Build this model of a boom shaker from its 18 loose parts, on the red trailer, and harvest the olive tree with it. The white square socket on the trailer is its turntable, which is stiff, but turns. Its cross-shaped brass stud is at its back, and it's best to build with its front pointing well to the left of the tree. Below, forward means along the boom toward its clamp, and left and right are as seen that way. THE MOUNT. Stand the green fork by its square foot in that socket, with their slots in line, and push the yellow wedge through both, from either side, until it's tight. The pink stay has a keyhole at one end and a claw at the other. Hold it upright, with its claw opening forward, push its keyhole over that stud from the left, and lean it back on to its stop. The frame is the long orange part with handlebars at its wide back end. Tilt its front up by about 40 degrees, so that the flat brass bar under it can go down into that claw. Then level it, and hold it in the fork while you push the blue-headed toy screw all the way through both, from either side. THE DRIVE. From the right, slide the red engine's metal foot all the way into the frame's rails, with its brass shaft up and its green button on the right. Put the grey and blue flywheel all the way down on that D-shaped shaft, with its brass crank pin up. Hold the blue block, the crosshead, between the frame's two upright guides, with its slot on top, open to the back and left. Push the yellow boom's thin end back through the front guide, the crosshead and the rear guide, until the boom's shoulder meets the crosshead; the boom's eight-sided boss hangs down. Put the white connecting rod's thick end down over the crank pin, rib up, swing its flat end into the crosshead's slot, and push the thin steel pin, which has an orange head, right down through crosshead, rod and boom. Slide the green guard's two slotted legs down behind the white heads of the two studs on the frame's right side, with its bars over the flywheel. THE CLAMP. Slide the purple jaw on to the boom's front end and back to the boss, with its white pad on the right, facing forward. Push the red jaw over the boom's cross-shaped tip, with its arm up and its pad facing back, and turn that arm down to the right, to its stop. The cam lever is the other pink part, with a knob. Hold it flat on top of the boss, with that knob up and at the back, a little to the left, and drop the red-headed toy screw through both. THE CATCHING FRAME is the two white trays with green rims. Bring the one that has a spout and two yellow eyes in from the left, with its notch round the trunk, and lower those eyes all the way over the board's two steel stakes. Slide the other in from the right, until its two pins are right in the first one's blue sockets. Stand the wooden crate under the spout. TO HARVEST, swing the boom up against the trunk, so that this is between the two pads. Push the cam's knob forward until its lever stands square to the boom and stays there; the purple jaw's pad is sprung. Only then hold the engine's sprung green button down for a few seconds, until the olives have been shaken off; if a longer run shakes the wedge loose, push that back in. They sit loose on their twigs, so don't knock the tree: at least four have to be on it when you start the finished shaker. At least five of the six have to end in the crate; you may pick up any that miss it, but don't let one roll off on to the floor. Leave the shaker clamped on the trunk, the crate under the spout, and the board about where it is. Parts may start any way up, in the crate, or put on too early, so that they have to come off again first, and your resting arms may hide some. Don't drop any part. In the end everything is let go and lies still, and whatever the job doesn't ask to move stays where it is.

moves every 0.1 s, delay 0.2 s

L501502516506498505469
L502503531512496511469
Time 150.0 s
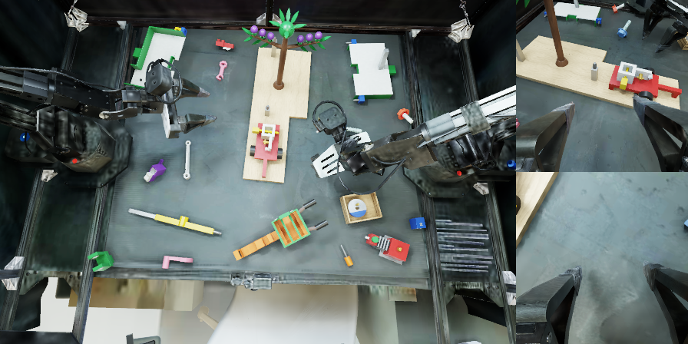C574 R543689315480592534587501550060 L470661337591536518523490403060

L503501550517495517482
L503500559519496521500
L500498562518499523500
L498496559515502524500
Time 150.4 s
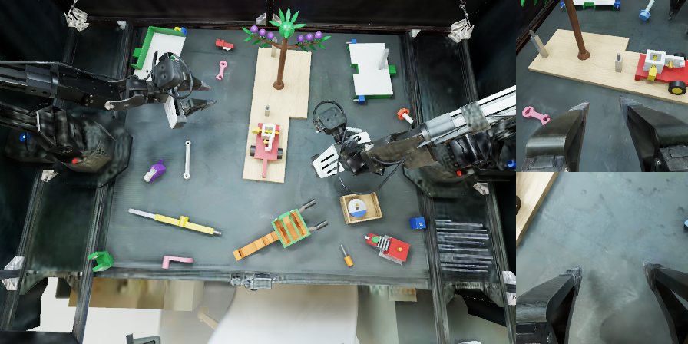C574 R543689315480592534587501550060 L469663349584547528527510404030

L496493554512506522500
L495489551511510521500
R500486500 L495485546508514517500
R499472500 L497481543505515512500
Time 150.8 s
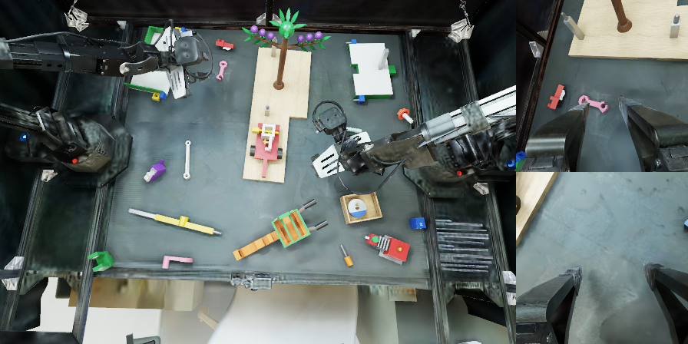C574 R543689315480592534587501550060 L466664369568564536515536408030

R497454499 L498477539505518509500
R493442498499500503500 L499474536506522508500
R493457498499500503500 L501480523504515504500
R494477498499500503500 L503486511501506500500
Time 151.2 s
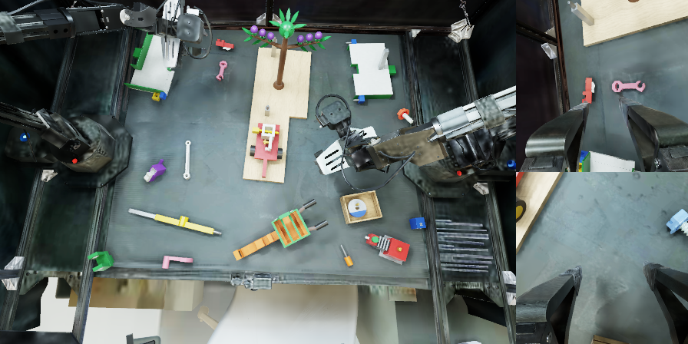C574 R544680315482592535587498550060 L463660384562573528486546412030

R494490498 L506490502501502498500
R494493498 L506491502
R494493498 L506492502
R494493498 L505492502
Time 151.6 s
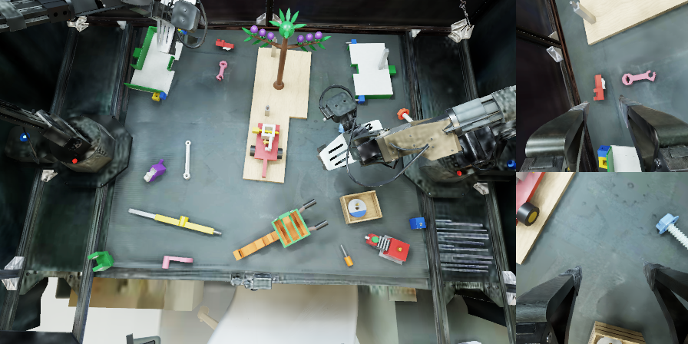C574 R544673315481592535587499549060 L462657388561575524478546414030

R494493498 L505492502
R494493498 L505491502
R495495498 L505491502
R497497499 L505491502
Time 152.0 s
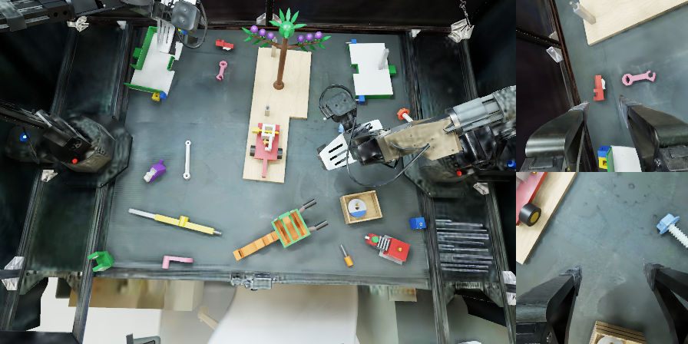C574 R544673315481592534587500549060 L462657388562575524478546414030

R497497499 L505492502
R497497499 L505492502
R497497499 L504493502
R498498499 L504493502
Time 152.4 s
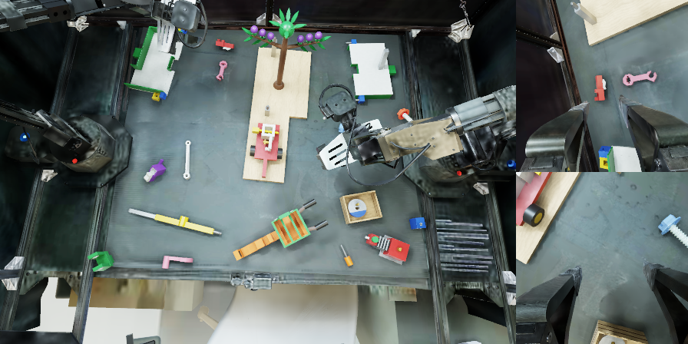C574 R543672315480592534587500549060 L462657388562575524478546414030

R498498499 L504494501
R498498499 L504494501
R498498499 L504493501
R498498499 L504494501
L504494501
L504494501
L504494501
L504494501
L503495501
L502497500
L501498500
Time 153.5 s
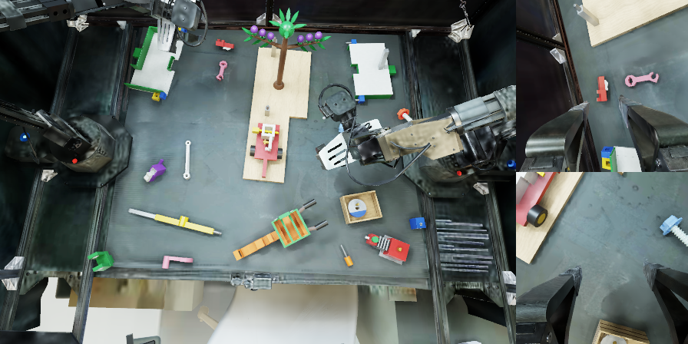C574 R543671315479592534587501550060 L463656389562574525478547415030

L501498500
hold
R490485501500496496471 L500500503504514506500
R480470502500491493471 L499502506508528512500
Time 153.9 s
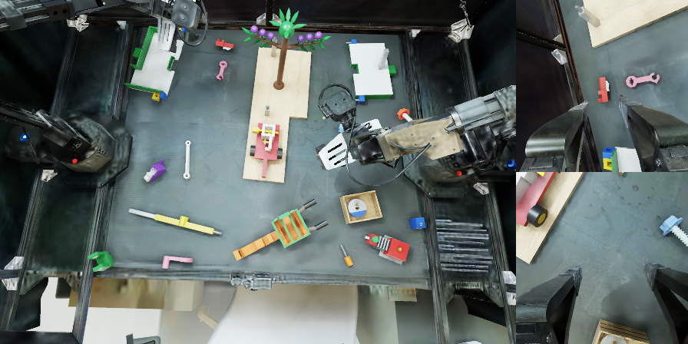C574 R543671315479592534587501550060 L463656389563574525478547415030

R466475505498485488483 L498517500510533520500
R457487509497482485500 L497530492510532524500
R451499513495479485500 L498538484511532527500
R449504515493478485500 L498541480511532529500
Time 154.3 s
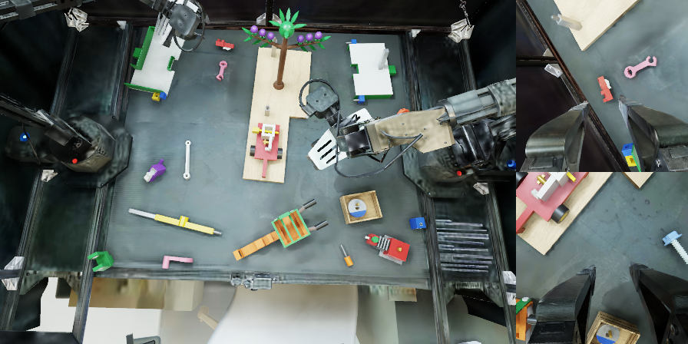C574 R534663315483594530576493564032 L463658390556582515446549432030

R449508520491476488500 L497538484513532529500
R450510522490475489500 L497535487514533528500
R452513526490475492500 L497529492515532526500
R453515527489474494500 L498525495515531525500
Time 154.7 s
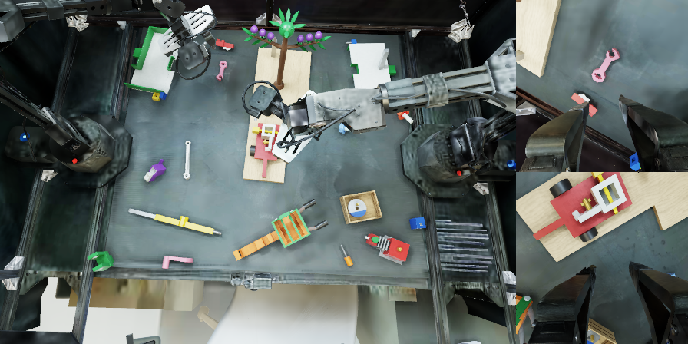C574 R517665319494598518549487586032 L464671384530595511411532467030

R460514527490477497500 L498519498514527522500
R468513526490481498500 L500514500512523518500
R481506516494490500500 L499507501508514511500
R492501509497497500500 L498503502504507505500
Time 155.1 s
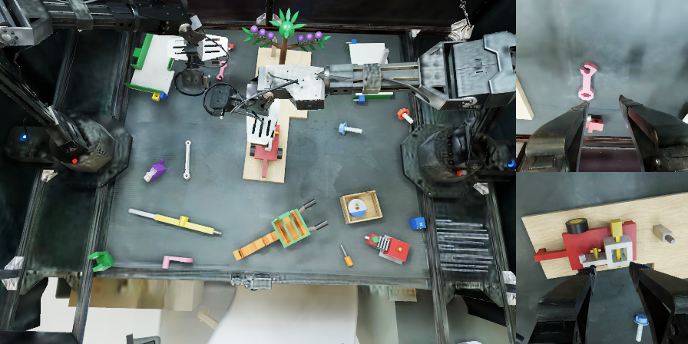C574 R502671328499600505516496599032 L464679382508597521400508504030

R497497503 L498500502502502502500
R498496501 L498500502
R498496501 L498500501
R498496501 L498500500
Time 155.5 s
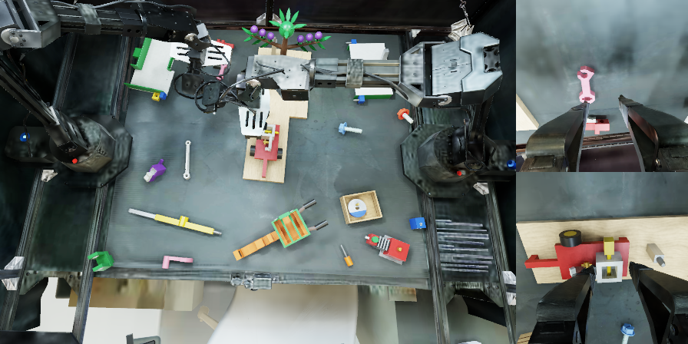C574 R499672331500600501510499599032 L465680383505597525401501513030

R499496501
R499496501 L498500500
R499496501 L498500500
R499496501 L498500500
R499496501
R499497501
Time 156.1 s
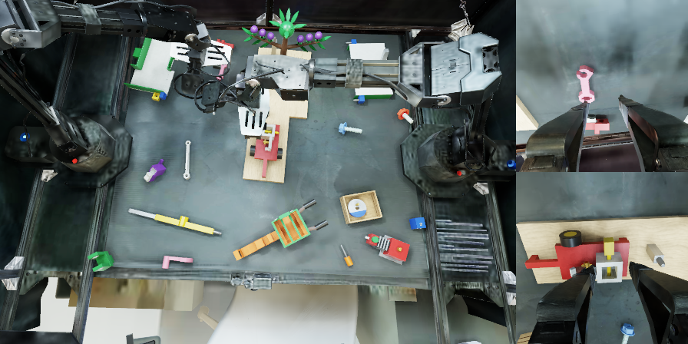C574 R498672331500600501510499600032 L465680383504597526401501513030

R499496501
R499497501
R499496501
R499497501
R499497501
R499497501
R499497501
R499497501
R499497501
R500497502
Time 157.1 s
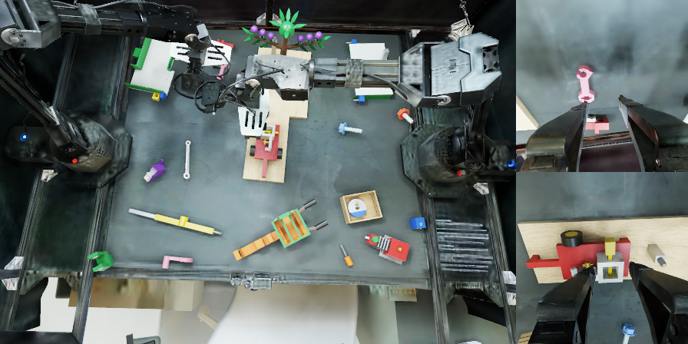C574 R498672331500600501510499600032 L465680383504597526401501513030

R500497501
R500498502
R500498501
R501505503
R501511504501501501500
R502516503
R502518501
R503522501
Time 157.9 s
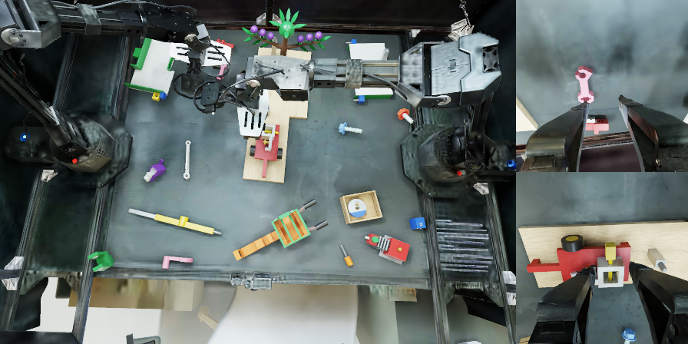C574 R497674331497600501510499600032 L465680383504597526401500513030

R504526501
R505524501
R505519501
R505516501
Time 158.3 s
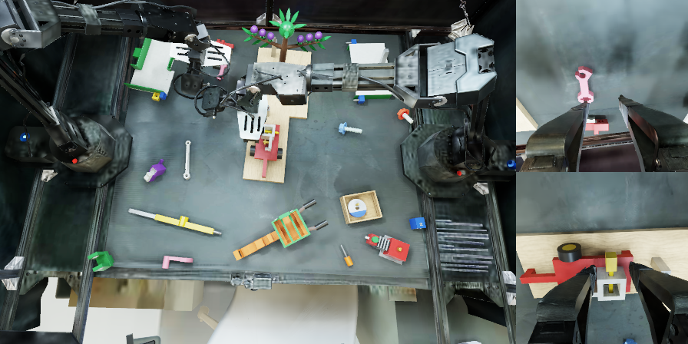C574 R496679332496600501510499600032 L465680383504597526401500513030

R505513501
R506511501
R506509501
R504505501
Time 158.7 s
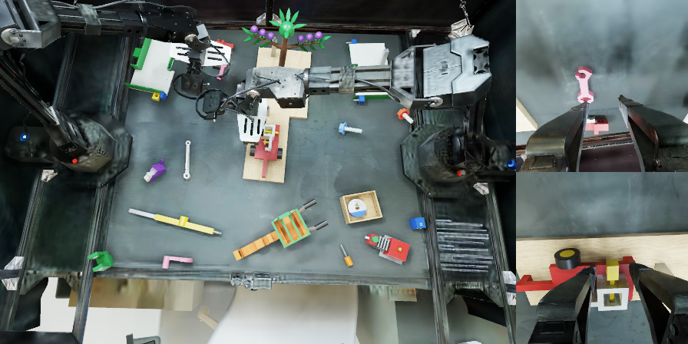C574 R496682332496600501510499600032 L465680383504597526401500513030

R502503500
R502503500
hold
R501502500
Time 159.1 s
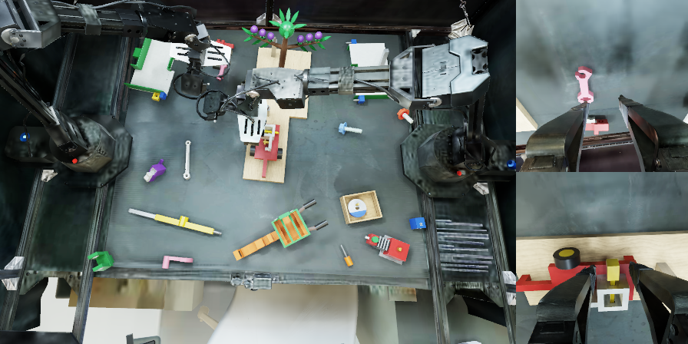C574 R497682332498600501510499600032 L465680383504597526401500513030

R501502500
R501502500
R501502500
R501503500
R501502500
R501503500
R501502500
R501503500
R501502500
R501503500
R501502500
R501503500
R501502500
R501503500
R501502500
R501503500
R501502500
R501503500
R501503500
R501503500
R501503500
R501503500
R501502500
hold
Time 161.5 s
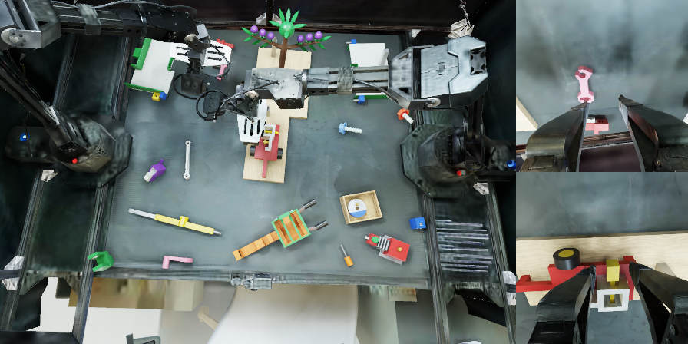C574 R497683332498600501510499599032 L465680383504597526401500513030

hold
R501501500500501501468
R501502500500501501468
R502502500500500500482
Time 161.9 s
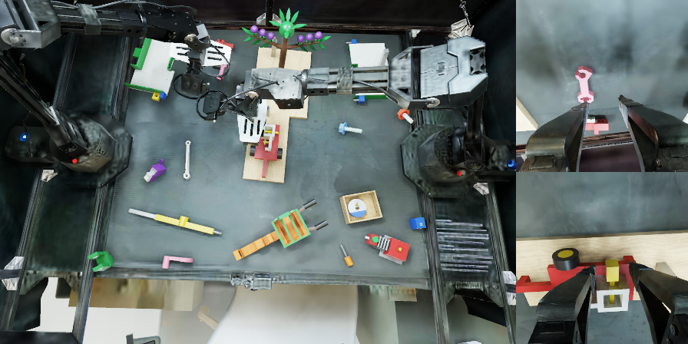C574 R497683332498600501510499599032 L465680383504597526401500513030

R503502500500500500489
R503502500500500500489
R503502500500500500489
R503502500
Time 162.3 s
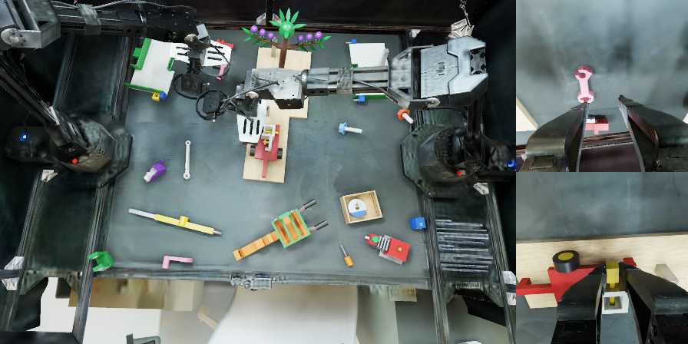C574 R496683332497600501511499599011 L465680383504597526401500513030

R503501500
R503501500
R503501500
R503502500
R503502500
R503502500
R503501500
R503501500
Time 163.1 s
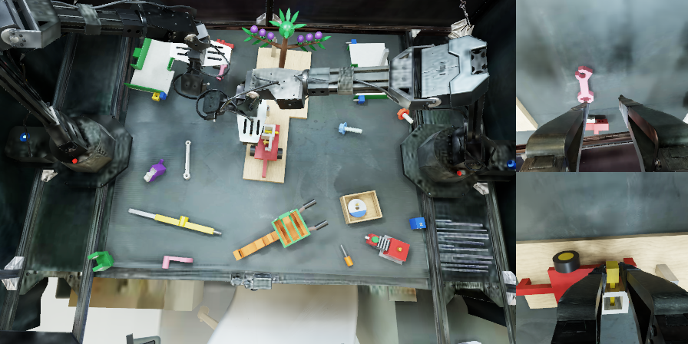C574 R496683332497600501511499599011 L465680383504597526401500513030

R501502500
R499502500
R497502500
R496503500
R494503500
R494503500
R494503501
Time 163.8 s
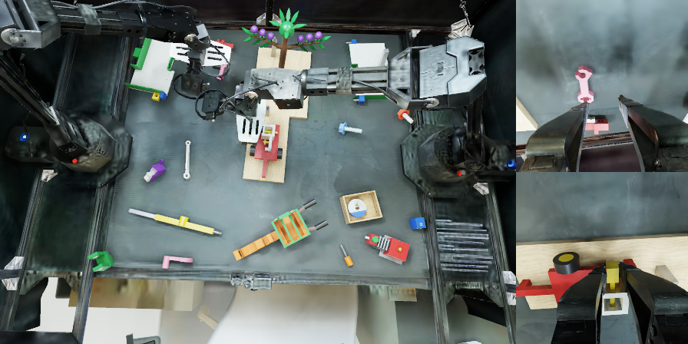C574 R496683332497600501511499599011 L465680383504597526401500513030

R494503501
R493503501
R494502501
R495503501
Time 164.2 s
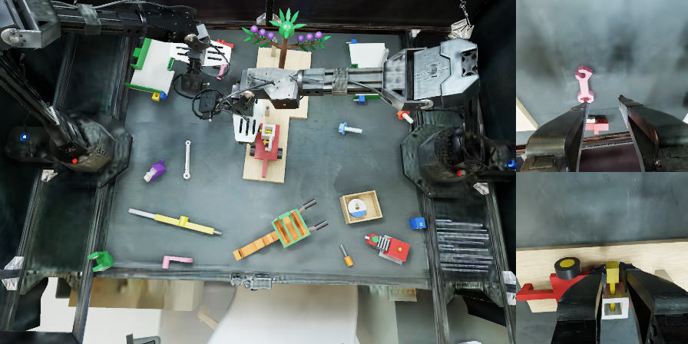C574 R494683332497600501511499599011 L465680383504597526401500513029

R495503500
R494502500
R493502500
R493503501
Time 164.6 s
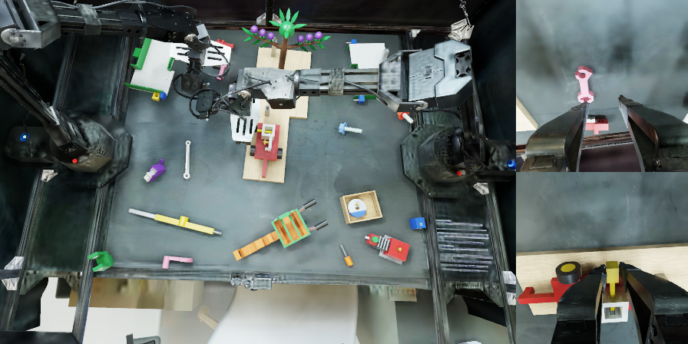C574 R492683332497600501512499599011 L465680383504597526401500513029

R494502501
R495502501
R494503501
R494502501
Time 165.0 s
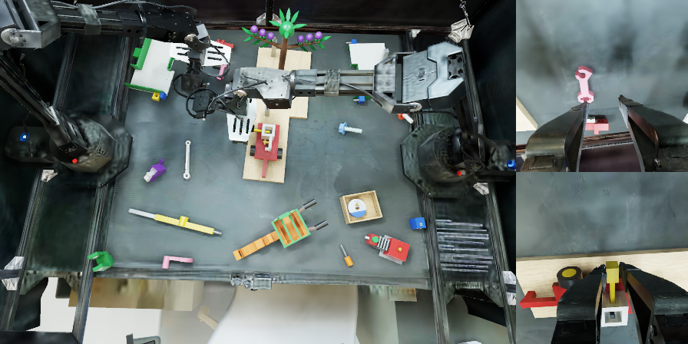C574 R490683332497600501512499599012 L465680383504597526401500513029

R493502501
R494501501
R494502501
R494502501
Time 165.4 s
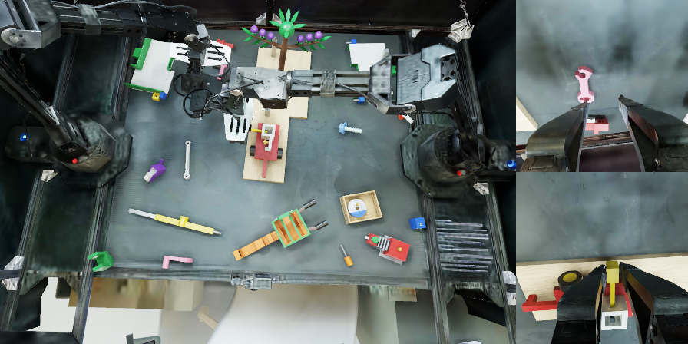C574 R489683333497600501512499599012 L465680383504597526401500513029

R493501501
R493502501
R495502500
R495501500
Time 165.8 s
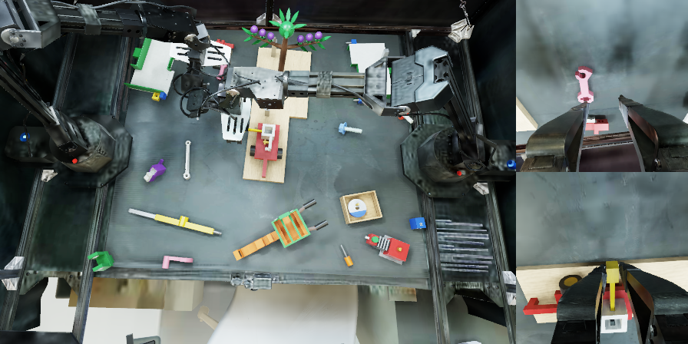C574 R487683333497600501512499599011 L465680383504597526401500513029

R494501500
R493501500
R492501500
R494501500
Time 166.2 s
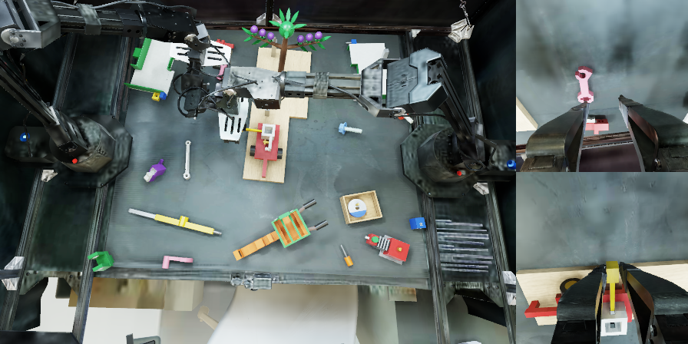C574 R486683333497600501512499599011 L465680383504597526401500513029

R497497499
R499494500
R499495500
R499495500
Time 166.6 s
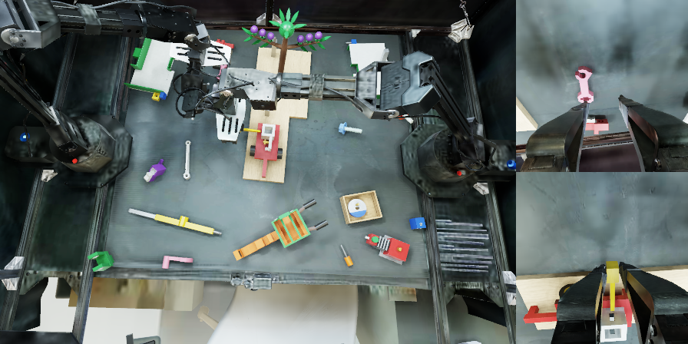C574 R485684333498600501512499599012 L465680383504597526401500513029

R499494500
R499494500
R499494500
R499494500
R499494500
R499495500
R499495500
R499495500
R499495500
R499495500
R498495500
R499495500
R499495500
R499495500
R499495500
R499495500
R499496500
R499497500
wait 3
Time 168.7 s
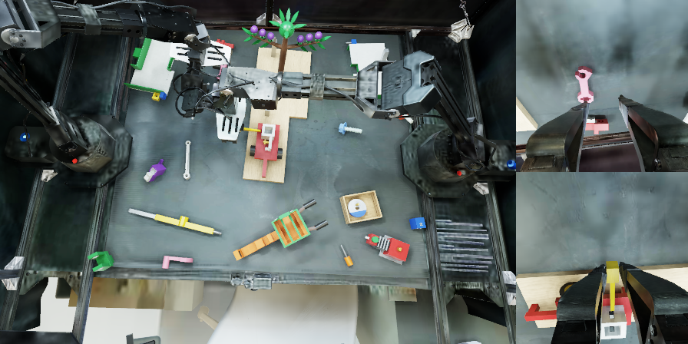C574 R485683333498600501512499599012 L465680383504597526401500513029

L503501500500500500491
L505504501500501500491
L508505501499501500495
L510505501
L511505501
L510503500
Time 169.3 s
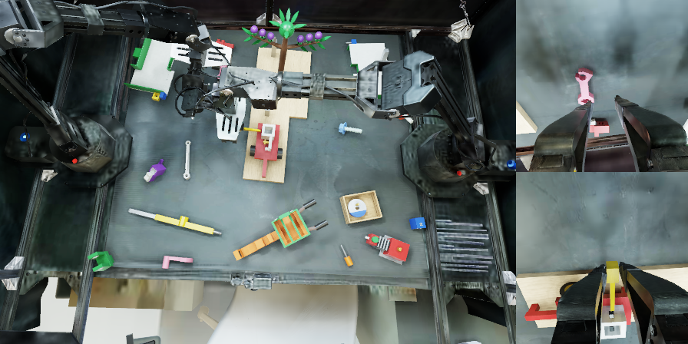C574 R484683333497600501512499599012 L465682383503597525401500513021

L510503501
L511504502501501499500
L512504502
L512504501
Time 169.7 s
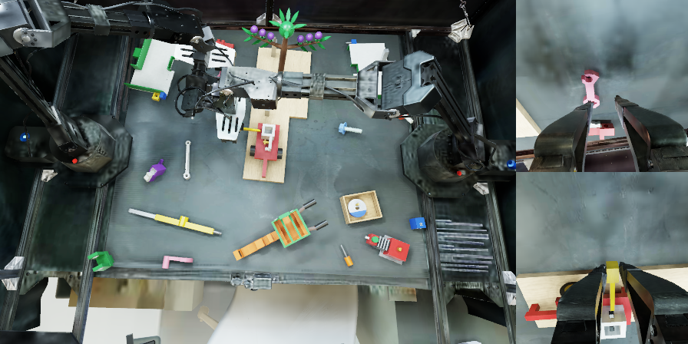C574 R484683333497600501512499599012 L467683383503597525401500514021

L511504502
L508506502
L505507502
L503508502
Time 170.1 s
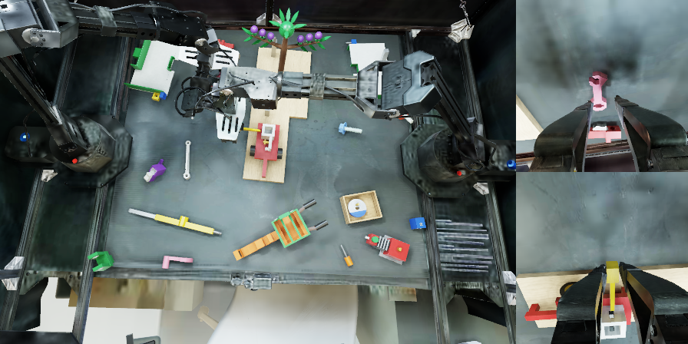C574 R484683333497600501512499599012 L469685383504597525401500515021

L501508502
L499509502499500500500
L497509500
L497509501
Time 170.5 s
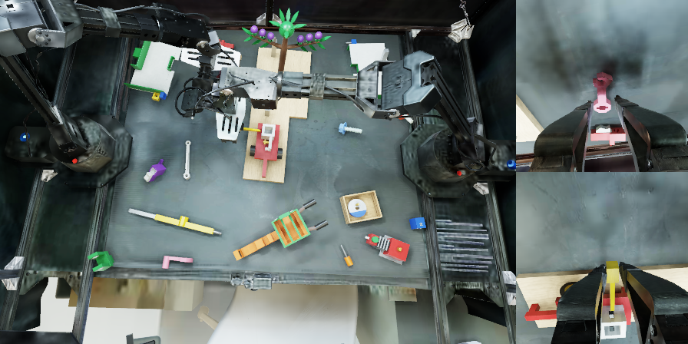C574 R484683333497600501512499599012 L470686383505597526401501515021

L498511502
L498512503
L497511503
L497509503
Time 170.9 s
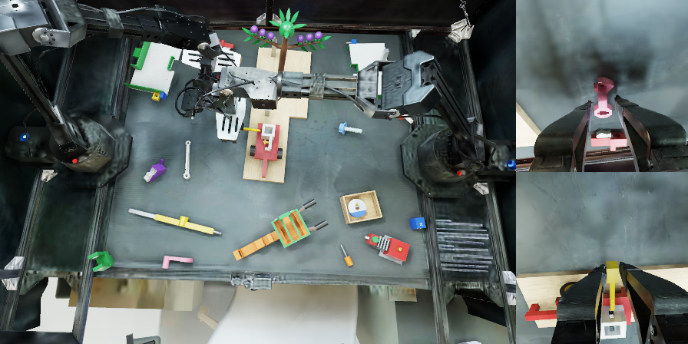C574 R484683333497600501512499599012 L471688384505597525401501515021

L497507502
L497506501
L497506501
L498506500
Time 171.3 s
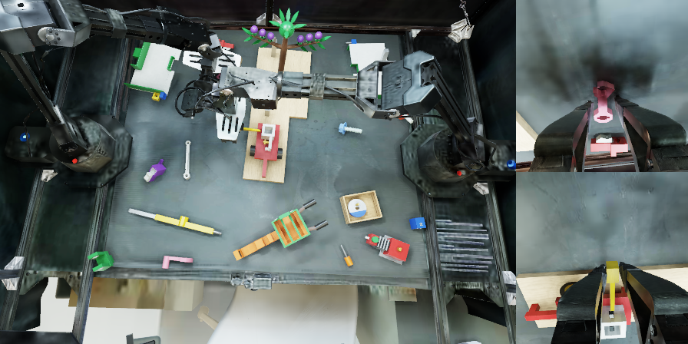C574 R484683333497600501512499599012 L471690384505597525401501515021

L498507500
L497507500
L497508500
L500500500500500500500
L500500500
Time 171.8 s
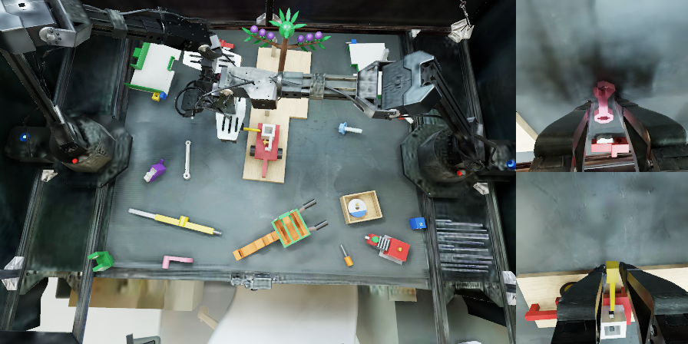C574 R484683333497600501512499599012 L471690384505597525401501516021

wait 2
L499501500500500500479
L499501500500500500479
L499501500500500500491
L499501500500500500492
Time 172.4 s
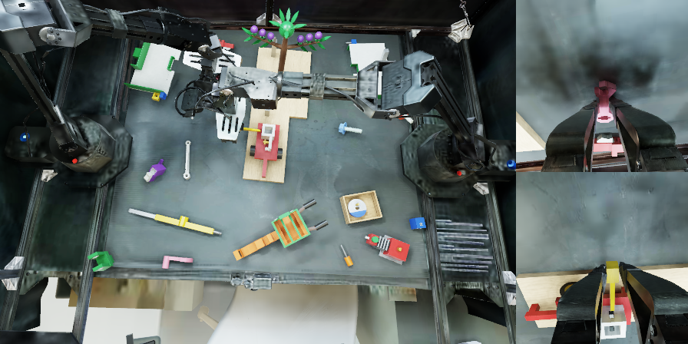C574 R484683333497600501512499599012 L471690384505597526401501516009

L499501500500500500492
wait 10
R496490500
R492479500
R502477488505508497490
R513484476510516494490
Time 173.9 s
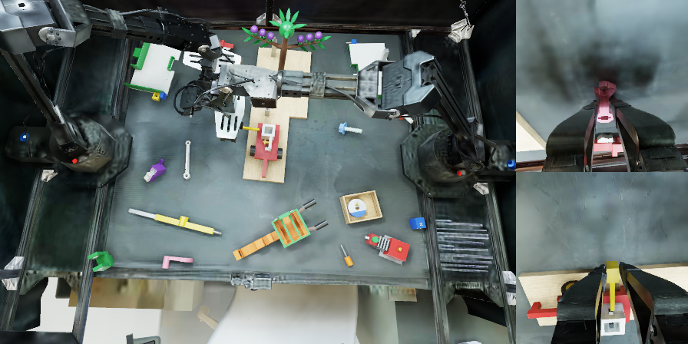C574 R484682334497600502512499599012 L471690384506596526401501516009

R522491462516522494490 L494487496
R526491454521524496490 L488474492
R529491455524524500490 L472465488500498498492
R531491461525524504490 L459464485500497496492
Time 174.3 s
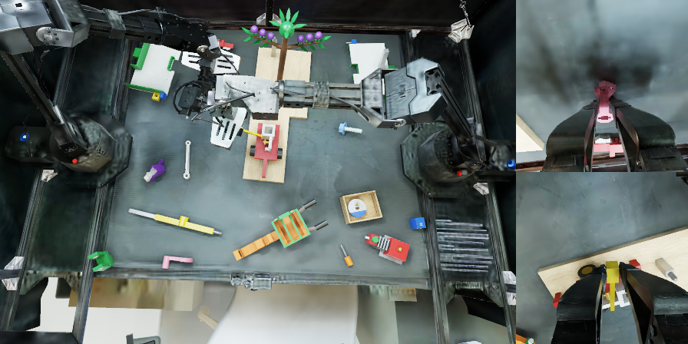C574 R487673326502599515534485593011 L469689384505597525401501516009

R530488468525523509490 L466470472498493489492
R529487472526522512490 L479475459496490482492
R528485474525520517490 L509481451493488476492
R528485474525518520490 L531486448490488474492
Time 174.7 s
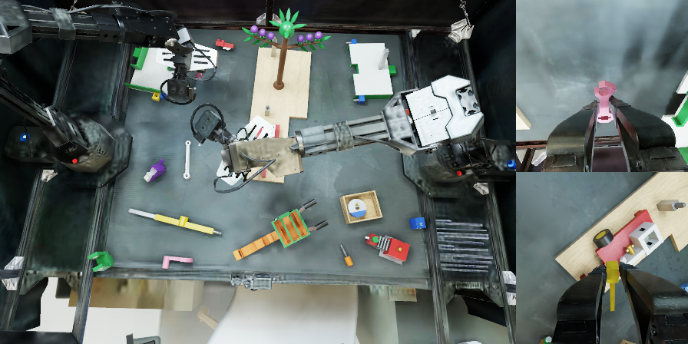C574 R496668312504591542563465569011 L457678376511596524401509509009

R525484475523515525490 L543487447488488473492
R524485475522512527490 L545486447486487473492
R521492477519508527490 L542483447483486474492
R519500479516505527490 L540480446481485474492
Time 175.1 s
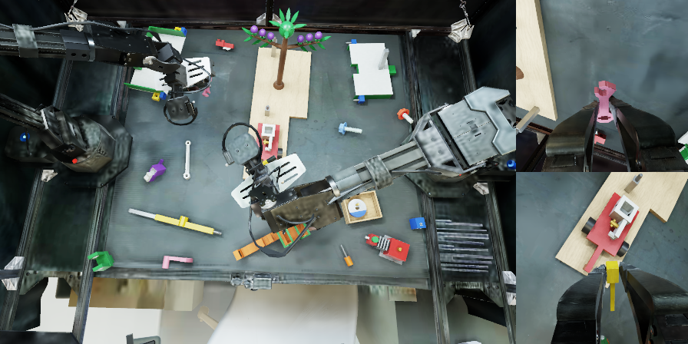C574 R504662302493575566587472541011 L465673359538591517409539490009

R515505483512502524490 L536477445478484475492
R513507486509500521490 L533475443475483475492
R508506493507499511490 L527472443471482475492
R504505497505498503490 L522470443469482476492
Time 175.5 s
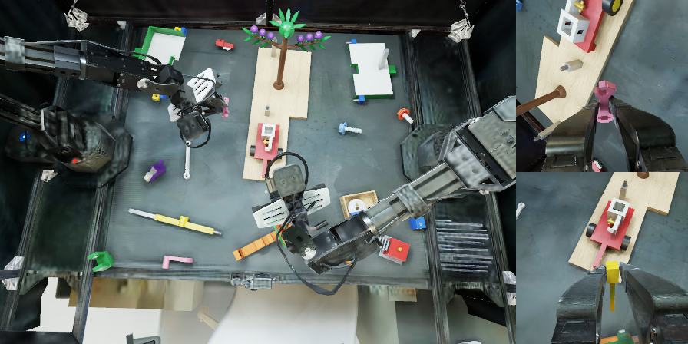C574 R509660294476559577595498531012 L477667339562578506429559461009

R502504502504499500490 L516468448466481478492
R503505503503500499490 L511468451465481479491
R502504503503500499490 L507474463465479481491
R502504503503500499490 L505479474465478482491
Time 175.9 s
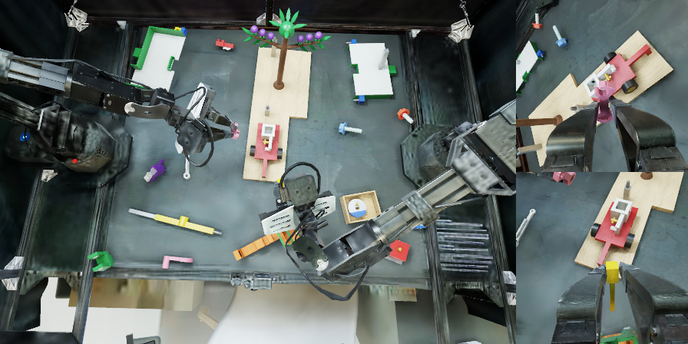C574 R510661292471555578595504532012 L483659322579561496454555430009

R503504503503500499490 L511494503475479483491
R503504502503500499490 L518507527484479483491
R503505503503500499490 L520524538493487487491
R503505503503500499490 L520532538498494490491
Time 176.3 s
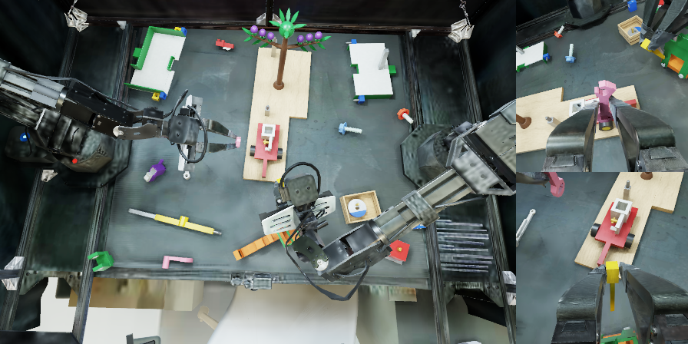C574 R510661292471555578595504532012 L486653313593538500491522403009

R503505503503500499490 L514530526499500494491
R502504503503500499490 L509525513498504496492
R502505503503500499490 L504520503496505498492
R502504502503500499490 L502518501496505499491
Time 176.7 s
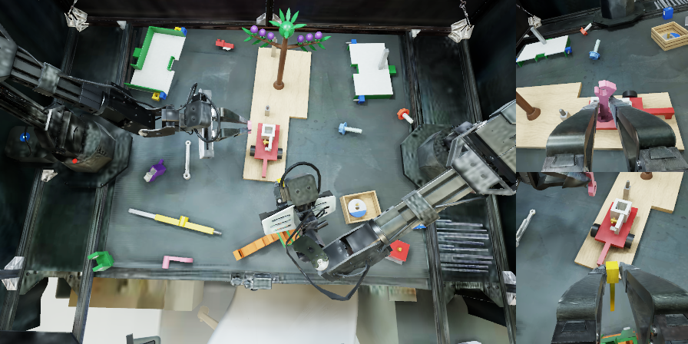C574 R510661292471555578595505532012 L492663325596528507503515401009

R502504502 L501515500496504499491
R502504502 L500514500495504499491
R502504502 L499514499494504499491
R502504502 L498515498494504500491
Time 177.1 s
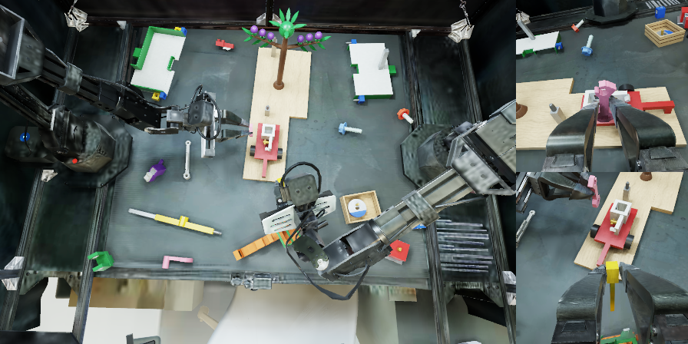C574 R510661292471554579595504532012 L492669325596527500498509400009

R502504502 L498514497494504500491
R502504502 L498513496493504500491
R502504502 L502510496495504500491
R501504501 L506508498496503500491
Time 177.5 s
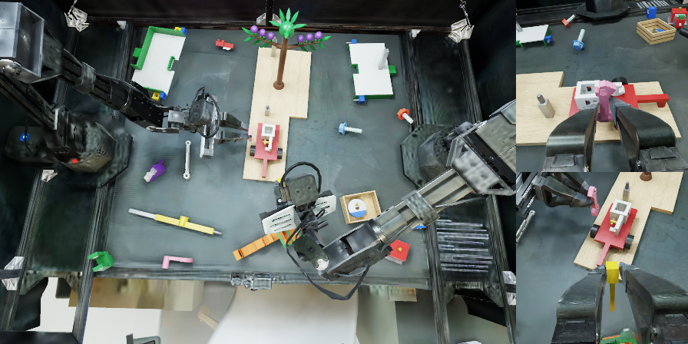C574 R510661292471554579595504532012 L492674325596527494493501400009

R501504500 L512504498
R500504499 L516499499
R500504499 L518497499
R500504499 L518498499
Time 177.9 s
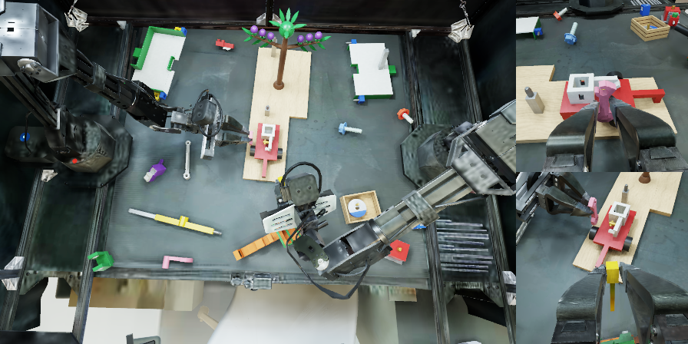C574 R510661293471553580595504532012 L493677324596527490490497401009

R500504499 L513497497
R500504499 L508498497
R500503499 L506498498
R501502499 L505497498
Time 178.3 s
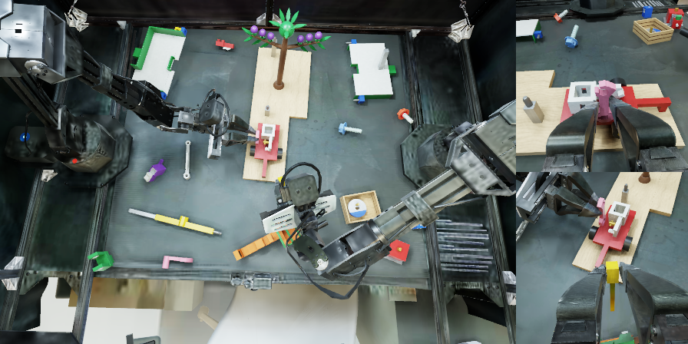C574 R510661293471553580595503532012 L496677324596527490491497401009

L505497498
L505498498
L505498498
L505498498
L505497498
L505497498
L503498498
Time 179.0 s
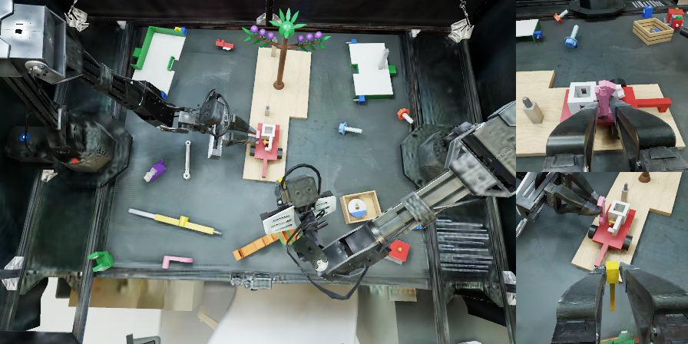C574 R511662293471553580595503532012 L497677324596527490491497401009

L503498499
L503498499
L503498499
L503498499
L503498499
L503498499
L502499499
hold
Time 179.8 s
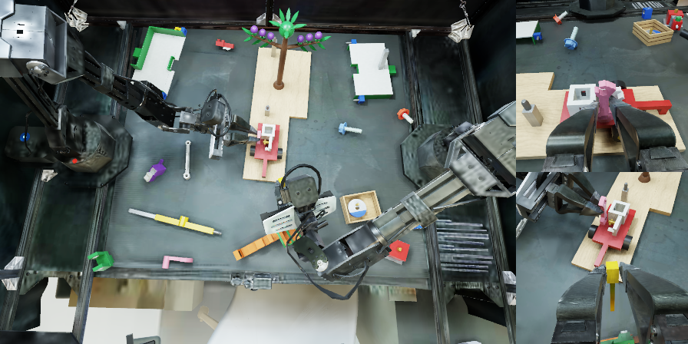C574 R511662292471553580595503532012 L497677324596527490490497401009

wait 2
L501497497
L502495496501502499491
L502494496
L502496498
L502499500500500500491
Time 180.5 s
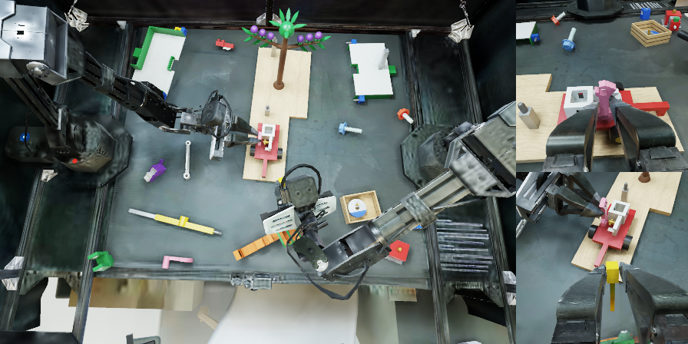C574 R511662292471553580595503532012 L498676323596527489489497401009

L501500501
hold
hold
L500501502
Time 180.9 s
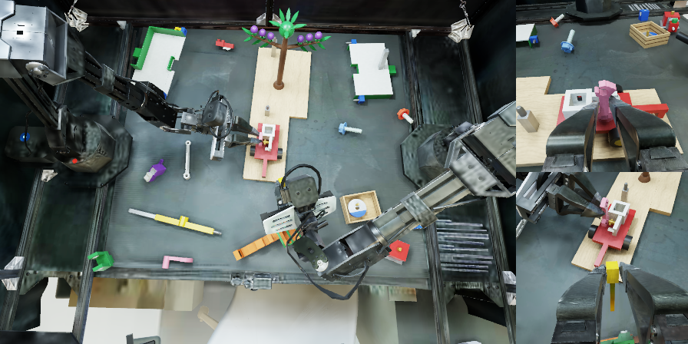C574 R511662292471553580595503532012 L498676322596526488489497401009

L500501502
L500500502
hold
L500499502
L500499502
L500500502
L501500502
L502500502
L502500502
L502500501
L503500502
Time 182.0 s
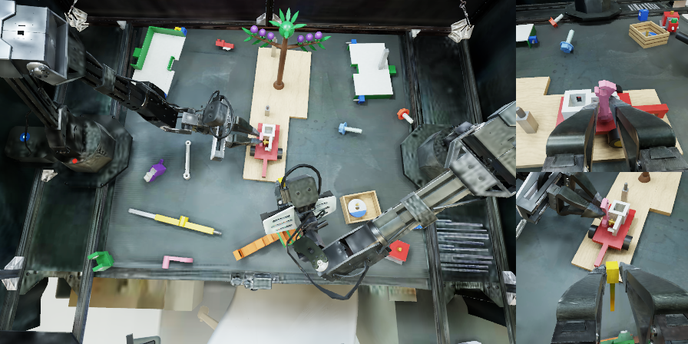C574 R511662292471553580595503532012 L499676322596526488488497401009

L503501501
L503501501
L503501501
L503500500
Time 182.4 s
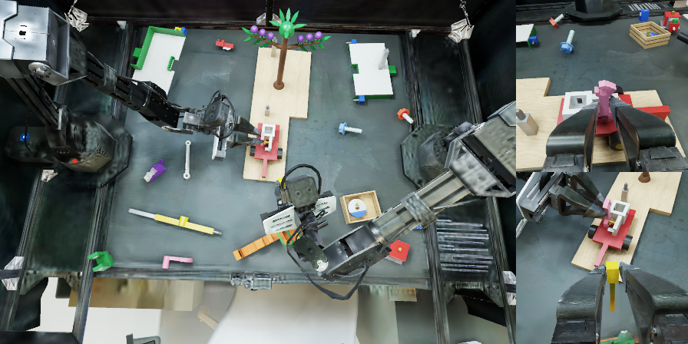C574 R511662292471553580595503532012 L500676323596526488488497401009

L503500500
L504499500
L505500500
L505500499
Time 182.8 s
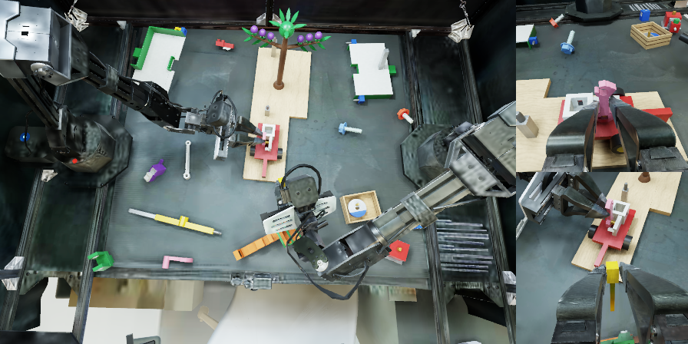C574 R511662292471553580595503532012 L501676323596526488488497401009

L506500499
L505500499
L504500499
L503497499
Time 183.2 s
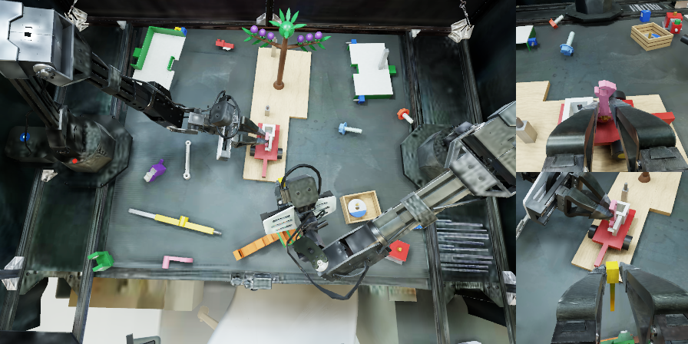C574 R511662292471553580595503532012 L503676322596526488488497401009

L504493499500500499491
L500500500500500500491
L500500500
L500499499
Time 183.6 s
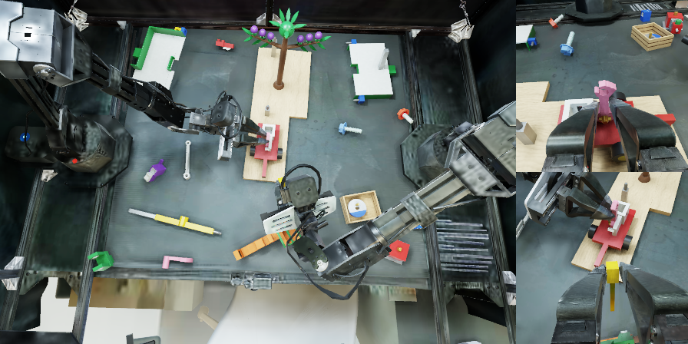C574 R511662292471553580595503532012 L503676322596527488489497401009

hold
L498501498505500500491
L496503497510500500491
L496503497509500500491
L496503497510500500491
L495503497512500500491
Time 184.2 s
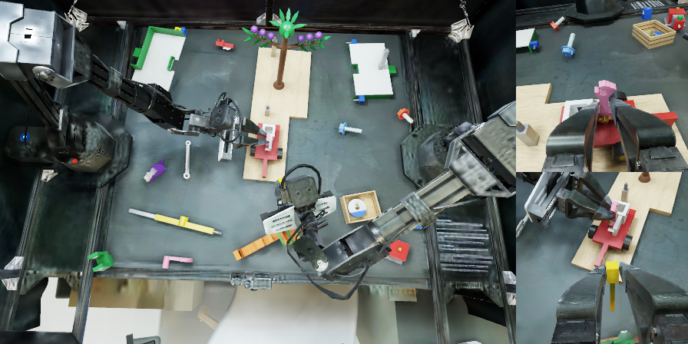C574 R511662292471553580595503532012 L503676322596527490489503401009

L496503497514500499491
L495503497514500499491
L495504496515500500491
L496504497515500500491
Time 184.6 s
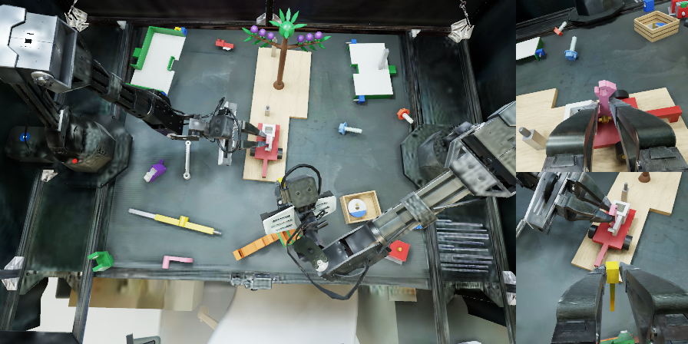C574 R511662292471553580595503532012 L503676321596526494489519402009

L496504498514500500491
L496504498514500499491
L496504498515500499491
L496504498515500499491
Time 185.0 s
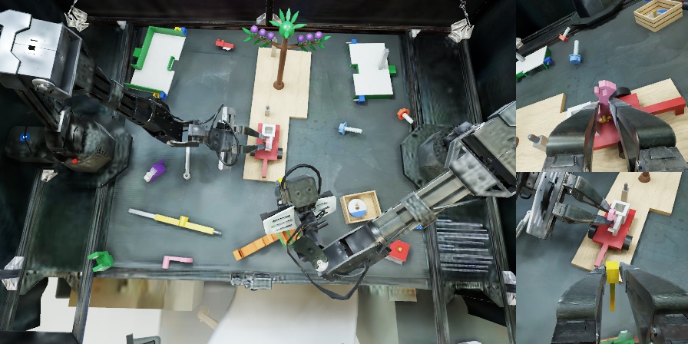C574 R511662292471553580595503532012 L503677321597525498489534407009

L498501499509500499491
L500499500504500499491
hold
hold
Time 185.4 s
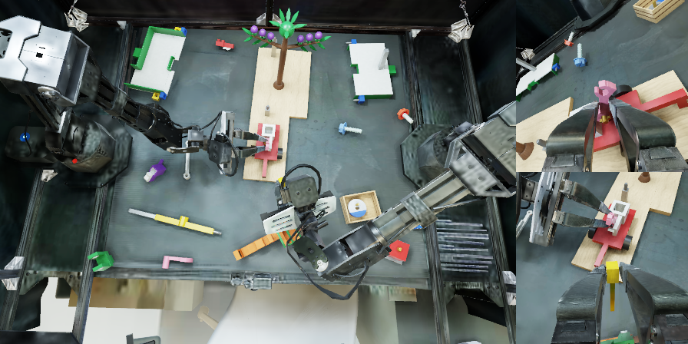C574 R511662292471553580595503532012 L503677320597523502490549414009

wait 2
L500499500501500500514
L500499500500500500508
L500499500500500500505
hold
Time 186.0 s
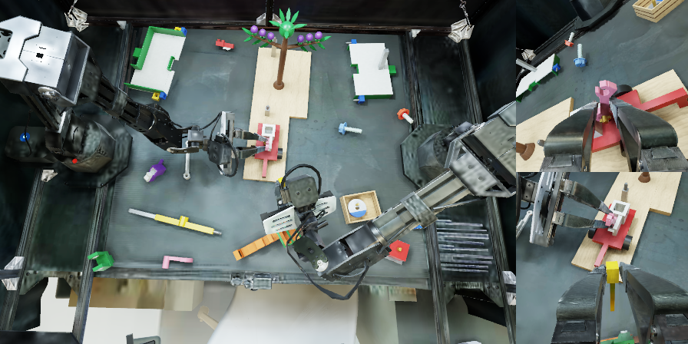C574 R511662292471553580595503532012 L503677320597523502490550414015

hold
hold
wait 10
L495502497500500500540
L491503495500500500540
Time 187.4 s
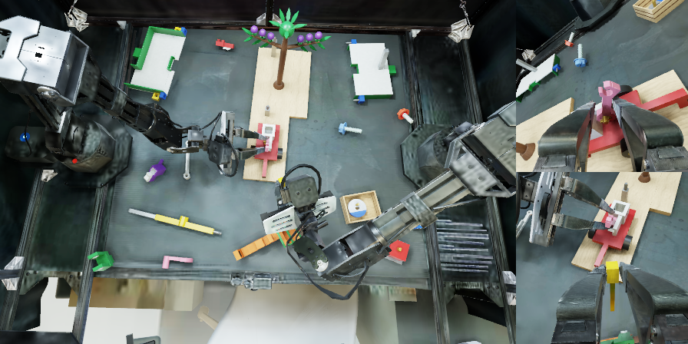C574 R511662292471553580595503532012 L503677320597523502490550414017

L482501495500500500526
L475500496500500501507
L480495482502505505500
L488493467504510510500
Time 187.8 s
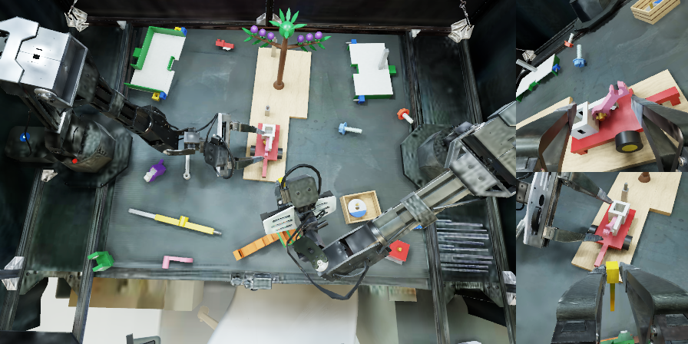C574 R511662292471553580595503532012 L500676319597522502490550414056

L491491450506516514500
L492490442507518516500
L490489439508520516500
L486489438508521515500
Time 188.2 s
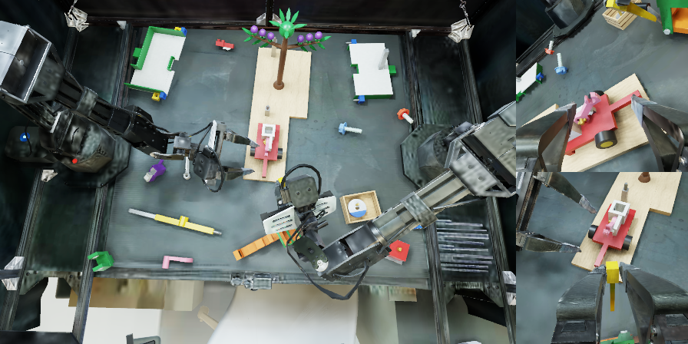C574 R511662292471553580595503532012 L495673307594534491473552419056

L480494441509522514500
L477497442510522514500
L473501443511523513500
L469504444511523512500
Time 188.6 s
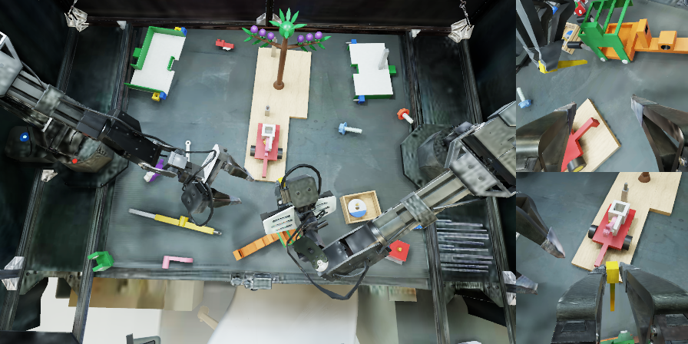C574 R511662292471553580595503532012 L489669286581552473444553436056

L465504447512524512500
L462503449513524511500
L458501453514525510500
L455500456515525510500
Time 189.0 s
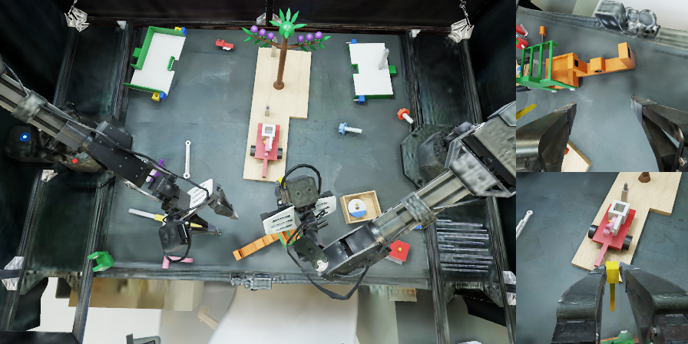C574 R511662292471553580595503532012 L477670267562568460422550463056

L451498462515525509500
L448496466516526509500
L445494471516527508500
L444492476517527508500
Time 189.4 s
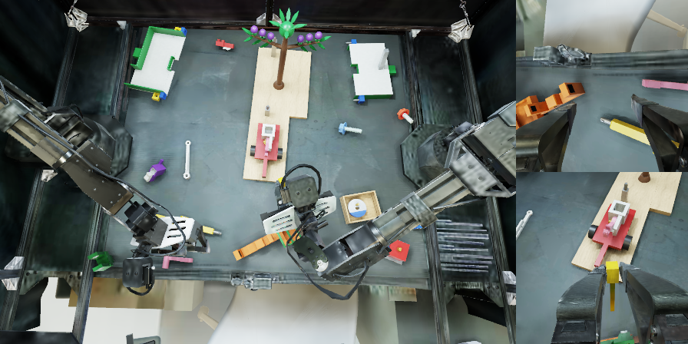C574 R511662292471553580595503532012 L460670253540582458410543499056

L441490482517527507500
L439490487518528507500
L439493495519528506500
L439495499519528506500
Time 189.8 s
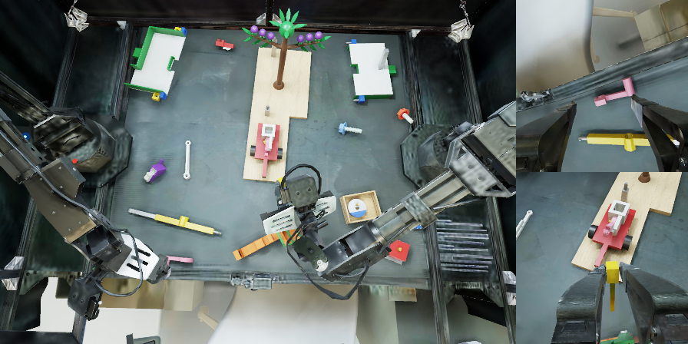C574 R511662292471553580595503532012 L440667245519592467413531537056

L439501506519529505500
L440504511519529504500
L449506514517526503500
L456506515515523502500
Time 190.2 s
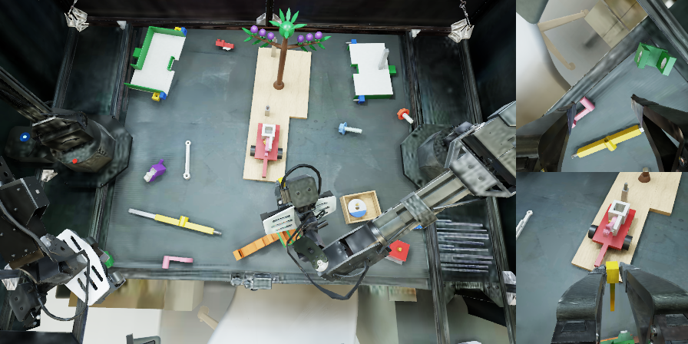C574 R511662292471553580595503532012 L421666245505598482428516567056

L475505510510513501500
L489504506506506501500
L498504504503502501500
L500504502
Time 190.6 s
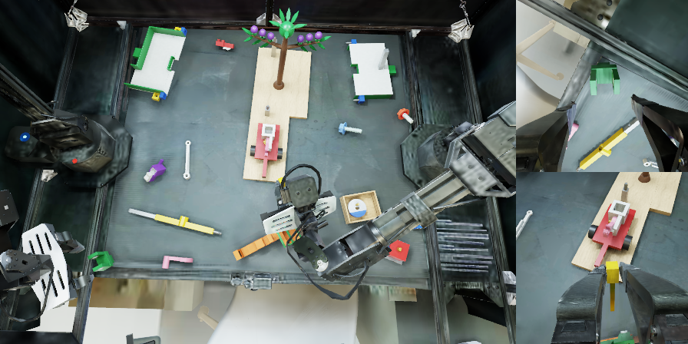C574 R511662292471553580595503532012 L405667249500600498450502586056

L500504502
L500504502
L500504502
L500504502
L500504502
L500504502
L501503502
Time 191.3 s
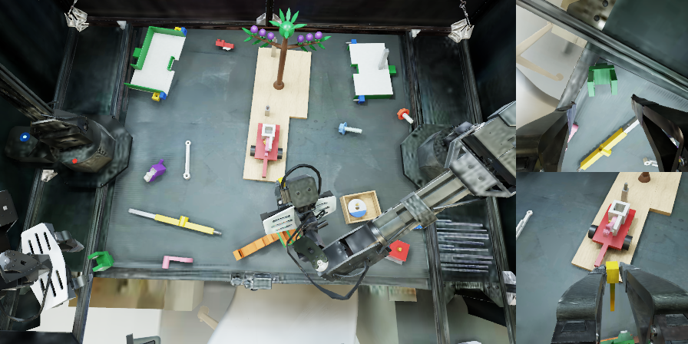C574 R511662292471553580595503532012 L405667249500600499451501587056

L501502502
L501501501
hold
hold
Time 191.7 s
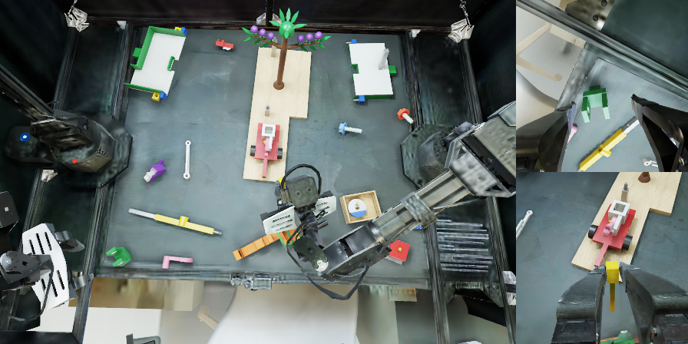C574 R511662292471553580595503532012 L405667250500600500451500587056

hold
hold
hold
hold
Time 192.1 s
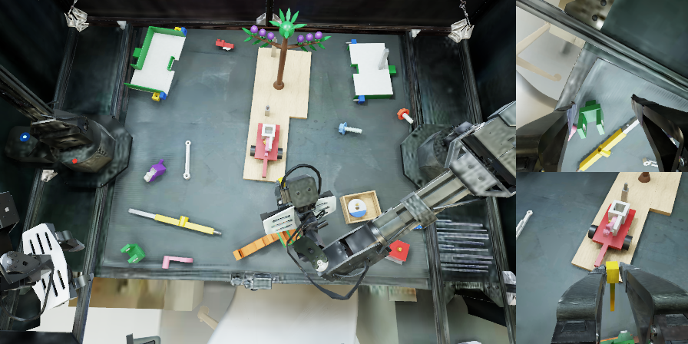C574 R511662292471553580595503532012 L405668250500600500451499587056

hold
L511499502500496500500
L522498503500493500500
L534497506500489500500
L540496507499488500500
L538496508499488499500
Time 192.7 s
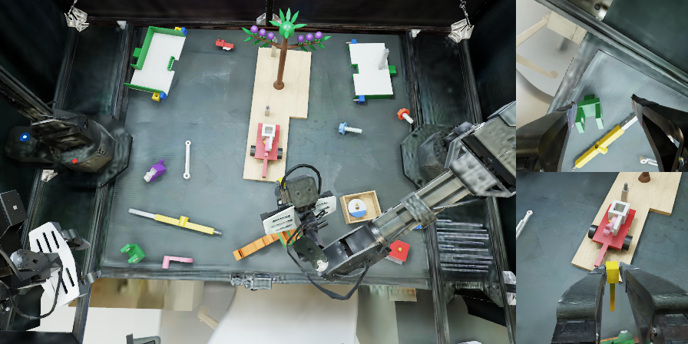C574 R511662292471553580595503532012 L410668251499600501446498584056

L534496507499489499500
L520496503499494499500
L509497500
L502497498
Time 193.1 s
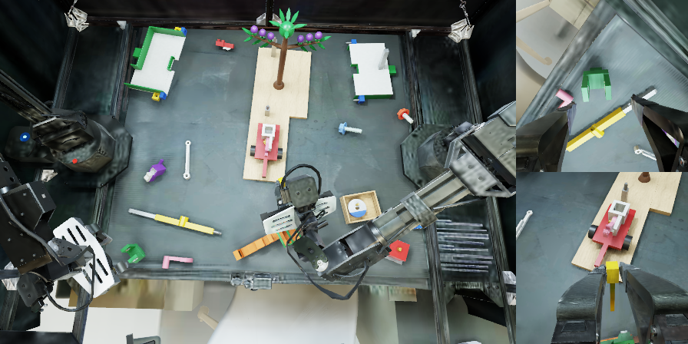C574 R511662292471553580595503532012 L422667255499600501434499575056

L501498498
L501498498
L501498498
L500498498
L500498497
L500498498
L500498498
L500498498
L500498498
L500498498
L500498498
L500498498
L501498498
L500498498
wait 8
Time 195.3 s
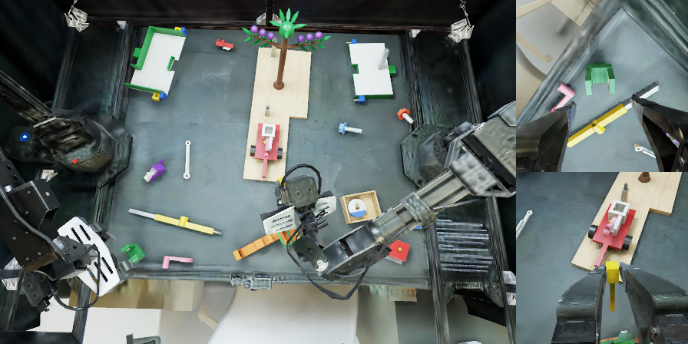C574 R511662292471553580595503532012 L423667255500600500434499575056

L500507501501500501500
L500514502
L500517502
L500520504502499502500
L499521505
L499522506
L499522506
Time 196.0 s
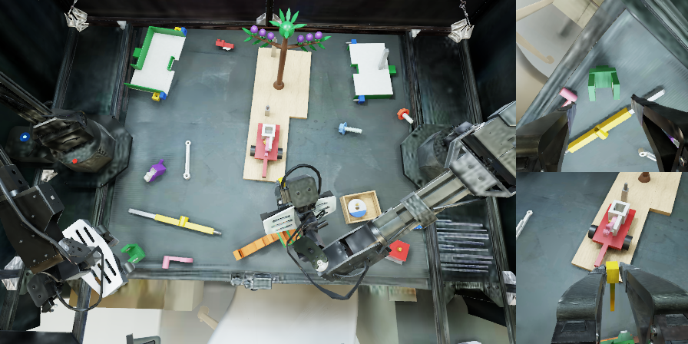C574 R511662292471553580595503532012 L424670254500600500434500575056

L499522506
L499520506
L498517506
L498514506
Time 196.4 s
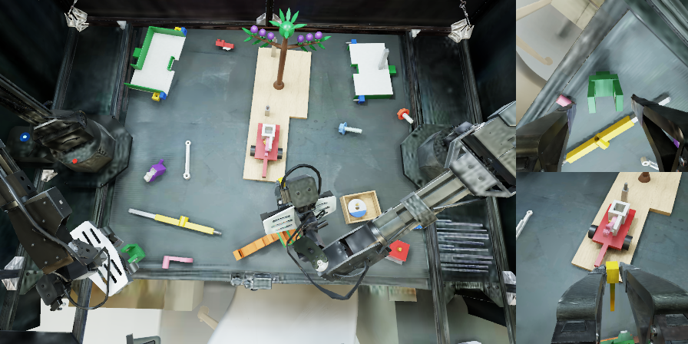C574 R511662292471553580595503532012 L424675253500600500434500575056

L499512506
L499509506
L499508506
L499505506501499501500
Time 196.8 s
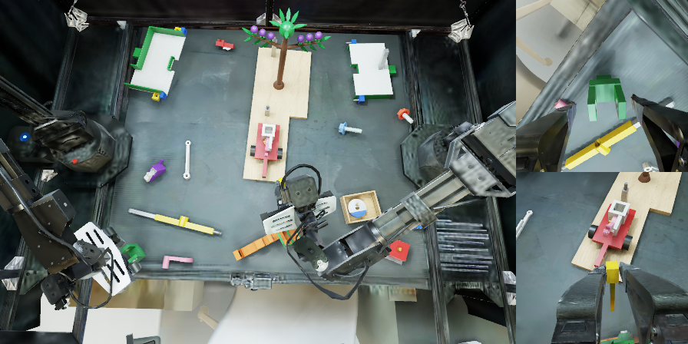C574 R511662292471553580595503532012 L424678253500600500434500575056

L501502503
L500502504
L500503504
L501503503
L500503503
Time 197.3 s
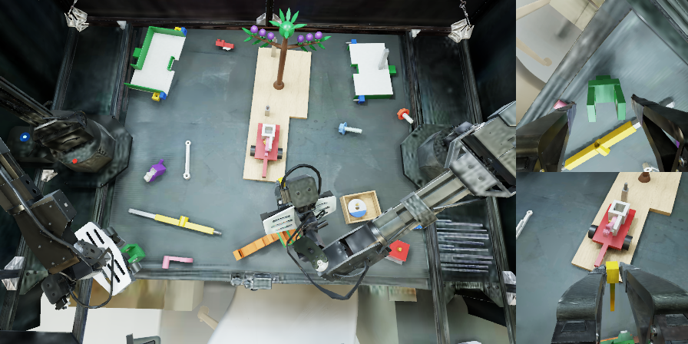C574 R511662292471553580595503532012 L424679253499600500434499575056

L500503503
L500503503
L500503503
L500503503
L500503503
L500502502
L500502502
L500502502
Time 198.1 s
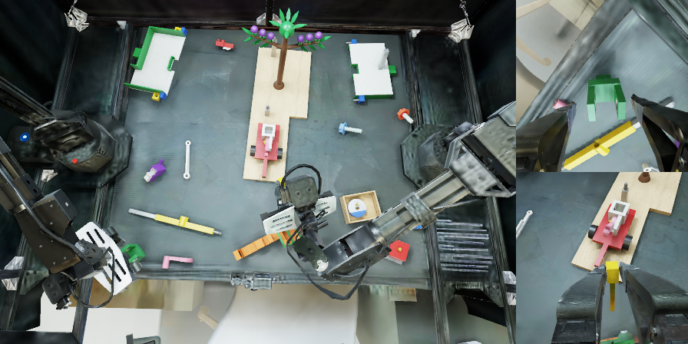C574 R511662292471553580595503532012 L424679254499600500434499575056

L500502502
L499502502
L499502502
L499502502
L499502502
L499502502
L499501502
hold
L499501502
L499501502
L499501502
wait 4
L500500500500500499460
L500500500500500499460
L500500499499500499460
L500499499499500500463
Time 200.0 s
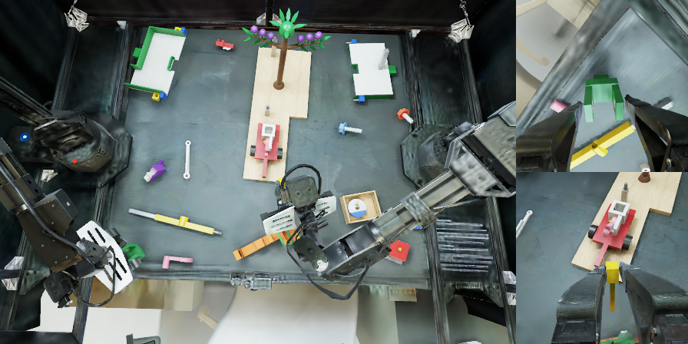C574 R511662292471553580595503532012 L424679254499600501434498575040

L500499499500500500463
L500499499500500500463
hold
hold
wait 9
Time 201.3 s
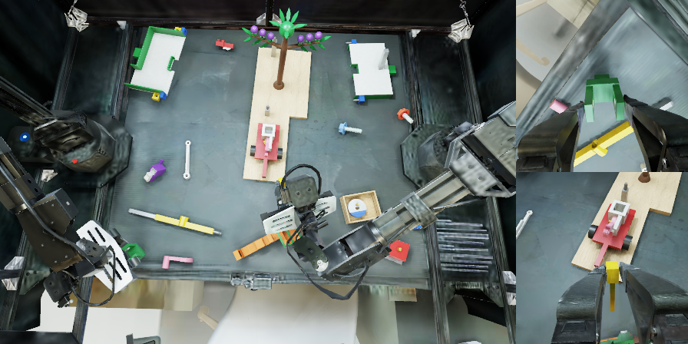C574 R511662292471553580595503532012 L424679255499600501434498575038

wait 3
L501486500
L503471499
L521461500499495499490
L539458501499491499490
L552459507500487499490
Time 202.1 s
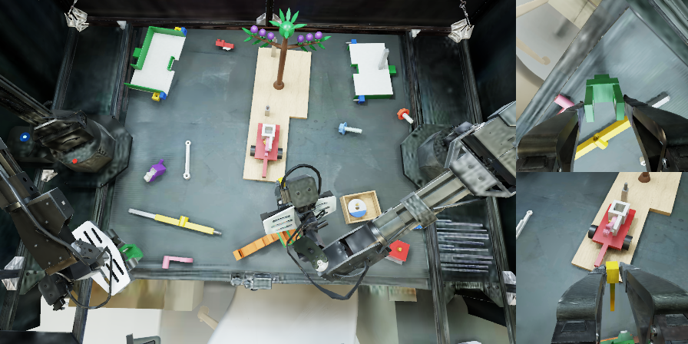C574 R511662292471553580595503532012 L424676254499600501434498575038

L555460511500486500490
L552462517501487500490
L551462521501487500490
L549462526500487500490
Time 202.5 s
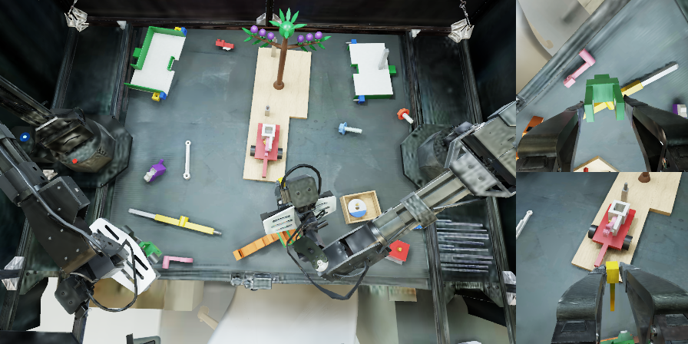C574 R511662292471553580595503532012 L441660256499600501423499564038

L547461529500487500490
L543461534500487500490
L541461536500488500490
L536461541501488500490
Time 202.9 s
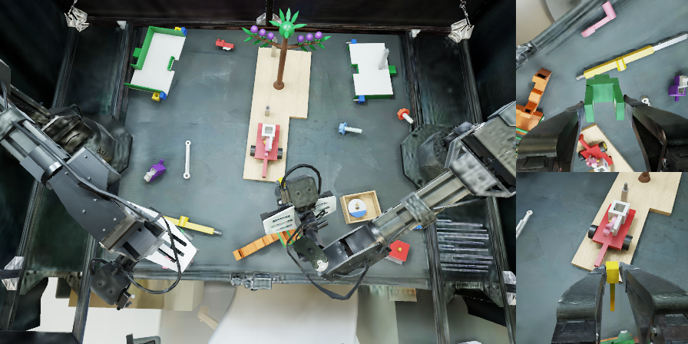C574 R511662292471553580595503532012 L458647264499600501414499550038

L533461544501487500490
L531464548500487500490
L531468551500487500490
L533482553500488500490
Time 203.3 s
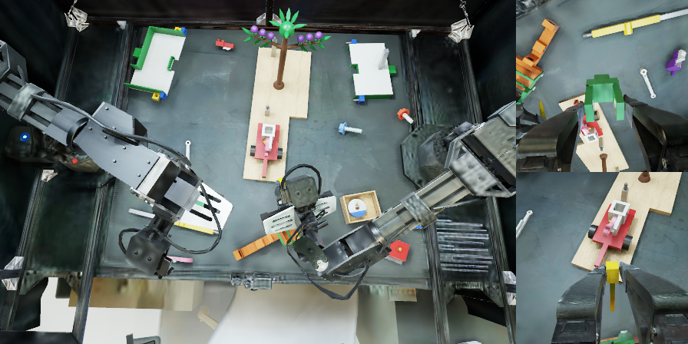C574 R511662292471553580595503532012 L471633278499600501407498536038

L535495553500489500490
L536513551500491500490
L536524548500493499490
L534531545500494499490
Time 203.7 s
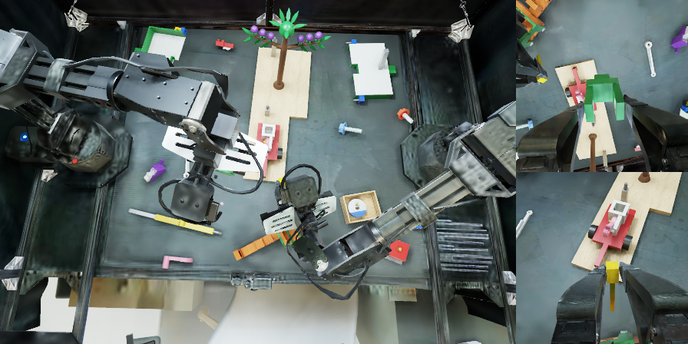C574 R511662292471553580595503532012 L484629296498600501403498523038

L532533545500495499490
L528535547500495499490
L525535549500495499490
L520537550500495499490
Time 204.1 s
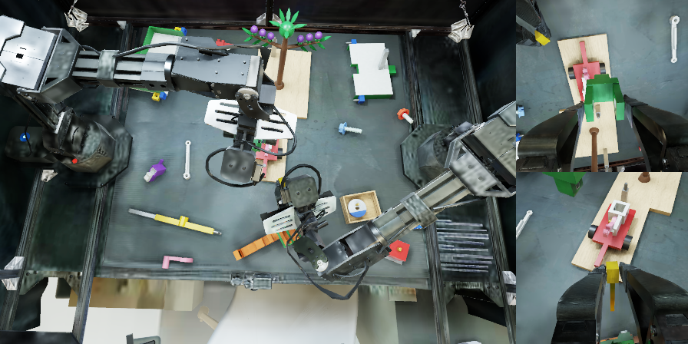C574 R511662292471553580595503532012 L496641312498600501401498516038

L516538550500495499490
L508539534500497500490
L502540518
L499526505
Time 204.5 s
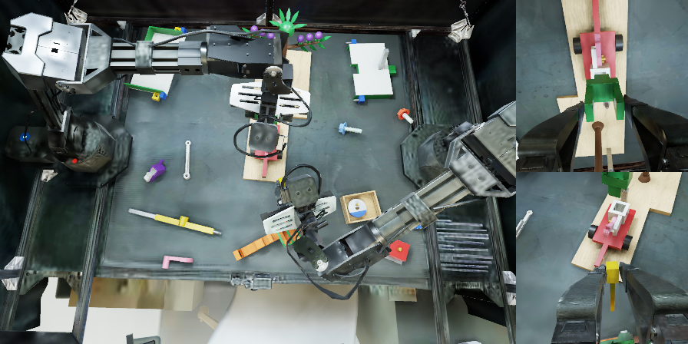C574 R511662292471553580595503532012 L504654329500600500400500509038

L497511500
L496502500
L496500500
L496499500
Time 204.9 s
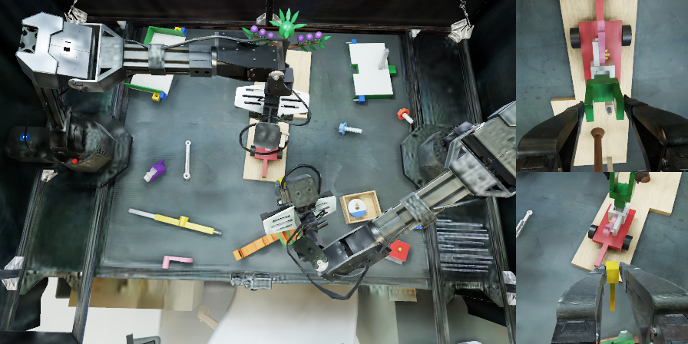C574 R511662292471553580595503532012 L505662332499600500400499508038

L496499500
L498498500
L499496500
L500496500
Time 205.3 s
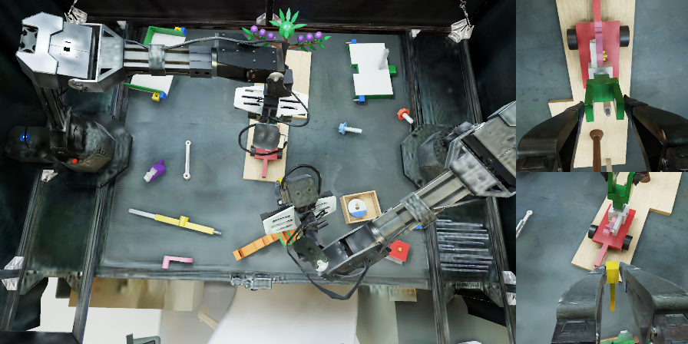C574 R511662292471553580595503532012 L504663332498600500400498509038

L500496500
L500496500
L500496500
L499496500
L499496500
L500496500
L500497500
L500497500
L500497500
L500498500
hold
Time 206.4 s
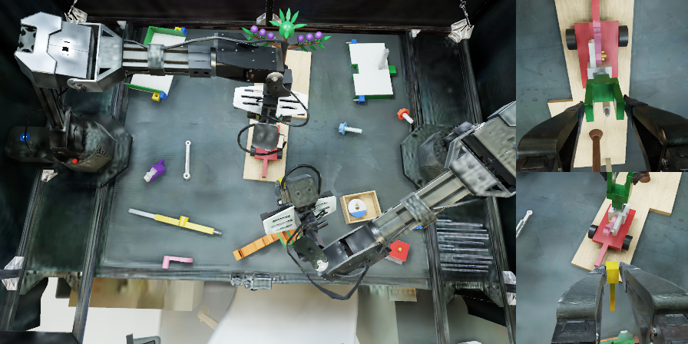C574 R511662292471553580595503532012 L504663332499600500400499509038

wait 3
L501501499
L502502498501500499490
L502502498
L502503499
L501502499
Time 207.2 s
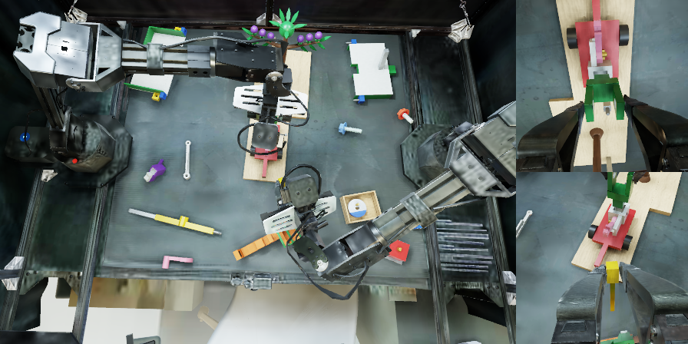C574 R511662292471553580595503532012 L504663332499600501400499509038

hold
hold
hold
hold
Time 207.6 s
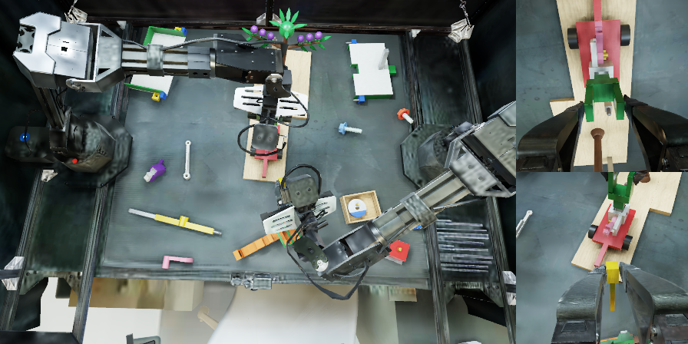C574 R511662292471553580595503532012 L505663332500600501400500509038

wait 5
L500501500
L500502500
L500503500
L499503500
L499503500
L500503500
L500504500
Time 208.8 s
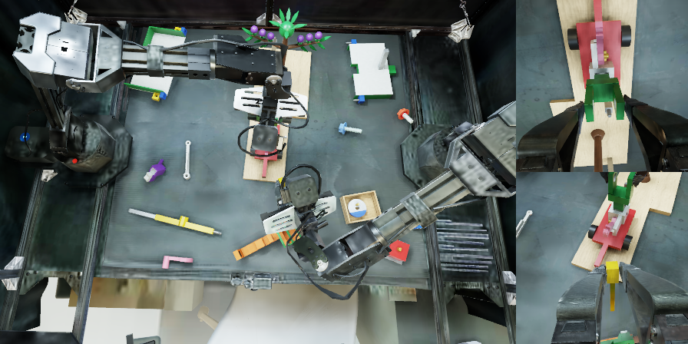C574 R511662292471553580595503532012 L505664331500600501400500509038

L500504500
L499505500
L499506500
L499506500
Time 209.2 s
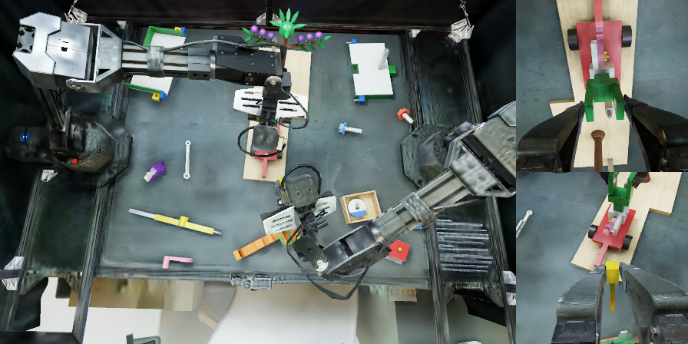C574 R511662292471553580595503532012 L505665331500600501400500509038

L500507500
L500507500
L500508500
L500511500
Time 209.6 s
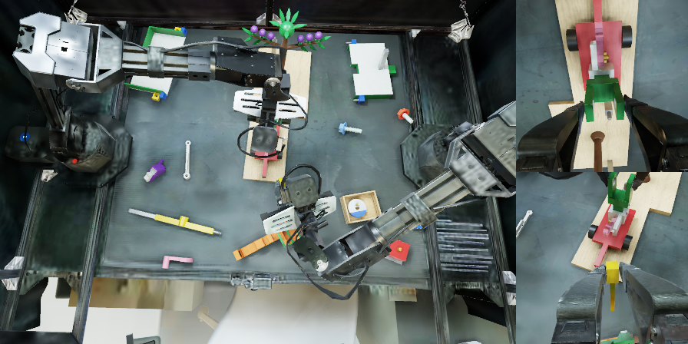C574 R511662292471553580595503532012 L504666332500600502400500509038

L500512500
L500512500
L500511500
L500510500
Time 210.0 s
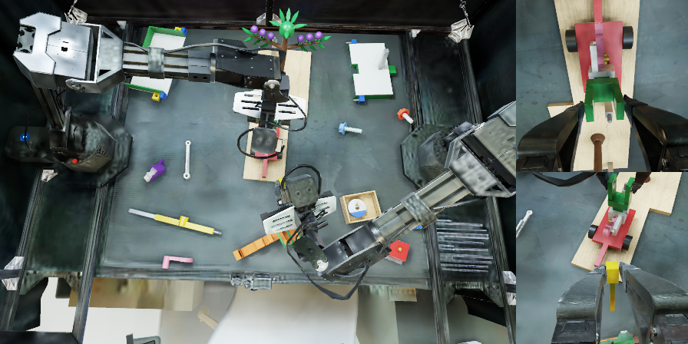C574 R511662292471553580595503532012 L504667332501600502400501509038

L500508500
L499507500
L499508500
L500509500
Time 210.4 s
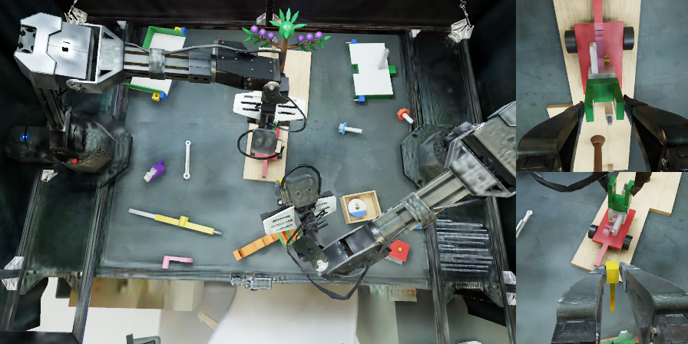C574 R511662292471553580595503532012 L504668332501600502400501509038

L499508500
L500507500
L499507500
L499506500
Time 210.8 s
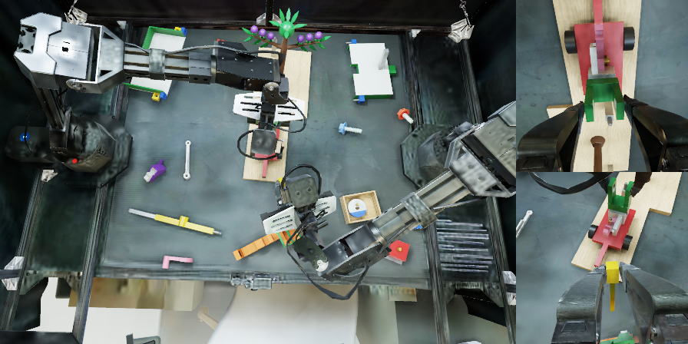C574 R511662292471553580595503532012 L504669332501600502400501509038

L499506500
L499507499
L499507499
L500505500
L499506500
L500506499
L499506500
L499505500
L499505500
L499505500
L499505499
L499504500
L499504500
L499504500
L500502500500497501490
L500501500500494500490
L500500500500489500490
L500501499500485500490
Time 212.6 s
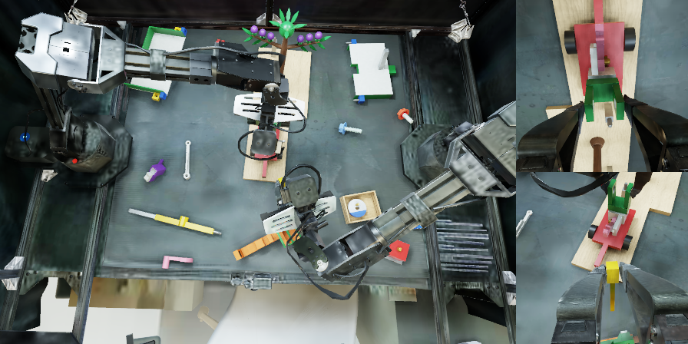C574 R511662292471553580595503532012 L504670332501600502400501508038

L500501499500482500490
L501500500500480500490
L500501500500478501490
L500501500500477501490
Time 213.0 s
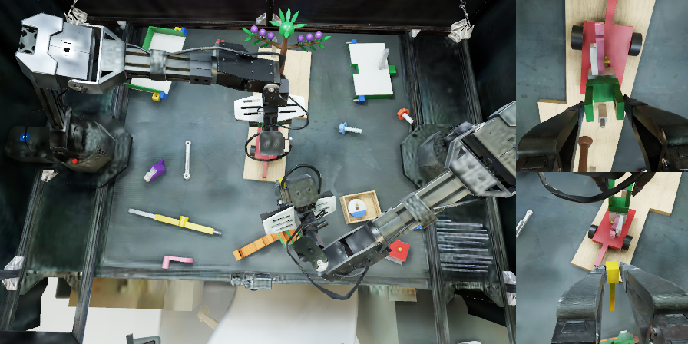C574 R511662292471553580595503532012 L504670331501600502401501490038

L500501499500477500490
L500501500500477500490
L500501500500476500490
L500500500500476501490
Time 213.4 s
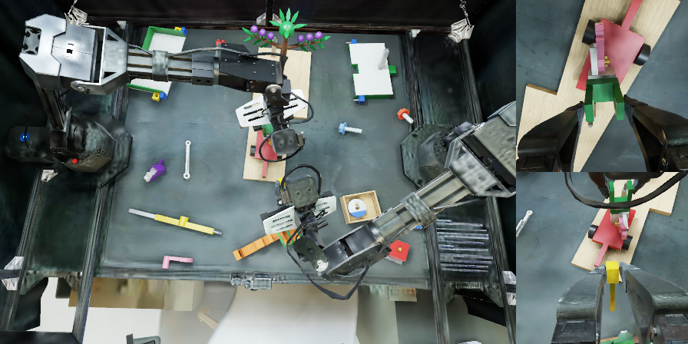C574 R511662292471553580595503532012 L504670331501600502407502463038

L500501500500477501490
L501501500500478500490
L501500499500480500490
L500500500500481500490
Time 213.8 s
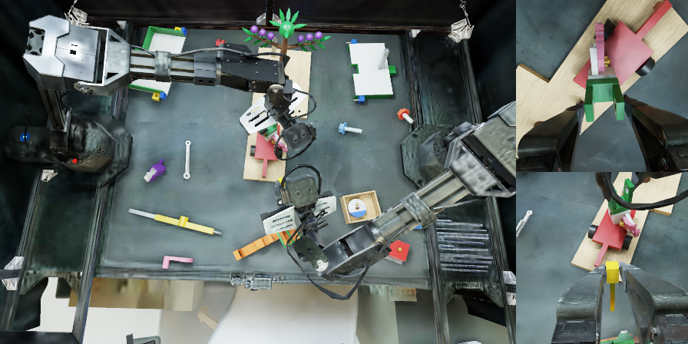C574 R511662292471553580595503532012 L503670331501600502422502438038

L500501500500484500490
L500501500499487500490
L500500500499492501490
L500501500499495501490
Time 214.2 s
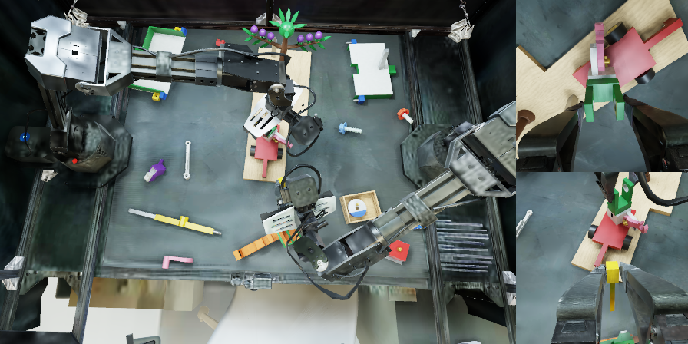C574 R511662292471553580595503532012 L503670331501600502436502423038

hold
hold
hold
L500500499500499500522
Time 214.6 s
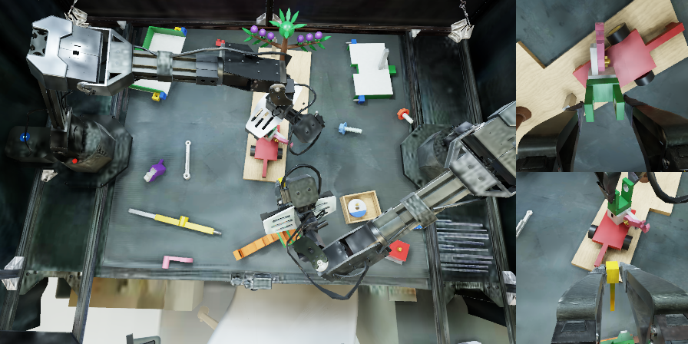C574 R511662292471553580595503532012 L503670331500600501439501420038

L500499499500500500522
L500499500500500500519
hold
hold
hold
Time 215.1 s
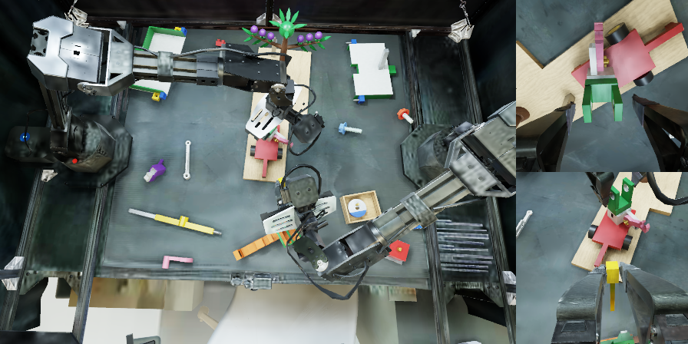C574 R511662292471553580595503532012 L503670330500600501440501420058

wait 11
L500493500
L501487500
L501482500
L502479500
L499475498502498499500
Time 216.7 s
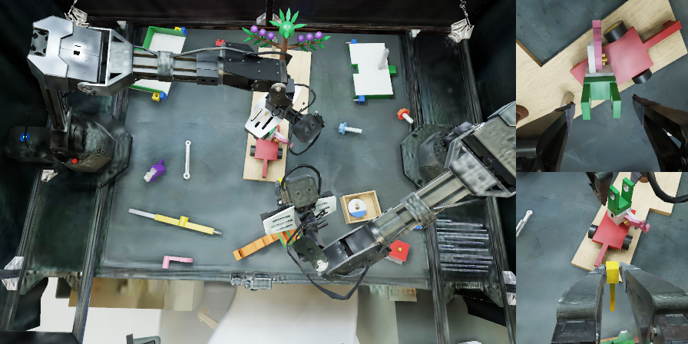C574 R511662292471553580595503532012 L502669330498600501440500420058

L496472497503496499500
L498478496502497499500
L500486498
L501492500
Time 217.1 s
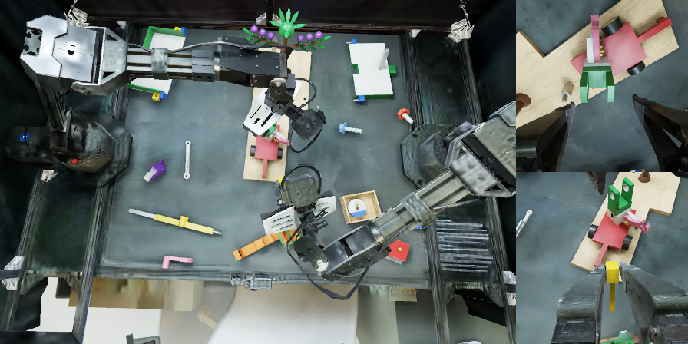C574 R511662292471553580595503532012 L501662330498600503442501419058

L501495501
L502494501
L501495501
L501495501
L501495501
L501495501
L501495501
L501496501
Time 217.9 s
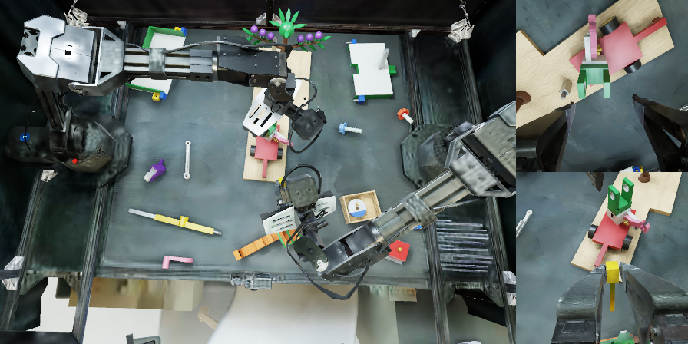C574 R511662292471553580595503532012 L501661329497600503442501419058

L501498501
L501498501
L501498501
hold
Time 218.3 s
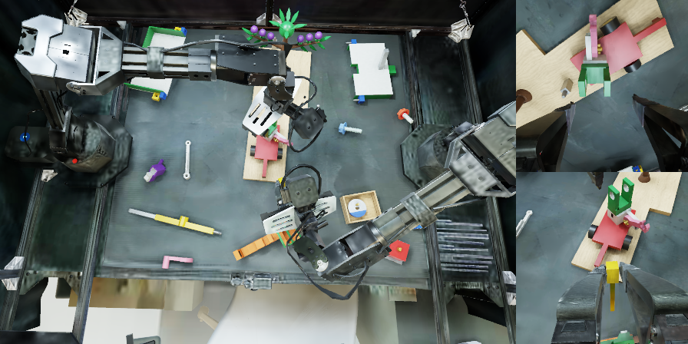C574 R511662292471553580595503532012 L501660329498600503442502418058

hold
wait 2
L487501494508490501460
L474503488516481502460
L463505482522478501460
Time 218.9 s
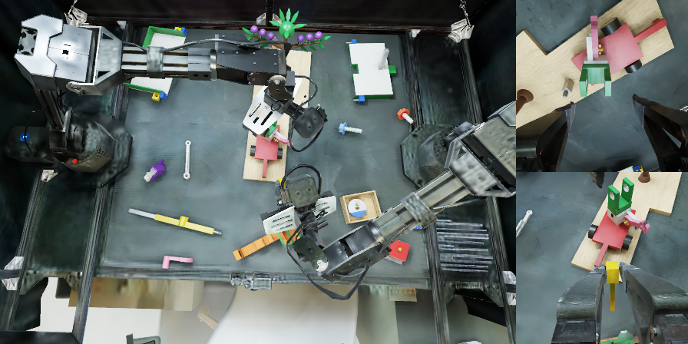C574 R511662292471553580595503532012 L501660329499600503442502418058

L459506481525478499474
L460504487526479494489
L461502492526480490500
L465501495525482485500
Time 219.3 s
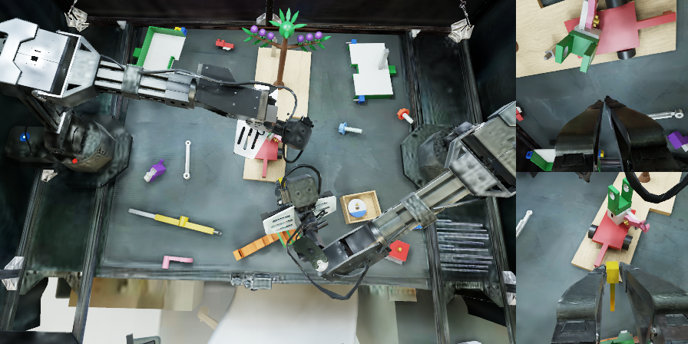C574 R511662292471553580595503532012 L490659323496596529473527407000

L467501497525484482500
L471501497523488479500
L474501497521490476500
L479502497518494473500
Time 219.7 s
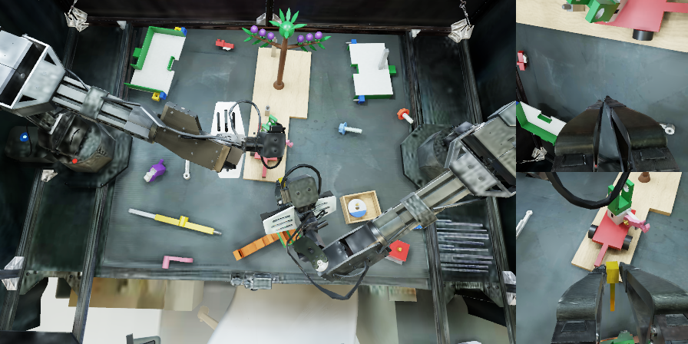C574 R511662292471553580595503532012 L478659320505584554507554416000

L481504496516496472500
L484506494512500471500
L486507493509503470500
L488508490505506470500
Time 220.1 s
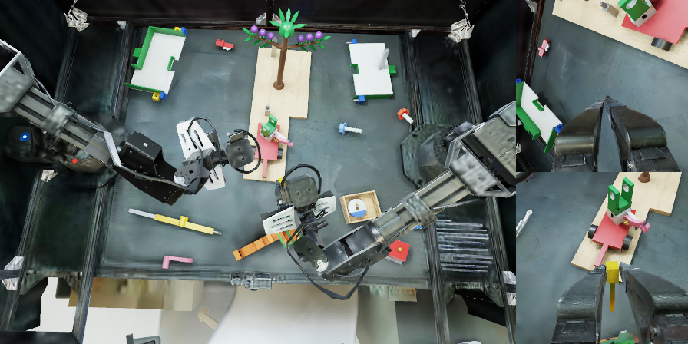C574 R511662292471553580595503532012 L471658317526567570539559429000

L489510487502509470500
L489512485498512471500
L488512483495514472500
L486513482492516476500
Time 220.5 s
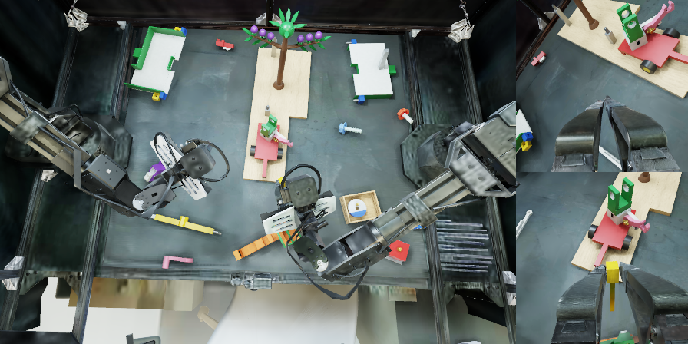C574 R511662292471553580595503532012 L468660312553550568558537428000

L485514481491517479500
L486515484491516485500
L486515487492515489500
L490512495498509495500
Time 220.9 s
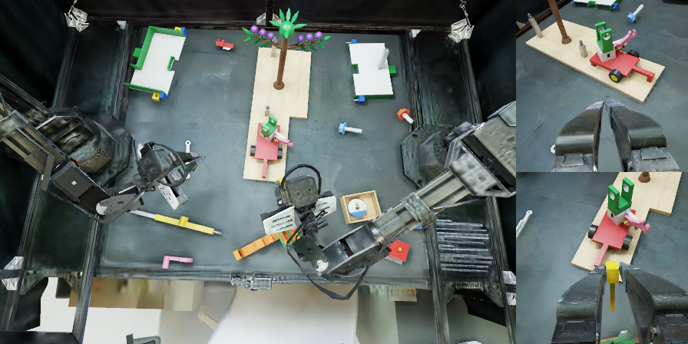C574 R511662292471553580595503532012 L464662305577538551553504416000

L493510500503505499500
L496508504506502502500
L497508506506501502500
L496508506506501502500
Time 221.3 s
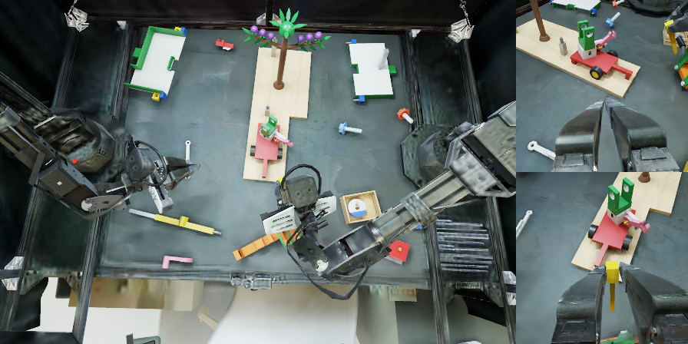C574 R511662292471553580595503532012 L462664301585534540545491411000

L496508506506501502500
L497508506506501502500
L497508506506501502500
L496508506506501503500
L496508506506501503500
L496509506506501503500
L496509506506501503500
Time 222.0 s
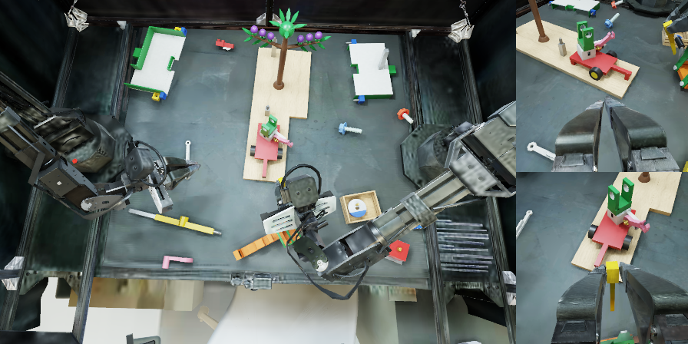C574 R511662292471553580595503532012 L462663301585534540545491411000

L496509506506501502500
L496509506506501502500
L497509506506501503500
L497508505506501503500
L497508505506501503500
L497508506506500503500
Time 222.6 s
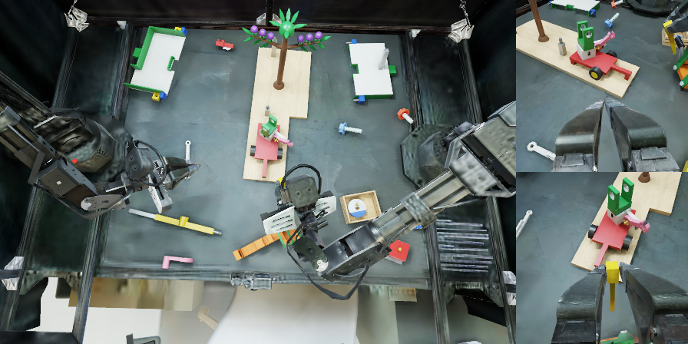C574 R511662292471553580595503532012 L462664301585534539545491411000

L497508506506500502500
L497508505506500502500
L497508505506501502500
L497508505506501503500
L497508505506501503500
L497508505505501502500
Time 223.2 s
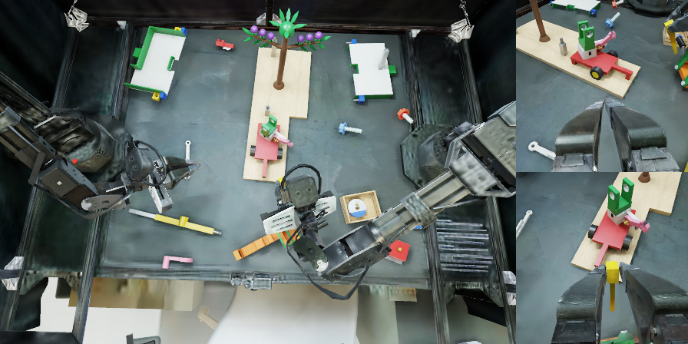C574 R511662292471553580595503532012 L462664301585534540545491411000

L497508505505501502500
R499504502499497491490 L497508505506501503500
R498507505499495482490 L497508505506501503500
R494510509497492474490 L497508505505500502500
R492512512496490470490 L497508505505500502500
R490513514493487468490 L497508505506501502500
R489513512491485467490 L497508505506501502500
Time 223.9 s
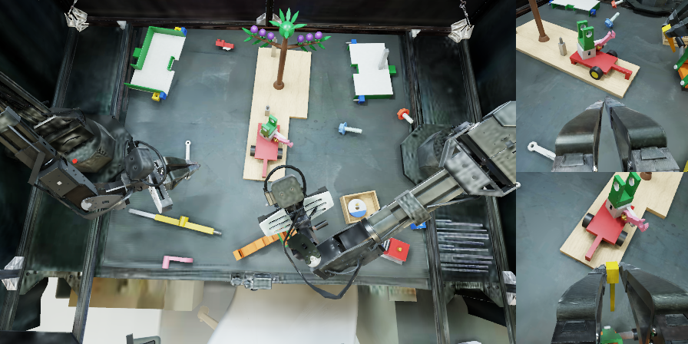C574 R511665293478560577589479542012 L462664301585534540545491411000

R488511510489482468490 L497508505506501503500
R487510509487481469490 L496508506506500503500
R486509509485479472490 L496508506506500503500
R485508509484478474490 L497507505506501502500
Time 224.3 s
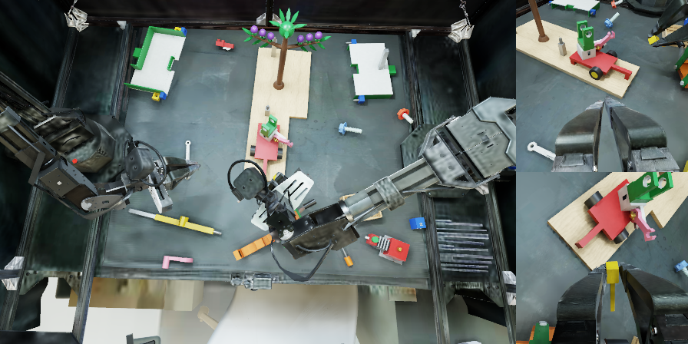C574 R509669297492574567560450562011 L462664301585534540545491411000

R483507509483475477490 L497507505506501502500
R481505508482474479490 L497507505506501502500
R479504508481472482490 L497507505506501502500
R479503509480471485490 L497507505506501502500
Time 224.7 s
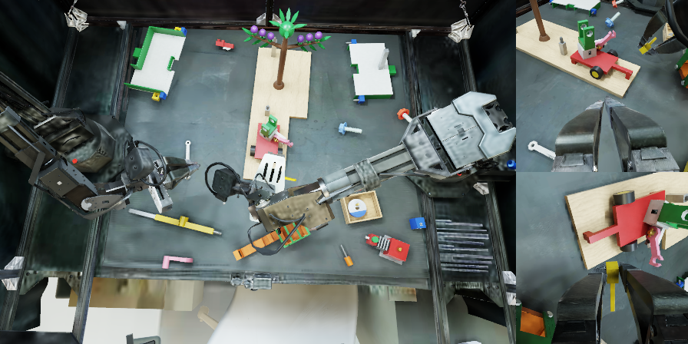C574 R505673300503586551517449585011 L462664301585534540545491411000

R477504509480470488490 L497507505506501502500
R476506510480469490490 L497507505506501502500
R474508510480467493490 L497507504505501502500
R473508510480467496490 L497506503504501502500
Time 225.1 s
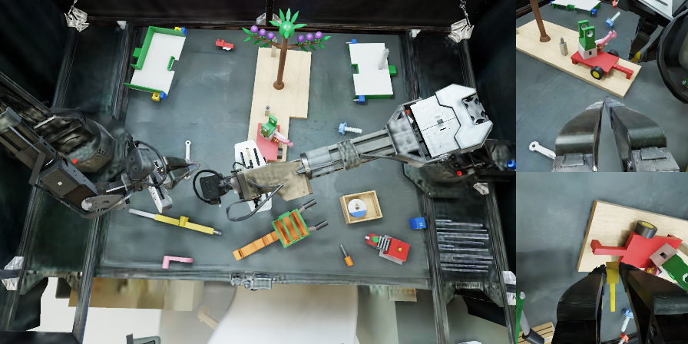C574 R499676303508595532471472592011 L462664301585534540545492411000

R472513511480467500490 L497506503504501502500
R471516512480467503490 L497506503504501502500
R486510519486479504490 L498506504504501502500
R502502527492490504490 L498506504504500502500
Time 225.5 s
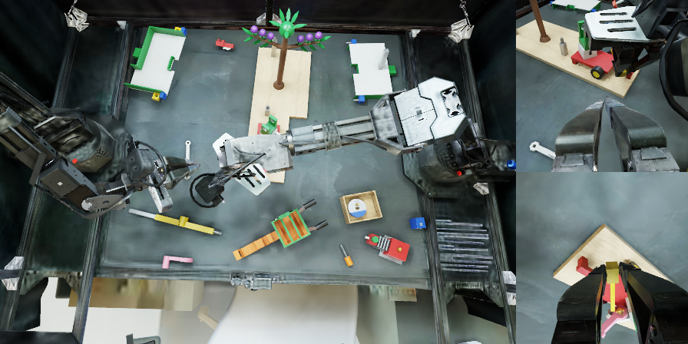C574 R491682306507599512432496573011 L462664301585534540545493411000

R506496520496498503490 L497506504504500502500
R501492513498500503490 L497506504504500502500
R498492511499502502490 L498506504504500502500
R497492510499502503490 L498506503504501502500
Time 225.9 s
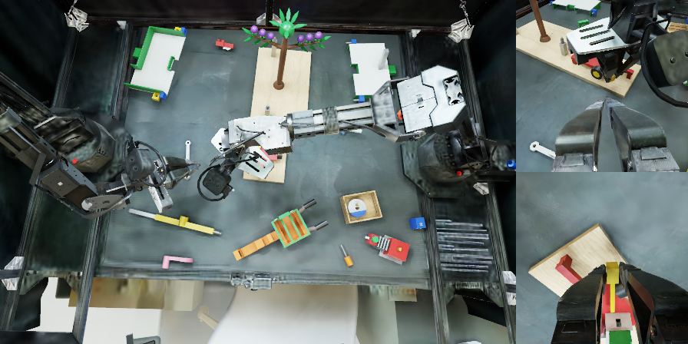C574 R491685311505600503421502562012 L462664301585534540545493411000

R497492510499502503490 L498506503504501502500
R496492509499502503490 L498506504504501502500
R496491509499502503490 L498506504504500502500
R496491509499502503490 L498506503504500502500
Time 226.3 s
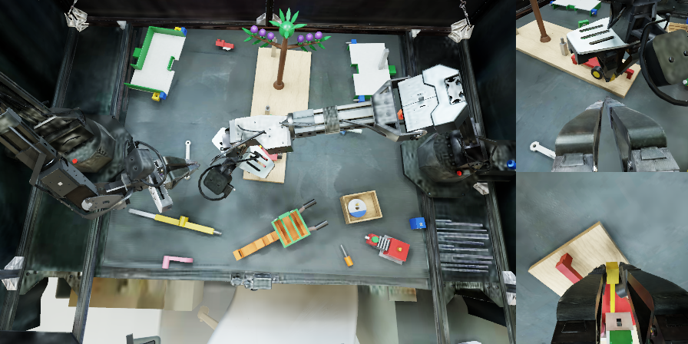C574 R492685311505600503421502562012 L462664301585534540545493411000

R496491509499502503490 L498506504504500502500
R496491509499502503490 L498505504504501502500
R496491509499502503490 L498505504504501502500
R497493509 L498505504504501502500
R497495506 L498506504504500502500
R500497499 L498506504504500502500
R500497492 L498506504504500502500
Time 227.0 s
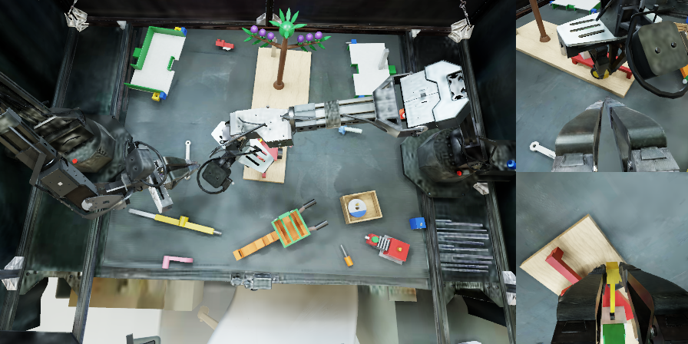C574 R491684315503600503423500564011 L462664301585534540545493411000

R500498492 L498505504504500502500
R500498492 L498505504504500502500
R500498492 L498505504504500502500
R500498492 L498505504504500502500
R500498492 L498505504504501502500
R500498492 L498505504504501501500
R500498492 L498505504504501502500
R500498492 L498505504504500502500
R500498492 L498506504504500502500
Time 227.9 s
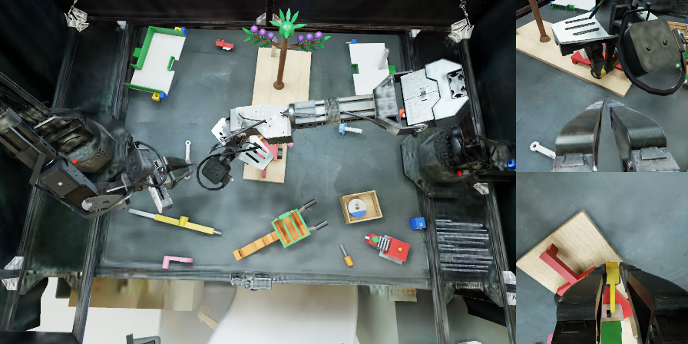C574 R491684316503600503423500564012 L462664301585534540545493411000

R500498493 L498506504504500502500
R500498494 L498505504504500502500
R500498494 L498505504504500502500
R500499495 L498505504504500502500
R500499495 L498505503503500501500
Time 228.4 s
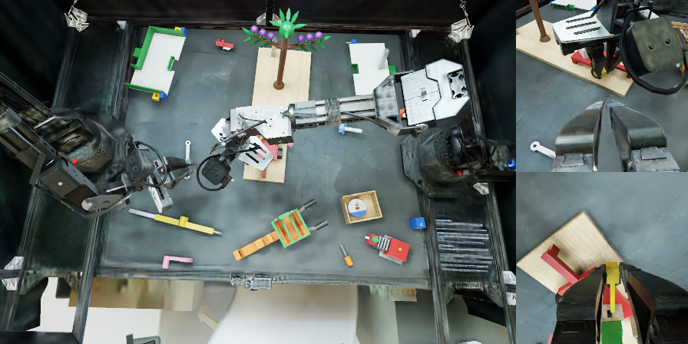C574 R491684315502600503423500564012 L462664301585534540545493411000

R502500495498499499490 L498505503504500502500
R504499495497498499490 L498505503504500502500
R506499496497498499490 L498505503503501501500
R505499498 L499505503503501501500
R503499499 L498505503504501502500
L498506504504500502500
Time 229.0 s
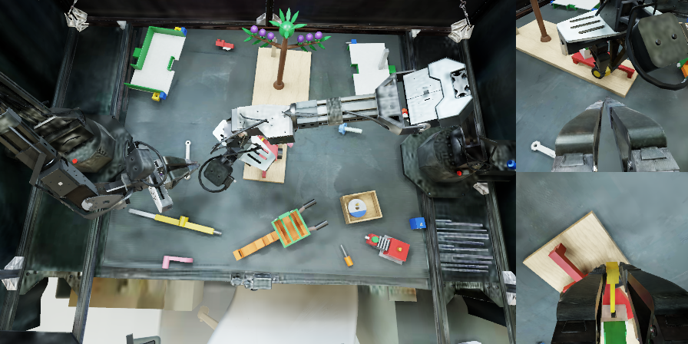C574 R492684314503600500422502562012 L462664302585534540545493411000

R501501501 L498506504504500502500
R502500502 L498506504504500502500
R502500503 L498506504504500502500
R502500504 L498506504504500502500
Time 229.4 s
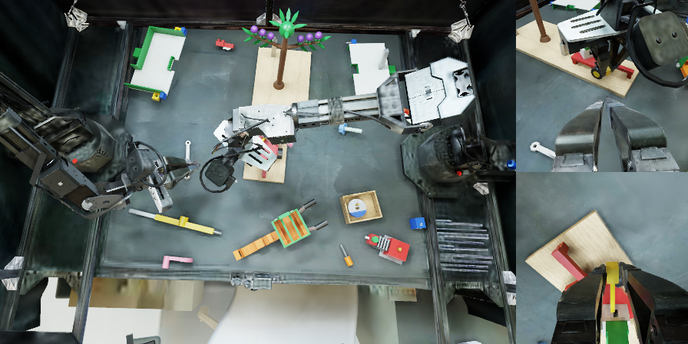C574 R492684314503600500421503562012 L462664301585534540545493411000

R502500504 L498505504503500502500
R502500504 L498505504503500502500
R503500503 L498504503503500501500
R503501504 L498504503503501501500
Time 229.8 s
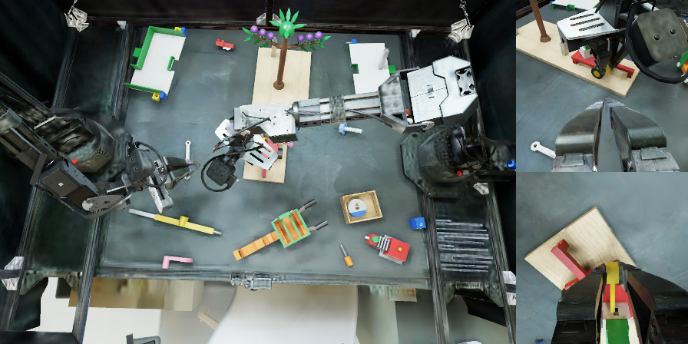C574 R493683314503600500421503562012 L462665301585534540545494411000

R503501505 L498504503503500501500
R503501506 L498504503503500501500
R503501506 L498504503
R504502507 L498504502
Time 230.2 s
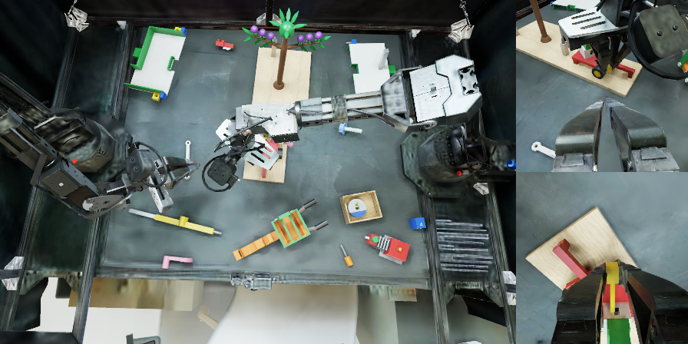C574 R493683314502600500421502561012 L462665302585534540545494411000

R504502508 L498504502
R504501509 L498503502
R504502510 L498503502
R505502511 L498503502
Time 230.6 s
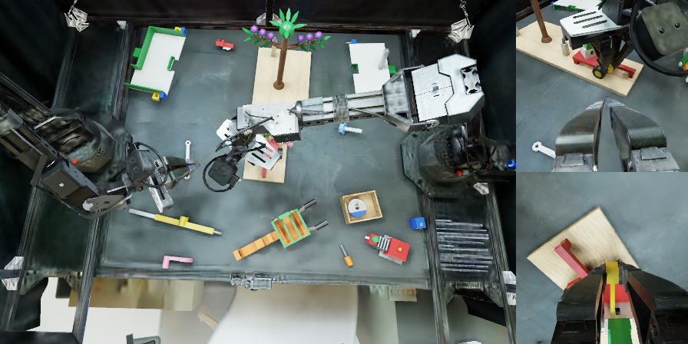C574 R494683314502600499421502561012 L462665302585534541545495411000

R500500500500500500490 L498503502
L498503502
L499503502
L499503501
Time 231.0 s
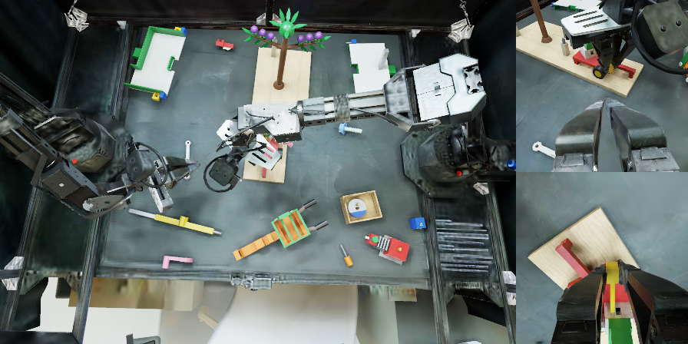C574 R494683314502600499420502560012 L462665302585533541545495411000

L499502501
hold
hold
hold
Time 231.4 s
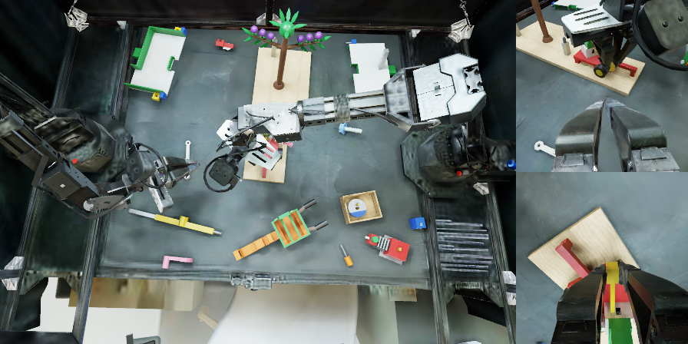C574 R494683314502600499420502560012 L462666302585534541545496411000

R496501504
R491502507500502499490
R489503510500503499490
R489505511500503499490
R494502506
R499500501
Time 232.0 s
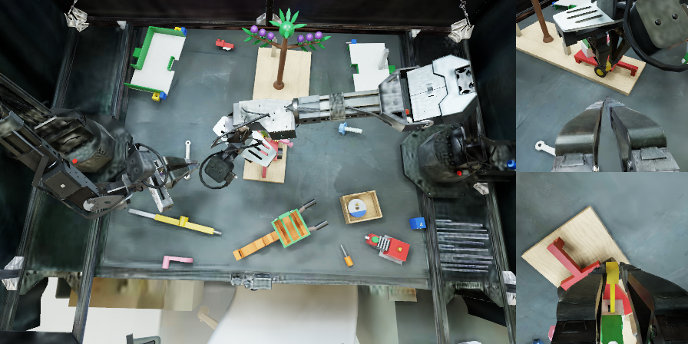C574 R491682316502600499421502561012 L461666302585534541545497411000

R501500499
R502501498
R503501497
R504501496
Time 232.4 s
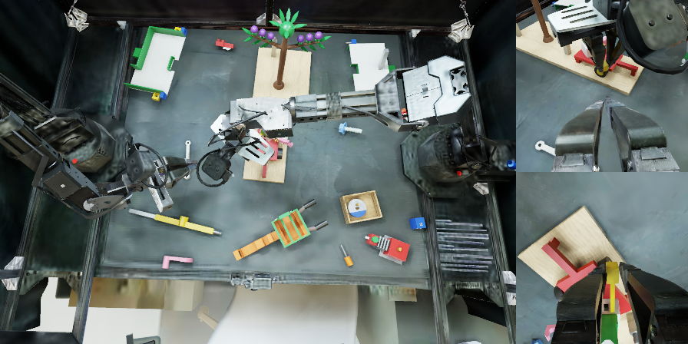C574 R491682316503600500422502562012 L461666302585534541545497411000

R505502494
R505501494
R504502495
R504503495
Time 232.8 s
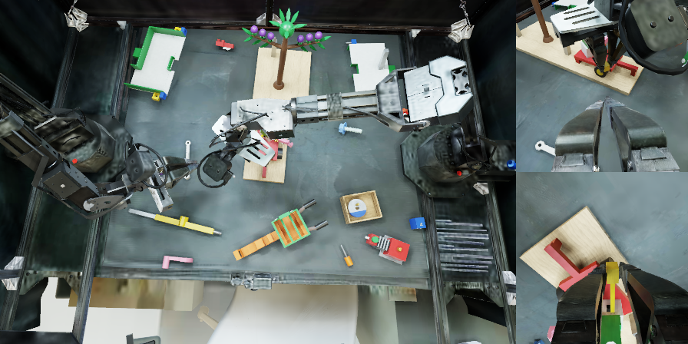C574 R491682316503600500422502563012 L461666302585534541545497411000

R504505496500499500490
R504507496
R501505497
R499504499499500500490
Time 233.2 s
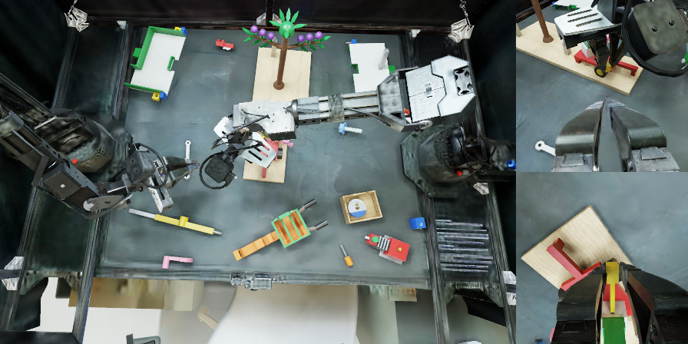C574 R492683315503600500422502563012 L461666302585534541545497411000

R498504500
R497503500
R496504502
R496505503
R496504505
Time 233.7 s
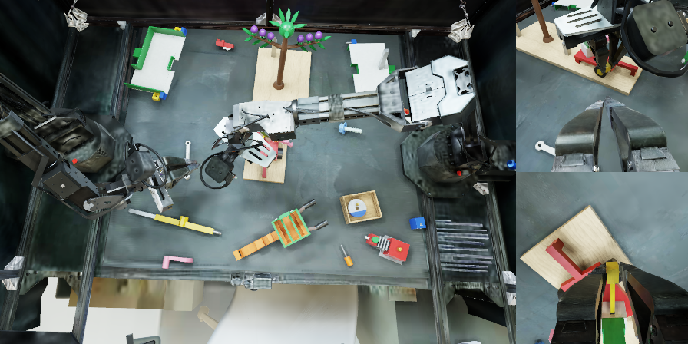C574 R492683316503600500422503563012 L461666302585534541545497411000

R495504506
R495502508
R495501509
R495499510
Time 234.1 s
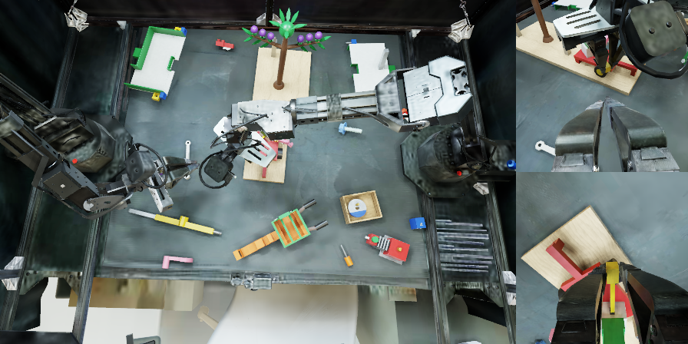C574 R492683316504600499422504563012 L461666302585534541545497411000

R495497510
R496498509
R497499508
R499500506
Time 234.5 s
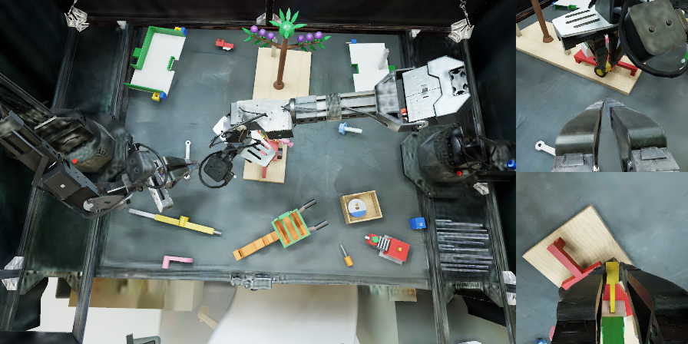C574 R492683315505600498422505562011 L461666302585534541545497411000

R500500505
R501501504
R501500503
R501499504
R501499505
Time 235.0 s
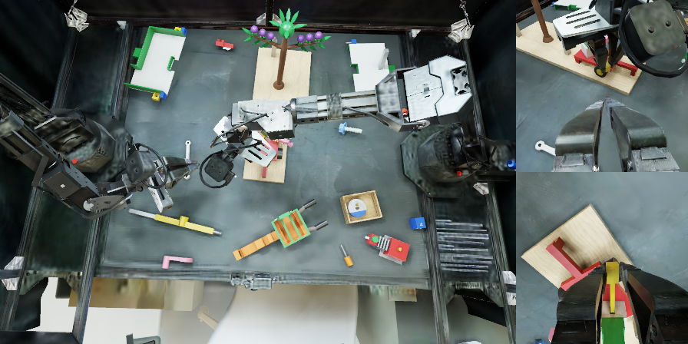C574 R493683316504600499422504562011 L461666302585534541545497411000

R500498505
R500499504
R500499504
R500499504
R500500500
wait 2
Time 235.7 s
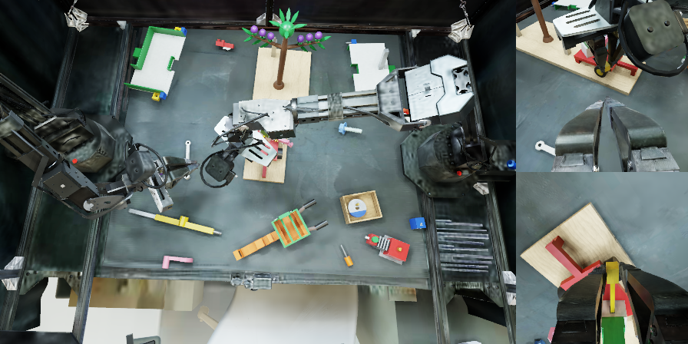C574 R493684316504600499422504562011 L461666302585534541545497411000

hold
hold
hold
hold
hold
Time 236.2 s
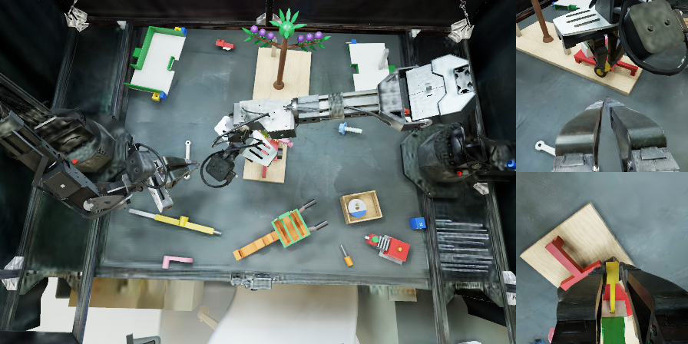C574 R493684316504600499422503562011 L461666302585534541545497411000

R501498501
R502497501
R502497502
R502498502
R502500502
R502500502
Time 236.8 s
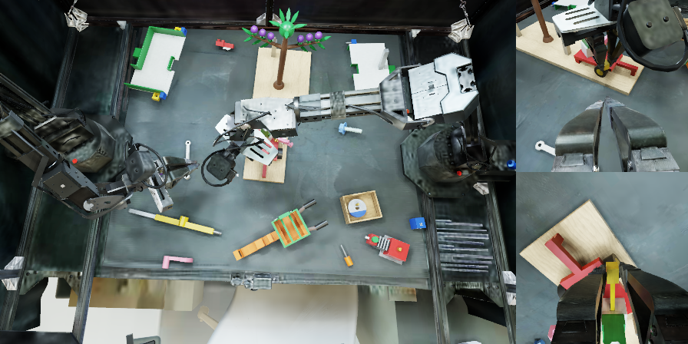C574 R493683317503600499422503563011 L461666302585534541545497411000

R502499502
R502500502
R502499502
R502499502
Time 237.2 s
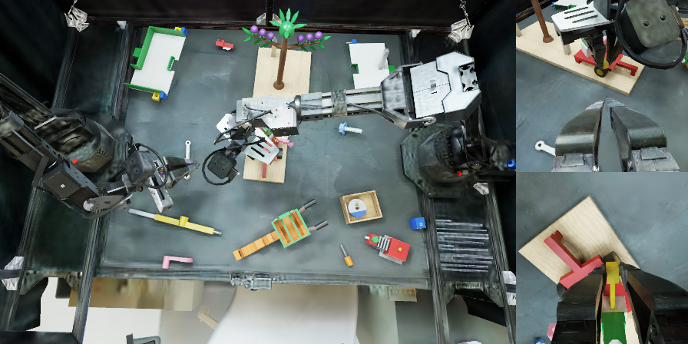C574 R494683317503600499422503563011 L461666302585534541545497411000

R503499504
R503499504
R503499504
R503499504
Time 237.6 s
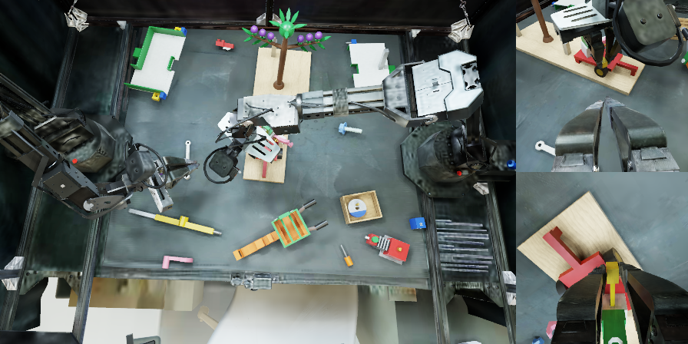C574 R495683318503600499422503562011 L461666302585534541545497411000

R503500503
R503499503
R503499503
R502499503
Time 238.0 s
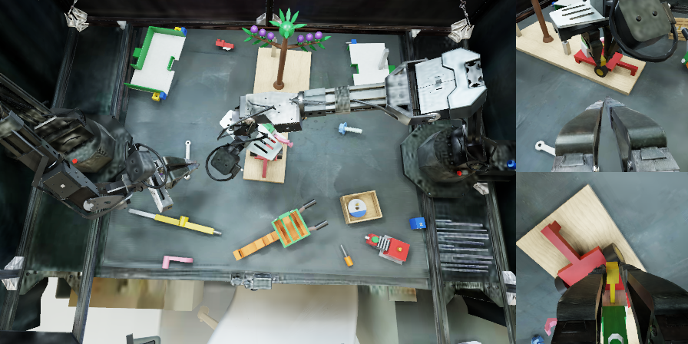C574 R496683320503600499422503562011 L461666302585534541545497411000

R502500502
R502500502
R503500503
R503499503
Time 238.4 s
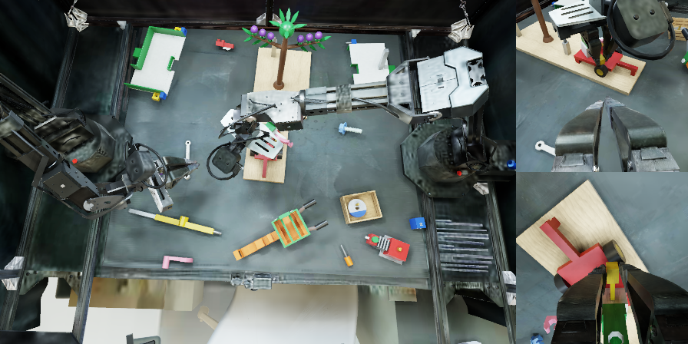C574 R496683320503600499422503562011 L461666302585534541545497411000

R502499503
R502499502
R502499502
R502500502
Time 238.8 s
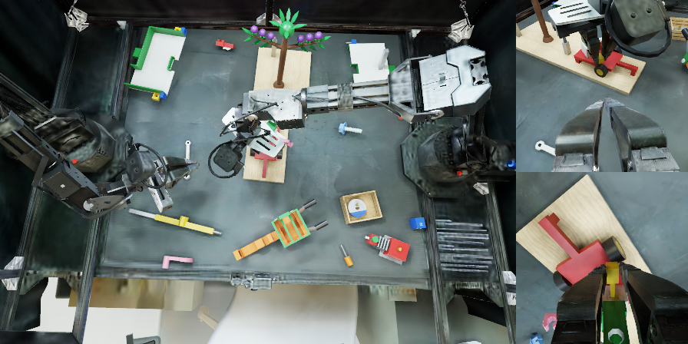C574 R497683321503600499422503563011 L461666302585534541545497411000

R501499501
hold
hold
hold
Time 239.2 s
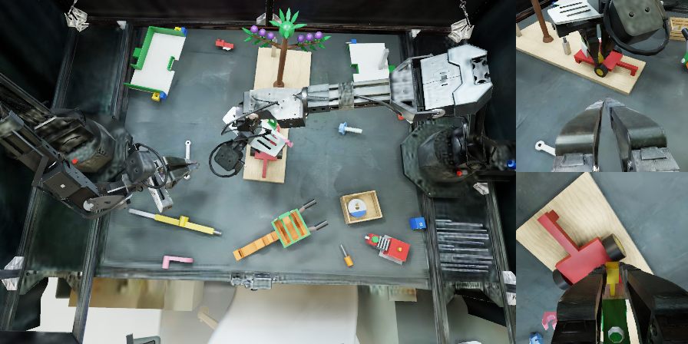C574 R497683322503600499422503563011 L461666302585534541545497411000

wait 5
R500499500500500500527
R500499500500500500527
R500500500500500500520
R500502498
R500502496
R500502496
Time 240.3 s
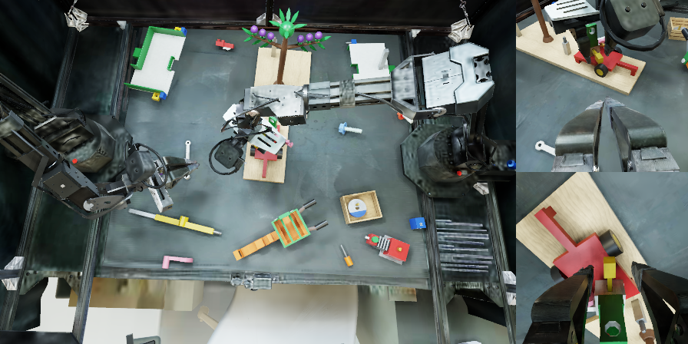C574 R497682323503600499422503563036 L461666302585534541545497411000

R500502496
R500502496
R501503496
R501503496
R500502496
R501502496
R500502496
R500502496
R500502496
R500502496
R500502496
R500502497
R500502497
R500502497
R500502497
R500502497
R500502497
R500502496
R500502497
R500502498
R501502498
R500502498
R501502498
R501502498
R501502498
R501502498
R500497497500500499508
R500491497500500499508
R499484498500500500505
R497478497
R497474490500508501500
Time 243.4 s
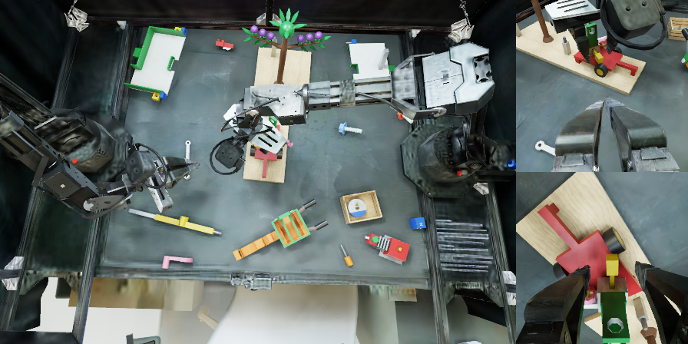C574 R498682323504600499422504563043 L461666302585534541545497411000

R498474482501517501500
R500478471501527499500
R501482463501533499500
R503483460502536499500
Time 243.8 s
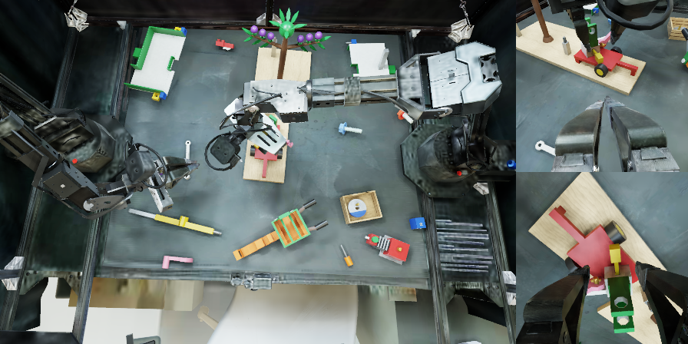C574 R499675321505600499430504571044 L461666302585534541545497411000

R504483460502537499500
R505482461503537500500
R506483461503538500500
R506483461503538500500
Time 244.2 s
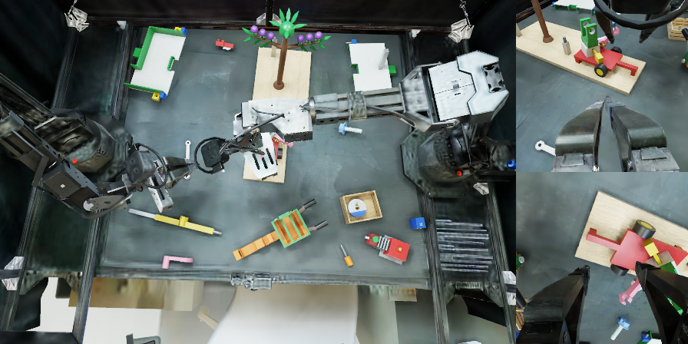C574 R501670307508600500475502597044 L461666302585534541545497411000

R507483462504537500500
R508483463504537500500
R508483463505538500500
R509483464505538500500 L512503500500495500500
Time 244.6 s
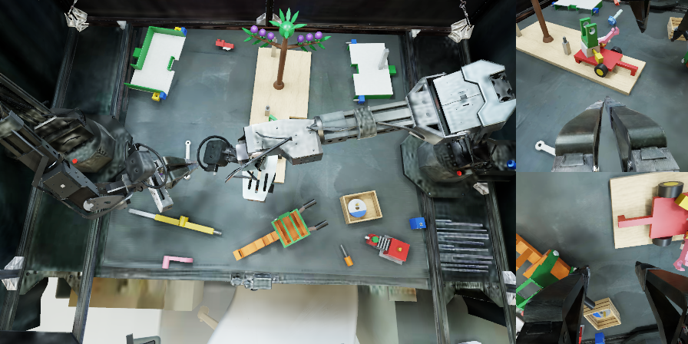C574 R505666294510599501525496597044 L461666302585534541545497411000

R510483465505538501500 L524506500500490500500
R511483467506536501500 L538512504499484500500
R511484468506535501500 L545516508499480499500
R510485472505530501500 L546521513499479499500
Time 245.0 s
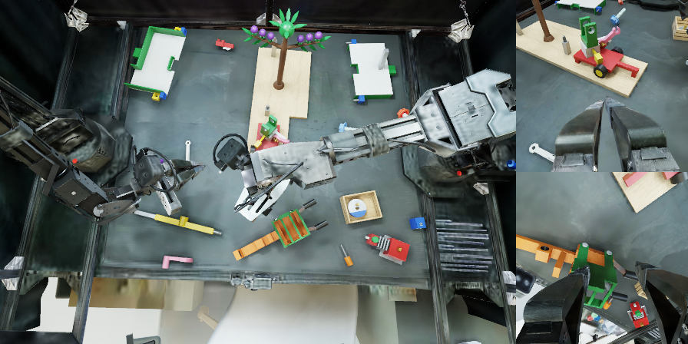C574 R509662282512599503569489572044 L466668302582534547550498413000

R508487476504526502500 L545525517499480498500
R504491486503515502500 L542526521498481498500
R501494492501505501500 L539526524498482498500
R499496497 L532515526499488498500
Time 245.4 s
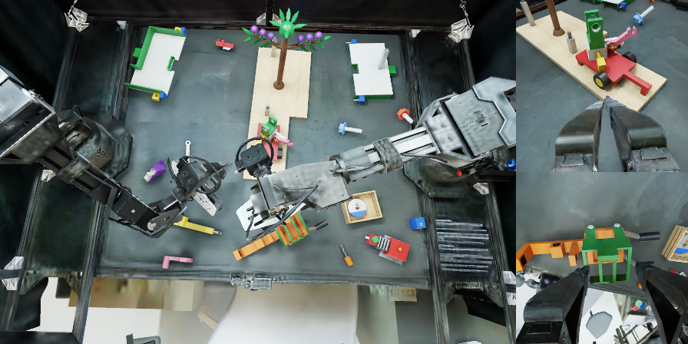C574 R512658273513599505590486541044 L481677306569534564568499427000

R498496499 L527504527499494498500
R498497499 L518497517499498498500
R497497499 L511495508
R497498499 L506495501
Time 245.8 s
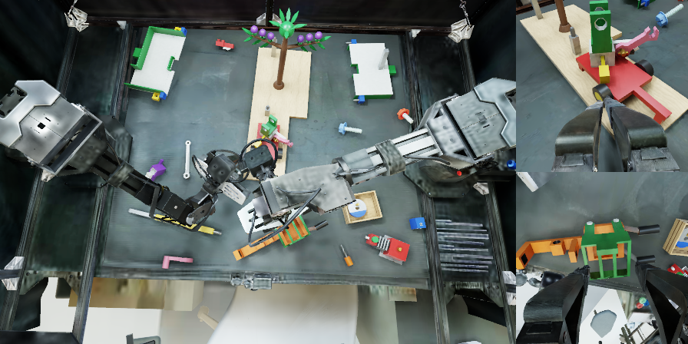C574 R513657272514599505591485539044 L491683313560534572577499436000

R498498499 L505495499
R498498499 L505495499
R498498499 L505494499
R498498499 L504494500
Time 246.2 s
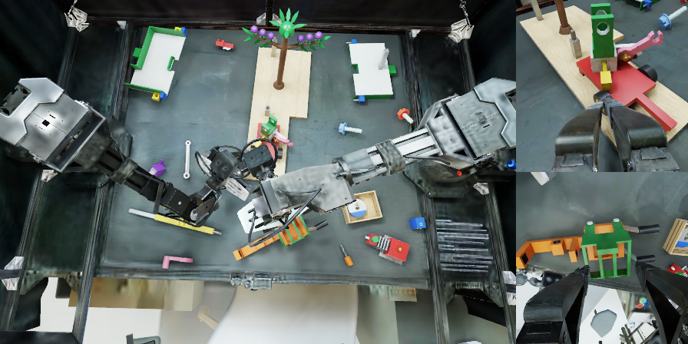C574 R513657272514599505591486539044 L492683316560533573577499437000

R498498499 L504494499
R498498499 L504494499
R498498499 L504494500
R498498499 L504494500
R498498499 L504495500
R498499499 L503495499
L502496500
L502496500
L501496501
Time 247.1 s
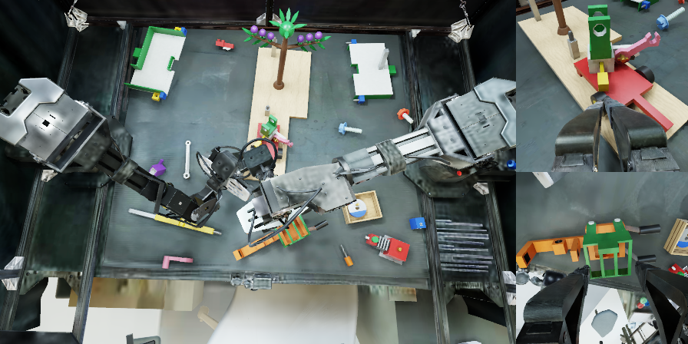C574 R512657272513599505591486539044 L493683315560533572577498436000

L501496501
L501496501
L501497501
L501497501
L501498501
L501498501
L501498501
L501498501
L501498501
L503497502499499499500
L504498503498499498500
L504499505
L504500505
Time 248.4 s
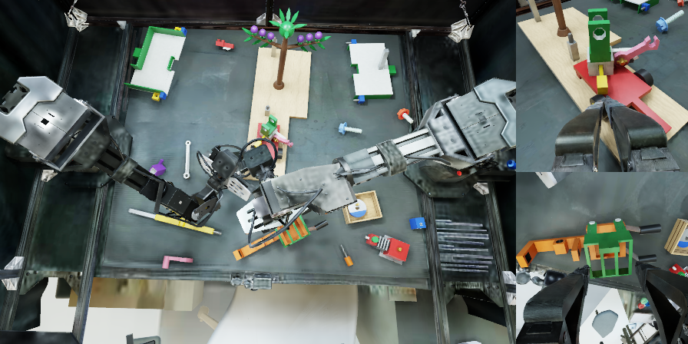C574 R512656271512599505591487539044 L494682316560533572577497437000

L504499505
L504498505
L504498505
L504498506
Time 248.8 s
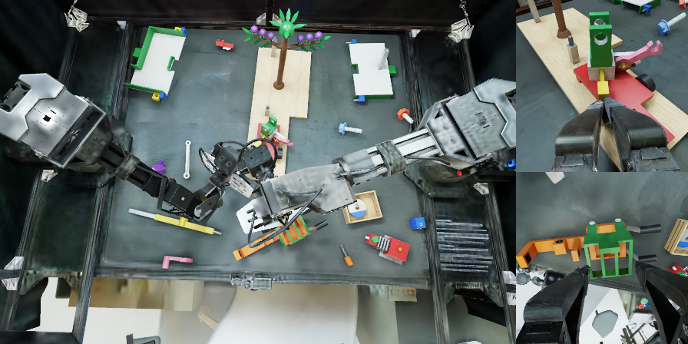C574 R512657271512599505591487539044 L495682317560534572578496437000

L504499506
L504498505
L503498506
L504499505
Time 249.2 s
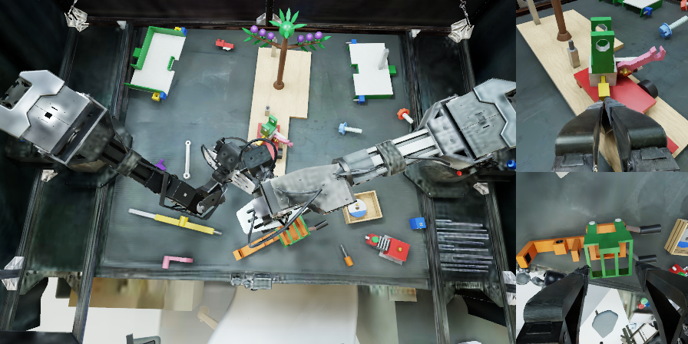C574 R512657271512599505591486539044 L496682319560534572578496437000

L504500506
L503500506
L504500507
L504500509
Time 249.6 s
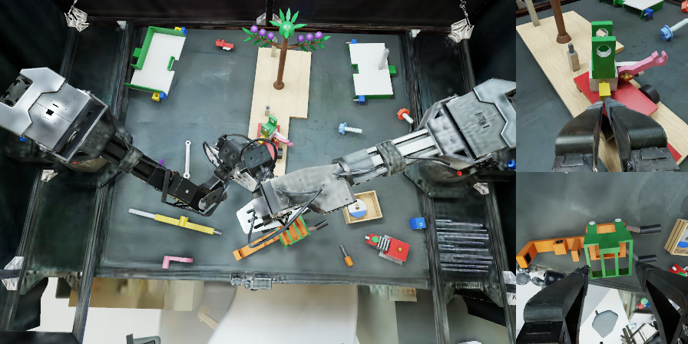C574 R512657271512599505591486539044 L497682321561534572578495437000

L504500510
L504500511
L500500500500500500500
hold
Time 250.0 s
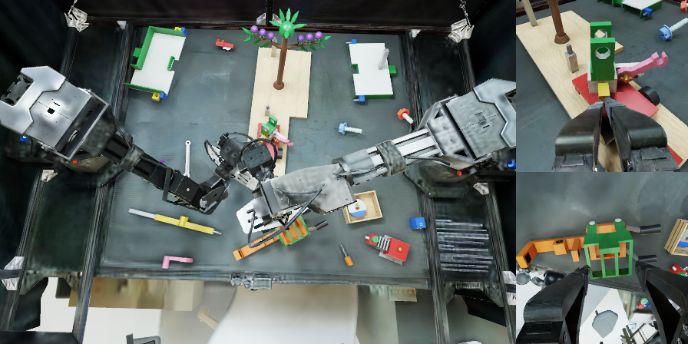C574 R512657271512599505591486539044 L498682321561534571577495436000

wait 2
L497500496
L494499492
L491498488
L490498484
L488496479500501499500
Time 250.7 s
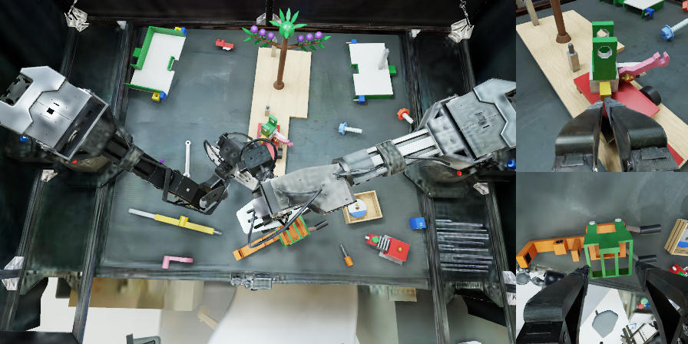C574 R512657271512599505591486539044 L497682321560534572578495437000

L487493475
L482489465500500498500
L478486458
L474482450498499498500
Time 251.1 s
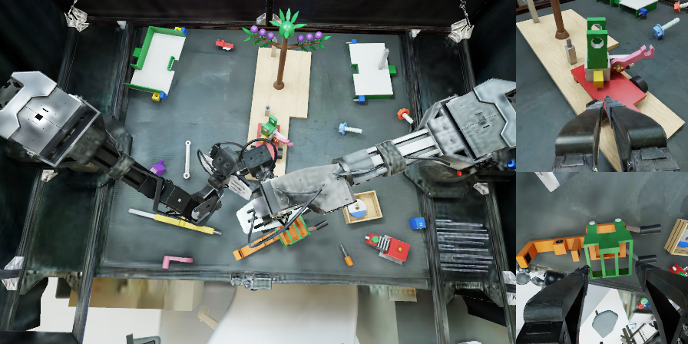C574 R512657271512599505591486539044 L495680315561534572577494437000

L471481447495498498500
L471477447488495498500
L473474448481493497500
L481469451471491496500
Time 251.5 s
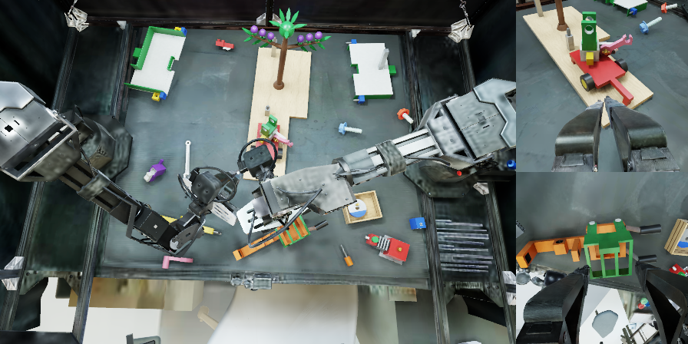C574 R512657271512599505591486539044 L486674299561534572578490438000

L488466451465490495500
L497472450462491495500
L504480446461493496500
L509500442465496498500
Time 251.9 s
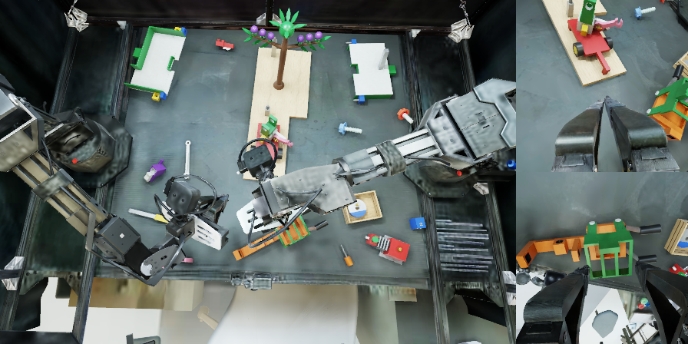C574 R512657271512599505591486539044 L479662280555556562583466456000

L512514441469497499500
L513529444475498501500
L513537447479498502500
L509541465486499502500
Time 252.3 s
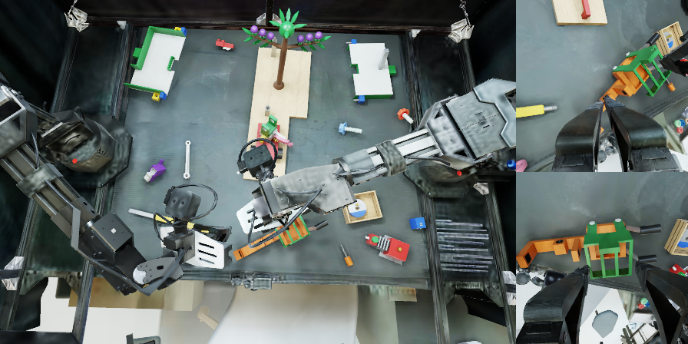C574 R512657271512599505591486539044 L482660261554576537584450479000

L505542481493499501500
L502529493
L500518499
L499510501
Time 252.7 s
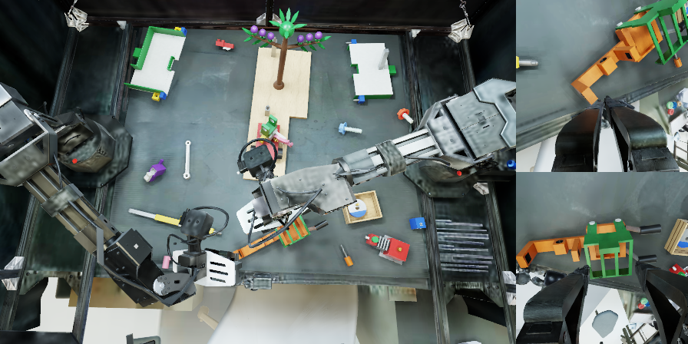C574 R512657271512599505591486539044 L485671249553581525585448488000

L498508502
L498508502
L498508502
L498508502
L498508502
L498508502
L499505501
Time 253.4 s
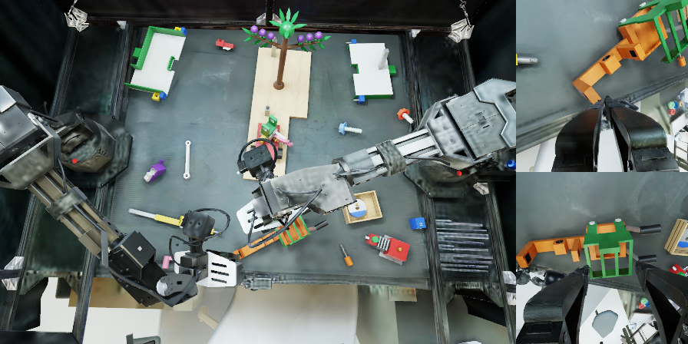C574 R512657271512599505591486539044 L485673249553581525585448489000

L499503501
hold
hold
hold
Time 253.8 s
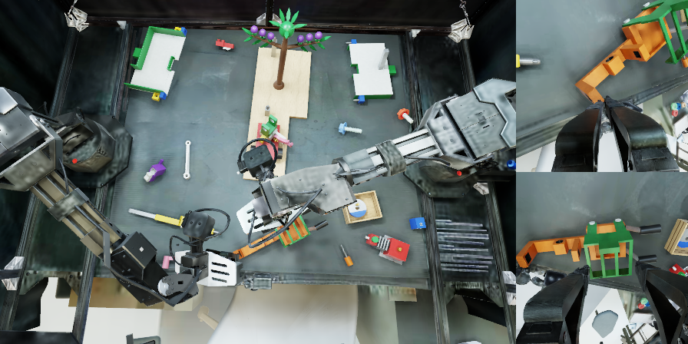C574 R512657271512599505591486539044 L485675249552581526585449488000

hold
R501501500501500501500 L499502500
R501503500 L500502499
R503505499501499501500 L499503499
R505506498501498501500 L499503499
R505503498 L500502499
R504501499 L499501499
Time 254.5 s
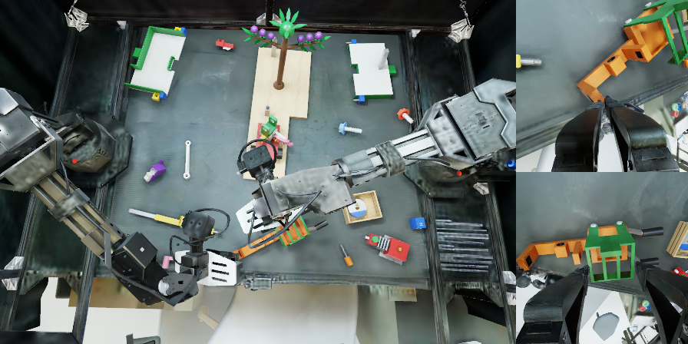C574 R512658272511599506591487539044 L485675249552581526585449488000

R504502499501498501500
R504502500
R504503500501497501500
R505503499
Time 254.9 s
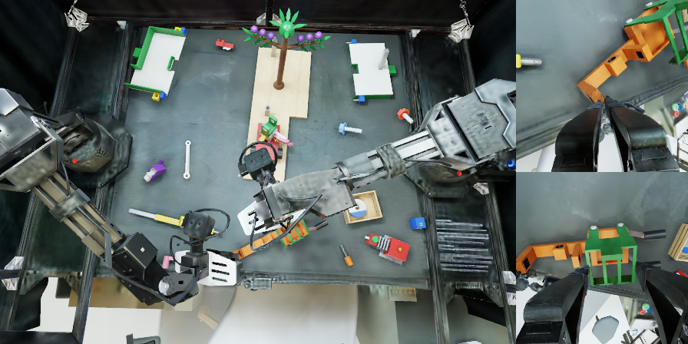C574 R512660272511599507591487540044 L485676249552581526585449488000

R504503499
R504502499501497501500
R504502499501497501500
R504503500 L500501500
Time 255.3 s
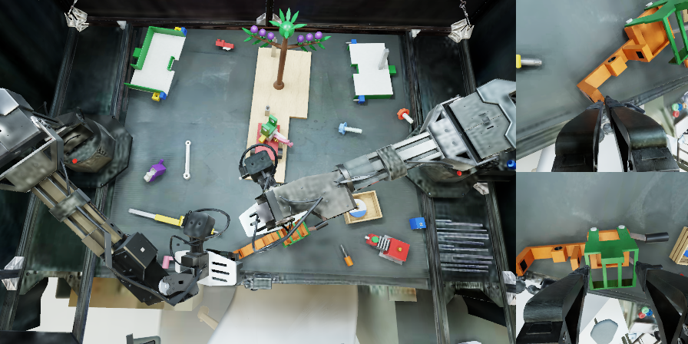C574 R512662272510599509590487541044 L485676249552581526585449488000

R504502500
R504503501 L501501500
R504502501 L501501501
R504502501 L501502500
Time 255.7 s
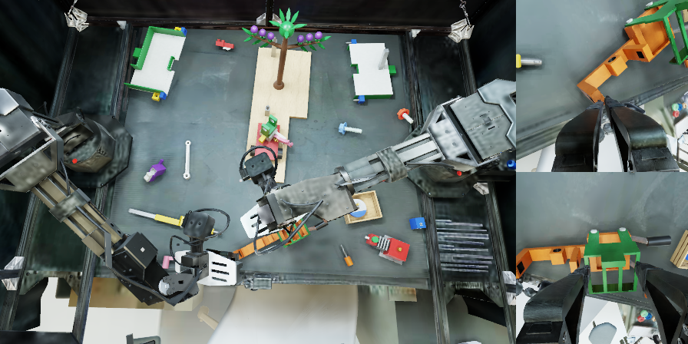C574 R512664272509599509590488542044 L485676249552581526585449488000

R504502501 L500502501
R503503502 L500502500
R503502502
R503503502 L500502500
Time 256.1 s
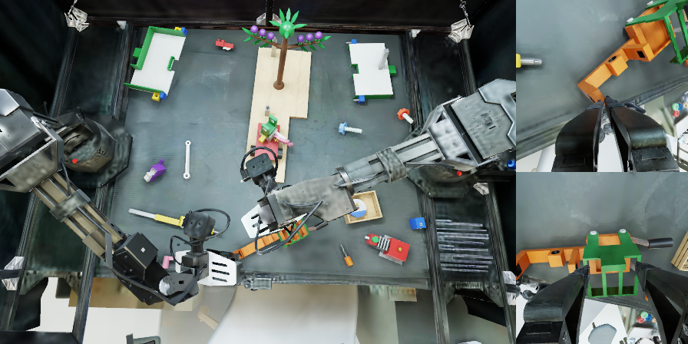C574 R513666272509599509590488543044 L485676249552582526585449488000

R503503502
R504504502 L501502500
R504504502500500499500
R503503502 L501501500
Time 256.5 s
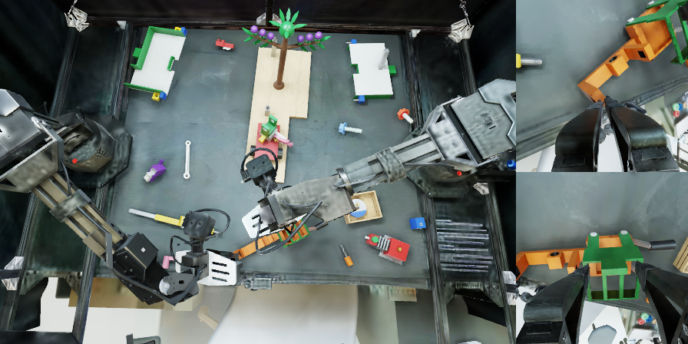C574 R513668272509599509590488543044 L485676249552581525585449488000

R503504502 L501501500
R503505502
R504506503 L501501500
R504507503 L501501501
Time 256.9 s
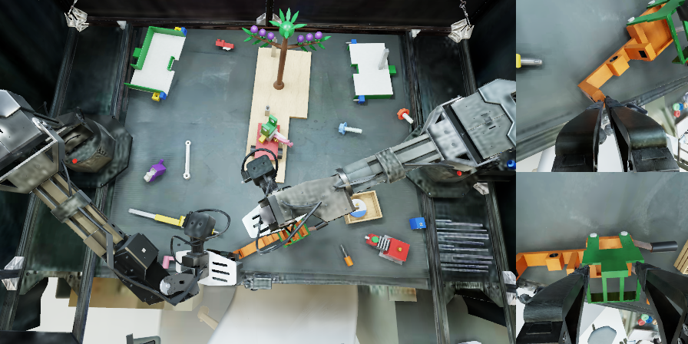C574 R513669272509599509589488543044 L485677249552582526585449488000

R504507502 L500501501
R504506502 L500502501
R500500500500500500500 L500500500
R500500500
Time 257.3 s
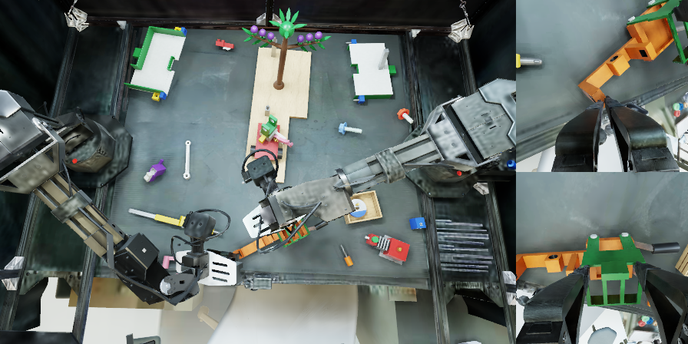C574 R513670272508599509589488543044 L485677249552581525585449488000

hold
hold
R502502500500499499460
R504503499499499498460
R504503500500499498470
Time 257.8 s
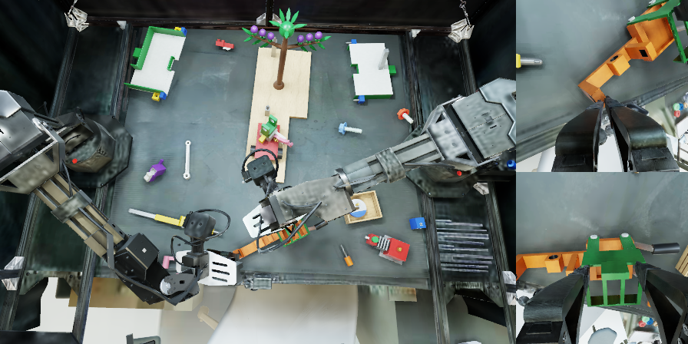C574 R513670272508599509590489543037 L485677249552581525585449488000

R503503500500499499475
R503503500500499499475
R503503500500499499475
R503503500
R503503500
R503503500
R503503500
R503503500
R503503500
R503502500
R503502500
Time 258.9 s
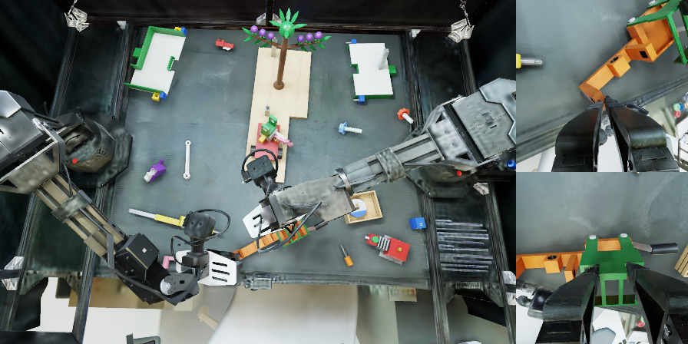C574 R513670272508599509589488544025 L485677249552581526585449488000

R502500499
R502498499499500500490
R501497499
R500495499
R500493499
R499492498499500501490
R496490498
R496489498
R496488498
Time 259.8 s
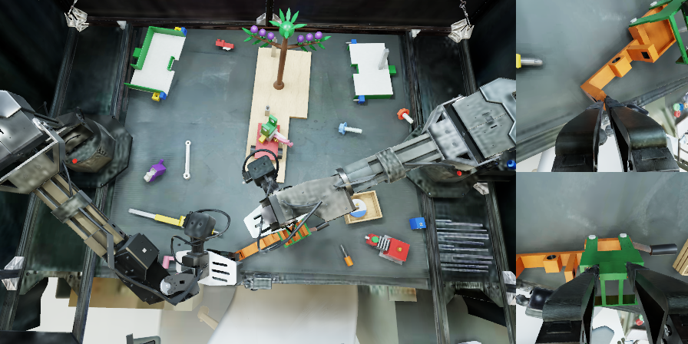C574 R514669272510599509589488544025 L485677249552581526585449488000

R496488498
R496488498499500503490
R496488498499500503490
R496487497
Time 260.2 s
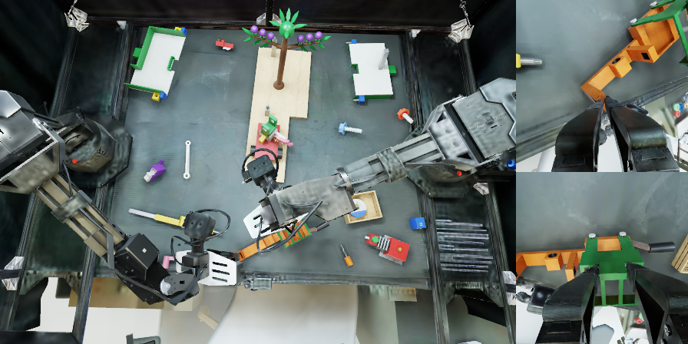C574 R514668272510599509589487544025 L485677249552581526585449488000

R496485497499500503490
R497485497
R497485497
R496484497499500503490
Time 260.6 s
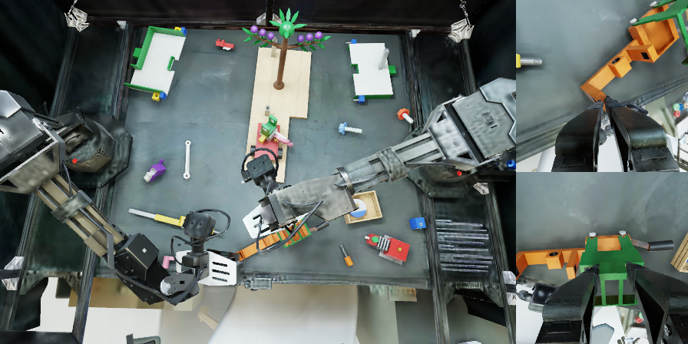C574 R514667272510599509589487544025 L485677249552581526585449488000

R497487497
R498491499500500502490
R499494499
R499496500500500501490
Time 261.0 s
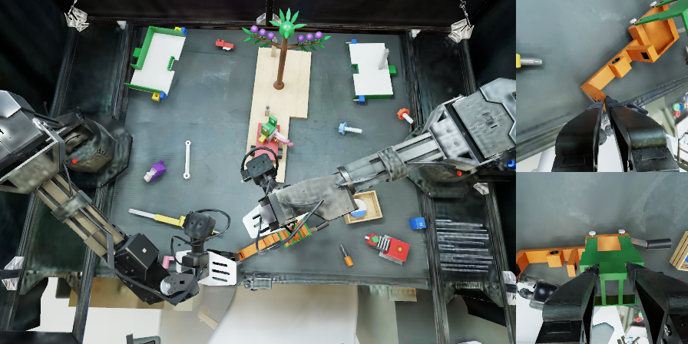C574 R514666272510599509589487544025 L485677249552581526585449488000

R499497500
R500497500
R499497500
R500497500
R500497500
R500497500
R500496500
R500496500
R500496500
R500496500
R500496500
R500496500
R499496500
R500498500
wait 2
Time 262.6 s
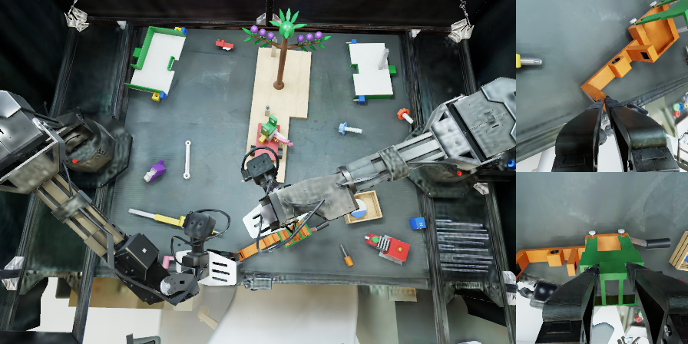C574 R514665272509599509589488544026 L485677249552581526585449488000

hold
R497484502 L497485498
R495470505 L495471498
R504456514503505499490 L495457511501507502500
R515449523506509498490 L495449523501515504500
R530455531510517497490 L495452540502520505500
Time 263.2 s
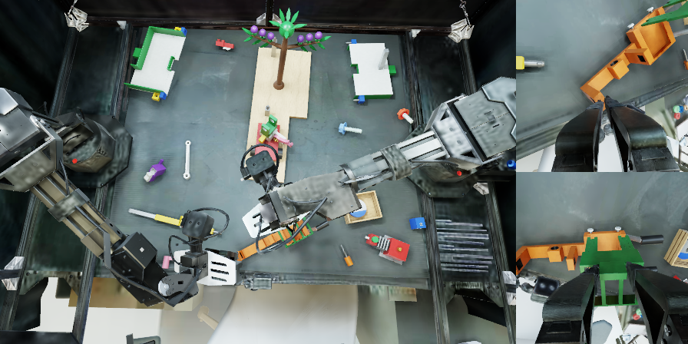C574 R514660272511599510589486544026 L484673250551582526586450487000

R539464536513523497490 L495458552503521505500
R546491534517526496490 L491462555503523503500
R550514532521528495490 L487465554504525501500
R551531529522526496490 L482468553505526499500
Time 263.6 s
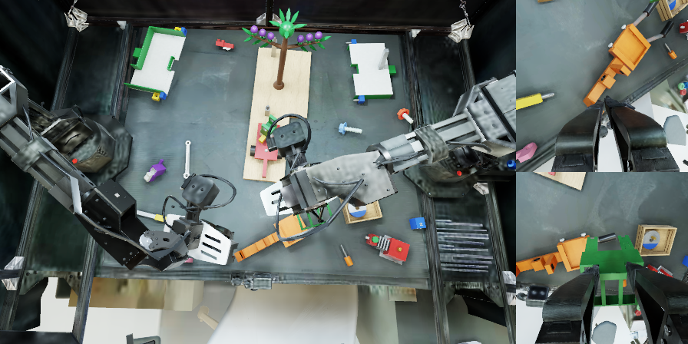C574 R525645281517597519595479522026 L482656263552584516582456463000

R551537526521523498490 L480471552506526497500
R551537526521520500490 L476474551508525494500
R551536528521518500490 L474477550509525492500
R552534531521516501490 L472482546511525490500
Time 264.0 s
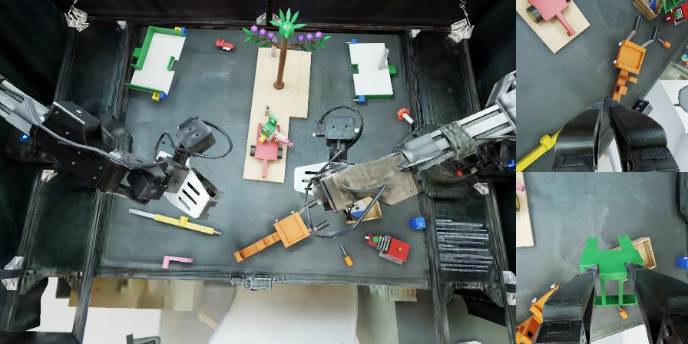C574 R541653290527590534596476488026 L477645280557582505566458438000

R553532533521515502490 L471486545513524489500
R553529534521513503490 L470489540516522487500
R553527535521512503490 L470492538517521486500
R545526531518509503490 L472495534519519485500
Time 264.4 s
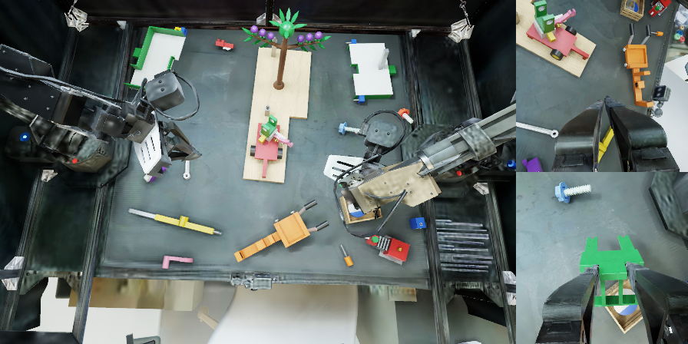C574 R561665301533580550591488460026 L466635300569572496533464412000

R538525527515507502490 L473498532520516485500
R523525517509504500490 L477501524519513487500
R512525509505501498490 L481503519518510489500
R506518504503500497490 L490505510510506494500
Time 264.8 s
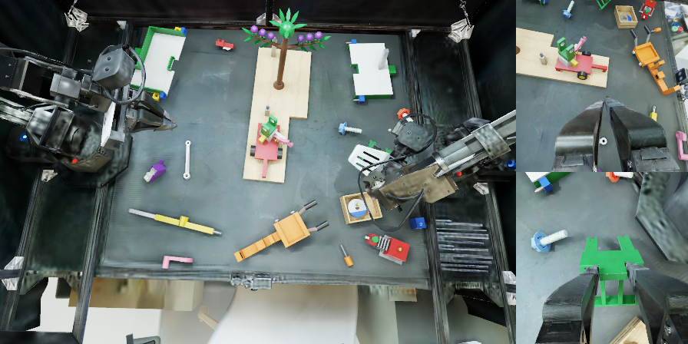C574 R575673311534572561586502449026 L455631313582557495505485401000

R505511503503500496490 L498506504504503499500
R504506503503500496490 L502507501
R504505503503500496490 L503507499
R504504503503500497490 L503507498
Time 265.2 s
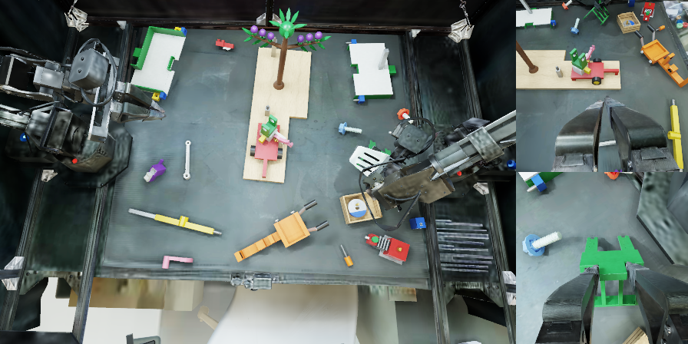C574 R576677312534571561586503448026 L451631317586551496497497400000

R504504503502500497490 L503507498
R504504503502500497490 L503507499
R504504502502501496490 L503507498
R505504503503501496490 L502507498
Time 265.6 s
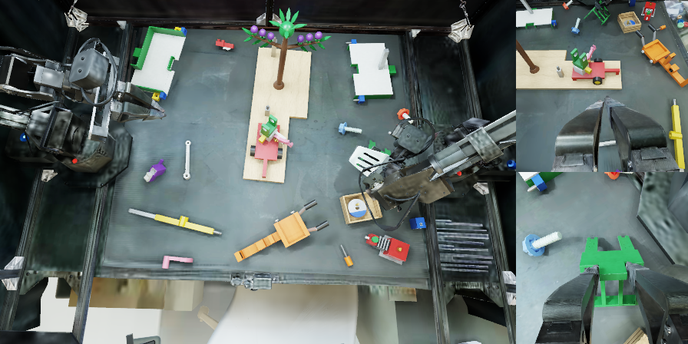C574 R576677312534571561586503449026 L451631317586551496497498400000

R504504503503501497490 L502507499
R504504503503500496490 L503507498
R504503503502500496490 L503507498
R504504502502500496490 L503507498
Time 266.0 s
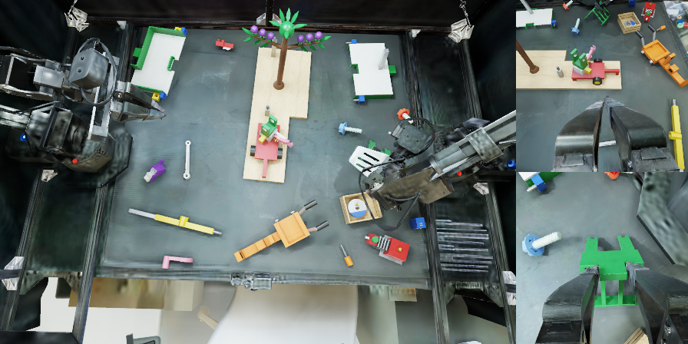C574 R576677312534571561586503449026 L451631317586551496497498400000

R504504502502501497490 L503507499
R504503503503501497490 L503507499
R504503503503500496490 L503507498
R504504502502500496490 L503507499
R504504502502500496490 L503507499
R504504502502501497490 L503507499
R504504502502501497490 L503507498
R504504502502500496490 L503507499
R504503503503500496490 L503507499
R505503502502501496490 L503507499
R504504503502501497490 L503507498
R504503503502500497490 L503507499
R505505503503500496490 L503507499
R506507504504501495490 L503507499
R507508505504501494490 L503507498
R507508504504501494490 L503507499
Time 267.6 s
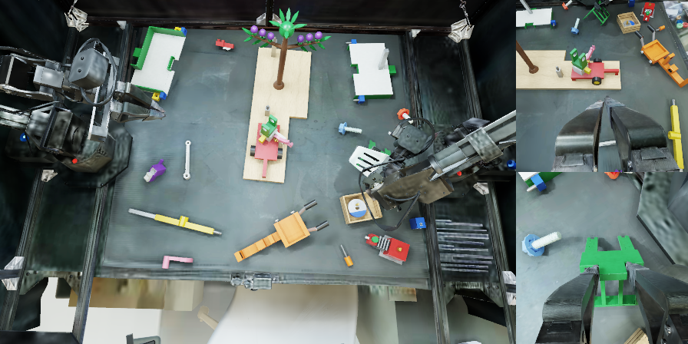C574 R576677312534571562586503448025 L451631317586551496497497400000

R505508504504501495490 L503507499
R505508503503501496490 L503507499
R504508503503501497490 L503507498
R505508503503500497490 L503507499
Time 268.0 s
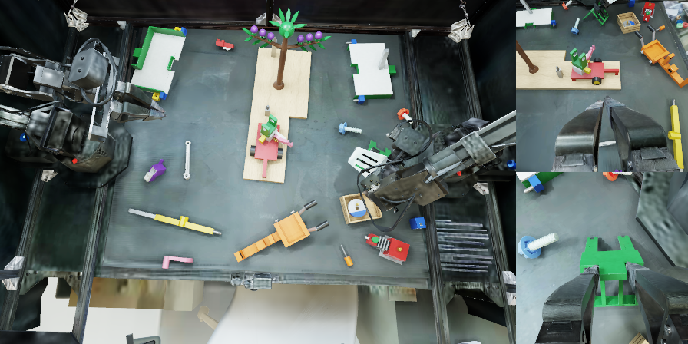C574 R577679312536569563586502448025 L451631317586551496497497400000

R504506503502500497490 L503507499
R503503502501500498490 L503507499
R500500500500500500490 L503507498
L503507499
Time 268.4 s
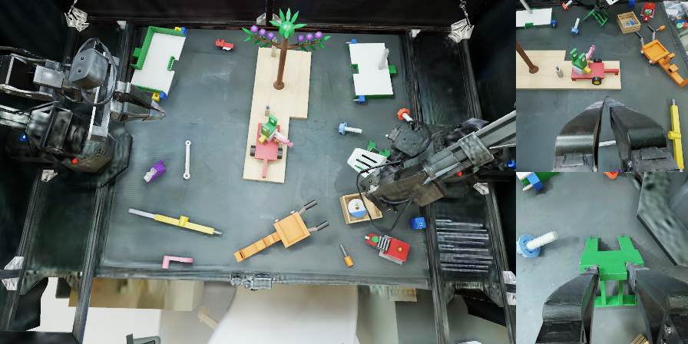C574 R577680312536569563585503448025 L451631317586551496497497400000

L503507499
R502503501 L503507499
R503503501 L503507498
R502503501 L503507499
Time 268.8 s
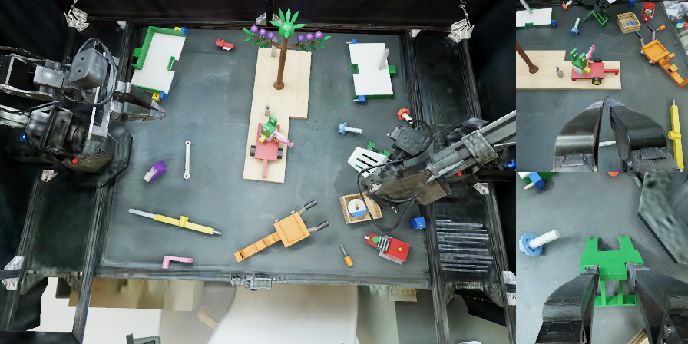C574 R576679312534571562585504448025 L451631317586551496497497400000

R502503501501500498514 L503507499
R502503501501500498512 L503507499
R503502502501500498510 L503507498
R502502501 L503507499
R502502501 L503507499
R502502501 L503507499
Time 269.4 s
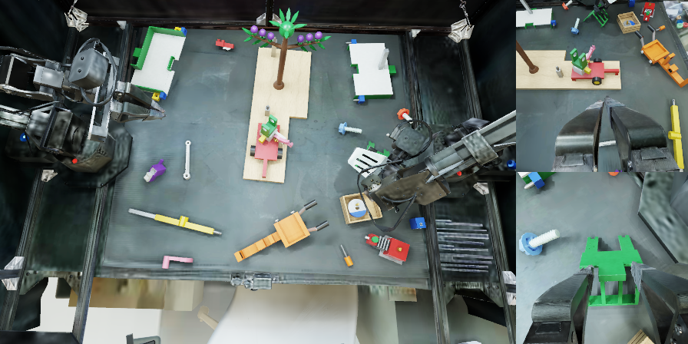C574 R576679312534571562586504448036 L451631317586551496497497400000

R502502501 L503507498
R502502501 L503507499
R503502502 L503507499
R502501501 L503507499
R502501501 L503507498
R502501501 L503507499
R502501501 L503507499
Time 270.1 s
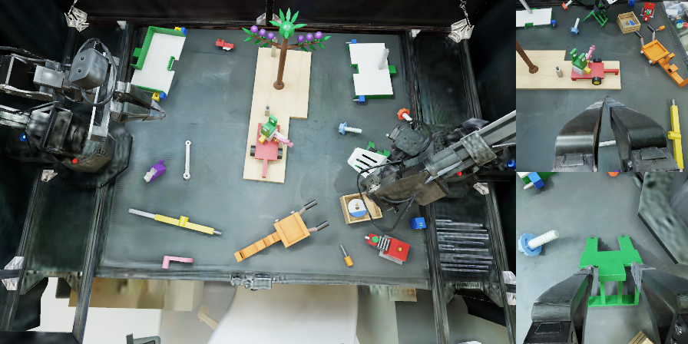C574 R576680312535570562586503448036 L451631317586551496497497400000

R502501501 L503507499
R502501501 L503507498
L503507499
L503507499
L503507499
L503507498
L503507499
L503507499
L503507499
L503507498
L503507499
L503507499
L503507499
L503507498
L503507499
L503507499
L503507499
L503507498
R497496496 L503507499
R495492492 L503507499
R492488488 L503507499
R490486487 L503507498
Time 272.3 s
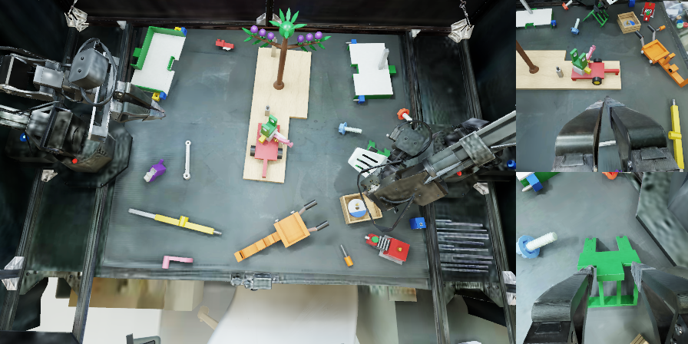C574 R577679312536569563585502448036 L451631317586551496497497400000

R488485487497496498500 L503507499
R486484488494492496500 L503507499
R485487497488483491500 L503507499
R485490505483475488500 L503507498
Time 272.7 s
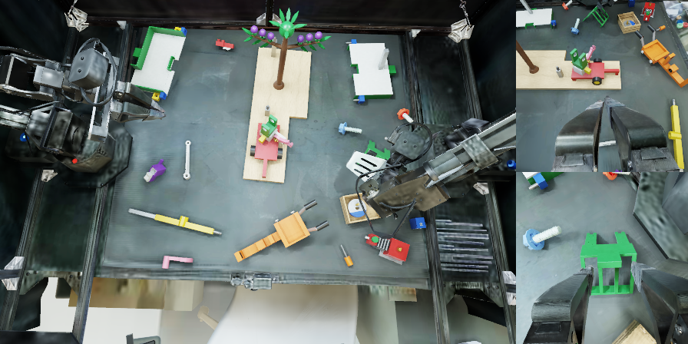C574 R575675309536569563587499451036 L451631317586551496497497400000

R484493513481470486500 L503507499
R484494518481469486500 L503507499
R485497521483467486500 L503507499
R487499523484465486500 L503507498
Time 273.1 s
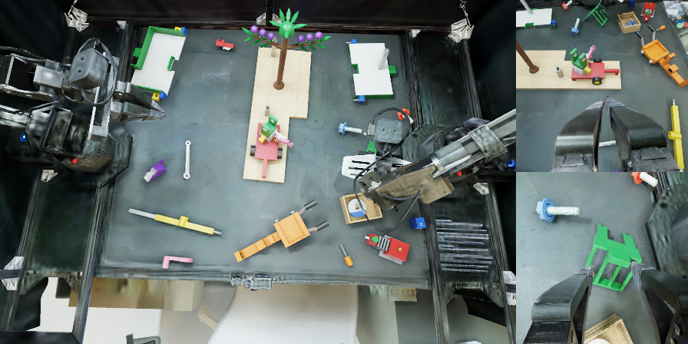C574 R571672309531574559595478479036 L451631317586551496497498400000

R487502523485463487500 L503507499
R488504524487463487500 L503507499
R488508523488462488500 L503507499
R488511524490461488500 L503507498
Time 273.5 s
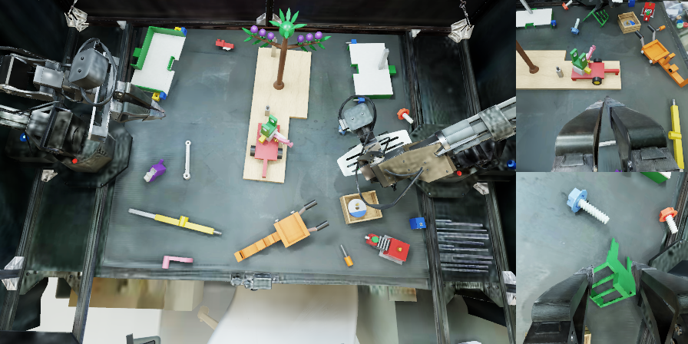C574 R568672318521582553583456535036 L451631317586551496497497400000

R489512522491462489500 L503507499
R491513521492462490500 L503507499
R492511518494467492500 L503507499
R493509515496473494500 L503507498
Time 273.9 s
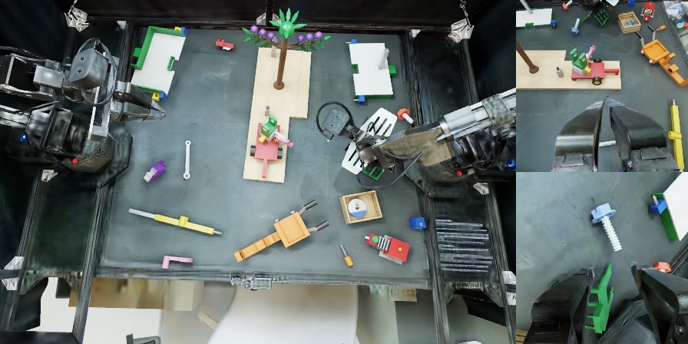C574 R565677326511586550545451575036 L451631317586551496497497400000

R494504509498484497500 L503507499
R495501504499494500500 L503507499
R497499502 L503507499
R498498502 L503507498
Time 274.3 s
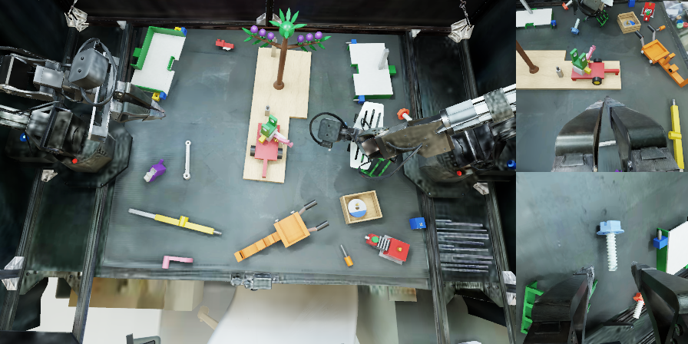C574 R563680330505588548516452586036 L451631317586551496497497400000

R498499502 L503507499
R497499502 L503507499
R497499502 L503507499
R498499502 L503507498
R498499502 L503507499
R498499502 L503507499
R497498502 L503507499
R497498502 L503507498
R497498502 L503507499
R497498501 L503507499
R497498501 L503507499
R497499501 L503507498
R497499501 L503507499
R497499501 L503507499
R498499501 L503507499
R498499501 L503507498
R498499501 L503507499
R498499501 L503507499
R498499501 L503507499
R498499501 L503507498
R498499501 L503507499
R496504505499499502493 L503507499
R494508510498498502493 L503507499
R496513512498498502500 L503507498
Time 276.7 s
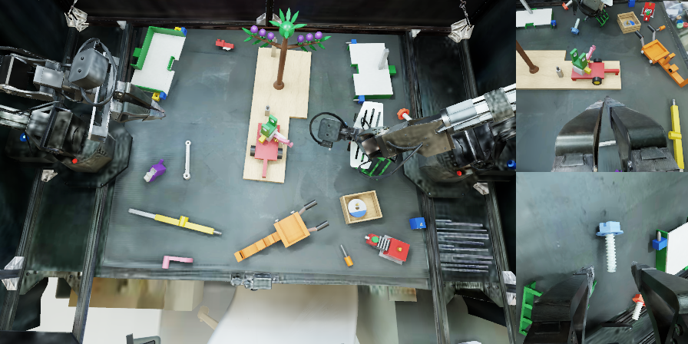C574 R563680331504588547515453587035 L451631317586551496497497400000

R499516511 L503507499
R499517510 L503507499
R499517510 L503507499
R500514509 L503507498
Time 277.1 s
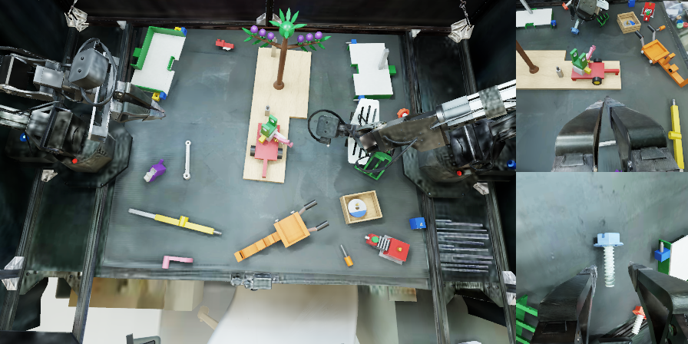C574 R562684334501589546514454588030 L451631317586551496497497400000

R500511507 L503507499
R499508504 L503507499
R499506503 L503507499
R500504502 L503507498
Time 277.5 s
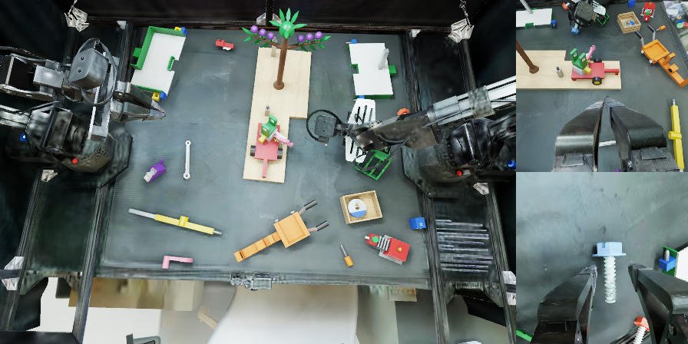C574 R562688337501589546513454588030 L451631317586551496497497400000

R500502502 L503507499
R502502501501502499500 L503507499
R505503500501502498500 L503507499
R503502500 L503507498
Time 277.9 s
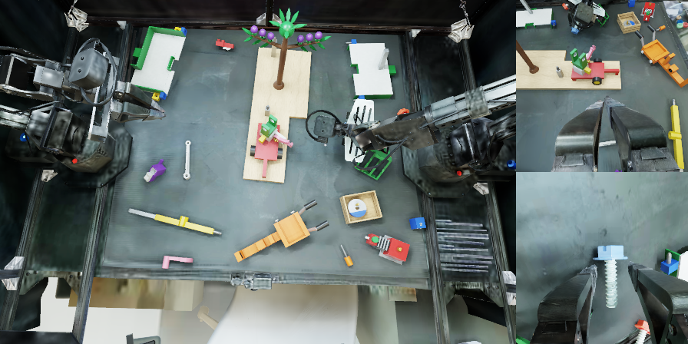C574 R562689337501589546513454588030 L451631317586551496497498400000

R502501499 L503507499
L503507499
L503507499
L503507498
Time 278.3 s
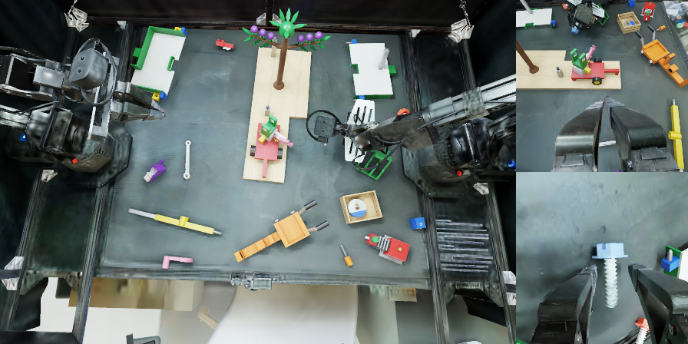C574 R563690338503588547514453587030 L451631317586551496497498400000

L503507499
L503507499
L503507499
L503507498
L503507499
L503507498
L503507499
L503507499
L503507499
L503507499
L503507499
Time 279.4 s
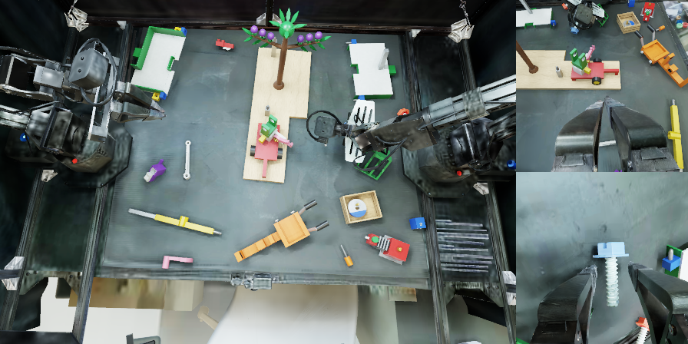C574 R564690337503588547514453587030 L451631317586551496497497400000

L502507499
L501505499
L501504499
L502503499
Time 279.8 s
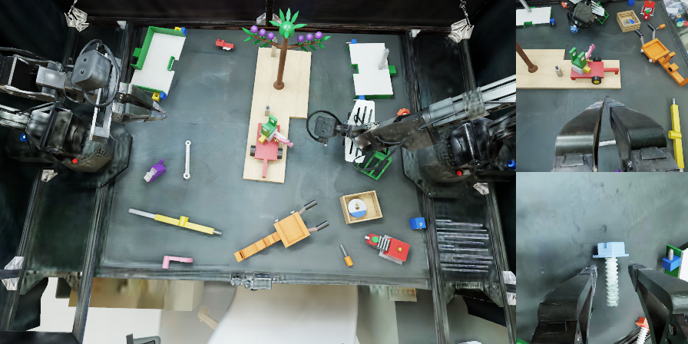C574 R564690337503588547514453587030 L451631317586551496497498400000

L501503499
L501503499
L501503499
L501503499
L501503499
R498499500500500500470 L501503499
R496498499499500501470 L501503499
R497498500499500501484 L501502499
R496497500500500501492
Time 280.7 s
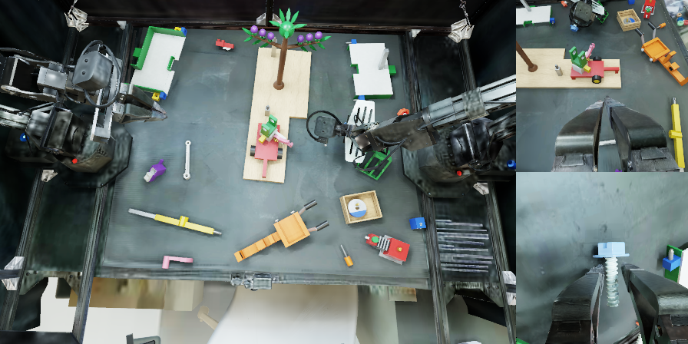C574 R564690337504588547514453587013 L451632317586552496497498400000

R497497500500500501492
R496497500500500502492
R496497500
R497498499
R497497500
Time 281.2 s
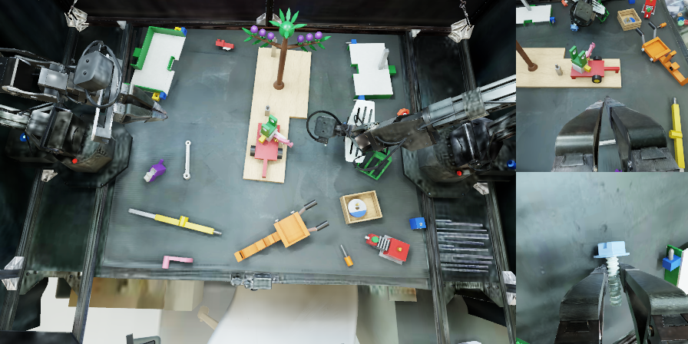C574 R564690337504588546514453587009 L451632317585552496497498400000

R497498500
R497498500
R498498500
R498498500
R498498500
R498498500
R498498500
R498498500
R498498500
R498498500
R498498500
R498498500
R498498500
R498498500
R498498500
R498498500
R498498500
R498498500
R497484500 L508503503500496504540
R497471499 L515505506501492508540
R483467485493495505492 L526504508504488509533
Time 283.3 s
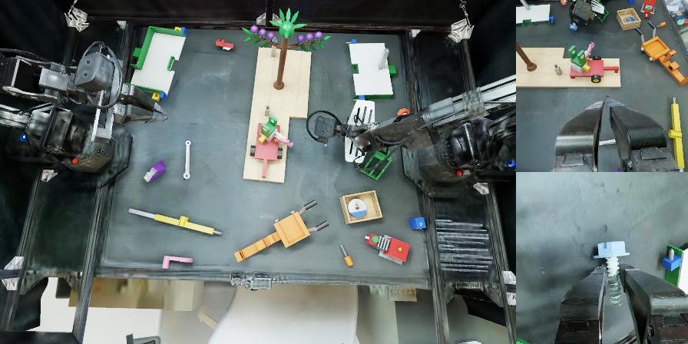C574 R564690337504589546514454587009 L451633317585553496498497400005

R471470470486491508492 L534501509506486509513
R462471459483487512492 L543498507509485506500
R460470455482486514492 L549496506511483503500
R460466454483485515492 L555492500512484497500
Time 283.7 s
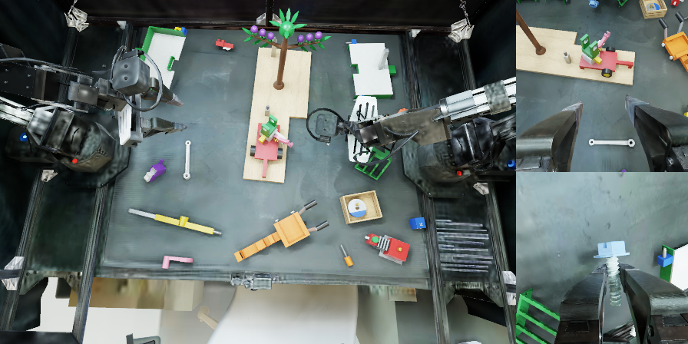C574 R559681331498593537509463592009 L460637319577563511514499401043

R461463456483485515492 L558489495512485492500
R462459456484485516492 L559487486512488487500
R465456457485486517492 L558486480512491484500
R467452457486485518492 L555485472510494481500
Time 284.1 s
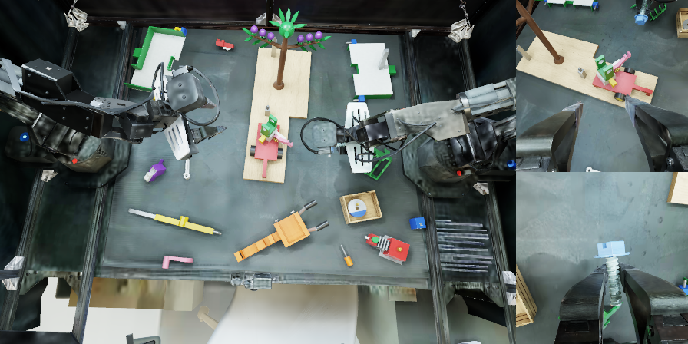C574 R547673316479597516495483598009 L479639318572560534535510407043

R469449459487485519492 L553484467508496480500
R472447461488486519492 L548484461506500478500
R475446462489486519492 L544484458505502478500
R480449467491488517492 L539484453503504477500
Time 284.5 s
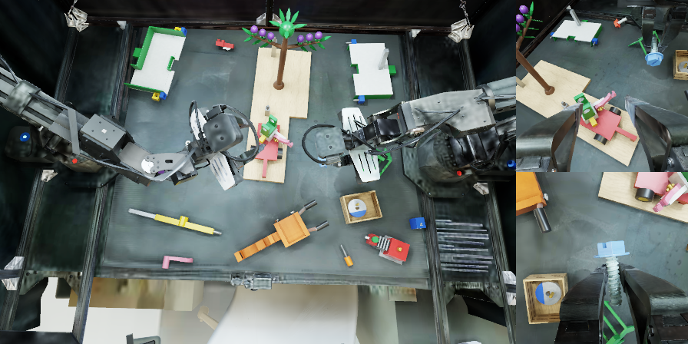C574 R538660303461592495479496598009 L498639308579542545545510411043

R483453472492490516492 L535485451502505477500
R488467483494494511492 L527485455501506480500
R491479491496497507492 L521485461500506482500
R493486496498499504492 L513482477499504488500
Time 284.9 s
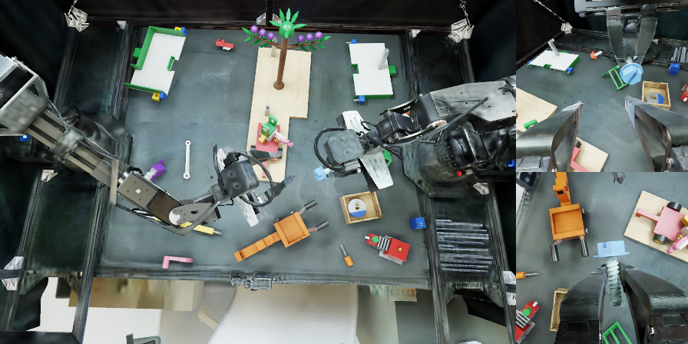C574 R532647292449584480466501594009 L512641291588522542543503410043

R494487498499500504492 L506481491499502492500
R494487499499500504492 L502480500499500494500
R494489499499499504492 L501479501499499495500
R494488499499499504492 L500480502499499495500
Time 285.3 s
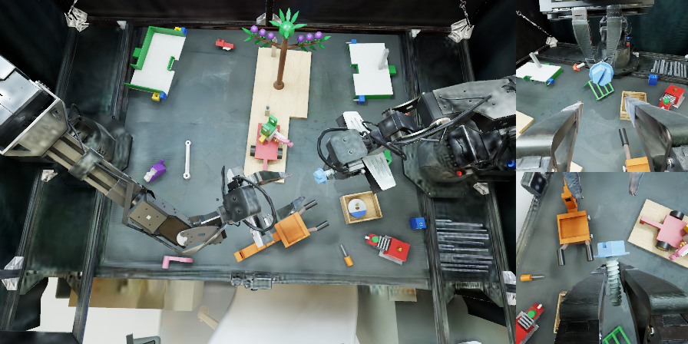C574 R532646291448583478464502593009 L516642283592514538538499408043

R494488499499500504492 L500480501499499496500
R495489499499500503492 L500480501499499496500
R495489500500500503492 L500480501499499496500
R495489500500500503492 L500481501499500496500
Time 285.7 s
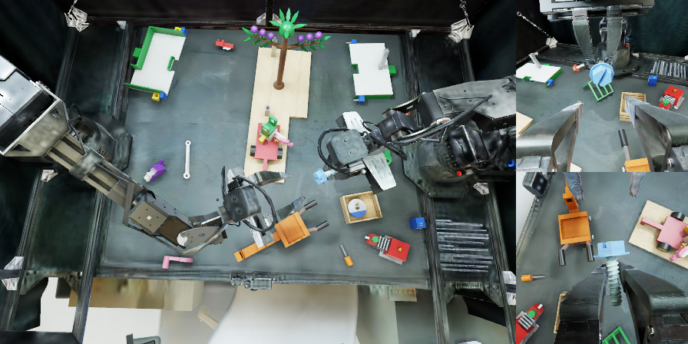C574 R532646291448582478464502593009 L516642283591514538538499408043

R494489500499500504492 L500480501500500496500
R494488499499500504492 L500480502500500496500
R494488499499501503492 L499480502499499496500
R494489499499500503492 L499480502499499496500
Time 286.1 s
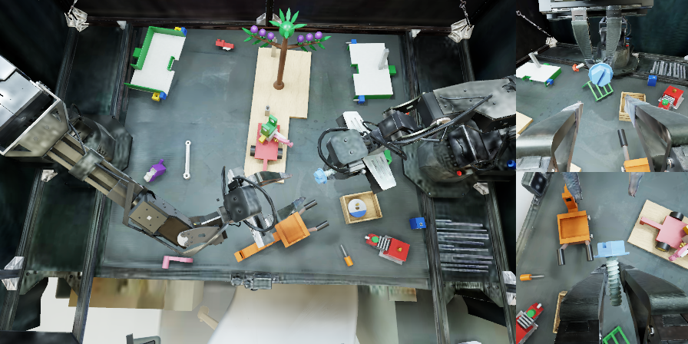C574 R532646291448583478463502593009 L516642283591514538538499408043

R495489499499500503492 L499480502499499496500
R495489499499500503492 L500480501500500495500
R495489499499500503492 L500479502500500495500
R494489499499500504492 L499480502500499496500
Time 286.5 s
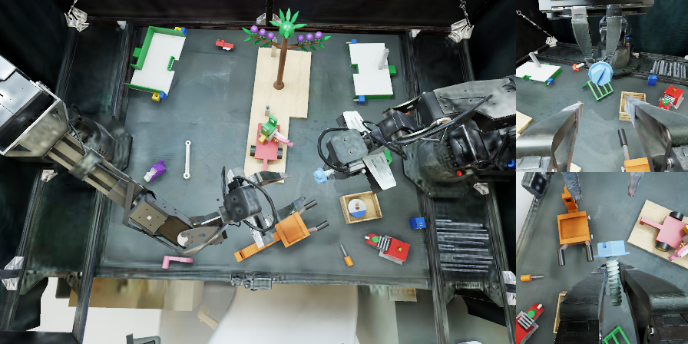C574 R532645291448582478464502593009 L516642283591514538538499408043

R494489499499500504492 L499481502499499496500
R494489499499500504492 L499481502499499496500
R494490499499500503492 L499481502499499496500
R495490499499500503492 L499481502499499496500
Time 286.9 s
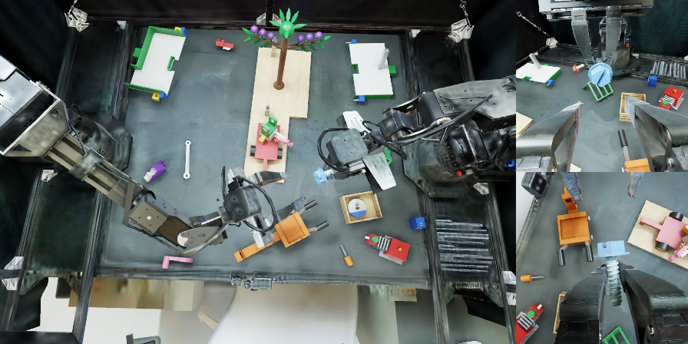C574 R532645291448582478464502593009 L516642283592514538538499408043

R495490499499500503492 L499481502499499496500
R495490499499500503492 L500481501499500496500
R495490499499500503492 L500481501499500496500
R495490499499500503492 L500481501499500496500
R495490499499500503492 L499480502499499496500
R495490499499500503492 L499480502500499495500
R495490499499500503492 L505477506500499492500
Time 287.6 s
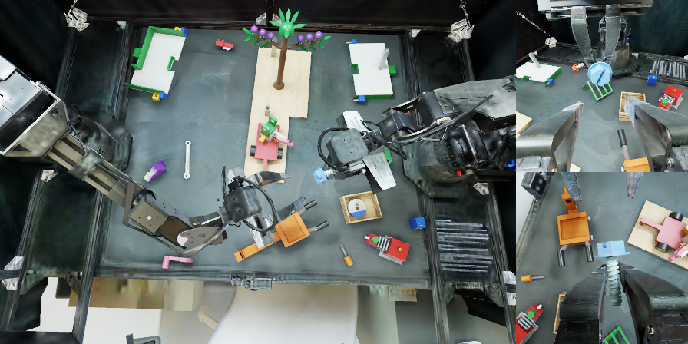C574 R532645291448582478464502593009 L516642283592514538538499408043

R495490499499500503492 L511474510500498490500
R495490499499500503492 L514480511500498490500
R495490499499500503492 L517485513500497491500
R495491500 L518486512500498493500
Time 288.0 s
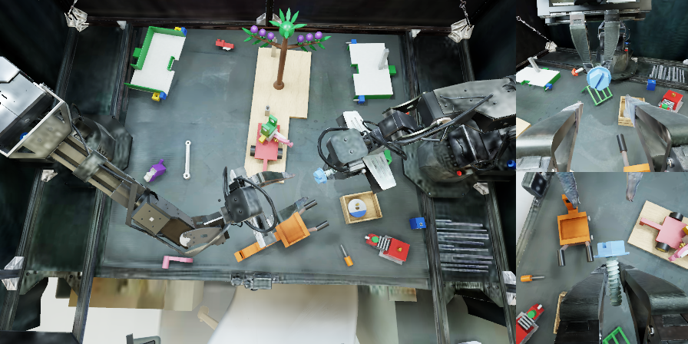C574 R532645291447582478464502593009 L518641283592510538538498408043

R496494500 L519483512500499494500
R498496500 L516480511499499495500
R499497500 L512480509499499495500
R499497501 L508478507499499495500
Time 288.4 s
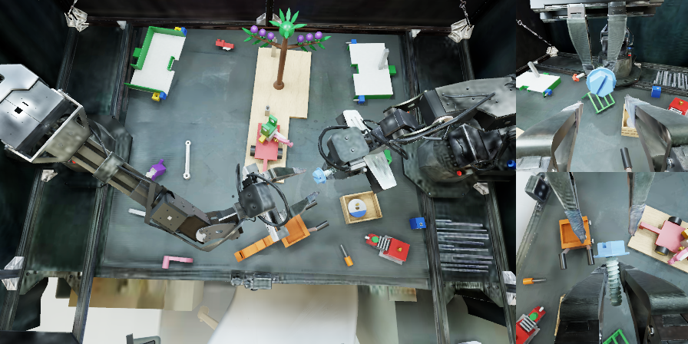C574 R531644291446581477464502593009 L524643286592508539539498408043

R498498501 L506478505499499495500
R498498500 L504478505499499495500
R499498500 L502478504499499495500
R499498500 L501486502499500497500
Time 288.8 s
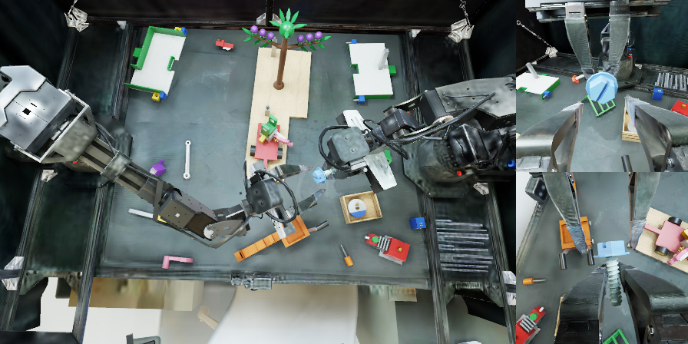C574 R531643291446581477464502593009 L527644287592507539539498408043

R499498501 L501493501499500499500
R499498501 L501491502
R499498501 L500486503499500497500
R499498500 L500482504499499496500
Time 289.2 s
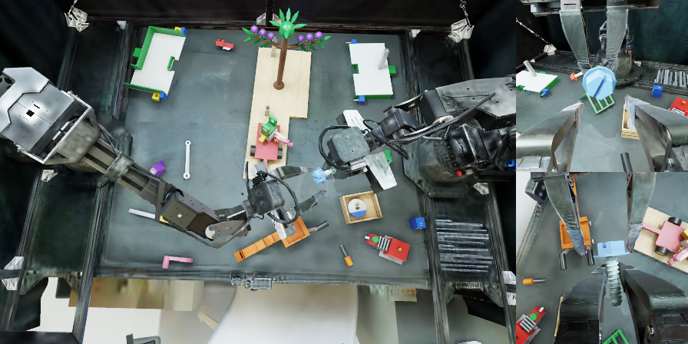C574 R531643291446581477464502593009 L527646287592509538538498408043

R499498500 L500480504499499496500
R499498500 L500480504499499496500
R499498501 L500480504499499496500
R499498501 L500480505499499496500
L500480505499499496500
L500479505499499495500
L499480505499498495500
L500479505499498495500
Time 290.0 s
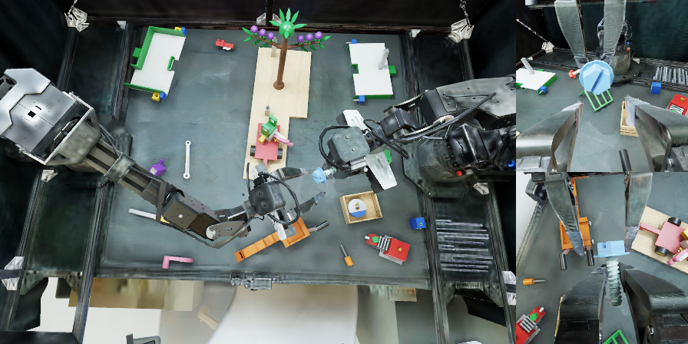C574 R531643291446581477464502593009 L527647286592510537538498407043

L499480505499499496500
L500480504499499496500
L500479504499499496500
L499479505499499496500
L500479505499499496500
L500478505499499495500
L499479505499498495500
L500478505499498495500
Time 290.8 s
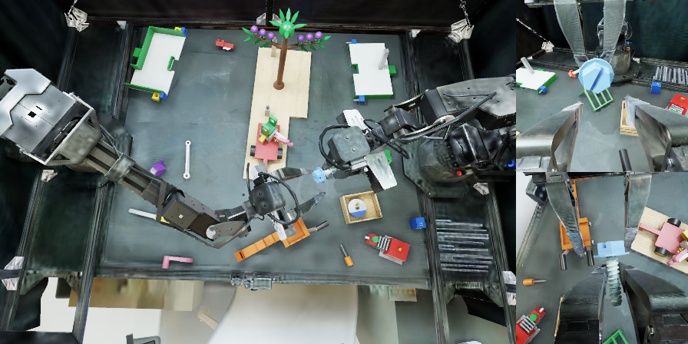C574 R531643291446581477464502593009 L527647286592510537538498407043

L499479505499499496500
L500480504499499496500
L500479504499499496500
L500479505499499496500
L500479504499499496500
L499479505499499495500
L498468508499498493460
L498456510499497491460
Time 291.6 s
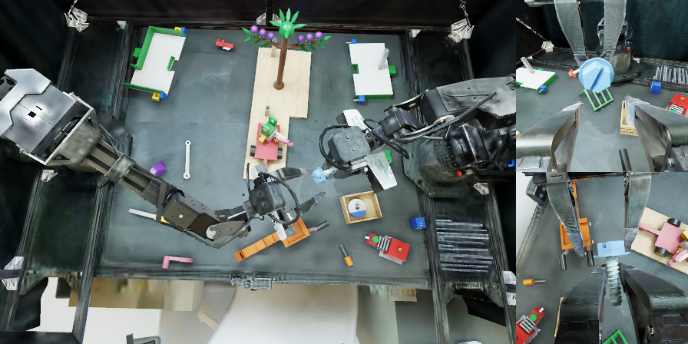C574 R530643291445581477464502593009 L527647286592510537538498407043

L498458510499497491471
L498463509499498492491
L498467508499498493500
L498469507499498494500
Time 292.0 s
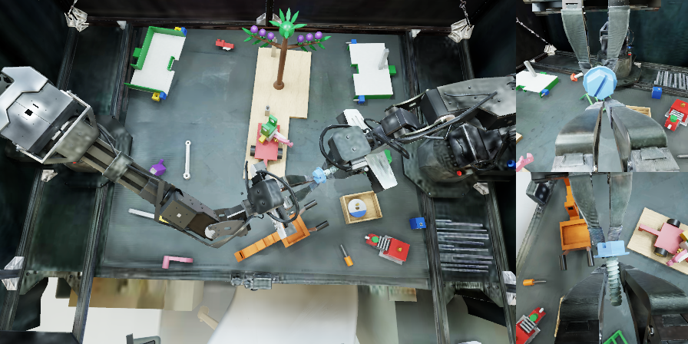C574 R530642291445580477464502593009 L527645287592508538539497408000

L498469507499498494500
L498468507499498494500
L498468507499498493500
L499469507499498493500
L499469507499498494500
L499469507499499494500
L499469506499499494500
L499469507499498494500
L499469507499498493500
L499468507499499493500
L499468507499499493500
L499468507499498493500
L499468507499498493500
L499468507499499493500
L499468507499499493500
L499468507499498493500
L499468507499498494500
L499468507499499493500
L499469507499499493500
L499468506499499493500
L499468506499499494500
L499477505499499495540
L499487504499498497540
L496482503499498496534
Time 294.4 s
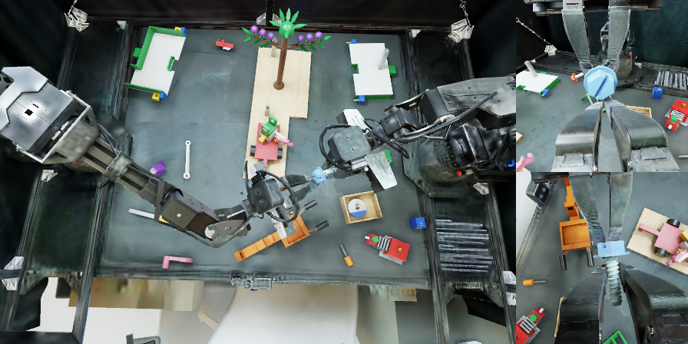C574 R530643291445581477464502593009 L527645287592508539539497408000

L494479503499499495514
L493476501499499495500
L491477499499499495500
L492475499499499495500
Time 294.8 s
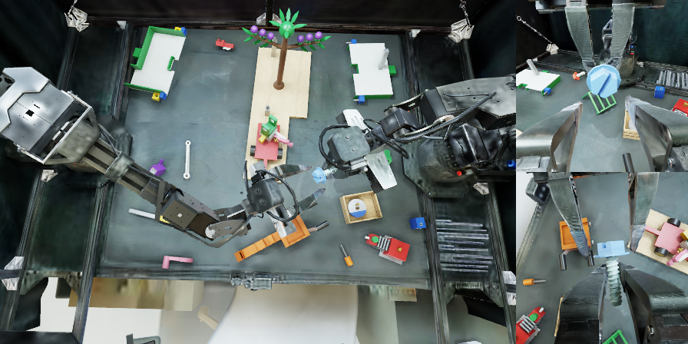C574 R530643291446581477464502593009 L527646288591509540540497408044

L493474500499500495500
L497468503498499495500
L500461504497499495500
L500458504497499495500
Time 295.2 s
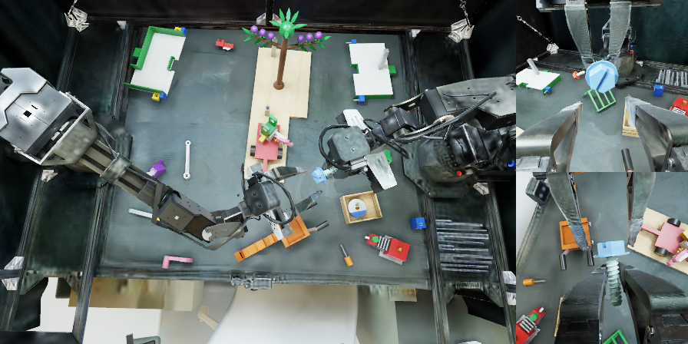C574 R530643291446581477464502593009 L525646287591509540540497408044

L500457505497499495500
L500457506497498495500
L500458506498498495500
L501465506498498495500
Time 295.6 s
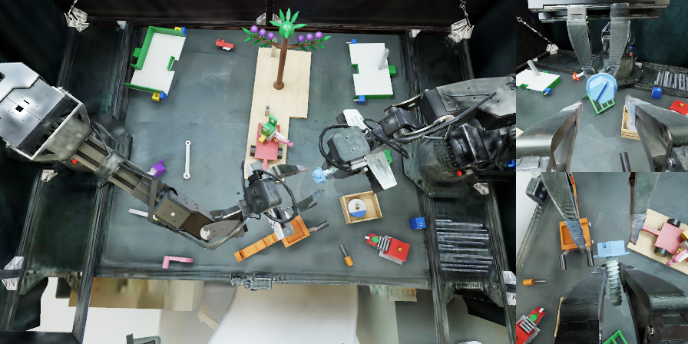C574 R530643291446581477464502593009 L525642287591510539540497408044

L503472506499499495500
L503475507499499495500
L502474507499499495500
L501475506499499495500
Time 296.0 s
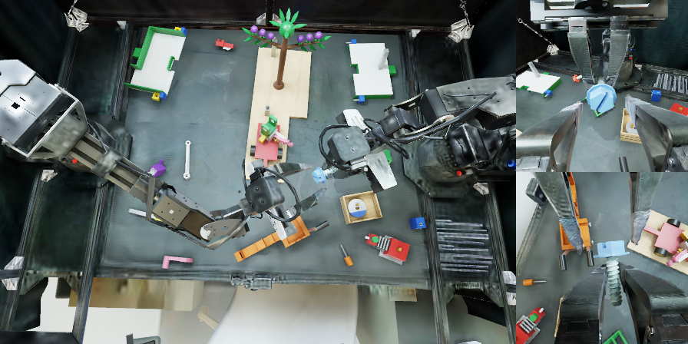C574 R530643291445581477464502593009 L526639287591511540540496409044

L498475505500499495500
L496474506500499495500
L496475506500499496500
L497475506500499496500
L497475506499499495500
L497475506499499495500
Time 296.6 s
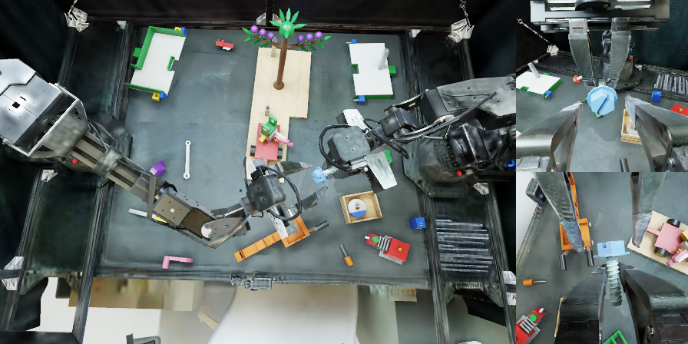C574 R530643291445581477464502593009 L526639287591511540540497409044

L497475506499499495500
L497475506499499495500
L497475506499499495500
L497475506499499495500
L497475506499499495500
L497475506499499495500
L497475506499499495500
L497475506499499495500
L497481506500499496500
L498490504
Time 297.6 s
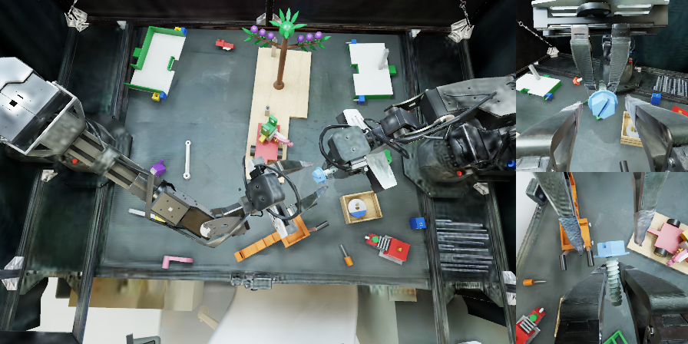C574 R530643291445581477464502593009 L526637287591510539540496408044

L499496503
L500497501
L500498501
L500498501
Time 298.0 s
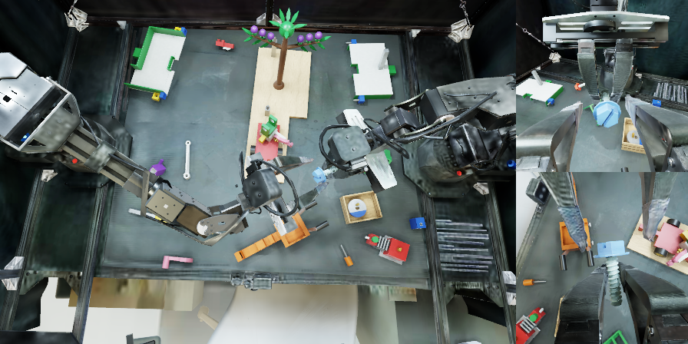C574 R530643291445581477464502593009 L526633288591507540540495409044

L500498501
L500498501
L500498501
L500498501
L500498501
L500498501
L500498501
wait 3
L500502499500500501500
L500504498
L500505497500500502500
L500507495
L501507494500501503500
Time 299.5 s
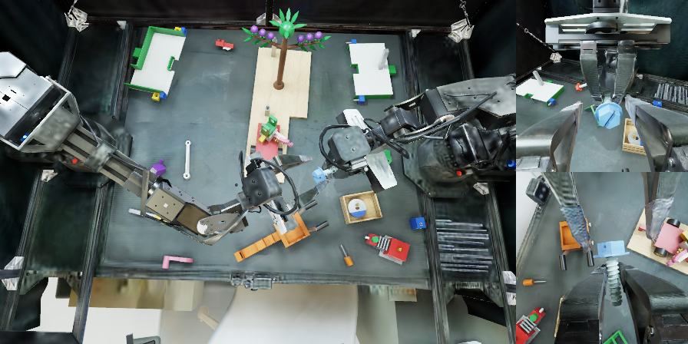C574 R530643291445581477464502593009 L525633289591507541541495409044

L501508494501501503500
L502510494
L502512495
L502511495
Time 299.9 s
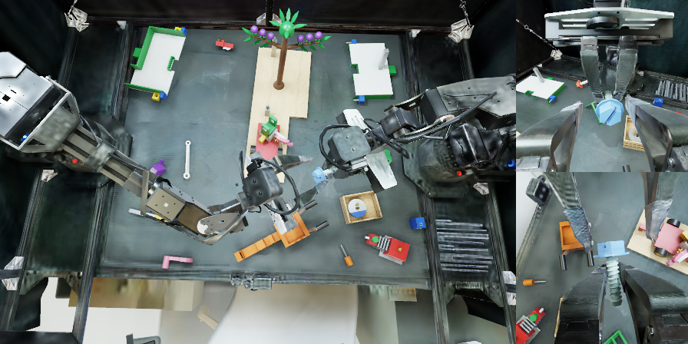C574 R530643291445581477464502593009 L525634289591509541541495409044

L502512495
L502514495
L501512495
L500510495
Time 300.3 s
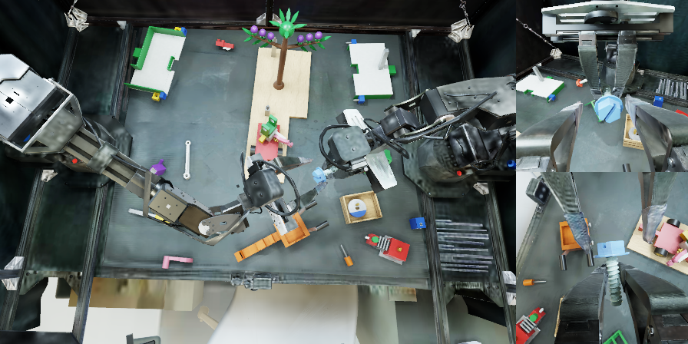C574 R530643291445581477464502593009 L526636289591509541541495409044

L500508495
L500508496
L500508496
L500508496
L500508496
L500507497
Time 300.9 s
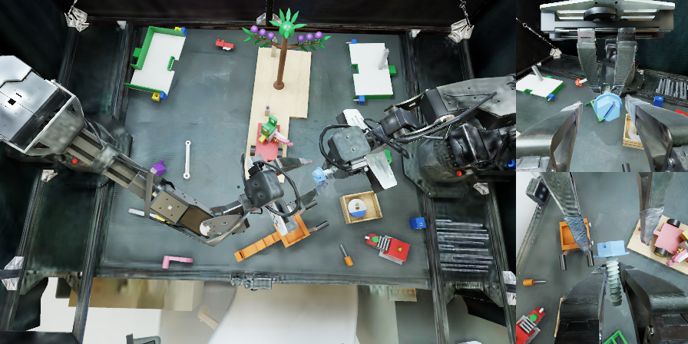C574 R530643291445581477464502593009 L526636289591509541541495409044

L500504497
L500503498
L500502499
L500502499
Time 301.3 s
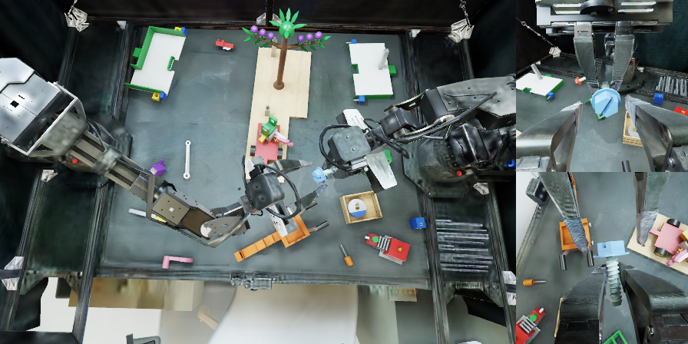C574 R530643291445581477464502593009 L526638288591510541541496409044

L500502499
L500502499
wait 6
L500501499500500500460
L500501499500500501460
L500501499500500501470
L500500499499500500477
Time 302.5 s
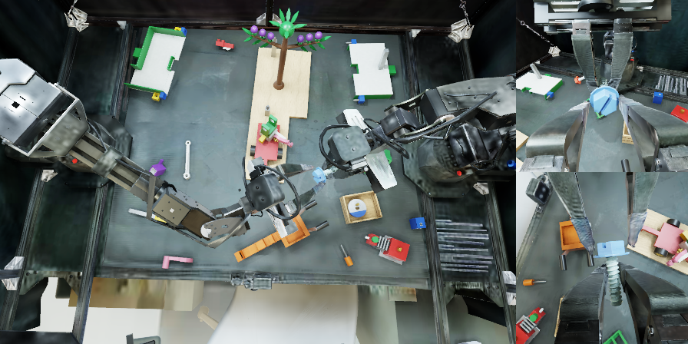C574 R530643291445581477464502593009 L526639288591510540541496409027

L500500499499500500477
L500500499500500500477
R500500500500500500514
R500500500500500500511
R500500500500500500508
hold
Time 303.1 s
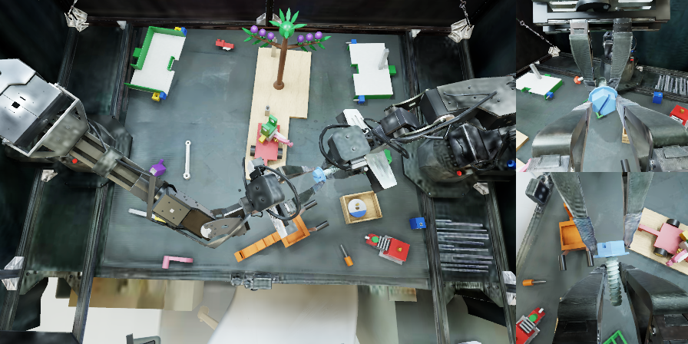C574 R530643291445581477464502593014 L526639287591510540541497409024

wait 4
R504494502
R508487504
R511483504
R511480506
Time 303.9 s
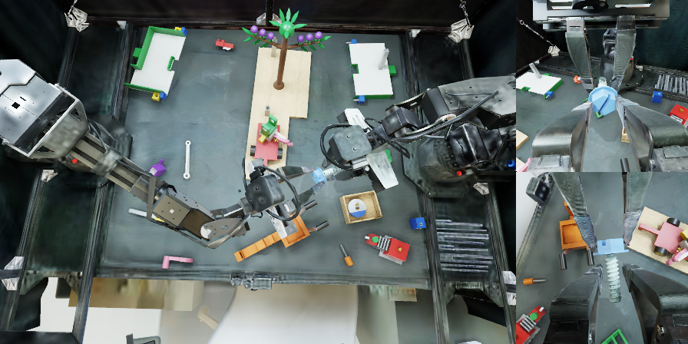C574 R531642291446581477464502593018 L526639287591510540541496409023

R510479507
R510479507
R506486504
R502492503
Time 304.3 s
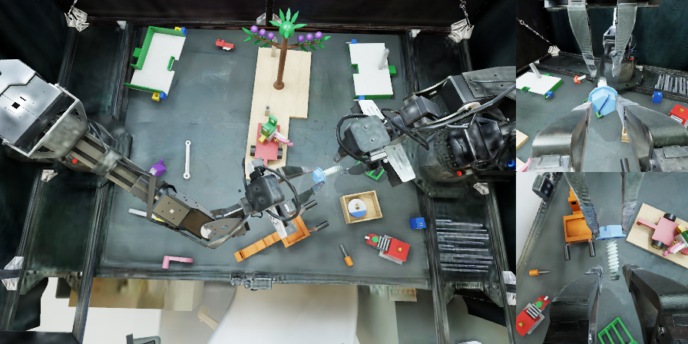C574 R536636292446581477463502593018 L526639287591510540541496409023

R499496502
R498497502
R498498502
R498498501
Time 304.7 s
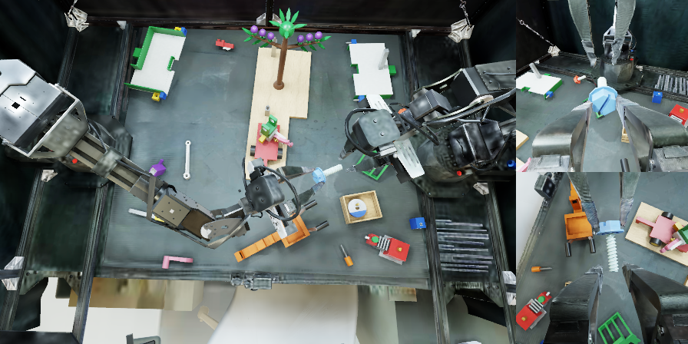C574 R537634293446581477463502593018 L526639287591510540541496409023

R498498501
R498498501
hold
hold
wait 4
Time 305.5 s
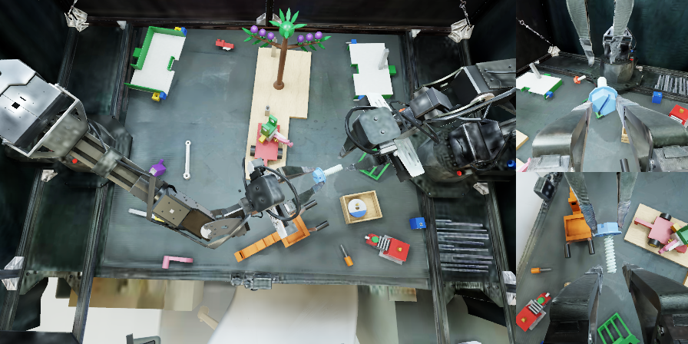C574 R537633293445581477464502593018 L526639287591510540541496409023

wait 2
R500500499500500500523 L492513505504497504490
R500500499500500500523 L485525509507494507490
R500501499500500500513 L473539515513490510490
L465549519517489513490
R488511501502503502500 L458550523521488515490
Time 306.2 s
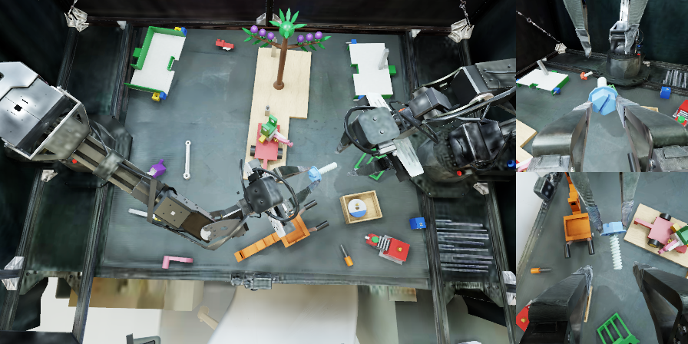C574 R537633293445581477464502593040 L523643289588511545545502411023

R476521503503506503500 L454547526522487516490
R465535500503508506500 L450542528524486516490
R461545495504507507500 L446536528526486516490
R461551485503503509500 L443529529528486516490
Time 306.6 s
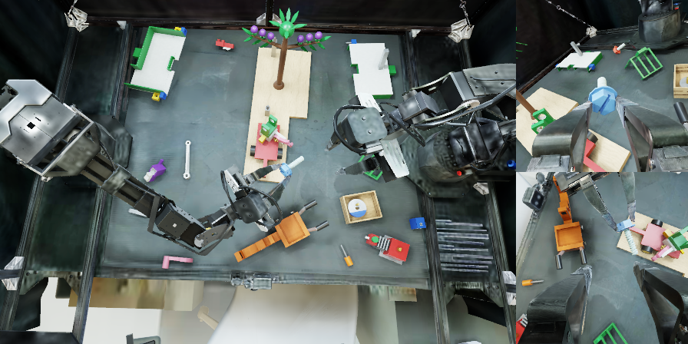C574 R530636295441579482470499595041 L510659297578513561555530422023

R464553477502499511500 L441523530530486516490
R474553465498494511500 L466514532522490512490
R483551457496491510500 L491508535513495507490
R496549450493487507500 L501504527506497504490
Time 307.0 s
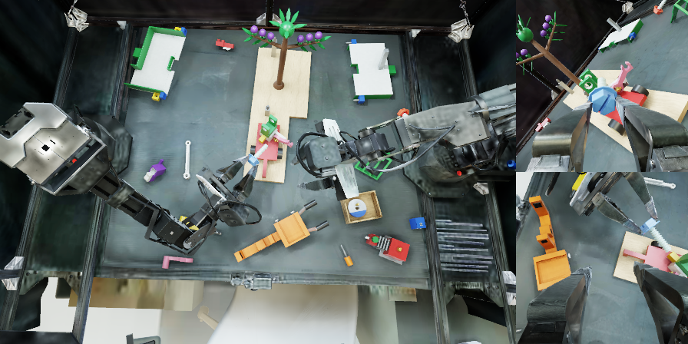C574 R515653291431571487476494597041 L492668306566503575558562446023

R506547446492484505500 L500503518503498503490
R515540451491484502500 L498503508
R519533457490486500500 L497503503
R516521473495491499500 L496503504
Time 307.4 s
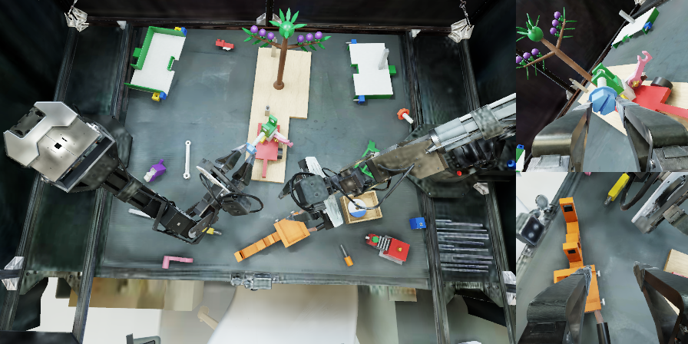C574 R511667277427563474465498594041 L492669313563500578558567453023

R512511486498495499500 L496503504
R509505494 L496502504
R509504497 L496502504
R508503497 L496502504
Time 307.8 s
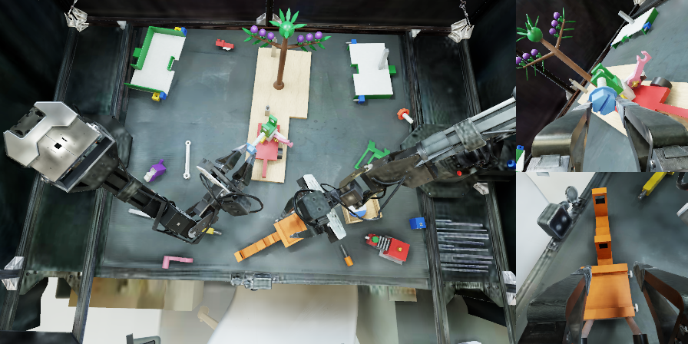C574 R513675267430560462456505590041 L492669313563500577557567453024

R508503497 L497502504
R508503497 L497502504
R508503497 L497502503
R508503497 L498501502
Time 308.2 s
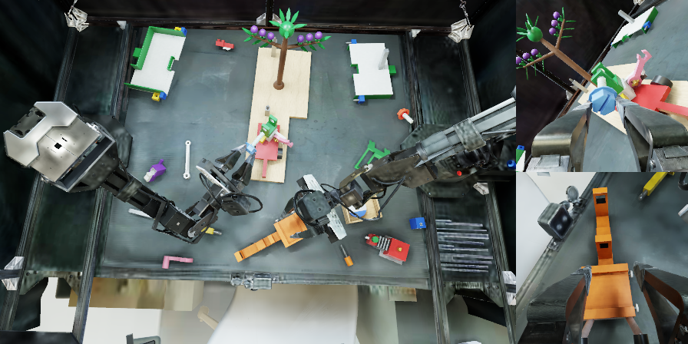C574 R513675267430560462456505589041 L492669313563500577557568453024

R506502497 L498501503
R504501499 L498501503
R502498500 L498501503
R502499500 L498501503
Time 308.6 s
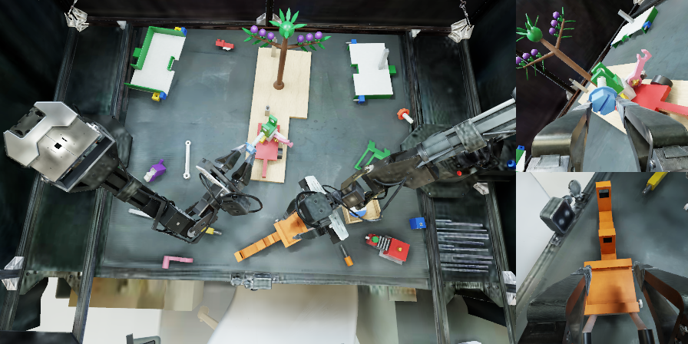C574 R515676266431561461455506589041 L492669313564500577557568453024

R501498500 L498501502
R500497500 L499500501
R500498499 L499500501
R500497500
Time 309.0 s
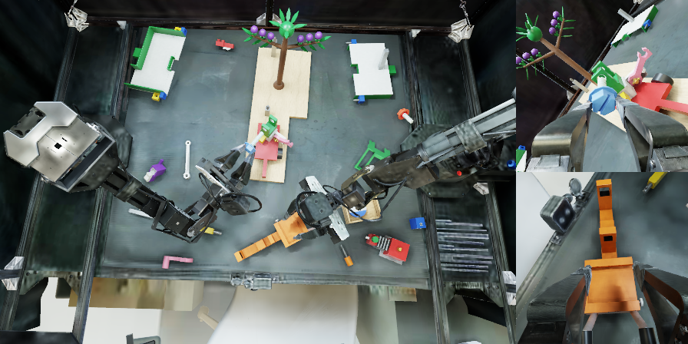C574 R515676266431561461455506589041 L491669313564500577556568453024

R500497500
R500497500
R500497500
R500497500
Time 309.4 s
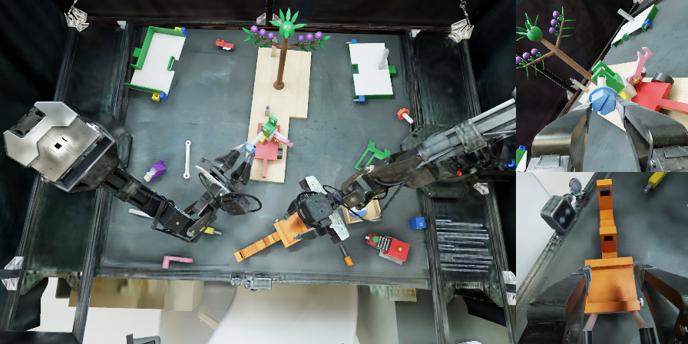C574 R515676266431561461455506589041 L491669314564500577556569454024

R500497500
R500497500
R500497500
R500497500
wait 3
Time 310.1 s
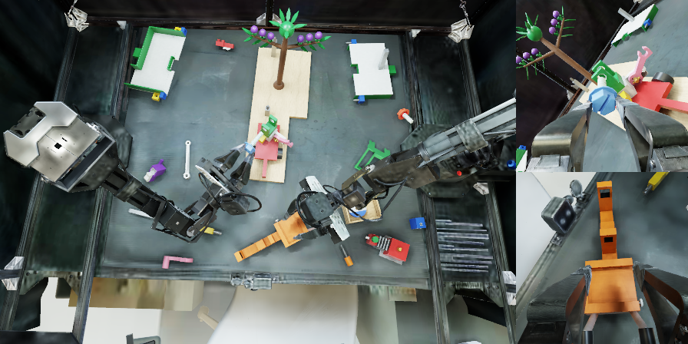C574 R515676266431561461455506589041 L491669314563500577556569454024

hold
R493502496501499501500
R487505492502499502500
R483509490502499502500
R481510489501500502500
R481511490
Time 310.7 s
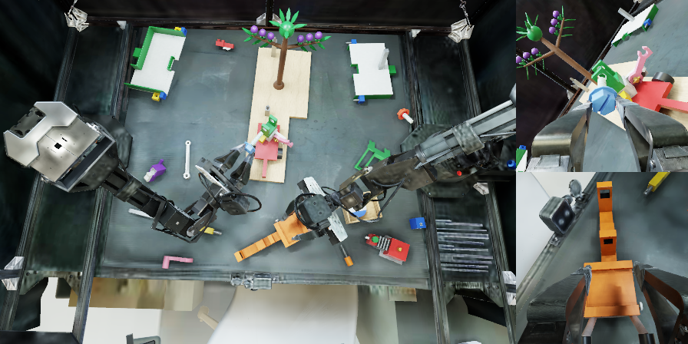C574 R514677265431561461454504589041 L491669314563500577556569454024

R482511490
R482511490
R482511490
R484508491
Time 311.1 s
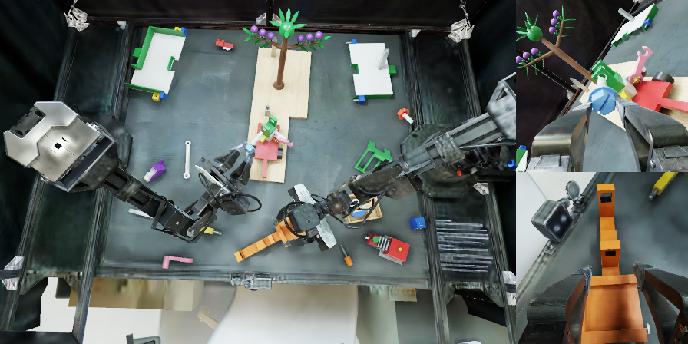C574 R509681263430561462454503589041 L491669314563500577556569454024

R487506493
R490503494
R492501495
R494500496
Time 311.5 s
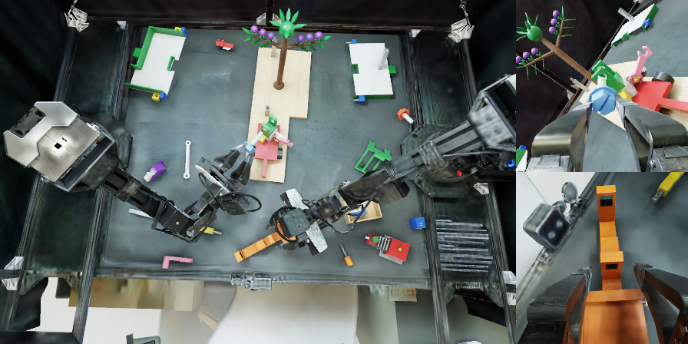C574 R505685261430561462455503589041 L491669314563500577556569454024

R496500496
R497501498501500500500
R499503500
R499503499
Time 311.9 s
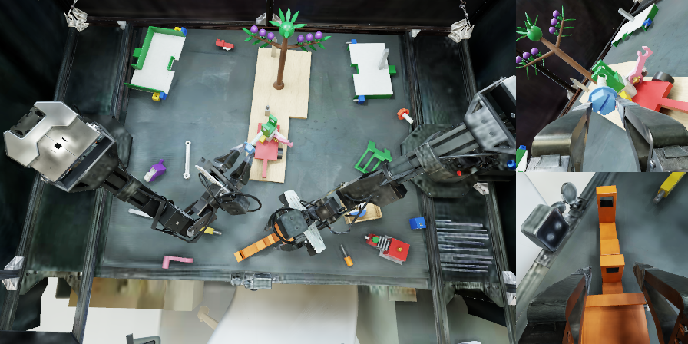C574 R504685260430561462455503589041 L491670314563500577556569454024

R499502499
R499502499
R499502499
R499502499
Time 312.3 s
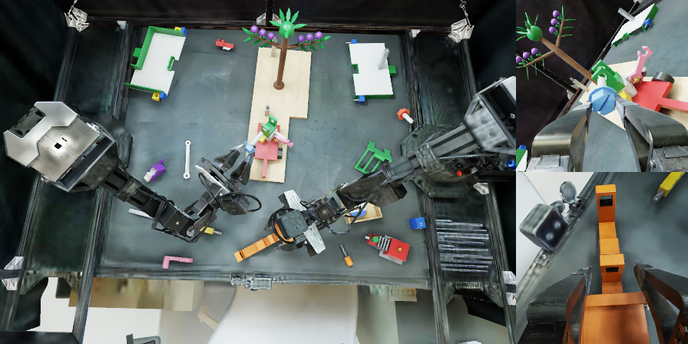C574 R504685260430561463455503589041 L491670314563500577556569454024

R499502499
R499502499
R499502499
hold
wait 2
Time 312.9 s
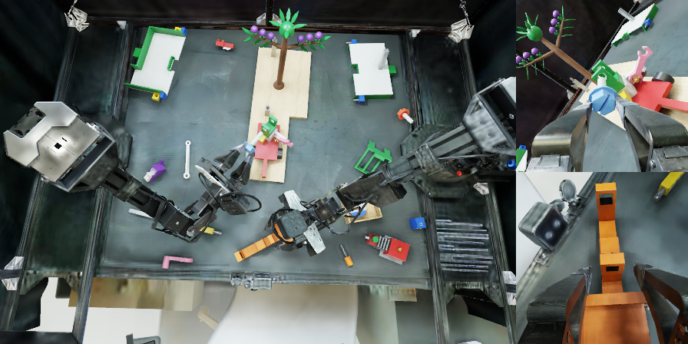C574 R504686261430561463455503589041 L491670314563500577556569454024

R499498499
hold
R499498499499500500460
R499496498499500500460
R498496499499500500474
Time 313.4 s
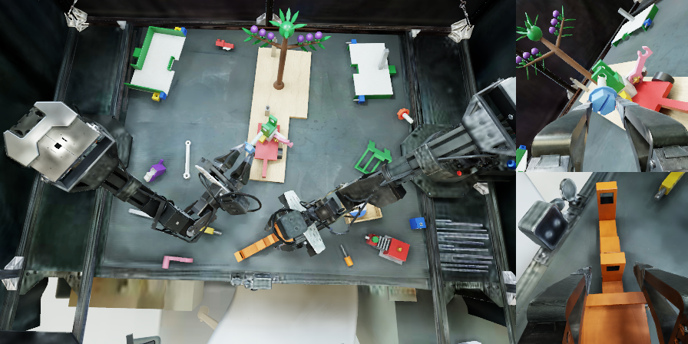C574 R504686260431561463454503589034 L491670314563500577556569454024

R498497499499500500481
R498496500499501500481
R498497501500501500481
R498497500
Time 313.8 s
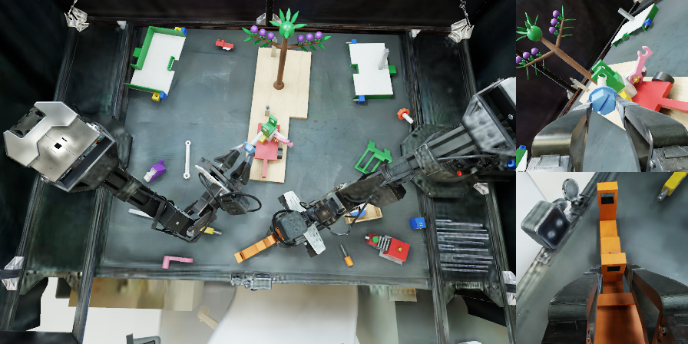C574 R504686260431562462454503589020 L491670314563500577556569454024

R498496500
R498497500
R498496500
R499497500
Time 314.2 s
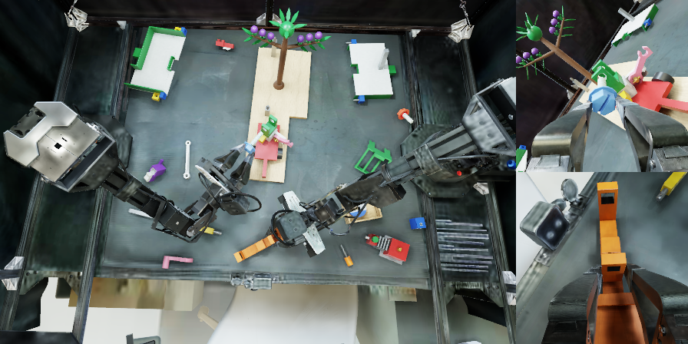C574 R504686260431562463454503589020 L491670314563500577556569454024

R499497500
R499497500
R499497500
R499497500
R499497500
R499497500
R499497500
R499497500
R499497500
R499497500
R499498500
R499498500
R499498500
R499498500
R499498500
R499498500
R499482499499500501490
R499467499
R492449498494502509490
R486441498490504516490
R482435503487508520490
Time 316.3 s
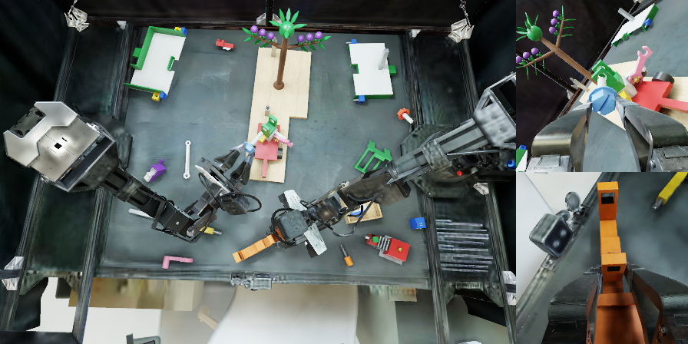C574 R503679260430560462455504589020 L491669314563500577556569454024

R483436509487511520490
R486439519489514519490
R489441525490516519490
R493446534491518517490
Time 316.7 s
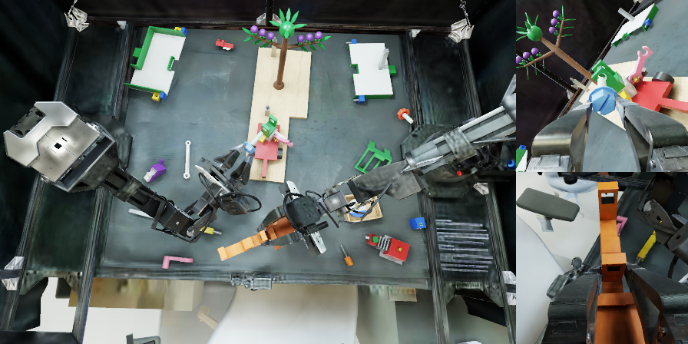C574 R496655260414536462461505592020 L491669314563500577556569454024

R496449539492520516490
R501455546494522514490
R504459551495523513490
R510467556496525510490
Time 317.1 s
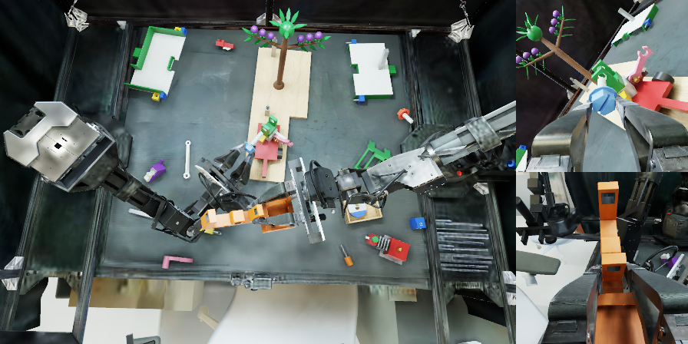C574 R492636270404514477478506597020 L491669314563500577556569454024

R514474560497527507490
R518495562497529503490
R519514561498530500490
R519537554500528498490
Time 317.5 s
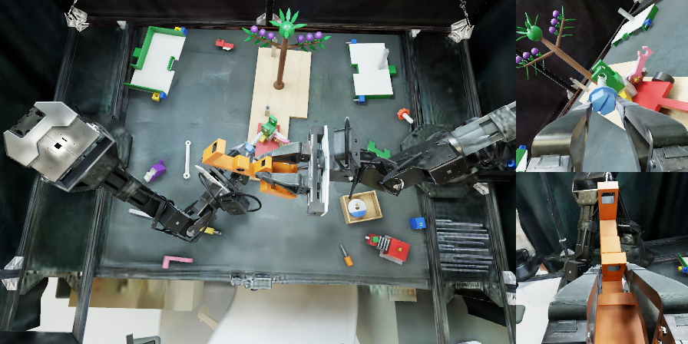C574 R495621288400498506506510599020 L491669314563500577556569454024

R518552546503525497490
R520563537506520497490
R523564533508518499490
R526557528511515500490
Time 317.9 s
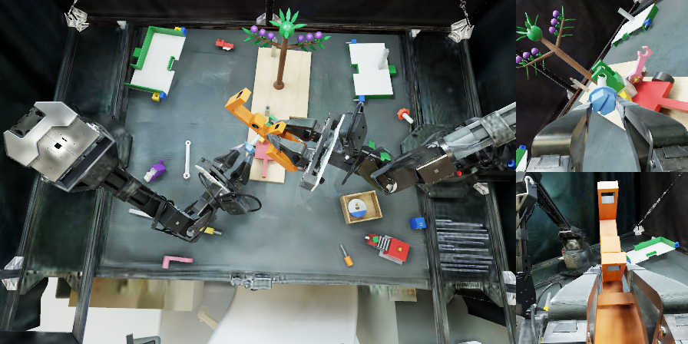C574 R501626309409496540540512591020 L491669314563500577556569454024

R528550525513513501490
R524540517511508500490
R519531511509505500490
R511528505505502499490
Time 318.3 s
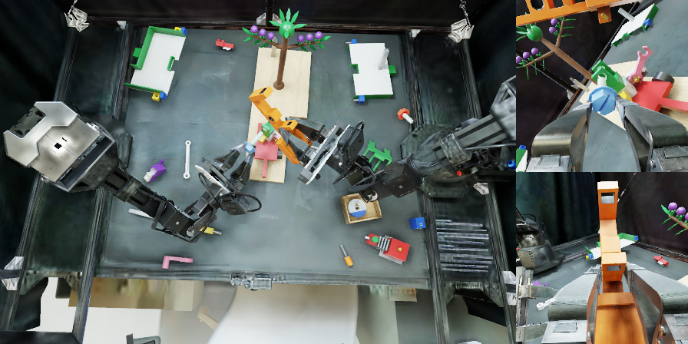C574 R510645320420488559559505581020 L491669314563500577556569454024

R506526502503500498490
R504525500502499497490
R504524500502499497490
R504518500502499497490
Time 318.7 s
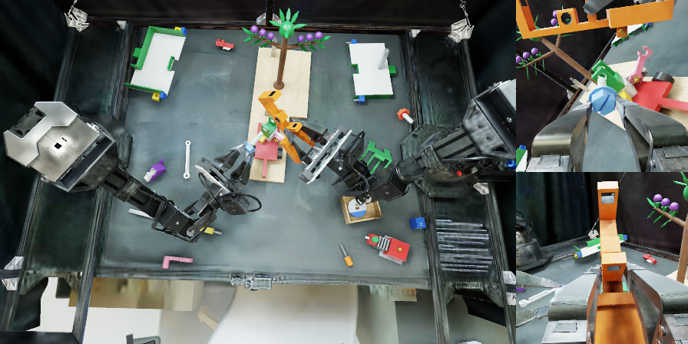C574 R513652323423484561562503579020 L491669314563500577556569454024

R504513500502499497490
R503509499502499497490
R503509499502499497490
R503509499502499497490
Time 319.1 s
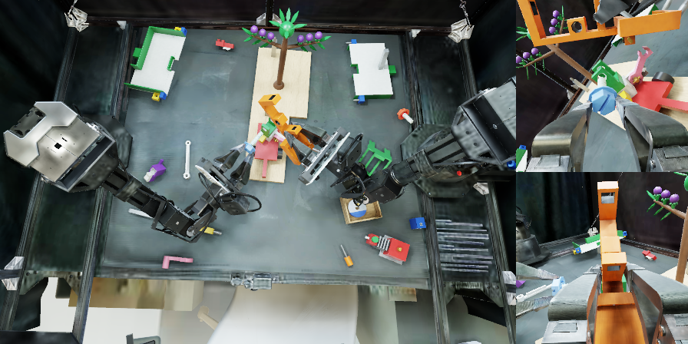C574 R514655323423484561562503579020 L491669314563500577556569454024

R503508500502499497490
R503508500502499497490
R503508500502499497490
R503508500502499497490
R503508500502499497490
R503508500502499497490
R503508500502499497490
R503508500502499497490
R503508500502499497490
R503508500502499497490
R503508500502499497490
R503508500502499497490
R503508500502499497490
R503508500502499497490
R503508500502499497490
R503508500502499497490
R503508500502499497490
R503508500502499497490
R503508500502499497490
R503508500502499497490
R504510500503499497490
R506511501503498496490
R507512501503498496490
R507512502503499496490
R504506502503499498490
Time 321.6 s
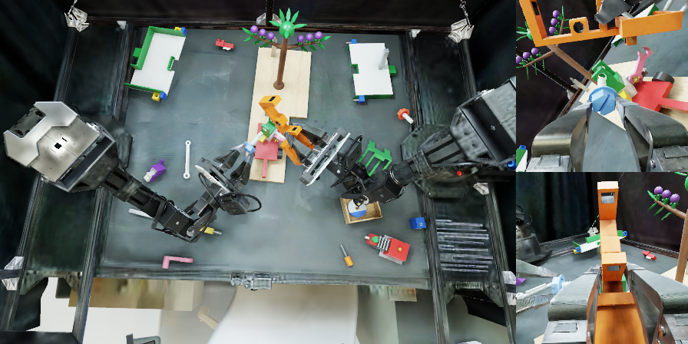C574 R514656322422484561561502579020 L491669314563500577556569454024

R501500501502499500490
R501501502
R501502502
R501502502
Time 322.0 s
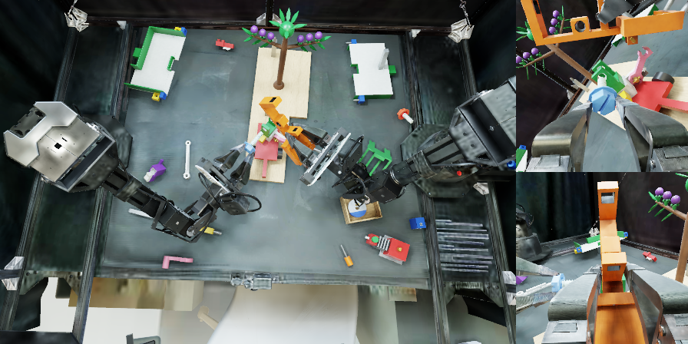C574 R514656322422483560561501580020 L491669314563500577556569454024

R500502501500501498490
R500502501
R500502502
R500502501
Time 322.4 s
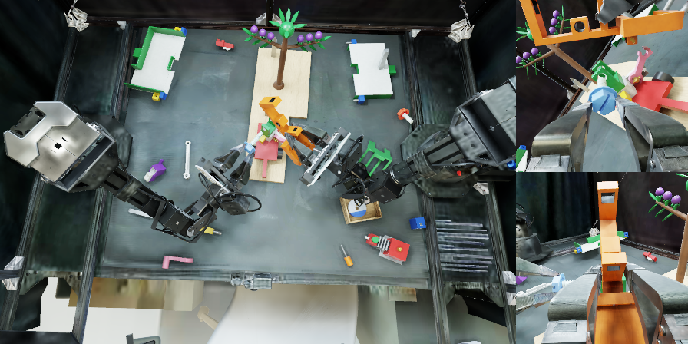C574 R514656322422483560561501580020 L491669314563500577556569454024

R501502501
R501503502
R501502501
R501502501
R501502501
R501502501
R501502501
R501502501
R501502501
R501503501
R501502501
R501502501
R501502501
R502503501
R502502501
R502503501
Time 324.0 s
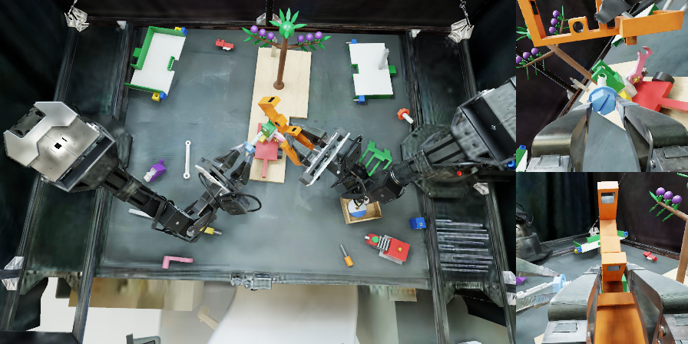C574 R514655322422484560561500579020 L491669314563500577556569454024

R501502501
R501502501
R501502501
R501502501
R501502501
R501502501
R502504501
R503506502501500499490
R504507502
R505508503502500498490
R505509503
R504508503
R502506502
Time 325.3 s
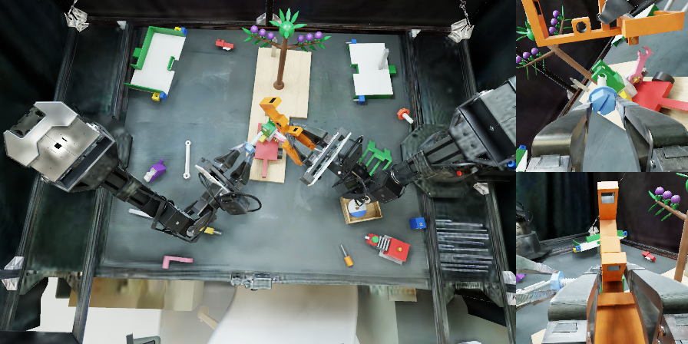C574 R515656322421484560561499580020 L491669314563500577556569454024

R502505502
R500502502
R499498501499500501490
R499498501
R499498501
R499498502
R499498502
R499499502
R500499502
R500499502
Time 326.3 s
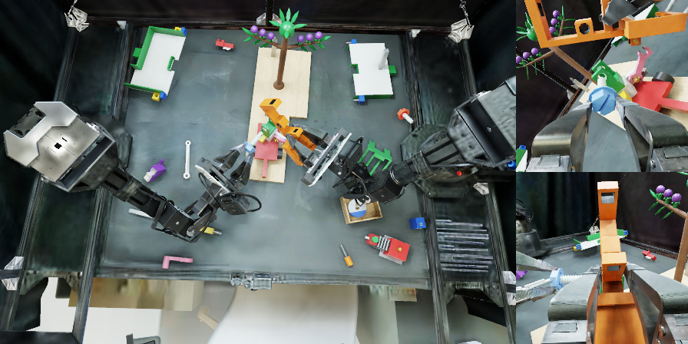C574 R515657322421484559560498580020 L491669314563500577556569454024

R500499502
R500499502
R500499502
R500499502
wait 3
R499501500
R499503499
R499505499
R499506499
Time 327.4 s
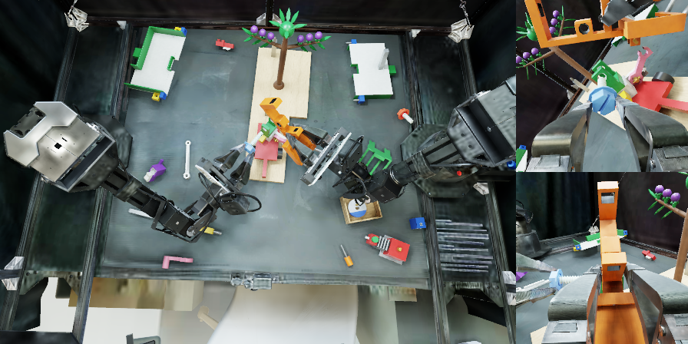C574 R515657323421484559560500580020 L491669314563500577556569454024

R500506499
R500506499
R499507499
R499507499
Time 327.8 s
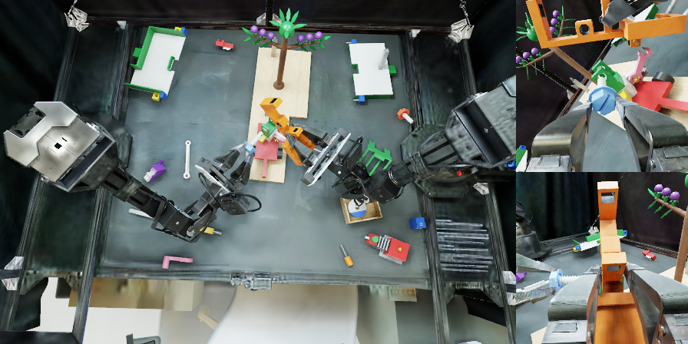C574 R515657323422483560561500580020 L491669314563500577556569454024

R500504499
R499502500500501500490
R499502500
R500501499
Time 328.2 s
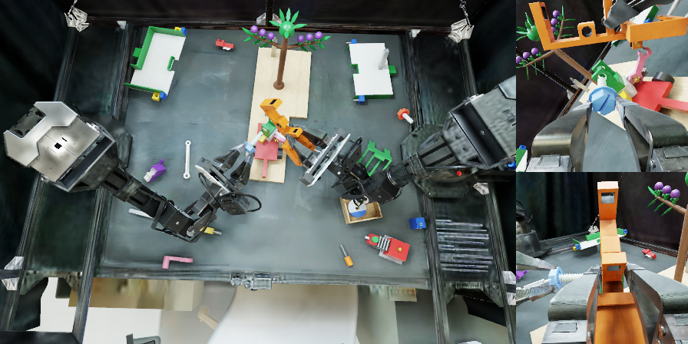C574 R515658323422483560561500580020 L491669314563500577556569454024

R500502499
R500503498
R500503498
R500503498
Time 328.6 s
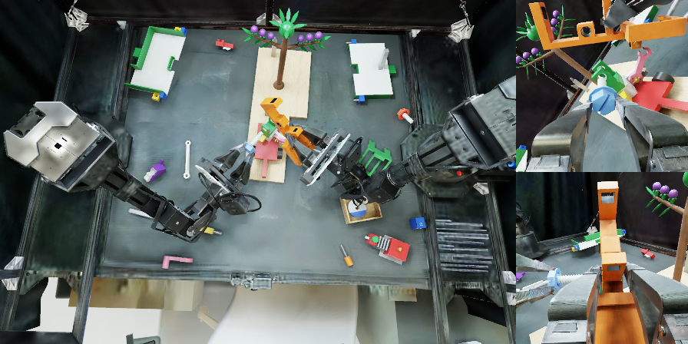C574 R515658323422483561561501579020 L491669314563500577556569454024

R500503498
R499503498
R499504499
R500503499
R500504499
R499504499
R499504499
R500504499
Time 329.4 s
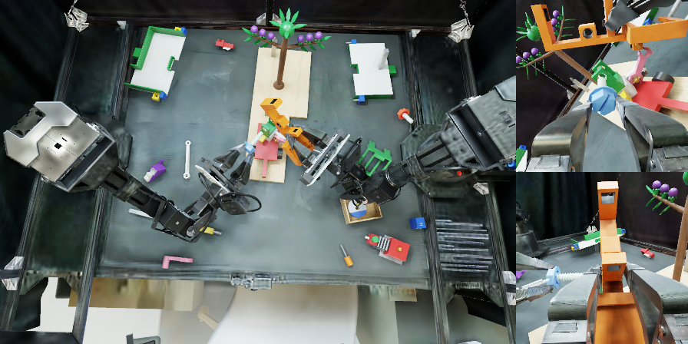C574 R515659323422483561562501579020 L491669314563500577556569454024

R499504499
R498503499
R498504499
R499505500
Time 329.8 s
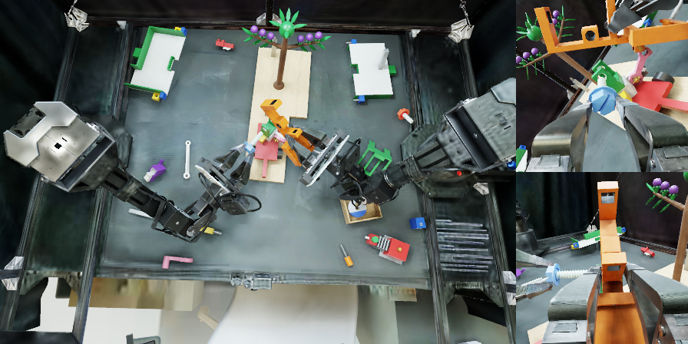C574 R515660323422483561561501579020 L491669314563500577556569454024

R499505500
R499504500
R500504501
R500504501
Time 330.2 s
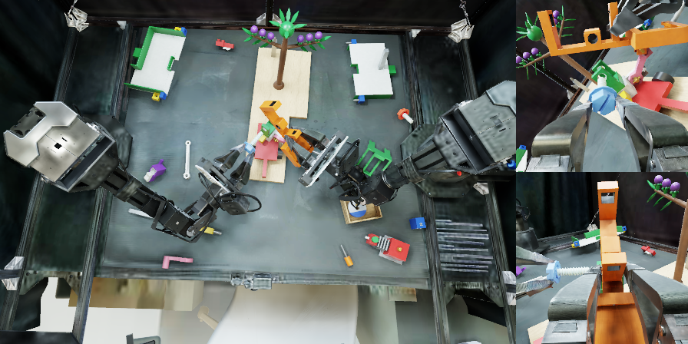C574 R514661323422483561561501579020 L491669314563500577556569454024

R500504501
R500504501
R500505501
R499505501
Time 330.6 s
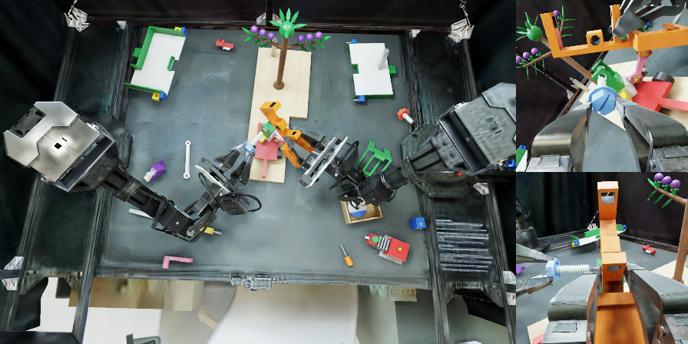C574 R515662323422483560561501579020 L491669314563500577556569454024

R499505501
R500505501
R500504501
R500500500
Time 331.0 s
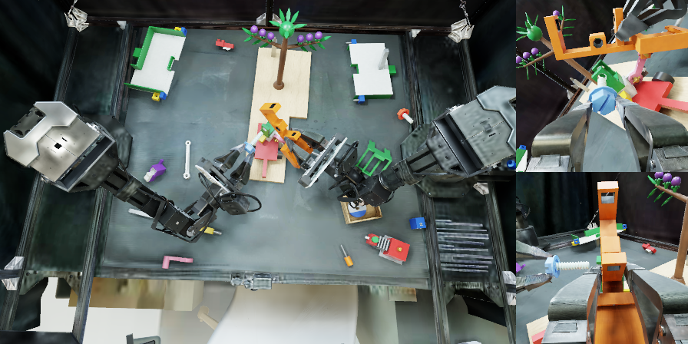C574 R514663323422483560561501579020 L491669314563500577556569454024

R500500500500500500490
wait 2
R499500501498500496490
R497500503496500493490
R497499503494500492490
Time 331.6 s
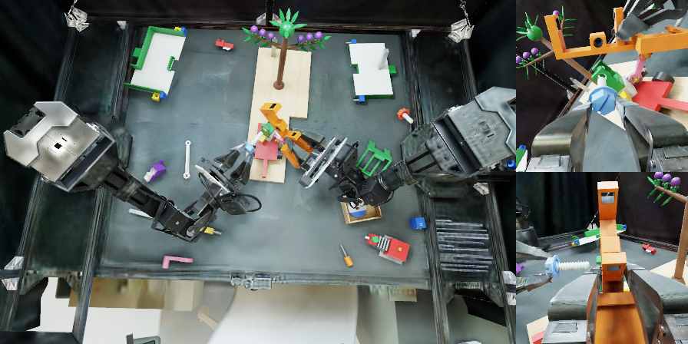C574 R515663323422483560561501579020 L491669314563500577556569454024

R498500504494500492490
R499501504495500493490
R499501503495499493490
R499501503496499493490
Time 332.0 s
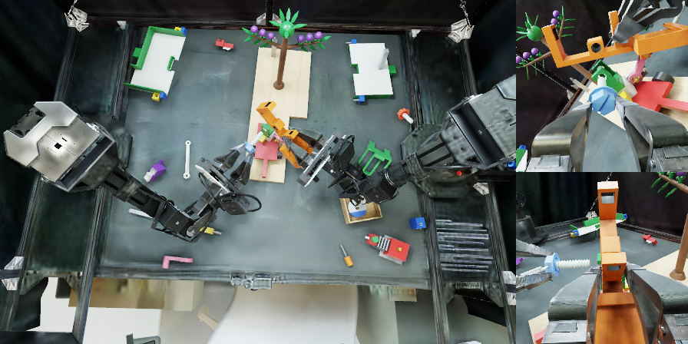C574 R513663323421492561561501579020 L491669314563500577556569454024

R499501503496499494490
R500501502497500496490
R501501501
hold
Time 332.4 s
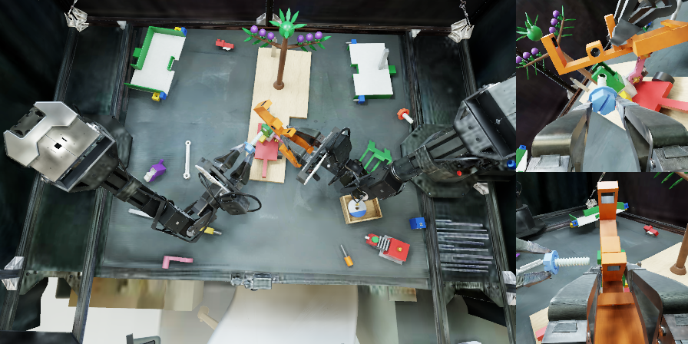C574 R512664324421502561561501579020 L491669314563500577556569454024

hold
hold
hold
hold
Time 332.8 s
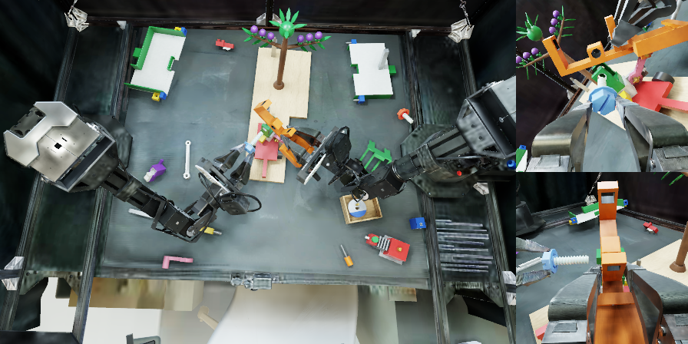C574 R513664324421504561561501579020 L491669314563500577556569454024

hold
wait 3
R500501501499500498490
R499502502497500496490
R498502502496500495490
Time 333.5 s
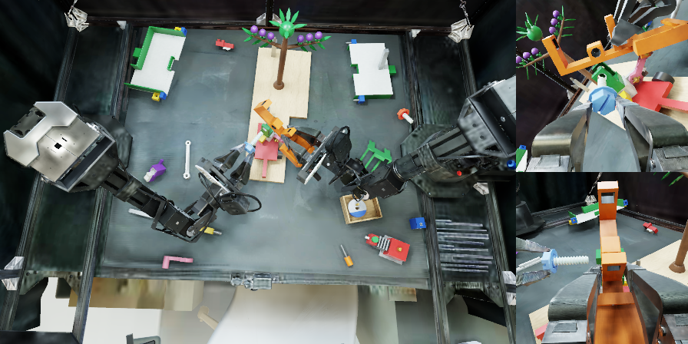C574 R513664324421504561561501579020 L491669314563500577556569454024

R498501503496500495490
R497501502495500495490
R497501502495500496490
R497501502496501496490
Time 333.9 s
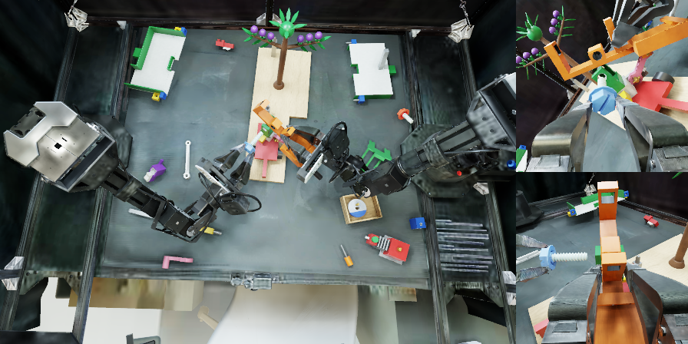C574 R513665325421510560561500579020 L491669314563500577556569454024

R496501502496501496490
R495501501496501496490
R496501501495500496490
R495501501494500495490
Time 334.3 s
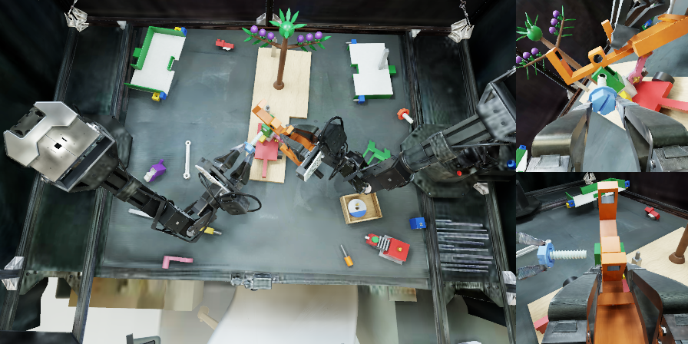C574 R512665325422519560561500580020 L491669314563500577556569454024

R495502502493501494490
R495503502493501493490
R494502501493501493490
R495503502493501493490
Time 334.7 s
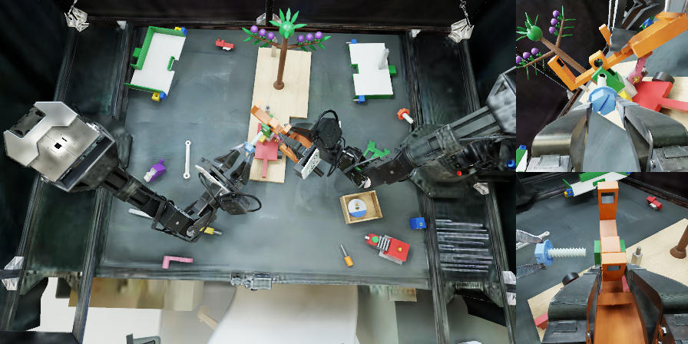C574 R511666326423528558560500580020 L491669314563500577556569454024

R495502502492501493490
R495503501492501493490
R500500500500500500490
R500500500500500500490
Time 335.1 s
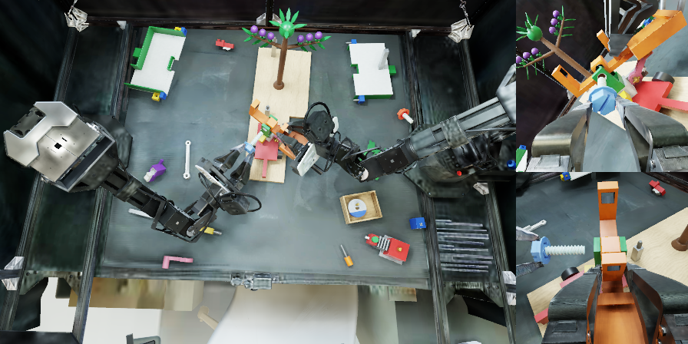C574 R511667326427539556560499580020 L491669314563500577556569454024

hold
hold
hold
hold
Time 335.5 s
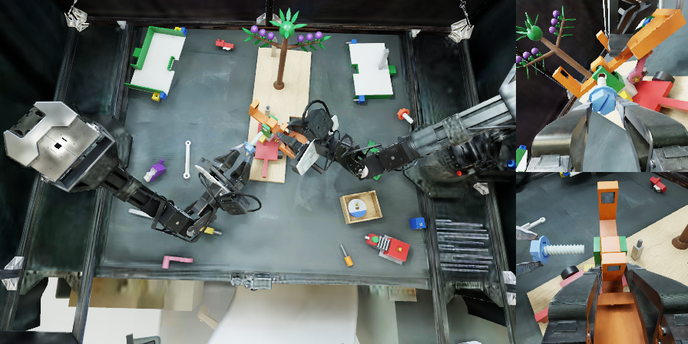C574 R511667326427540555560499580020 L491669314563500577556569454024

hold
R498502501497501497490
R497503502495501495490
R496503503493501494490
R496503502492502493490
R496502502494502496490
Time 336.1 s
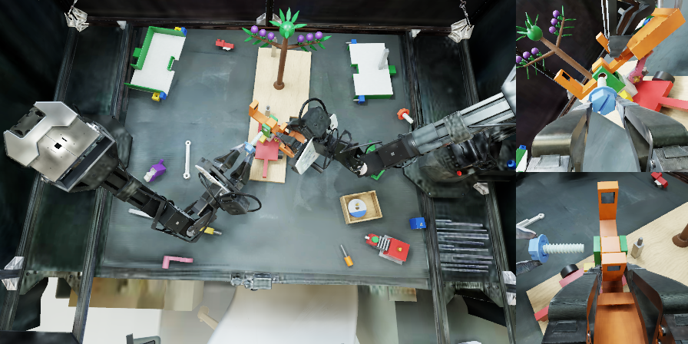C574 R511668326428544554560499580020 L491669314563500577556569454024

R497500502496502499490
R498499501
R497499501
R497499501
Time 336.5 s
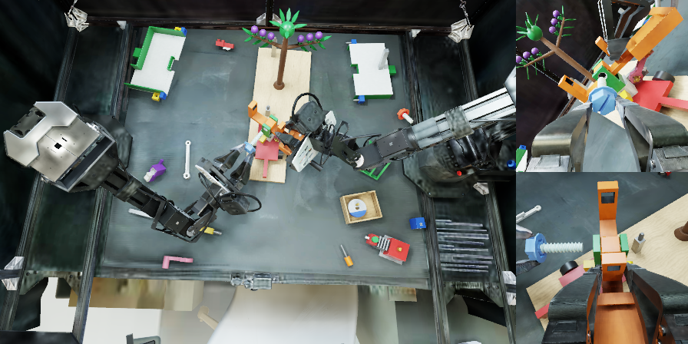C574 R510669327432551552561500579020 L491669314563500577556569454024

R498499501
R498499501
R498499501
R498499501
R498499501
R497498501
R498499501
R498499501
R499500501499500500490
R500501502
R502502502500500499490
R502502501
R502503501
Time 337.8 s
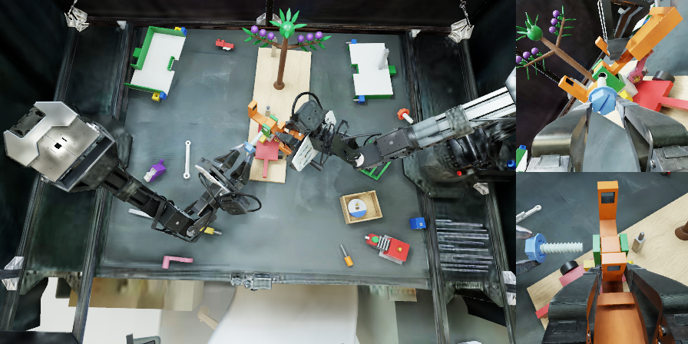C574 R510669327432552552561501580020 L491669314563500577556569454024

R500501501
R498499501500501501490
R498499501
R498499500
R498499500
R498499500
R498498500
R498498500
R498498500
R498499500
R498499500
R498499500 L502499501500498499490
R498499500 L505498501499497498490
R498499500 L506498502
R498498500 L506500502
R498498500 L505501502
R498499500 L505501502
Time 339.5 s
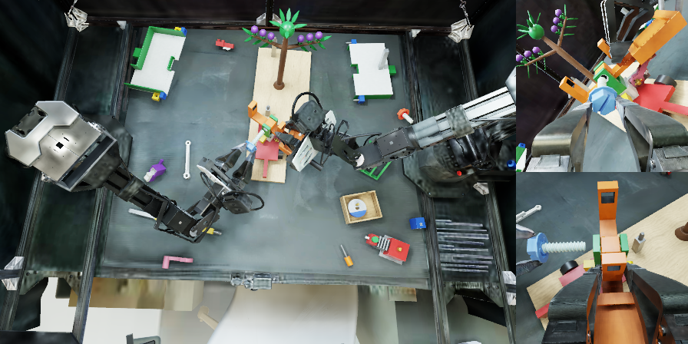C574 R510669327432552552560500580020 L492669314562500579558567454024

R498499500 L502501502501501501490
R498498500 L499502500
R498499500 L498502500
R498499500 L498501500
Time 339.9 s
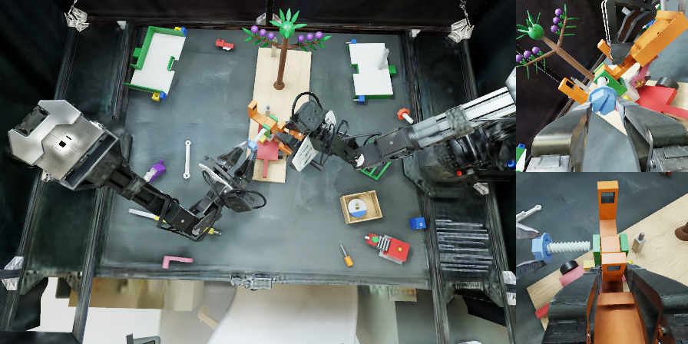C574 R510669327432552552560500580020 L493669315561500579558567455024

R498499500
R498499500
R498498500
R498499500
R498498500
R498498500
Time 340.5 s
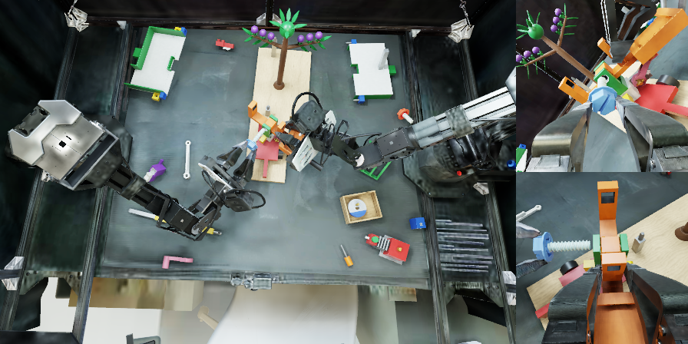C574 R510669327432552552560500580020 L493669315561500579558568455024

R498499500 L500500500
R498499500 L501500501
R498499500 L502500502
R498499500 L502500502
R498499500 L502500503
R498499501 L502501504
R498498501 L502500504
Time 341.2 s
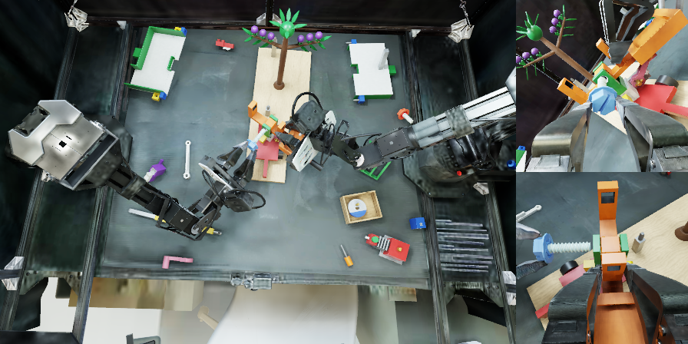C574 R510669327432552552560500580020 L493669315562500578557568454024

R498499501 L503500503
R498499501 L501500505500499501490
R498499501 L500499507
R498499501 L502499507
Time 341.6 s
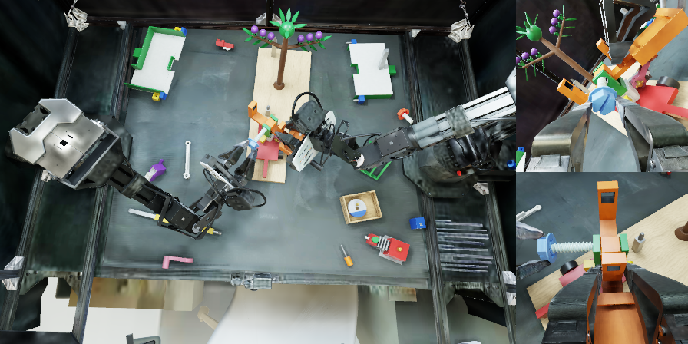C574 R510669327432552552560500580020 L493669316562500578557568454024

R498499501 L505498506
R498499501 L506498507
R498499501 L506498508
R498499500 L506499509
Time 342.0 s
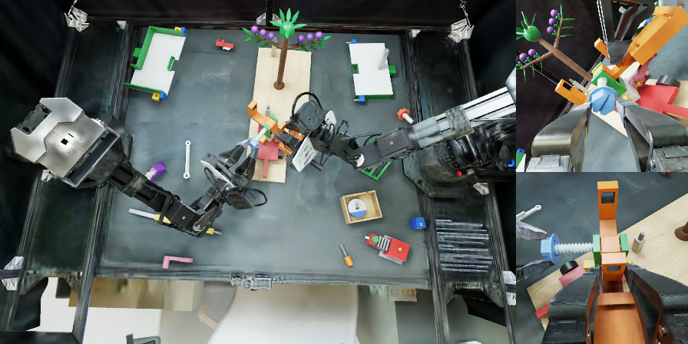C574 R510669327432552552560500580020 L494670317563501578556569454024

R498499500 L507499509
R498499500 L506498509
R498499500 L507498511
R498500501 L508498513
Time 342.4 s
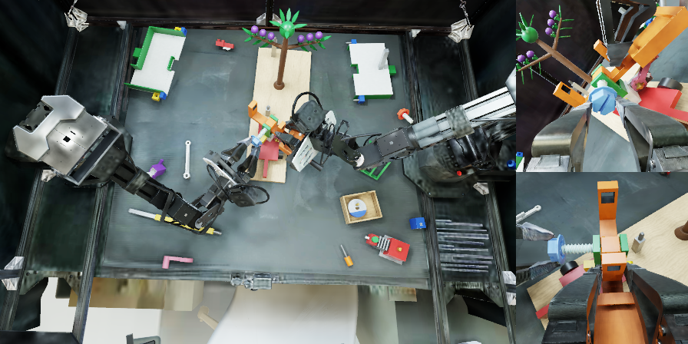C574 R510669327432552552561501579020 L495670318563501578556569454024

R498500501 L500500500500500500490
R498500500 L500500500
R498500500
R498500500
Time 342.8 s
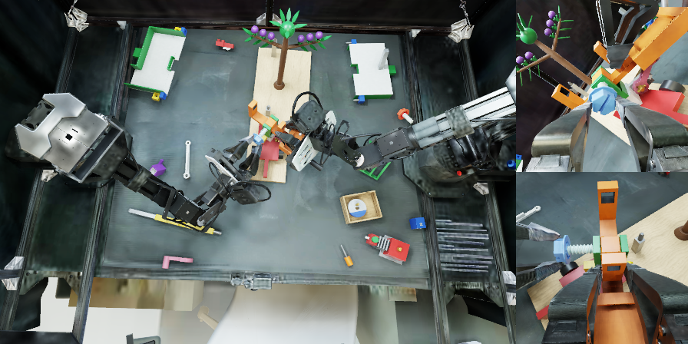C574 R510669327432551552561501579020 L496670319563501577555569454024

R498500500499500500517
R498500500499500500517
R498500500499500500514
R498499499
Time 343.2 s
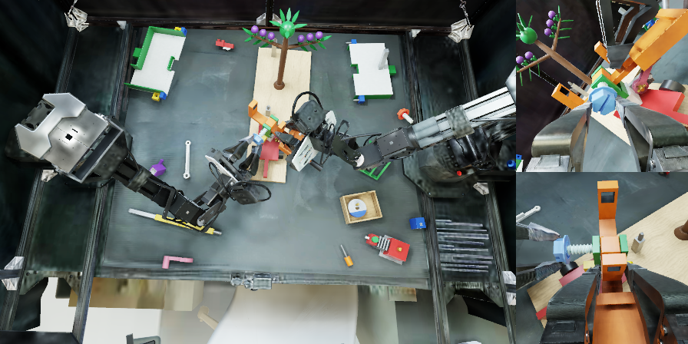C574 R511669327432552552561501579028 L496670319563501577555569454024

R497499498
R497499498
R497499498
R497499498
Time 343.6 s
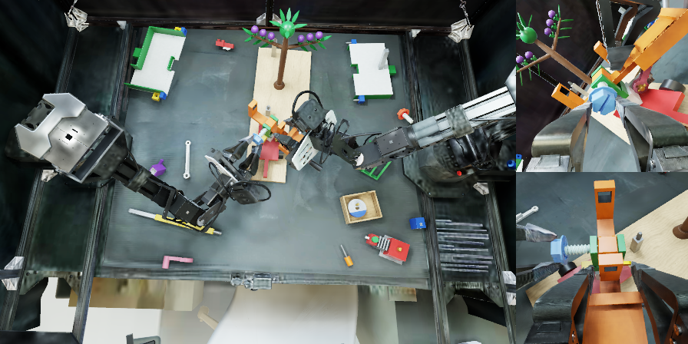C574 R511669328433552553562501578035 L496670319563501578556569454024

R497499498
R497499498
R497499498
R497499498
R498499499
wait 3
L501500502
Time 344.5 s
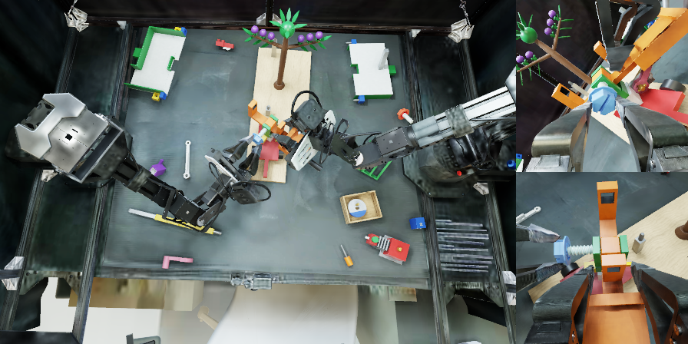C574 R510669327432552552562502579035 L496670320563501578556569454024

L503500504500499500490
L504500505
L505500506500498499490
L506500509
L507500510
L507499510
L506500510
L506500509
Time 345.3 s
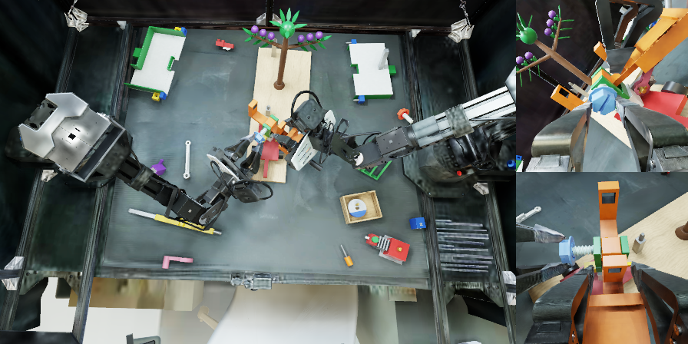C574 R510669327432552552561502579035 L497670321563500578556569455024

L505500507
L505500508
L505500507
L505499507
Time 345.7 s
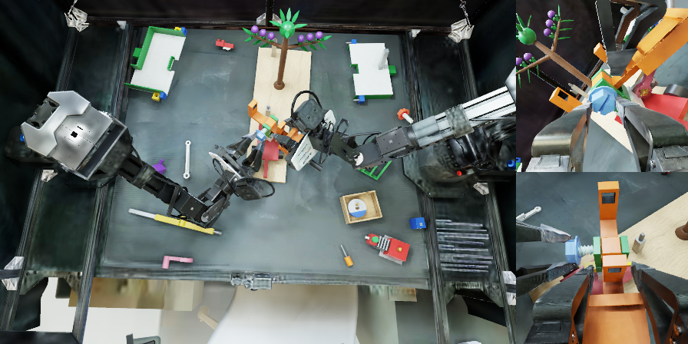C574 R510669327432552552561502579035 L498670322563500578556569455024

L506500509
L507499511
L507500511
L506500509
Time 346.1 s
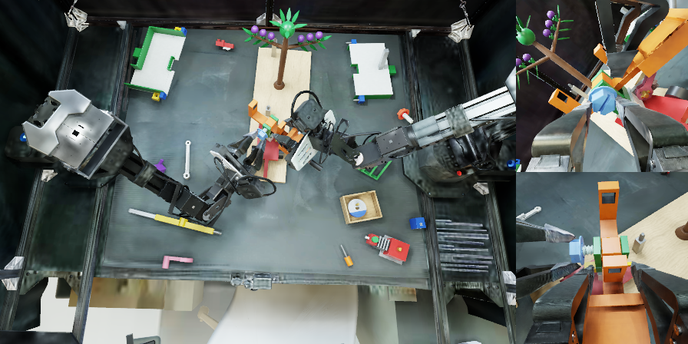C574 R510669327432552552561502579035 L499670323563500578556569455024

L505500507
L503499508
L501498511
L500498512
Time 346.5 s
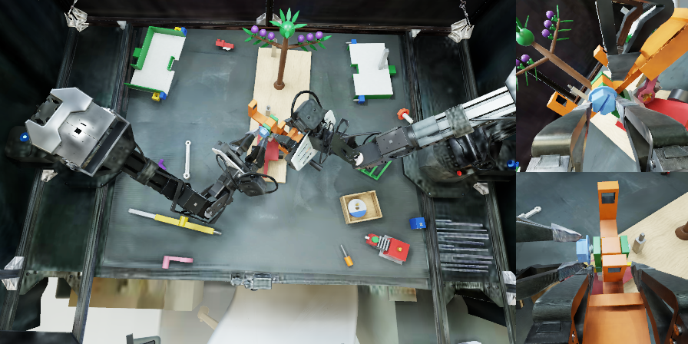C574 R510669327432552552561502579035 L500670324563500578556569455024

L501499509
L503499507
L502500507
L502500508
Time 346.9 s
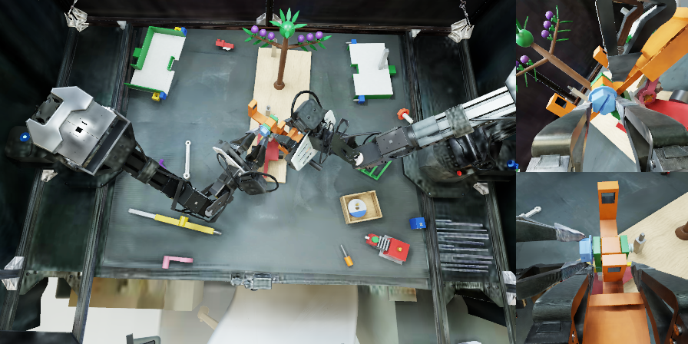C574 R510669327432552552561502579035 L500670325563500578556570455024

L502500508
L501499508
L501500507
L501500507
L501500507
L501500507
L501500507
L501500506
L501500505
L501499505
L501499505
L500500506
L500500506
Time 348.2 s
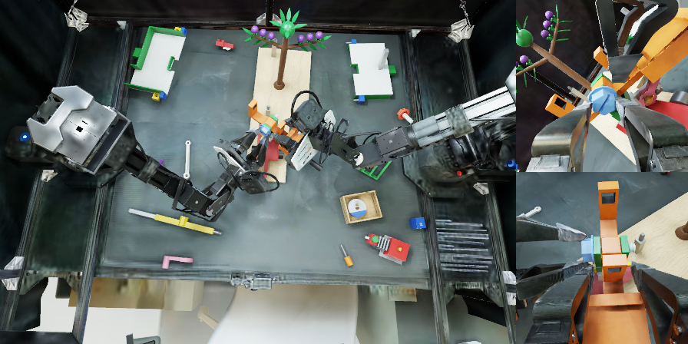C574 R510669327432552552561502579035 L501670325563500578556569455024

L500500503500499500526
L499500501500499500526
L499500501500499500521
L500501498
L501501493
L501501493
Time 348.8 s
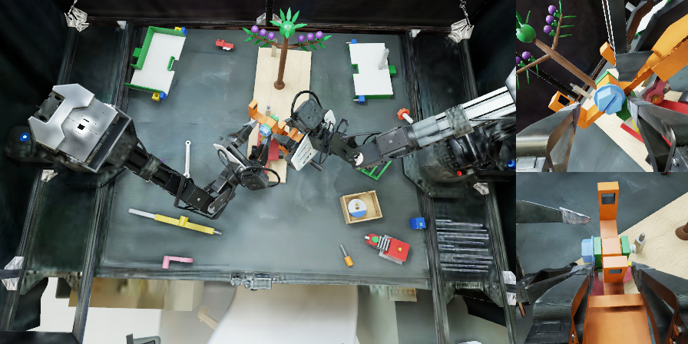C574 R510669327432552552561502579035 L500670327561500580557569456048

L501501493
L501501493
L501501493
L501501493
L501501493
L501500495
L501500495
L501500495
L501500496
L501500496
L501500497
L500500497
L500499498
hold
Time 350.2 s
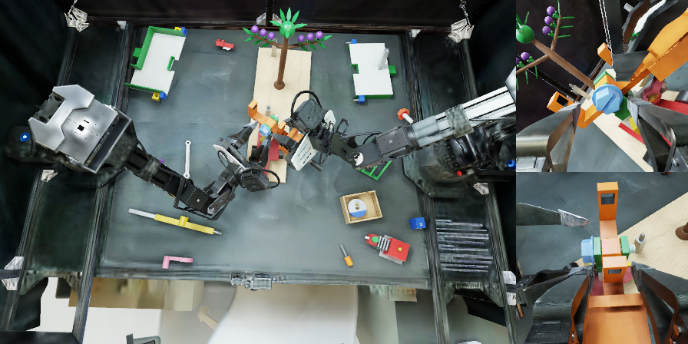C574 R510669327432552552561502579035 L500670327561501579557569456048

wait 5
R504498497500500500524
R508495493500500500524
R512492490500500500514
R514493487
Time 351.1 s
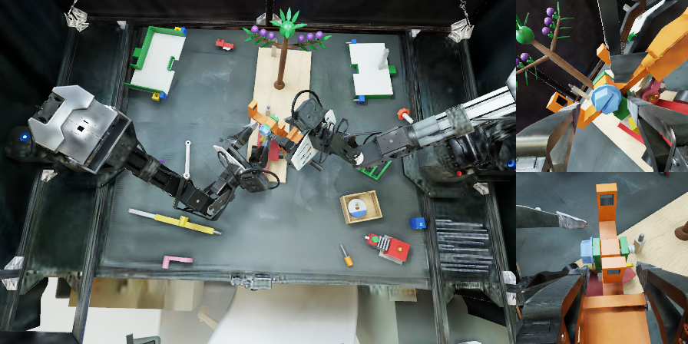C574 R510668327432552552562502578051 L500670326562500579557569455048

R519492481501497499500 L497500496
R523489477501496498500 L494500491
R509490460502484497500 L490500486
R493494446503473497500 L487500484
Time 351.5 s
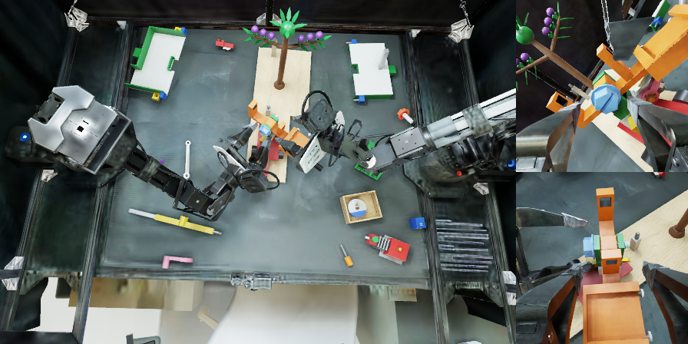C574 R514663324431551552562502579059 L500670326562501579557569455048

R485499435505465496500 L490500479494500494500
R485500431507461496500 L494501474488500488500
R489499428508460497500 L502500468480500480500
R493498426508459498500 L508500464475499475500
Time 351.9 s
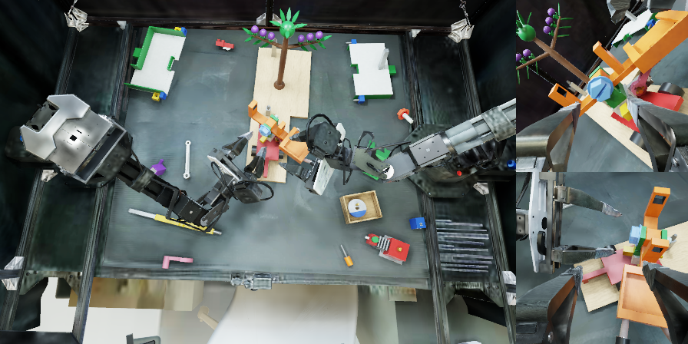C574 R512660307420551531534496594059 L497670319562501578559565452048

R500498424509458498500 L510501461473499474500
R507499423510458498500 L511504460473499475500
R516501426511457498500 L509504464476499479500
R522502427512457498500 L507504469479500483500
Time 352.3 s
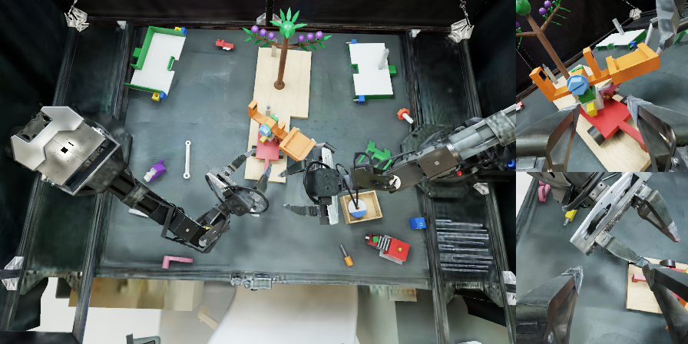C574 R510660283415553496486485598059 L500670305563506577574527438048

R531504432514456498500 L504503482488500490500
R537506435514456498500 L502503492495500496500
R544508442514456497500 L501503499
R548510449515456497500 L501503500
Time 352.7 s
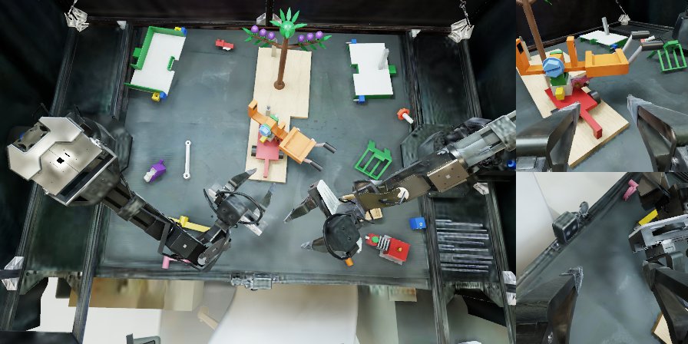C574 R517661260428559463439472574059 L502670295565511576576499435048

R553512459516456498500 L501503500
R556514466517457498500 L501502500
R558514475517457498500
R559514482517457497500
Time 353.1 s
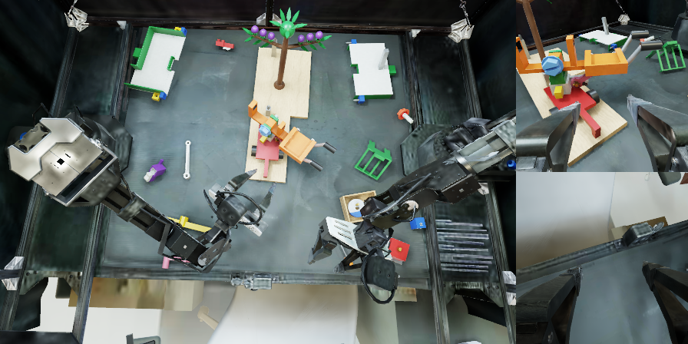C574 R533665244456570444410464525059 L502670295565511576576498435048

R559514493518458496500 L500502501
R558514500518458496500
R556512510519458496500
R554512518520459495500
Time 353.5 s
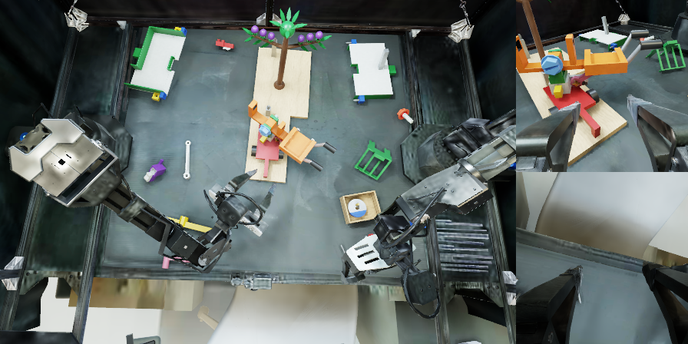C574 R552670240488584447411467469059 L502671295565511576576498435048

R548508526520461495500
R544507531521462494500
R535503530519468494500
R529501528517473494500
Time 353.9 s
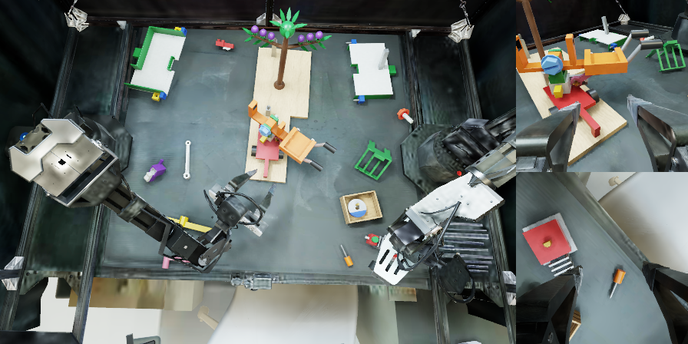C574 R568674247513594470437484424059 L502671295565511576576498435048

R518500517510484496500
R511501507505492497500
R506501500501497498500
R505501498
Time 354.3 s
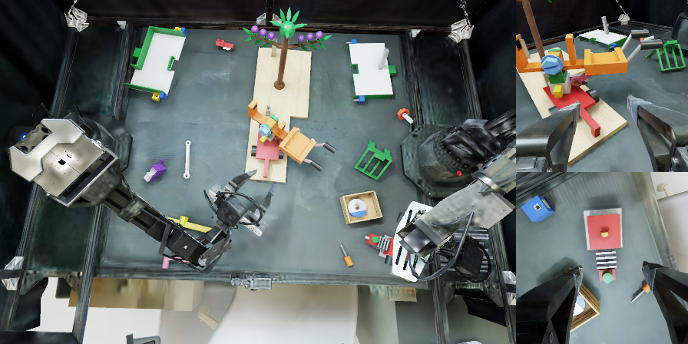C574 R576674256523597491460501409059 L502671295565511576576498435048

R505500497
R505500497
R506501497
R506501497
R505501498
R505501498
R512512497501499497500
R519523497501499496500
R522529498502499496500
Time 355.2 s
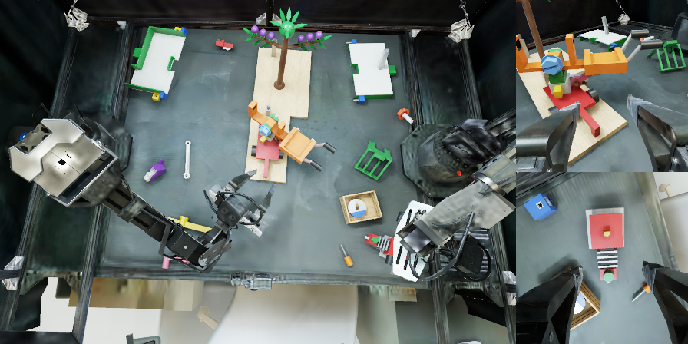C574 R576674256523597491461501408059 L502671295565511576576498435048

R520529499502499496500
R516525499502500497500
R515524500502500497500
R515523501502500497500
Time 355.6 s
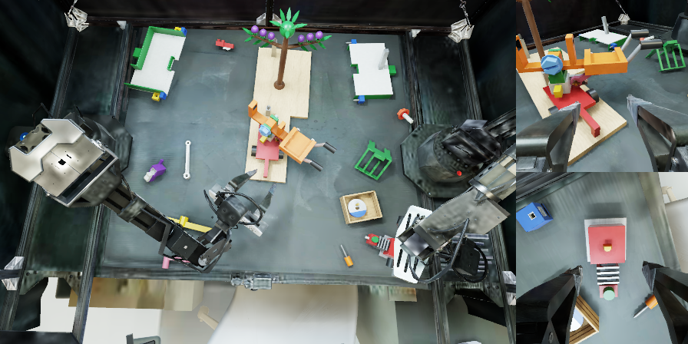C574 R579680255523597491462501408059 L502671295565511576576498435048

R515523501502500496500
R514520501502500496500
R514517502502500496500
R512513502501499497500
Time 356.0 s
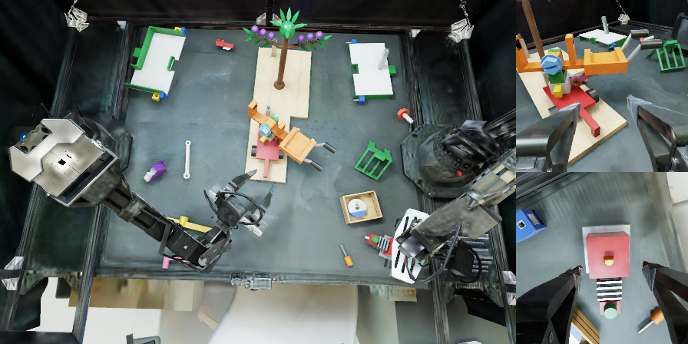C574 R580687254523597491461501408059 L502671295565511576576498435048

R513511503502499497500
R512509503502499497500
R512507503502499496500
R506503502501500497500
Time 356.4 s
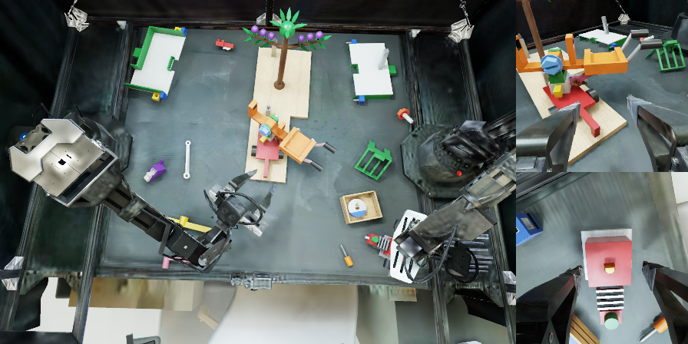C574 R581689254522597491461501408059 L502671295565511575576498435048

R501500501500501499500
hold
R502500501
R503501501
R503501501
R503501501
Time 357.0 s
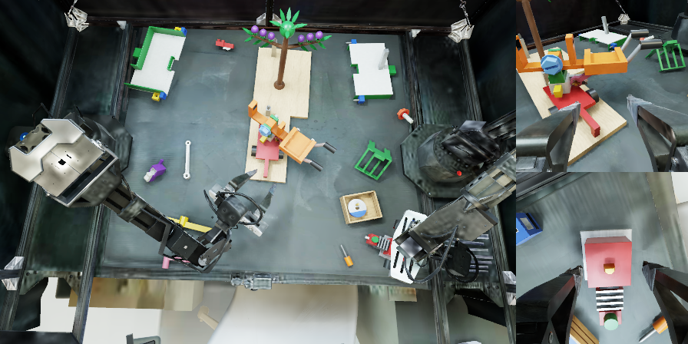C574 R581689254522597491461500408059 L502671295565511575576498435048

R503501501
R503501501
R504501501
R504501501
R504501500
R504501500
R505502501501500497500
R507503502501500497500
R508504502501500497500
R507504502501500497500
R506504502
R506504502
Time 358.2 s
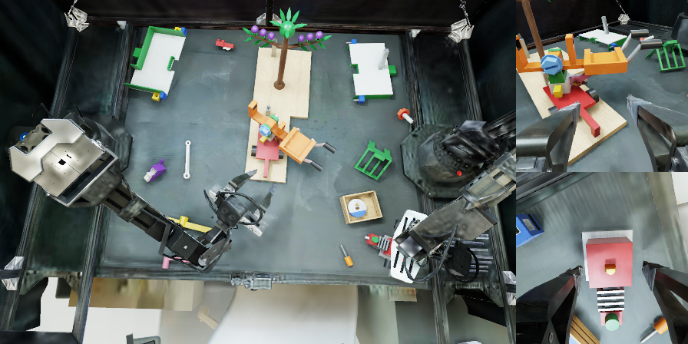C574 R581689254523597491461501408059 L502671295565511575576498435048

R506504502
R506504502
R505504502
R504503502
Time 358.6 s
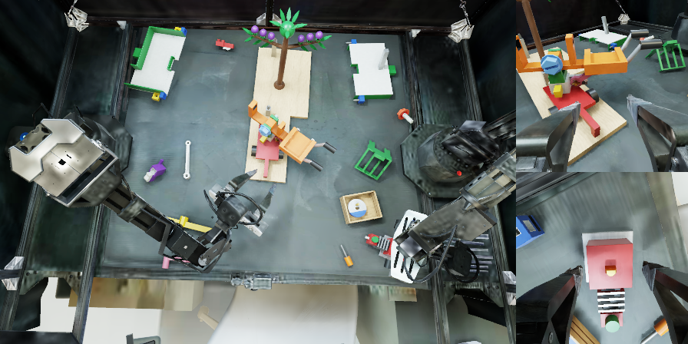C574 R582689254524597491461501408059 L502671295565511575576498435048

R503502502
R503502502
R502501502
R502501502
R502501502
R502502501501500500460
R503502501501500500460
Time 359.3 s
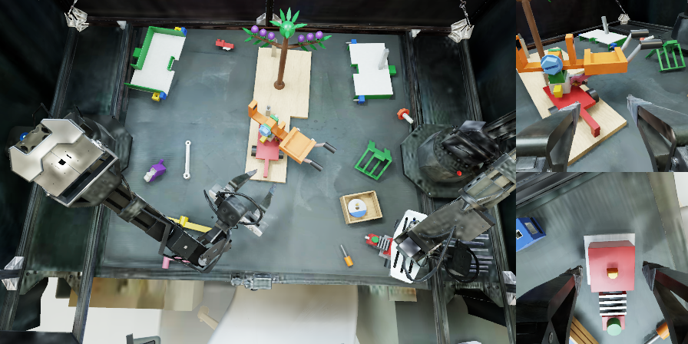C574 R582690254525597492461502408059 L502671295565511575576498435048

R502501501501500500460
R501501501500500500460
R502501501501500499460
R502501501501500500460
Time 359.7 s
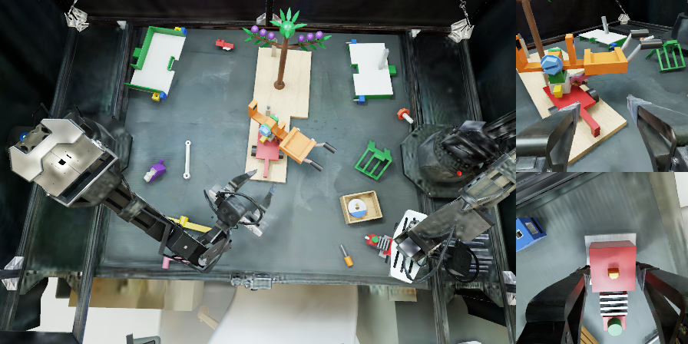C574 R582690254525597492461502408042 L502671295565511575576498435048

R502501501
hold
R502501501
R502501501
R502501501
R502501501
R502501501
R502501501
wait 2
R499486500500501499490
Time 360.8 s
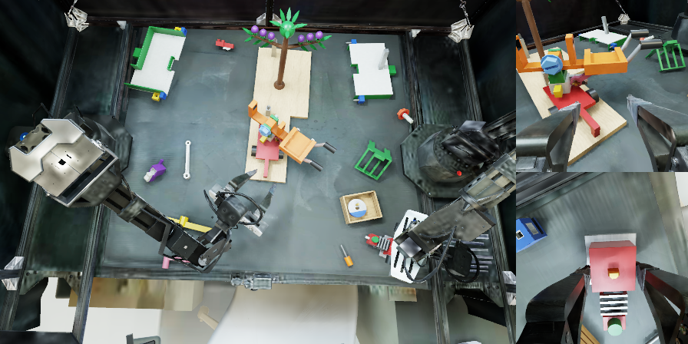C574 R582690254525597492461502408042 L502671295565511576576498435048

R498471500
R477463505499512500490
R455460506498522501490
R441461515498529502490
R439460521498531502490
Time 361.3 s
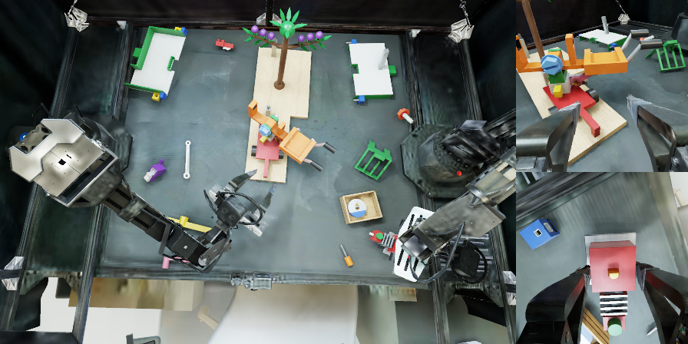C574 R581683256526596493455505411042 L502671295565511576576498435048

R442459526498531502490
R444459530498530502490
R448458535498530503490
R451458539498529503490
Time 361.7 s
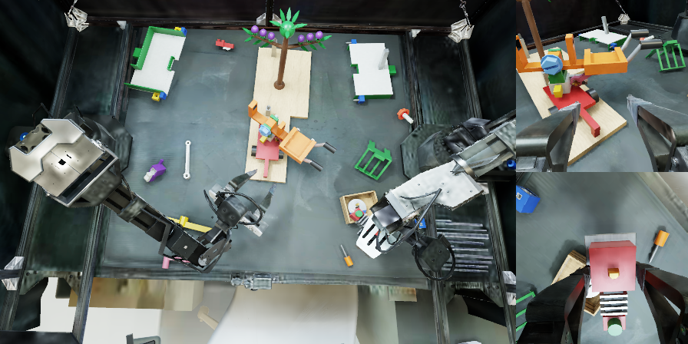C574 R563672265522596484426506433042 L502671295565511575576498435048

R456457543498529503490
R459457547499529503490
R464455550499529503490
R469455552499528504490
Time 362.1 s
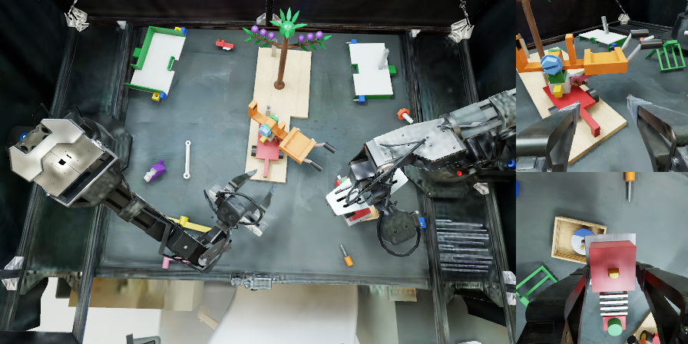C574 R550662277516596479409507459042 L502671295565511575576498435048

R475455555499528504490
R479455556500529504490
R482463560500530504490
R485471564500531504490
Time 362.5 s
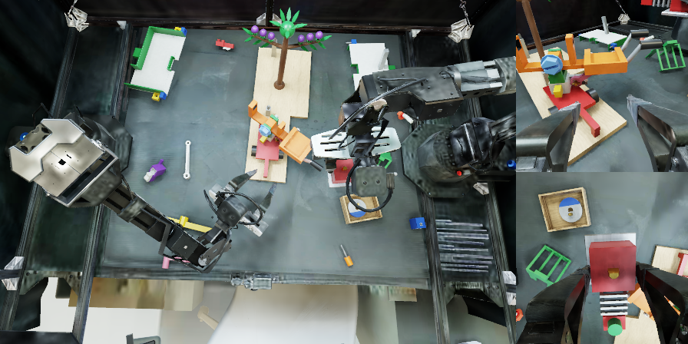C574 R540648298507597475400507498042 L502671295565511575576498435048

R487495562499529504490
R488515558499527505490
R491534548499523504490
R495546542499520503490
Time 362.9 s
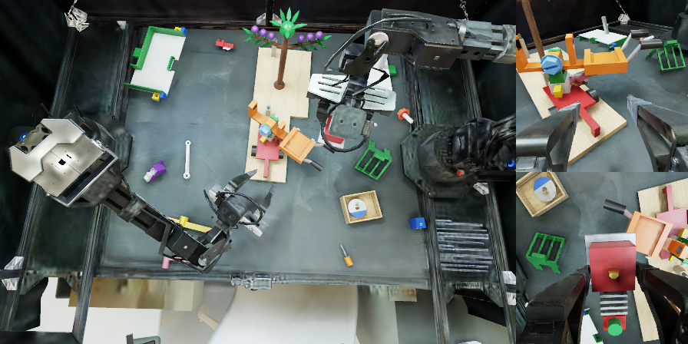C574 R537644318497597475406505533042 L502671295565511576576498435048

R501550538500519502490
R505551538500519502490
R496534517500514502490
R486518496500508502490
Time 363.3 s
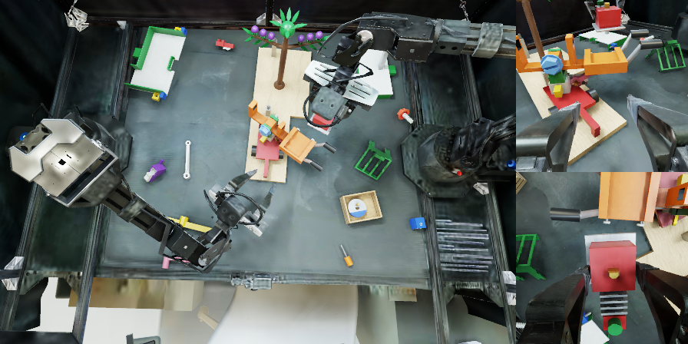C574 R537661332489597477416503554042 L502671295565511576576498435048

R485505489499503502490
R490500492
R495497499
R496496502
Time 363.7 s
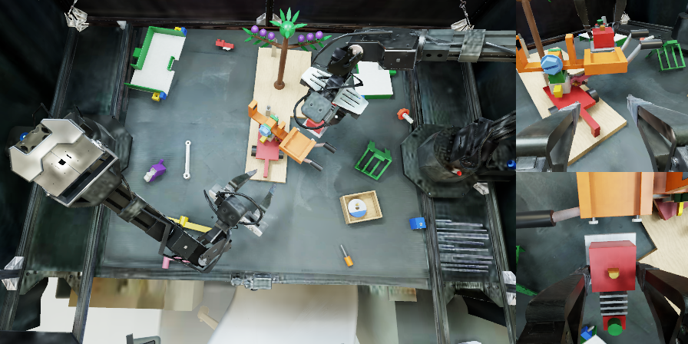C574 R536669333487597478421503561042 L502671295565511576576498435048

R496496502
R496496502
R496496502
R496496502
R496496502
R496496502
R496496502
R496496502
R497496502
R497496503
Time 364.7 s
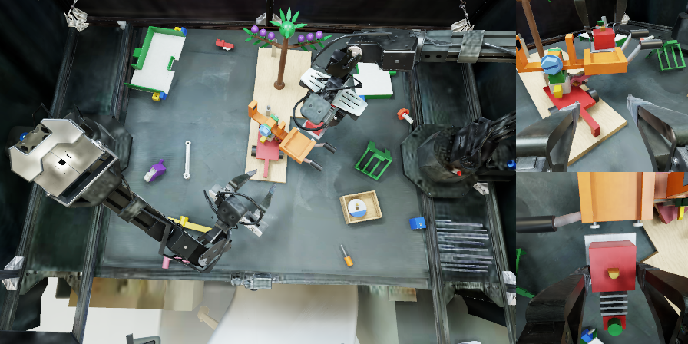C574 R535669332487597478421503562042 L502671295565511576576498435048

R497497503
R497496503
R497496502
R497496502
R497497503
R497497503
R497497502
R497496502
R497497503
R497497503
R497496502
R495492503501501503490
R493489504502501504490
R492488503502501505490
R491488503503501505490
R493489503502501504490
R494490502502500503490
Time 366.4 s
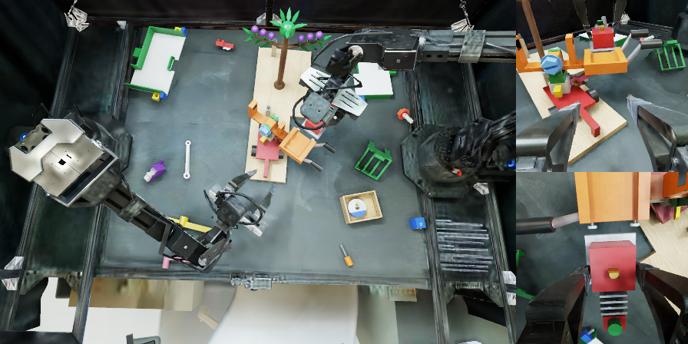C574 R534668332485597479422502563042 L502671295565511575576498435048

R495493501
R495495500501500502490
R496496500
R497496500
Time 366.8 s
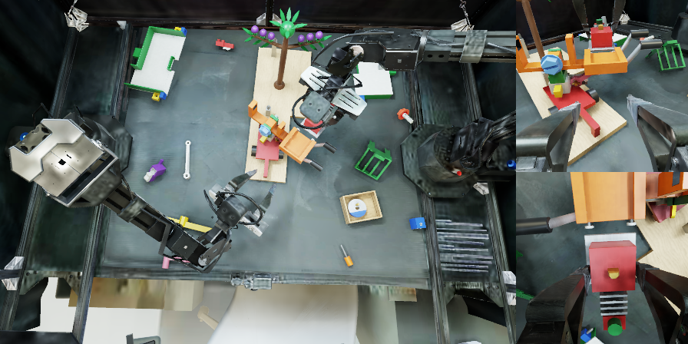C574 R534668333484597480423501563042 L502671295565511575576498435048

R497496500
R497495500
R497496500
R497496500
R497496500
R497496500
R497496500
R497496500
R498496501
R498496501
R499497501
R499497501
R499497501
R499497501
R499497501
R499498501
R499498501
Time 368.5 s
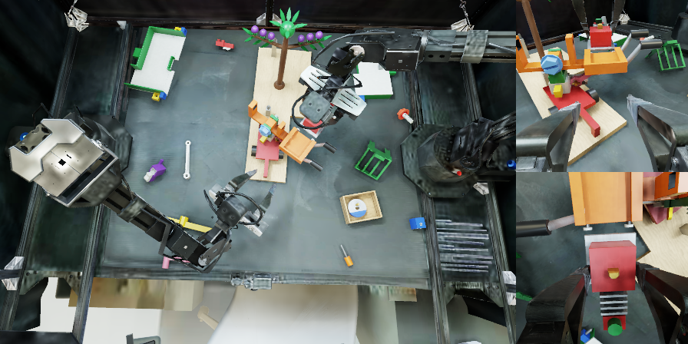C574 R533667333483597480423500563042 L502671295565511575576498435048

hold
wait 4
R500501498499499499490
R499502496
R499502495
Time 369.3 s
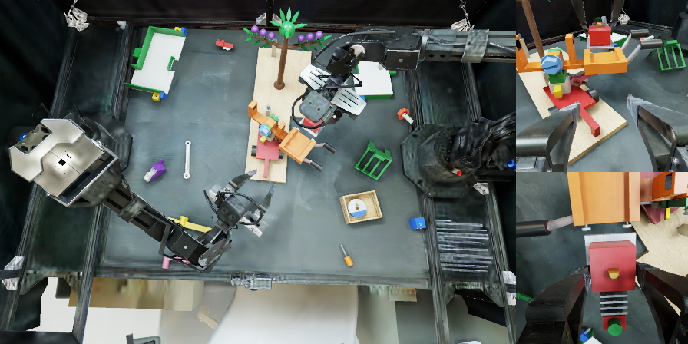C574 R533667333483597480423499563042 L502671295565511575576498435048

R499503496
R499503497
R500503499
R501503500
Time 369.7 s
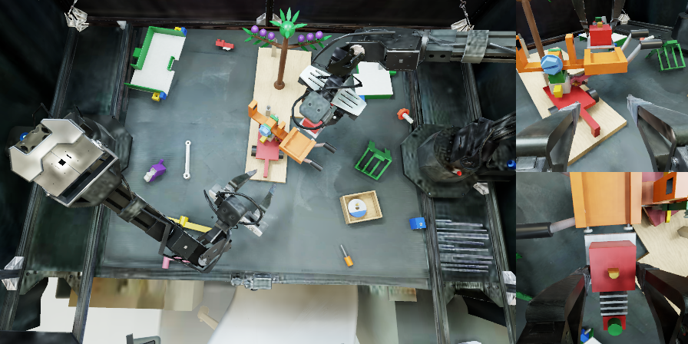C574 R533666332483597480422499563042 L502671295565511575576498435048

R500503500
R500503500
R500503500
R500502500
R500502500
R501502500
R500502500
R500502500
R500502500
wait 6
R501501499
R502502497500500499490
R504503496
R504503496
R502503497
R500502497
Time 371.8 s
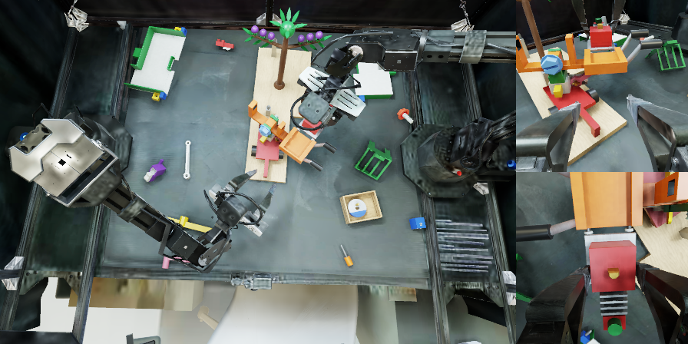C574 R533667332484596479422500563042 L502671295565511575576498435048

R499501498
R499501498
R499499499
hold
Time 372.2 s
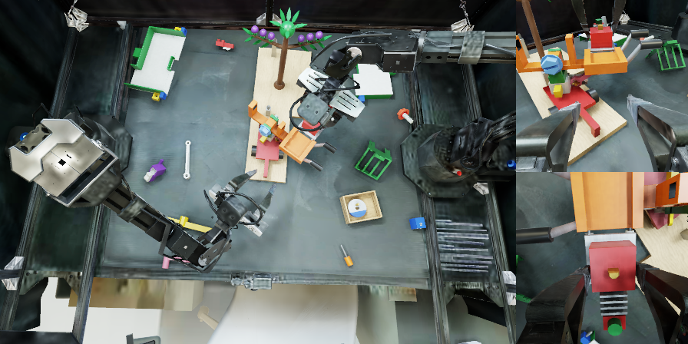C574 R532667331484597479422501563042 L502671295565511575576498435048

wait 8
R499499499
R499499498
R498499498
R498500497
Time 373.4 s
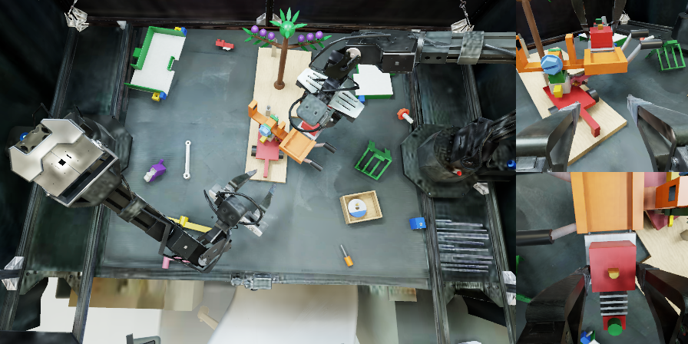C574 R532667331485597479422501563042 L502671295565511575576498435048

R498500498
R498500498
R498501498
R497501498
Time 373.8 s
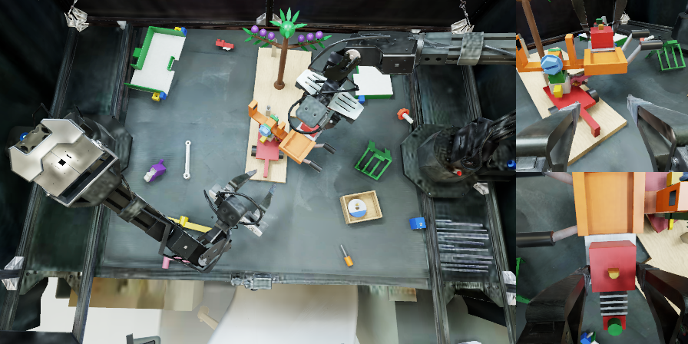C574 R532667330485597479422501563042 L502671295565511575576498435048

R497501497
R497501497
R496500496
R496500496
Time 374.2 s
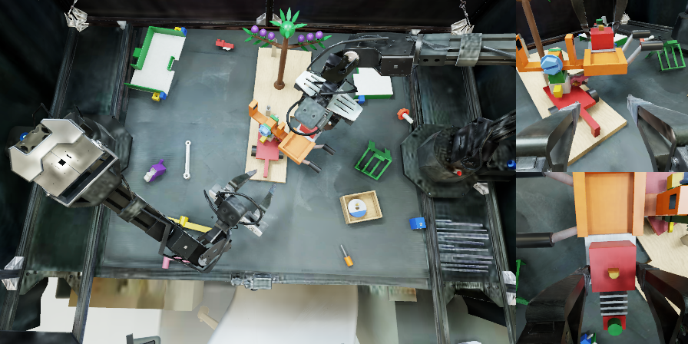C574 R531667329485597479422501563042 L502671295565511576576498435048

R496500496
R496500496
R496500496
R496500496
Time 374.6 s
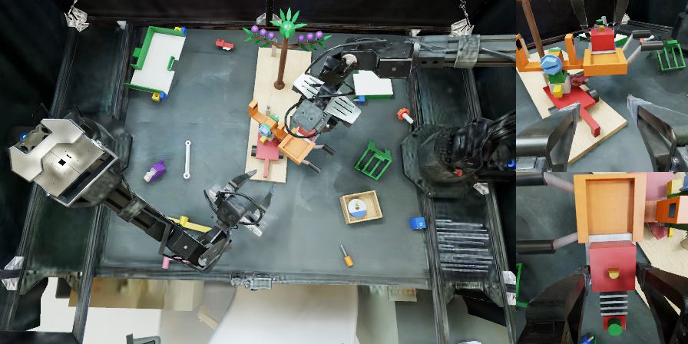C574 R530667328485597479422501563042 L502671295565511575576498435048

R495500496
R495500496
R496500495
R496500495
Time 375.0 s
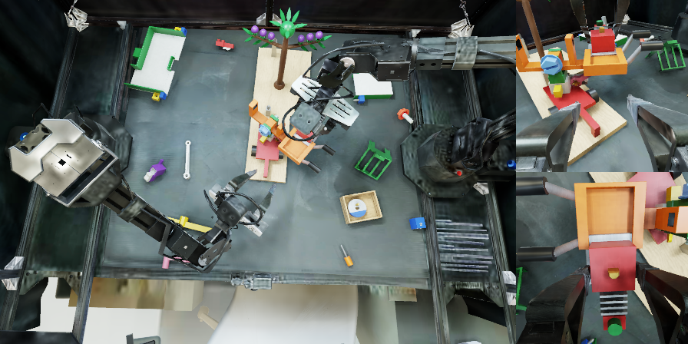C574 R529667326485597480422501563042 L502671295565511576576498435048

R495500495
R495501494
R494500494
R495500494
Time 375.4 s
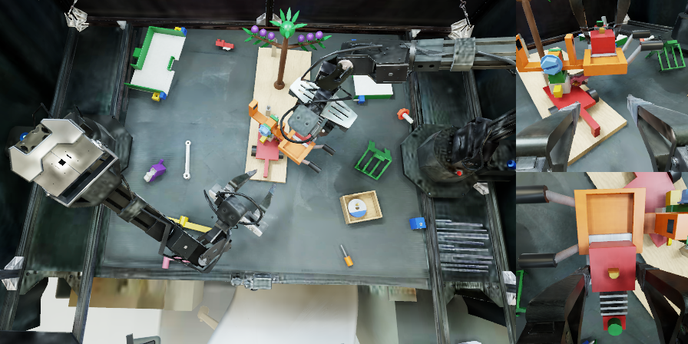C574 R528667325485597480422501563042 L502671295565511575576498435048

R493500493
R500500500500500500490
R500500500
hold
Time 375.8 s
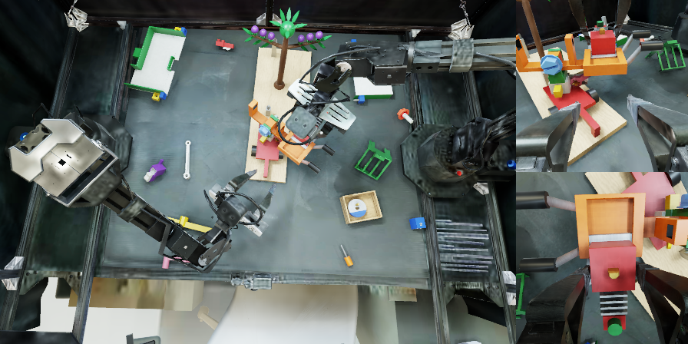C574 R527667324485597480423501563042 L502671295565511575576498435048

hold
R501501498
R501501496
R501500495500501500490
R501500494
R500500493501501501490
R500500494
R500500495
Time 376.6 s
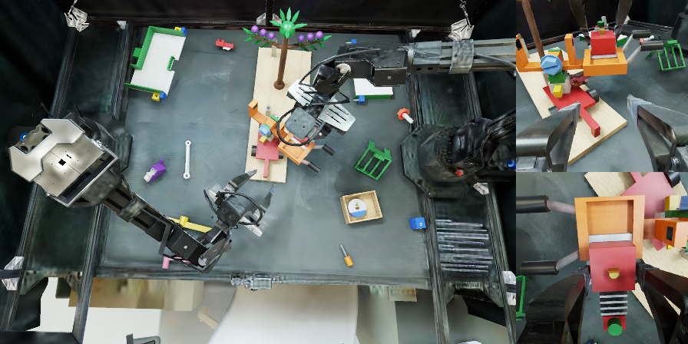C574 R527667324485597481424501564042 L502671295565511575576498435048

R500500496
R499501496
R497500495
R496500495
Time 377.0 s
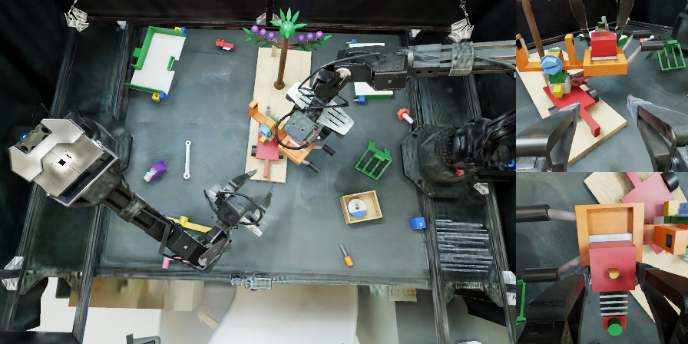C574 R526667323484597481424500565042 L502671295565511575576498435048

R496500495
R496500496
R496500496
R496500495
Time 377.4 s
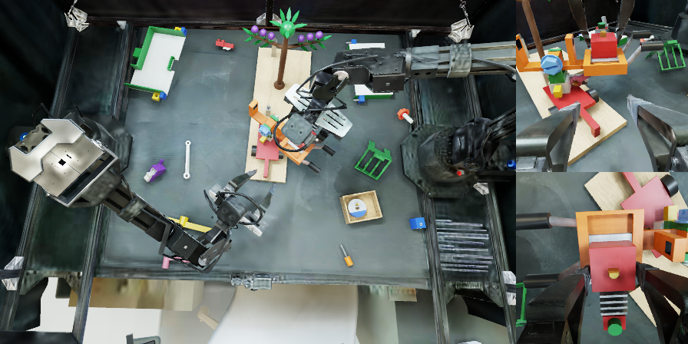C574 R525667321484597481424500565042 L502671295565511575576498435048

R496500496
R496500496
R496500495
R496500495
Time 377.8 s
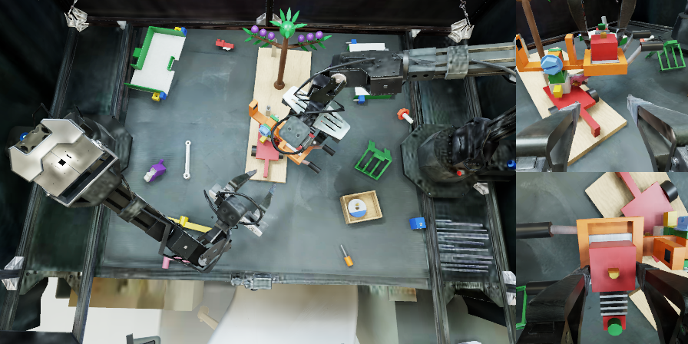C574 R524667320485597481424500565042 L502671295565511575576498435048

R496500496
R496500495
R496500495
R496500496
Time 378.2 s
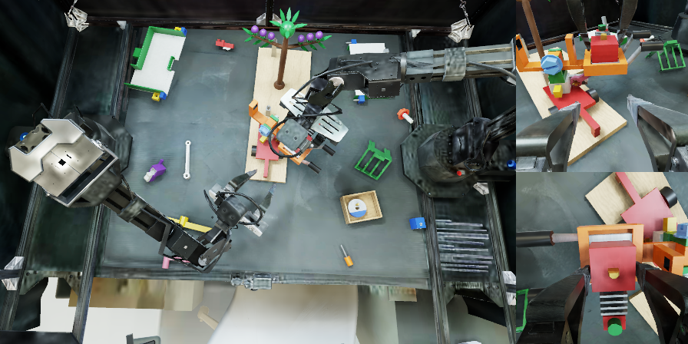C574 R523667318485597481424500565042 L502671295565511575576498435048

R497500497
R497500496
R497500494
R497499493
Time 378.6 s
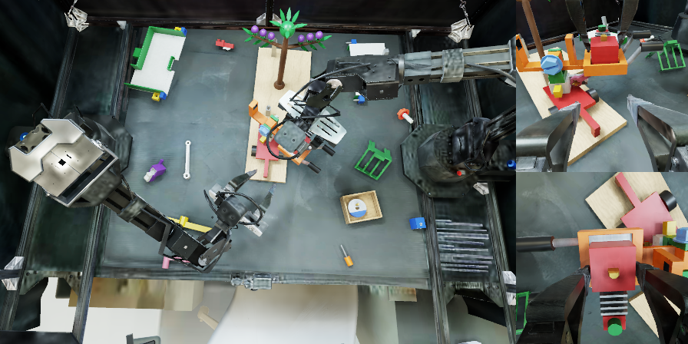C574 R522667318485597482424500565042 L502671295565511575576498435048

R497500494
R497500494
R497500494
R497500494
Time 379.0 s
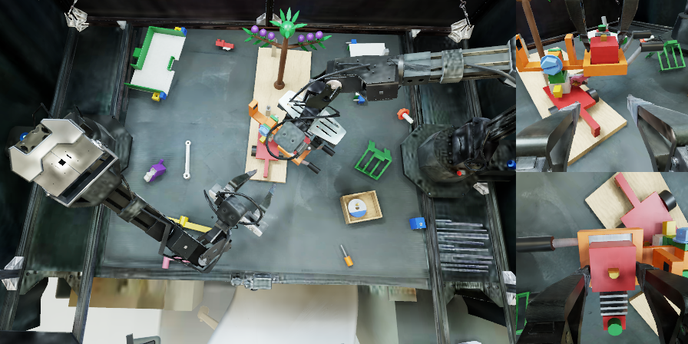C574 R522667318485597482424500565042 L502671295565511576576498435048

R497500494
R497500494
R497500494
R497500494
R497500494
R497500494
R498500496500499501515
R499500497500499501515
R500500499500500500513
hold
R501501502
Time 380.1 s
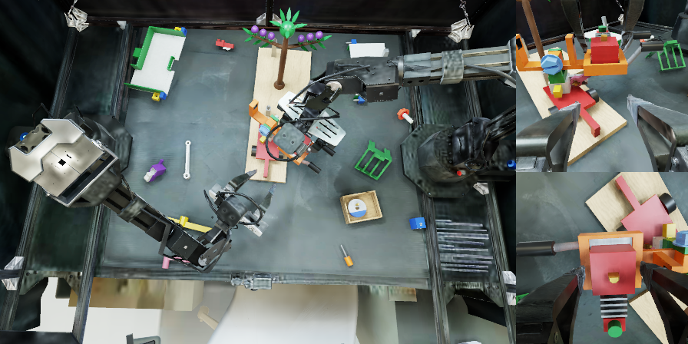C574 R522667317484597482424500565054 L502671295565511576576498435048

R500500502
R500500502
R500500502
R500501502
R500501502
R500501502
R500501502
R500501502
R500501502
R500501502
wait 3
R502495502
R502489503
R503485505
R503481505
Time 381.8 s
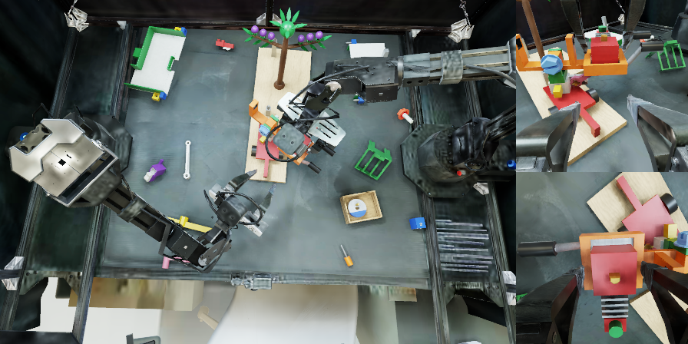C574 R522667317485597482424501565055 L502671295565511575576498435048

R504476505500499501500
R505471504
R504478503
R502487502
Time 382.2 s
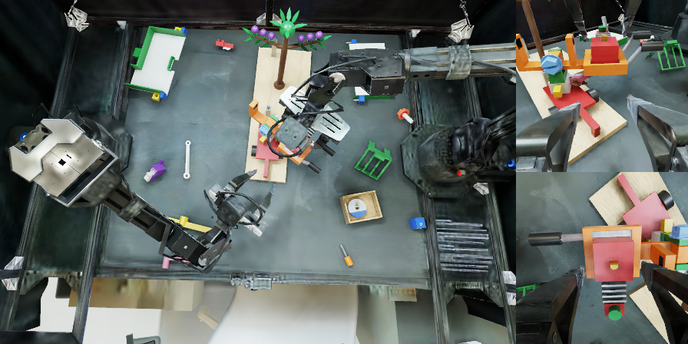C574 R523662318486597481424502565055 L502671295565511575576498435048

R500494502
R500495502
R500496502
R500496502
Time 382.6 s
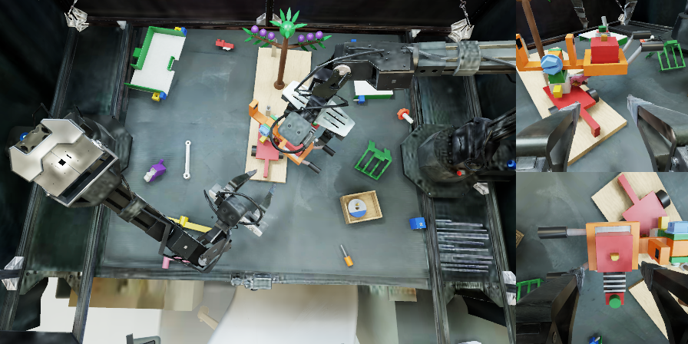C574 R524658318486597481423502564055 L502671295565511575576498435048

R500496502
R500496502
R500496502
R500497502
R500498502
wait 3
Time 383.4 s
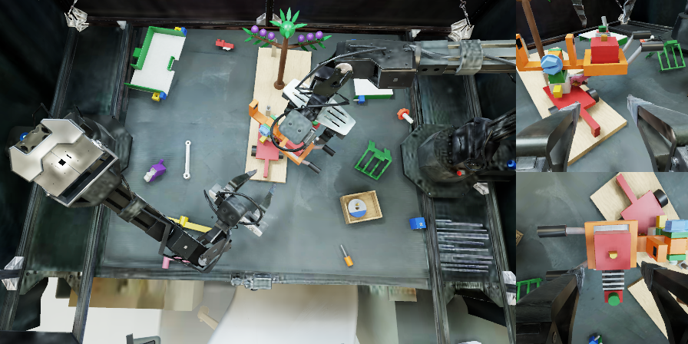C574 R524657318486597481424501565055 L502671295565511576576498435048

R510496483502492500471
R520493467504484498471
R532495451506477496482
R540501444508473494500
R545513447509472495500
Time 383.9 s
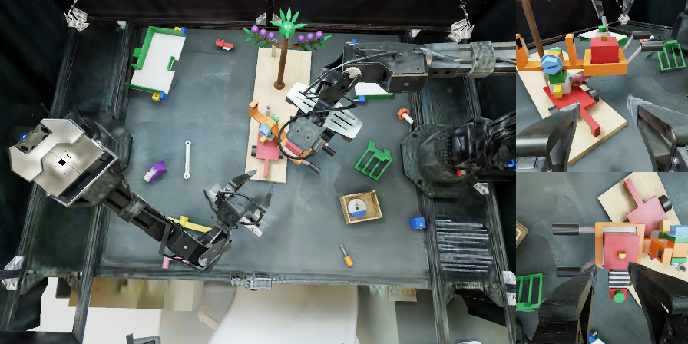C574 R527654313487598483418499557028 L502671295565511576576498435048

R547522452509472495500
R546534459508473496500
R545542466508474496500
R545548473507475497500
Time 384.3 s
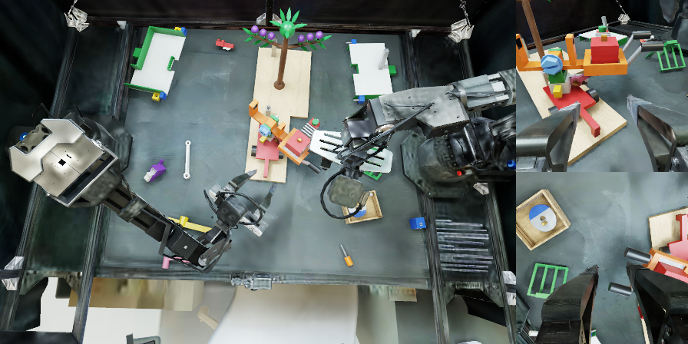C574 R538656297495599489405498530026 L502671295565511576576498435048

R546550478507476497500
R543545484506479497500
R540540489506481498500
R527526495504488498500
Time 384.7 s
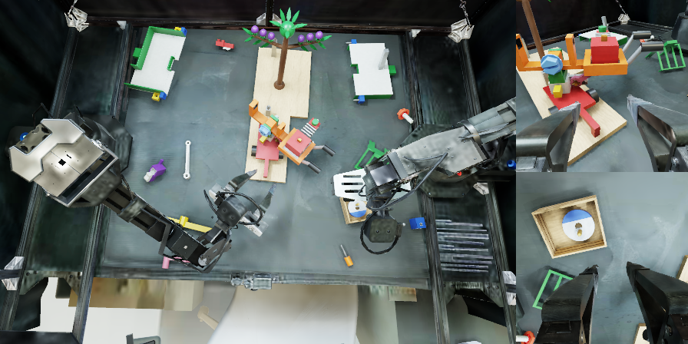C574 R553671285499600497400499497026 L502671295565511576576498435048

R516515499503493498500
R509509502502497498500
R507508503502499497500
R507507502502499497500
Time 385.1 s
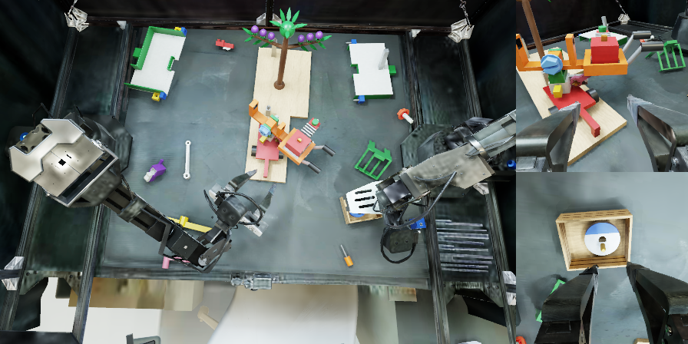C574 R560677283499600499401499485026 L502671295565511576576498435048

R507507502502499497500
R507507502502499498500
R506507502502499498500
R507507502502499497500
R507507501501499497500
R507507501
R506507502
R507507502502499497500
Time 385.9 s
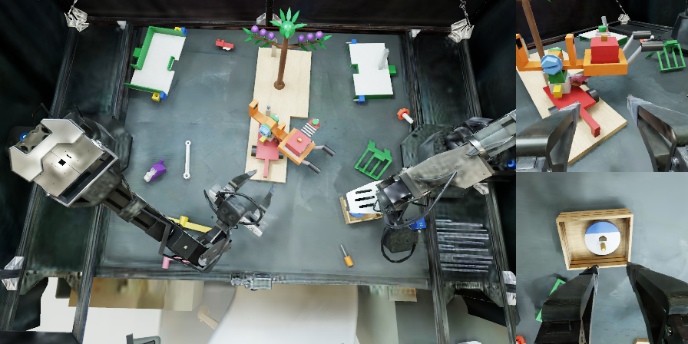C574 R560677283499600499401499484026 L502671295565511576576498435048

R507507502502499498500
R506507501
R507507502502499497500
R507507502501499497500
R507507501501499497500
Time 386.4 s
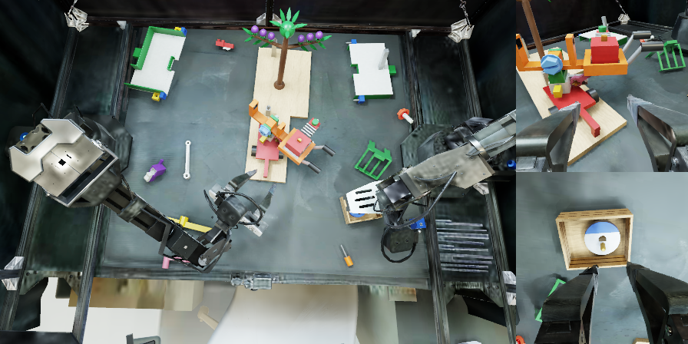C574 R560677283499600499401499484026 L502671295565511576576498435048

R507507501
R507507501502499498500
R506507502502500498500
R507507502502499497500
R507507502502499497500
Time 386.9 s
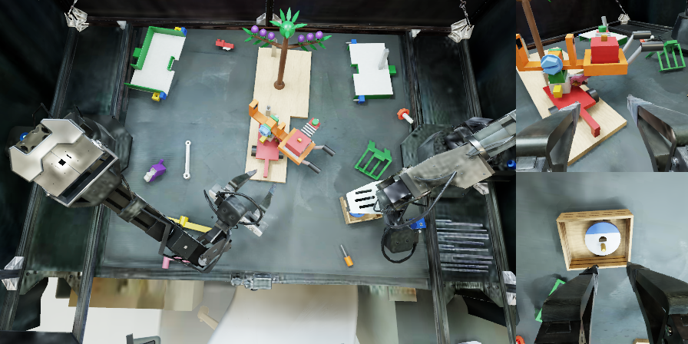C574 R560677283499600499401499484026 L502671295565511576576498435048

R507507502
R506507502
R509514503502500496500
R512522504503500495500
R512525505503500495500
R510523505503500496500
R509522504502500497500
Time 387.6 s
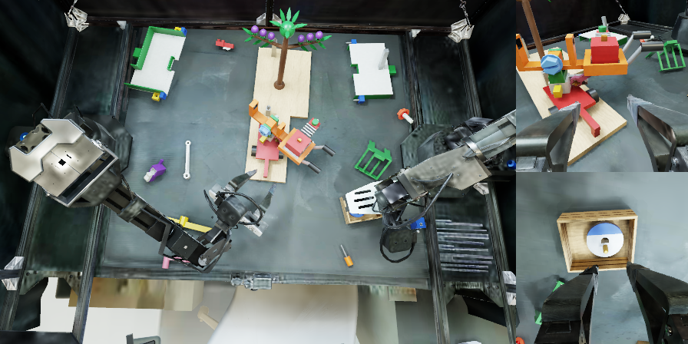C574 R560680283500600500401500484026 L502671295565511576576498435048

R508522504502500497500
R508522504502500497500
R508521504502500497500
R509520504502500497500
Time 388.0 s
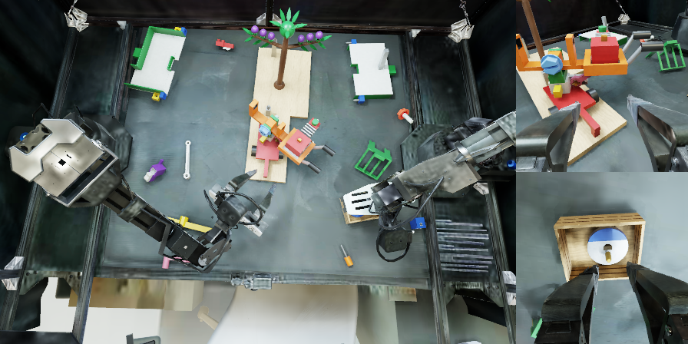C574 R561685284500600500401500484026 L502671295565511576576498435048

R509518504502500497500
R509516504502500497500
R509514504502500496500
R509511504503500496500
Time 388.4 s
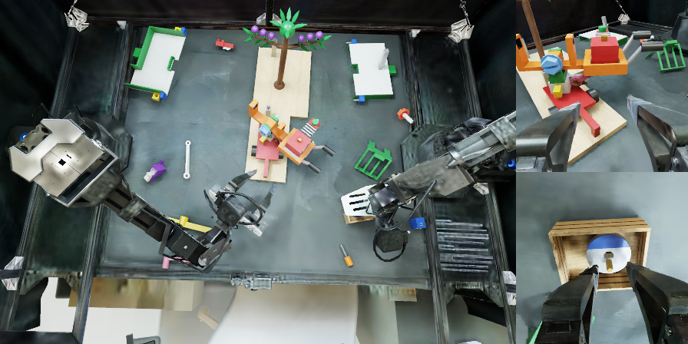C574 R561688283500600500401500484026 L502671295565511576576498435048

R509509504502500497500
R506505503501499498500
R502502501501499499500
R503502500
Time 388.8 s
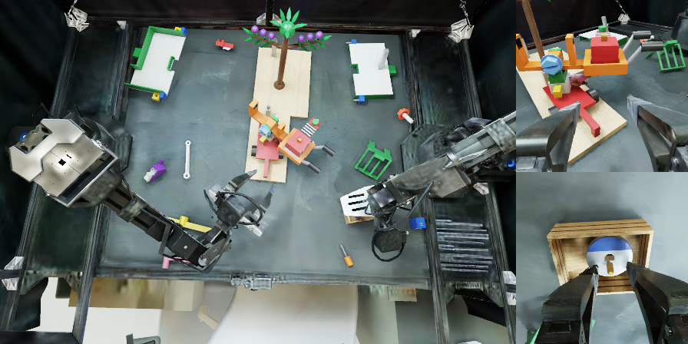C574 R561690284500600500401500484026 L502671295565511576576498435048

R503503501
R503503501
R504503501
R504503501
R503503501
R503503501
R504503501
R504503501
R503503500
R503504501
R503504501
R503504501
R504504501
R504504501
R504504501
R504504501
R504504501
R503503501
R503503501
R503503501
R503503501
R503503501
R503503501
R503503501
R504504501
R505504502
R505504502
R505504502
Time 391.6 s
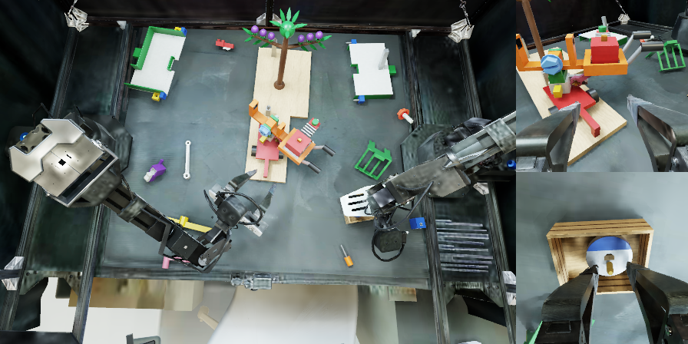C574 R561690284500600501401501483026 L502671295565511576576498435048

R505503501
R505503501
R505503501
R505503501
R505503501
R504503501
R504503501501500499474
R504503501501500499474
R504503501500500499487
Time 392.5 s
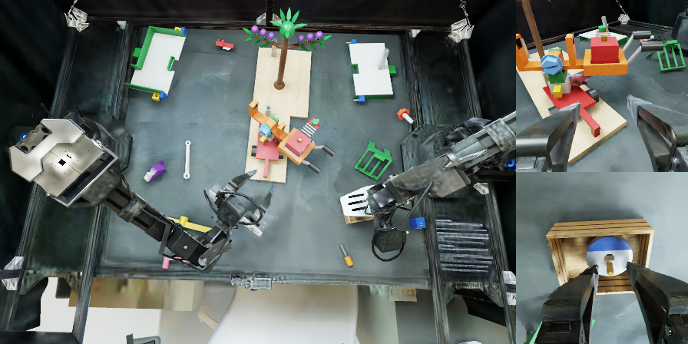C574 R561690284500600501401500483020 L502671295565511576576498435048

R504503501500500499494
R503503501500500499494
R503503501500500499494
R504503501
R504503501
R504503501
R504503501
R503503501
R504503501
R504503501
R504503501
R504503501
R504496501 L497504507498498507500
R505490501 L495508512496496514500
R504481500 L491511518493495521500
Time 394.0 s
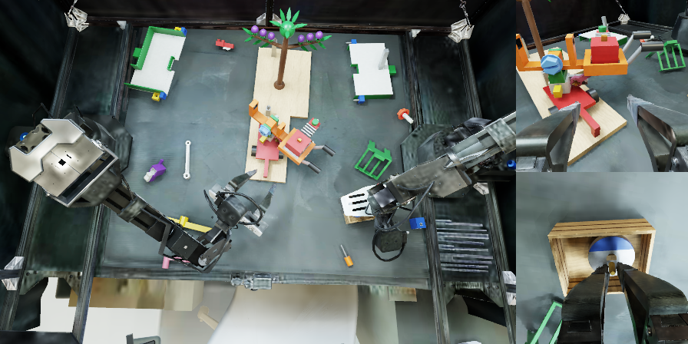C574 R561690284500600501401501483007 L502671295564512576576499435048

R501474499 L488512521490494525500
R497464498499505501494 L486513517486497527500
R494456498499510502494 L485514513483499527500
R488461500499523501494 L485512506481503525500
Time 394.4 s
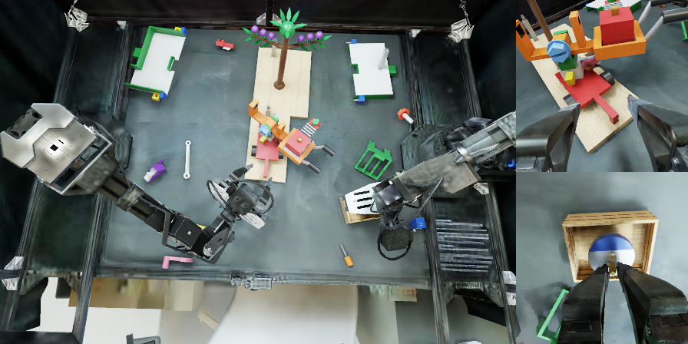C574 R563684285502600502401502485007 L499676300555534577577515438048

R483469502499535501494 L486510500479505523500
R479476505499542501494 L489506493477508519500
R478479506499543501494 L492504489475510516500
R477481506499543501494 L496501485474514510500
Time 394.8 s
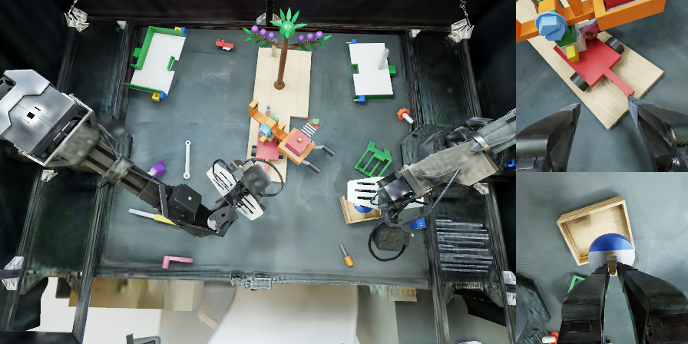C574 R560672285502600501401501516007 L494679302542565563567525430048

R478481506499543501494 L498501484474515506500
R478481507499543501494 L501499484474516500500
R478481508499543501494 L503498484475516495500
R478480509499543501494 L504494488476515489500
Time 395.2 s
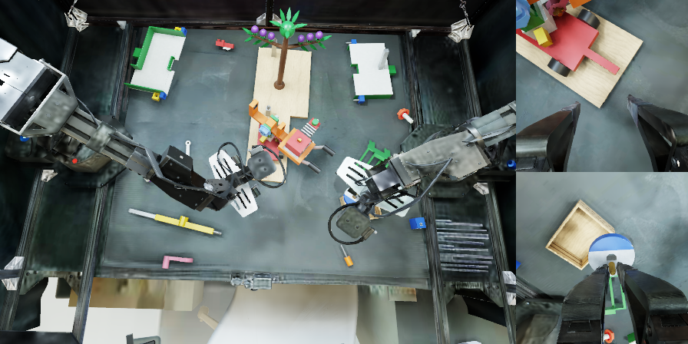C574 R554666287501600501424500565007 L492680298540585534550510414048

R478480509499543501494 L505492490477514485500
R478480510499543502494 L504488497480511480500
R479480511499543502494 L502486502481508476500
R479481512499543502494 L499481509485506473500
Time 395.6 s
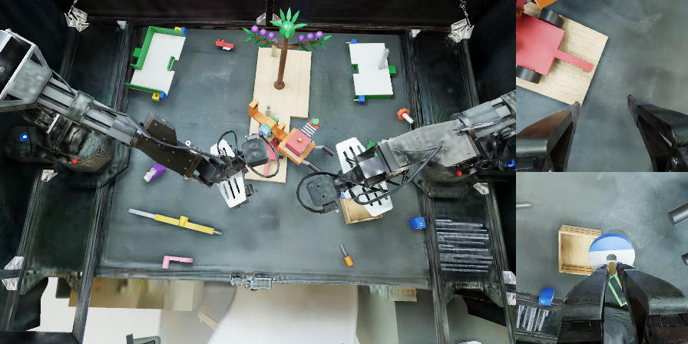C574 R549661290501600501470500595007 L492678294554584501532481407048

R479483512499543502494 L496480512488505474500
R484488508499527502494 L496485512493501481500
R484489509499527502494 L494480518494496479500
R482488510499534502494 L490474525494494475500
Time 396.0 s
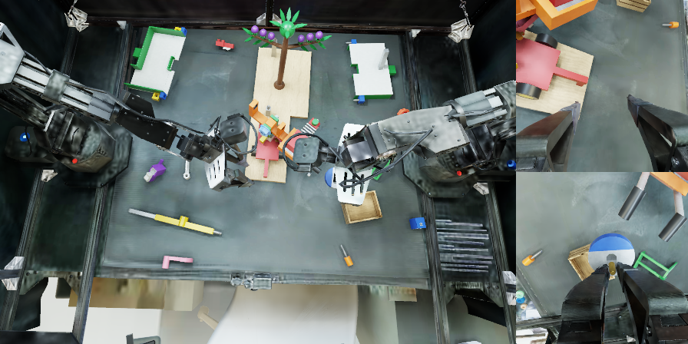C574 R543656293501600501521499598007 L491672298575564483515459410048

R480489514499542502494 L486468535497492471500
R479489516499543502494 L481466539499490471500
R479490517499543502494 L479470536501490475500
R479490517499543502494 L479473533503490479500
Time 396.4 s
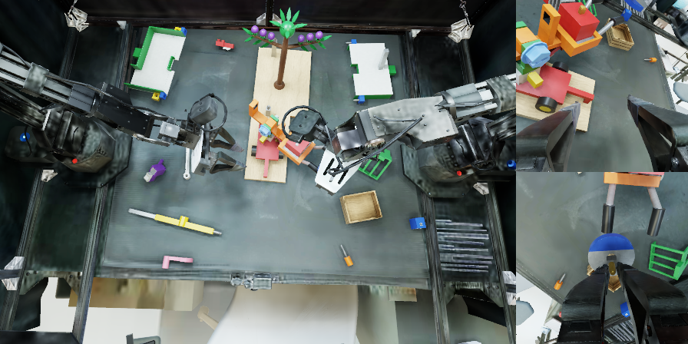C574 R539654295500600501561499579007 L487663306591538485506451413048

R479491518499543502494 L486485521503494487500
R480491519499543502494 L494494510501497494500
R480491521500543503494 L498502504
R481491521500543503494 L499502502
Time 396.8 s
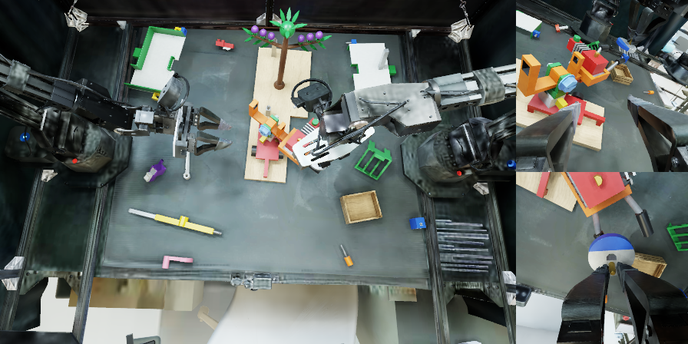C574 R532652300500600500594500535007 L482655316598516494503452412048

R481491523499543502494 L500503502
R482491524499543502494 L500503503
R482491525500542502494 L500503503
R483491524500542502494 L500503502
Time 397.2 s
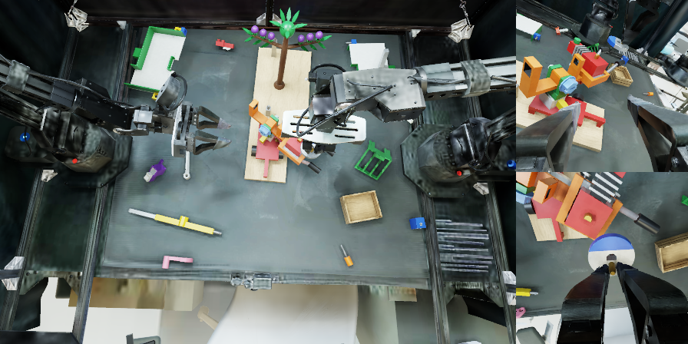C574 R526651305499600501598501481007 L481655316599515494502452412048

R488507518500528502494 L500503502
R492521513500515502494 L500503502
R496518508500506502494 L500503502
R499509504 L500503502
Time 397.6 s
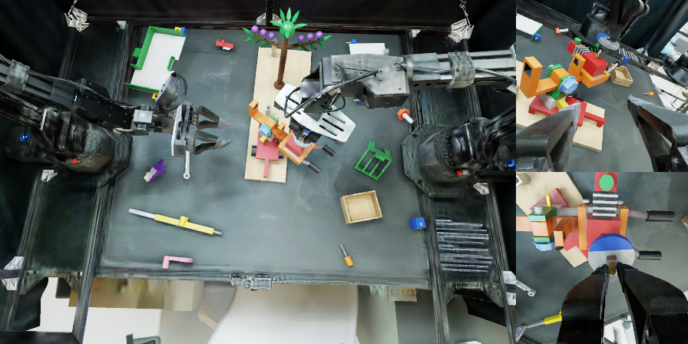C574 R521652312498600502581502441007 L481655316599515494502452412048

R500501504 L500504502
R501499504 L500503501
R501499504 L500503501
R501499504 L500502501
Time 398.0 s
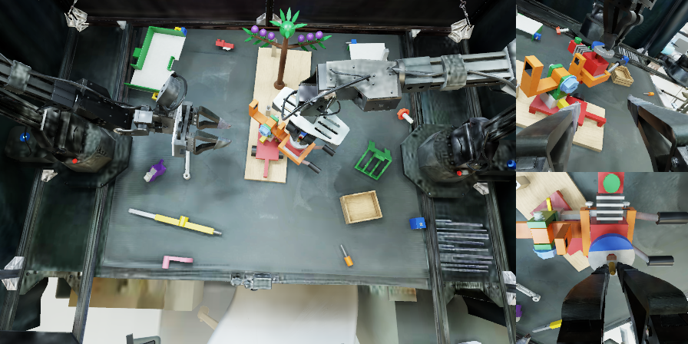C574 R520656312497600501579503439007 L481655316599515495503452412048

R501499504
R501499504
R501499504
R501499504
R501499504
R501499504
R501499504
R501499503
R501498502
hold
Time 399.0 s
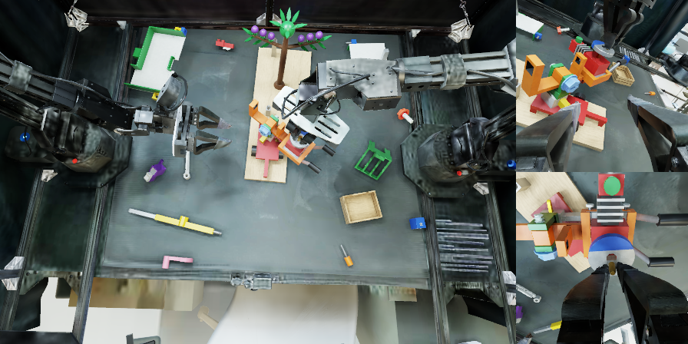C574 R520656313497600501579503438007 L481655316599516495503452412048

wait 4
R500498500
R500501500501502500494
R500503499502505499494
R499503499502503499494
R500505498
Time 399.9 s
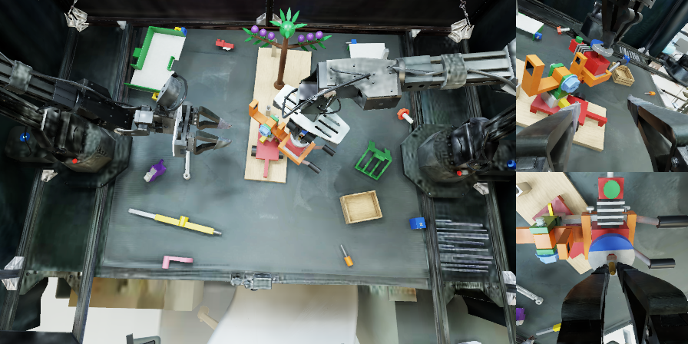C574 R520656314497600502577504436007 L481655316599516495503452412048

R499505496500499500494
R499505496
R499504496
R499503496
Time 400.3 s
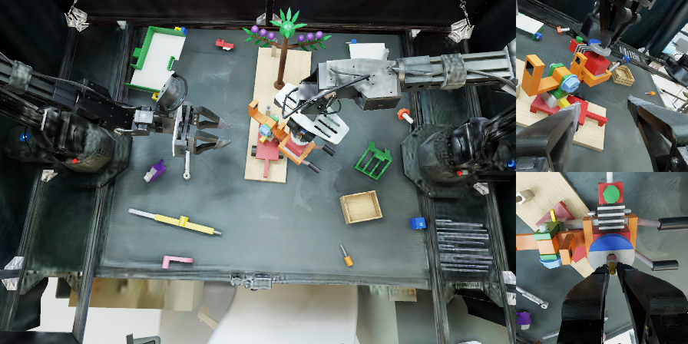C574 R520656314498600504575504434007 L481655316599516495503452412048

R499502496
R500502496
R499502496
R499502496
R499502496
R499502496
R499503496
R499504497
R500504498
R500505498
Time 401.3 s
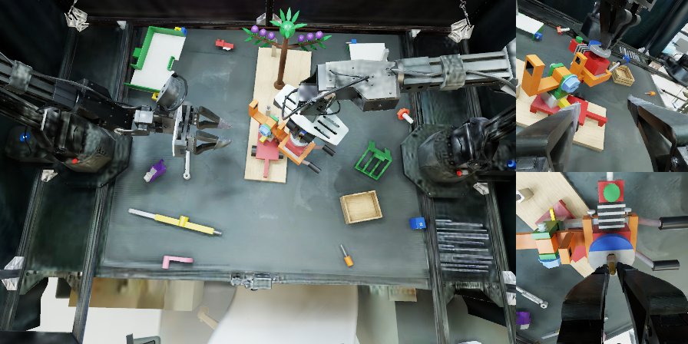C574 R520657314497600504575504435007 L481655316599516495503452412048

R500505498
R500505498
R500505499
R501506499
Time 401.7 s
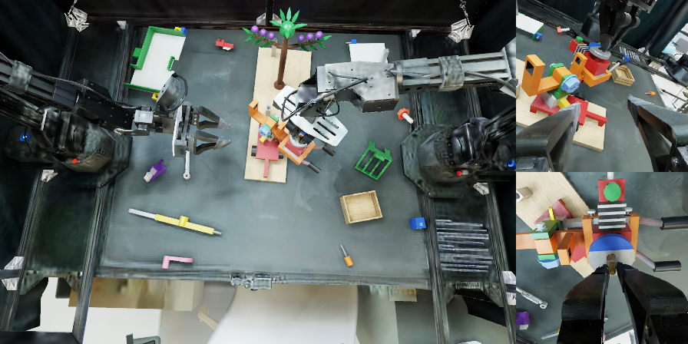C574 R520658314497600504576505435007 L481655316599516495503452412048

R500500500500500500494
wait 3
R499500498
R499500496
R499499494501500499494
R499499493
R498499491
R498498494
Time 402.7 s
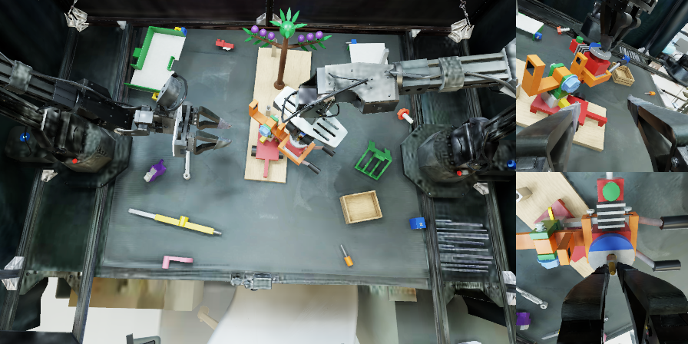C574 R520658313497600504575505434007 L481655316599516495503452412048

R496498496
R495497497
R494497499501499500494
R494497499
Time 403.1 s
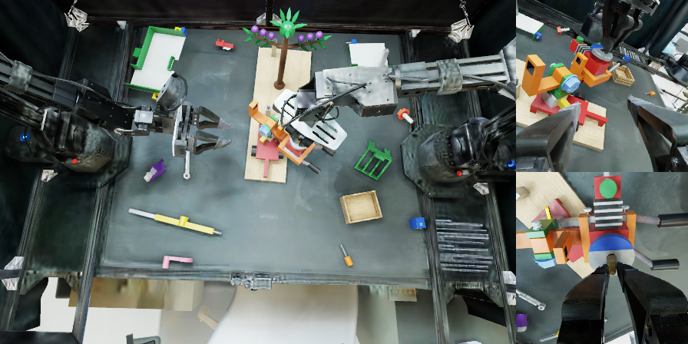C574 R520658313498600505575504434007 L481655316599516495503452412048

R494496501
R494497502
R495497504
R496496504
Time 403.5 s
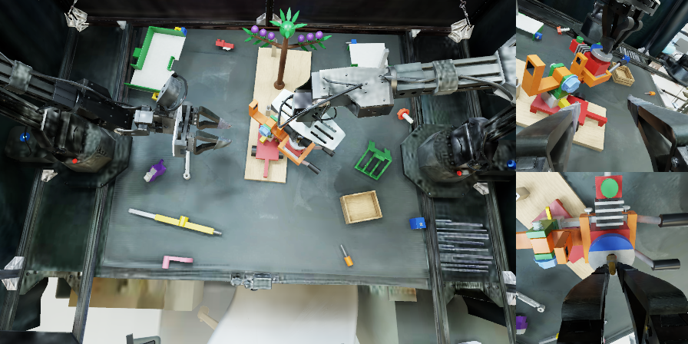C574 R520658313500600505575503434007 L481655316599516495503452412048

R498496505
R499496506
R499496506
R500496507
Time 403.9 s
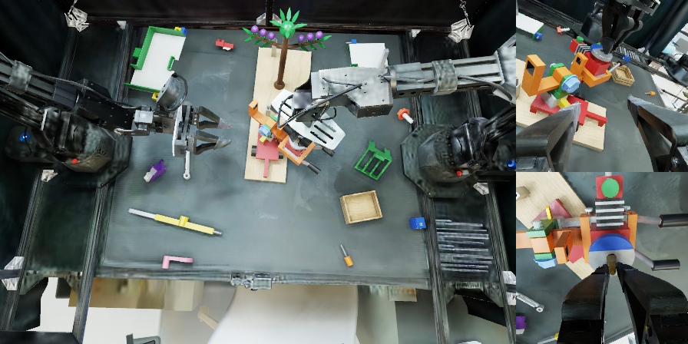C574 R520658313500600505576503435007 L481655316599516495503452412048

R501496507
R502497506
R503497506
R504497503
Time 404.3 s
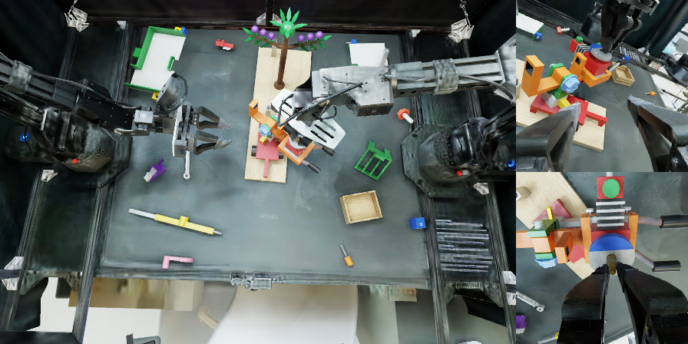C574 R520658313500600505576504435007 L481655316599516495503452412048

R505497501
R504497500
R503497499
R502497497
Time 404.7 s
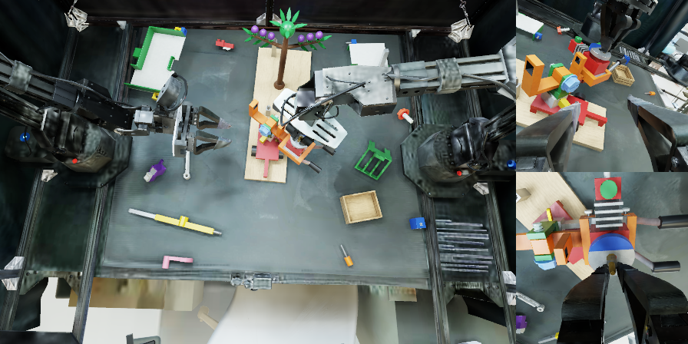C574 R520658313499600505576504435007 L481655316599516495503452412048

R501497496
R499497495
R498497494
R498497494
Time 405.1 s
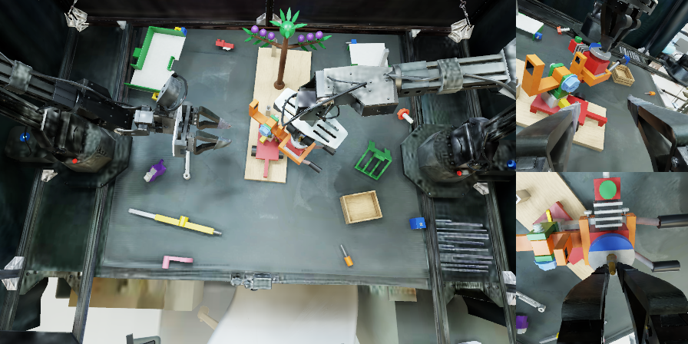C574 R521658313499600505575504434007 L481655316599516495503452412048

R497497494
R496497494
R496497496
R496497499
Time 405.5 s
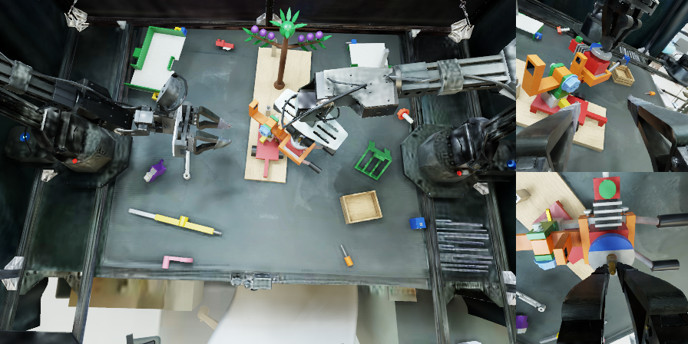C574 R520658313499600506575505434007 L481655316599516495503452412048

R496498501
R496497503
R497497503
R498498502
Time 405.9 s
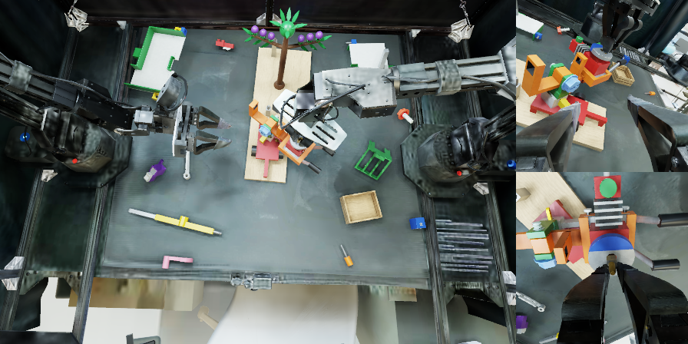C574 R520658313499600506575504434007 L481655316599516495503452412048

R499500501
R500501501
hold
hold
hold
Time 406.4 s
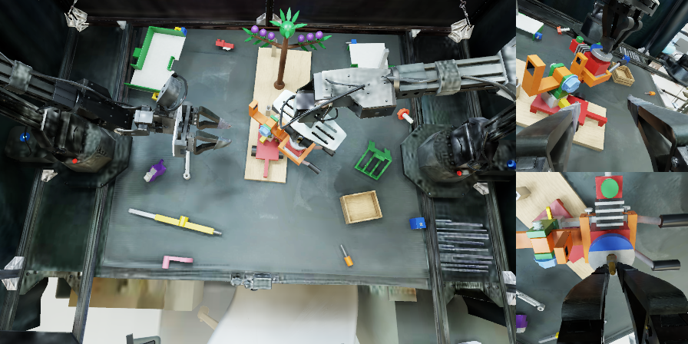C574 R520658313499600506576505435007 L481655316599516495503452412048

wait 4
R500501500
R500502501
R500503500
R500503501
R499503501
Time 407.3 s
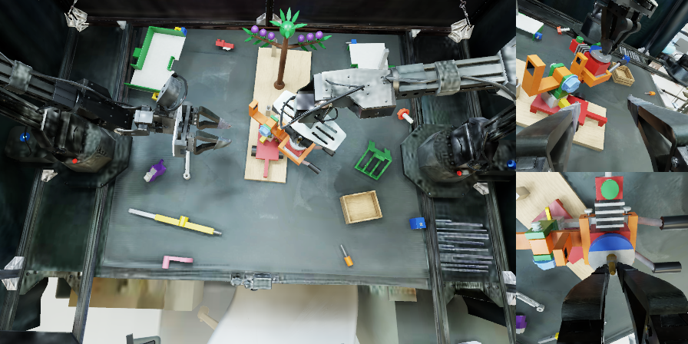C574 R520659313499600505576505435007 L481655316599516495503452412048

R500503501
R500504501
R500505501
R500503501
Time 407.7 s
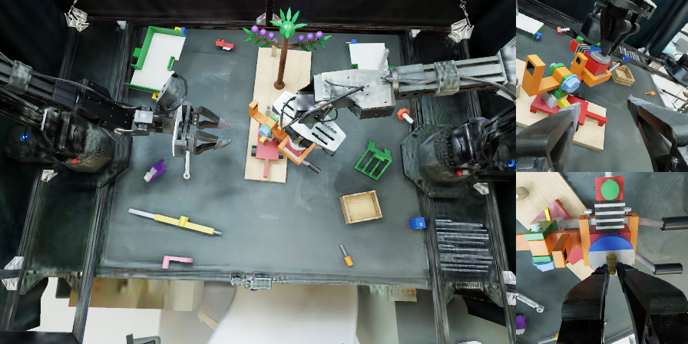C574 R520660313498600505576505435007 L481655316599516495503452412048

R500500500
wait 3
R500500500500500500514
R500500500500500500511
R500500500500500500508
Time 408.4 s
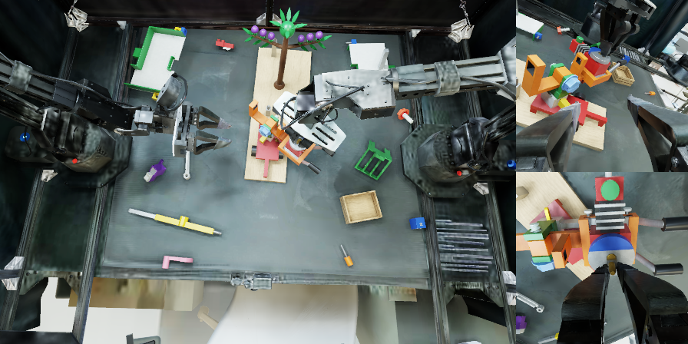C574 R520660313498600505576505435008 L481655316599516495503452412048

hold
hold
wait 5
R500495500500500500524 L500507488500503505485
R500489500500500500524 L501515476500507510485
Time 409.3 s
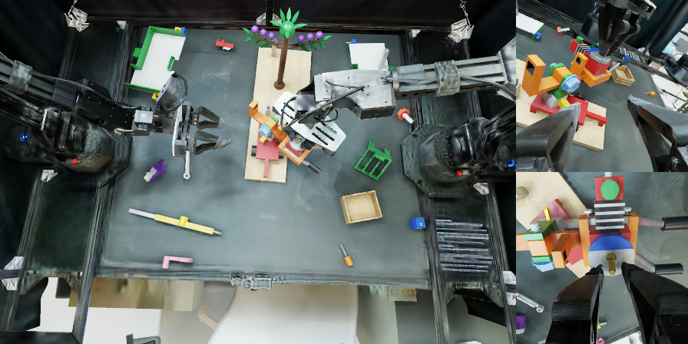C574 R520660313498600505576505435016 L481655316599516495503452412048

R499482499500500501514 L499520459500512516491
R497476499 L497522451501514518500
R502478486500498499500 L491523447502515520500
R507483473501495495500 L487524447504516521500
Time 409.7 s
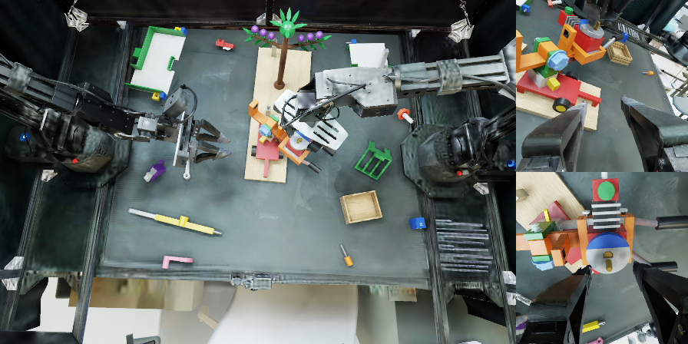C574 R521658313499600505576504435040 L480662308594531487503453412034

R515494456503492491500 L481522449506515522500
R520503444504490489500 L475521452507515522500
R526513442506490487500 L468517455509515522500
R528516444507490487500 L465514460511514521500
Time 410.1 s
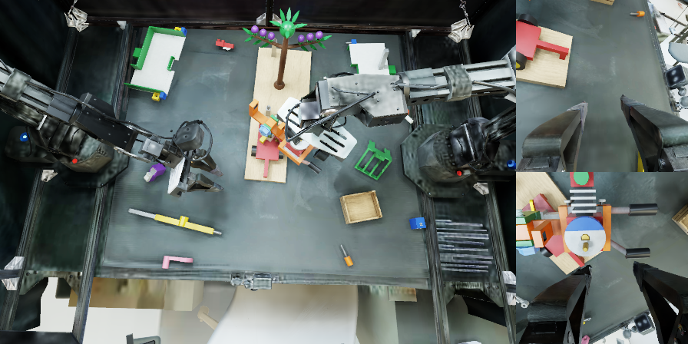C574 R524653306505600506578500438040 L475671292581553474499458409034

R532520448508490487500 L460510465514514521500
R535523451509489488500 L457508471518514520500
R540526455511489489500 L454502479521514518500
R544529458513489489500 L452498485522513517500
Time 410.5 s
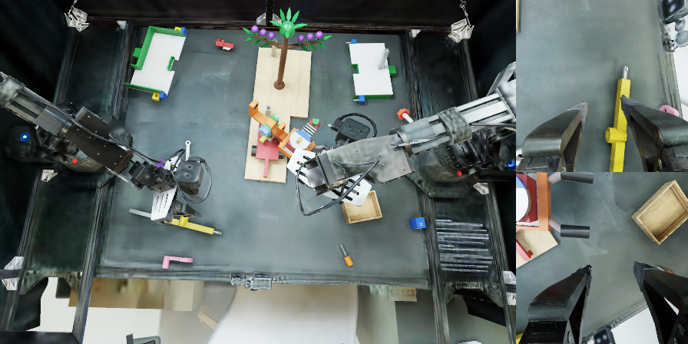C574 R535658285520597516585491448040 L459679277553580471492471405034

R547528463514489489500 L458492492520510513500
R550528466515488490500 L464489496518508510500
R554527471516487492500 L481489498510504505500
R556526474517487493500 L494492498504501501500
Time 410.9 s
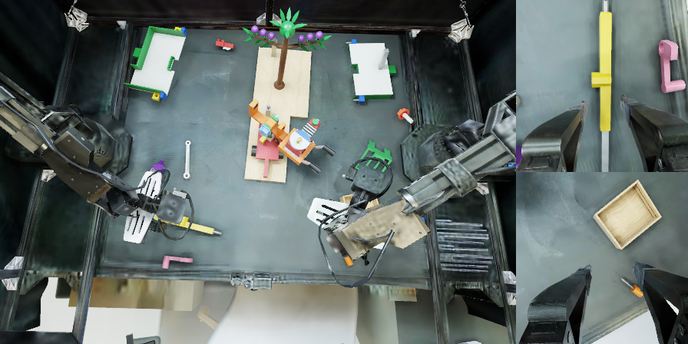C574 R549667270528590532590487458040 L442680273531594488481494402034

R558524480519486495500 L502494498
R560523484520485496500 L503494498
R562521490522484499500 L503494497
R563520495523483501500 L503494497
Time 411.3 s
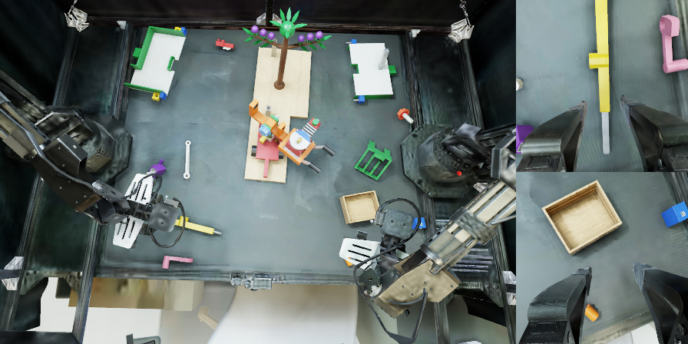C574 R568676261528580553595487470040 L438679274527596494479500402034

R561518502523481503500 L503495496
R558516507522481504500 L503495496
R548511511519483506500 L503495496
R538508512517485506500 L503495496
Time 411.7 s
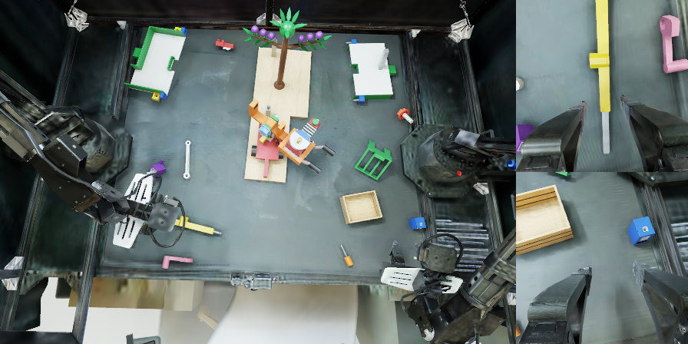C574 R586681258515566573599493485040 L438678274527596494479500402034

R522504510511491504500 L503495496
R510502507506496502500 L502496497
R502500505503499501500 L502497499
R501501505503500501500 L501498500
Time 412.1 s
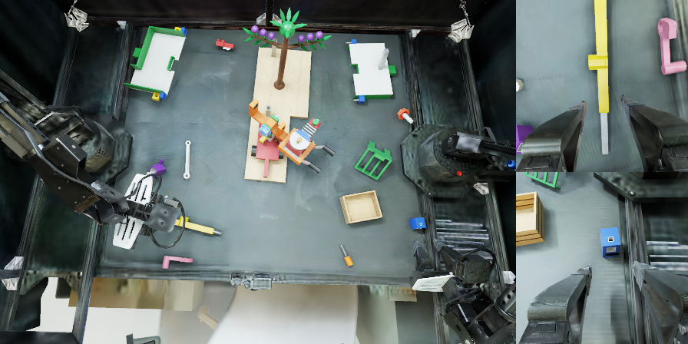C574 R601685260497552585600500503040 L438678273528596494479500402034

R501501505503500501500
R501500505
R501500505
R501500505
R501500505
R501500505
R501500504
hold
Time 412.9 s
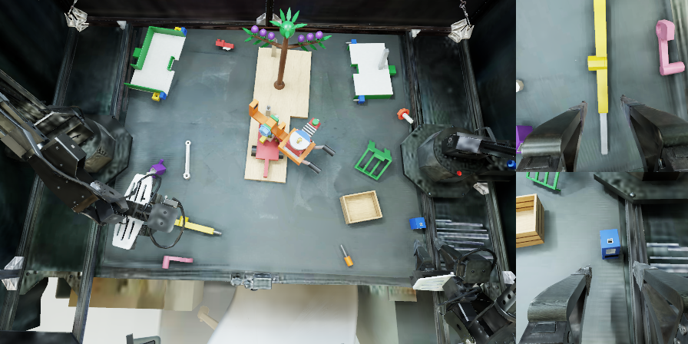C574 R601685261496551586600501504040 L438677273529596493479499402034

hold
hold
hold
hold
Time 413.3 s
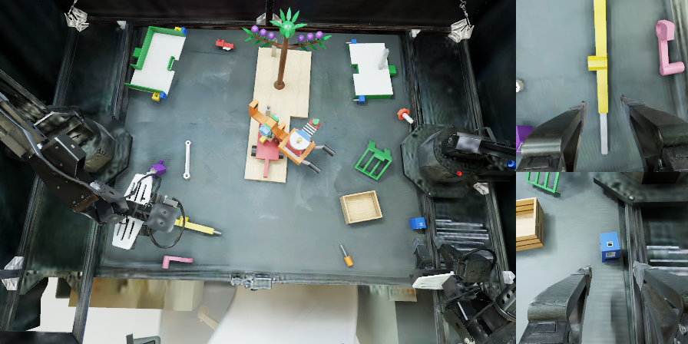C574 R601685262496550587600501503040 L438677273529596493479499402034

R500498504499497499491
R500496509499494499491
R499500512498495499494
R498504513498498500500
R498507514
R498508515
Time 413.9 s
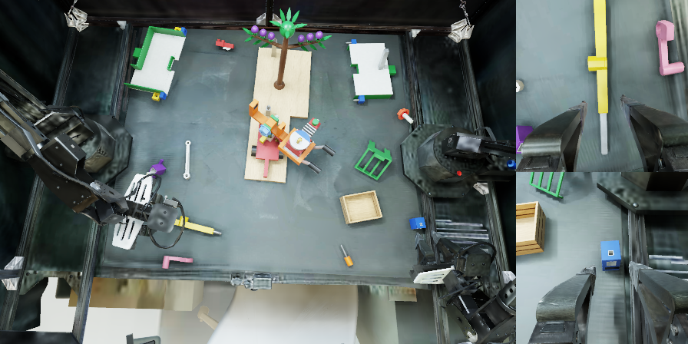C574 R601685265493549587600501508032 L438677273529596493479499402034

R497506511
R497504509
R497503506
R497502504
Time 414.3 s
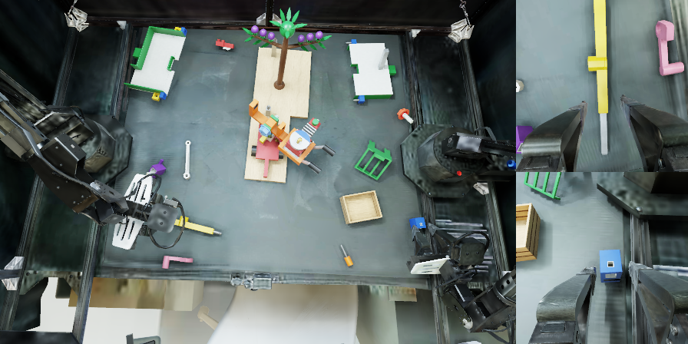C574 R601688270492549587600500509031 L438677273529596493479499402034

R498501502
R498500500
R498499501
R499500502500500500500
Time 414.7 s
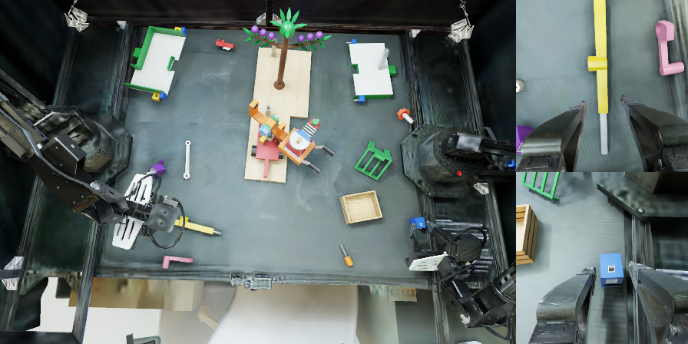C574 R601689272492550586600500509031 L438677273529596493479499402034

hold
hold
hold
hold
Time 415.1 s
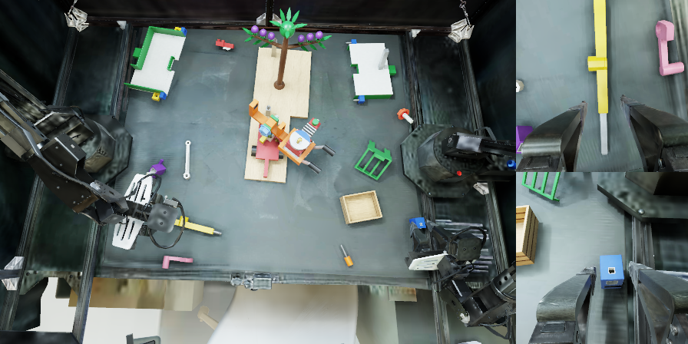C574 R601689272492549587600501509031 L438677273529596493479499402034

hold
R499500500499501500469
R499500501499500500469
R499500501500500500480
R499500500500500500480
R499500500500500500480
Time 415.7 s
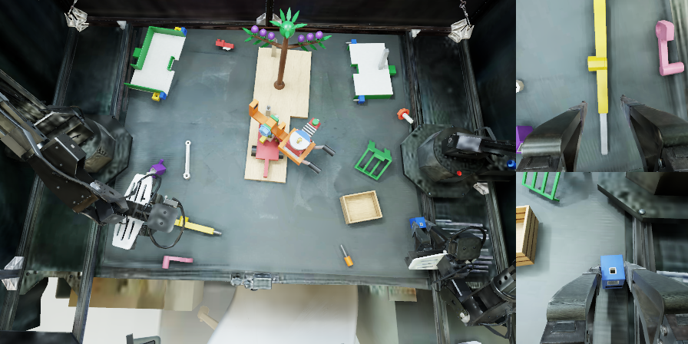C574 R601689272492550586600501509021 L438677273529596493479499402034

hold
L501510501501501502500
L501521502501502503500
L503526503501502502500
L503526504
L502523505
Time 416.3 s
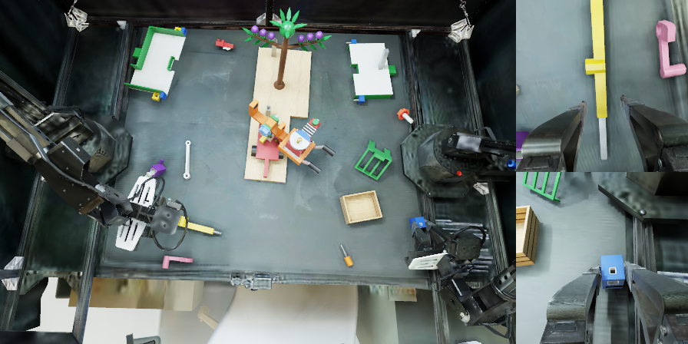C574 R600689272491549586600501510021 L439680272528596493478499402034

L501520505
L500518505
L500518505
L500516505
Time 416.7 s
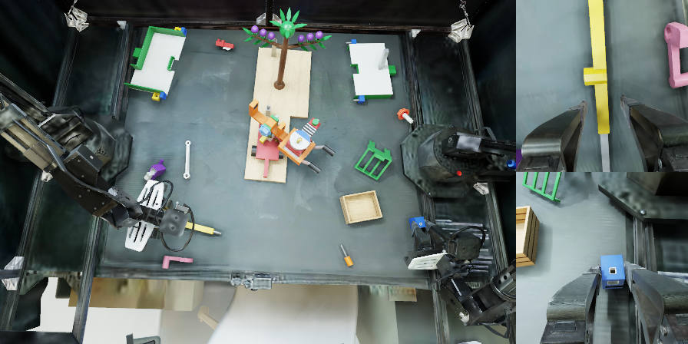C574 R600689272492549586600501509021 L441687272528596492477499403034

L499515505
L498512506
L497510506
L497507506
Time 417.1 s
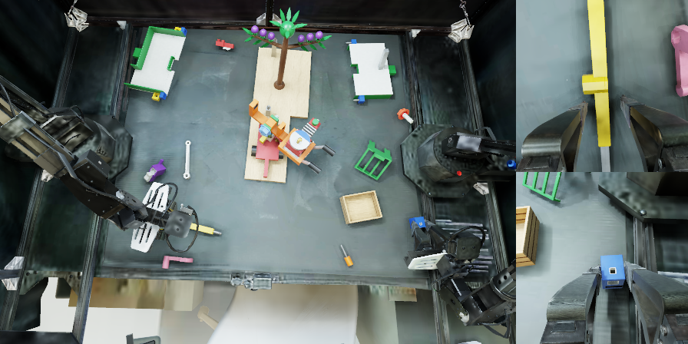C574 R600689272492549586600501509021 L443690271528596492477499403034

L496506505
L498502503
L500499500500499500500
L499499500
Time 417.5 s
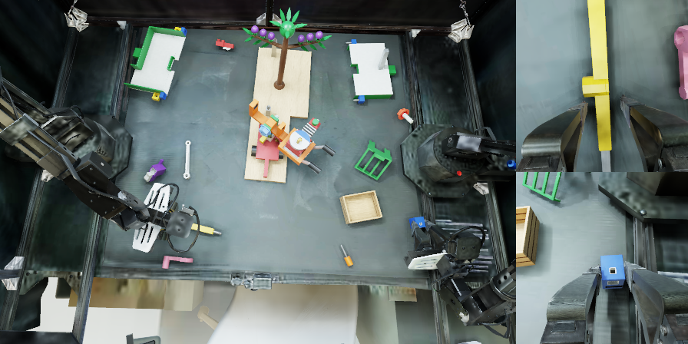C574 R600689272492549586600501509021 L443692272528596493477499403034

hold
hold
hold
L500499500500499500466
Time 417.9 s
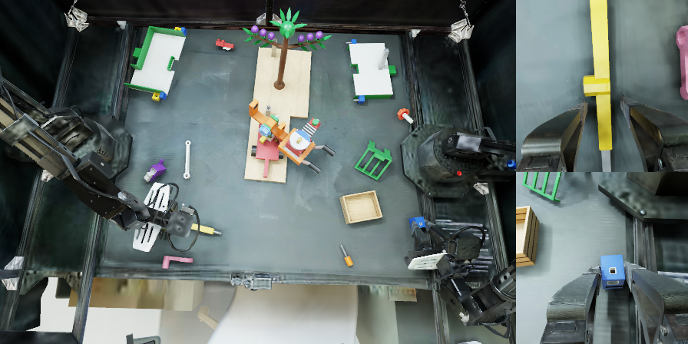C574 R600689272492549586600501509021 L443692272528596493478499403034

L500499500500500500466
L500499500500500500481
L500499500500500500487
L500499500500500500487
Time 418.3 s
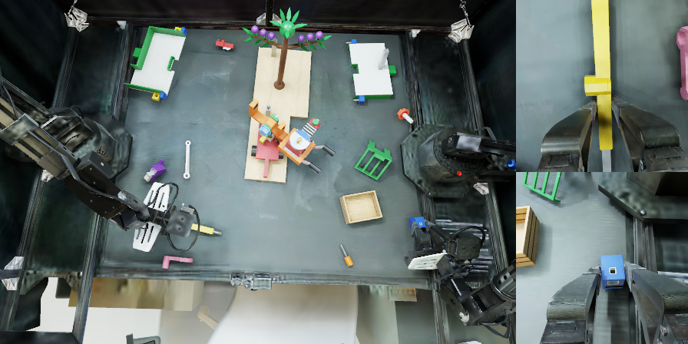C574 R600689272492549586600501509021 L443691272528596493478499402014

L500499500499500500487
hold
hold
hold
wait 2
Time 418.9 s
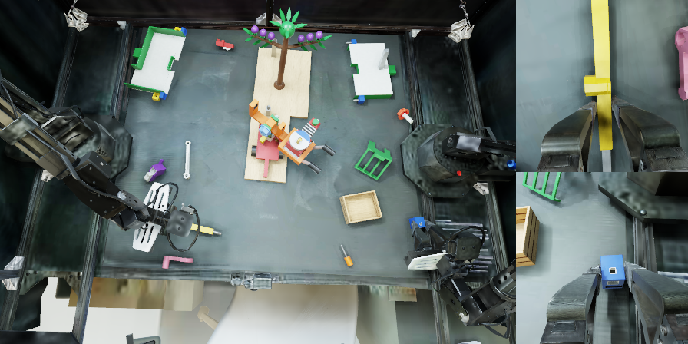C574 R600689272492549586600501509021 L443691272528596493479499402014

hold
hold
R500485498499501499490 L501487503502501500490
R499471497499500497490 L502473504503502500490
R489469486495500482490 L512472516512514499490
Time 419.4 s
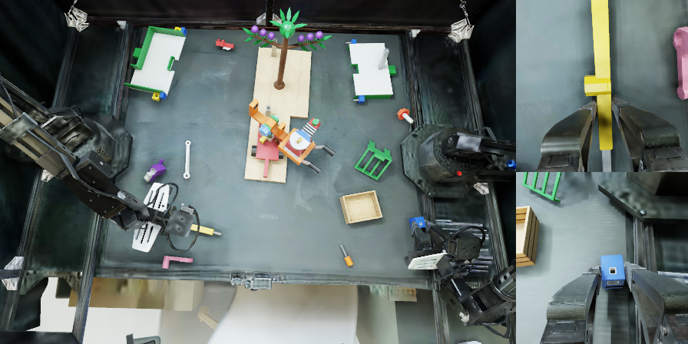C574 R600689272492549586600501509021 L443691271528596492478498402014

R478474474492500468490 L522477528521524499490
R466483468486500462490 L528482539528529500490
R460487468483499461490 L530481543530530502490
R455494471479497463490 L531480545531530505490
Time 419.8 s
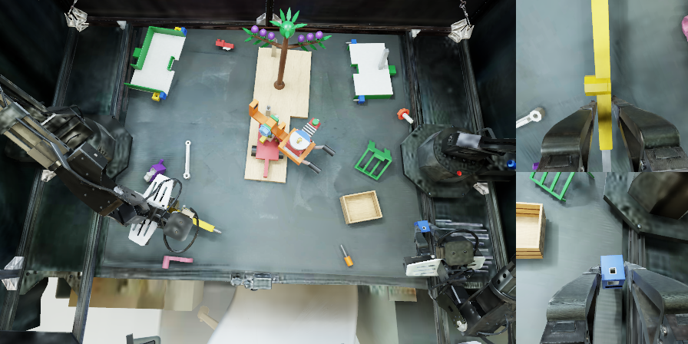C574 R597679268505554584596473512021 L446683279528596504458516411014

R450496473476495464490 L531477546532529507490
R444499479472494468490 L530473548533528510490
R440500483469493471490 L529470549533527511490
R435500490467491475490 L526467550533524514490
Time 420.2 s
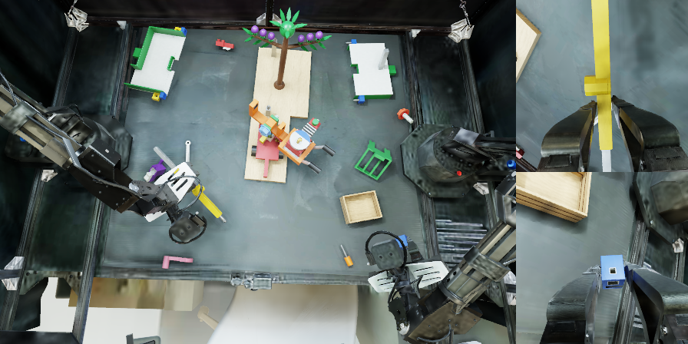C574 R582677259531565569571436529021 L456675296528591529426540446014

R433499495465490478490 L524465551534522516490
R431498503465488483490 L519468553534520519490
R430498509464488487490 L515472556534518521490
R432500515465487492490 L509479558534516523490
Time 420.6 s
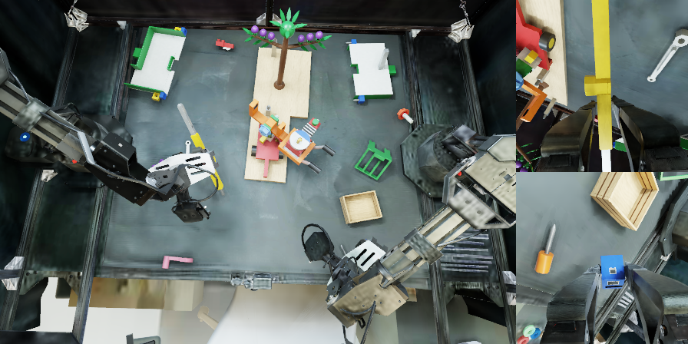C574 R561677257549575545540435564021 L465664314526579556407536491014

R433502521465486495490 L504485558534515524490
R436506526466486499490 L498491557534515526490
R437509529467486502490 L495494555533515528490
R447513527473488505490 L493495550532514530490
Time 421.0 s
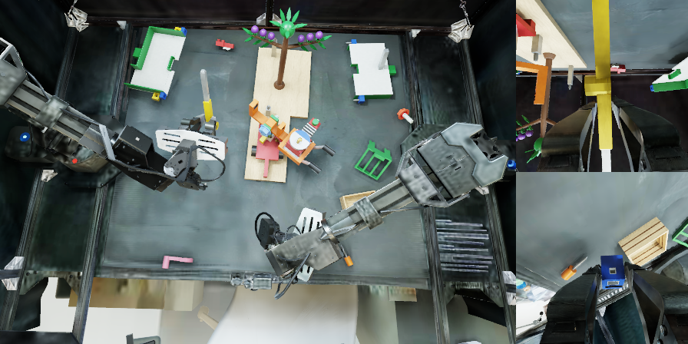C574 R539679264554581520518465592021 L469657333521558579403505522014

R455515524478490506490 L493494547532514532490
R471516512487494506490 L493495540530514533490
R484516502493498505490 L493495537529514534490
R491509495497499504490 L493497532528513535490
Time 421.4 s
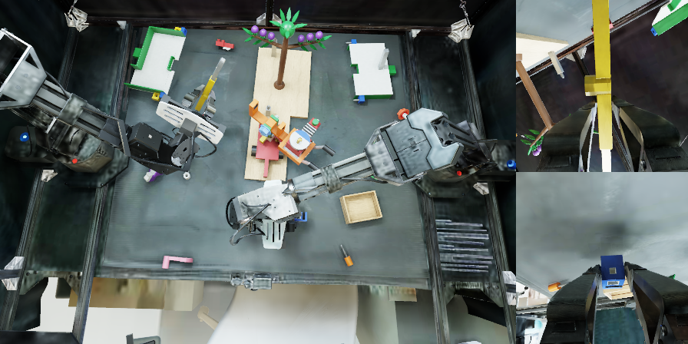C574 R523686276552585502504495600021 L468656350520533592414460533014

R494502495498500503490 L493499529528513536490
R496497496 L494501523527513537490
R496495496 L493503520526513538490
R496495496 L494506515524513537490
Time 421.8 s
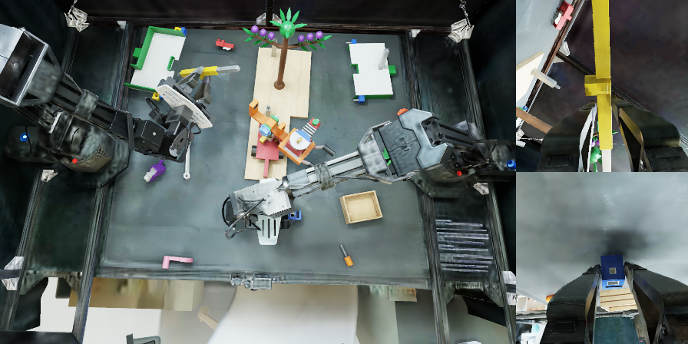C574 R521691276551586500504498600021 L466655361527511596446420525014

R496496496 L494508512523513537490
R496496496 L505507498517509526490
R496495496 L516505486510506515490
R496495496 L515503484505504507490
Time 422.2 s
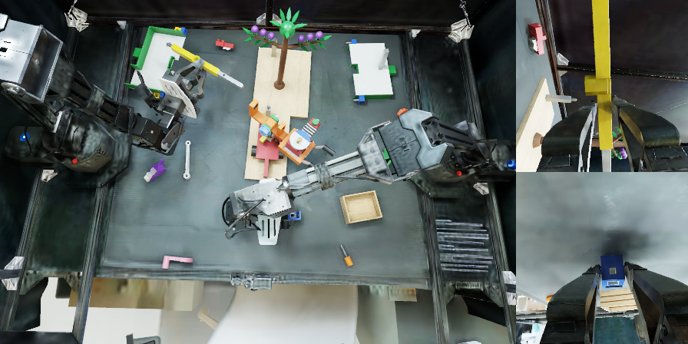C574 R521691276551586500504498600022 L465658366538499593488401505014

R496495496 L510500490503502503490
R496495496 L503499496
R496495496 L501499498
R496496497 L501499498
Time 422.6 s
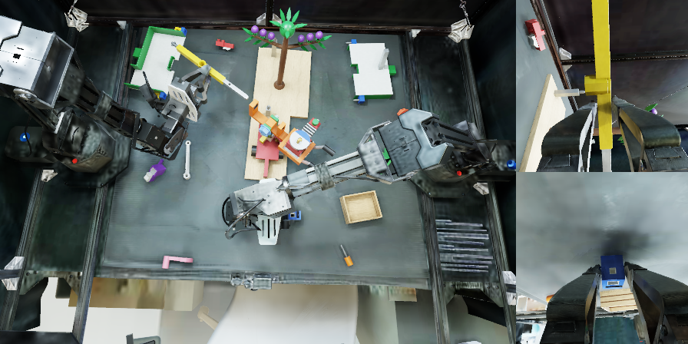C574 R521691276551586500504498600022 L469660363541499591497400500014

R497496497 L502499498
R497496498 L502499498
R497496498 L502499498
R497496498 L501499498
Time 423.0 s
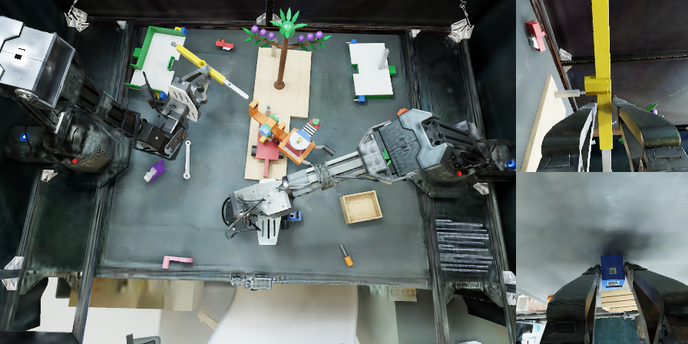C574 R521691276551586499504499600022 L469660363541498591497400499014

R497496498 L501499498
R497496498 L501499498
R497496498 L501499498
R497495499 L501499498
R498496499 L501499498
R498496499
R499497499
R499497499
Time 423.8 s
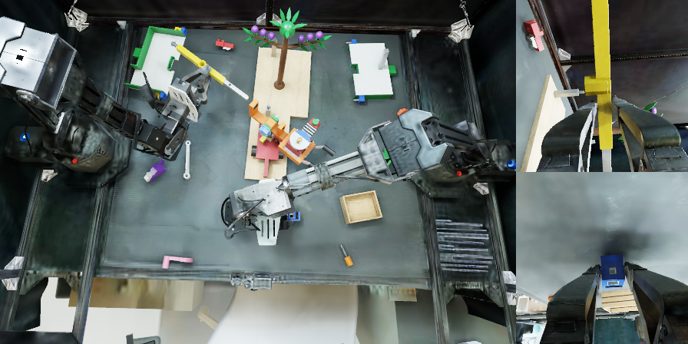C574 R520691276550587499504499600022 L469659363541497591498400498014

R499497499
R499497499
R499497500
R499497499
R499497499
R499497499
R499497499
R499497499
R497496498500499501490
R496496497499498502490
R498499498
R501502498
R503503499501500499490
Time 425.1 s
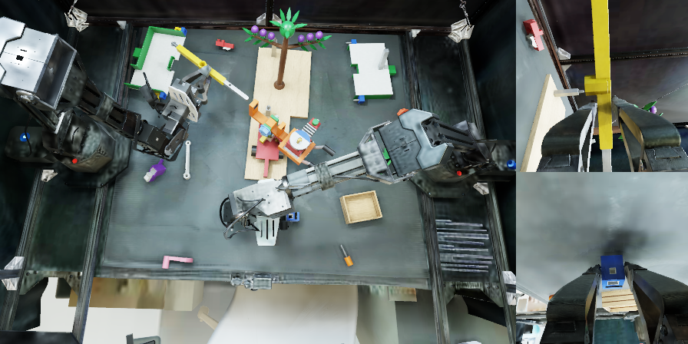C574 R520690275549587499503500600022 L469659362542497591498400498014

R504503500
R505504500
R504503500
R503504501
R503505502
R504505502
R503505501
R504505501
R504505501
R504505501
R504505502
R504505502
R503503501
R503504501
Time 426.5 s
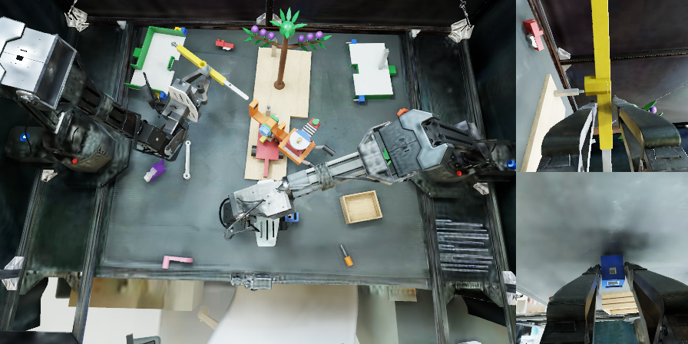C574 R519690275548588499502500600022 L469659362542497591498400498014

R503504501
R503503501
R503503501
R503504501
R503504501
R503503501
R503503501
R503504501
R503504501
R503503501
R503503501
R503504501
R503504501
R503504501
R503503501
R503503501
R502502500500500499524
R500500500500500500524
R500500500500500500519
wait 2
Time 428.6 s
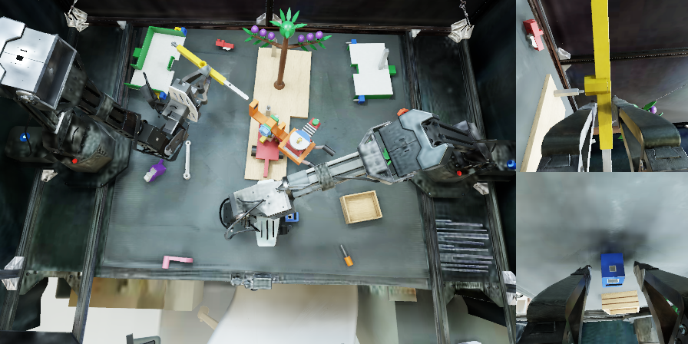C574 R519690275548588499502500600042 L469659362542497591498400498014

hold
R498496500
R494491500
R491486500
R490485500
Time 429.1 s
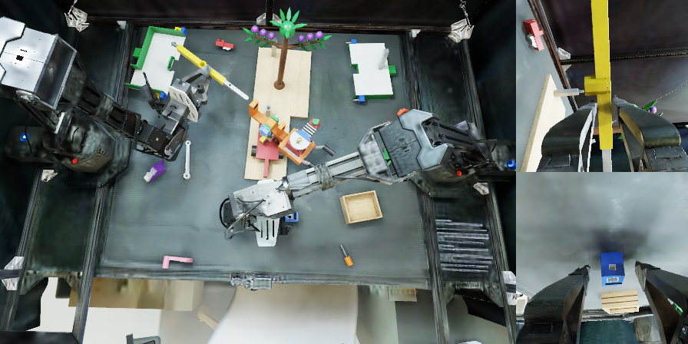C574 R519690275549587499502500600044 L469659362542497591498400498014

R490479499
R490473498
R500462492
R511453486
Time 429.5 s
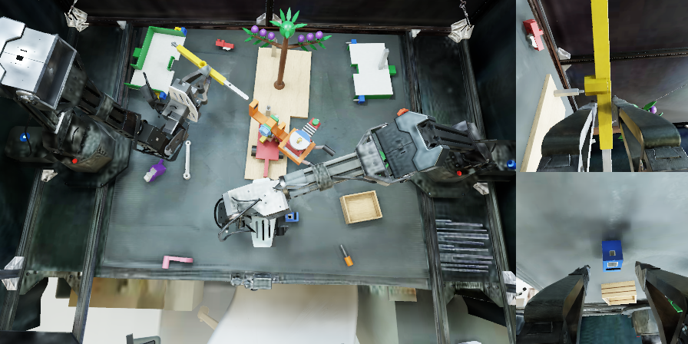C574 R516683275549587499502500600044 L469659362542497591498400498014

R519445476497500504500
R523438468493498509500
R525445461488497515500
R525453457484497521500
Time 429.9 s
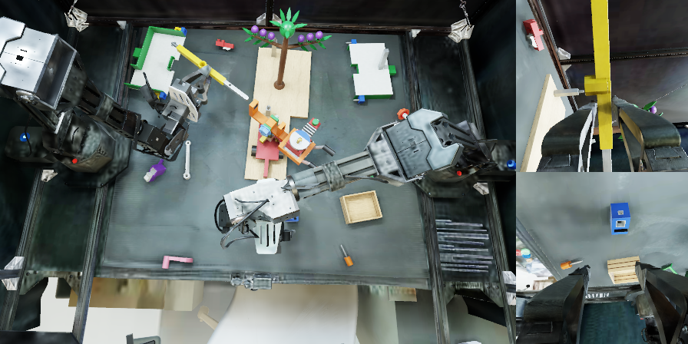C574 R520669270548588498503501600044 L469659362542497591498400498014

R521464458481498525500
R518471460479498526500
R515477461478498525500
R514481461478498525500
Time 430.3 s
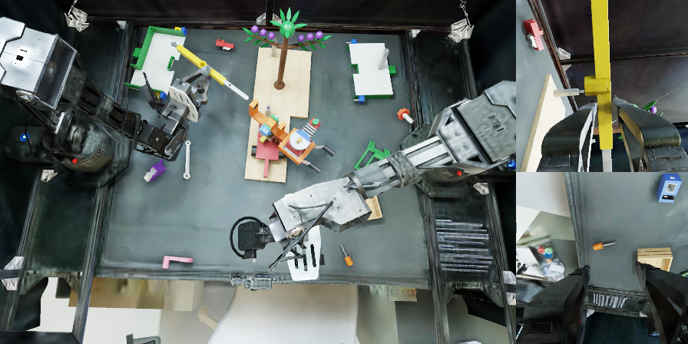C574 R527656257529595485498516599044 L469659362542497591498400498014

R512483457477498524500
R510486454477497524500
R505490450476497523500
R500493447476498522500
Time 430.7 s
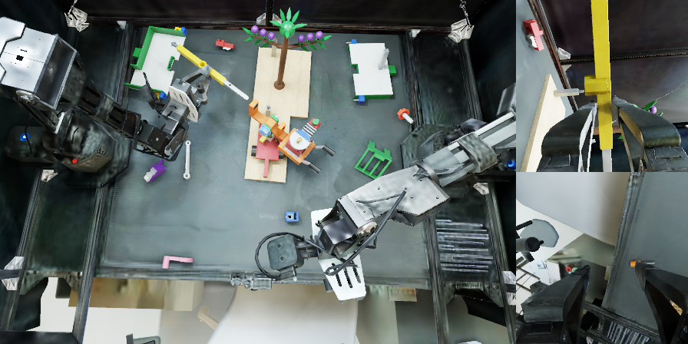C574 R532649241498591458484541590044 L469659362542497591498400498014

R495498450478502522500
R491499454479505524500
R486502469485511525500
R484506482489516524500
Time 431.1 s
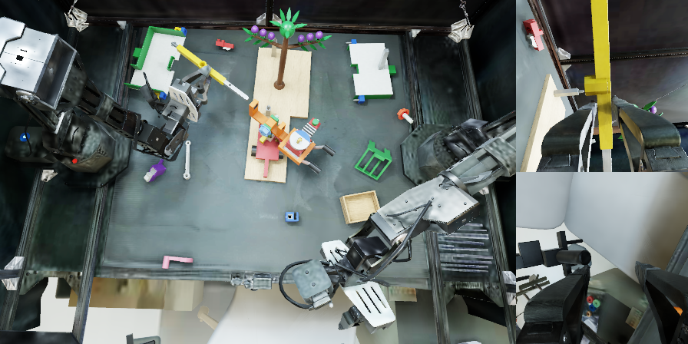C574 R532648225479575437469556577044 L469659362542497591498400498014

R484512502497520522500
R484518519502523519500
R488522534509523518500
R492526544515524516500
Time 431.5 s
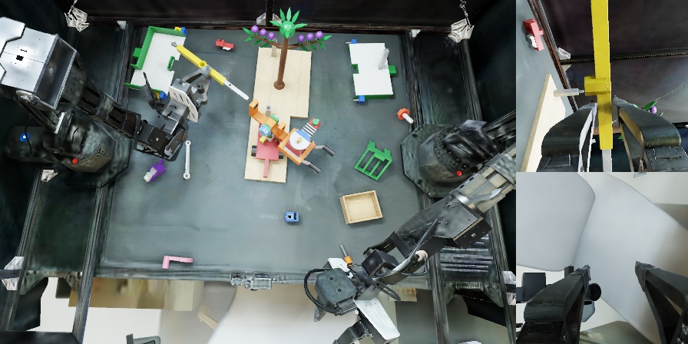C574 R527651217446553435463554575044 L469659362542497591498400498014

R499529555519525511500
R504531561521525508500
R507529564522522506500
R509529565523520505500
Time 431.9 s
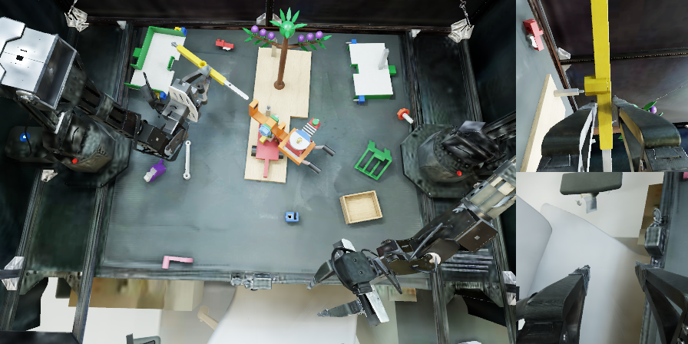C574 R524658229424549458474536589044 L469659362542497591498400498014

R507530564521516505500
R503531564519513505500
R499540559513507503500
R495545556508504502500
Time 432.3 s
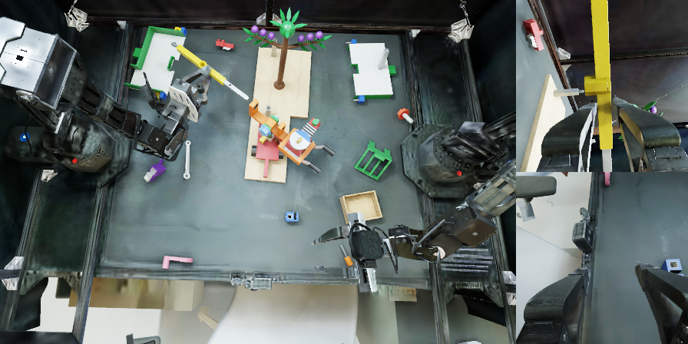C574 R527666251414549490495511599044 L469659362542497591498400498014

R497545548505501499500
R502542539503499497500
R504528523503498497500
R503516512503498498500
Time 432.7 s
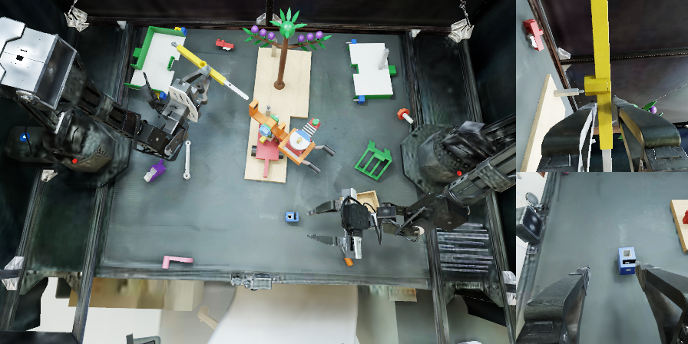C574 R527680270412548500502503600044 L469659362542497591498400498014

R502509506
R502508506
R501508506
R501508507
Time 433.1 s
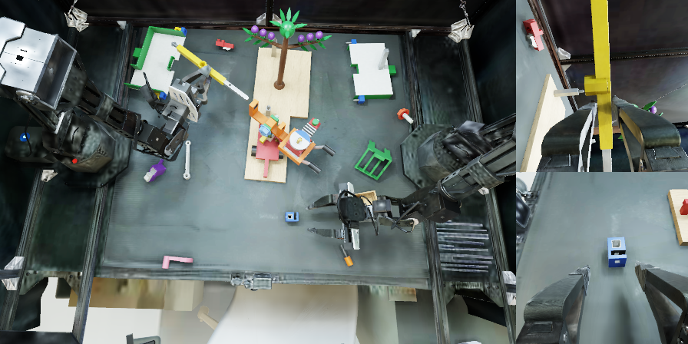C574 R527684273413549498499503600044 L469659362542497591498400498014

R501507507
R501507507
R501507507
R501507507
R501507507
R501507507
R501507507
R501505506
R500503503
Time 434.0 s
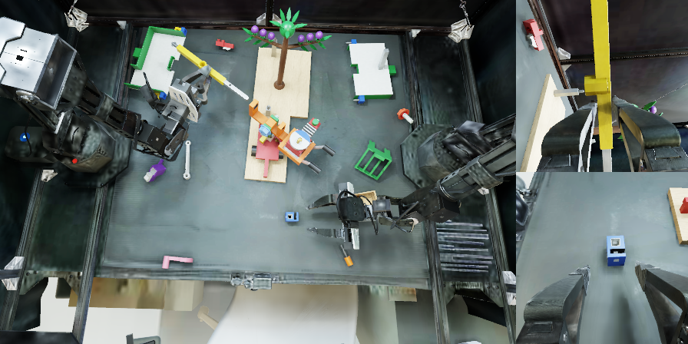C574 R527685274413549498499502600044 L469659362542497591498400498014

R501502502
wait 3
R495501500500501501500
R491501499
R486502498
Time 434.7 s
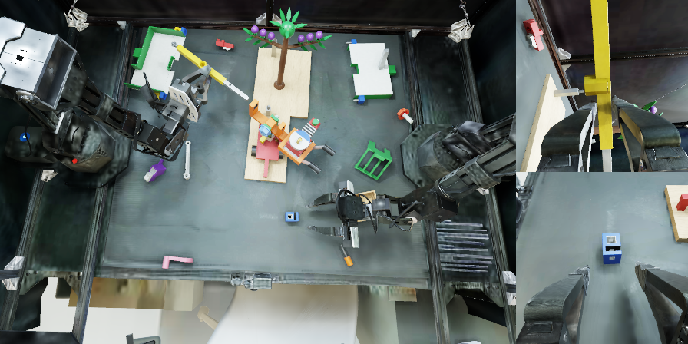C574 R528686275413550499500501600044 L469659362542497591498400498014

R482503497
R481505496
R481505496
R481505496
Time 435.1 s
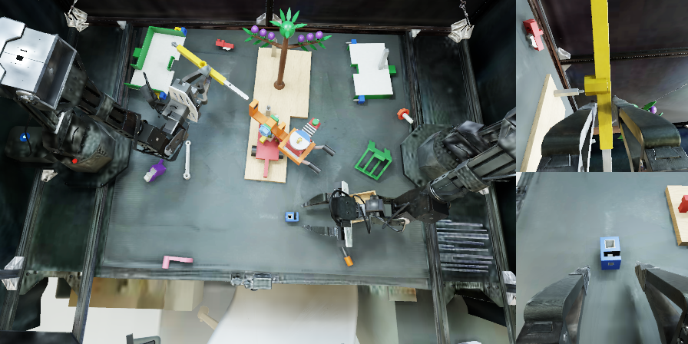C574 R524688275413550500501500600044 L469659362542497591498400498014

R481505497
R484504497
R487502497
R489500497
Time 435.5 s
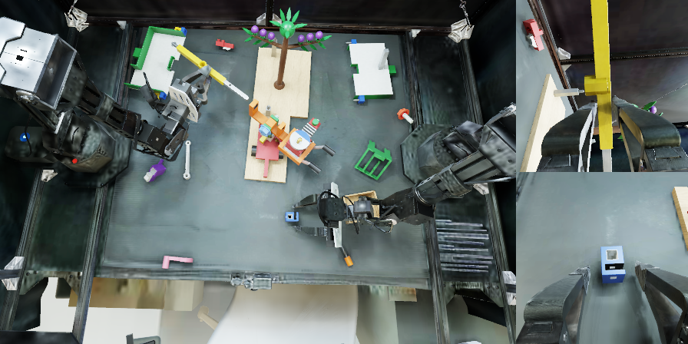C574 R519691275413550500501500600044 L469659362542497591498400498014

R491499496
R493498497
R495497496
R498498498
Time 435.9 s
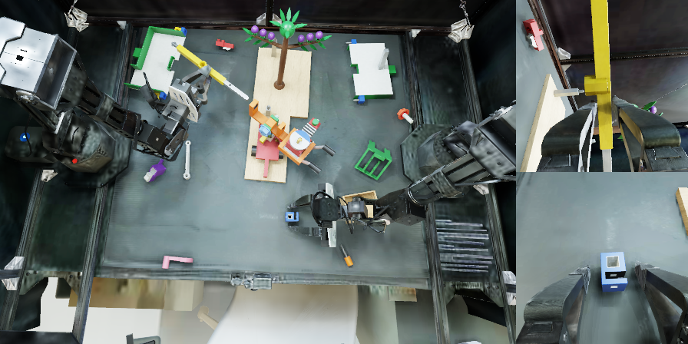C574 R517692275413550500501500600044 L469659362542497591498400498014

R500499500
hold
hold
hold
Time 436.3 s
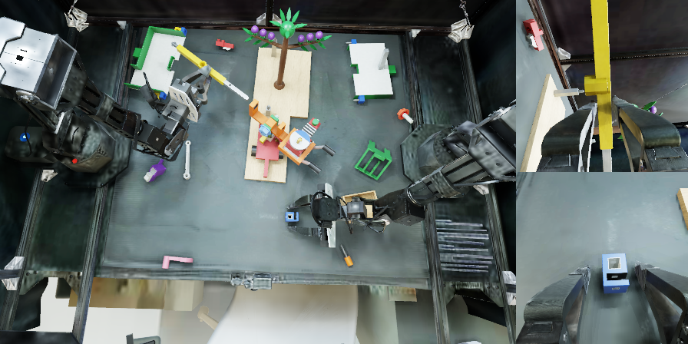C574 R516692275413549500500501600044 L469659362542497591498400498014

hold
R500499500500500500460
R500500500500500499460
R500499500500500500470
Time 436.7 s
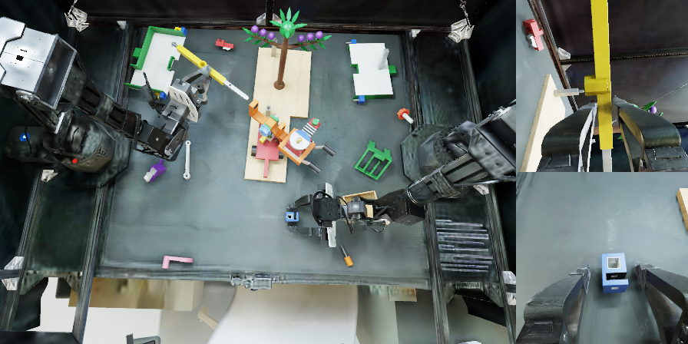C574 R516692275413549500500501600044 L469659362542497591498400498014

R500500500500500500479
R500499500500500500479
R500499500500500500479
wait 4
R500486499501499499490
R499471497501498499490
R489468486509486498490
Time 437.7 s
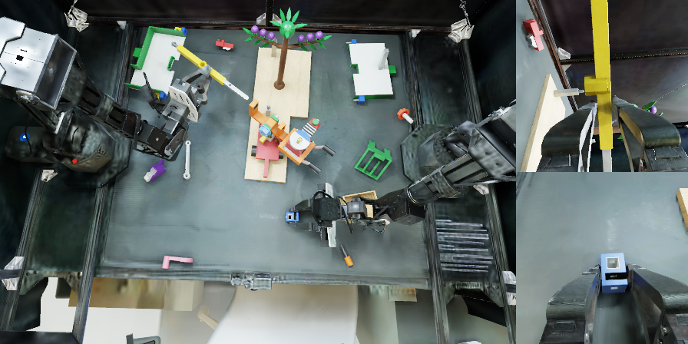C574 R517692275413550500500501600022 L469659362542497591498400498014

R479475475516473497490
R473479474521467497490
R472478477524465499490
R474477485526465501490
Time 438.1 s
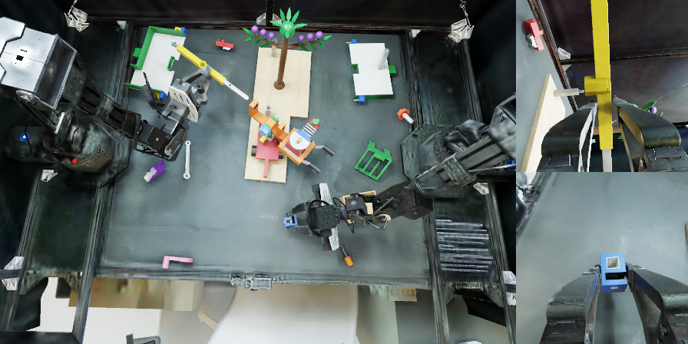C574 R514685271417555490479486597021 L469659362542497591498400498014

R476476491527466502490
R477475500528467503490
R478474506529468503490
R480474517531470503490
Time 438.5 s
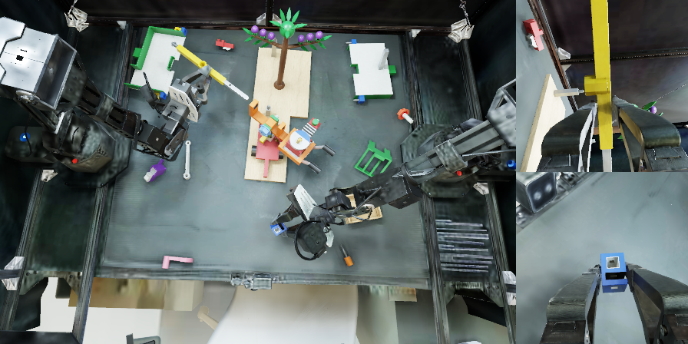C574 R506681268427564475440459569021 L469659362542497591498400498014

R481474523532470503490
R483473532533472502490
R484472538533474501490
R486470546534475500490
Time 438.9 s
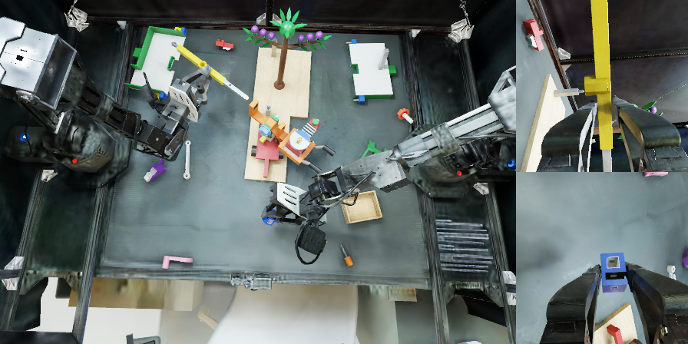C574 R501676275438574476422441519021 L469659362542497591498400498014

R487469553535476499490
R490467558534479497490
R492466561533481496490
R496464561531483495490
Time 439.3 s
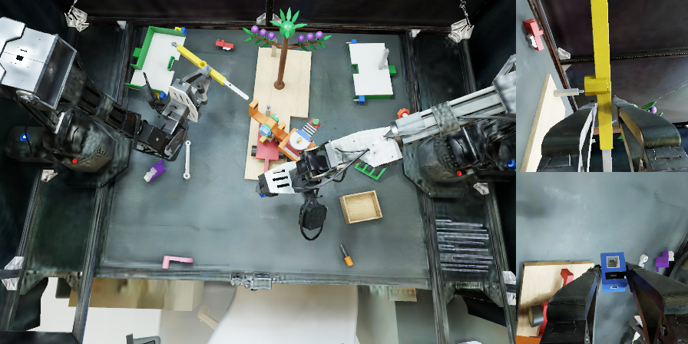C574 R498669292447584491421447468021 L469659362542497591498400498014

R498463561530486494490
R502462561529488493490
R504462560528489492490
R505477553524492493490
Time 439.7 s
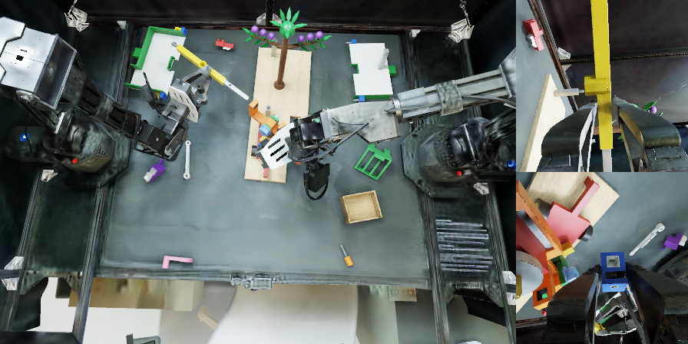C574 R498661314456589514428474436021 L469659362542497591498400498014

R504490546520494494490
R500510527512497497490
R499527512505498499490
R499524502
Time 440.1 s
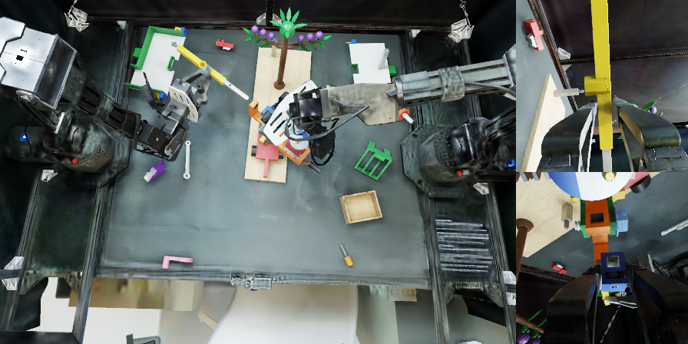C574 R501656331462586533433499426021 L469659362542497591498400498014

R499512500
R498502500
hold
hold
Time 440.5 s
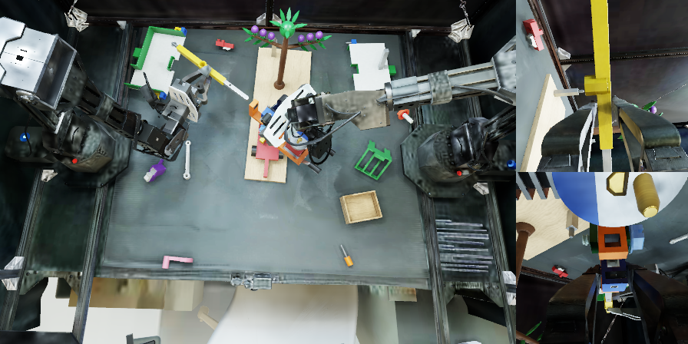C574 R501663333462586535434501424021 L469659362542497591498400498014

hold
R499498502
R500496503501501501490
R500495504
R500495503
R500495501
R500497500500499501490
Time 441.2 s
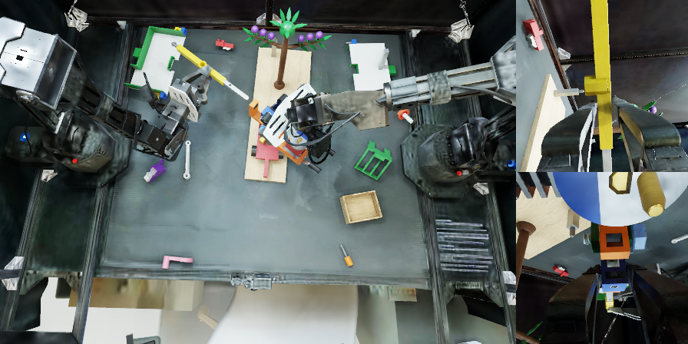C574 R501663333462585536434502425021 L469659362542497591498400498014

R499499499
hold
hold
R500498500
R500498500
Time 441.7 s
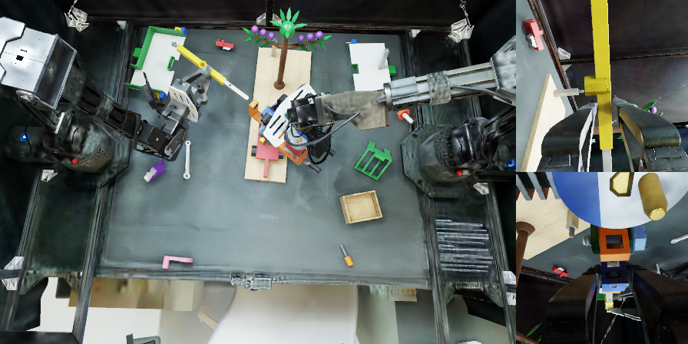C574 R501663333461585535434501425021 L469659362542497591498400498014

R500498500
R500498500
R500498500
R500498500
R500498500
hold
R500497500
R501495501499500501490
R500494501
R500495501
R500497500
R500499500
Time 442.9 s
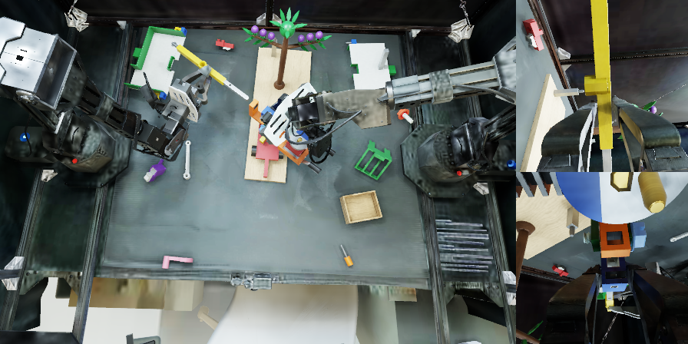C574 R501662334461585535434501425021 L469659362542497591498400498014

R500501500
hold
hold
hold
hold
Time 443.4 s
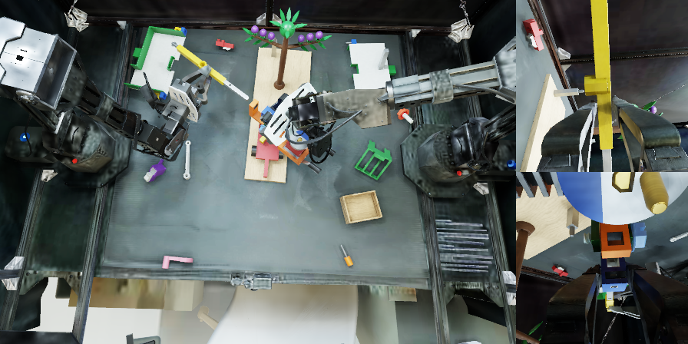C574 R501662333461585535434500425021 L469659362542497591498400498014

hold
R500500500500500500508
hold
hold
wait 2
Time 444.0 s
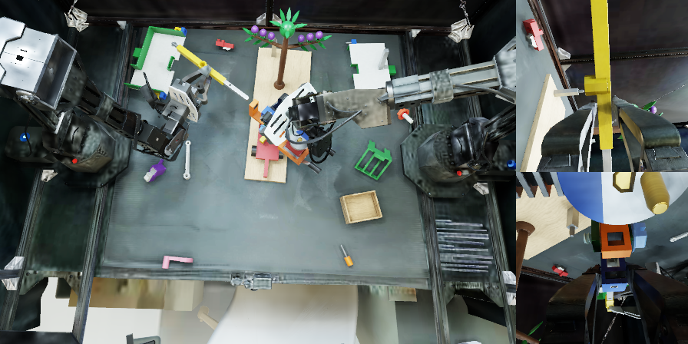C574 R501662334461585535434500425022 L469659362542497591498400498014

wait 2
L500500498500501501490
L499500497499503503490
L501500496499502503490
L503501497
L503501497
L503500497
L501500498
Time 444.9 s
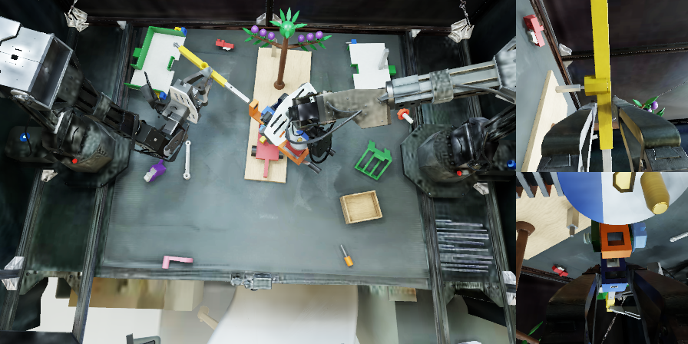C574 R501662334461585535434500425022 L470659361544499590500400499014

L499500499501499501490
L499500501
hold
hold
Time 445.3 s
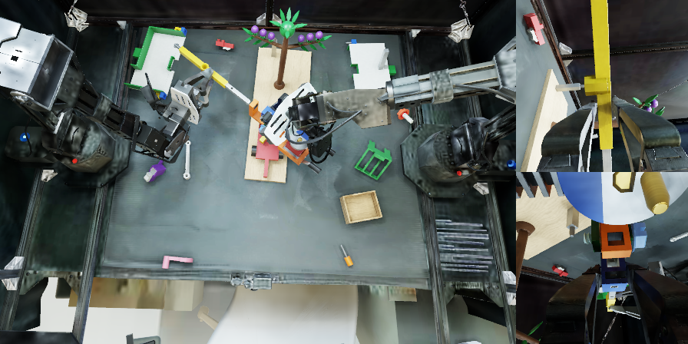C574 R501662334461585535434500425022 L470660361543499590500400499014

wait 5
L500500500
L501500499
L502500498
L502500498
L503500497
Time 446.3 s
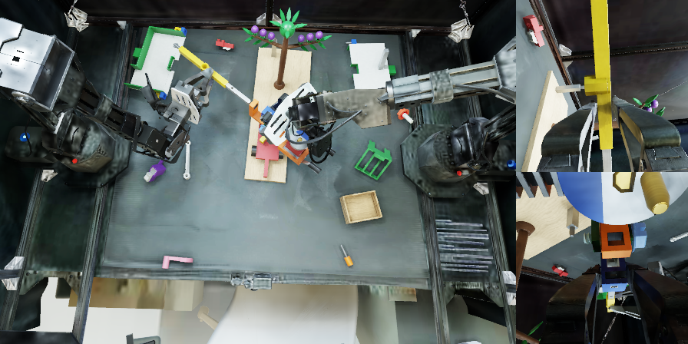C574 R501662334461585535434500425022 L470659361543499590501400498014

L503500497
L504500497
L504501497
L504500497
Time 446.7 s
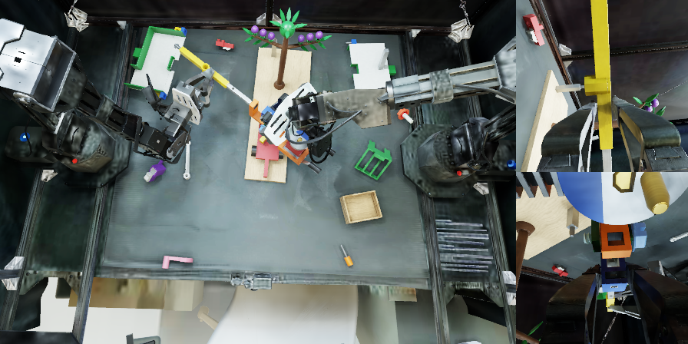C574 R501662334461585535434500425022 L471660360542499591501400498014

L503500496
L504500496
L504500496
L505499495
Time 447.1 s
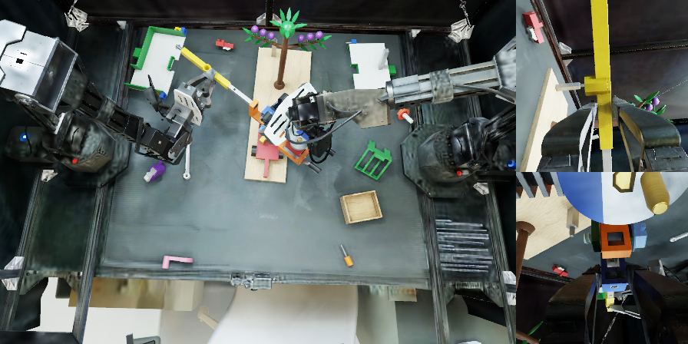C574 R501662334461585535434500425022 L472660360542499591501400498014

L505500494
L506500494
L507500493
L506500495
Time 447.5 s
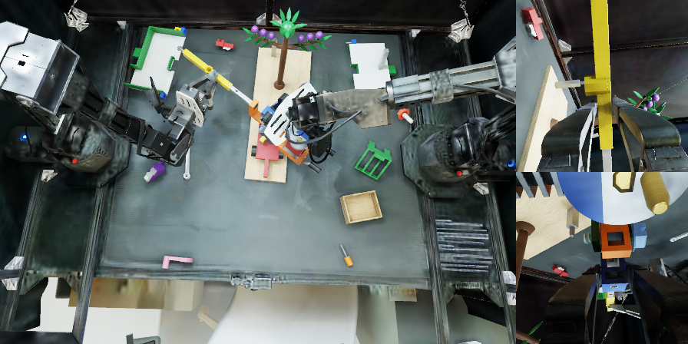C574 R501662334461585535434500425022 L473660359542499591501400498014

L507500494
L507500494
L507499494
L506499494
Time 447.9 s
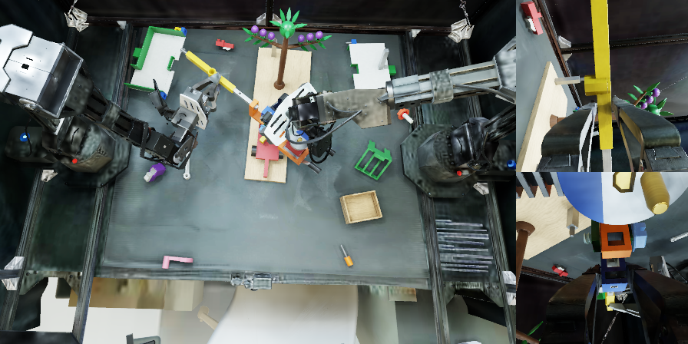C574 R501662334461585535434500425022 L475660357542499591501400498014

L507500493
L506500493
L505500495
L504499496
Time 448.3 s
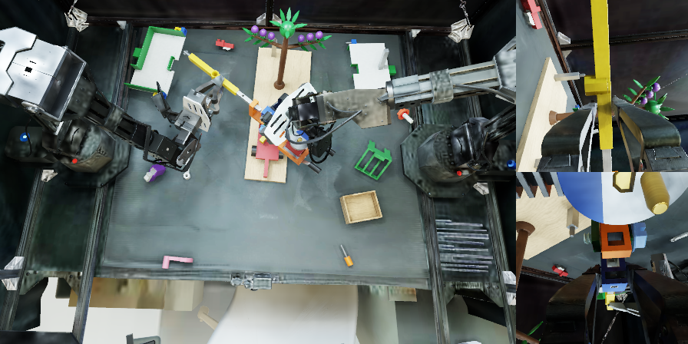C574 R501662334461585535434500425022 L477660355542499591501400498014

L503499496
L503499496
L503499496
L504500496
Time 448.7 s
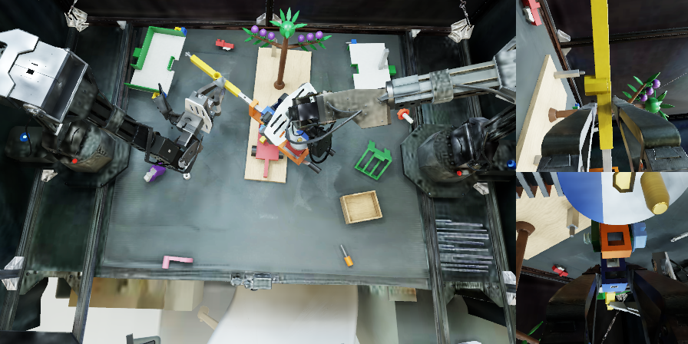C574 R501662334461585535434500425022 L478660354542499591501400498014

L506500495
L507499494
L507499494
L508499492
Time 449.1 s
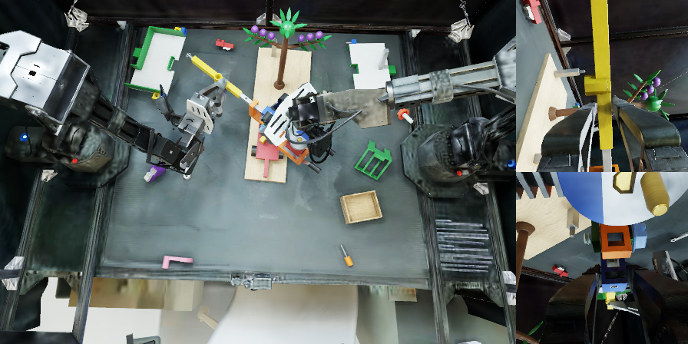C574 R501662334461585535434500425022 L479660354542499591501400498014

L510499489
L500500500500500500490
hold
hold
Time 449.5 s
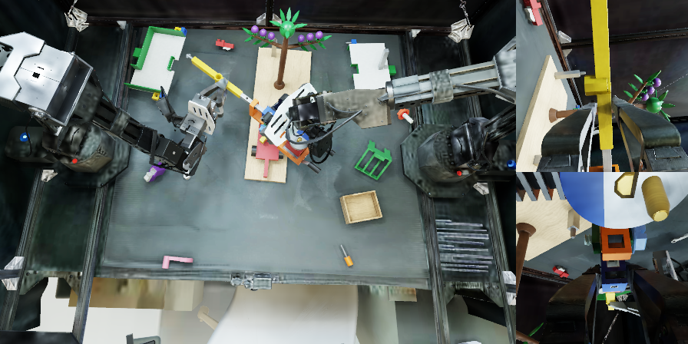C574 R501663334461585534434500425022 L479660354540499592502400498014

hold
R497498500
R495496500
R494495500500500502500
R493494500
R493495500
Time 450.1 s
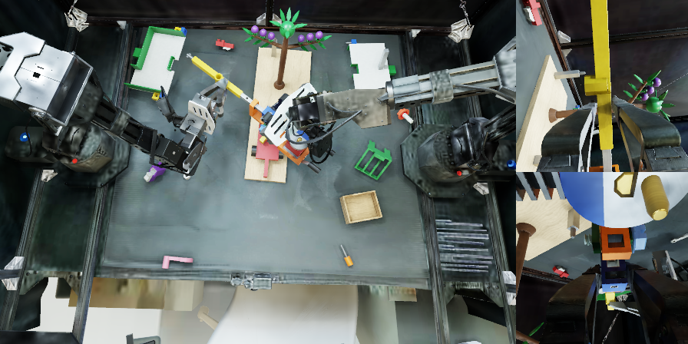C574 R501663333461585534434500425022 L479660354540499592502400498014

R494495500
R496497501
R497498501500500501500
R498499500
hold
R498499501
R498499501
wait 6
L497499503
L492498508
L490499510500501499490
L488499513
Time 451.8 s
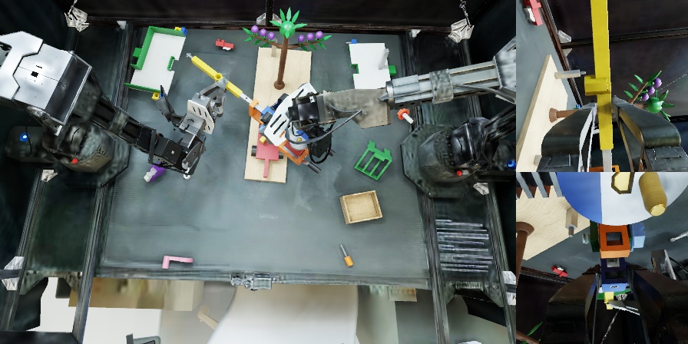C574 R501662333460585534434500425022 L479660354541499591502400498014

L487500515
L486500516500499499490
L486500515
L486500515
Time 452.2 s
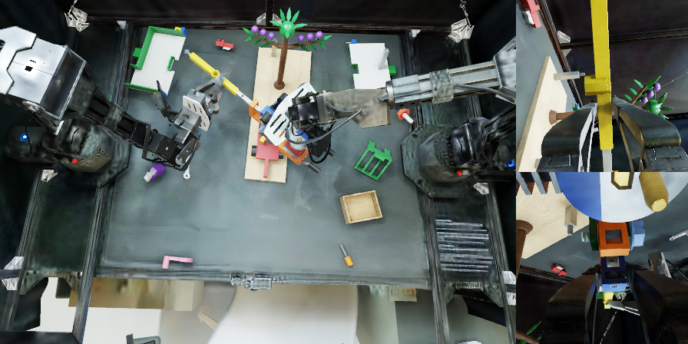C574 R500662333460585534435500424022 L477660356544499590501400498014

L486500515499499499490
L486499514
L489500511
L489499508
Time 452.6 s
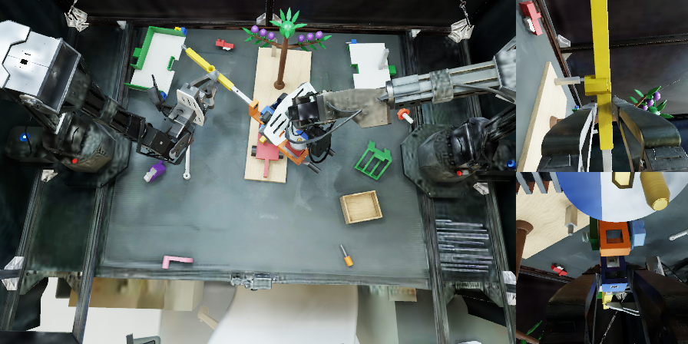C574 R500662334460585534434500424022 L474660360546499589500400499014

L489497507
L488497507
L492498505
L497500503
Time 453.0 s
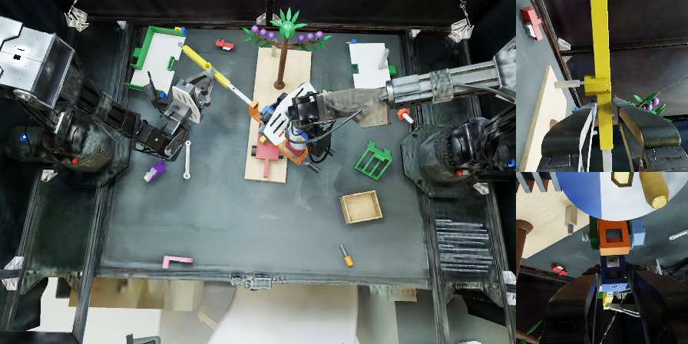C574 R500662334460585534434500424022 L472660361546499589500400499014

L499501502
L499501503
L499501502
L499501502
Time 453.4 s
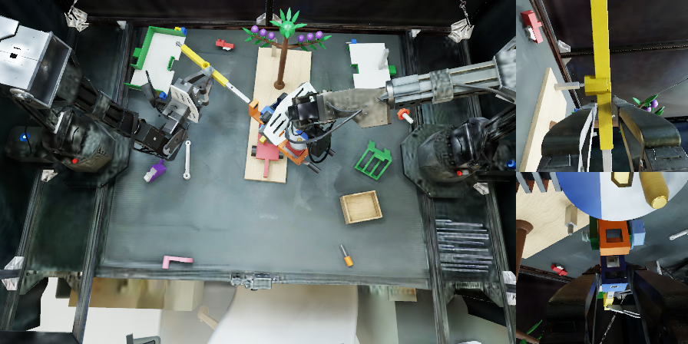C574 R500662334460585534434500424022 L471659361545499589499400499014

L499501502
L499501502
L499501502
L499500502
L499500502
L499500502
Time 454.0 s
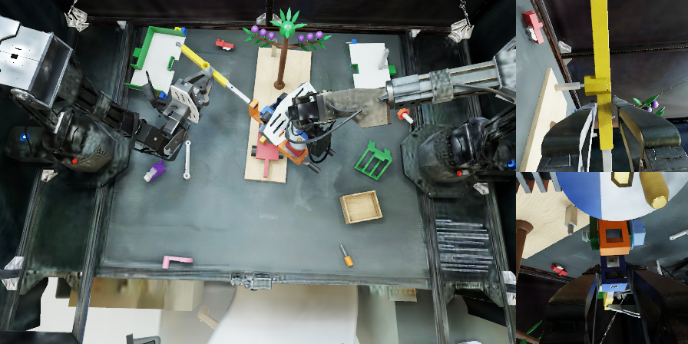C574 R500662334460585534434500425022 L471660361545499589499400499014

L499500502
L499500502
L499500502
L499500502
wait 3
L500499499501499499490
L499499498
L500499497
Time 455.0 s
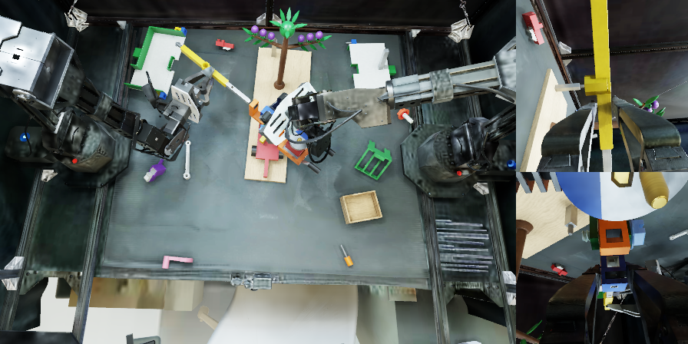C574 R500662334460585534434500425022 L471660362544499590500400499014

L501500497
L503501497
L503501498
L502500498
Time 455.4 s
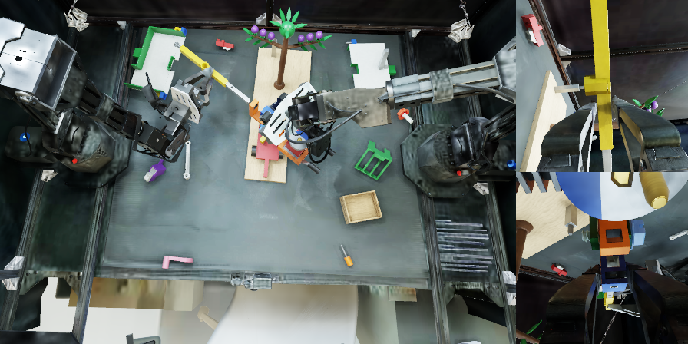C574 R500662334460585534434500425022 L471660361543498590499400498014

hold
hold
L501500498
L501500498
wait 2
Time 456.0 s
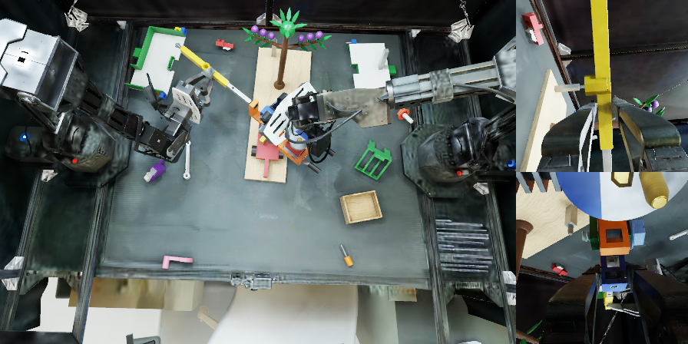C574 R500662334460585534434500425022 L471660361543498590499400498014

hold
L501499499
L502500498
L502500498
L502500498
L502500498
L503500498
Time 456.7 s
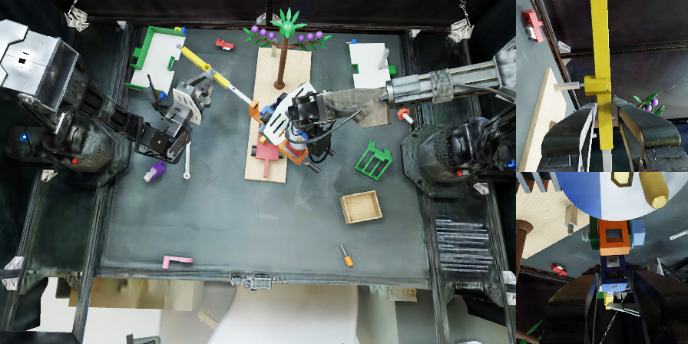C574 R500662334460585534434500425022 L472660360543498590499400498014

L503500498
L503501499
L503501498
L502500499
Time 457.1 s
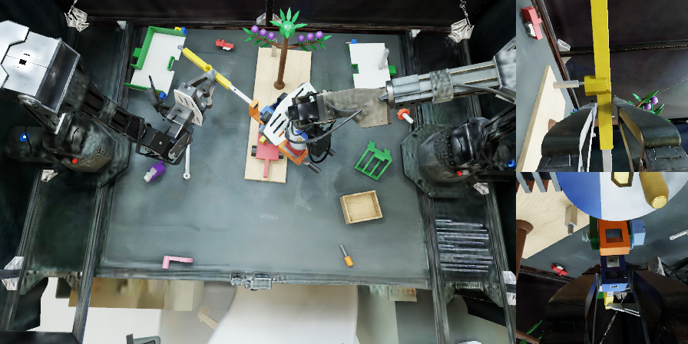C574 R500662334460585534434500425022 L473660360543498590498400499014

L502500498
L503499497
L504500497
L504500497
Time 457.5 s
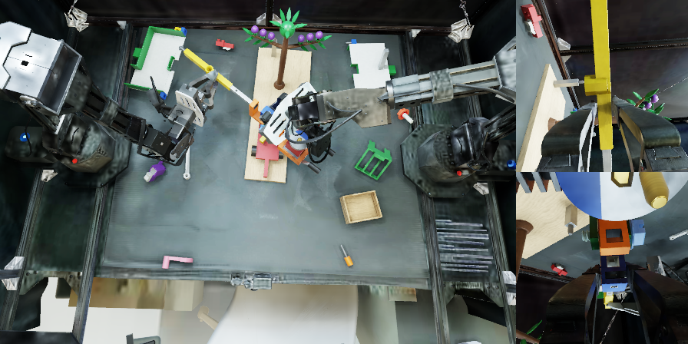C574 R500662334460585534434500425022 L473660359543498590498400499014

L505500496
L506500495
L505500495
L506500495
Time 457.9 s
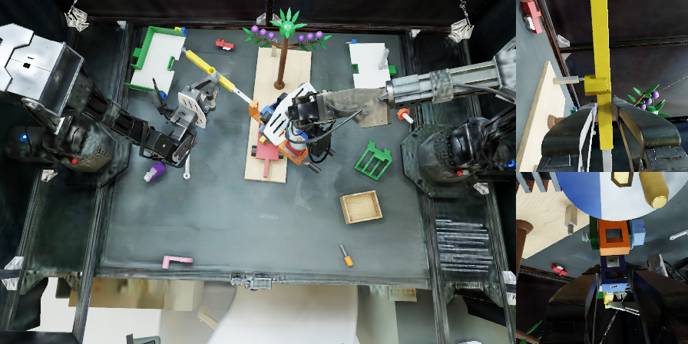C574 R500662334460585534434500425022 L475660358543498590498400499014

L506500495
L505500496
L505500495
L506500495
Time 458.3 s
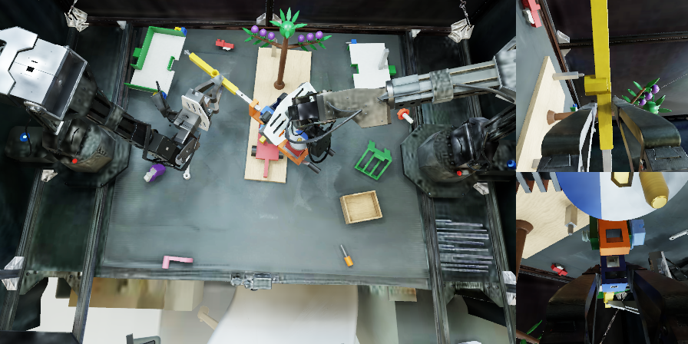C574 R500662334460585534434500425022 L477660356543498590498400499014

L506499496
L505499496
L503499498
L503500497
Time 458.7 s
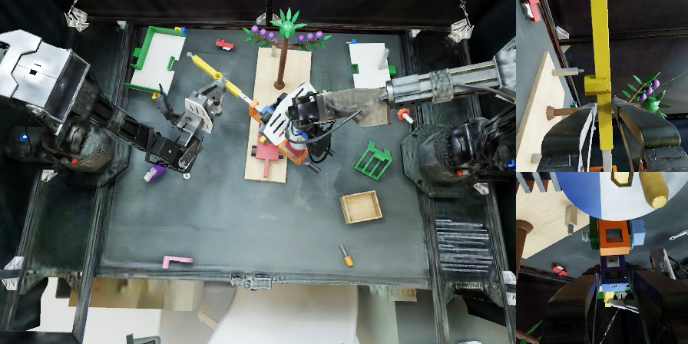C574 R500662334460585534434499425022 L479660354543498590498400499014

L503500497
L503500497
L503500497
L505500495
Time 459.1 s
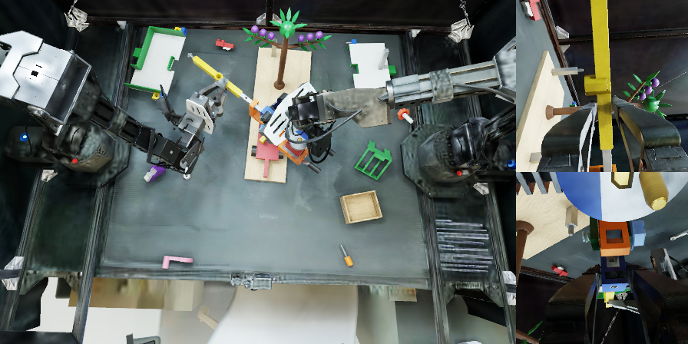C574 R500662334460585534434500425022 L479660354543498590498400499014

L508500493
L509500493
L500500500500500500490
L500500500
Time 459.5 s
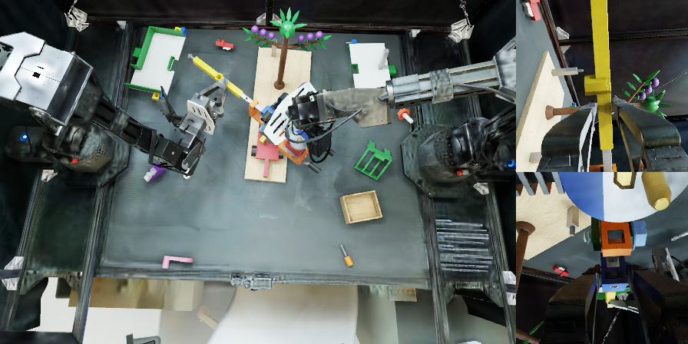C574 R501662334461585534434500425022 L479660354542498591498400499014

hold
hold
R500499499500499499500
R500498499499498500500
R500497499
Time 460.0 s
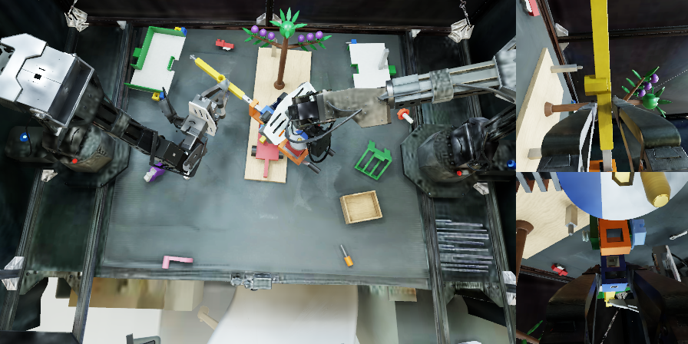C574 R500662334460585534434499425022 L481660353542498591498400498014

R499498500
R500499499
R500501500500500499500
hold
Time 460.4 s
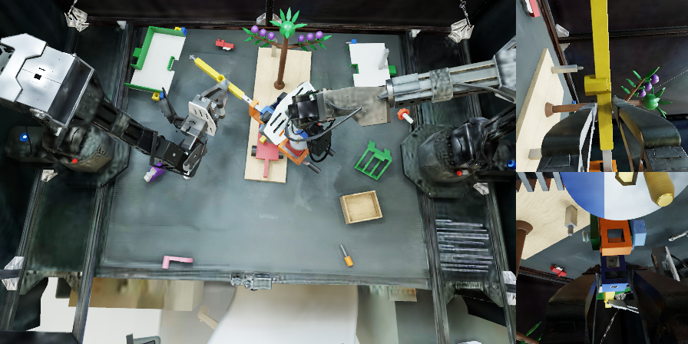C574 R500662334460585533435499424022 L480660353542498591498400499014

hold
hold
hold
hold
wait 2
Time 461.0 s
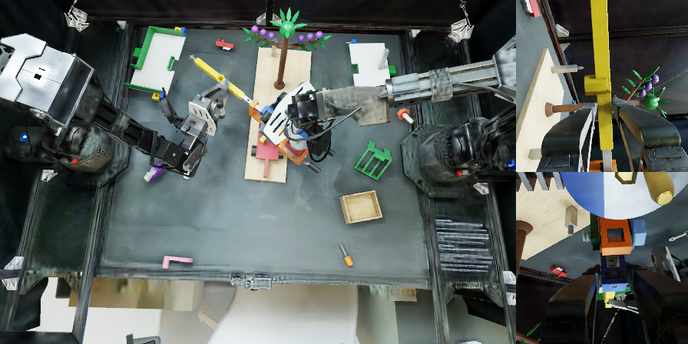C574 R500662334460586533435499424022 L480660353542498591498400499014

L499503499
L497506497500498501490
L499505498
L501503500
L503500501500500500490
L503499501
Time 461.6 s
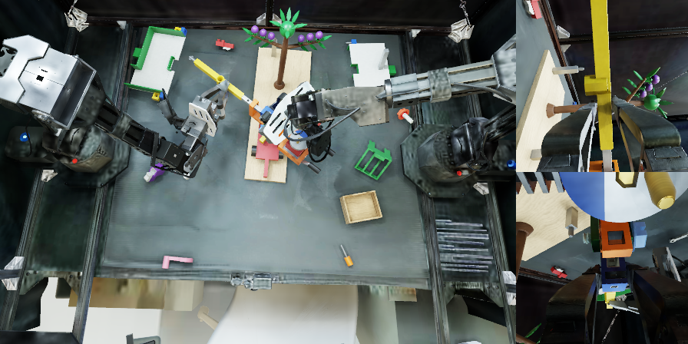C574 R500663334461586533435500424022 L480661353541498591498400498014

L503498501
L503497501
L502496500
L500496499
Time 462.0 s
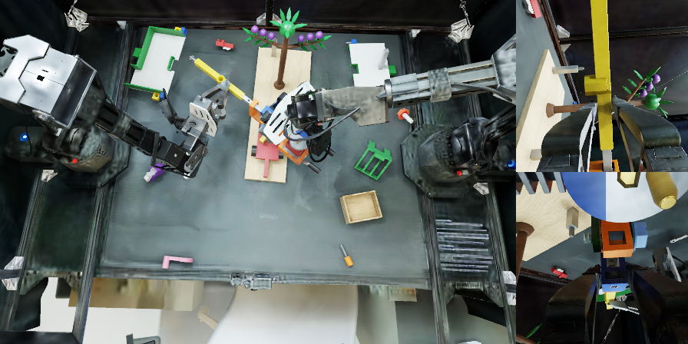C574 R500663334461586533435500424022 L481660353541498591499400498014

L499496499499500500490
R500499498 L497496499
L497496498
L497496496
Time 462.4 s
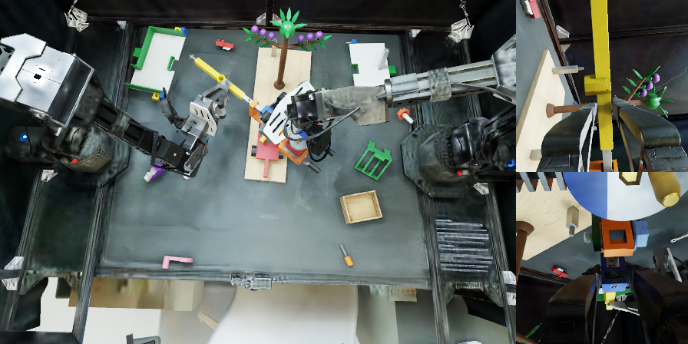C574 R500662334461586534435500424022 L481660353541498591500400498014

L498498496
R501501498 L498499495500500500490
L498501494
L499502494
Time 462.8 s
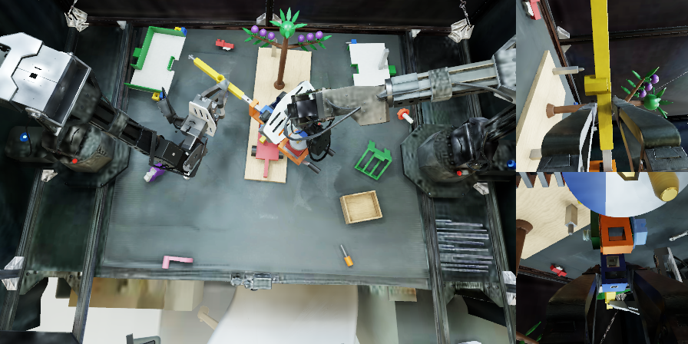C574 R500662334460585534435500424022 L480660353541499591500400499014

L499503494
L500505494
R501501502 L502505494
R501500503 L503505495
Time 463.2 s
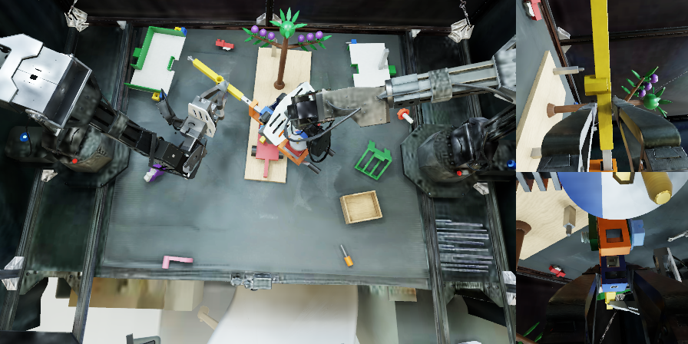C574 R500662333460585533435499424022 L480660352540499591500400499014

R501500502 L505505496
L506505496
L505505497
L504505499
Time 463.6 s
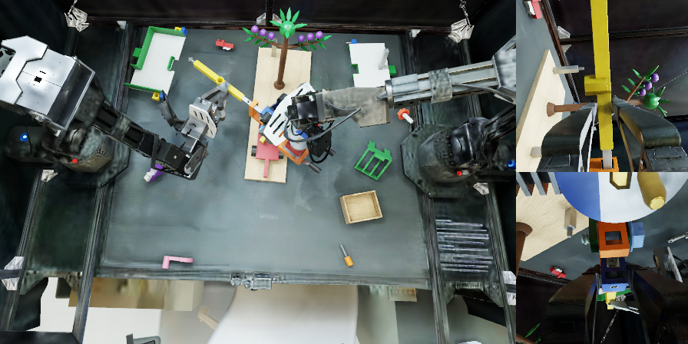C574 R500662333461586533435499424022 L480660351540498592499400499014

L503501499500501500490
L502497499
L502499498
L502501498
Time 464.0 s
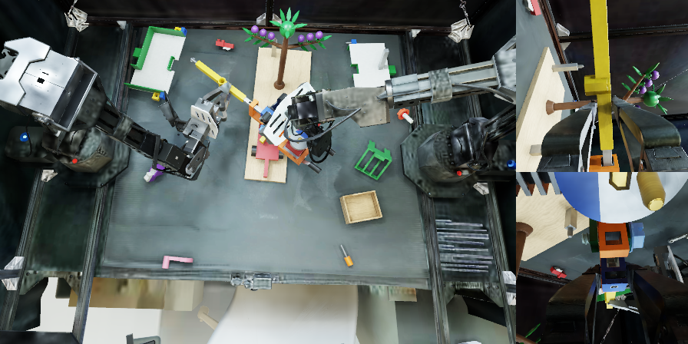C574 R500662333461586533435500424022 L481660351541498591499400498014

L501501498
L502501497
L502501498
L502501498
L500500500
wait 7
L502500498
L504500496
L505500496
L507501494
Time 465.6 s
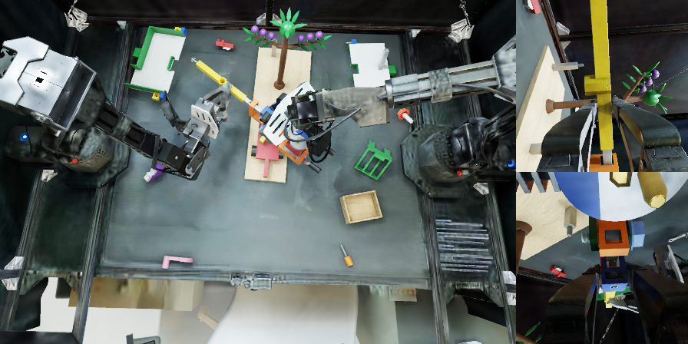C574 R500662333460586533435500424022 L482660351541498591499400499014

L508502493
L508502493
L508501493
L507501493
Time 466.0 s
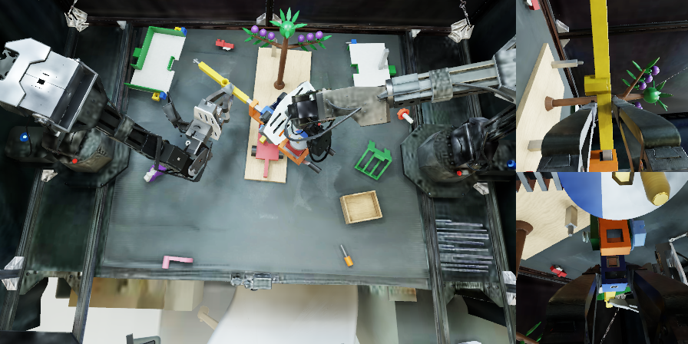C574 R500662334460586533435500424022 L483660350541498591499400499014

L507501493
L506501494
L505501495
L504501496
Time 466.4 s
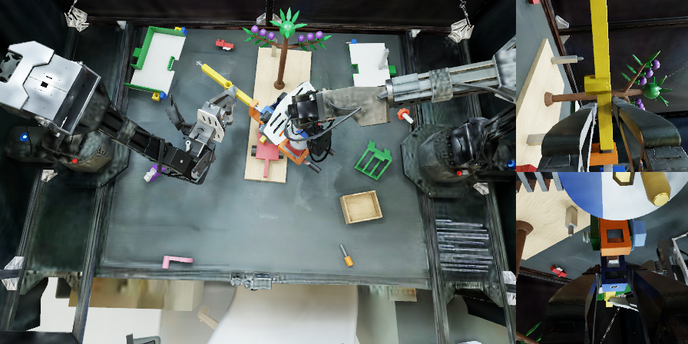C574 R500662334460586533435500424022 L485660348541499591499400499014

L504501496
L505501494
L507501493
L507501493
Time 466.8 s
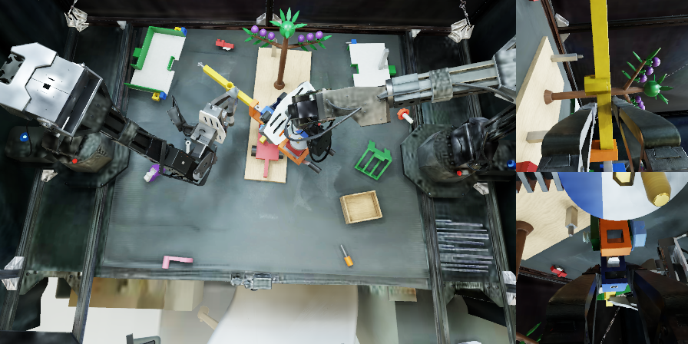C574 R500662334461586533435500424022 L486660348541499591499400499014

L506500494
L505501495
L504501495
L504501495
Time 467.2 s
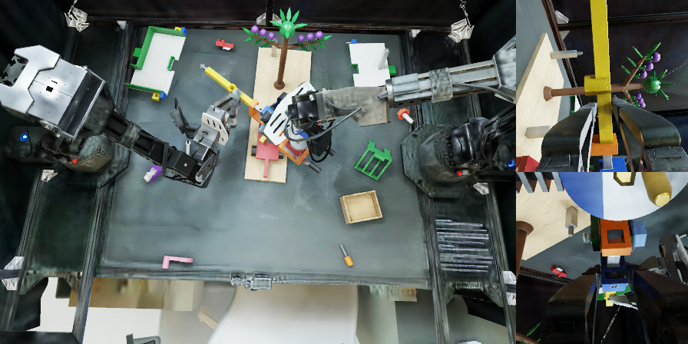C574 R500662334461586533435500424022 L488660346541499591499400499014

L504501496
L504501495
L506501494
L508501493
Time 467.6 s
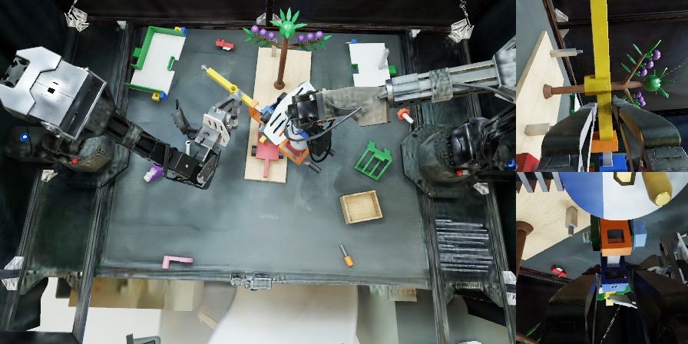C574 R500662334461586533435500424022 L488660346541499591499400499014

L507501493
L509501491
L511501490
L511501489
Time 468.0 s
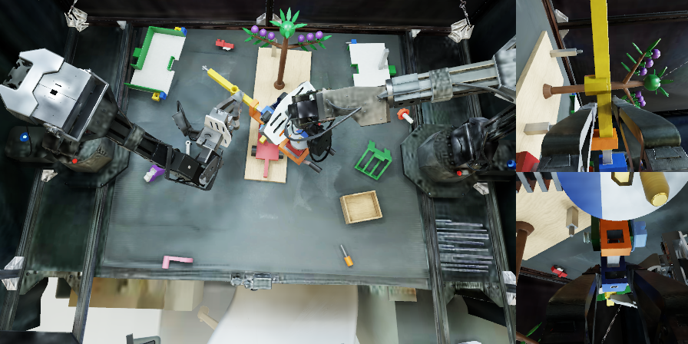C574 R501662334461586533435500424022 L489660345539498592499400499014

L510501490
L507501491
L506501492
L506501493
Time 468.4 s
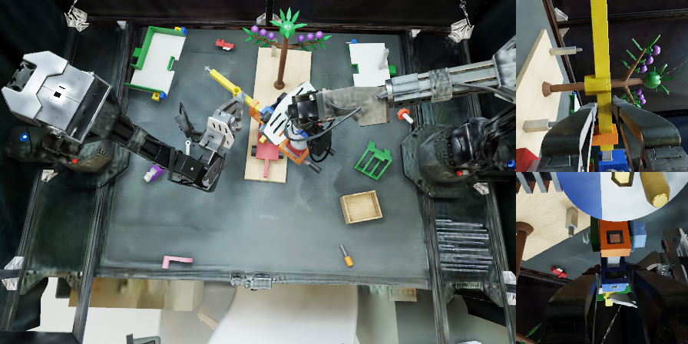C574 R500662334461586533435500424022 L490660344539498592500400498014

L506501493
L505500493
L505500493
L506501493
L505500493
L505501493
L506501493
L506501493
L505500493501500499490
L505500494502499500490
L506500493
L506501493
L505501494
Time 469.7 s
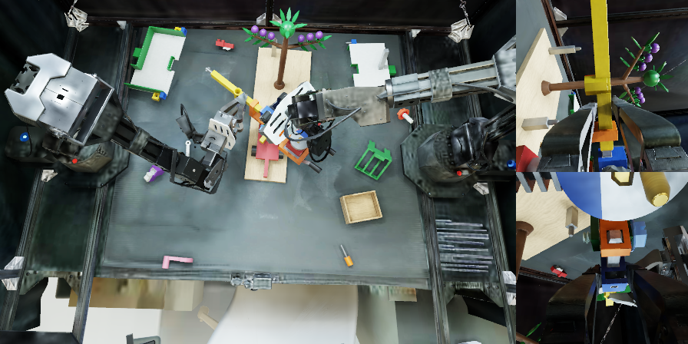C574 R500662334461586533435500424022 L491660344538497592499400497014

L505501495
L504501495
L504501495
L504500495
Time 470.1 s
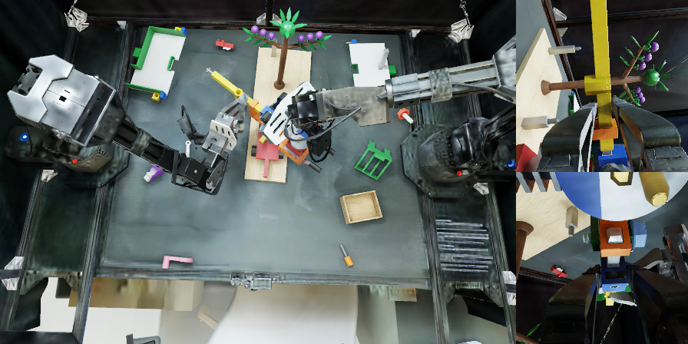C574 R500662334461586533435500424022 L492660343538497593500400497014

L504500495
L504500495
L504500495
L504500495
L503501496
L502501497
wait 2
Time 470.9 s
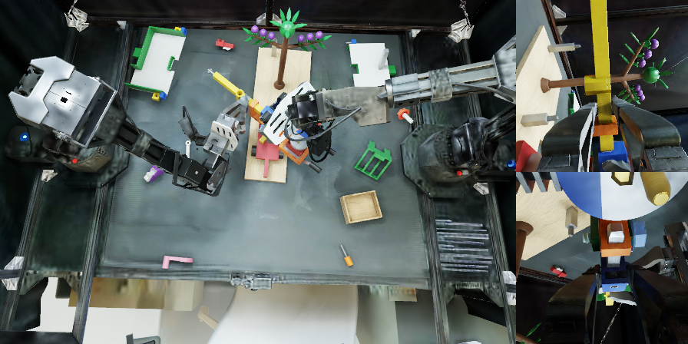C574 R500662334461586533435500424022 L492660343538497592500400497014

hold
R500500500500500500526 L499500499500500500514
R500499500500500501526 L499501499500500500511
R500499499500500501516 L499500500499500499508
hold
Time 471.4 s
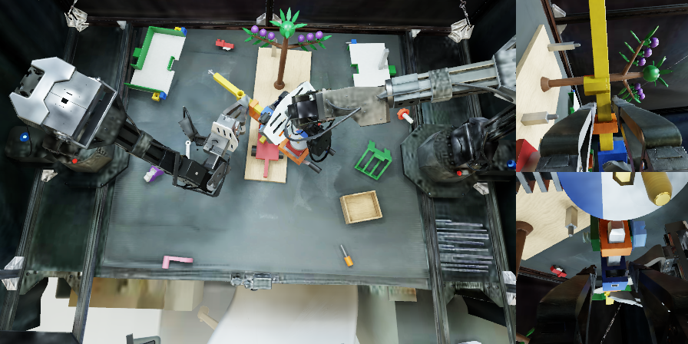C574 R500662334460586533435500424031 L493660342538497592500400497015

hold
L499500502
L499500502
L499500502
L499499502
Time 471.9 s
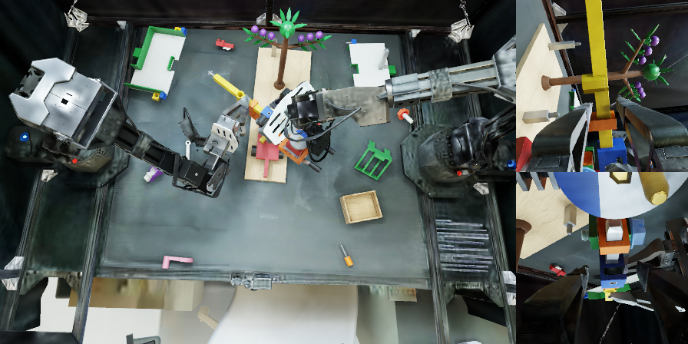C574 R500662334460585533435499424047 L493661342539497592500400497024

L499499502
L499499502
L499499502
L499499502
L499499502
L499499502
L499499502
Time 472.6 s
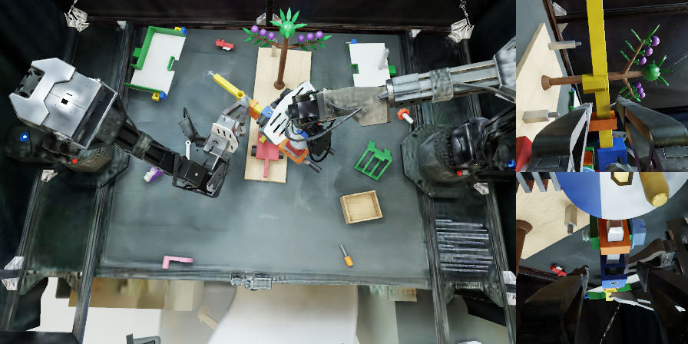C574 R500662334460585533435499424047 L493661342539497592500400497024

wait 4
R502495498 L497499495
R504491496 L495500490
R506488494 L493500485
R507487493500500499500 L493500482
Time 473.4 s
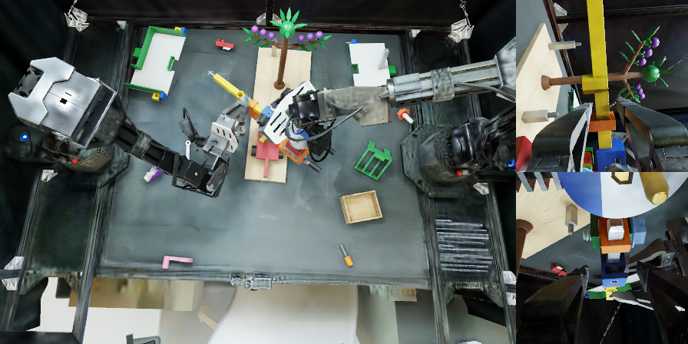C574 R501661334460585534435499424047 L492660341538498592499400498024

R507487492 L487501484498498499500
R507487493 L482502487495495498500
R507484490499502500500 L474506500488489496500
R508481488498505500500 L468510513482484493500
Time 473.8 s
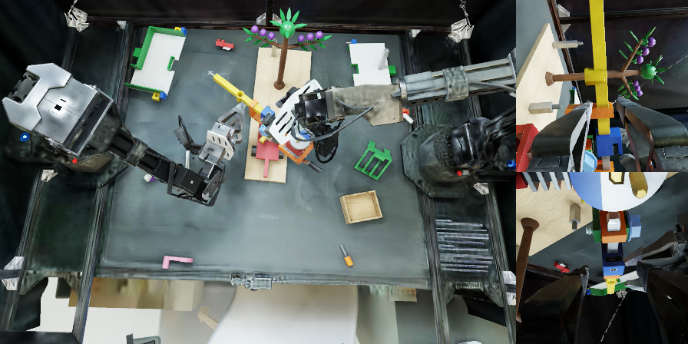C574 R503657332461585534434500425047 L489661337537499593498400500024

R506484485496516502500 L463514519477480491500
R503488483494525504500 L460516520476478490500
R502491482494531507500 L459518515475476489500
R503495482495535507500 L460519510475476488500
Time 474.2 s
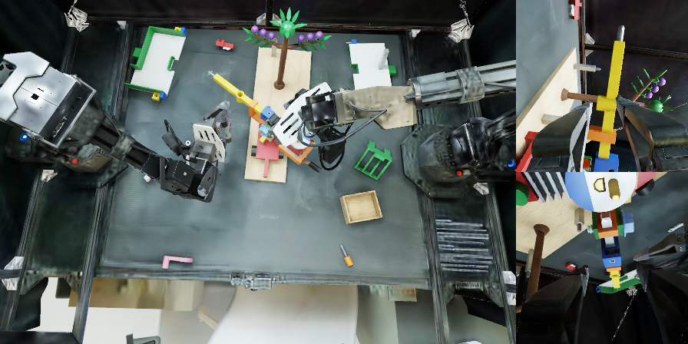C574 R507652328464586536424496435047 L479663340520518596486403521024

R503496481496537509500 L461520503475476487500
R503495481497537510500 L463520499475475486500
R504493480499537512500 L465520493474474485500
R504491480500537514500 L468519488474474485500
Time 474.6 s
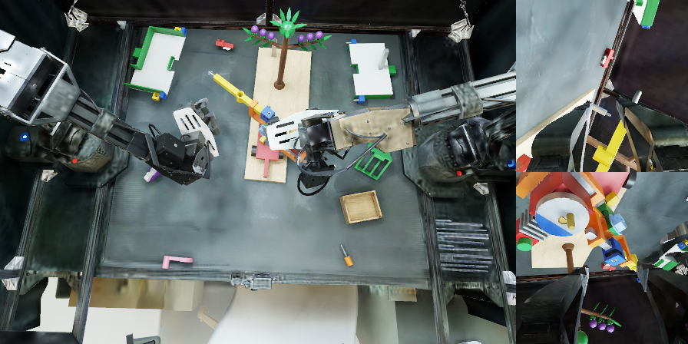C574 R510650322473586544405482476047 L466669344499546589462418542024

R505490479501537517500 L472517482475473485500
R506490478502537518500 L475516478475473484500
R506491477503536520500 L479514473475472484500
R506491477504536522500 L483512470475471483500
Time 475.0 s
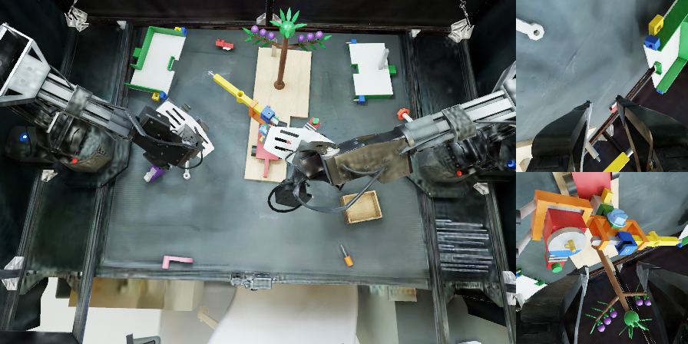C574 R513646316481581555410463523047 L455674341486572568433443547024

R507492476504534524500 L488508467476470483500
R507493476505533526500 L492505466475470483500
R507495476506531528500 L497501465476470484500
R507496475506530529500 L501498465476470485500
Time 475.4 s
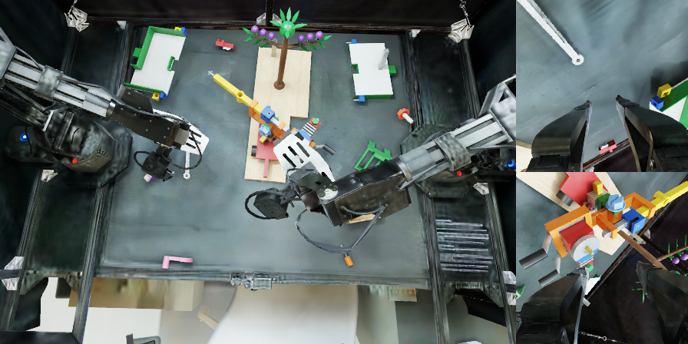C574 R517644308486574566443439556047 L449676332485592538410472532024

R507496475506529531500 L504496469479474487500
R507495474507528532500 L506495473481477489500
R508495475507526534500 L505498483488486493500
R508495474507524535500 L503501491494493498500
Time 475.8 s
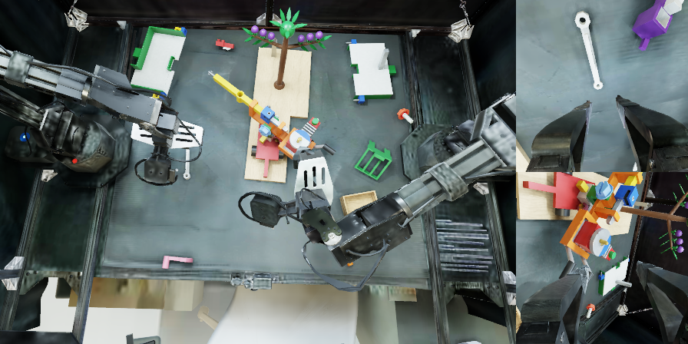C574 R521643299488564576494423563047 L448674321496600508400496505024

R508494474507522536500 L501503496498497500500
R509494474507521537500 L501503498
R509493475507519537500 L501503497
R510493476506518537500 L501504498
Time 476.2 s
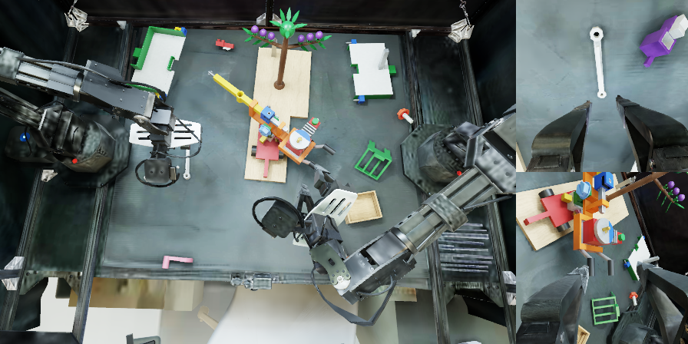C574 R525642290488551585546427551047 L448674319500600502400500497024

R509493479506514533500 L502503497
R507493481505511529500 L501503497
R503495488503506517500 L501503497
R501497494502502507500 L501503498
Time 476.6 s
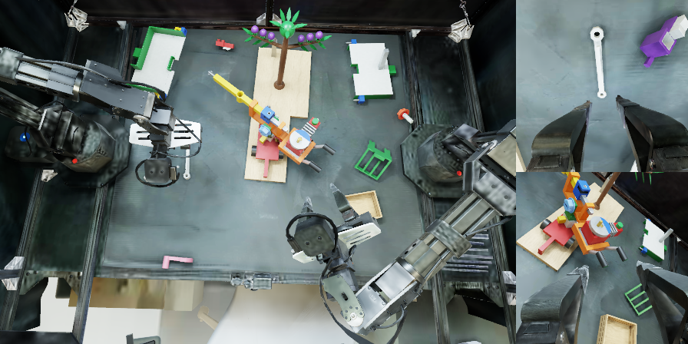C574 R528641281486539591582453533047 L448674319500600501400501497024

R498498499501501503500 L501504498
R498498499 L501504497
R498498499 L502503497
R498498499 L502503497
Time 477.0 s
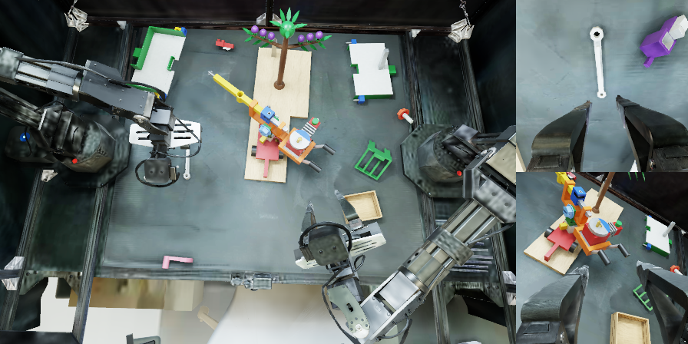C574 R529640279485536592587460530047 L448674319500600501400501497024

R498498499 L502503498
R498498499 L502503498
L502503497
L502503497
L502503497
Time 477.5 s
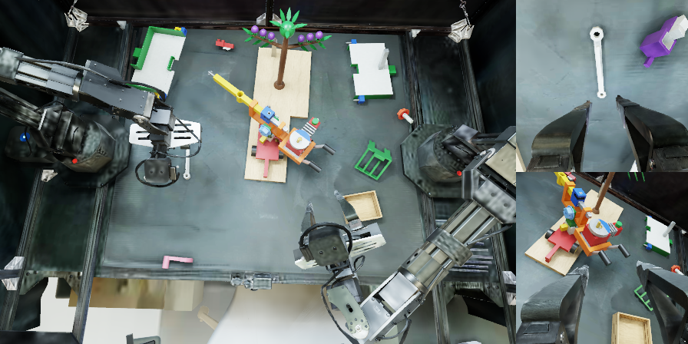C574 R529640279485536592587461529047 L448674319500600501400501497024

L502503497
L502503498
L501503498
L502501499
L501501498
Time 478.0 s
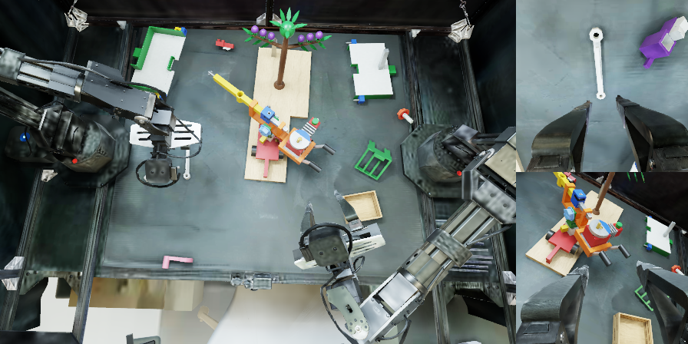C574 R529640279485536592588462529047 L448674319500600501400500496024

L502501499
L502501499
L502501499
L502501499
L502501499
L502501499
L502501499
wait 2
L502499499
L502499500
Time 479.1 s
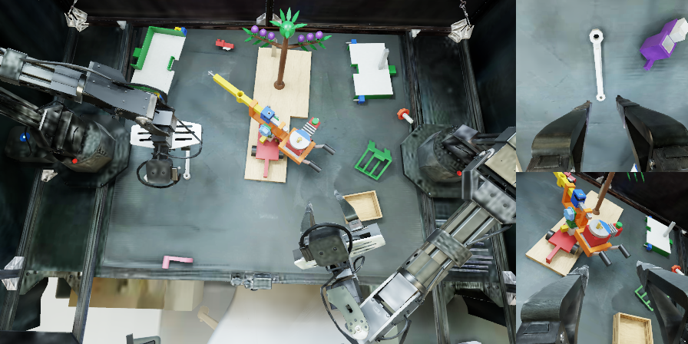C574 R529640279485536592588462529047 L448675318499600501400499496024

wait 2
L501507500499500501500
L501515500
L500520501
L498522501
L496523501
L495522501501500501500
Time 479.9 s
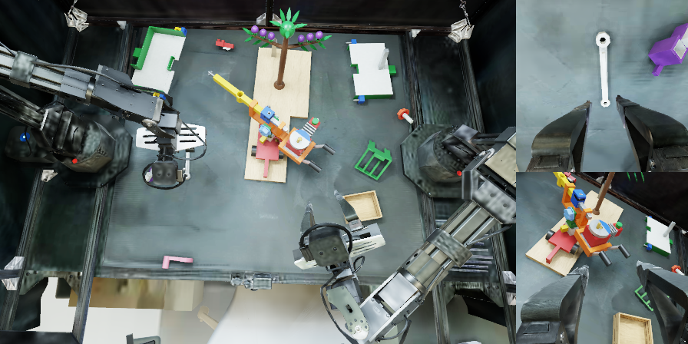C574 R529640279485536592588462529047 L450679318500600500400500495024

L495523501
L494524502
L494519502
L494515501
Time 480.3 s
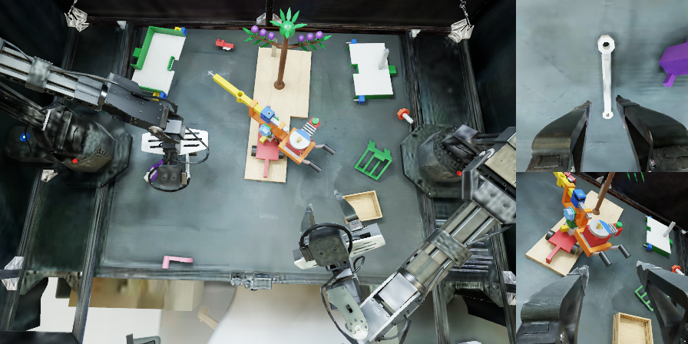C574 R529640279485536592588462529047 L450686318500600500400500494024

L494510501
L494508501
L494505501
L494504501
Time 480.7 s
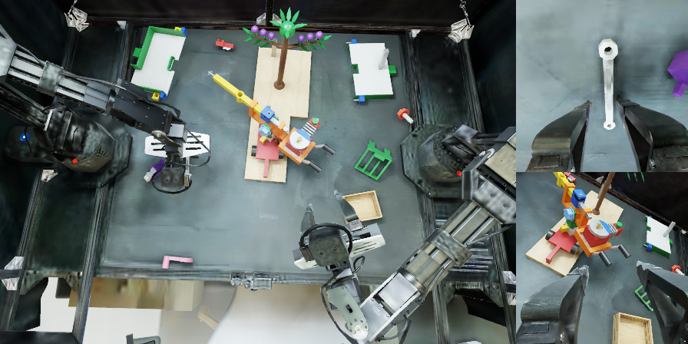C574 R529640279485536592588462529047 L451690318500600500400500495024

L494502500
L495500500501500500500
L494501500
L495500500
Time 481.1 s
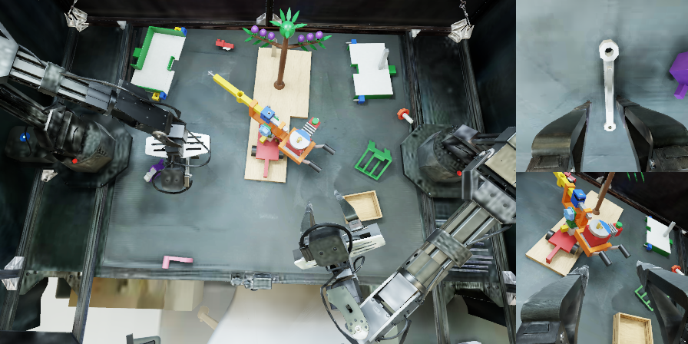C574 R529640279485536592588462529047 L451691318500600500400500494024

L494501500
L495501499
L495501499
L495501499
L495501500
L495501500
L494501500
L495501500
L494501500
L494501500
L495500500
L495500500
L495500500
L495500500
L495501500
L496501499
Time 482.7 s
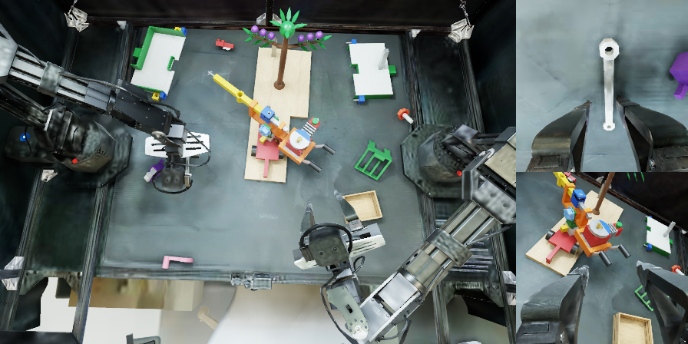C574 R529640279485536592588462529047 L450691319501600501400501493024

L496500499
L496500499
L497500500
L496501500
L496501500
L496501500
L496501500
L496501500
L498500499
hold
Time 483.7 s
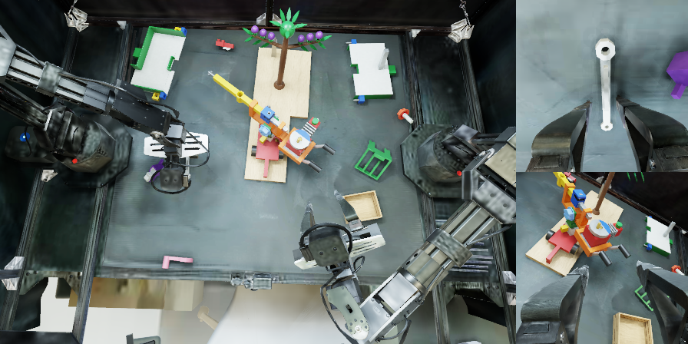C574 R529640279485536592588462529047 L450691319500600501400500494024

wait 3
L497500500500500501500
L496500500499501502500
L497501500
hold
hold
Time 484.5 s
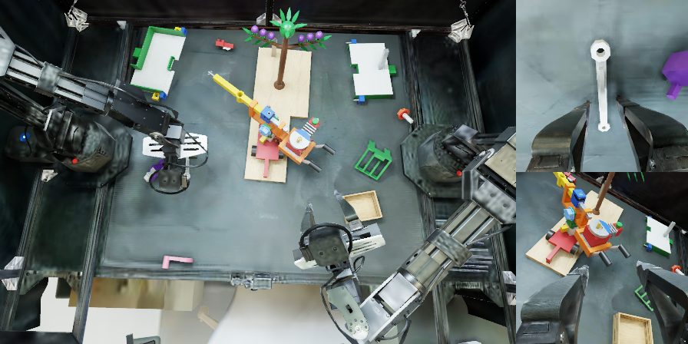C574 R529640279485536592588462529047 L449691318499600501400499495024

hold
hold
hold
hold
hold
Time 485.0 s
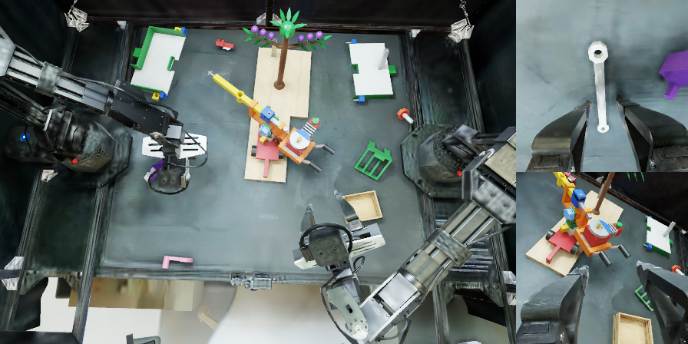C574 R529640279485536592588462529047 L448691318499600500400499495024

hold
hold
hold
L500500500500500500476
L500500500500500500476
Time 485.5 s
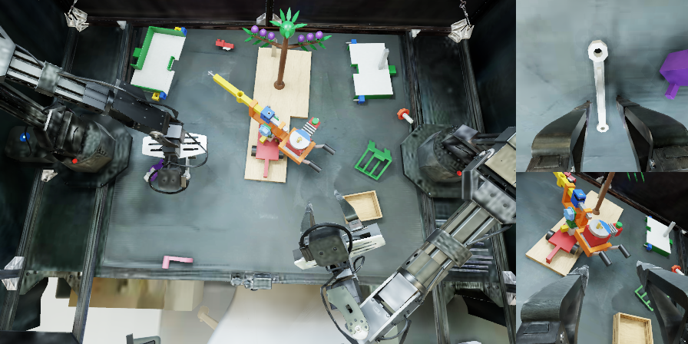C574 R529640279485536592588462529047 L448691318498600500400498495024

L500499500500500500489
L500499500500500500493
L500500500500500500493
L501500500500500499493
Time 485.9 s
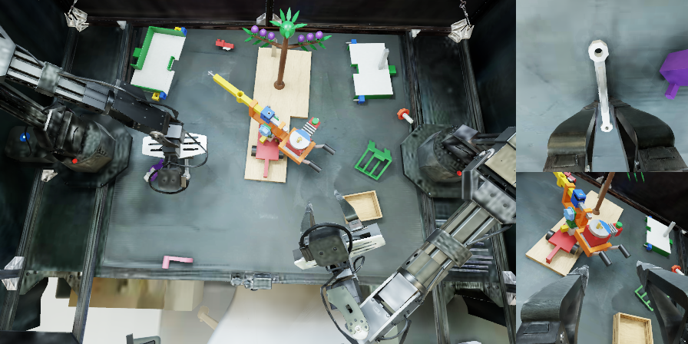C574 R529640279485536592588462529047 L448691318499600500400499495008

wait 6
L502486500
L504473500501499499493
L523465500501494499493
L541463499501489498493
L552465499501485499493
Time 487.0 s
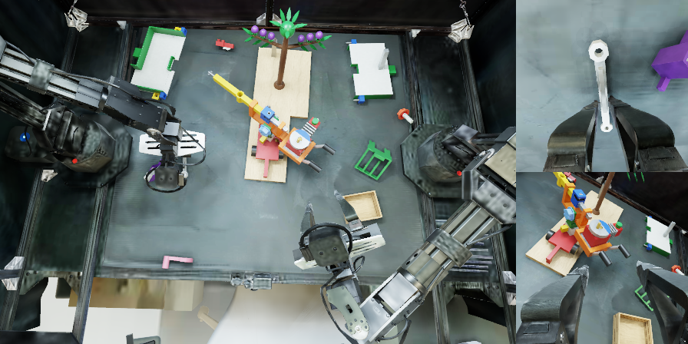C574 R529640279485536592588462529047 L448687319498600501400498494008

L556466500500484499493
L557466502501482499493
L557466502501481499493
L556465502501481499493
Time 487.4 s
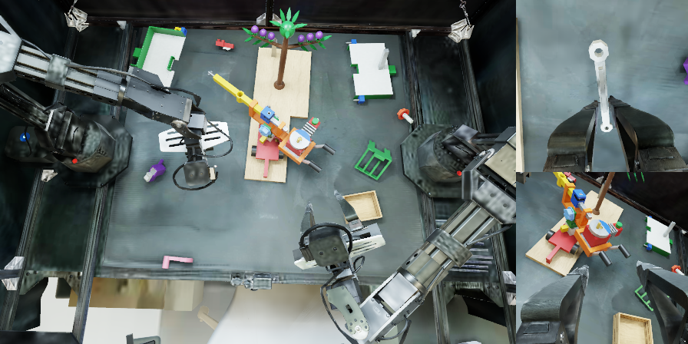C574 R529640279485536592588462529047 L464676318498600501403498476008

L556463503501480499493
L555461504501479498493
L555460505501478498493
L554458507501476498493
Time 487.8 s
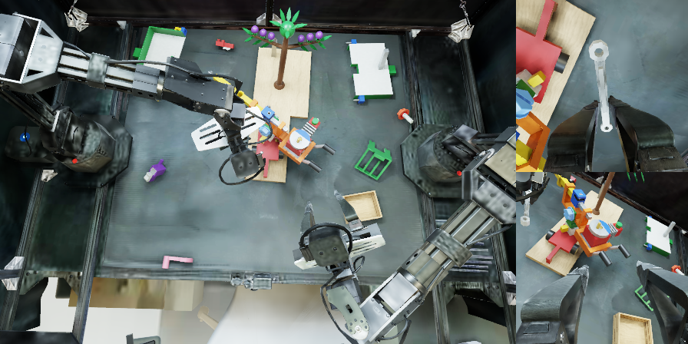C574 R529640279485536592588462529047 L482665318496600502412497453008

L552457508501474498493
L545459509501473497493
L539461509501473497493
L525484506501481497493
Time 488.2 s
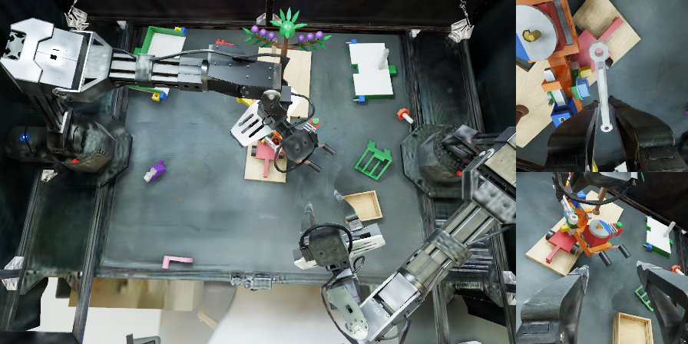C574 R529640279485536592588462529047 L499654320495600502430498429008

L513505504501490497493
L506506501501496497493
L503500500
L501494501
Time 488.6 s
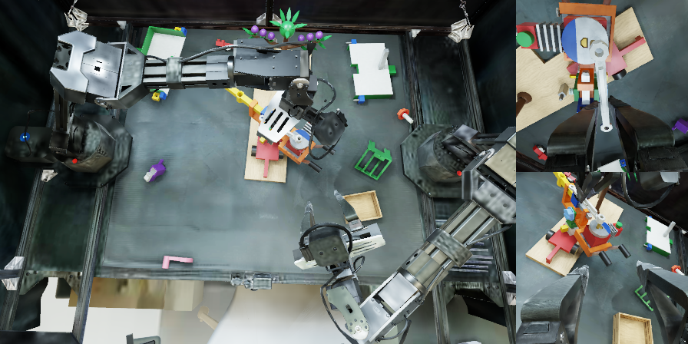C574 R529640279485536592588462529047 L507653322495600502446499416008

L501493501
L501493501
L501493501
L501493501
L501493501
L501493500
L501493501
L501493501
L500494501
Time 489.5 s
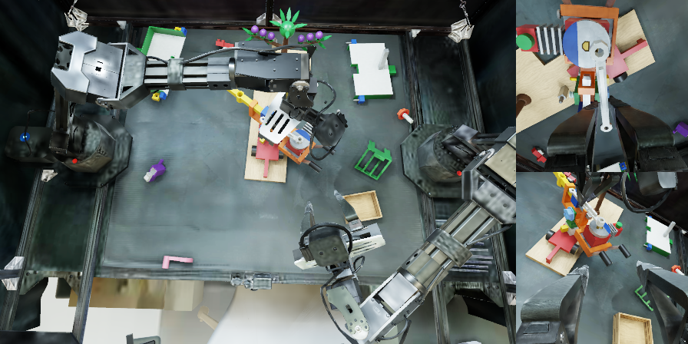C574 R529640279485536592588462529047 L507653322495600502447499415008

L500494501
L501494500
L500494500
L500494500
L500494500
L500494500
L500494500
L500494500
L500494500
L500494500
L500494500
L500494500
L500494500
L500494501498499498493
L500493501496498497493
L500495502497498497493
L500496501
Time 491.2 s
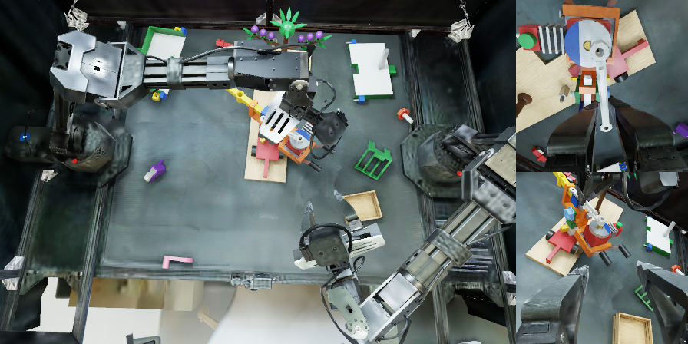C574 R529640279485536592588462529047 L507653322496600501447499415008

L499500499500500500493
L499502498
L499502498
hold
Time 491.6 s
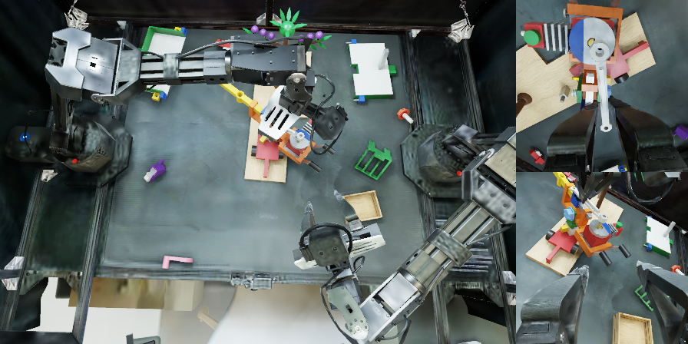C574 R529640279485536592588462529047 L507652323498600500449499414008

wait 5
L500501498500500501493
L499504497499499501493
L499505497
L500504498
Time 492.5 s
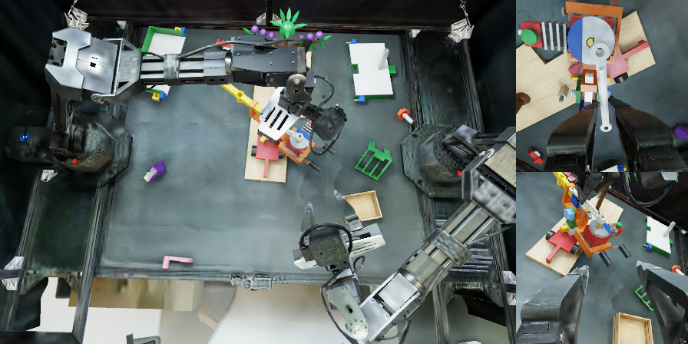C574 R529640279485536592588462529047 L507653323497600500449498414008

L500502498
L500501498
hold
L501503498
L501504498
L500504499
L500504499
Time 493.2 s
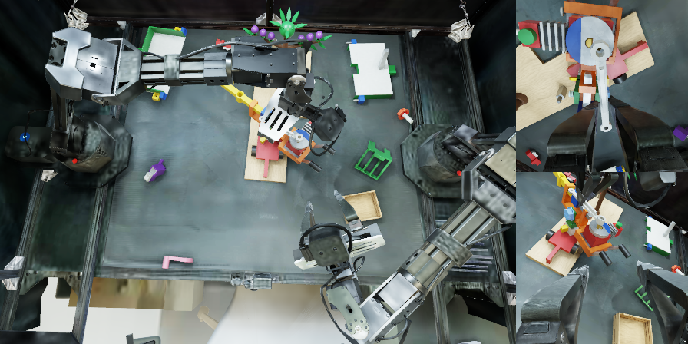C574 R529640279485536592588462529047 L507654322497600499450498414008

L500504499
L501505499
L501506499
L500507499
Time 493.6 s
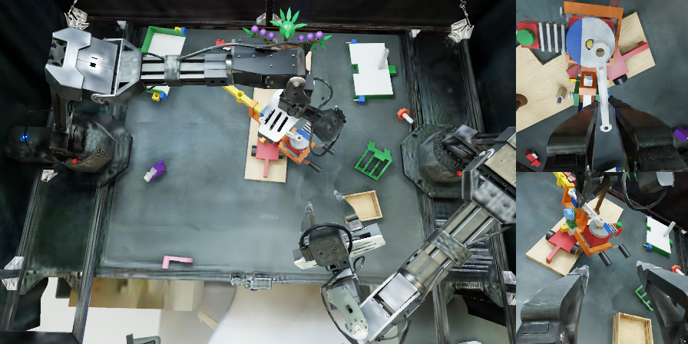C574 R529640279485536592588462529047 L507655322497600499450498414008

L500505499
L500503499
L501503499500501500493
L501505500
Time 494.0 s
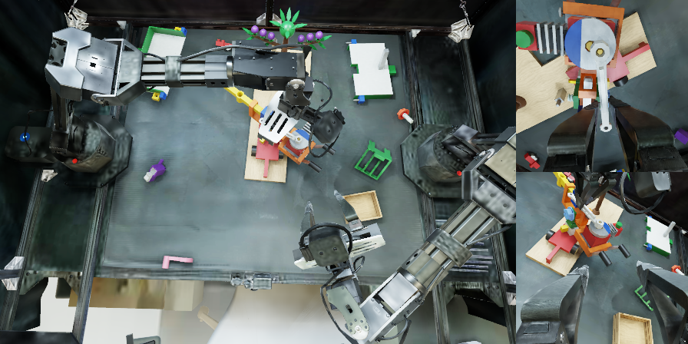C574 R529640279485536592588462529047 L507656322497600499450498414008

L501504500
L501503500
L500502500
L500502500
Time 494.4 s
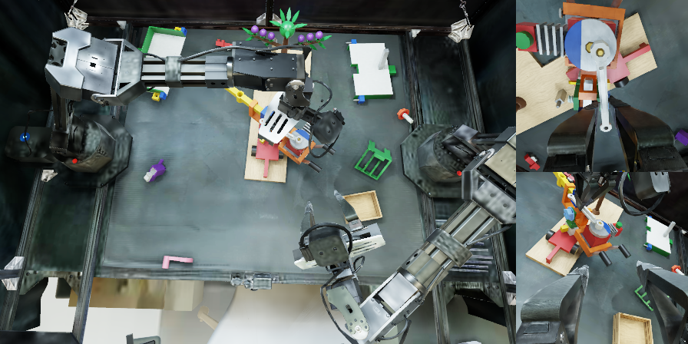C574 R529640279485536592588462529047 L507657322497600499450498414008

L500502500
L501502500
L501502500
L500502500
L500502500
L500502500
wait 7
L502502500500501500493
L503503500501502500493
L503501502501502499493
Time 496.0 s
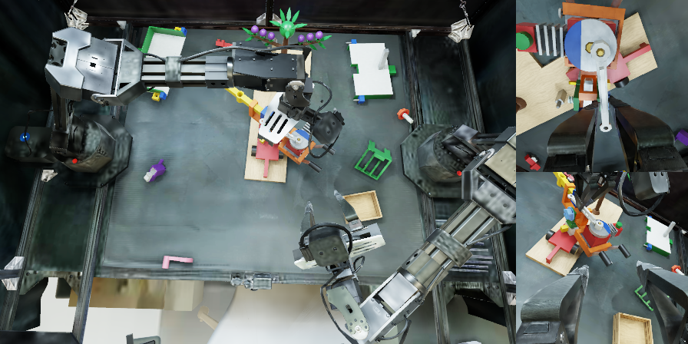C574 R529640279485536592588462529047 L507657322497600499449498414008

L503499502500502499493
L501500501
L500500500500501500493
hold
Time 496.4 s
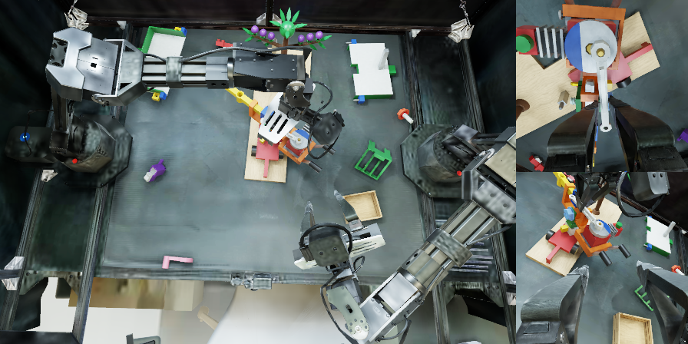C574 R529640279485536592588462529047 L508657323497600500447499415008

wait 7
L500500500500501500493
L500500500500502500493
L501500501500503500493
L501500501500504500493
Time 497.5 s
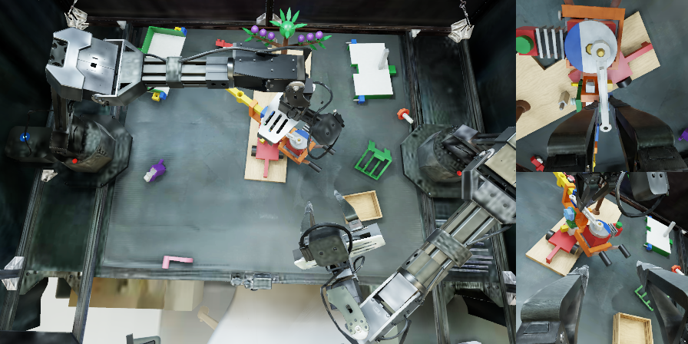C574 R529640279485536592588462529047 L508658323497600500446499416008

L501500502500504500493
L502500502500503500493
L502500502500503500493
L503500502500503500493
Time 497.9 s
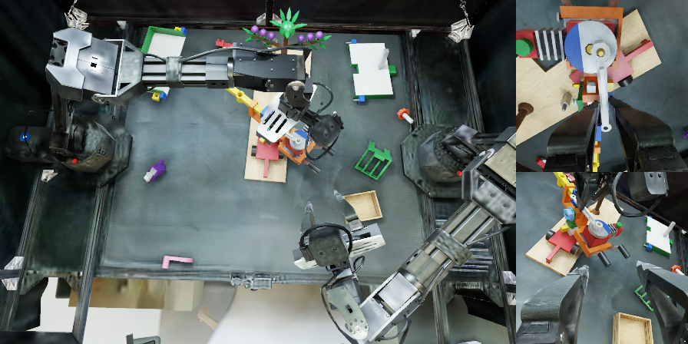C574 R529640279485536592588462529047 L508658323497600500442499418008

L503500503500503500493
L504500505500503500493
L504500505500504500493
L505500505500505500493
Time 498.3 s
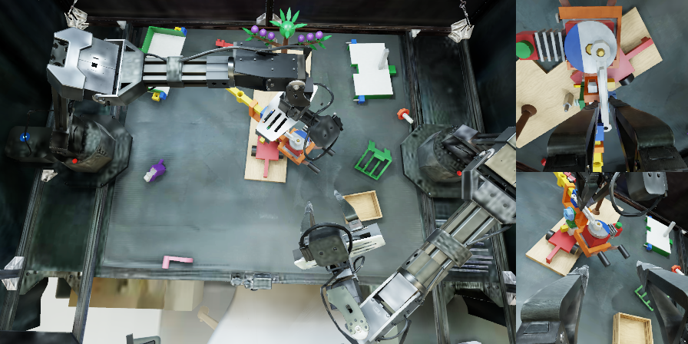C574 R529640279485536592588462529047 L508657323497600500439498421008

L505500505500506499493
L504500505500506499493
L505500505500506499493
L505500505500506500493
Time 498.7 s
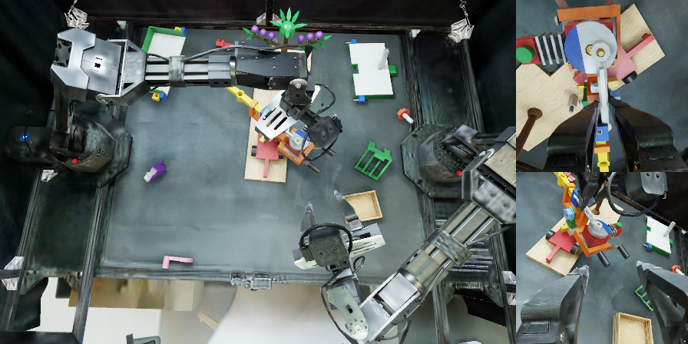C574 R529640279485536592588462529047 L509657324497600500433498425008

L505500505500503500493
L504500506
L503500505
L503500505
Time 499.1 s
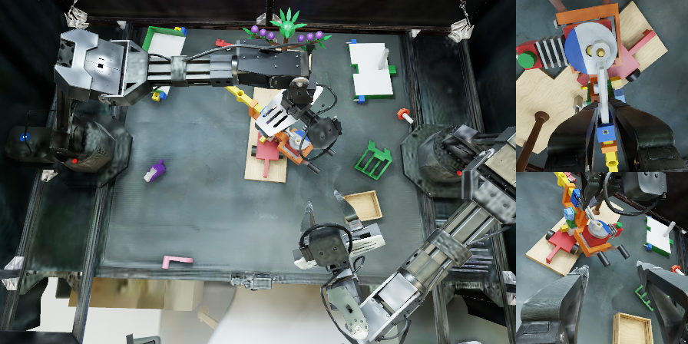C574 R529640279485536592588462529047 L509657325496600500429498430008

L503500505
L503499505
L503500505
L503500504
L502500503
L502500503
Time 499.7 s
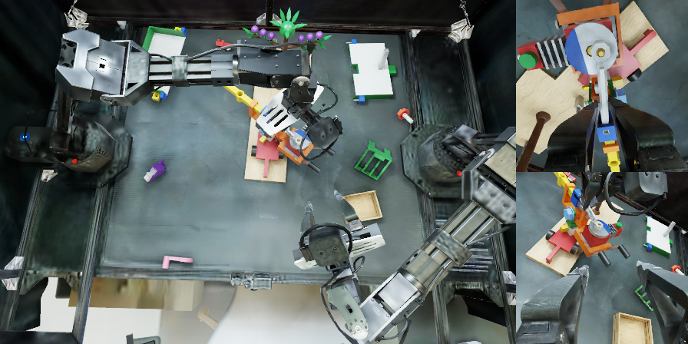C574 R529640279485536592588462529047 L510657325497600500429498430008

L502500503
L502500503
L502500503
L502500503
L501499502
L501500502
L501500502
L501500502
L501500502
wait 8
L500500500500500500514
L500500500500500500508
L500500499500500500505
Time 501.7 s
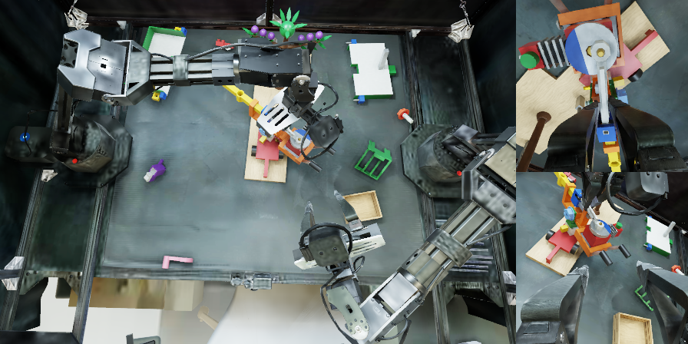C574 R529640279485536592588462529047 L510658326497600500429498430009

L499499497
L499499497
L499500497
L499499497
L499499497
L499499497
L499499497
L499499497
L499500497
L499500498
L499500498
L499500498
L499500498
L499500498
L499500498
hold
R501511498495498498486 L500494498
R502523496489496496486 L500489498
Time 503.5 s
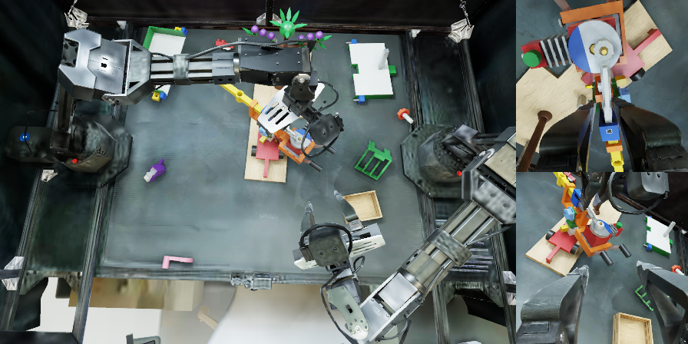C574 R529640279485536592588462529047 L510658327497600500429498429016

R506535493482495494492 L500479497
R510540490477495494500 L501474497501499500500
R515541486474496494500 L495478489507488501500
R518542483473498494500 L489485481513476501500
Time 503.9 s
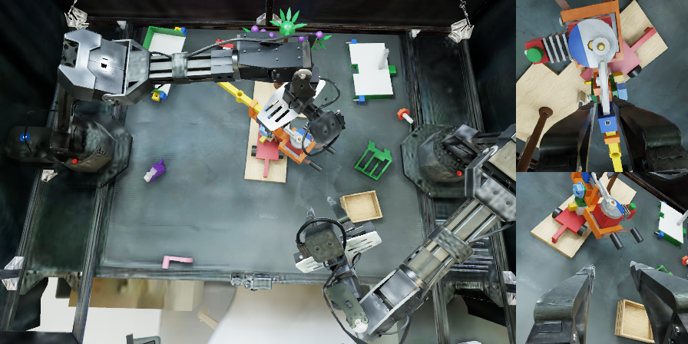C574 R529648277483546587585461536034 L510654326497600500429498430016

R522540480472500495500 L485488473518469498500
R524538478472502495500 L482486471520466495500
R526534476471504496500 L480482474521465491500
R528531474472506496500 L480481477522464489500
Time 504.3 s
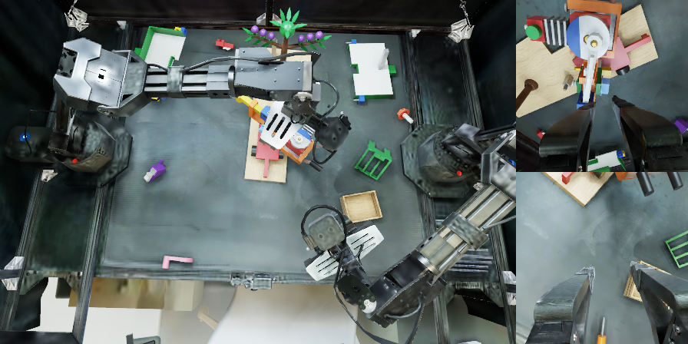C574 R536664270485575565580471552034 L506648319495599514454510412016

R529527473472509496500 L481480479522465485500
R529524471472511496500 L481479479522467482500
R527519471472513496500 L482477480520468477500
R526515471473514497500 L483476480519469475500
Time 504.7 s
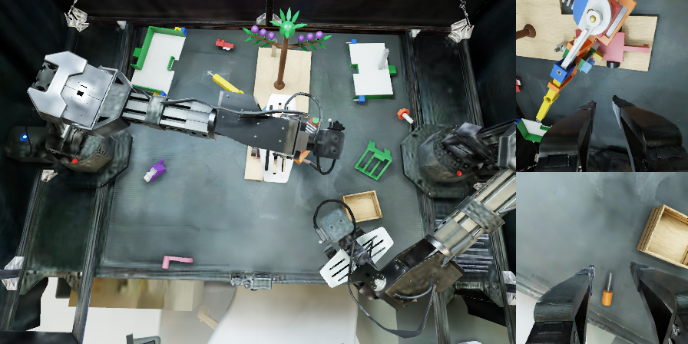C574 R546675259492593537583486554034 L500643309497593537501537407016

R520510476477514498500 L484475482518471472500
R517507479480513498500 L484475483517472470500
R510504488487508498500 L485473482515475467500
R504502496494505499500 L485473482514477465500
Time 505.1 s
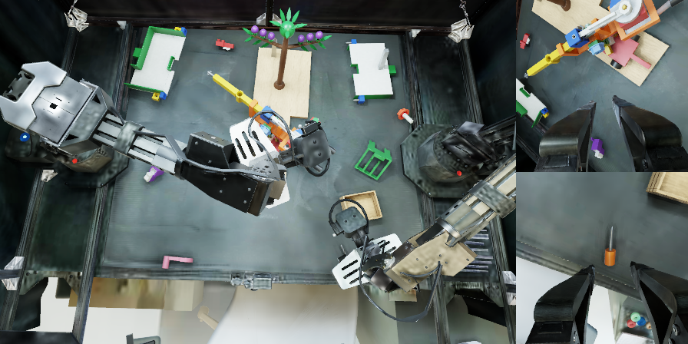C574 R554680248497600508590499544034 L495637300506582557549547426016

R501502502498503499500 L486473483511478464500
R500501502 L486473483510480464500
R500501503 L488475486507484467500
R500501503 L489478489506488471500
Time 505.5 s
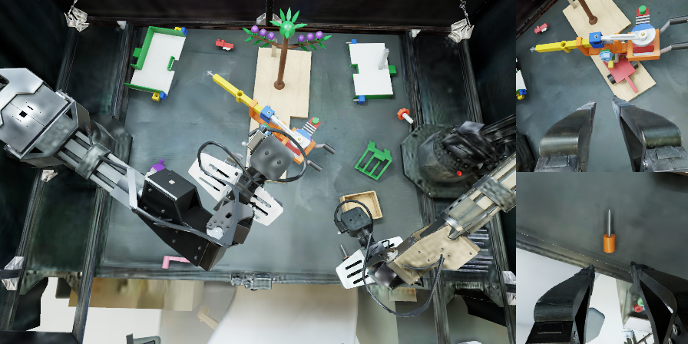C574 R556681245498600501592501540034 L491629292520568570584525452016

R500501503 L494486496504493483500
R499501503 L497493501503497493500
R500501503 L499497504503498498500
R500501502 L499498504502498499500
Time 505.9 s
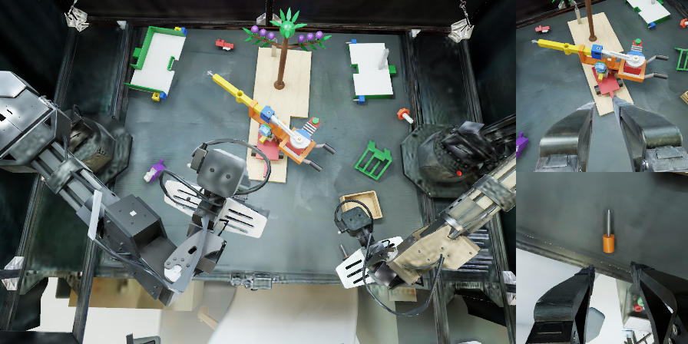C574 R556681246498600501592501539034 L488623287529558576593500464016

L499498505
L500498504
L500499504
L500499504
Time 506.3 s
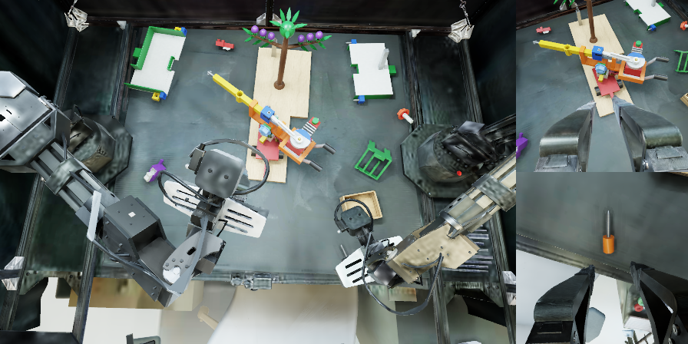C574 R556681246498600500592501539034 L488623287529558576593500464016

L500499503
L500499503
L500499503
L500499504
L500499504
L500499503
L500499503
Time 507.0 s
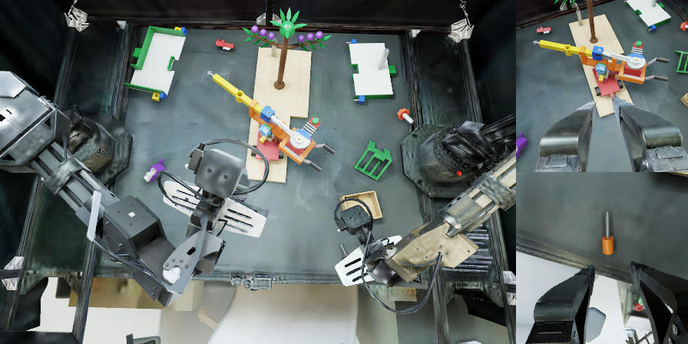C574 R556681246499600500592501538034 L488623287529557577594499465016

L500499503
L500499503
L500499503
L500500503
L500500503
L500500503
L500500502
L500500503
L500500502
L500500502
R500502500500500500491 L500500502
R500504500500500500491 L500500502
R500505501501500500495 L500500502
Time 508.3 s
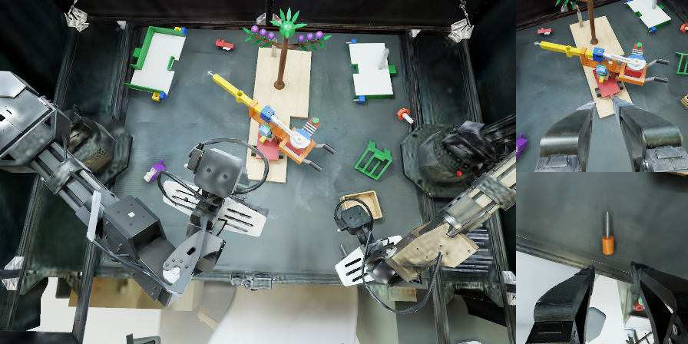C574 R556681246499600500592501538032 L488623287529557577594499465016

R500507501
R499508501
R500510501
R501511501
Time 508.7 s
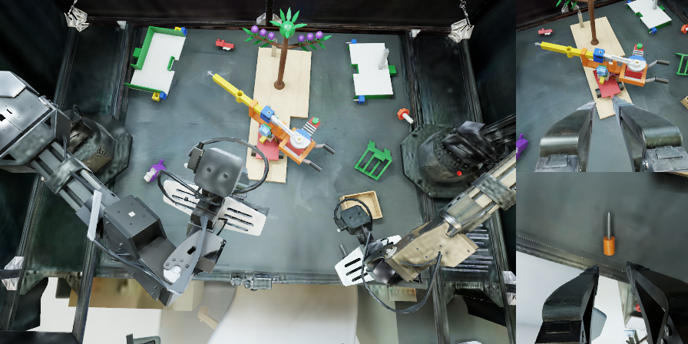C574 R556681246498600500592502538026 L488622288529557577594499465016

R501510501
R501510501
R500510501
R500510501
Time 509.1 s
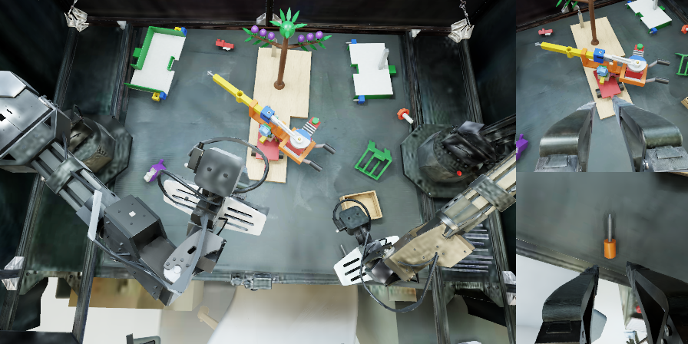C574 R555683246498600500592502538026 L488622288529556577594499466016

R501510501
R501510501
R500510501
R500510501
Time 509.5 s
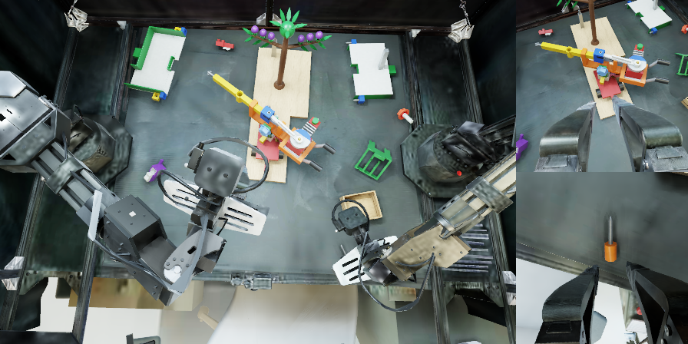C574 R555685246498600500592502538026 L488622288529556577594499466016

R501510502
R501510502
R501510502
R501510501
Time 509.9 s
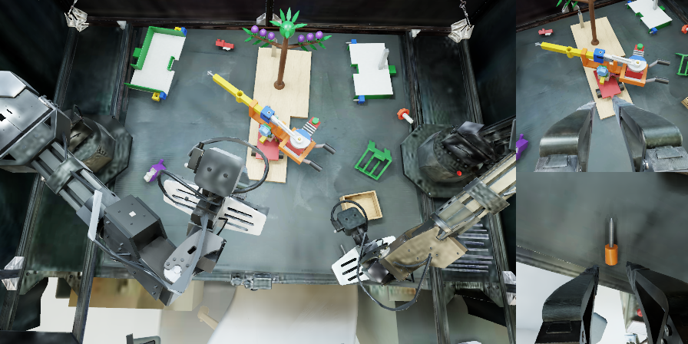C574 R555687246498600500592502538026 L488622288529556577594499466016

R500510501
R501510501
R501510502
R501511502
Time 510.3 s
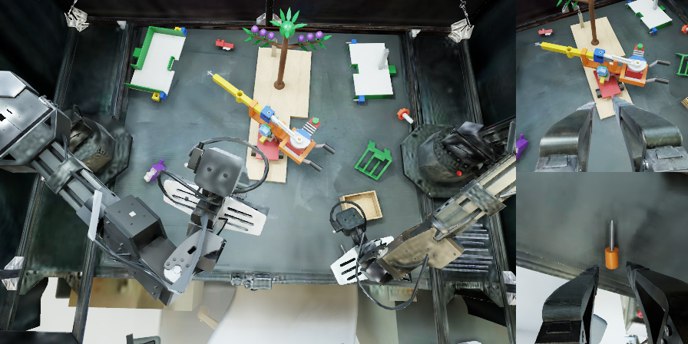C574 R555689246498600500592502538026 L488622288529556577594499466016

R501511502
R501509502
R501509502
R501509502
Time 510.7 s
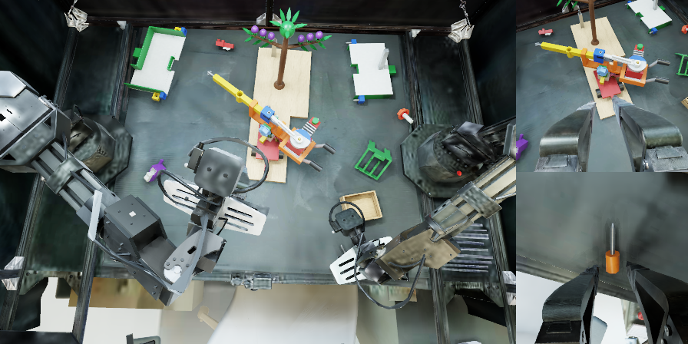C574 R555691246498600500592502538026 L488622288529556577594499466016

R501510502
R501508502
R501508502
R501508502
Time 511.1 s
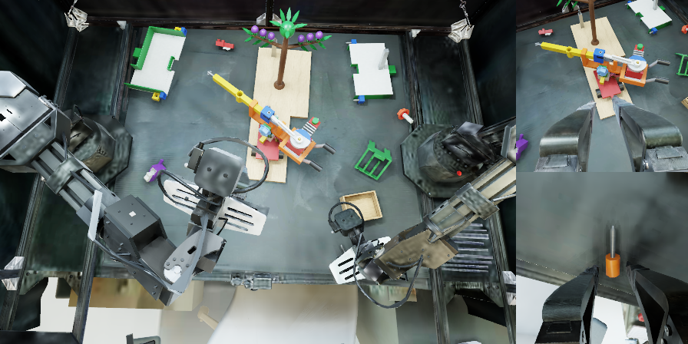C574 R555692246498600500592502539026 L488622288529556577594499466016

R501507502
R501506502
R500500500500500500500
hold
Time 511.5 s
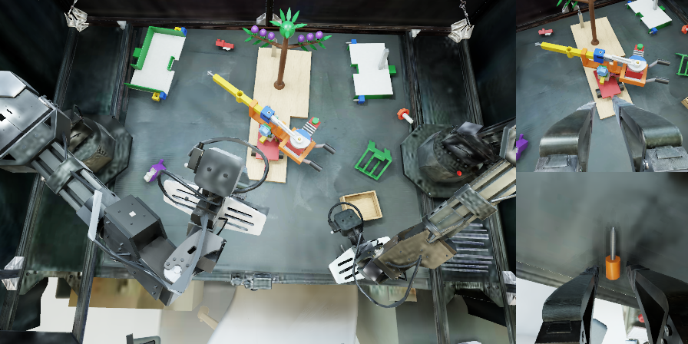C574 R555693246498600500592502539026 L488622288529556577594499466016

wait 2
R500501500500500500474
R500501500500500500474
R500501500500500500487
R500501500500500500488
R500501500500500500488
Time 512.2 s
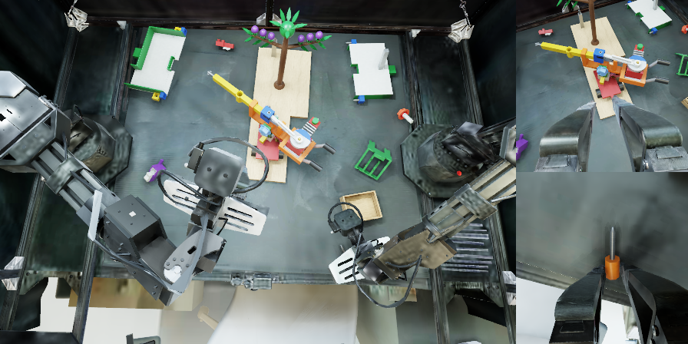C574 R555693246498600500592502539013 L488622288529556577594499466016

R500501501
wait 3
R500486502501499500490 L499510511499503511500
R498472503502497500490 L497519521497506521500
R485472514507483501490 L493528533493509532500
R472480523512469502490 L490530539489511537500
R464486533516463501490 L485532540484513538500
R461490537519461500490 L481533537481514537500
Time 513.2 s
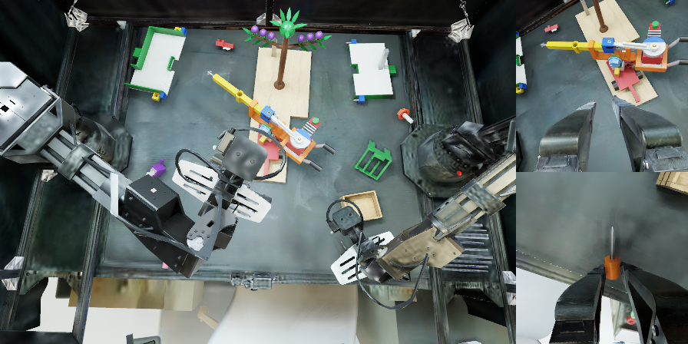C574 R554687250498600505586499551013 L486630295518566573587525457016

R461489540521461497490 L478532532477516534500
R460487542522462495490 L476531528475517532500
R459483544523463493490 L475529524471517527500
R459481546524465491490 L474527520468517524500
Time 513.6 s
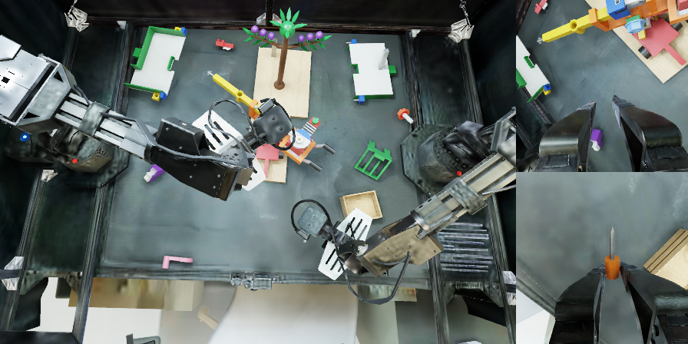C574 R542683265494596525551481584013 L480642309495583555558548434016

R460476547525466488490 L474523515466518519500
R461473548525468486490 L476520511464518514500
R462469550526470483490 L478517506463517508500
R463466551527472482490 L480514503462516503500
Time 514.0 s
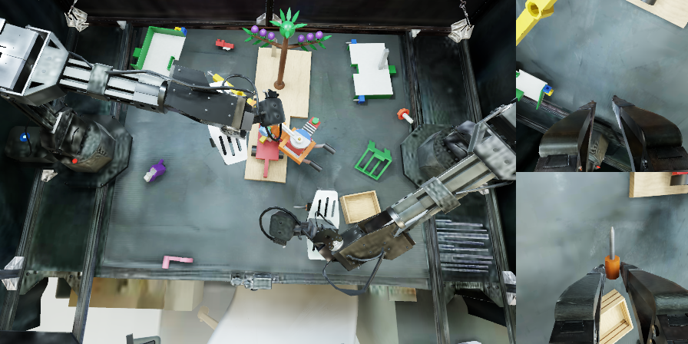C574 R529677282491587549504451587013 L471650318477594525526531408016

R466462550528475479490 L484511500463515497500
R468459549528477476490 L488508499463514493500
R472456548528481474490 L493504497465512487500
R474454548528484472490 L496502496466511484500
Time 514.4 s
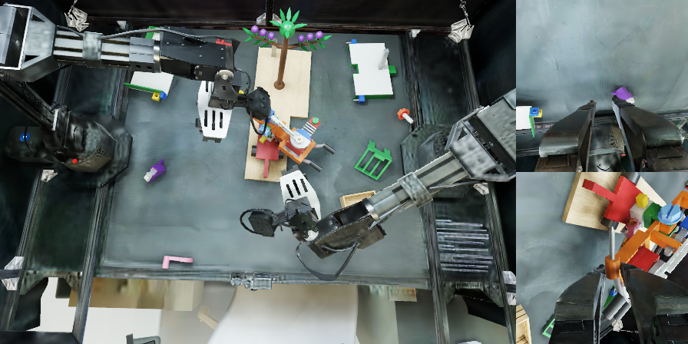C574 R518665301491570571458433561013 L464655322474596488503488401016

R478454546527489470490 L500498497469509478500
R482454544526492468490 L503495498471507475500
R486458540525496466490 L508492501475504472500
R489460538524498466490 L511490504478502469500
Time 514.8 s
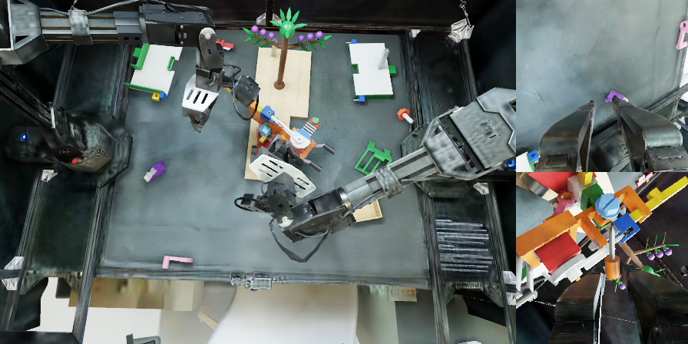C574 R510650318499546589422444528013 L462657324488588455481453414016

R491466534522502465490 L513487508483500467500
R492471531521504465490 L514485512486498465500
R494494520515504477490 L516483517490496464500
R496513509509503489490 L516482521493494464500
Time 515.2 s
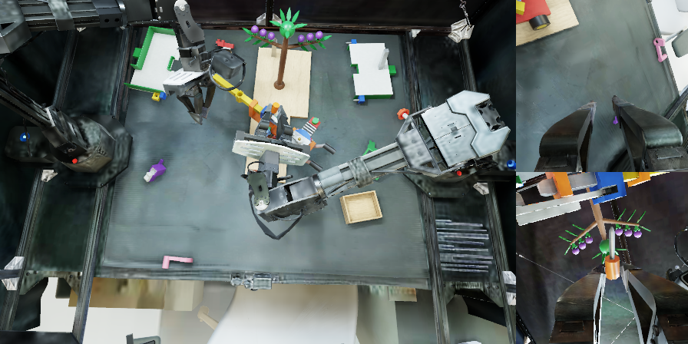C574 R506639331511518598403482515013 L464655327516575436457446427016

R497513501504501496490 L515480526497491464500
R498504498 L514480530500489465500
R498497497 L512480534504487467500
R498496496 L509480537506486469500
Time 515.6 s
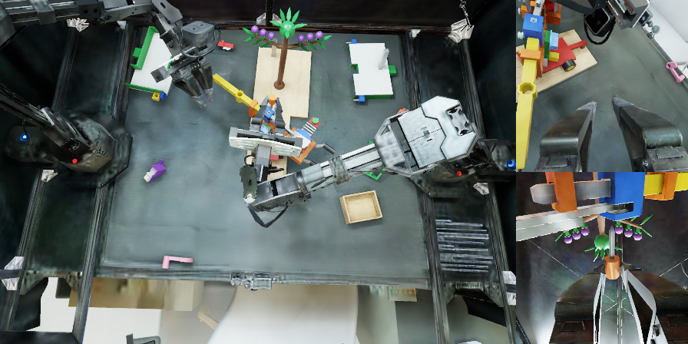C574 R505642335517506598402497517013 L468651334544560433442462428016

R498496497 L506482535507486473500
R498495497 L504484532506487478500
R498495497 L503490519503491487500
R498495497 L503493509500495493500
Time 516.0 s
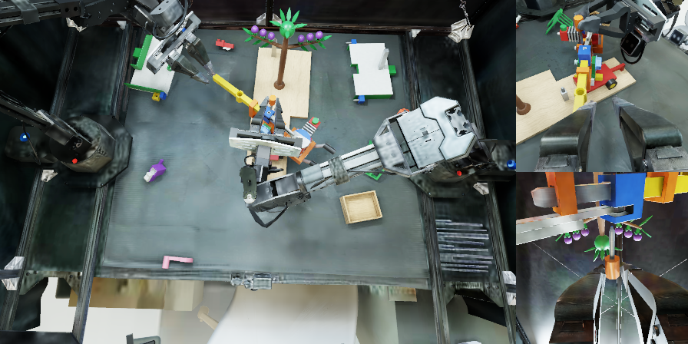C574 R505642335517506598402498517013 L470646348574542448445494417016

R498495497 L503496501499498497500
R498495497 L504497500499499497500
R499496497 L504498499
R499498498 L504498500
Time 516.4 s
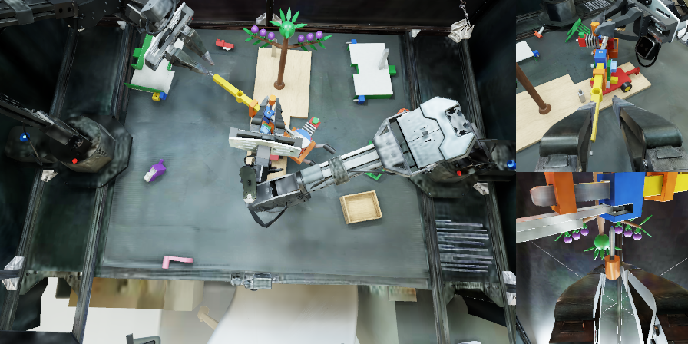C574 R505642335517506598402497517013 L470644352580538453449500414016

R500499498 L503498500
R499499498 L503498500
L503498500
L504498500
L503498500
L503498500
L503498500
L503498500
L503498500
L503499500
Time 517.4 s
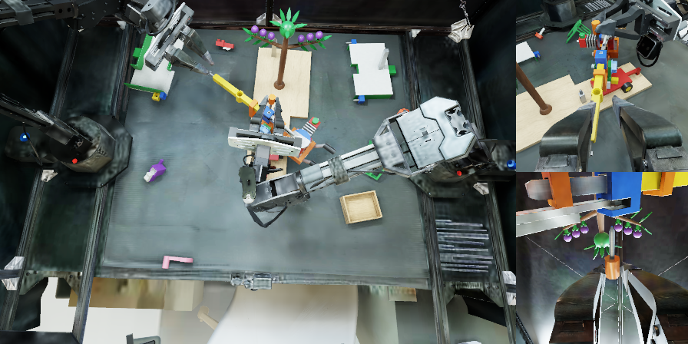C574 R505641335517505598402496517013 L470644352580537453450500414016

L502500499
hold
hold
hold
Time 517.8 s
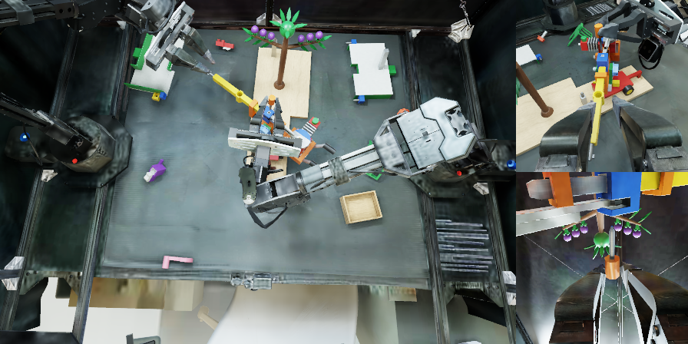C574 R505641335517505598402496517014 L471643352581536453450500413016

R499501500501499500490
R498502499502498500490
R498503498
R499505498
R500507500
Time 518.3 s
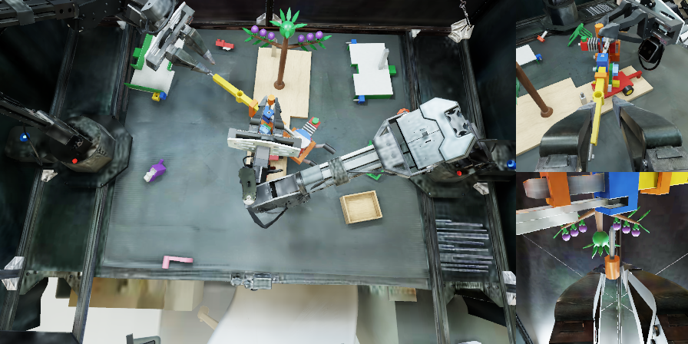C574 R504641335516504599401496516014 L471643352581535453450500413016

R500506500
R501506500
R501506500
R501506501
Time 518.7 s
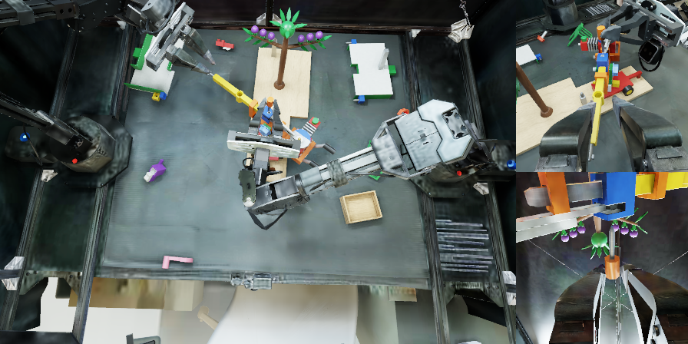C574 R504642334515504599401496516014 L471643352581535453450500413016

R502505502500501499490
R502504502
R502504502
R502503502
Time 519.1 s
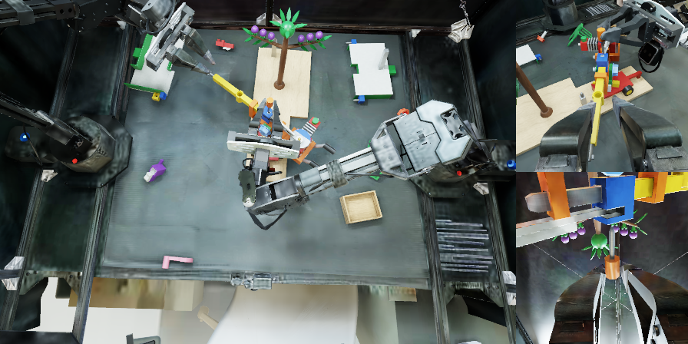C574 R504643334515504599401496516014 L471643352581535453450500413016

R502502502
R502502502
R502502502
R502502502
R501501502
R501502502
R501503501
R500504501
R500504501
R501504501
R501505501
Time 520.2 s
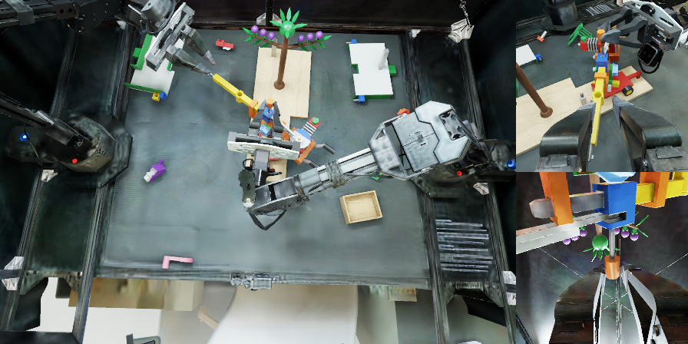C574 R504644334516504599401496516014 L471643352581535453450500413016

R500505501
R500505500
R499505500
R499504500
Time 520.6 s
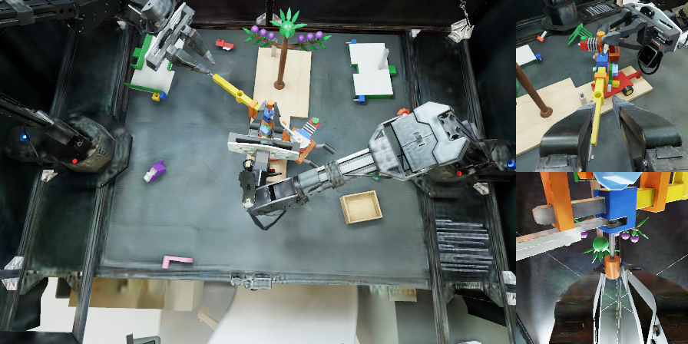C574 R504645334516504599401496516014 L471643352581535453450500413016

R500504501
R500504501
R500504501
R500505501
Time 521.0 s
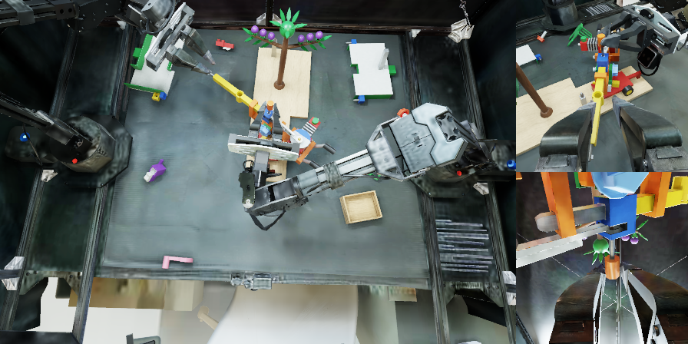C574 R504646334516503599401496516014 L471643352581535453450500413016

R500505501
R500505501
R500506501
R500507501
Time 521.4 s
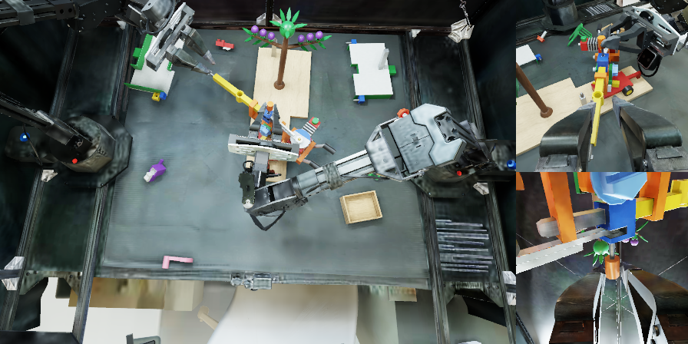C574 R504647334516504599401496516014 L471643352581535453450500413016

R500508501
R500507501
R500508501
R500508501
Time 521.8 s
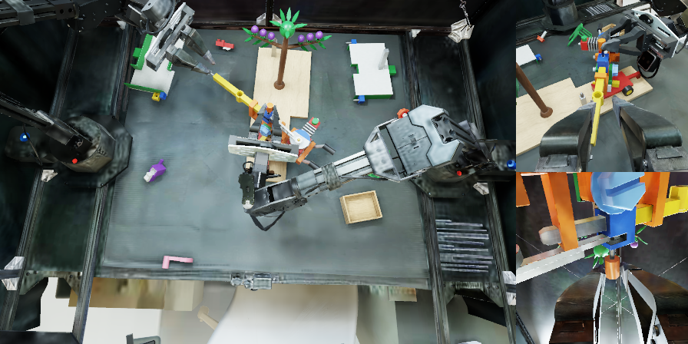C574 R504648334516503599401496516014 L471643352581535453450500413016

R499509501
R500508501
R499507501
R499507500499500501490
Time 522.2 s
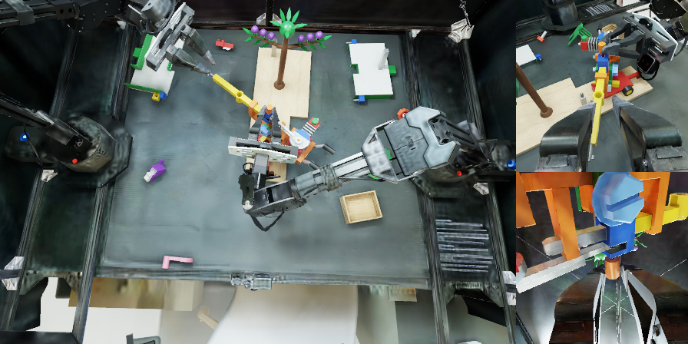C574 R504650334516503599401496516014 L471643352581535453450500413016

R499505500
R498504500
R497503500
R499504500
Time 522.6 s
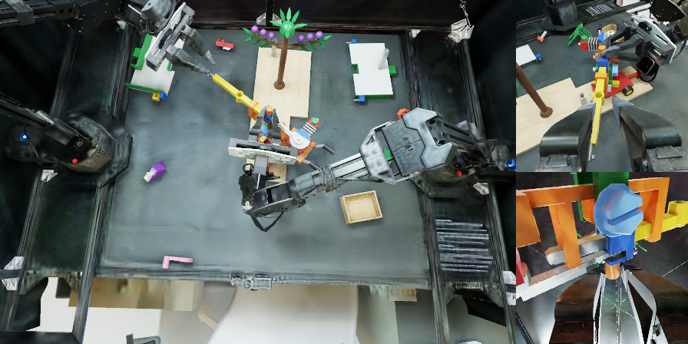C574 R504652334516504599401496516014 L471643352581535453450500413016

R500505501500500499490
R500505501
R500505501
R500505501
R500505501
R500505501
R500505501
R500504501
R500504501
R499504500
R500503500500500500514
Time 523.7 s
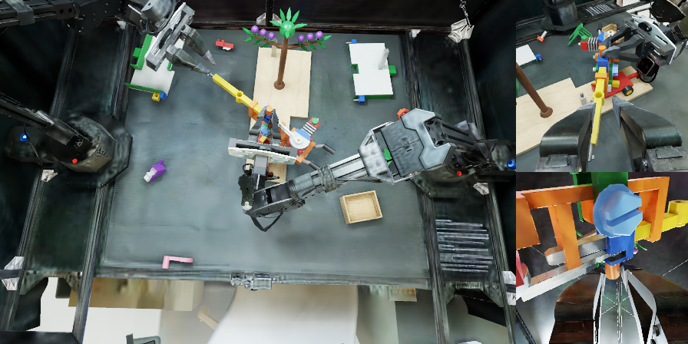C574 R504652334517503599402496517014 L471643352581535453450500413016

R500501500500500500511
R500501500500500500508
R500498500
R500498500
R500498500
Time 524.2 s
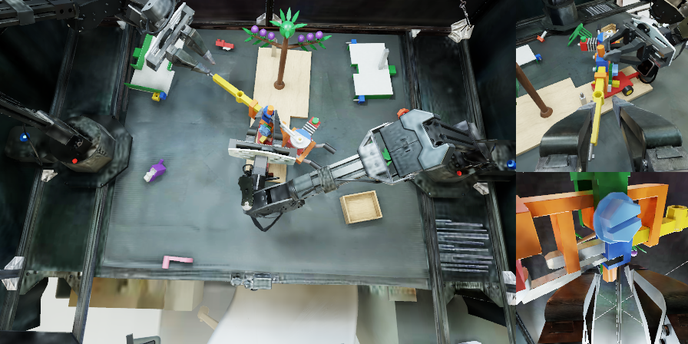C574 R504653334517503599401496517023 L471643352581535453450500413016

R500498500
R500498500
R500498500
R500498500
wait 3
R500499494
R499499489
R497498482
R495498474
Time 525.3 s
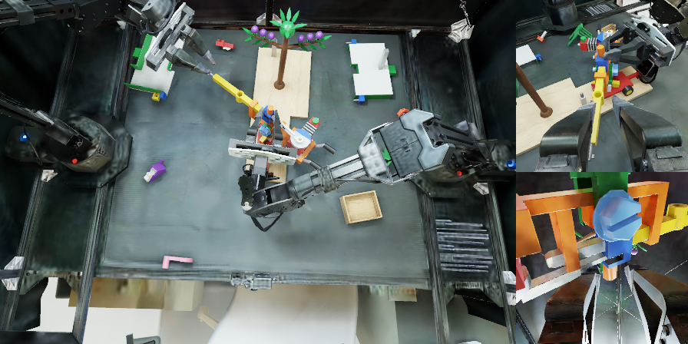C574 R504653334517502599402496517023 L471643352581535453450500413016

R496500479
R497501488
R498501496
R499500498
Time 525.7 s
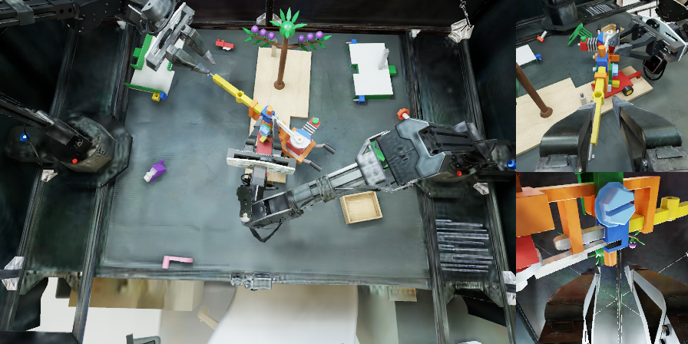C574 R503652328517502599402495517023 L471643352581535453450500413016

hold
R499501498
R499500499
R499500499
R503491493497501511522
R509483488496502522522
R516473486495503535512
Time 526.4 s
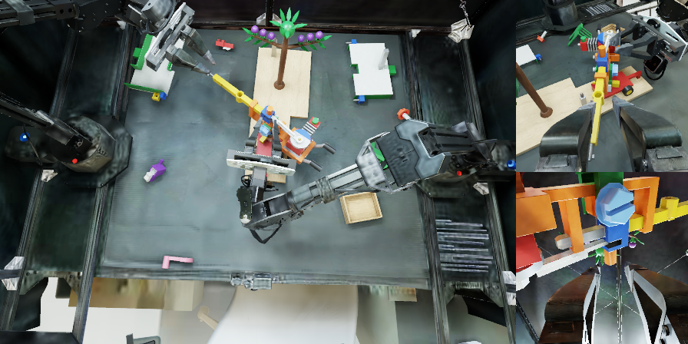C574 R503652327517502599402495517023 L471643352581535453450500413016

R520467486495504541500
R525471488494506543500
R527478489494508543500
R528486489494510543500
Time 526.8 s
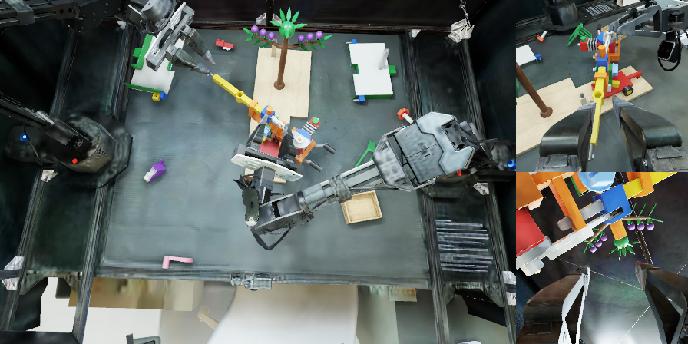C574 R509645324518513597413455522044 L471643352581535453450500413016

R529492489494511542500
R530498488495513542500
R530502488495514541500
R531505488496516540500
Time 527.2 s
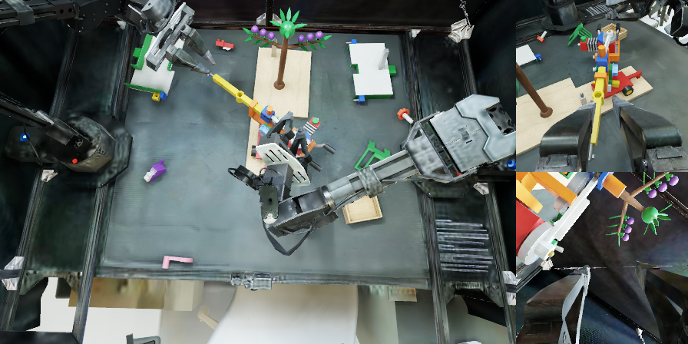C574 R520641321520528594453418534044 L471643352581535453450500413016

R531505487496518539500
R532506487496520538500
R533507487497521538500
R533507486497522537500
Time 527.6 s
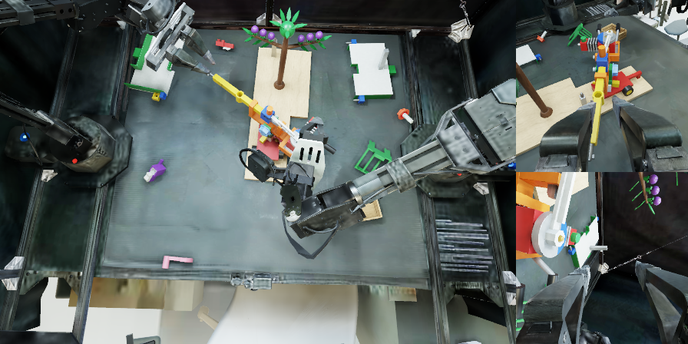C574 R529643317521539590500408539044 L471643352581535453450500413016

R533507486498523536500
R534508486498525534500
R534509487499527533500
R534513487500528532500
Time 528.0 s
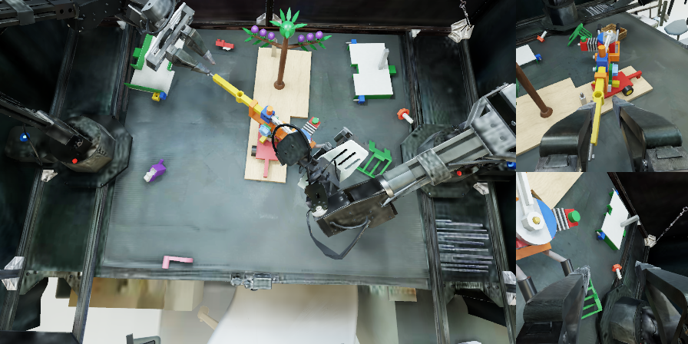C574 R542646313525552582559425530044 L471643352581535453450500413016

R534518487500528531500
R534524487501528529500
R534528487501529527500
R534533488502530525500
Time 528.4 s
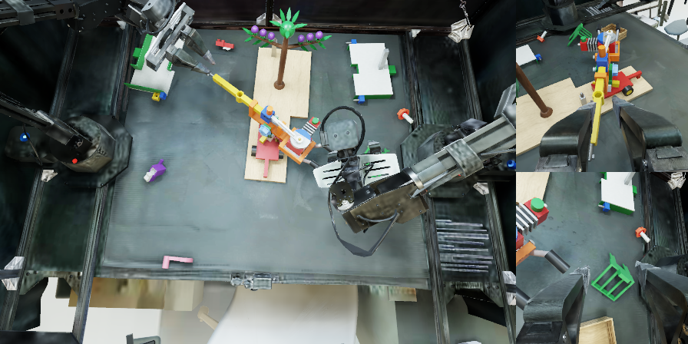C574 R554651308528561574590457501044 L471643352581535453450500413016

R535536488502531524500
R533534490503528519500
R530529491503525516500
R519519494501514508500
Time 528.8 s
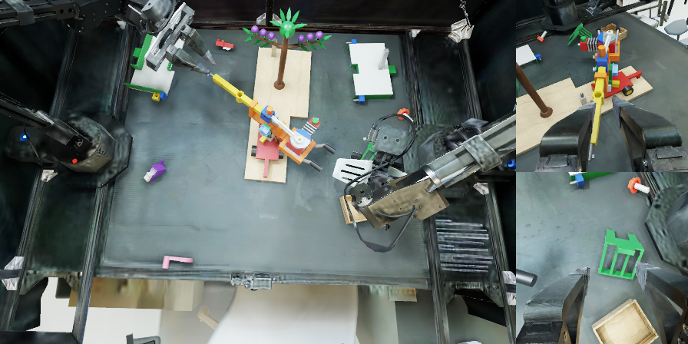C574 R565662305533569565593491463044 L471643352581535453450500413016

R510510496500505502500
R505505498
R503503498
R503503498
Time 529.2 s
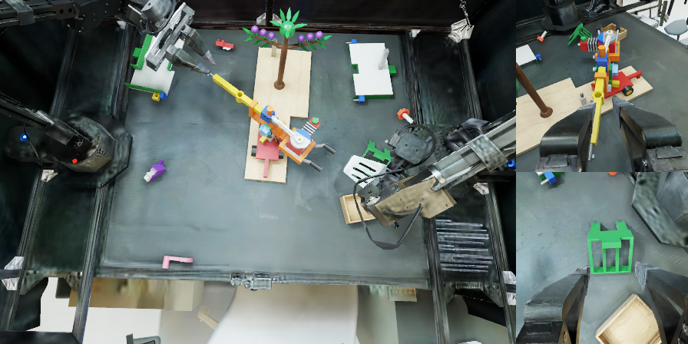C574 R570667303535571561586502449044 L471643352581535453450500413016

R503503498
R503503498
R503503498
R503503498
R502502499
R502502499
R502502499
R502502499
R502502499
R501502499
hold
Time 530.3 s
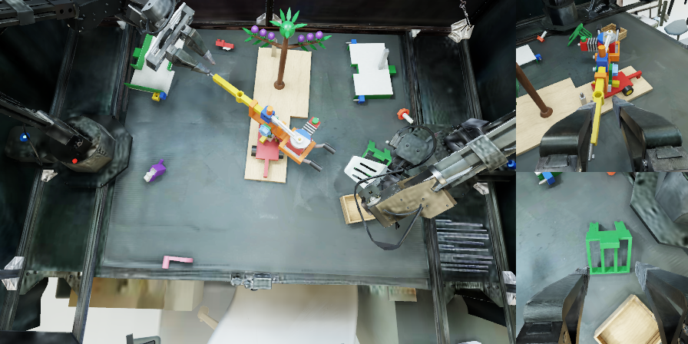C574 R570668303535571561586502449044 L471643352581535453450500413016

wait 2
R502506504
R504510509500501500500
R505512511
R505512513
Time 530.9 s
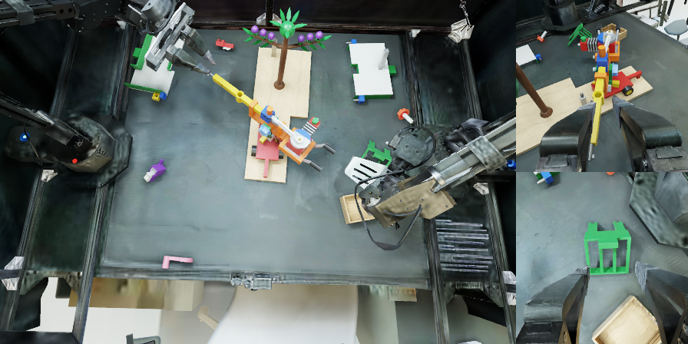C574 R571669303535571561586501449044 L471643352581535453450500413016

R504512513
R504511513
R504511513
R505512513
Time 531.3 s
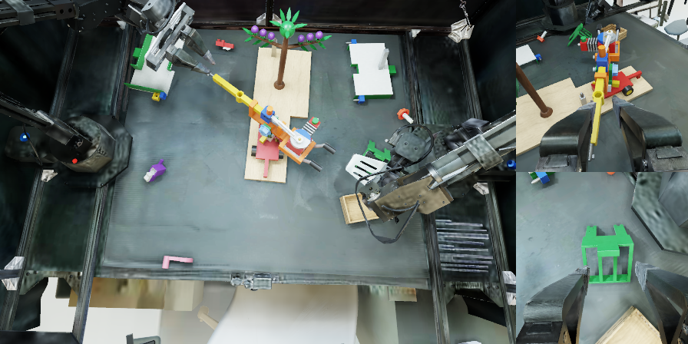C574 R573673306535571561586501449044 L471643352581535453450500413016

R506512513501501500500
R506512513
R505510511
R504509509
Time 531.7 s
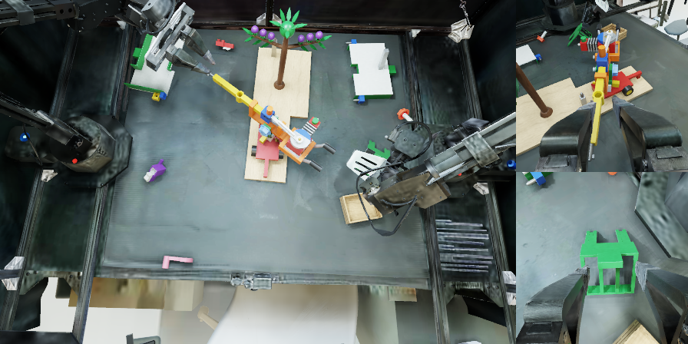C574 R575677310535571561586501449044 L471643352581535453450500413016

R503506507
R502505507
R501503505
R500502504
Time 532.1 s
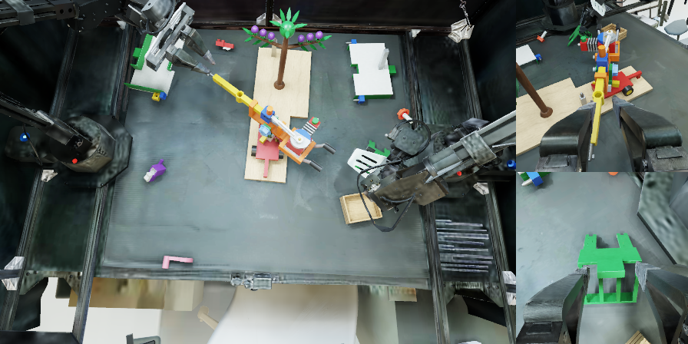C574 R577680312535571561586501449044 L471643352581535453450500413016

R500499502
R500498502500501501500
R500498502
R499499501
hold
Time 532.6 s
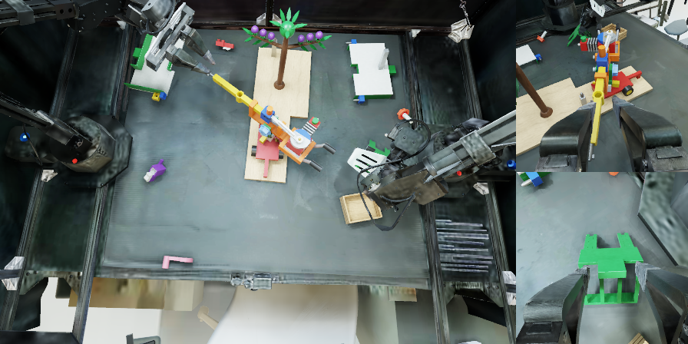C574 R577680312535571561586502449044 L471643352581535453450500413016

hold
hold
hold
hold
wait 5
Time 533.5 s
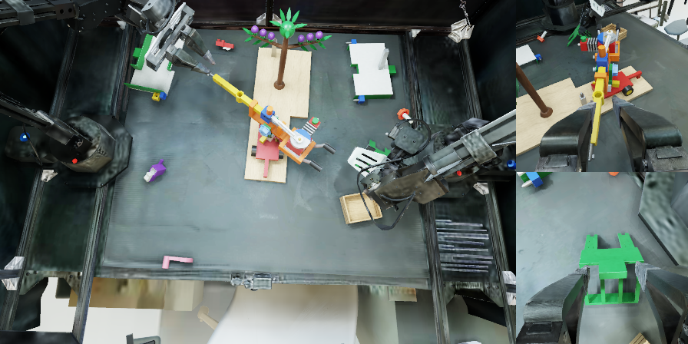C574 R577680313535571561586502449044 L471643352581535453450500413016

R500499500500500500460
R500500500500500500460
R500500500500500499470
R500500500500500499475
R500500500500500499475
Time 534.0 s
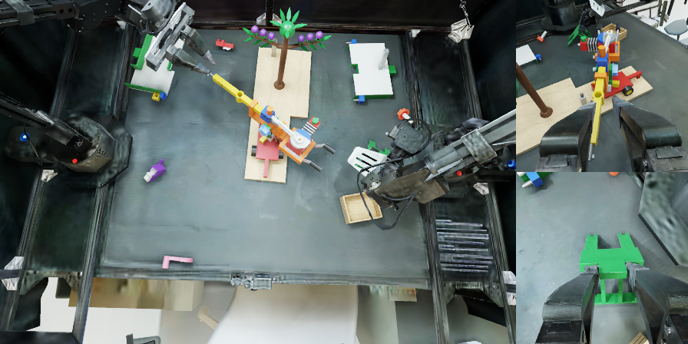C574 R576680313535571561586502449025 L471643352581535453450500413016

R500500500500500499475
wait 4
R499486499
R499471499
R488455501496501504490
R478447502492502506490
R470444505488503509490
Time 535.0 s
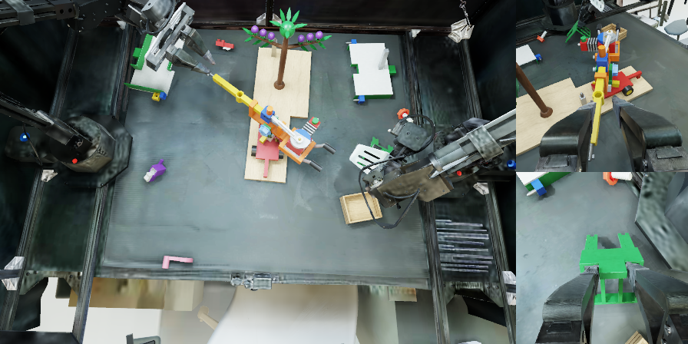C574 R576674313536571561586501449025 L471643352581535453450500413016

R466444507487503510490
R462445508485504512490
R460446509484504513490
R456449510482505515490
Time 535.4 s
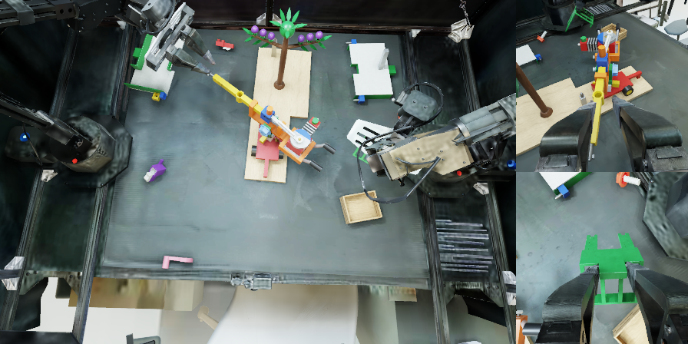C574 R566656314531581549584500446025 L471643352581535453450500413016

R453451511480505516490
R448457513479505518490
R444463514479504519490
R441480513478504520490
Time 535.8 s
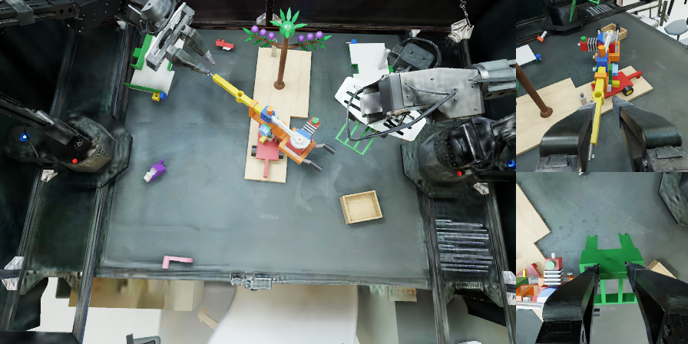C574 R552639318519594527581500441025 L471643352581535453450500413016

R440494511478504520490
R457513507486504515490
R474526502493502509490
R488520498497500505490
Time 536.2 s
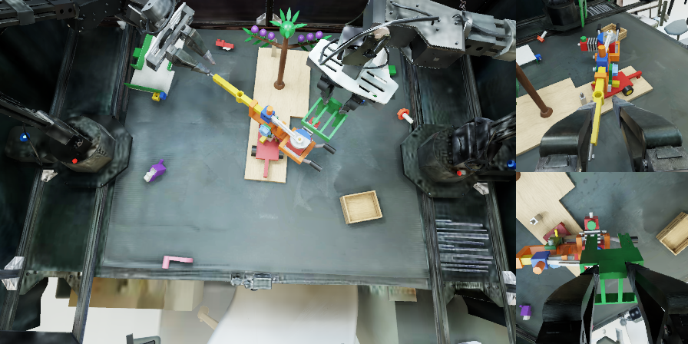C574 R533635323500600502577501437025 L471643352581535453450500413016

R495510497
R498501498
R498499499
hold
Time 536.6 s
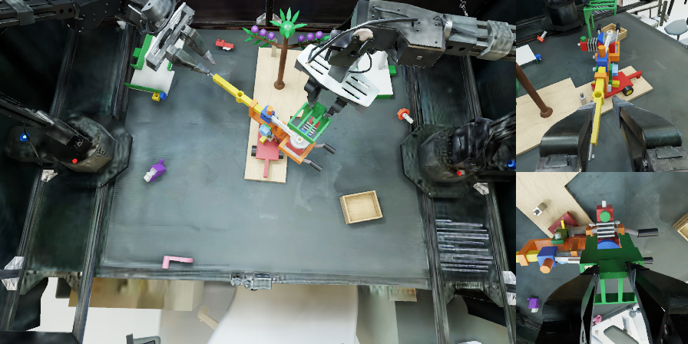C574 R529640323495600497576502436026 L471643352581535453450500413016

hold
hold
hold
hold
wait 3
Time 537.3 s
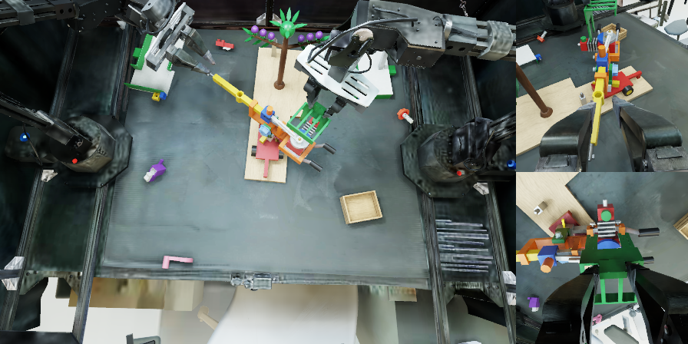C574 R528640323494600497577502436026 L471643352581535453450500413016

R501500499
R501500498501499501490
R501502499
R500502499
R500502499
R500502499
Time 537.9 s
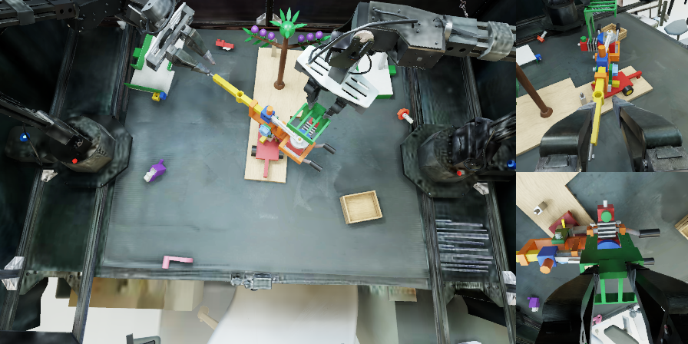C574 R528641323494600497577503436026 L471643352581535453450500413016

R500503499
R500503499
R500501499500500499490
R499499500
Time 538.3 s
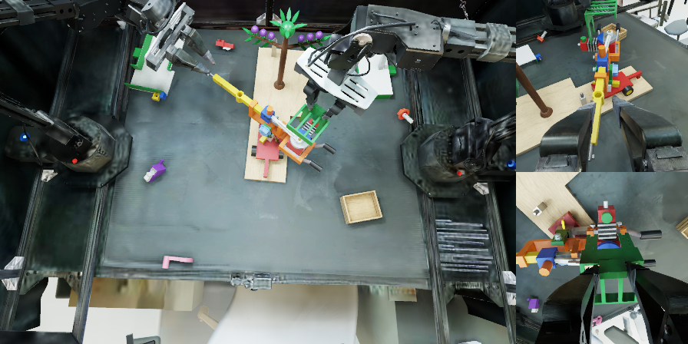C574 R528642323494600497577503436026 L471643352581535453450500413016

hold
R498499500
R498499500
R498499500
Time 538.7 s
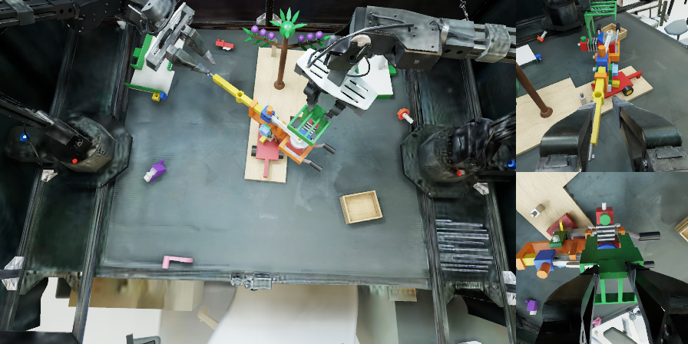C574 R529643323495600497577502436026 L471643352581535453450500413016

R497498500
R497498500
R498499500
R498499500
R497499500
R497501500
R497502500
R498503500
R499504500
R499504500
R500505500
R500505500
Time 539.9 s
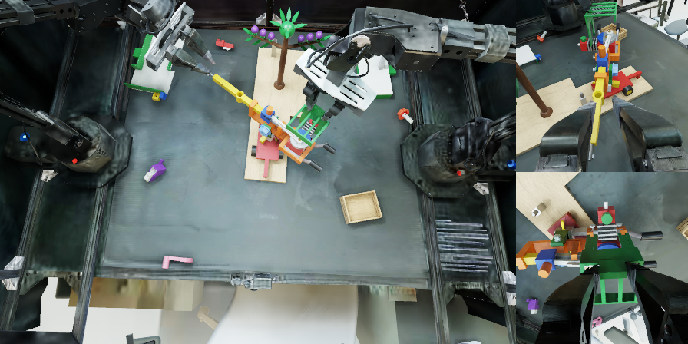C574 R528643323494600497577503436026 L471643352581535453450500413016

R500505500
R499505500
R499506499
R500507500
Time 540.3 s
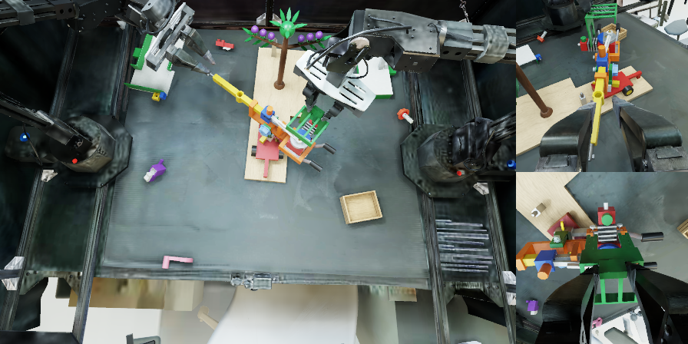C574 R528644323494600497577503436026 L471643352581535453450500413016

R500508500
R500508500
R500507499
R499507499
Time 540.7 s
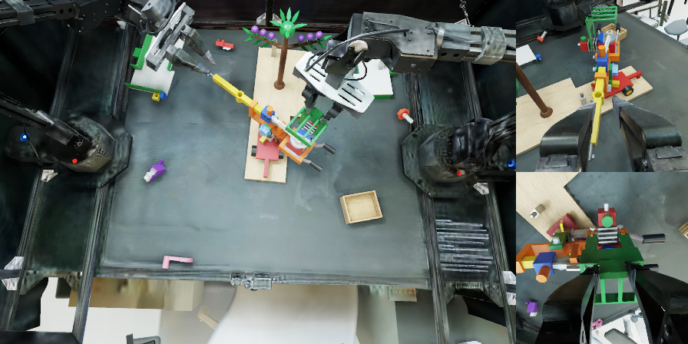C574 R528646323494600497577503436026 L471643352581535453450500413016

R499508499
R499508499
R499507499
R499507498
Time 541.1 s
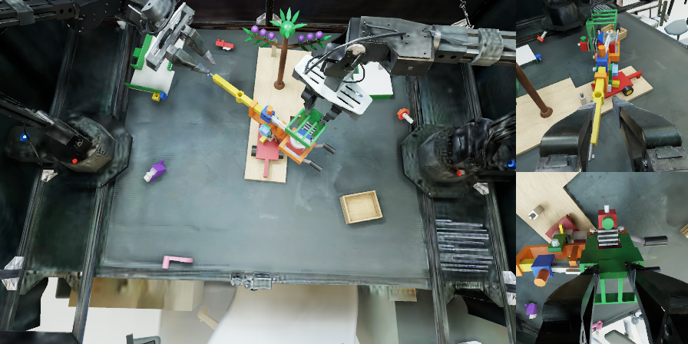C574 R528648323494600497577503436026 L471643352581535453450500413016

R499507498
R499508497
R499507497
R499506497
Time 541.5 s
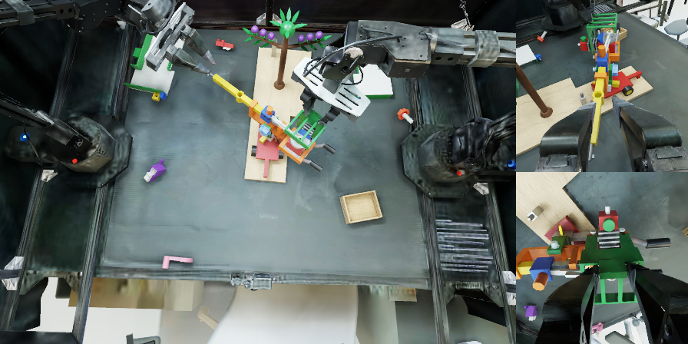C574 R528649323494600497576503436026 L471643352581535453450500413016

R499505497
R499505496
R498505496
R498505497
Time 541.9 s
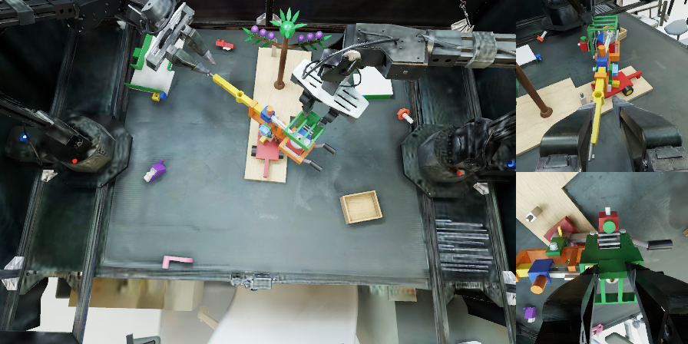C574 R528651323494600497577503436026 L471643352581535453450500413016

R499505497
R499505497
R499505497501500499490
R498505497
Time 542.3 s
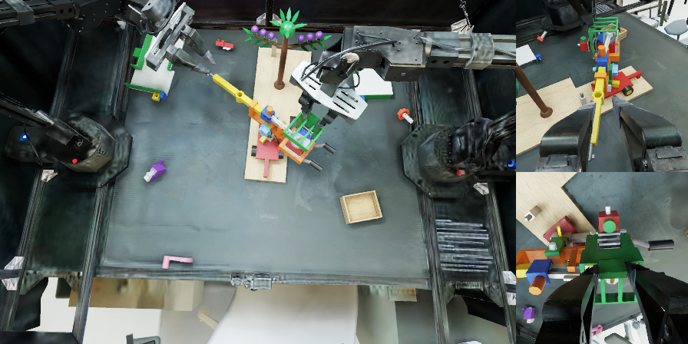C574 R527652323494600497577503436026 L471643352581535453450500413016

R498505498502500499490
R498505498
R499505498502500498490
R499505499
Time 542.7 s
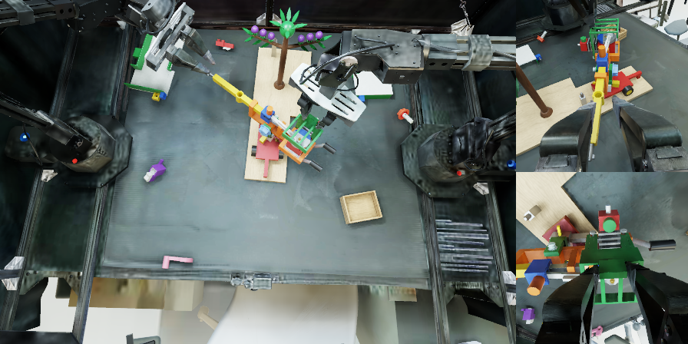C574 R527653322494600498577503436026 L471643352581535453450500413016

R499505499
R500506499
R500507499
R500506500
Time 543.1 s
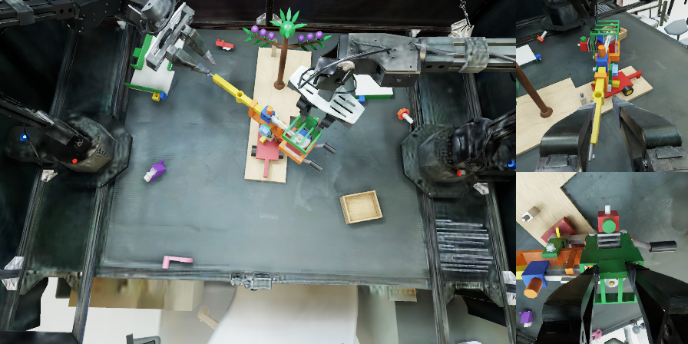C574 R527654322495600499577503436026 L471643352581535453450500413016

R501505499
R500500500
hold
hold
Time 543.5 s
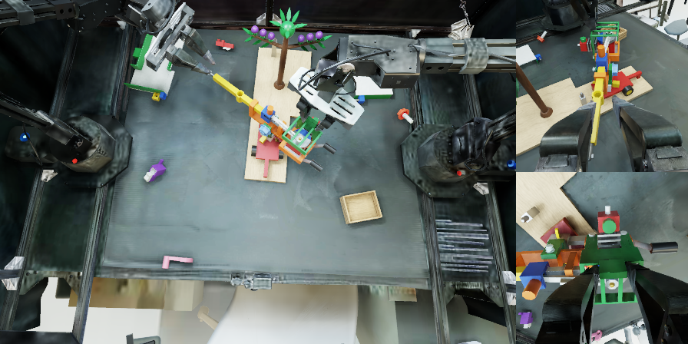C574 R527655322495600499577504436026 L471643352581535453450500413016

hold
R500501500500500500514
R499501500500500500511
R500501500500500500509
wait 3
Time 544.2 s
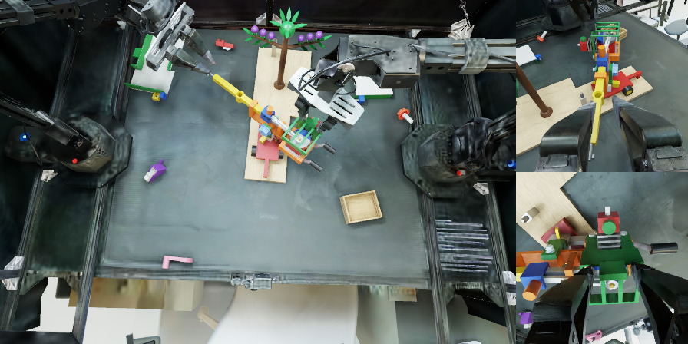C574 R527655322495600499577504436035 L471643352581535453450500413016

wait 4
R500495500 L499505488493502508525
R500488500 L497510477486504515525
R500482500 L493516464481506524514
R498477501 L490520458479506530500
R495472506504495504500 L486520457481505535500
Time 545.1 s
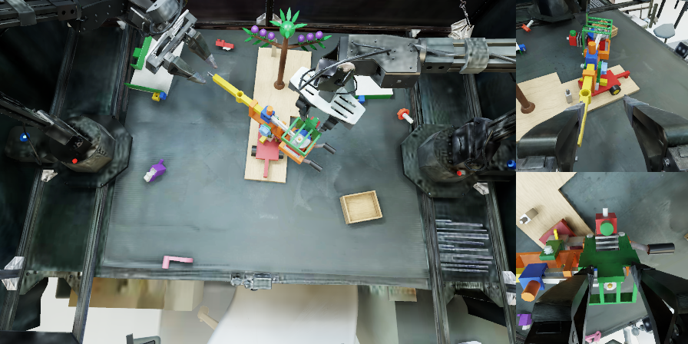C574 R528654322497600499577502436035 L470646347575539447450483415039

R492469511507490507500 L482521458482505537500
R486470521515480511500 L479520462486503538500
R480472528521473514500 L477519466489502539500
R476472531526468515500 L476520469492500540500
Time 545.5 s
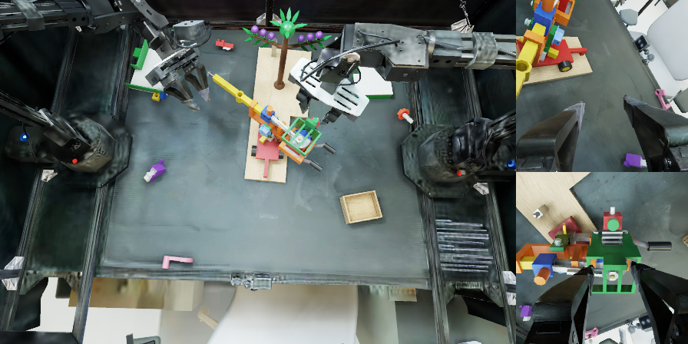C574 R527648323495600502580505441035 L465651333556550434460446426040

R475471530528467514500 L475521472495499540500
R477473527529467511500 L474523476499498541500
R478475524530467509500 L474524479502497541500
R478476519531467507500 L473526482507496540500
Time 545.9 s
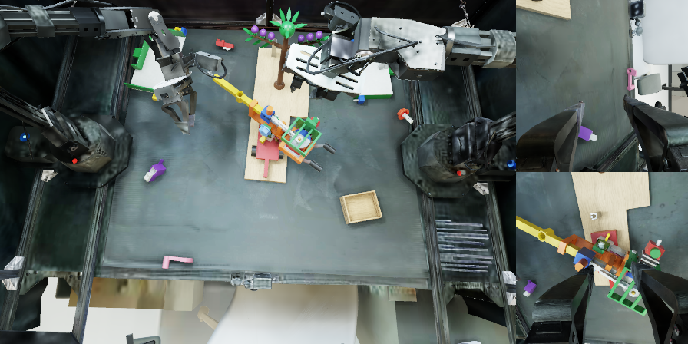C574 R520640336474593527594531484035 L456658320524563427501424435040

R478477516532467506500 L473527484510495539500
R478479509532467505500 L473527487514494538500
R479482504532467504500 L472528490516493538500
R480483496531467503500 L473527493520493535500
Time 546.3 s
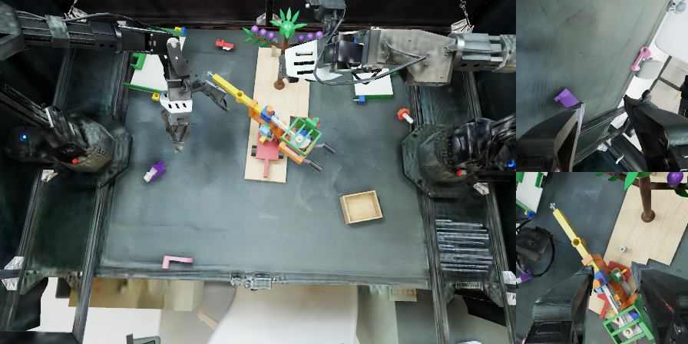C574 R512635344454577543588533535035 L447666312494573432543440432040

R482484492529468502500 L473525496522493532500
R484486488525472502500 L476522498521495526500
R487488487521476502500 L478518500520496522500
R493491490513485502500 L484512502513498514500
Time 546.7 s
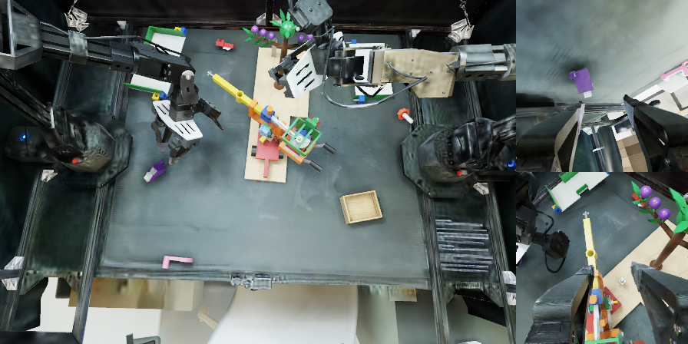C574 R506631344435561546565513574035 L440674309469579448568480429040

R497492494506493502500 L491507502506500506500
R499493497502498502500 L494504503502501502500
R499493497 L495503502
R499494497 L495503502
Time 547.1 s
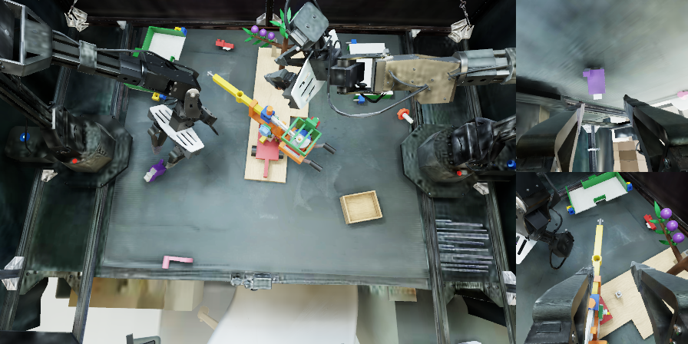C574 R503630342428555543553502585035 L436677308459580457571499430040

R499494497 L495503502
R499494497 L495503502
R499494497 L495503502
R499494497 L496502502
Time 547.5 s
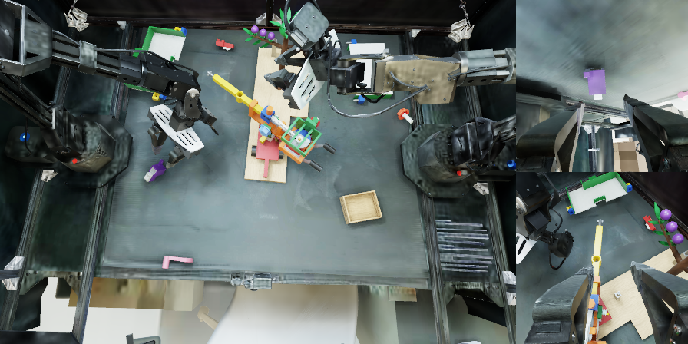C574 R503630342428554543552501585035 L436677308459581457571499430040

R499494497 L498501501
R499494498
R499496498
R499497499
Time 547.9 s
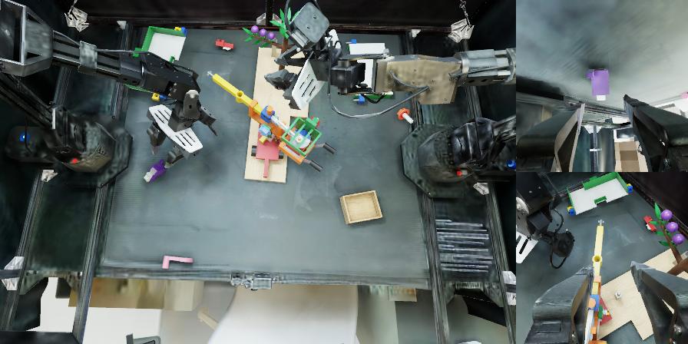C574 R503629342428554543552502585035 L435678309458580458571500430040

R499498500
R499498500
R499498500
R500498500
R500498500
R500498500
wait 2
L497505498
L494511495499499500500
L492515493
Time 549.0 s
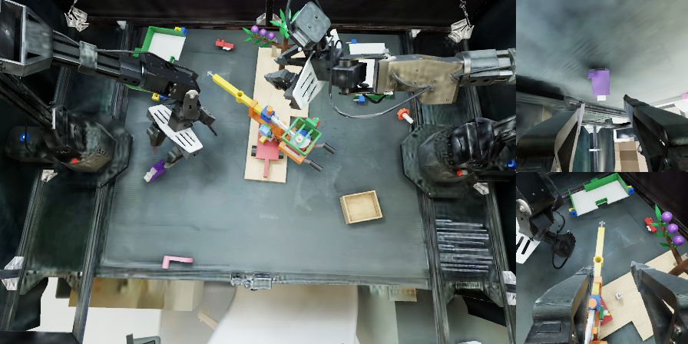C574 R503629342427554543552502586035 L435678309458580458571501430040

L492515491
L492515491
L491515490
L493513492
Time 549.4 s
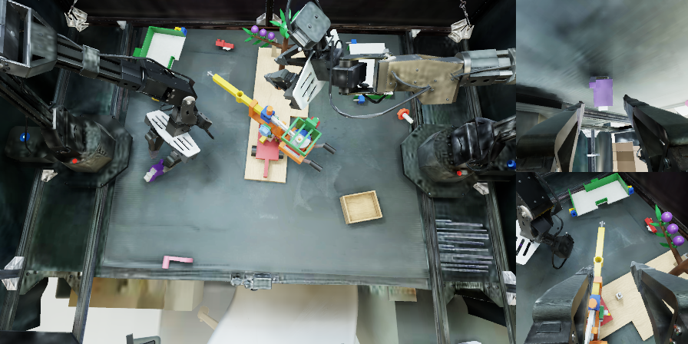C574 R503629342427553543552502586035 L433683307458580457573501431040

L495510494
L497506495
L497505496
L498503497
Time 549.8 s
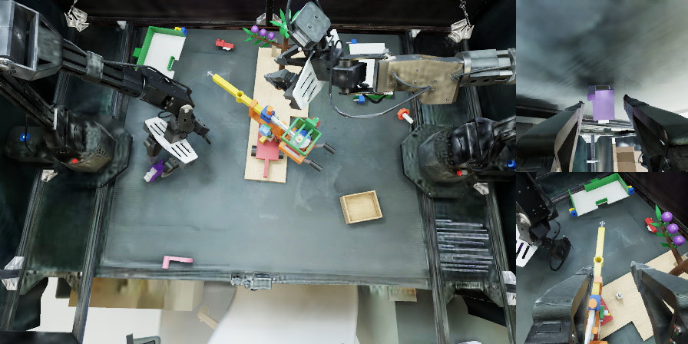C574 R503629342427553543552502586035 L431687305459580457573501431040

L498502498
L497501499
L497501500500502500500
L498501500
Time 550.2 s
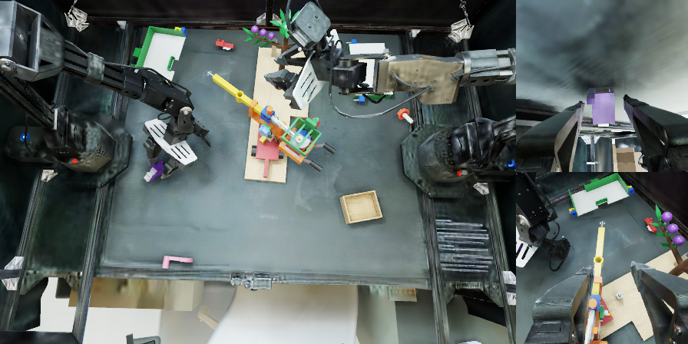C574 R503629342427553543552502586035 L430688304459580457573501431040

hold
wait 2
L499500499500501500460
L499500499500501500460
L500500500500501500475
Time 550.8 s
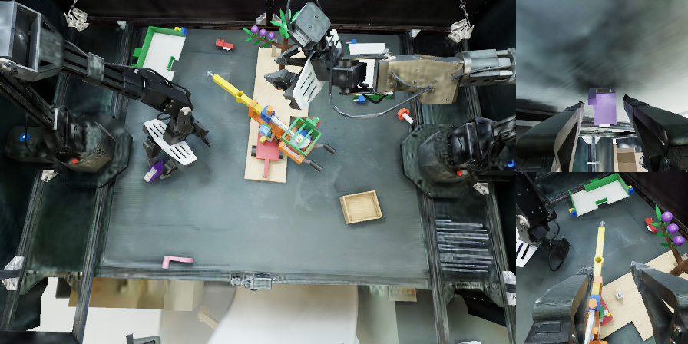C574 R503629342427553543552502586035 L430688304458580458572501431032

L500500500500501500479
L499500500500501500479
L500500500500500500479
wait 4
L501487500500501499490
L502473500499501498490
L517477502496507484490
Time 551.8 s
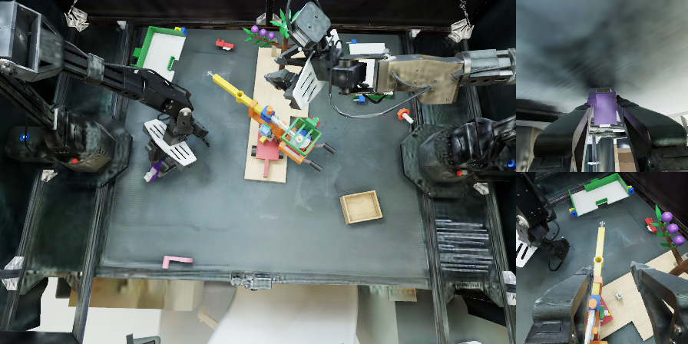C574 R503629342427553543552502586035 L430687304458580458572501430022

L533487504494512470490
L544494508495515461490
L548494511497515458490
L548491514501516458490
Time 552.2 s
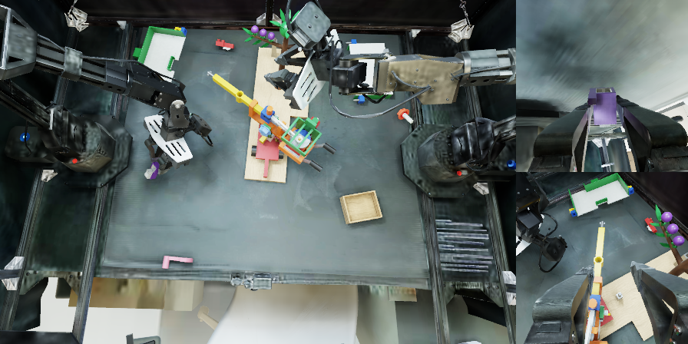C574 R503629342427553543552502586035 L434682305470586458561483422022

L547488516504516459490
L547483520508516460490
L547480524510515461490
L545474527514515462490
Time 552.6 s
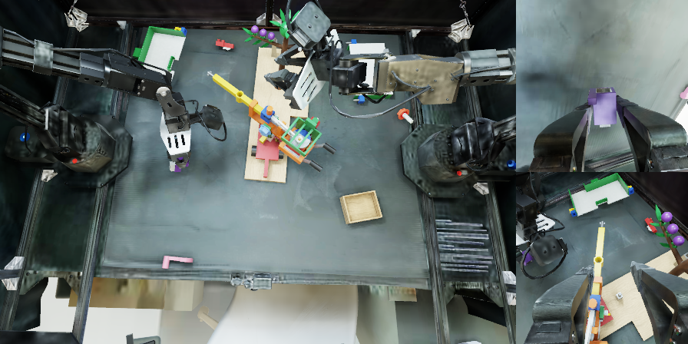C574 R503629342427553543552502586035 L449679309507592461526461412022

L543470530517514462490
L540465533521513464490
L537461535524512465490
L532457538527510468490
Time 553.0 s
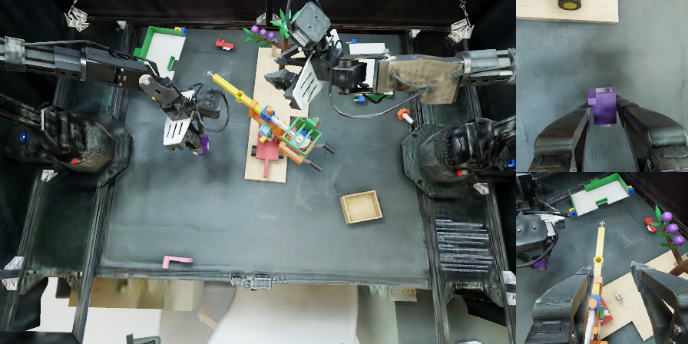C574 R503629342427553543552502586035 L463672318541587471489474404022

L528453540529508469490
L522450542532506472490
L517447544533504474490
L510445545535501477490
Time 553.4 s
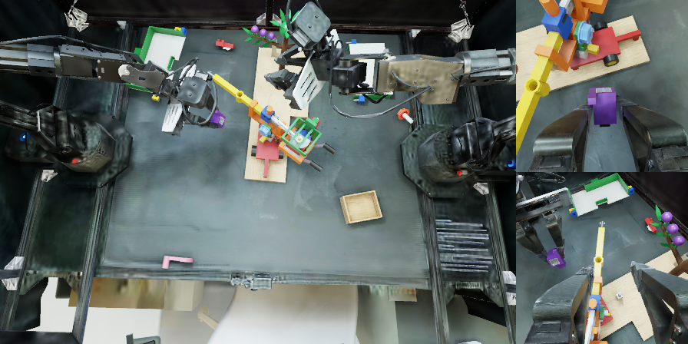C574 R503629342427553543552502586035 L473658330569571490470515406022

L505444546536499479490
L498442545537497482490
L492442545537494484490
L485442543538491487490
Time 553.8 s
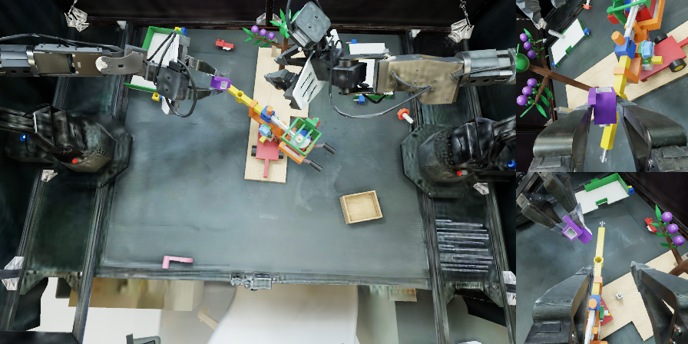C574 R503629342427553543552502586035 L477640344586549513476562425022

L480444542538490489490
L477451539535488492490
L482467529522488496490
L478470530521485497490
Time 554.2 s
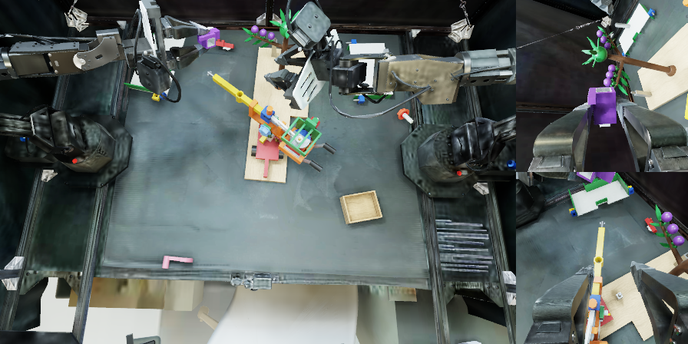C574 R503629342427553543552502586035 L472624356591526533490589456022

L478492539518480500490
L479511546518476503490
L488537542512479505490
L495550534508483505490
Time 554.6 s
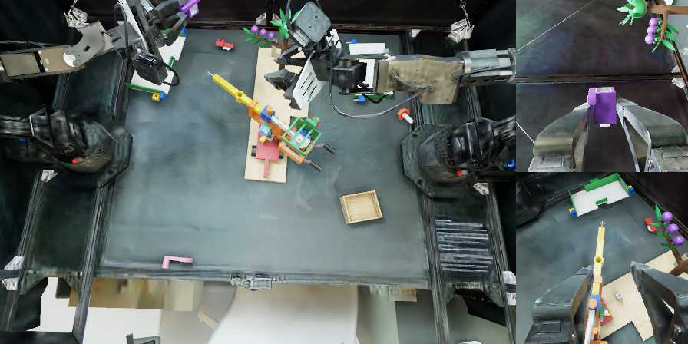C574 R503629342427553543552502586035 L463615369582509557498599488022

L498557524506488503490
L499559515507492502490
L500555502507499500490
L501551491506505498490
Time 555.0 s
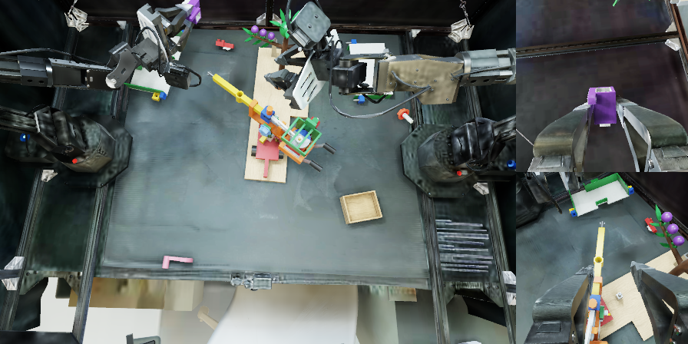C574 R503629342427553543552502586035 L461633380569507572493600496022

L502536488504507497490
L501524488502506497490
L500515490500505497490
L499512491500505497490
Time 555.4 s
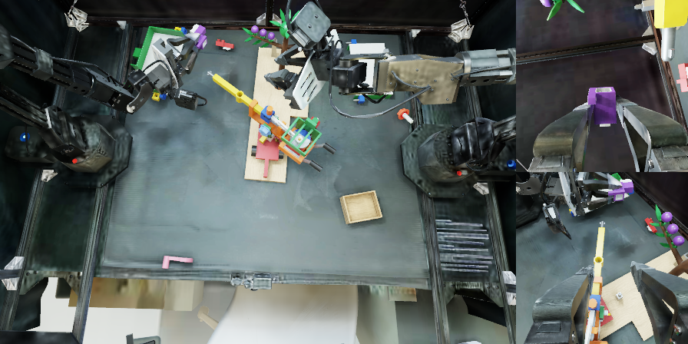C574 R503629342427553543552502586035 L462650378571503570494600502022

L499510492499504497490
L499510492499504497490
L499509492498504497490
L499508492498504497490
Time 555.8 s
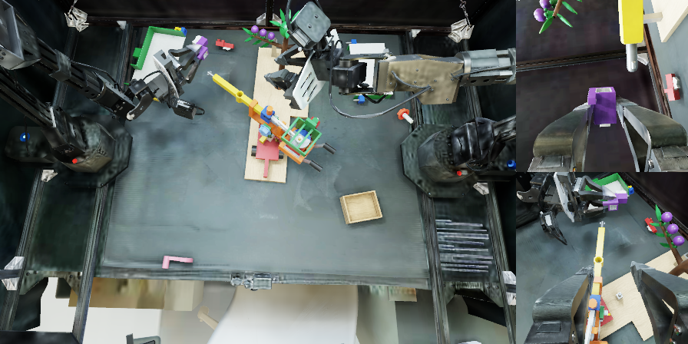C574 R503629342427553543552502586035 L462655375575502566496600502022

L498508491498504497490
L498508491497504497490
L497508491497504497490
L497508491497504497490
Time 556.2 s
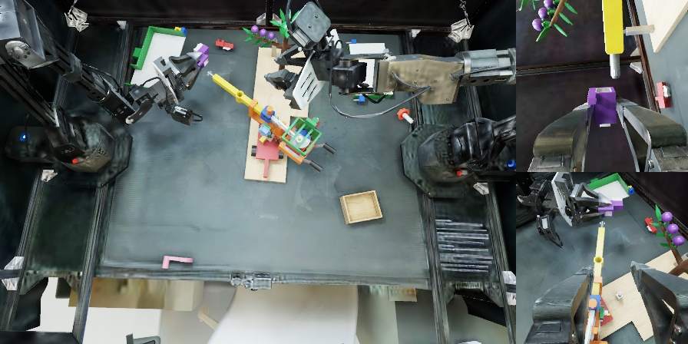C574 R503629342427553543552502586035 L462658372579501562498600501022

L497505494498502498490
L498501498
hold
hold
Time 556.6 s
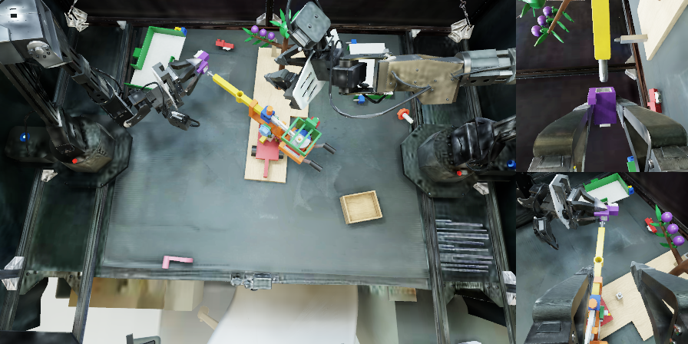C574 R503629342427553543552502586035 L462661369581501558500600498022

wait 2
L499498497
L499496495499500499490
L503496495
L506497497
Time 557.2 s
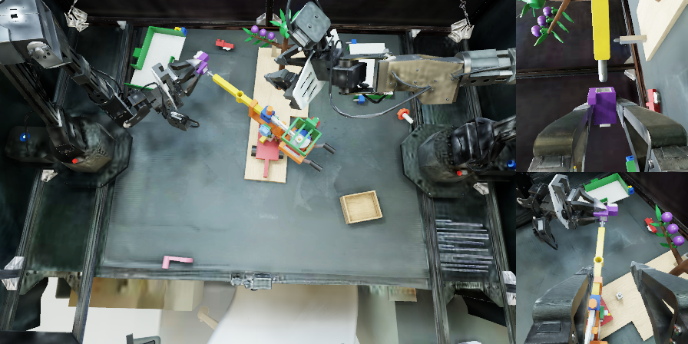C574 R503629342427553543552502586035 L462661368581501558500600497022

L505497499
L502499500500500500490
L500501501501500501490
hold
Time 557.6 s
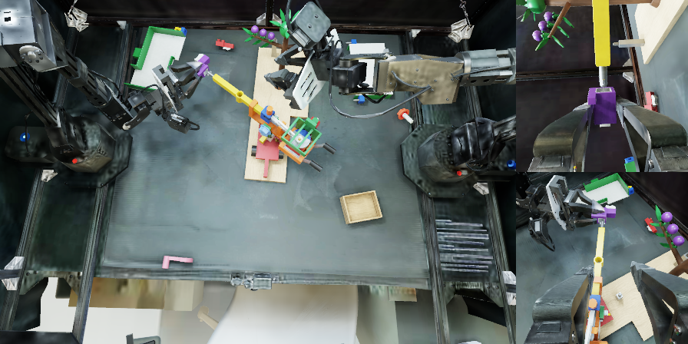C574 R503629342427553543552502586035 L462661367582503558499600496022

hold
hold
hold
hold
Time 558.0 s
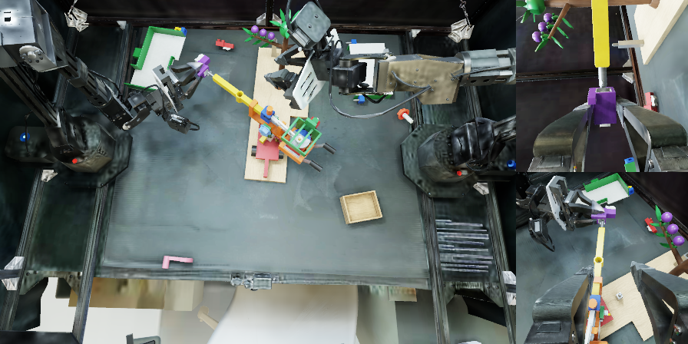C574 R503629342427553543552502586035 L462661366582503557499600496022

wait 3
L501500500
L502501499
L503501498
L504500497
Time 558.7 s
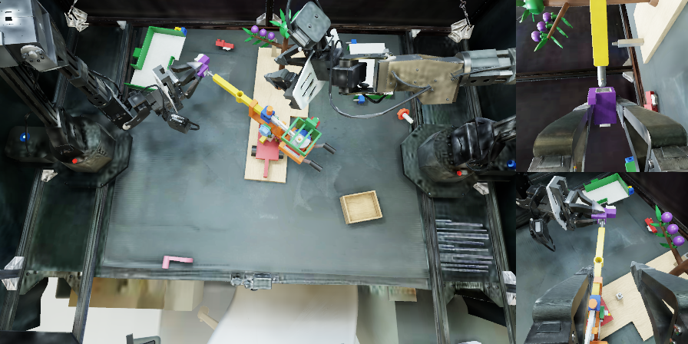C574 R503629342427553543552502586035 L462662367582503558499600497022

L505499496
L506498496
L506498497
L507499498
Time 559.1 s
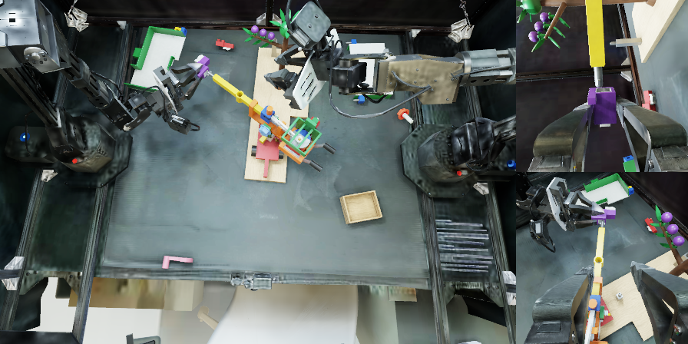C574 R503629342427553543552502586035 L462662366581504558498600497022

L507499498
L506499497
L507499496
L508498495
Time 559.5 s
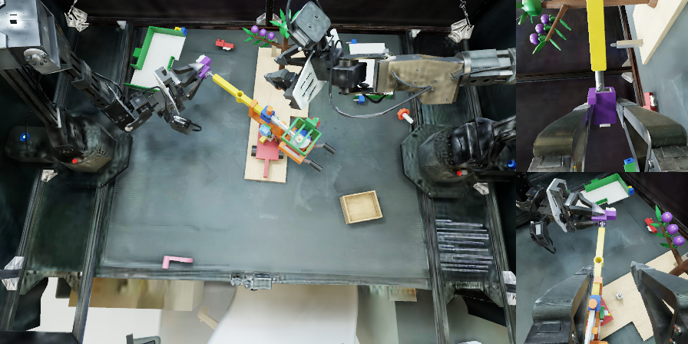C574 R503629342427553543552502586035 L463662366581503558498600497022

L508499495
L509498494
L510499493
L512499491
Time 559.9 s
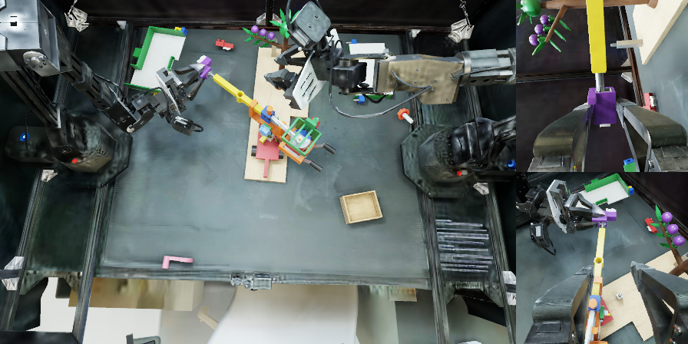C574 R503629342427553543552502586035 L464662366580503559498600497022

L513499490
L512499489500503500490
L513499488500504500490
L513499487500505500490
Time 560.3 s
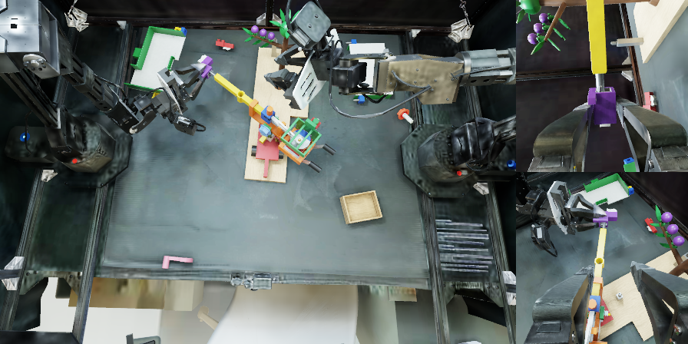C574 R503629342427553543552502586035 L464662366579503561498600497022

L514498486500505499490
L514498485500506499490
L514498484500506499490
L517498482500506499490
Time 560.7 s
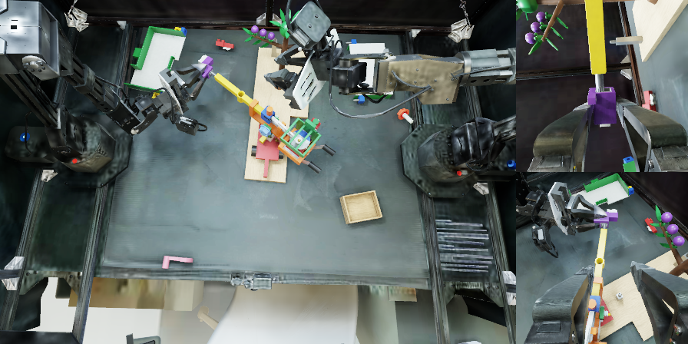C574 R503629342427553543552502586035 L465663366578504563498600497022

L519498481500506499490
L500500500500500500490
L500500500500500500490
L502500499
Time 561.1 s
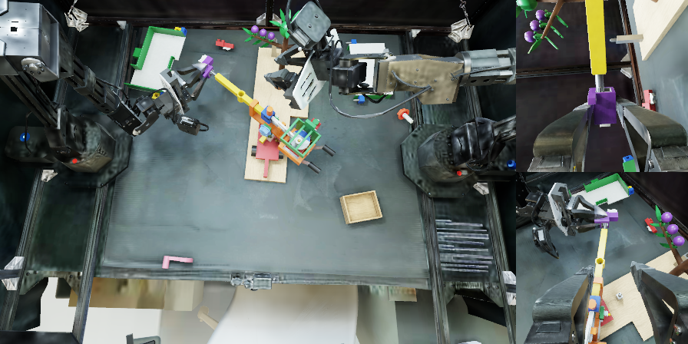C574 R503629342427553543552502586035 L465662367577504564498600496022

L502500498
L502500497
L501499497499504501490
L500498497498508501490
L501496497497510501490
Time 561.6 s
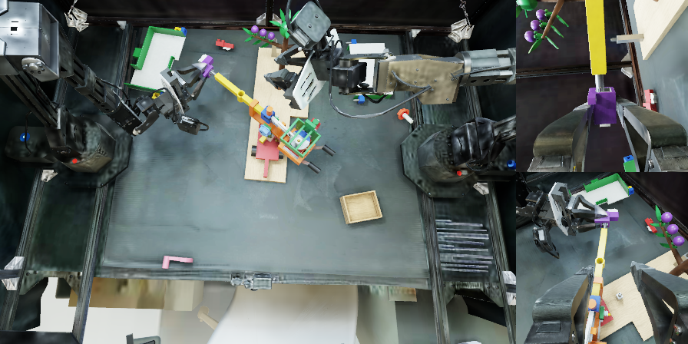C574 R503629342427553543552502586035 L465662367577504564498600497022

L503494497497511500490
L502495495497507500490
L501496494499504499490
L501501492
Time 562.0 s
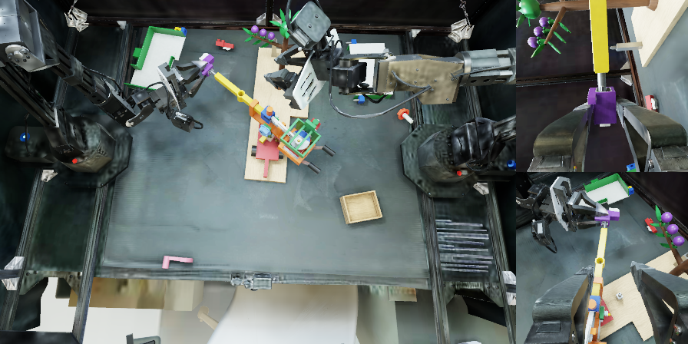C574 R503629342427553543552502586035 L465661367582506556496600495022

L500505493499501500490
L500506493
L500505494
L500504495
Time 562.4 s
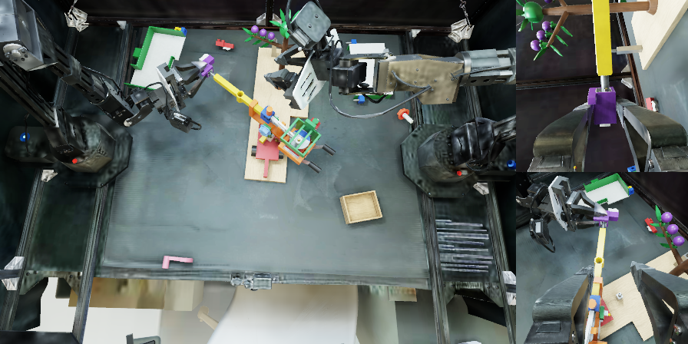C574 R503629342427553543552502586035 L465661366583506555496600495022

L501504495
L503503498
L506501499499501498490
L506501500
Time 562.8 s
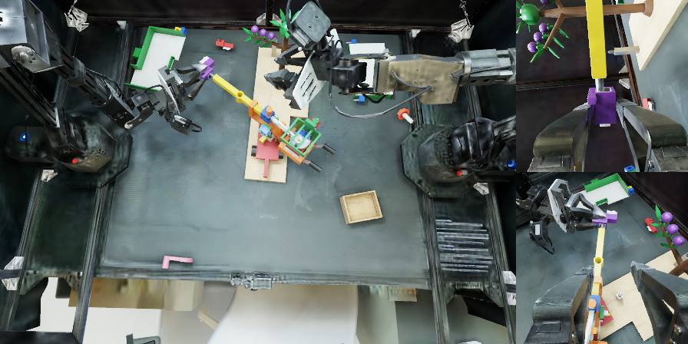C574 R503629342427553543552502586035 L465663365583507555495600495022

L506501501
L505500501
L505500502
L506497502
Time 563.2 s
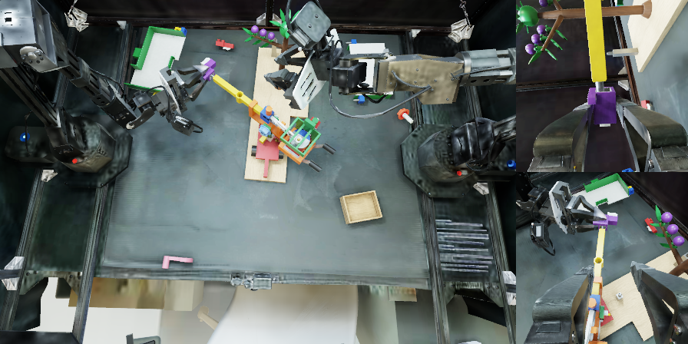C574 R503629342427553543552502586035 L466663365584506555496600495022

L506494502
L505493501
L505494501
L504493501
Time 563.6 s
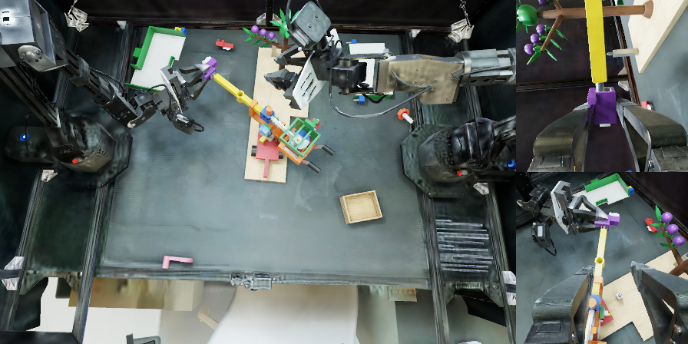C574 R503629342427553543552502586035 L467663366584507554496600494022

L504493501
L502494499
L500496498500500499490
L501496496
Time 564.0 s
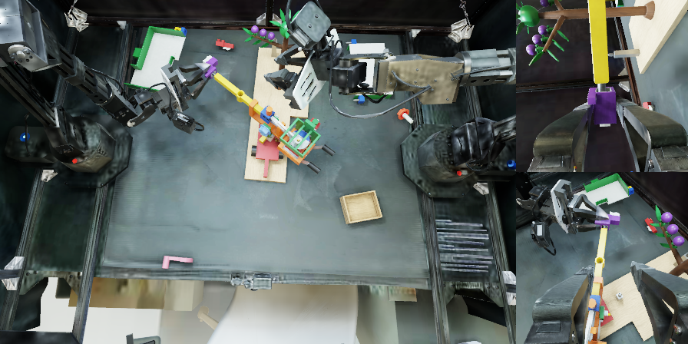C574 R503629342427553543552502586035 L467662366584507554496600494022

L500496495
L501500494
L501503495500501501490
L500506496
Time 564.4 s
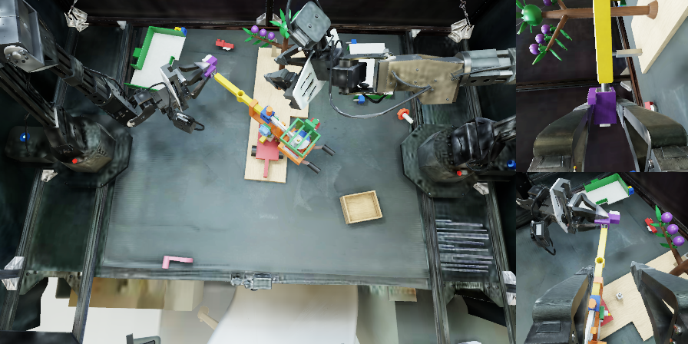C574 R503629342427553543552502586035 L467661366583506555496600494022

L502503497
L505499498500501499490
L505498498
L504499497
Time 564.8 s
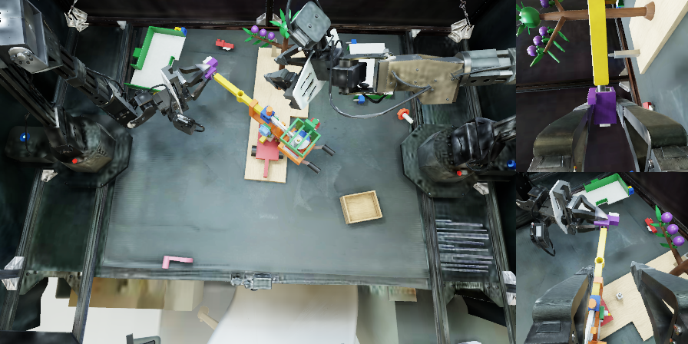C574 R503629342427553543552502586035 L467662365584507555496600494022

L504498498
L505498497
L500500500500500500490
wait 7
L503499498
L505499497
L507499496
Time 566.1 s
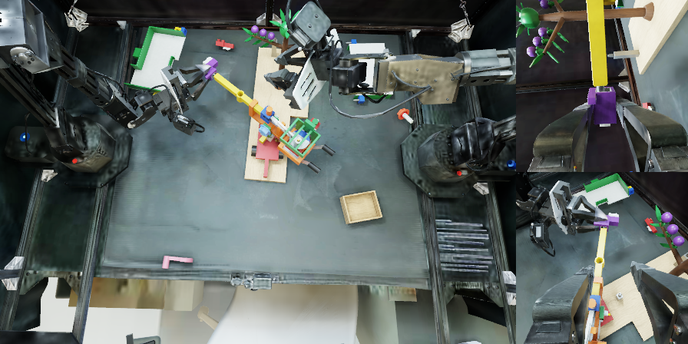C574 R503629342427553543552502586035 L467662365584507554495600494022

L508498496
L507498497
L506498496
L506498496
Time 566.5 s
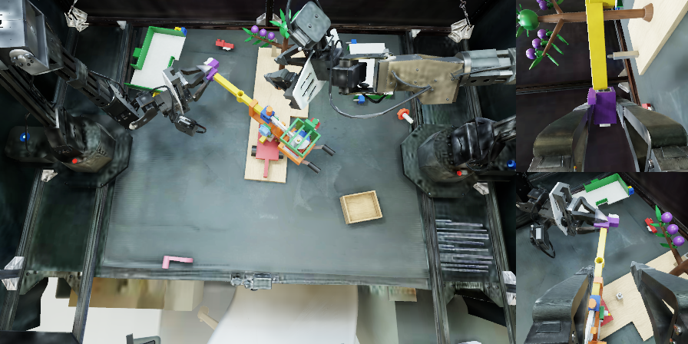C574 R503629342427553543552502586035 L468663365583507555495600494022

L506498496
L507498496
L507499495
L508498494
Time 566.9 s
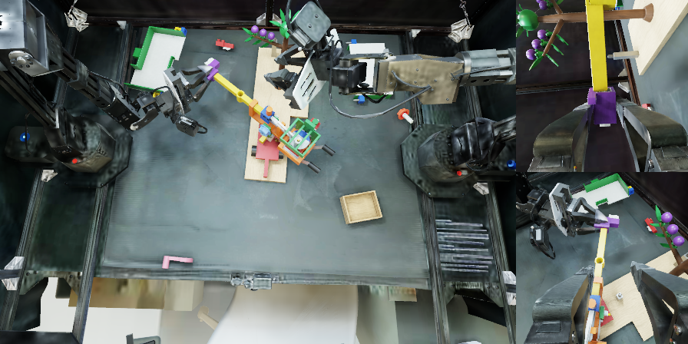C574 R503629342427553543552502586035 L468663364583508556495600494022

L509499492
L511499490
L512499490
L514499488500503499490
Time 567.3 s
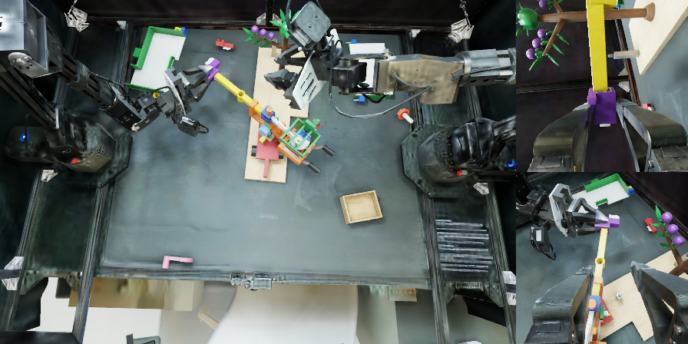C574 R503629342427553543552502586035 L469662365582507557495600494022

L515500486500504499490
L516499484500505499490
L500500500500500500490
L500500500
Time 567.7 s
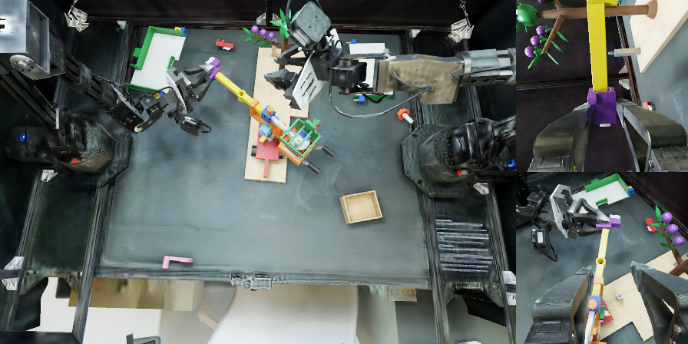C574 R503629342427553543552502586035 L469662365580507559496600494022

hold
L501500498
L501500498
L500499497500502500490
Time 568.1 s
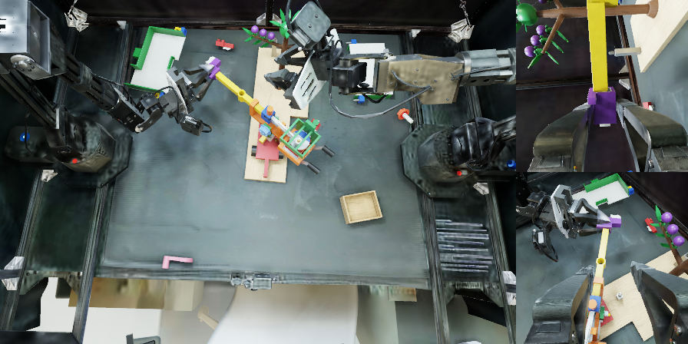C574 R503629342427553543552502586035 L469662365580507559496600494022

L499498497500504500490
L498497497500505499490
L498497497500505499490
L499498497499504499490
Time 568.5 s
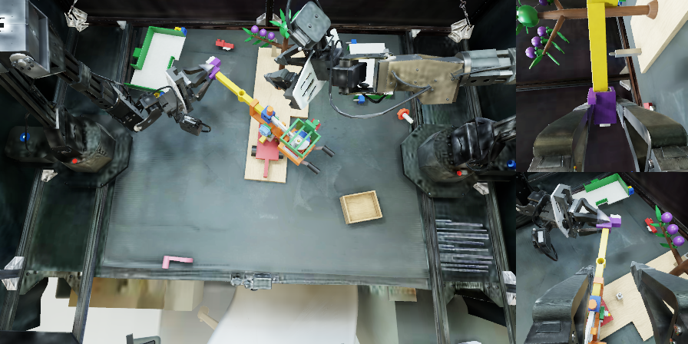C574 R503629342427553543552502586035 L469662365581507558496600494022

L499498498
L499499498
hold
hold
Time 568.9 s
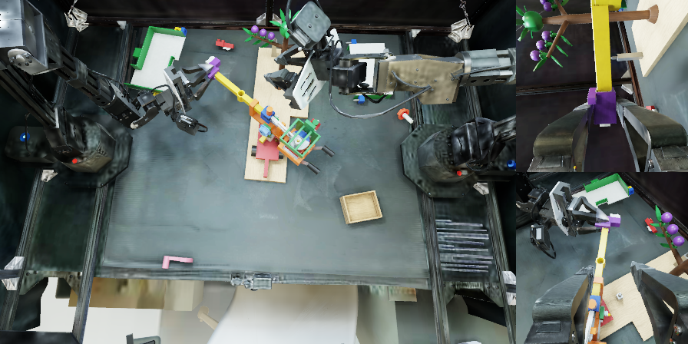C574 R503629342427553543552502586035 L469661365584506554496600495022

hold
hold
hold
hold
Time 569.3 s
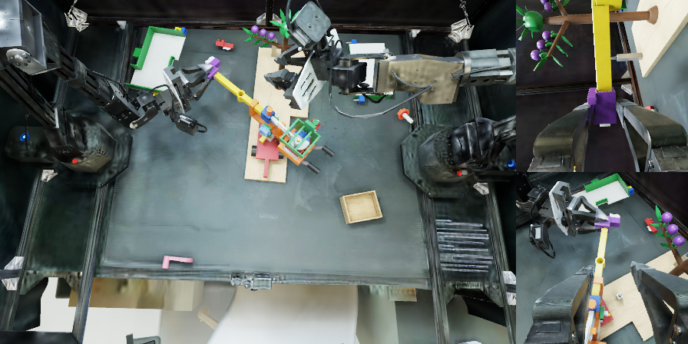C574 R503629342427553543552502586035 L469661365584506554496600495022

hold
L499501500
L498502500500499500490
L499501499
L501501499
L503502497
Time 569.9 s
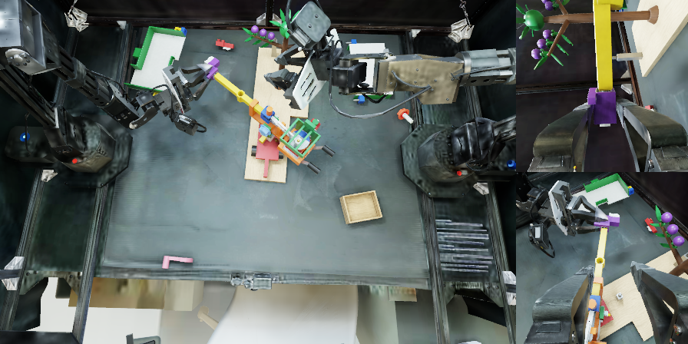C574 R503629342427553543552502586035 L468661365583506555497600494022

L504502496
L504502496
L505501496
L506501496
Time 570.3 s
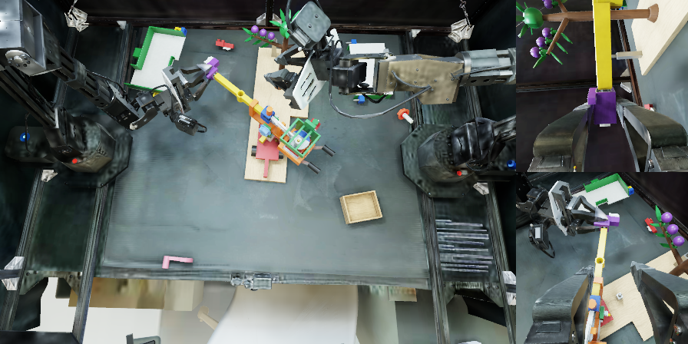C574 R503629342427553543552502586035 L468661365583506555497600494022

L507501495
L509501494
L511500493
L511500493
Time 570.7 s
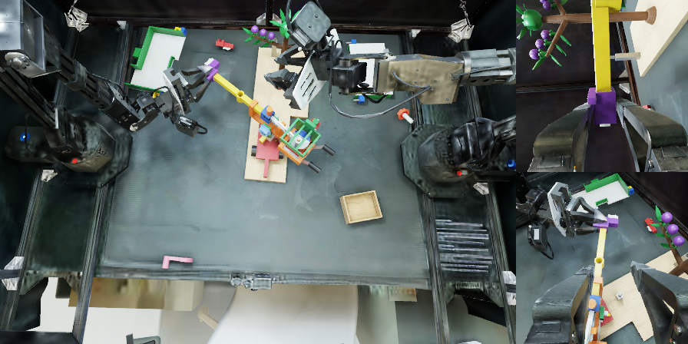C574 R503629342427553543552502586035 L468662364583507556497600493022

L512500491
L514500489502503501490
L515500487502503501490
L500500500500500500490
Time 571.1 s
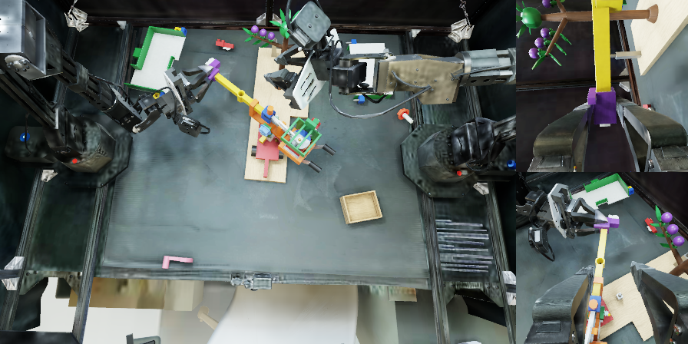C574 R503629342427553543552502586035 L469662364581507558497600493022

L500500500
hold
L502500498
L502500498
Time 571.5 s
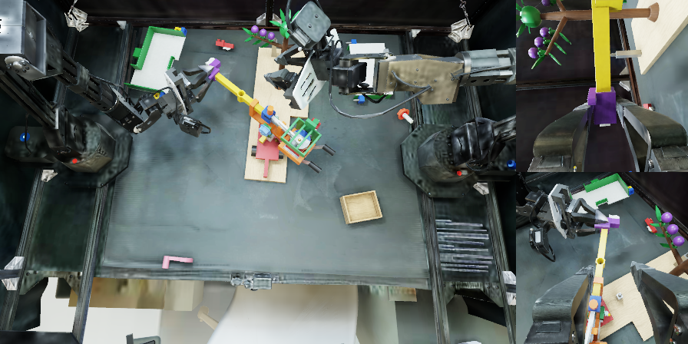C574 R503629342427553543552502586035 L469662364581507559497600493022

L503500496501503500490
L504499494502505501490
L505499493502504501490
L504500495
L504499496
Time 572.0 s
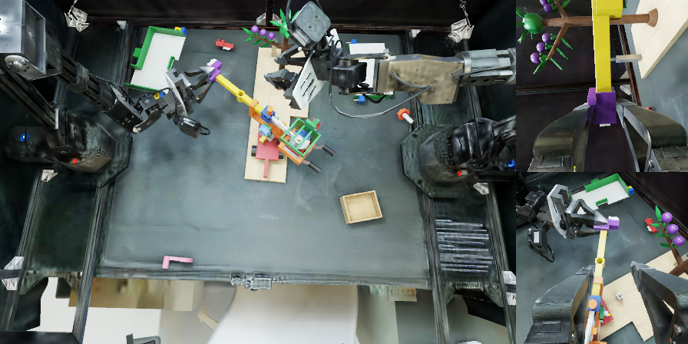C574 R503629342427553543552502586035 L470662363583506556497600494022

L504500496
L505499495
L506499495
L507499494
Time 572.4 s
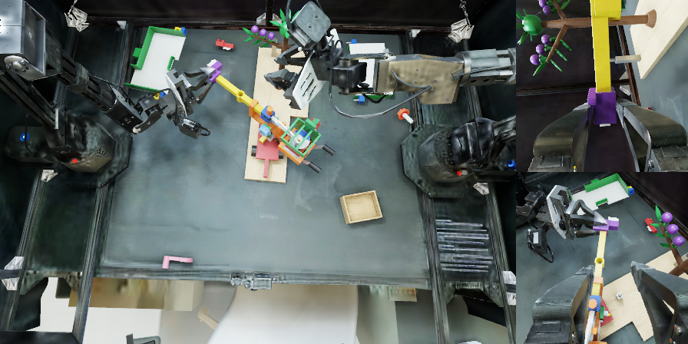C574 R503629342427553543552502586035 L470662363583507556496600494022

L509499493
L509499493
L510499493
L510499493
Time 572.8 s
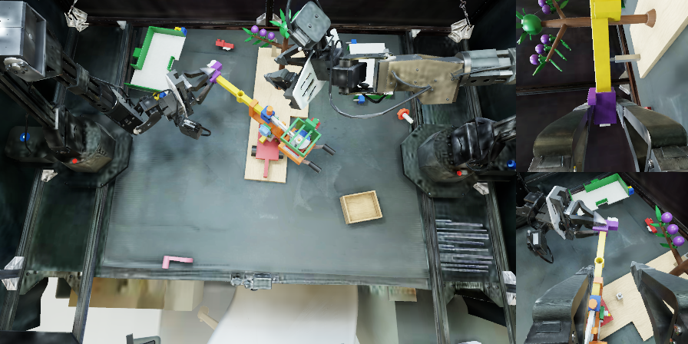C574 R503629342427553543552502586035 L470662362582507557496600494022

L510499493
L510499493
L510500493
L510499493
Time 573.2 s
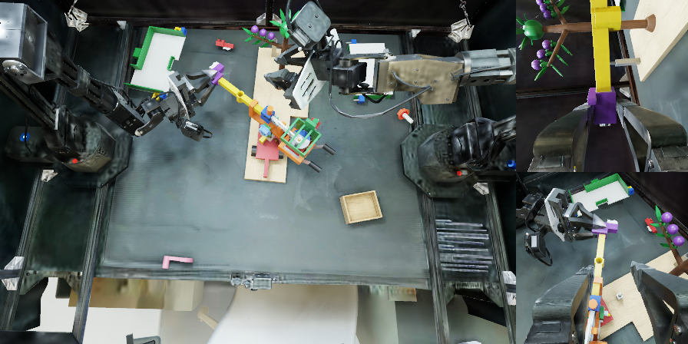C574 R503629342427553543552502586035 L471662361582507556496600494022

L510500493
L510500493
L511499492
L511499492
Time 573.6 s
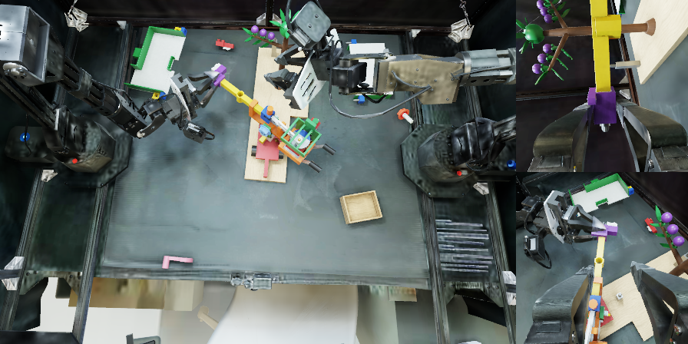C574 R503629342427553543552502586035 L473662360582507556496600494022

L511500492
L512500491
L512500491
L512500491
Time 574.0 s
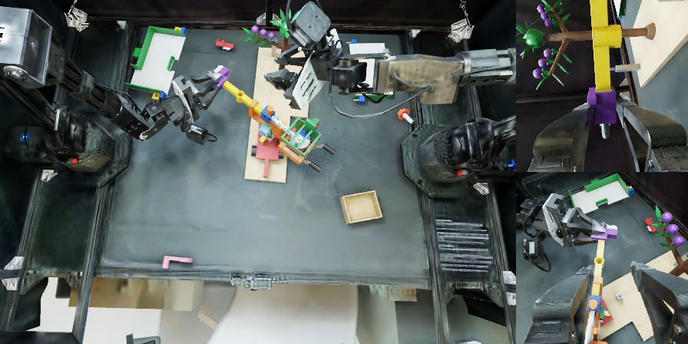C574 R503629342427553543552502586035 L474662359582507556496600494022

L512500491
L512500490
L512499490
L512500490
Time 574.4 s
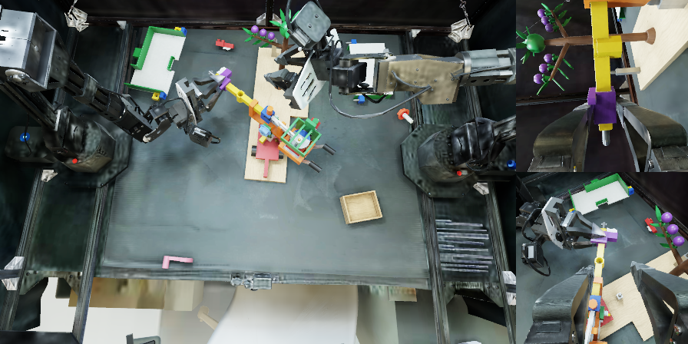C574 R503629342427553543552502586035 L476662357582507557496600494022

L512500490
L511500490
L511500490
L511499490
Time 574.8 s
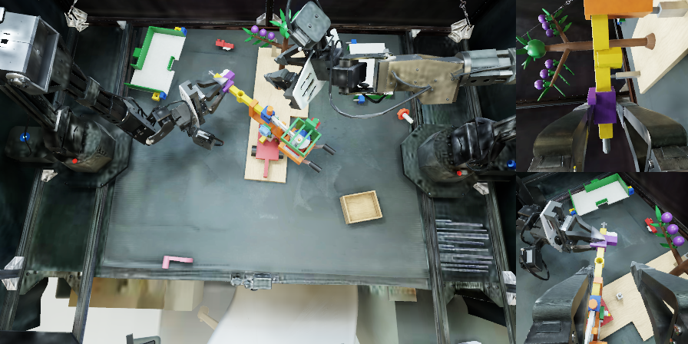C574 R503629342427553543552502586035 L478662356582507557496600494022

L511499490
L510500493
L510500494501501500490
L509500495
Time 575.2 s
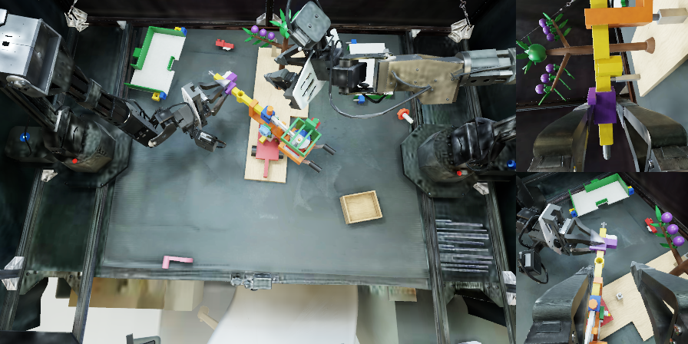C574 R503629342427553543552502586035 L480662354582507557496600494022

L508500495
L507499494
L507500494
L507499494
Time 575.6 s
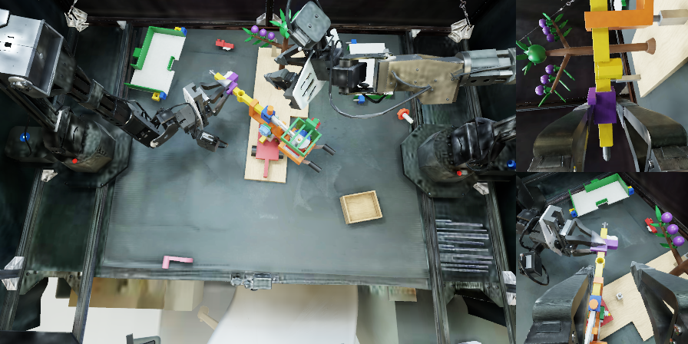C574 R503629342427553543552502586035 L480662354582507557496600494022

L507499494
L507499494
L507499494
L507499494
L507499494
L507499494
L506499495
L503500497
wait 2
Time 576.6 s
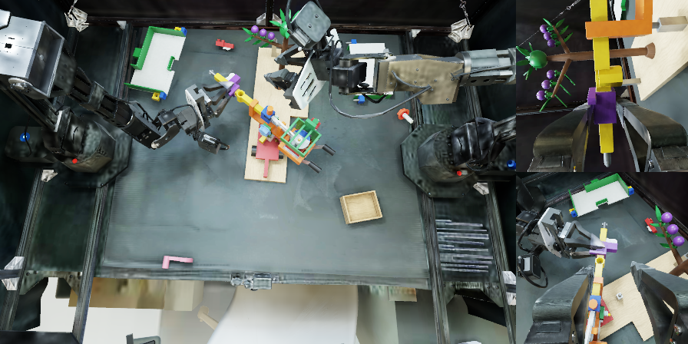C574 R503629342427553543552502586035 L482662353582507556496600494022

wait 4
L501500500500500500531
L502500499500500500531
L501500499500500500525
L500500500500500500506
hold
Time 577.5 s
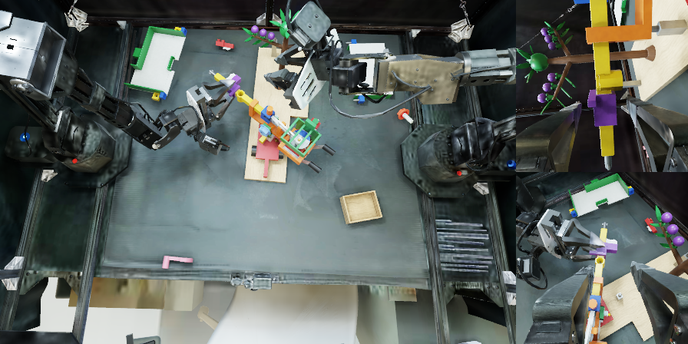C574 R503629342427553543552502586035 L482662352583507555496600495048

L499500502
L499500502
L499500502
L499500502
L499500502
L499500502
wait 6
L494499497500499500508
L489499494500499500508
L486498490500500500505
L485498488
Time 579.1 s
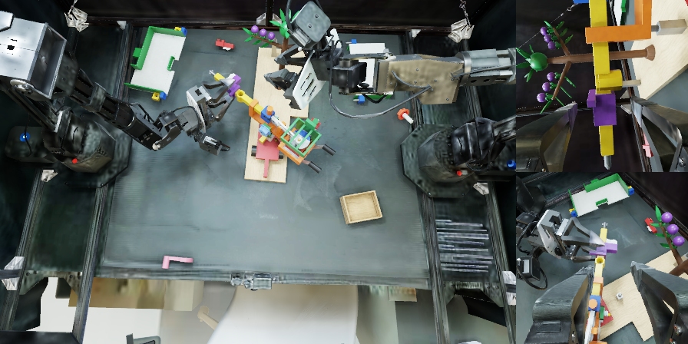C574 R503629342427553543552502586035 L482662352582507556496600495056

L482498486499502500500
L480499482498502500500
L499502470491509499500
L517505459485515499500
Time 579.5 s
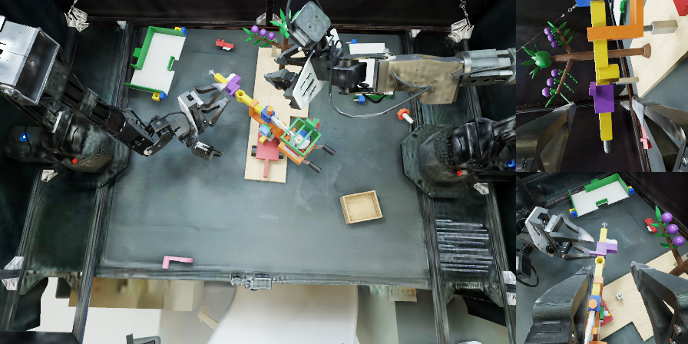C574 R503629342427553543552502586035 L477661348583507556495600495058

L529506450481520501500
L535504443480523502500
L535499437481524503500
L532497435482524504500
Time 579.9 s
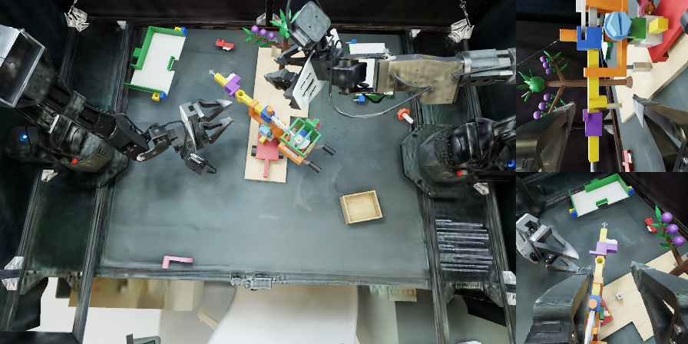C574 R503629342427553543552502586035 L482664335591516539492597478058

L526494431484525506500
L521491431486525507500
L514487429489526509500
L509484429492526511500
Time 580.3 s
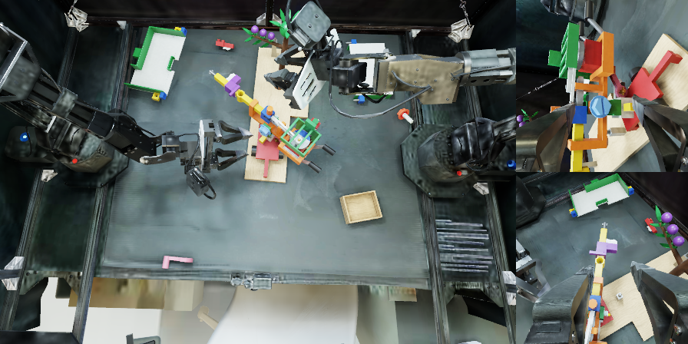C574 R503629342427553543552502586035 L493664313596527507477590463058

L500481433498525515500
L494477438502524517500
L489470458509517517500
L488473475511513513500
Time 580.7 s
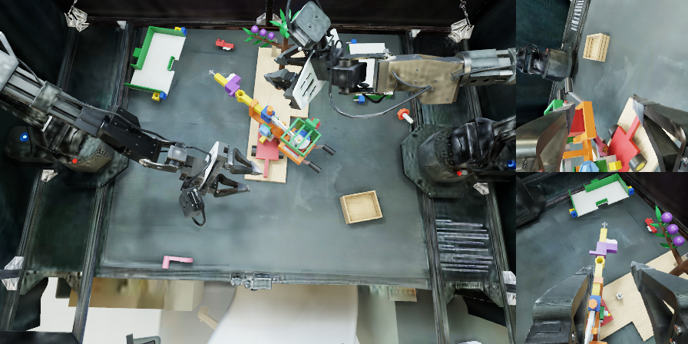C574 R503629342427553543552502586035 L495661292589540479455582464058

L491475488509506509500
L496482496506501504500
L496469513514495502500
L495453527522492501500
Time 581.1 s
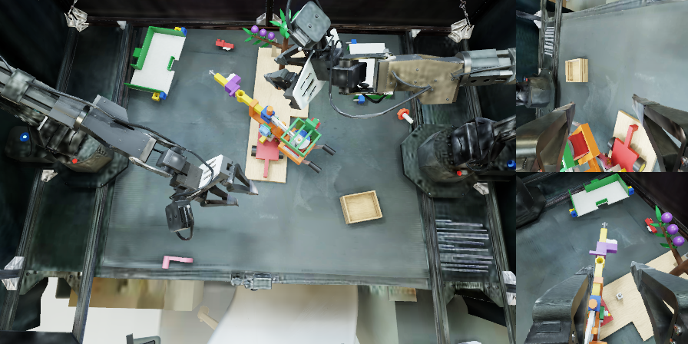C574 R503629342427553543552502586035 L491653282575559469435573481058

L495442537523488499500
L495441542519484497500
L494440544515481494500
L493439544513480492500
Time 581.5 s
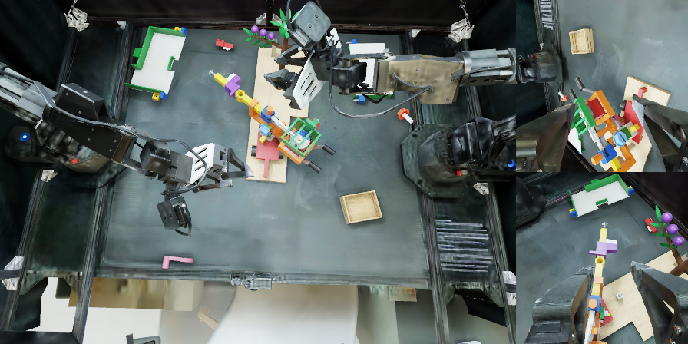C574 R503629342427553543552502586035 L488640291575566492434574490058

L490439543510480491500
L488440543509479490500
L487448549508479494500
L488454554509479498500
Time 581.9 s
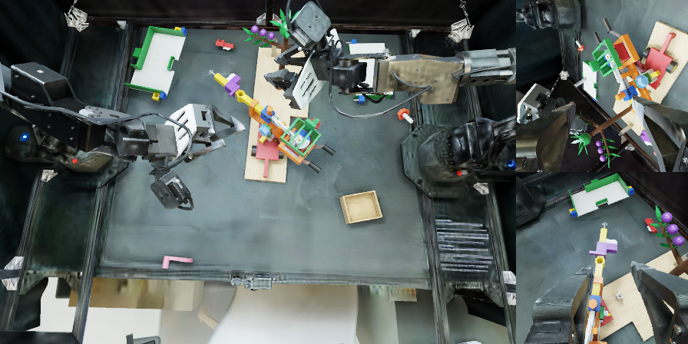C574 R503629342427553543552502586035 L485621307578559520442580487058

L492473562508481508500
L495488569508482516500
L498504570504487523500
L498513568500491526500
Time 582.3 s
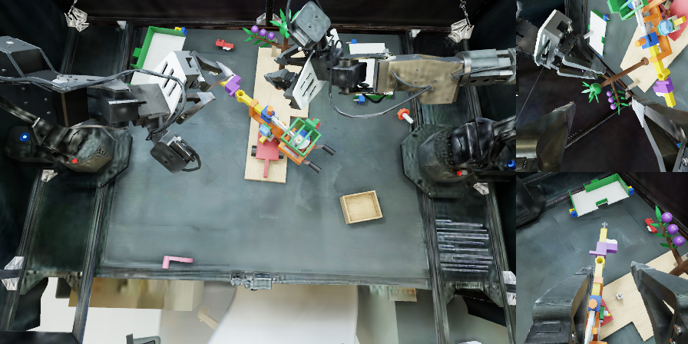C574 R503629342427553543552502586035 L481609325569558543442580484058

L496516566495495526500
L495517565492497525500
L492515564489501522500
L490514563487503519500
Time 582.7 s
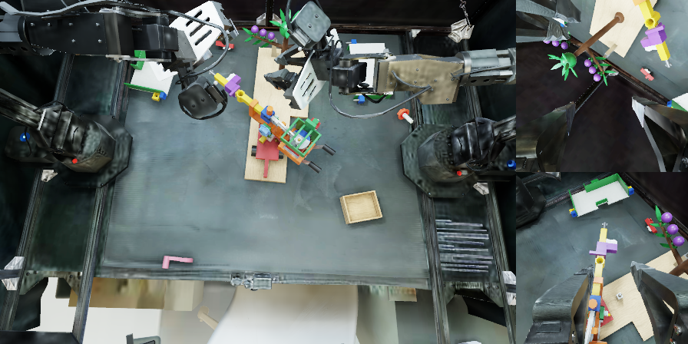C574 R503629342427553543552502586035 L480614348543576548421557480058

L487511564485506514500
L486509563484508511500
L483506562484510505500
L481503561485512501500
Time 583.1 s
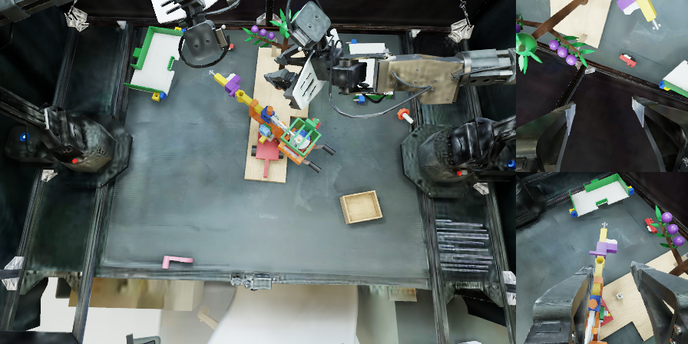C574 R503629342427553543552502586035 L477620372525591534408533480058

L478499560487513497500
L475496559489514494500
L475503556490515492500
L477512554492515492500
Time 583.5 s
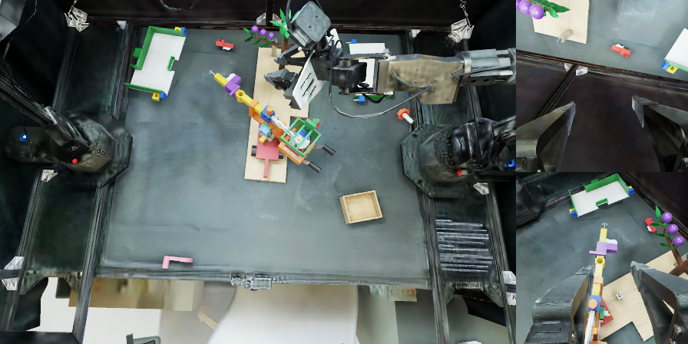C574 R503629342427553543552502586035 L470622394526595515404527492058

L490530538493512498500
L503545524493509504500
L515555506494507508500
L519557498495506511500
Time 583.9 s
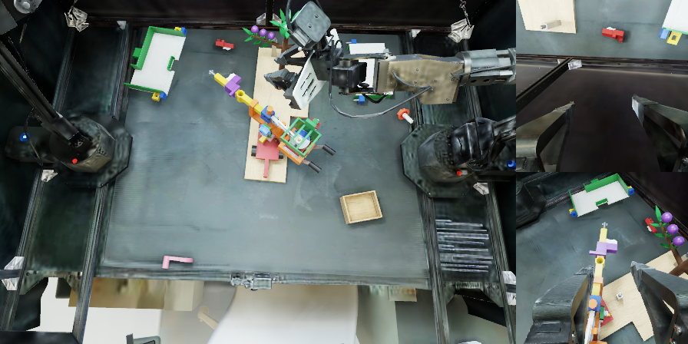C574 R503629342427553543552502586035 L463631413531595501405530504058

L519559491496507512500
L517562487495507513500
L513562485496507514500
L511561483496507514500
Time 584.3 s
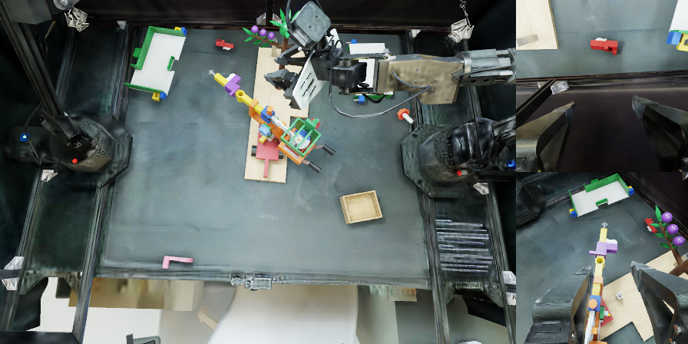C574 R503629342427553543552502586035 L469652414517598493402518509058

L508553483497506513500
L506546484498506511500
L503525489499504506500
L501508493499502503500
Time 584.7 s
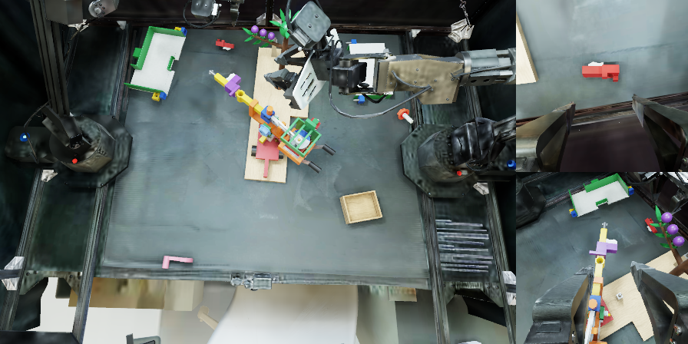C574 R503629342427553543552502586035 L473674410501599488401503516058

L499498497
L499497497
L500495498
L500495498
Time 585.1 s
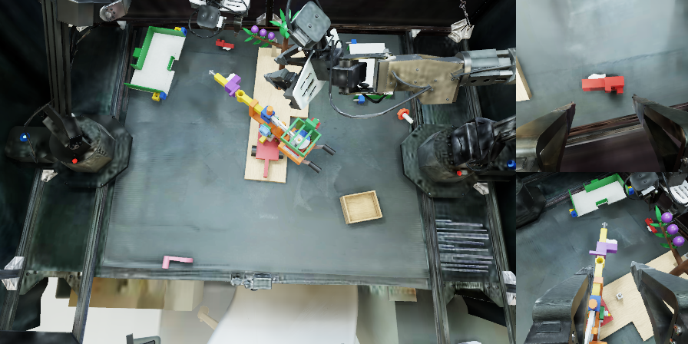C574 R503629342427553543552502586035 L474679408497599488402499519058

L500495498
L500494498
L500494498
L500494498
L500494498
L501494499
L501495499
L502495500
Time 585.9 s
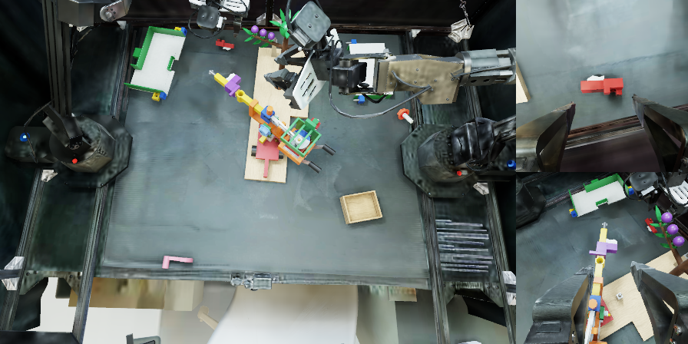C574 R503629342427553543552502586035 L474680408496599487402498519058

L502495500
L502495500
L502495500
L502495500
L502495500
L502495500
L502495500
L501495500
L501496500
L501497500
L501498500
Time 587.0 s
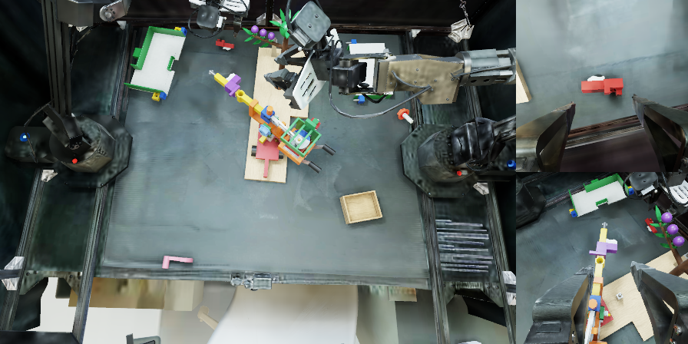C574 R503629342427553543552502586035 L474679407496599487402498519058

L501498500
L500503501
L500507501
L500510500500500499500
L499512498
L498514497
L498513497
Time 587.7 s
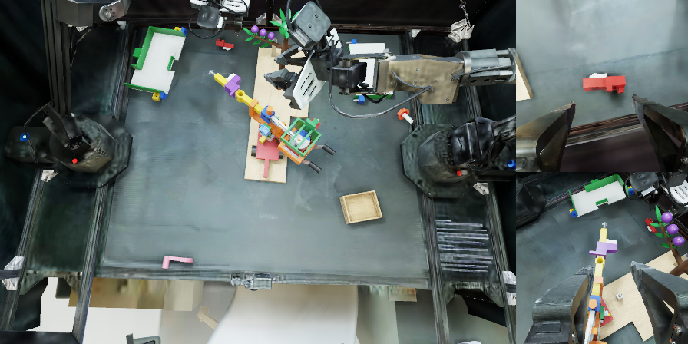C574 R503629342427553543552502586035 L474680408497599489402500519058

L498514496499501501500
L497513497
L498511497
L497509496
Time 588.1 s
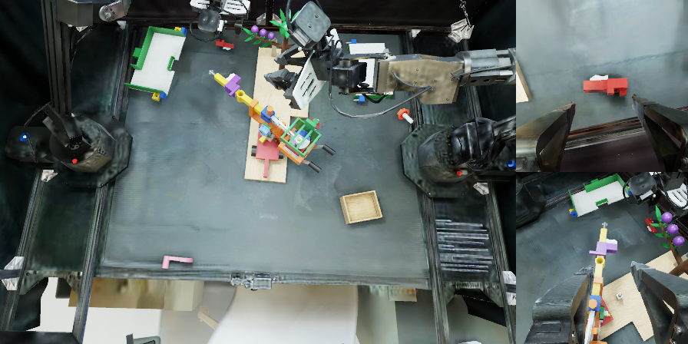C574 R503629342427553543552502586035 L475681408498599489402500518058

L497509496
L497509496
L497508497
L497508497
L497508497
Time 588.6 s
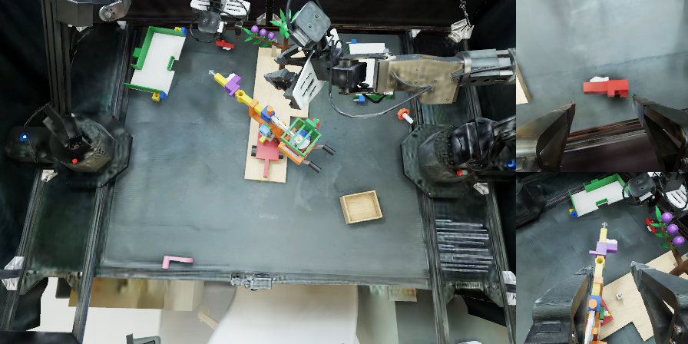C574 R503629342427553543552502586035 L475682408498599489402500519058

L497508497
L497508497
L497508497
L497507497
L498506498
L499504499
L500503500
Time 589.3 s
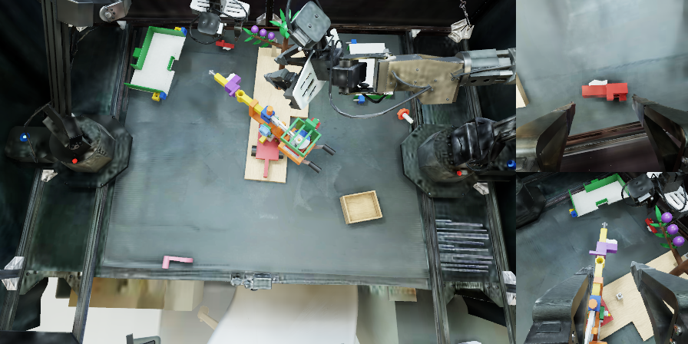C574 R503629342427553543552502586035 L474683407498599489402500519058

L500503500
L500503500
L500502500
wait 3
L500502500
hold
hold
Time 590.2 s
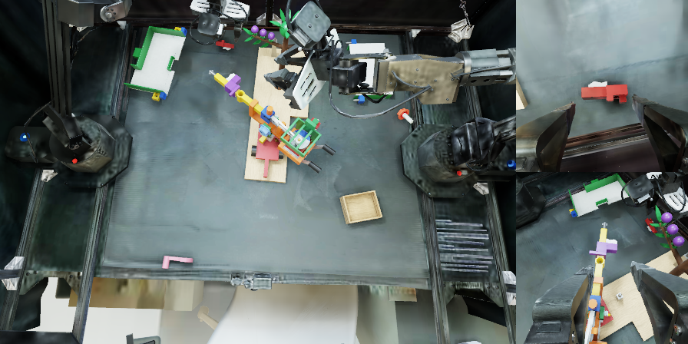C574 R503629342427553543552502586035 L474684407497599488402500519058

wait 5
L500500502
L500500504
L500508502501501500500
L499515500
L499515498
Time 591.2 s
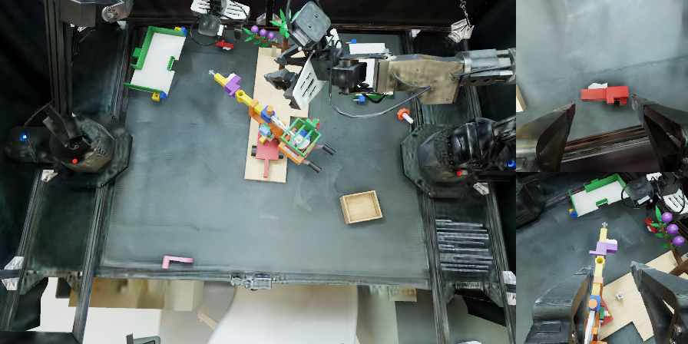C574 R503629342427553543552502586035 L474685407497599488402499520059

L498514496
L498510497
L497508497
L498505497
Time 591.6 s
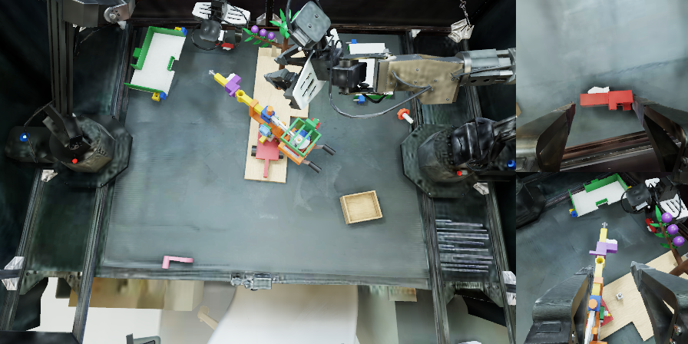C574 R503629342427553543552502586035 L474689407497599489402499520059

L498504497
L498502498
L497502498
L497502498
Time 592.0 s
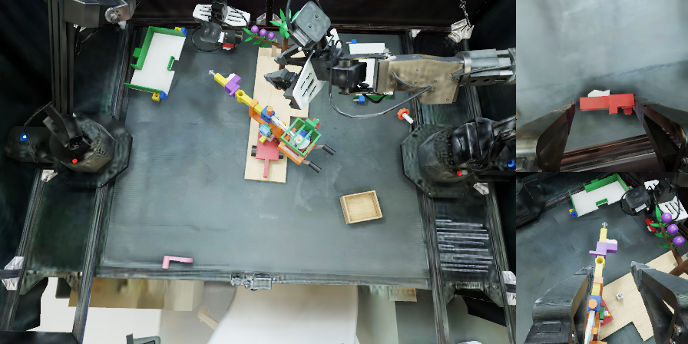C574 R503629342427553543552502586035 L474690407497599489402499520059

L497502498
L497502498
L497502498
L498501499
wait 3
L498500499499500501460
L498501499498500501460
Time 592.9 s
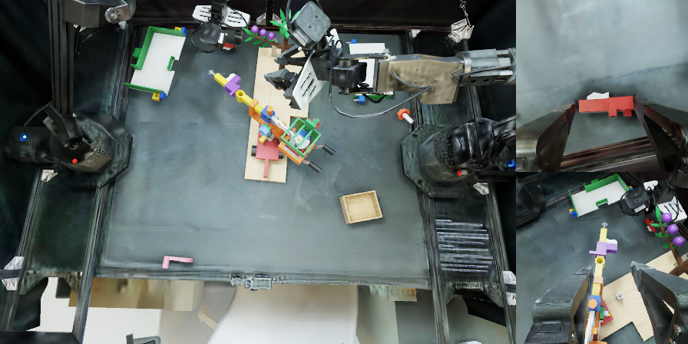C574 R503629342427553543552502586035 L474691407497599489402499520059

L498501500498500501460
L499500501499499501460
L499501502500499500460
L499501502
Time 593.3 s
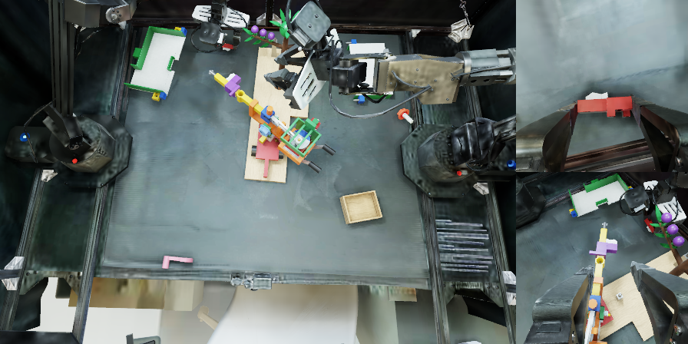C574 R503629342427553543552502586035 L473691406496599488402498521052

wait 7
L502485500
L503470500501500500490
L508449504505498499490
L514432510510497497490
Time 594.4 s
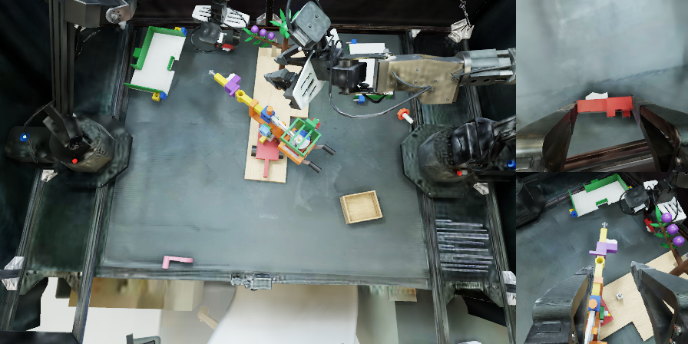C574 R503629342427553543552502586035 L473690406495599487402498521052

L516425510513496496490
L516423507513496496490
L513422504513496495490
L510421503514495495490
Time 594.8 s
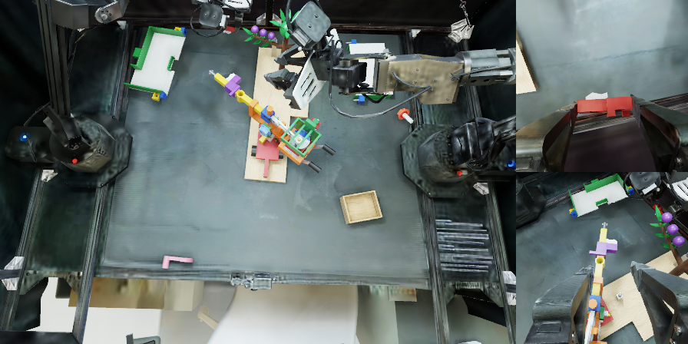C574 R503629342427553543552502586035 L476671408496600495401497517052

L507420500514494494490
L505421497513494493490
L510426490514497485490
L513430484514499478490
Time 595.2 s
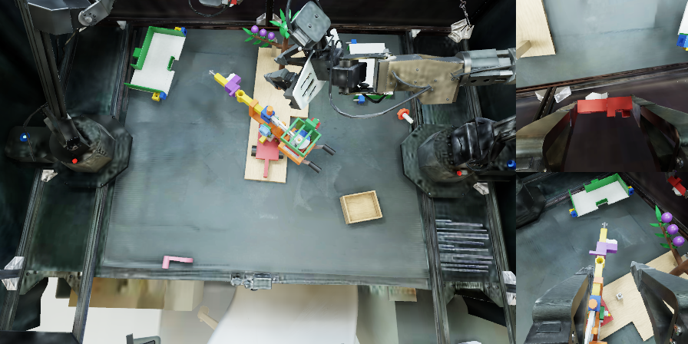C574 R503629342427553543552502586035 L478648408500600509401499510052

L517446478513502473490
L518462473511503471490
L516475470509503470490
L512481470508502470490
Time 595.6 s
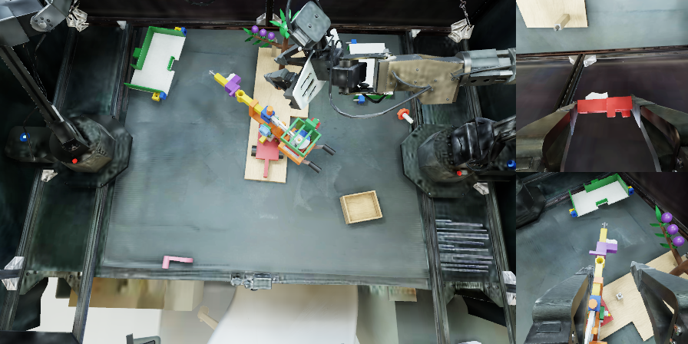C574 R503628342427553543552502586035 L482627402524594524403522511052

L504485470508500469490
L498488470508498469490
L487494480510494470490
L480500489510490471490
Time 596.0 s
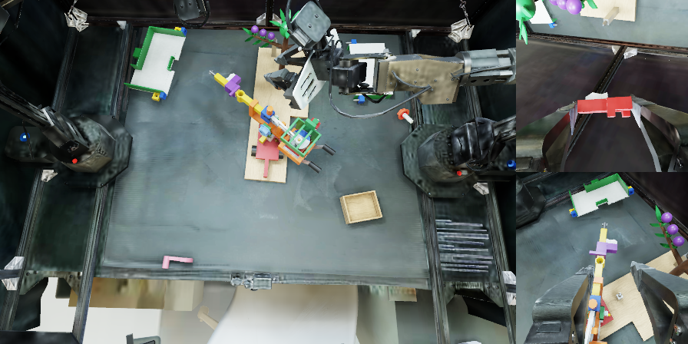C574 R503628342427553543552502586035 L484622392556577532417553517052

L474512511512486475490
L472521528514483479490
L475532540514486484490
L481537542515490488490
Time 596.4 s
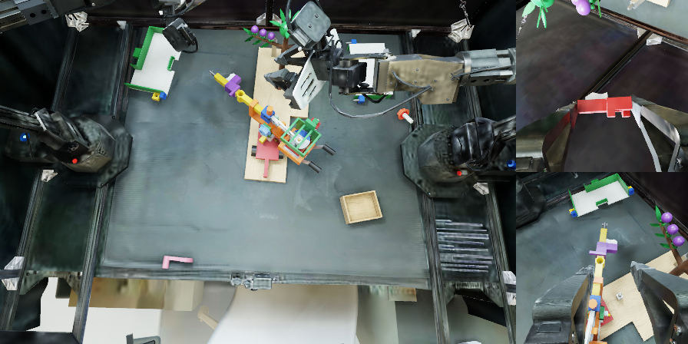C574 R503628342427553543552502586035 L477623390572550549436575518052

L489543526511499488490
L494545510506506486490
L499546484498516484490
L502546465492522483490
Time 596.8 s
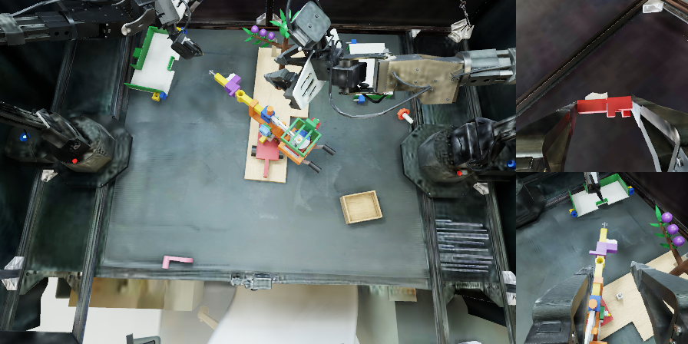C574 R503628342427553543552502586035 L470636401573528562448582524052

L501539455488523485490
L499531454485521486490
L498522462486516489490
L497515470488512492490
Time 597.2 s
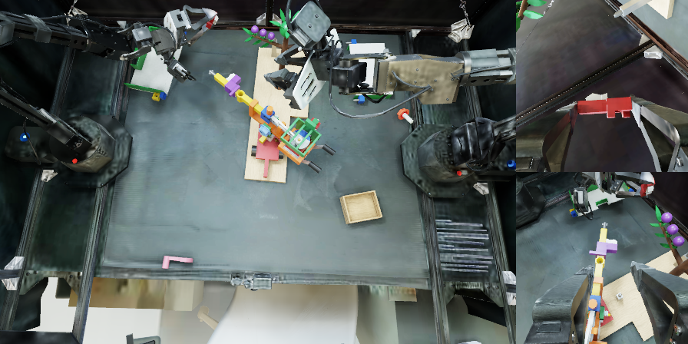C574 R503628342427553543552502586035 L470650391590517541470592527052

L497511477489508494490
L496510481490507495490
L496508483490506496490
L495508485490505496490
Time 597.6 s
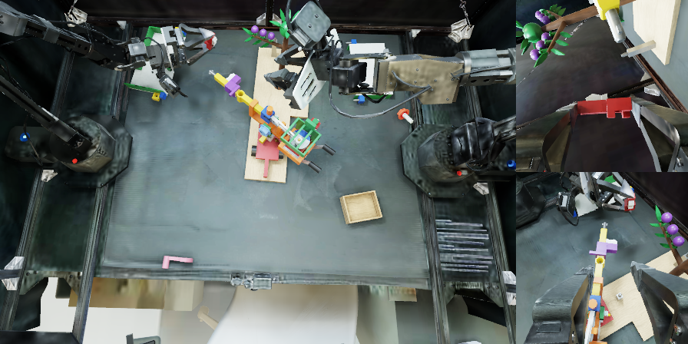C574 R503628342427553543552502586035 L470655381596512525483597519052

L495507485490505496490
L495507485490505496490
L495506486491504496490
L495506486491504496490
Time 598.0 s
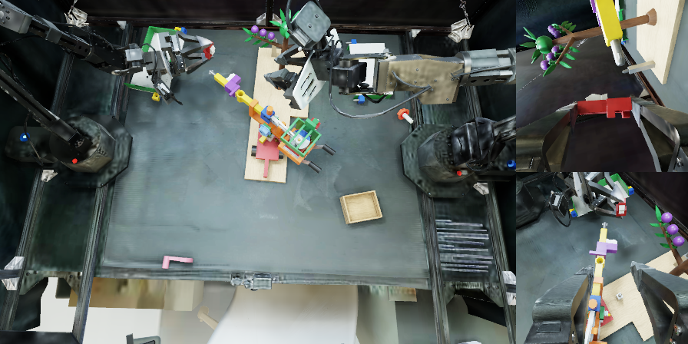C574 R503628342427553543552502586035 L469656376598509517489599512052

L495505486490504496490
L495505487490504497490
L495504486490505497490
L494504486490505497490
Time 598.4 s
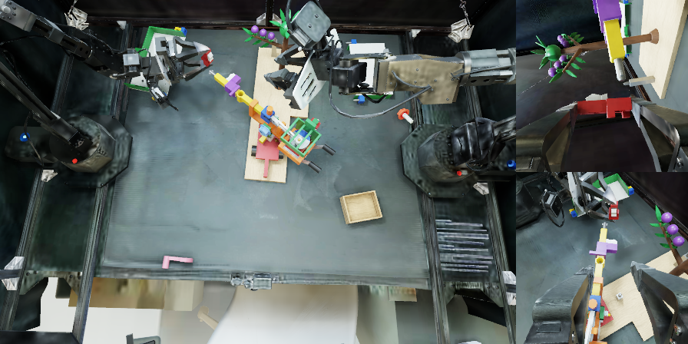C574 R503628342427553543552502586035 L468657371599506511494600505052

L496504491492503498490
L497504496495501499490
L498504499496500500490
L498504499496499500490
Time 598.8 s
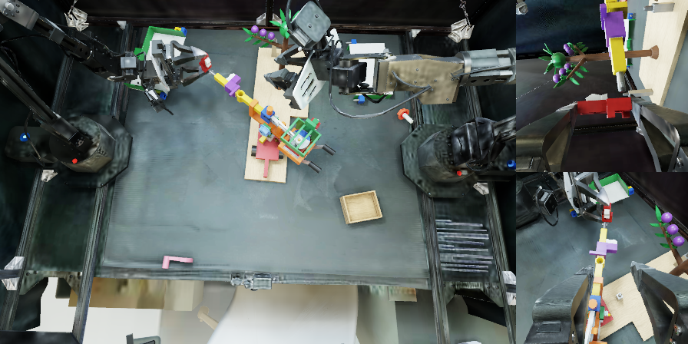C574 R503628342427553543552502586035 L467657367600503506497600499052

L498504499496499500490
L498504500496499500490
L498504499497500500490
L498504499497500500490
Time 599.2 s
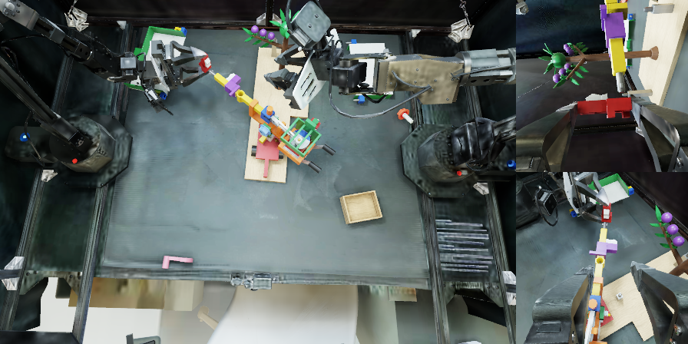C574 R503628342427553543552502586035 L467657367600503505497600498052

L498504499497500500490
L498504500497499500490
L498504500497499500490
L498504500497499500490
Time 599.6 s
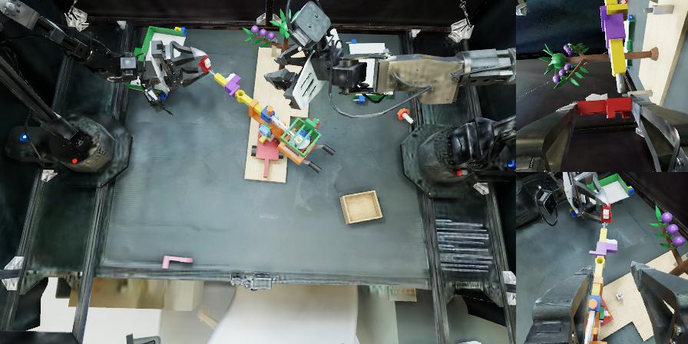C574 R503628342427553543552502586035 L467657367600503505497600498052

L499504500497499500490
L499504500497500500490
L499504499497500500490
L498504499497500500490
L498503499
L498504500497499500490
L499503501497499500490
L499504500
L499504500
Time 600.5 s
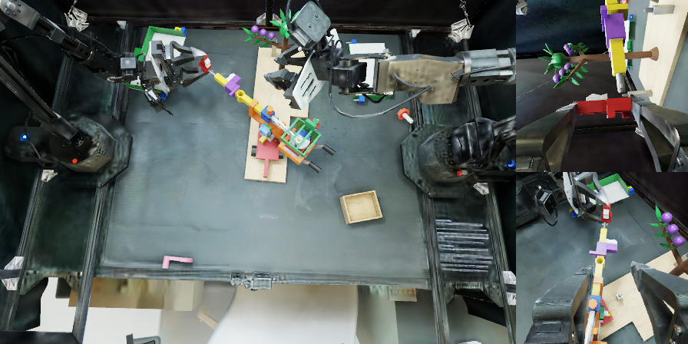C574 R503628342427553543552502586035 L467657367600503505497600498052

L499504499
L498503500
L499503499
L499503499
L500504498
L500504497
L501504495
L502504493498500500490
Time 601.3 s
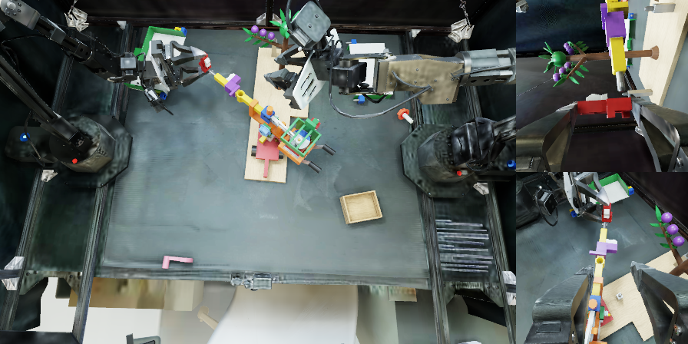C574 R503628342427553543552502586035 L467657367600503506497600498052

L502504494
L500504496
L499505498
L499504498
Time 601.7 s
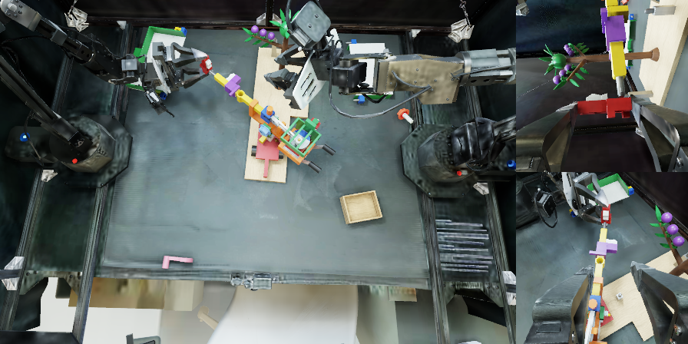C574 R503628342427553543552502586035 L467657366600502506498600498052

L499504498
L499504498
L499504498
L499504498
L499504498
L499504498
L499504498
L499504498
L499504498
L499504498
L499504498
L499504498
L499504498
L499504498
L499504498
L499504498
L499504498
L499504498
L499504498
L499504498
L499504498
L499506498497500501490
L498508497496501501490
L498507497496501501490
L498506498496500501490
L498504499496500500490
L498505499496499500490
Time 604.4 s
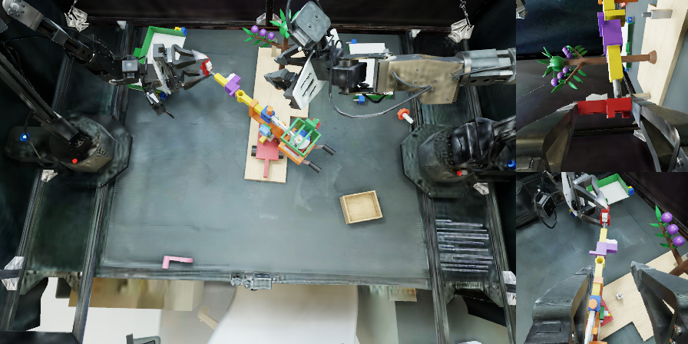C574 R503628342427553543552502586035 L467658365600503505497600498052

L498504499497499500490
L498504500497499501490
L499504500497500501490
L499504499
L499503499497500500490
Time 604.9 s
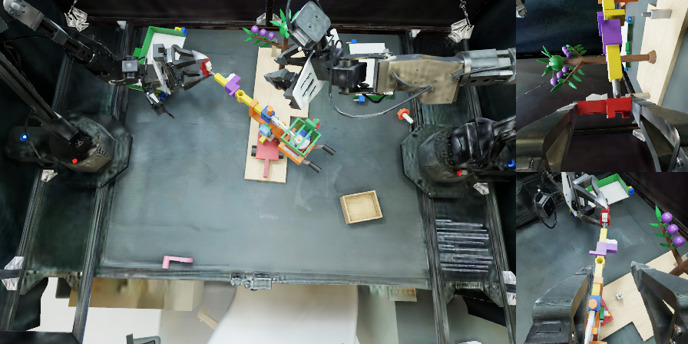C574 R503628342427553543552502586035 L467658366600503505497600497052

L498503499497500500490
L498503499497500500490
L498503499497499500490
L498503500497499500490
L499503500497499500490
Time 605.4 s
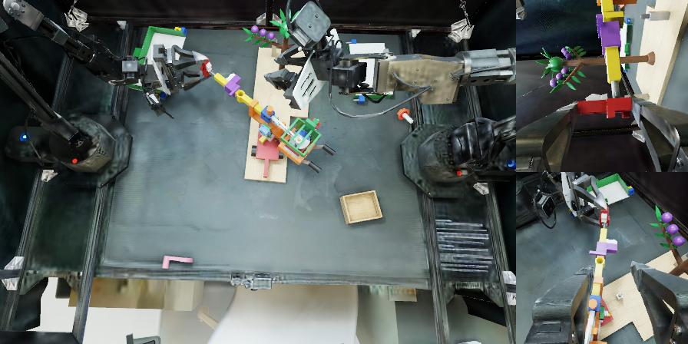C574 R503628342427553543552502586035 L467658365600504505497600497052

L499503499
L499503499
L499503499
L499503499
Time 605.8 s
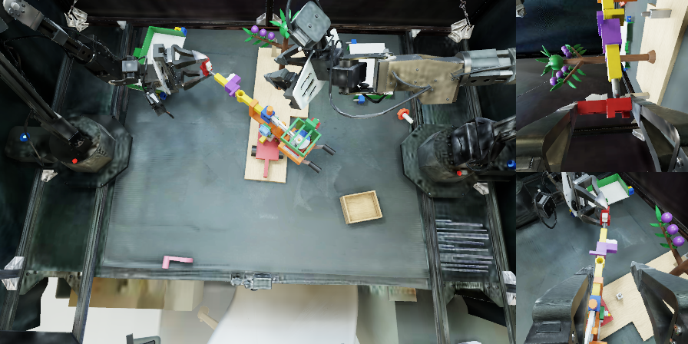C574 R503628342427553543552502586035 L467658366600503506497600497052

L499503499
L499503499
L499503499
L499503499
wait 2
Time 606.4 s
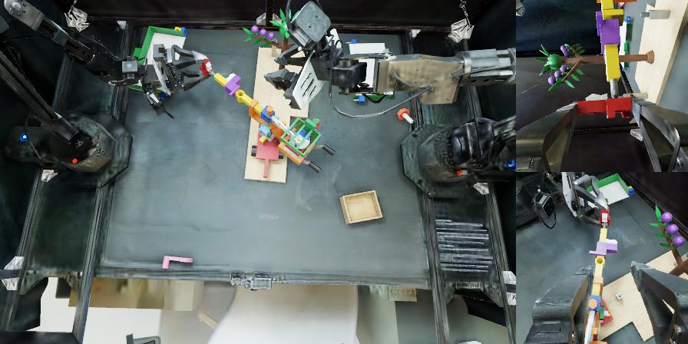C574 R503628342427553543552502586035 L467659366600504506497600495052

hold
L500499500500500499490
L501497501
L501498501
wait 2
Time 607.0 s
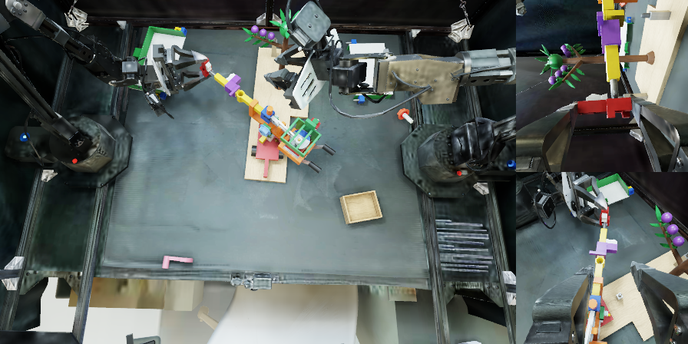C574 R503628342427553543552502586035 L467659365600503506497600495052

hold
L501498500502501500490
L502497500
L502497500
L502496501
L502497501
L502497501
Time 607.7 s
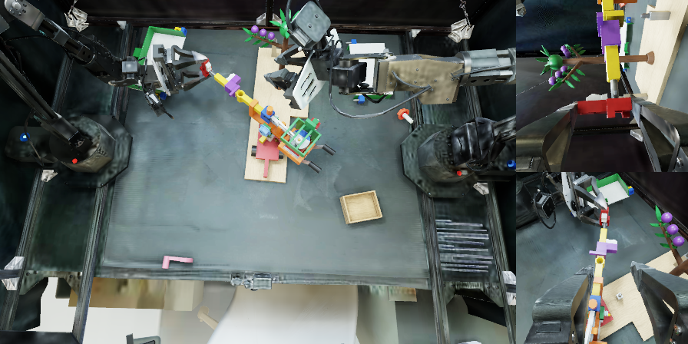C574 R503628342427553543552502586035 L467659365600503506497600495052

L502497500
L502497499
L503497500
L503498500
L503498499
L503498499
L503498499
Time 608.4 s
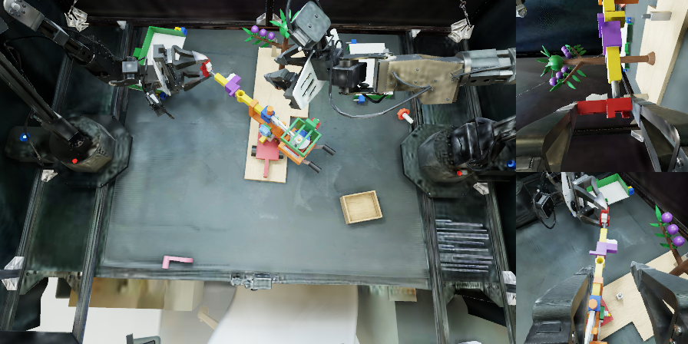C574 R503628342427553543552502586035 L467658365600503506497600495052

L503499499
L503499499
L503498499
L503499499
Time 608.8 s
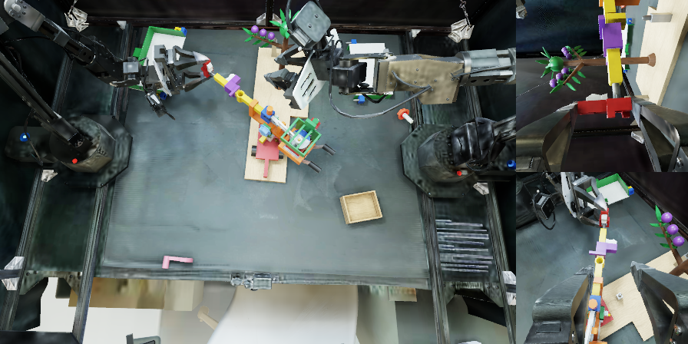C574 R503628342427553543552502586035 L468658365600503505497600495052

L503498499
L503499499
L503498498
L503499499
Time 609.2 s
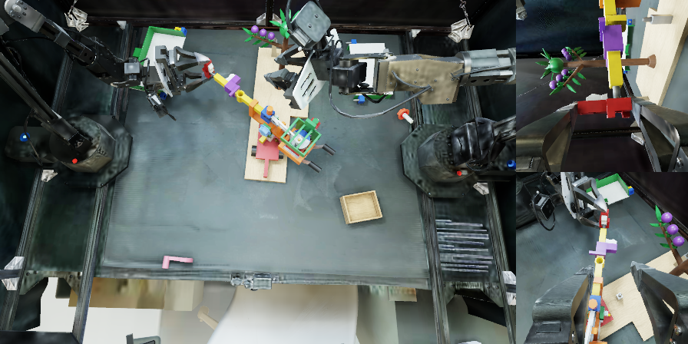C574 R503628342427553543552502586035 L469658364600503505497600495052

L503499498
L503499498
L503499498
L503499498
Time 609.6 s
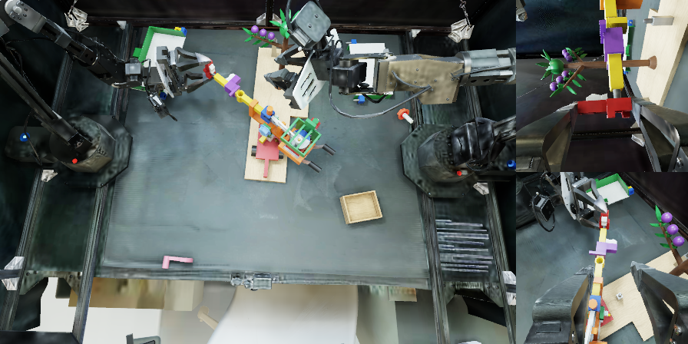C574 R503628342427553543552502586035 L469658364600503505497600495052

L503499498
L503499498
L503499498
L503499498
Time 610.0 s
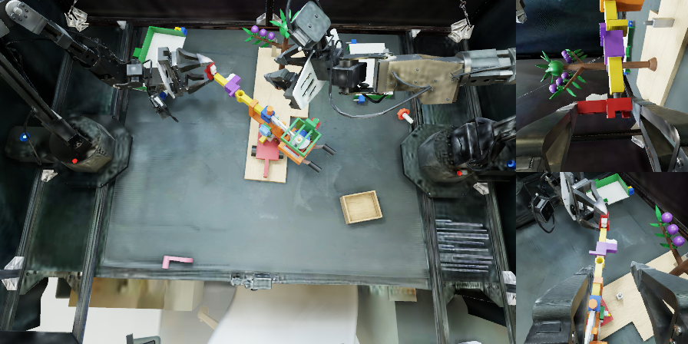C574 R503628342427553543552502586035 L470658363600503505497600495052

L503499498
L503499498
L502499498
L502499498
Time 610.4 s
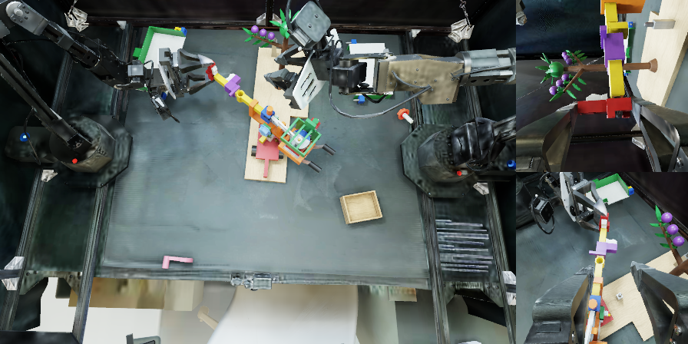C574 R503628342427553543552502586035 L471658362600503505497600495052

L502499498
L501500498
L500501499501500500490
hold
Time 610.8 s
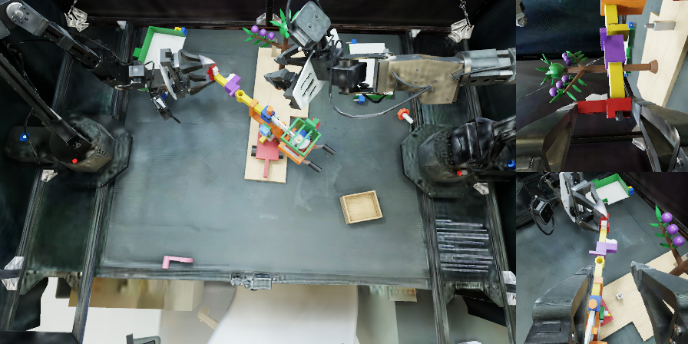C574 R503628342427553543552502586035 L471658362600503505497600495052

hold
hold
hold
hold
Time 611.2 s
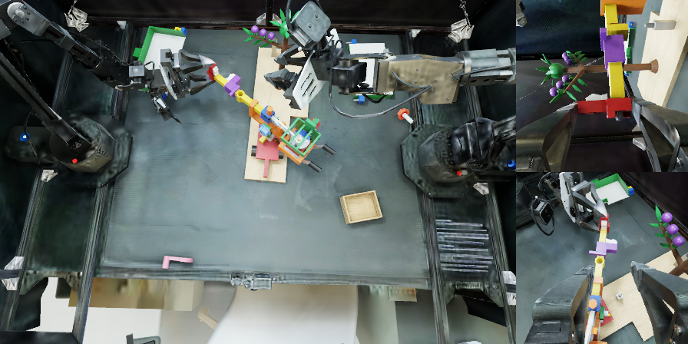C574 R503628342427553543552502586035 L471658362600503506498600495052

hold
L500499500498500501490
L501498501496500503490
L501498501494501505490
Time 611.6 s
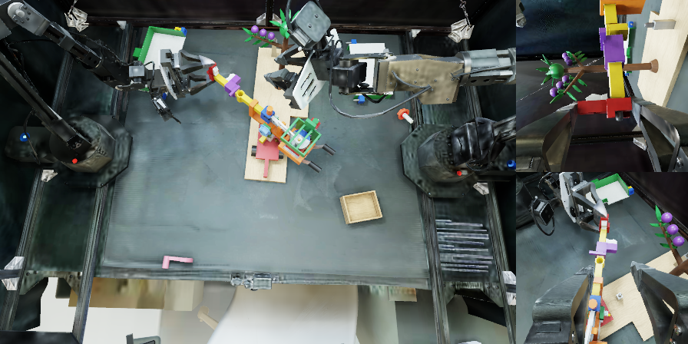C574 R503628342427553543552502586035 L471658362600503506497600496052

L501499500494501506490
L502498502493500506490
L502499502492500507490
L503499502492500508490
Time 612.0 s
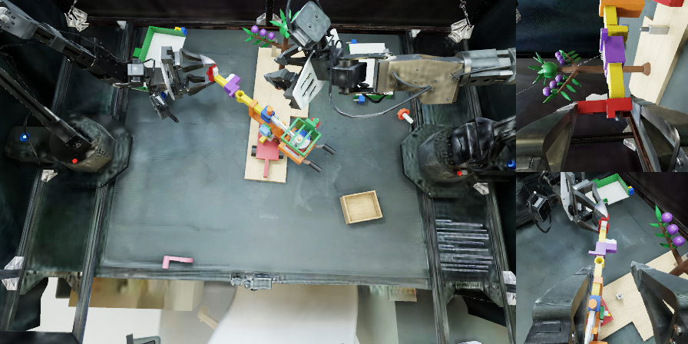C574 R503628342427553543552502586035 L471659362599509505491599488052

L503498503492501509490
L504498503491501509490
L504499504491500509490
L503499503491500510490
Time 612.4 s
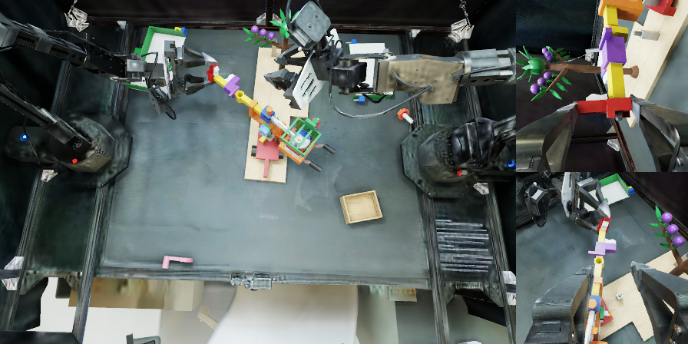C574 R503628342427553543552502586035 L471659362598520503482595475052

L504498503491501510490
L504498503491501510490
L504498503490501510490
L504498503490501510490
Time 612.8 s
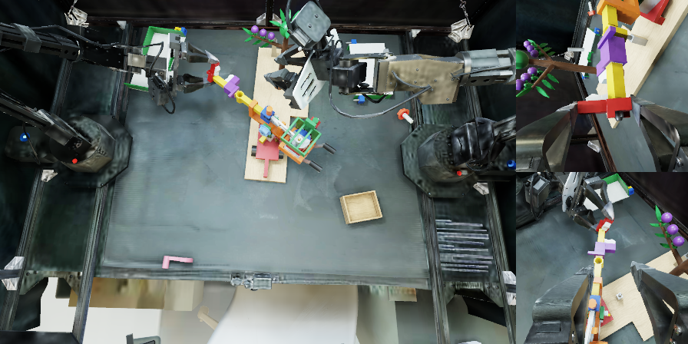C574 R503628342427553543552502586035 L472660362595532500470588462052

L504498504490501511490
L504498504490501511490
L504499504490501511490
L504498504491501511490
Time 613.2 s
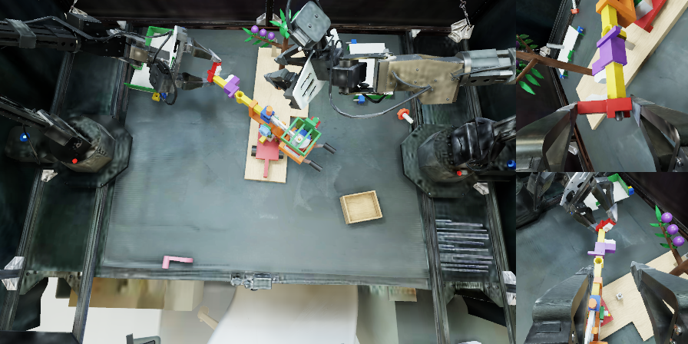C574 R503628342427553543552502586035 L472661362590544493459575448052

L504498504490501511490
L504499504490501510490
L504498504490501510490
L504498504490501510490
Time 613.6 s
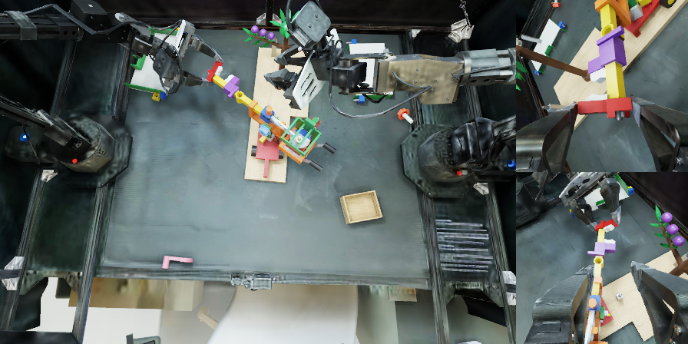C574 R503628342427553543552502586035 L472661362583554486451561438052

L504498504490501510490
L504497504491501509490
L504497504491501509490
L505496504491501509490
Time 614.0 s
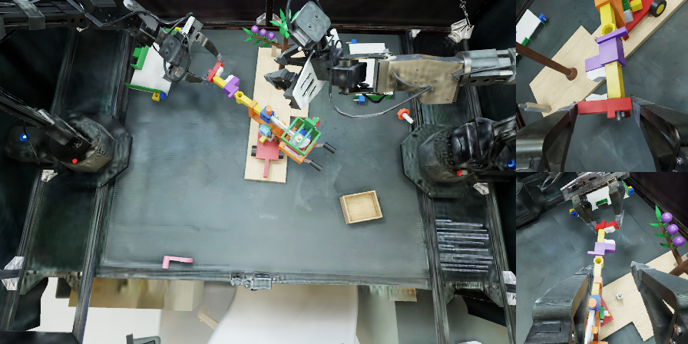C574 R503628342427553543552502586035 L472663362575561477443544430052

L504497504491501509490
L504497504492501508490
L504497504492501507490
L504497504493501507490
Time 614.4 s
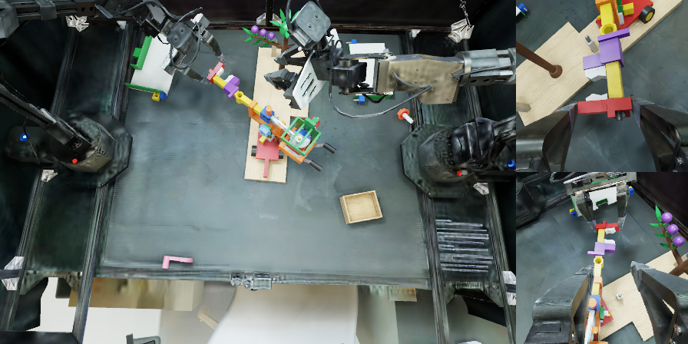C574 R503628342427553543552502586035 L471663362567567467439525425052

L505496504493500506490
L505495504494500505490
L505495504494500505490
L505495504495500504490
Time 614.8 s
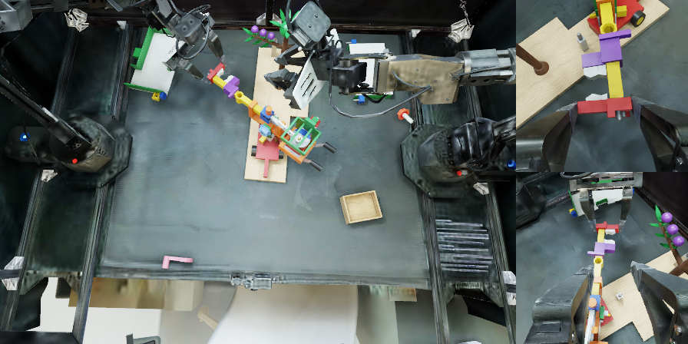C574 R503628342427553543552502586035 L471664362559569458436508423052

L505496504496500504490
L504495504
L504496503
L505495504
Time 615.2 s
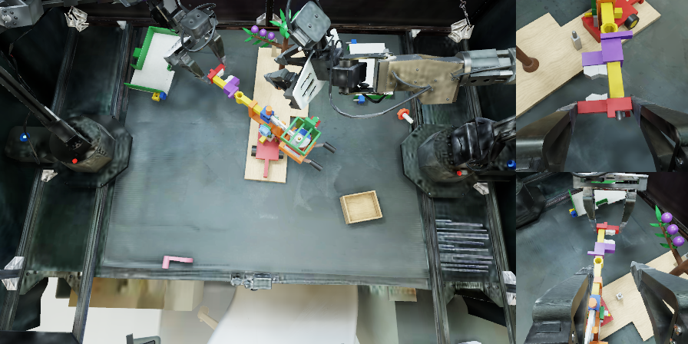C574 R503628342427553543552502586035 L471664362554569452436497423052

L505495504
L505495504
L505494504
L505494504
L505494504
L505494504
L505494504
L504495503
L503496503
L502497501
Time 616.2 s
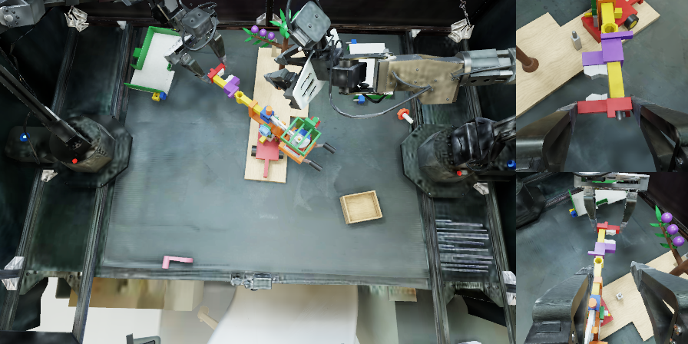C574 R503628342427553543552502586035 L471664362553570452436497423052

L502498501
L502498501
L502498501
L502498501
L502498501
L501498501
L501498500
L501498500
L501498500
L501498500
L501498500
L501498500
L501498500
L501498500
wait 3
L499501500499500500514
L499501500499500500508
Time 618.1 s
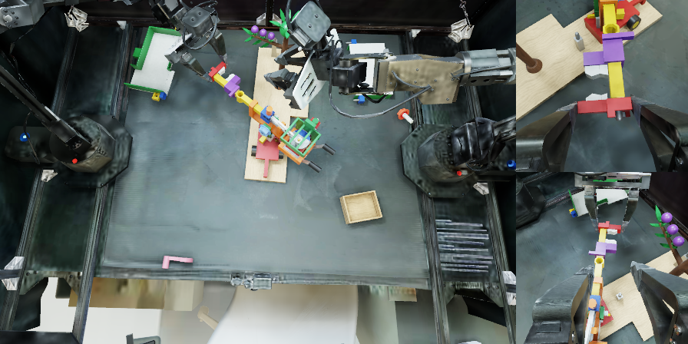C574 R503628342427553543552502586035 L472663363554570453436498423052

L499501500499500500507
L498502500
L498502501
L498501501
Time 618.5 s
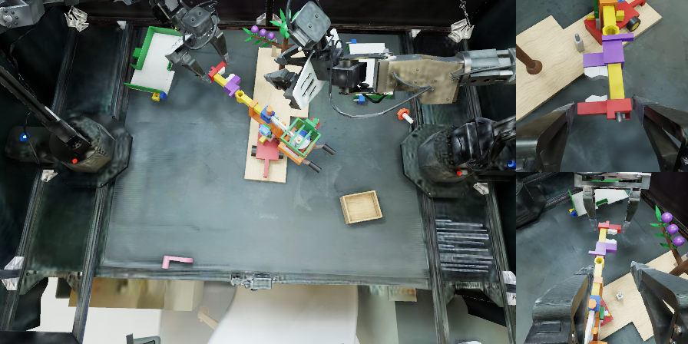C574 R503628342427553543552502586035 L472663362554569452436497423058

L498502501
L498502501
L498502501
L498502501
L498502501
L498502501
L498502502
L499502501
hold
L499502501
L499502501
L499502501
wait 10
R513502507507498492494 L499496502
R526504515514497484494 L498493503501500500500
R543506520519494475500 L496489505
R553509524521493470500 L494487507
R560511522519491466500 L493486507
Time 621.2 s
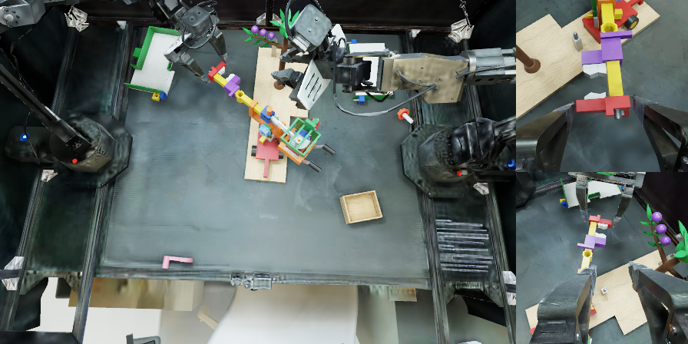C574 R508629344432557546546485587030 L471663363553569452435497424058

R562512519517490465500 L494485507
R563513514513488464500 L493484507
R563513510511486463500 L492484508
R542510506505491476500 L495488506
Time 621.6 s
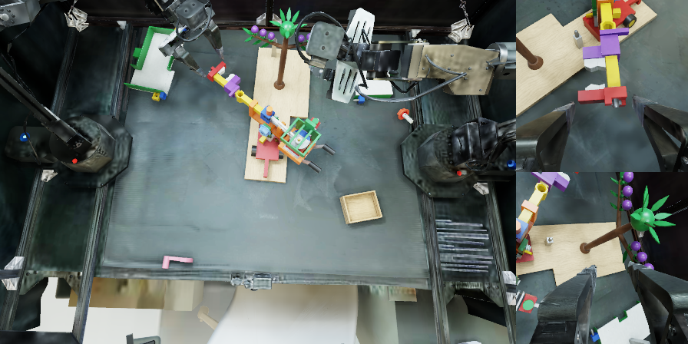C574 R529631351452570553519449584030 L469660365553570452435497424058

R521507502501498489500 L498491503
R507506501500501497500 L500494500
R504505501 L501495500
R502504500 L501496500
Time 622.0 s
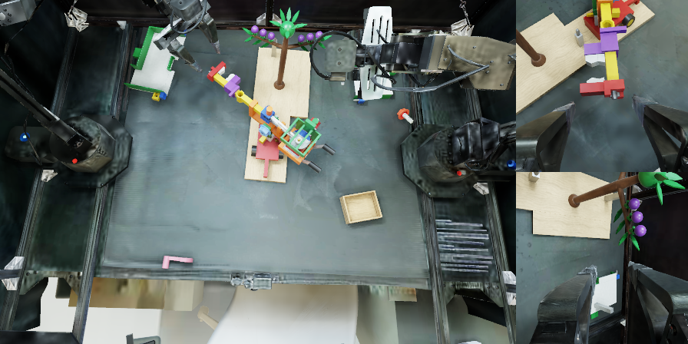C574 R541632353465577554496441581030 L467657367553570452435497424058

R502504500 L501496500
R501504500 L501496500
R502504500 L501496500
R502504500 L501496500
R502504500 L501496500
R502504500 L501497500
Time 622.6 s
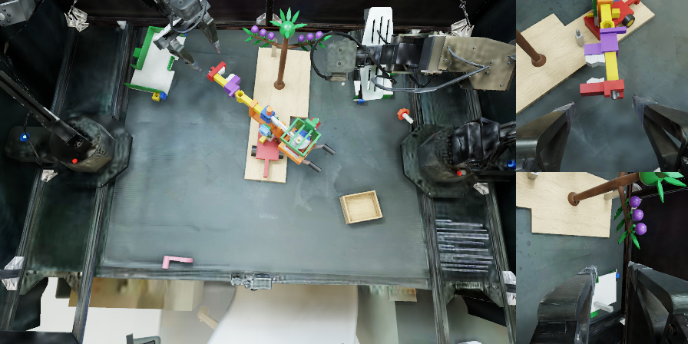C574 R542632353465576554496441581030 L467657367554570452435497424058

R502504500
R501503500
hold
hold
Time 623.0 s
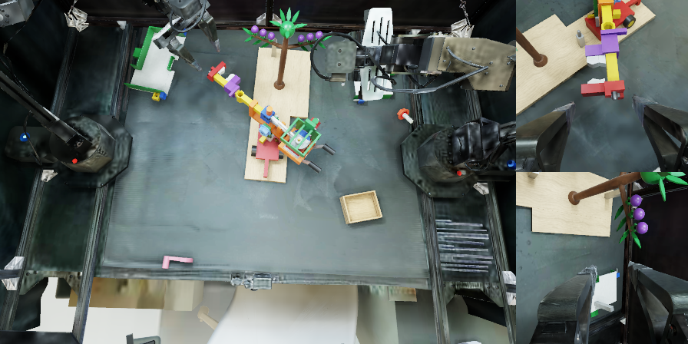C574 R542633353466577554496441581030 L467656367554570453436498423058

R521505499501492486500 L500490507502499497469
R542509499503484473500 L500481514504498495469
R550514500502480466500 L503465524509497489481
R548518500500479465500 L506454531513497485500
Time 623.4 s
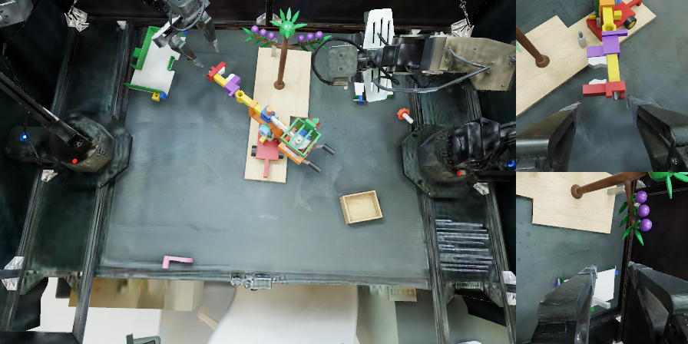C574 R545633353470579553485441579030 L467655368555570454436499423039

R540524501498478465500 L505445533516497482500
R534529501496477465500 L505441533517497482500
R528535502493476466500 L502440531518497482500
R525539503491475467500 L500438528518497482500
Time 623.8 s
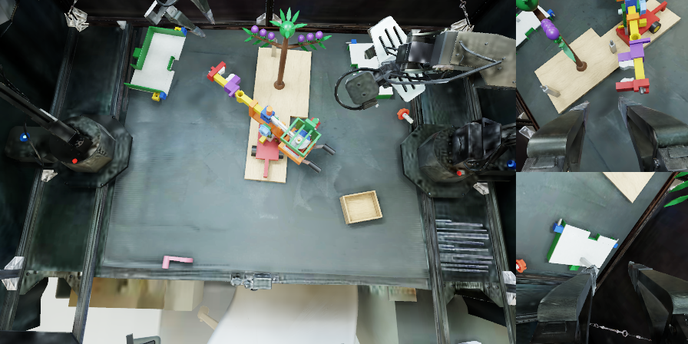C574 R561639353491587548440457568030 L469639378568565466441522423028

R525540503488475468500 L497437525519497483500
R526540502486475468500 L495436523519496484500
R527539500484474470500 L493435519519496485500
R528538498481474471500 L491435517519497485500
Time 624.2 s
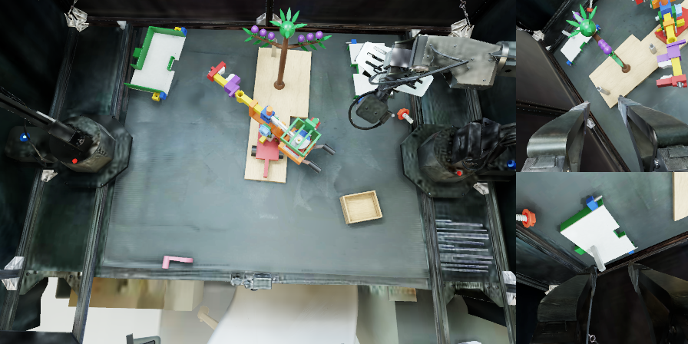C574 R568651354513591539411494545030 L468617387581555482450551430028

R530536496479475472500 L494434514521497484500
R532534494477476473500 L498434513522497483500
R533532491474475475500 L511436511522498481500
R533531489472476477500 L522439511521498479500
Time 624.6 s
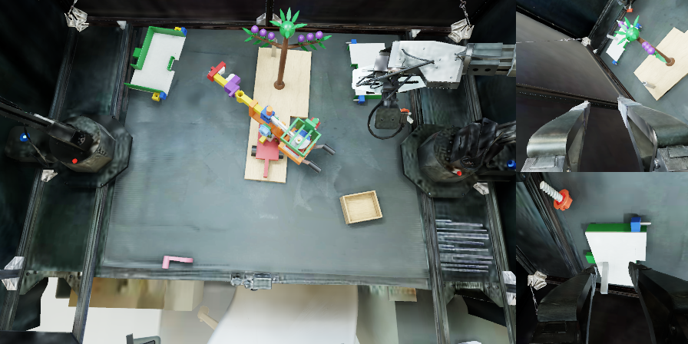C574 R577664353534591526406532509030 L466594392591542497464575444028

R534528487470477480500 L535445511519497478500
R534525485469479481500 L545450510517497477500
R531520485472482485500 L551455511514495476500
R527516485475485488500 L552458513512492476500
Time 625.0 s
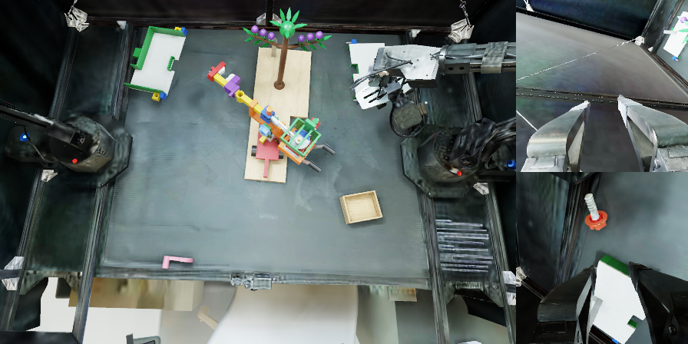C574 R587674350551586509421551466030 L473572395598517509487594468028

R518510489484492492500 L554463514509487477500
R511504493492498495500 L557469515506483478500
R508501495496500497500 L559487513500479485500
R506501496497500497500 L560505510494477492500
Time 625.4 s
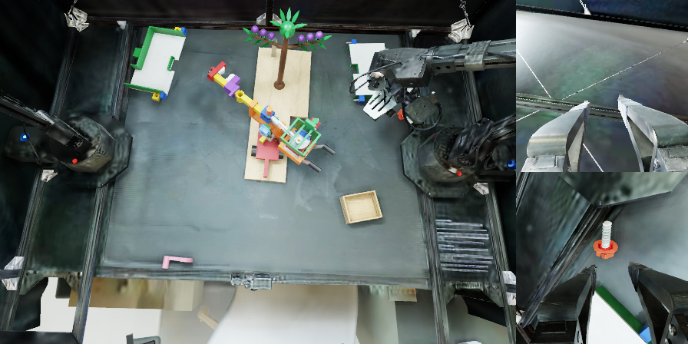C574 R593679346559581498433548443030 L491556398597485520518598487028

R506501496497500497500 L556527500490479502500
R506500496497500498500 L552543493487482509500
R506500496497500498500 L544550484489486514500
R505500497497500498500 L538553479490490517500
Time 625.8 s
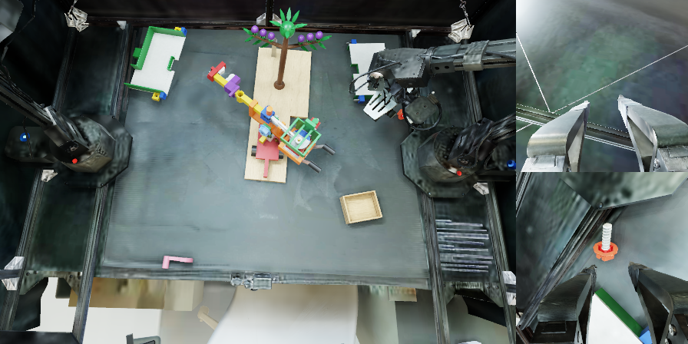C574 R593680346560580497434548442030 L510558400587480545528595489028

R505500497498500498500 L533554472489494519500
R506500497498500498500 L529555468489496520500
R505500497498500498500 L525554463490499520500
R505500496498500498500 L522553459492501520500
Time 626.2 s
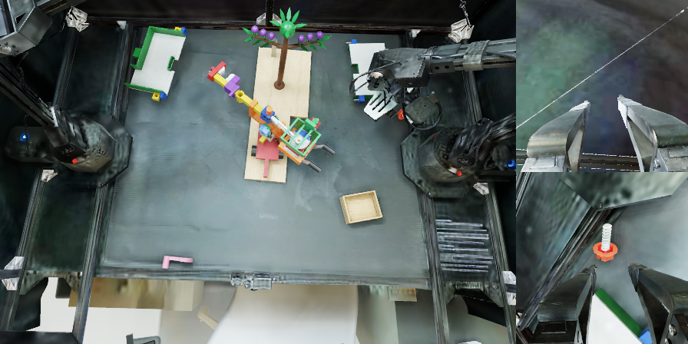C574 R594680346560580497434547442030 L522576392582504557509598480028

R505500497498500498500 L518551456493503521500
R505500497498500498500 L516550454494504521500
R505500497498500498500 L512548452494506521500
R505500497498500498500 L510546450494507521500
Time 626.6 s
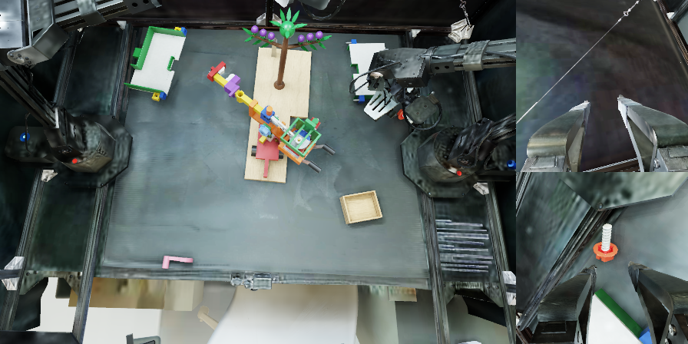C574 R594680346560580497434547442030 L529594378579530554484594471028

R505500497498500498500 L506544448495508521500
R505500497498500498500 L503542446495509521500
R505500497498500498500 L499542445496510521500
R504500497 L497540444496511521500
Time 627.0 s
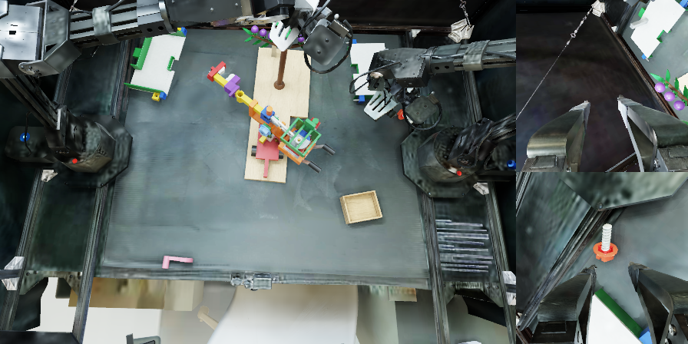C574 R594680346560580497434547442030 L531609361572554545457584467028

R503500498 L493537444496513521500
R502500499 L490536443496513521500
L487534443496514520500
L485532442497515520500
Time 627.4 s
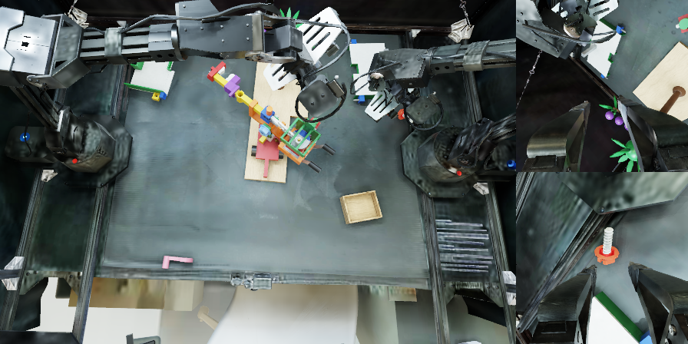C574 R594680345561579496434548441030 L530622344562571533436570470028

L482531442497516520500
L479529442497517520500
L475527443496518520500
L472525443496519520500
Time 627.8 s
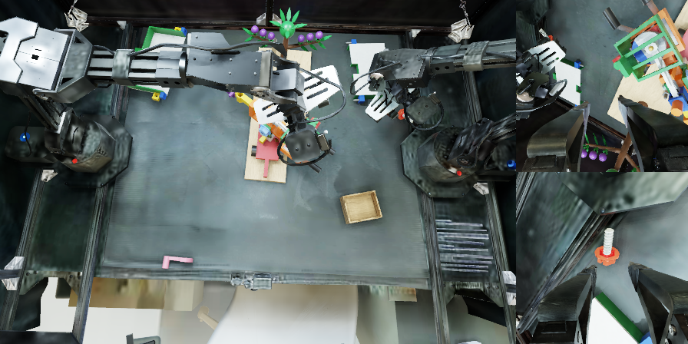C574 R595680345561579496435548441030 L524634322545588518414548483028

L469523443496520521500
L466521443496520520500
L463517445496521520500
L461515445496522520500
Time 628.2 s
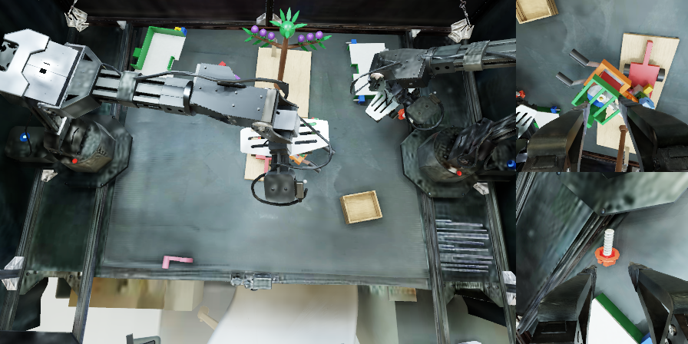C574 R595680345561579496435548441030 L514642303524597505403524502028

L458513447495523520500
L456511449495524520500
L452509451495525521500
L450507453495525521500
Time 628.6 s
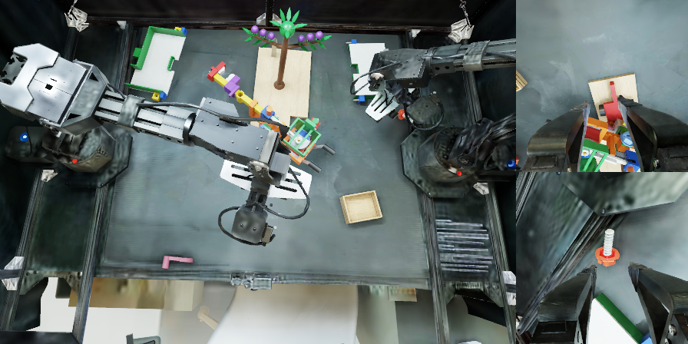C574 R595680345561579496435548441030 L501647284501600496404502528028

L448503455494526522500
L446501457493527522500
L443497460492529523500
L442495463491530523500
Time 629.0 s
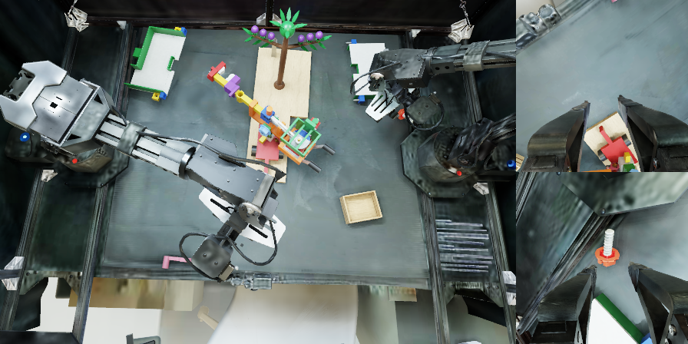C574 R595680345561579496435548441030 L484649268474596493419482556028

L448502467490532525500
L455510469488534526500
L474530476486532526500
L489545482484530525500
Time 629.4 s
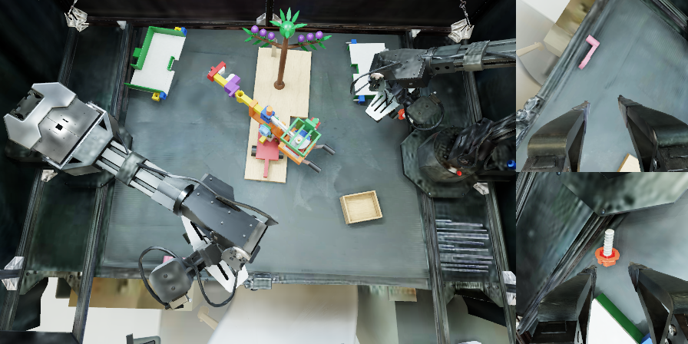C574 R595680345561579496435548441030 L466650255447585498452472583028

L500557490484524523500
L505559496483520521500
L505554500485515517500
L503546503486512515500
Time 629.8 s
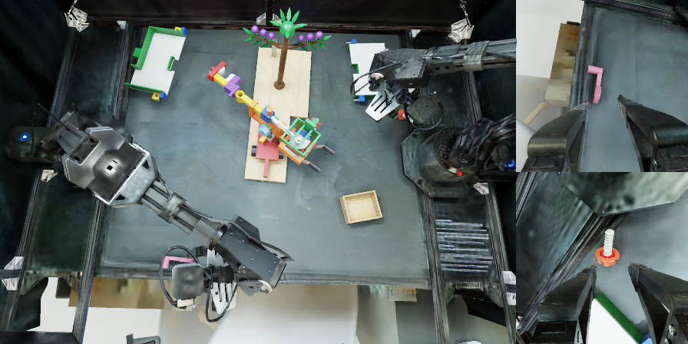C574 R595680345561579496435548441030 L463667248426567506492482598028

L501526503492507509500
L500510503497503505500
hold
L500498502
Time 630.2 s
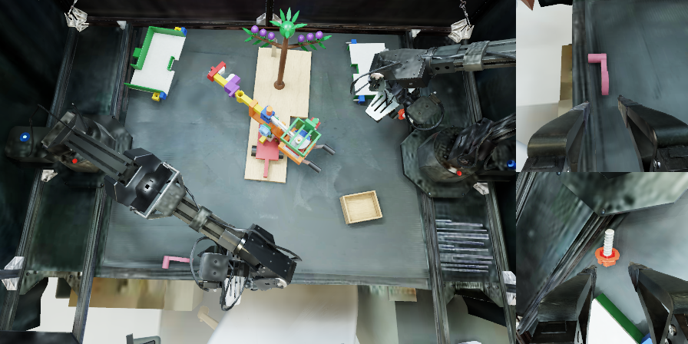C574 R595680345561579496435548441030 L464682247418556508506495600028

L500498502
L500498503
L500498503
L500498503
L500498503
L500498503
L500499502
hold
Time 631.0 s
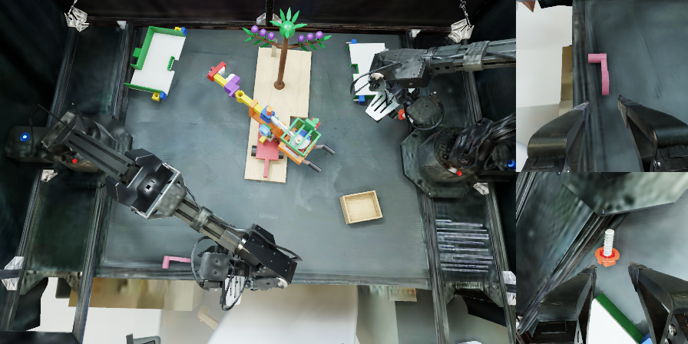C574 R595680345561579496435548441030 L464682247417556508507496600028

hold
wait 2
R499502502500504500495
R499503504499509501495
R500505504499512501500
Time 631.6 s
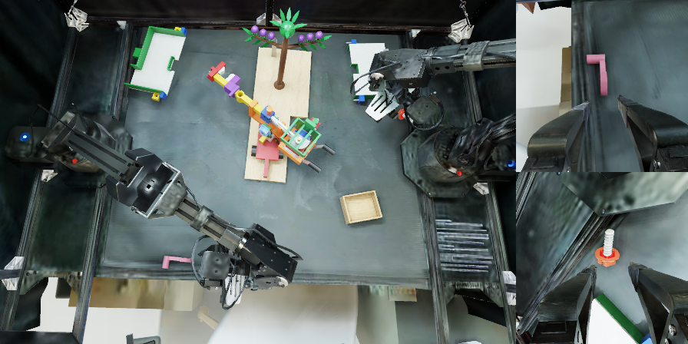C574 R595680345561579495435548441029 L464682248417555508507496600028

R501505505500513502500
R505509502501508501500
R510513500501504500500
R512516497
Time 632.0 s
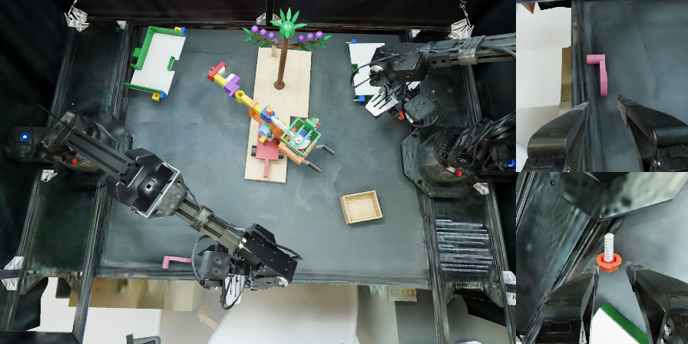C574 R597682346560579487428547448026 L464682248417555508507496600028

R513516497
R509513498
R508510498
R505507499
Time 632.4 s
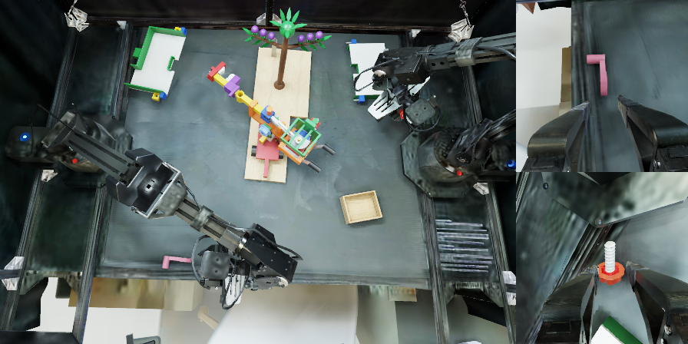C574 R600686345560578485427547450026 L464682248417555508507496600028

R503505500
R502503499
hold
hold
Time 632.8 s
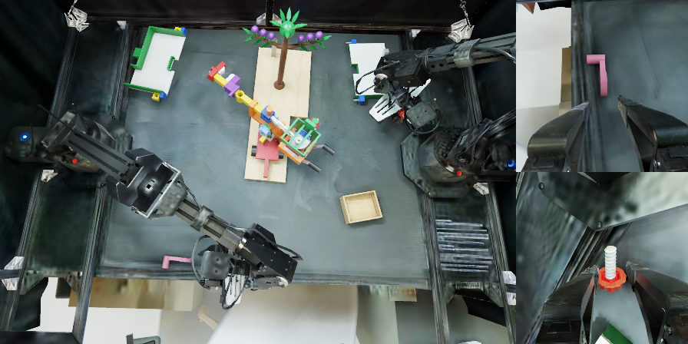C574 R602689344560579485427547450026 L464682248417555508507496600028

R500501499
hold
hold
hold
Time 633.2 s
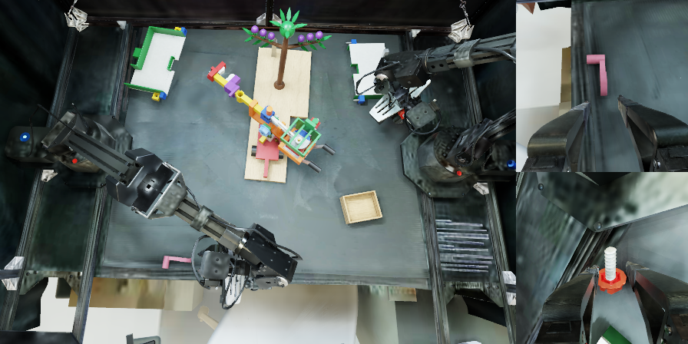C574 R602689344560579485427547450026 L464682248417555508507496600028

hold
R501500499500501500474
R502499499500501500474
R501499499500501500488
R501499500500501500491
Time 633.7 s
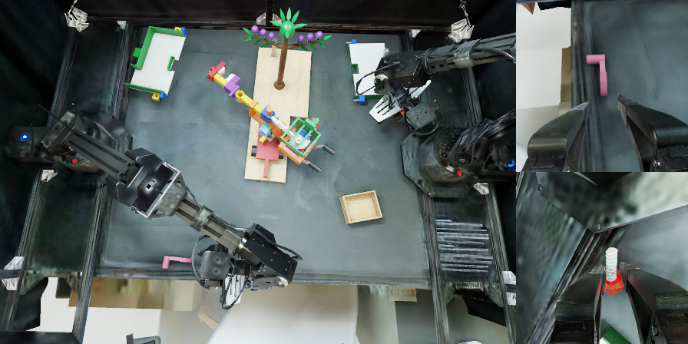C574 R602689344560579485427547451012 L464682248417555508507496600028

R501499500500500500491
R501499500500500500491
R500485500 L499497498507495497500
R498470500501500500491 L498495497515490494500
R479463503510499505491 L497489496523484489500
R458462507519497509491 L496482494526482486500
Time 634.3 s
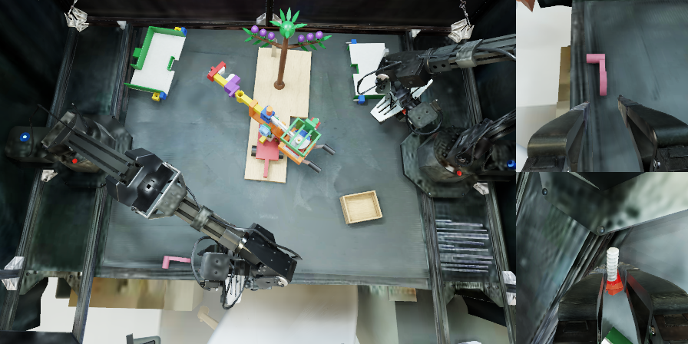C574 R603687344561578485427548451010 L464683248417555508503490599028

R450475501524496515491 L494482492529479483500
R453486495526496518491 L494484493530476483500
R457498489524496523491 L493487494529474482500
R463505483521496524491 L493489495527473482500
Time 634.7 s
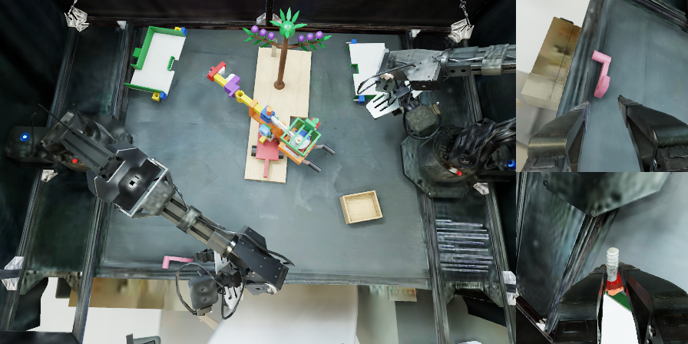C574 R592677344553585504422550462010 L462679248424564509475458587028

R468510479515496526491 L494492496525472481500
R473514476511496526491 L493494496525471481500
R479512478506497522491 L493496497523469481500
R483510480503496518491 L492497498522469481500
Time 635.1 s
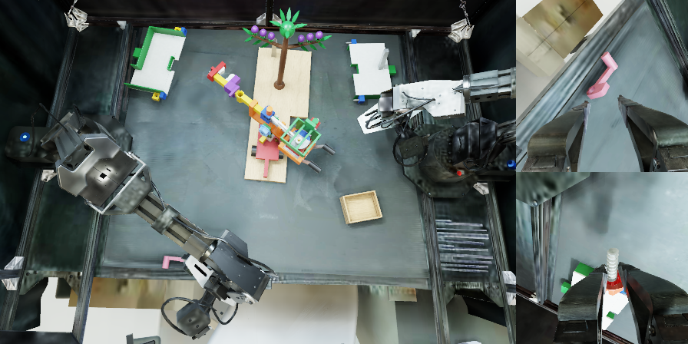C574 R580679339526593528410534472010 L459677247435575510439440552028

R487507483501497515491 L492498499520468480500
R489506484500497513491 L493498500519467480500
R490506485499498511491 L493497500517466479500
R491506486499498510491 L493498501515466479500
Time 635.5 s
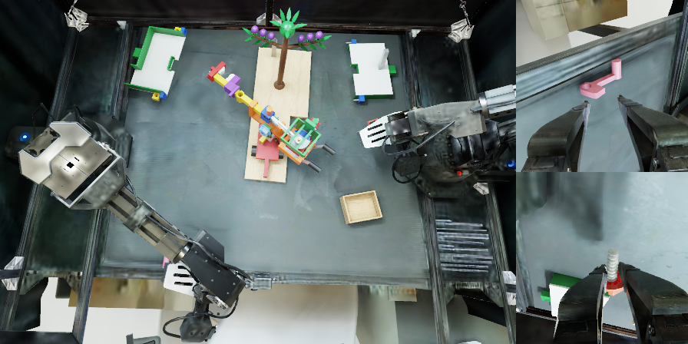C574 R575682333505595532406515471010 L455677247449585510415448503028

R492507488499498508491 L493498501513465479500
R493507489499498507491 L493498501511464479500
R495509492499498505491 L492499502508463480500
R496511495499498503491 L492499502507463479500
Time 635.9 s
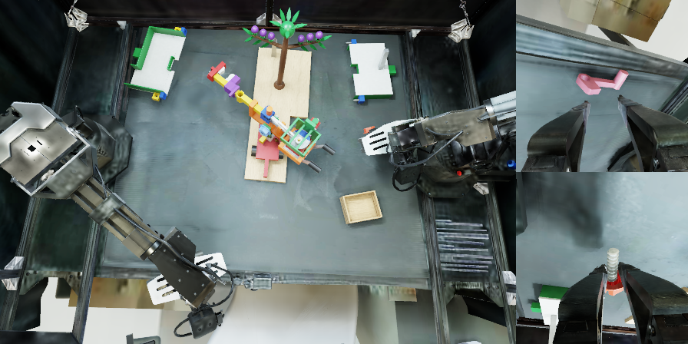C574 R573684329494595532405504470010 L451678248466593510415473454028

R497512498 L493499503504462480500
R498514498 L493499502502462480500
R498509498 L494500502499463481500
R498504499 L493500502498465482500
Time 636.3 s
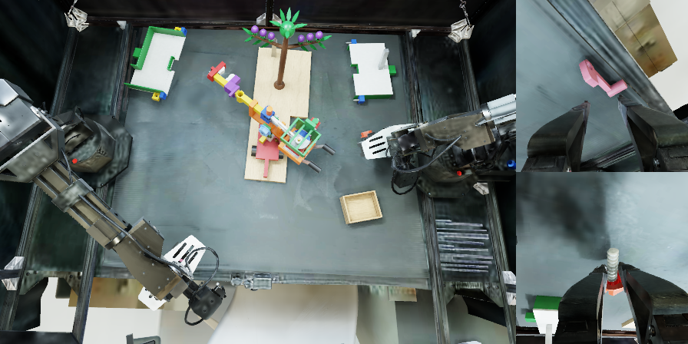C574 R572688328491595531405501469010 L447678249484598506445496417028

R498501499 L494499501496471485500
R498501499 L495499500495476488500
R498501499 L499499499497486492500
R498500499 L501500499499495496500
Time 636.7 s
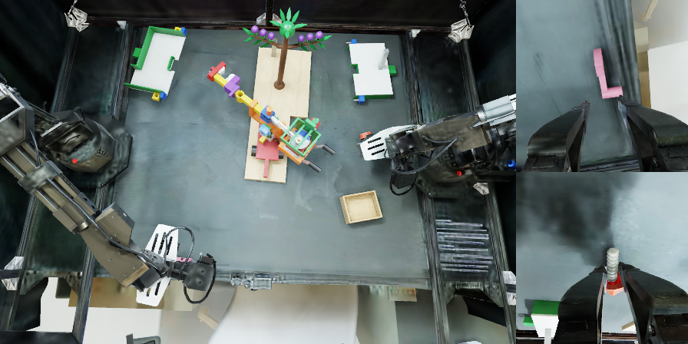C574 R572690328491595531405501469010 L444679249499600502481502402028

R498500499
R498500499
R498500499 L502499499
R498500499 L502499499
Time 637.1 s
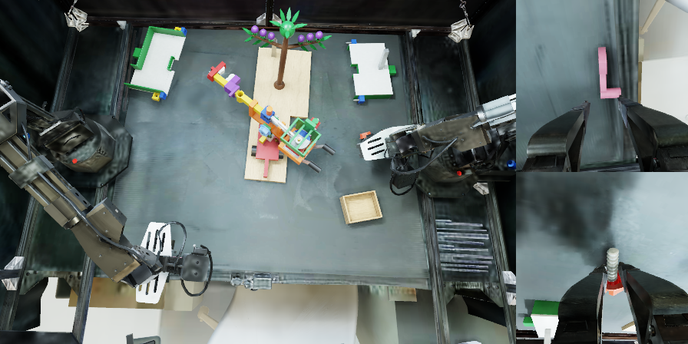C574 R572690328491595531405501469010 L443679249504600500493500400028

R498500499
R498500499
R498500499 L501500498
R498500499
R498500499
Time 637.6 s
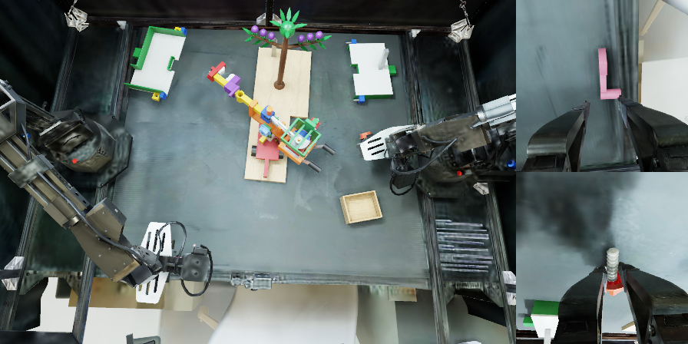C574 R572690328491595531405501469010 L443679249505600500493500400028

R498499499
hold
R498499499
R498499499
R498499499
R498499499
hold
R497500499
R495501498
R495501498
R496501499
R498502500
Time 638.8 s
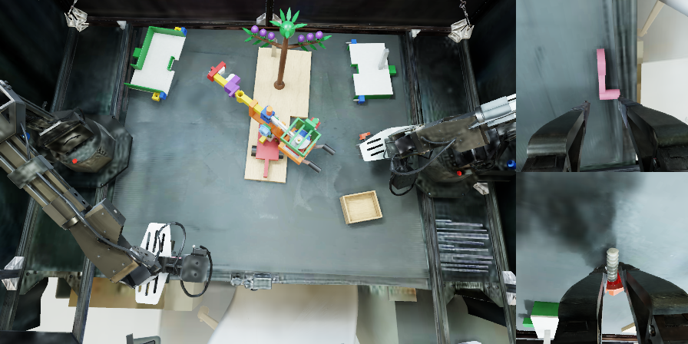C574 R572690327491595531405502468010 L443679249506600499493500400028

R500503500
R501503500
R502504500
R500500500
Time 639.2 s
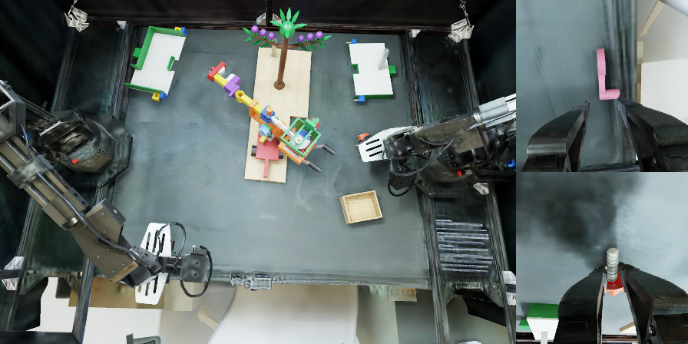C574 R571691327490595531405500468010 L443679249506600499493500400028

hold
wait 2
R500500500500500500530
R500500500500500500530
R499500500500500501523
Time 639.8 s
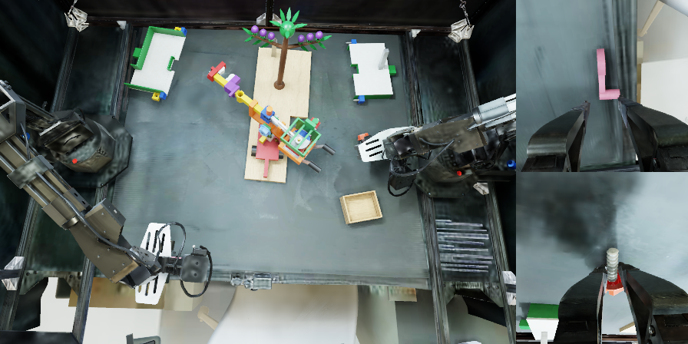C574 R571691327490595531405500468013 L443679249506600499493500400028

R499500500500500501505
hold
hold
hold
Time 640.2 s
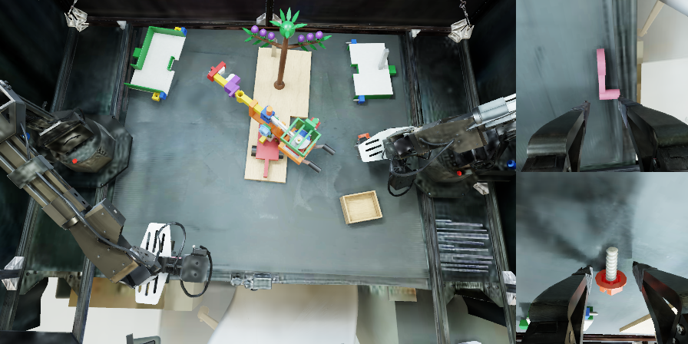C574 R571691327490595531405500468039 L443679249506600499493500400028

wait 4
L499507501500499500494
L497514502500499501494
L498518502
L499518502501500500500
L501516502
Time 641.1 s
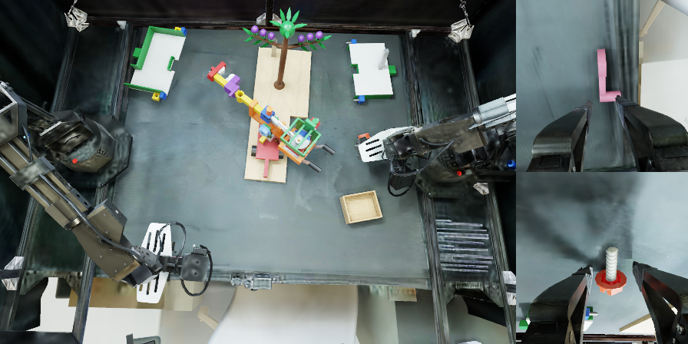C574 R571691327490595531405500468039 L443681249506600499494500400023

L502514502
L501513502
L501513502
L501512502
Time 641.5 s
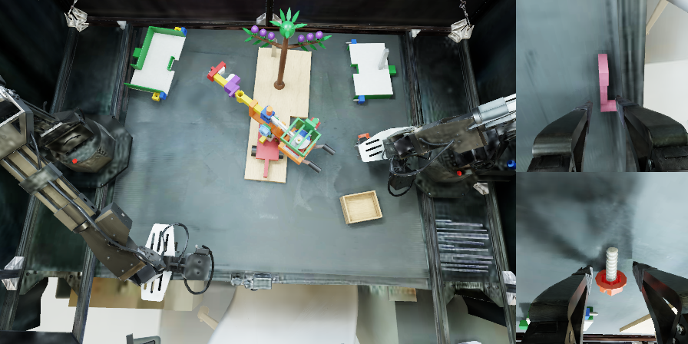C574 R571691327490595531405500468039 L443686249506600500494500400023

L501511503
L501508502
L501507503
L501504502
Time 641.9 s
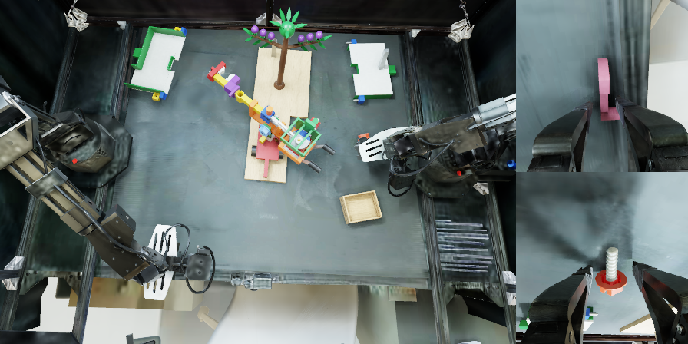C574 R571691327490595531405500468039 L443690249506600500493500400023

L501502503
L501500500
L502499498
L502499499
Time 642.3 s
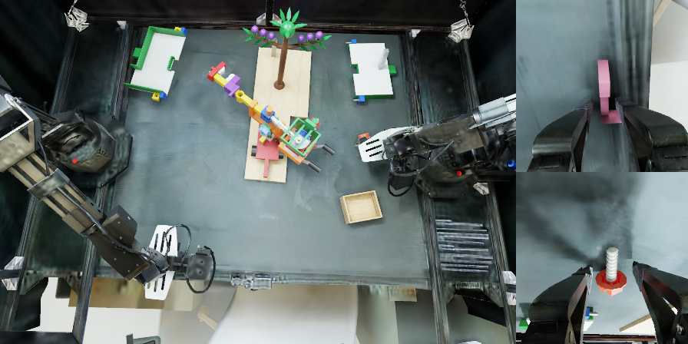C574 R571691327490595531405500468039 L443691249506600500493500400023

L503498498
L503498497
L503498497
L503498498
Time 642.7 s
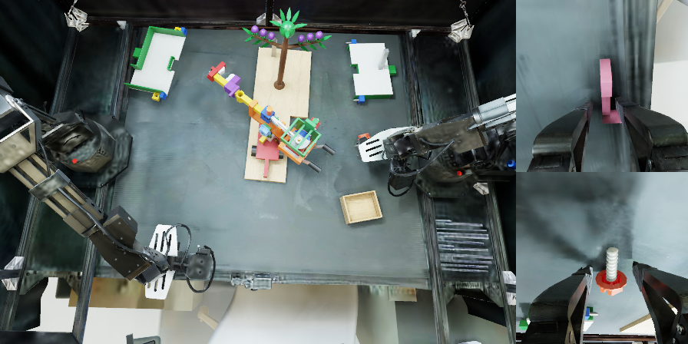C574 R571691327490595531405500468039 L443692250505600501494501400023

L502498498
L503498498
L502498499
L502498499
L502498499
L502498499
L502498499
L502498498
L502499499
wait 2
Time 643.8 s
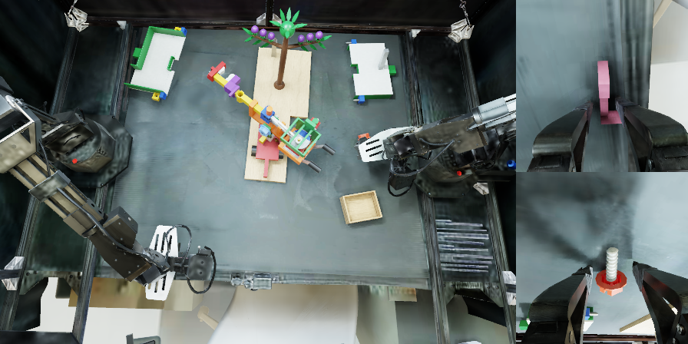C574 R571691327490595531405500468039 L444691249506600500494501400023

L501498500499500500500
L500496500498501500500
L500497500
L501497501
L500498501
L500498502
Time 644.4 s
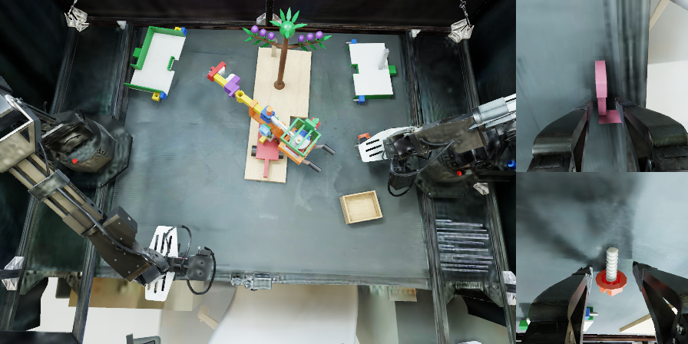C574 R571691327490595531405500468039 L444691249505600499493500400023

L500498502
L500498502
L500498502
L500498502
L499499502
L499501502
L499501502
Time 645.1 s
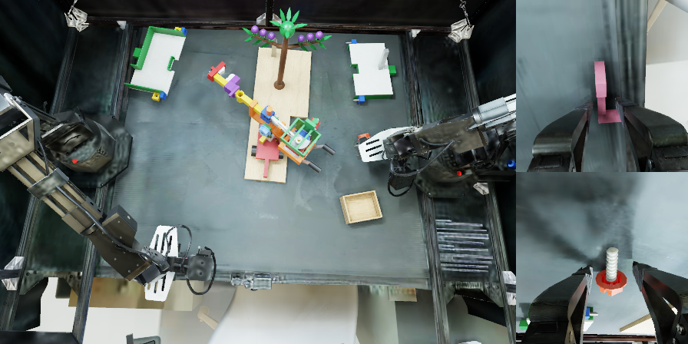C574 R571691327490595531405500468039 L444690248506600498493499400023

hold
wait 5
L500500500500500500477
L500500500500500500477
L500500500500500500490
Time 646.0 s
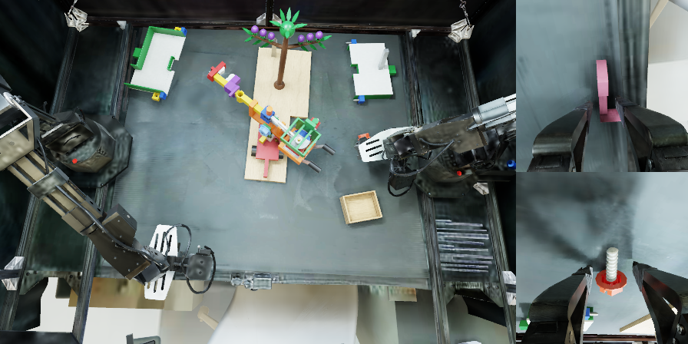C574 R571691327490595531405500468039 L444690249505600499493499400023

L500500500500500500493
L500500500500500500493
L500500500500500500493
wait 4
R501495498 L501496500501499500493
R501489496 L501493499
R501486495 L502488498
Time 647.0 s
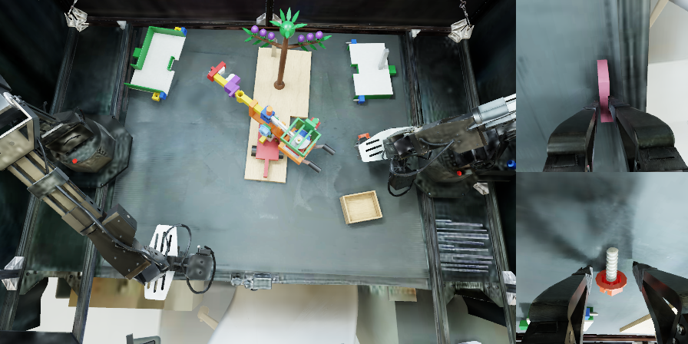C574 R571691327490595531405500468039 L444690249505600499493499400008

R499483495 L504485496
R499480494 L505483495
R498476492 L505484495
R500476501499502493500 L507487494496497498493
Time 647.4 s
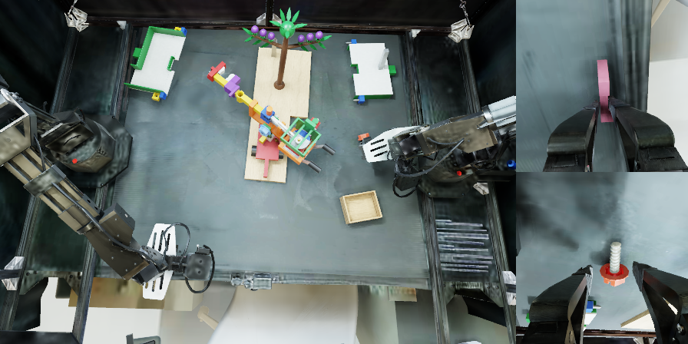C574 R573688326490594531405501468039 L443688250504600500493501400008

R502478510499505487500 L509491494494495497493
R504481520497509481500 L512493494493493497493
R506483524494510478500 L512496496493493497493
R506484524490510477500 L512497497492492497493
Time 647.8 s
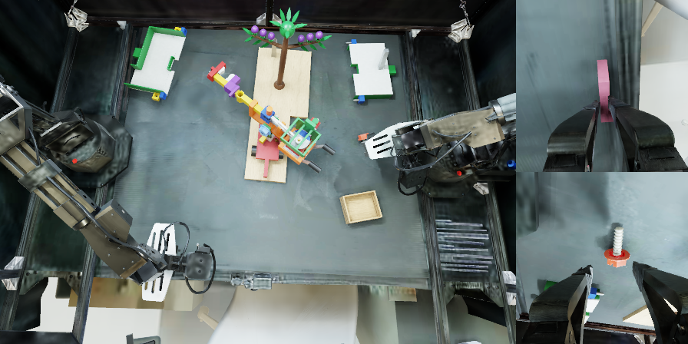C574 R574680327501595531405511470039 L445684248506600496496496400008

R506484521486510478500 L512498498492492497493
R505483519482509480500 L517496498489489496493
R504482518479509483500 L520496498487487495493
R502482518477508486500 L534490501481480492493
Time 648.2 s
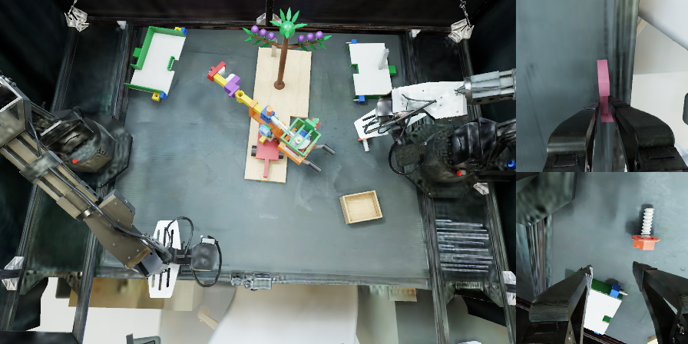C574 R578675334531593517409535476039 L449683247511599487504487401008

R501482518475508489500 L544486505477475489493
R500482517473507494500 L553479512475471486493
R499482518471507497500 L555475519475470484493
R496485517470507501500 L553473527478470483493
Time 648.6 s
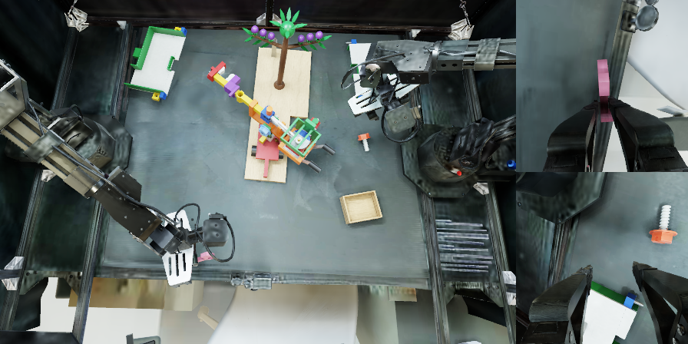C574 R580671339548587487415543471039 L461679248526592469525463411008

R494489516470507504500 L551472533480471483493
R490498512471507508500 L545471539482473484493
R487504510471507511500 L541472544484474484493
R480520498475508512500 L536473549486474484493
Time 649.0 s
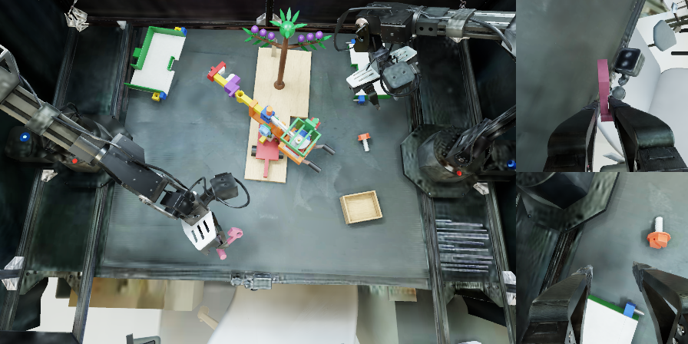C574 R579668343546575453412530463039 L480669258556574462543435437008

R474533489478509512500 L532473551488475484493
R474536484483509511500 L526473555490474485493
R477533484486509509500 L522474557490474486493
R487518490492506505500 L517476560491474485493
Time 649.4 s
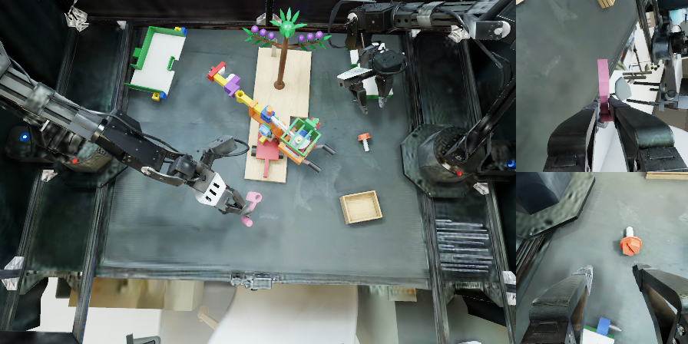C574 R572677341532561428407508465039 L492659275579554471544418464008

R495505496496504502500 L513479562492475485493
R499498500 L507484563494476485493
R500497501 L503488565495476485493
R501497501 L498494566497476485493
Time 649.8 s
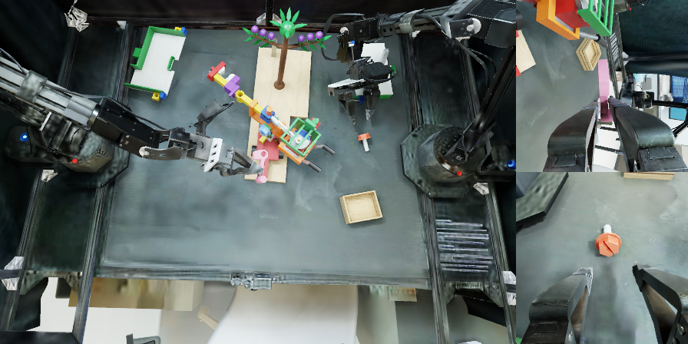C574 R568684338525556421405500470039 L498650296593537493535407487008

R501496501 L493499565498476484493
R501496501 L489504557499479486493
R501496501 L486506549500483487493
R501496501 L487504537501487489493
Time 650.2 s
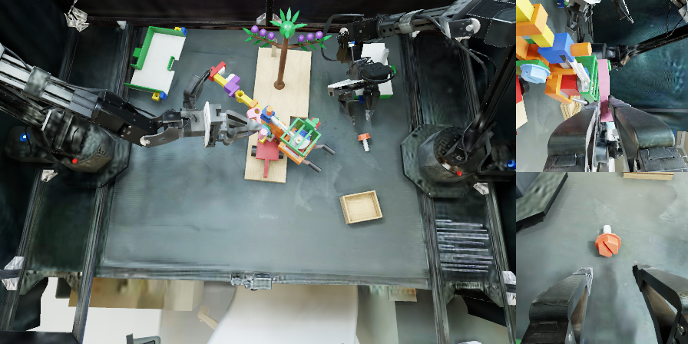C574 R568684338525556421405500470039 L498647316596520517521402500008

R501496501 L487504529502490491493
R500496502 L490504519501493493493
R500496502 L491505514501495495493
R500496502 L494511509501497498493
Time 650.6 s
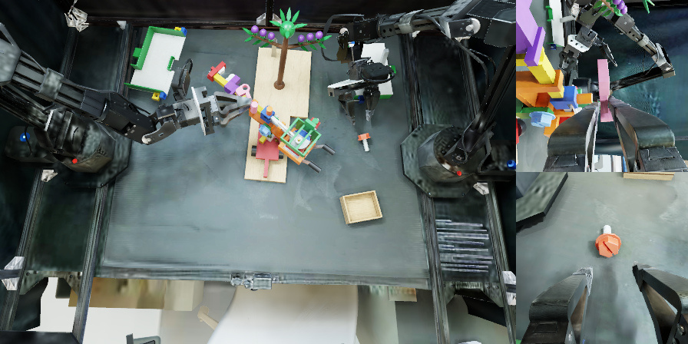C574 R568684337525556421405500470039 L493646332593504536503400503008

R500496501 L496514506
R500496501 L498518503
R500496501 L499519500
R500496501 L500519499
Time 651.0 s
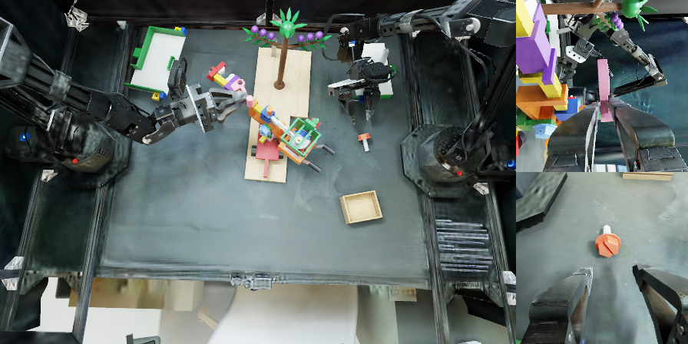C574 R568684338524555420404500470039 L491648336592500540498400503008

R500497501 L500519498
R500497501 L500515498
R500497501 L499511498
R500497501 L500508498
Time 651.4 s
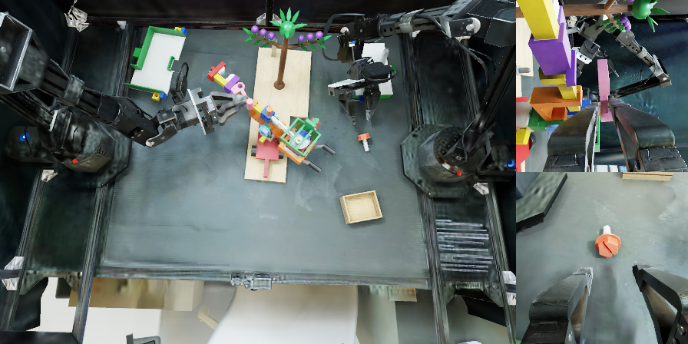C574 R568684338524555420404500471039 L491652336592500540498400503008

R500498501 L500507498
L500507498
L500506498
L500506498
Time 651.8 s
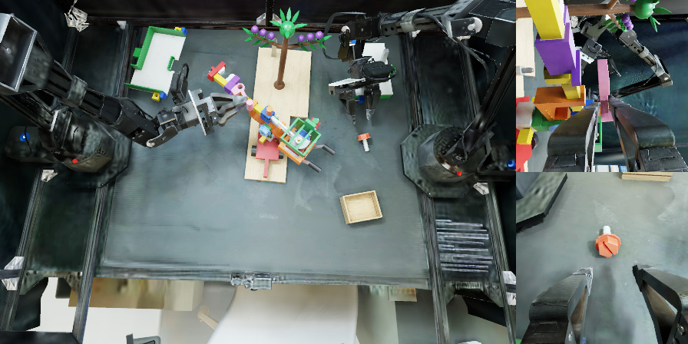C574 R568684338524556420404499471039 L491653336592500540499400503008

L500506498
L500506498
L500507498
L500505499
L500503499
L499503499
L499502499
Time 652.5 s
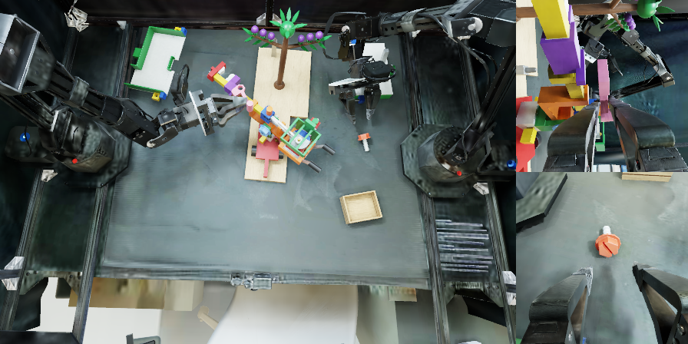C574 R568684338524556420404499471039 L491654336592500540499400502008

L500502499
L500502500
L500502500
L500502499
L500502499
L500502499
L500502500
L500502500
L500502499
L500502499
L500502499
R502503493501499501500 L500502500
R503506487502499503500 L500502500
R504508485
R503508485
R503508486
R503509486
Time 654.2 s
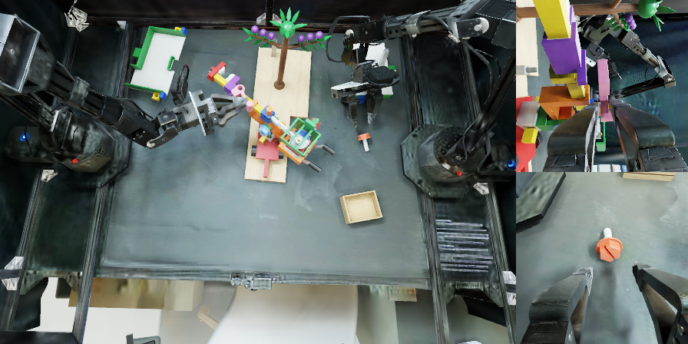C574 R569685335522558421404497471039 L491654336592501540500400502008

R503508487
R502507487
R502506490499499499500
R502506491
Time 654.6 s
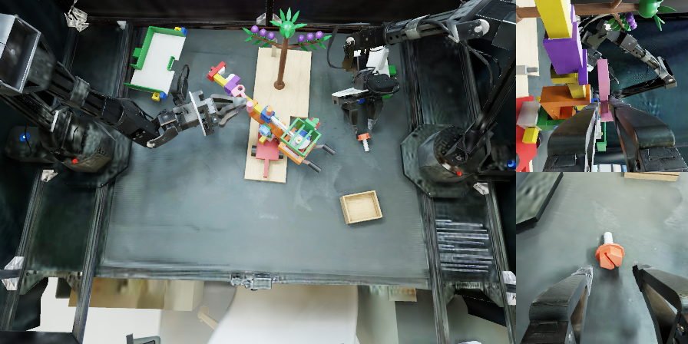C574 R569688332521558421404497471039 L491654336592501540500400502008

R502504493
R501503494
R501503495
R502503495
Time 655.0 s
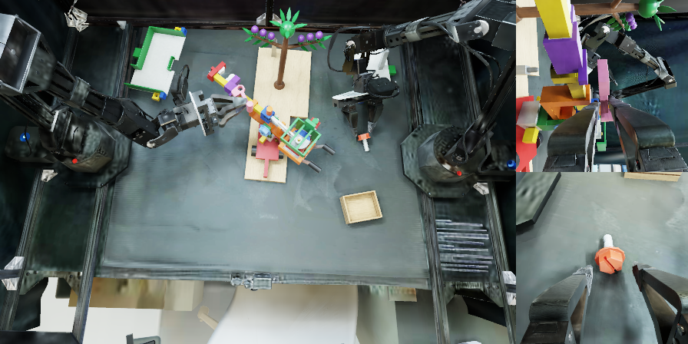C574 R570689331521558421404497472039 L491654336592501540500400502008

R502503495
R502503495
R502503495
R501502496
R501502496
R502502495
R502502495
R502502495
R501502496
R501502496
R501502496
R502502496
R502502496
R501502498
R501502498
R501502498
R501502498
R501502498
R501502498
R501501499
R501502498
R501502498
R501502498
R501502498
R501502498
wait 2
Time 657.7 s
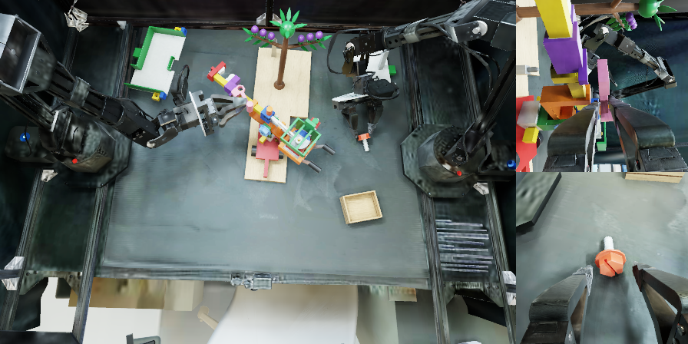C574 R570689330522558421404497471039 L491654336592501540500400502008

hold
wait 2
R500499501500500500461
R500499502500501500461
R500499501500501500476
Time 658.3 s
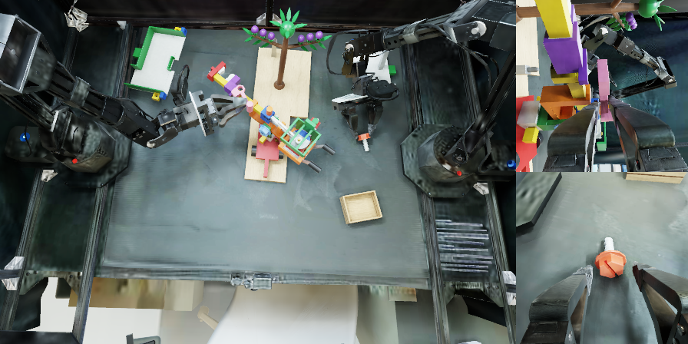C574 R570689330522557421404497471032 L491654336592501540500400502008

R501499501500501500478
R500499501500501500478
R500499502500501500478
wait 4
R500485500
R500471499
R497457488503499500490
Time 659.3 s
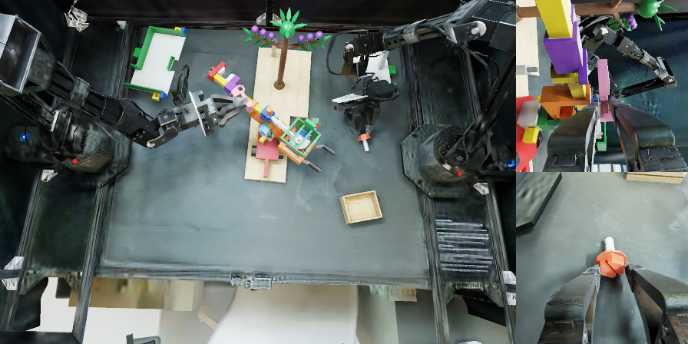C574 R570689329523557421404497471023 L491654336592501540500400502008

R494451477506498499490
R496449466507496499490
R499450460507495499490
R506452458507496500490
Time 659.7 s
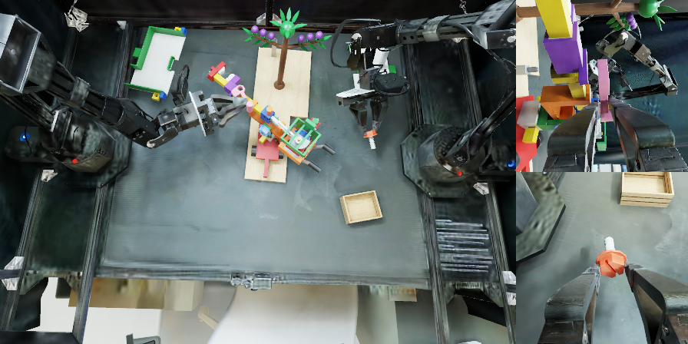C574 R569675325524560424405500470023 L491654336592501540500400502008

R511453457507496500490
R515454458508495501490
R517454459508494502490
R497459481512493504490
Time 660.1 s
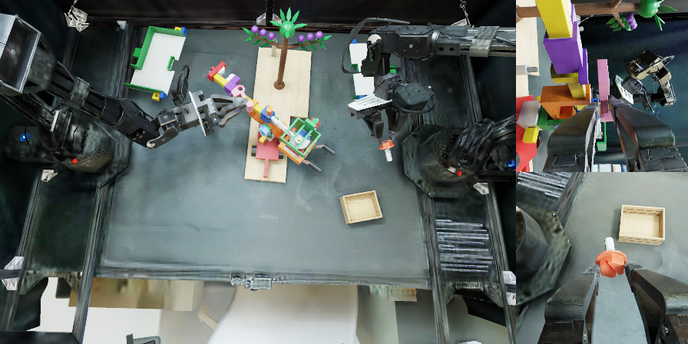C574 R571660313528566430406504466023 L491654336592501540500400502008

R475463502517493506490
R455473521518495507490
R446482529517496507490
R441488532516497507490
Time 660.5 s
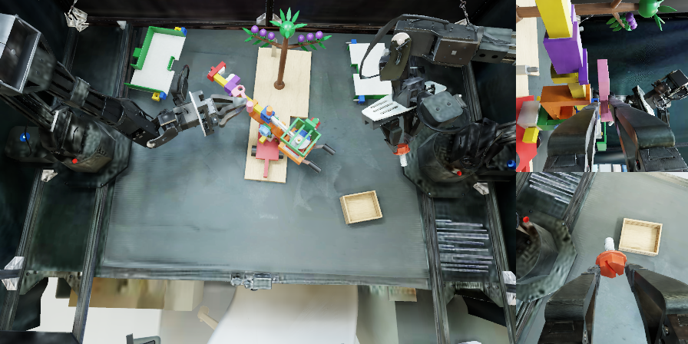C574 R570645306531578446409507459023 L491654336592501540500400502008

R440490533516498508490
R439490531516498508490
R438490531516499508490
R437490530516500509490
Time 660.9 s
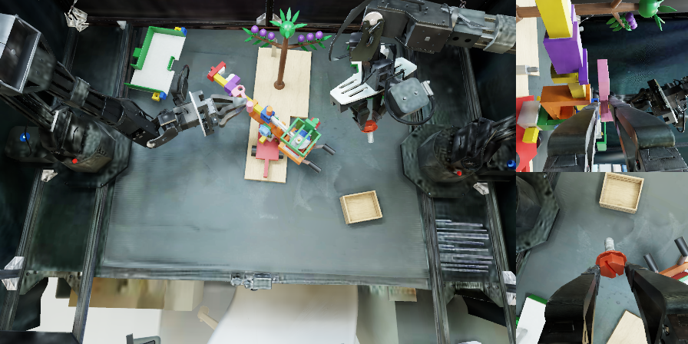C574 R551641318527589463410510458023 L491654336592501540500400502008

R437490529516500510490
R436490527516500511490
R436490526516500511490
R436490525516501512490
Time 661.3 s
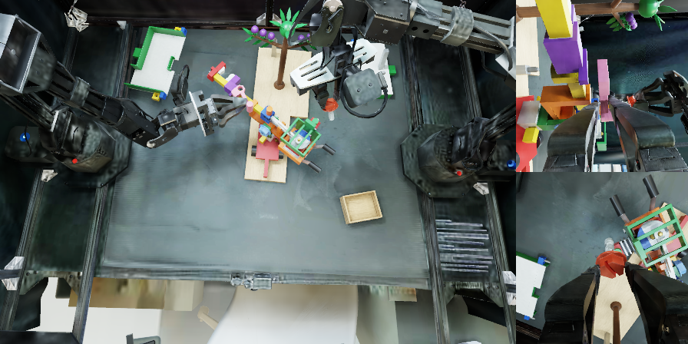C574 R534639328521595479410511459023 L491654336592501540500400502008

R436489525517502512490
R435488525518503514490
R435488523518503515490
R435489521518503516490
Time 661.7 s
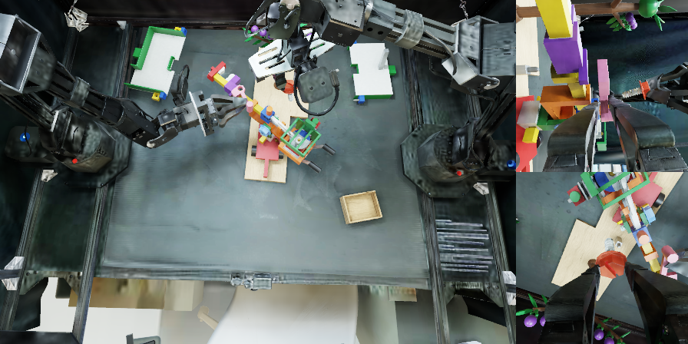C574 R510637339510600500408509462023 L491654336592501540500400502008

R437489521518504517490
R458502512512503513490
R478514505507501509490
R491509501503500505490
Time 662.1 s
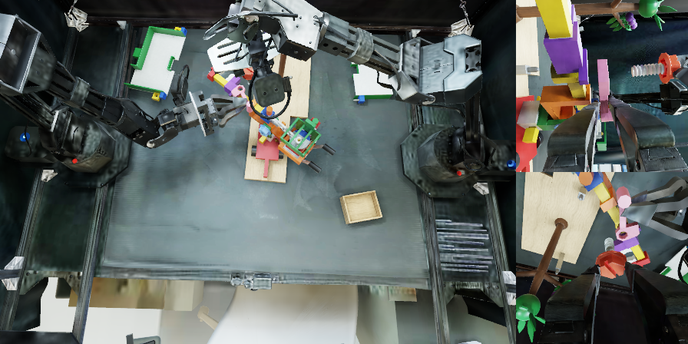C574 R490638347496598520406503467023 L491654336592501540500400502008

R496495499502500505490
R498485499501500505490
R498485498501500504490
R498485498501500504490
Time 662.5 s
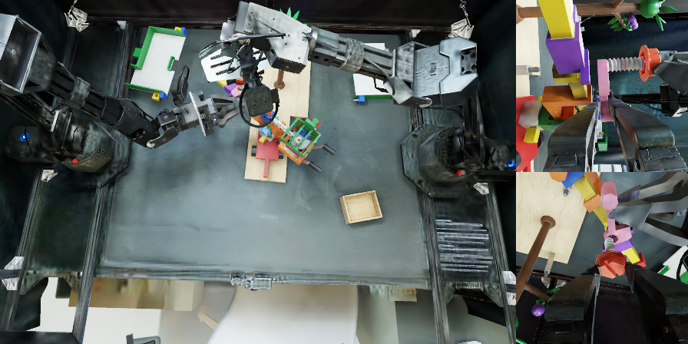C574 R487644348494597523405502468023 L491655336592501540500400503008

R498485499501500504490
R497485499501500505490
R498485499501500504490
R498485499501500504490
R497485499501500505490
R497485499501500505490
R498486499501500504490
R498485499501500504490
R497485499501500504490
R498486499501500504490
R497485499501500505490
R497485499501499505490
R497486499501500504490
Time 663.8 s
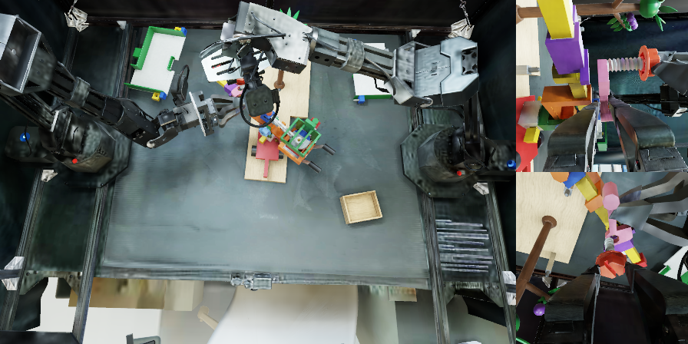C574 R487644348495597523405503468023 L491654336592501540500400503008

R497485499501500504490
R497485499501500504490
R496486499501499505490
R496487499501499505490
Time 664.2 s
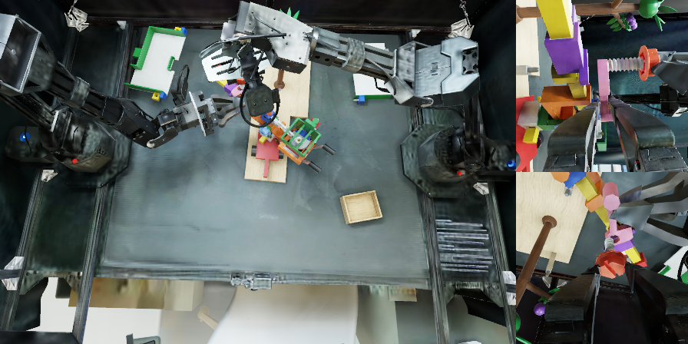C574 R487644348495597523405503468023 L491654336592501540500400502008

R496486499501499505490
R498486499501500504490
R498486499501500504490
R497486499501500504490
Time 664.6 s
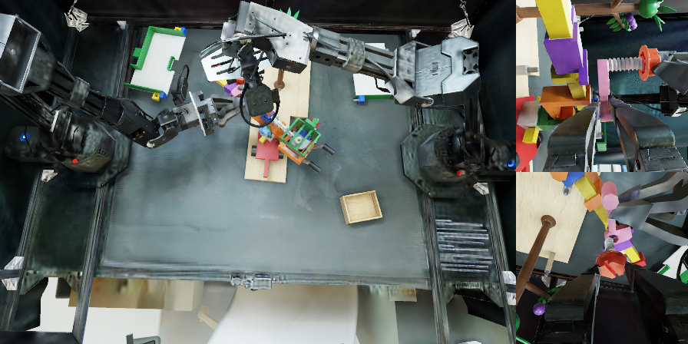C574 R487644348494597524405502468023 L491654336592501540500400502008

R497484498501500505490 L500501499
R496483498501499505490 L500502500500500499493
R496480498501499506490
R495479497501499507490 L500502500
R494478497501499507490 L500503499
R495478497501499507490 L500504499500501500493
R496480497501499506490 L500505498
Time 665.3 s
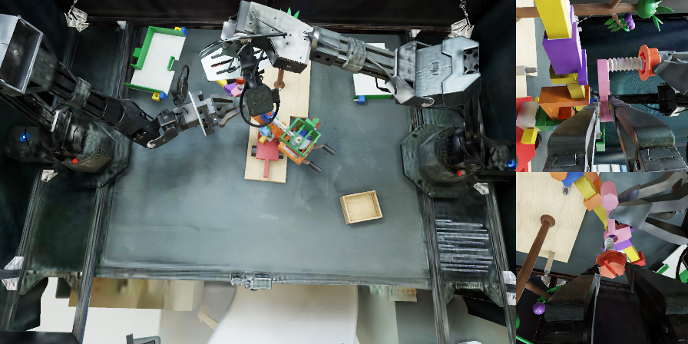C574 R486644348493597524405501468023 L491654336592499540498400502008

R496483496501499506490 L500505499
R496484496501499506490 L499507500
R496486496501499505490 L499508500
R497487496501499505490 L499509500
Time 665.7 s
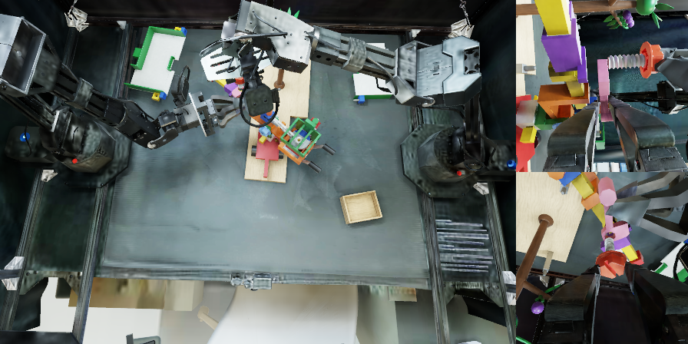C574 R486643348492597524405500467023 L491654335592498539498400502008

R498488496500499504490 L499509500
R497487496500499505490 L499508500
R497487497500499505490 L499508500
R497488497501500504490 L499509500
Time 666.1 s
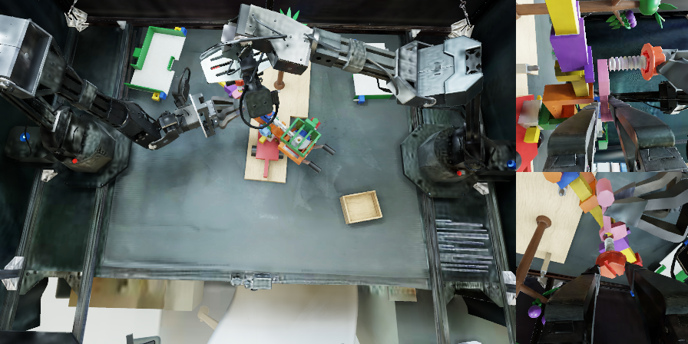C574 R486645348492597523406500467023 L491655335592498539497400502008

R497487497501500505490 L499508500
R498489498501500504490 L499507500
R498490498501499503490 L499505500
R499489499501500503490 L499504500
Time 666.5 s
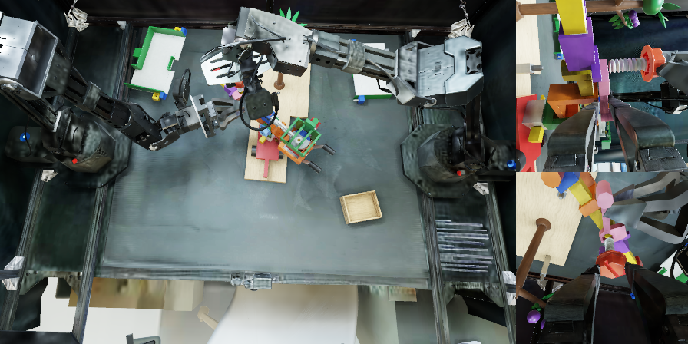C574 R486646347492597523406500467023 L491657335592498539498400502008

R500489499 L499504500
R500491499500500502490 L499504500
R500493500 L499503500
R500494500 L499502500501499501493
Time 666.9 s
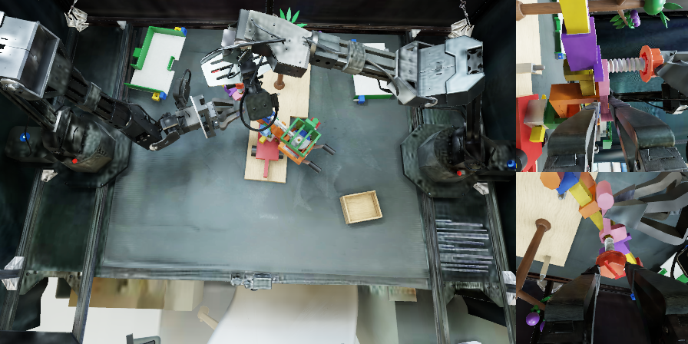C574 R486647347493597523406501467023 L491657335592499539498400502008

R498492501 L499502500
R499491501 L500503499
R499489500
R498489501
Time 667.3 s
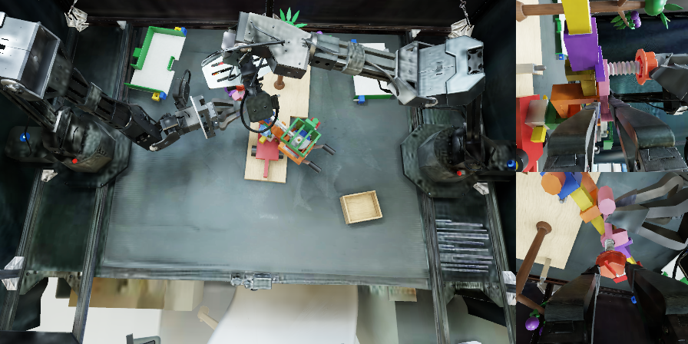C574 R486648347493597522406501466023 L491657335592499539498400502008

R498488501
R498487501501500503490
R498487501501500503490
R498488501501500503490
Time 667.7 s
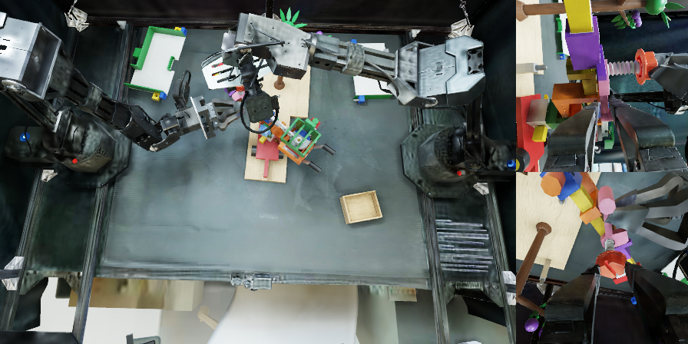C574 R486648346493597522406501466023 L491658335592499539498400501008

R498488502501501503490
R498488502501501503490 L499500502
R498488502501500503490 L499500502
R498488502501500503490 L499500502
R498488502501500503490 L499500502
R498488502501501503490 L499500502
R498488502501501503490
R497488503501500503490 L499500502
R497489504501500503490 L499501502
R496489504501501503490 L498501503
R496489505501501504490 L498501504
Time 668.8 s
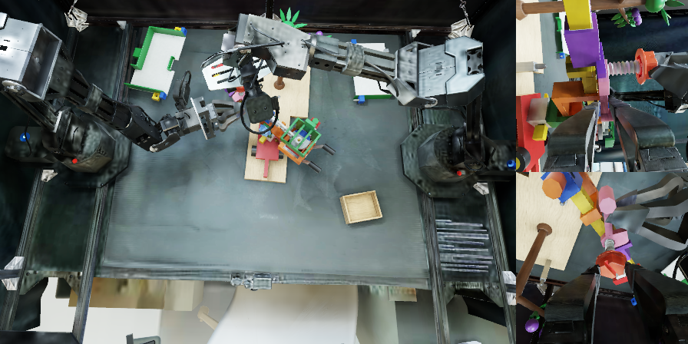C574 R486648346494597522406502466023 L491658335592499539499400501008

R495490506501500504490 L498501504
R495490506501500504490 L498502504
R495491505501500503490 L498502502
R495490504501500503490 L499501502
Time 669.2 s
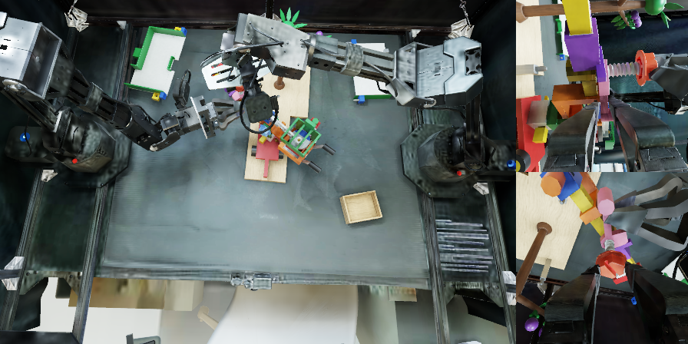C574 R486648347494597522406502466023 L491658336592499540499400501008

R496490503501500504490
R496489503501500504490
R496489503501500504490 L498502501
R497488503501500504490 L498502500
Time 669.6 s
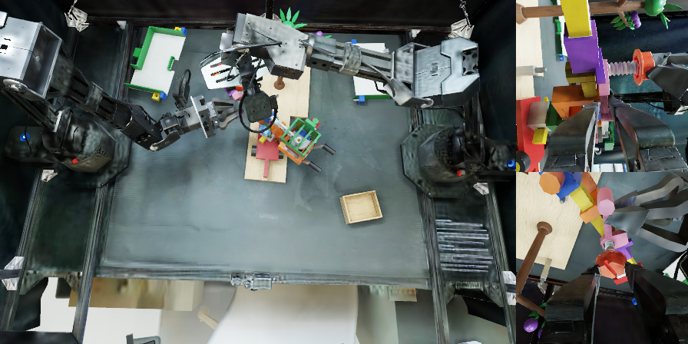C574 R486649347494597523406502467023 L491658336592499540498400500008

R496488503501500504490
R497489503501500504490
R497489503501500504490
R497489503501500503490
R497488503501500503490
R497488503501500504490
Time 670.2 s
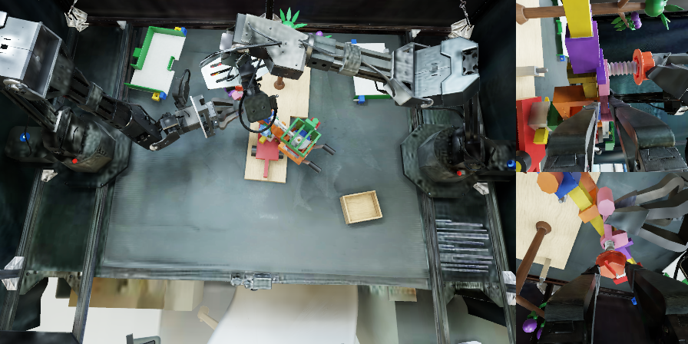C574 R486649347494597523406502467023 L491658336592499540498400501008

R496488503501500504490
R496488503501500504490
R497489503501500504490
R497489503501500504490
R497488503501500504490
R497488502501500503490
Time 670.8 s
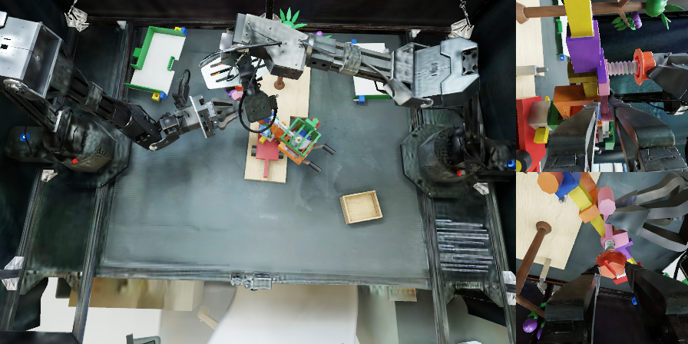C574 R486649347494597523406502467023 L491658336592499539498400501008

R498488502501500503490
R497487503501500504490
R497487503501500504490
R496488503501500504490
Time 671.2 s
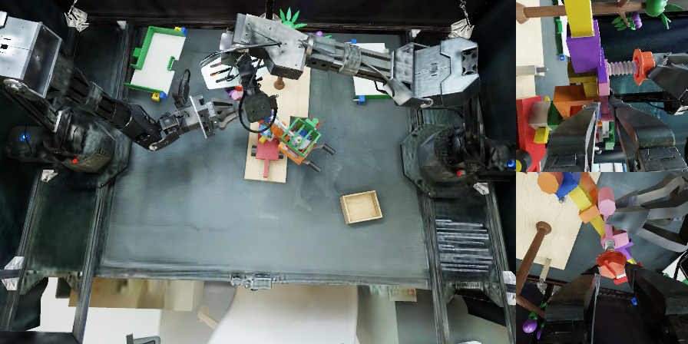C574 R486649347494597523406502467023 L491658336592499539498400501008

R495489502501500504490
R495489502501500504490
R496490502501500504490
R496491502501500504490
R496491502501500504490
R497491502501500503490
R497491502501500503490
R497492502501500503490
R496493502501500504490
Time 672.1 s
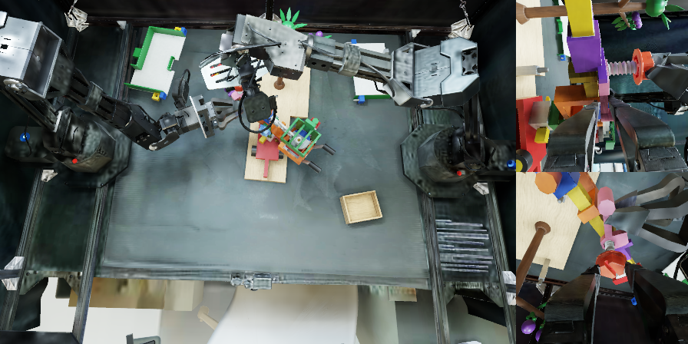C574 R485649347494597523406502466023 L491658336592499539499400501008

R497494502500500503490
R497494502501500503490
R497494502501500503490
R497495502501500504490
R497495502501500504490
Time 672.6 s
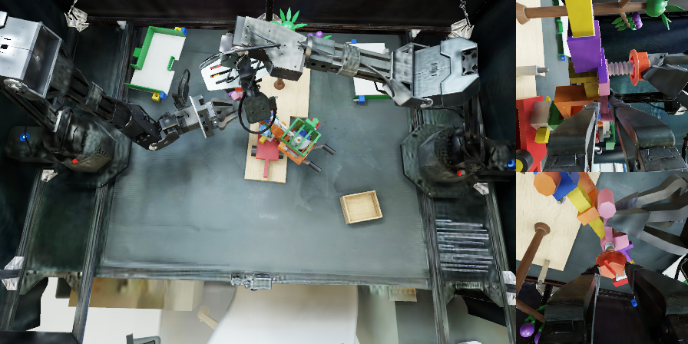C574 R485651347494597523406502466023 L491658336592499539499400501008

R497494502501501504490
R497491502501501504490
R497491502501500504490
R497491502500500504490
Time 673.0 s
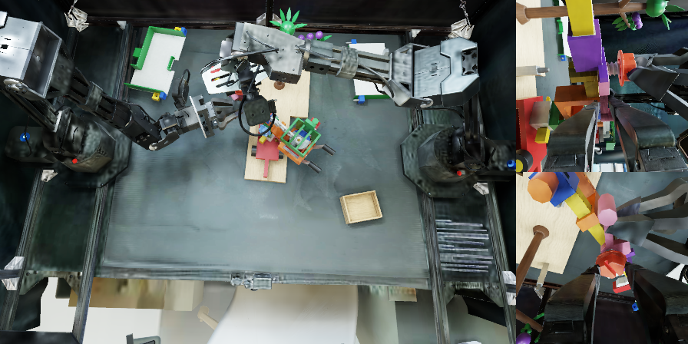C574 R485654347495597523406503466023 L491658336592499540499400501008

R497491502500500504490
R497491502501500504490
R496490502501500504490
R497490502501500504490
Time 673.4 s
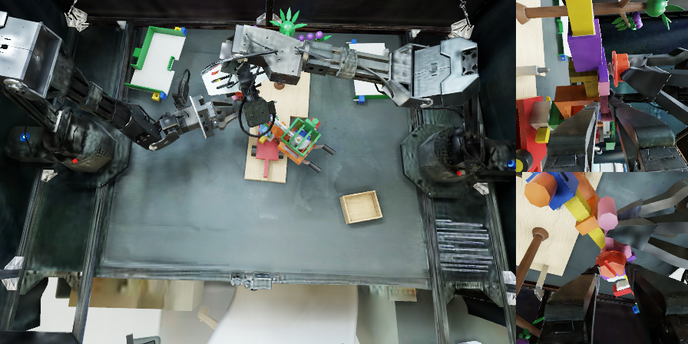C574 R485655347495597522406503466023 L491658336592499539499400501008

R497490502501501504490
R496490502501501505490
R496489502501500505490
R496488501501500504490
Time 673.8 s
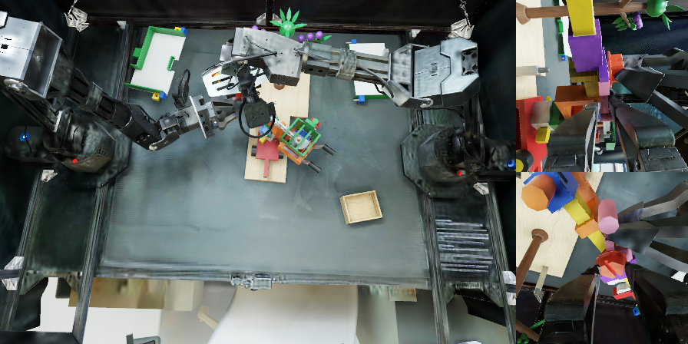C574 R485656347495597522406503466023 L491658336592499539499400501008

R496488501501500504490
R496488501501500504490
R496489502501500504490
R497489502501500504490
R497489502501500504490
R496488501501500504490
R496488501501500504490
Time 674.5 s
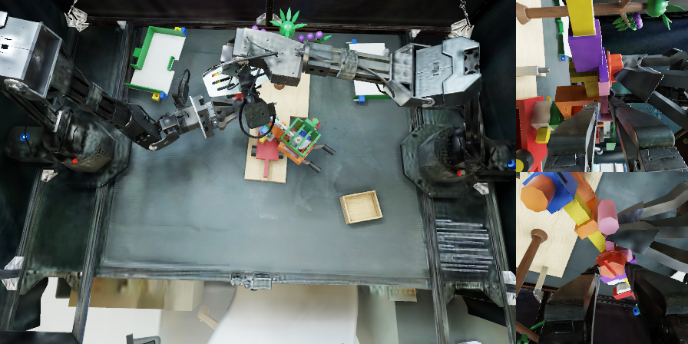C574 R485656347494597523406502466023 L491658336592499540499400501008

R496488501501500504490
R497488502501500504490
R497488502501500504490
R496488501501500504490
R496488501501500503490
R496488501501500503490
R496488502501500504490
R496488502500500504490
R496489502501500504490
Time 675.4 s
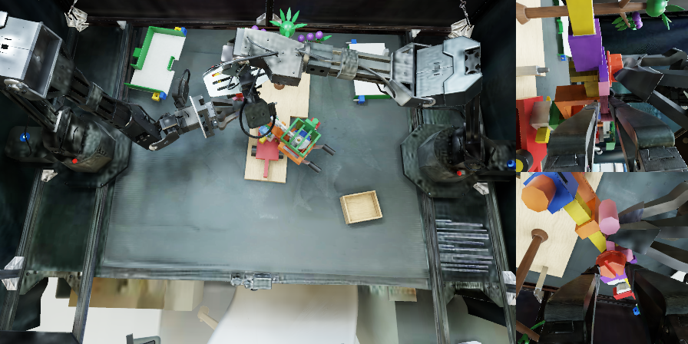C574 R486656347494597523406502466023 L491658336592499539499400501008

R496489501501500504490
R496489502501500504490
R496489501501500504490
R496489501501500504490
R496489501501500503490
R496488502501500504490
R496488502500500504490
R496489502501500504490
R496489501501500504490
R496489501501500503490
R496488501501500504516 L500500500500500500514
R496488502500500504516 L501500500500500500513
R496489502501500504514 L500500500500500500510
R496489502501500504500
R496489502501500503500
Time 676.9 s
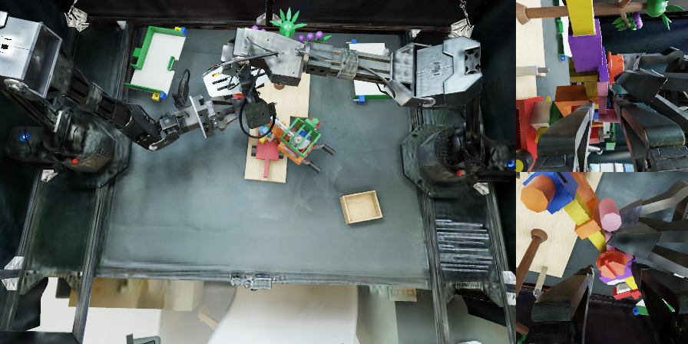C574 R485656347494597523406502466036 L491658336592499539499400501019

R497488502501500503500
R496488502501500504500
R495488502501501504500
R495488502501500504500
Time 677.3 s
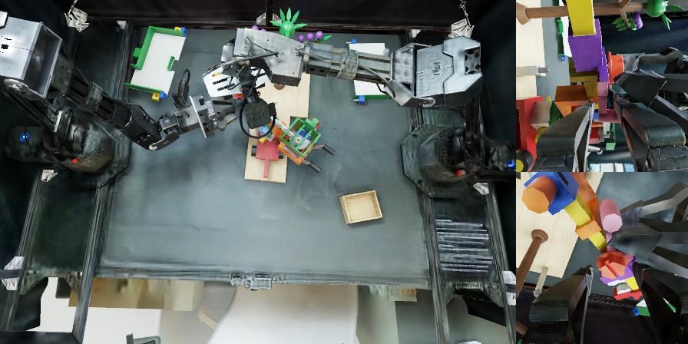C574 R486656347495597522406502466038 L491658336592499539499400501019

R496488502501500504500
R495488502501500504500
R495488502501500504500
R496488502501500504500
R496488502501500504500
R495488502501500504500
R496488502501500504500
R496489502501500504500
R496488502501500504500
R496488502501500503500
R497488502501500503500
R496488502501500504500
R495488502501500504500
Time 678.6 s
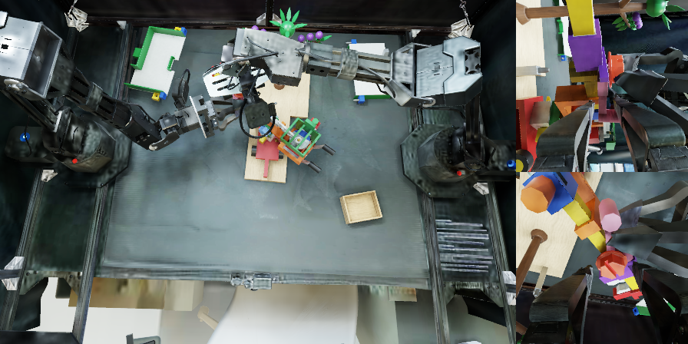C574 R485656347494597522406502466038 L491658336592499539499400501019

R496489502501500504500
R496488502501500504500
R496488502501500504500
R496488502501500504500
R496488502501500504500
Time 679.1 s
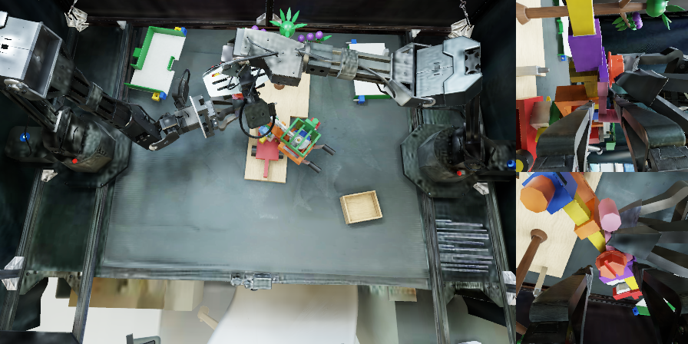C574 R485656347494597522406502466038 L491658336592499539499400501019

R496488502501501503500
R496488502501501503500
R496488502501500504500
R495488502501500504500
R495488502501500504500
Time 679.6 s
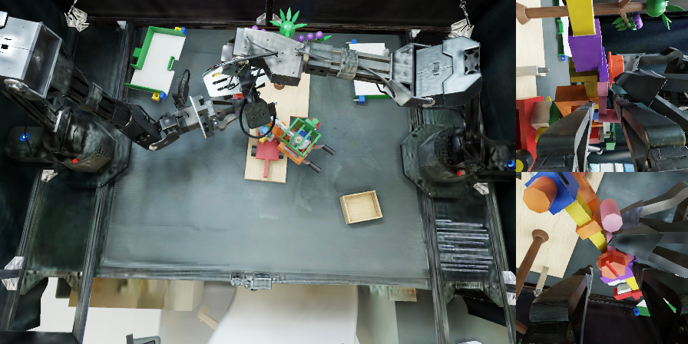C574 R486656347495597522406503466038 L491658336592499539499400501019

R496488501501500504500
R496488502501500504500
R496488502501500504500
R499489500500500502500
R501489498500500501500
R501480497
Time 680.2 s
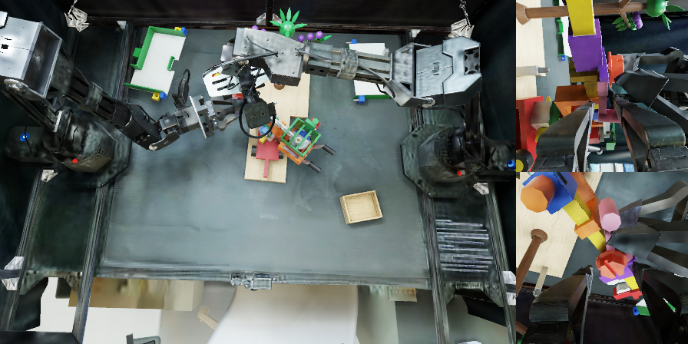C574 R486656347495597522406502466038 L491658336592499539499400501019

R499471497
R501462496503494501500 L495500498
R504459493506488498500 L490500495
R509465491511478493500 L482498492
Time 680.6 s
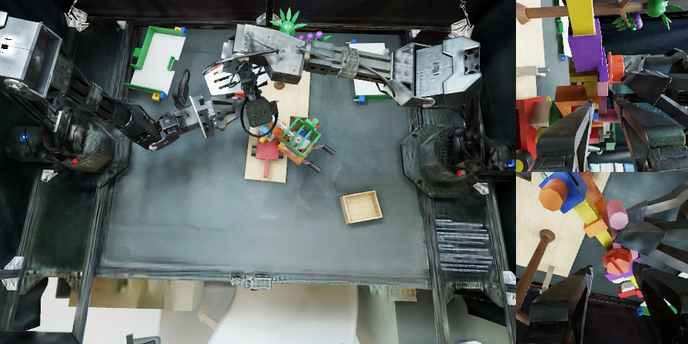C574 R488654347498598522406506466038 L491658336592499540499400501019

R513470490514471489500 L476498489
R517472490515468487500 L475481488504498499500
R520472491516467485500 L475465487508495498500
R519473493515468484500 L469455486508493500500
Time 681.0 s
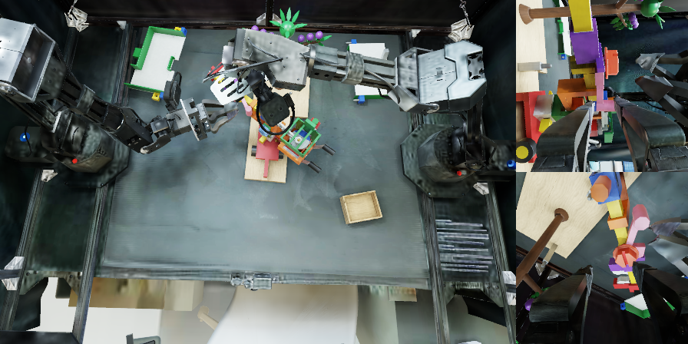C574 R492647344505594533421524443038 L485657334592498540498400500019

R518473494514470484500 L463455485505492502500
R516474495512475486500 L465469484498497509500
R514476496511479488500 L470484484493502515500
R508480498507487494500 L492492489494509518500
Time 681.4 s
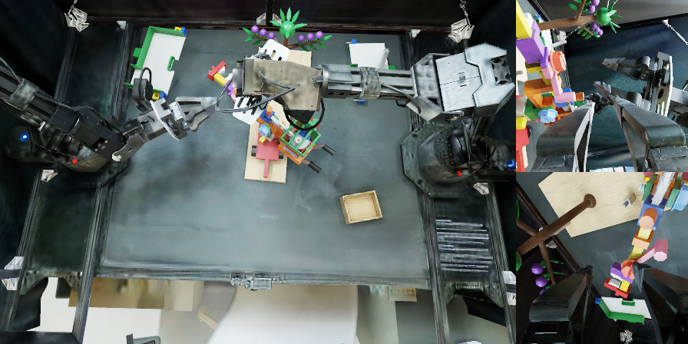C574 R499643341511586549456549424038 L474641329588494547499400490019

R503484499504494499500 L513493491497515517500
R500486501502498502500 L528490509503514516500
R499487501501498503500 L534490524508512515500
R499488500501498503500 L526496542512510518500
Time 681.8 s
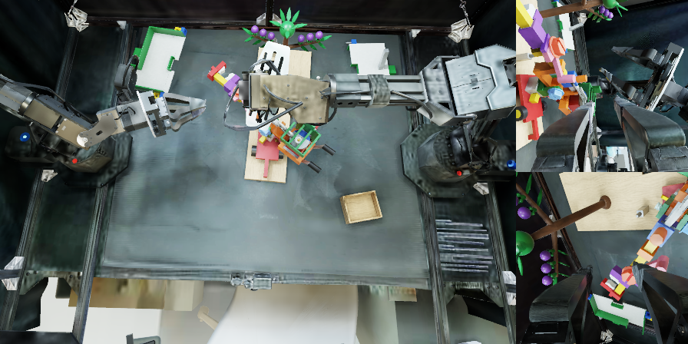C574 R501641340513582556473557423038 L470637325592513538516402494019

R499488500501499503500 L517502552514509521500
R499487500501499503500 L502509558512506524500
R499487500501499504500 L491514559510504525500
R498487500501499504500 L479515555506502524500
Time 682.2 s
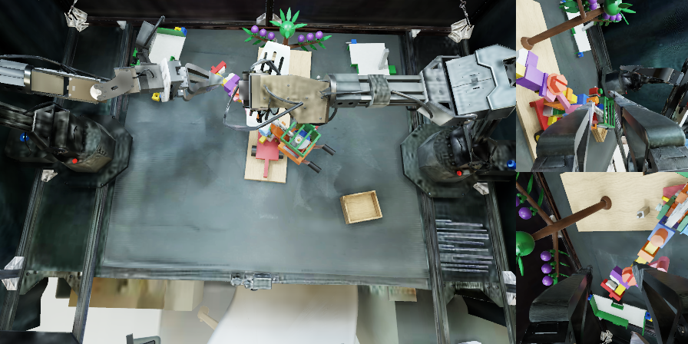C574 R502641340513582556473558423038 L478636338591528530535409479019

R498487500501499504500 L471515553505500524500
R498487500501499504500 L462516550505499525500
R498487500501499504500 L458515548502498524500
R498487500501499504500 L453512543500497522500
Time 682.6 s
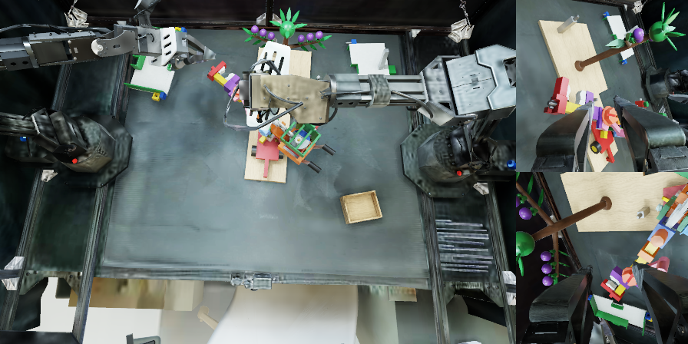C574 R502641340513582556473558423038 L472642357581550531558425469019

R498487500501499504500 L450511540499496521500
R498487500501499504500 L446510535497495520500
R498487500501499504500 L444510532496495520500
R499489500501499503500 L442511529494496521500
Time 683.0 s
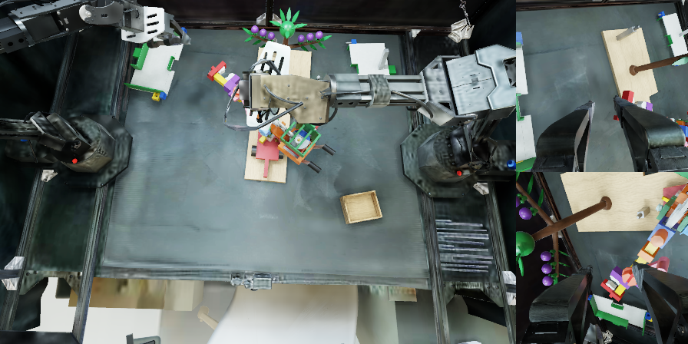C574 R502640340513582556473558423038 L452649374560572535580447472019

R499493500 L443514528493497521500
R499496499 L447520528491500520500
R499497499 L450526528490503520500
R499498499 L459527525490505517500
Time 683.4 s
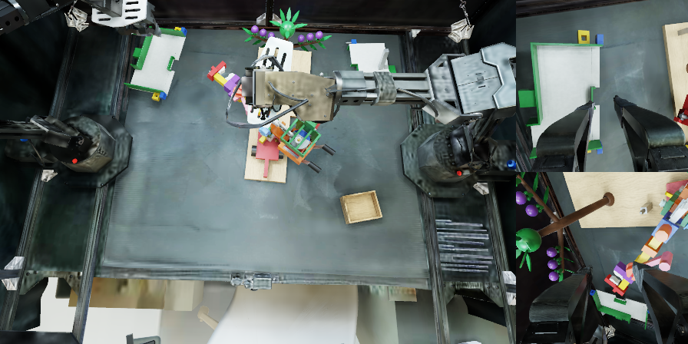C574 R502638341511581557472558423038 L432655383538587531592468478019

R499498499 L467526522490505513500
R499498499 L482515514494503507500
R499498499 L493504509497501503500
L500497506
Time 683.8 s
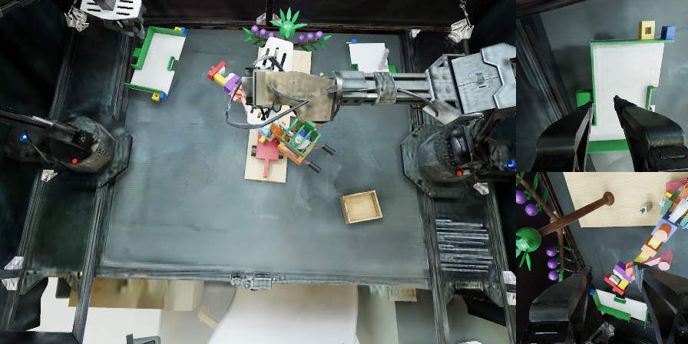C574 R502638341510581557472558423038 L418665391521596518596484476019

L501497504
L501497504
L501497504
R499498500 L502496504
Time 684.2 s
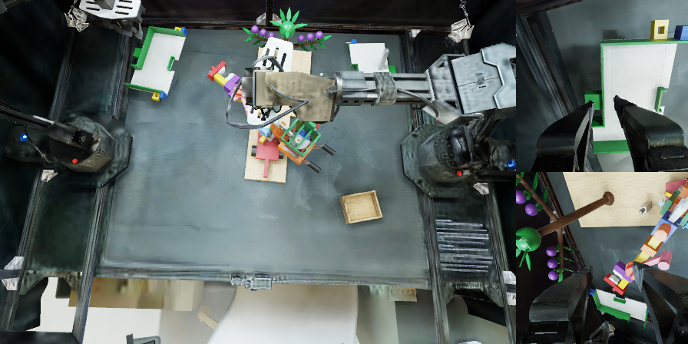C574 R501638341510581557472558423038 L417666392519597516596485476019

L502497504
L502496504
L502496504
L502496504
L502496504
L502496504
L502496504
L501498503
L501499502
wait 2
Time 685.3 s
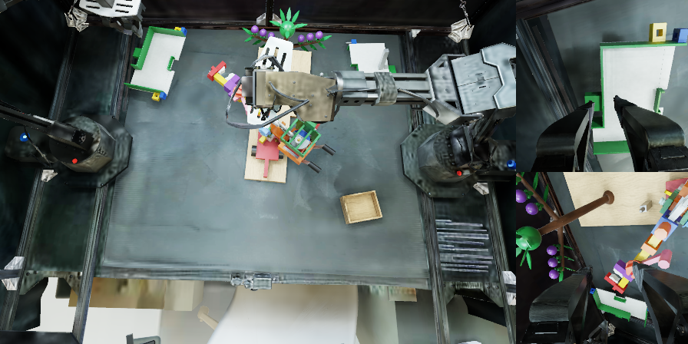C574 R501637340510581557472558423038 L417665392519597517596485476019

hold
L502506502
L503514502499501499500
L503517502
L502519500
L502520499
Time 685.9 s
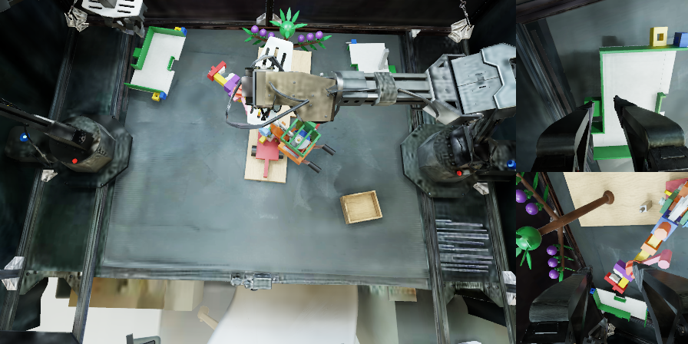C574 R501637340510581557472558423038 L418667394520597517596485475019

L503521498
L503522498
L503522497
L504518496
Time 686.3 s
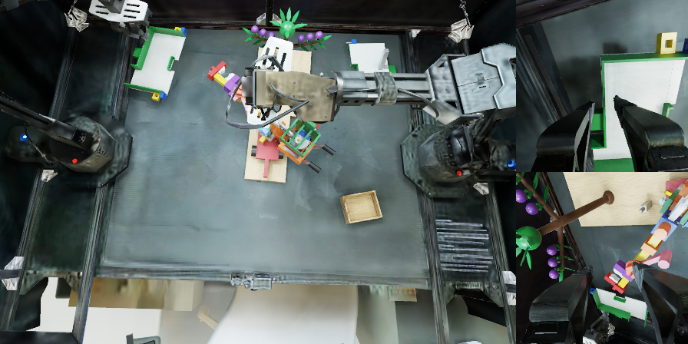C574 R501637340510581557472558423038 L419672395520597517596484475019

L503514496
L502511496
L501510495
L501507494
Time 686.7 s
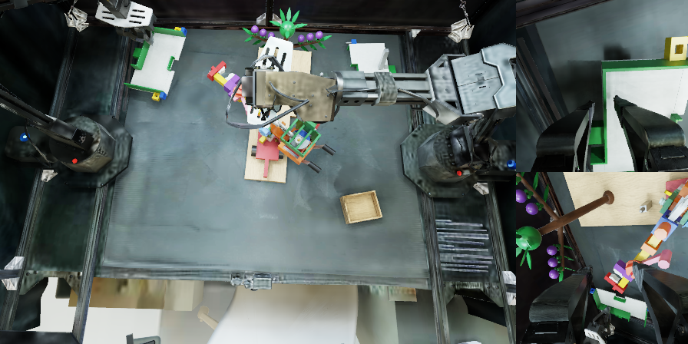C574 R501637340510581557472558423038 L420677396520597517596484475019

L500505494
L499502495
L498500496500500500500
L498500496
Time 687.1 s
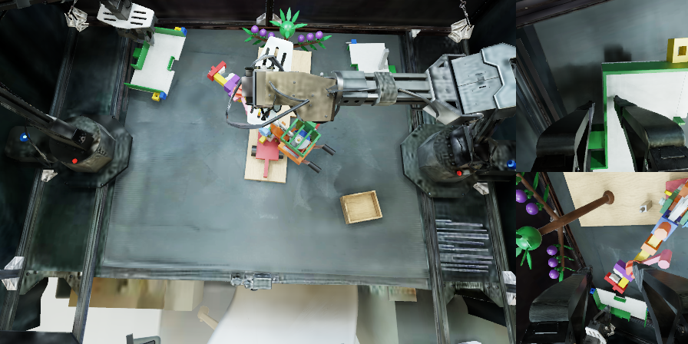C574 R501637340510581557472558423038 L420679396520596517596484475019

L498501496
L499501495
L499501495
L499500496
L498500495
L498500495
L499501495
L499501495
L499501495
L498501495
L498501495
L498501495
L499501495
L499501495
L499501497
L499501497
L499501497
L499501496
L499501497
L499501497
L499501497
L499501497
L499500498
L499500498
L500500498
L500500498
L500500498500500500481
L499500498500500500481
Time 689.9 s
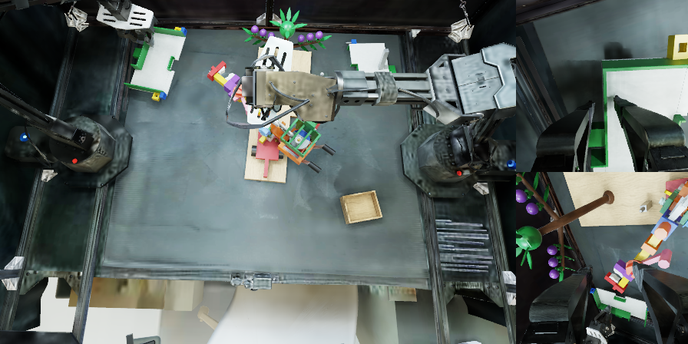C574 R501637340510581557472557423038 L420679396520596517596484475019

L499500498500500500492
hold
hold
hold
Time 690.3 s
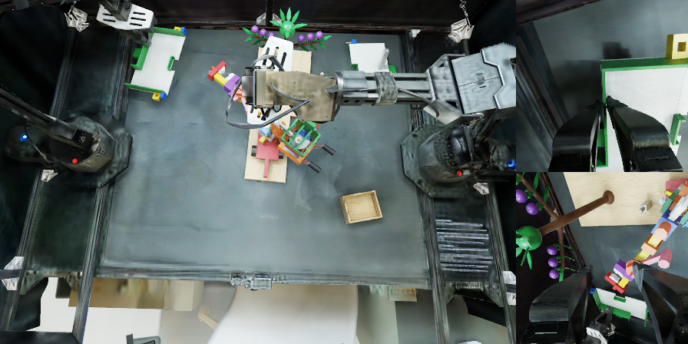C574 R501637340510581557472557423038 L420679396520596517596484475003

hold
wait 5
L501496498
L502491496
L504491491
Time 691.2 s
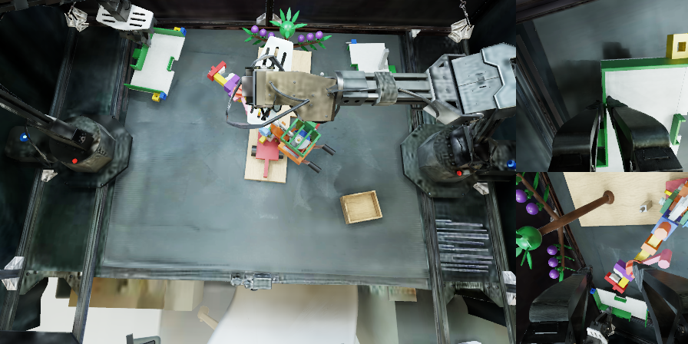C574 R501637340510581557472557423038 L420679395520596517596485475003

L507493486
L509496484
L509497483
L508498484
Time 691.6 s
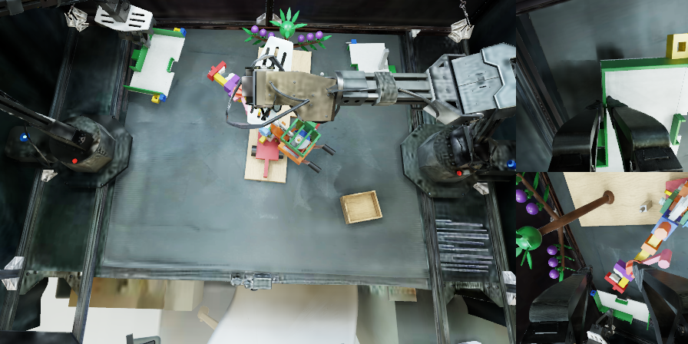C574 R501637340510581557472557423038 L421676392520596517596484475003

L507499485501500501498
L505500490
L505501492
L504501493
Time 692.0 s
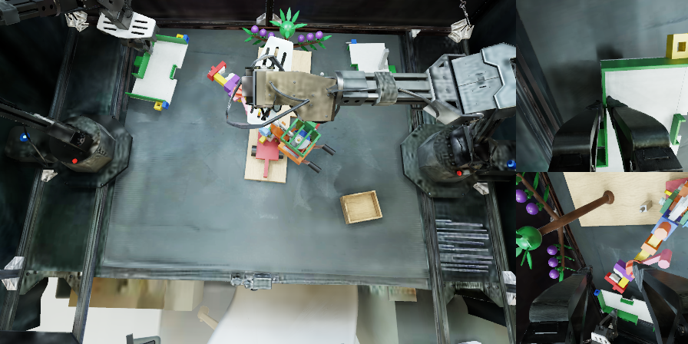C574 R501637340510581557472557423038 L423676387520597517596485475003

L505501493
L505500493
L504502494
L504503494
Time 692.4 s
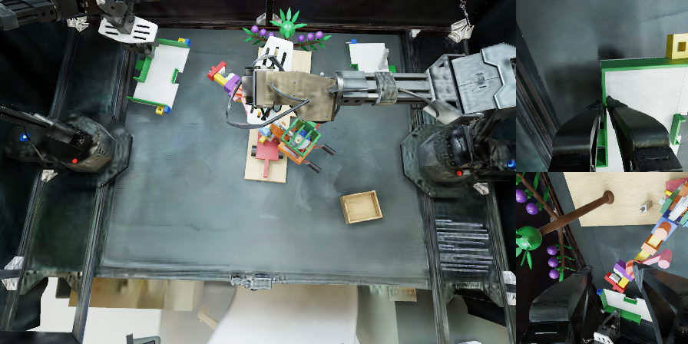C574 R501637340510581557472557423038 L424676383520597517596485475003

L503504495
L503502498
L502500500
hold
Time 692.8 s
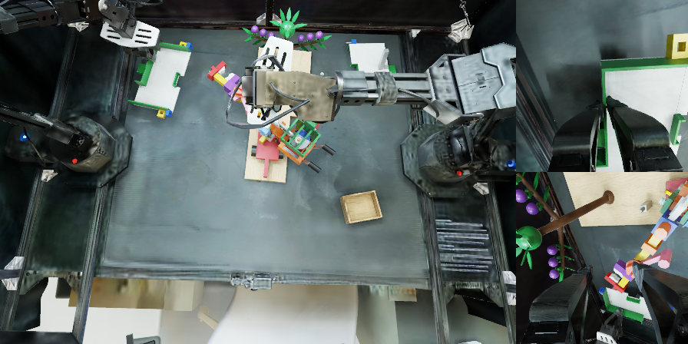C574 R501637340510581557472557423038 L425677381520596517596485475003

hold
hold
hold
L502502501
L503504502499501501498
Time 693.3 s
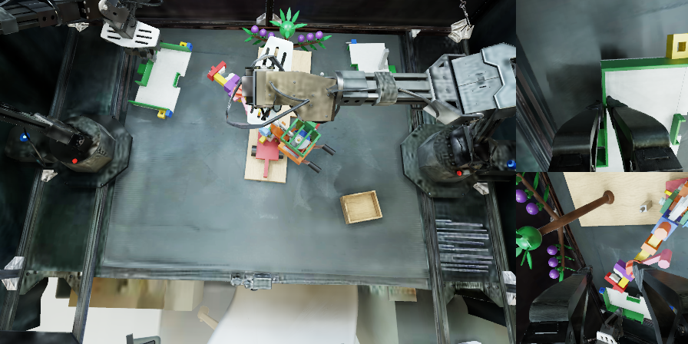C574 R501637340510581557472557423038 L425677381520596518596485475003

L503504502
L502504502
L502502503
L502502503
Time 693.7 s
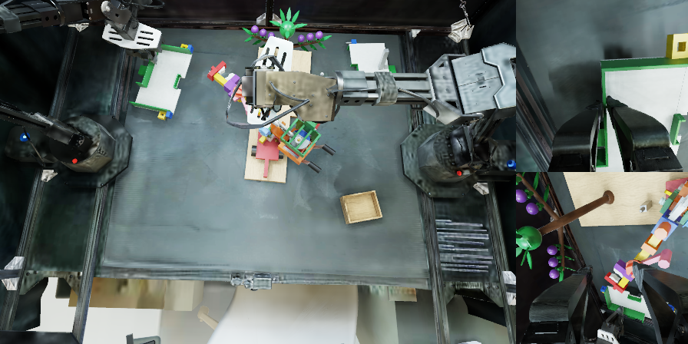C574 R501637340510581557472557423038 L425678381519597516596486474003

L502502503
L501503502
L500500500
L500500500
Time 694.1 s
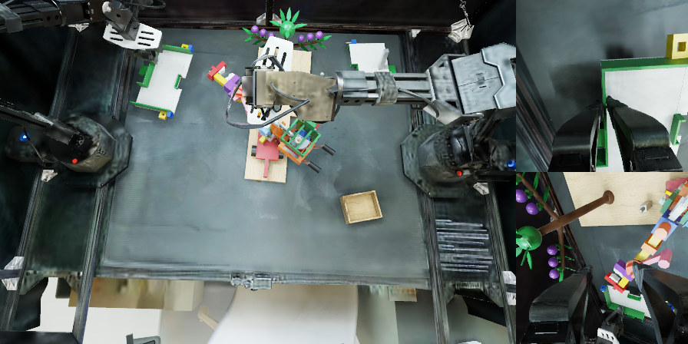C574 R501637340510581557472557423038 L426679381519597517596486474003

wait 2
L500500500500500500518
L500500500500500500518
L500500500500500500513
hold
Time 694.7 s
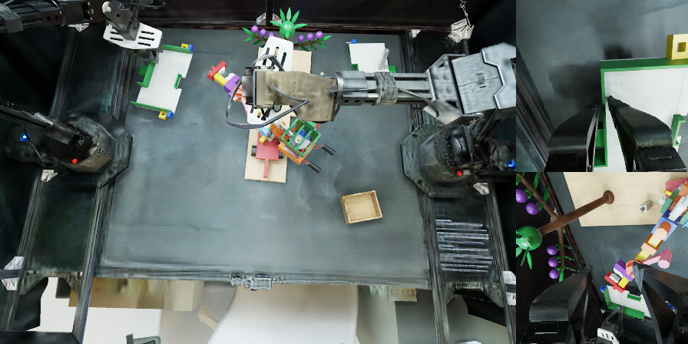C574 R501637340510581557472557423038 L426679382519597517596486474012

hold
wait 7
L500497500497500501500
L500494500495501501500
L500494501491501502500
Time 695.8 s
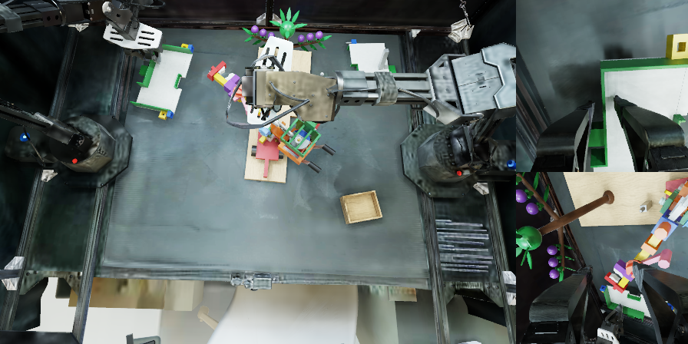C574 R501637340510581557472557423038 L426679381519597516596486474019

L501496502488502503500
L499497503487501504500
L499498503486501503500
L499498503486501503500
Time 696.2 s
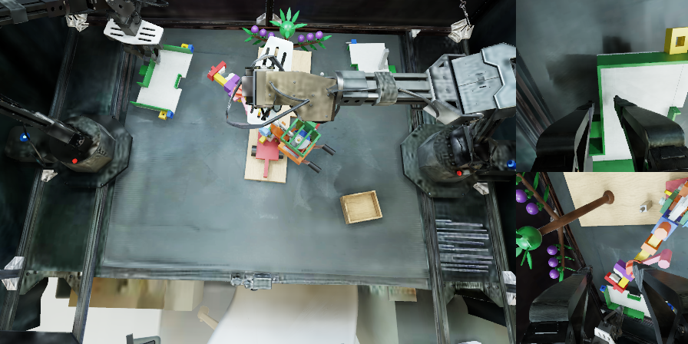C574 R501637340510581557472557423038 L426677380516598507596486474019

L499498502486502503500
L500497502486502503500
L500497503486502503500
L500499503489501503500
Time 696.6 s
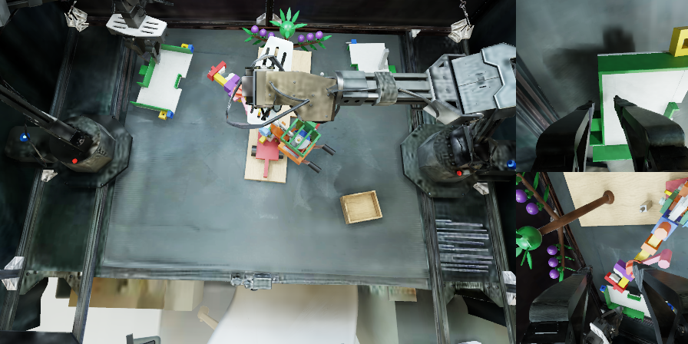C574 R501637340510581557472557423038 L426677380511599487596486474019

L500502503491500502500
L500503503495500500500
L499504504
L500502504
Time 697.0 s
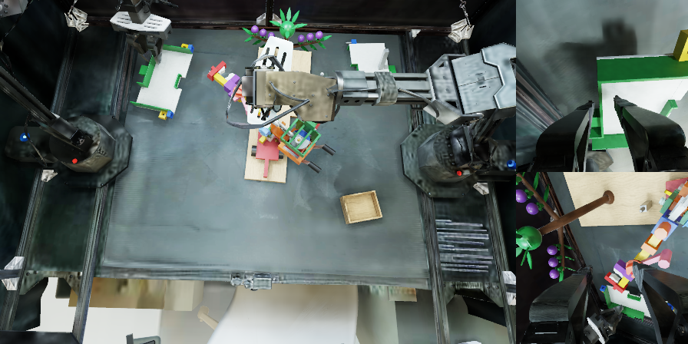C574 R501637340510581557472557423038 L426677380507596474596487475019

L500500504
L500499504
L500499504
L500499504
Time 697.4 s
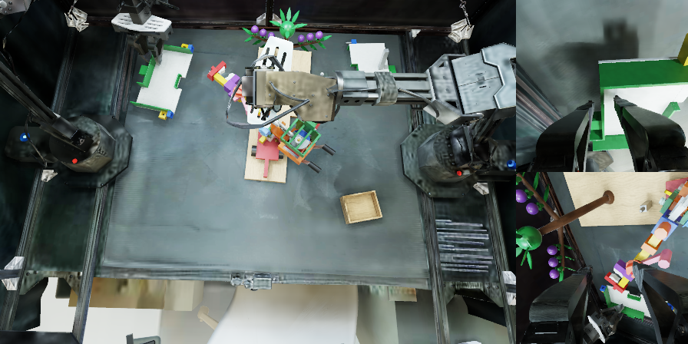C574 R501637340510581557472557423038 L426678380507596472596486475019

L500499504
L500499504
L500499503
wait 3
L500499501500500500480
L500499501500500500480
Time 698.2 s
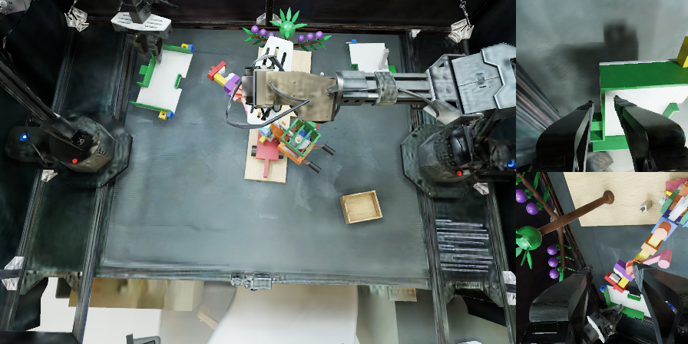C574 R501637340510581557472557423038 L426678381507596472596486475019

L500500500500500500493
L500500500
hold
hold
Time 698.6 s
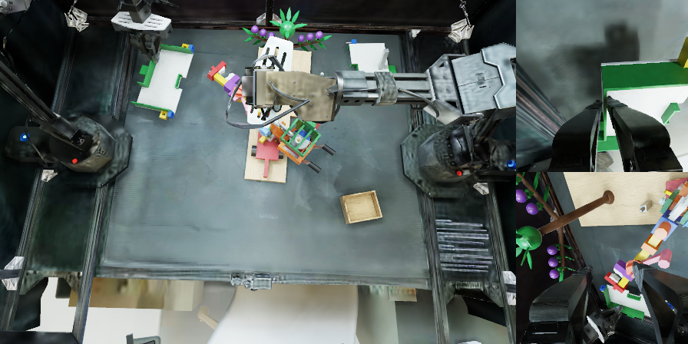C574 R501637340510581557472557423038 L426678381507596473596486475003

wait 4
L502495500
L504490500500499500498
L510488501501497500498
L515488501501496500498
L527489501501496500498
L537491501500496500498
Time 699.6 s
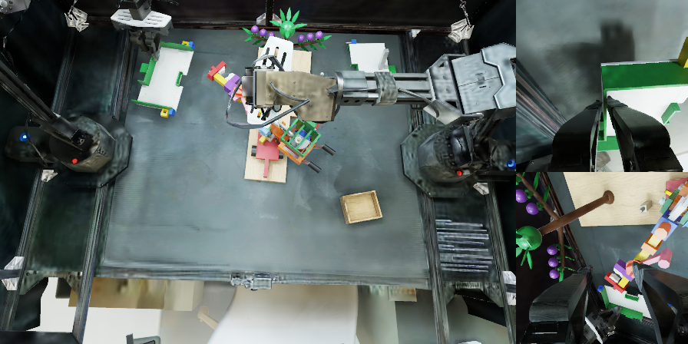C574 R501637340510581557472557423038 L427676382508596472596486477003

L543494501500496500498
L545496501500496500498
L532497501
L532497501500498500498
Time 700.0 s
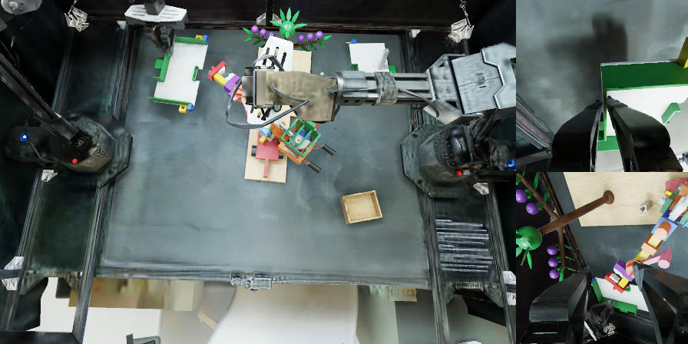C574 R501637340510581557472557423038 L439673383509596474597486483003

L535498502500496500498
L528498501
L532497501500498500498
L535497503500496500498
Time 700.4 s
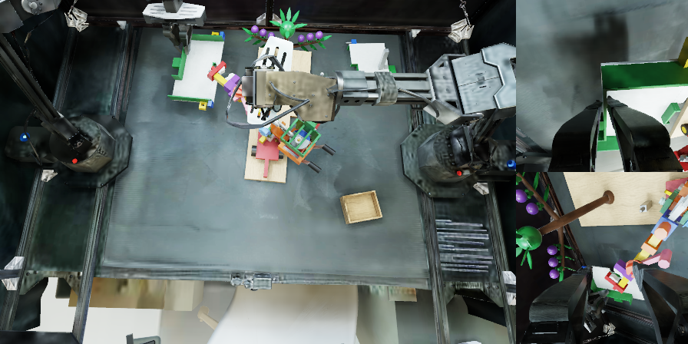C574 R501637340510581557472557423038 L450673384510596474598486486003

L541496503500497499498
L542496501500498499498
L529496500
L525494498
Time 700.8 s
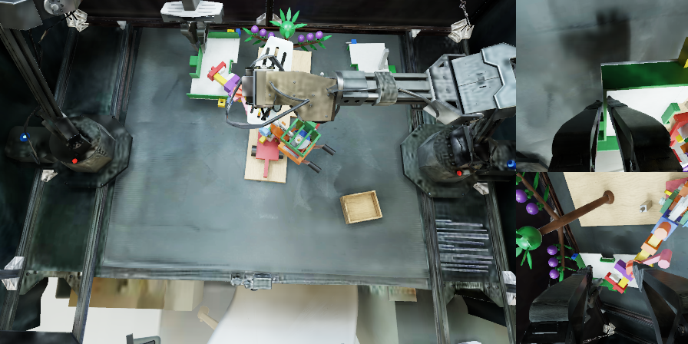C574 R501637340510581557472557423038 L461673386511596474599486490003

L524493499
L521493498
L519493496
L518492496
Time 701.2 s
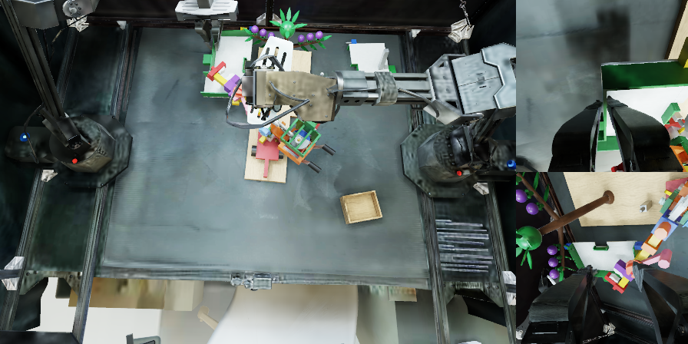C574 R501637340510581557472557423038 L469672386511596474599486491003

L517493496
L513494496
L511494497
L511494497
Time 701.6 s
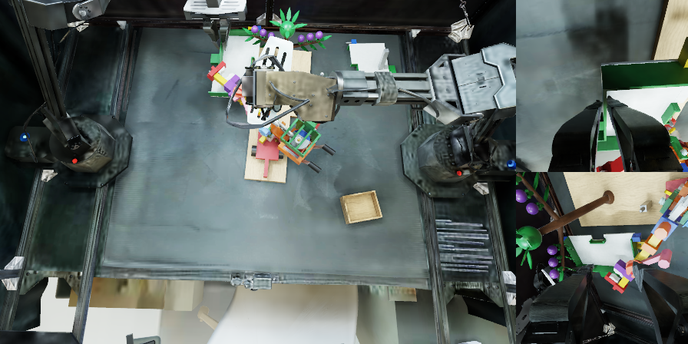C574 R501637340510581557472557423038 L474671386511596474599486491003

L511493497
L511494496
L511493496
L511494495
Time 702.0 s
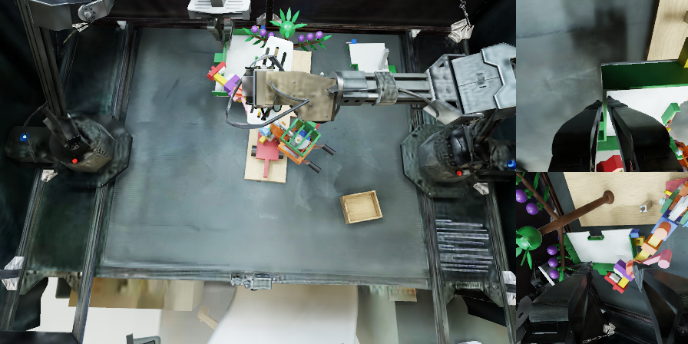C574 R501637340510581557472557423038 L477670386511596474599486491003

L508494496
L505495497
L504495497
L504495497
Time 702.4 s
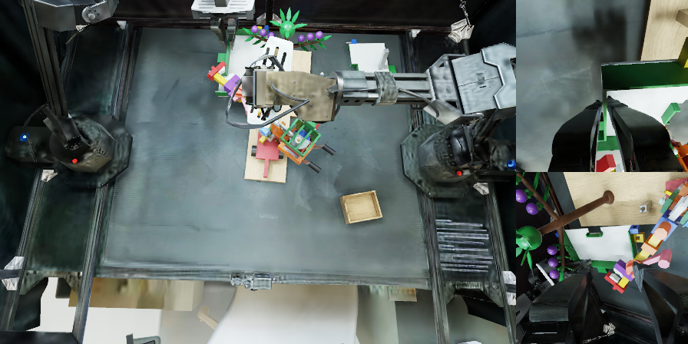C574 R501637340510581557472557423038 L479670385511596474599486491003

L503496497
L504496497
L503496497
L503496497
L503496497
L503496497
L503496497
L503496497
L502496498
L501496499
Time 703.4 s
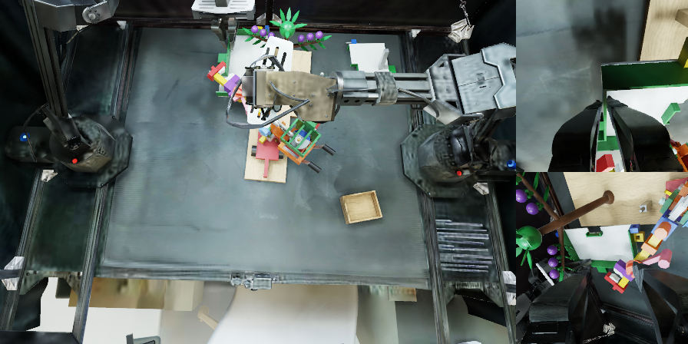C574 R501637340510581557472557423038 L479669385511596473599486491003

L501496500
L501496500
L501496500
L501496500
L501496500
L501496500
L501496500
L501496500
L501496500
L501496500
L500497501
L500497500
L500497500
L502496500502500500498
L505495500
L506494500
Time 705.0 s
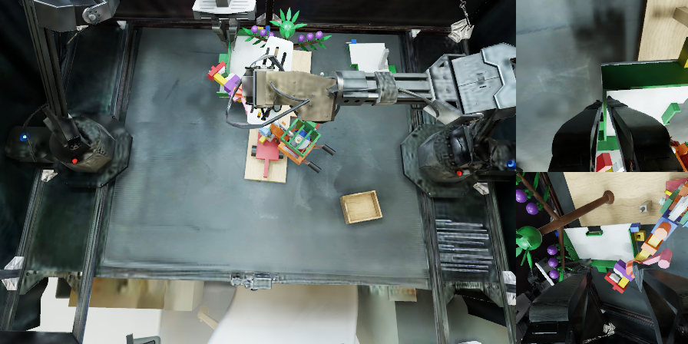C574 R501637340510581557472557423038 L480669384511596474599486491003

L506496500
L506498500501501500498
L505501501
L506503500
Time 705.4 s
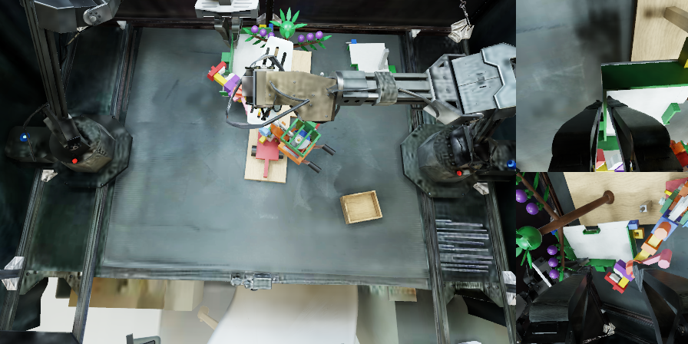C574 R501637340510581557472557423038 L482667384512596475599486491003

L506505500
L505505500
L505506499
L506506499
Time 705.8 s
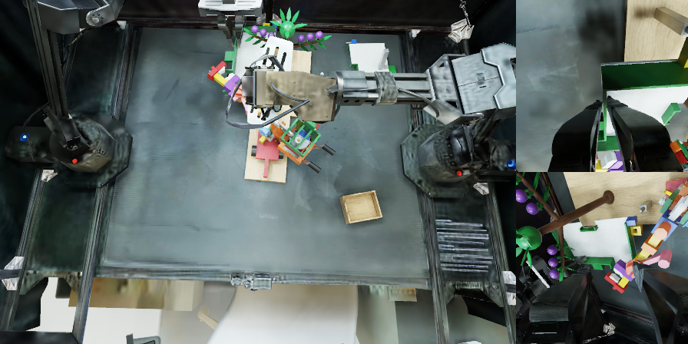C574 R501637340510581557472557423038 L484666384512596476598485490003

L505506500
L506506499
L506506500
L505506499
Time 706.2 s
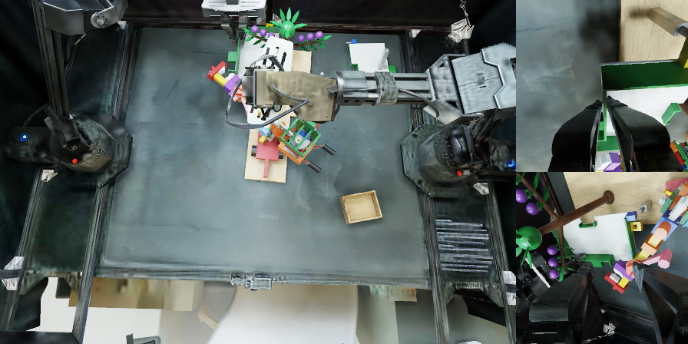C574 R501637340510581557472557423038 L487666384512596476598485490003

L506505499
L507505500
L505506499
L504507500
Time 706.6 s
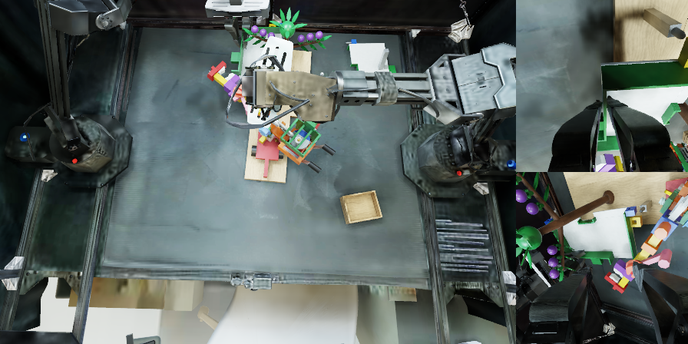C574 R501637340510581557472557423038 L489666384512596476598485490003

L504508500
L503508500
L502509499
L501508500
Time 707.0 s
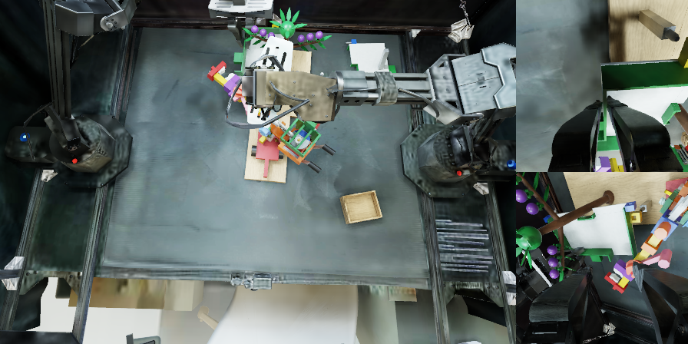C574 R501637340510581557472557423038 L490666383512596476598485490003

L500507500
L500506500
L500506500
L500506500
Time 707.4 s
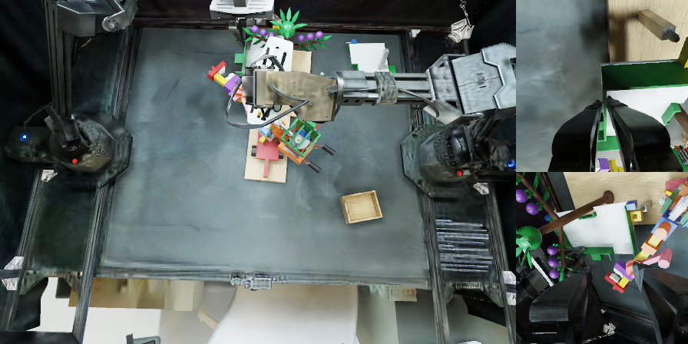C574 R501637340510581557472557423038 L491667383512596476598486490003

L500504500
L500504500
L500504500
L500503500
L500502500
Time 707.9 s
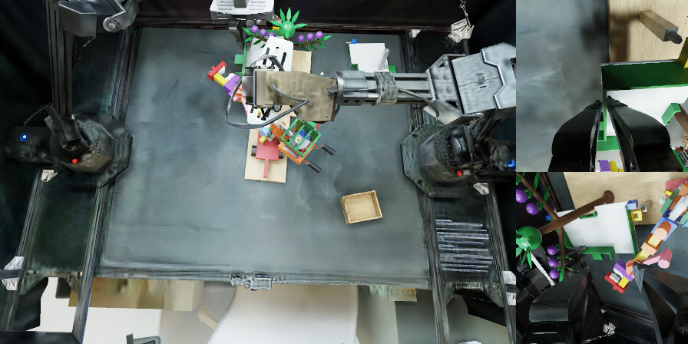C574 R501637340510581557472557423038 L491668383511596476598486490003

L500502500
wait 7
L500501499499499501498
L500502498
L500503499
L500503499
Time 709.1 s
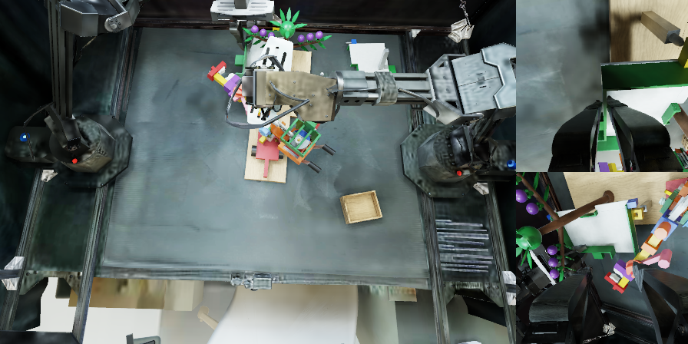C574 R501637340510581557472557423038 L491669383511596475599487491003

L499504499
L499504498
L499504498
L498505498
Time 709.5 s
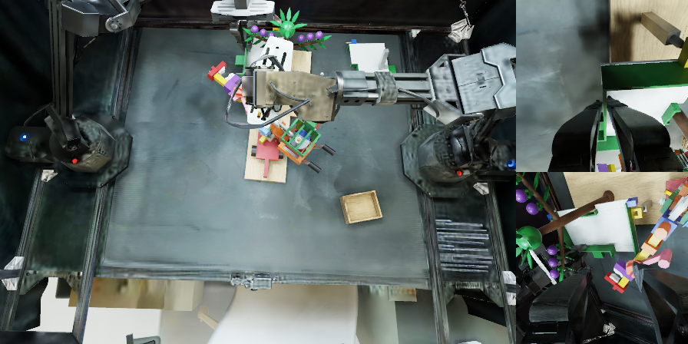C574 R501637340510581557472557423038 L491669383511596475599486491003

L498506497
L498507497
L497507497
L497507497
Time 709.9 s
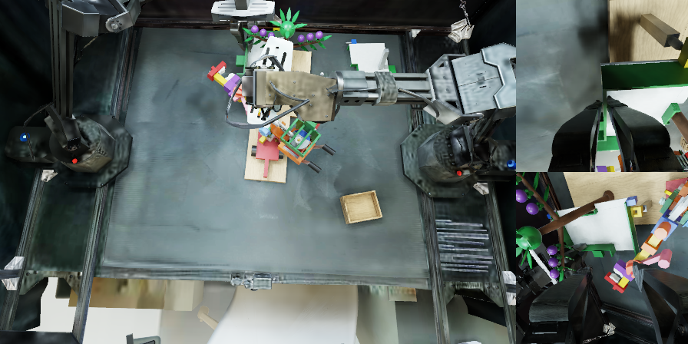C574 R501637340510581557472557423038 L491670384511596476599486491003

L497507497
L497507497
L498507497
L498507497
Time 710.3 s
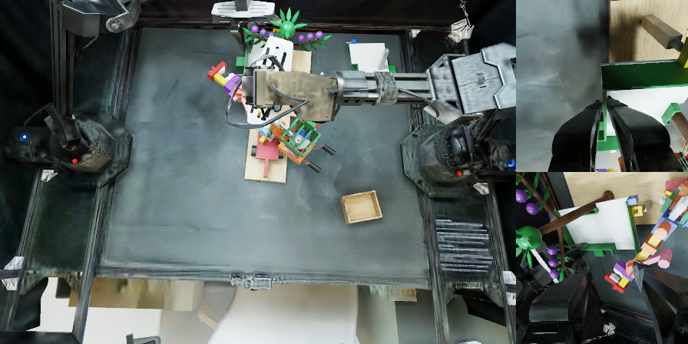C574 R501637340510581557472557423038 L491671383511596476599486492003

L497508497
L497508498
L497509498
L497509498
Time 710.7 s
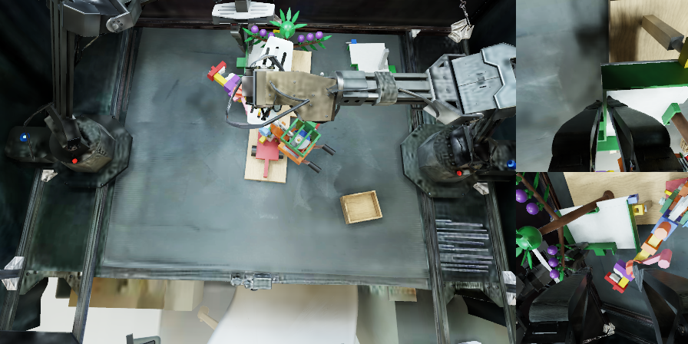C574 R501637340510581557472557423038 L492671383512596475599486492003

L497510498
L497511498
L500500500500500500498
hold
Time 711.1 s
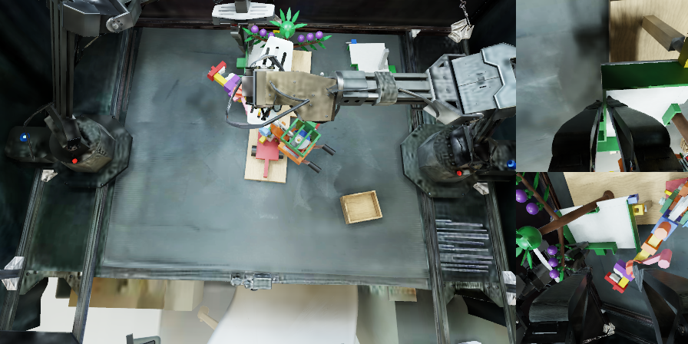C574 R501637340510581557472557423038 L492672383512596475599485492003

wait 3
L499499499
L498499499501501501498
L497498499
L497498498
L497498498501501502498
L497498498
L497498499
L498499499
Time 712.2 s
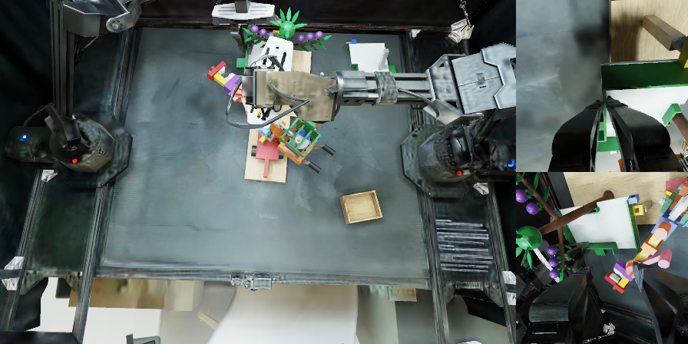C574 R501637340510581557472557423038 L491672383511596475599486492003

L498499500
L498499500
L498499500
L498498500
L498498500
L498498501
L498498501
L498499500
L498499501
L498499501
L498499500
L498498500
L498498500
L498498500
L498498500
L498498500
L498498500
L498498500
L498498500
L498498500
L498498500
L498498500
L498498500
L498498500
L498498500
L496498500501502500498
L496498500
L495498500
L495498500
L495498500
L495498500
L496498500
L497498500
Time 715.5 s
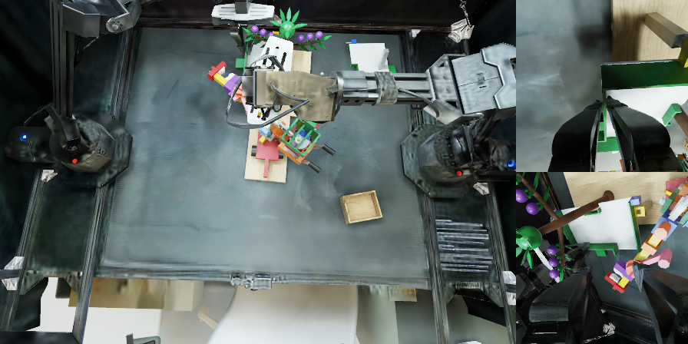C574 R501637340510581557472557423038 L491672383510596476599487491003

L497498500
L497499500
L497500499
L497501499
L497501499
L497502499
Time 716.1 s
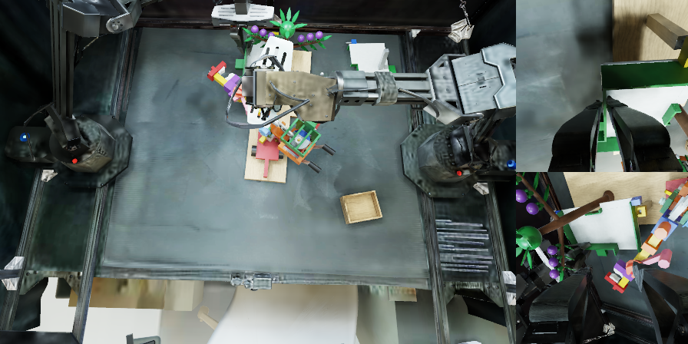C574 R501637340510581557472557423038 L491673383510597476599487490003

L498502499
L497503500
L497503500
L496504500
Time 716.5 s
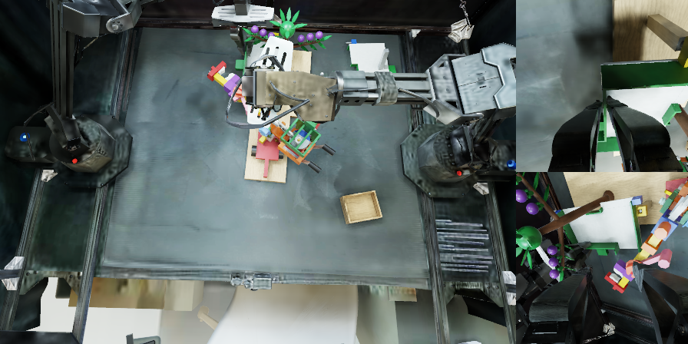C574 R501637340510581557472557423038 L491673383510597476599487490003

L497504500
L497504500
L497505499
L497505499
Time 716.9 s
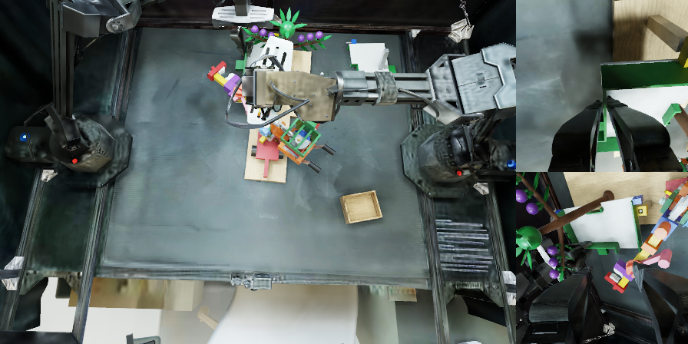C574 R501637340510581557472557423038 L491674383510597476599487490003

L497505499
L497504499
L497503500
L497503500
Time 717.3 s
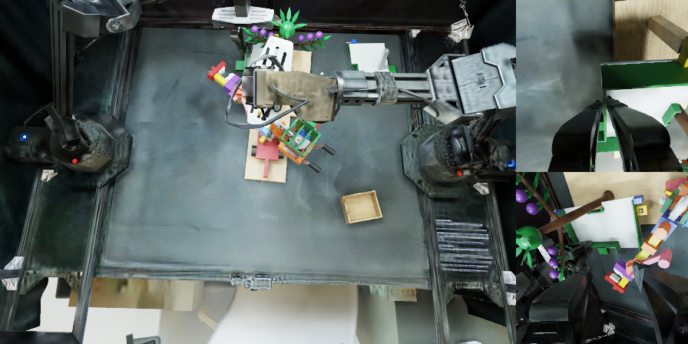C574 R501637340510581557472557423038 L491674383510597477599487490003

L497503500
L497503500
L497503500
L497503500
L497503500
L498502499
L498501500
hold
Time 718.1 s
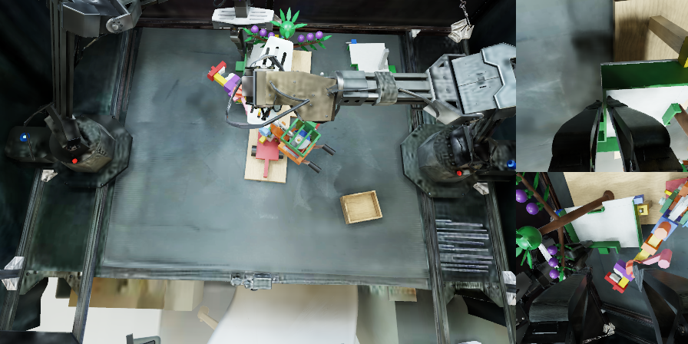C574 R501637340510581557472557423038 L491675383511597477599487490003

hold
hold
L498501500
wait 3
L499501499500500501514
L499501499500500501513
L500500500500499500509
hold
L502500501
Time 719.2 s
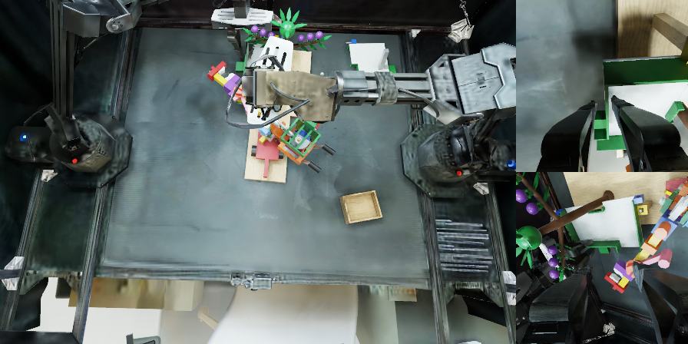C574 R501637340510581557472557423038 L490675382509597476599488489014

L502499501
L502499501
L502499502
L502499502
L503499502
L502499501
L502499501
L502499501
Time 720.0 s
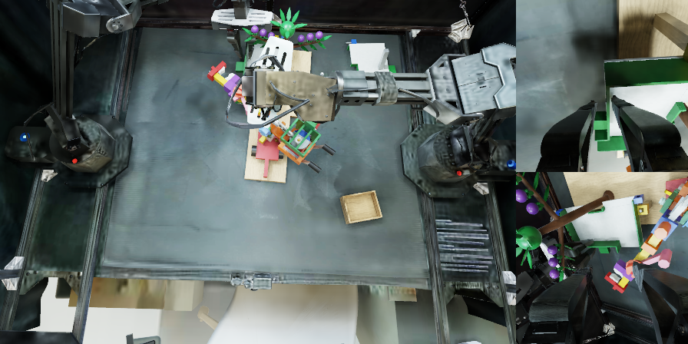C574 R501637340510581557472557423038 L490676382509597476599488489014

L502499501
L502499501
L502499501
L501499501
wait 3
R509490505497507503507 L499493501
R519480511494515505507 L499487500
R532467518490523509500 L498482501
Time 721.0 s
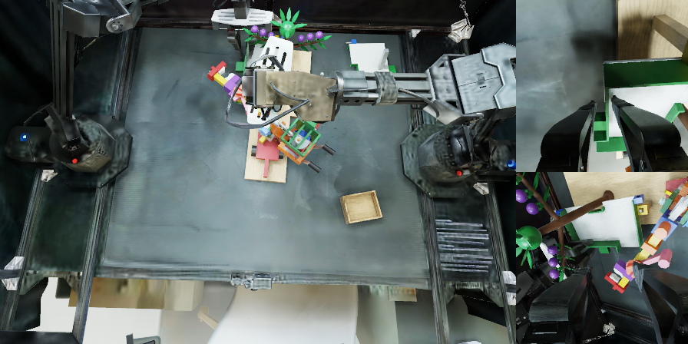C574 R502637340510582557471557423040 L490676383510597476599487489014

R540460524488529511500 L499478502
R547463527486533513500 L501470504501501498500
R551469526485535513500 L502465505501502497500
R553481525483537513500 L503454506501504494500
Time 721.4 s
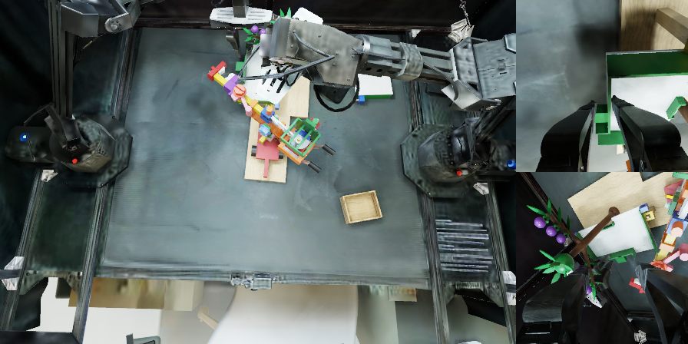C574 R512627345515589544446544429045 L489673382508596475599489489014

R555493524482538512500 L504445508500506491500
R554504523482538512500 L502434507500508490500
R553510521482538513500 L499428506500510489500
R551516520482537513500 L494425503500513487500
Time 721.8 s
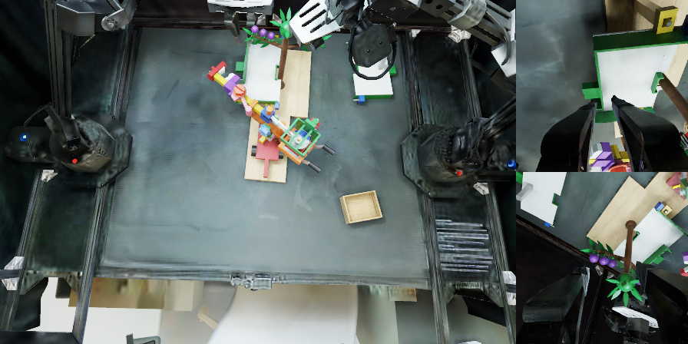C574 R531619354513597520412520456045 L490660383511595472597484484014

R550520519482537513500 L490425500501516486500
R549525520481538513500 L485429499503522481500
R548528519481539513500 L482431499504527476500
R547533519481539513500 L483441500507529471500
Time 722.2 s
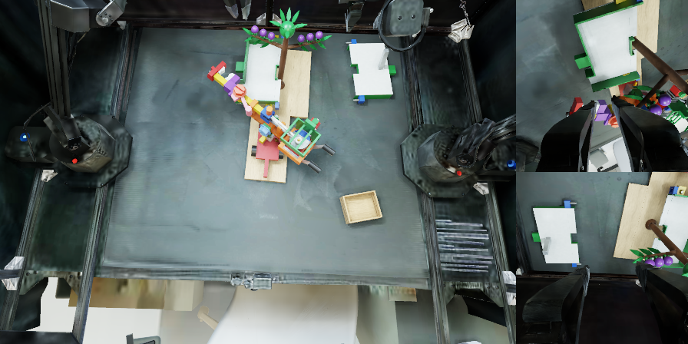C574 R550622361499600498400499498045 L487638383519593468590471468014

R546536519481539513500 L485450502508529468500
R545540520481539514500 L488461502511527467500
R544542521481538514500 L490469501512526467500
R542544520482537514500 L493480501514523467500
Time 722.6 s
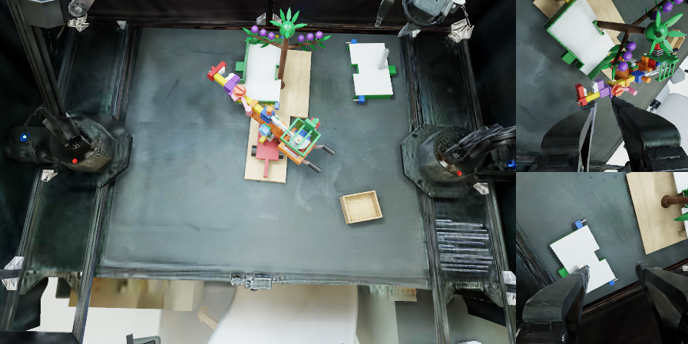C574 R568632368478596484411487544045 L481620384537586465558449437014

R540546520482536514500 L495489502514521467500
R536549520484533514500 L498507503515517470500
R535553521484531514500 L499521504515513473500
R531556520486529514500 L499539503513508478500
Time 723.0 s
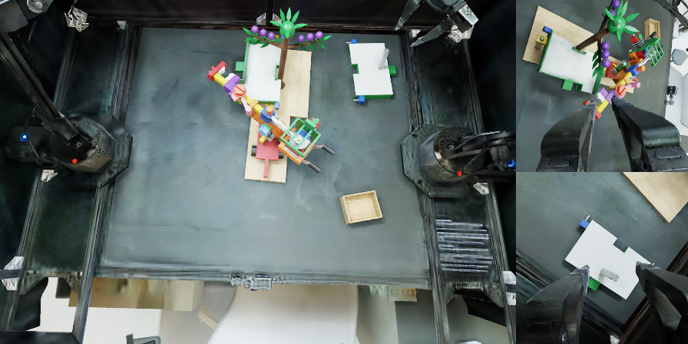C574 R582644374458589482437485576045 L478615385556575464519446418014

R529558518486528513500 L497550502512505483500
R527558514487526511500 L494549501510502488500
R527559511488525510500 L493543499509501491500
R524553506489522509500 L495524499505500495500
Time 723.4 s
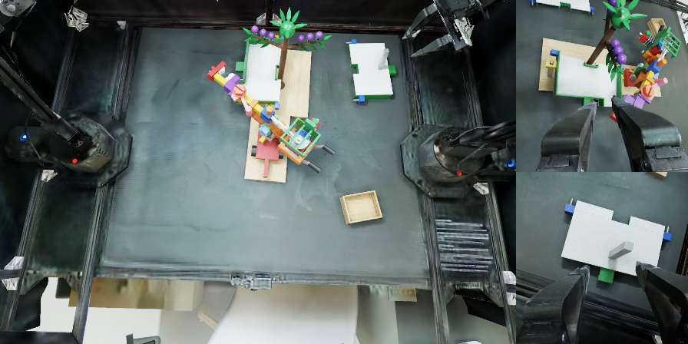C574 R594661381440579488468490594045 L477629386570563467493460409014

R521547501490520508500 L498509499502499497500
R512530498492513505500
R504516497495507503500 L500498500
R499508497496503503500 L501498500
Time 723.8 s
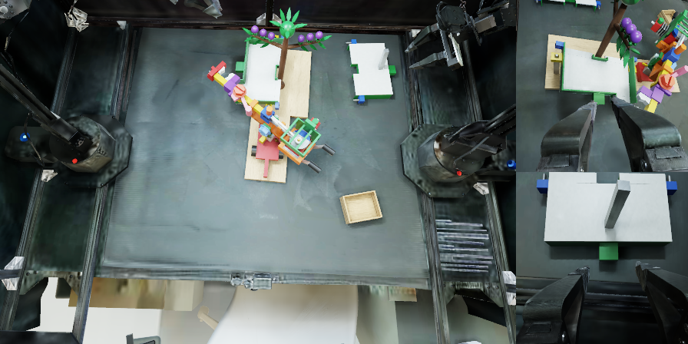C574 R604680384431572498494498600045 L475640386574561471490468406014

R498507496496502503500 L501498500
R498506496496502503500 L501498500
R498505496497502503500 L501498500
R498505496497502503500 L501498500
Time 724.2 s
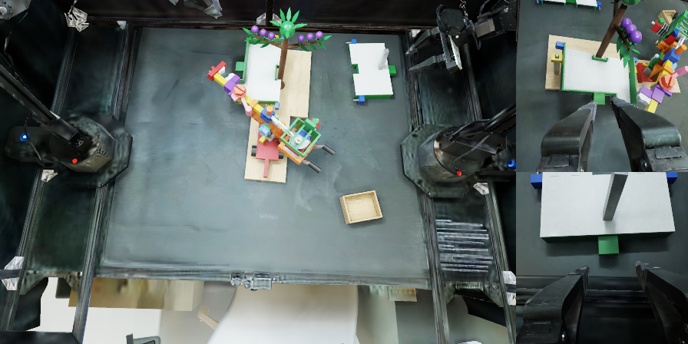C574 R605681384431572499497499600045 L475640386574561472490468406014

R499504497497502502500 L501498500
R499503497497502501500 L501498500
R499503497498502501500
R499503497498502501500
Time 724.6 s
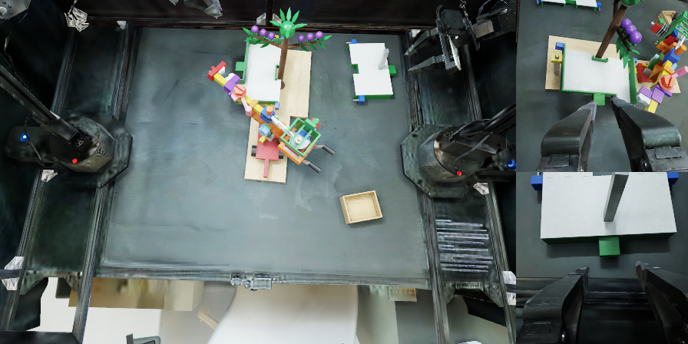C574 R604682384430571498497499600045 L475640386574560471490468406014

R499503497498502501500
R499502498
R499502498
R499502498
R499502498
R499502498
R499502498
R500502498
hold
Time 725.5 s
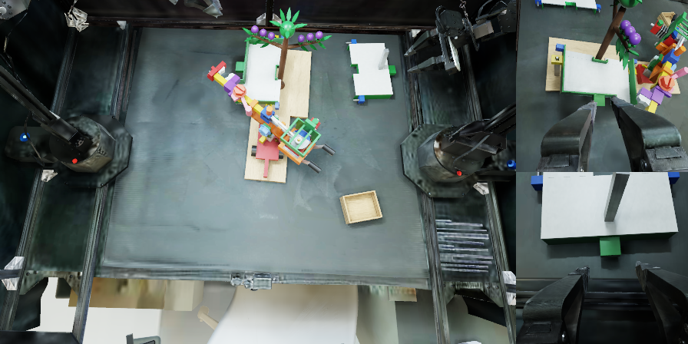C574 R604682383430571499498500600045 L475640386575560472490468406014

hold
hold
hold
hold
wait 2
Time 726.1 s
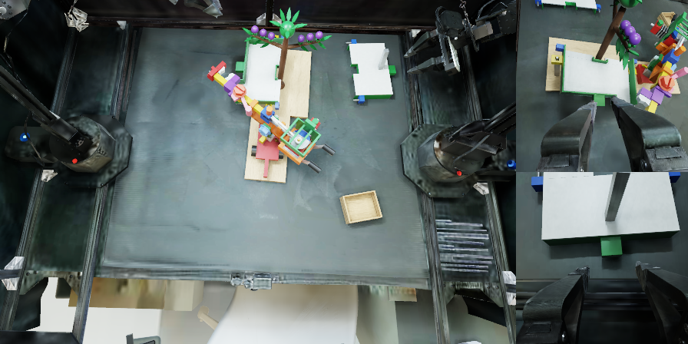C574 R604683383429571499499501600045 L475640386575560472490468406014

hold
R497502504501499500500
R495504507501498500500
R493506507501497500500
R491507507502496499500
R487510503502497500500
R484512499501498500500
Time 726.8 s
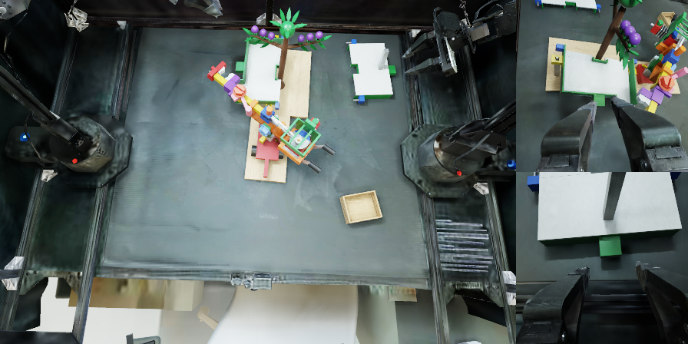C574 R604684384429570498500503600045 L475640386575560472490468406014

R483513497
R483513497
R485511498
R488508498
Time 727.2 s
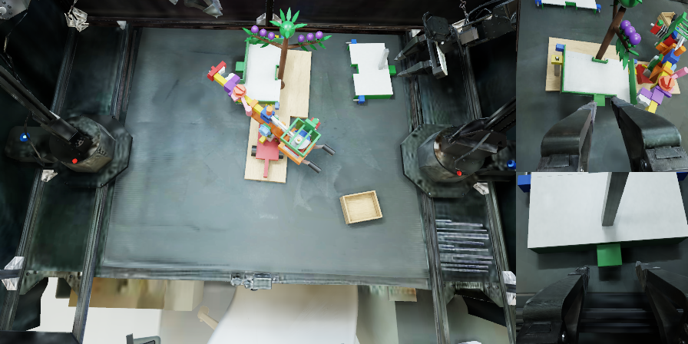C574 R599689384429570498499502600045 L475640386575560472490468406014

R491505499
R492504498
R494502498
R496501498
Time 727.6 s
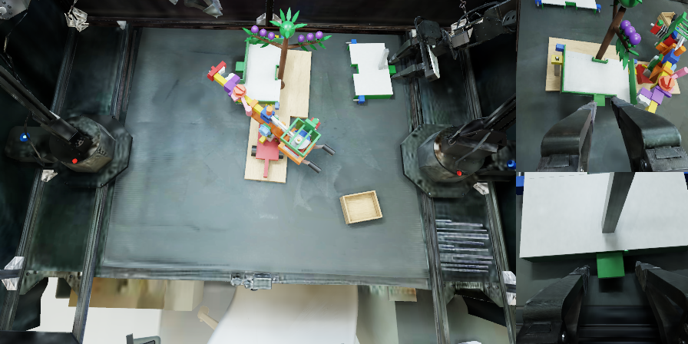C574 R597692384429570498499502600045 L475640386575560472490468406014

R497501498
R497501498
R497501498
R497500498
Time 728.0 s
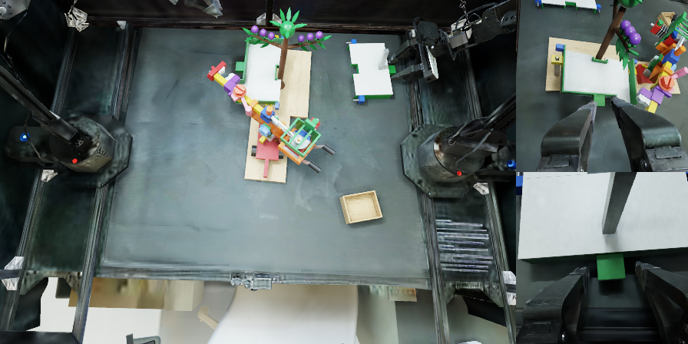C574 R596692384429570498499502600045 L475640386575560472490468406014

R497500498
R497500498
R497500498
R497500499
R498500499
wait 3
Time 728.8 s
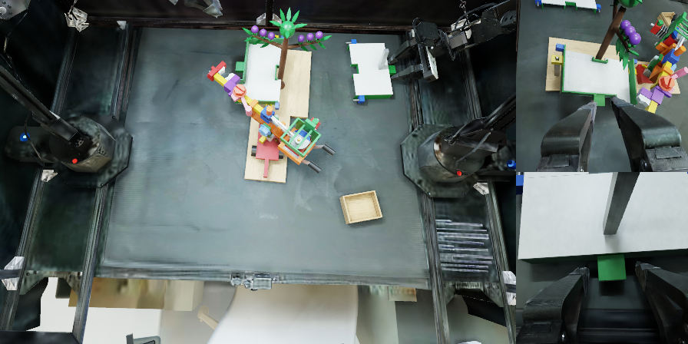C574 R596692384429570498498501600045 L475640386575560472490468406014

R499500499500499500460
R499500499500499500460
R499500499500499500469
R499500499500499500475
R499500499500499500475
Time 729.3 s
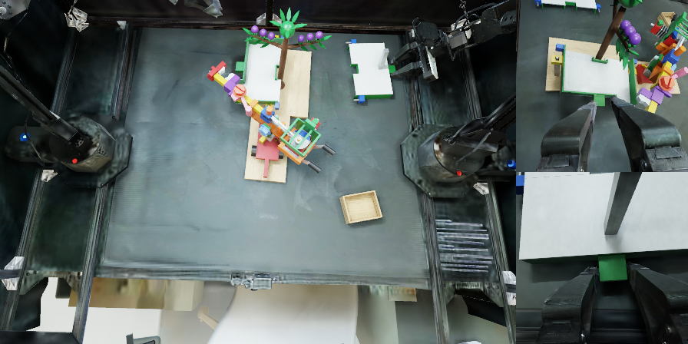C574 R596692384429570497498501600026 L475640386575560472490468406014

R499500499500499500475
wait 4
R498490499
R498481498
R498474499
R499471500
R498470501
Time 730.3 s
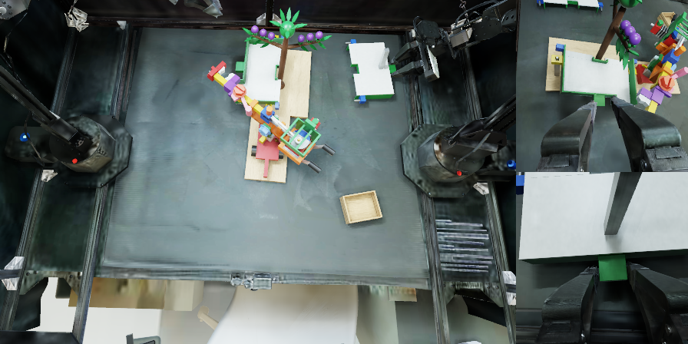C574 R595689383429570496496502600026 L475640386575560472490468406014

R498470502
R499478504
R500487505
R502493506
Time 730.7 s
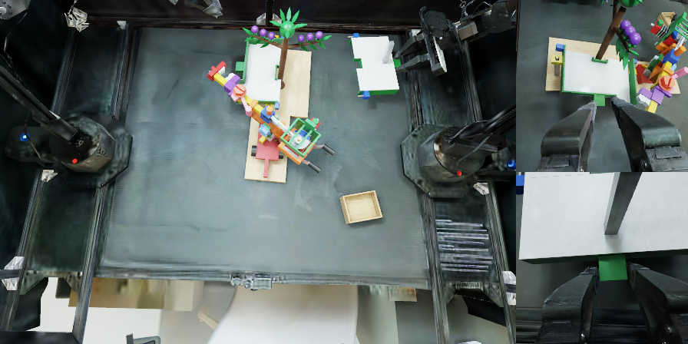C574 R594682381429570495496503600026 L475640386575560472490468406014

R502494507
R501495507
R501494507
R501495507
R501494507
R501495507
R501494507
R501495507
R501495507
R501495507
R501495507
R501495507
R501495505
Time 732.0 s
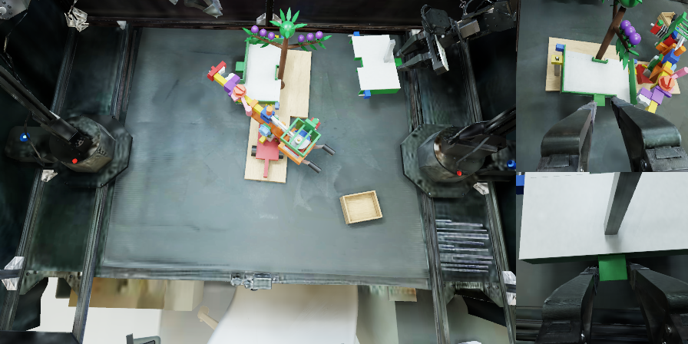C574 R594680381429570495496503600026 L475640386575560472490468406014

R501497504
R500498502
R500498502
hold
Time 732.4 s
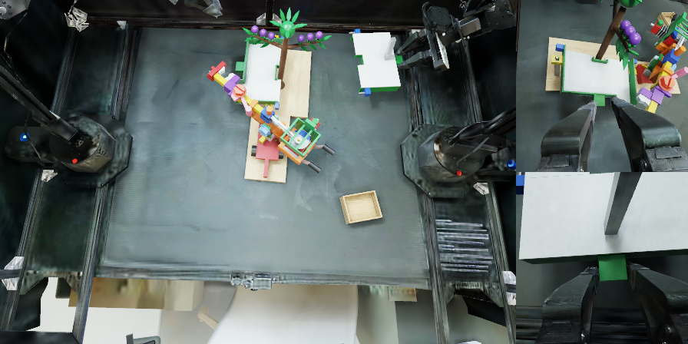C574 R594679382429571496496502600026 L475640386575560472490468406014

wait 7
R501486500
R501472500500502501490
R500461499496506501490
R498458498490510501490
R494469498482518502490
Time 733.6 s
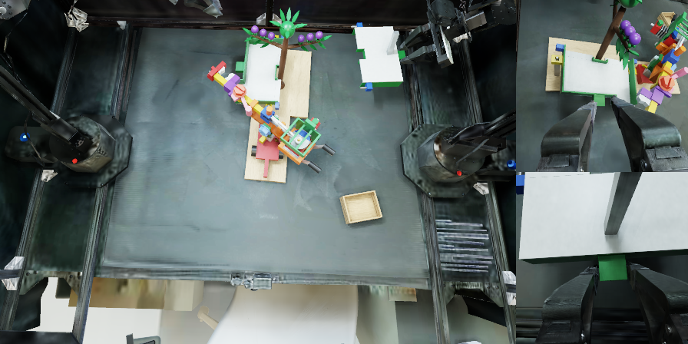C574 R594673383429570497499503600026 L475640386575560472490468406014

R491481497475524502490
R488489497471527503490
R485490497471527503490
R484490497471527503490
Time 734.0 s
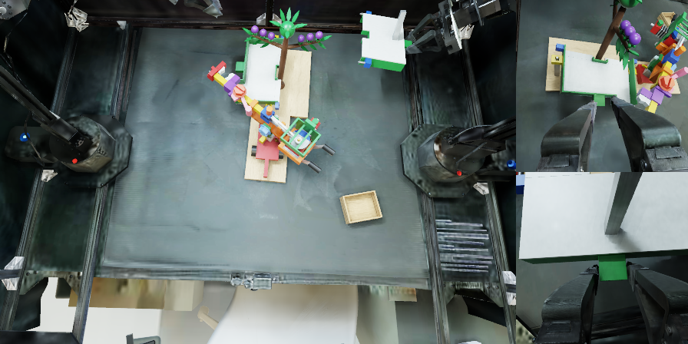C574 R592663381427568498524529593026 L475640386575560472490468406014

R484490497470527504490
R485491496469527504490
R485491496469527504490
R484492495469526504490
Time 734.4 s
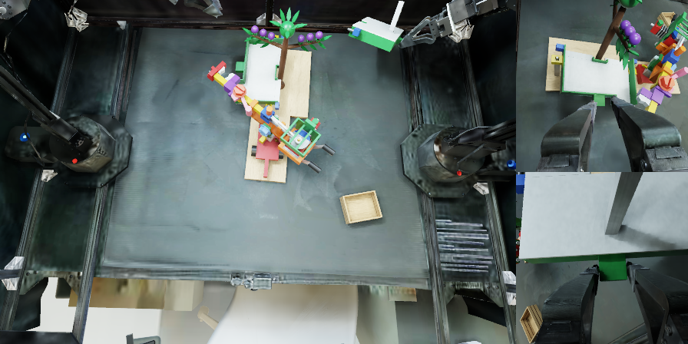C574 R587658380424565499551561560026 L475640386575560472490468406014

R484493495468525504490
R485493495468525504490
R485493495467525504490
R485493495467524504490
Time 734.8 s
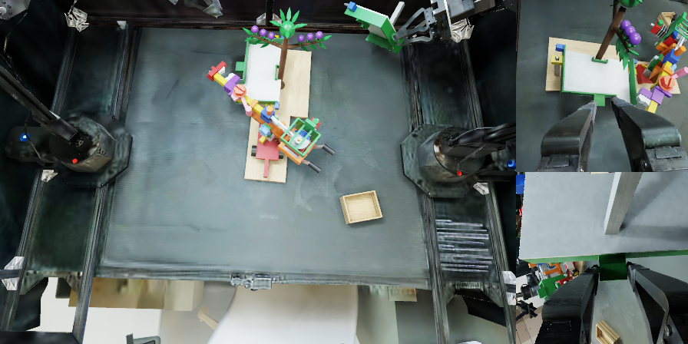C574 R582654379421561501561579510026 L475640386575560472490468406014

R485493495467524504490
R486494495467523504490
R486495495467523504490
R486498496466523504490
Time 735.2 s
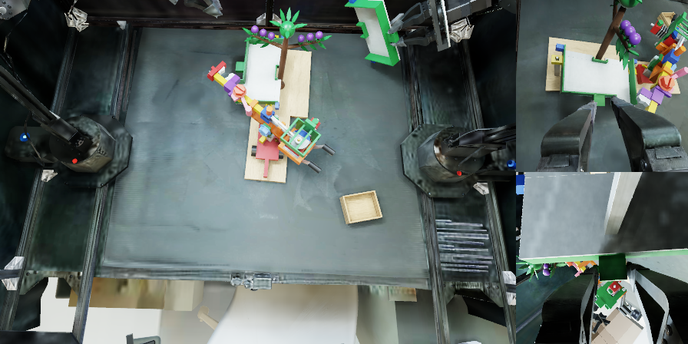C574 R576650377418558502551574457026 L475640386575560472490468406014

R486500496466523504490
R486504496466522504490
R487507496465522504490
R487511497466520504490
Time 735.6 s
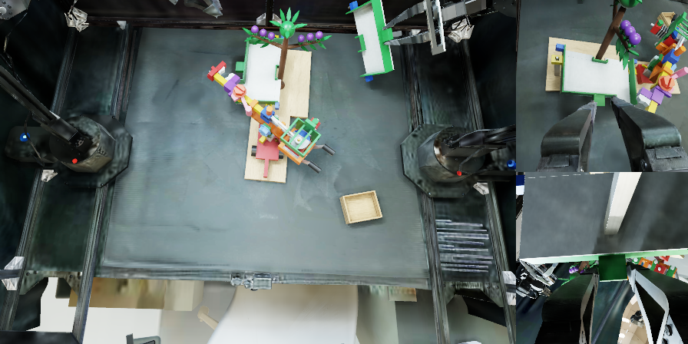C574 R572647377416555502532552421026 L475640386575560472490468406014

R488515497468519503490
R491521497475515502490
R494526497482510501490
R497526498490505501490
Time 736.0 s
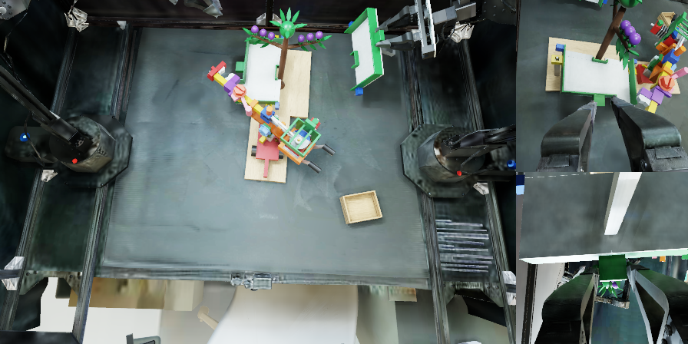C574 R567649377414551503503511401026 L475640386575560472490468406014

R498526497494502500490
R499518497497501500490
R500512497
R500508496
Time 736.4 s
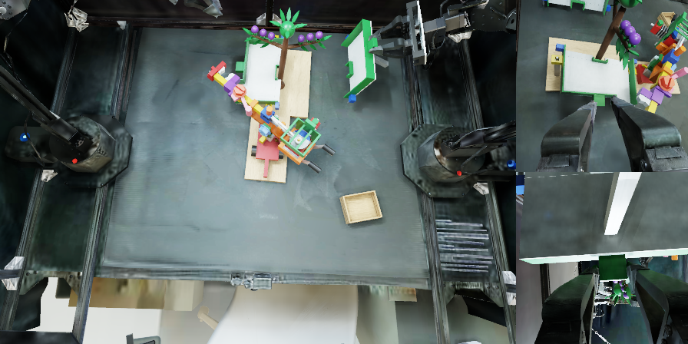C574 R566655377414550504496500400026 L475640386575560472490468406014

R500507496
R500507496
R500507497
R500507497
R500505497
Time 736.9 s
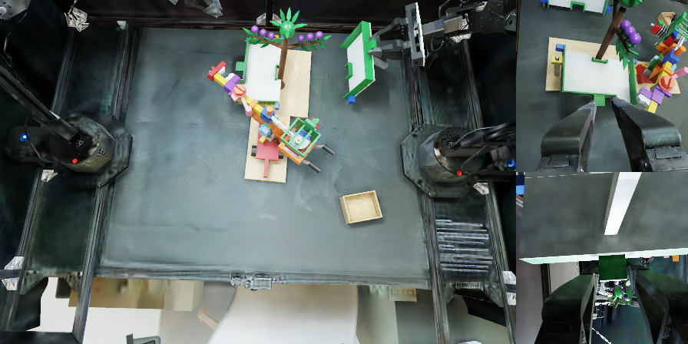C574 R566656377413550504495500400026 L475640386575560472490468406014

R500504497
R500504498
R500506498
R500508498
R500510498
R500509498
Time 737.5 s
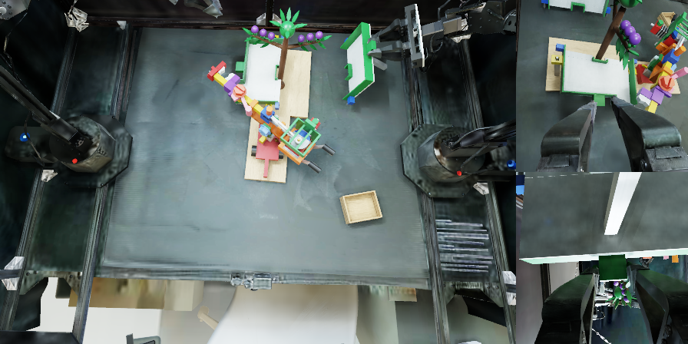C574 R566657377414550504495499400026 L475640386575560472490468406014

R500510497
R500509498
R500510498
R500510498
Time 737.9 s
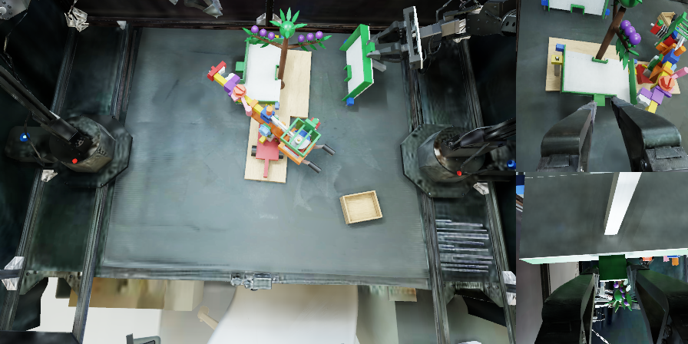C574 R566659377414550504495499400026 L475640386575560472490468406014

R500508497
R500505497
R500504497
R500504497
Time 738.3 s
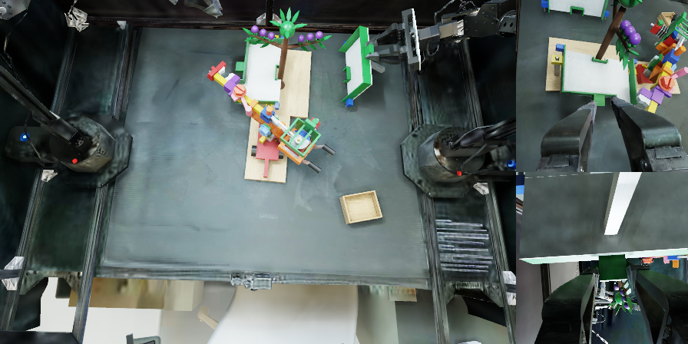C574 R566660377414550504495499400026 L475640386575560472490468406014

R500504497
R500504497
R500504497
R500504497
R500503498
R500502498
R500502499
hold
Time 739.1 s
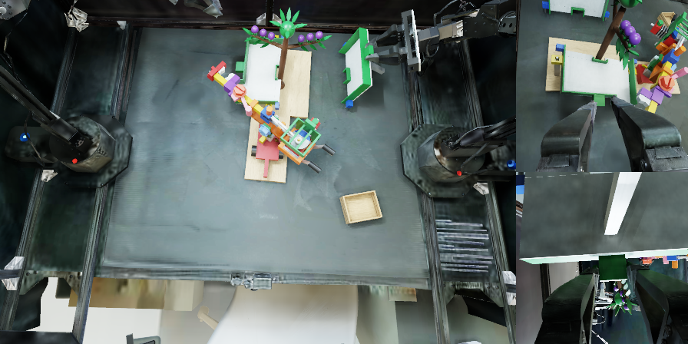C574 R566661377414550504495499400026 L475640386575560472490468406015

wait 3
R499500500500500499507
hold
R503501499
R506501500500500498500
R510502500
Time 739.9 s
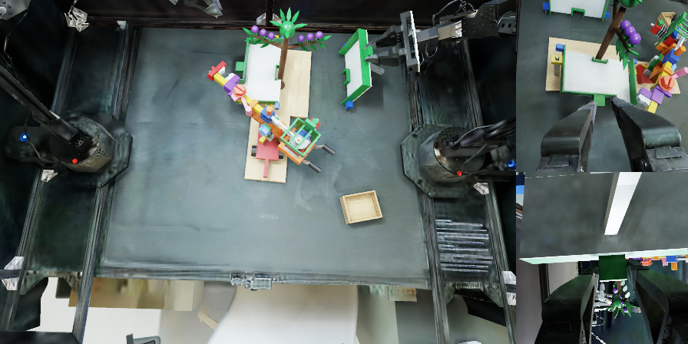C574 R565662376414551503496499400026 L475640386575560472490468406015

R513502501500500497500
R517504502500501496500
R517506502500501495500
R515505503500502496500
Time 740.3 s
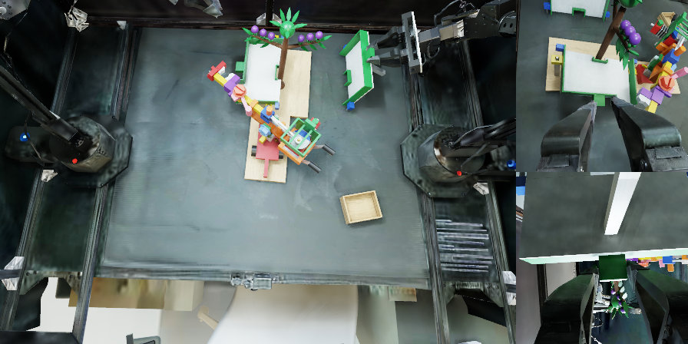C574 R567662375415552502497499400026 L475640386575560472490468406015

R514506503499502496500
R514507502499501496500
R515507503499502496500
R512506503500502497500
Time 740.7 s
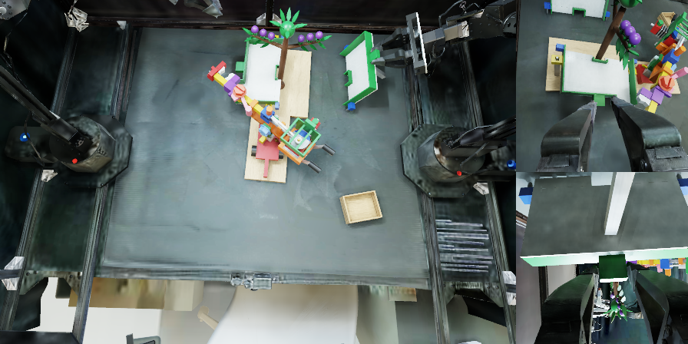C574 R571664375417555502497499400026 L475640386575560472490468406015

R511506503500502497500
R511506502499501497500
R511507502499501497500
R510507502499501497500
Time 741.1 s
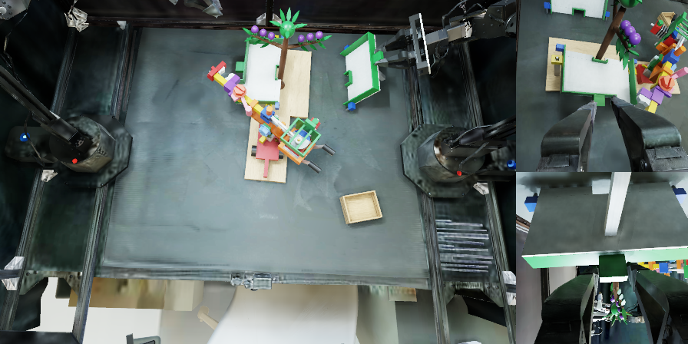C574 R573665375418557502497499400026 L475640386575560472490468406015

R509506502499502497500
R509506502500501497500
R509506502500501497500
R510506502500502497500
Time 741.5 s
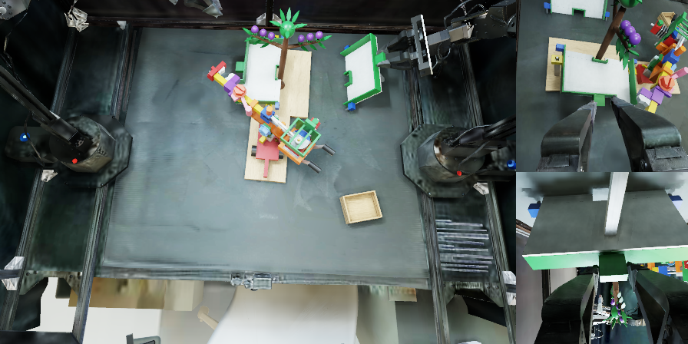C574 R575666375419559502497499400026 L475640386575560472490468406015

R509507502499502497500
R509507502499502497500
R509507501499501497500
R509508501499501497500
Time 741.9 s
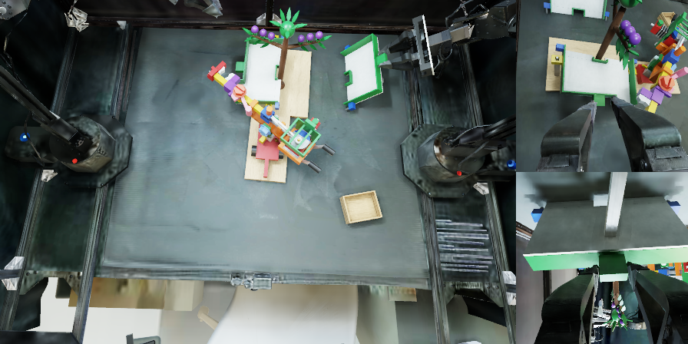C574 R576667375420560502497500400026 L475640386575560472490468406015

R509508501499501497500
R508507501499501497500
R506505501
R505504501
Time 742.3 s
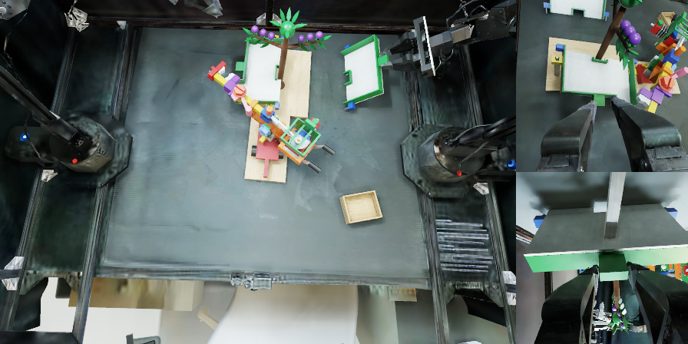C574 R578669376421562502497499400026 L475640386575560472490468406015

R504503501
R504503501
R504503501
R504503501
R504502501
R504502501
R504503501
R504503501500501499517
R504502501500501499517
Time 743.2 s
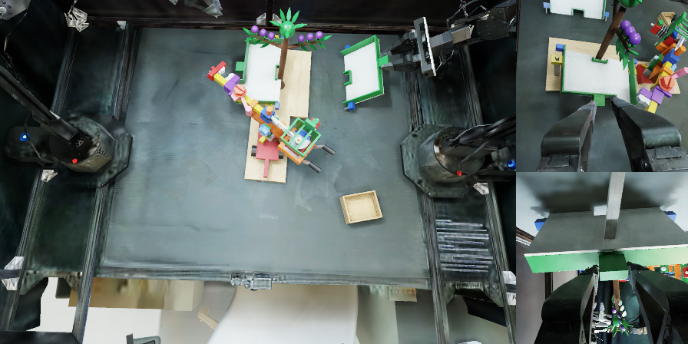C574 R579669376422562502497499400026 L475640386575560472490468406015

R503502501499501499511
R503502501
R503501500
R503501501
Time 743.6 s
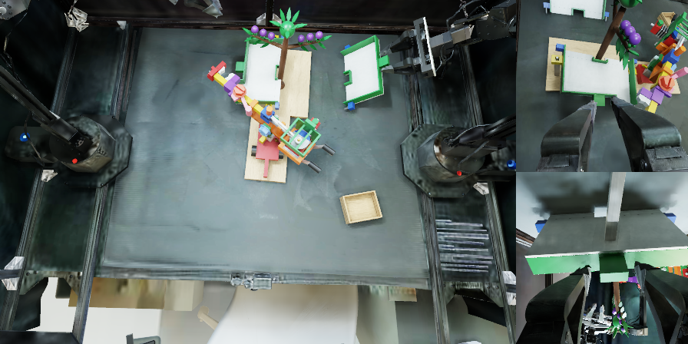C574 R579670376422563502497499400042 L475640386575560472490468406015

R503501501
R503501501
R503501501
R503501501
R503500501
R502500501
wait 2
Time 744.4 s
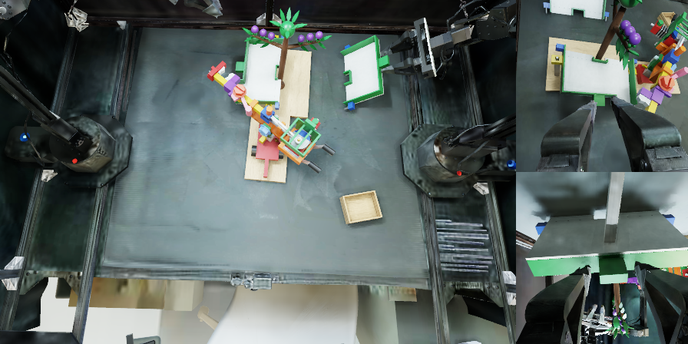C574 R579670375423563502496498400042 L475640386575560472490468406015

hold
R504495500501500501500
R507491500
R510488500
R512487501
R516484502503498500500
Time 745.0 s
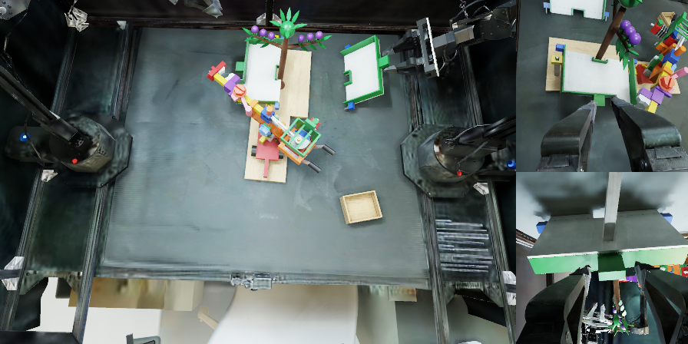C574 R580669375422563502496498400042 L475640386575560472490468406015

R519482503505497500500
R514486502513489498500
R507490500521481496500
R501495499528475495500
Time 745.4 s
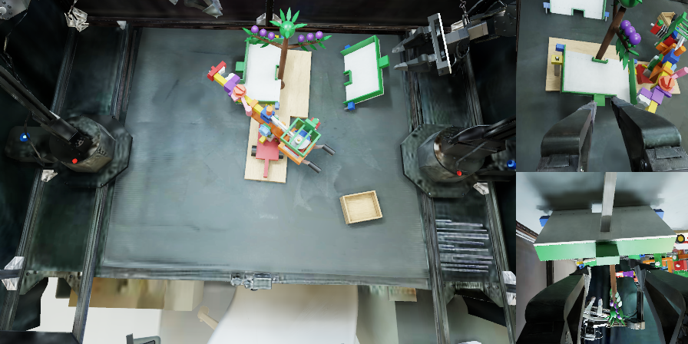C574 R586665374422562501499501400042 L475640386575560472490468406015

R499496498531472494500
R496496498532469494500
R496497499532468494500
R497497500532468494500
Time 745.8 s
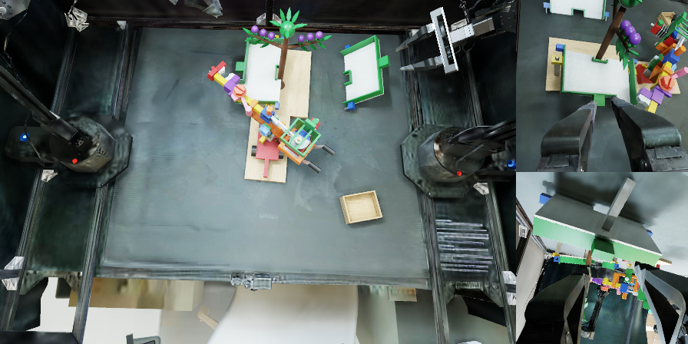C574 R588664373425566499528531409042 L475640386575560472490468406015

R497497500532467494500
R498496501532467495500
R498496501531467495500
R498496503531467495500
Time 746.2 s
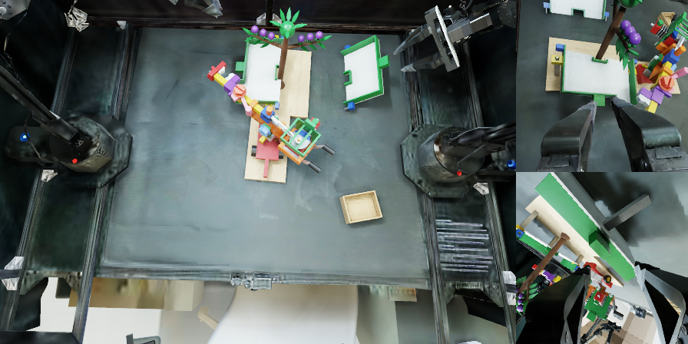C574 R588665371430571497558554439042 L475640386575560472490468406015

R498496503531466495500
R498495504530465495500
R498494504530465496500
R498494505529465496500
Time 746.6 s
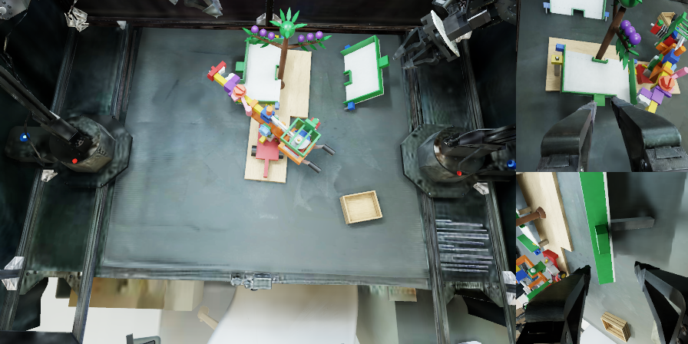C574 R589666371436577496577564496042 L475640386575560472490468406015

R498494505529465496500
R497493506528464495500
R497493507529464495500
R497492507528464496500
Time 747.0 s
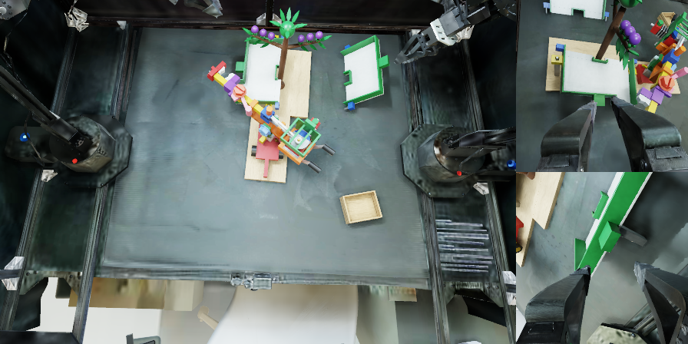C574 R589665371441581496569553549042 L475640386575560472490468406015

R497491508527464496500
R496491508525465496500
R496491508524467496500
R495491507521471496500
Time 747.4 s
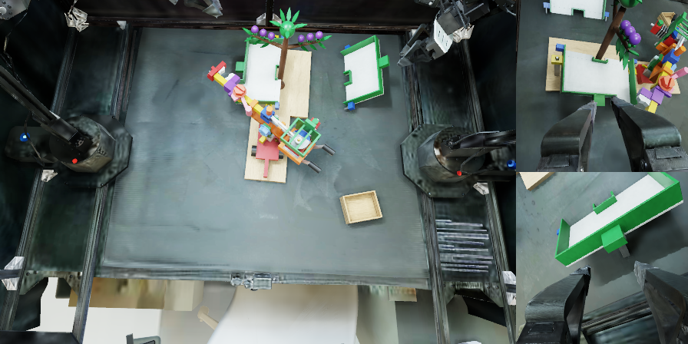C574 R590664373447585497540528588042 L475640386575560472490468406015

R496492507518476497500
R496493505512485498500
R496494505507493499500
R496494504504497500500
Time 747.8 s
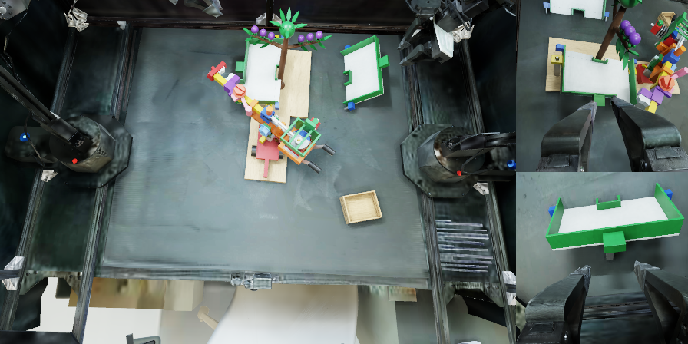C574 R589663375451587499511507599042 L475640386575560472490468406015

R496495504503498500500
R496495504
R496495504
R496495504
R496495504
R497496502
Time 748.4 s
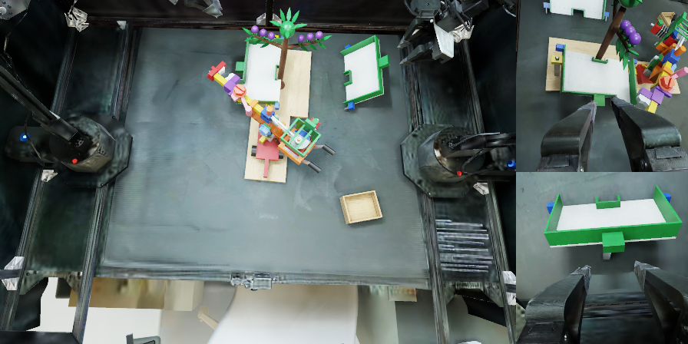C574 R589663375452588500506503600042 L475640386575560472490468406015

R499497502
R499498501
hold
hold
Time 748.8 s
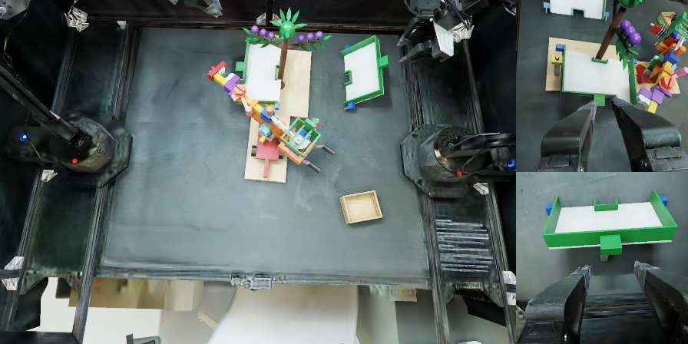C574 R589662376452588501505502600042 L475640386575560472490468406015

R496506500499500501500
R492513498498500501500
R491517498
R491520496
R493519496
R493518495
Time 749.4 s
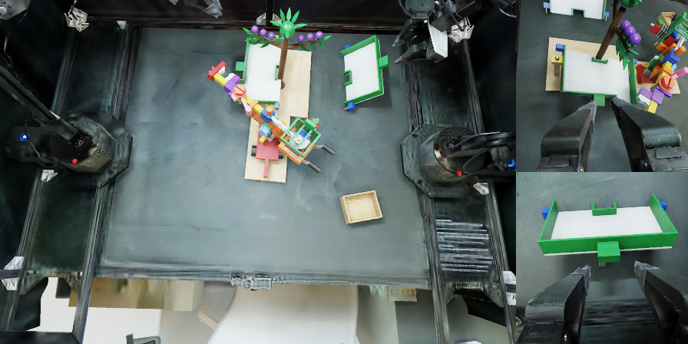C574 R587664377451587501505501600042 L475640386575560472490468406015

R494517495
R494517495
R495516495
R496514495
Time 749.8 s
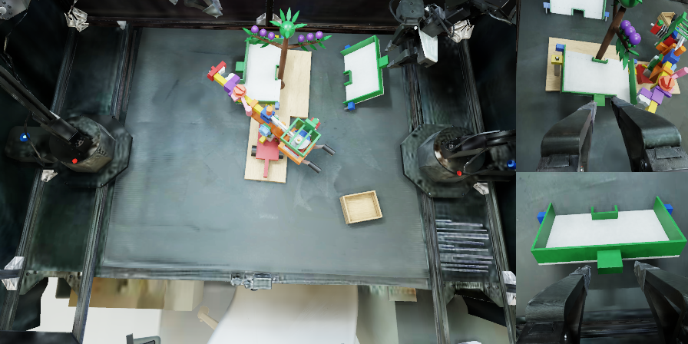C574 R584669377451587501505501600042 L475640386575560472490468406015

R497512495
R498510495
R499507494
R500506494
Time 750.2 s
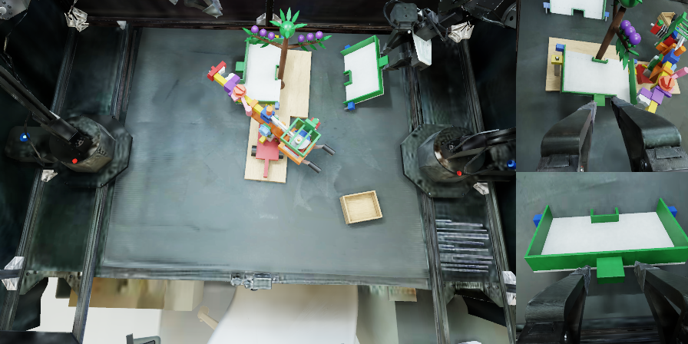C574 R582672377451587501505501600042 L475640386575560472490468406015

R501503496499499499500
R502501498
R502501498
hold
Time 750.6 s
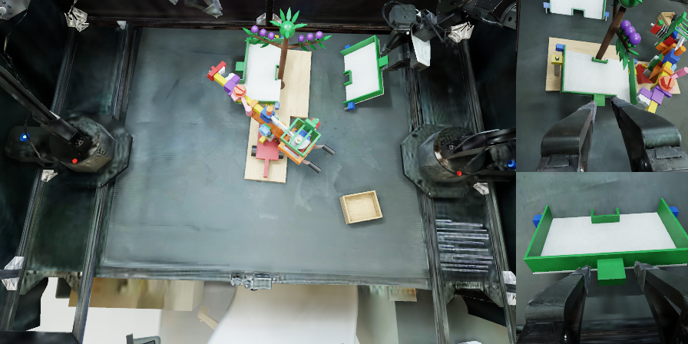C574 R582672377451587501504501600042 L475640386575560472490468406015

hold
hold
R501501500500501500460
R501501500500501500460
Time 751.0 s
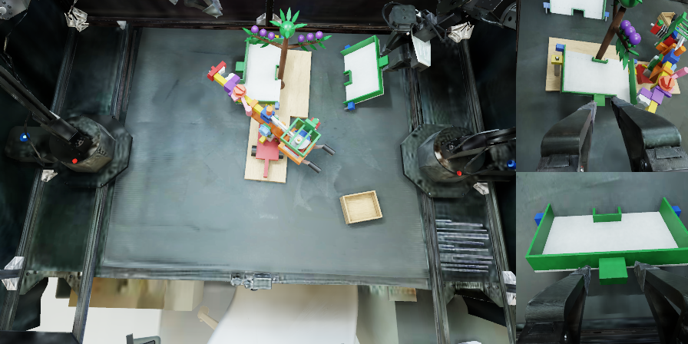C574 R582673377452588500503502600042 L475640386575560472490468406015

R501501500500501500472
R501501499500500500475
R501501499500500500475
R501501499500501500475
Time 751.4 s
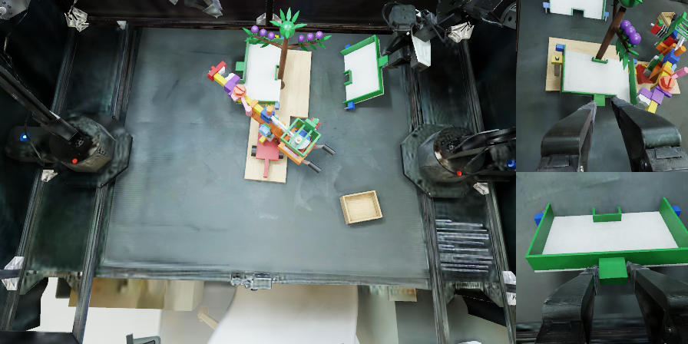C574 R582672377452588501504501600026 L475640386575560472490468406015

hold
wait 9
R500487500
R499474499
R481476493501496510490
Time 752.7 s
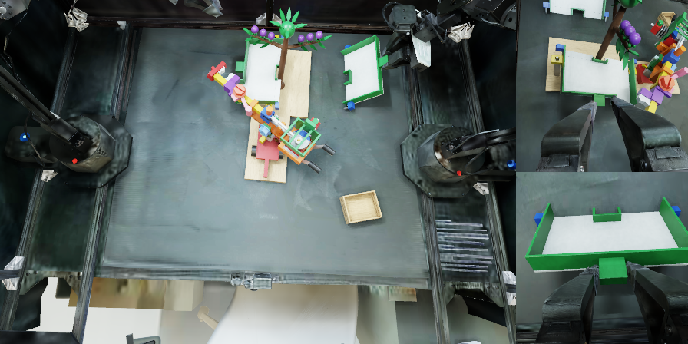C574 R582672376452588501504502600026 L475640386575560472490468406015

R462484488503493519490
R452492483504494525490
R449496480504496527490
R454497483506501527490
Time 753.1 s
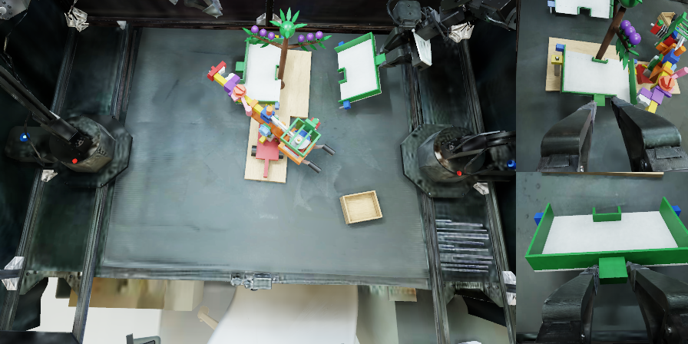C574 R575667373441580499499500600026 L475640386575560472490468406015

R460498487506505525490
R467501493505509520490
R472504496504510516490
R469506500501507509490
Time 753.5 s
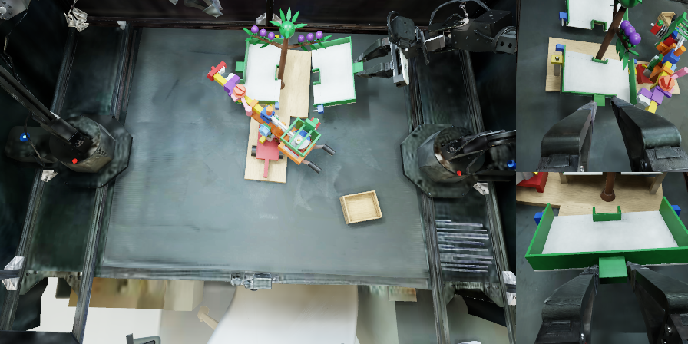C574 R559666368419558505499490600026 L475640386575560472490468406015

R465506502499504504490
R474503500
R485499502
R494496504
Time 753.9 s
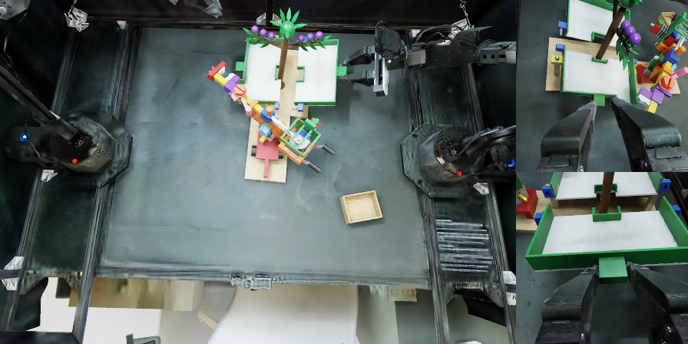C574 R549669367415550513508488599026 L475640386575560472490468406015

R496495505
R497495504
R497495504
R497495504
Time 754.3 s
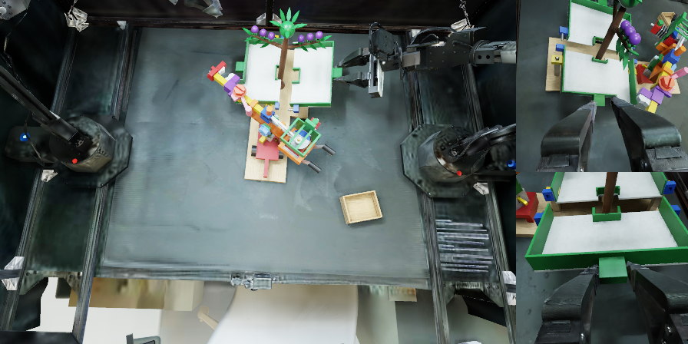C574 R548670366415551513508489599026 L475640386575560472490468406015

R496495504
R496495504
R497496503
R498497502
R498497502
R498497502
R497497502
R497497502
R498498502
R498498501
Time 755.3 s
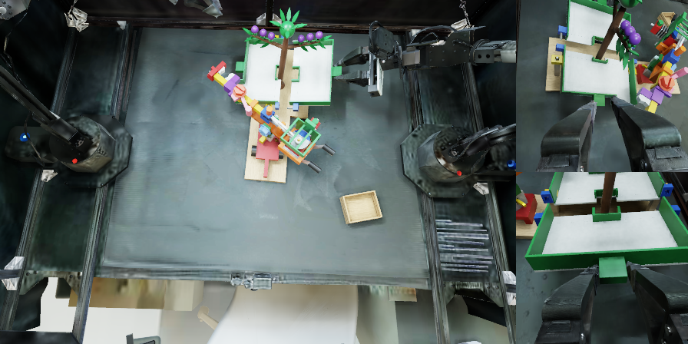C574 R547669367414550513508488599026 L475640386575560472490468406015

R498498501
R498498502
R498498501
R498498501
R498498501
R499498501
R499498501
R499498501
R496497501
R495497502501499501490
R494497502
R494497502502500501490
R493498501
R493499500
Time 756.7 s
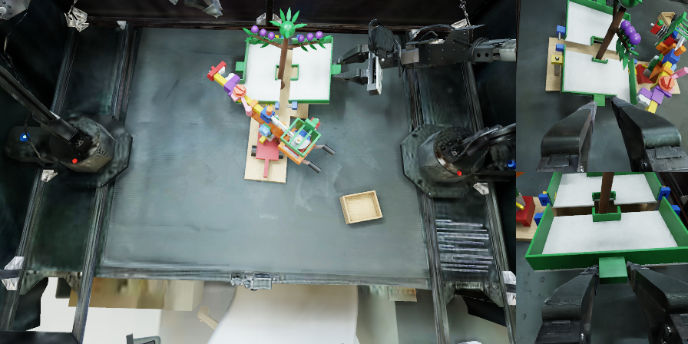C574 R546668368414549514509488599026 L475640386575560472490468406015

R493499500
R494499501
R494499501
R496500499
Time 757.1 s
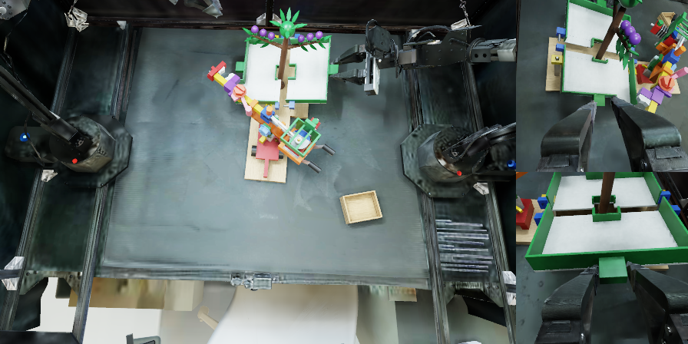C574 R545668368414549514509487599026 L475640386575560472490468406015

R498502498499500500490
R499501498
hold
hold
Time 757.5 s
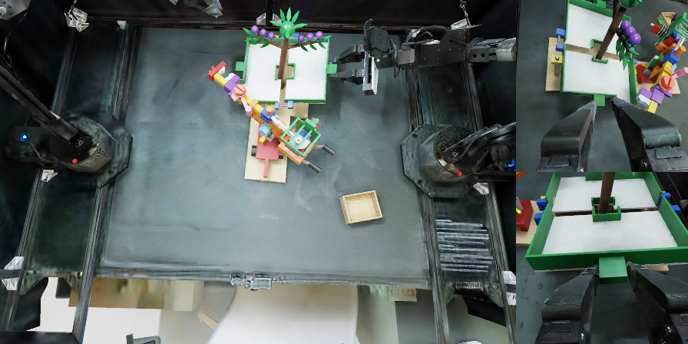C574 R544668368414549514509487599026 L475640386575560472490468406015

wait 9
R499501500
R497502500500499499490
R497501500
R496500501
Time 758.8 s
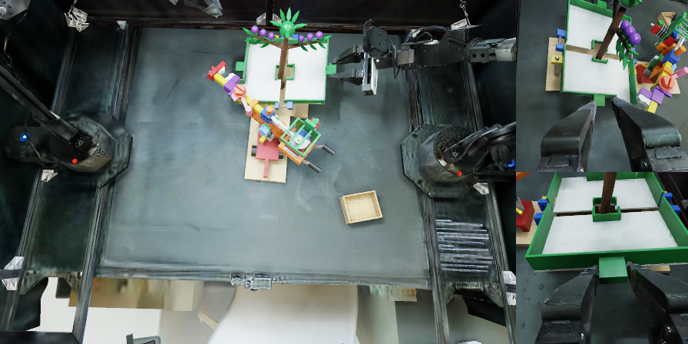C574 R544669368414549514509487599026 L475640386575560472490468406015

R496499502
R496499502
R496498503
R496499502
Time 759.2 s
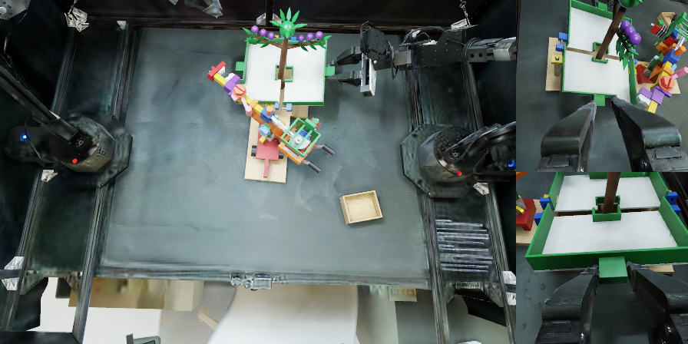C574 R543669367414550513508487599026 L475640386575560472490468406015

R496500501500501502490
R496501500
R500500500500500500490
R500500500
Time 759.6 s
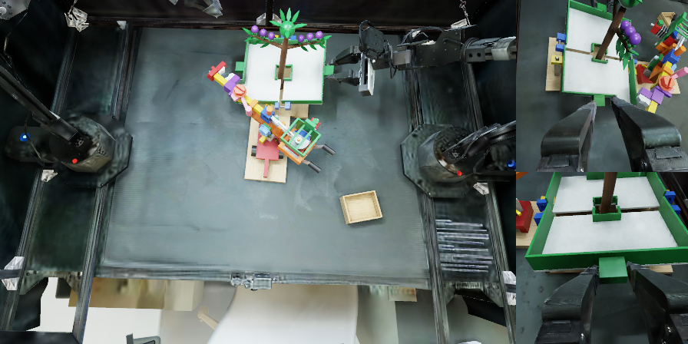C574 R542669368414549514509488599026 L475640386575560472490468406015

hold
hold
hold
hold
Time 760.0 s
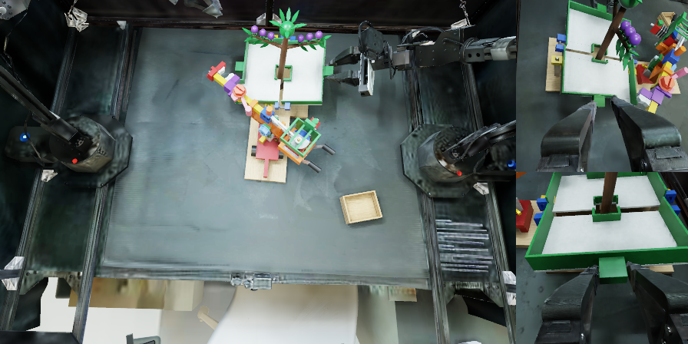C574 R542670368414550514509488599026 L475640386575560472490468406015

R501497501502499501490
R502496502502499502490
R502496501502499502490
R500496501502499503490
R500498501
hold
R502501500
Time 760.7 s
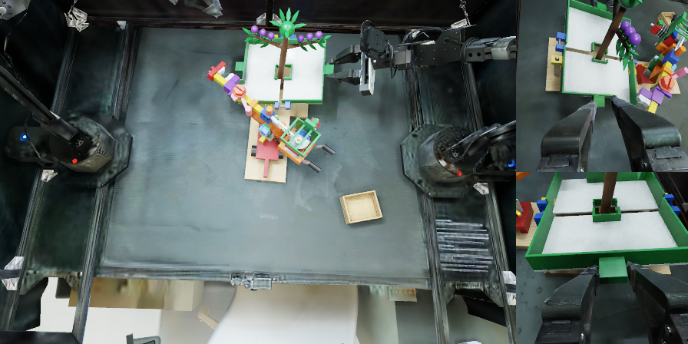C574 R542669368413548514508486599026 L475640386575560472490468406015

R502502500
R502502499
R502502499
R502502499
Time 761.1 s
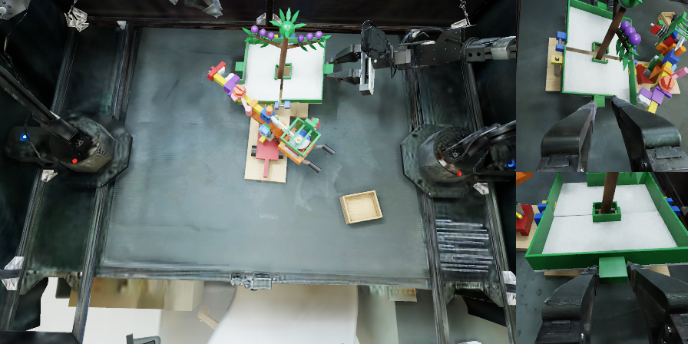C574 R542668368413547514508486599026 L475640386575560472490468406015

R502502499
R502502499
R502502500
hold
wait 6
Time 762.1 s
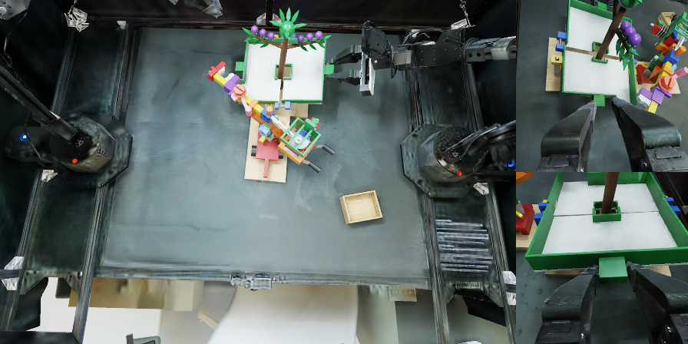C574 R542669368413547514508486599026 L475640386575560472490468406015

hold
R499500500499500499490
R498501501
R498500501
R496499502
R495497502
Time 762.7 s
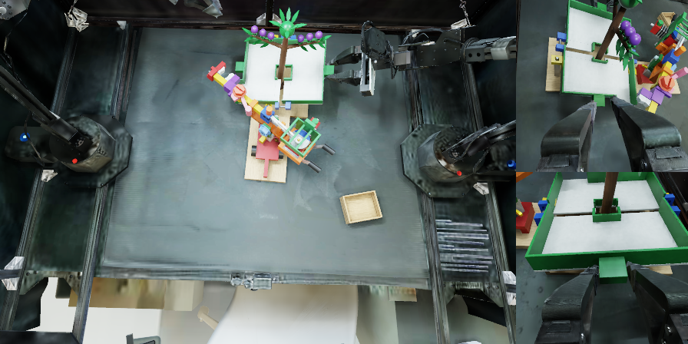C574 R542669368413548513508487599026 L475640386575560472490468406015

R495497502
R494496502
R494495502
R493495501
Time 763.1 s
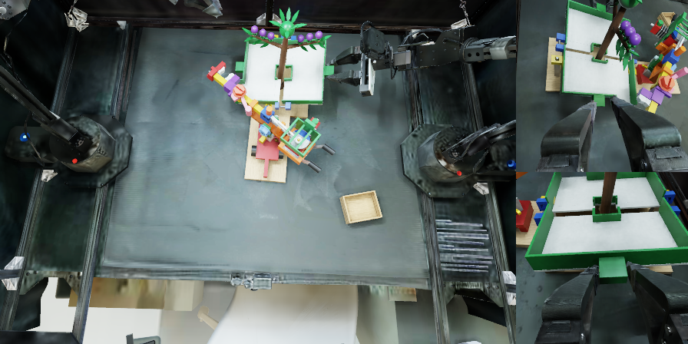C574 R543670368414548514509488599026 L475640386575560472490468406015

R492495500
R492496501
R491496501
R500500500500500500490
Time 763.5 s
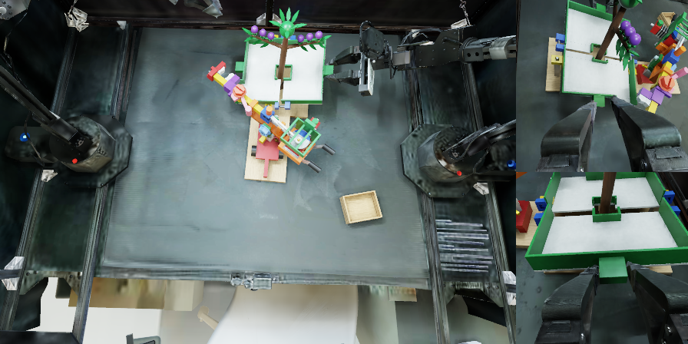C574 R542670369414548514509488599026 L475640386575560472490468406015

R500500500
hold
hold
R500498500
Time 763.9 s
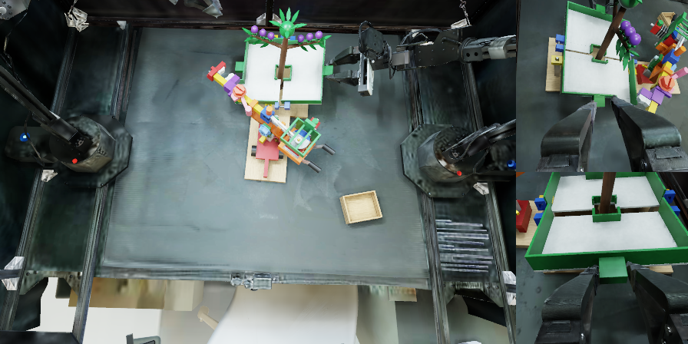C574 R542670369414549514509488599026 L475640386575560472490468406015

R500496499501499500490
R499495499
R499493499
R498493499
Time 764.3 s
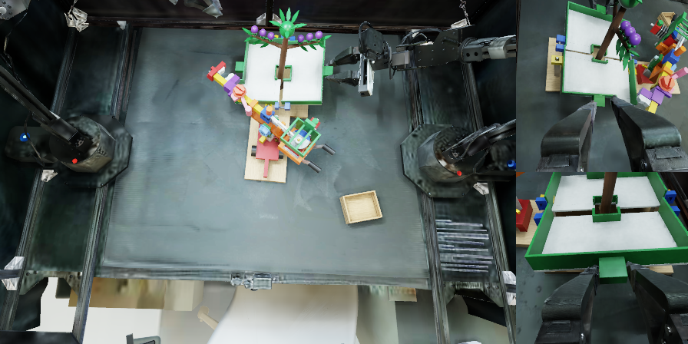C574 R542670368414549514508487599026 L475640386575560472490468406015

R497493500
R497493500
R496493501
R496493501
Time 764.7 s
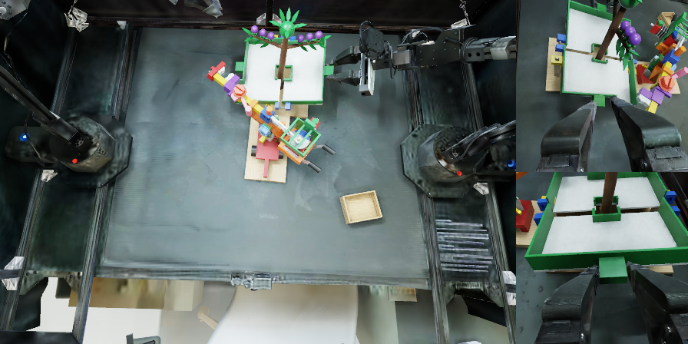C574 R542670368414549513508488599026 L475640386575560472490468406015

R495493501
R495493502
R494493501
R494494501
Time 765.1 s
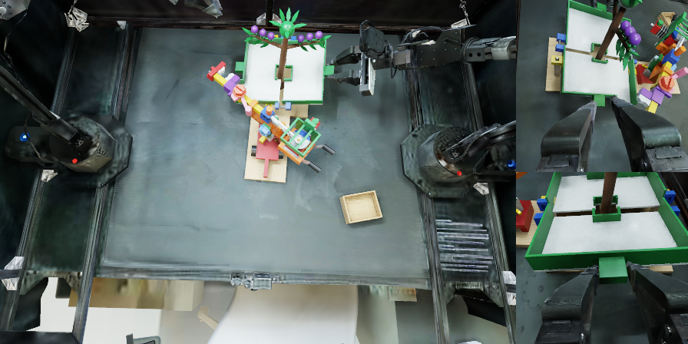C574 R543670368414550514509488599026 L475640386575560472490468406015

R494495501
R494495501
R494495501
R494495501
R494495501
R495496501
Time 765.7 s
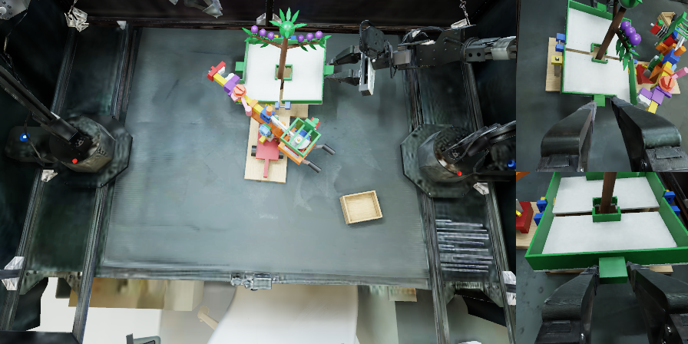C574 R542669368414549514509488599026 L475640386575560472490468406015

R495496501
R495496501
R495496501
R495496501
R495496500
R496496500
R496496500
R496496500
R497496500
R497496499
R498495499
R498495499502499501490
R498495499
R498495499
R498495499
R498495499
R499496499
R499496499
R499497499
R499497499
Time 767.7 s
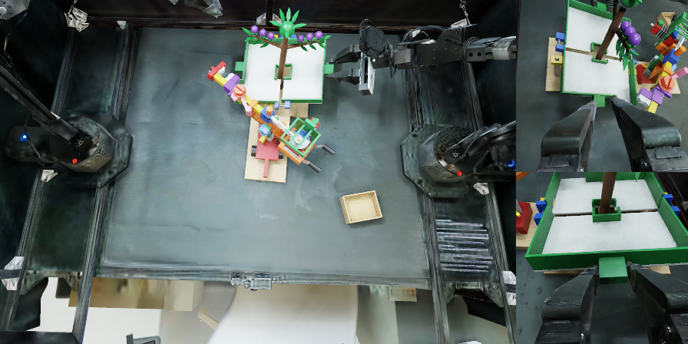C574 R542669369414549514509487599026 L475640386575560472490468406015

R499497499
R499498499
hold
hold
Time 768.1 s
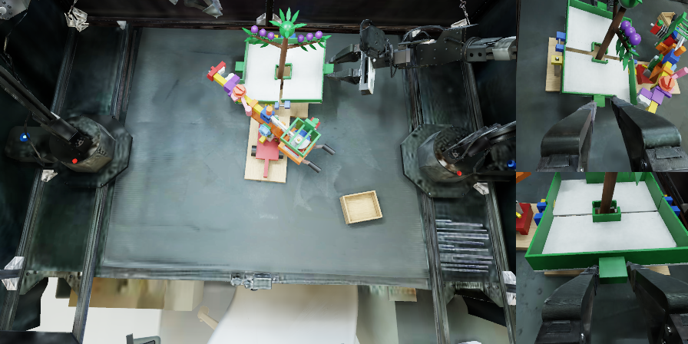C574 R542668368414549514508486599026 L475640386575560472490468406015

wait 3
R499500500
R498501500
R498501500
R498502501
R498502501
R498502501
R498503501
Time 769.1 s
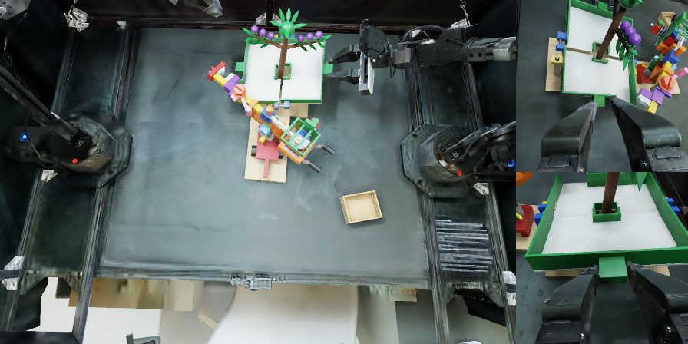C574 R541668368413548514508486599026 L475640386575560472490468406015

R498503501
R498503501
R498503500
R499503501
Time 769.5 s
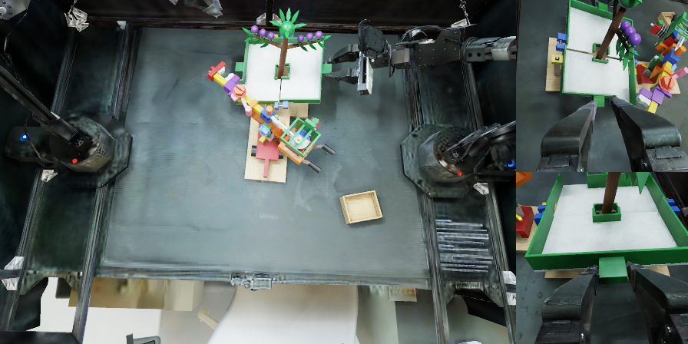C574 R541668368413548514508486599026 L475640386575560472490468406015

R499503501
R500503501
R500502501
R500502501
R500502501
R500502501
R500502501
R500503500
R500502500
hold
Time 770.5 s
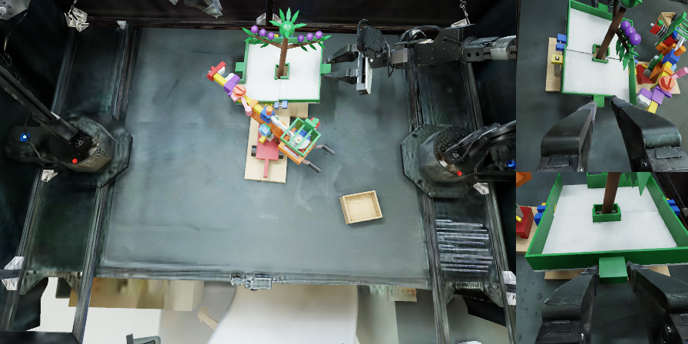C574 R540668368413548514508486599026 L475640386575560472490468406015

hold
R500503501
R499505501500500502490
R498505500
R499504500500500502490
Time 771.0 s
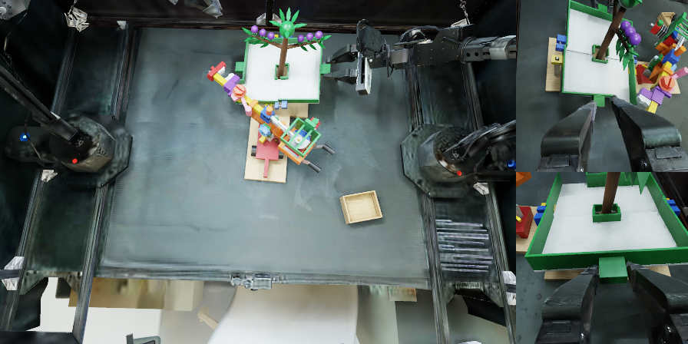C574 R540668368413548514508486599026 L475640386575560472490468406015

R500504500499500502490
R501504500
R501504500499501502490
R501505500500501502490
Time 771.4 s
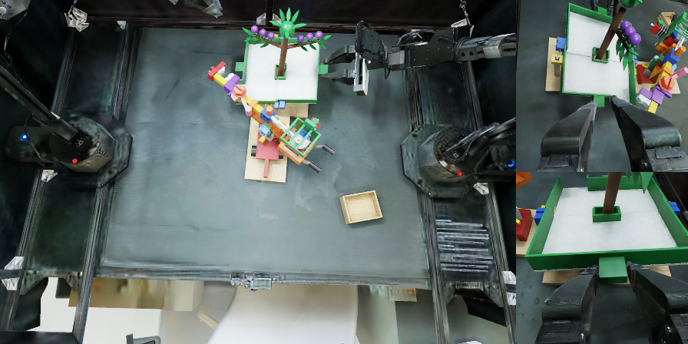C574 R538669369412545513508486599026 L475640386575560472490468406015

R500500500500500500490
R500500500500500500490
hold
hold
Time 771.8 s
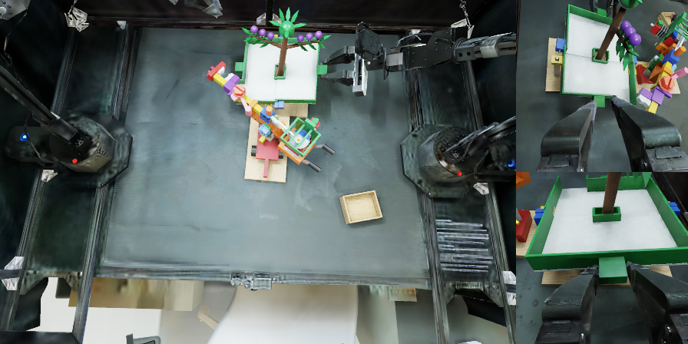C574 R538670369411544514508486599026 L475640386575560472490468406015

hold
R500500500
R501501500501500502490
R500500500500500500490
R500500500500500500490
hold
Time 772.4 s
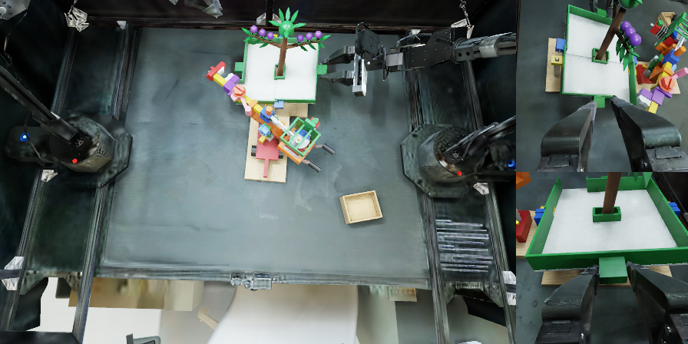C574 R538670369411543514508486599026 L475640386575560472490468406015

hold
R500499500500500500517
R500499500500500500517
R501500500500500500515
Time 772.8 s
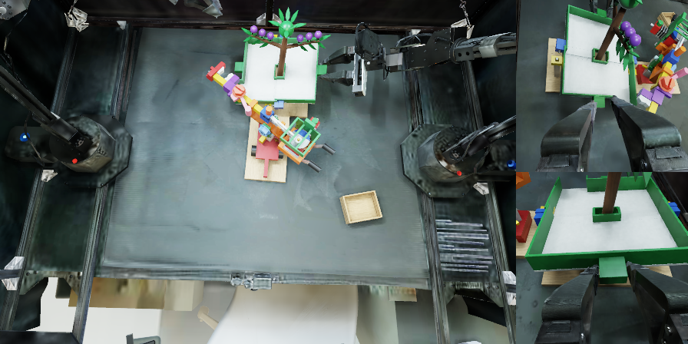C574 R538670369411543514508486599027 L475640386575560472490468406015

hold
hold
hold
hold
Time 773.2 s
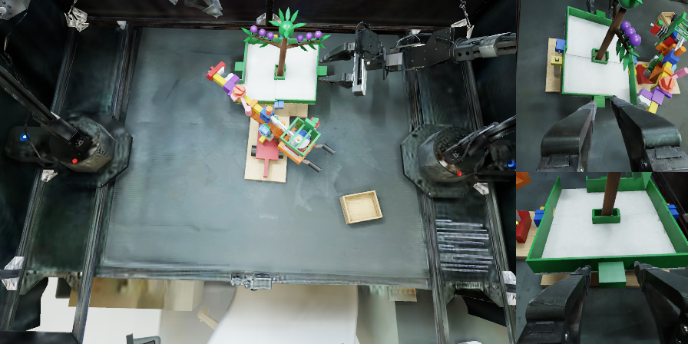C574 R538669369411543514508485599042 L475640386575560472490468406015

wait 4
R505498499 L503484500500503500485
R510496498 L506471501499505501485
R514495498 L508453500500507502500
R516496498 L508443498501509503500
R518495498 L504437493503510505500
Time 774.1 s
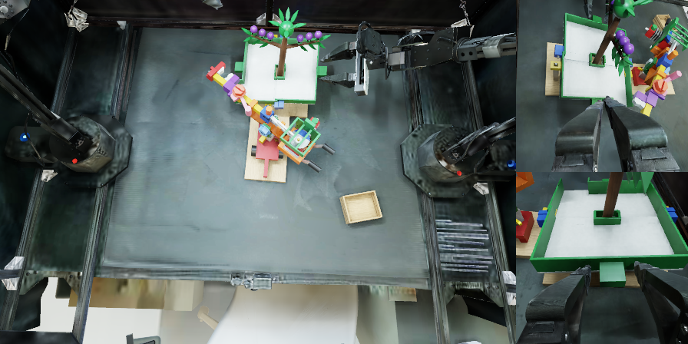C574 R539668369411543513507484599042 L475633387574560469487467406000

R520495497 L500437489503510507500
R517489489502495497500 L495440484506507511500
R513484482506489495500 L494443479509506515500
R508480474512481491500 L510468470513505518500
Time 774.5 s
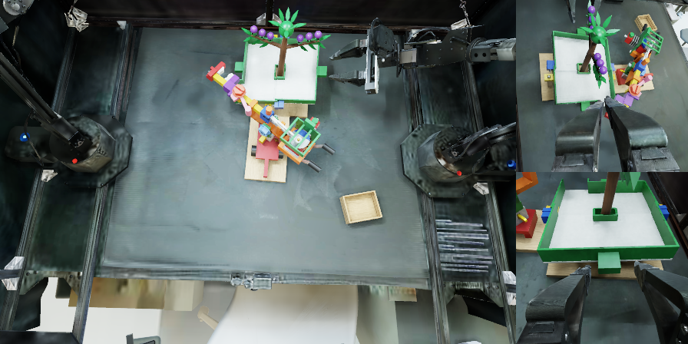C574 R544665368411543513506484598042 L475612385566566463481467407000

R506479472515477488500 L528492464516505519500
R507481479517480487500 L542513462517506516500
R507484484516483487500 L546523463517506513500
R504491492510490492500 L545526465518506510500
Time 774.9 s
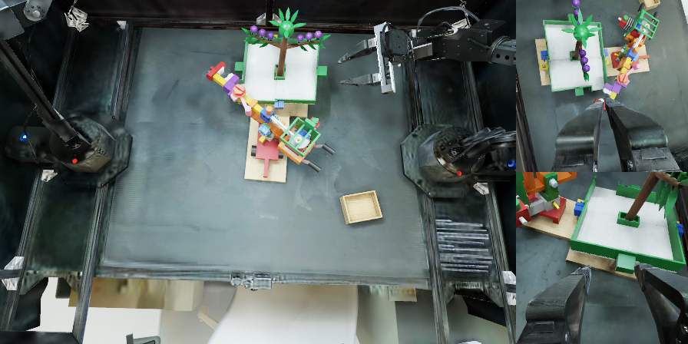C574 R547659360413550502487474596042 L478601377551581470482475405000

R501496497504495496500 L545525464519506508500
L545525462519505505500
R498499502 L546524462519505503500
R498500502 L546527464517504502500
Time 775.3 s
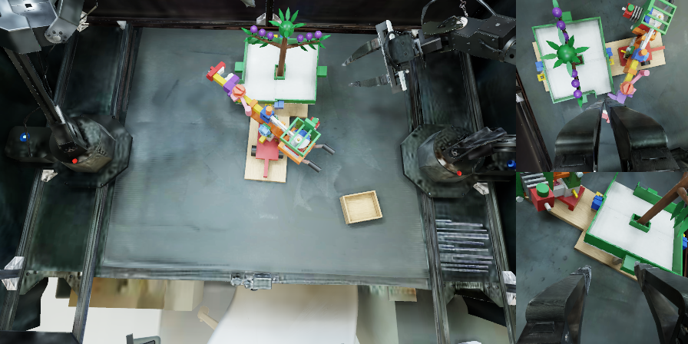C574 R550655356420560496469464588042 L495610361535593486476495403000

R498499502 L546531467514502501500
R498499502 L546532470512501499500
R498500502 L546533473510500497500
R498499502 L545534472508499496500
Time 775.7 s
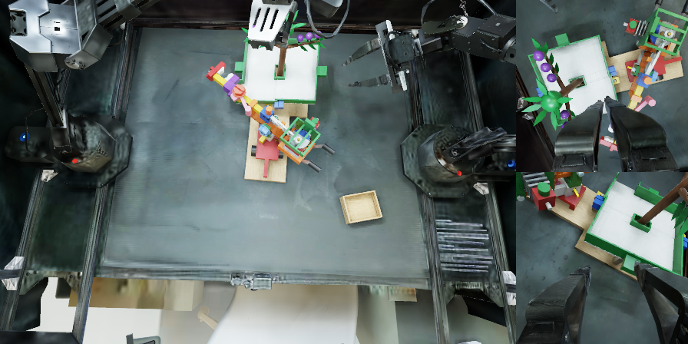C574 R550655356420560496468464587042 L511621348532595501471511405000

R498500502 L544533471507499495500
R498500502 L542533467507501495500
R498500502 L540533464507501494500
R498500502 L538533461507502493500
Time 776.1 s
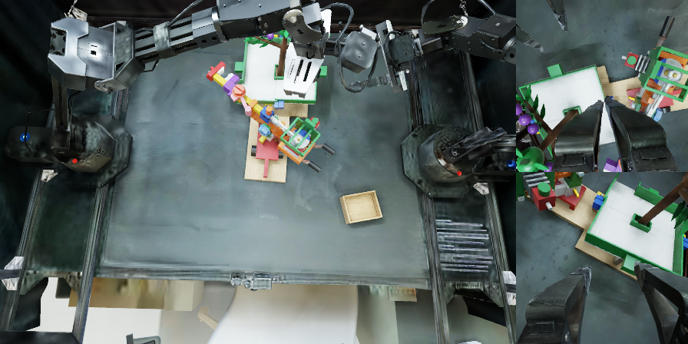C574 R550655356420560496468464587042 L526635338534594509472519406000

R498500502 L536532460507503493500
R498499502 L529527464506503494500
R498499502 L523521470505502494500
L517510480504501495500
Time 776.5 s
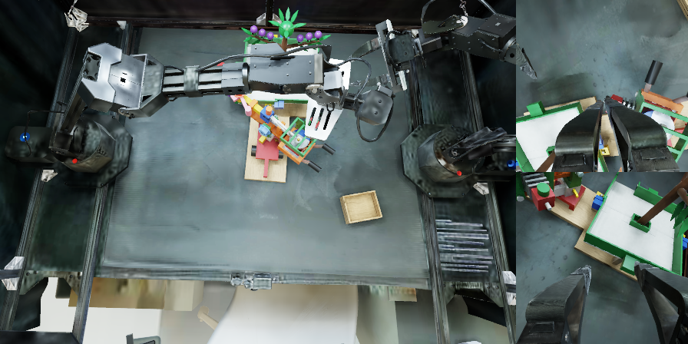C574 R550655356420560496468463588042 L538650325538591514470526408000

L512506488503501495500
L507504494502500496500
L504504498502500497500
L501506500
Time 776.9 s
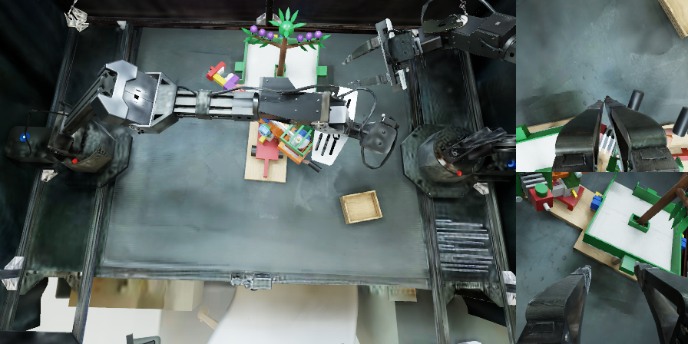C574 R550654356420560496469463588042 L542657318541590516469530410000

L500507500
L500506500
L500505500
L500503501
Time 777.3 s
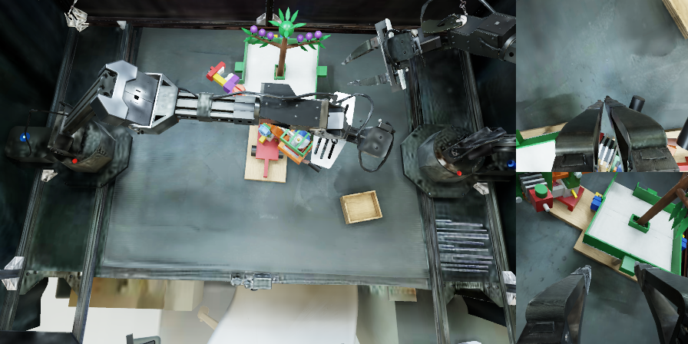C574 R549654356420560496469464588042 L543662318541589517470531410000

L500502502501500497500
L500496501500500497500
L499494500
L499494501
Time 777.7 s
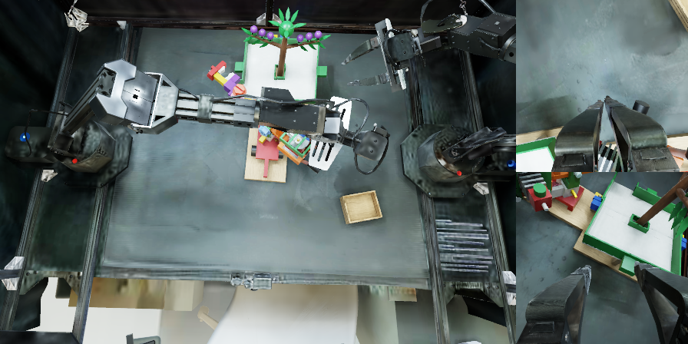C574 R549654356420560496469464588042 L543666318542589517469532410000

L499494500
L499494501
L499494501
L499495501
L499494500
L499494500
L499494500
L499494501
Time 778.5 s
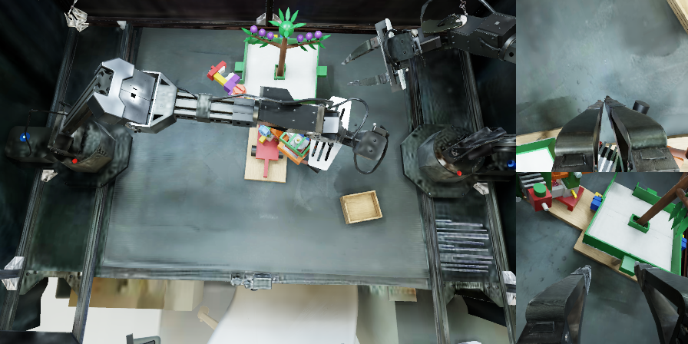C574 R549654356420560496469464588042 L543666318543589516469531410000

L499494501
L499495501
L499495501
L499495501
L499494501
L499494501
L499494501
L499494501
L499494501
L500495500
L500496500
L501495500
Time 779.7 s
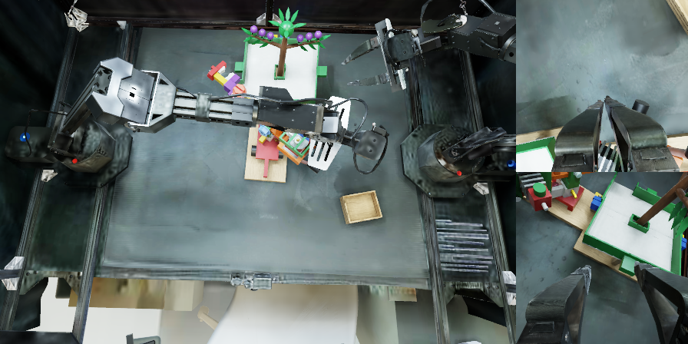C574 R549654356420560496469464588042 L542666318543589516470531410000

L501495500
L501496500
L500496493
L500495485
L497495480501502499500
L495495475500504499500
L492497471500506499500
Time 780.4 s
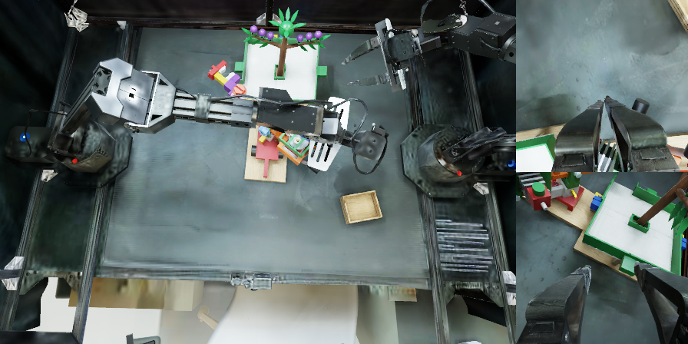C574 R549654356420560496469464588042 L542666318542589518471532410000

L491498469499507499500
L490498469499507499500
L489499470499507500500
L489500471500507500500
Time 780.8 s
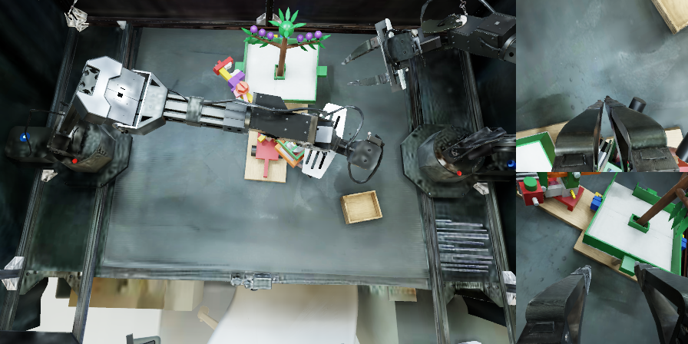C574 R549654356420560496469464588042 L539665313544588516468533411000

L488500471499507500500
L487501471499508500500
L486502473500508500500
L486501473500508499500
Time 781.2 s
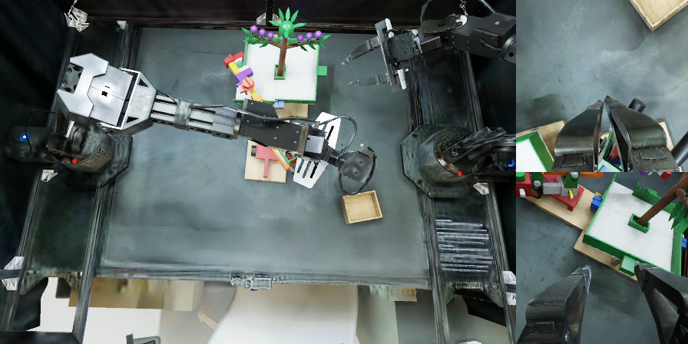C574 R549654356420560496469464588042 L535664307544588514463532413000

L485502474500508500500
L484502475499507500500
L484502476499507500500
L489503480500506500500
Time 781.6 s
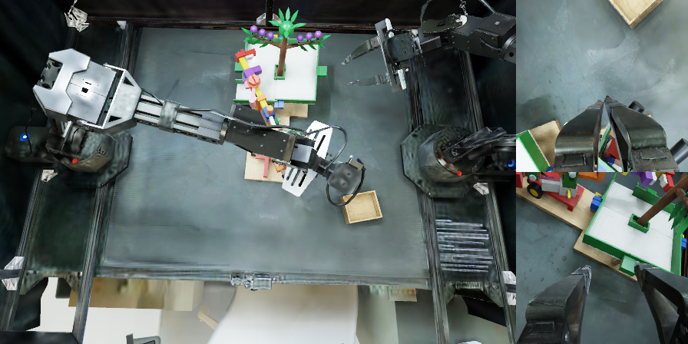C574 R549654356420560496469464588042 L531664303546588512459533415000

L489504483500506501500
L488504484500505501500
L488504484500505501500
L492504486500504501500
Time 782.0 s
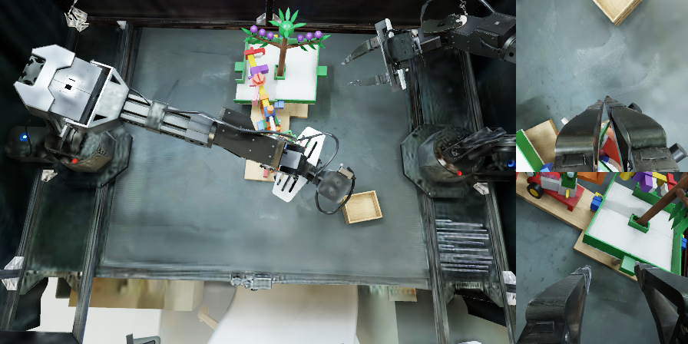C574 R549654356420560496469464588042 L527664299547588509454533417000

L493504488500504501500
L493504488500504501500
L491504487500505501500
L490504486500505501500
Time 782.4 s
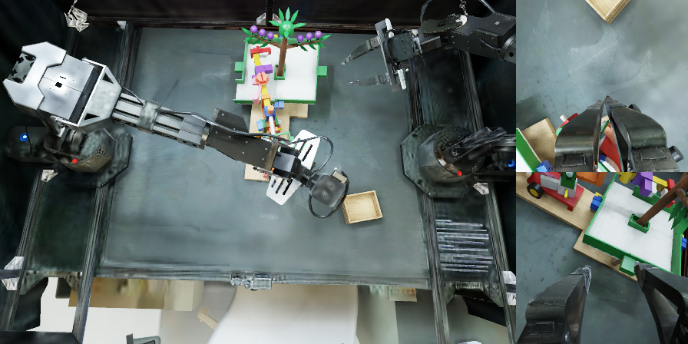C574 R549654356420560496469464588042 L524663297547588508452532418000

L492504487500504500500
L494504489500503500500
L497505491
L498504491
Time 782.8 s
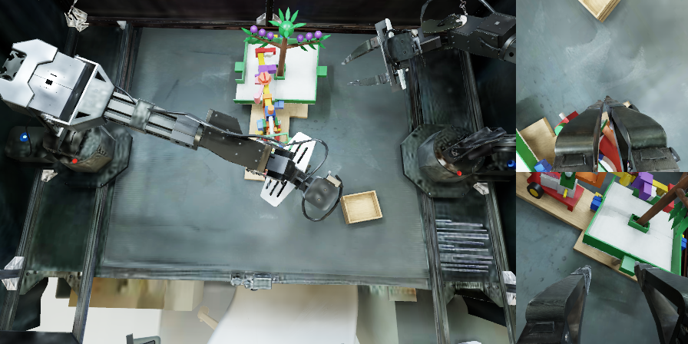C574 R549654356420560496469464588042 L522663296547588507450533420000

L498504491
L498504491
L498504491
L498504491
L498504493
L499504495
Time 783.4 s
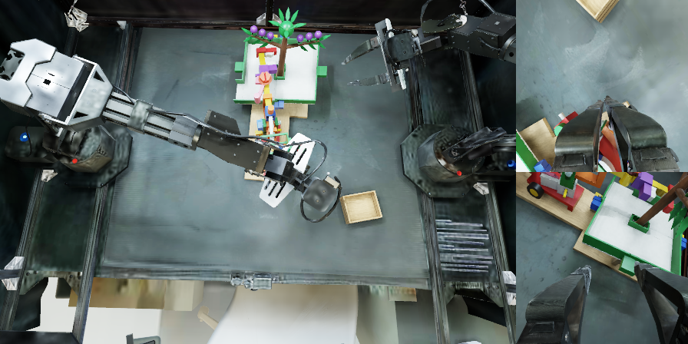C574 R549654356420560496469464588042 L521663295547588506450533420000

L499504498
L500504499
L500503500
L500503500
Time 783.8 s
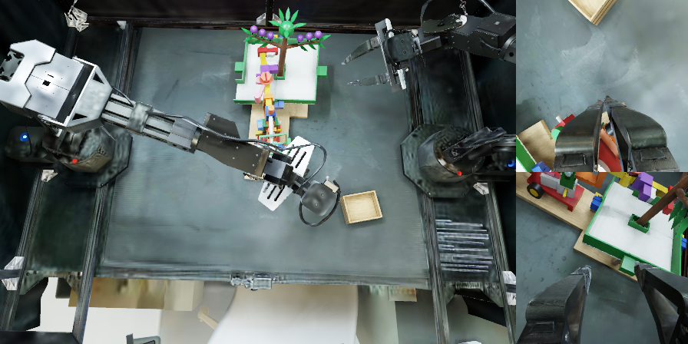C574 R549654356420560496469464588042 L521664294547588506449533421000

L500503500
L500503500
L500503500
L500503500
L500503500
L499504500
L500503500
L500503500
L500503500
L499503500
L500503500
L500503500
L512505500498496499528
L524507501497491497528
L536513500493482492520
L542515500489475487500
L548512498486472482500
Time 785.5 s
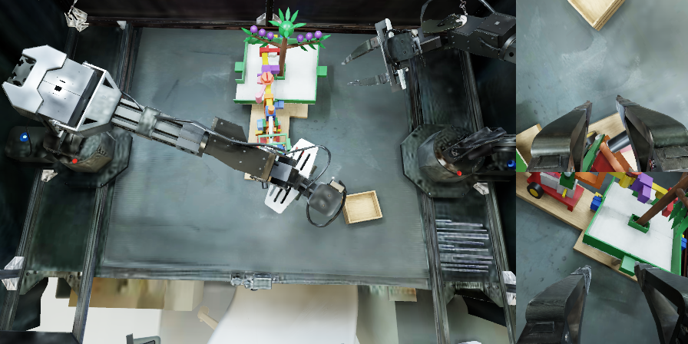C574 R549654356420560496469464588042 L525667293548588506455530416025

L549512497485472481500
L547512494485475482500
L545511493484477482500
L538509493485482484500
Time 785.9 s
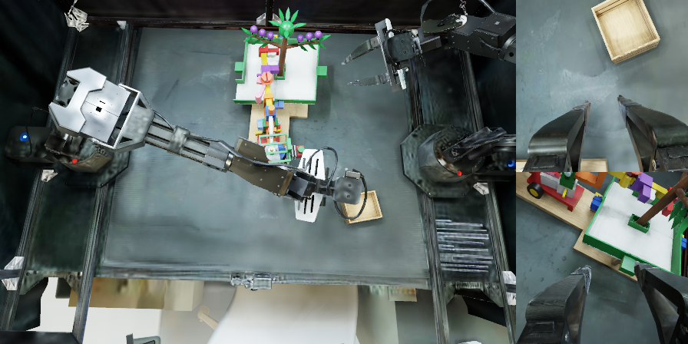C574 R549654356420560496469464588042 L537674290557582510488520403027

L533506494487485485500
L523498498493492490500
L514492501497497494500
L509488504499499496500
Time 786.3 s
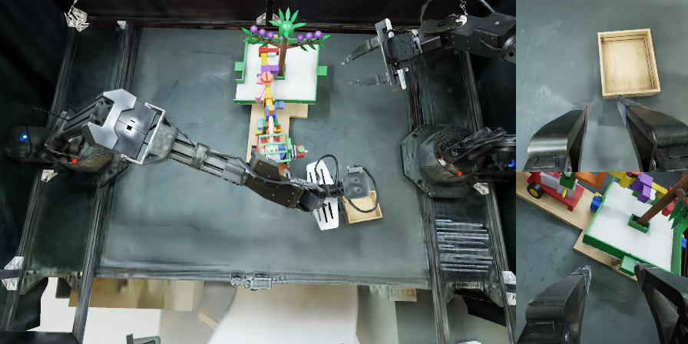C574 R549654356420560496469464588042 L549682286567573511517499402027

L508488505500500496500
L508488506500500496500
L507489506500499497500
L507489506500499497500
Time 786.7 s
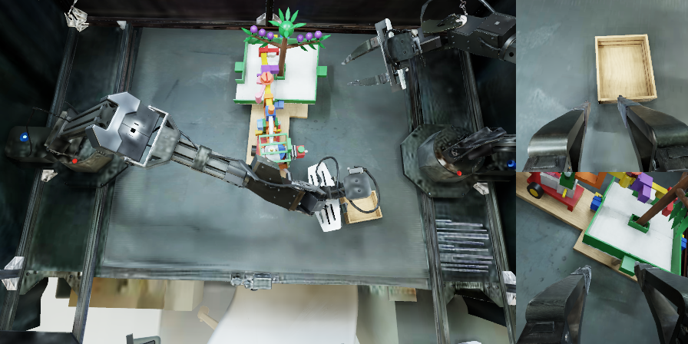C574 R549654356420560496469464588042 L550683285569572510518497402027

L506490506
L507489506
L506490506
L506490506
L506490506
L507489506
L506490506
L506490506
L506490506
L506490506
L506490506
L506490506
L505492504
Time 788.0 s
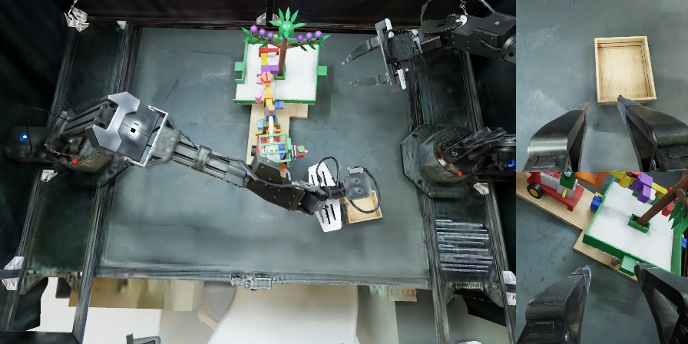C574 R549654356420560496469464588042 L551682285569571510518497402027

L504494504
L502496503
L501497503
L501497503
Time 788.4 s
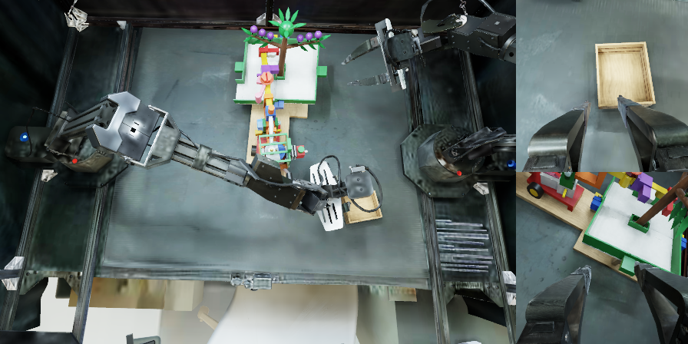C574 R549654356420560496469464588042 L552681285570570510518496402027

L501497503
L506497506
L512497508
L514502509
L512509508501499501500
L511512505
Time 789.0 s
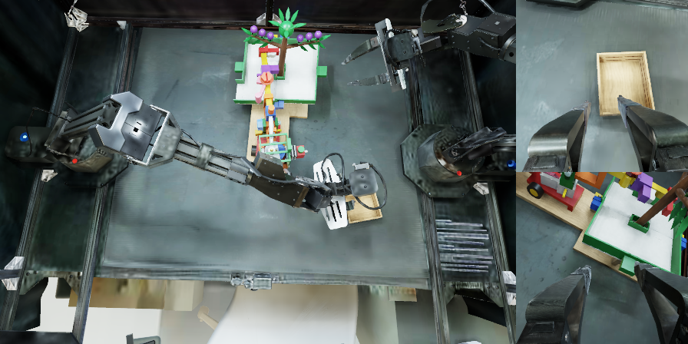C574 R549654356420560496469464588042 L554679286571569510518495402027

L510512503
L510514502
L510514503
L510514504
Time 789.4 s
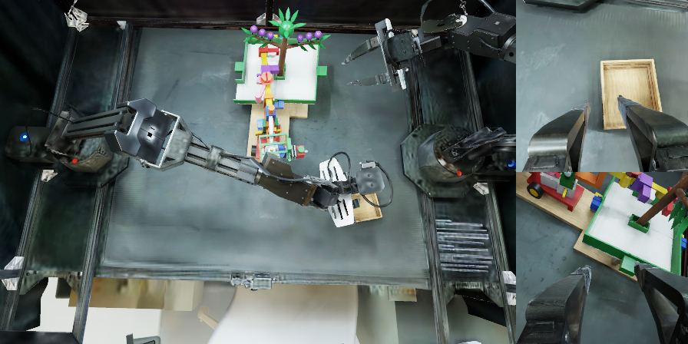C574 R549654356420560496469464588042 L558682287571570511519496402027

L510514504
L508512504
L507509503
L505507502
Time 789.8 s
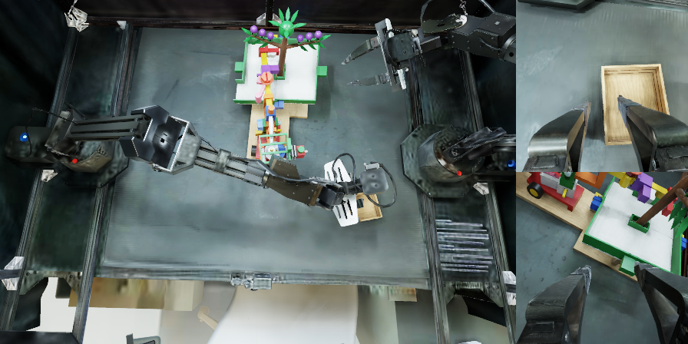C574 R549654356420560496469464588042 L562686288571570511519496402027

L504505502
L502503502
L501503502
L500504500
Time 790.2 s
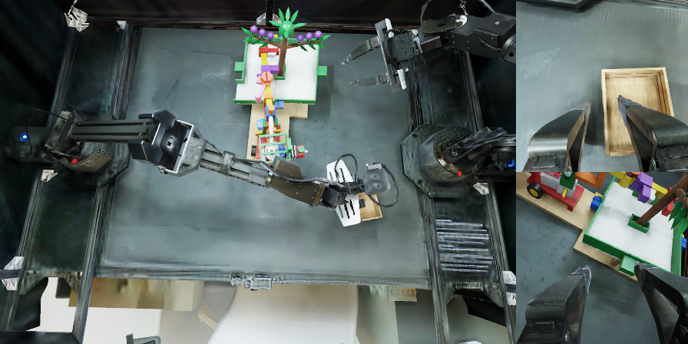C574 R549654356420560496469464588042 L564688288571570511519496402027

L498506498501502500500
L498506499
L498505499
L498502500
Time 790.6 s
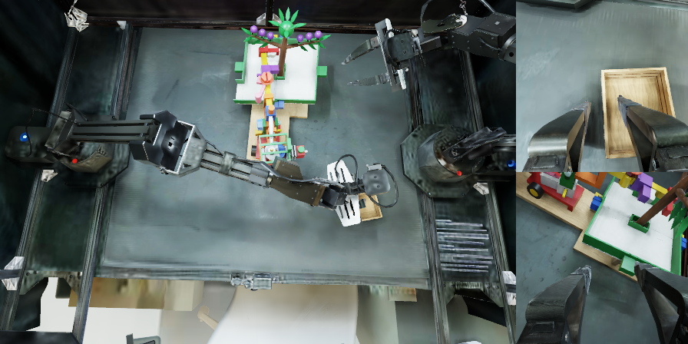C574 R549654356420560496469464588042 L564689288571569511518496402027

L498502500
L498502500
L498502500
L498502500
L498502500
L498502500
L498502500
L498502500
L498502500
L498502500
L498502500
L498503500
L498502500
L497503499
L498502499
L498501500
L498501500
L498501500
L498501500
L498501500
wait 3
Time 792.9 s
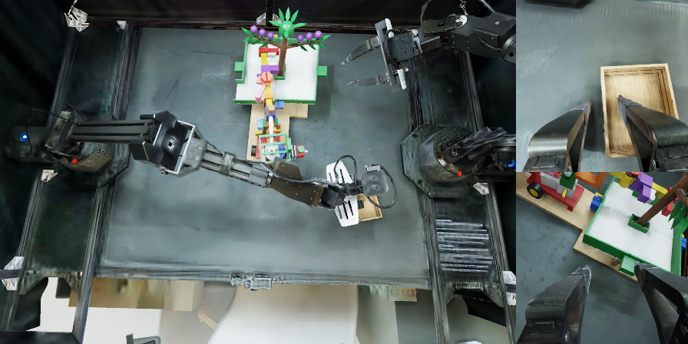C574 R549654356420560496469464588042 L564690288571570511518497402027

L500497500
L501497499
L500498500
L501497500
L500498500500500500473
L501496500500500500473
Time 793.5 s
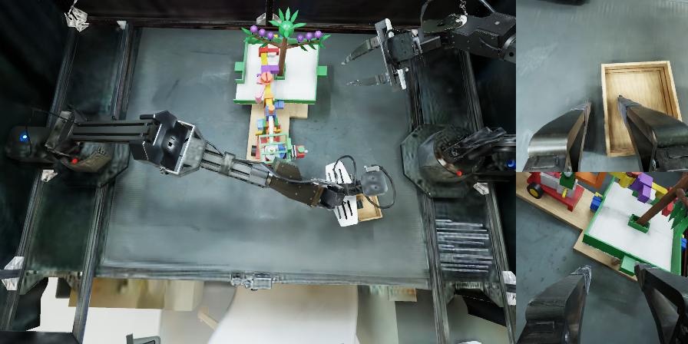C574 R549654356420560496469464588042 L563691288571570511518497402027

L501496500500500500486
L501496500
L502496500
L502496500
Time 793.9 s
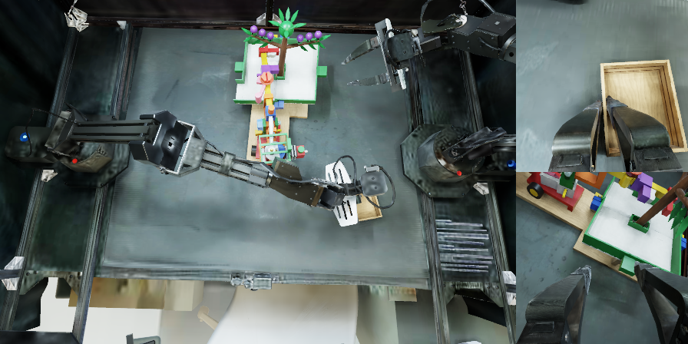C574 R549654356420560496469464588042 L563691289570570511518497402003

L502496500
L502496499
L502496499
L502496499
L502496499
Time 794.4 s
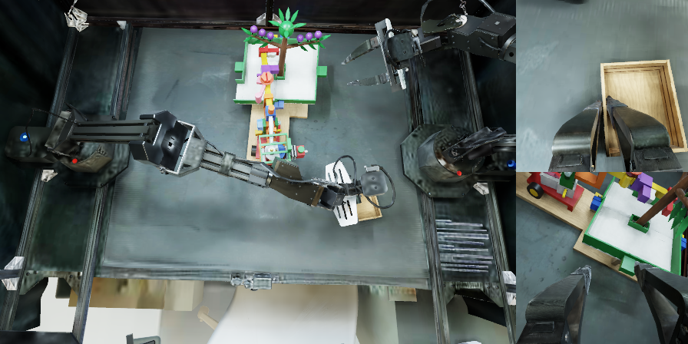C574 R549654356420560496469464588042 L563691289570571511518497402003

L502496499
L502496499
L502496499
L502496499
L502496499
L501498500
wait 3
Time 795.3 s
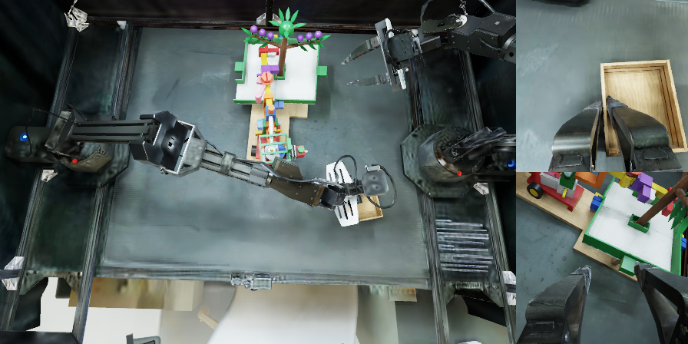C574 R549654356420560496469464588042 L563690288570570511518497402003

R500501500500500500460 L500486500
R500500500500500500460 L499473500
R500500500500500500472 L491455504500498499498
R500500500500500500492 L483442507499496499498
L473440510499495501498
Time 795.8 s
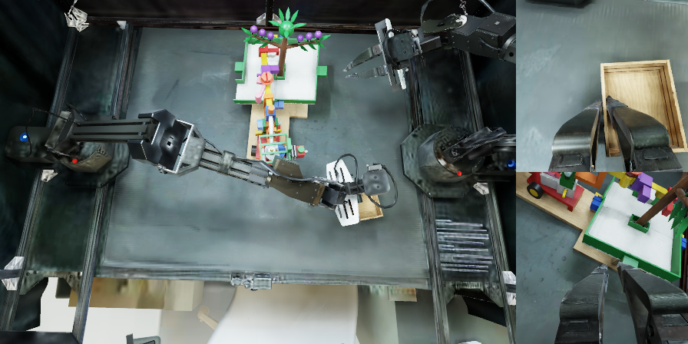C574 R549654356420560496469464588004 L562686289570571511518498402003

L466446512499494503498
L461452513499494503498
L458455513499494503498
R494501487501494496500 L455458513500494503498
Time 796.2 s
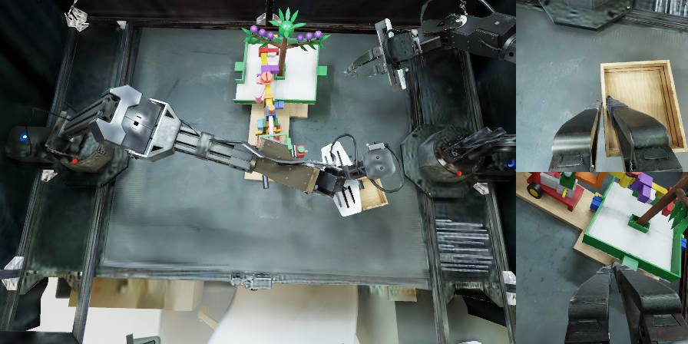C574 R549654356420560496469464588000 L554664293569571514524497403003

R489502474501487492500 L453461514500494504498
R485502458503479487500 L450466514500494504498
R484502451506474483500 L448469515500494504498
R485499445511471480500 L446474516500494504498
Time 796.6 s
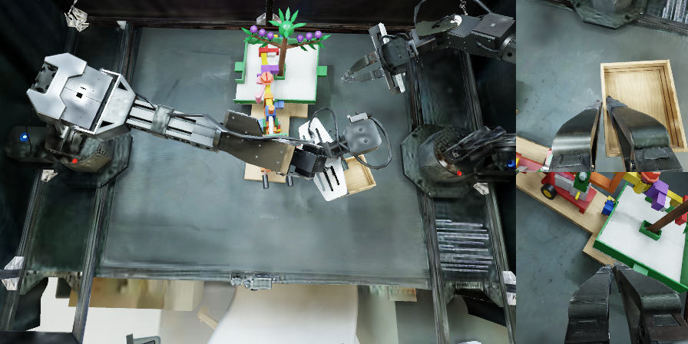C574 R547655351425565489458466584000 L540647298566572519531496405003

R487497445515471480500 L445477517500494504498
R487490447522472482500 L443482517500494504498
R486484449528473485500 L442486518500494504498
R479486450531476493500 L440491517500493504498
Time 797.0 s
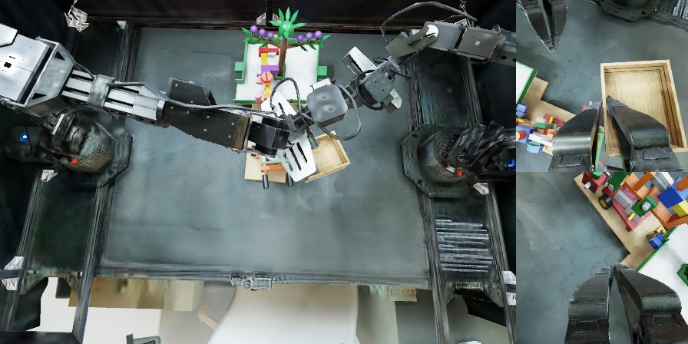C574 R541655331449583476426472561000 L522633305564574523538496407003

R473490452532479500500 L440495518500493505498
R472506457526483506500 L439504520500491506498
R473520459521484510500 L439511522500488507498
R480532462514485510500 L440520523500484508498
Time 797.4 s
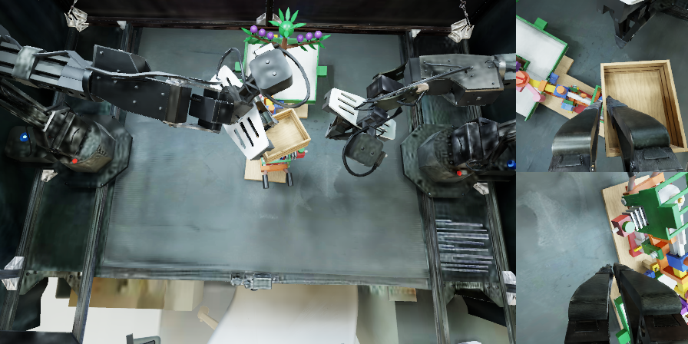C574 R535651315463593492411467531000 L503626311561575526544495410003

R487540462509484509500 L441525524500481508498
R483530470505488506500 L442530526501477508498
R477517478503493503500 L442532528502475508498
R483506490502498501500 L442532529504474508498
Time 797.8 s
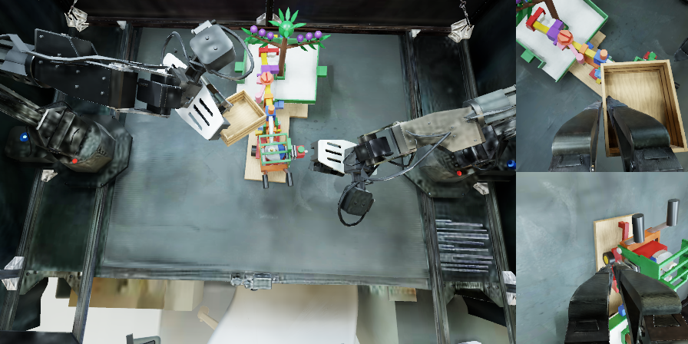C574 R526661298453588501412453505000 L480626320551578536563494423003

R489498496 L442530529505474507498
R495496499 L443528529507474506498
R497496501 L443527530508473505498
R497496501 L452533535511472503498
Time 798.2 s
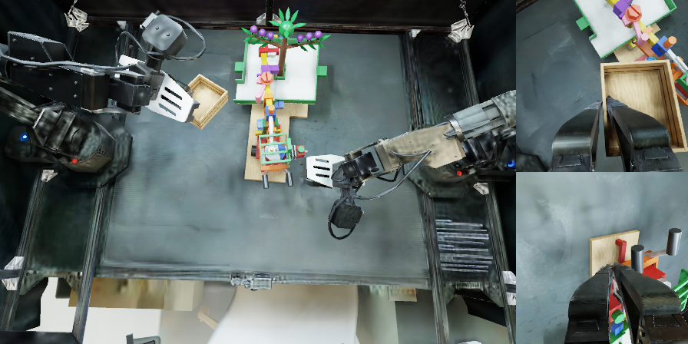C574 R522665295453588501412453501000 L460632330535579550585495447003

R497495501 L462539540514470501498
R497495501 L490547539514478501498
R498496501 L512552537513485502498
R498496501 L526558533509493504498
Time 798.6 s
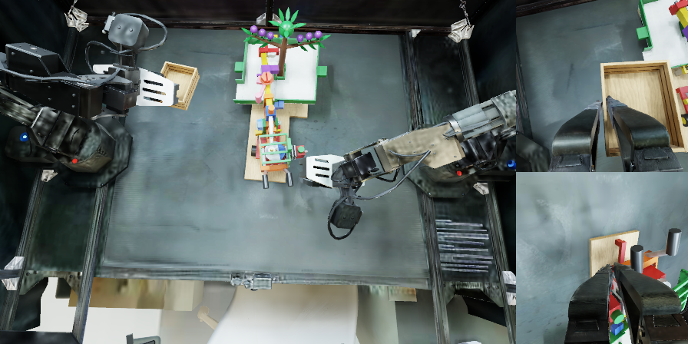C574 R521665295453588501412453501000 L447641341519573566598493479003

R498496501 L527561530506497505498
R498496501 L521565528503498506498
R498496501 L515569526501499507498
R498496500 L508571524498499508498
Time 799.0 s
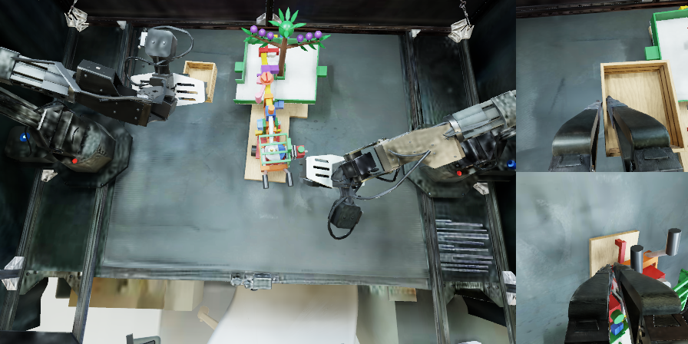C574 R521665295453588501412453501000 L455654351514567573599491489003

R498497500 L502572522496499508498
R499497500 L497566516497499507498
R499497500 L495560509498499507498
R499497500 L492542503500500507498
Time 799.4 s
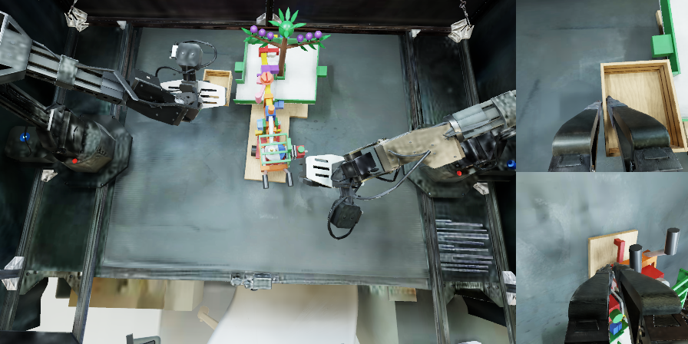C574 R521665295453588501412452501000 L463674359512569572599492490003

R499497500 L490526501500500507498
R499497500 L488516502501500506498
R499497500 L488513502501500506498
R499497500 L488512501501500506498
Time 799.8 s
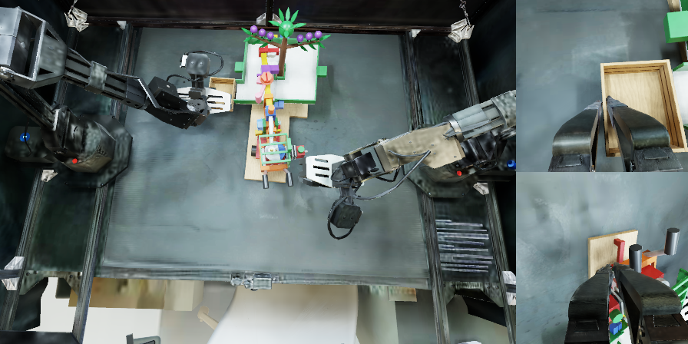C574 R521665295452588501412452501000 L465686361511570570599493491003

R499497500 L487513501500499506498
R499498500 L487513501500499505498
L487513501500499506498
L487513501501499506498
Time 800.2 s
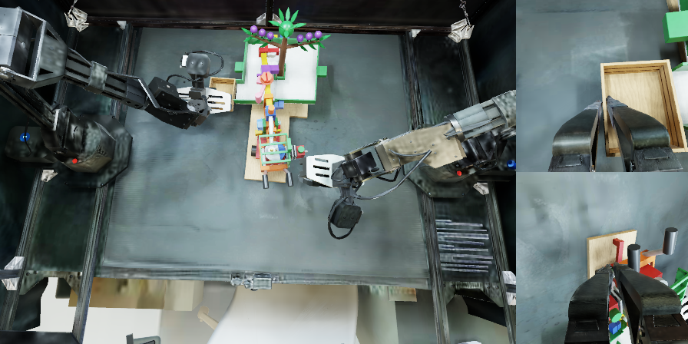C574 R521665295452588501412452501000 L465686361512570570599493490003

L487513501501499506498
L487512502501499506498
L487512502501499506498
L487512502501499506498
L487512502501499506498
L487513501500499505498
L487513501500499505498
L487512501501499506498
L487512501501499506498
L487512502501499506498
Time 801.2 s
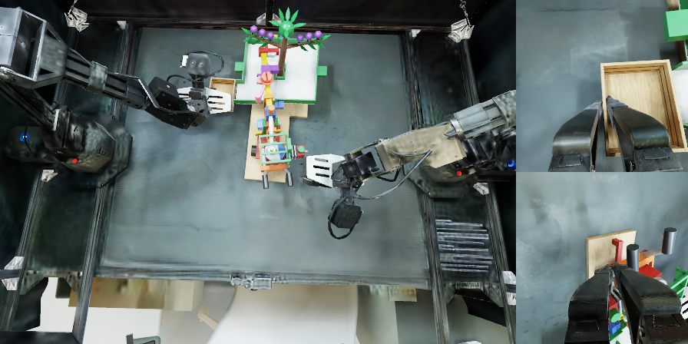C574 R521664295452588501412452501000 L465686361512570570599493490003

L487513501500499506498
L487513501500499505498
L487512501501499506498
L487512501501499506498
L487512502501499506498
L487512501501499506498
L487512501501499506498
L487515502501499506498
L487517502501499507498
L486518502501499508498
L486518502500499508498
L487518502501499508498
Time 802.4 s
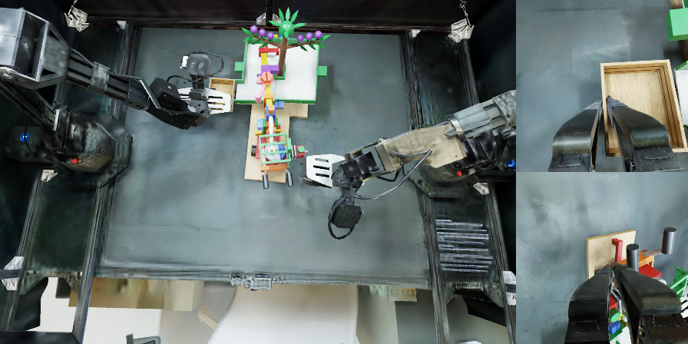C574 R521664295452588501412452501000 L465687361510570571599495491003

L487518502501498508498
L488517502501498507498
L489515502501499506498
L490513502501499505498
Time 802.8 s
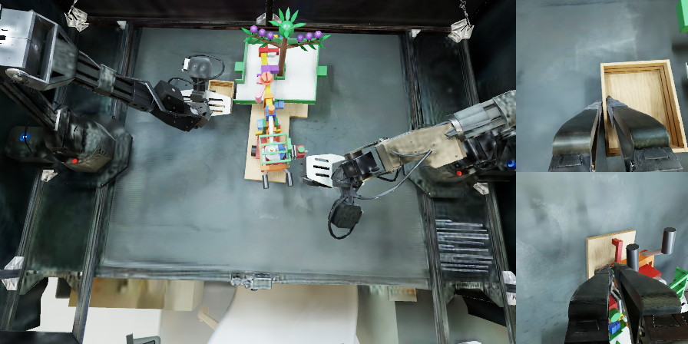C574 R521664295452588501412452501000 L464690361508570571600498491003

L490513501500499505498
L490514501500499505498
L490514501500499504498
L489513502501499505498
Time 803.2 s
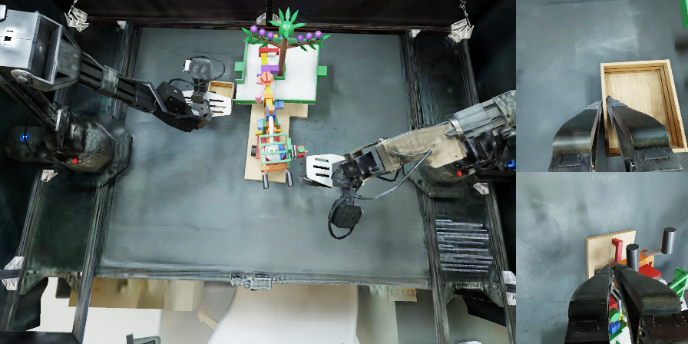C574 R521664295452588501412452501000 L463691361507570571600499491003

L489513502501499505498
L488512502501499505498
L500500500500500500498
hold
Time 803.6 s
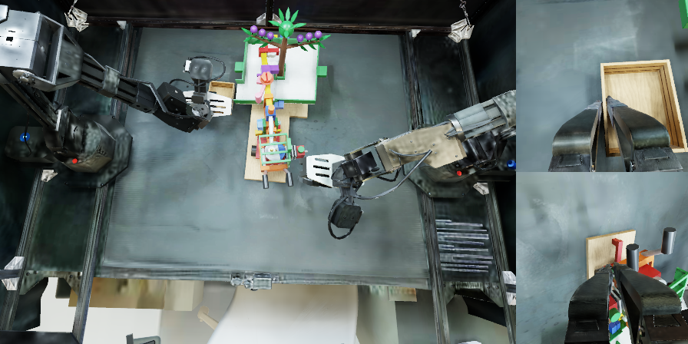C574 R521664295452588501412452501000 L464691361508570571600498491003

L498501500
L494506501
L493507501501500503498
L493508501501500503498
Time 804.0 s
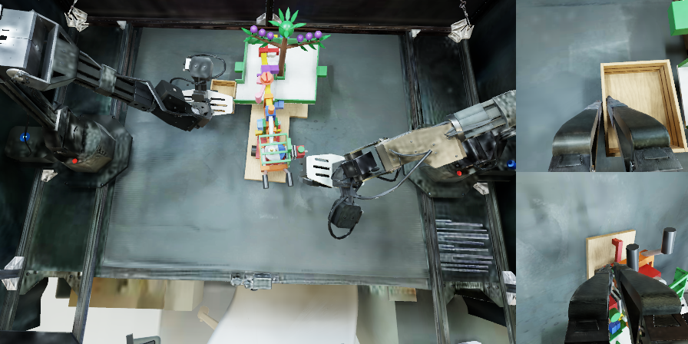C574 R521664295452588501412452501000 L466689361510570571599495491003

L493508501500499504498
L492508500500499504498
L492508501500499504498
L492508501501499504498
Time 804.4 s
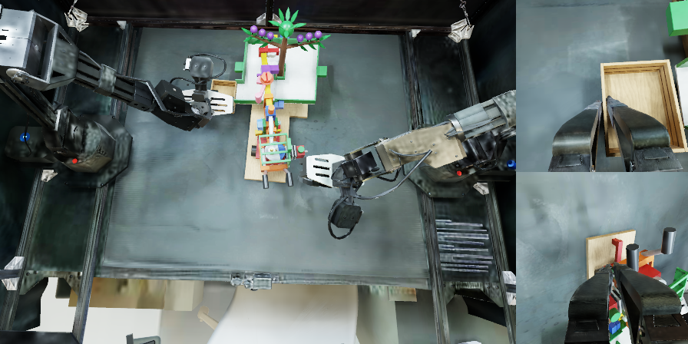C574 R521664295452588501412452501000 L466689361510570570599495491003

L492508501501500504498
L491509501501499505498
L490510502501499505498
L489512502501499506498
L489513502501499507498
L489514501501499507498
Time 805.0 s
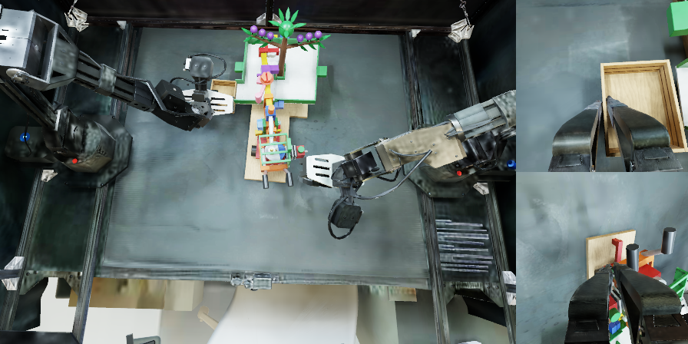C574 R521664295452588501412452501000 L466689361510570570599495491003

L489514501501499506498
L489514501500499505498
L490514501500499505498
L490513501501499505498
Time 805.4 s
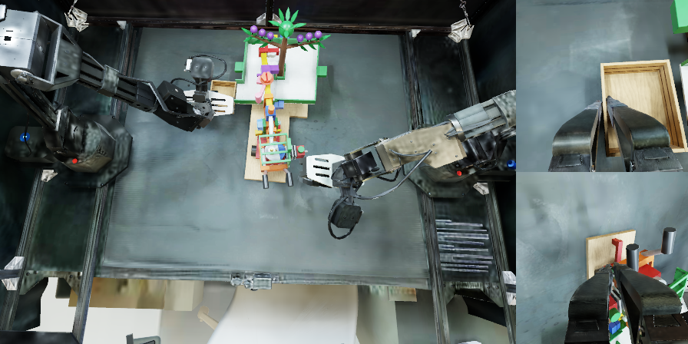C574 R521664295452588501412452501000 L465690361508570571600497491003

L489512501501499505498
L489511501501499505498
L490511502501499505498
L489511502501499505498
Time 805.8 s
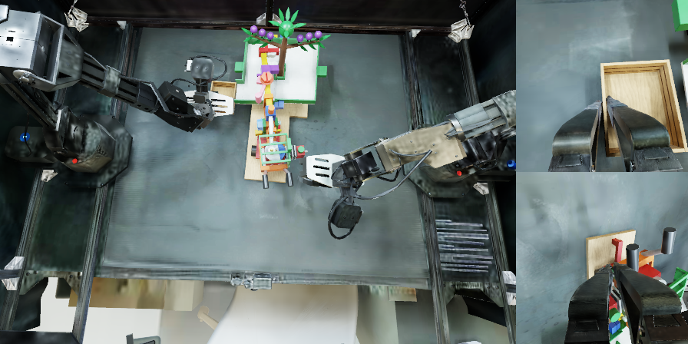C574 R521664295452588501412452501000 L465690361508570570600497491003

L490511501501499505498
L489511501501499505498
L490511501501499505498
L490510502501499505498
L490510502501499505498
L490511501500499504498
L490510501501499504498
L490510501501499505498
L490510501501499505498
L490510502501499505498
L490511501500499504498
L490511501500499504498
L490510501501499505498
L489510501501499505498
L490510501501499505498
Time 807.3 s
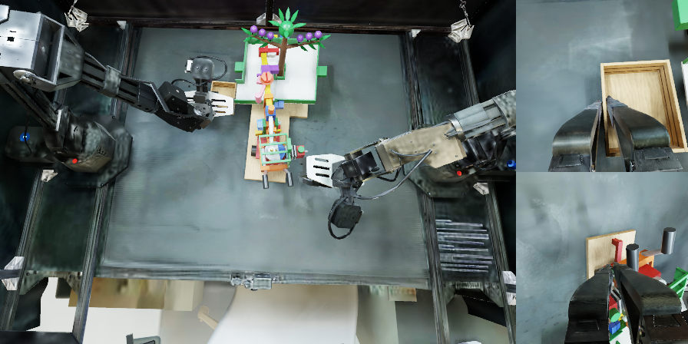C574 R521664295452588501412452501000 L465691361508571570600497491003

L490510502501499505498
L490510502501499505498
L490511501500499504498
L490511501500499504498
L490510501501499505498
L489510501501499505498
L490510501501499505498
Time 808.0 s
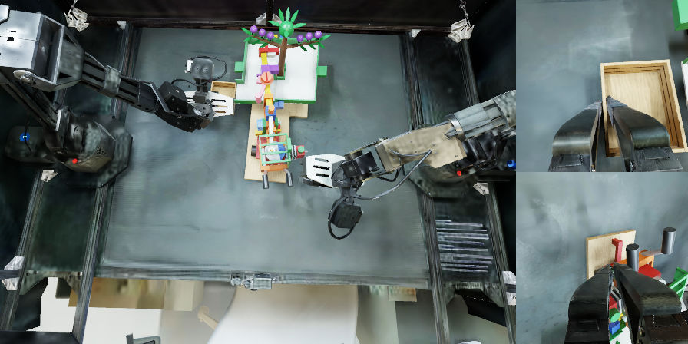C574 R521664295452588501412452501000 L465691361508571570600497491003

L490510502501499505498
L490510502501499505498
L492511501500499504498
L494511501500499504498
L496510501501499505498
L497510501501499505498
L498510500501500505498
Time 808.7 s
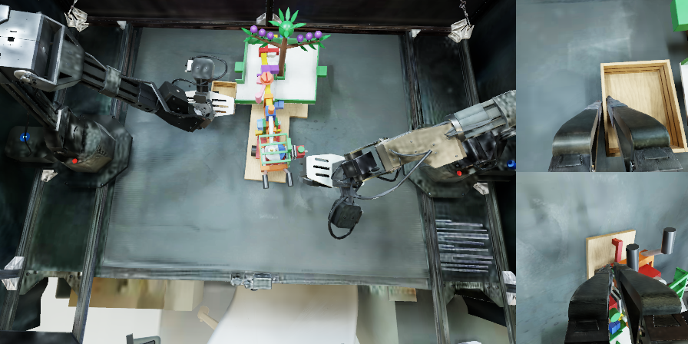C574 R521664295452588501412452501000 L466690361508570570600496492003

L499510500500500505498
L499511500501500505498
L500511500501499505498
L496511500501499505498
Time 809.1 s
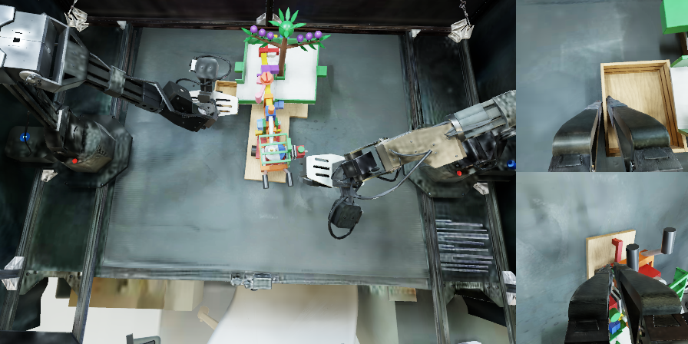C574 R521664295452588501412452501000 L468690361508570570600496492003

L495511499500500505498
L495511499500500505498
L495511499501500505498
L493511499501500505498
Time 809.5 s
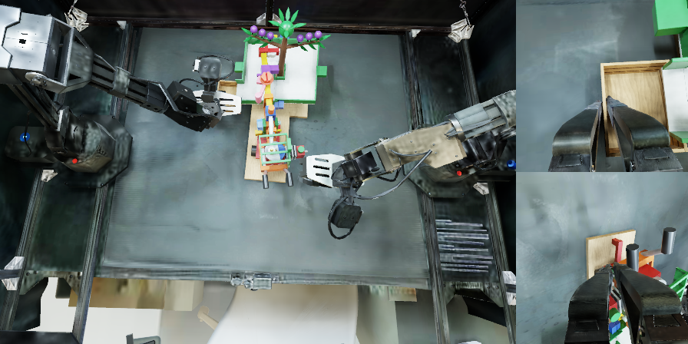C574 R521664295452588501412452501000 L470690361508570571600496493003

L492511499501500506498
L492511500501500505498
L492511499501500505498
L491511500501500505498
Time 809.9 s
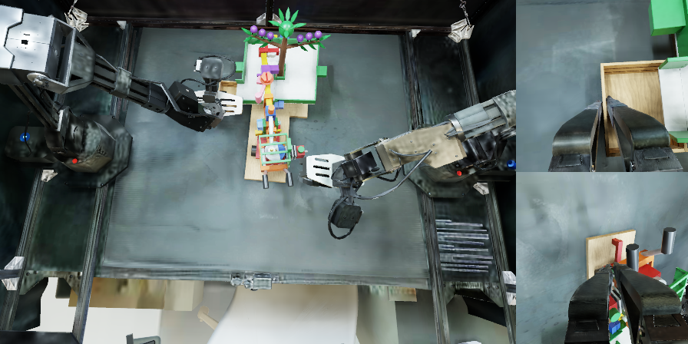C574 R521664295452588501412452501000 L471690361508570571600496493003

L492511500501500505498
L491511499501500505498
L492511499501500505498
L492511499500500505498
L492510500501500505498
L491511500501500505498
L491511500501500505498
L491511500501500505498
L491511500501500505498
L491511500501500505498
L491511500501500505498
L493508500500500504498
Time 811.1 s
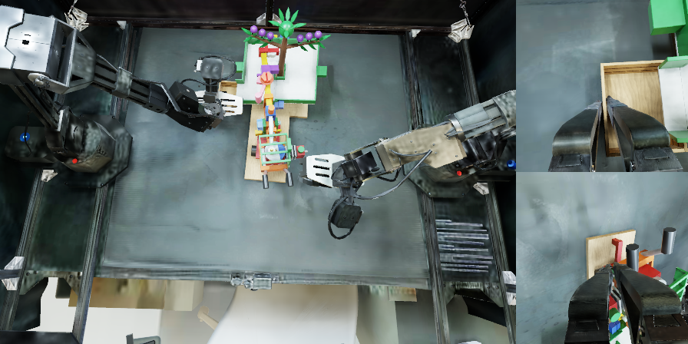C574 R521664295452588501412452501000 L471691361507570571600497492003

L500500500500500500498
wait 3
L499501500500500500521
L499501500500500500521
L499501500500500500515
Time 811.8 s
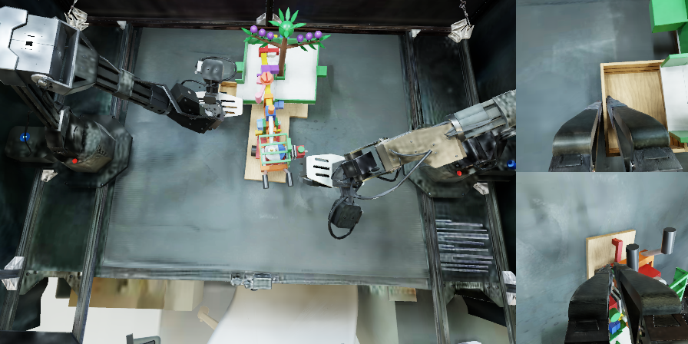C574 R521664295452588501412452501000 L471691361507570571600498492005

hold
hold
hold
hold
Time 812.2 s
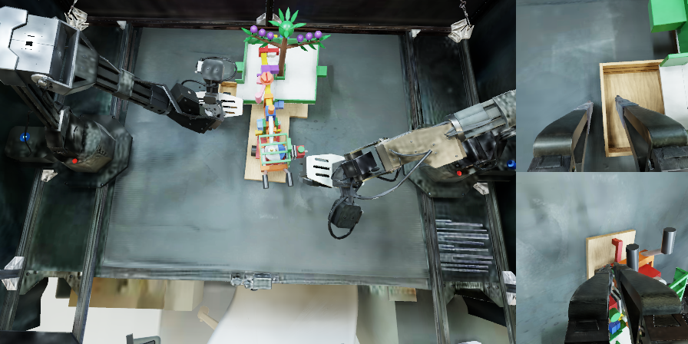C574 R521664295452588501412452501000 L471691361507570571600498492022

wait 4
L499497496
L498493492
L499489489
L499488488
L499488488
L498488488
L499487488
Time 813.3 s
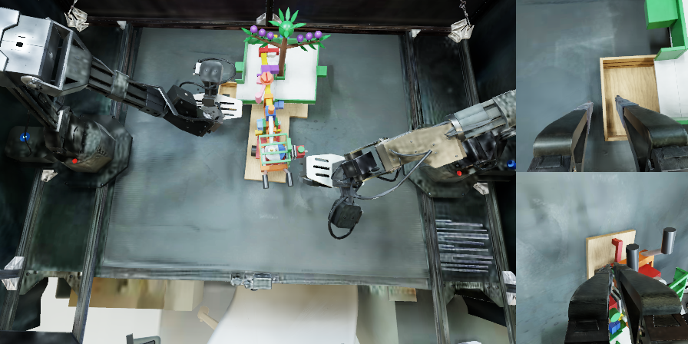C574 R521664295452588501412452501000 L470688358507570571600498492022

L499487488
L500485485501500500500
L500482482502500499500
L503477475509500494500
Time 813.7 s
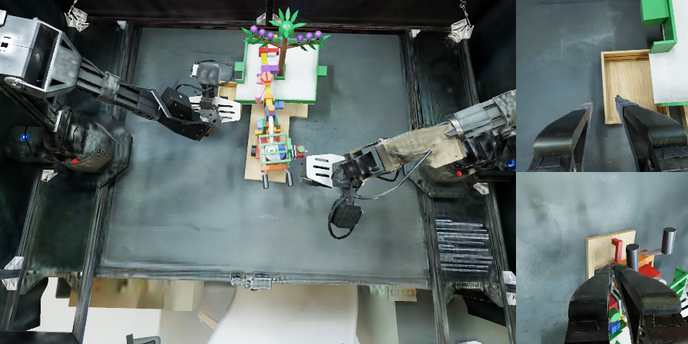C574 R521664295452587501412452501000 L469684354507570571600498493022

L507472471515499489500
L510469467519501484500
L511468467521503481500
L510472471518504481500
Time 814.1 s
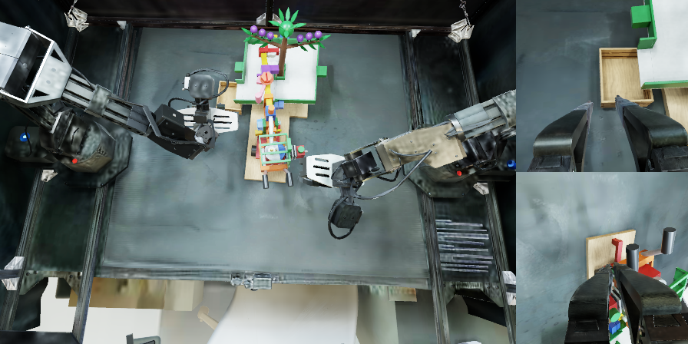C574 R521664295452587501412452501000 L469678347509562578600493494022

L507476474515505483500
L504486486509503491500
L501495495505501497500
hold
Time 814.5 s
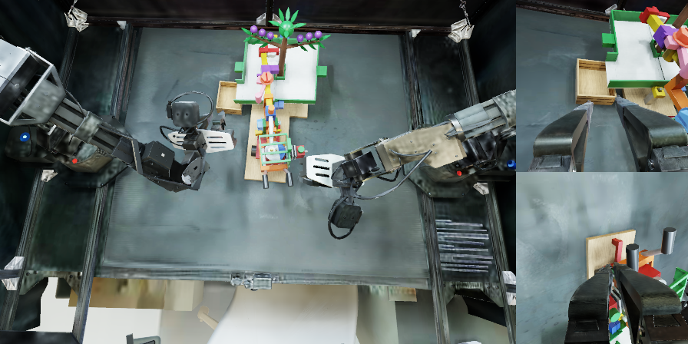C574 R521664295452587501413452501000 L473667335526540588594469486022

hold
hold
L499501501
hold
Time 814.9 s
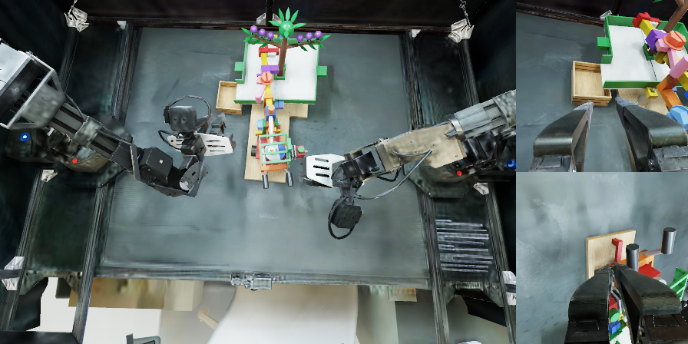C574 R521664295452587501413452501000 L474666334527537589593467485022

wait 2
R498501500
R496500500
R494500499499499500500
R494500498
R494501500
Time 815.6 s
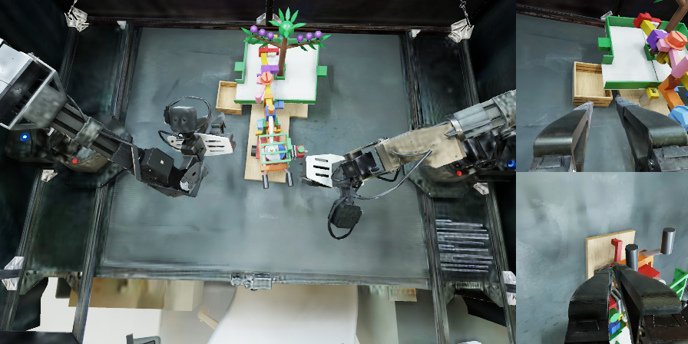C574 R521664295452587501413452501000 L473666334527536589593467485022

R493501501
R492500501
R494500500
R494500500
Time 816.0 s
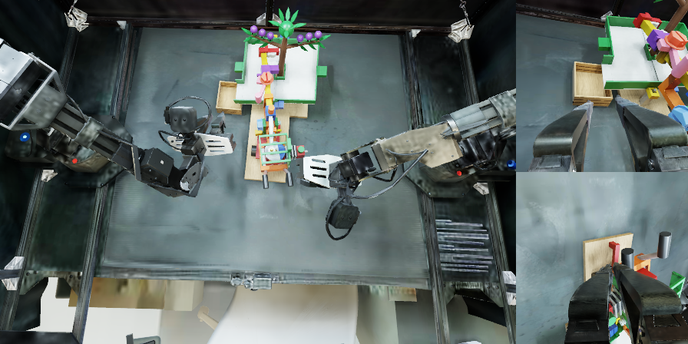C574 R519664294452588500412452500000 L473667334527536589593468485022

R493501500
R494501500
R494500500
R493500500
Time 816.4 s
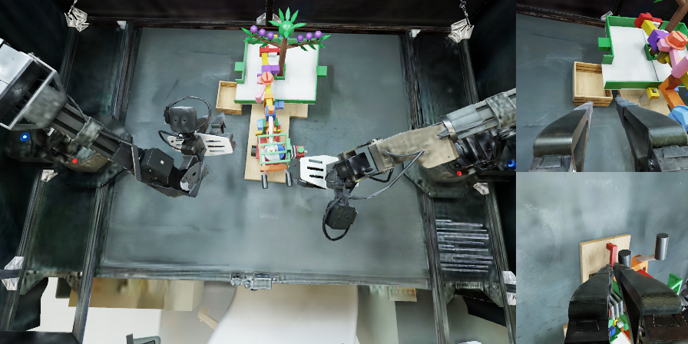C574 R518664294452587500413452500000 L473667334527536589593468485022

R492500499
R491500499
R491500499
R491500499
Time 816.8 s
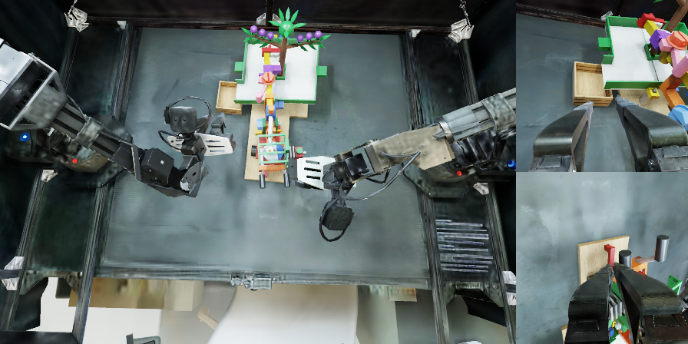C574 R516664293452588500412452500000 L473667334527536589593468485022

R492499500
R492500500
R493499500
R493499500
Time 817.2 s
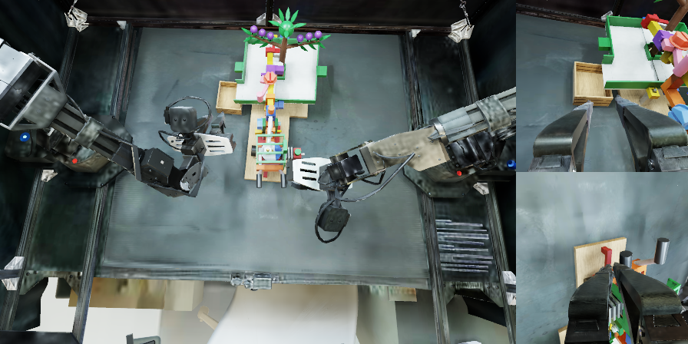C574 R514664293452588500412452500000 L473667334527536589593468485022

R493499500
R493498500
R493499500
R493499500
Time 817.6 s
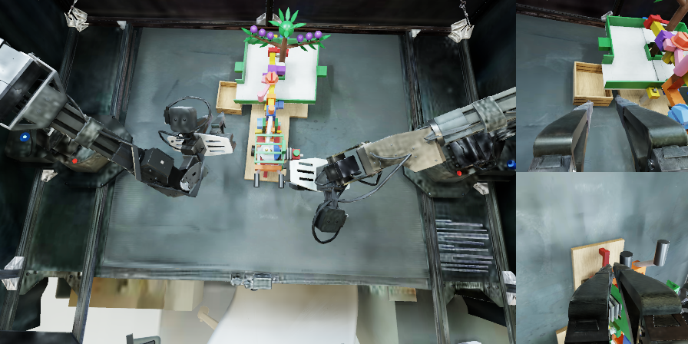C574 R513665292452588500412452500000 L473667334527536589593468485022

R494499501
R494499501
R494499500
R495499501
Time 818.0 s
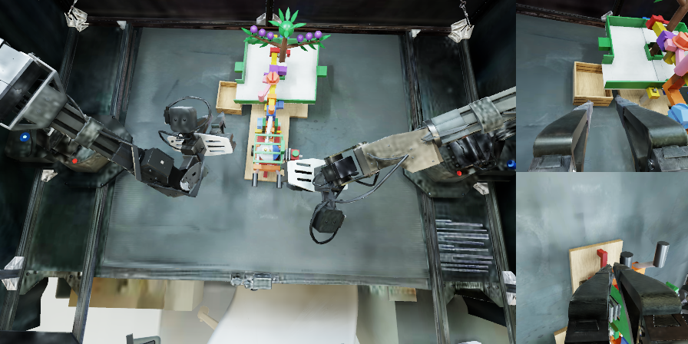C574 R512665292452588500412452500000 L473667334527536589593468485022

R495499501501501501500
R496498501
R497499501
R497498500
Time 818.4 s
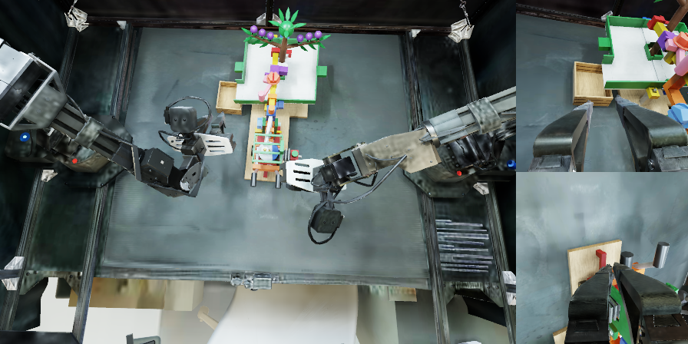C574 R511665292452588500412452500000 L473667334527536589593468485022

R497498500
R497498499
R497498499
R497498499
R498499500
R498499500
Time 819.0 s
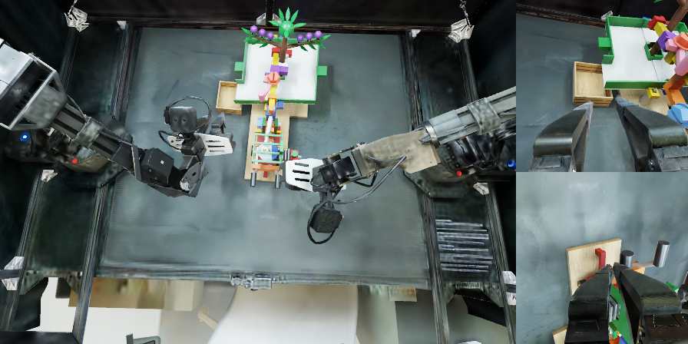C574 R511665292452588501412452500000 L473667334527536589593468485022

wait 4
R509490499499501500514
R520481499499501500508
R519464509496508501505
R517457516493515500500
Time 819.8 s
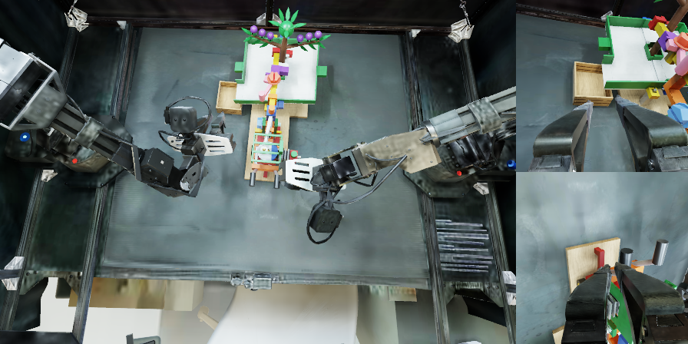C574 R511662293451587501413451501006 L473667334527536589593468485022

R514450522491520501500
R512445527490522502500
R514446529488525502500
R515447530487527502500
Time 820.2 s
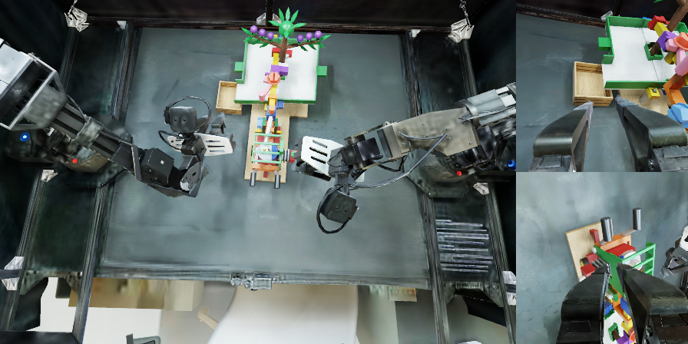C574 R517647297450586503416450520007 L473667334527536589593468485022

R508461532484531503500
R501475534483534504500
R490496536482536505500
R482508535482537506500
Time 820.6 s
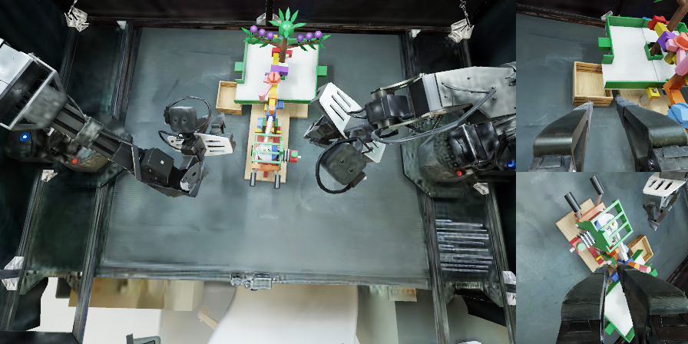C574 R520631308448585507432454557007 L473667334527536589593468485022

R477518536481536507500
R476523538481536507500
R477526541481536507500
R480528541481536507500
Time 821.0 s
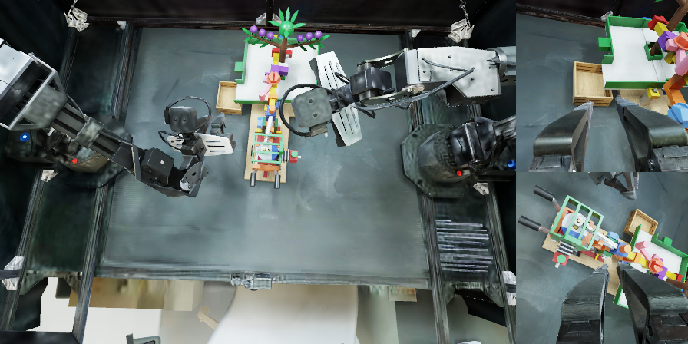C574 R515632320444582513471467590007 L473667334527536589593468485022

R484528540483533507500
R488528538484530507500
R492526532487524505500
R495525526490519504500
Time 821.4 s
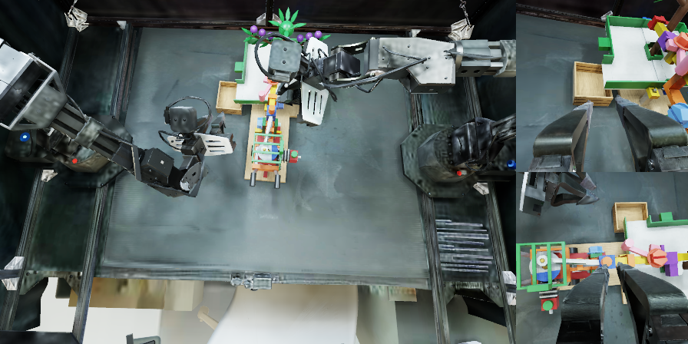C574 R507639333442579519516489598007 L473667334527536589593468485022

R500527515494511501500
R503528507498504499500
R504521503
R504514501
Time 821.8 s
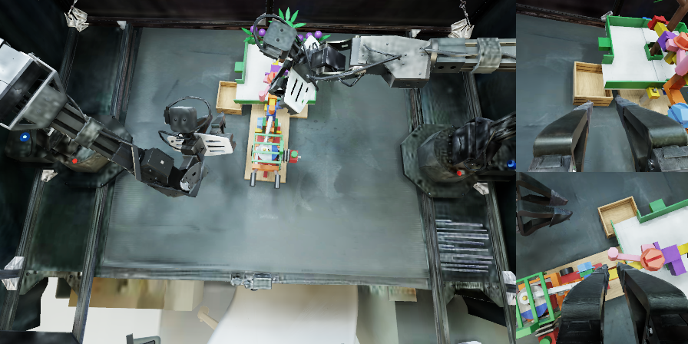C574 R504646340441578522537501593007 L473667334527536589593468485022

R505510501
R505509502
R505508502
R505508501
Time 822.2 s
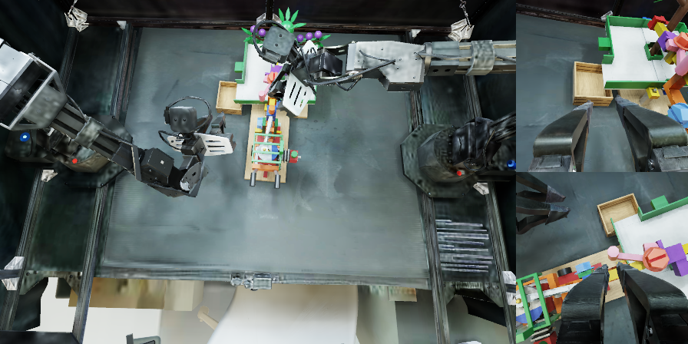C574 R504649340441578523537501593007 L473667334527536589593468485022

R505508501
R505508501
R505508501
R506508502
R505508501
R504505501
R503504501
R503504501
R503504501
R503504501
R503504501
R503504501
R503503501
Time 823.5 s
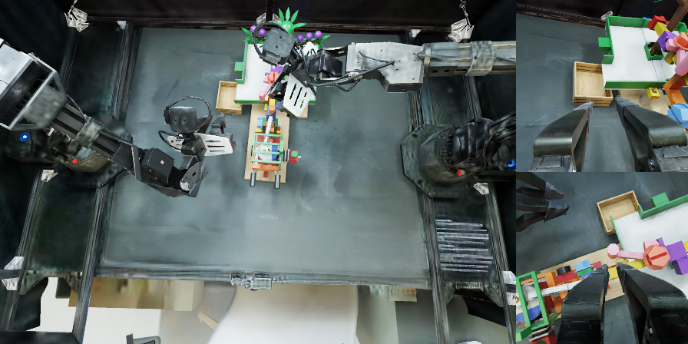C574 R505650340442578522537501593007 L473667334527536589593468485022

hold
hold
hold
hold
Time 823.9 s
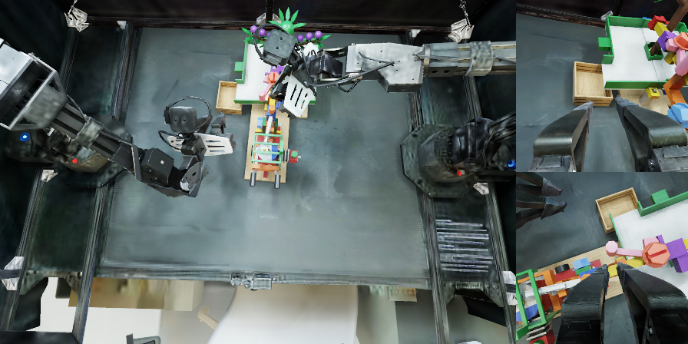C574 R505651340443579523537501593007 L473667334527536589593468485022

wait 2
R500501501500499501500
R500503501
R499505501500498501500
R499504501500497501500
R499505501500497500500
R499505501499497500500
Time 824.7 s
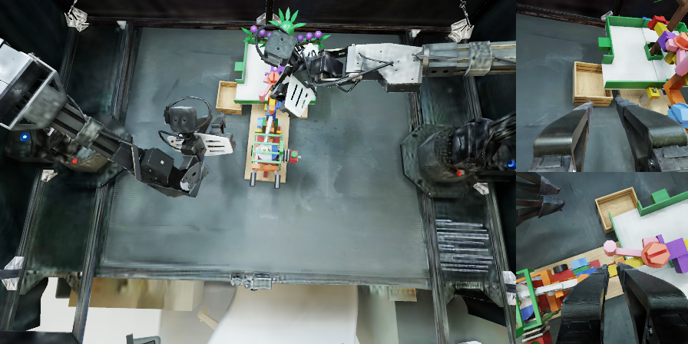C574 R505652341442578522536501593007 L473667334527536589593468485022

R499506500
R499507500500497500500
R499508500
R499506500500498500500
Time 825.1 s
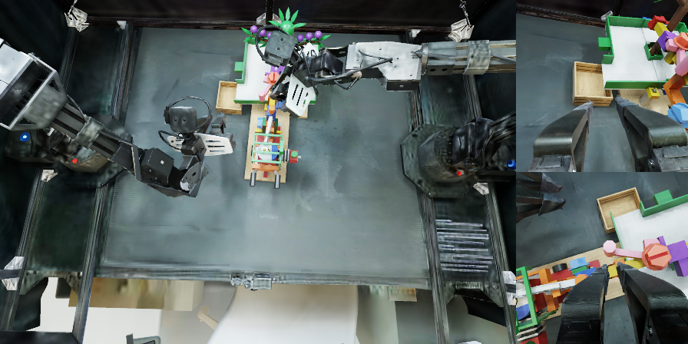C574 R505653341441578520533502594007 L473667334527536589593468485022

R498506499500500499500
R496506500500502500500
R495506499500504500500
R494505498500504500500
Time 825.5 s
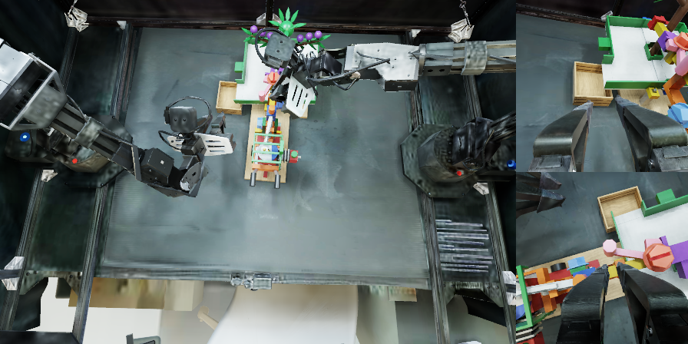C574 R505655342441578519533501595007 L473667334527536589593468485022

R495503496
R493501494500504500500
R492499495500507500500
R490498495500509501500
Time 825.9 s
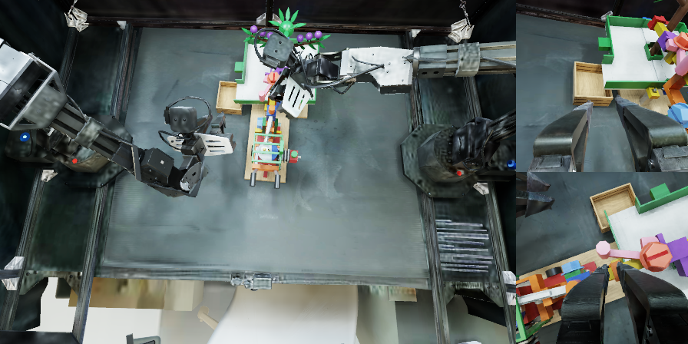C574 R505657343443579523539502592007 L473667334527536589593468485022

R491497496501506501500
R490497497501506501500
R490497497501507500500
R490497497501508500500
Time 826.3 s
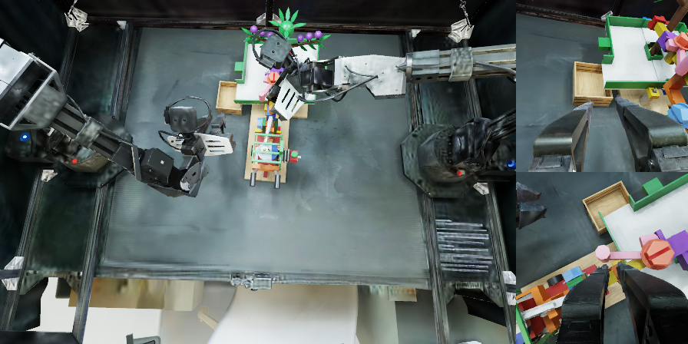C574 R504658343446579529550502587007 L473667334527536589593468485022

R490496496501506501500
R490497497501507501500
R490497497500508501500
R490497497500509500500
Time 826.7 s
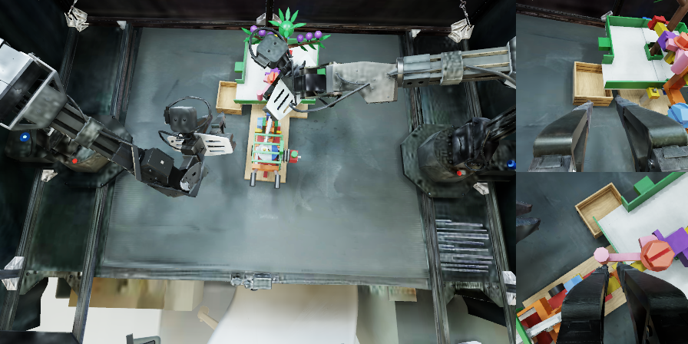C574 R502658344450579535560502580007 L473667334527536589593468485022

R491497497501507500500
R491496498501507501500
R491496498501507501500
R491496499501508501500
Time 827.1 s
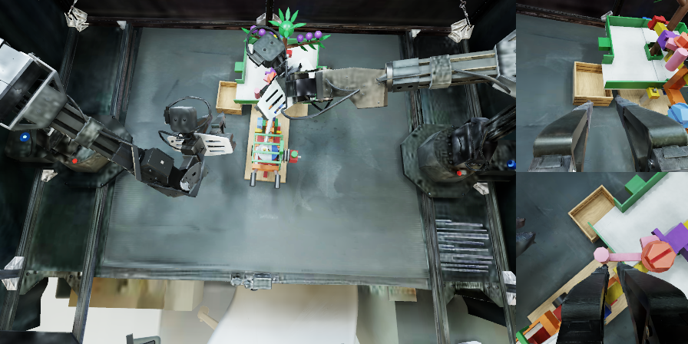C574 R501659345454579541569502572007 L473667334527536589593468485022

R491497498501507500500
R491497498501508500500
R491496499501508501500
R492496499500509501500
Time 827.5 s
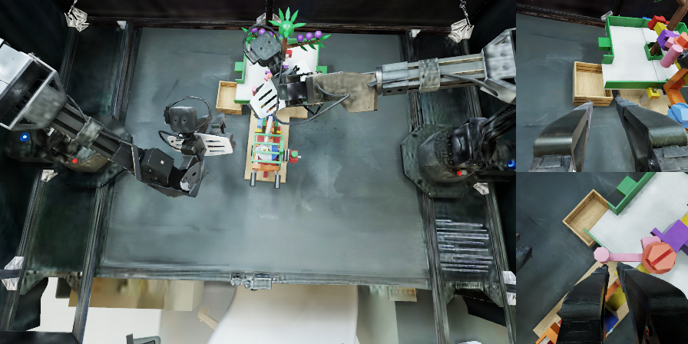C574 R500659346460579546577502564007 L473667334527536589593468485022

R492495498501507501500
R493496500501507501500
R492495501501506501500
R493495501501506501500
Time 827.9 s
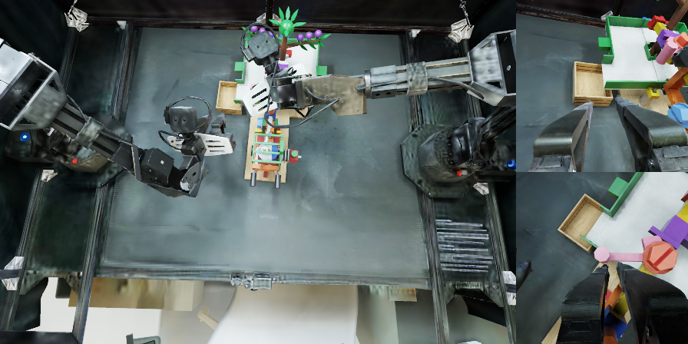C574 R498660347465579550584502554007 L473667334527536589593468485022

R493495502501507501500
R493495502501507501500
R495495502501504501500
R496495501502501501500
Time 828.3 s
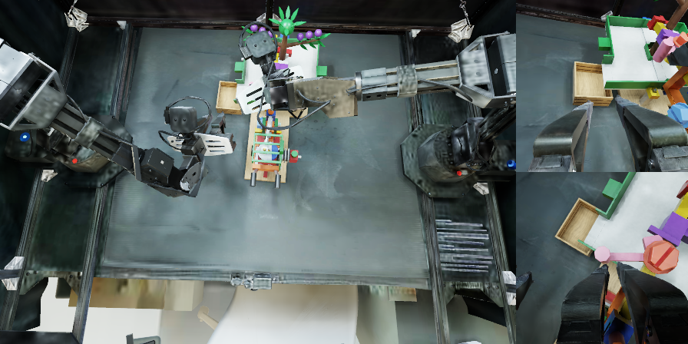C574 R498660347470579553589502546007 L473667334527536589593468485022

R496494500
R496494501
R496494501
R496494501
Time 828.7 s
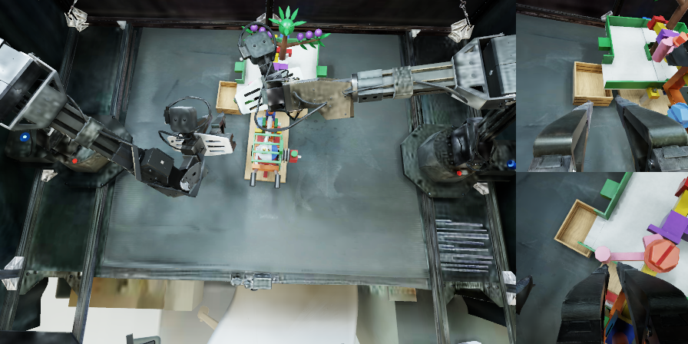C574 R497660347472579554590502544007 L473667334527536589593468485022

R496494501
R496494501
R496494501
R497494500
R497496500
R499497501
R498497500
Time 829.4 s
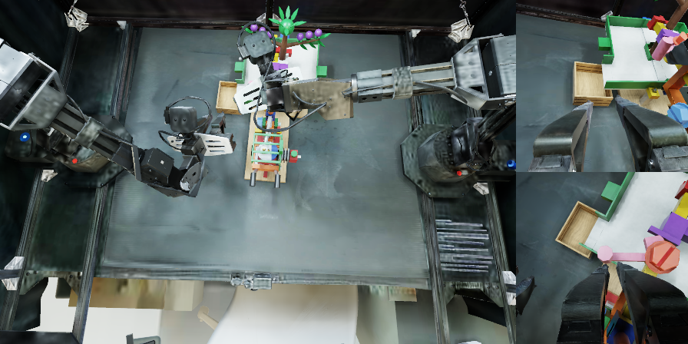C574 R497660348471579555590502544007 L473667334527536589593468485022

R498497500
R499497500
R499497500
R499498500
R499498500
R499498500
R499498501
R499498501
R499498501
R499498501
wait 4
R499499502500503499500
R497500503500505499500
R497501504500506498500
R498502504500505498500
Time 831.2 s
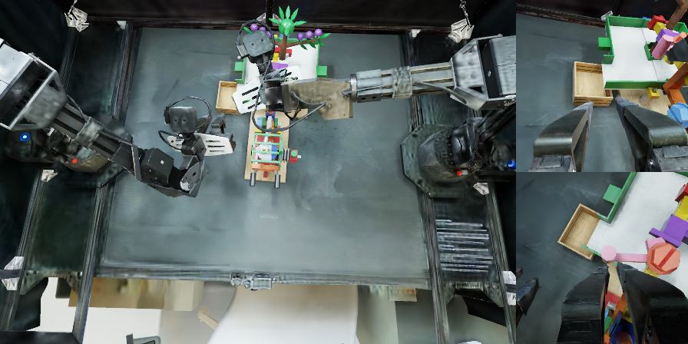C574 R496658348472578556590502543007 L473667334527536589593468485022

R498502504500505499500
R500503505500507499500
R500503506500507499500
R500502507500507499500
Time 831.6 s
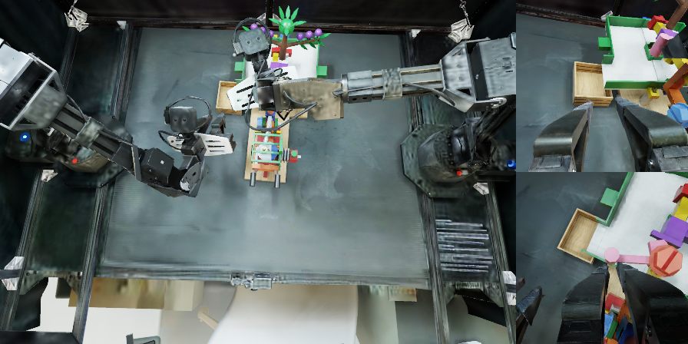C574 R495658349476578557593501538007 L473667334527536589593468485022

R501502508500507499500
R501502509500507499500
R501503510500508499500
R502502511500509500500
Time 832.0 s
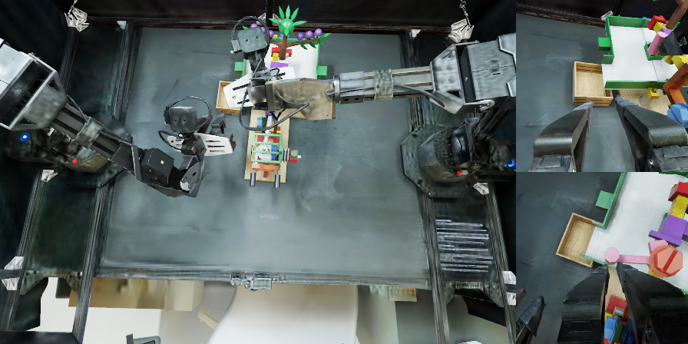C574 R494658350480578559595501531007 L473667334527536589593468485022

R502502512500509500500
R502503512500507499500
R503502512500507499500
R503502513500508500500
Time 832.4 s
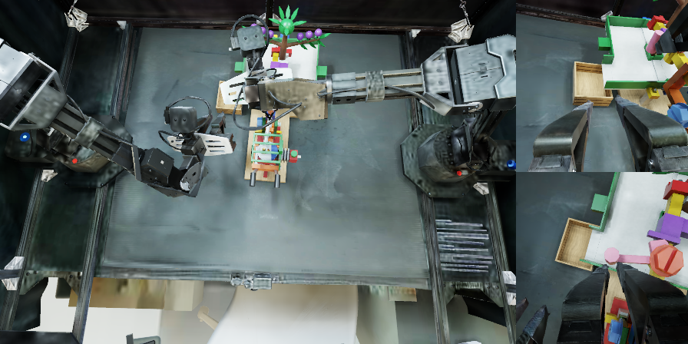C574 R494659351485578560597501523007 L473667334527536589593468485022

R504502513500509500500
R504502514500509500500
R504503514500508499500
R504502514500509499500
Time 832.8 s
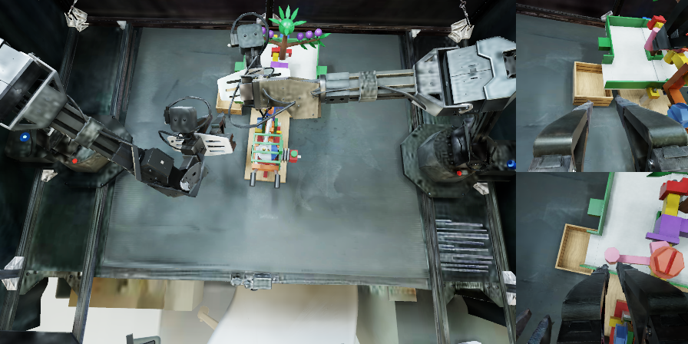C574 R493659352489578562599502516007 L473667334527536589593468485022

R504502514500510499500
R504502514500510499500
R505503513499509499500
R505503511499510499500
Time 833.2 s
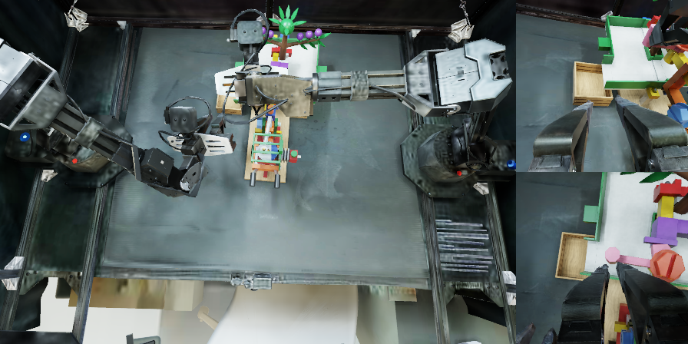C574 R493658354494578563600502507007 L473667334527536589593468485022

R505504509500511499500
R505504511500512499500
R505504511500509498500
R506503512499509498500
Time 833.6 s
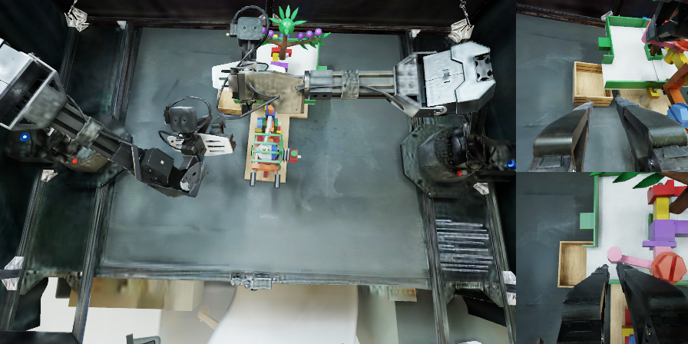C574 R493658356500578563600503496007 L473667334527536589593468485022

R507503513499511499500
R508504515499513499500
R507503515500510499500
R508503514500506498500
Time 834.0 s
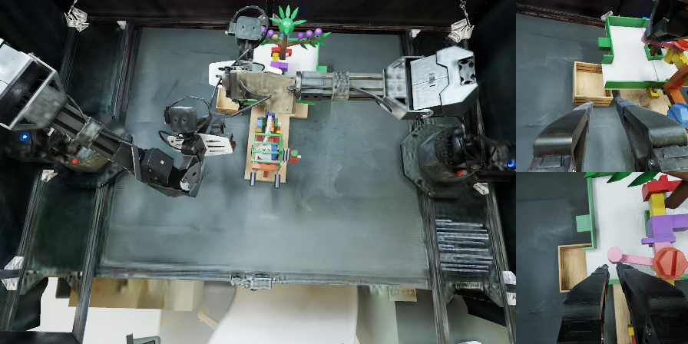C574 R493659356506578562599503488007 L473667334527536589593468485022

R508504513500504498500
R508503513500504498500
R508503513500504498500
R508503513500503498500
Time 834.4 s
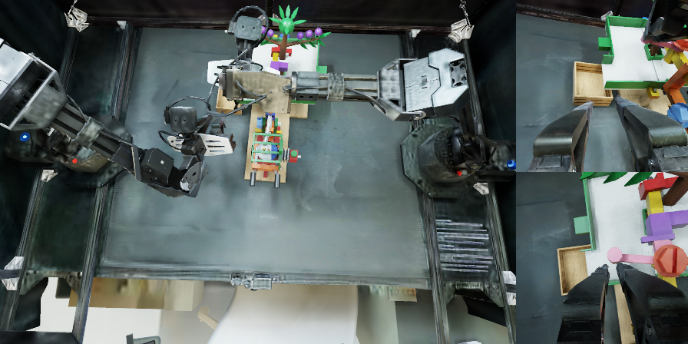C574 R492659356508578562599503484007 L473667334527536589593468485022

R508503513500503498500
R508503513500503498500
R508503513500503498500
R508503513500503498500
R508503513500503498500
R508503513500503498500
R508503512500503498500
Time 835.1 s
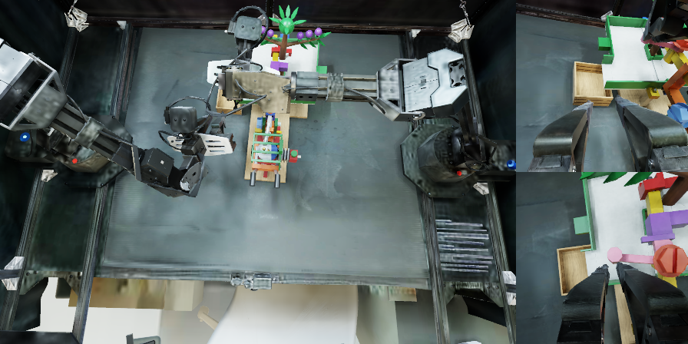C574 R492659356508578562599503483007 L473667334527536589593468485022

R507503510500503498500
R507503509500503498500
R506502508
R506502508
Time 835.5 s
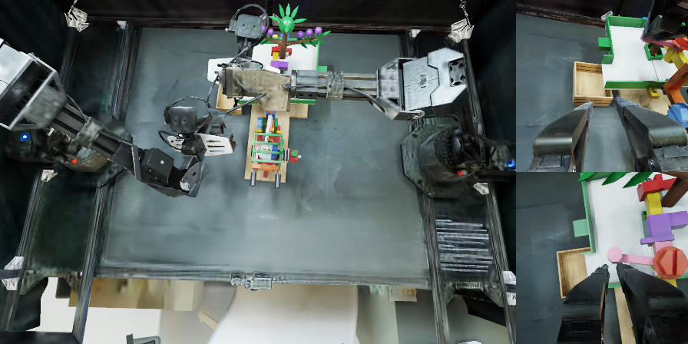C574 R493659357509578562598502483007 L473667334527536589593468485022

R505501508
R503501504
R501501500
R500500496
R498499492
R497495491
R496492489
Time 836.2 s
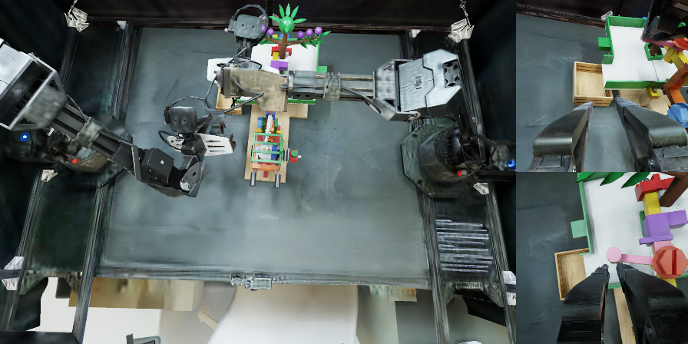C574 R493659358511578562598501480007 L473667334527536589593468485022

R496489487
R495488485
R495487483500497500500
R495487482499497500500
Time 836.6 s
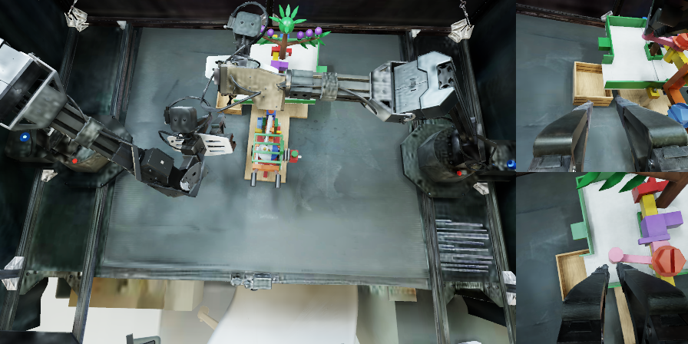C574 R493657357513578562597501478007 L473667334527536589593468485022

R496491482499496500500
R495496482499496500500
R496499483499497500500
R496499484499497500500
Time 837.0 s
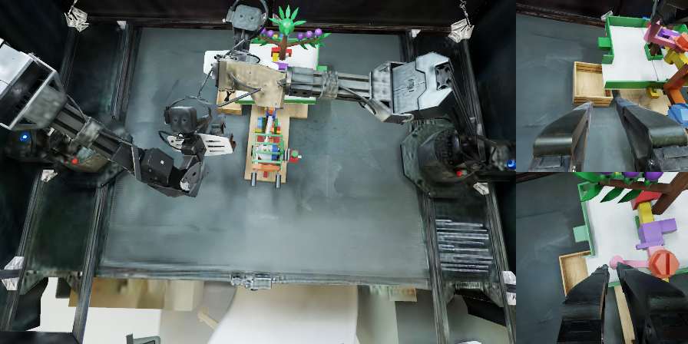C574 R493653357513577562597502477007 L473667334527536589593468485022

R496499484499497500500
R496499483499496500500
R496499483499496500500
R496500483499497500500
R497500483499497500500
R496500484499497500500
R496500484499496500500
R496499484499496500500
R497500483499497499500
R497500483499497499500
R497499483499497500500
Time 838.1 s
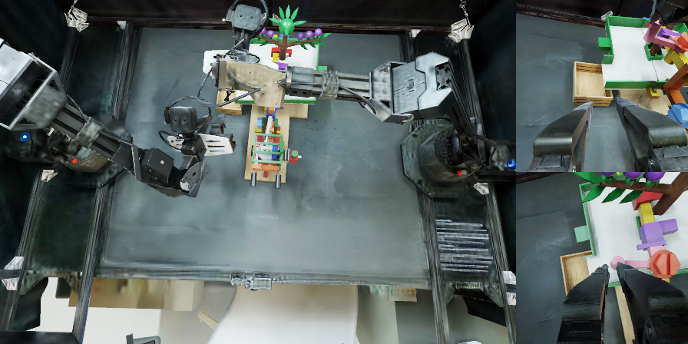C574 R492653357513577562597502477007 L473667334527536589593468485022

R496500483499497500500
R496501483499496500500
R496500483499496500500
R496500483499496499500
R497500483499497499500
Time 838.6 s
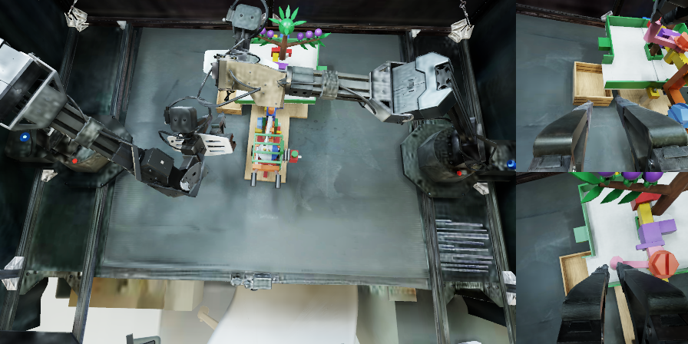C574 R492653357513577562597502477007 L473667334527536589593468485022

R497500483499497500500
R496501483499497500500
R496501483499496500500
R496500483499496500500
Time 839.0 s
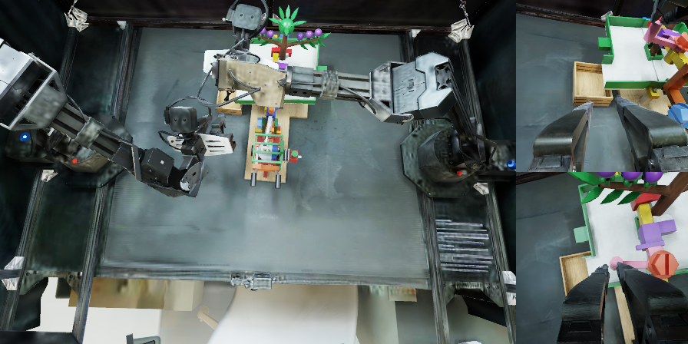C574 R493653358513577562597502477007 L473667334527536589593468485022

R497501483499497499500
R497501483499497499500
R497500483499497499500
R496501483498497500500
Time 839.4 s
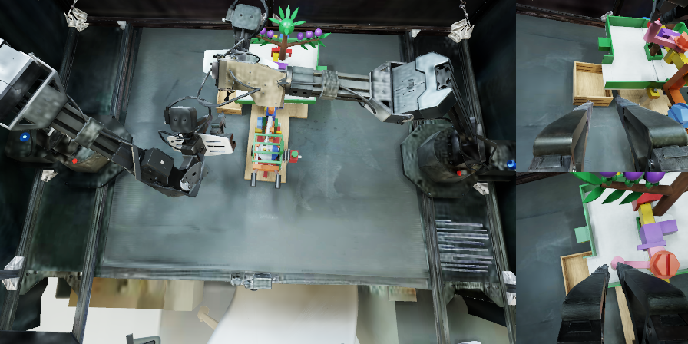C574 R492653358513577562597502477007 L473667334527536589593468485022

R500494478496496500493
R504486474493495500493
R516473464486494501500
R529463457481493502500
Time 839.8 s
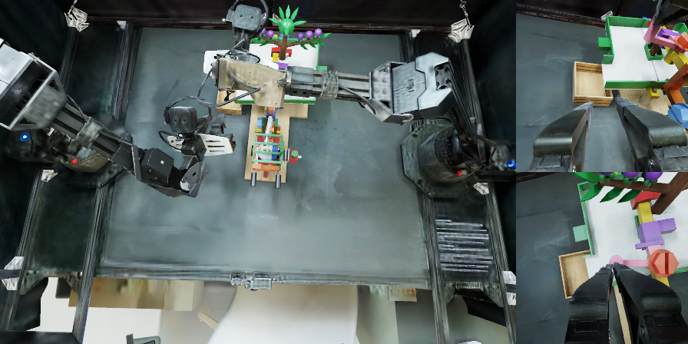C574 R493653357513578561597501478000 L473667334527536589593468485022

R537459452478491503500
R541462452477491503500
R543468452477491503500
R544472449478490503500
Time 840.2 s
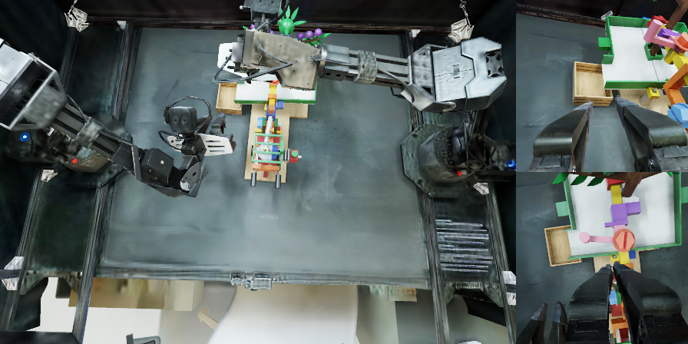C574 R502641346508589544599500483000 L473667334527536589593468485022

R537489441478489503500
R530504435479490503500
R517525434482491502500
R507538435486493502500
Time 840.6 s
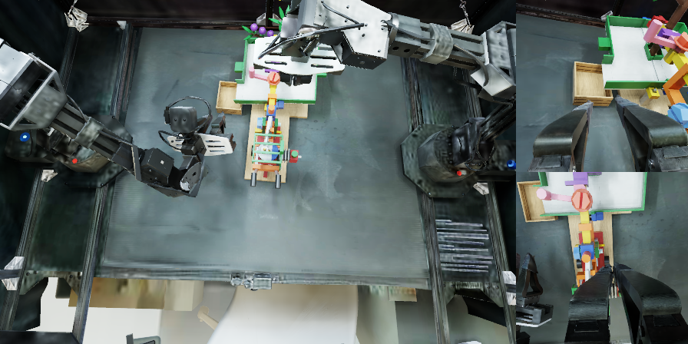C574 R516633333501598521600502490000 L473667334527536589593468485022

R504546436488495501500
R504547438490496500500
R504545453493496499500
R504542467495496499500
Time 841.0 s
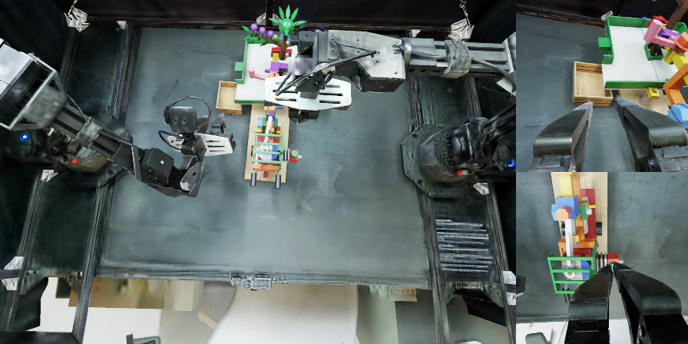C574 R518645317497600507600504493000 L473667334527536589593468485022

R505529478496497499500
R505517481497497498500
R505510482498497498500
R505508483498497497500
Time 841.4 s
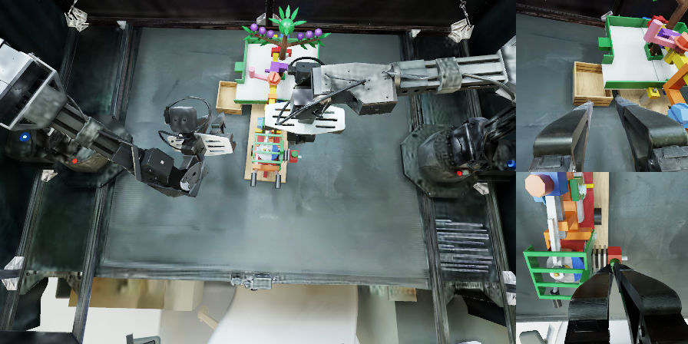C574 R518655311495600503600506494000 L473667334527536589593468485022

R505507483498497497500
R505507483498497497500
R504507483498497498500
R504507483498497498500
R505507483498497497500
R505506483498497497500
R505507483498497497500
R504507483498497498500
R504507483498497498500
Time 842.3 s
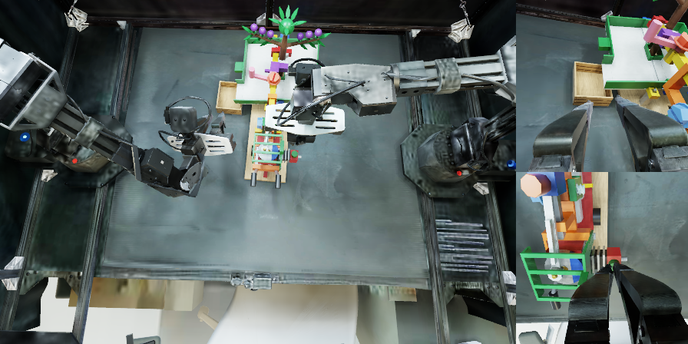C574 R518656311495600503600505494000 L473667334527536589593468485022

R504506483498497498500
R505506483498497497500
R505506483498497497500
R504507483498497498500
R504507483498497498500
R504506483498497498500
R505506483498497497500
R505506483498497497500
R504507483498497498500
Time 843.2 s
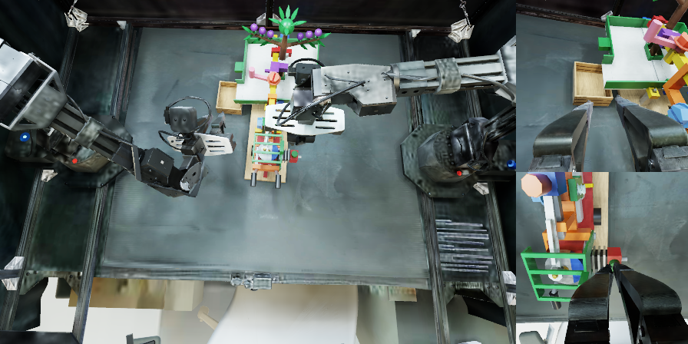C574 R518656311495600503600506494000 L473667334527536589593468485022

R504507483498497498500
R504506483498497498500
R505506483498497497500
R505506483498497497500
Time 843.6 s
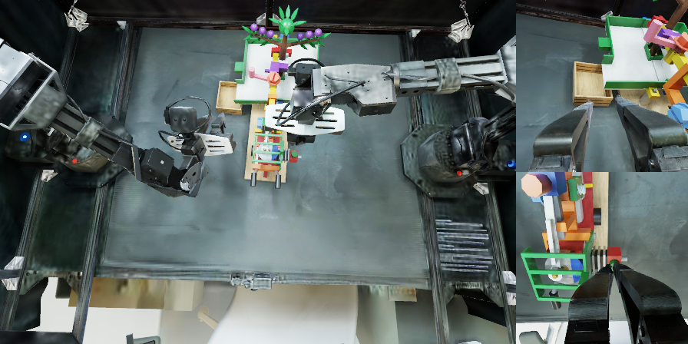C574 R518656311495600503600506494000 L473667334527536589593468485022

R507508474497495496500 L510497506502507500477
R509510464495494494500 L520493511504515500477
R508509466495494495500 L528489516507523502490
R506507473497495496500 L532487516509528503500
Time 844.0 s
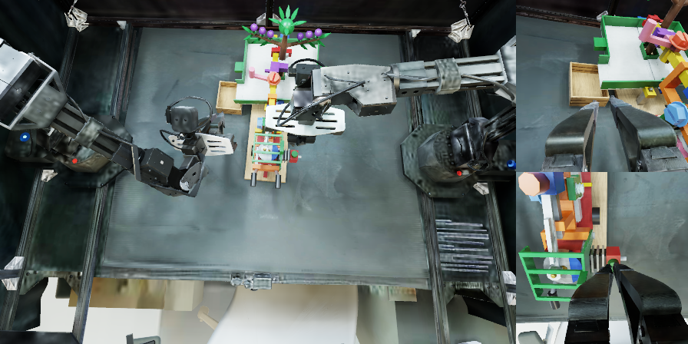C574 R519656310496600502600504494000 L476666335532535588592468480005

R504506480498496498500 L530489511510532506500
R504506482498497498500 L527491506511534509500
R504506482498497498500 L520499499513536512500
R504506482498497498500 L514506494514537515500
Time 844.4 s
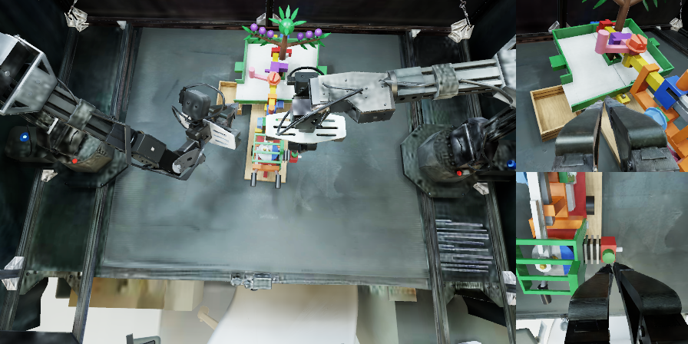C574 R520657307498600501600502496000 L486663339559528576581476447000

R505506482498497498500 L503519487515537519500
R505506482498497498500 L495528484515537521500
R505505482498497498500 L486541480513533521500
R505505482498497497500 L481550479511530521500
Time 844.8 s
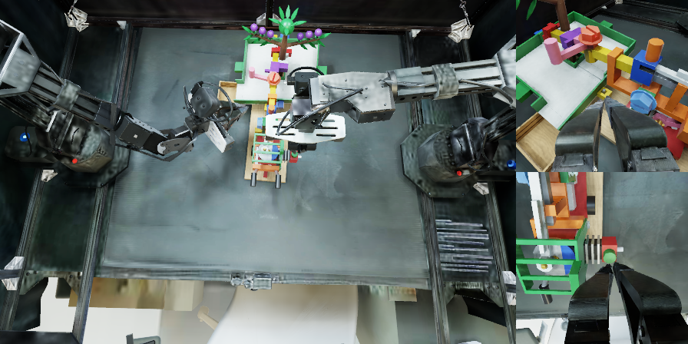C574 R520657307498600501600502496000 L490665338580529553556497417000

R505505482498496497500 L493541483506520516500
R505505482498496498500 L507530489503512511500
R504505482498497498500 L509515495501505505500
R504505482498497498500 L507505499
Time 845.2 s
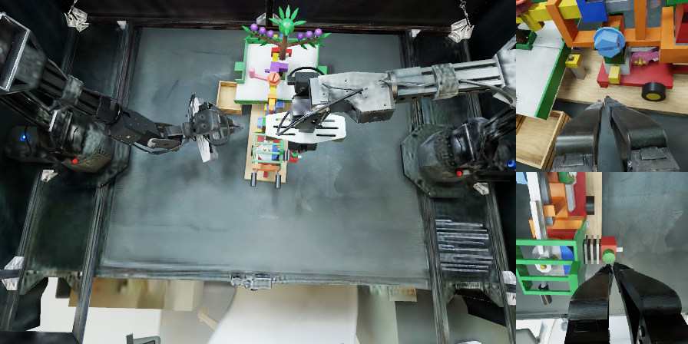C574 R520657307498600501600502496000 L486680331586545526519520404000

R504505482498496498500 L504501501
R504505482498496498500 L503499501
R504505482498496498500 L503499502
R504505482498497498500 L502499502
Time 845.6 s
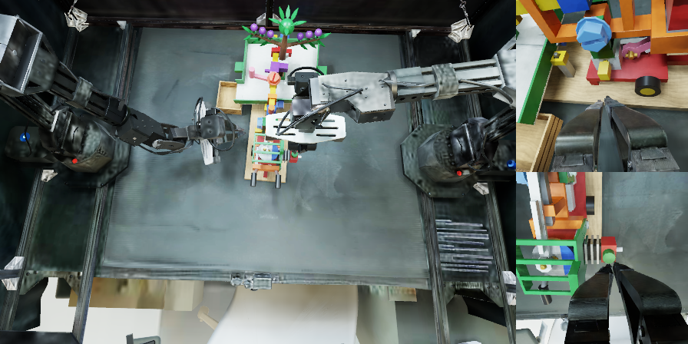C574 R520657307498600501600502496000 L487683330585547523515522403000

R504505482498497498500 L502499502
R504505482498496498500 L502499502
R504505482498496498500 L502499502
R504505482498496498500 L502499502
R504505482498497498500 L502499502
R504505482498497498500 L502500502
R504505485498497498500
R504505489499498498500
R504505490499498498500
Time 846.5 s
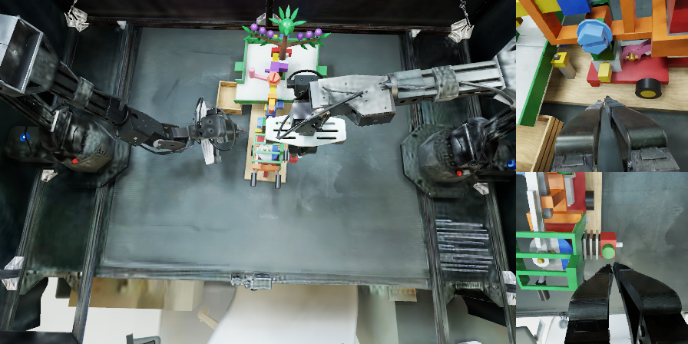C574 R520657305498600500600502497000 L488682330585547524515521403000

R504505490499498498500
R504505490499498498500
R503505490499498498500
R503505490499498498500
R503503491
R503503492
R503503492
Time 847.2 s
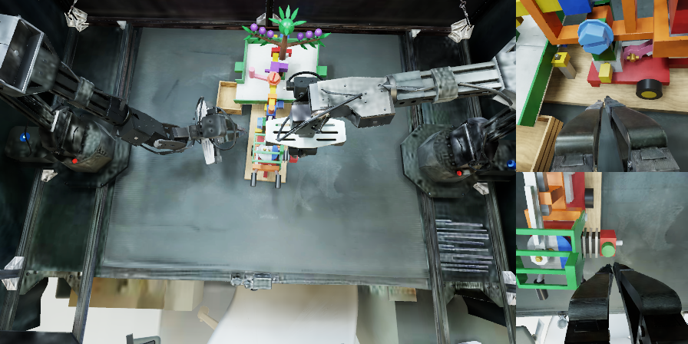C574 R520657304499600500600501498000 L488682330585547524516521403000

R503503492
R503503493
R503503493
R502502495
R502502496
R501501499
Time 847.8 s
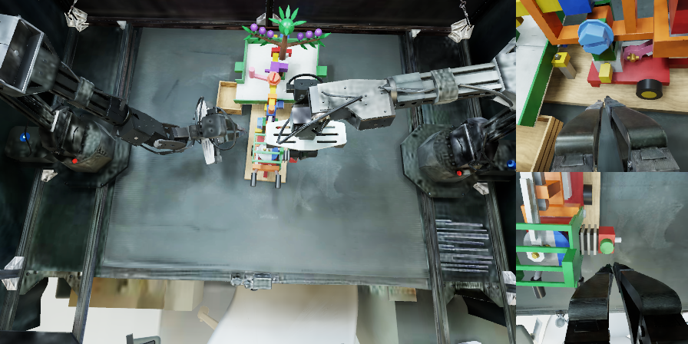C574 R520658303499600499600501498000 L488682330585547524516521403000

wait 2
L503499500
L505499501
L507499501
L507501501499500501500
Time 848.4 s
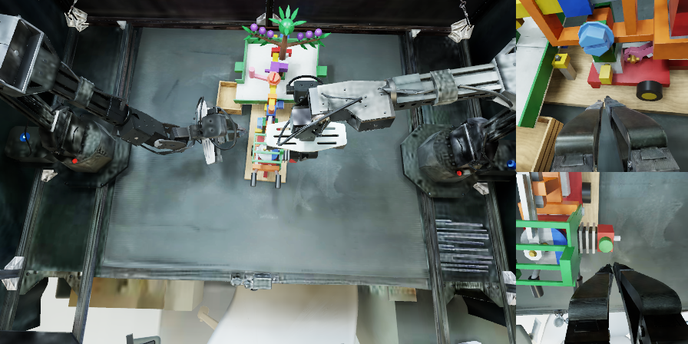C574 R521658302500600499600500499000 L489682330585546524516521403000

L508501500
L507501500
L505501500
L504501501
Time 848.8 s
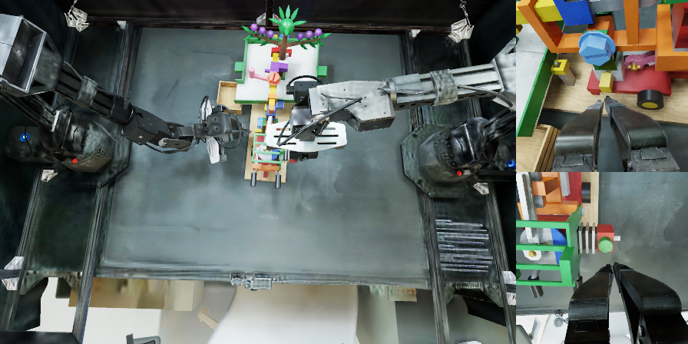C574 R521658302500600499600500499000 L491682331585547524516519403000

L503501500
L503502500
L504501500
L504501499
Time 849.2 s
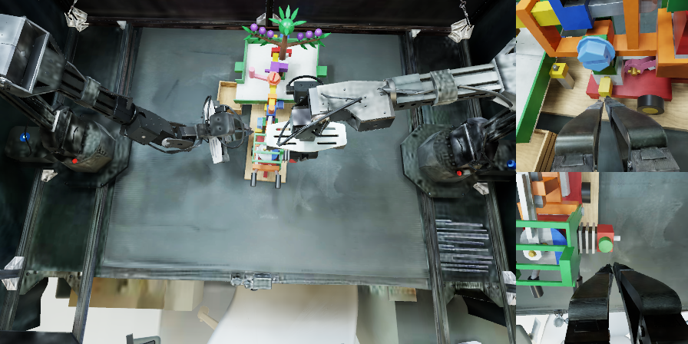C574 R521658302500600499600500499000 L493682331585547524516519403000

L504501500
L504500500
L504500500
L504500500
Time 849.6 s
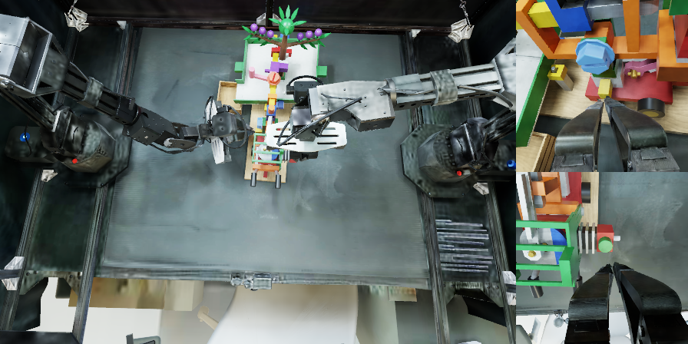C574 R521658302500600499600500499000 L494682331585547524516519403000

L505499499
L505498499
L505498499
L500500500500500500500
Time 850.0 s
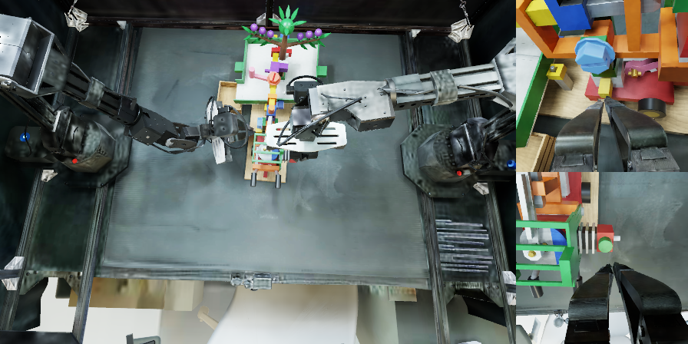C574 R521658302500600499600500499000 L494683331584548524517519403000

L500500500
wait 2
R500500502 L496499500
R499500504500500501500 L492499500
R498499504 L489499500
R499499506501501501500 L487499500
R499499505 L488497500
R499498507 L489496499
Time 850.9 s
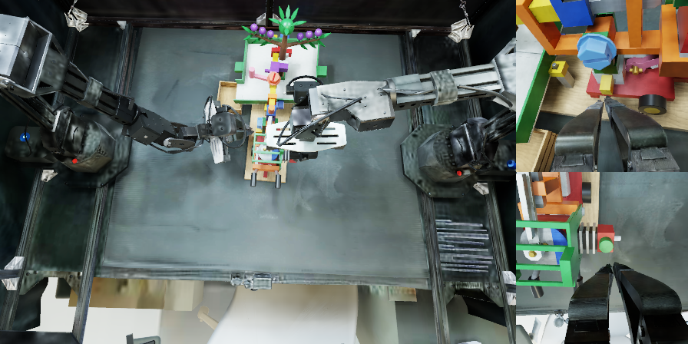C574 R520658302499600499600501499000 L492683331584548524517519403000

R499498506 L490496499501501500500
R498498507 L490498499
R498498507 L490498499
R498498507501501501500 L491499500
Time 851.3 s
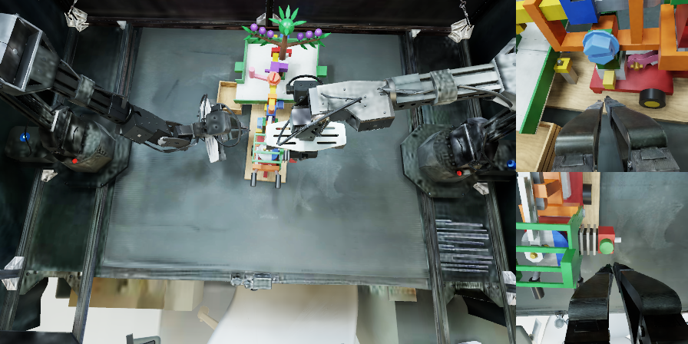C574 R520658303499600499600501499000 L490681331585547524517519403000

R498498507 L492499499
R498498506 L491500499501501500500
R498497506 L491499499
R498497507500501502500 L491498498
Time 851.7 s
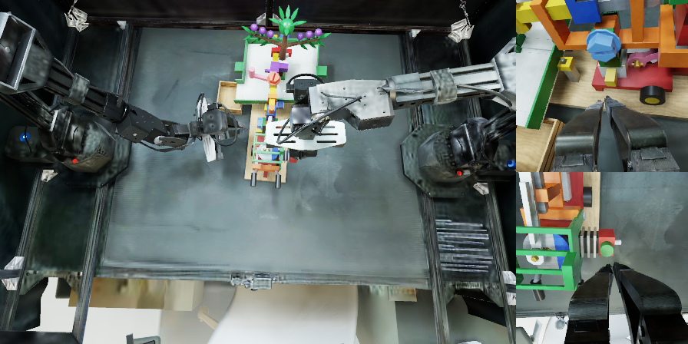C574 R520658304499600500600501498000 L488680331585547524517519403000

R498498507 L491498498
R498497507 L491499498
R499497506 L491500497
R499496506 L490500497501502501500
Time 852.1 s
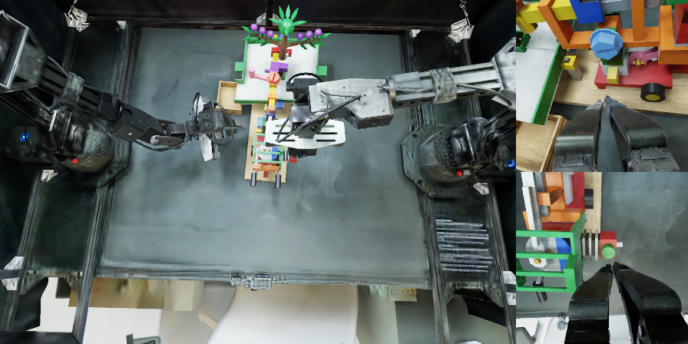C574 R520658304499600500600501498000 L487679332585546525517520403000

R499496506 L491500497
R499496505 L494501497
R499496505 L495502497
R499496504 L495503498
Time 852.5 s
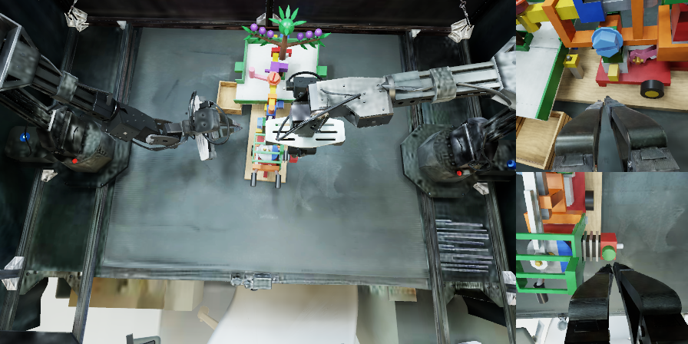C574 R520658305498600500600502497000 L485678332586546524517520403000

R499496504 L495503498
R499496503 L496503498
R499496503 L496503498
R499496503 L496503498
R499496503 L496503498
R499498502 L496503498
L496503498
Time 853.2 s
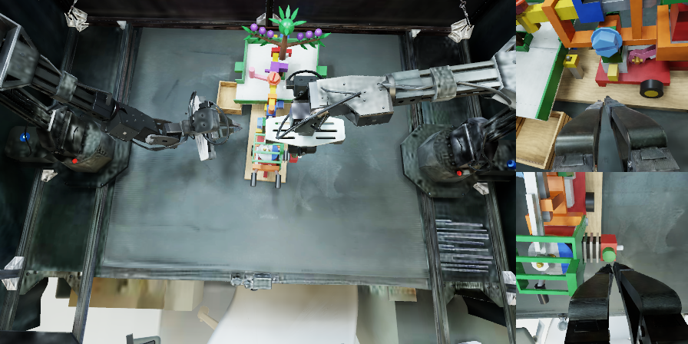C574 R520658306498600500600502497000 L485678332586546524517520403000

L496503498
L496502498
L497501498
hold
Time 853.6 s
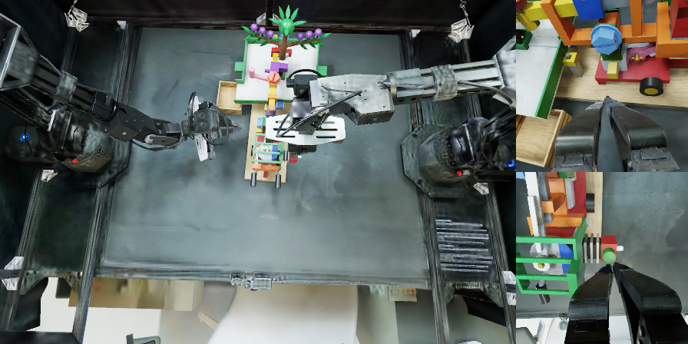C574 R520658306498600500600502497000 L484679331585546524516520403000

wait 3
R500501501501501500500
R500503501
R499504501
R500506501
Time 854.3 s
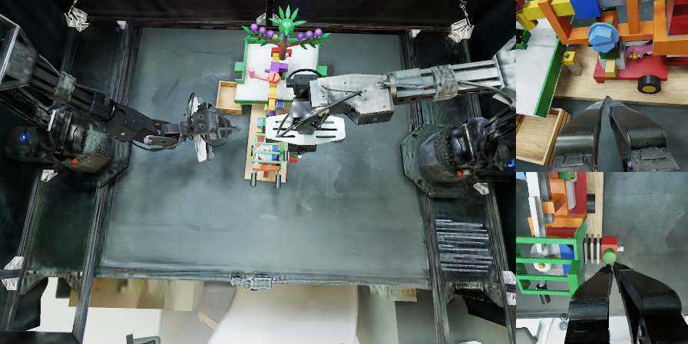C574 R519658306498600500600502497000 L484679331585546523516520403000

R501508501
R501508502
R501509502
R502510501
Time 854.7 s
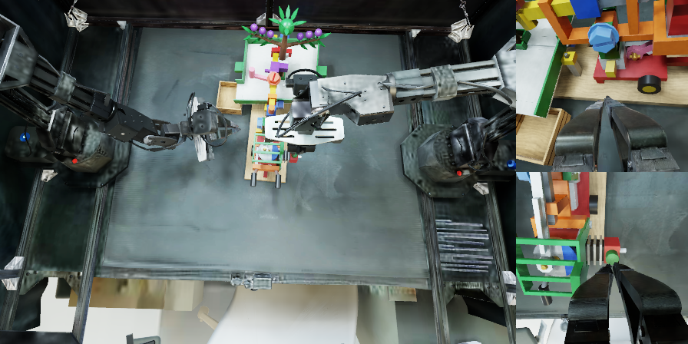C574 R519658306496600501600504497000 L484679331585546523516520403000

R502510500
R502511500
R502511500
R502512500
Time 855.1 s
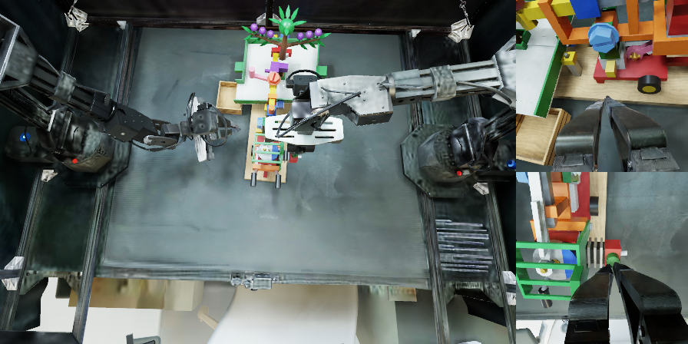C574 R519659307496600501600504497000 L484679331585546523515520403000

R502511500
R502512500
R502512500
R503511500
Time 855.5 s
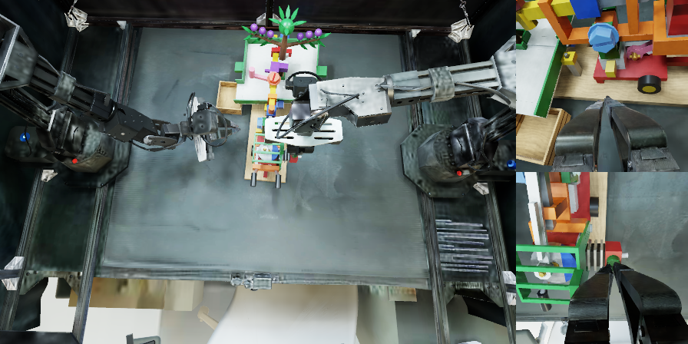C574 R519661307496600501600504497000 L484679331585546523515520403000

R503509499
R502509499
R502509499
R502508499
R502508499
R502509499
R502508499
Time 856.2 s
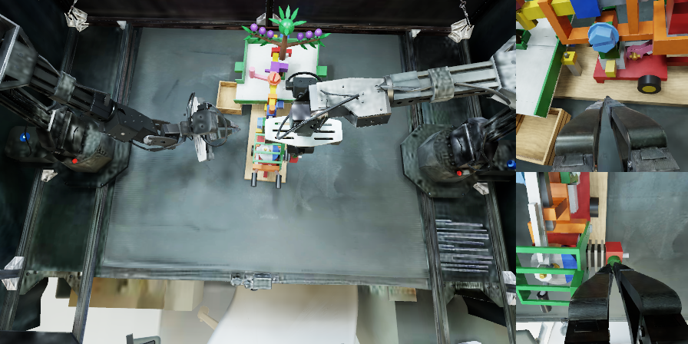C574 R519661307496600501600504497000 L484679331585546523515520403000

R502507499
R502507499
R502507499
R502505499
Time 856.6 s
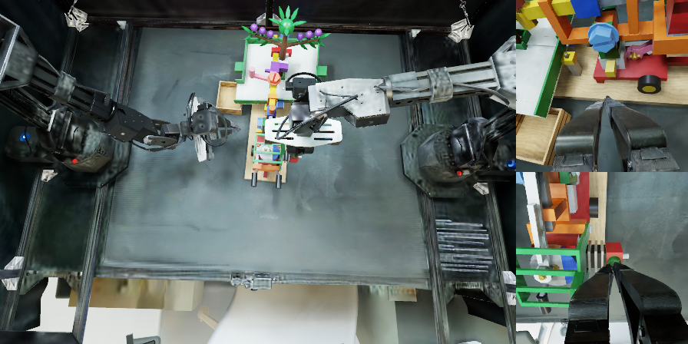C574 R519662307496600501600504497000 L484679331585546523515520403000

R502503499
R502503499
R501503499
R501503499
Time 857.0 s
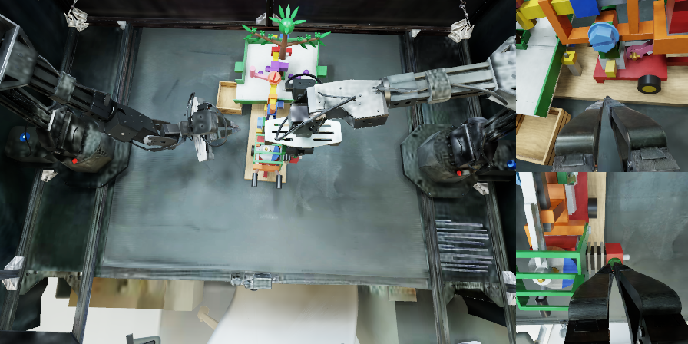C574 R519663307497600501600503497000 L484679331585546523515520403000

R501503500
R501503500
R501503500
R502503499
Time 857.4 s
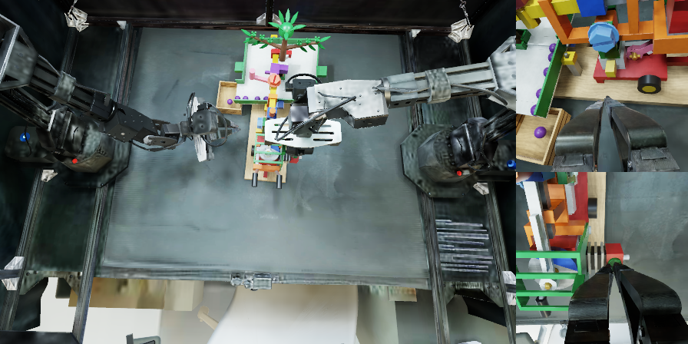C574 R519663307497600501600503497000 L484679331585546523515520403000

R502503499
R502503499
R502503500
R502503500
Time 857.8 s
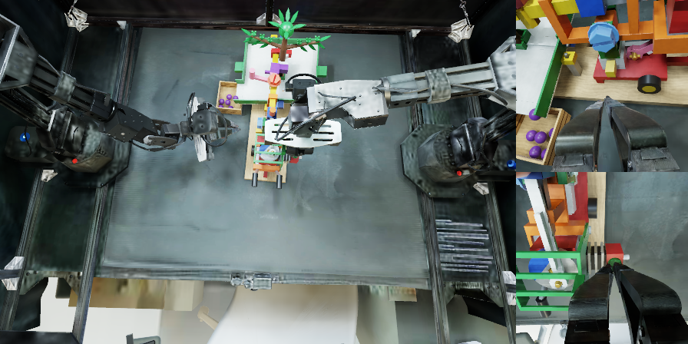C574 R519663307497600501600503496000 L484679331585546523515520403000

R502503500
R502503499
R502503499
R502503499
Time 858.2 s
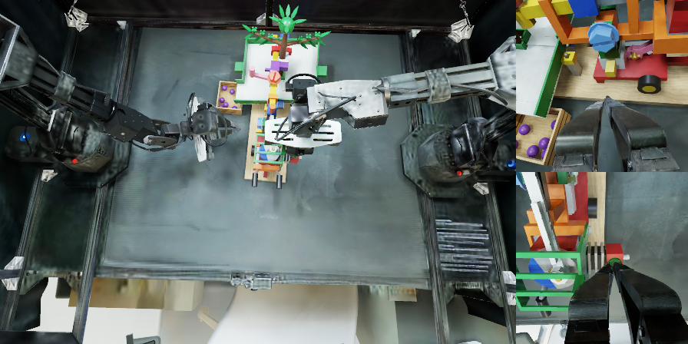C574 R519663307497600501600503496000 L484679331585546523515520403000

R502503500
R502503500
R502503499
R502503499
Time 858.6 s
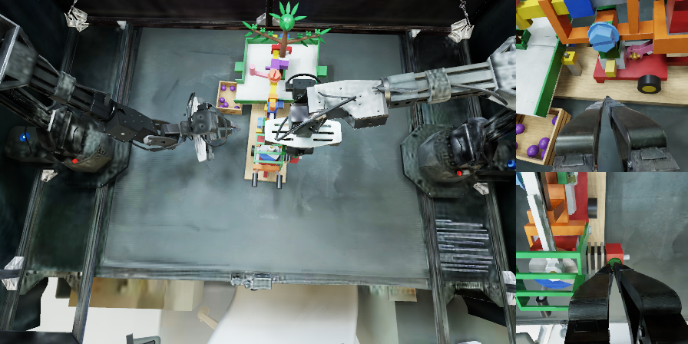C574 R519663307497600501600503496000 L484679331585546523515520403000

R502503499
R502503499
R502503499
R501503499
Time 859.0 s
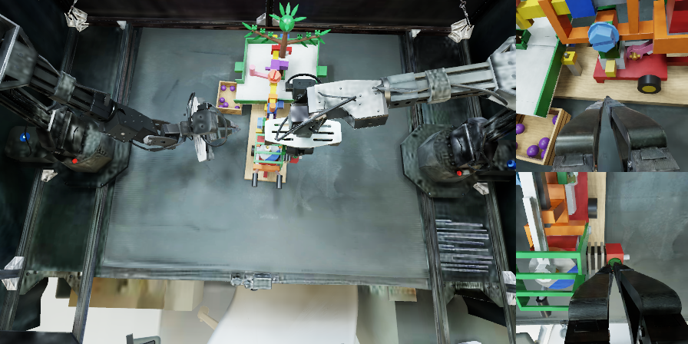C574 R519663307497600501600504496000 L484679331585546523515520403000

R501503499
R502503499
R502503499
R502503499
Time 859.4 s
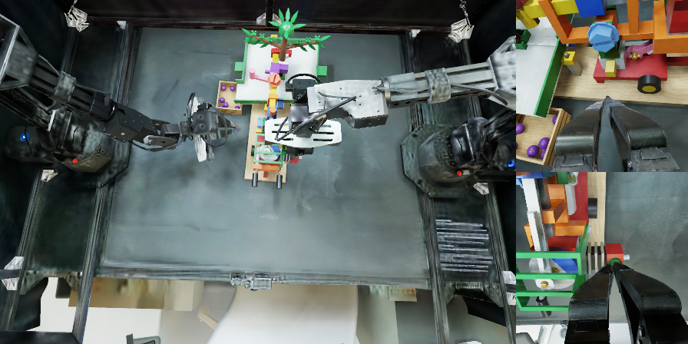C574 R519663307496600501600504496000 L484679331585546523515520403000

R502496499
R502489499
R501482499
R500478499
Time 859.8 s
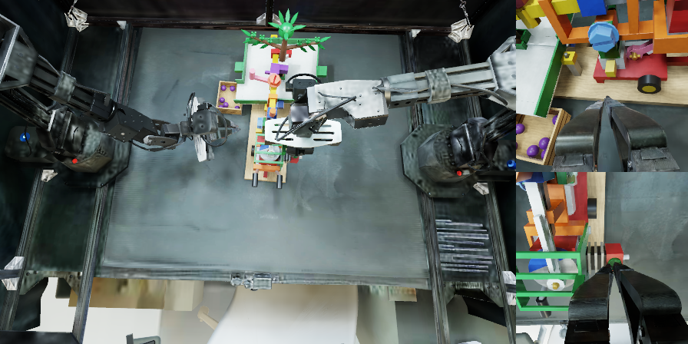C574 R519663307497600501600503496000 L484679331585546523515520403000

R498475498
R497471498499500503500
R497476499499500504500
R497483499500500504500
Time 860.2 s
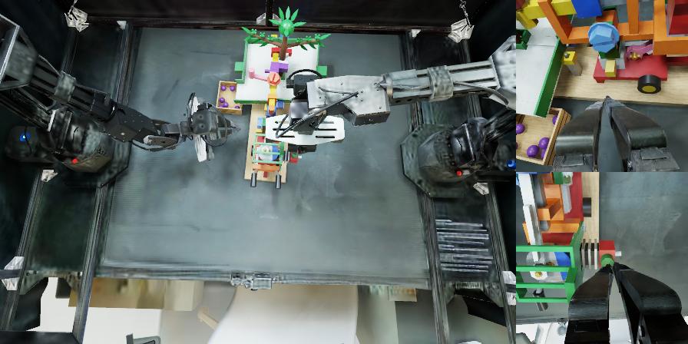C574 R520658307500600501600500496000 L484679331585546523515520403000

R497487499500499503500
R496488499500499503500
R496489499500499503500
R496490499500500503500
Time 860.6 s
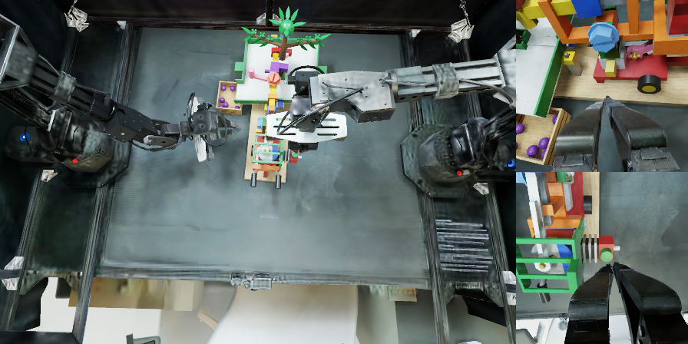C574 R520656307500600501600500496000 L484679331585546523515520403000

R497490499
R497490499
R497490499
R497490499
R497490499
R498492499
R499495499
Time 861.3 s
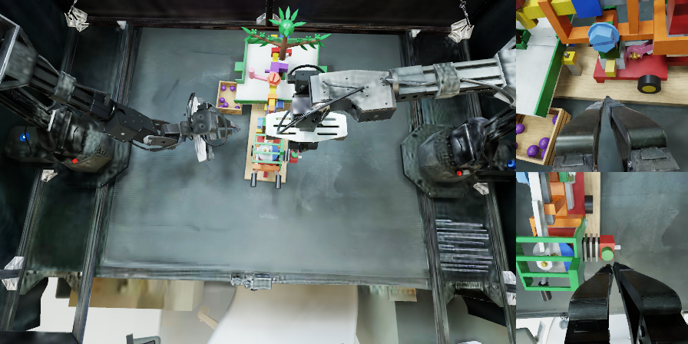C574 R520655307499600501600501496000 L484679331585546523515520403000

R499497500
R499498500
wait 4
R512494500500500500525 L498490507502496500530
R525489500500500500525 L496481513505493500530
R532491510507492505518 L493472516504490500521
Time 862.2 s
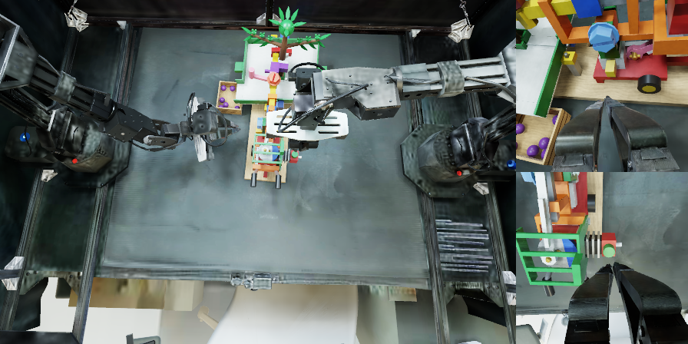C574 R520653307497600501600503496003 L484678331585546524516521404004

R532497519514484510500 L492467515503489500500
R525500525520476513500 L490467510500490501500
R520502527523472514500 L490467504497492501500
R516503526525470513500 L491470497494495501500
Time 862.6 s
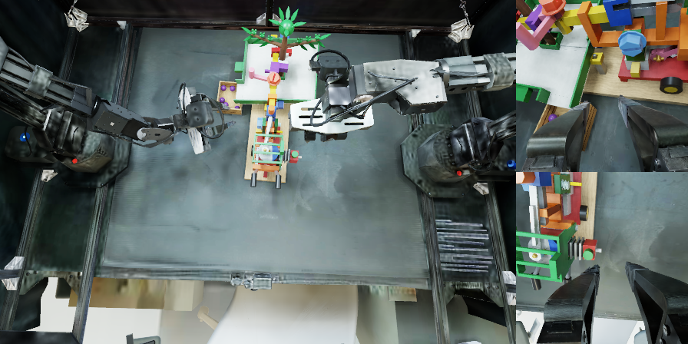C574 R529648311486599510599513508024 L479670337581546536525529408029

R515504524526469513500 L492473492492497501500
R514504519526468511500 L495477488491500500500
R514504515527467510500 L497479486491501499500
R513506509526468508500 L501486490494501498500
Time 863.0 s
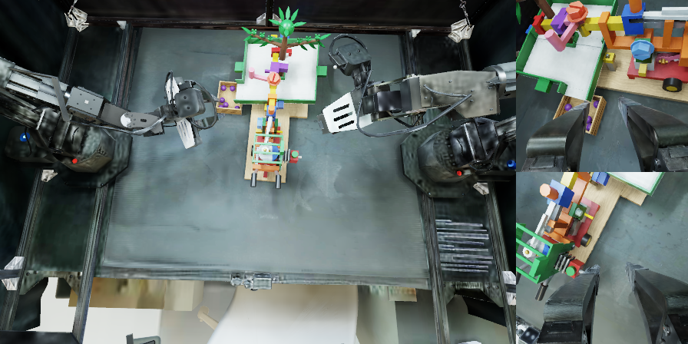C574 R535646321462588529585522547024 L474661336577551538529526408029

R512508504524469507500 L504491494496501498500
R510510500521473504500 L506494497
R509511498519477503500 L506494498
R506512497512486500500 L506495499
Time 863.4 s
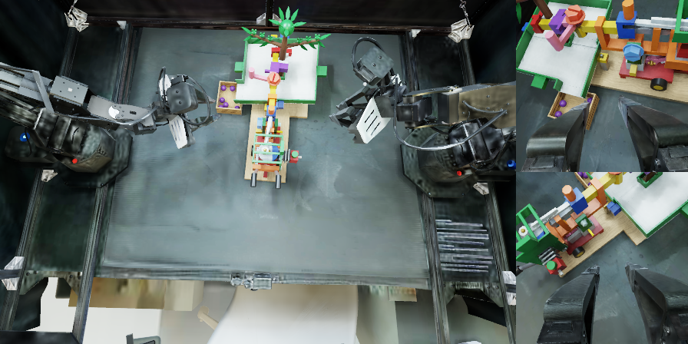C574 R539645326439572534559512580024 L472658334577553534528520406029

R503512497506493498500 L506495499
R501512498502497497500 L506495500
R501512497501498496500 L506495500
R501512498501498496500 L506495500
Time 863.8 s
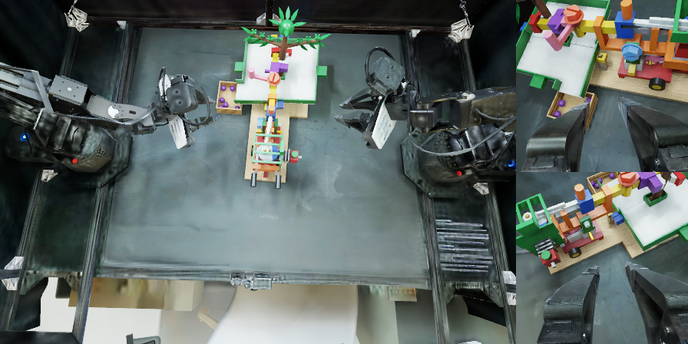C574 R540644326431565533546504589024 L472658333577553534528520406029

R501512498501498496500 L506495499
R501512498501499496500 L506495499
R501512499501499496500 L505496499
R500512499501499496500 L505496500
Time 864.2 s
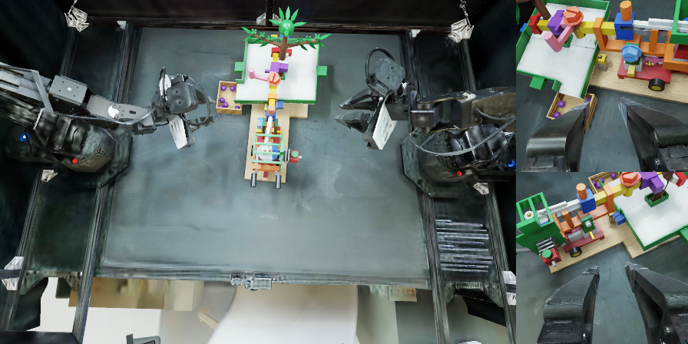C574 R540644325431565532545504589024 L473658333578553534528520406029

R500512499501499497500 L505496500
R500512499501499497500 L504497500
R501512498501499496500 L504498500
R501512498501499496500 L504498500
R501512498501499496500 L504498500
R500512498500499497500 L504498500
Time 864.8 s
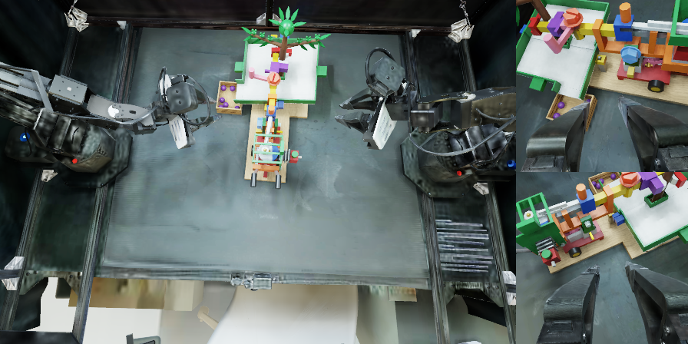C574 R540644326431565533545503589024 L473657333578553534527520406029

R500512498500499497500 L504498500
R500512498500499496500 L504498500
R501513499501499496500 L504497500
R501512499501500496500 L503498500
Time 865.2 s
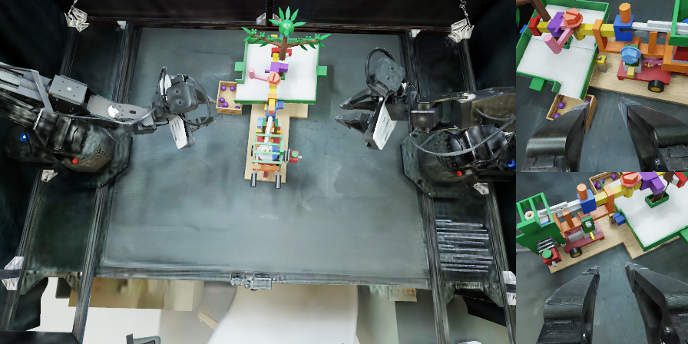C574 R540644325431564532545503589024 L473657333578553534527520406029

R501512499501499496500 L502498501
R501512499501499496500 L502499500
R500512498501499497500 L502499501
R500512499501499497500 L502499500
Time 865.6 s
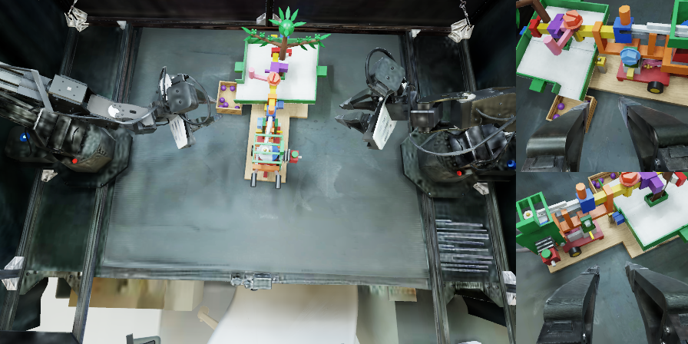C574 R541645326431565533545503589024 L473657333578553533527519406029

R501512498501499496500 L502499500
R501512498500499496500 L502499500
R501512498500499496500 L502499500
R500511498501499497500 L502499500
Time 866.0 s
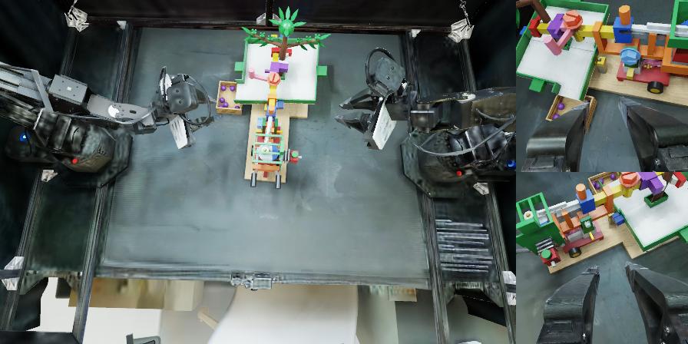C574 R540644326431565533545503589024 L473657333578553533527519406029

R500511499501499497500 L502499500
R500512499501499496500
R500512498501499496500
R500512498500499496500
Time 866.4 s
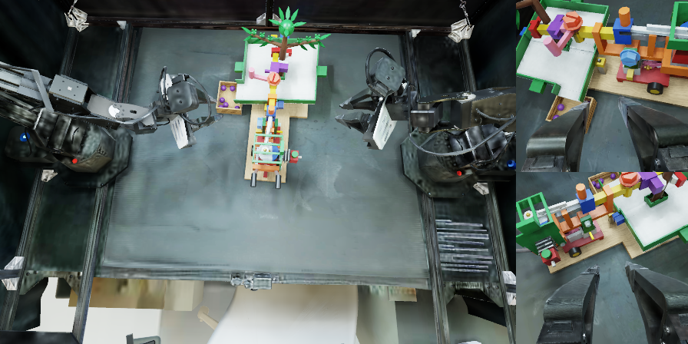C574 R540644326431564533545503589024 L474657333578552533527519406029

R500512498501499496500
R500511498501499497500
R500511499501499497500
R500512498501499496500
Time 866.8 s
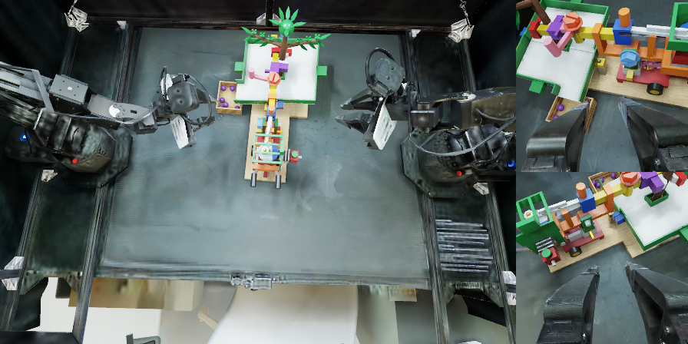C574 R541645325431565532545503589024 L474656333578552533527519406029

R500512498501499496500
R500512498500499496500
R500511498500499497500
R500511498501499497500
R500511499501499496500
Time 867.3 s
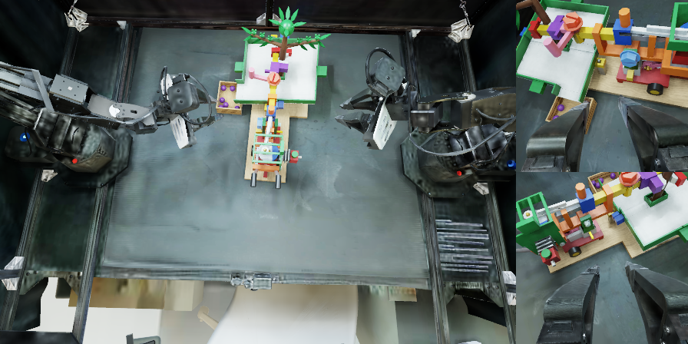C574 R541645325431565533545503589024 L474656333578552533527519406029

R500512499501499496500
R500512498501499496500
R500511499501499497500
R500511499501499497500
R500512499501499496500
R501512499501499496500
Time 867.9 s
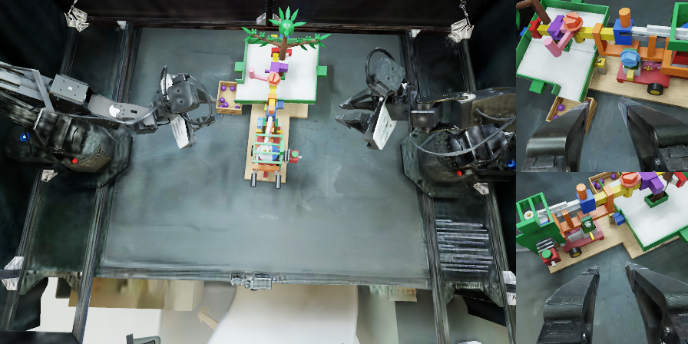C574 R540644326431564533545503589024 L474656333578552533528519406029

done
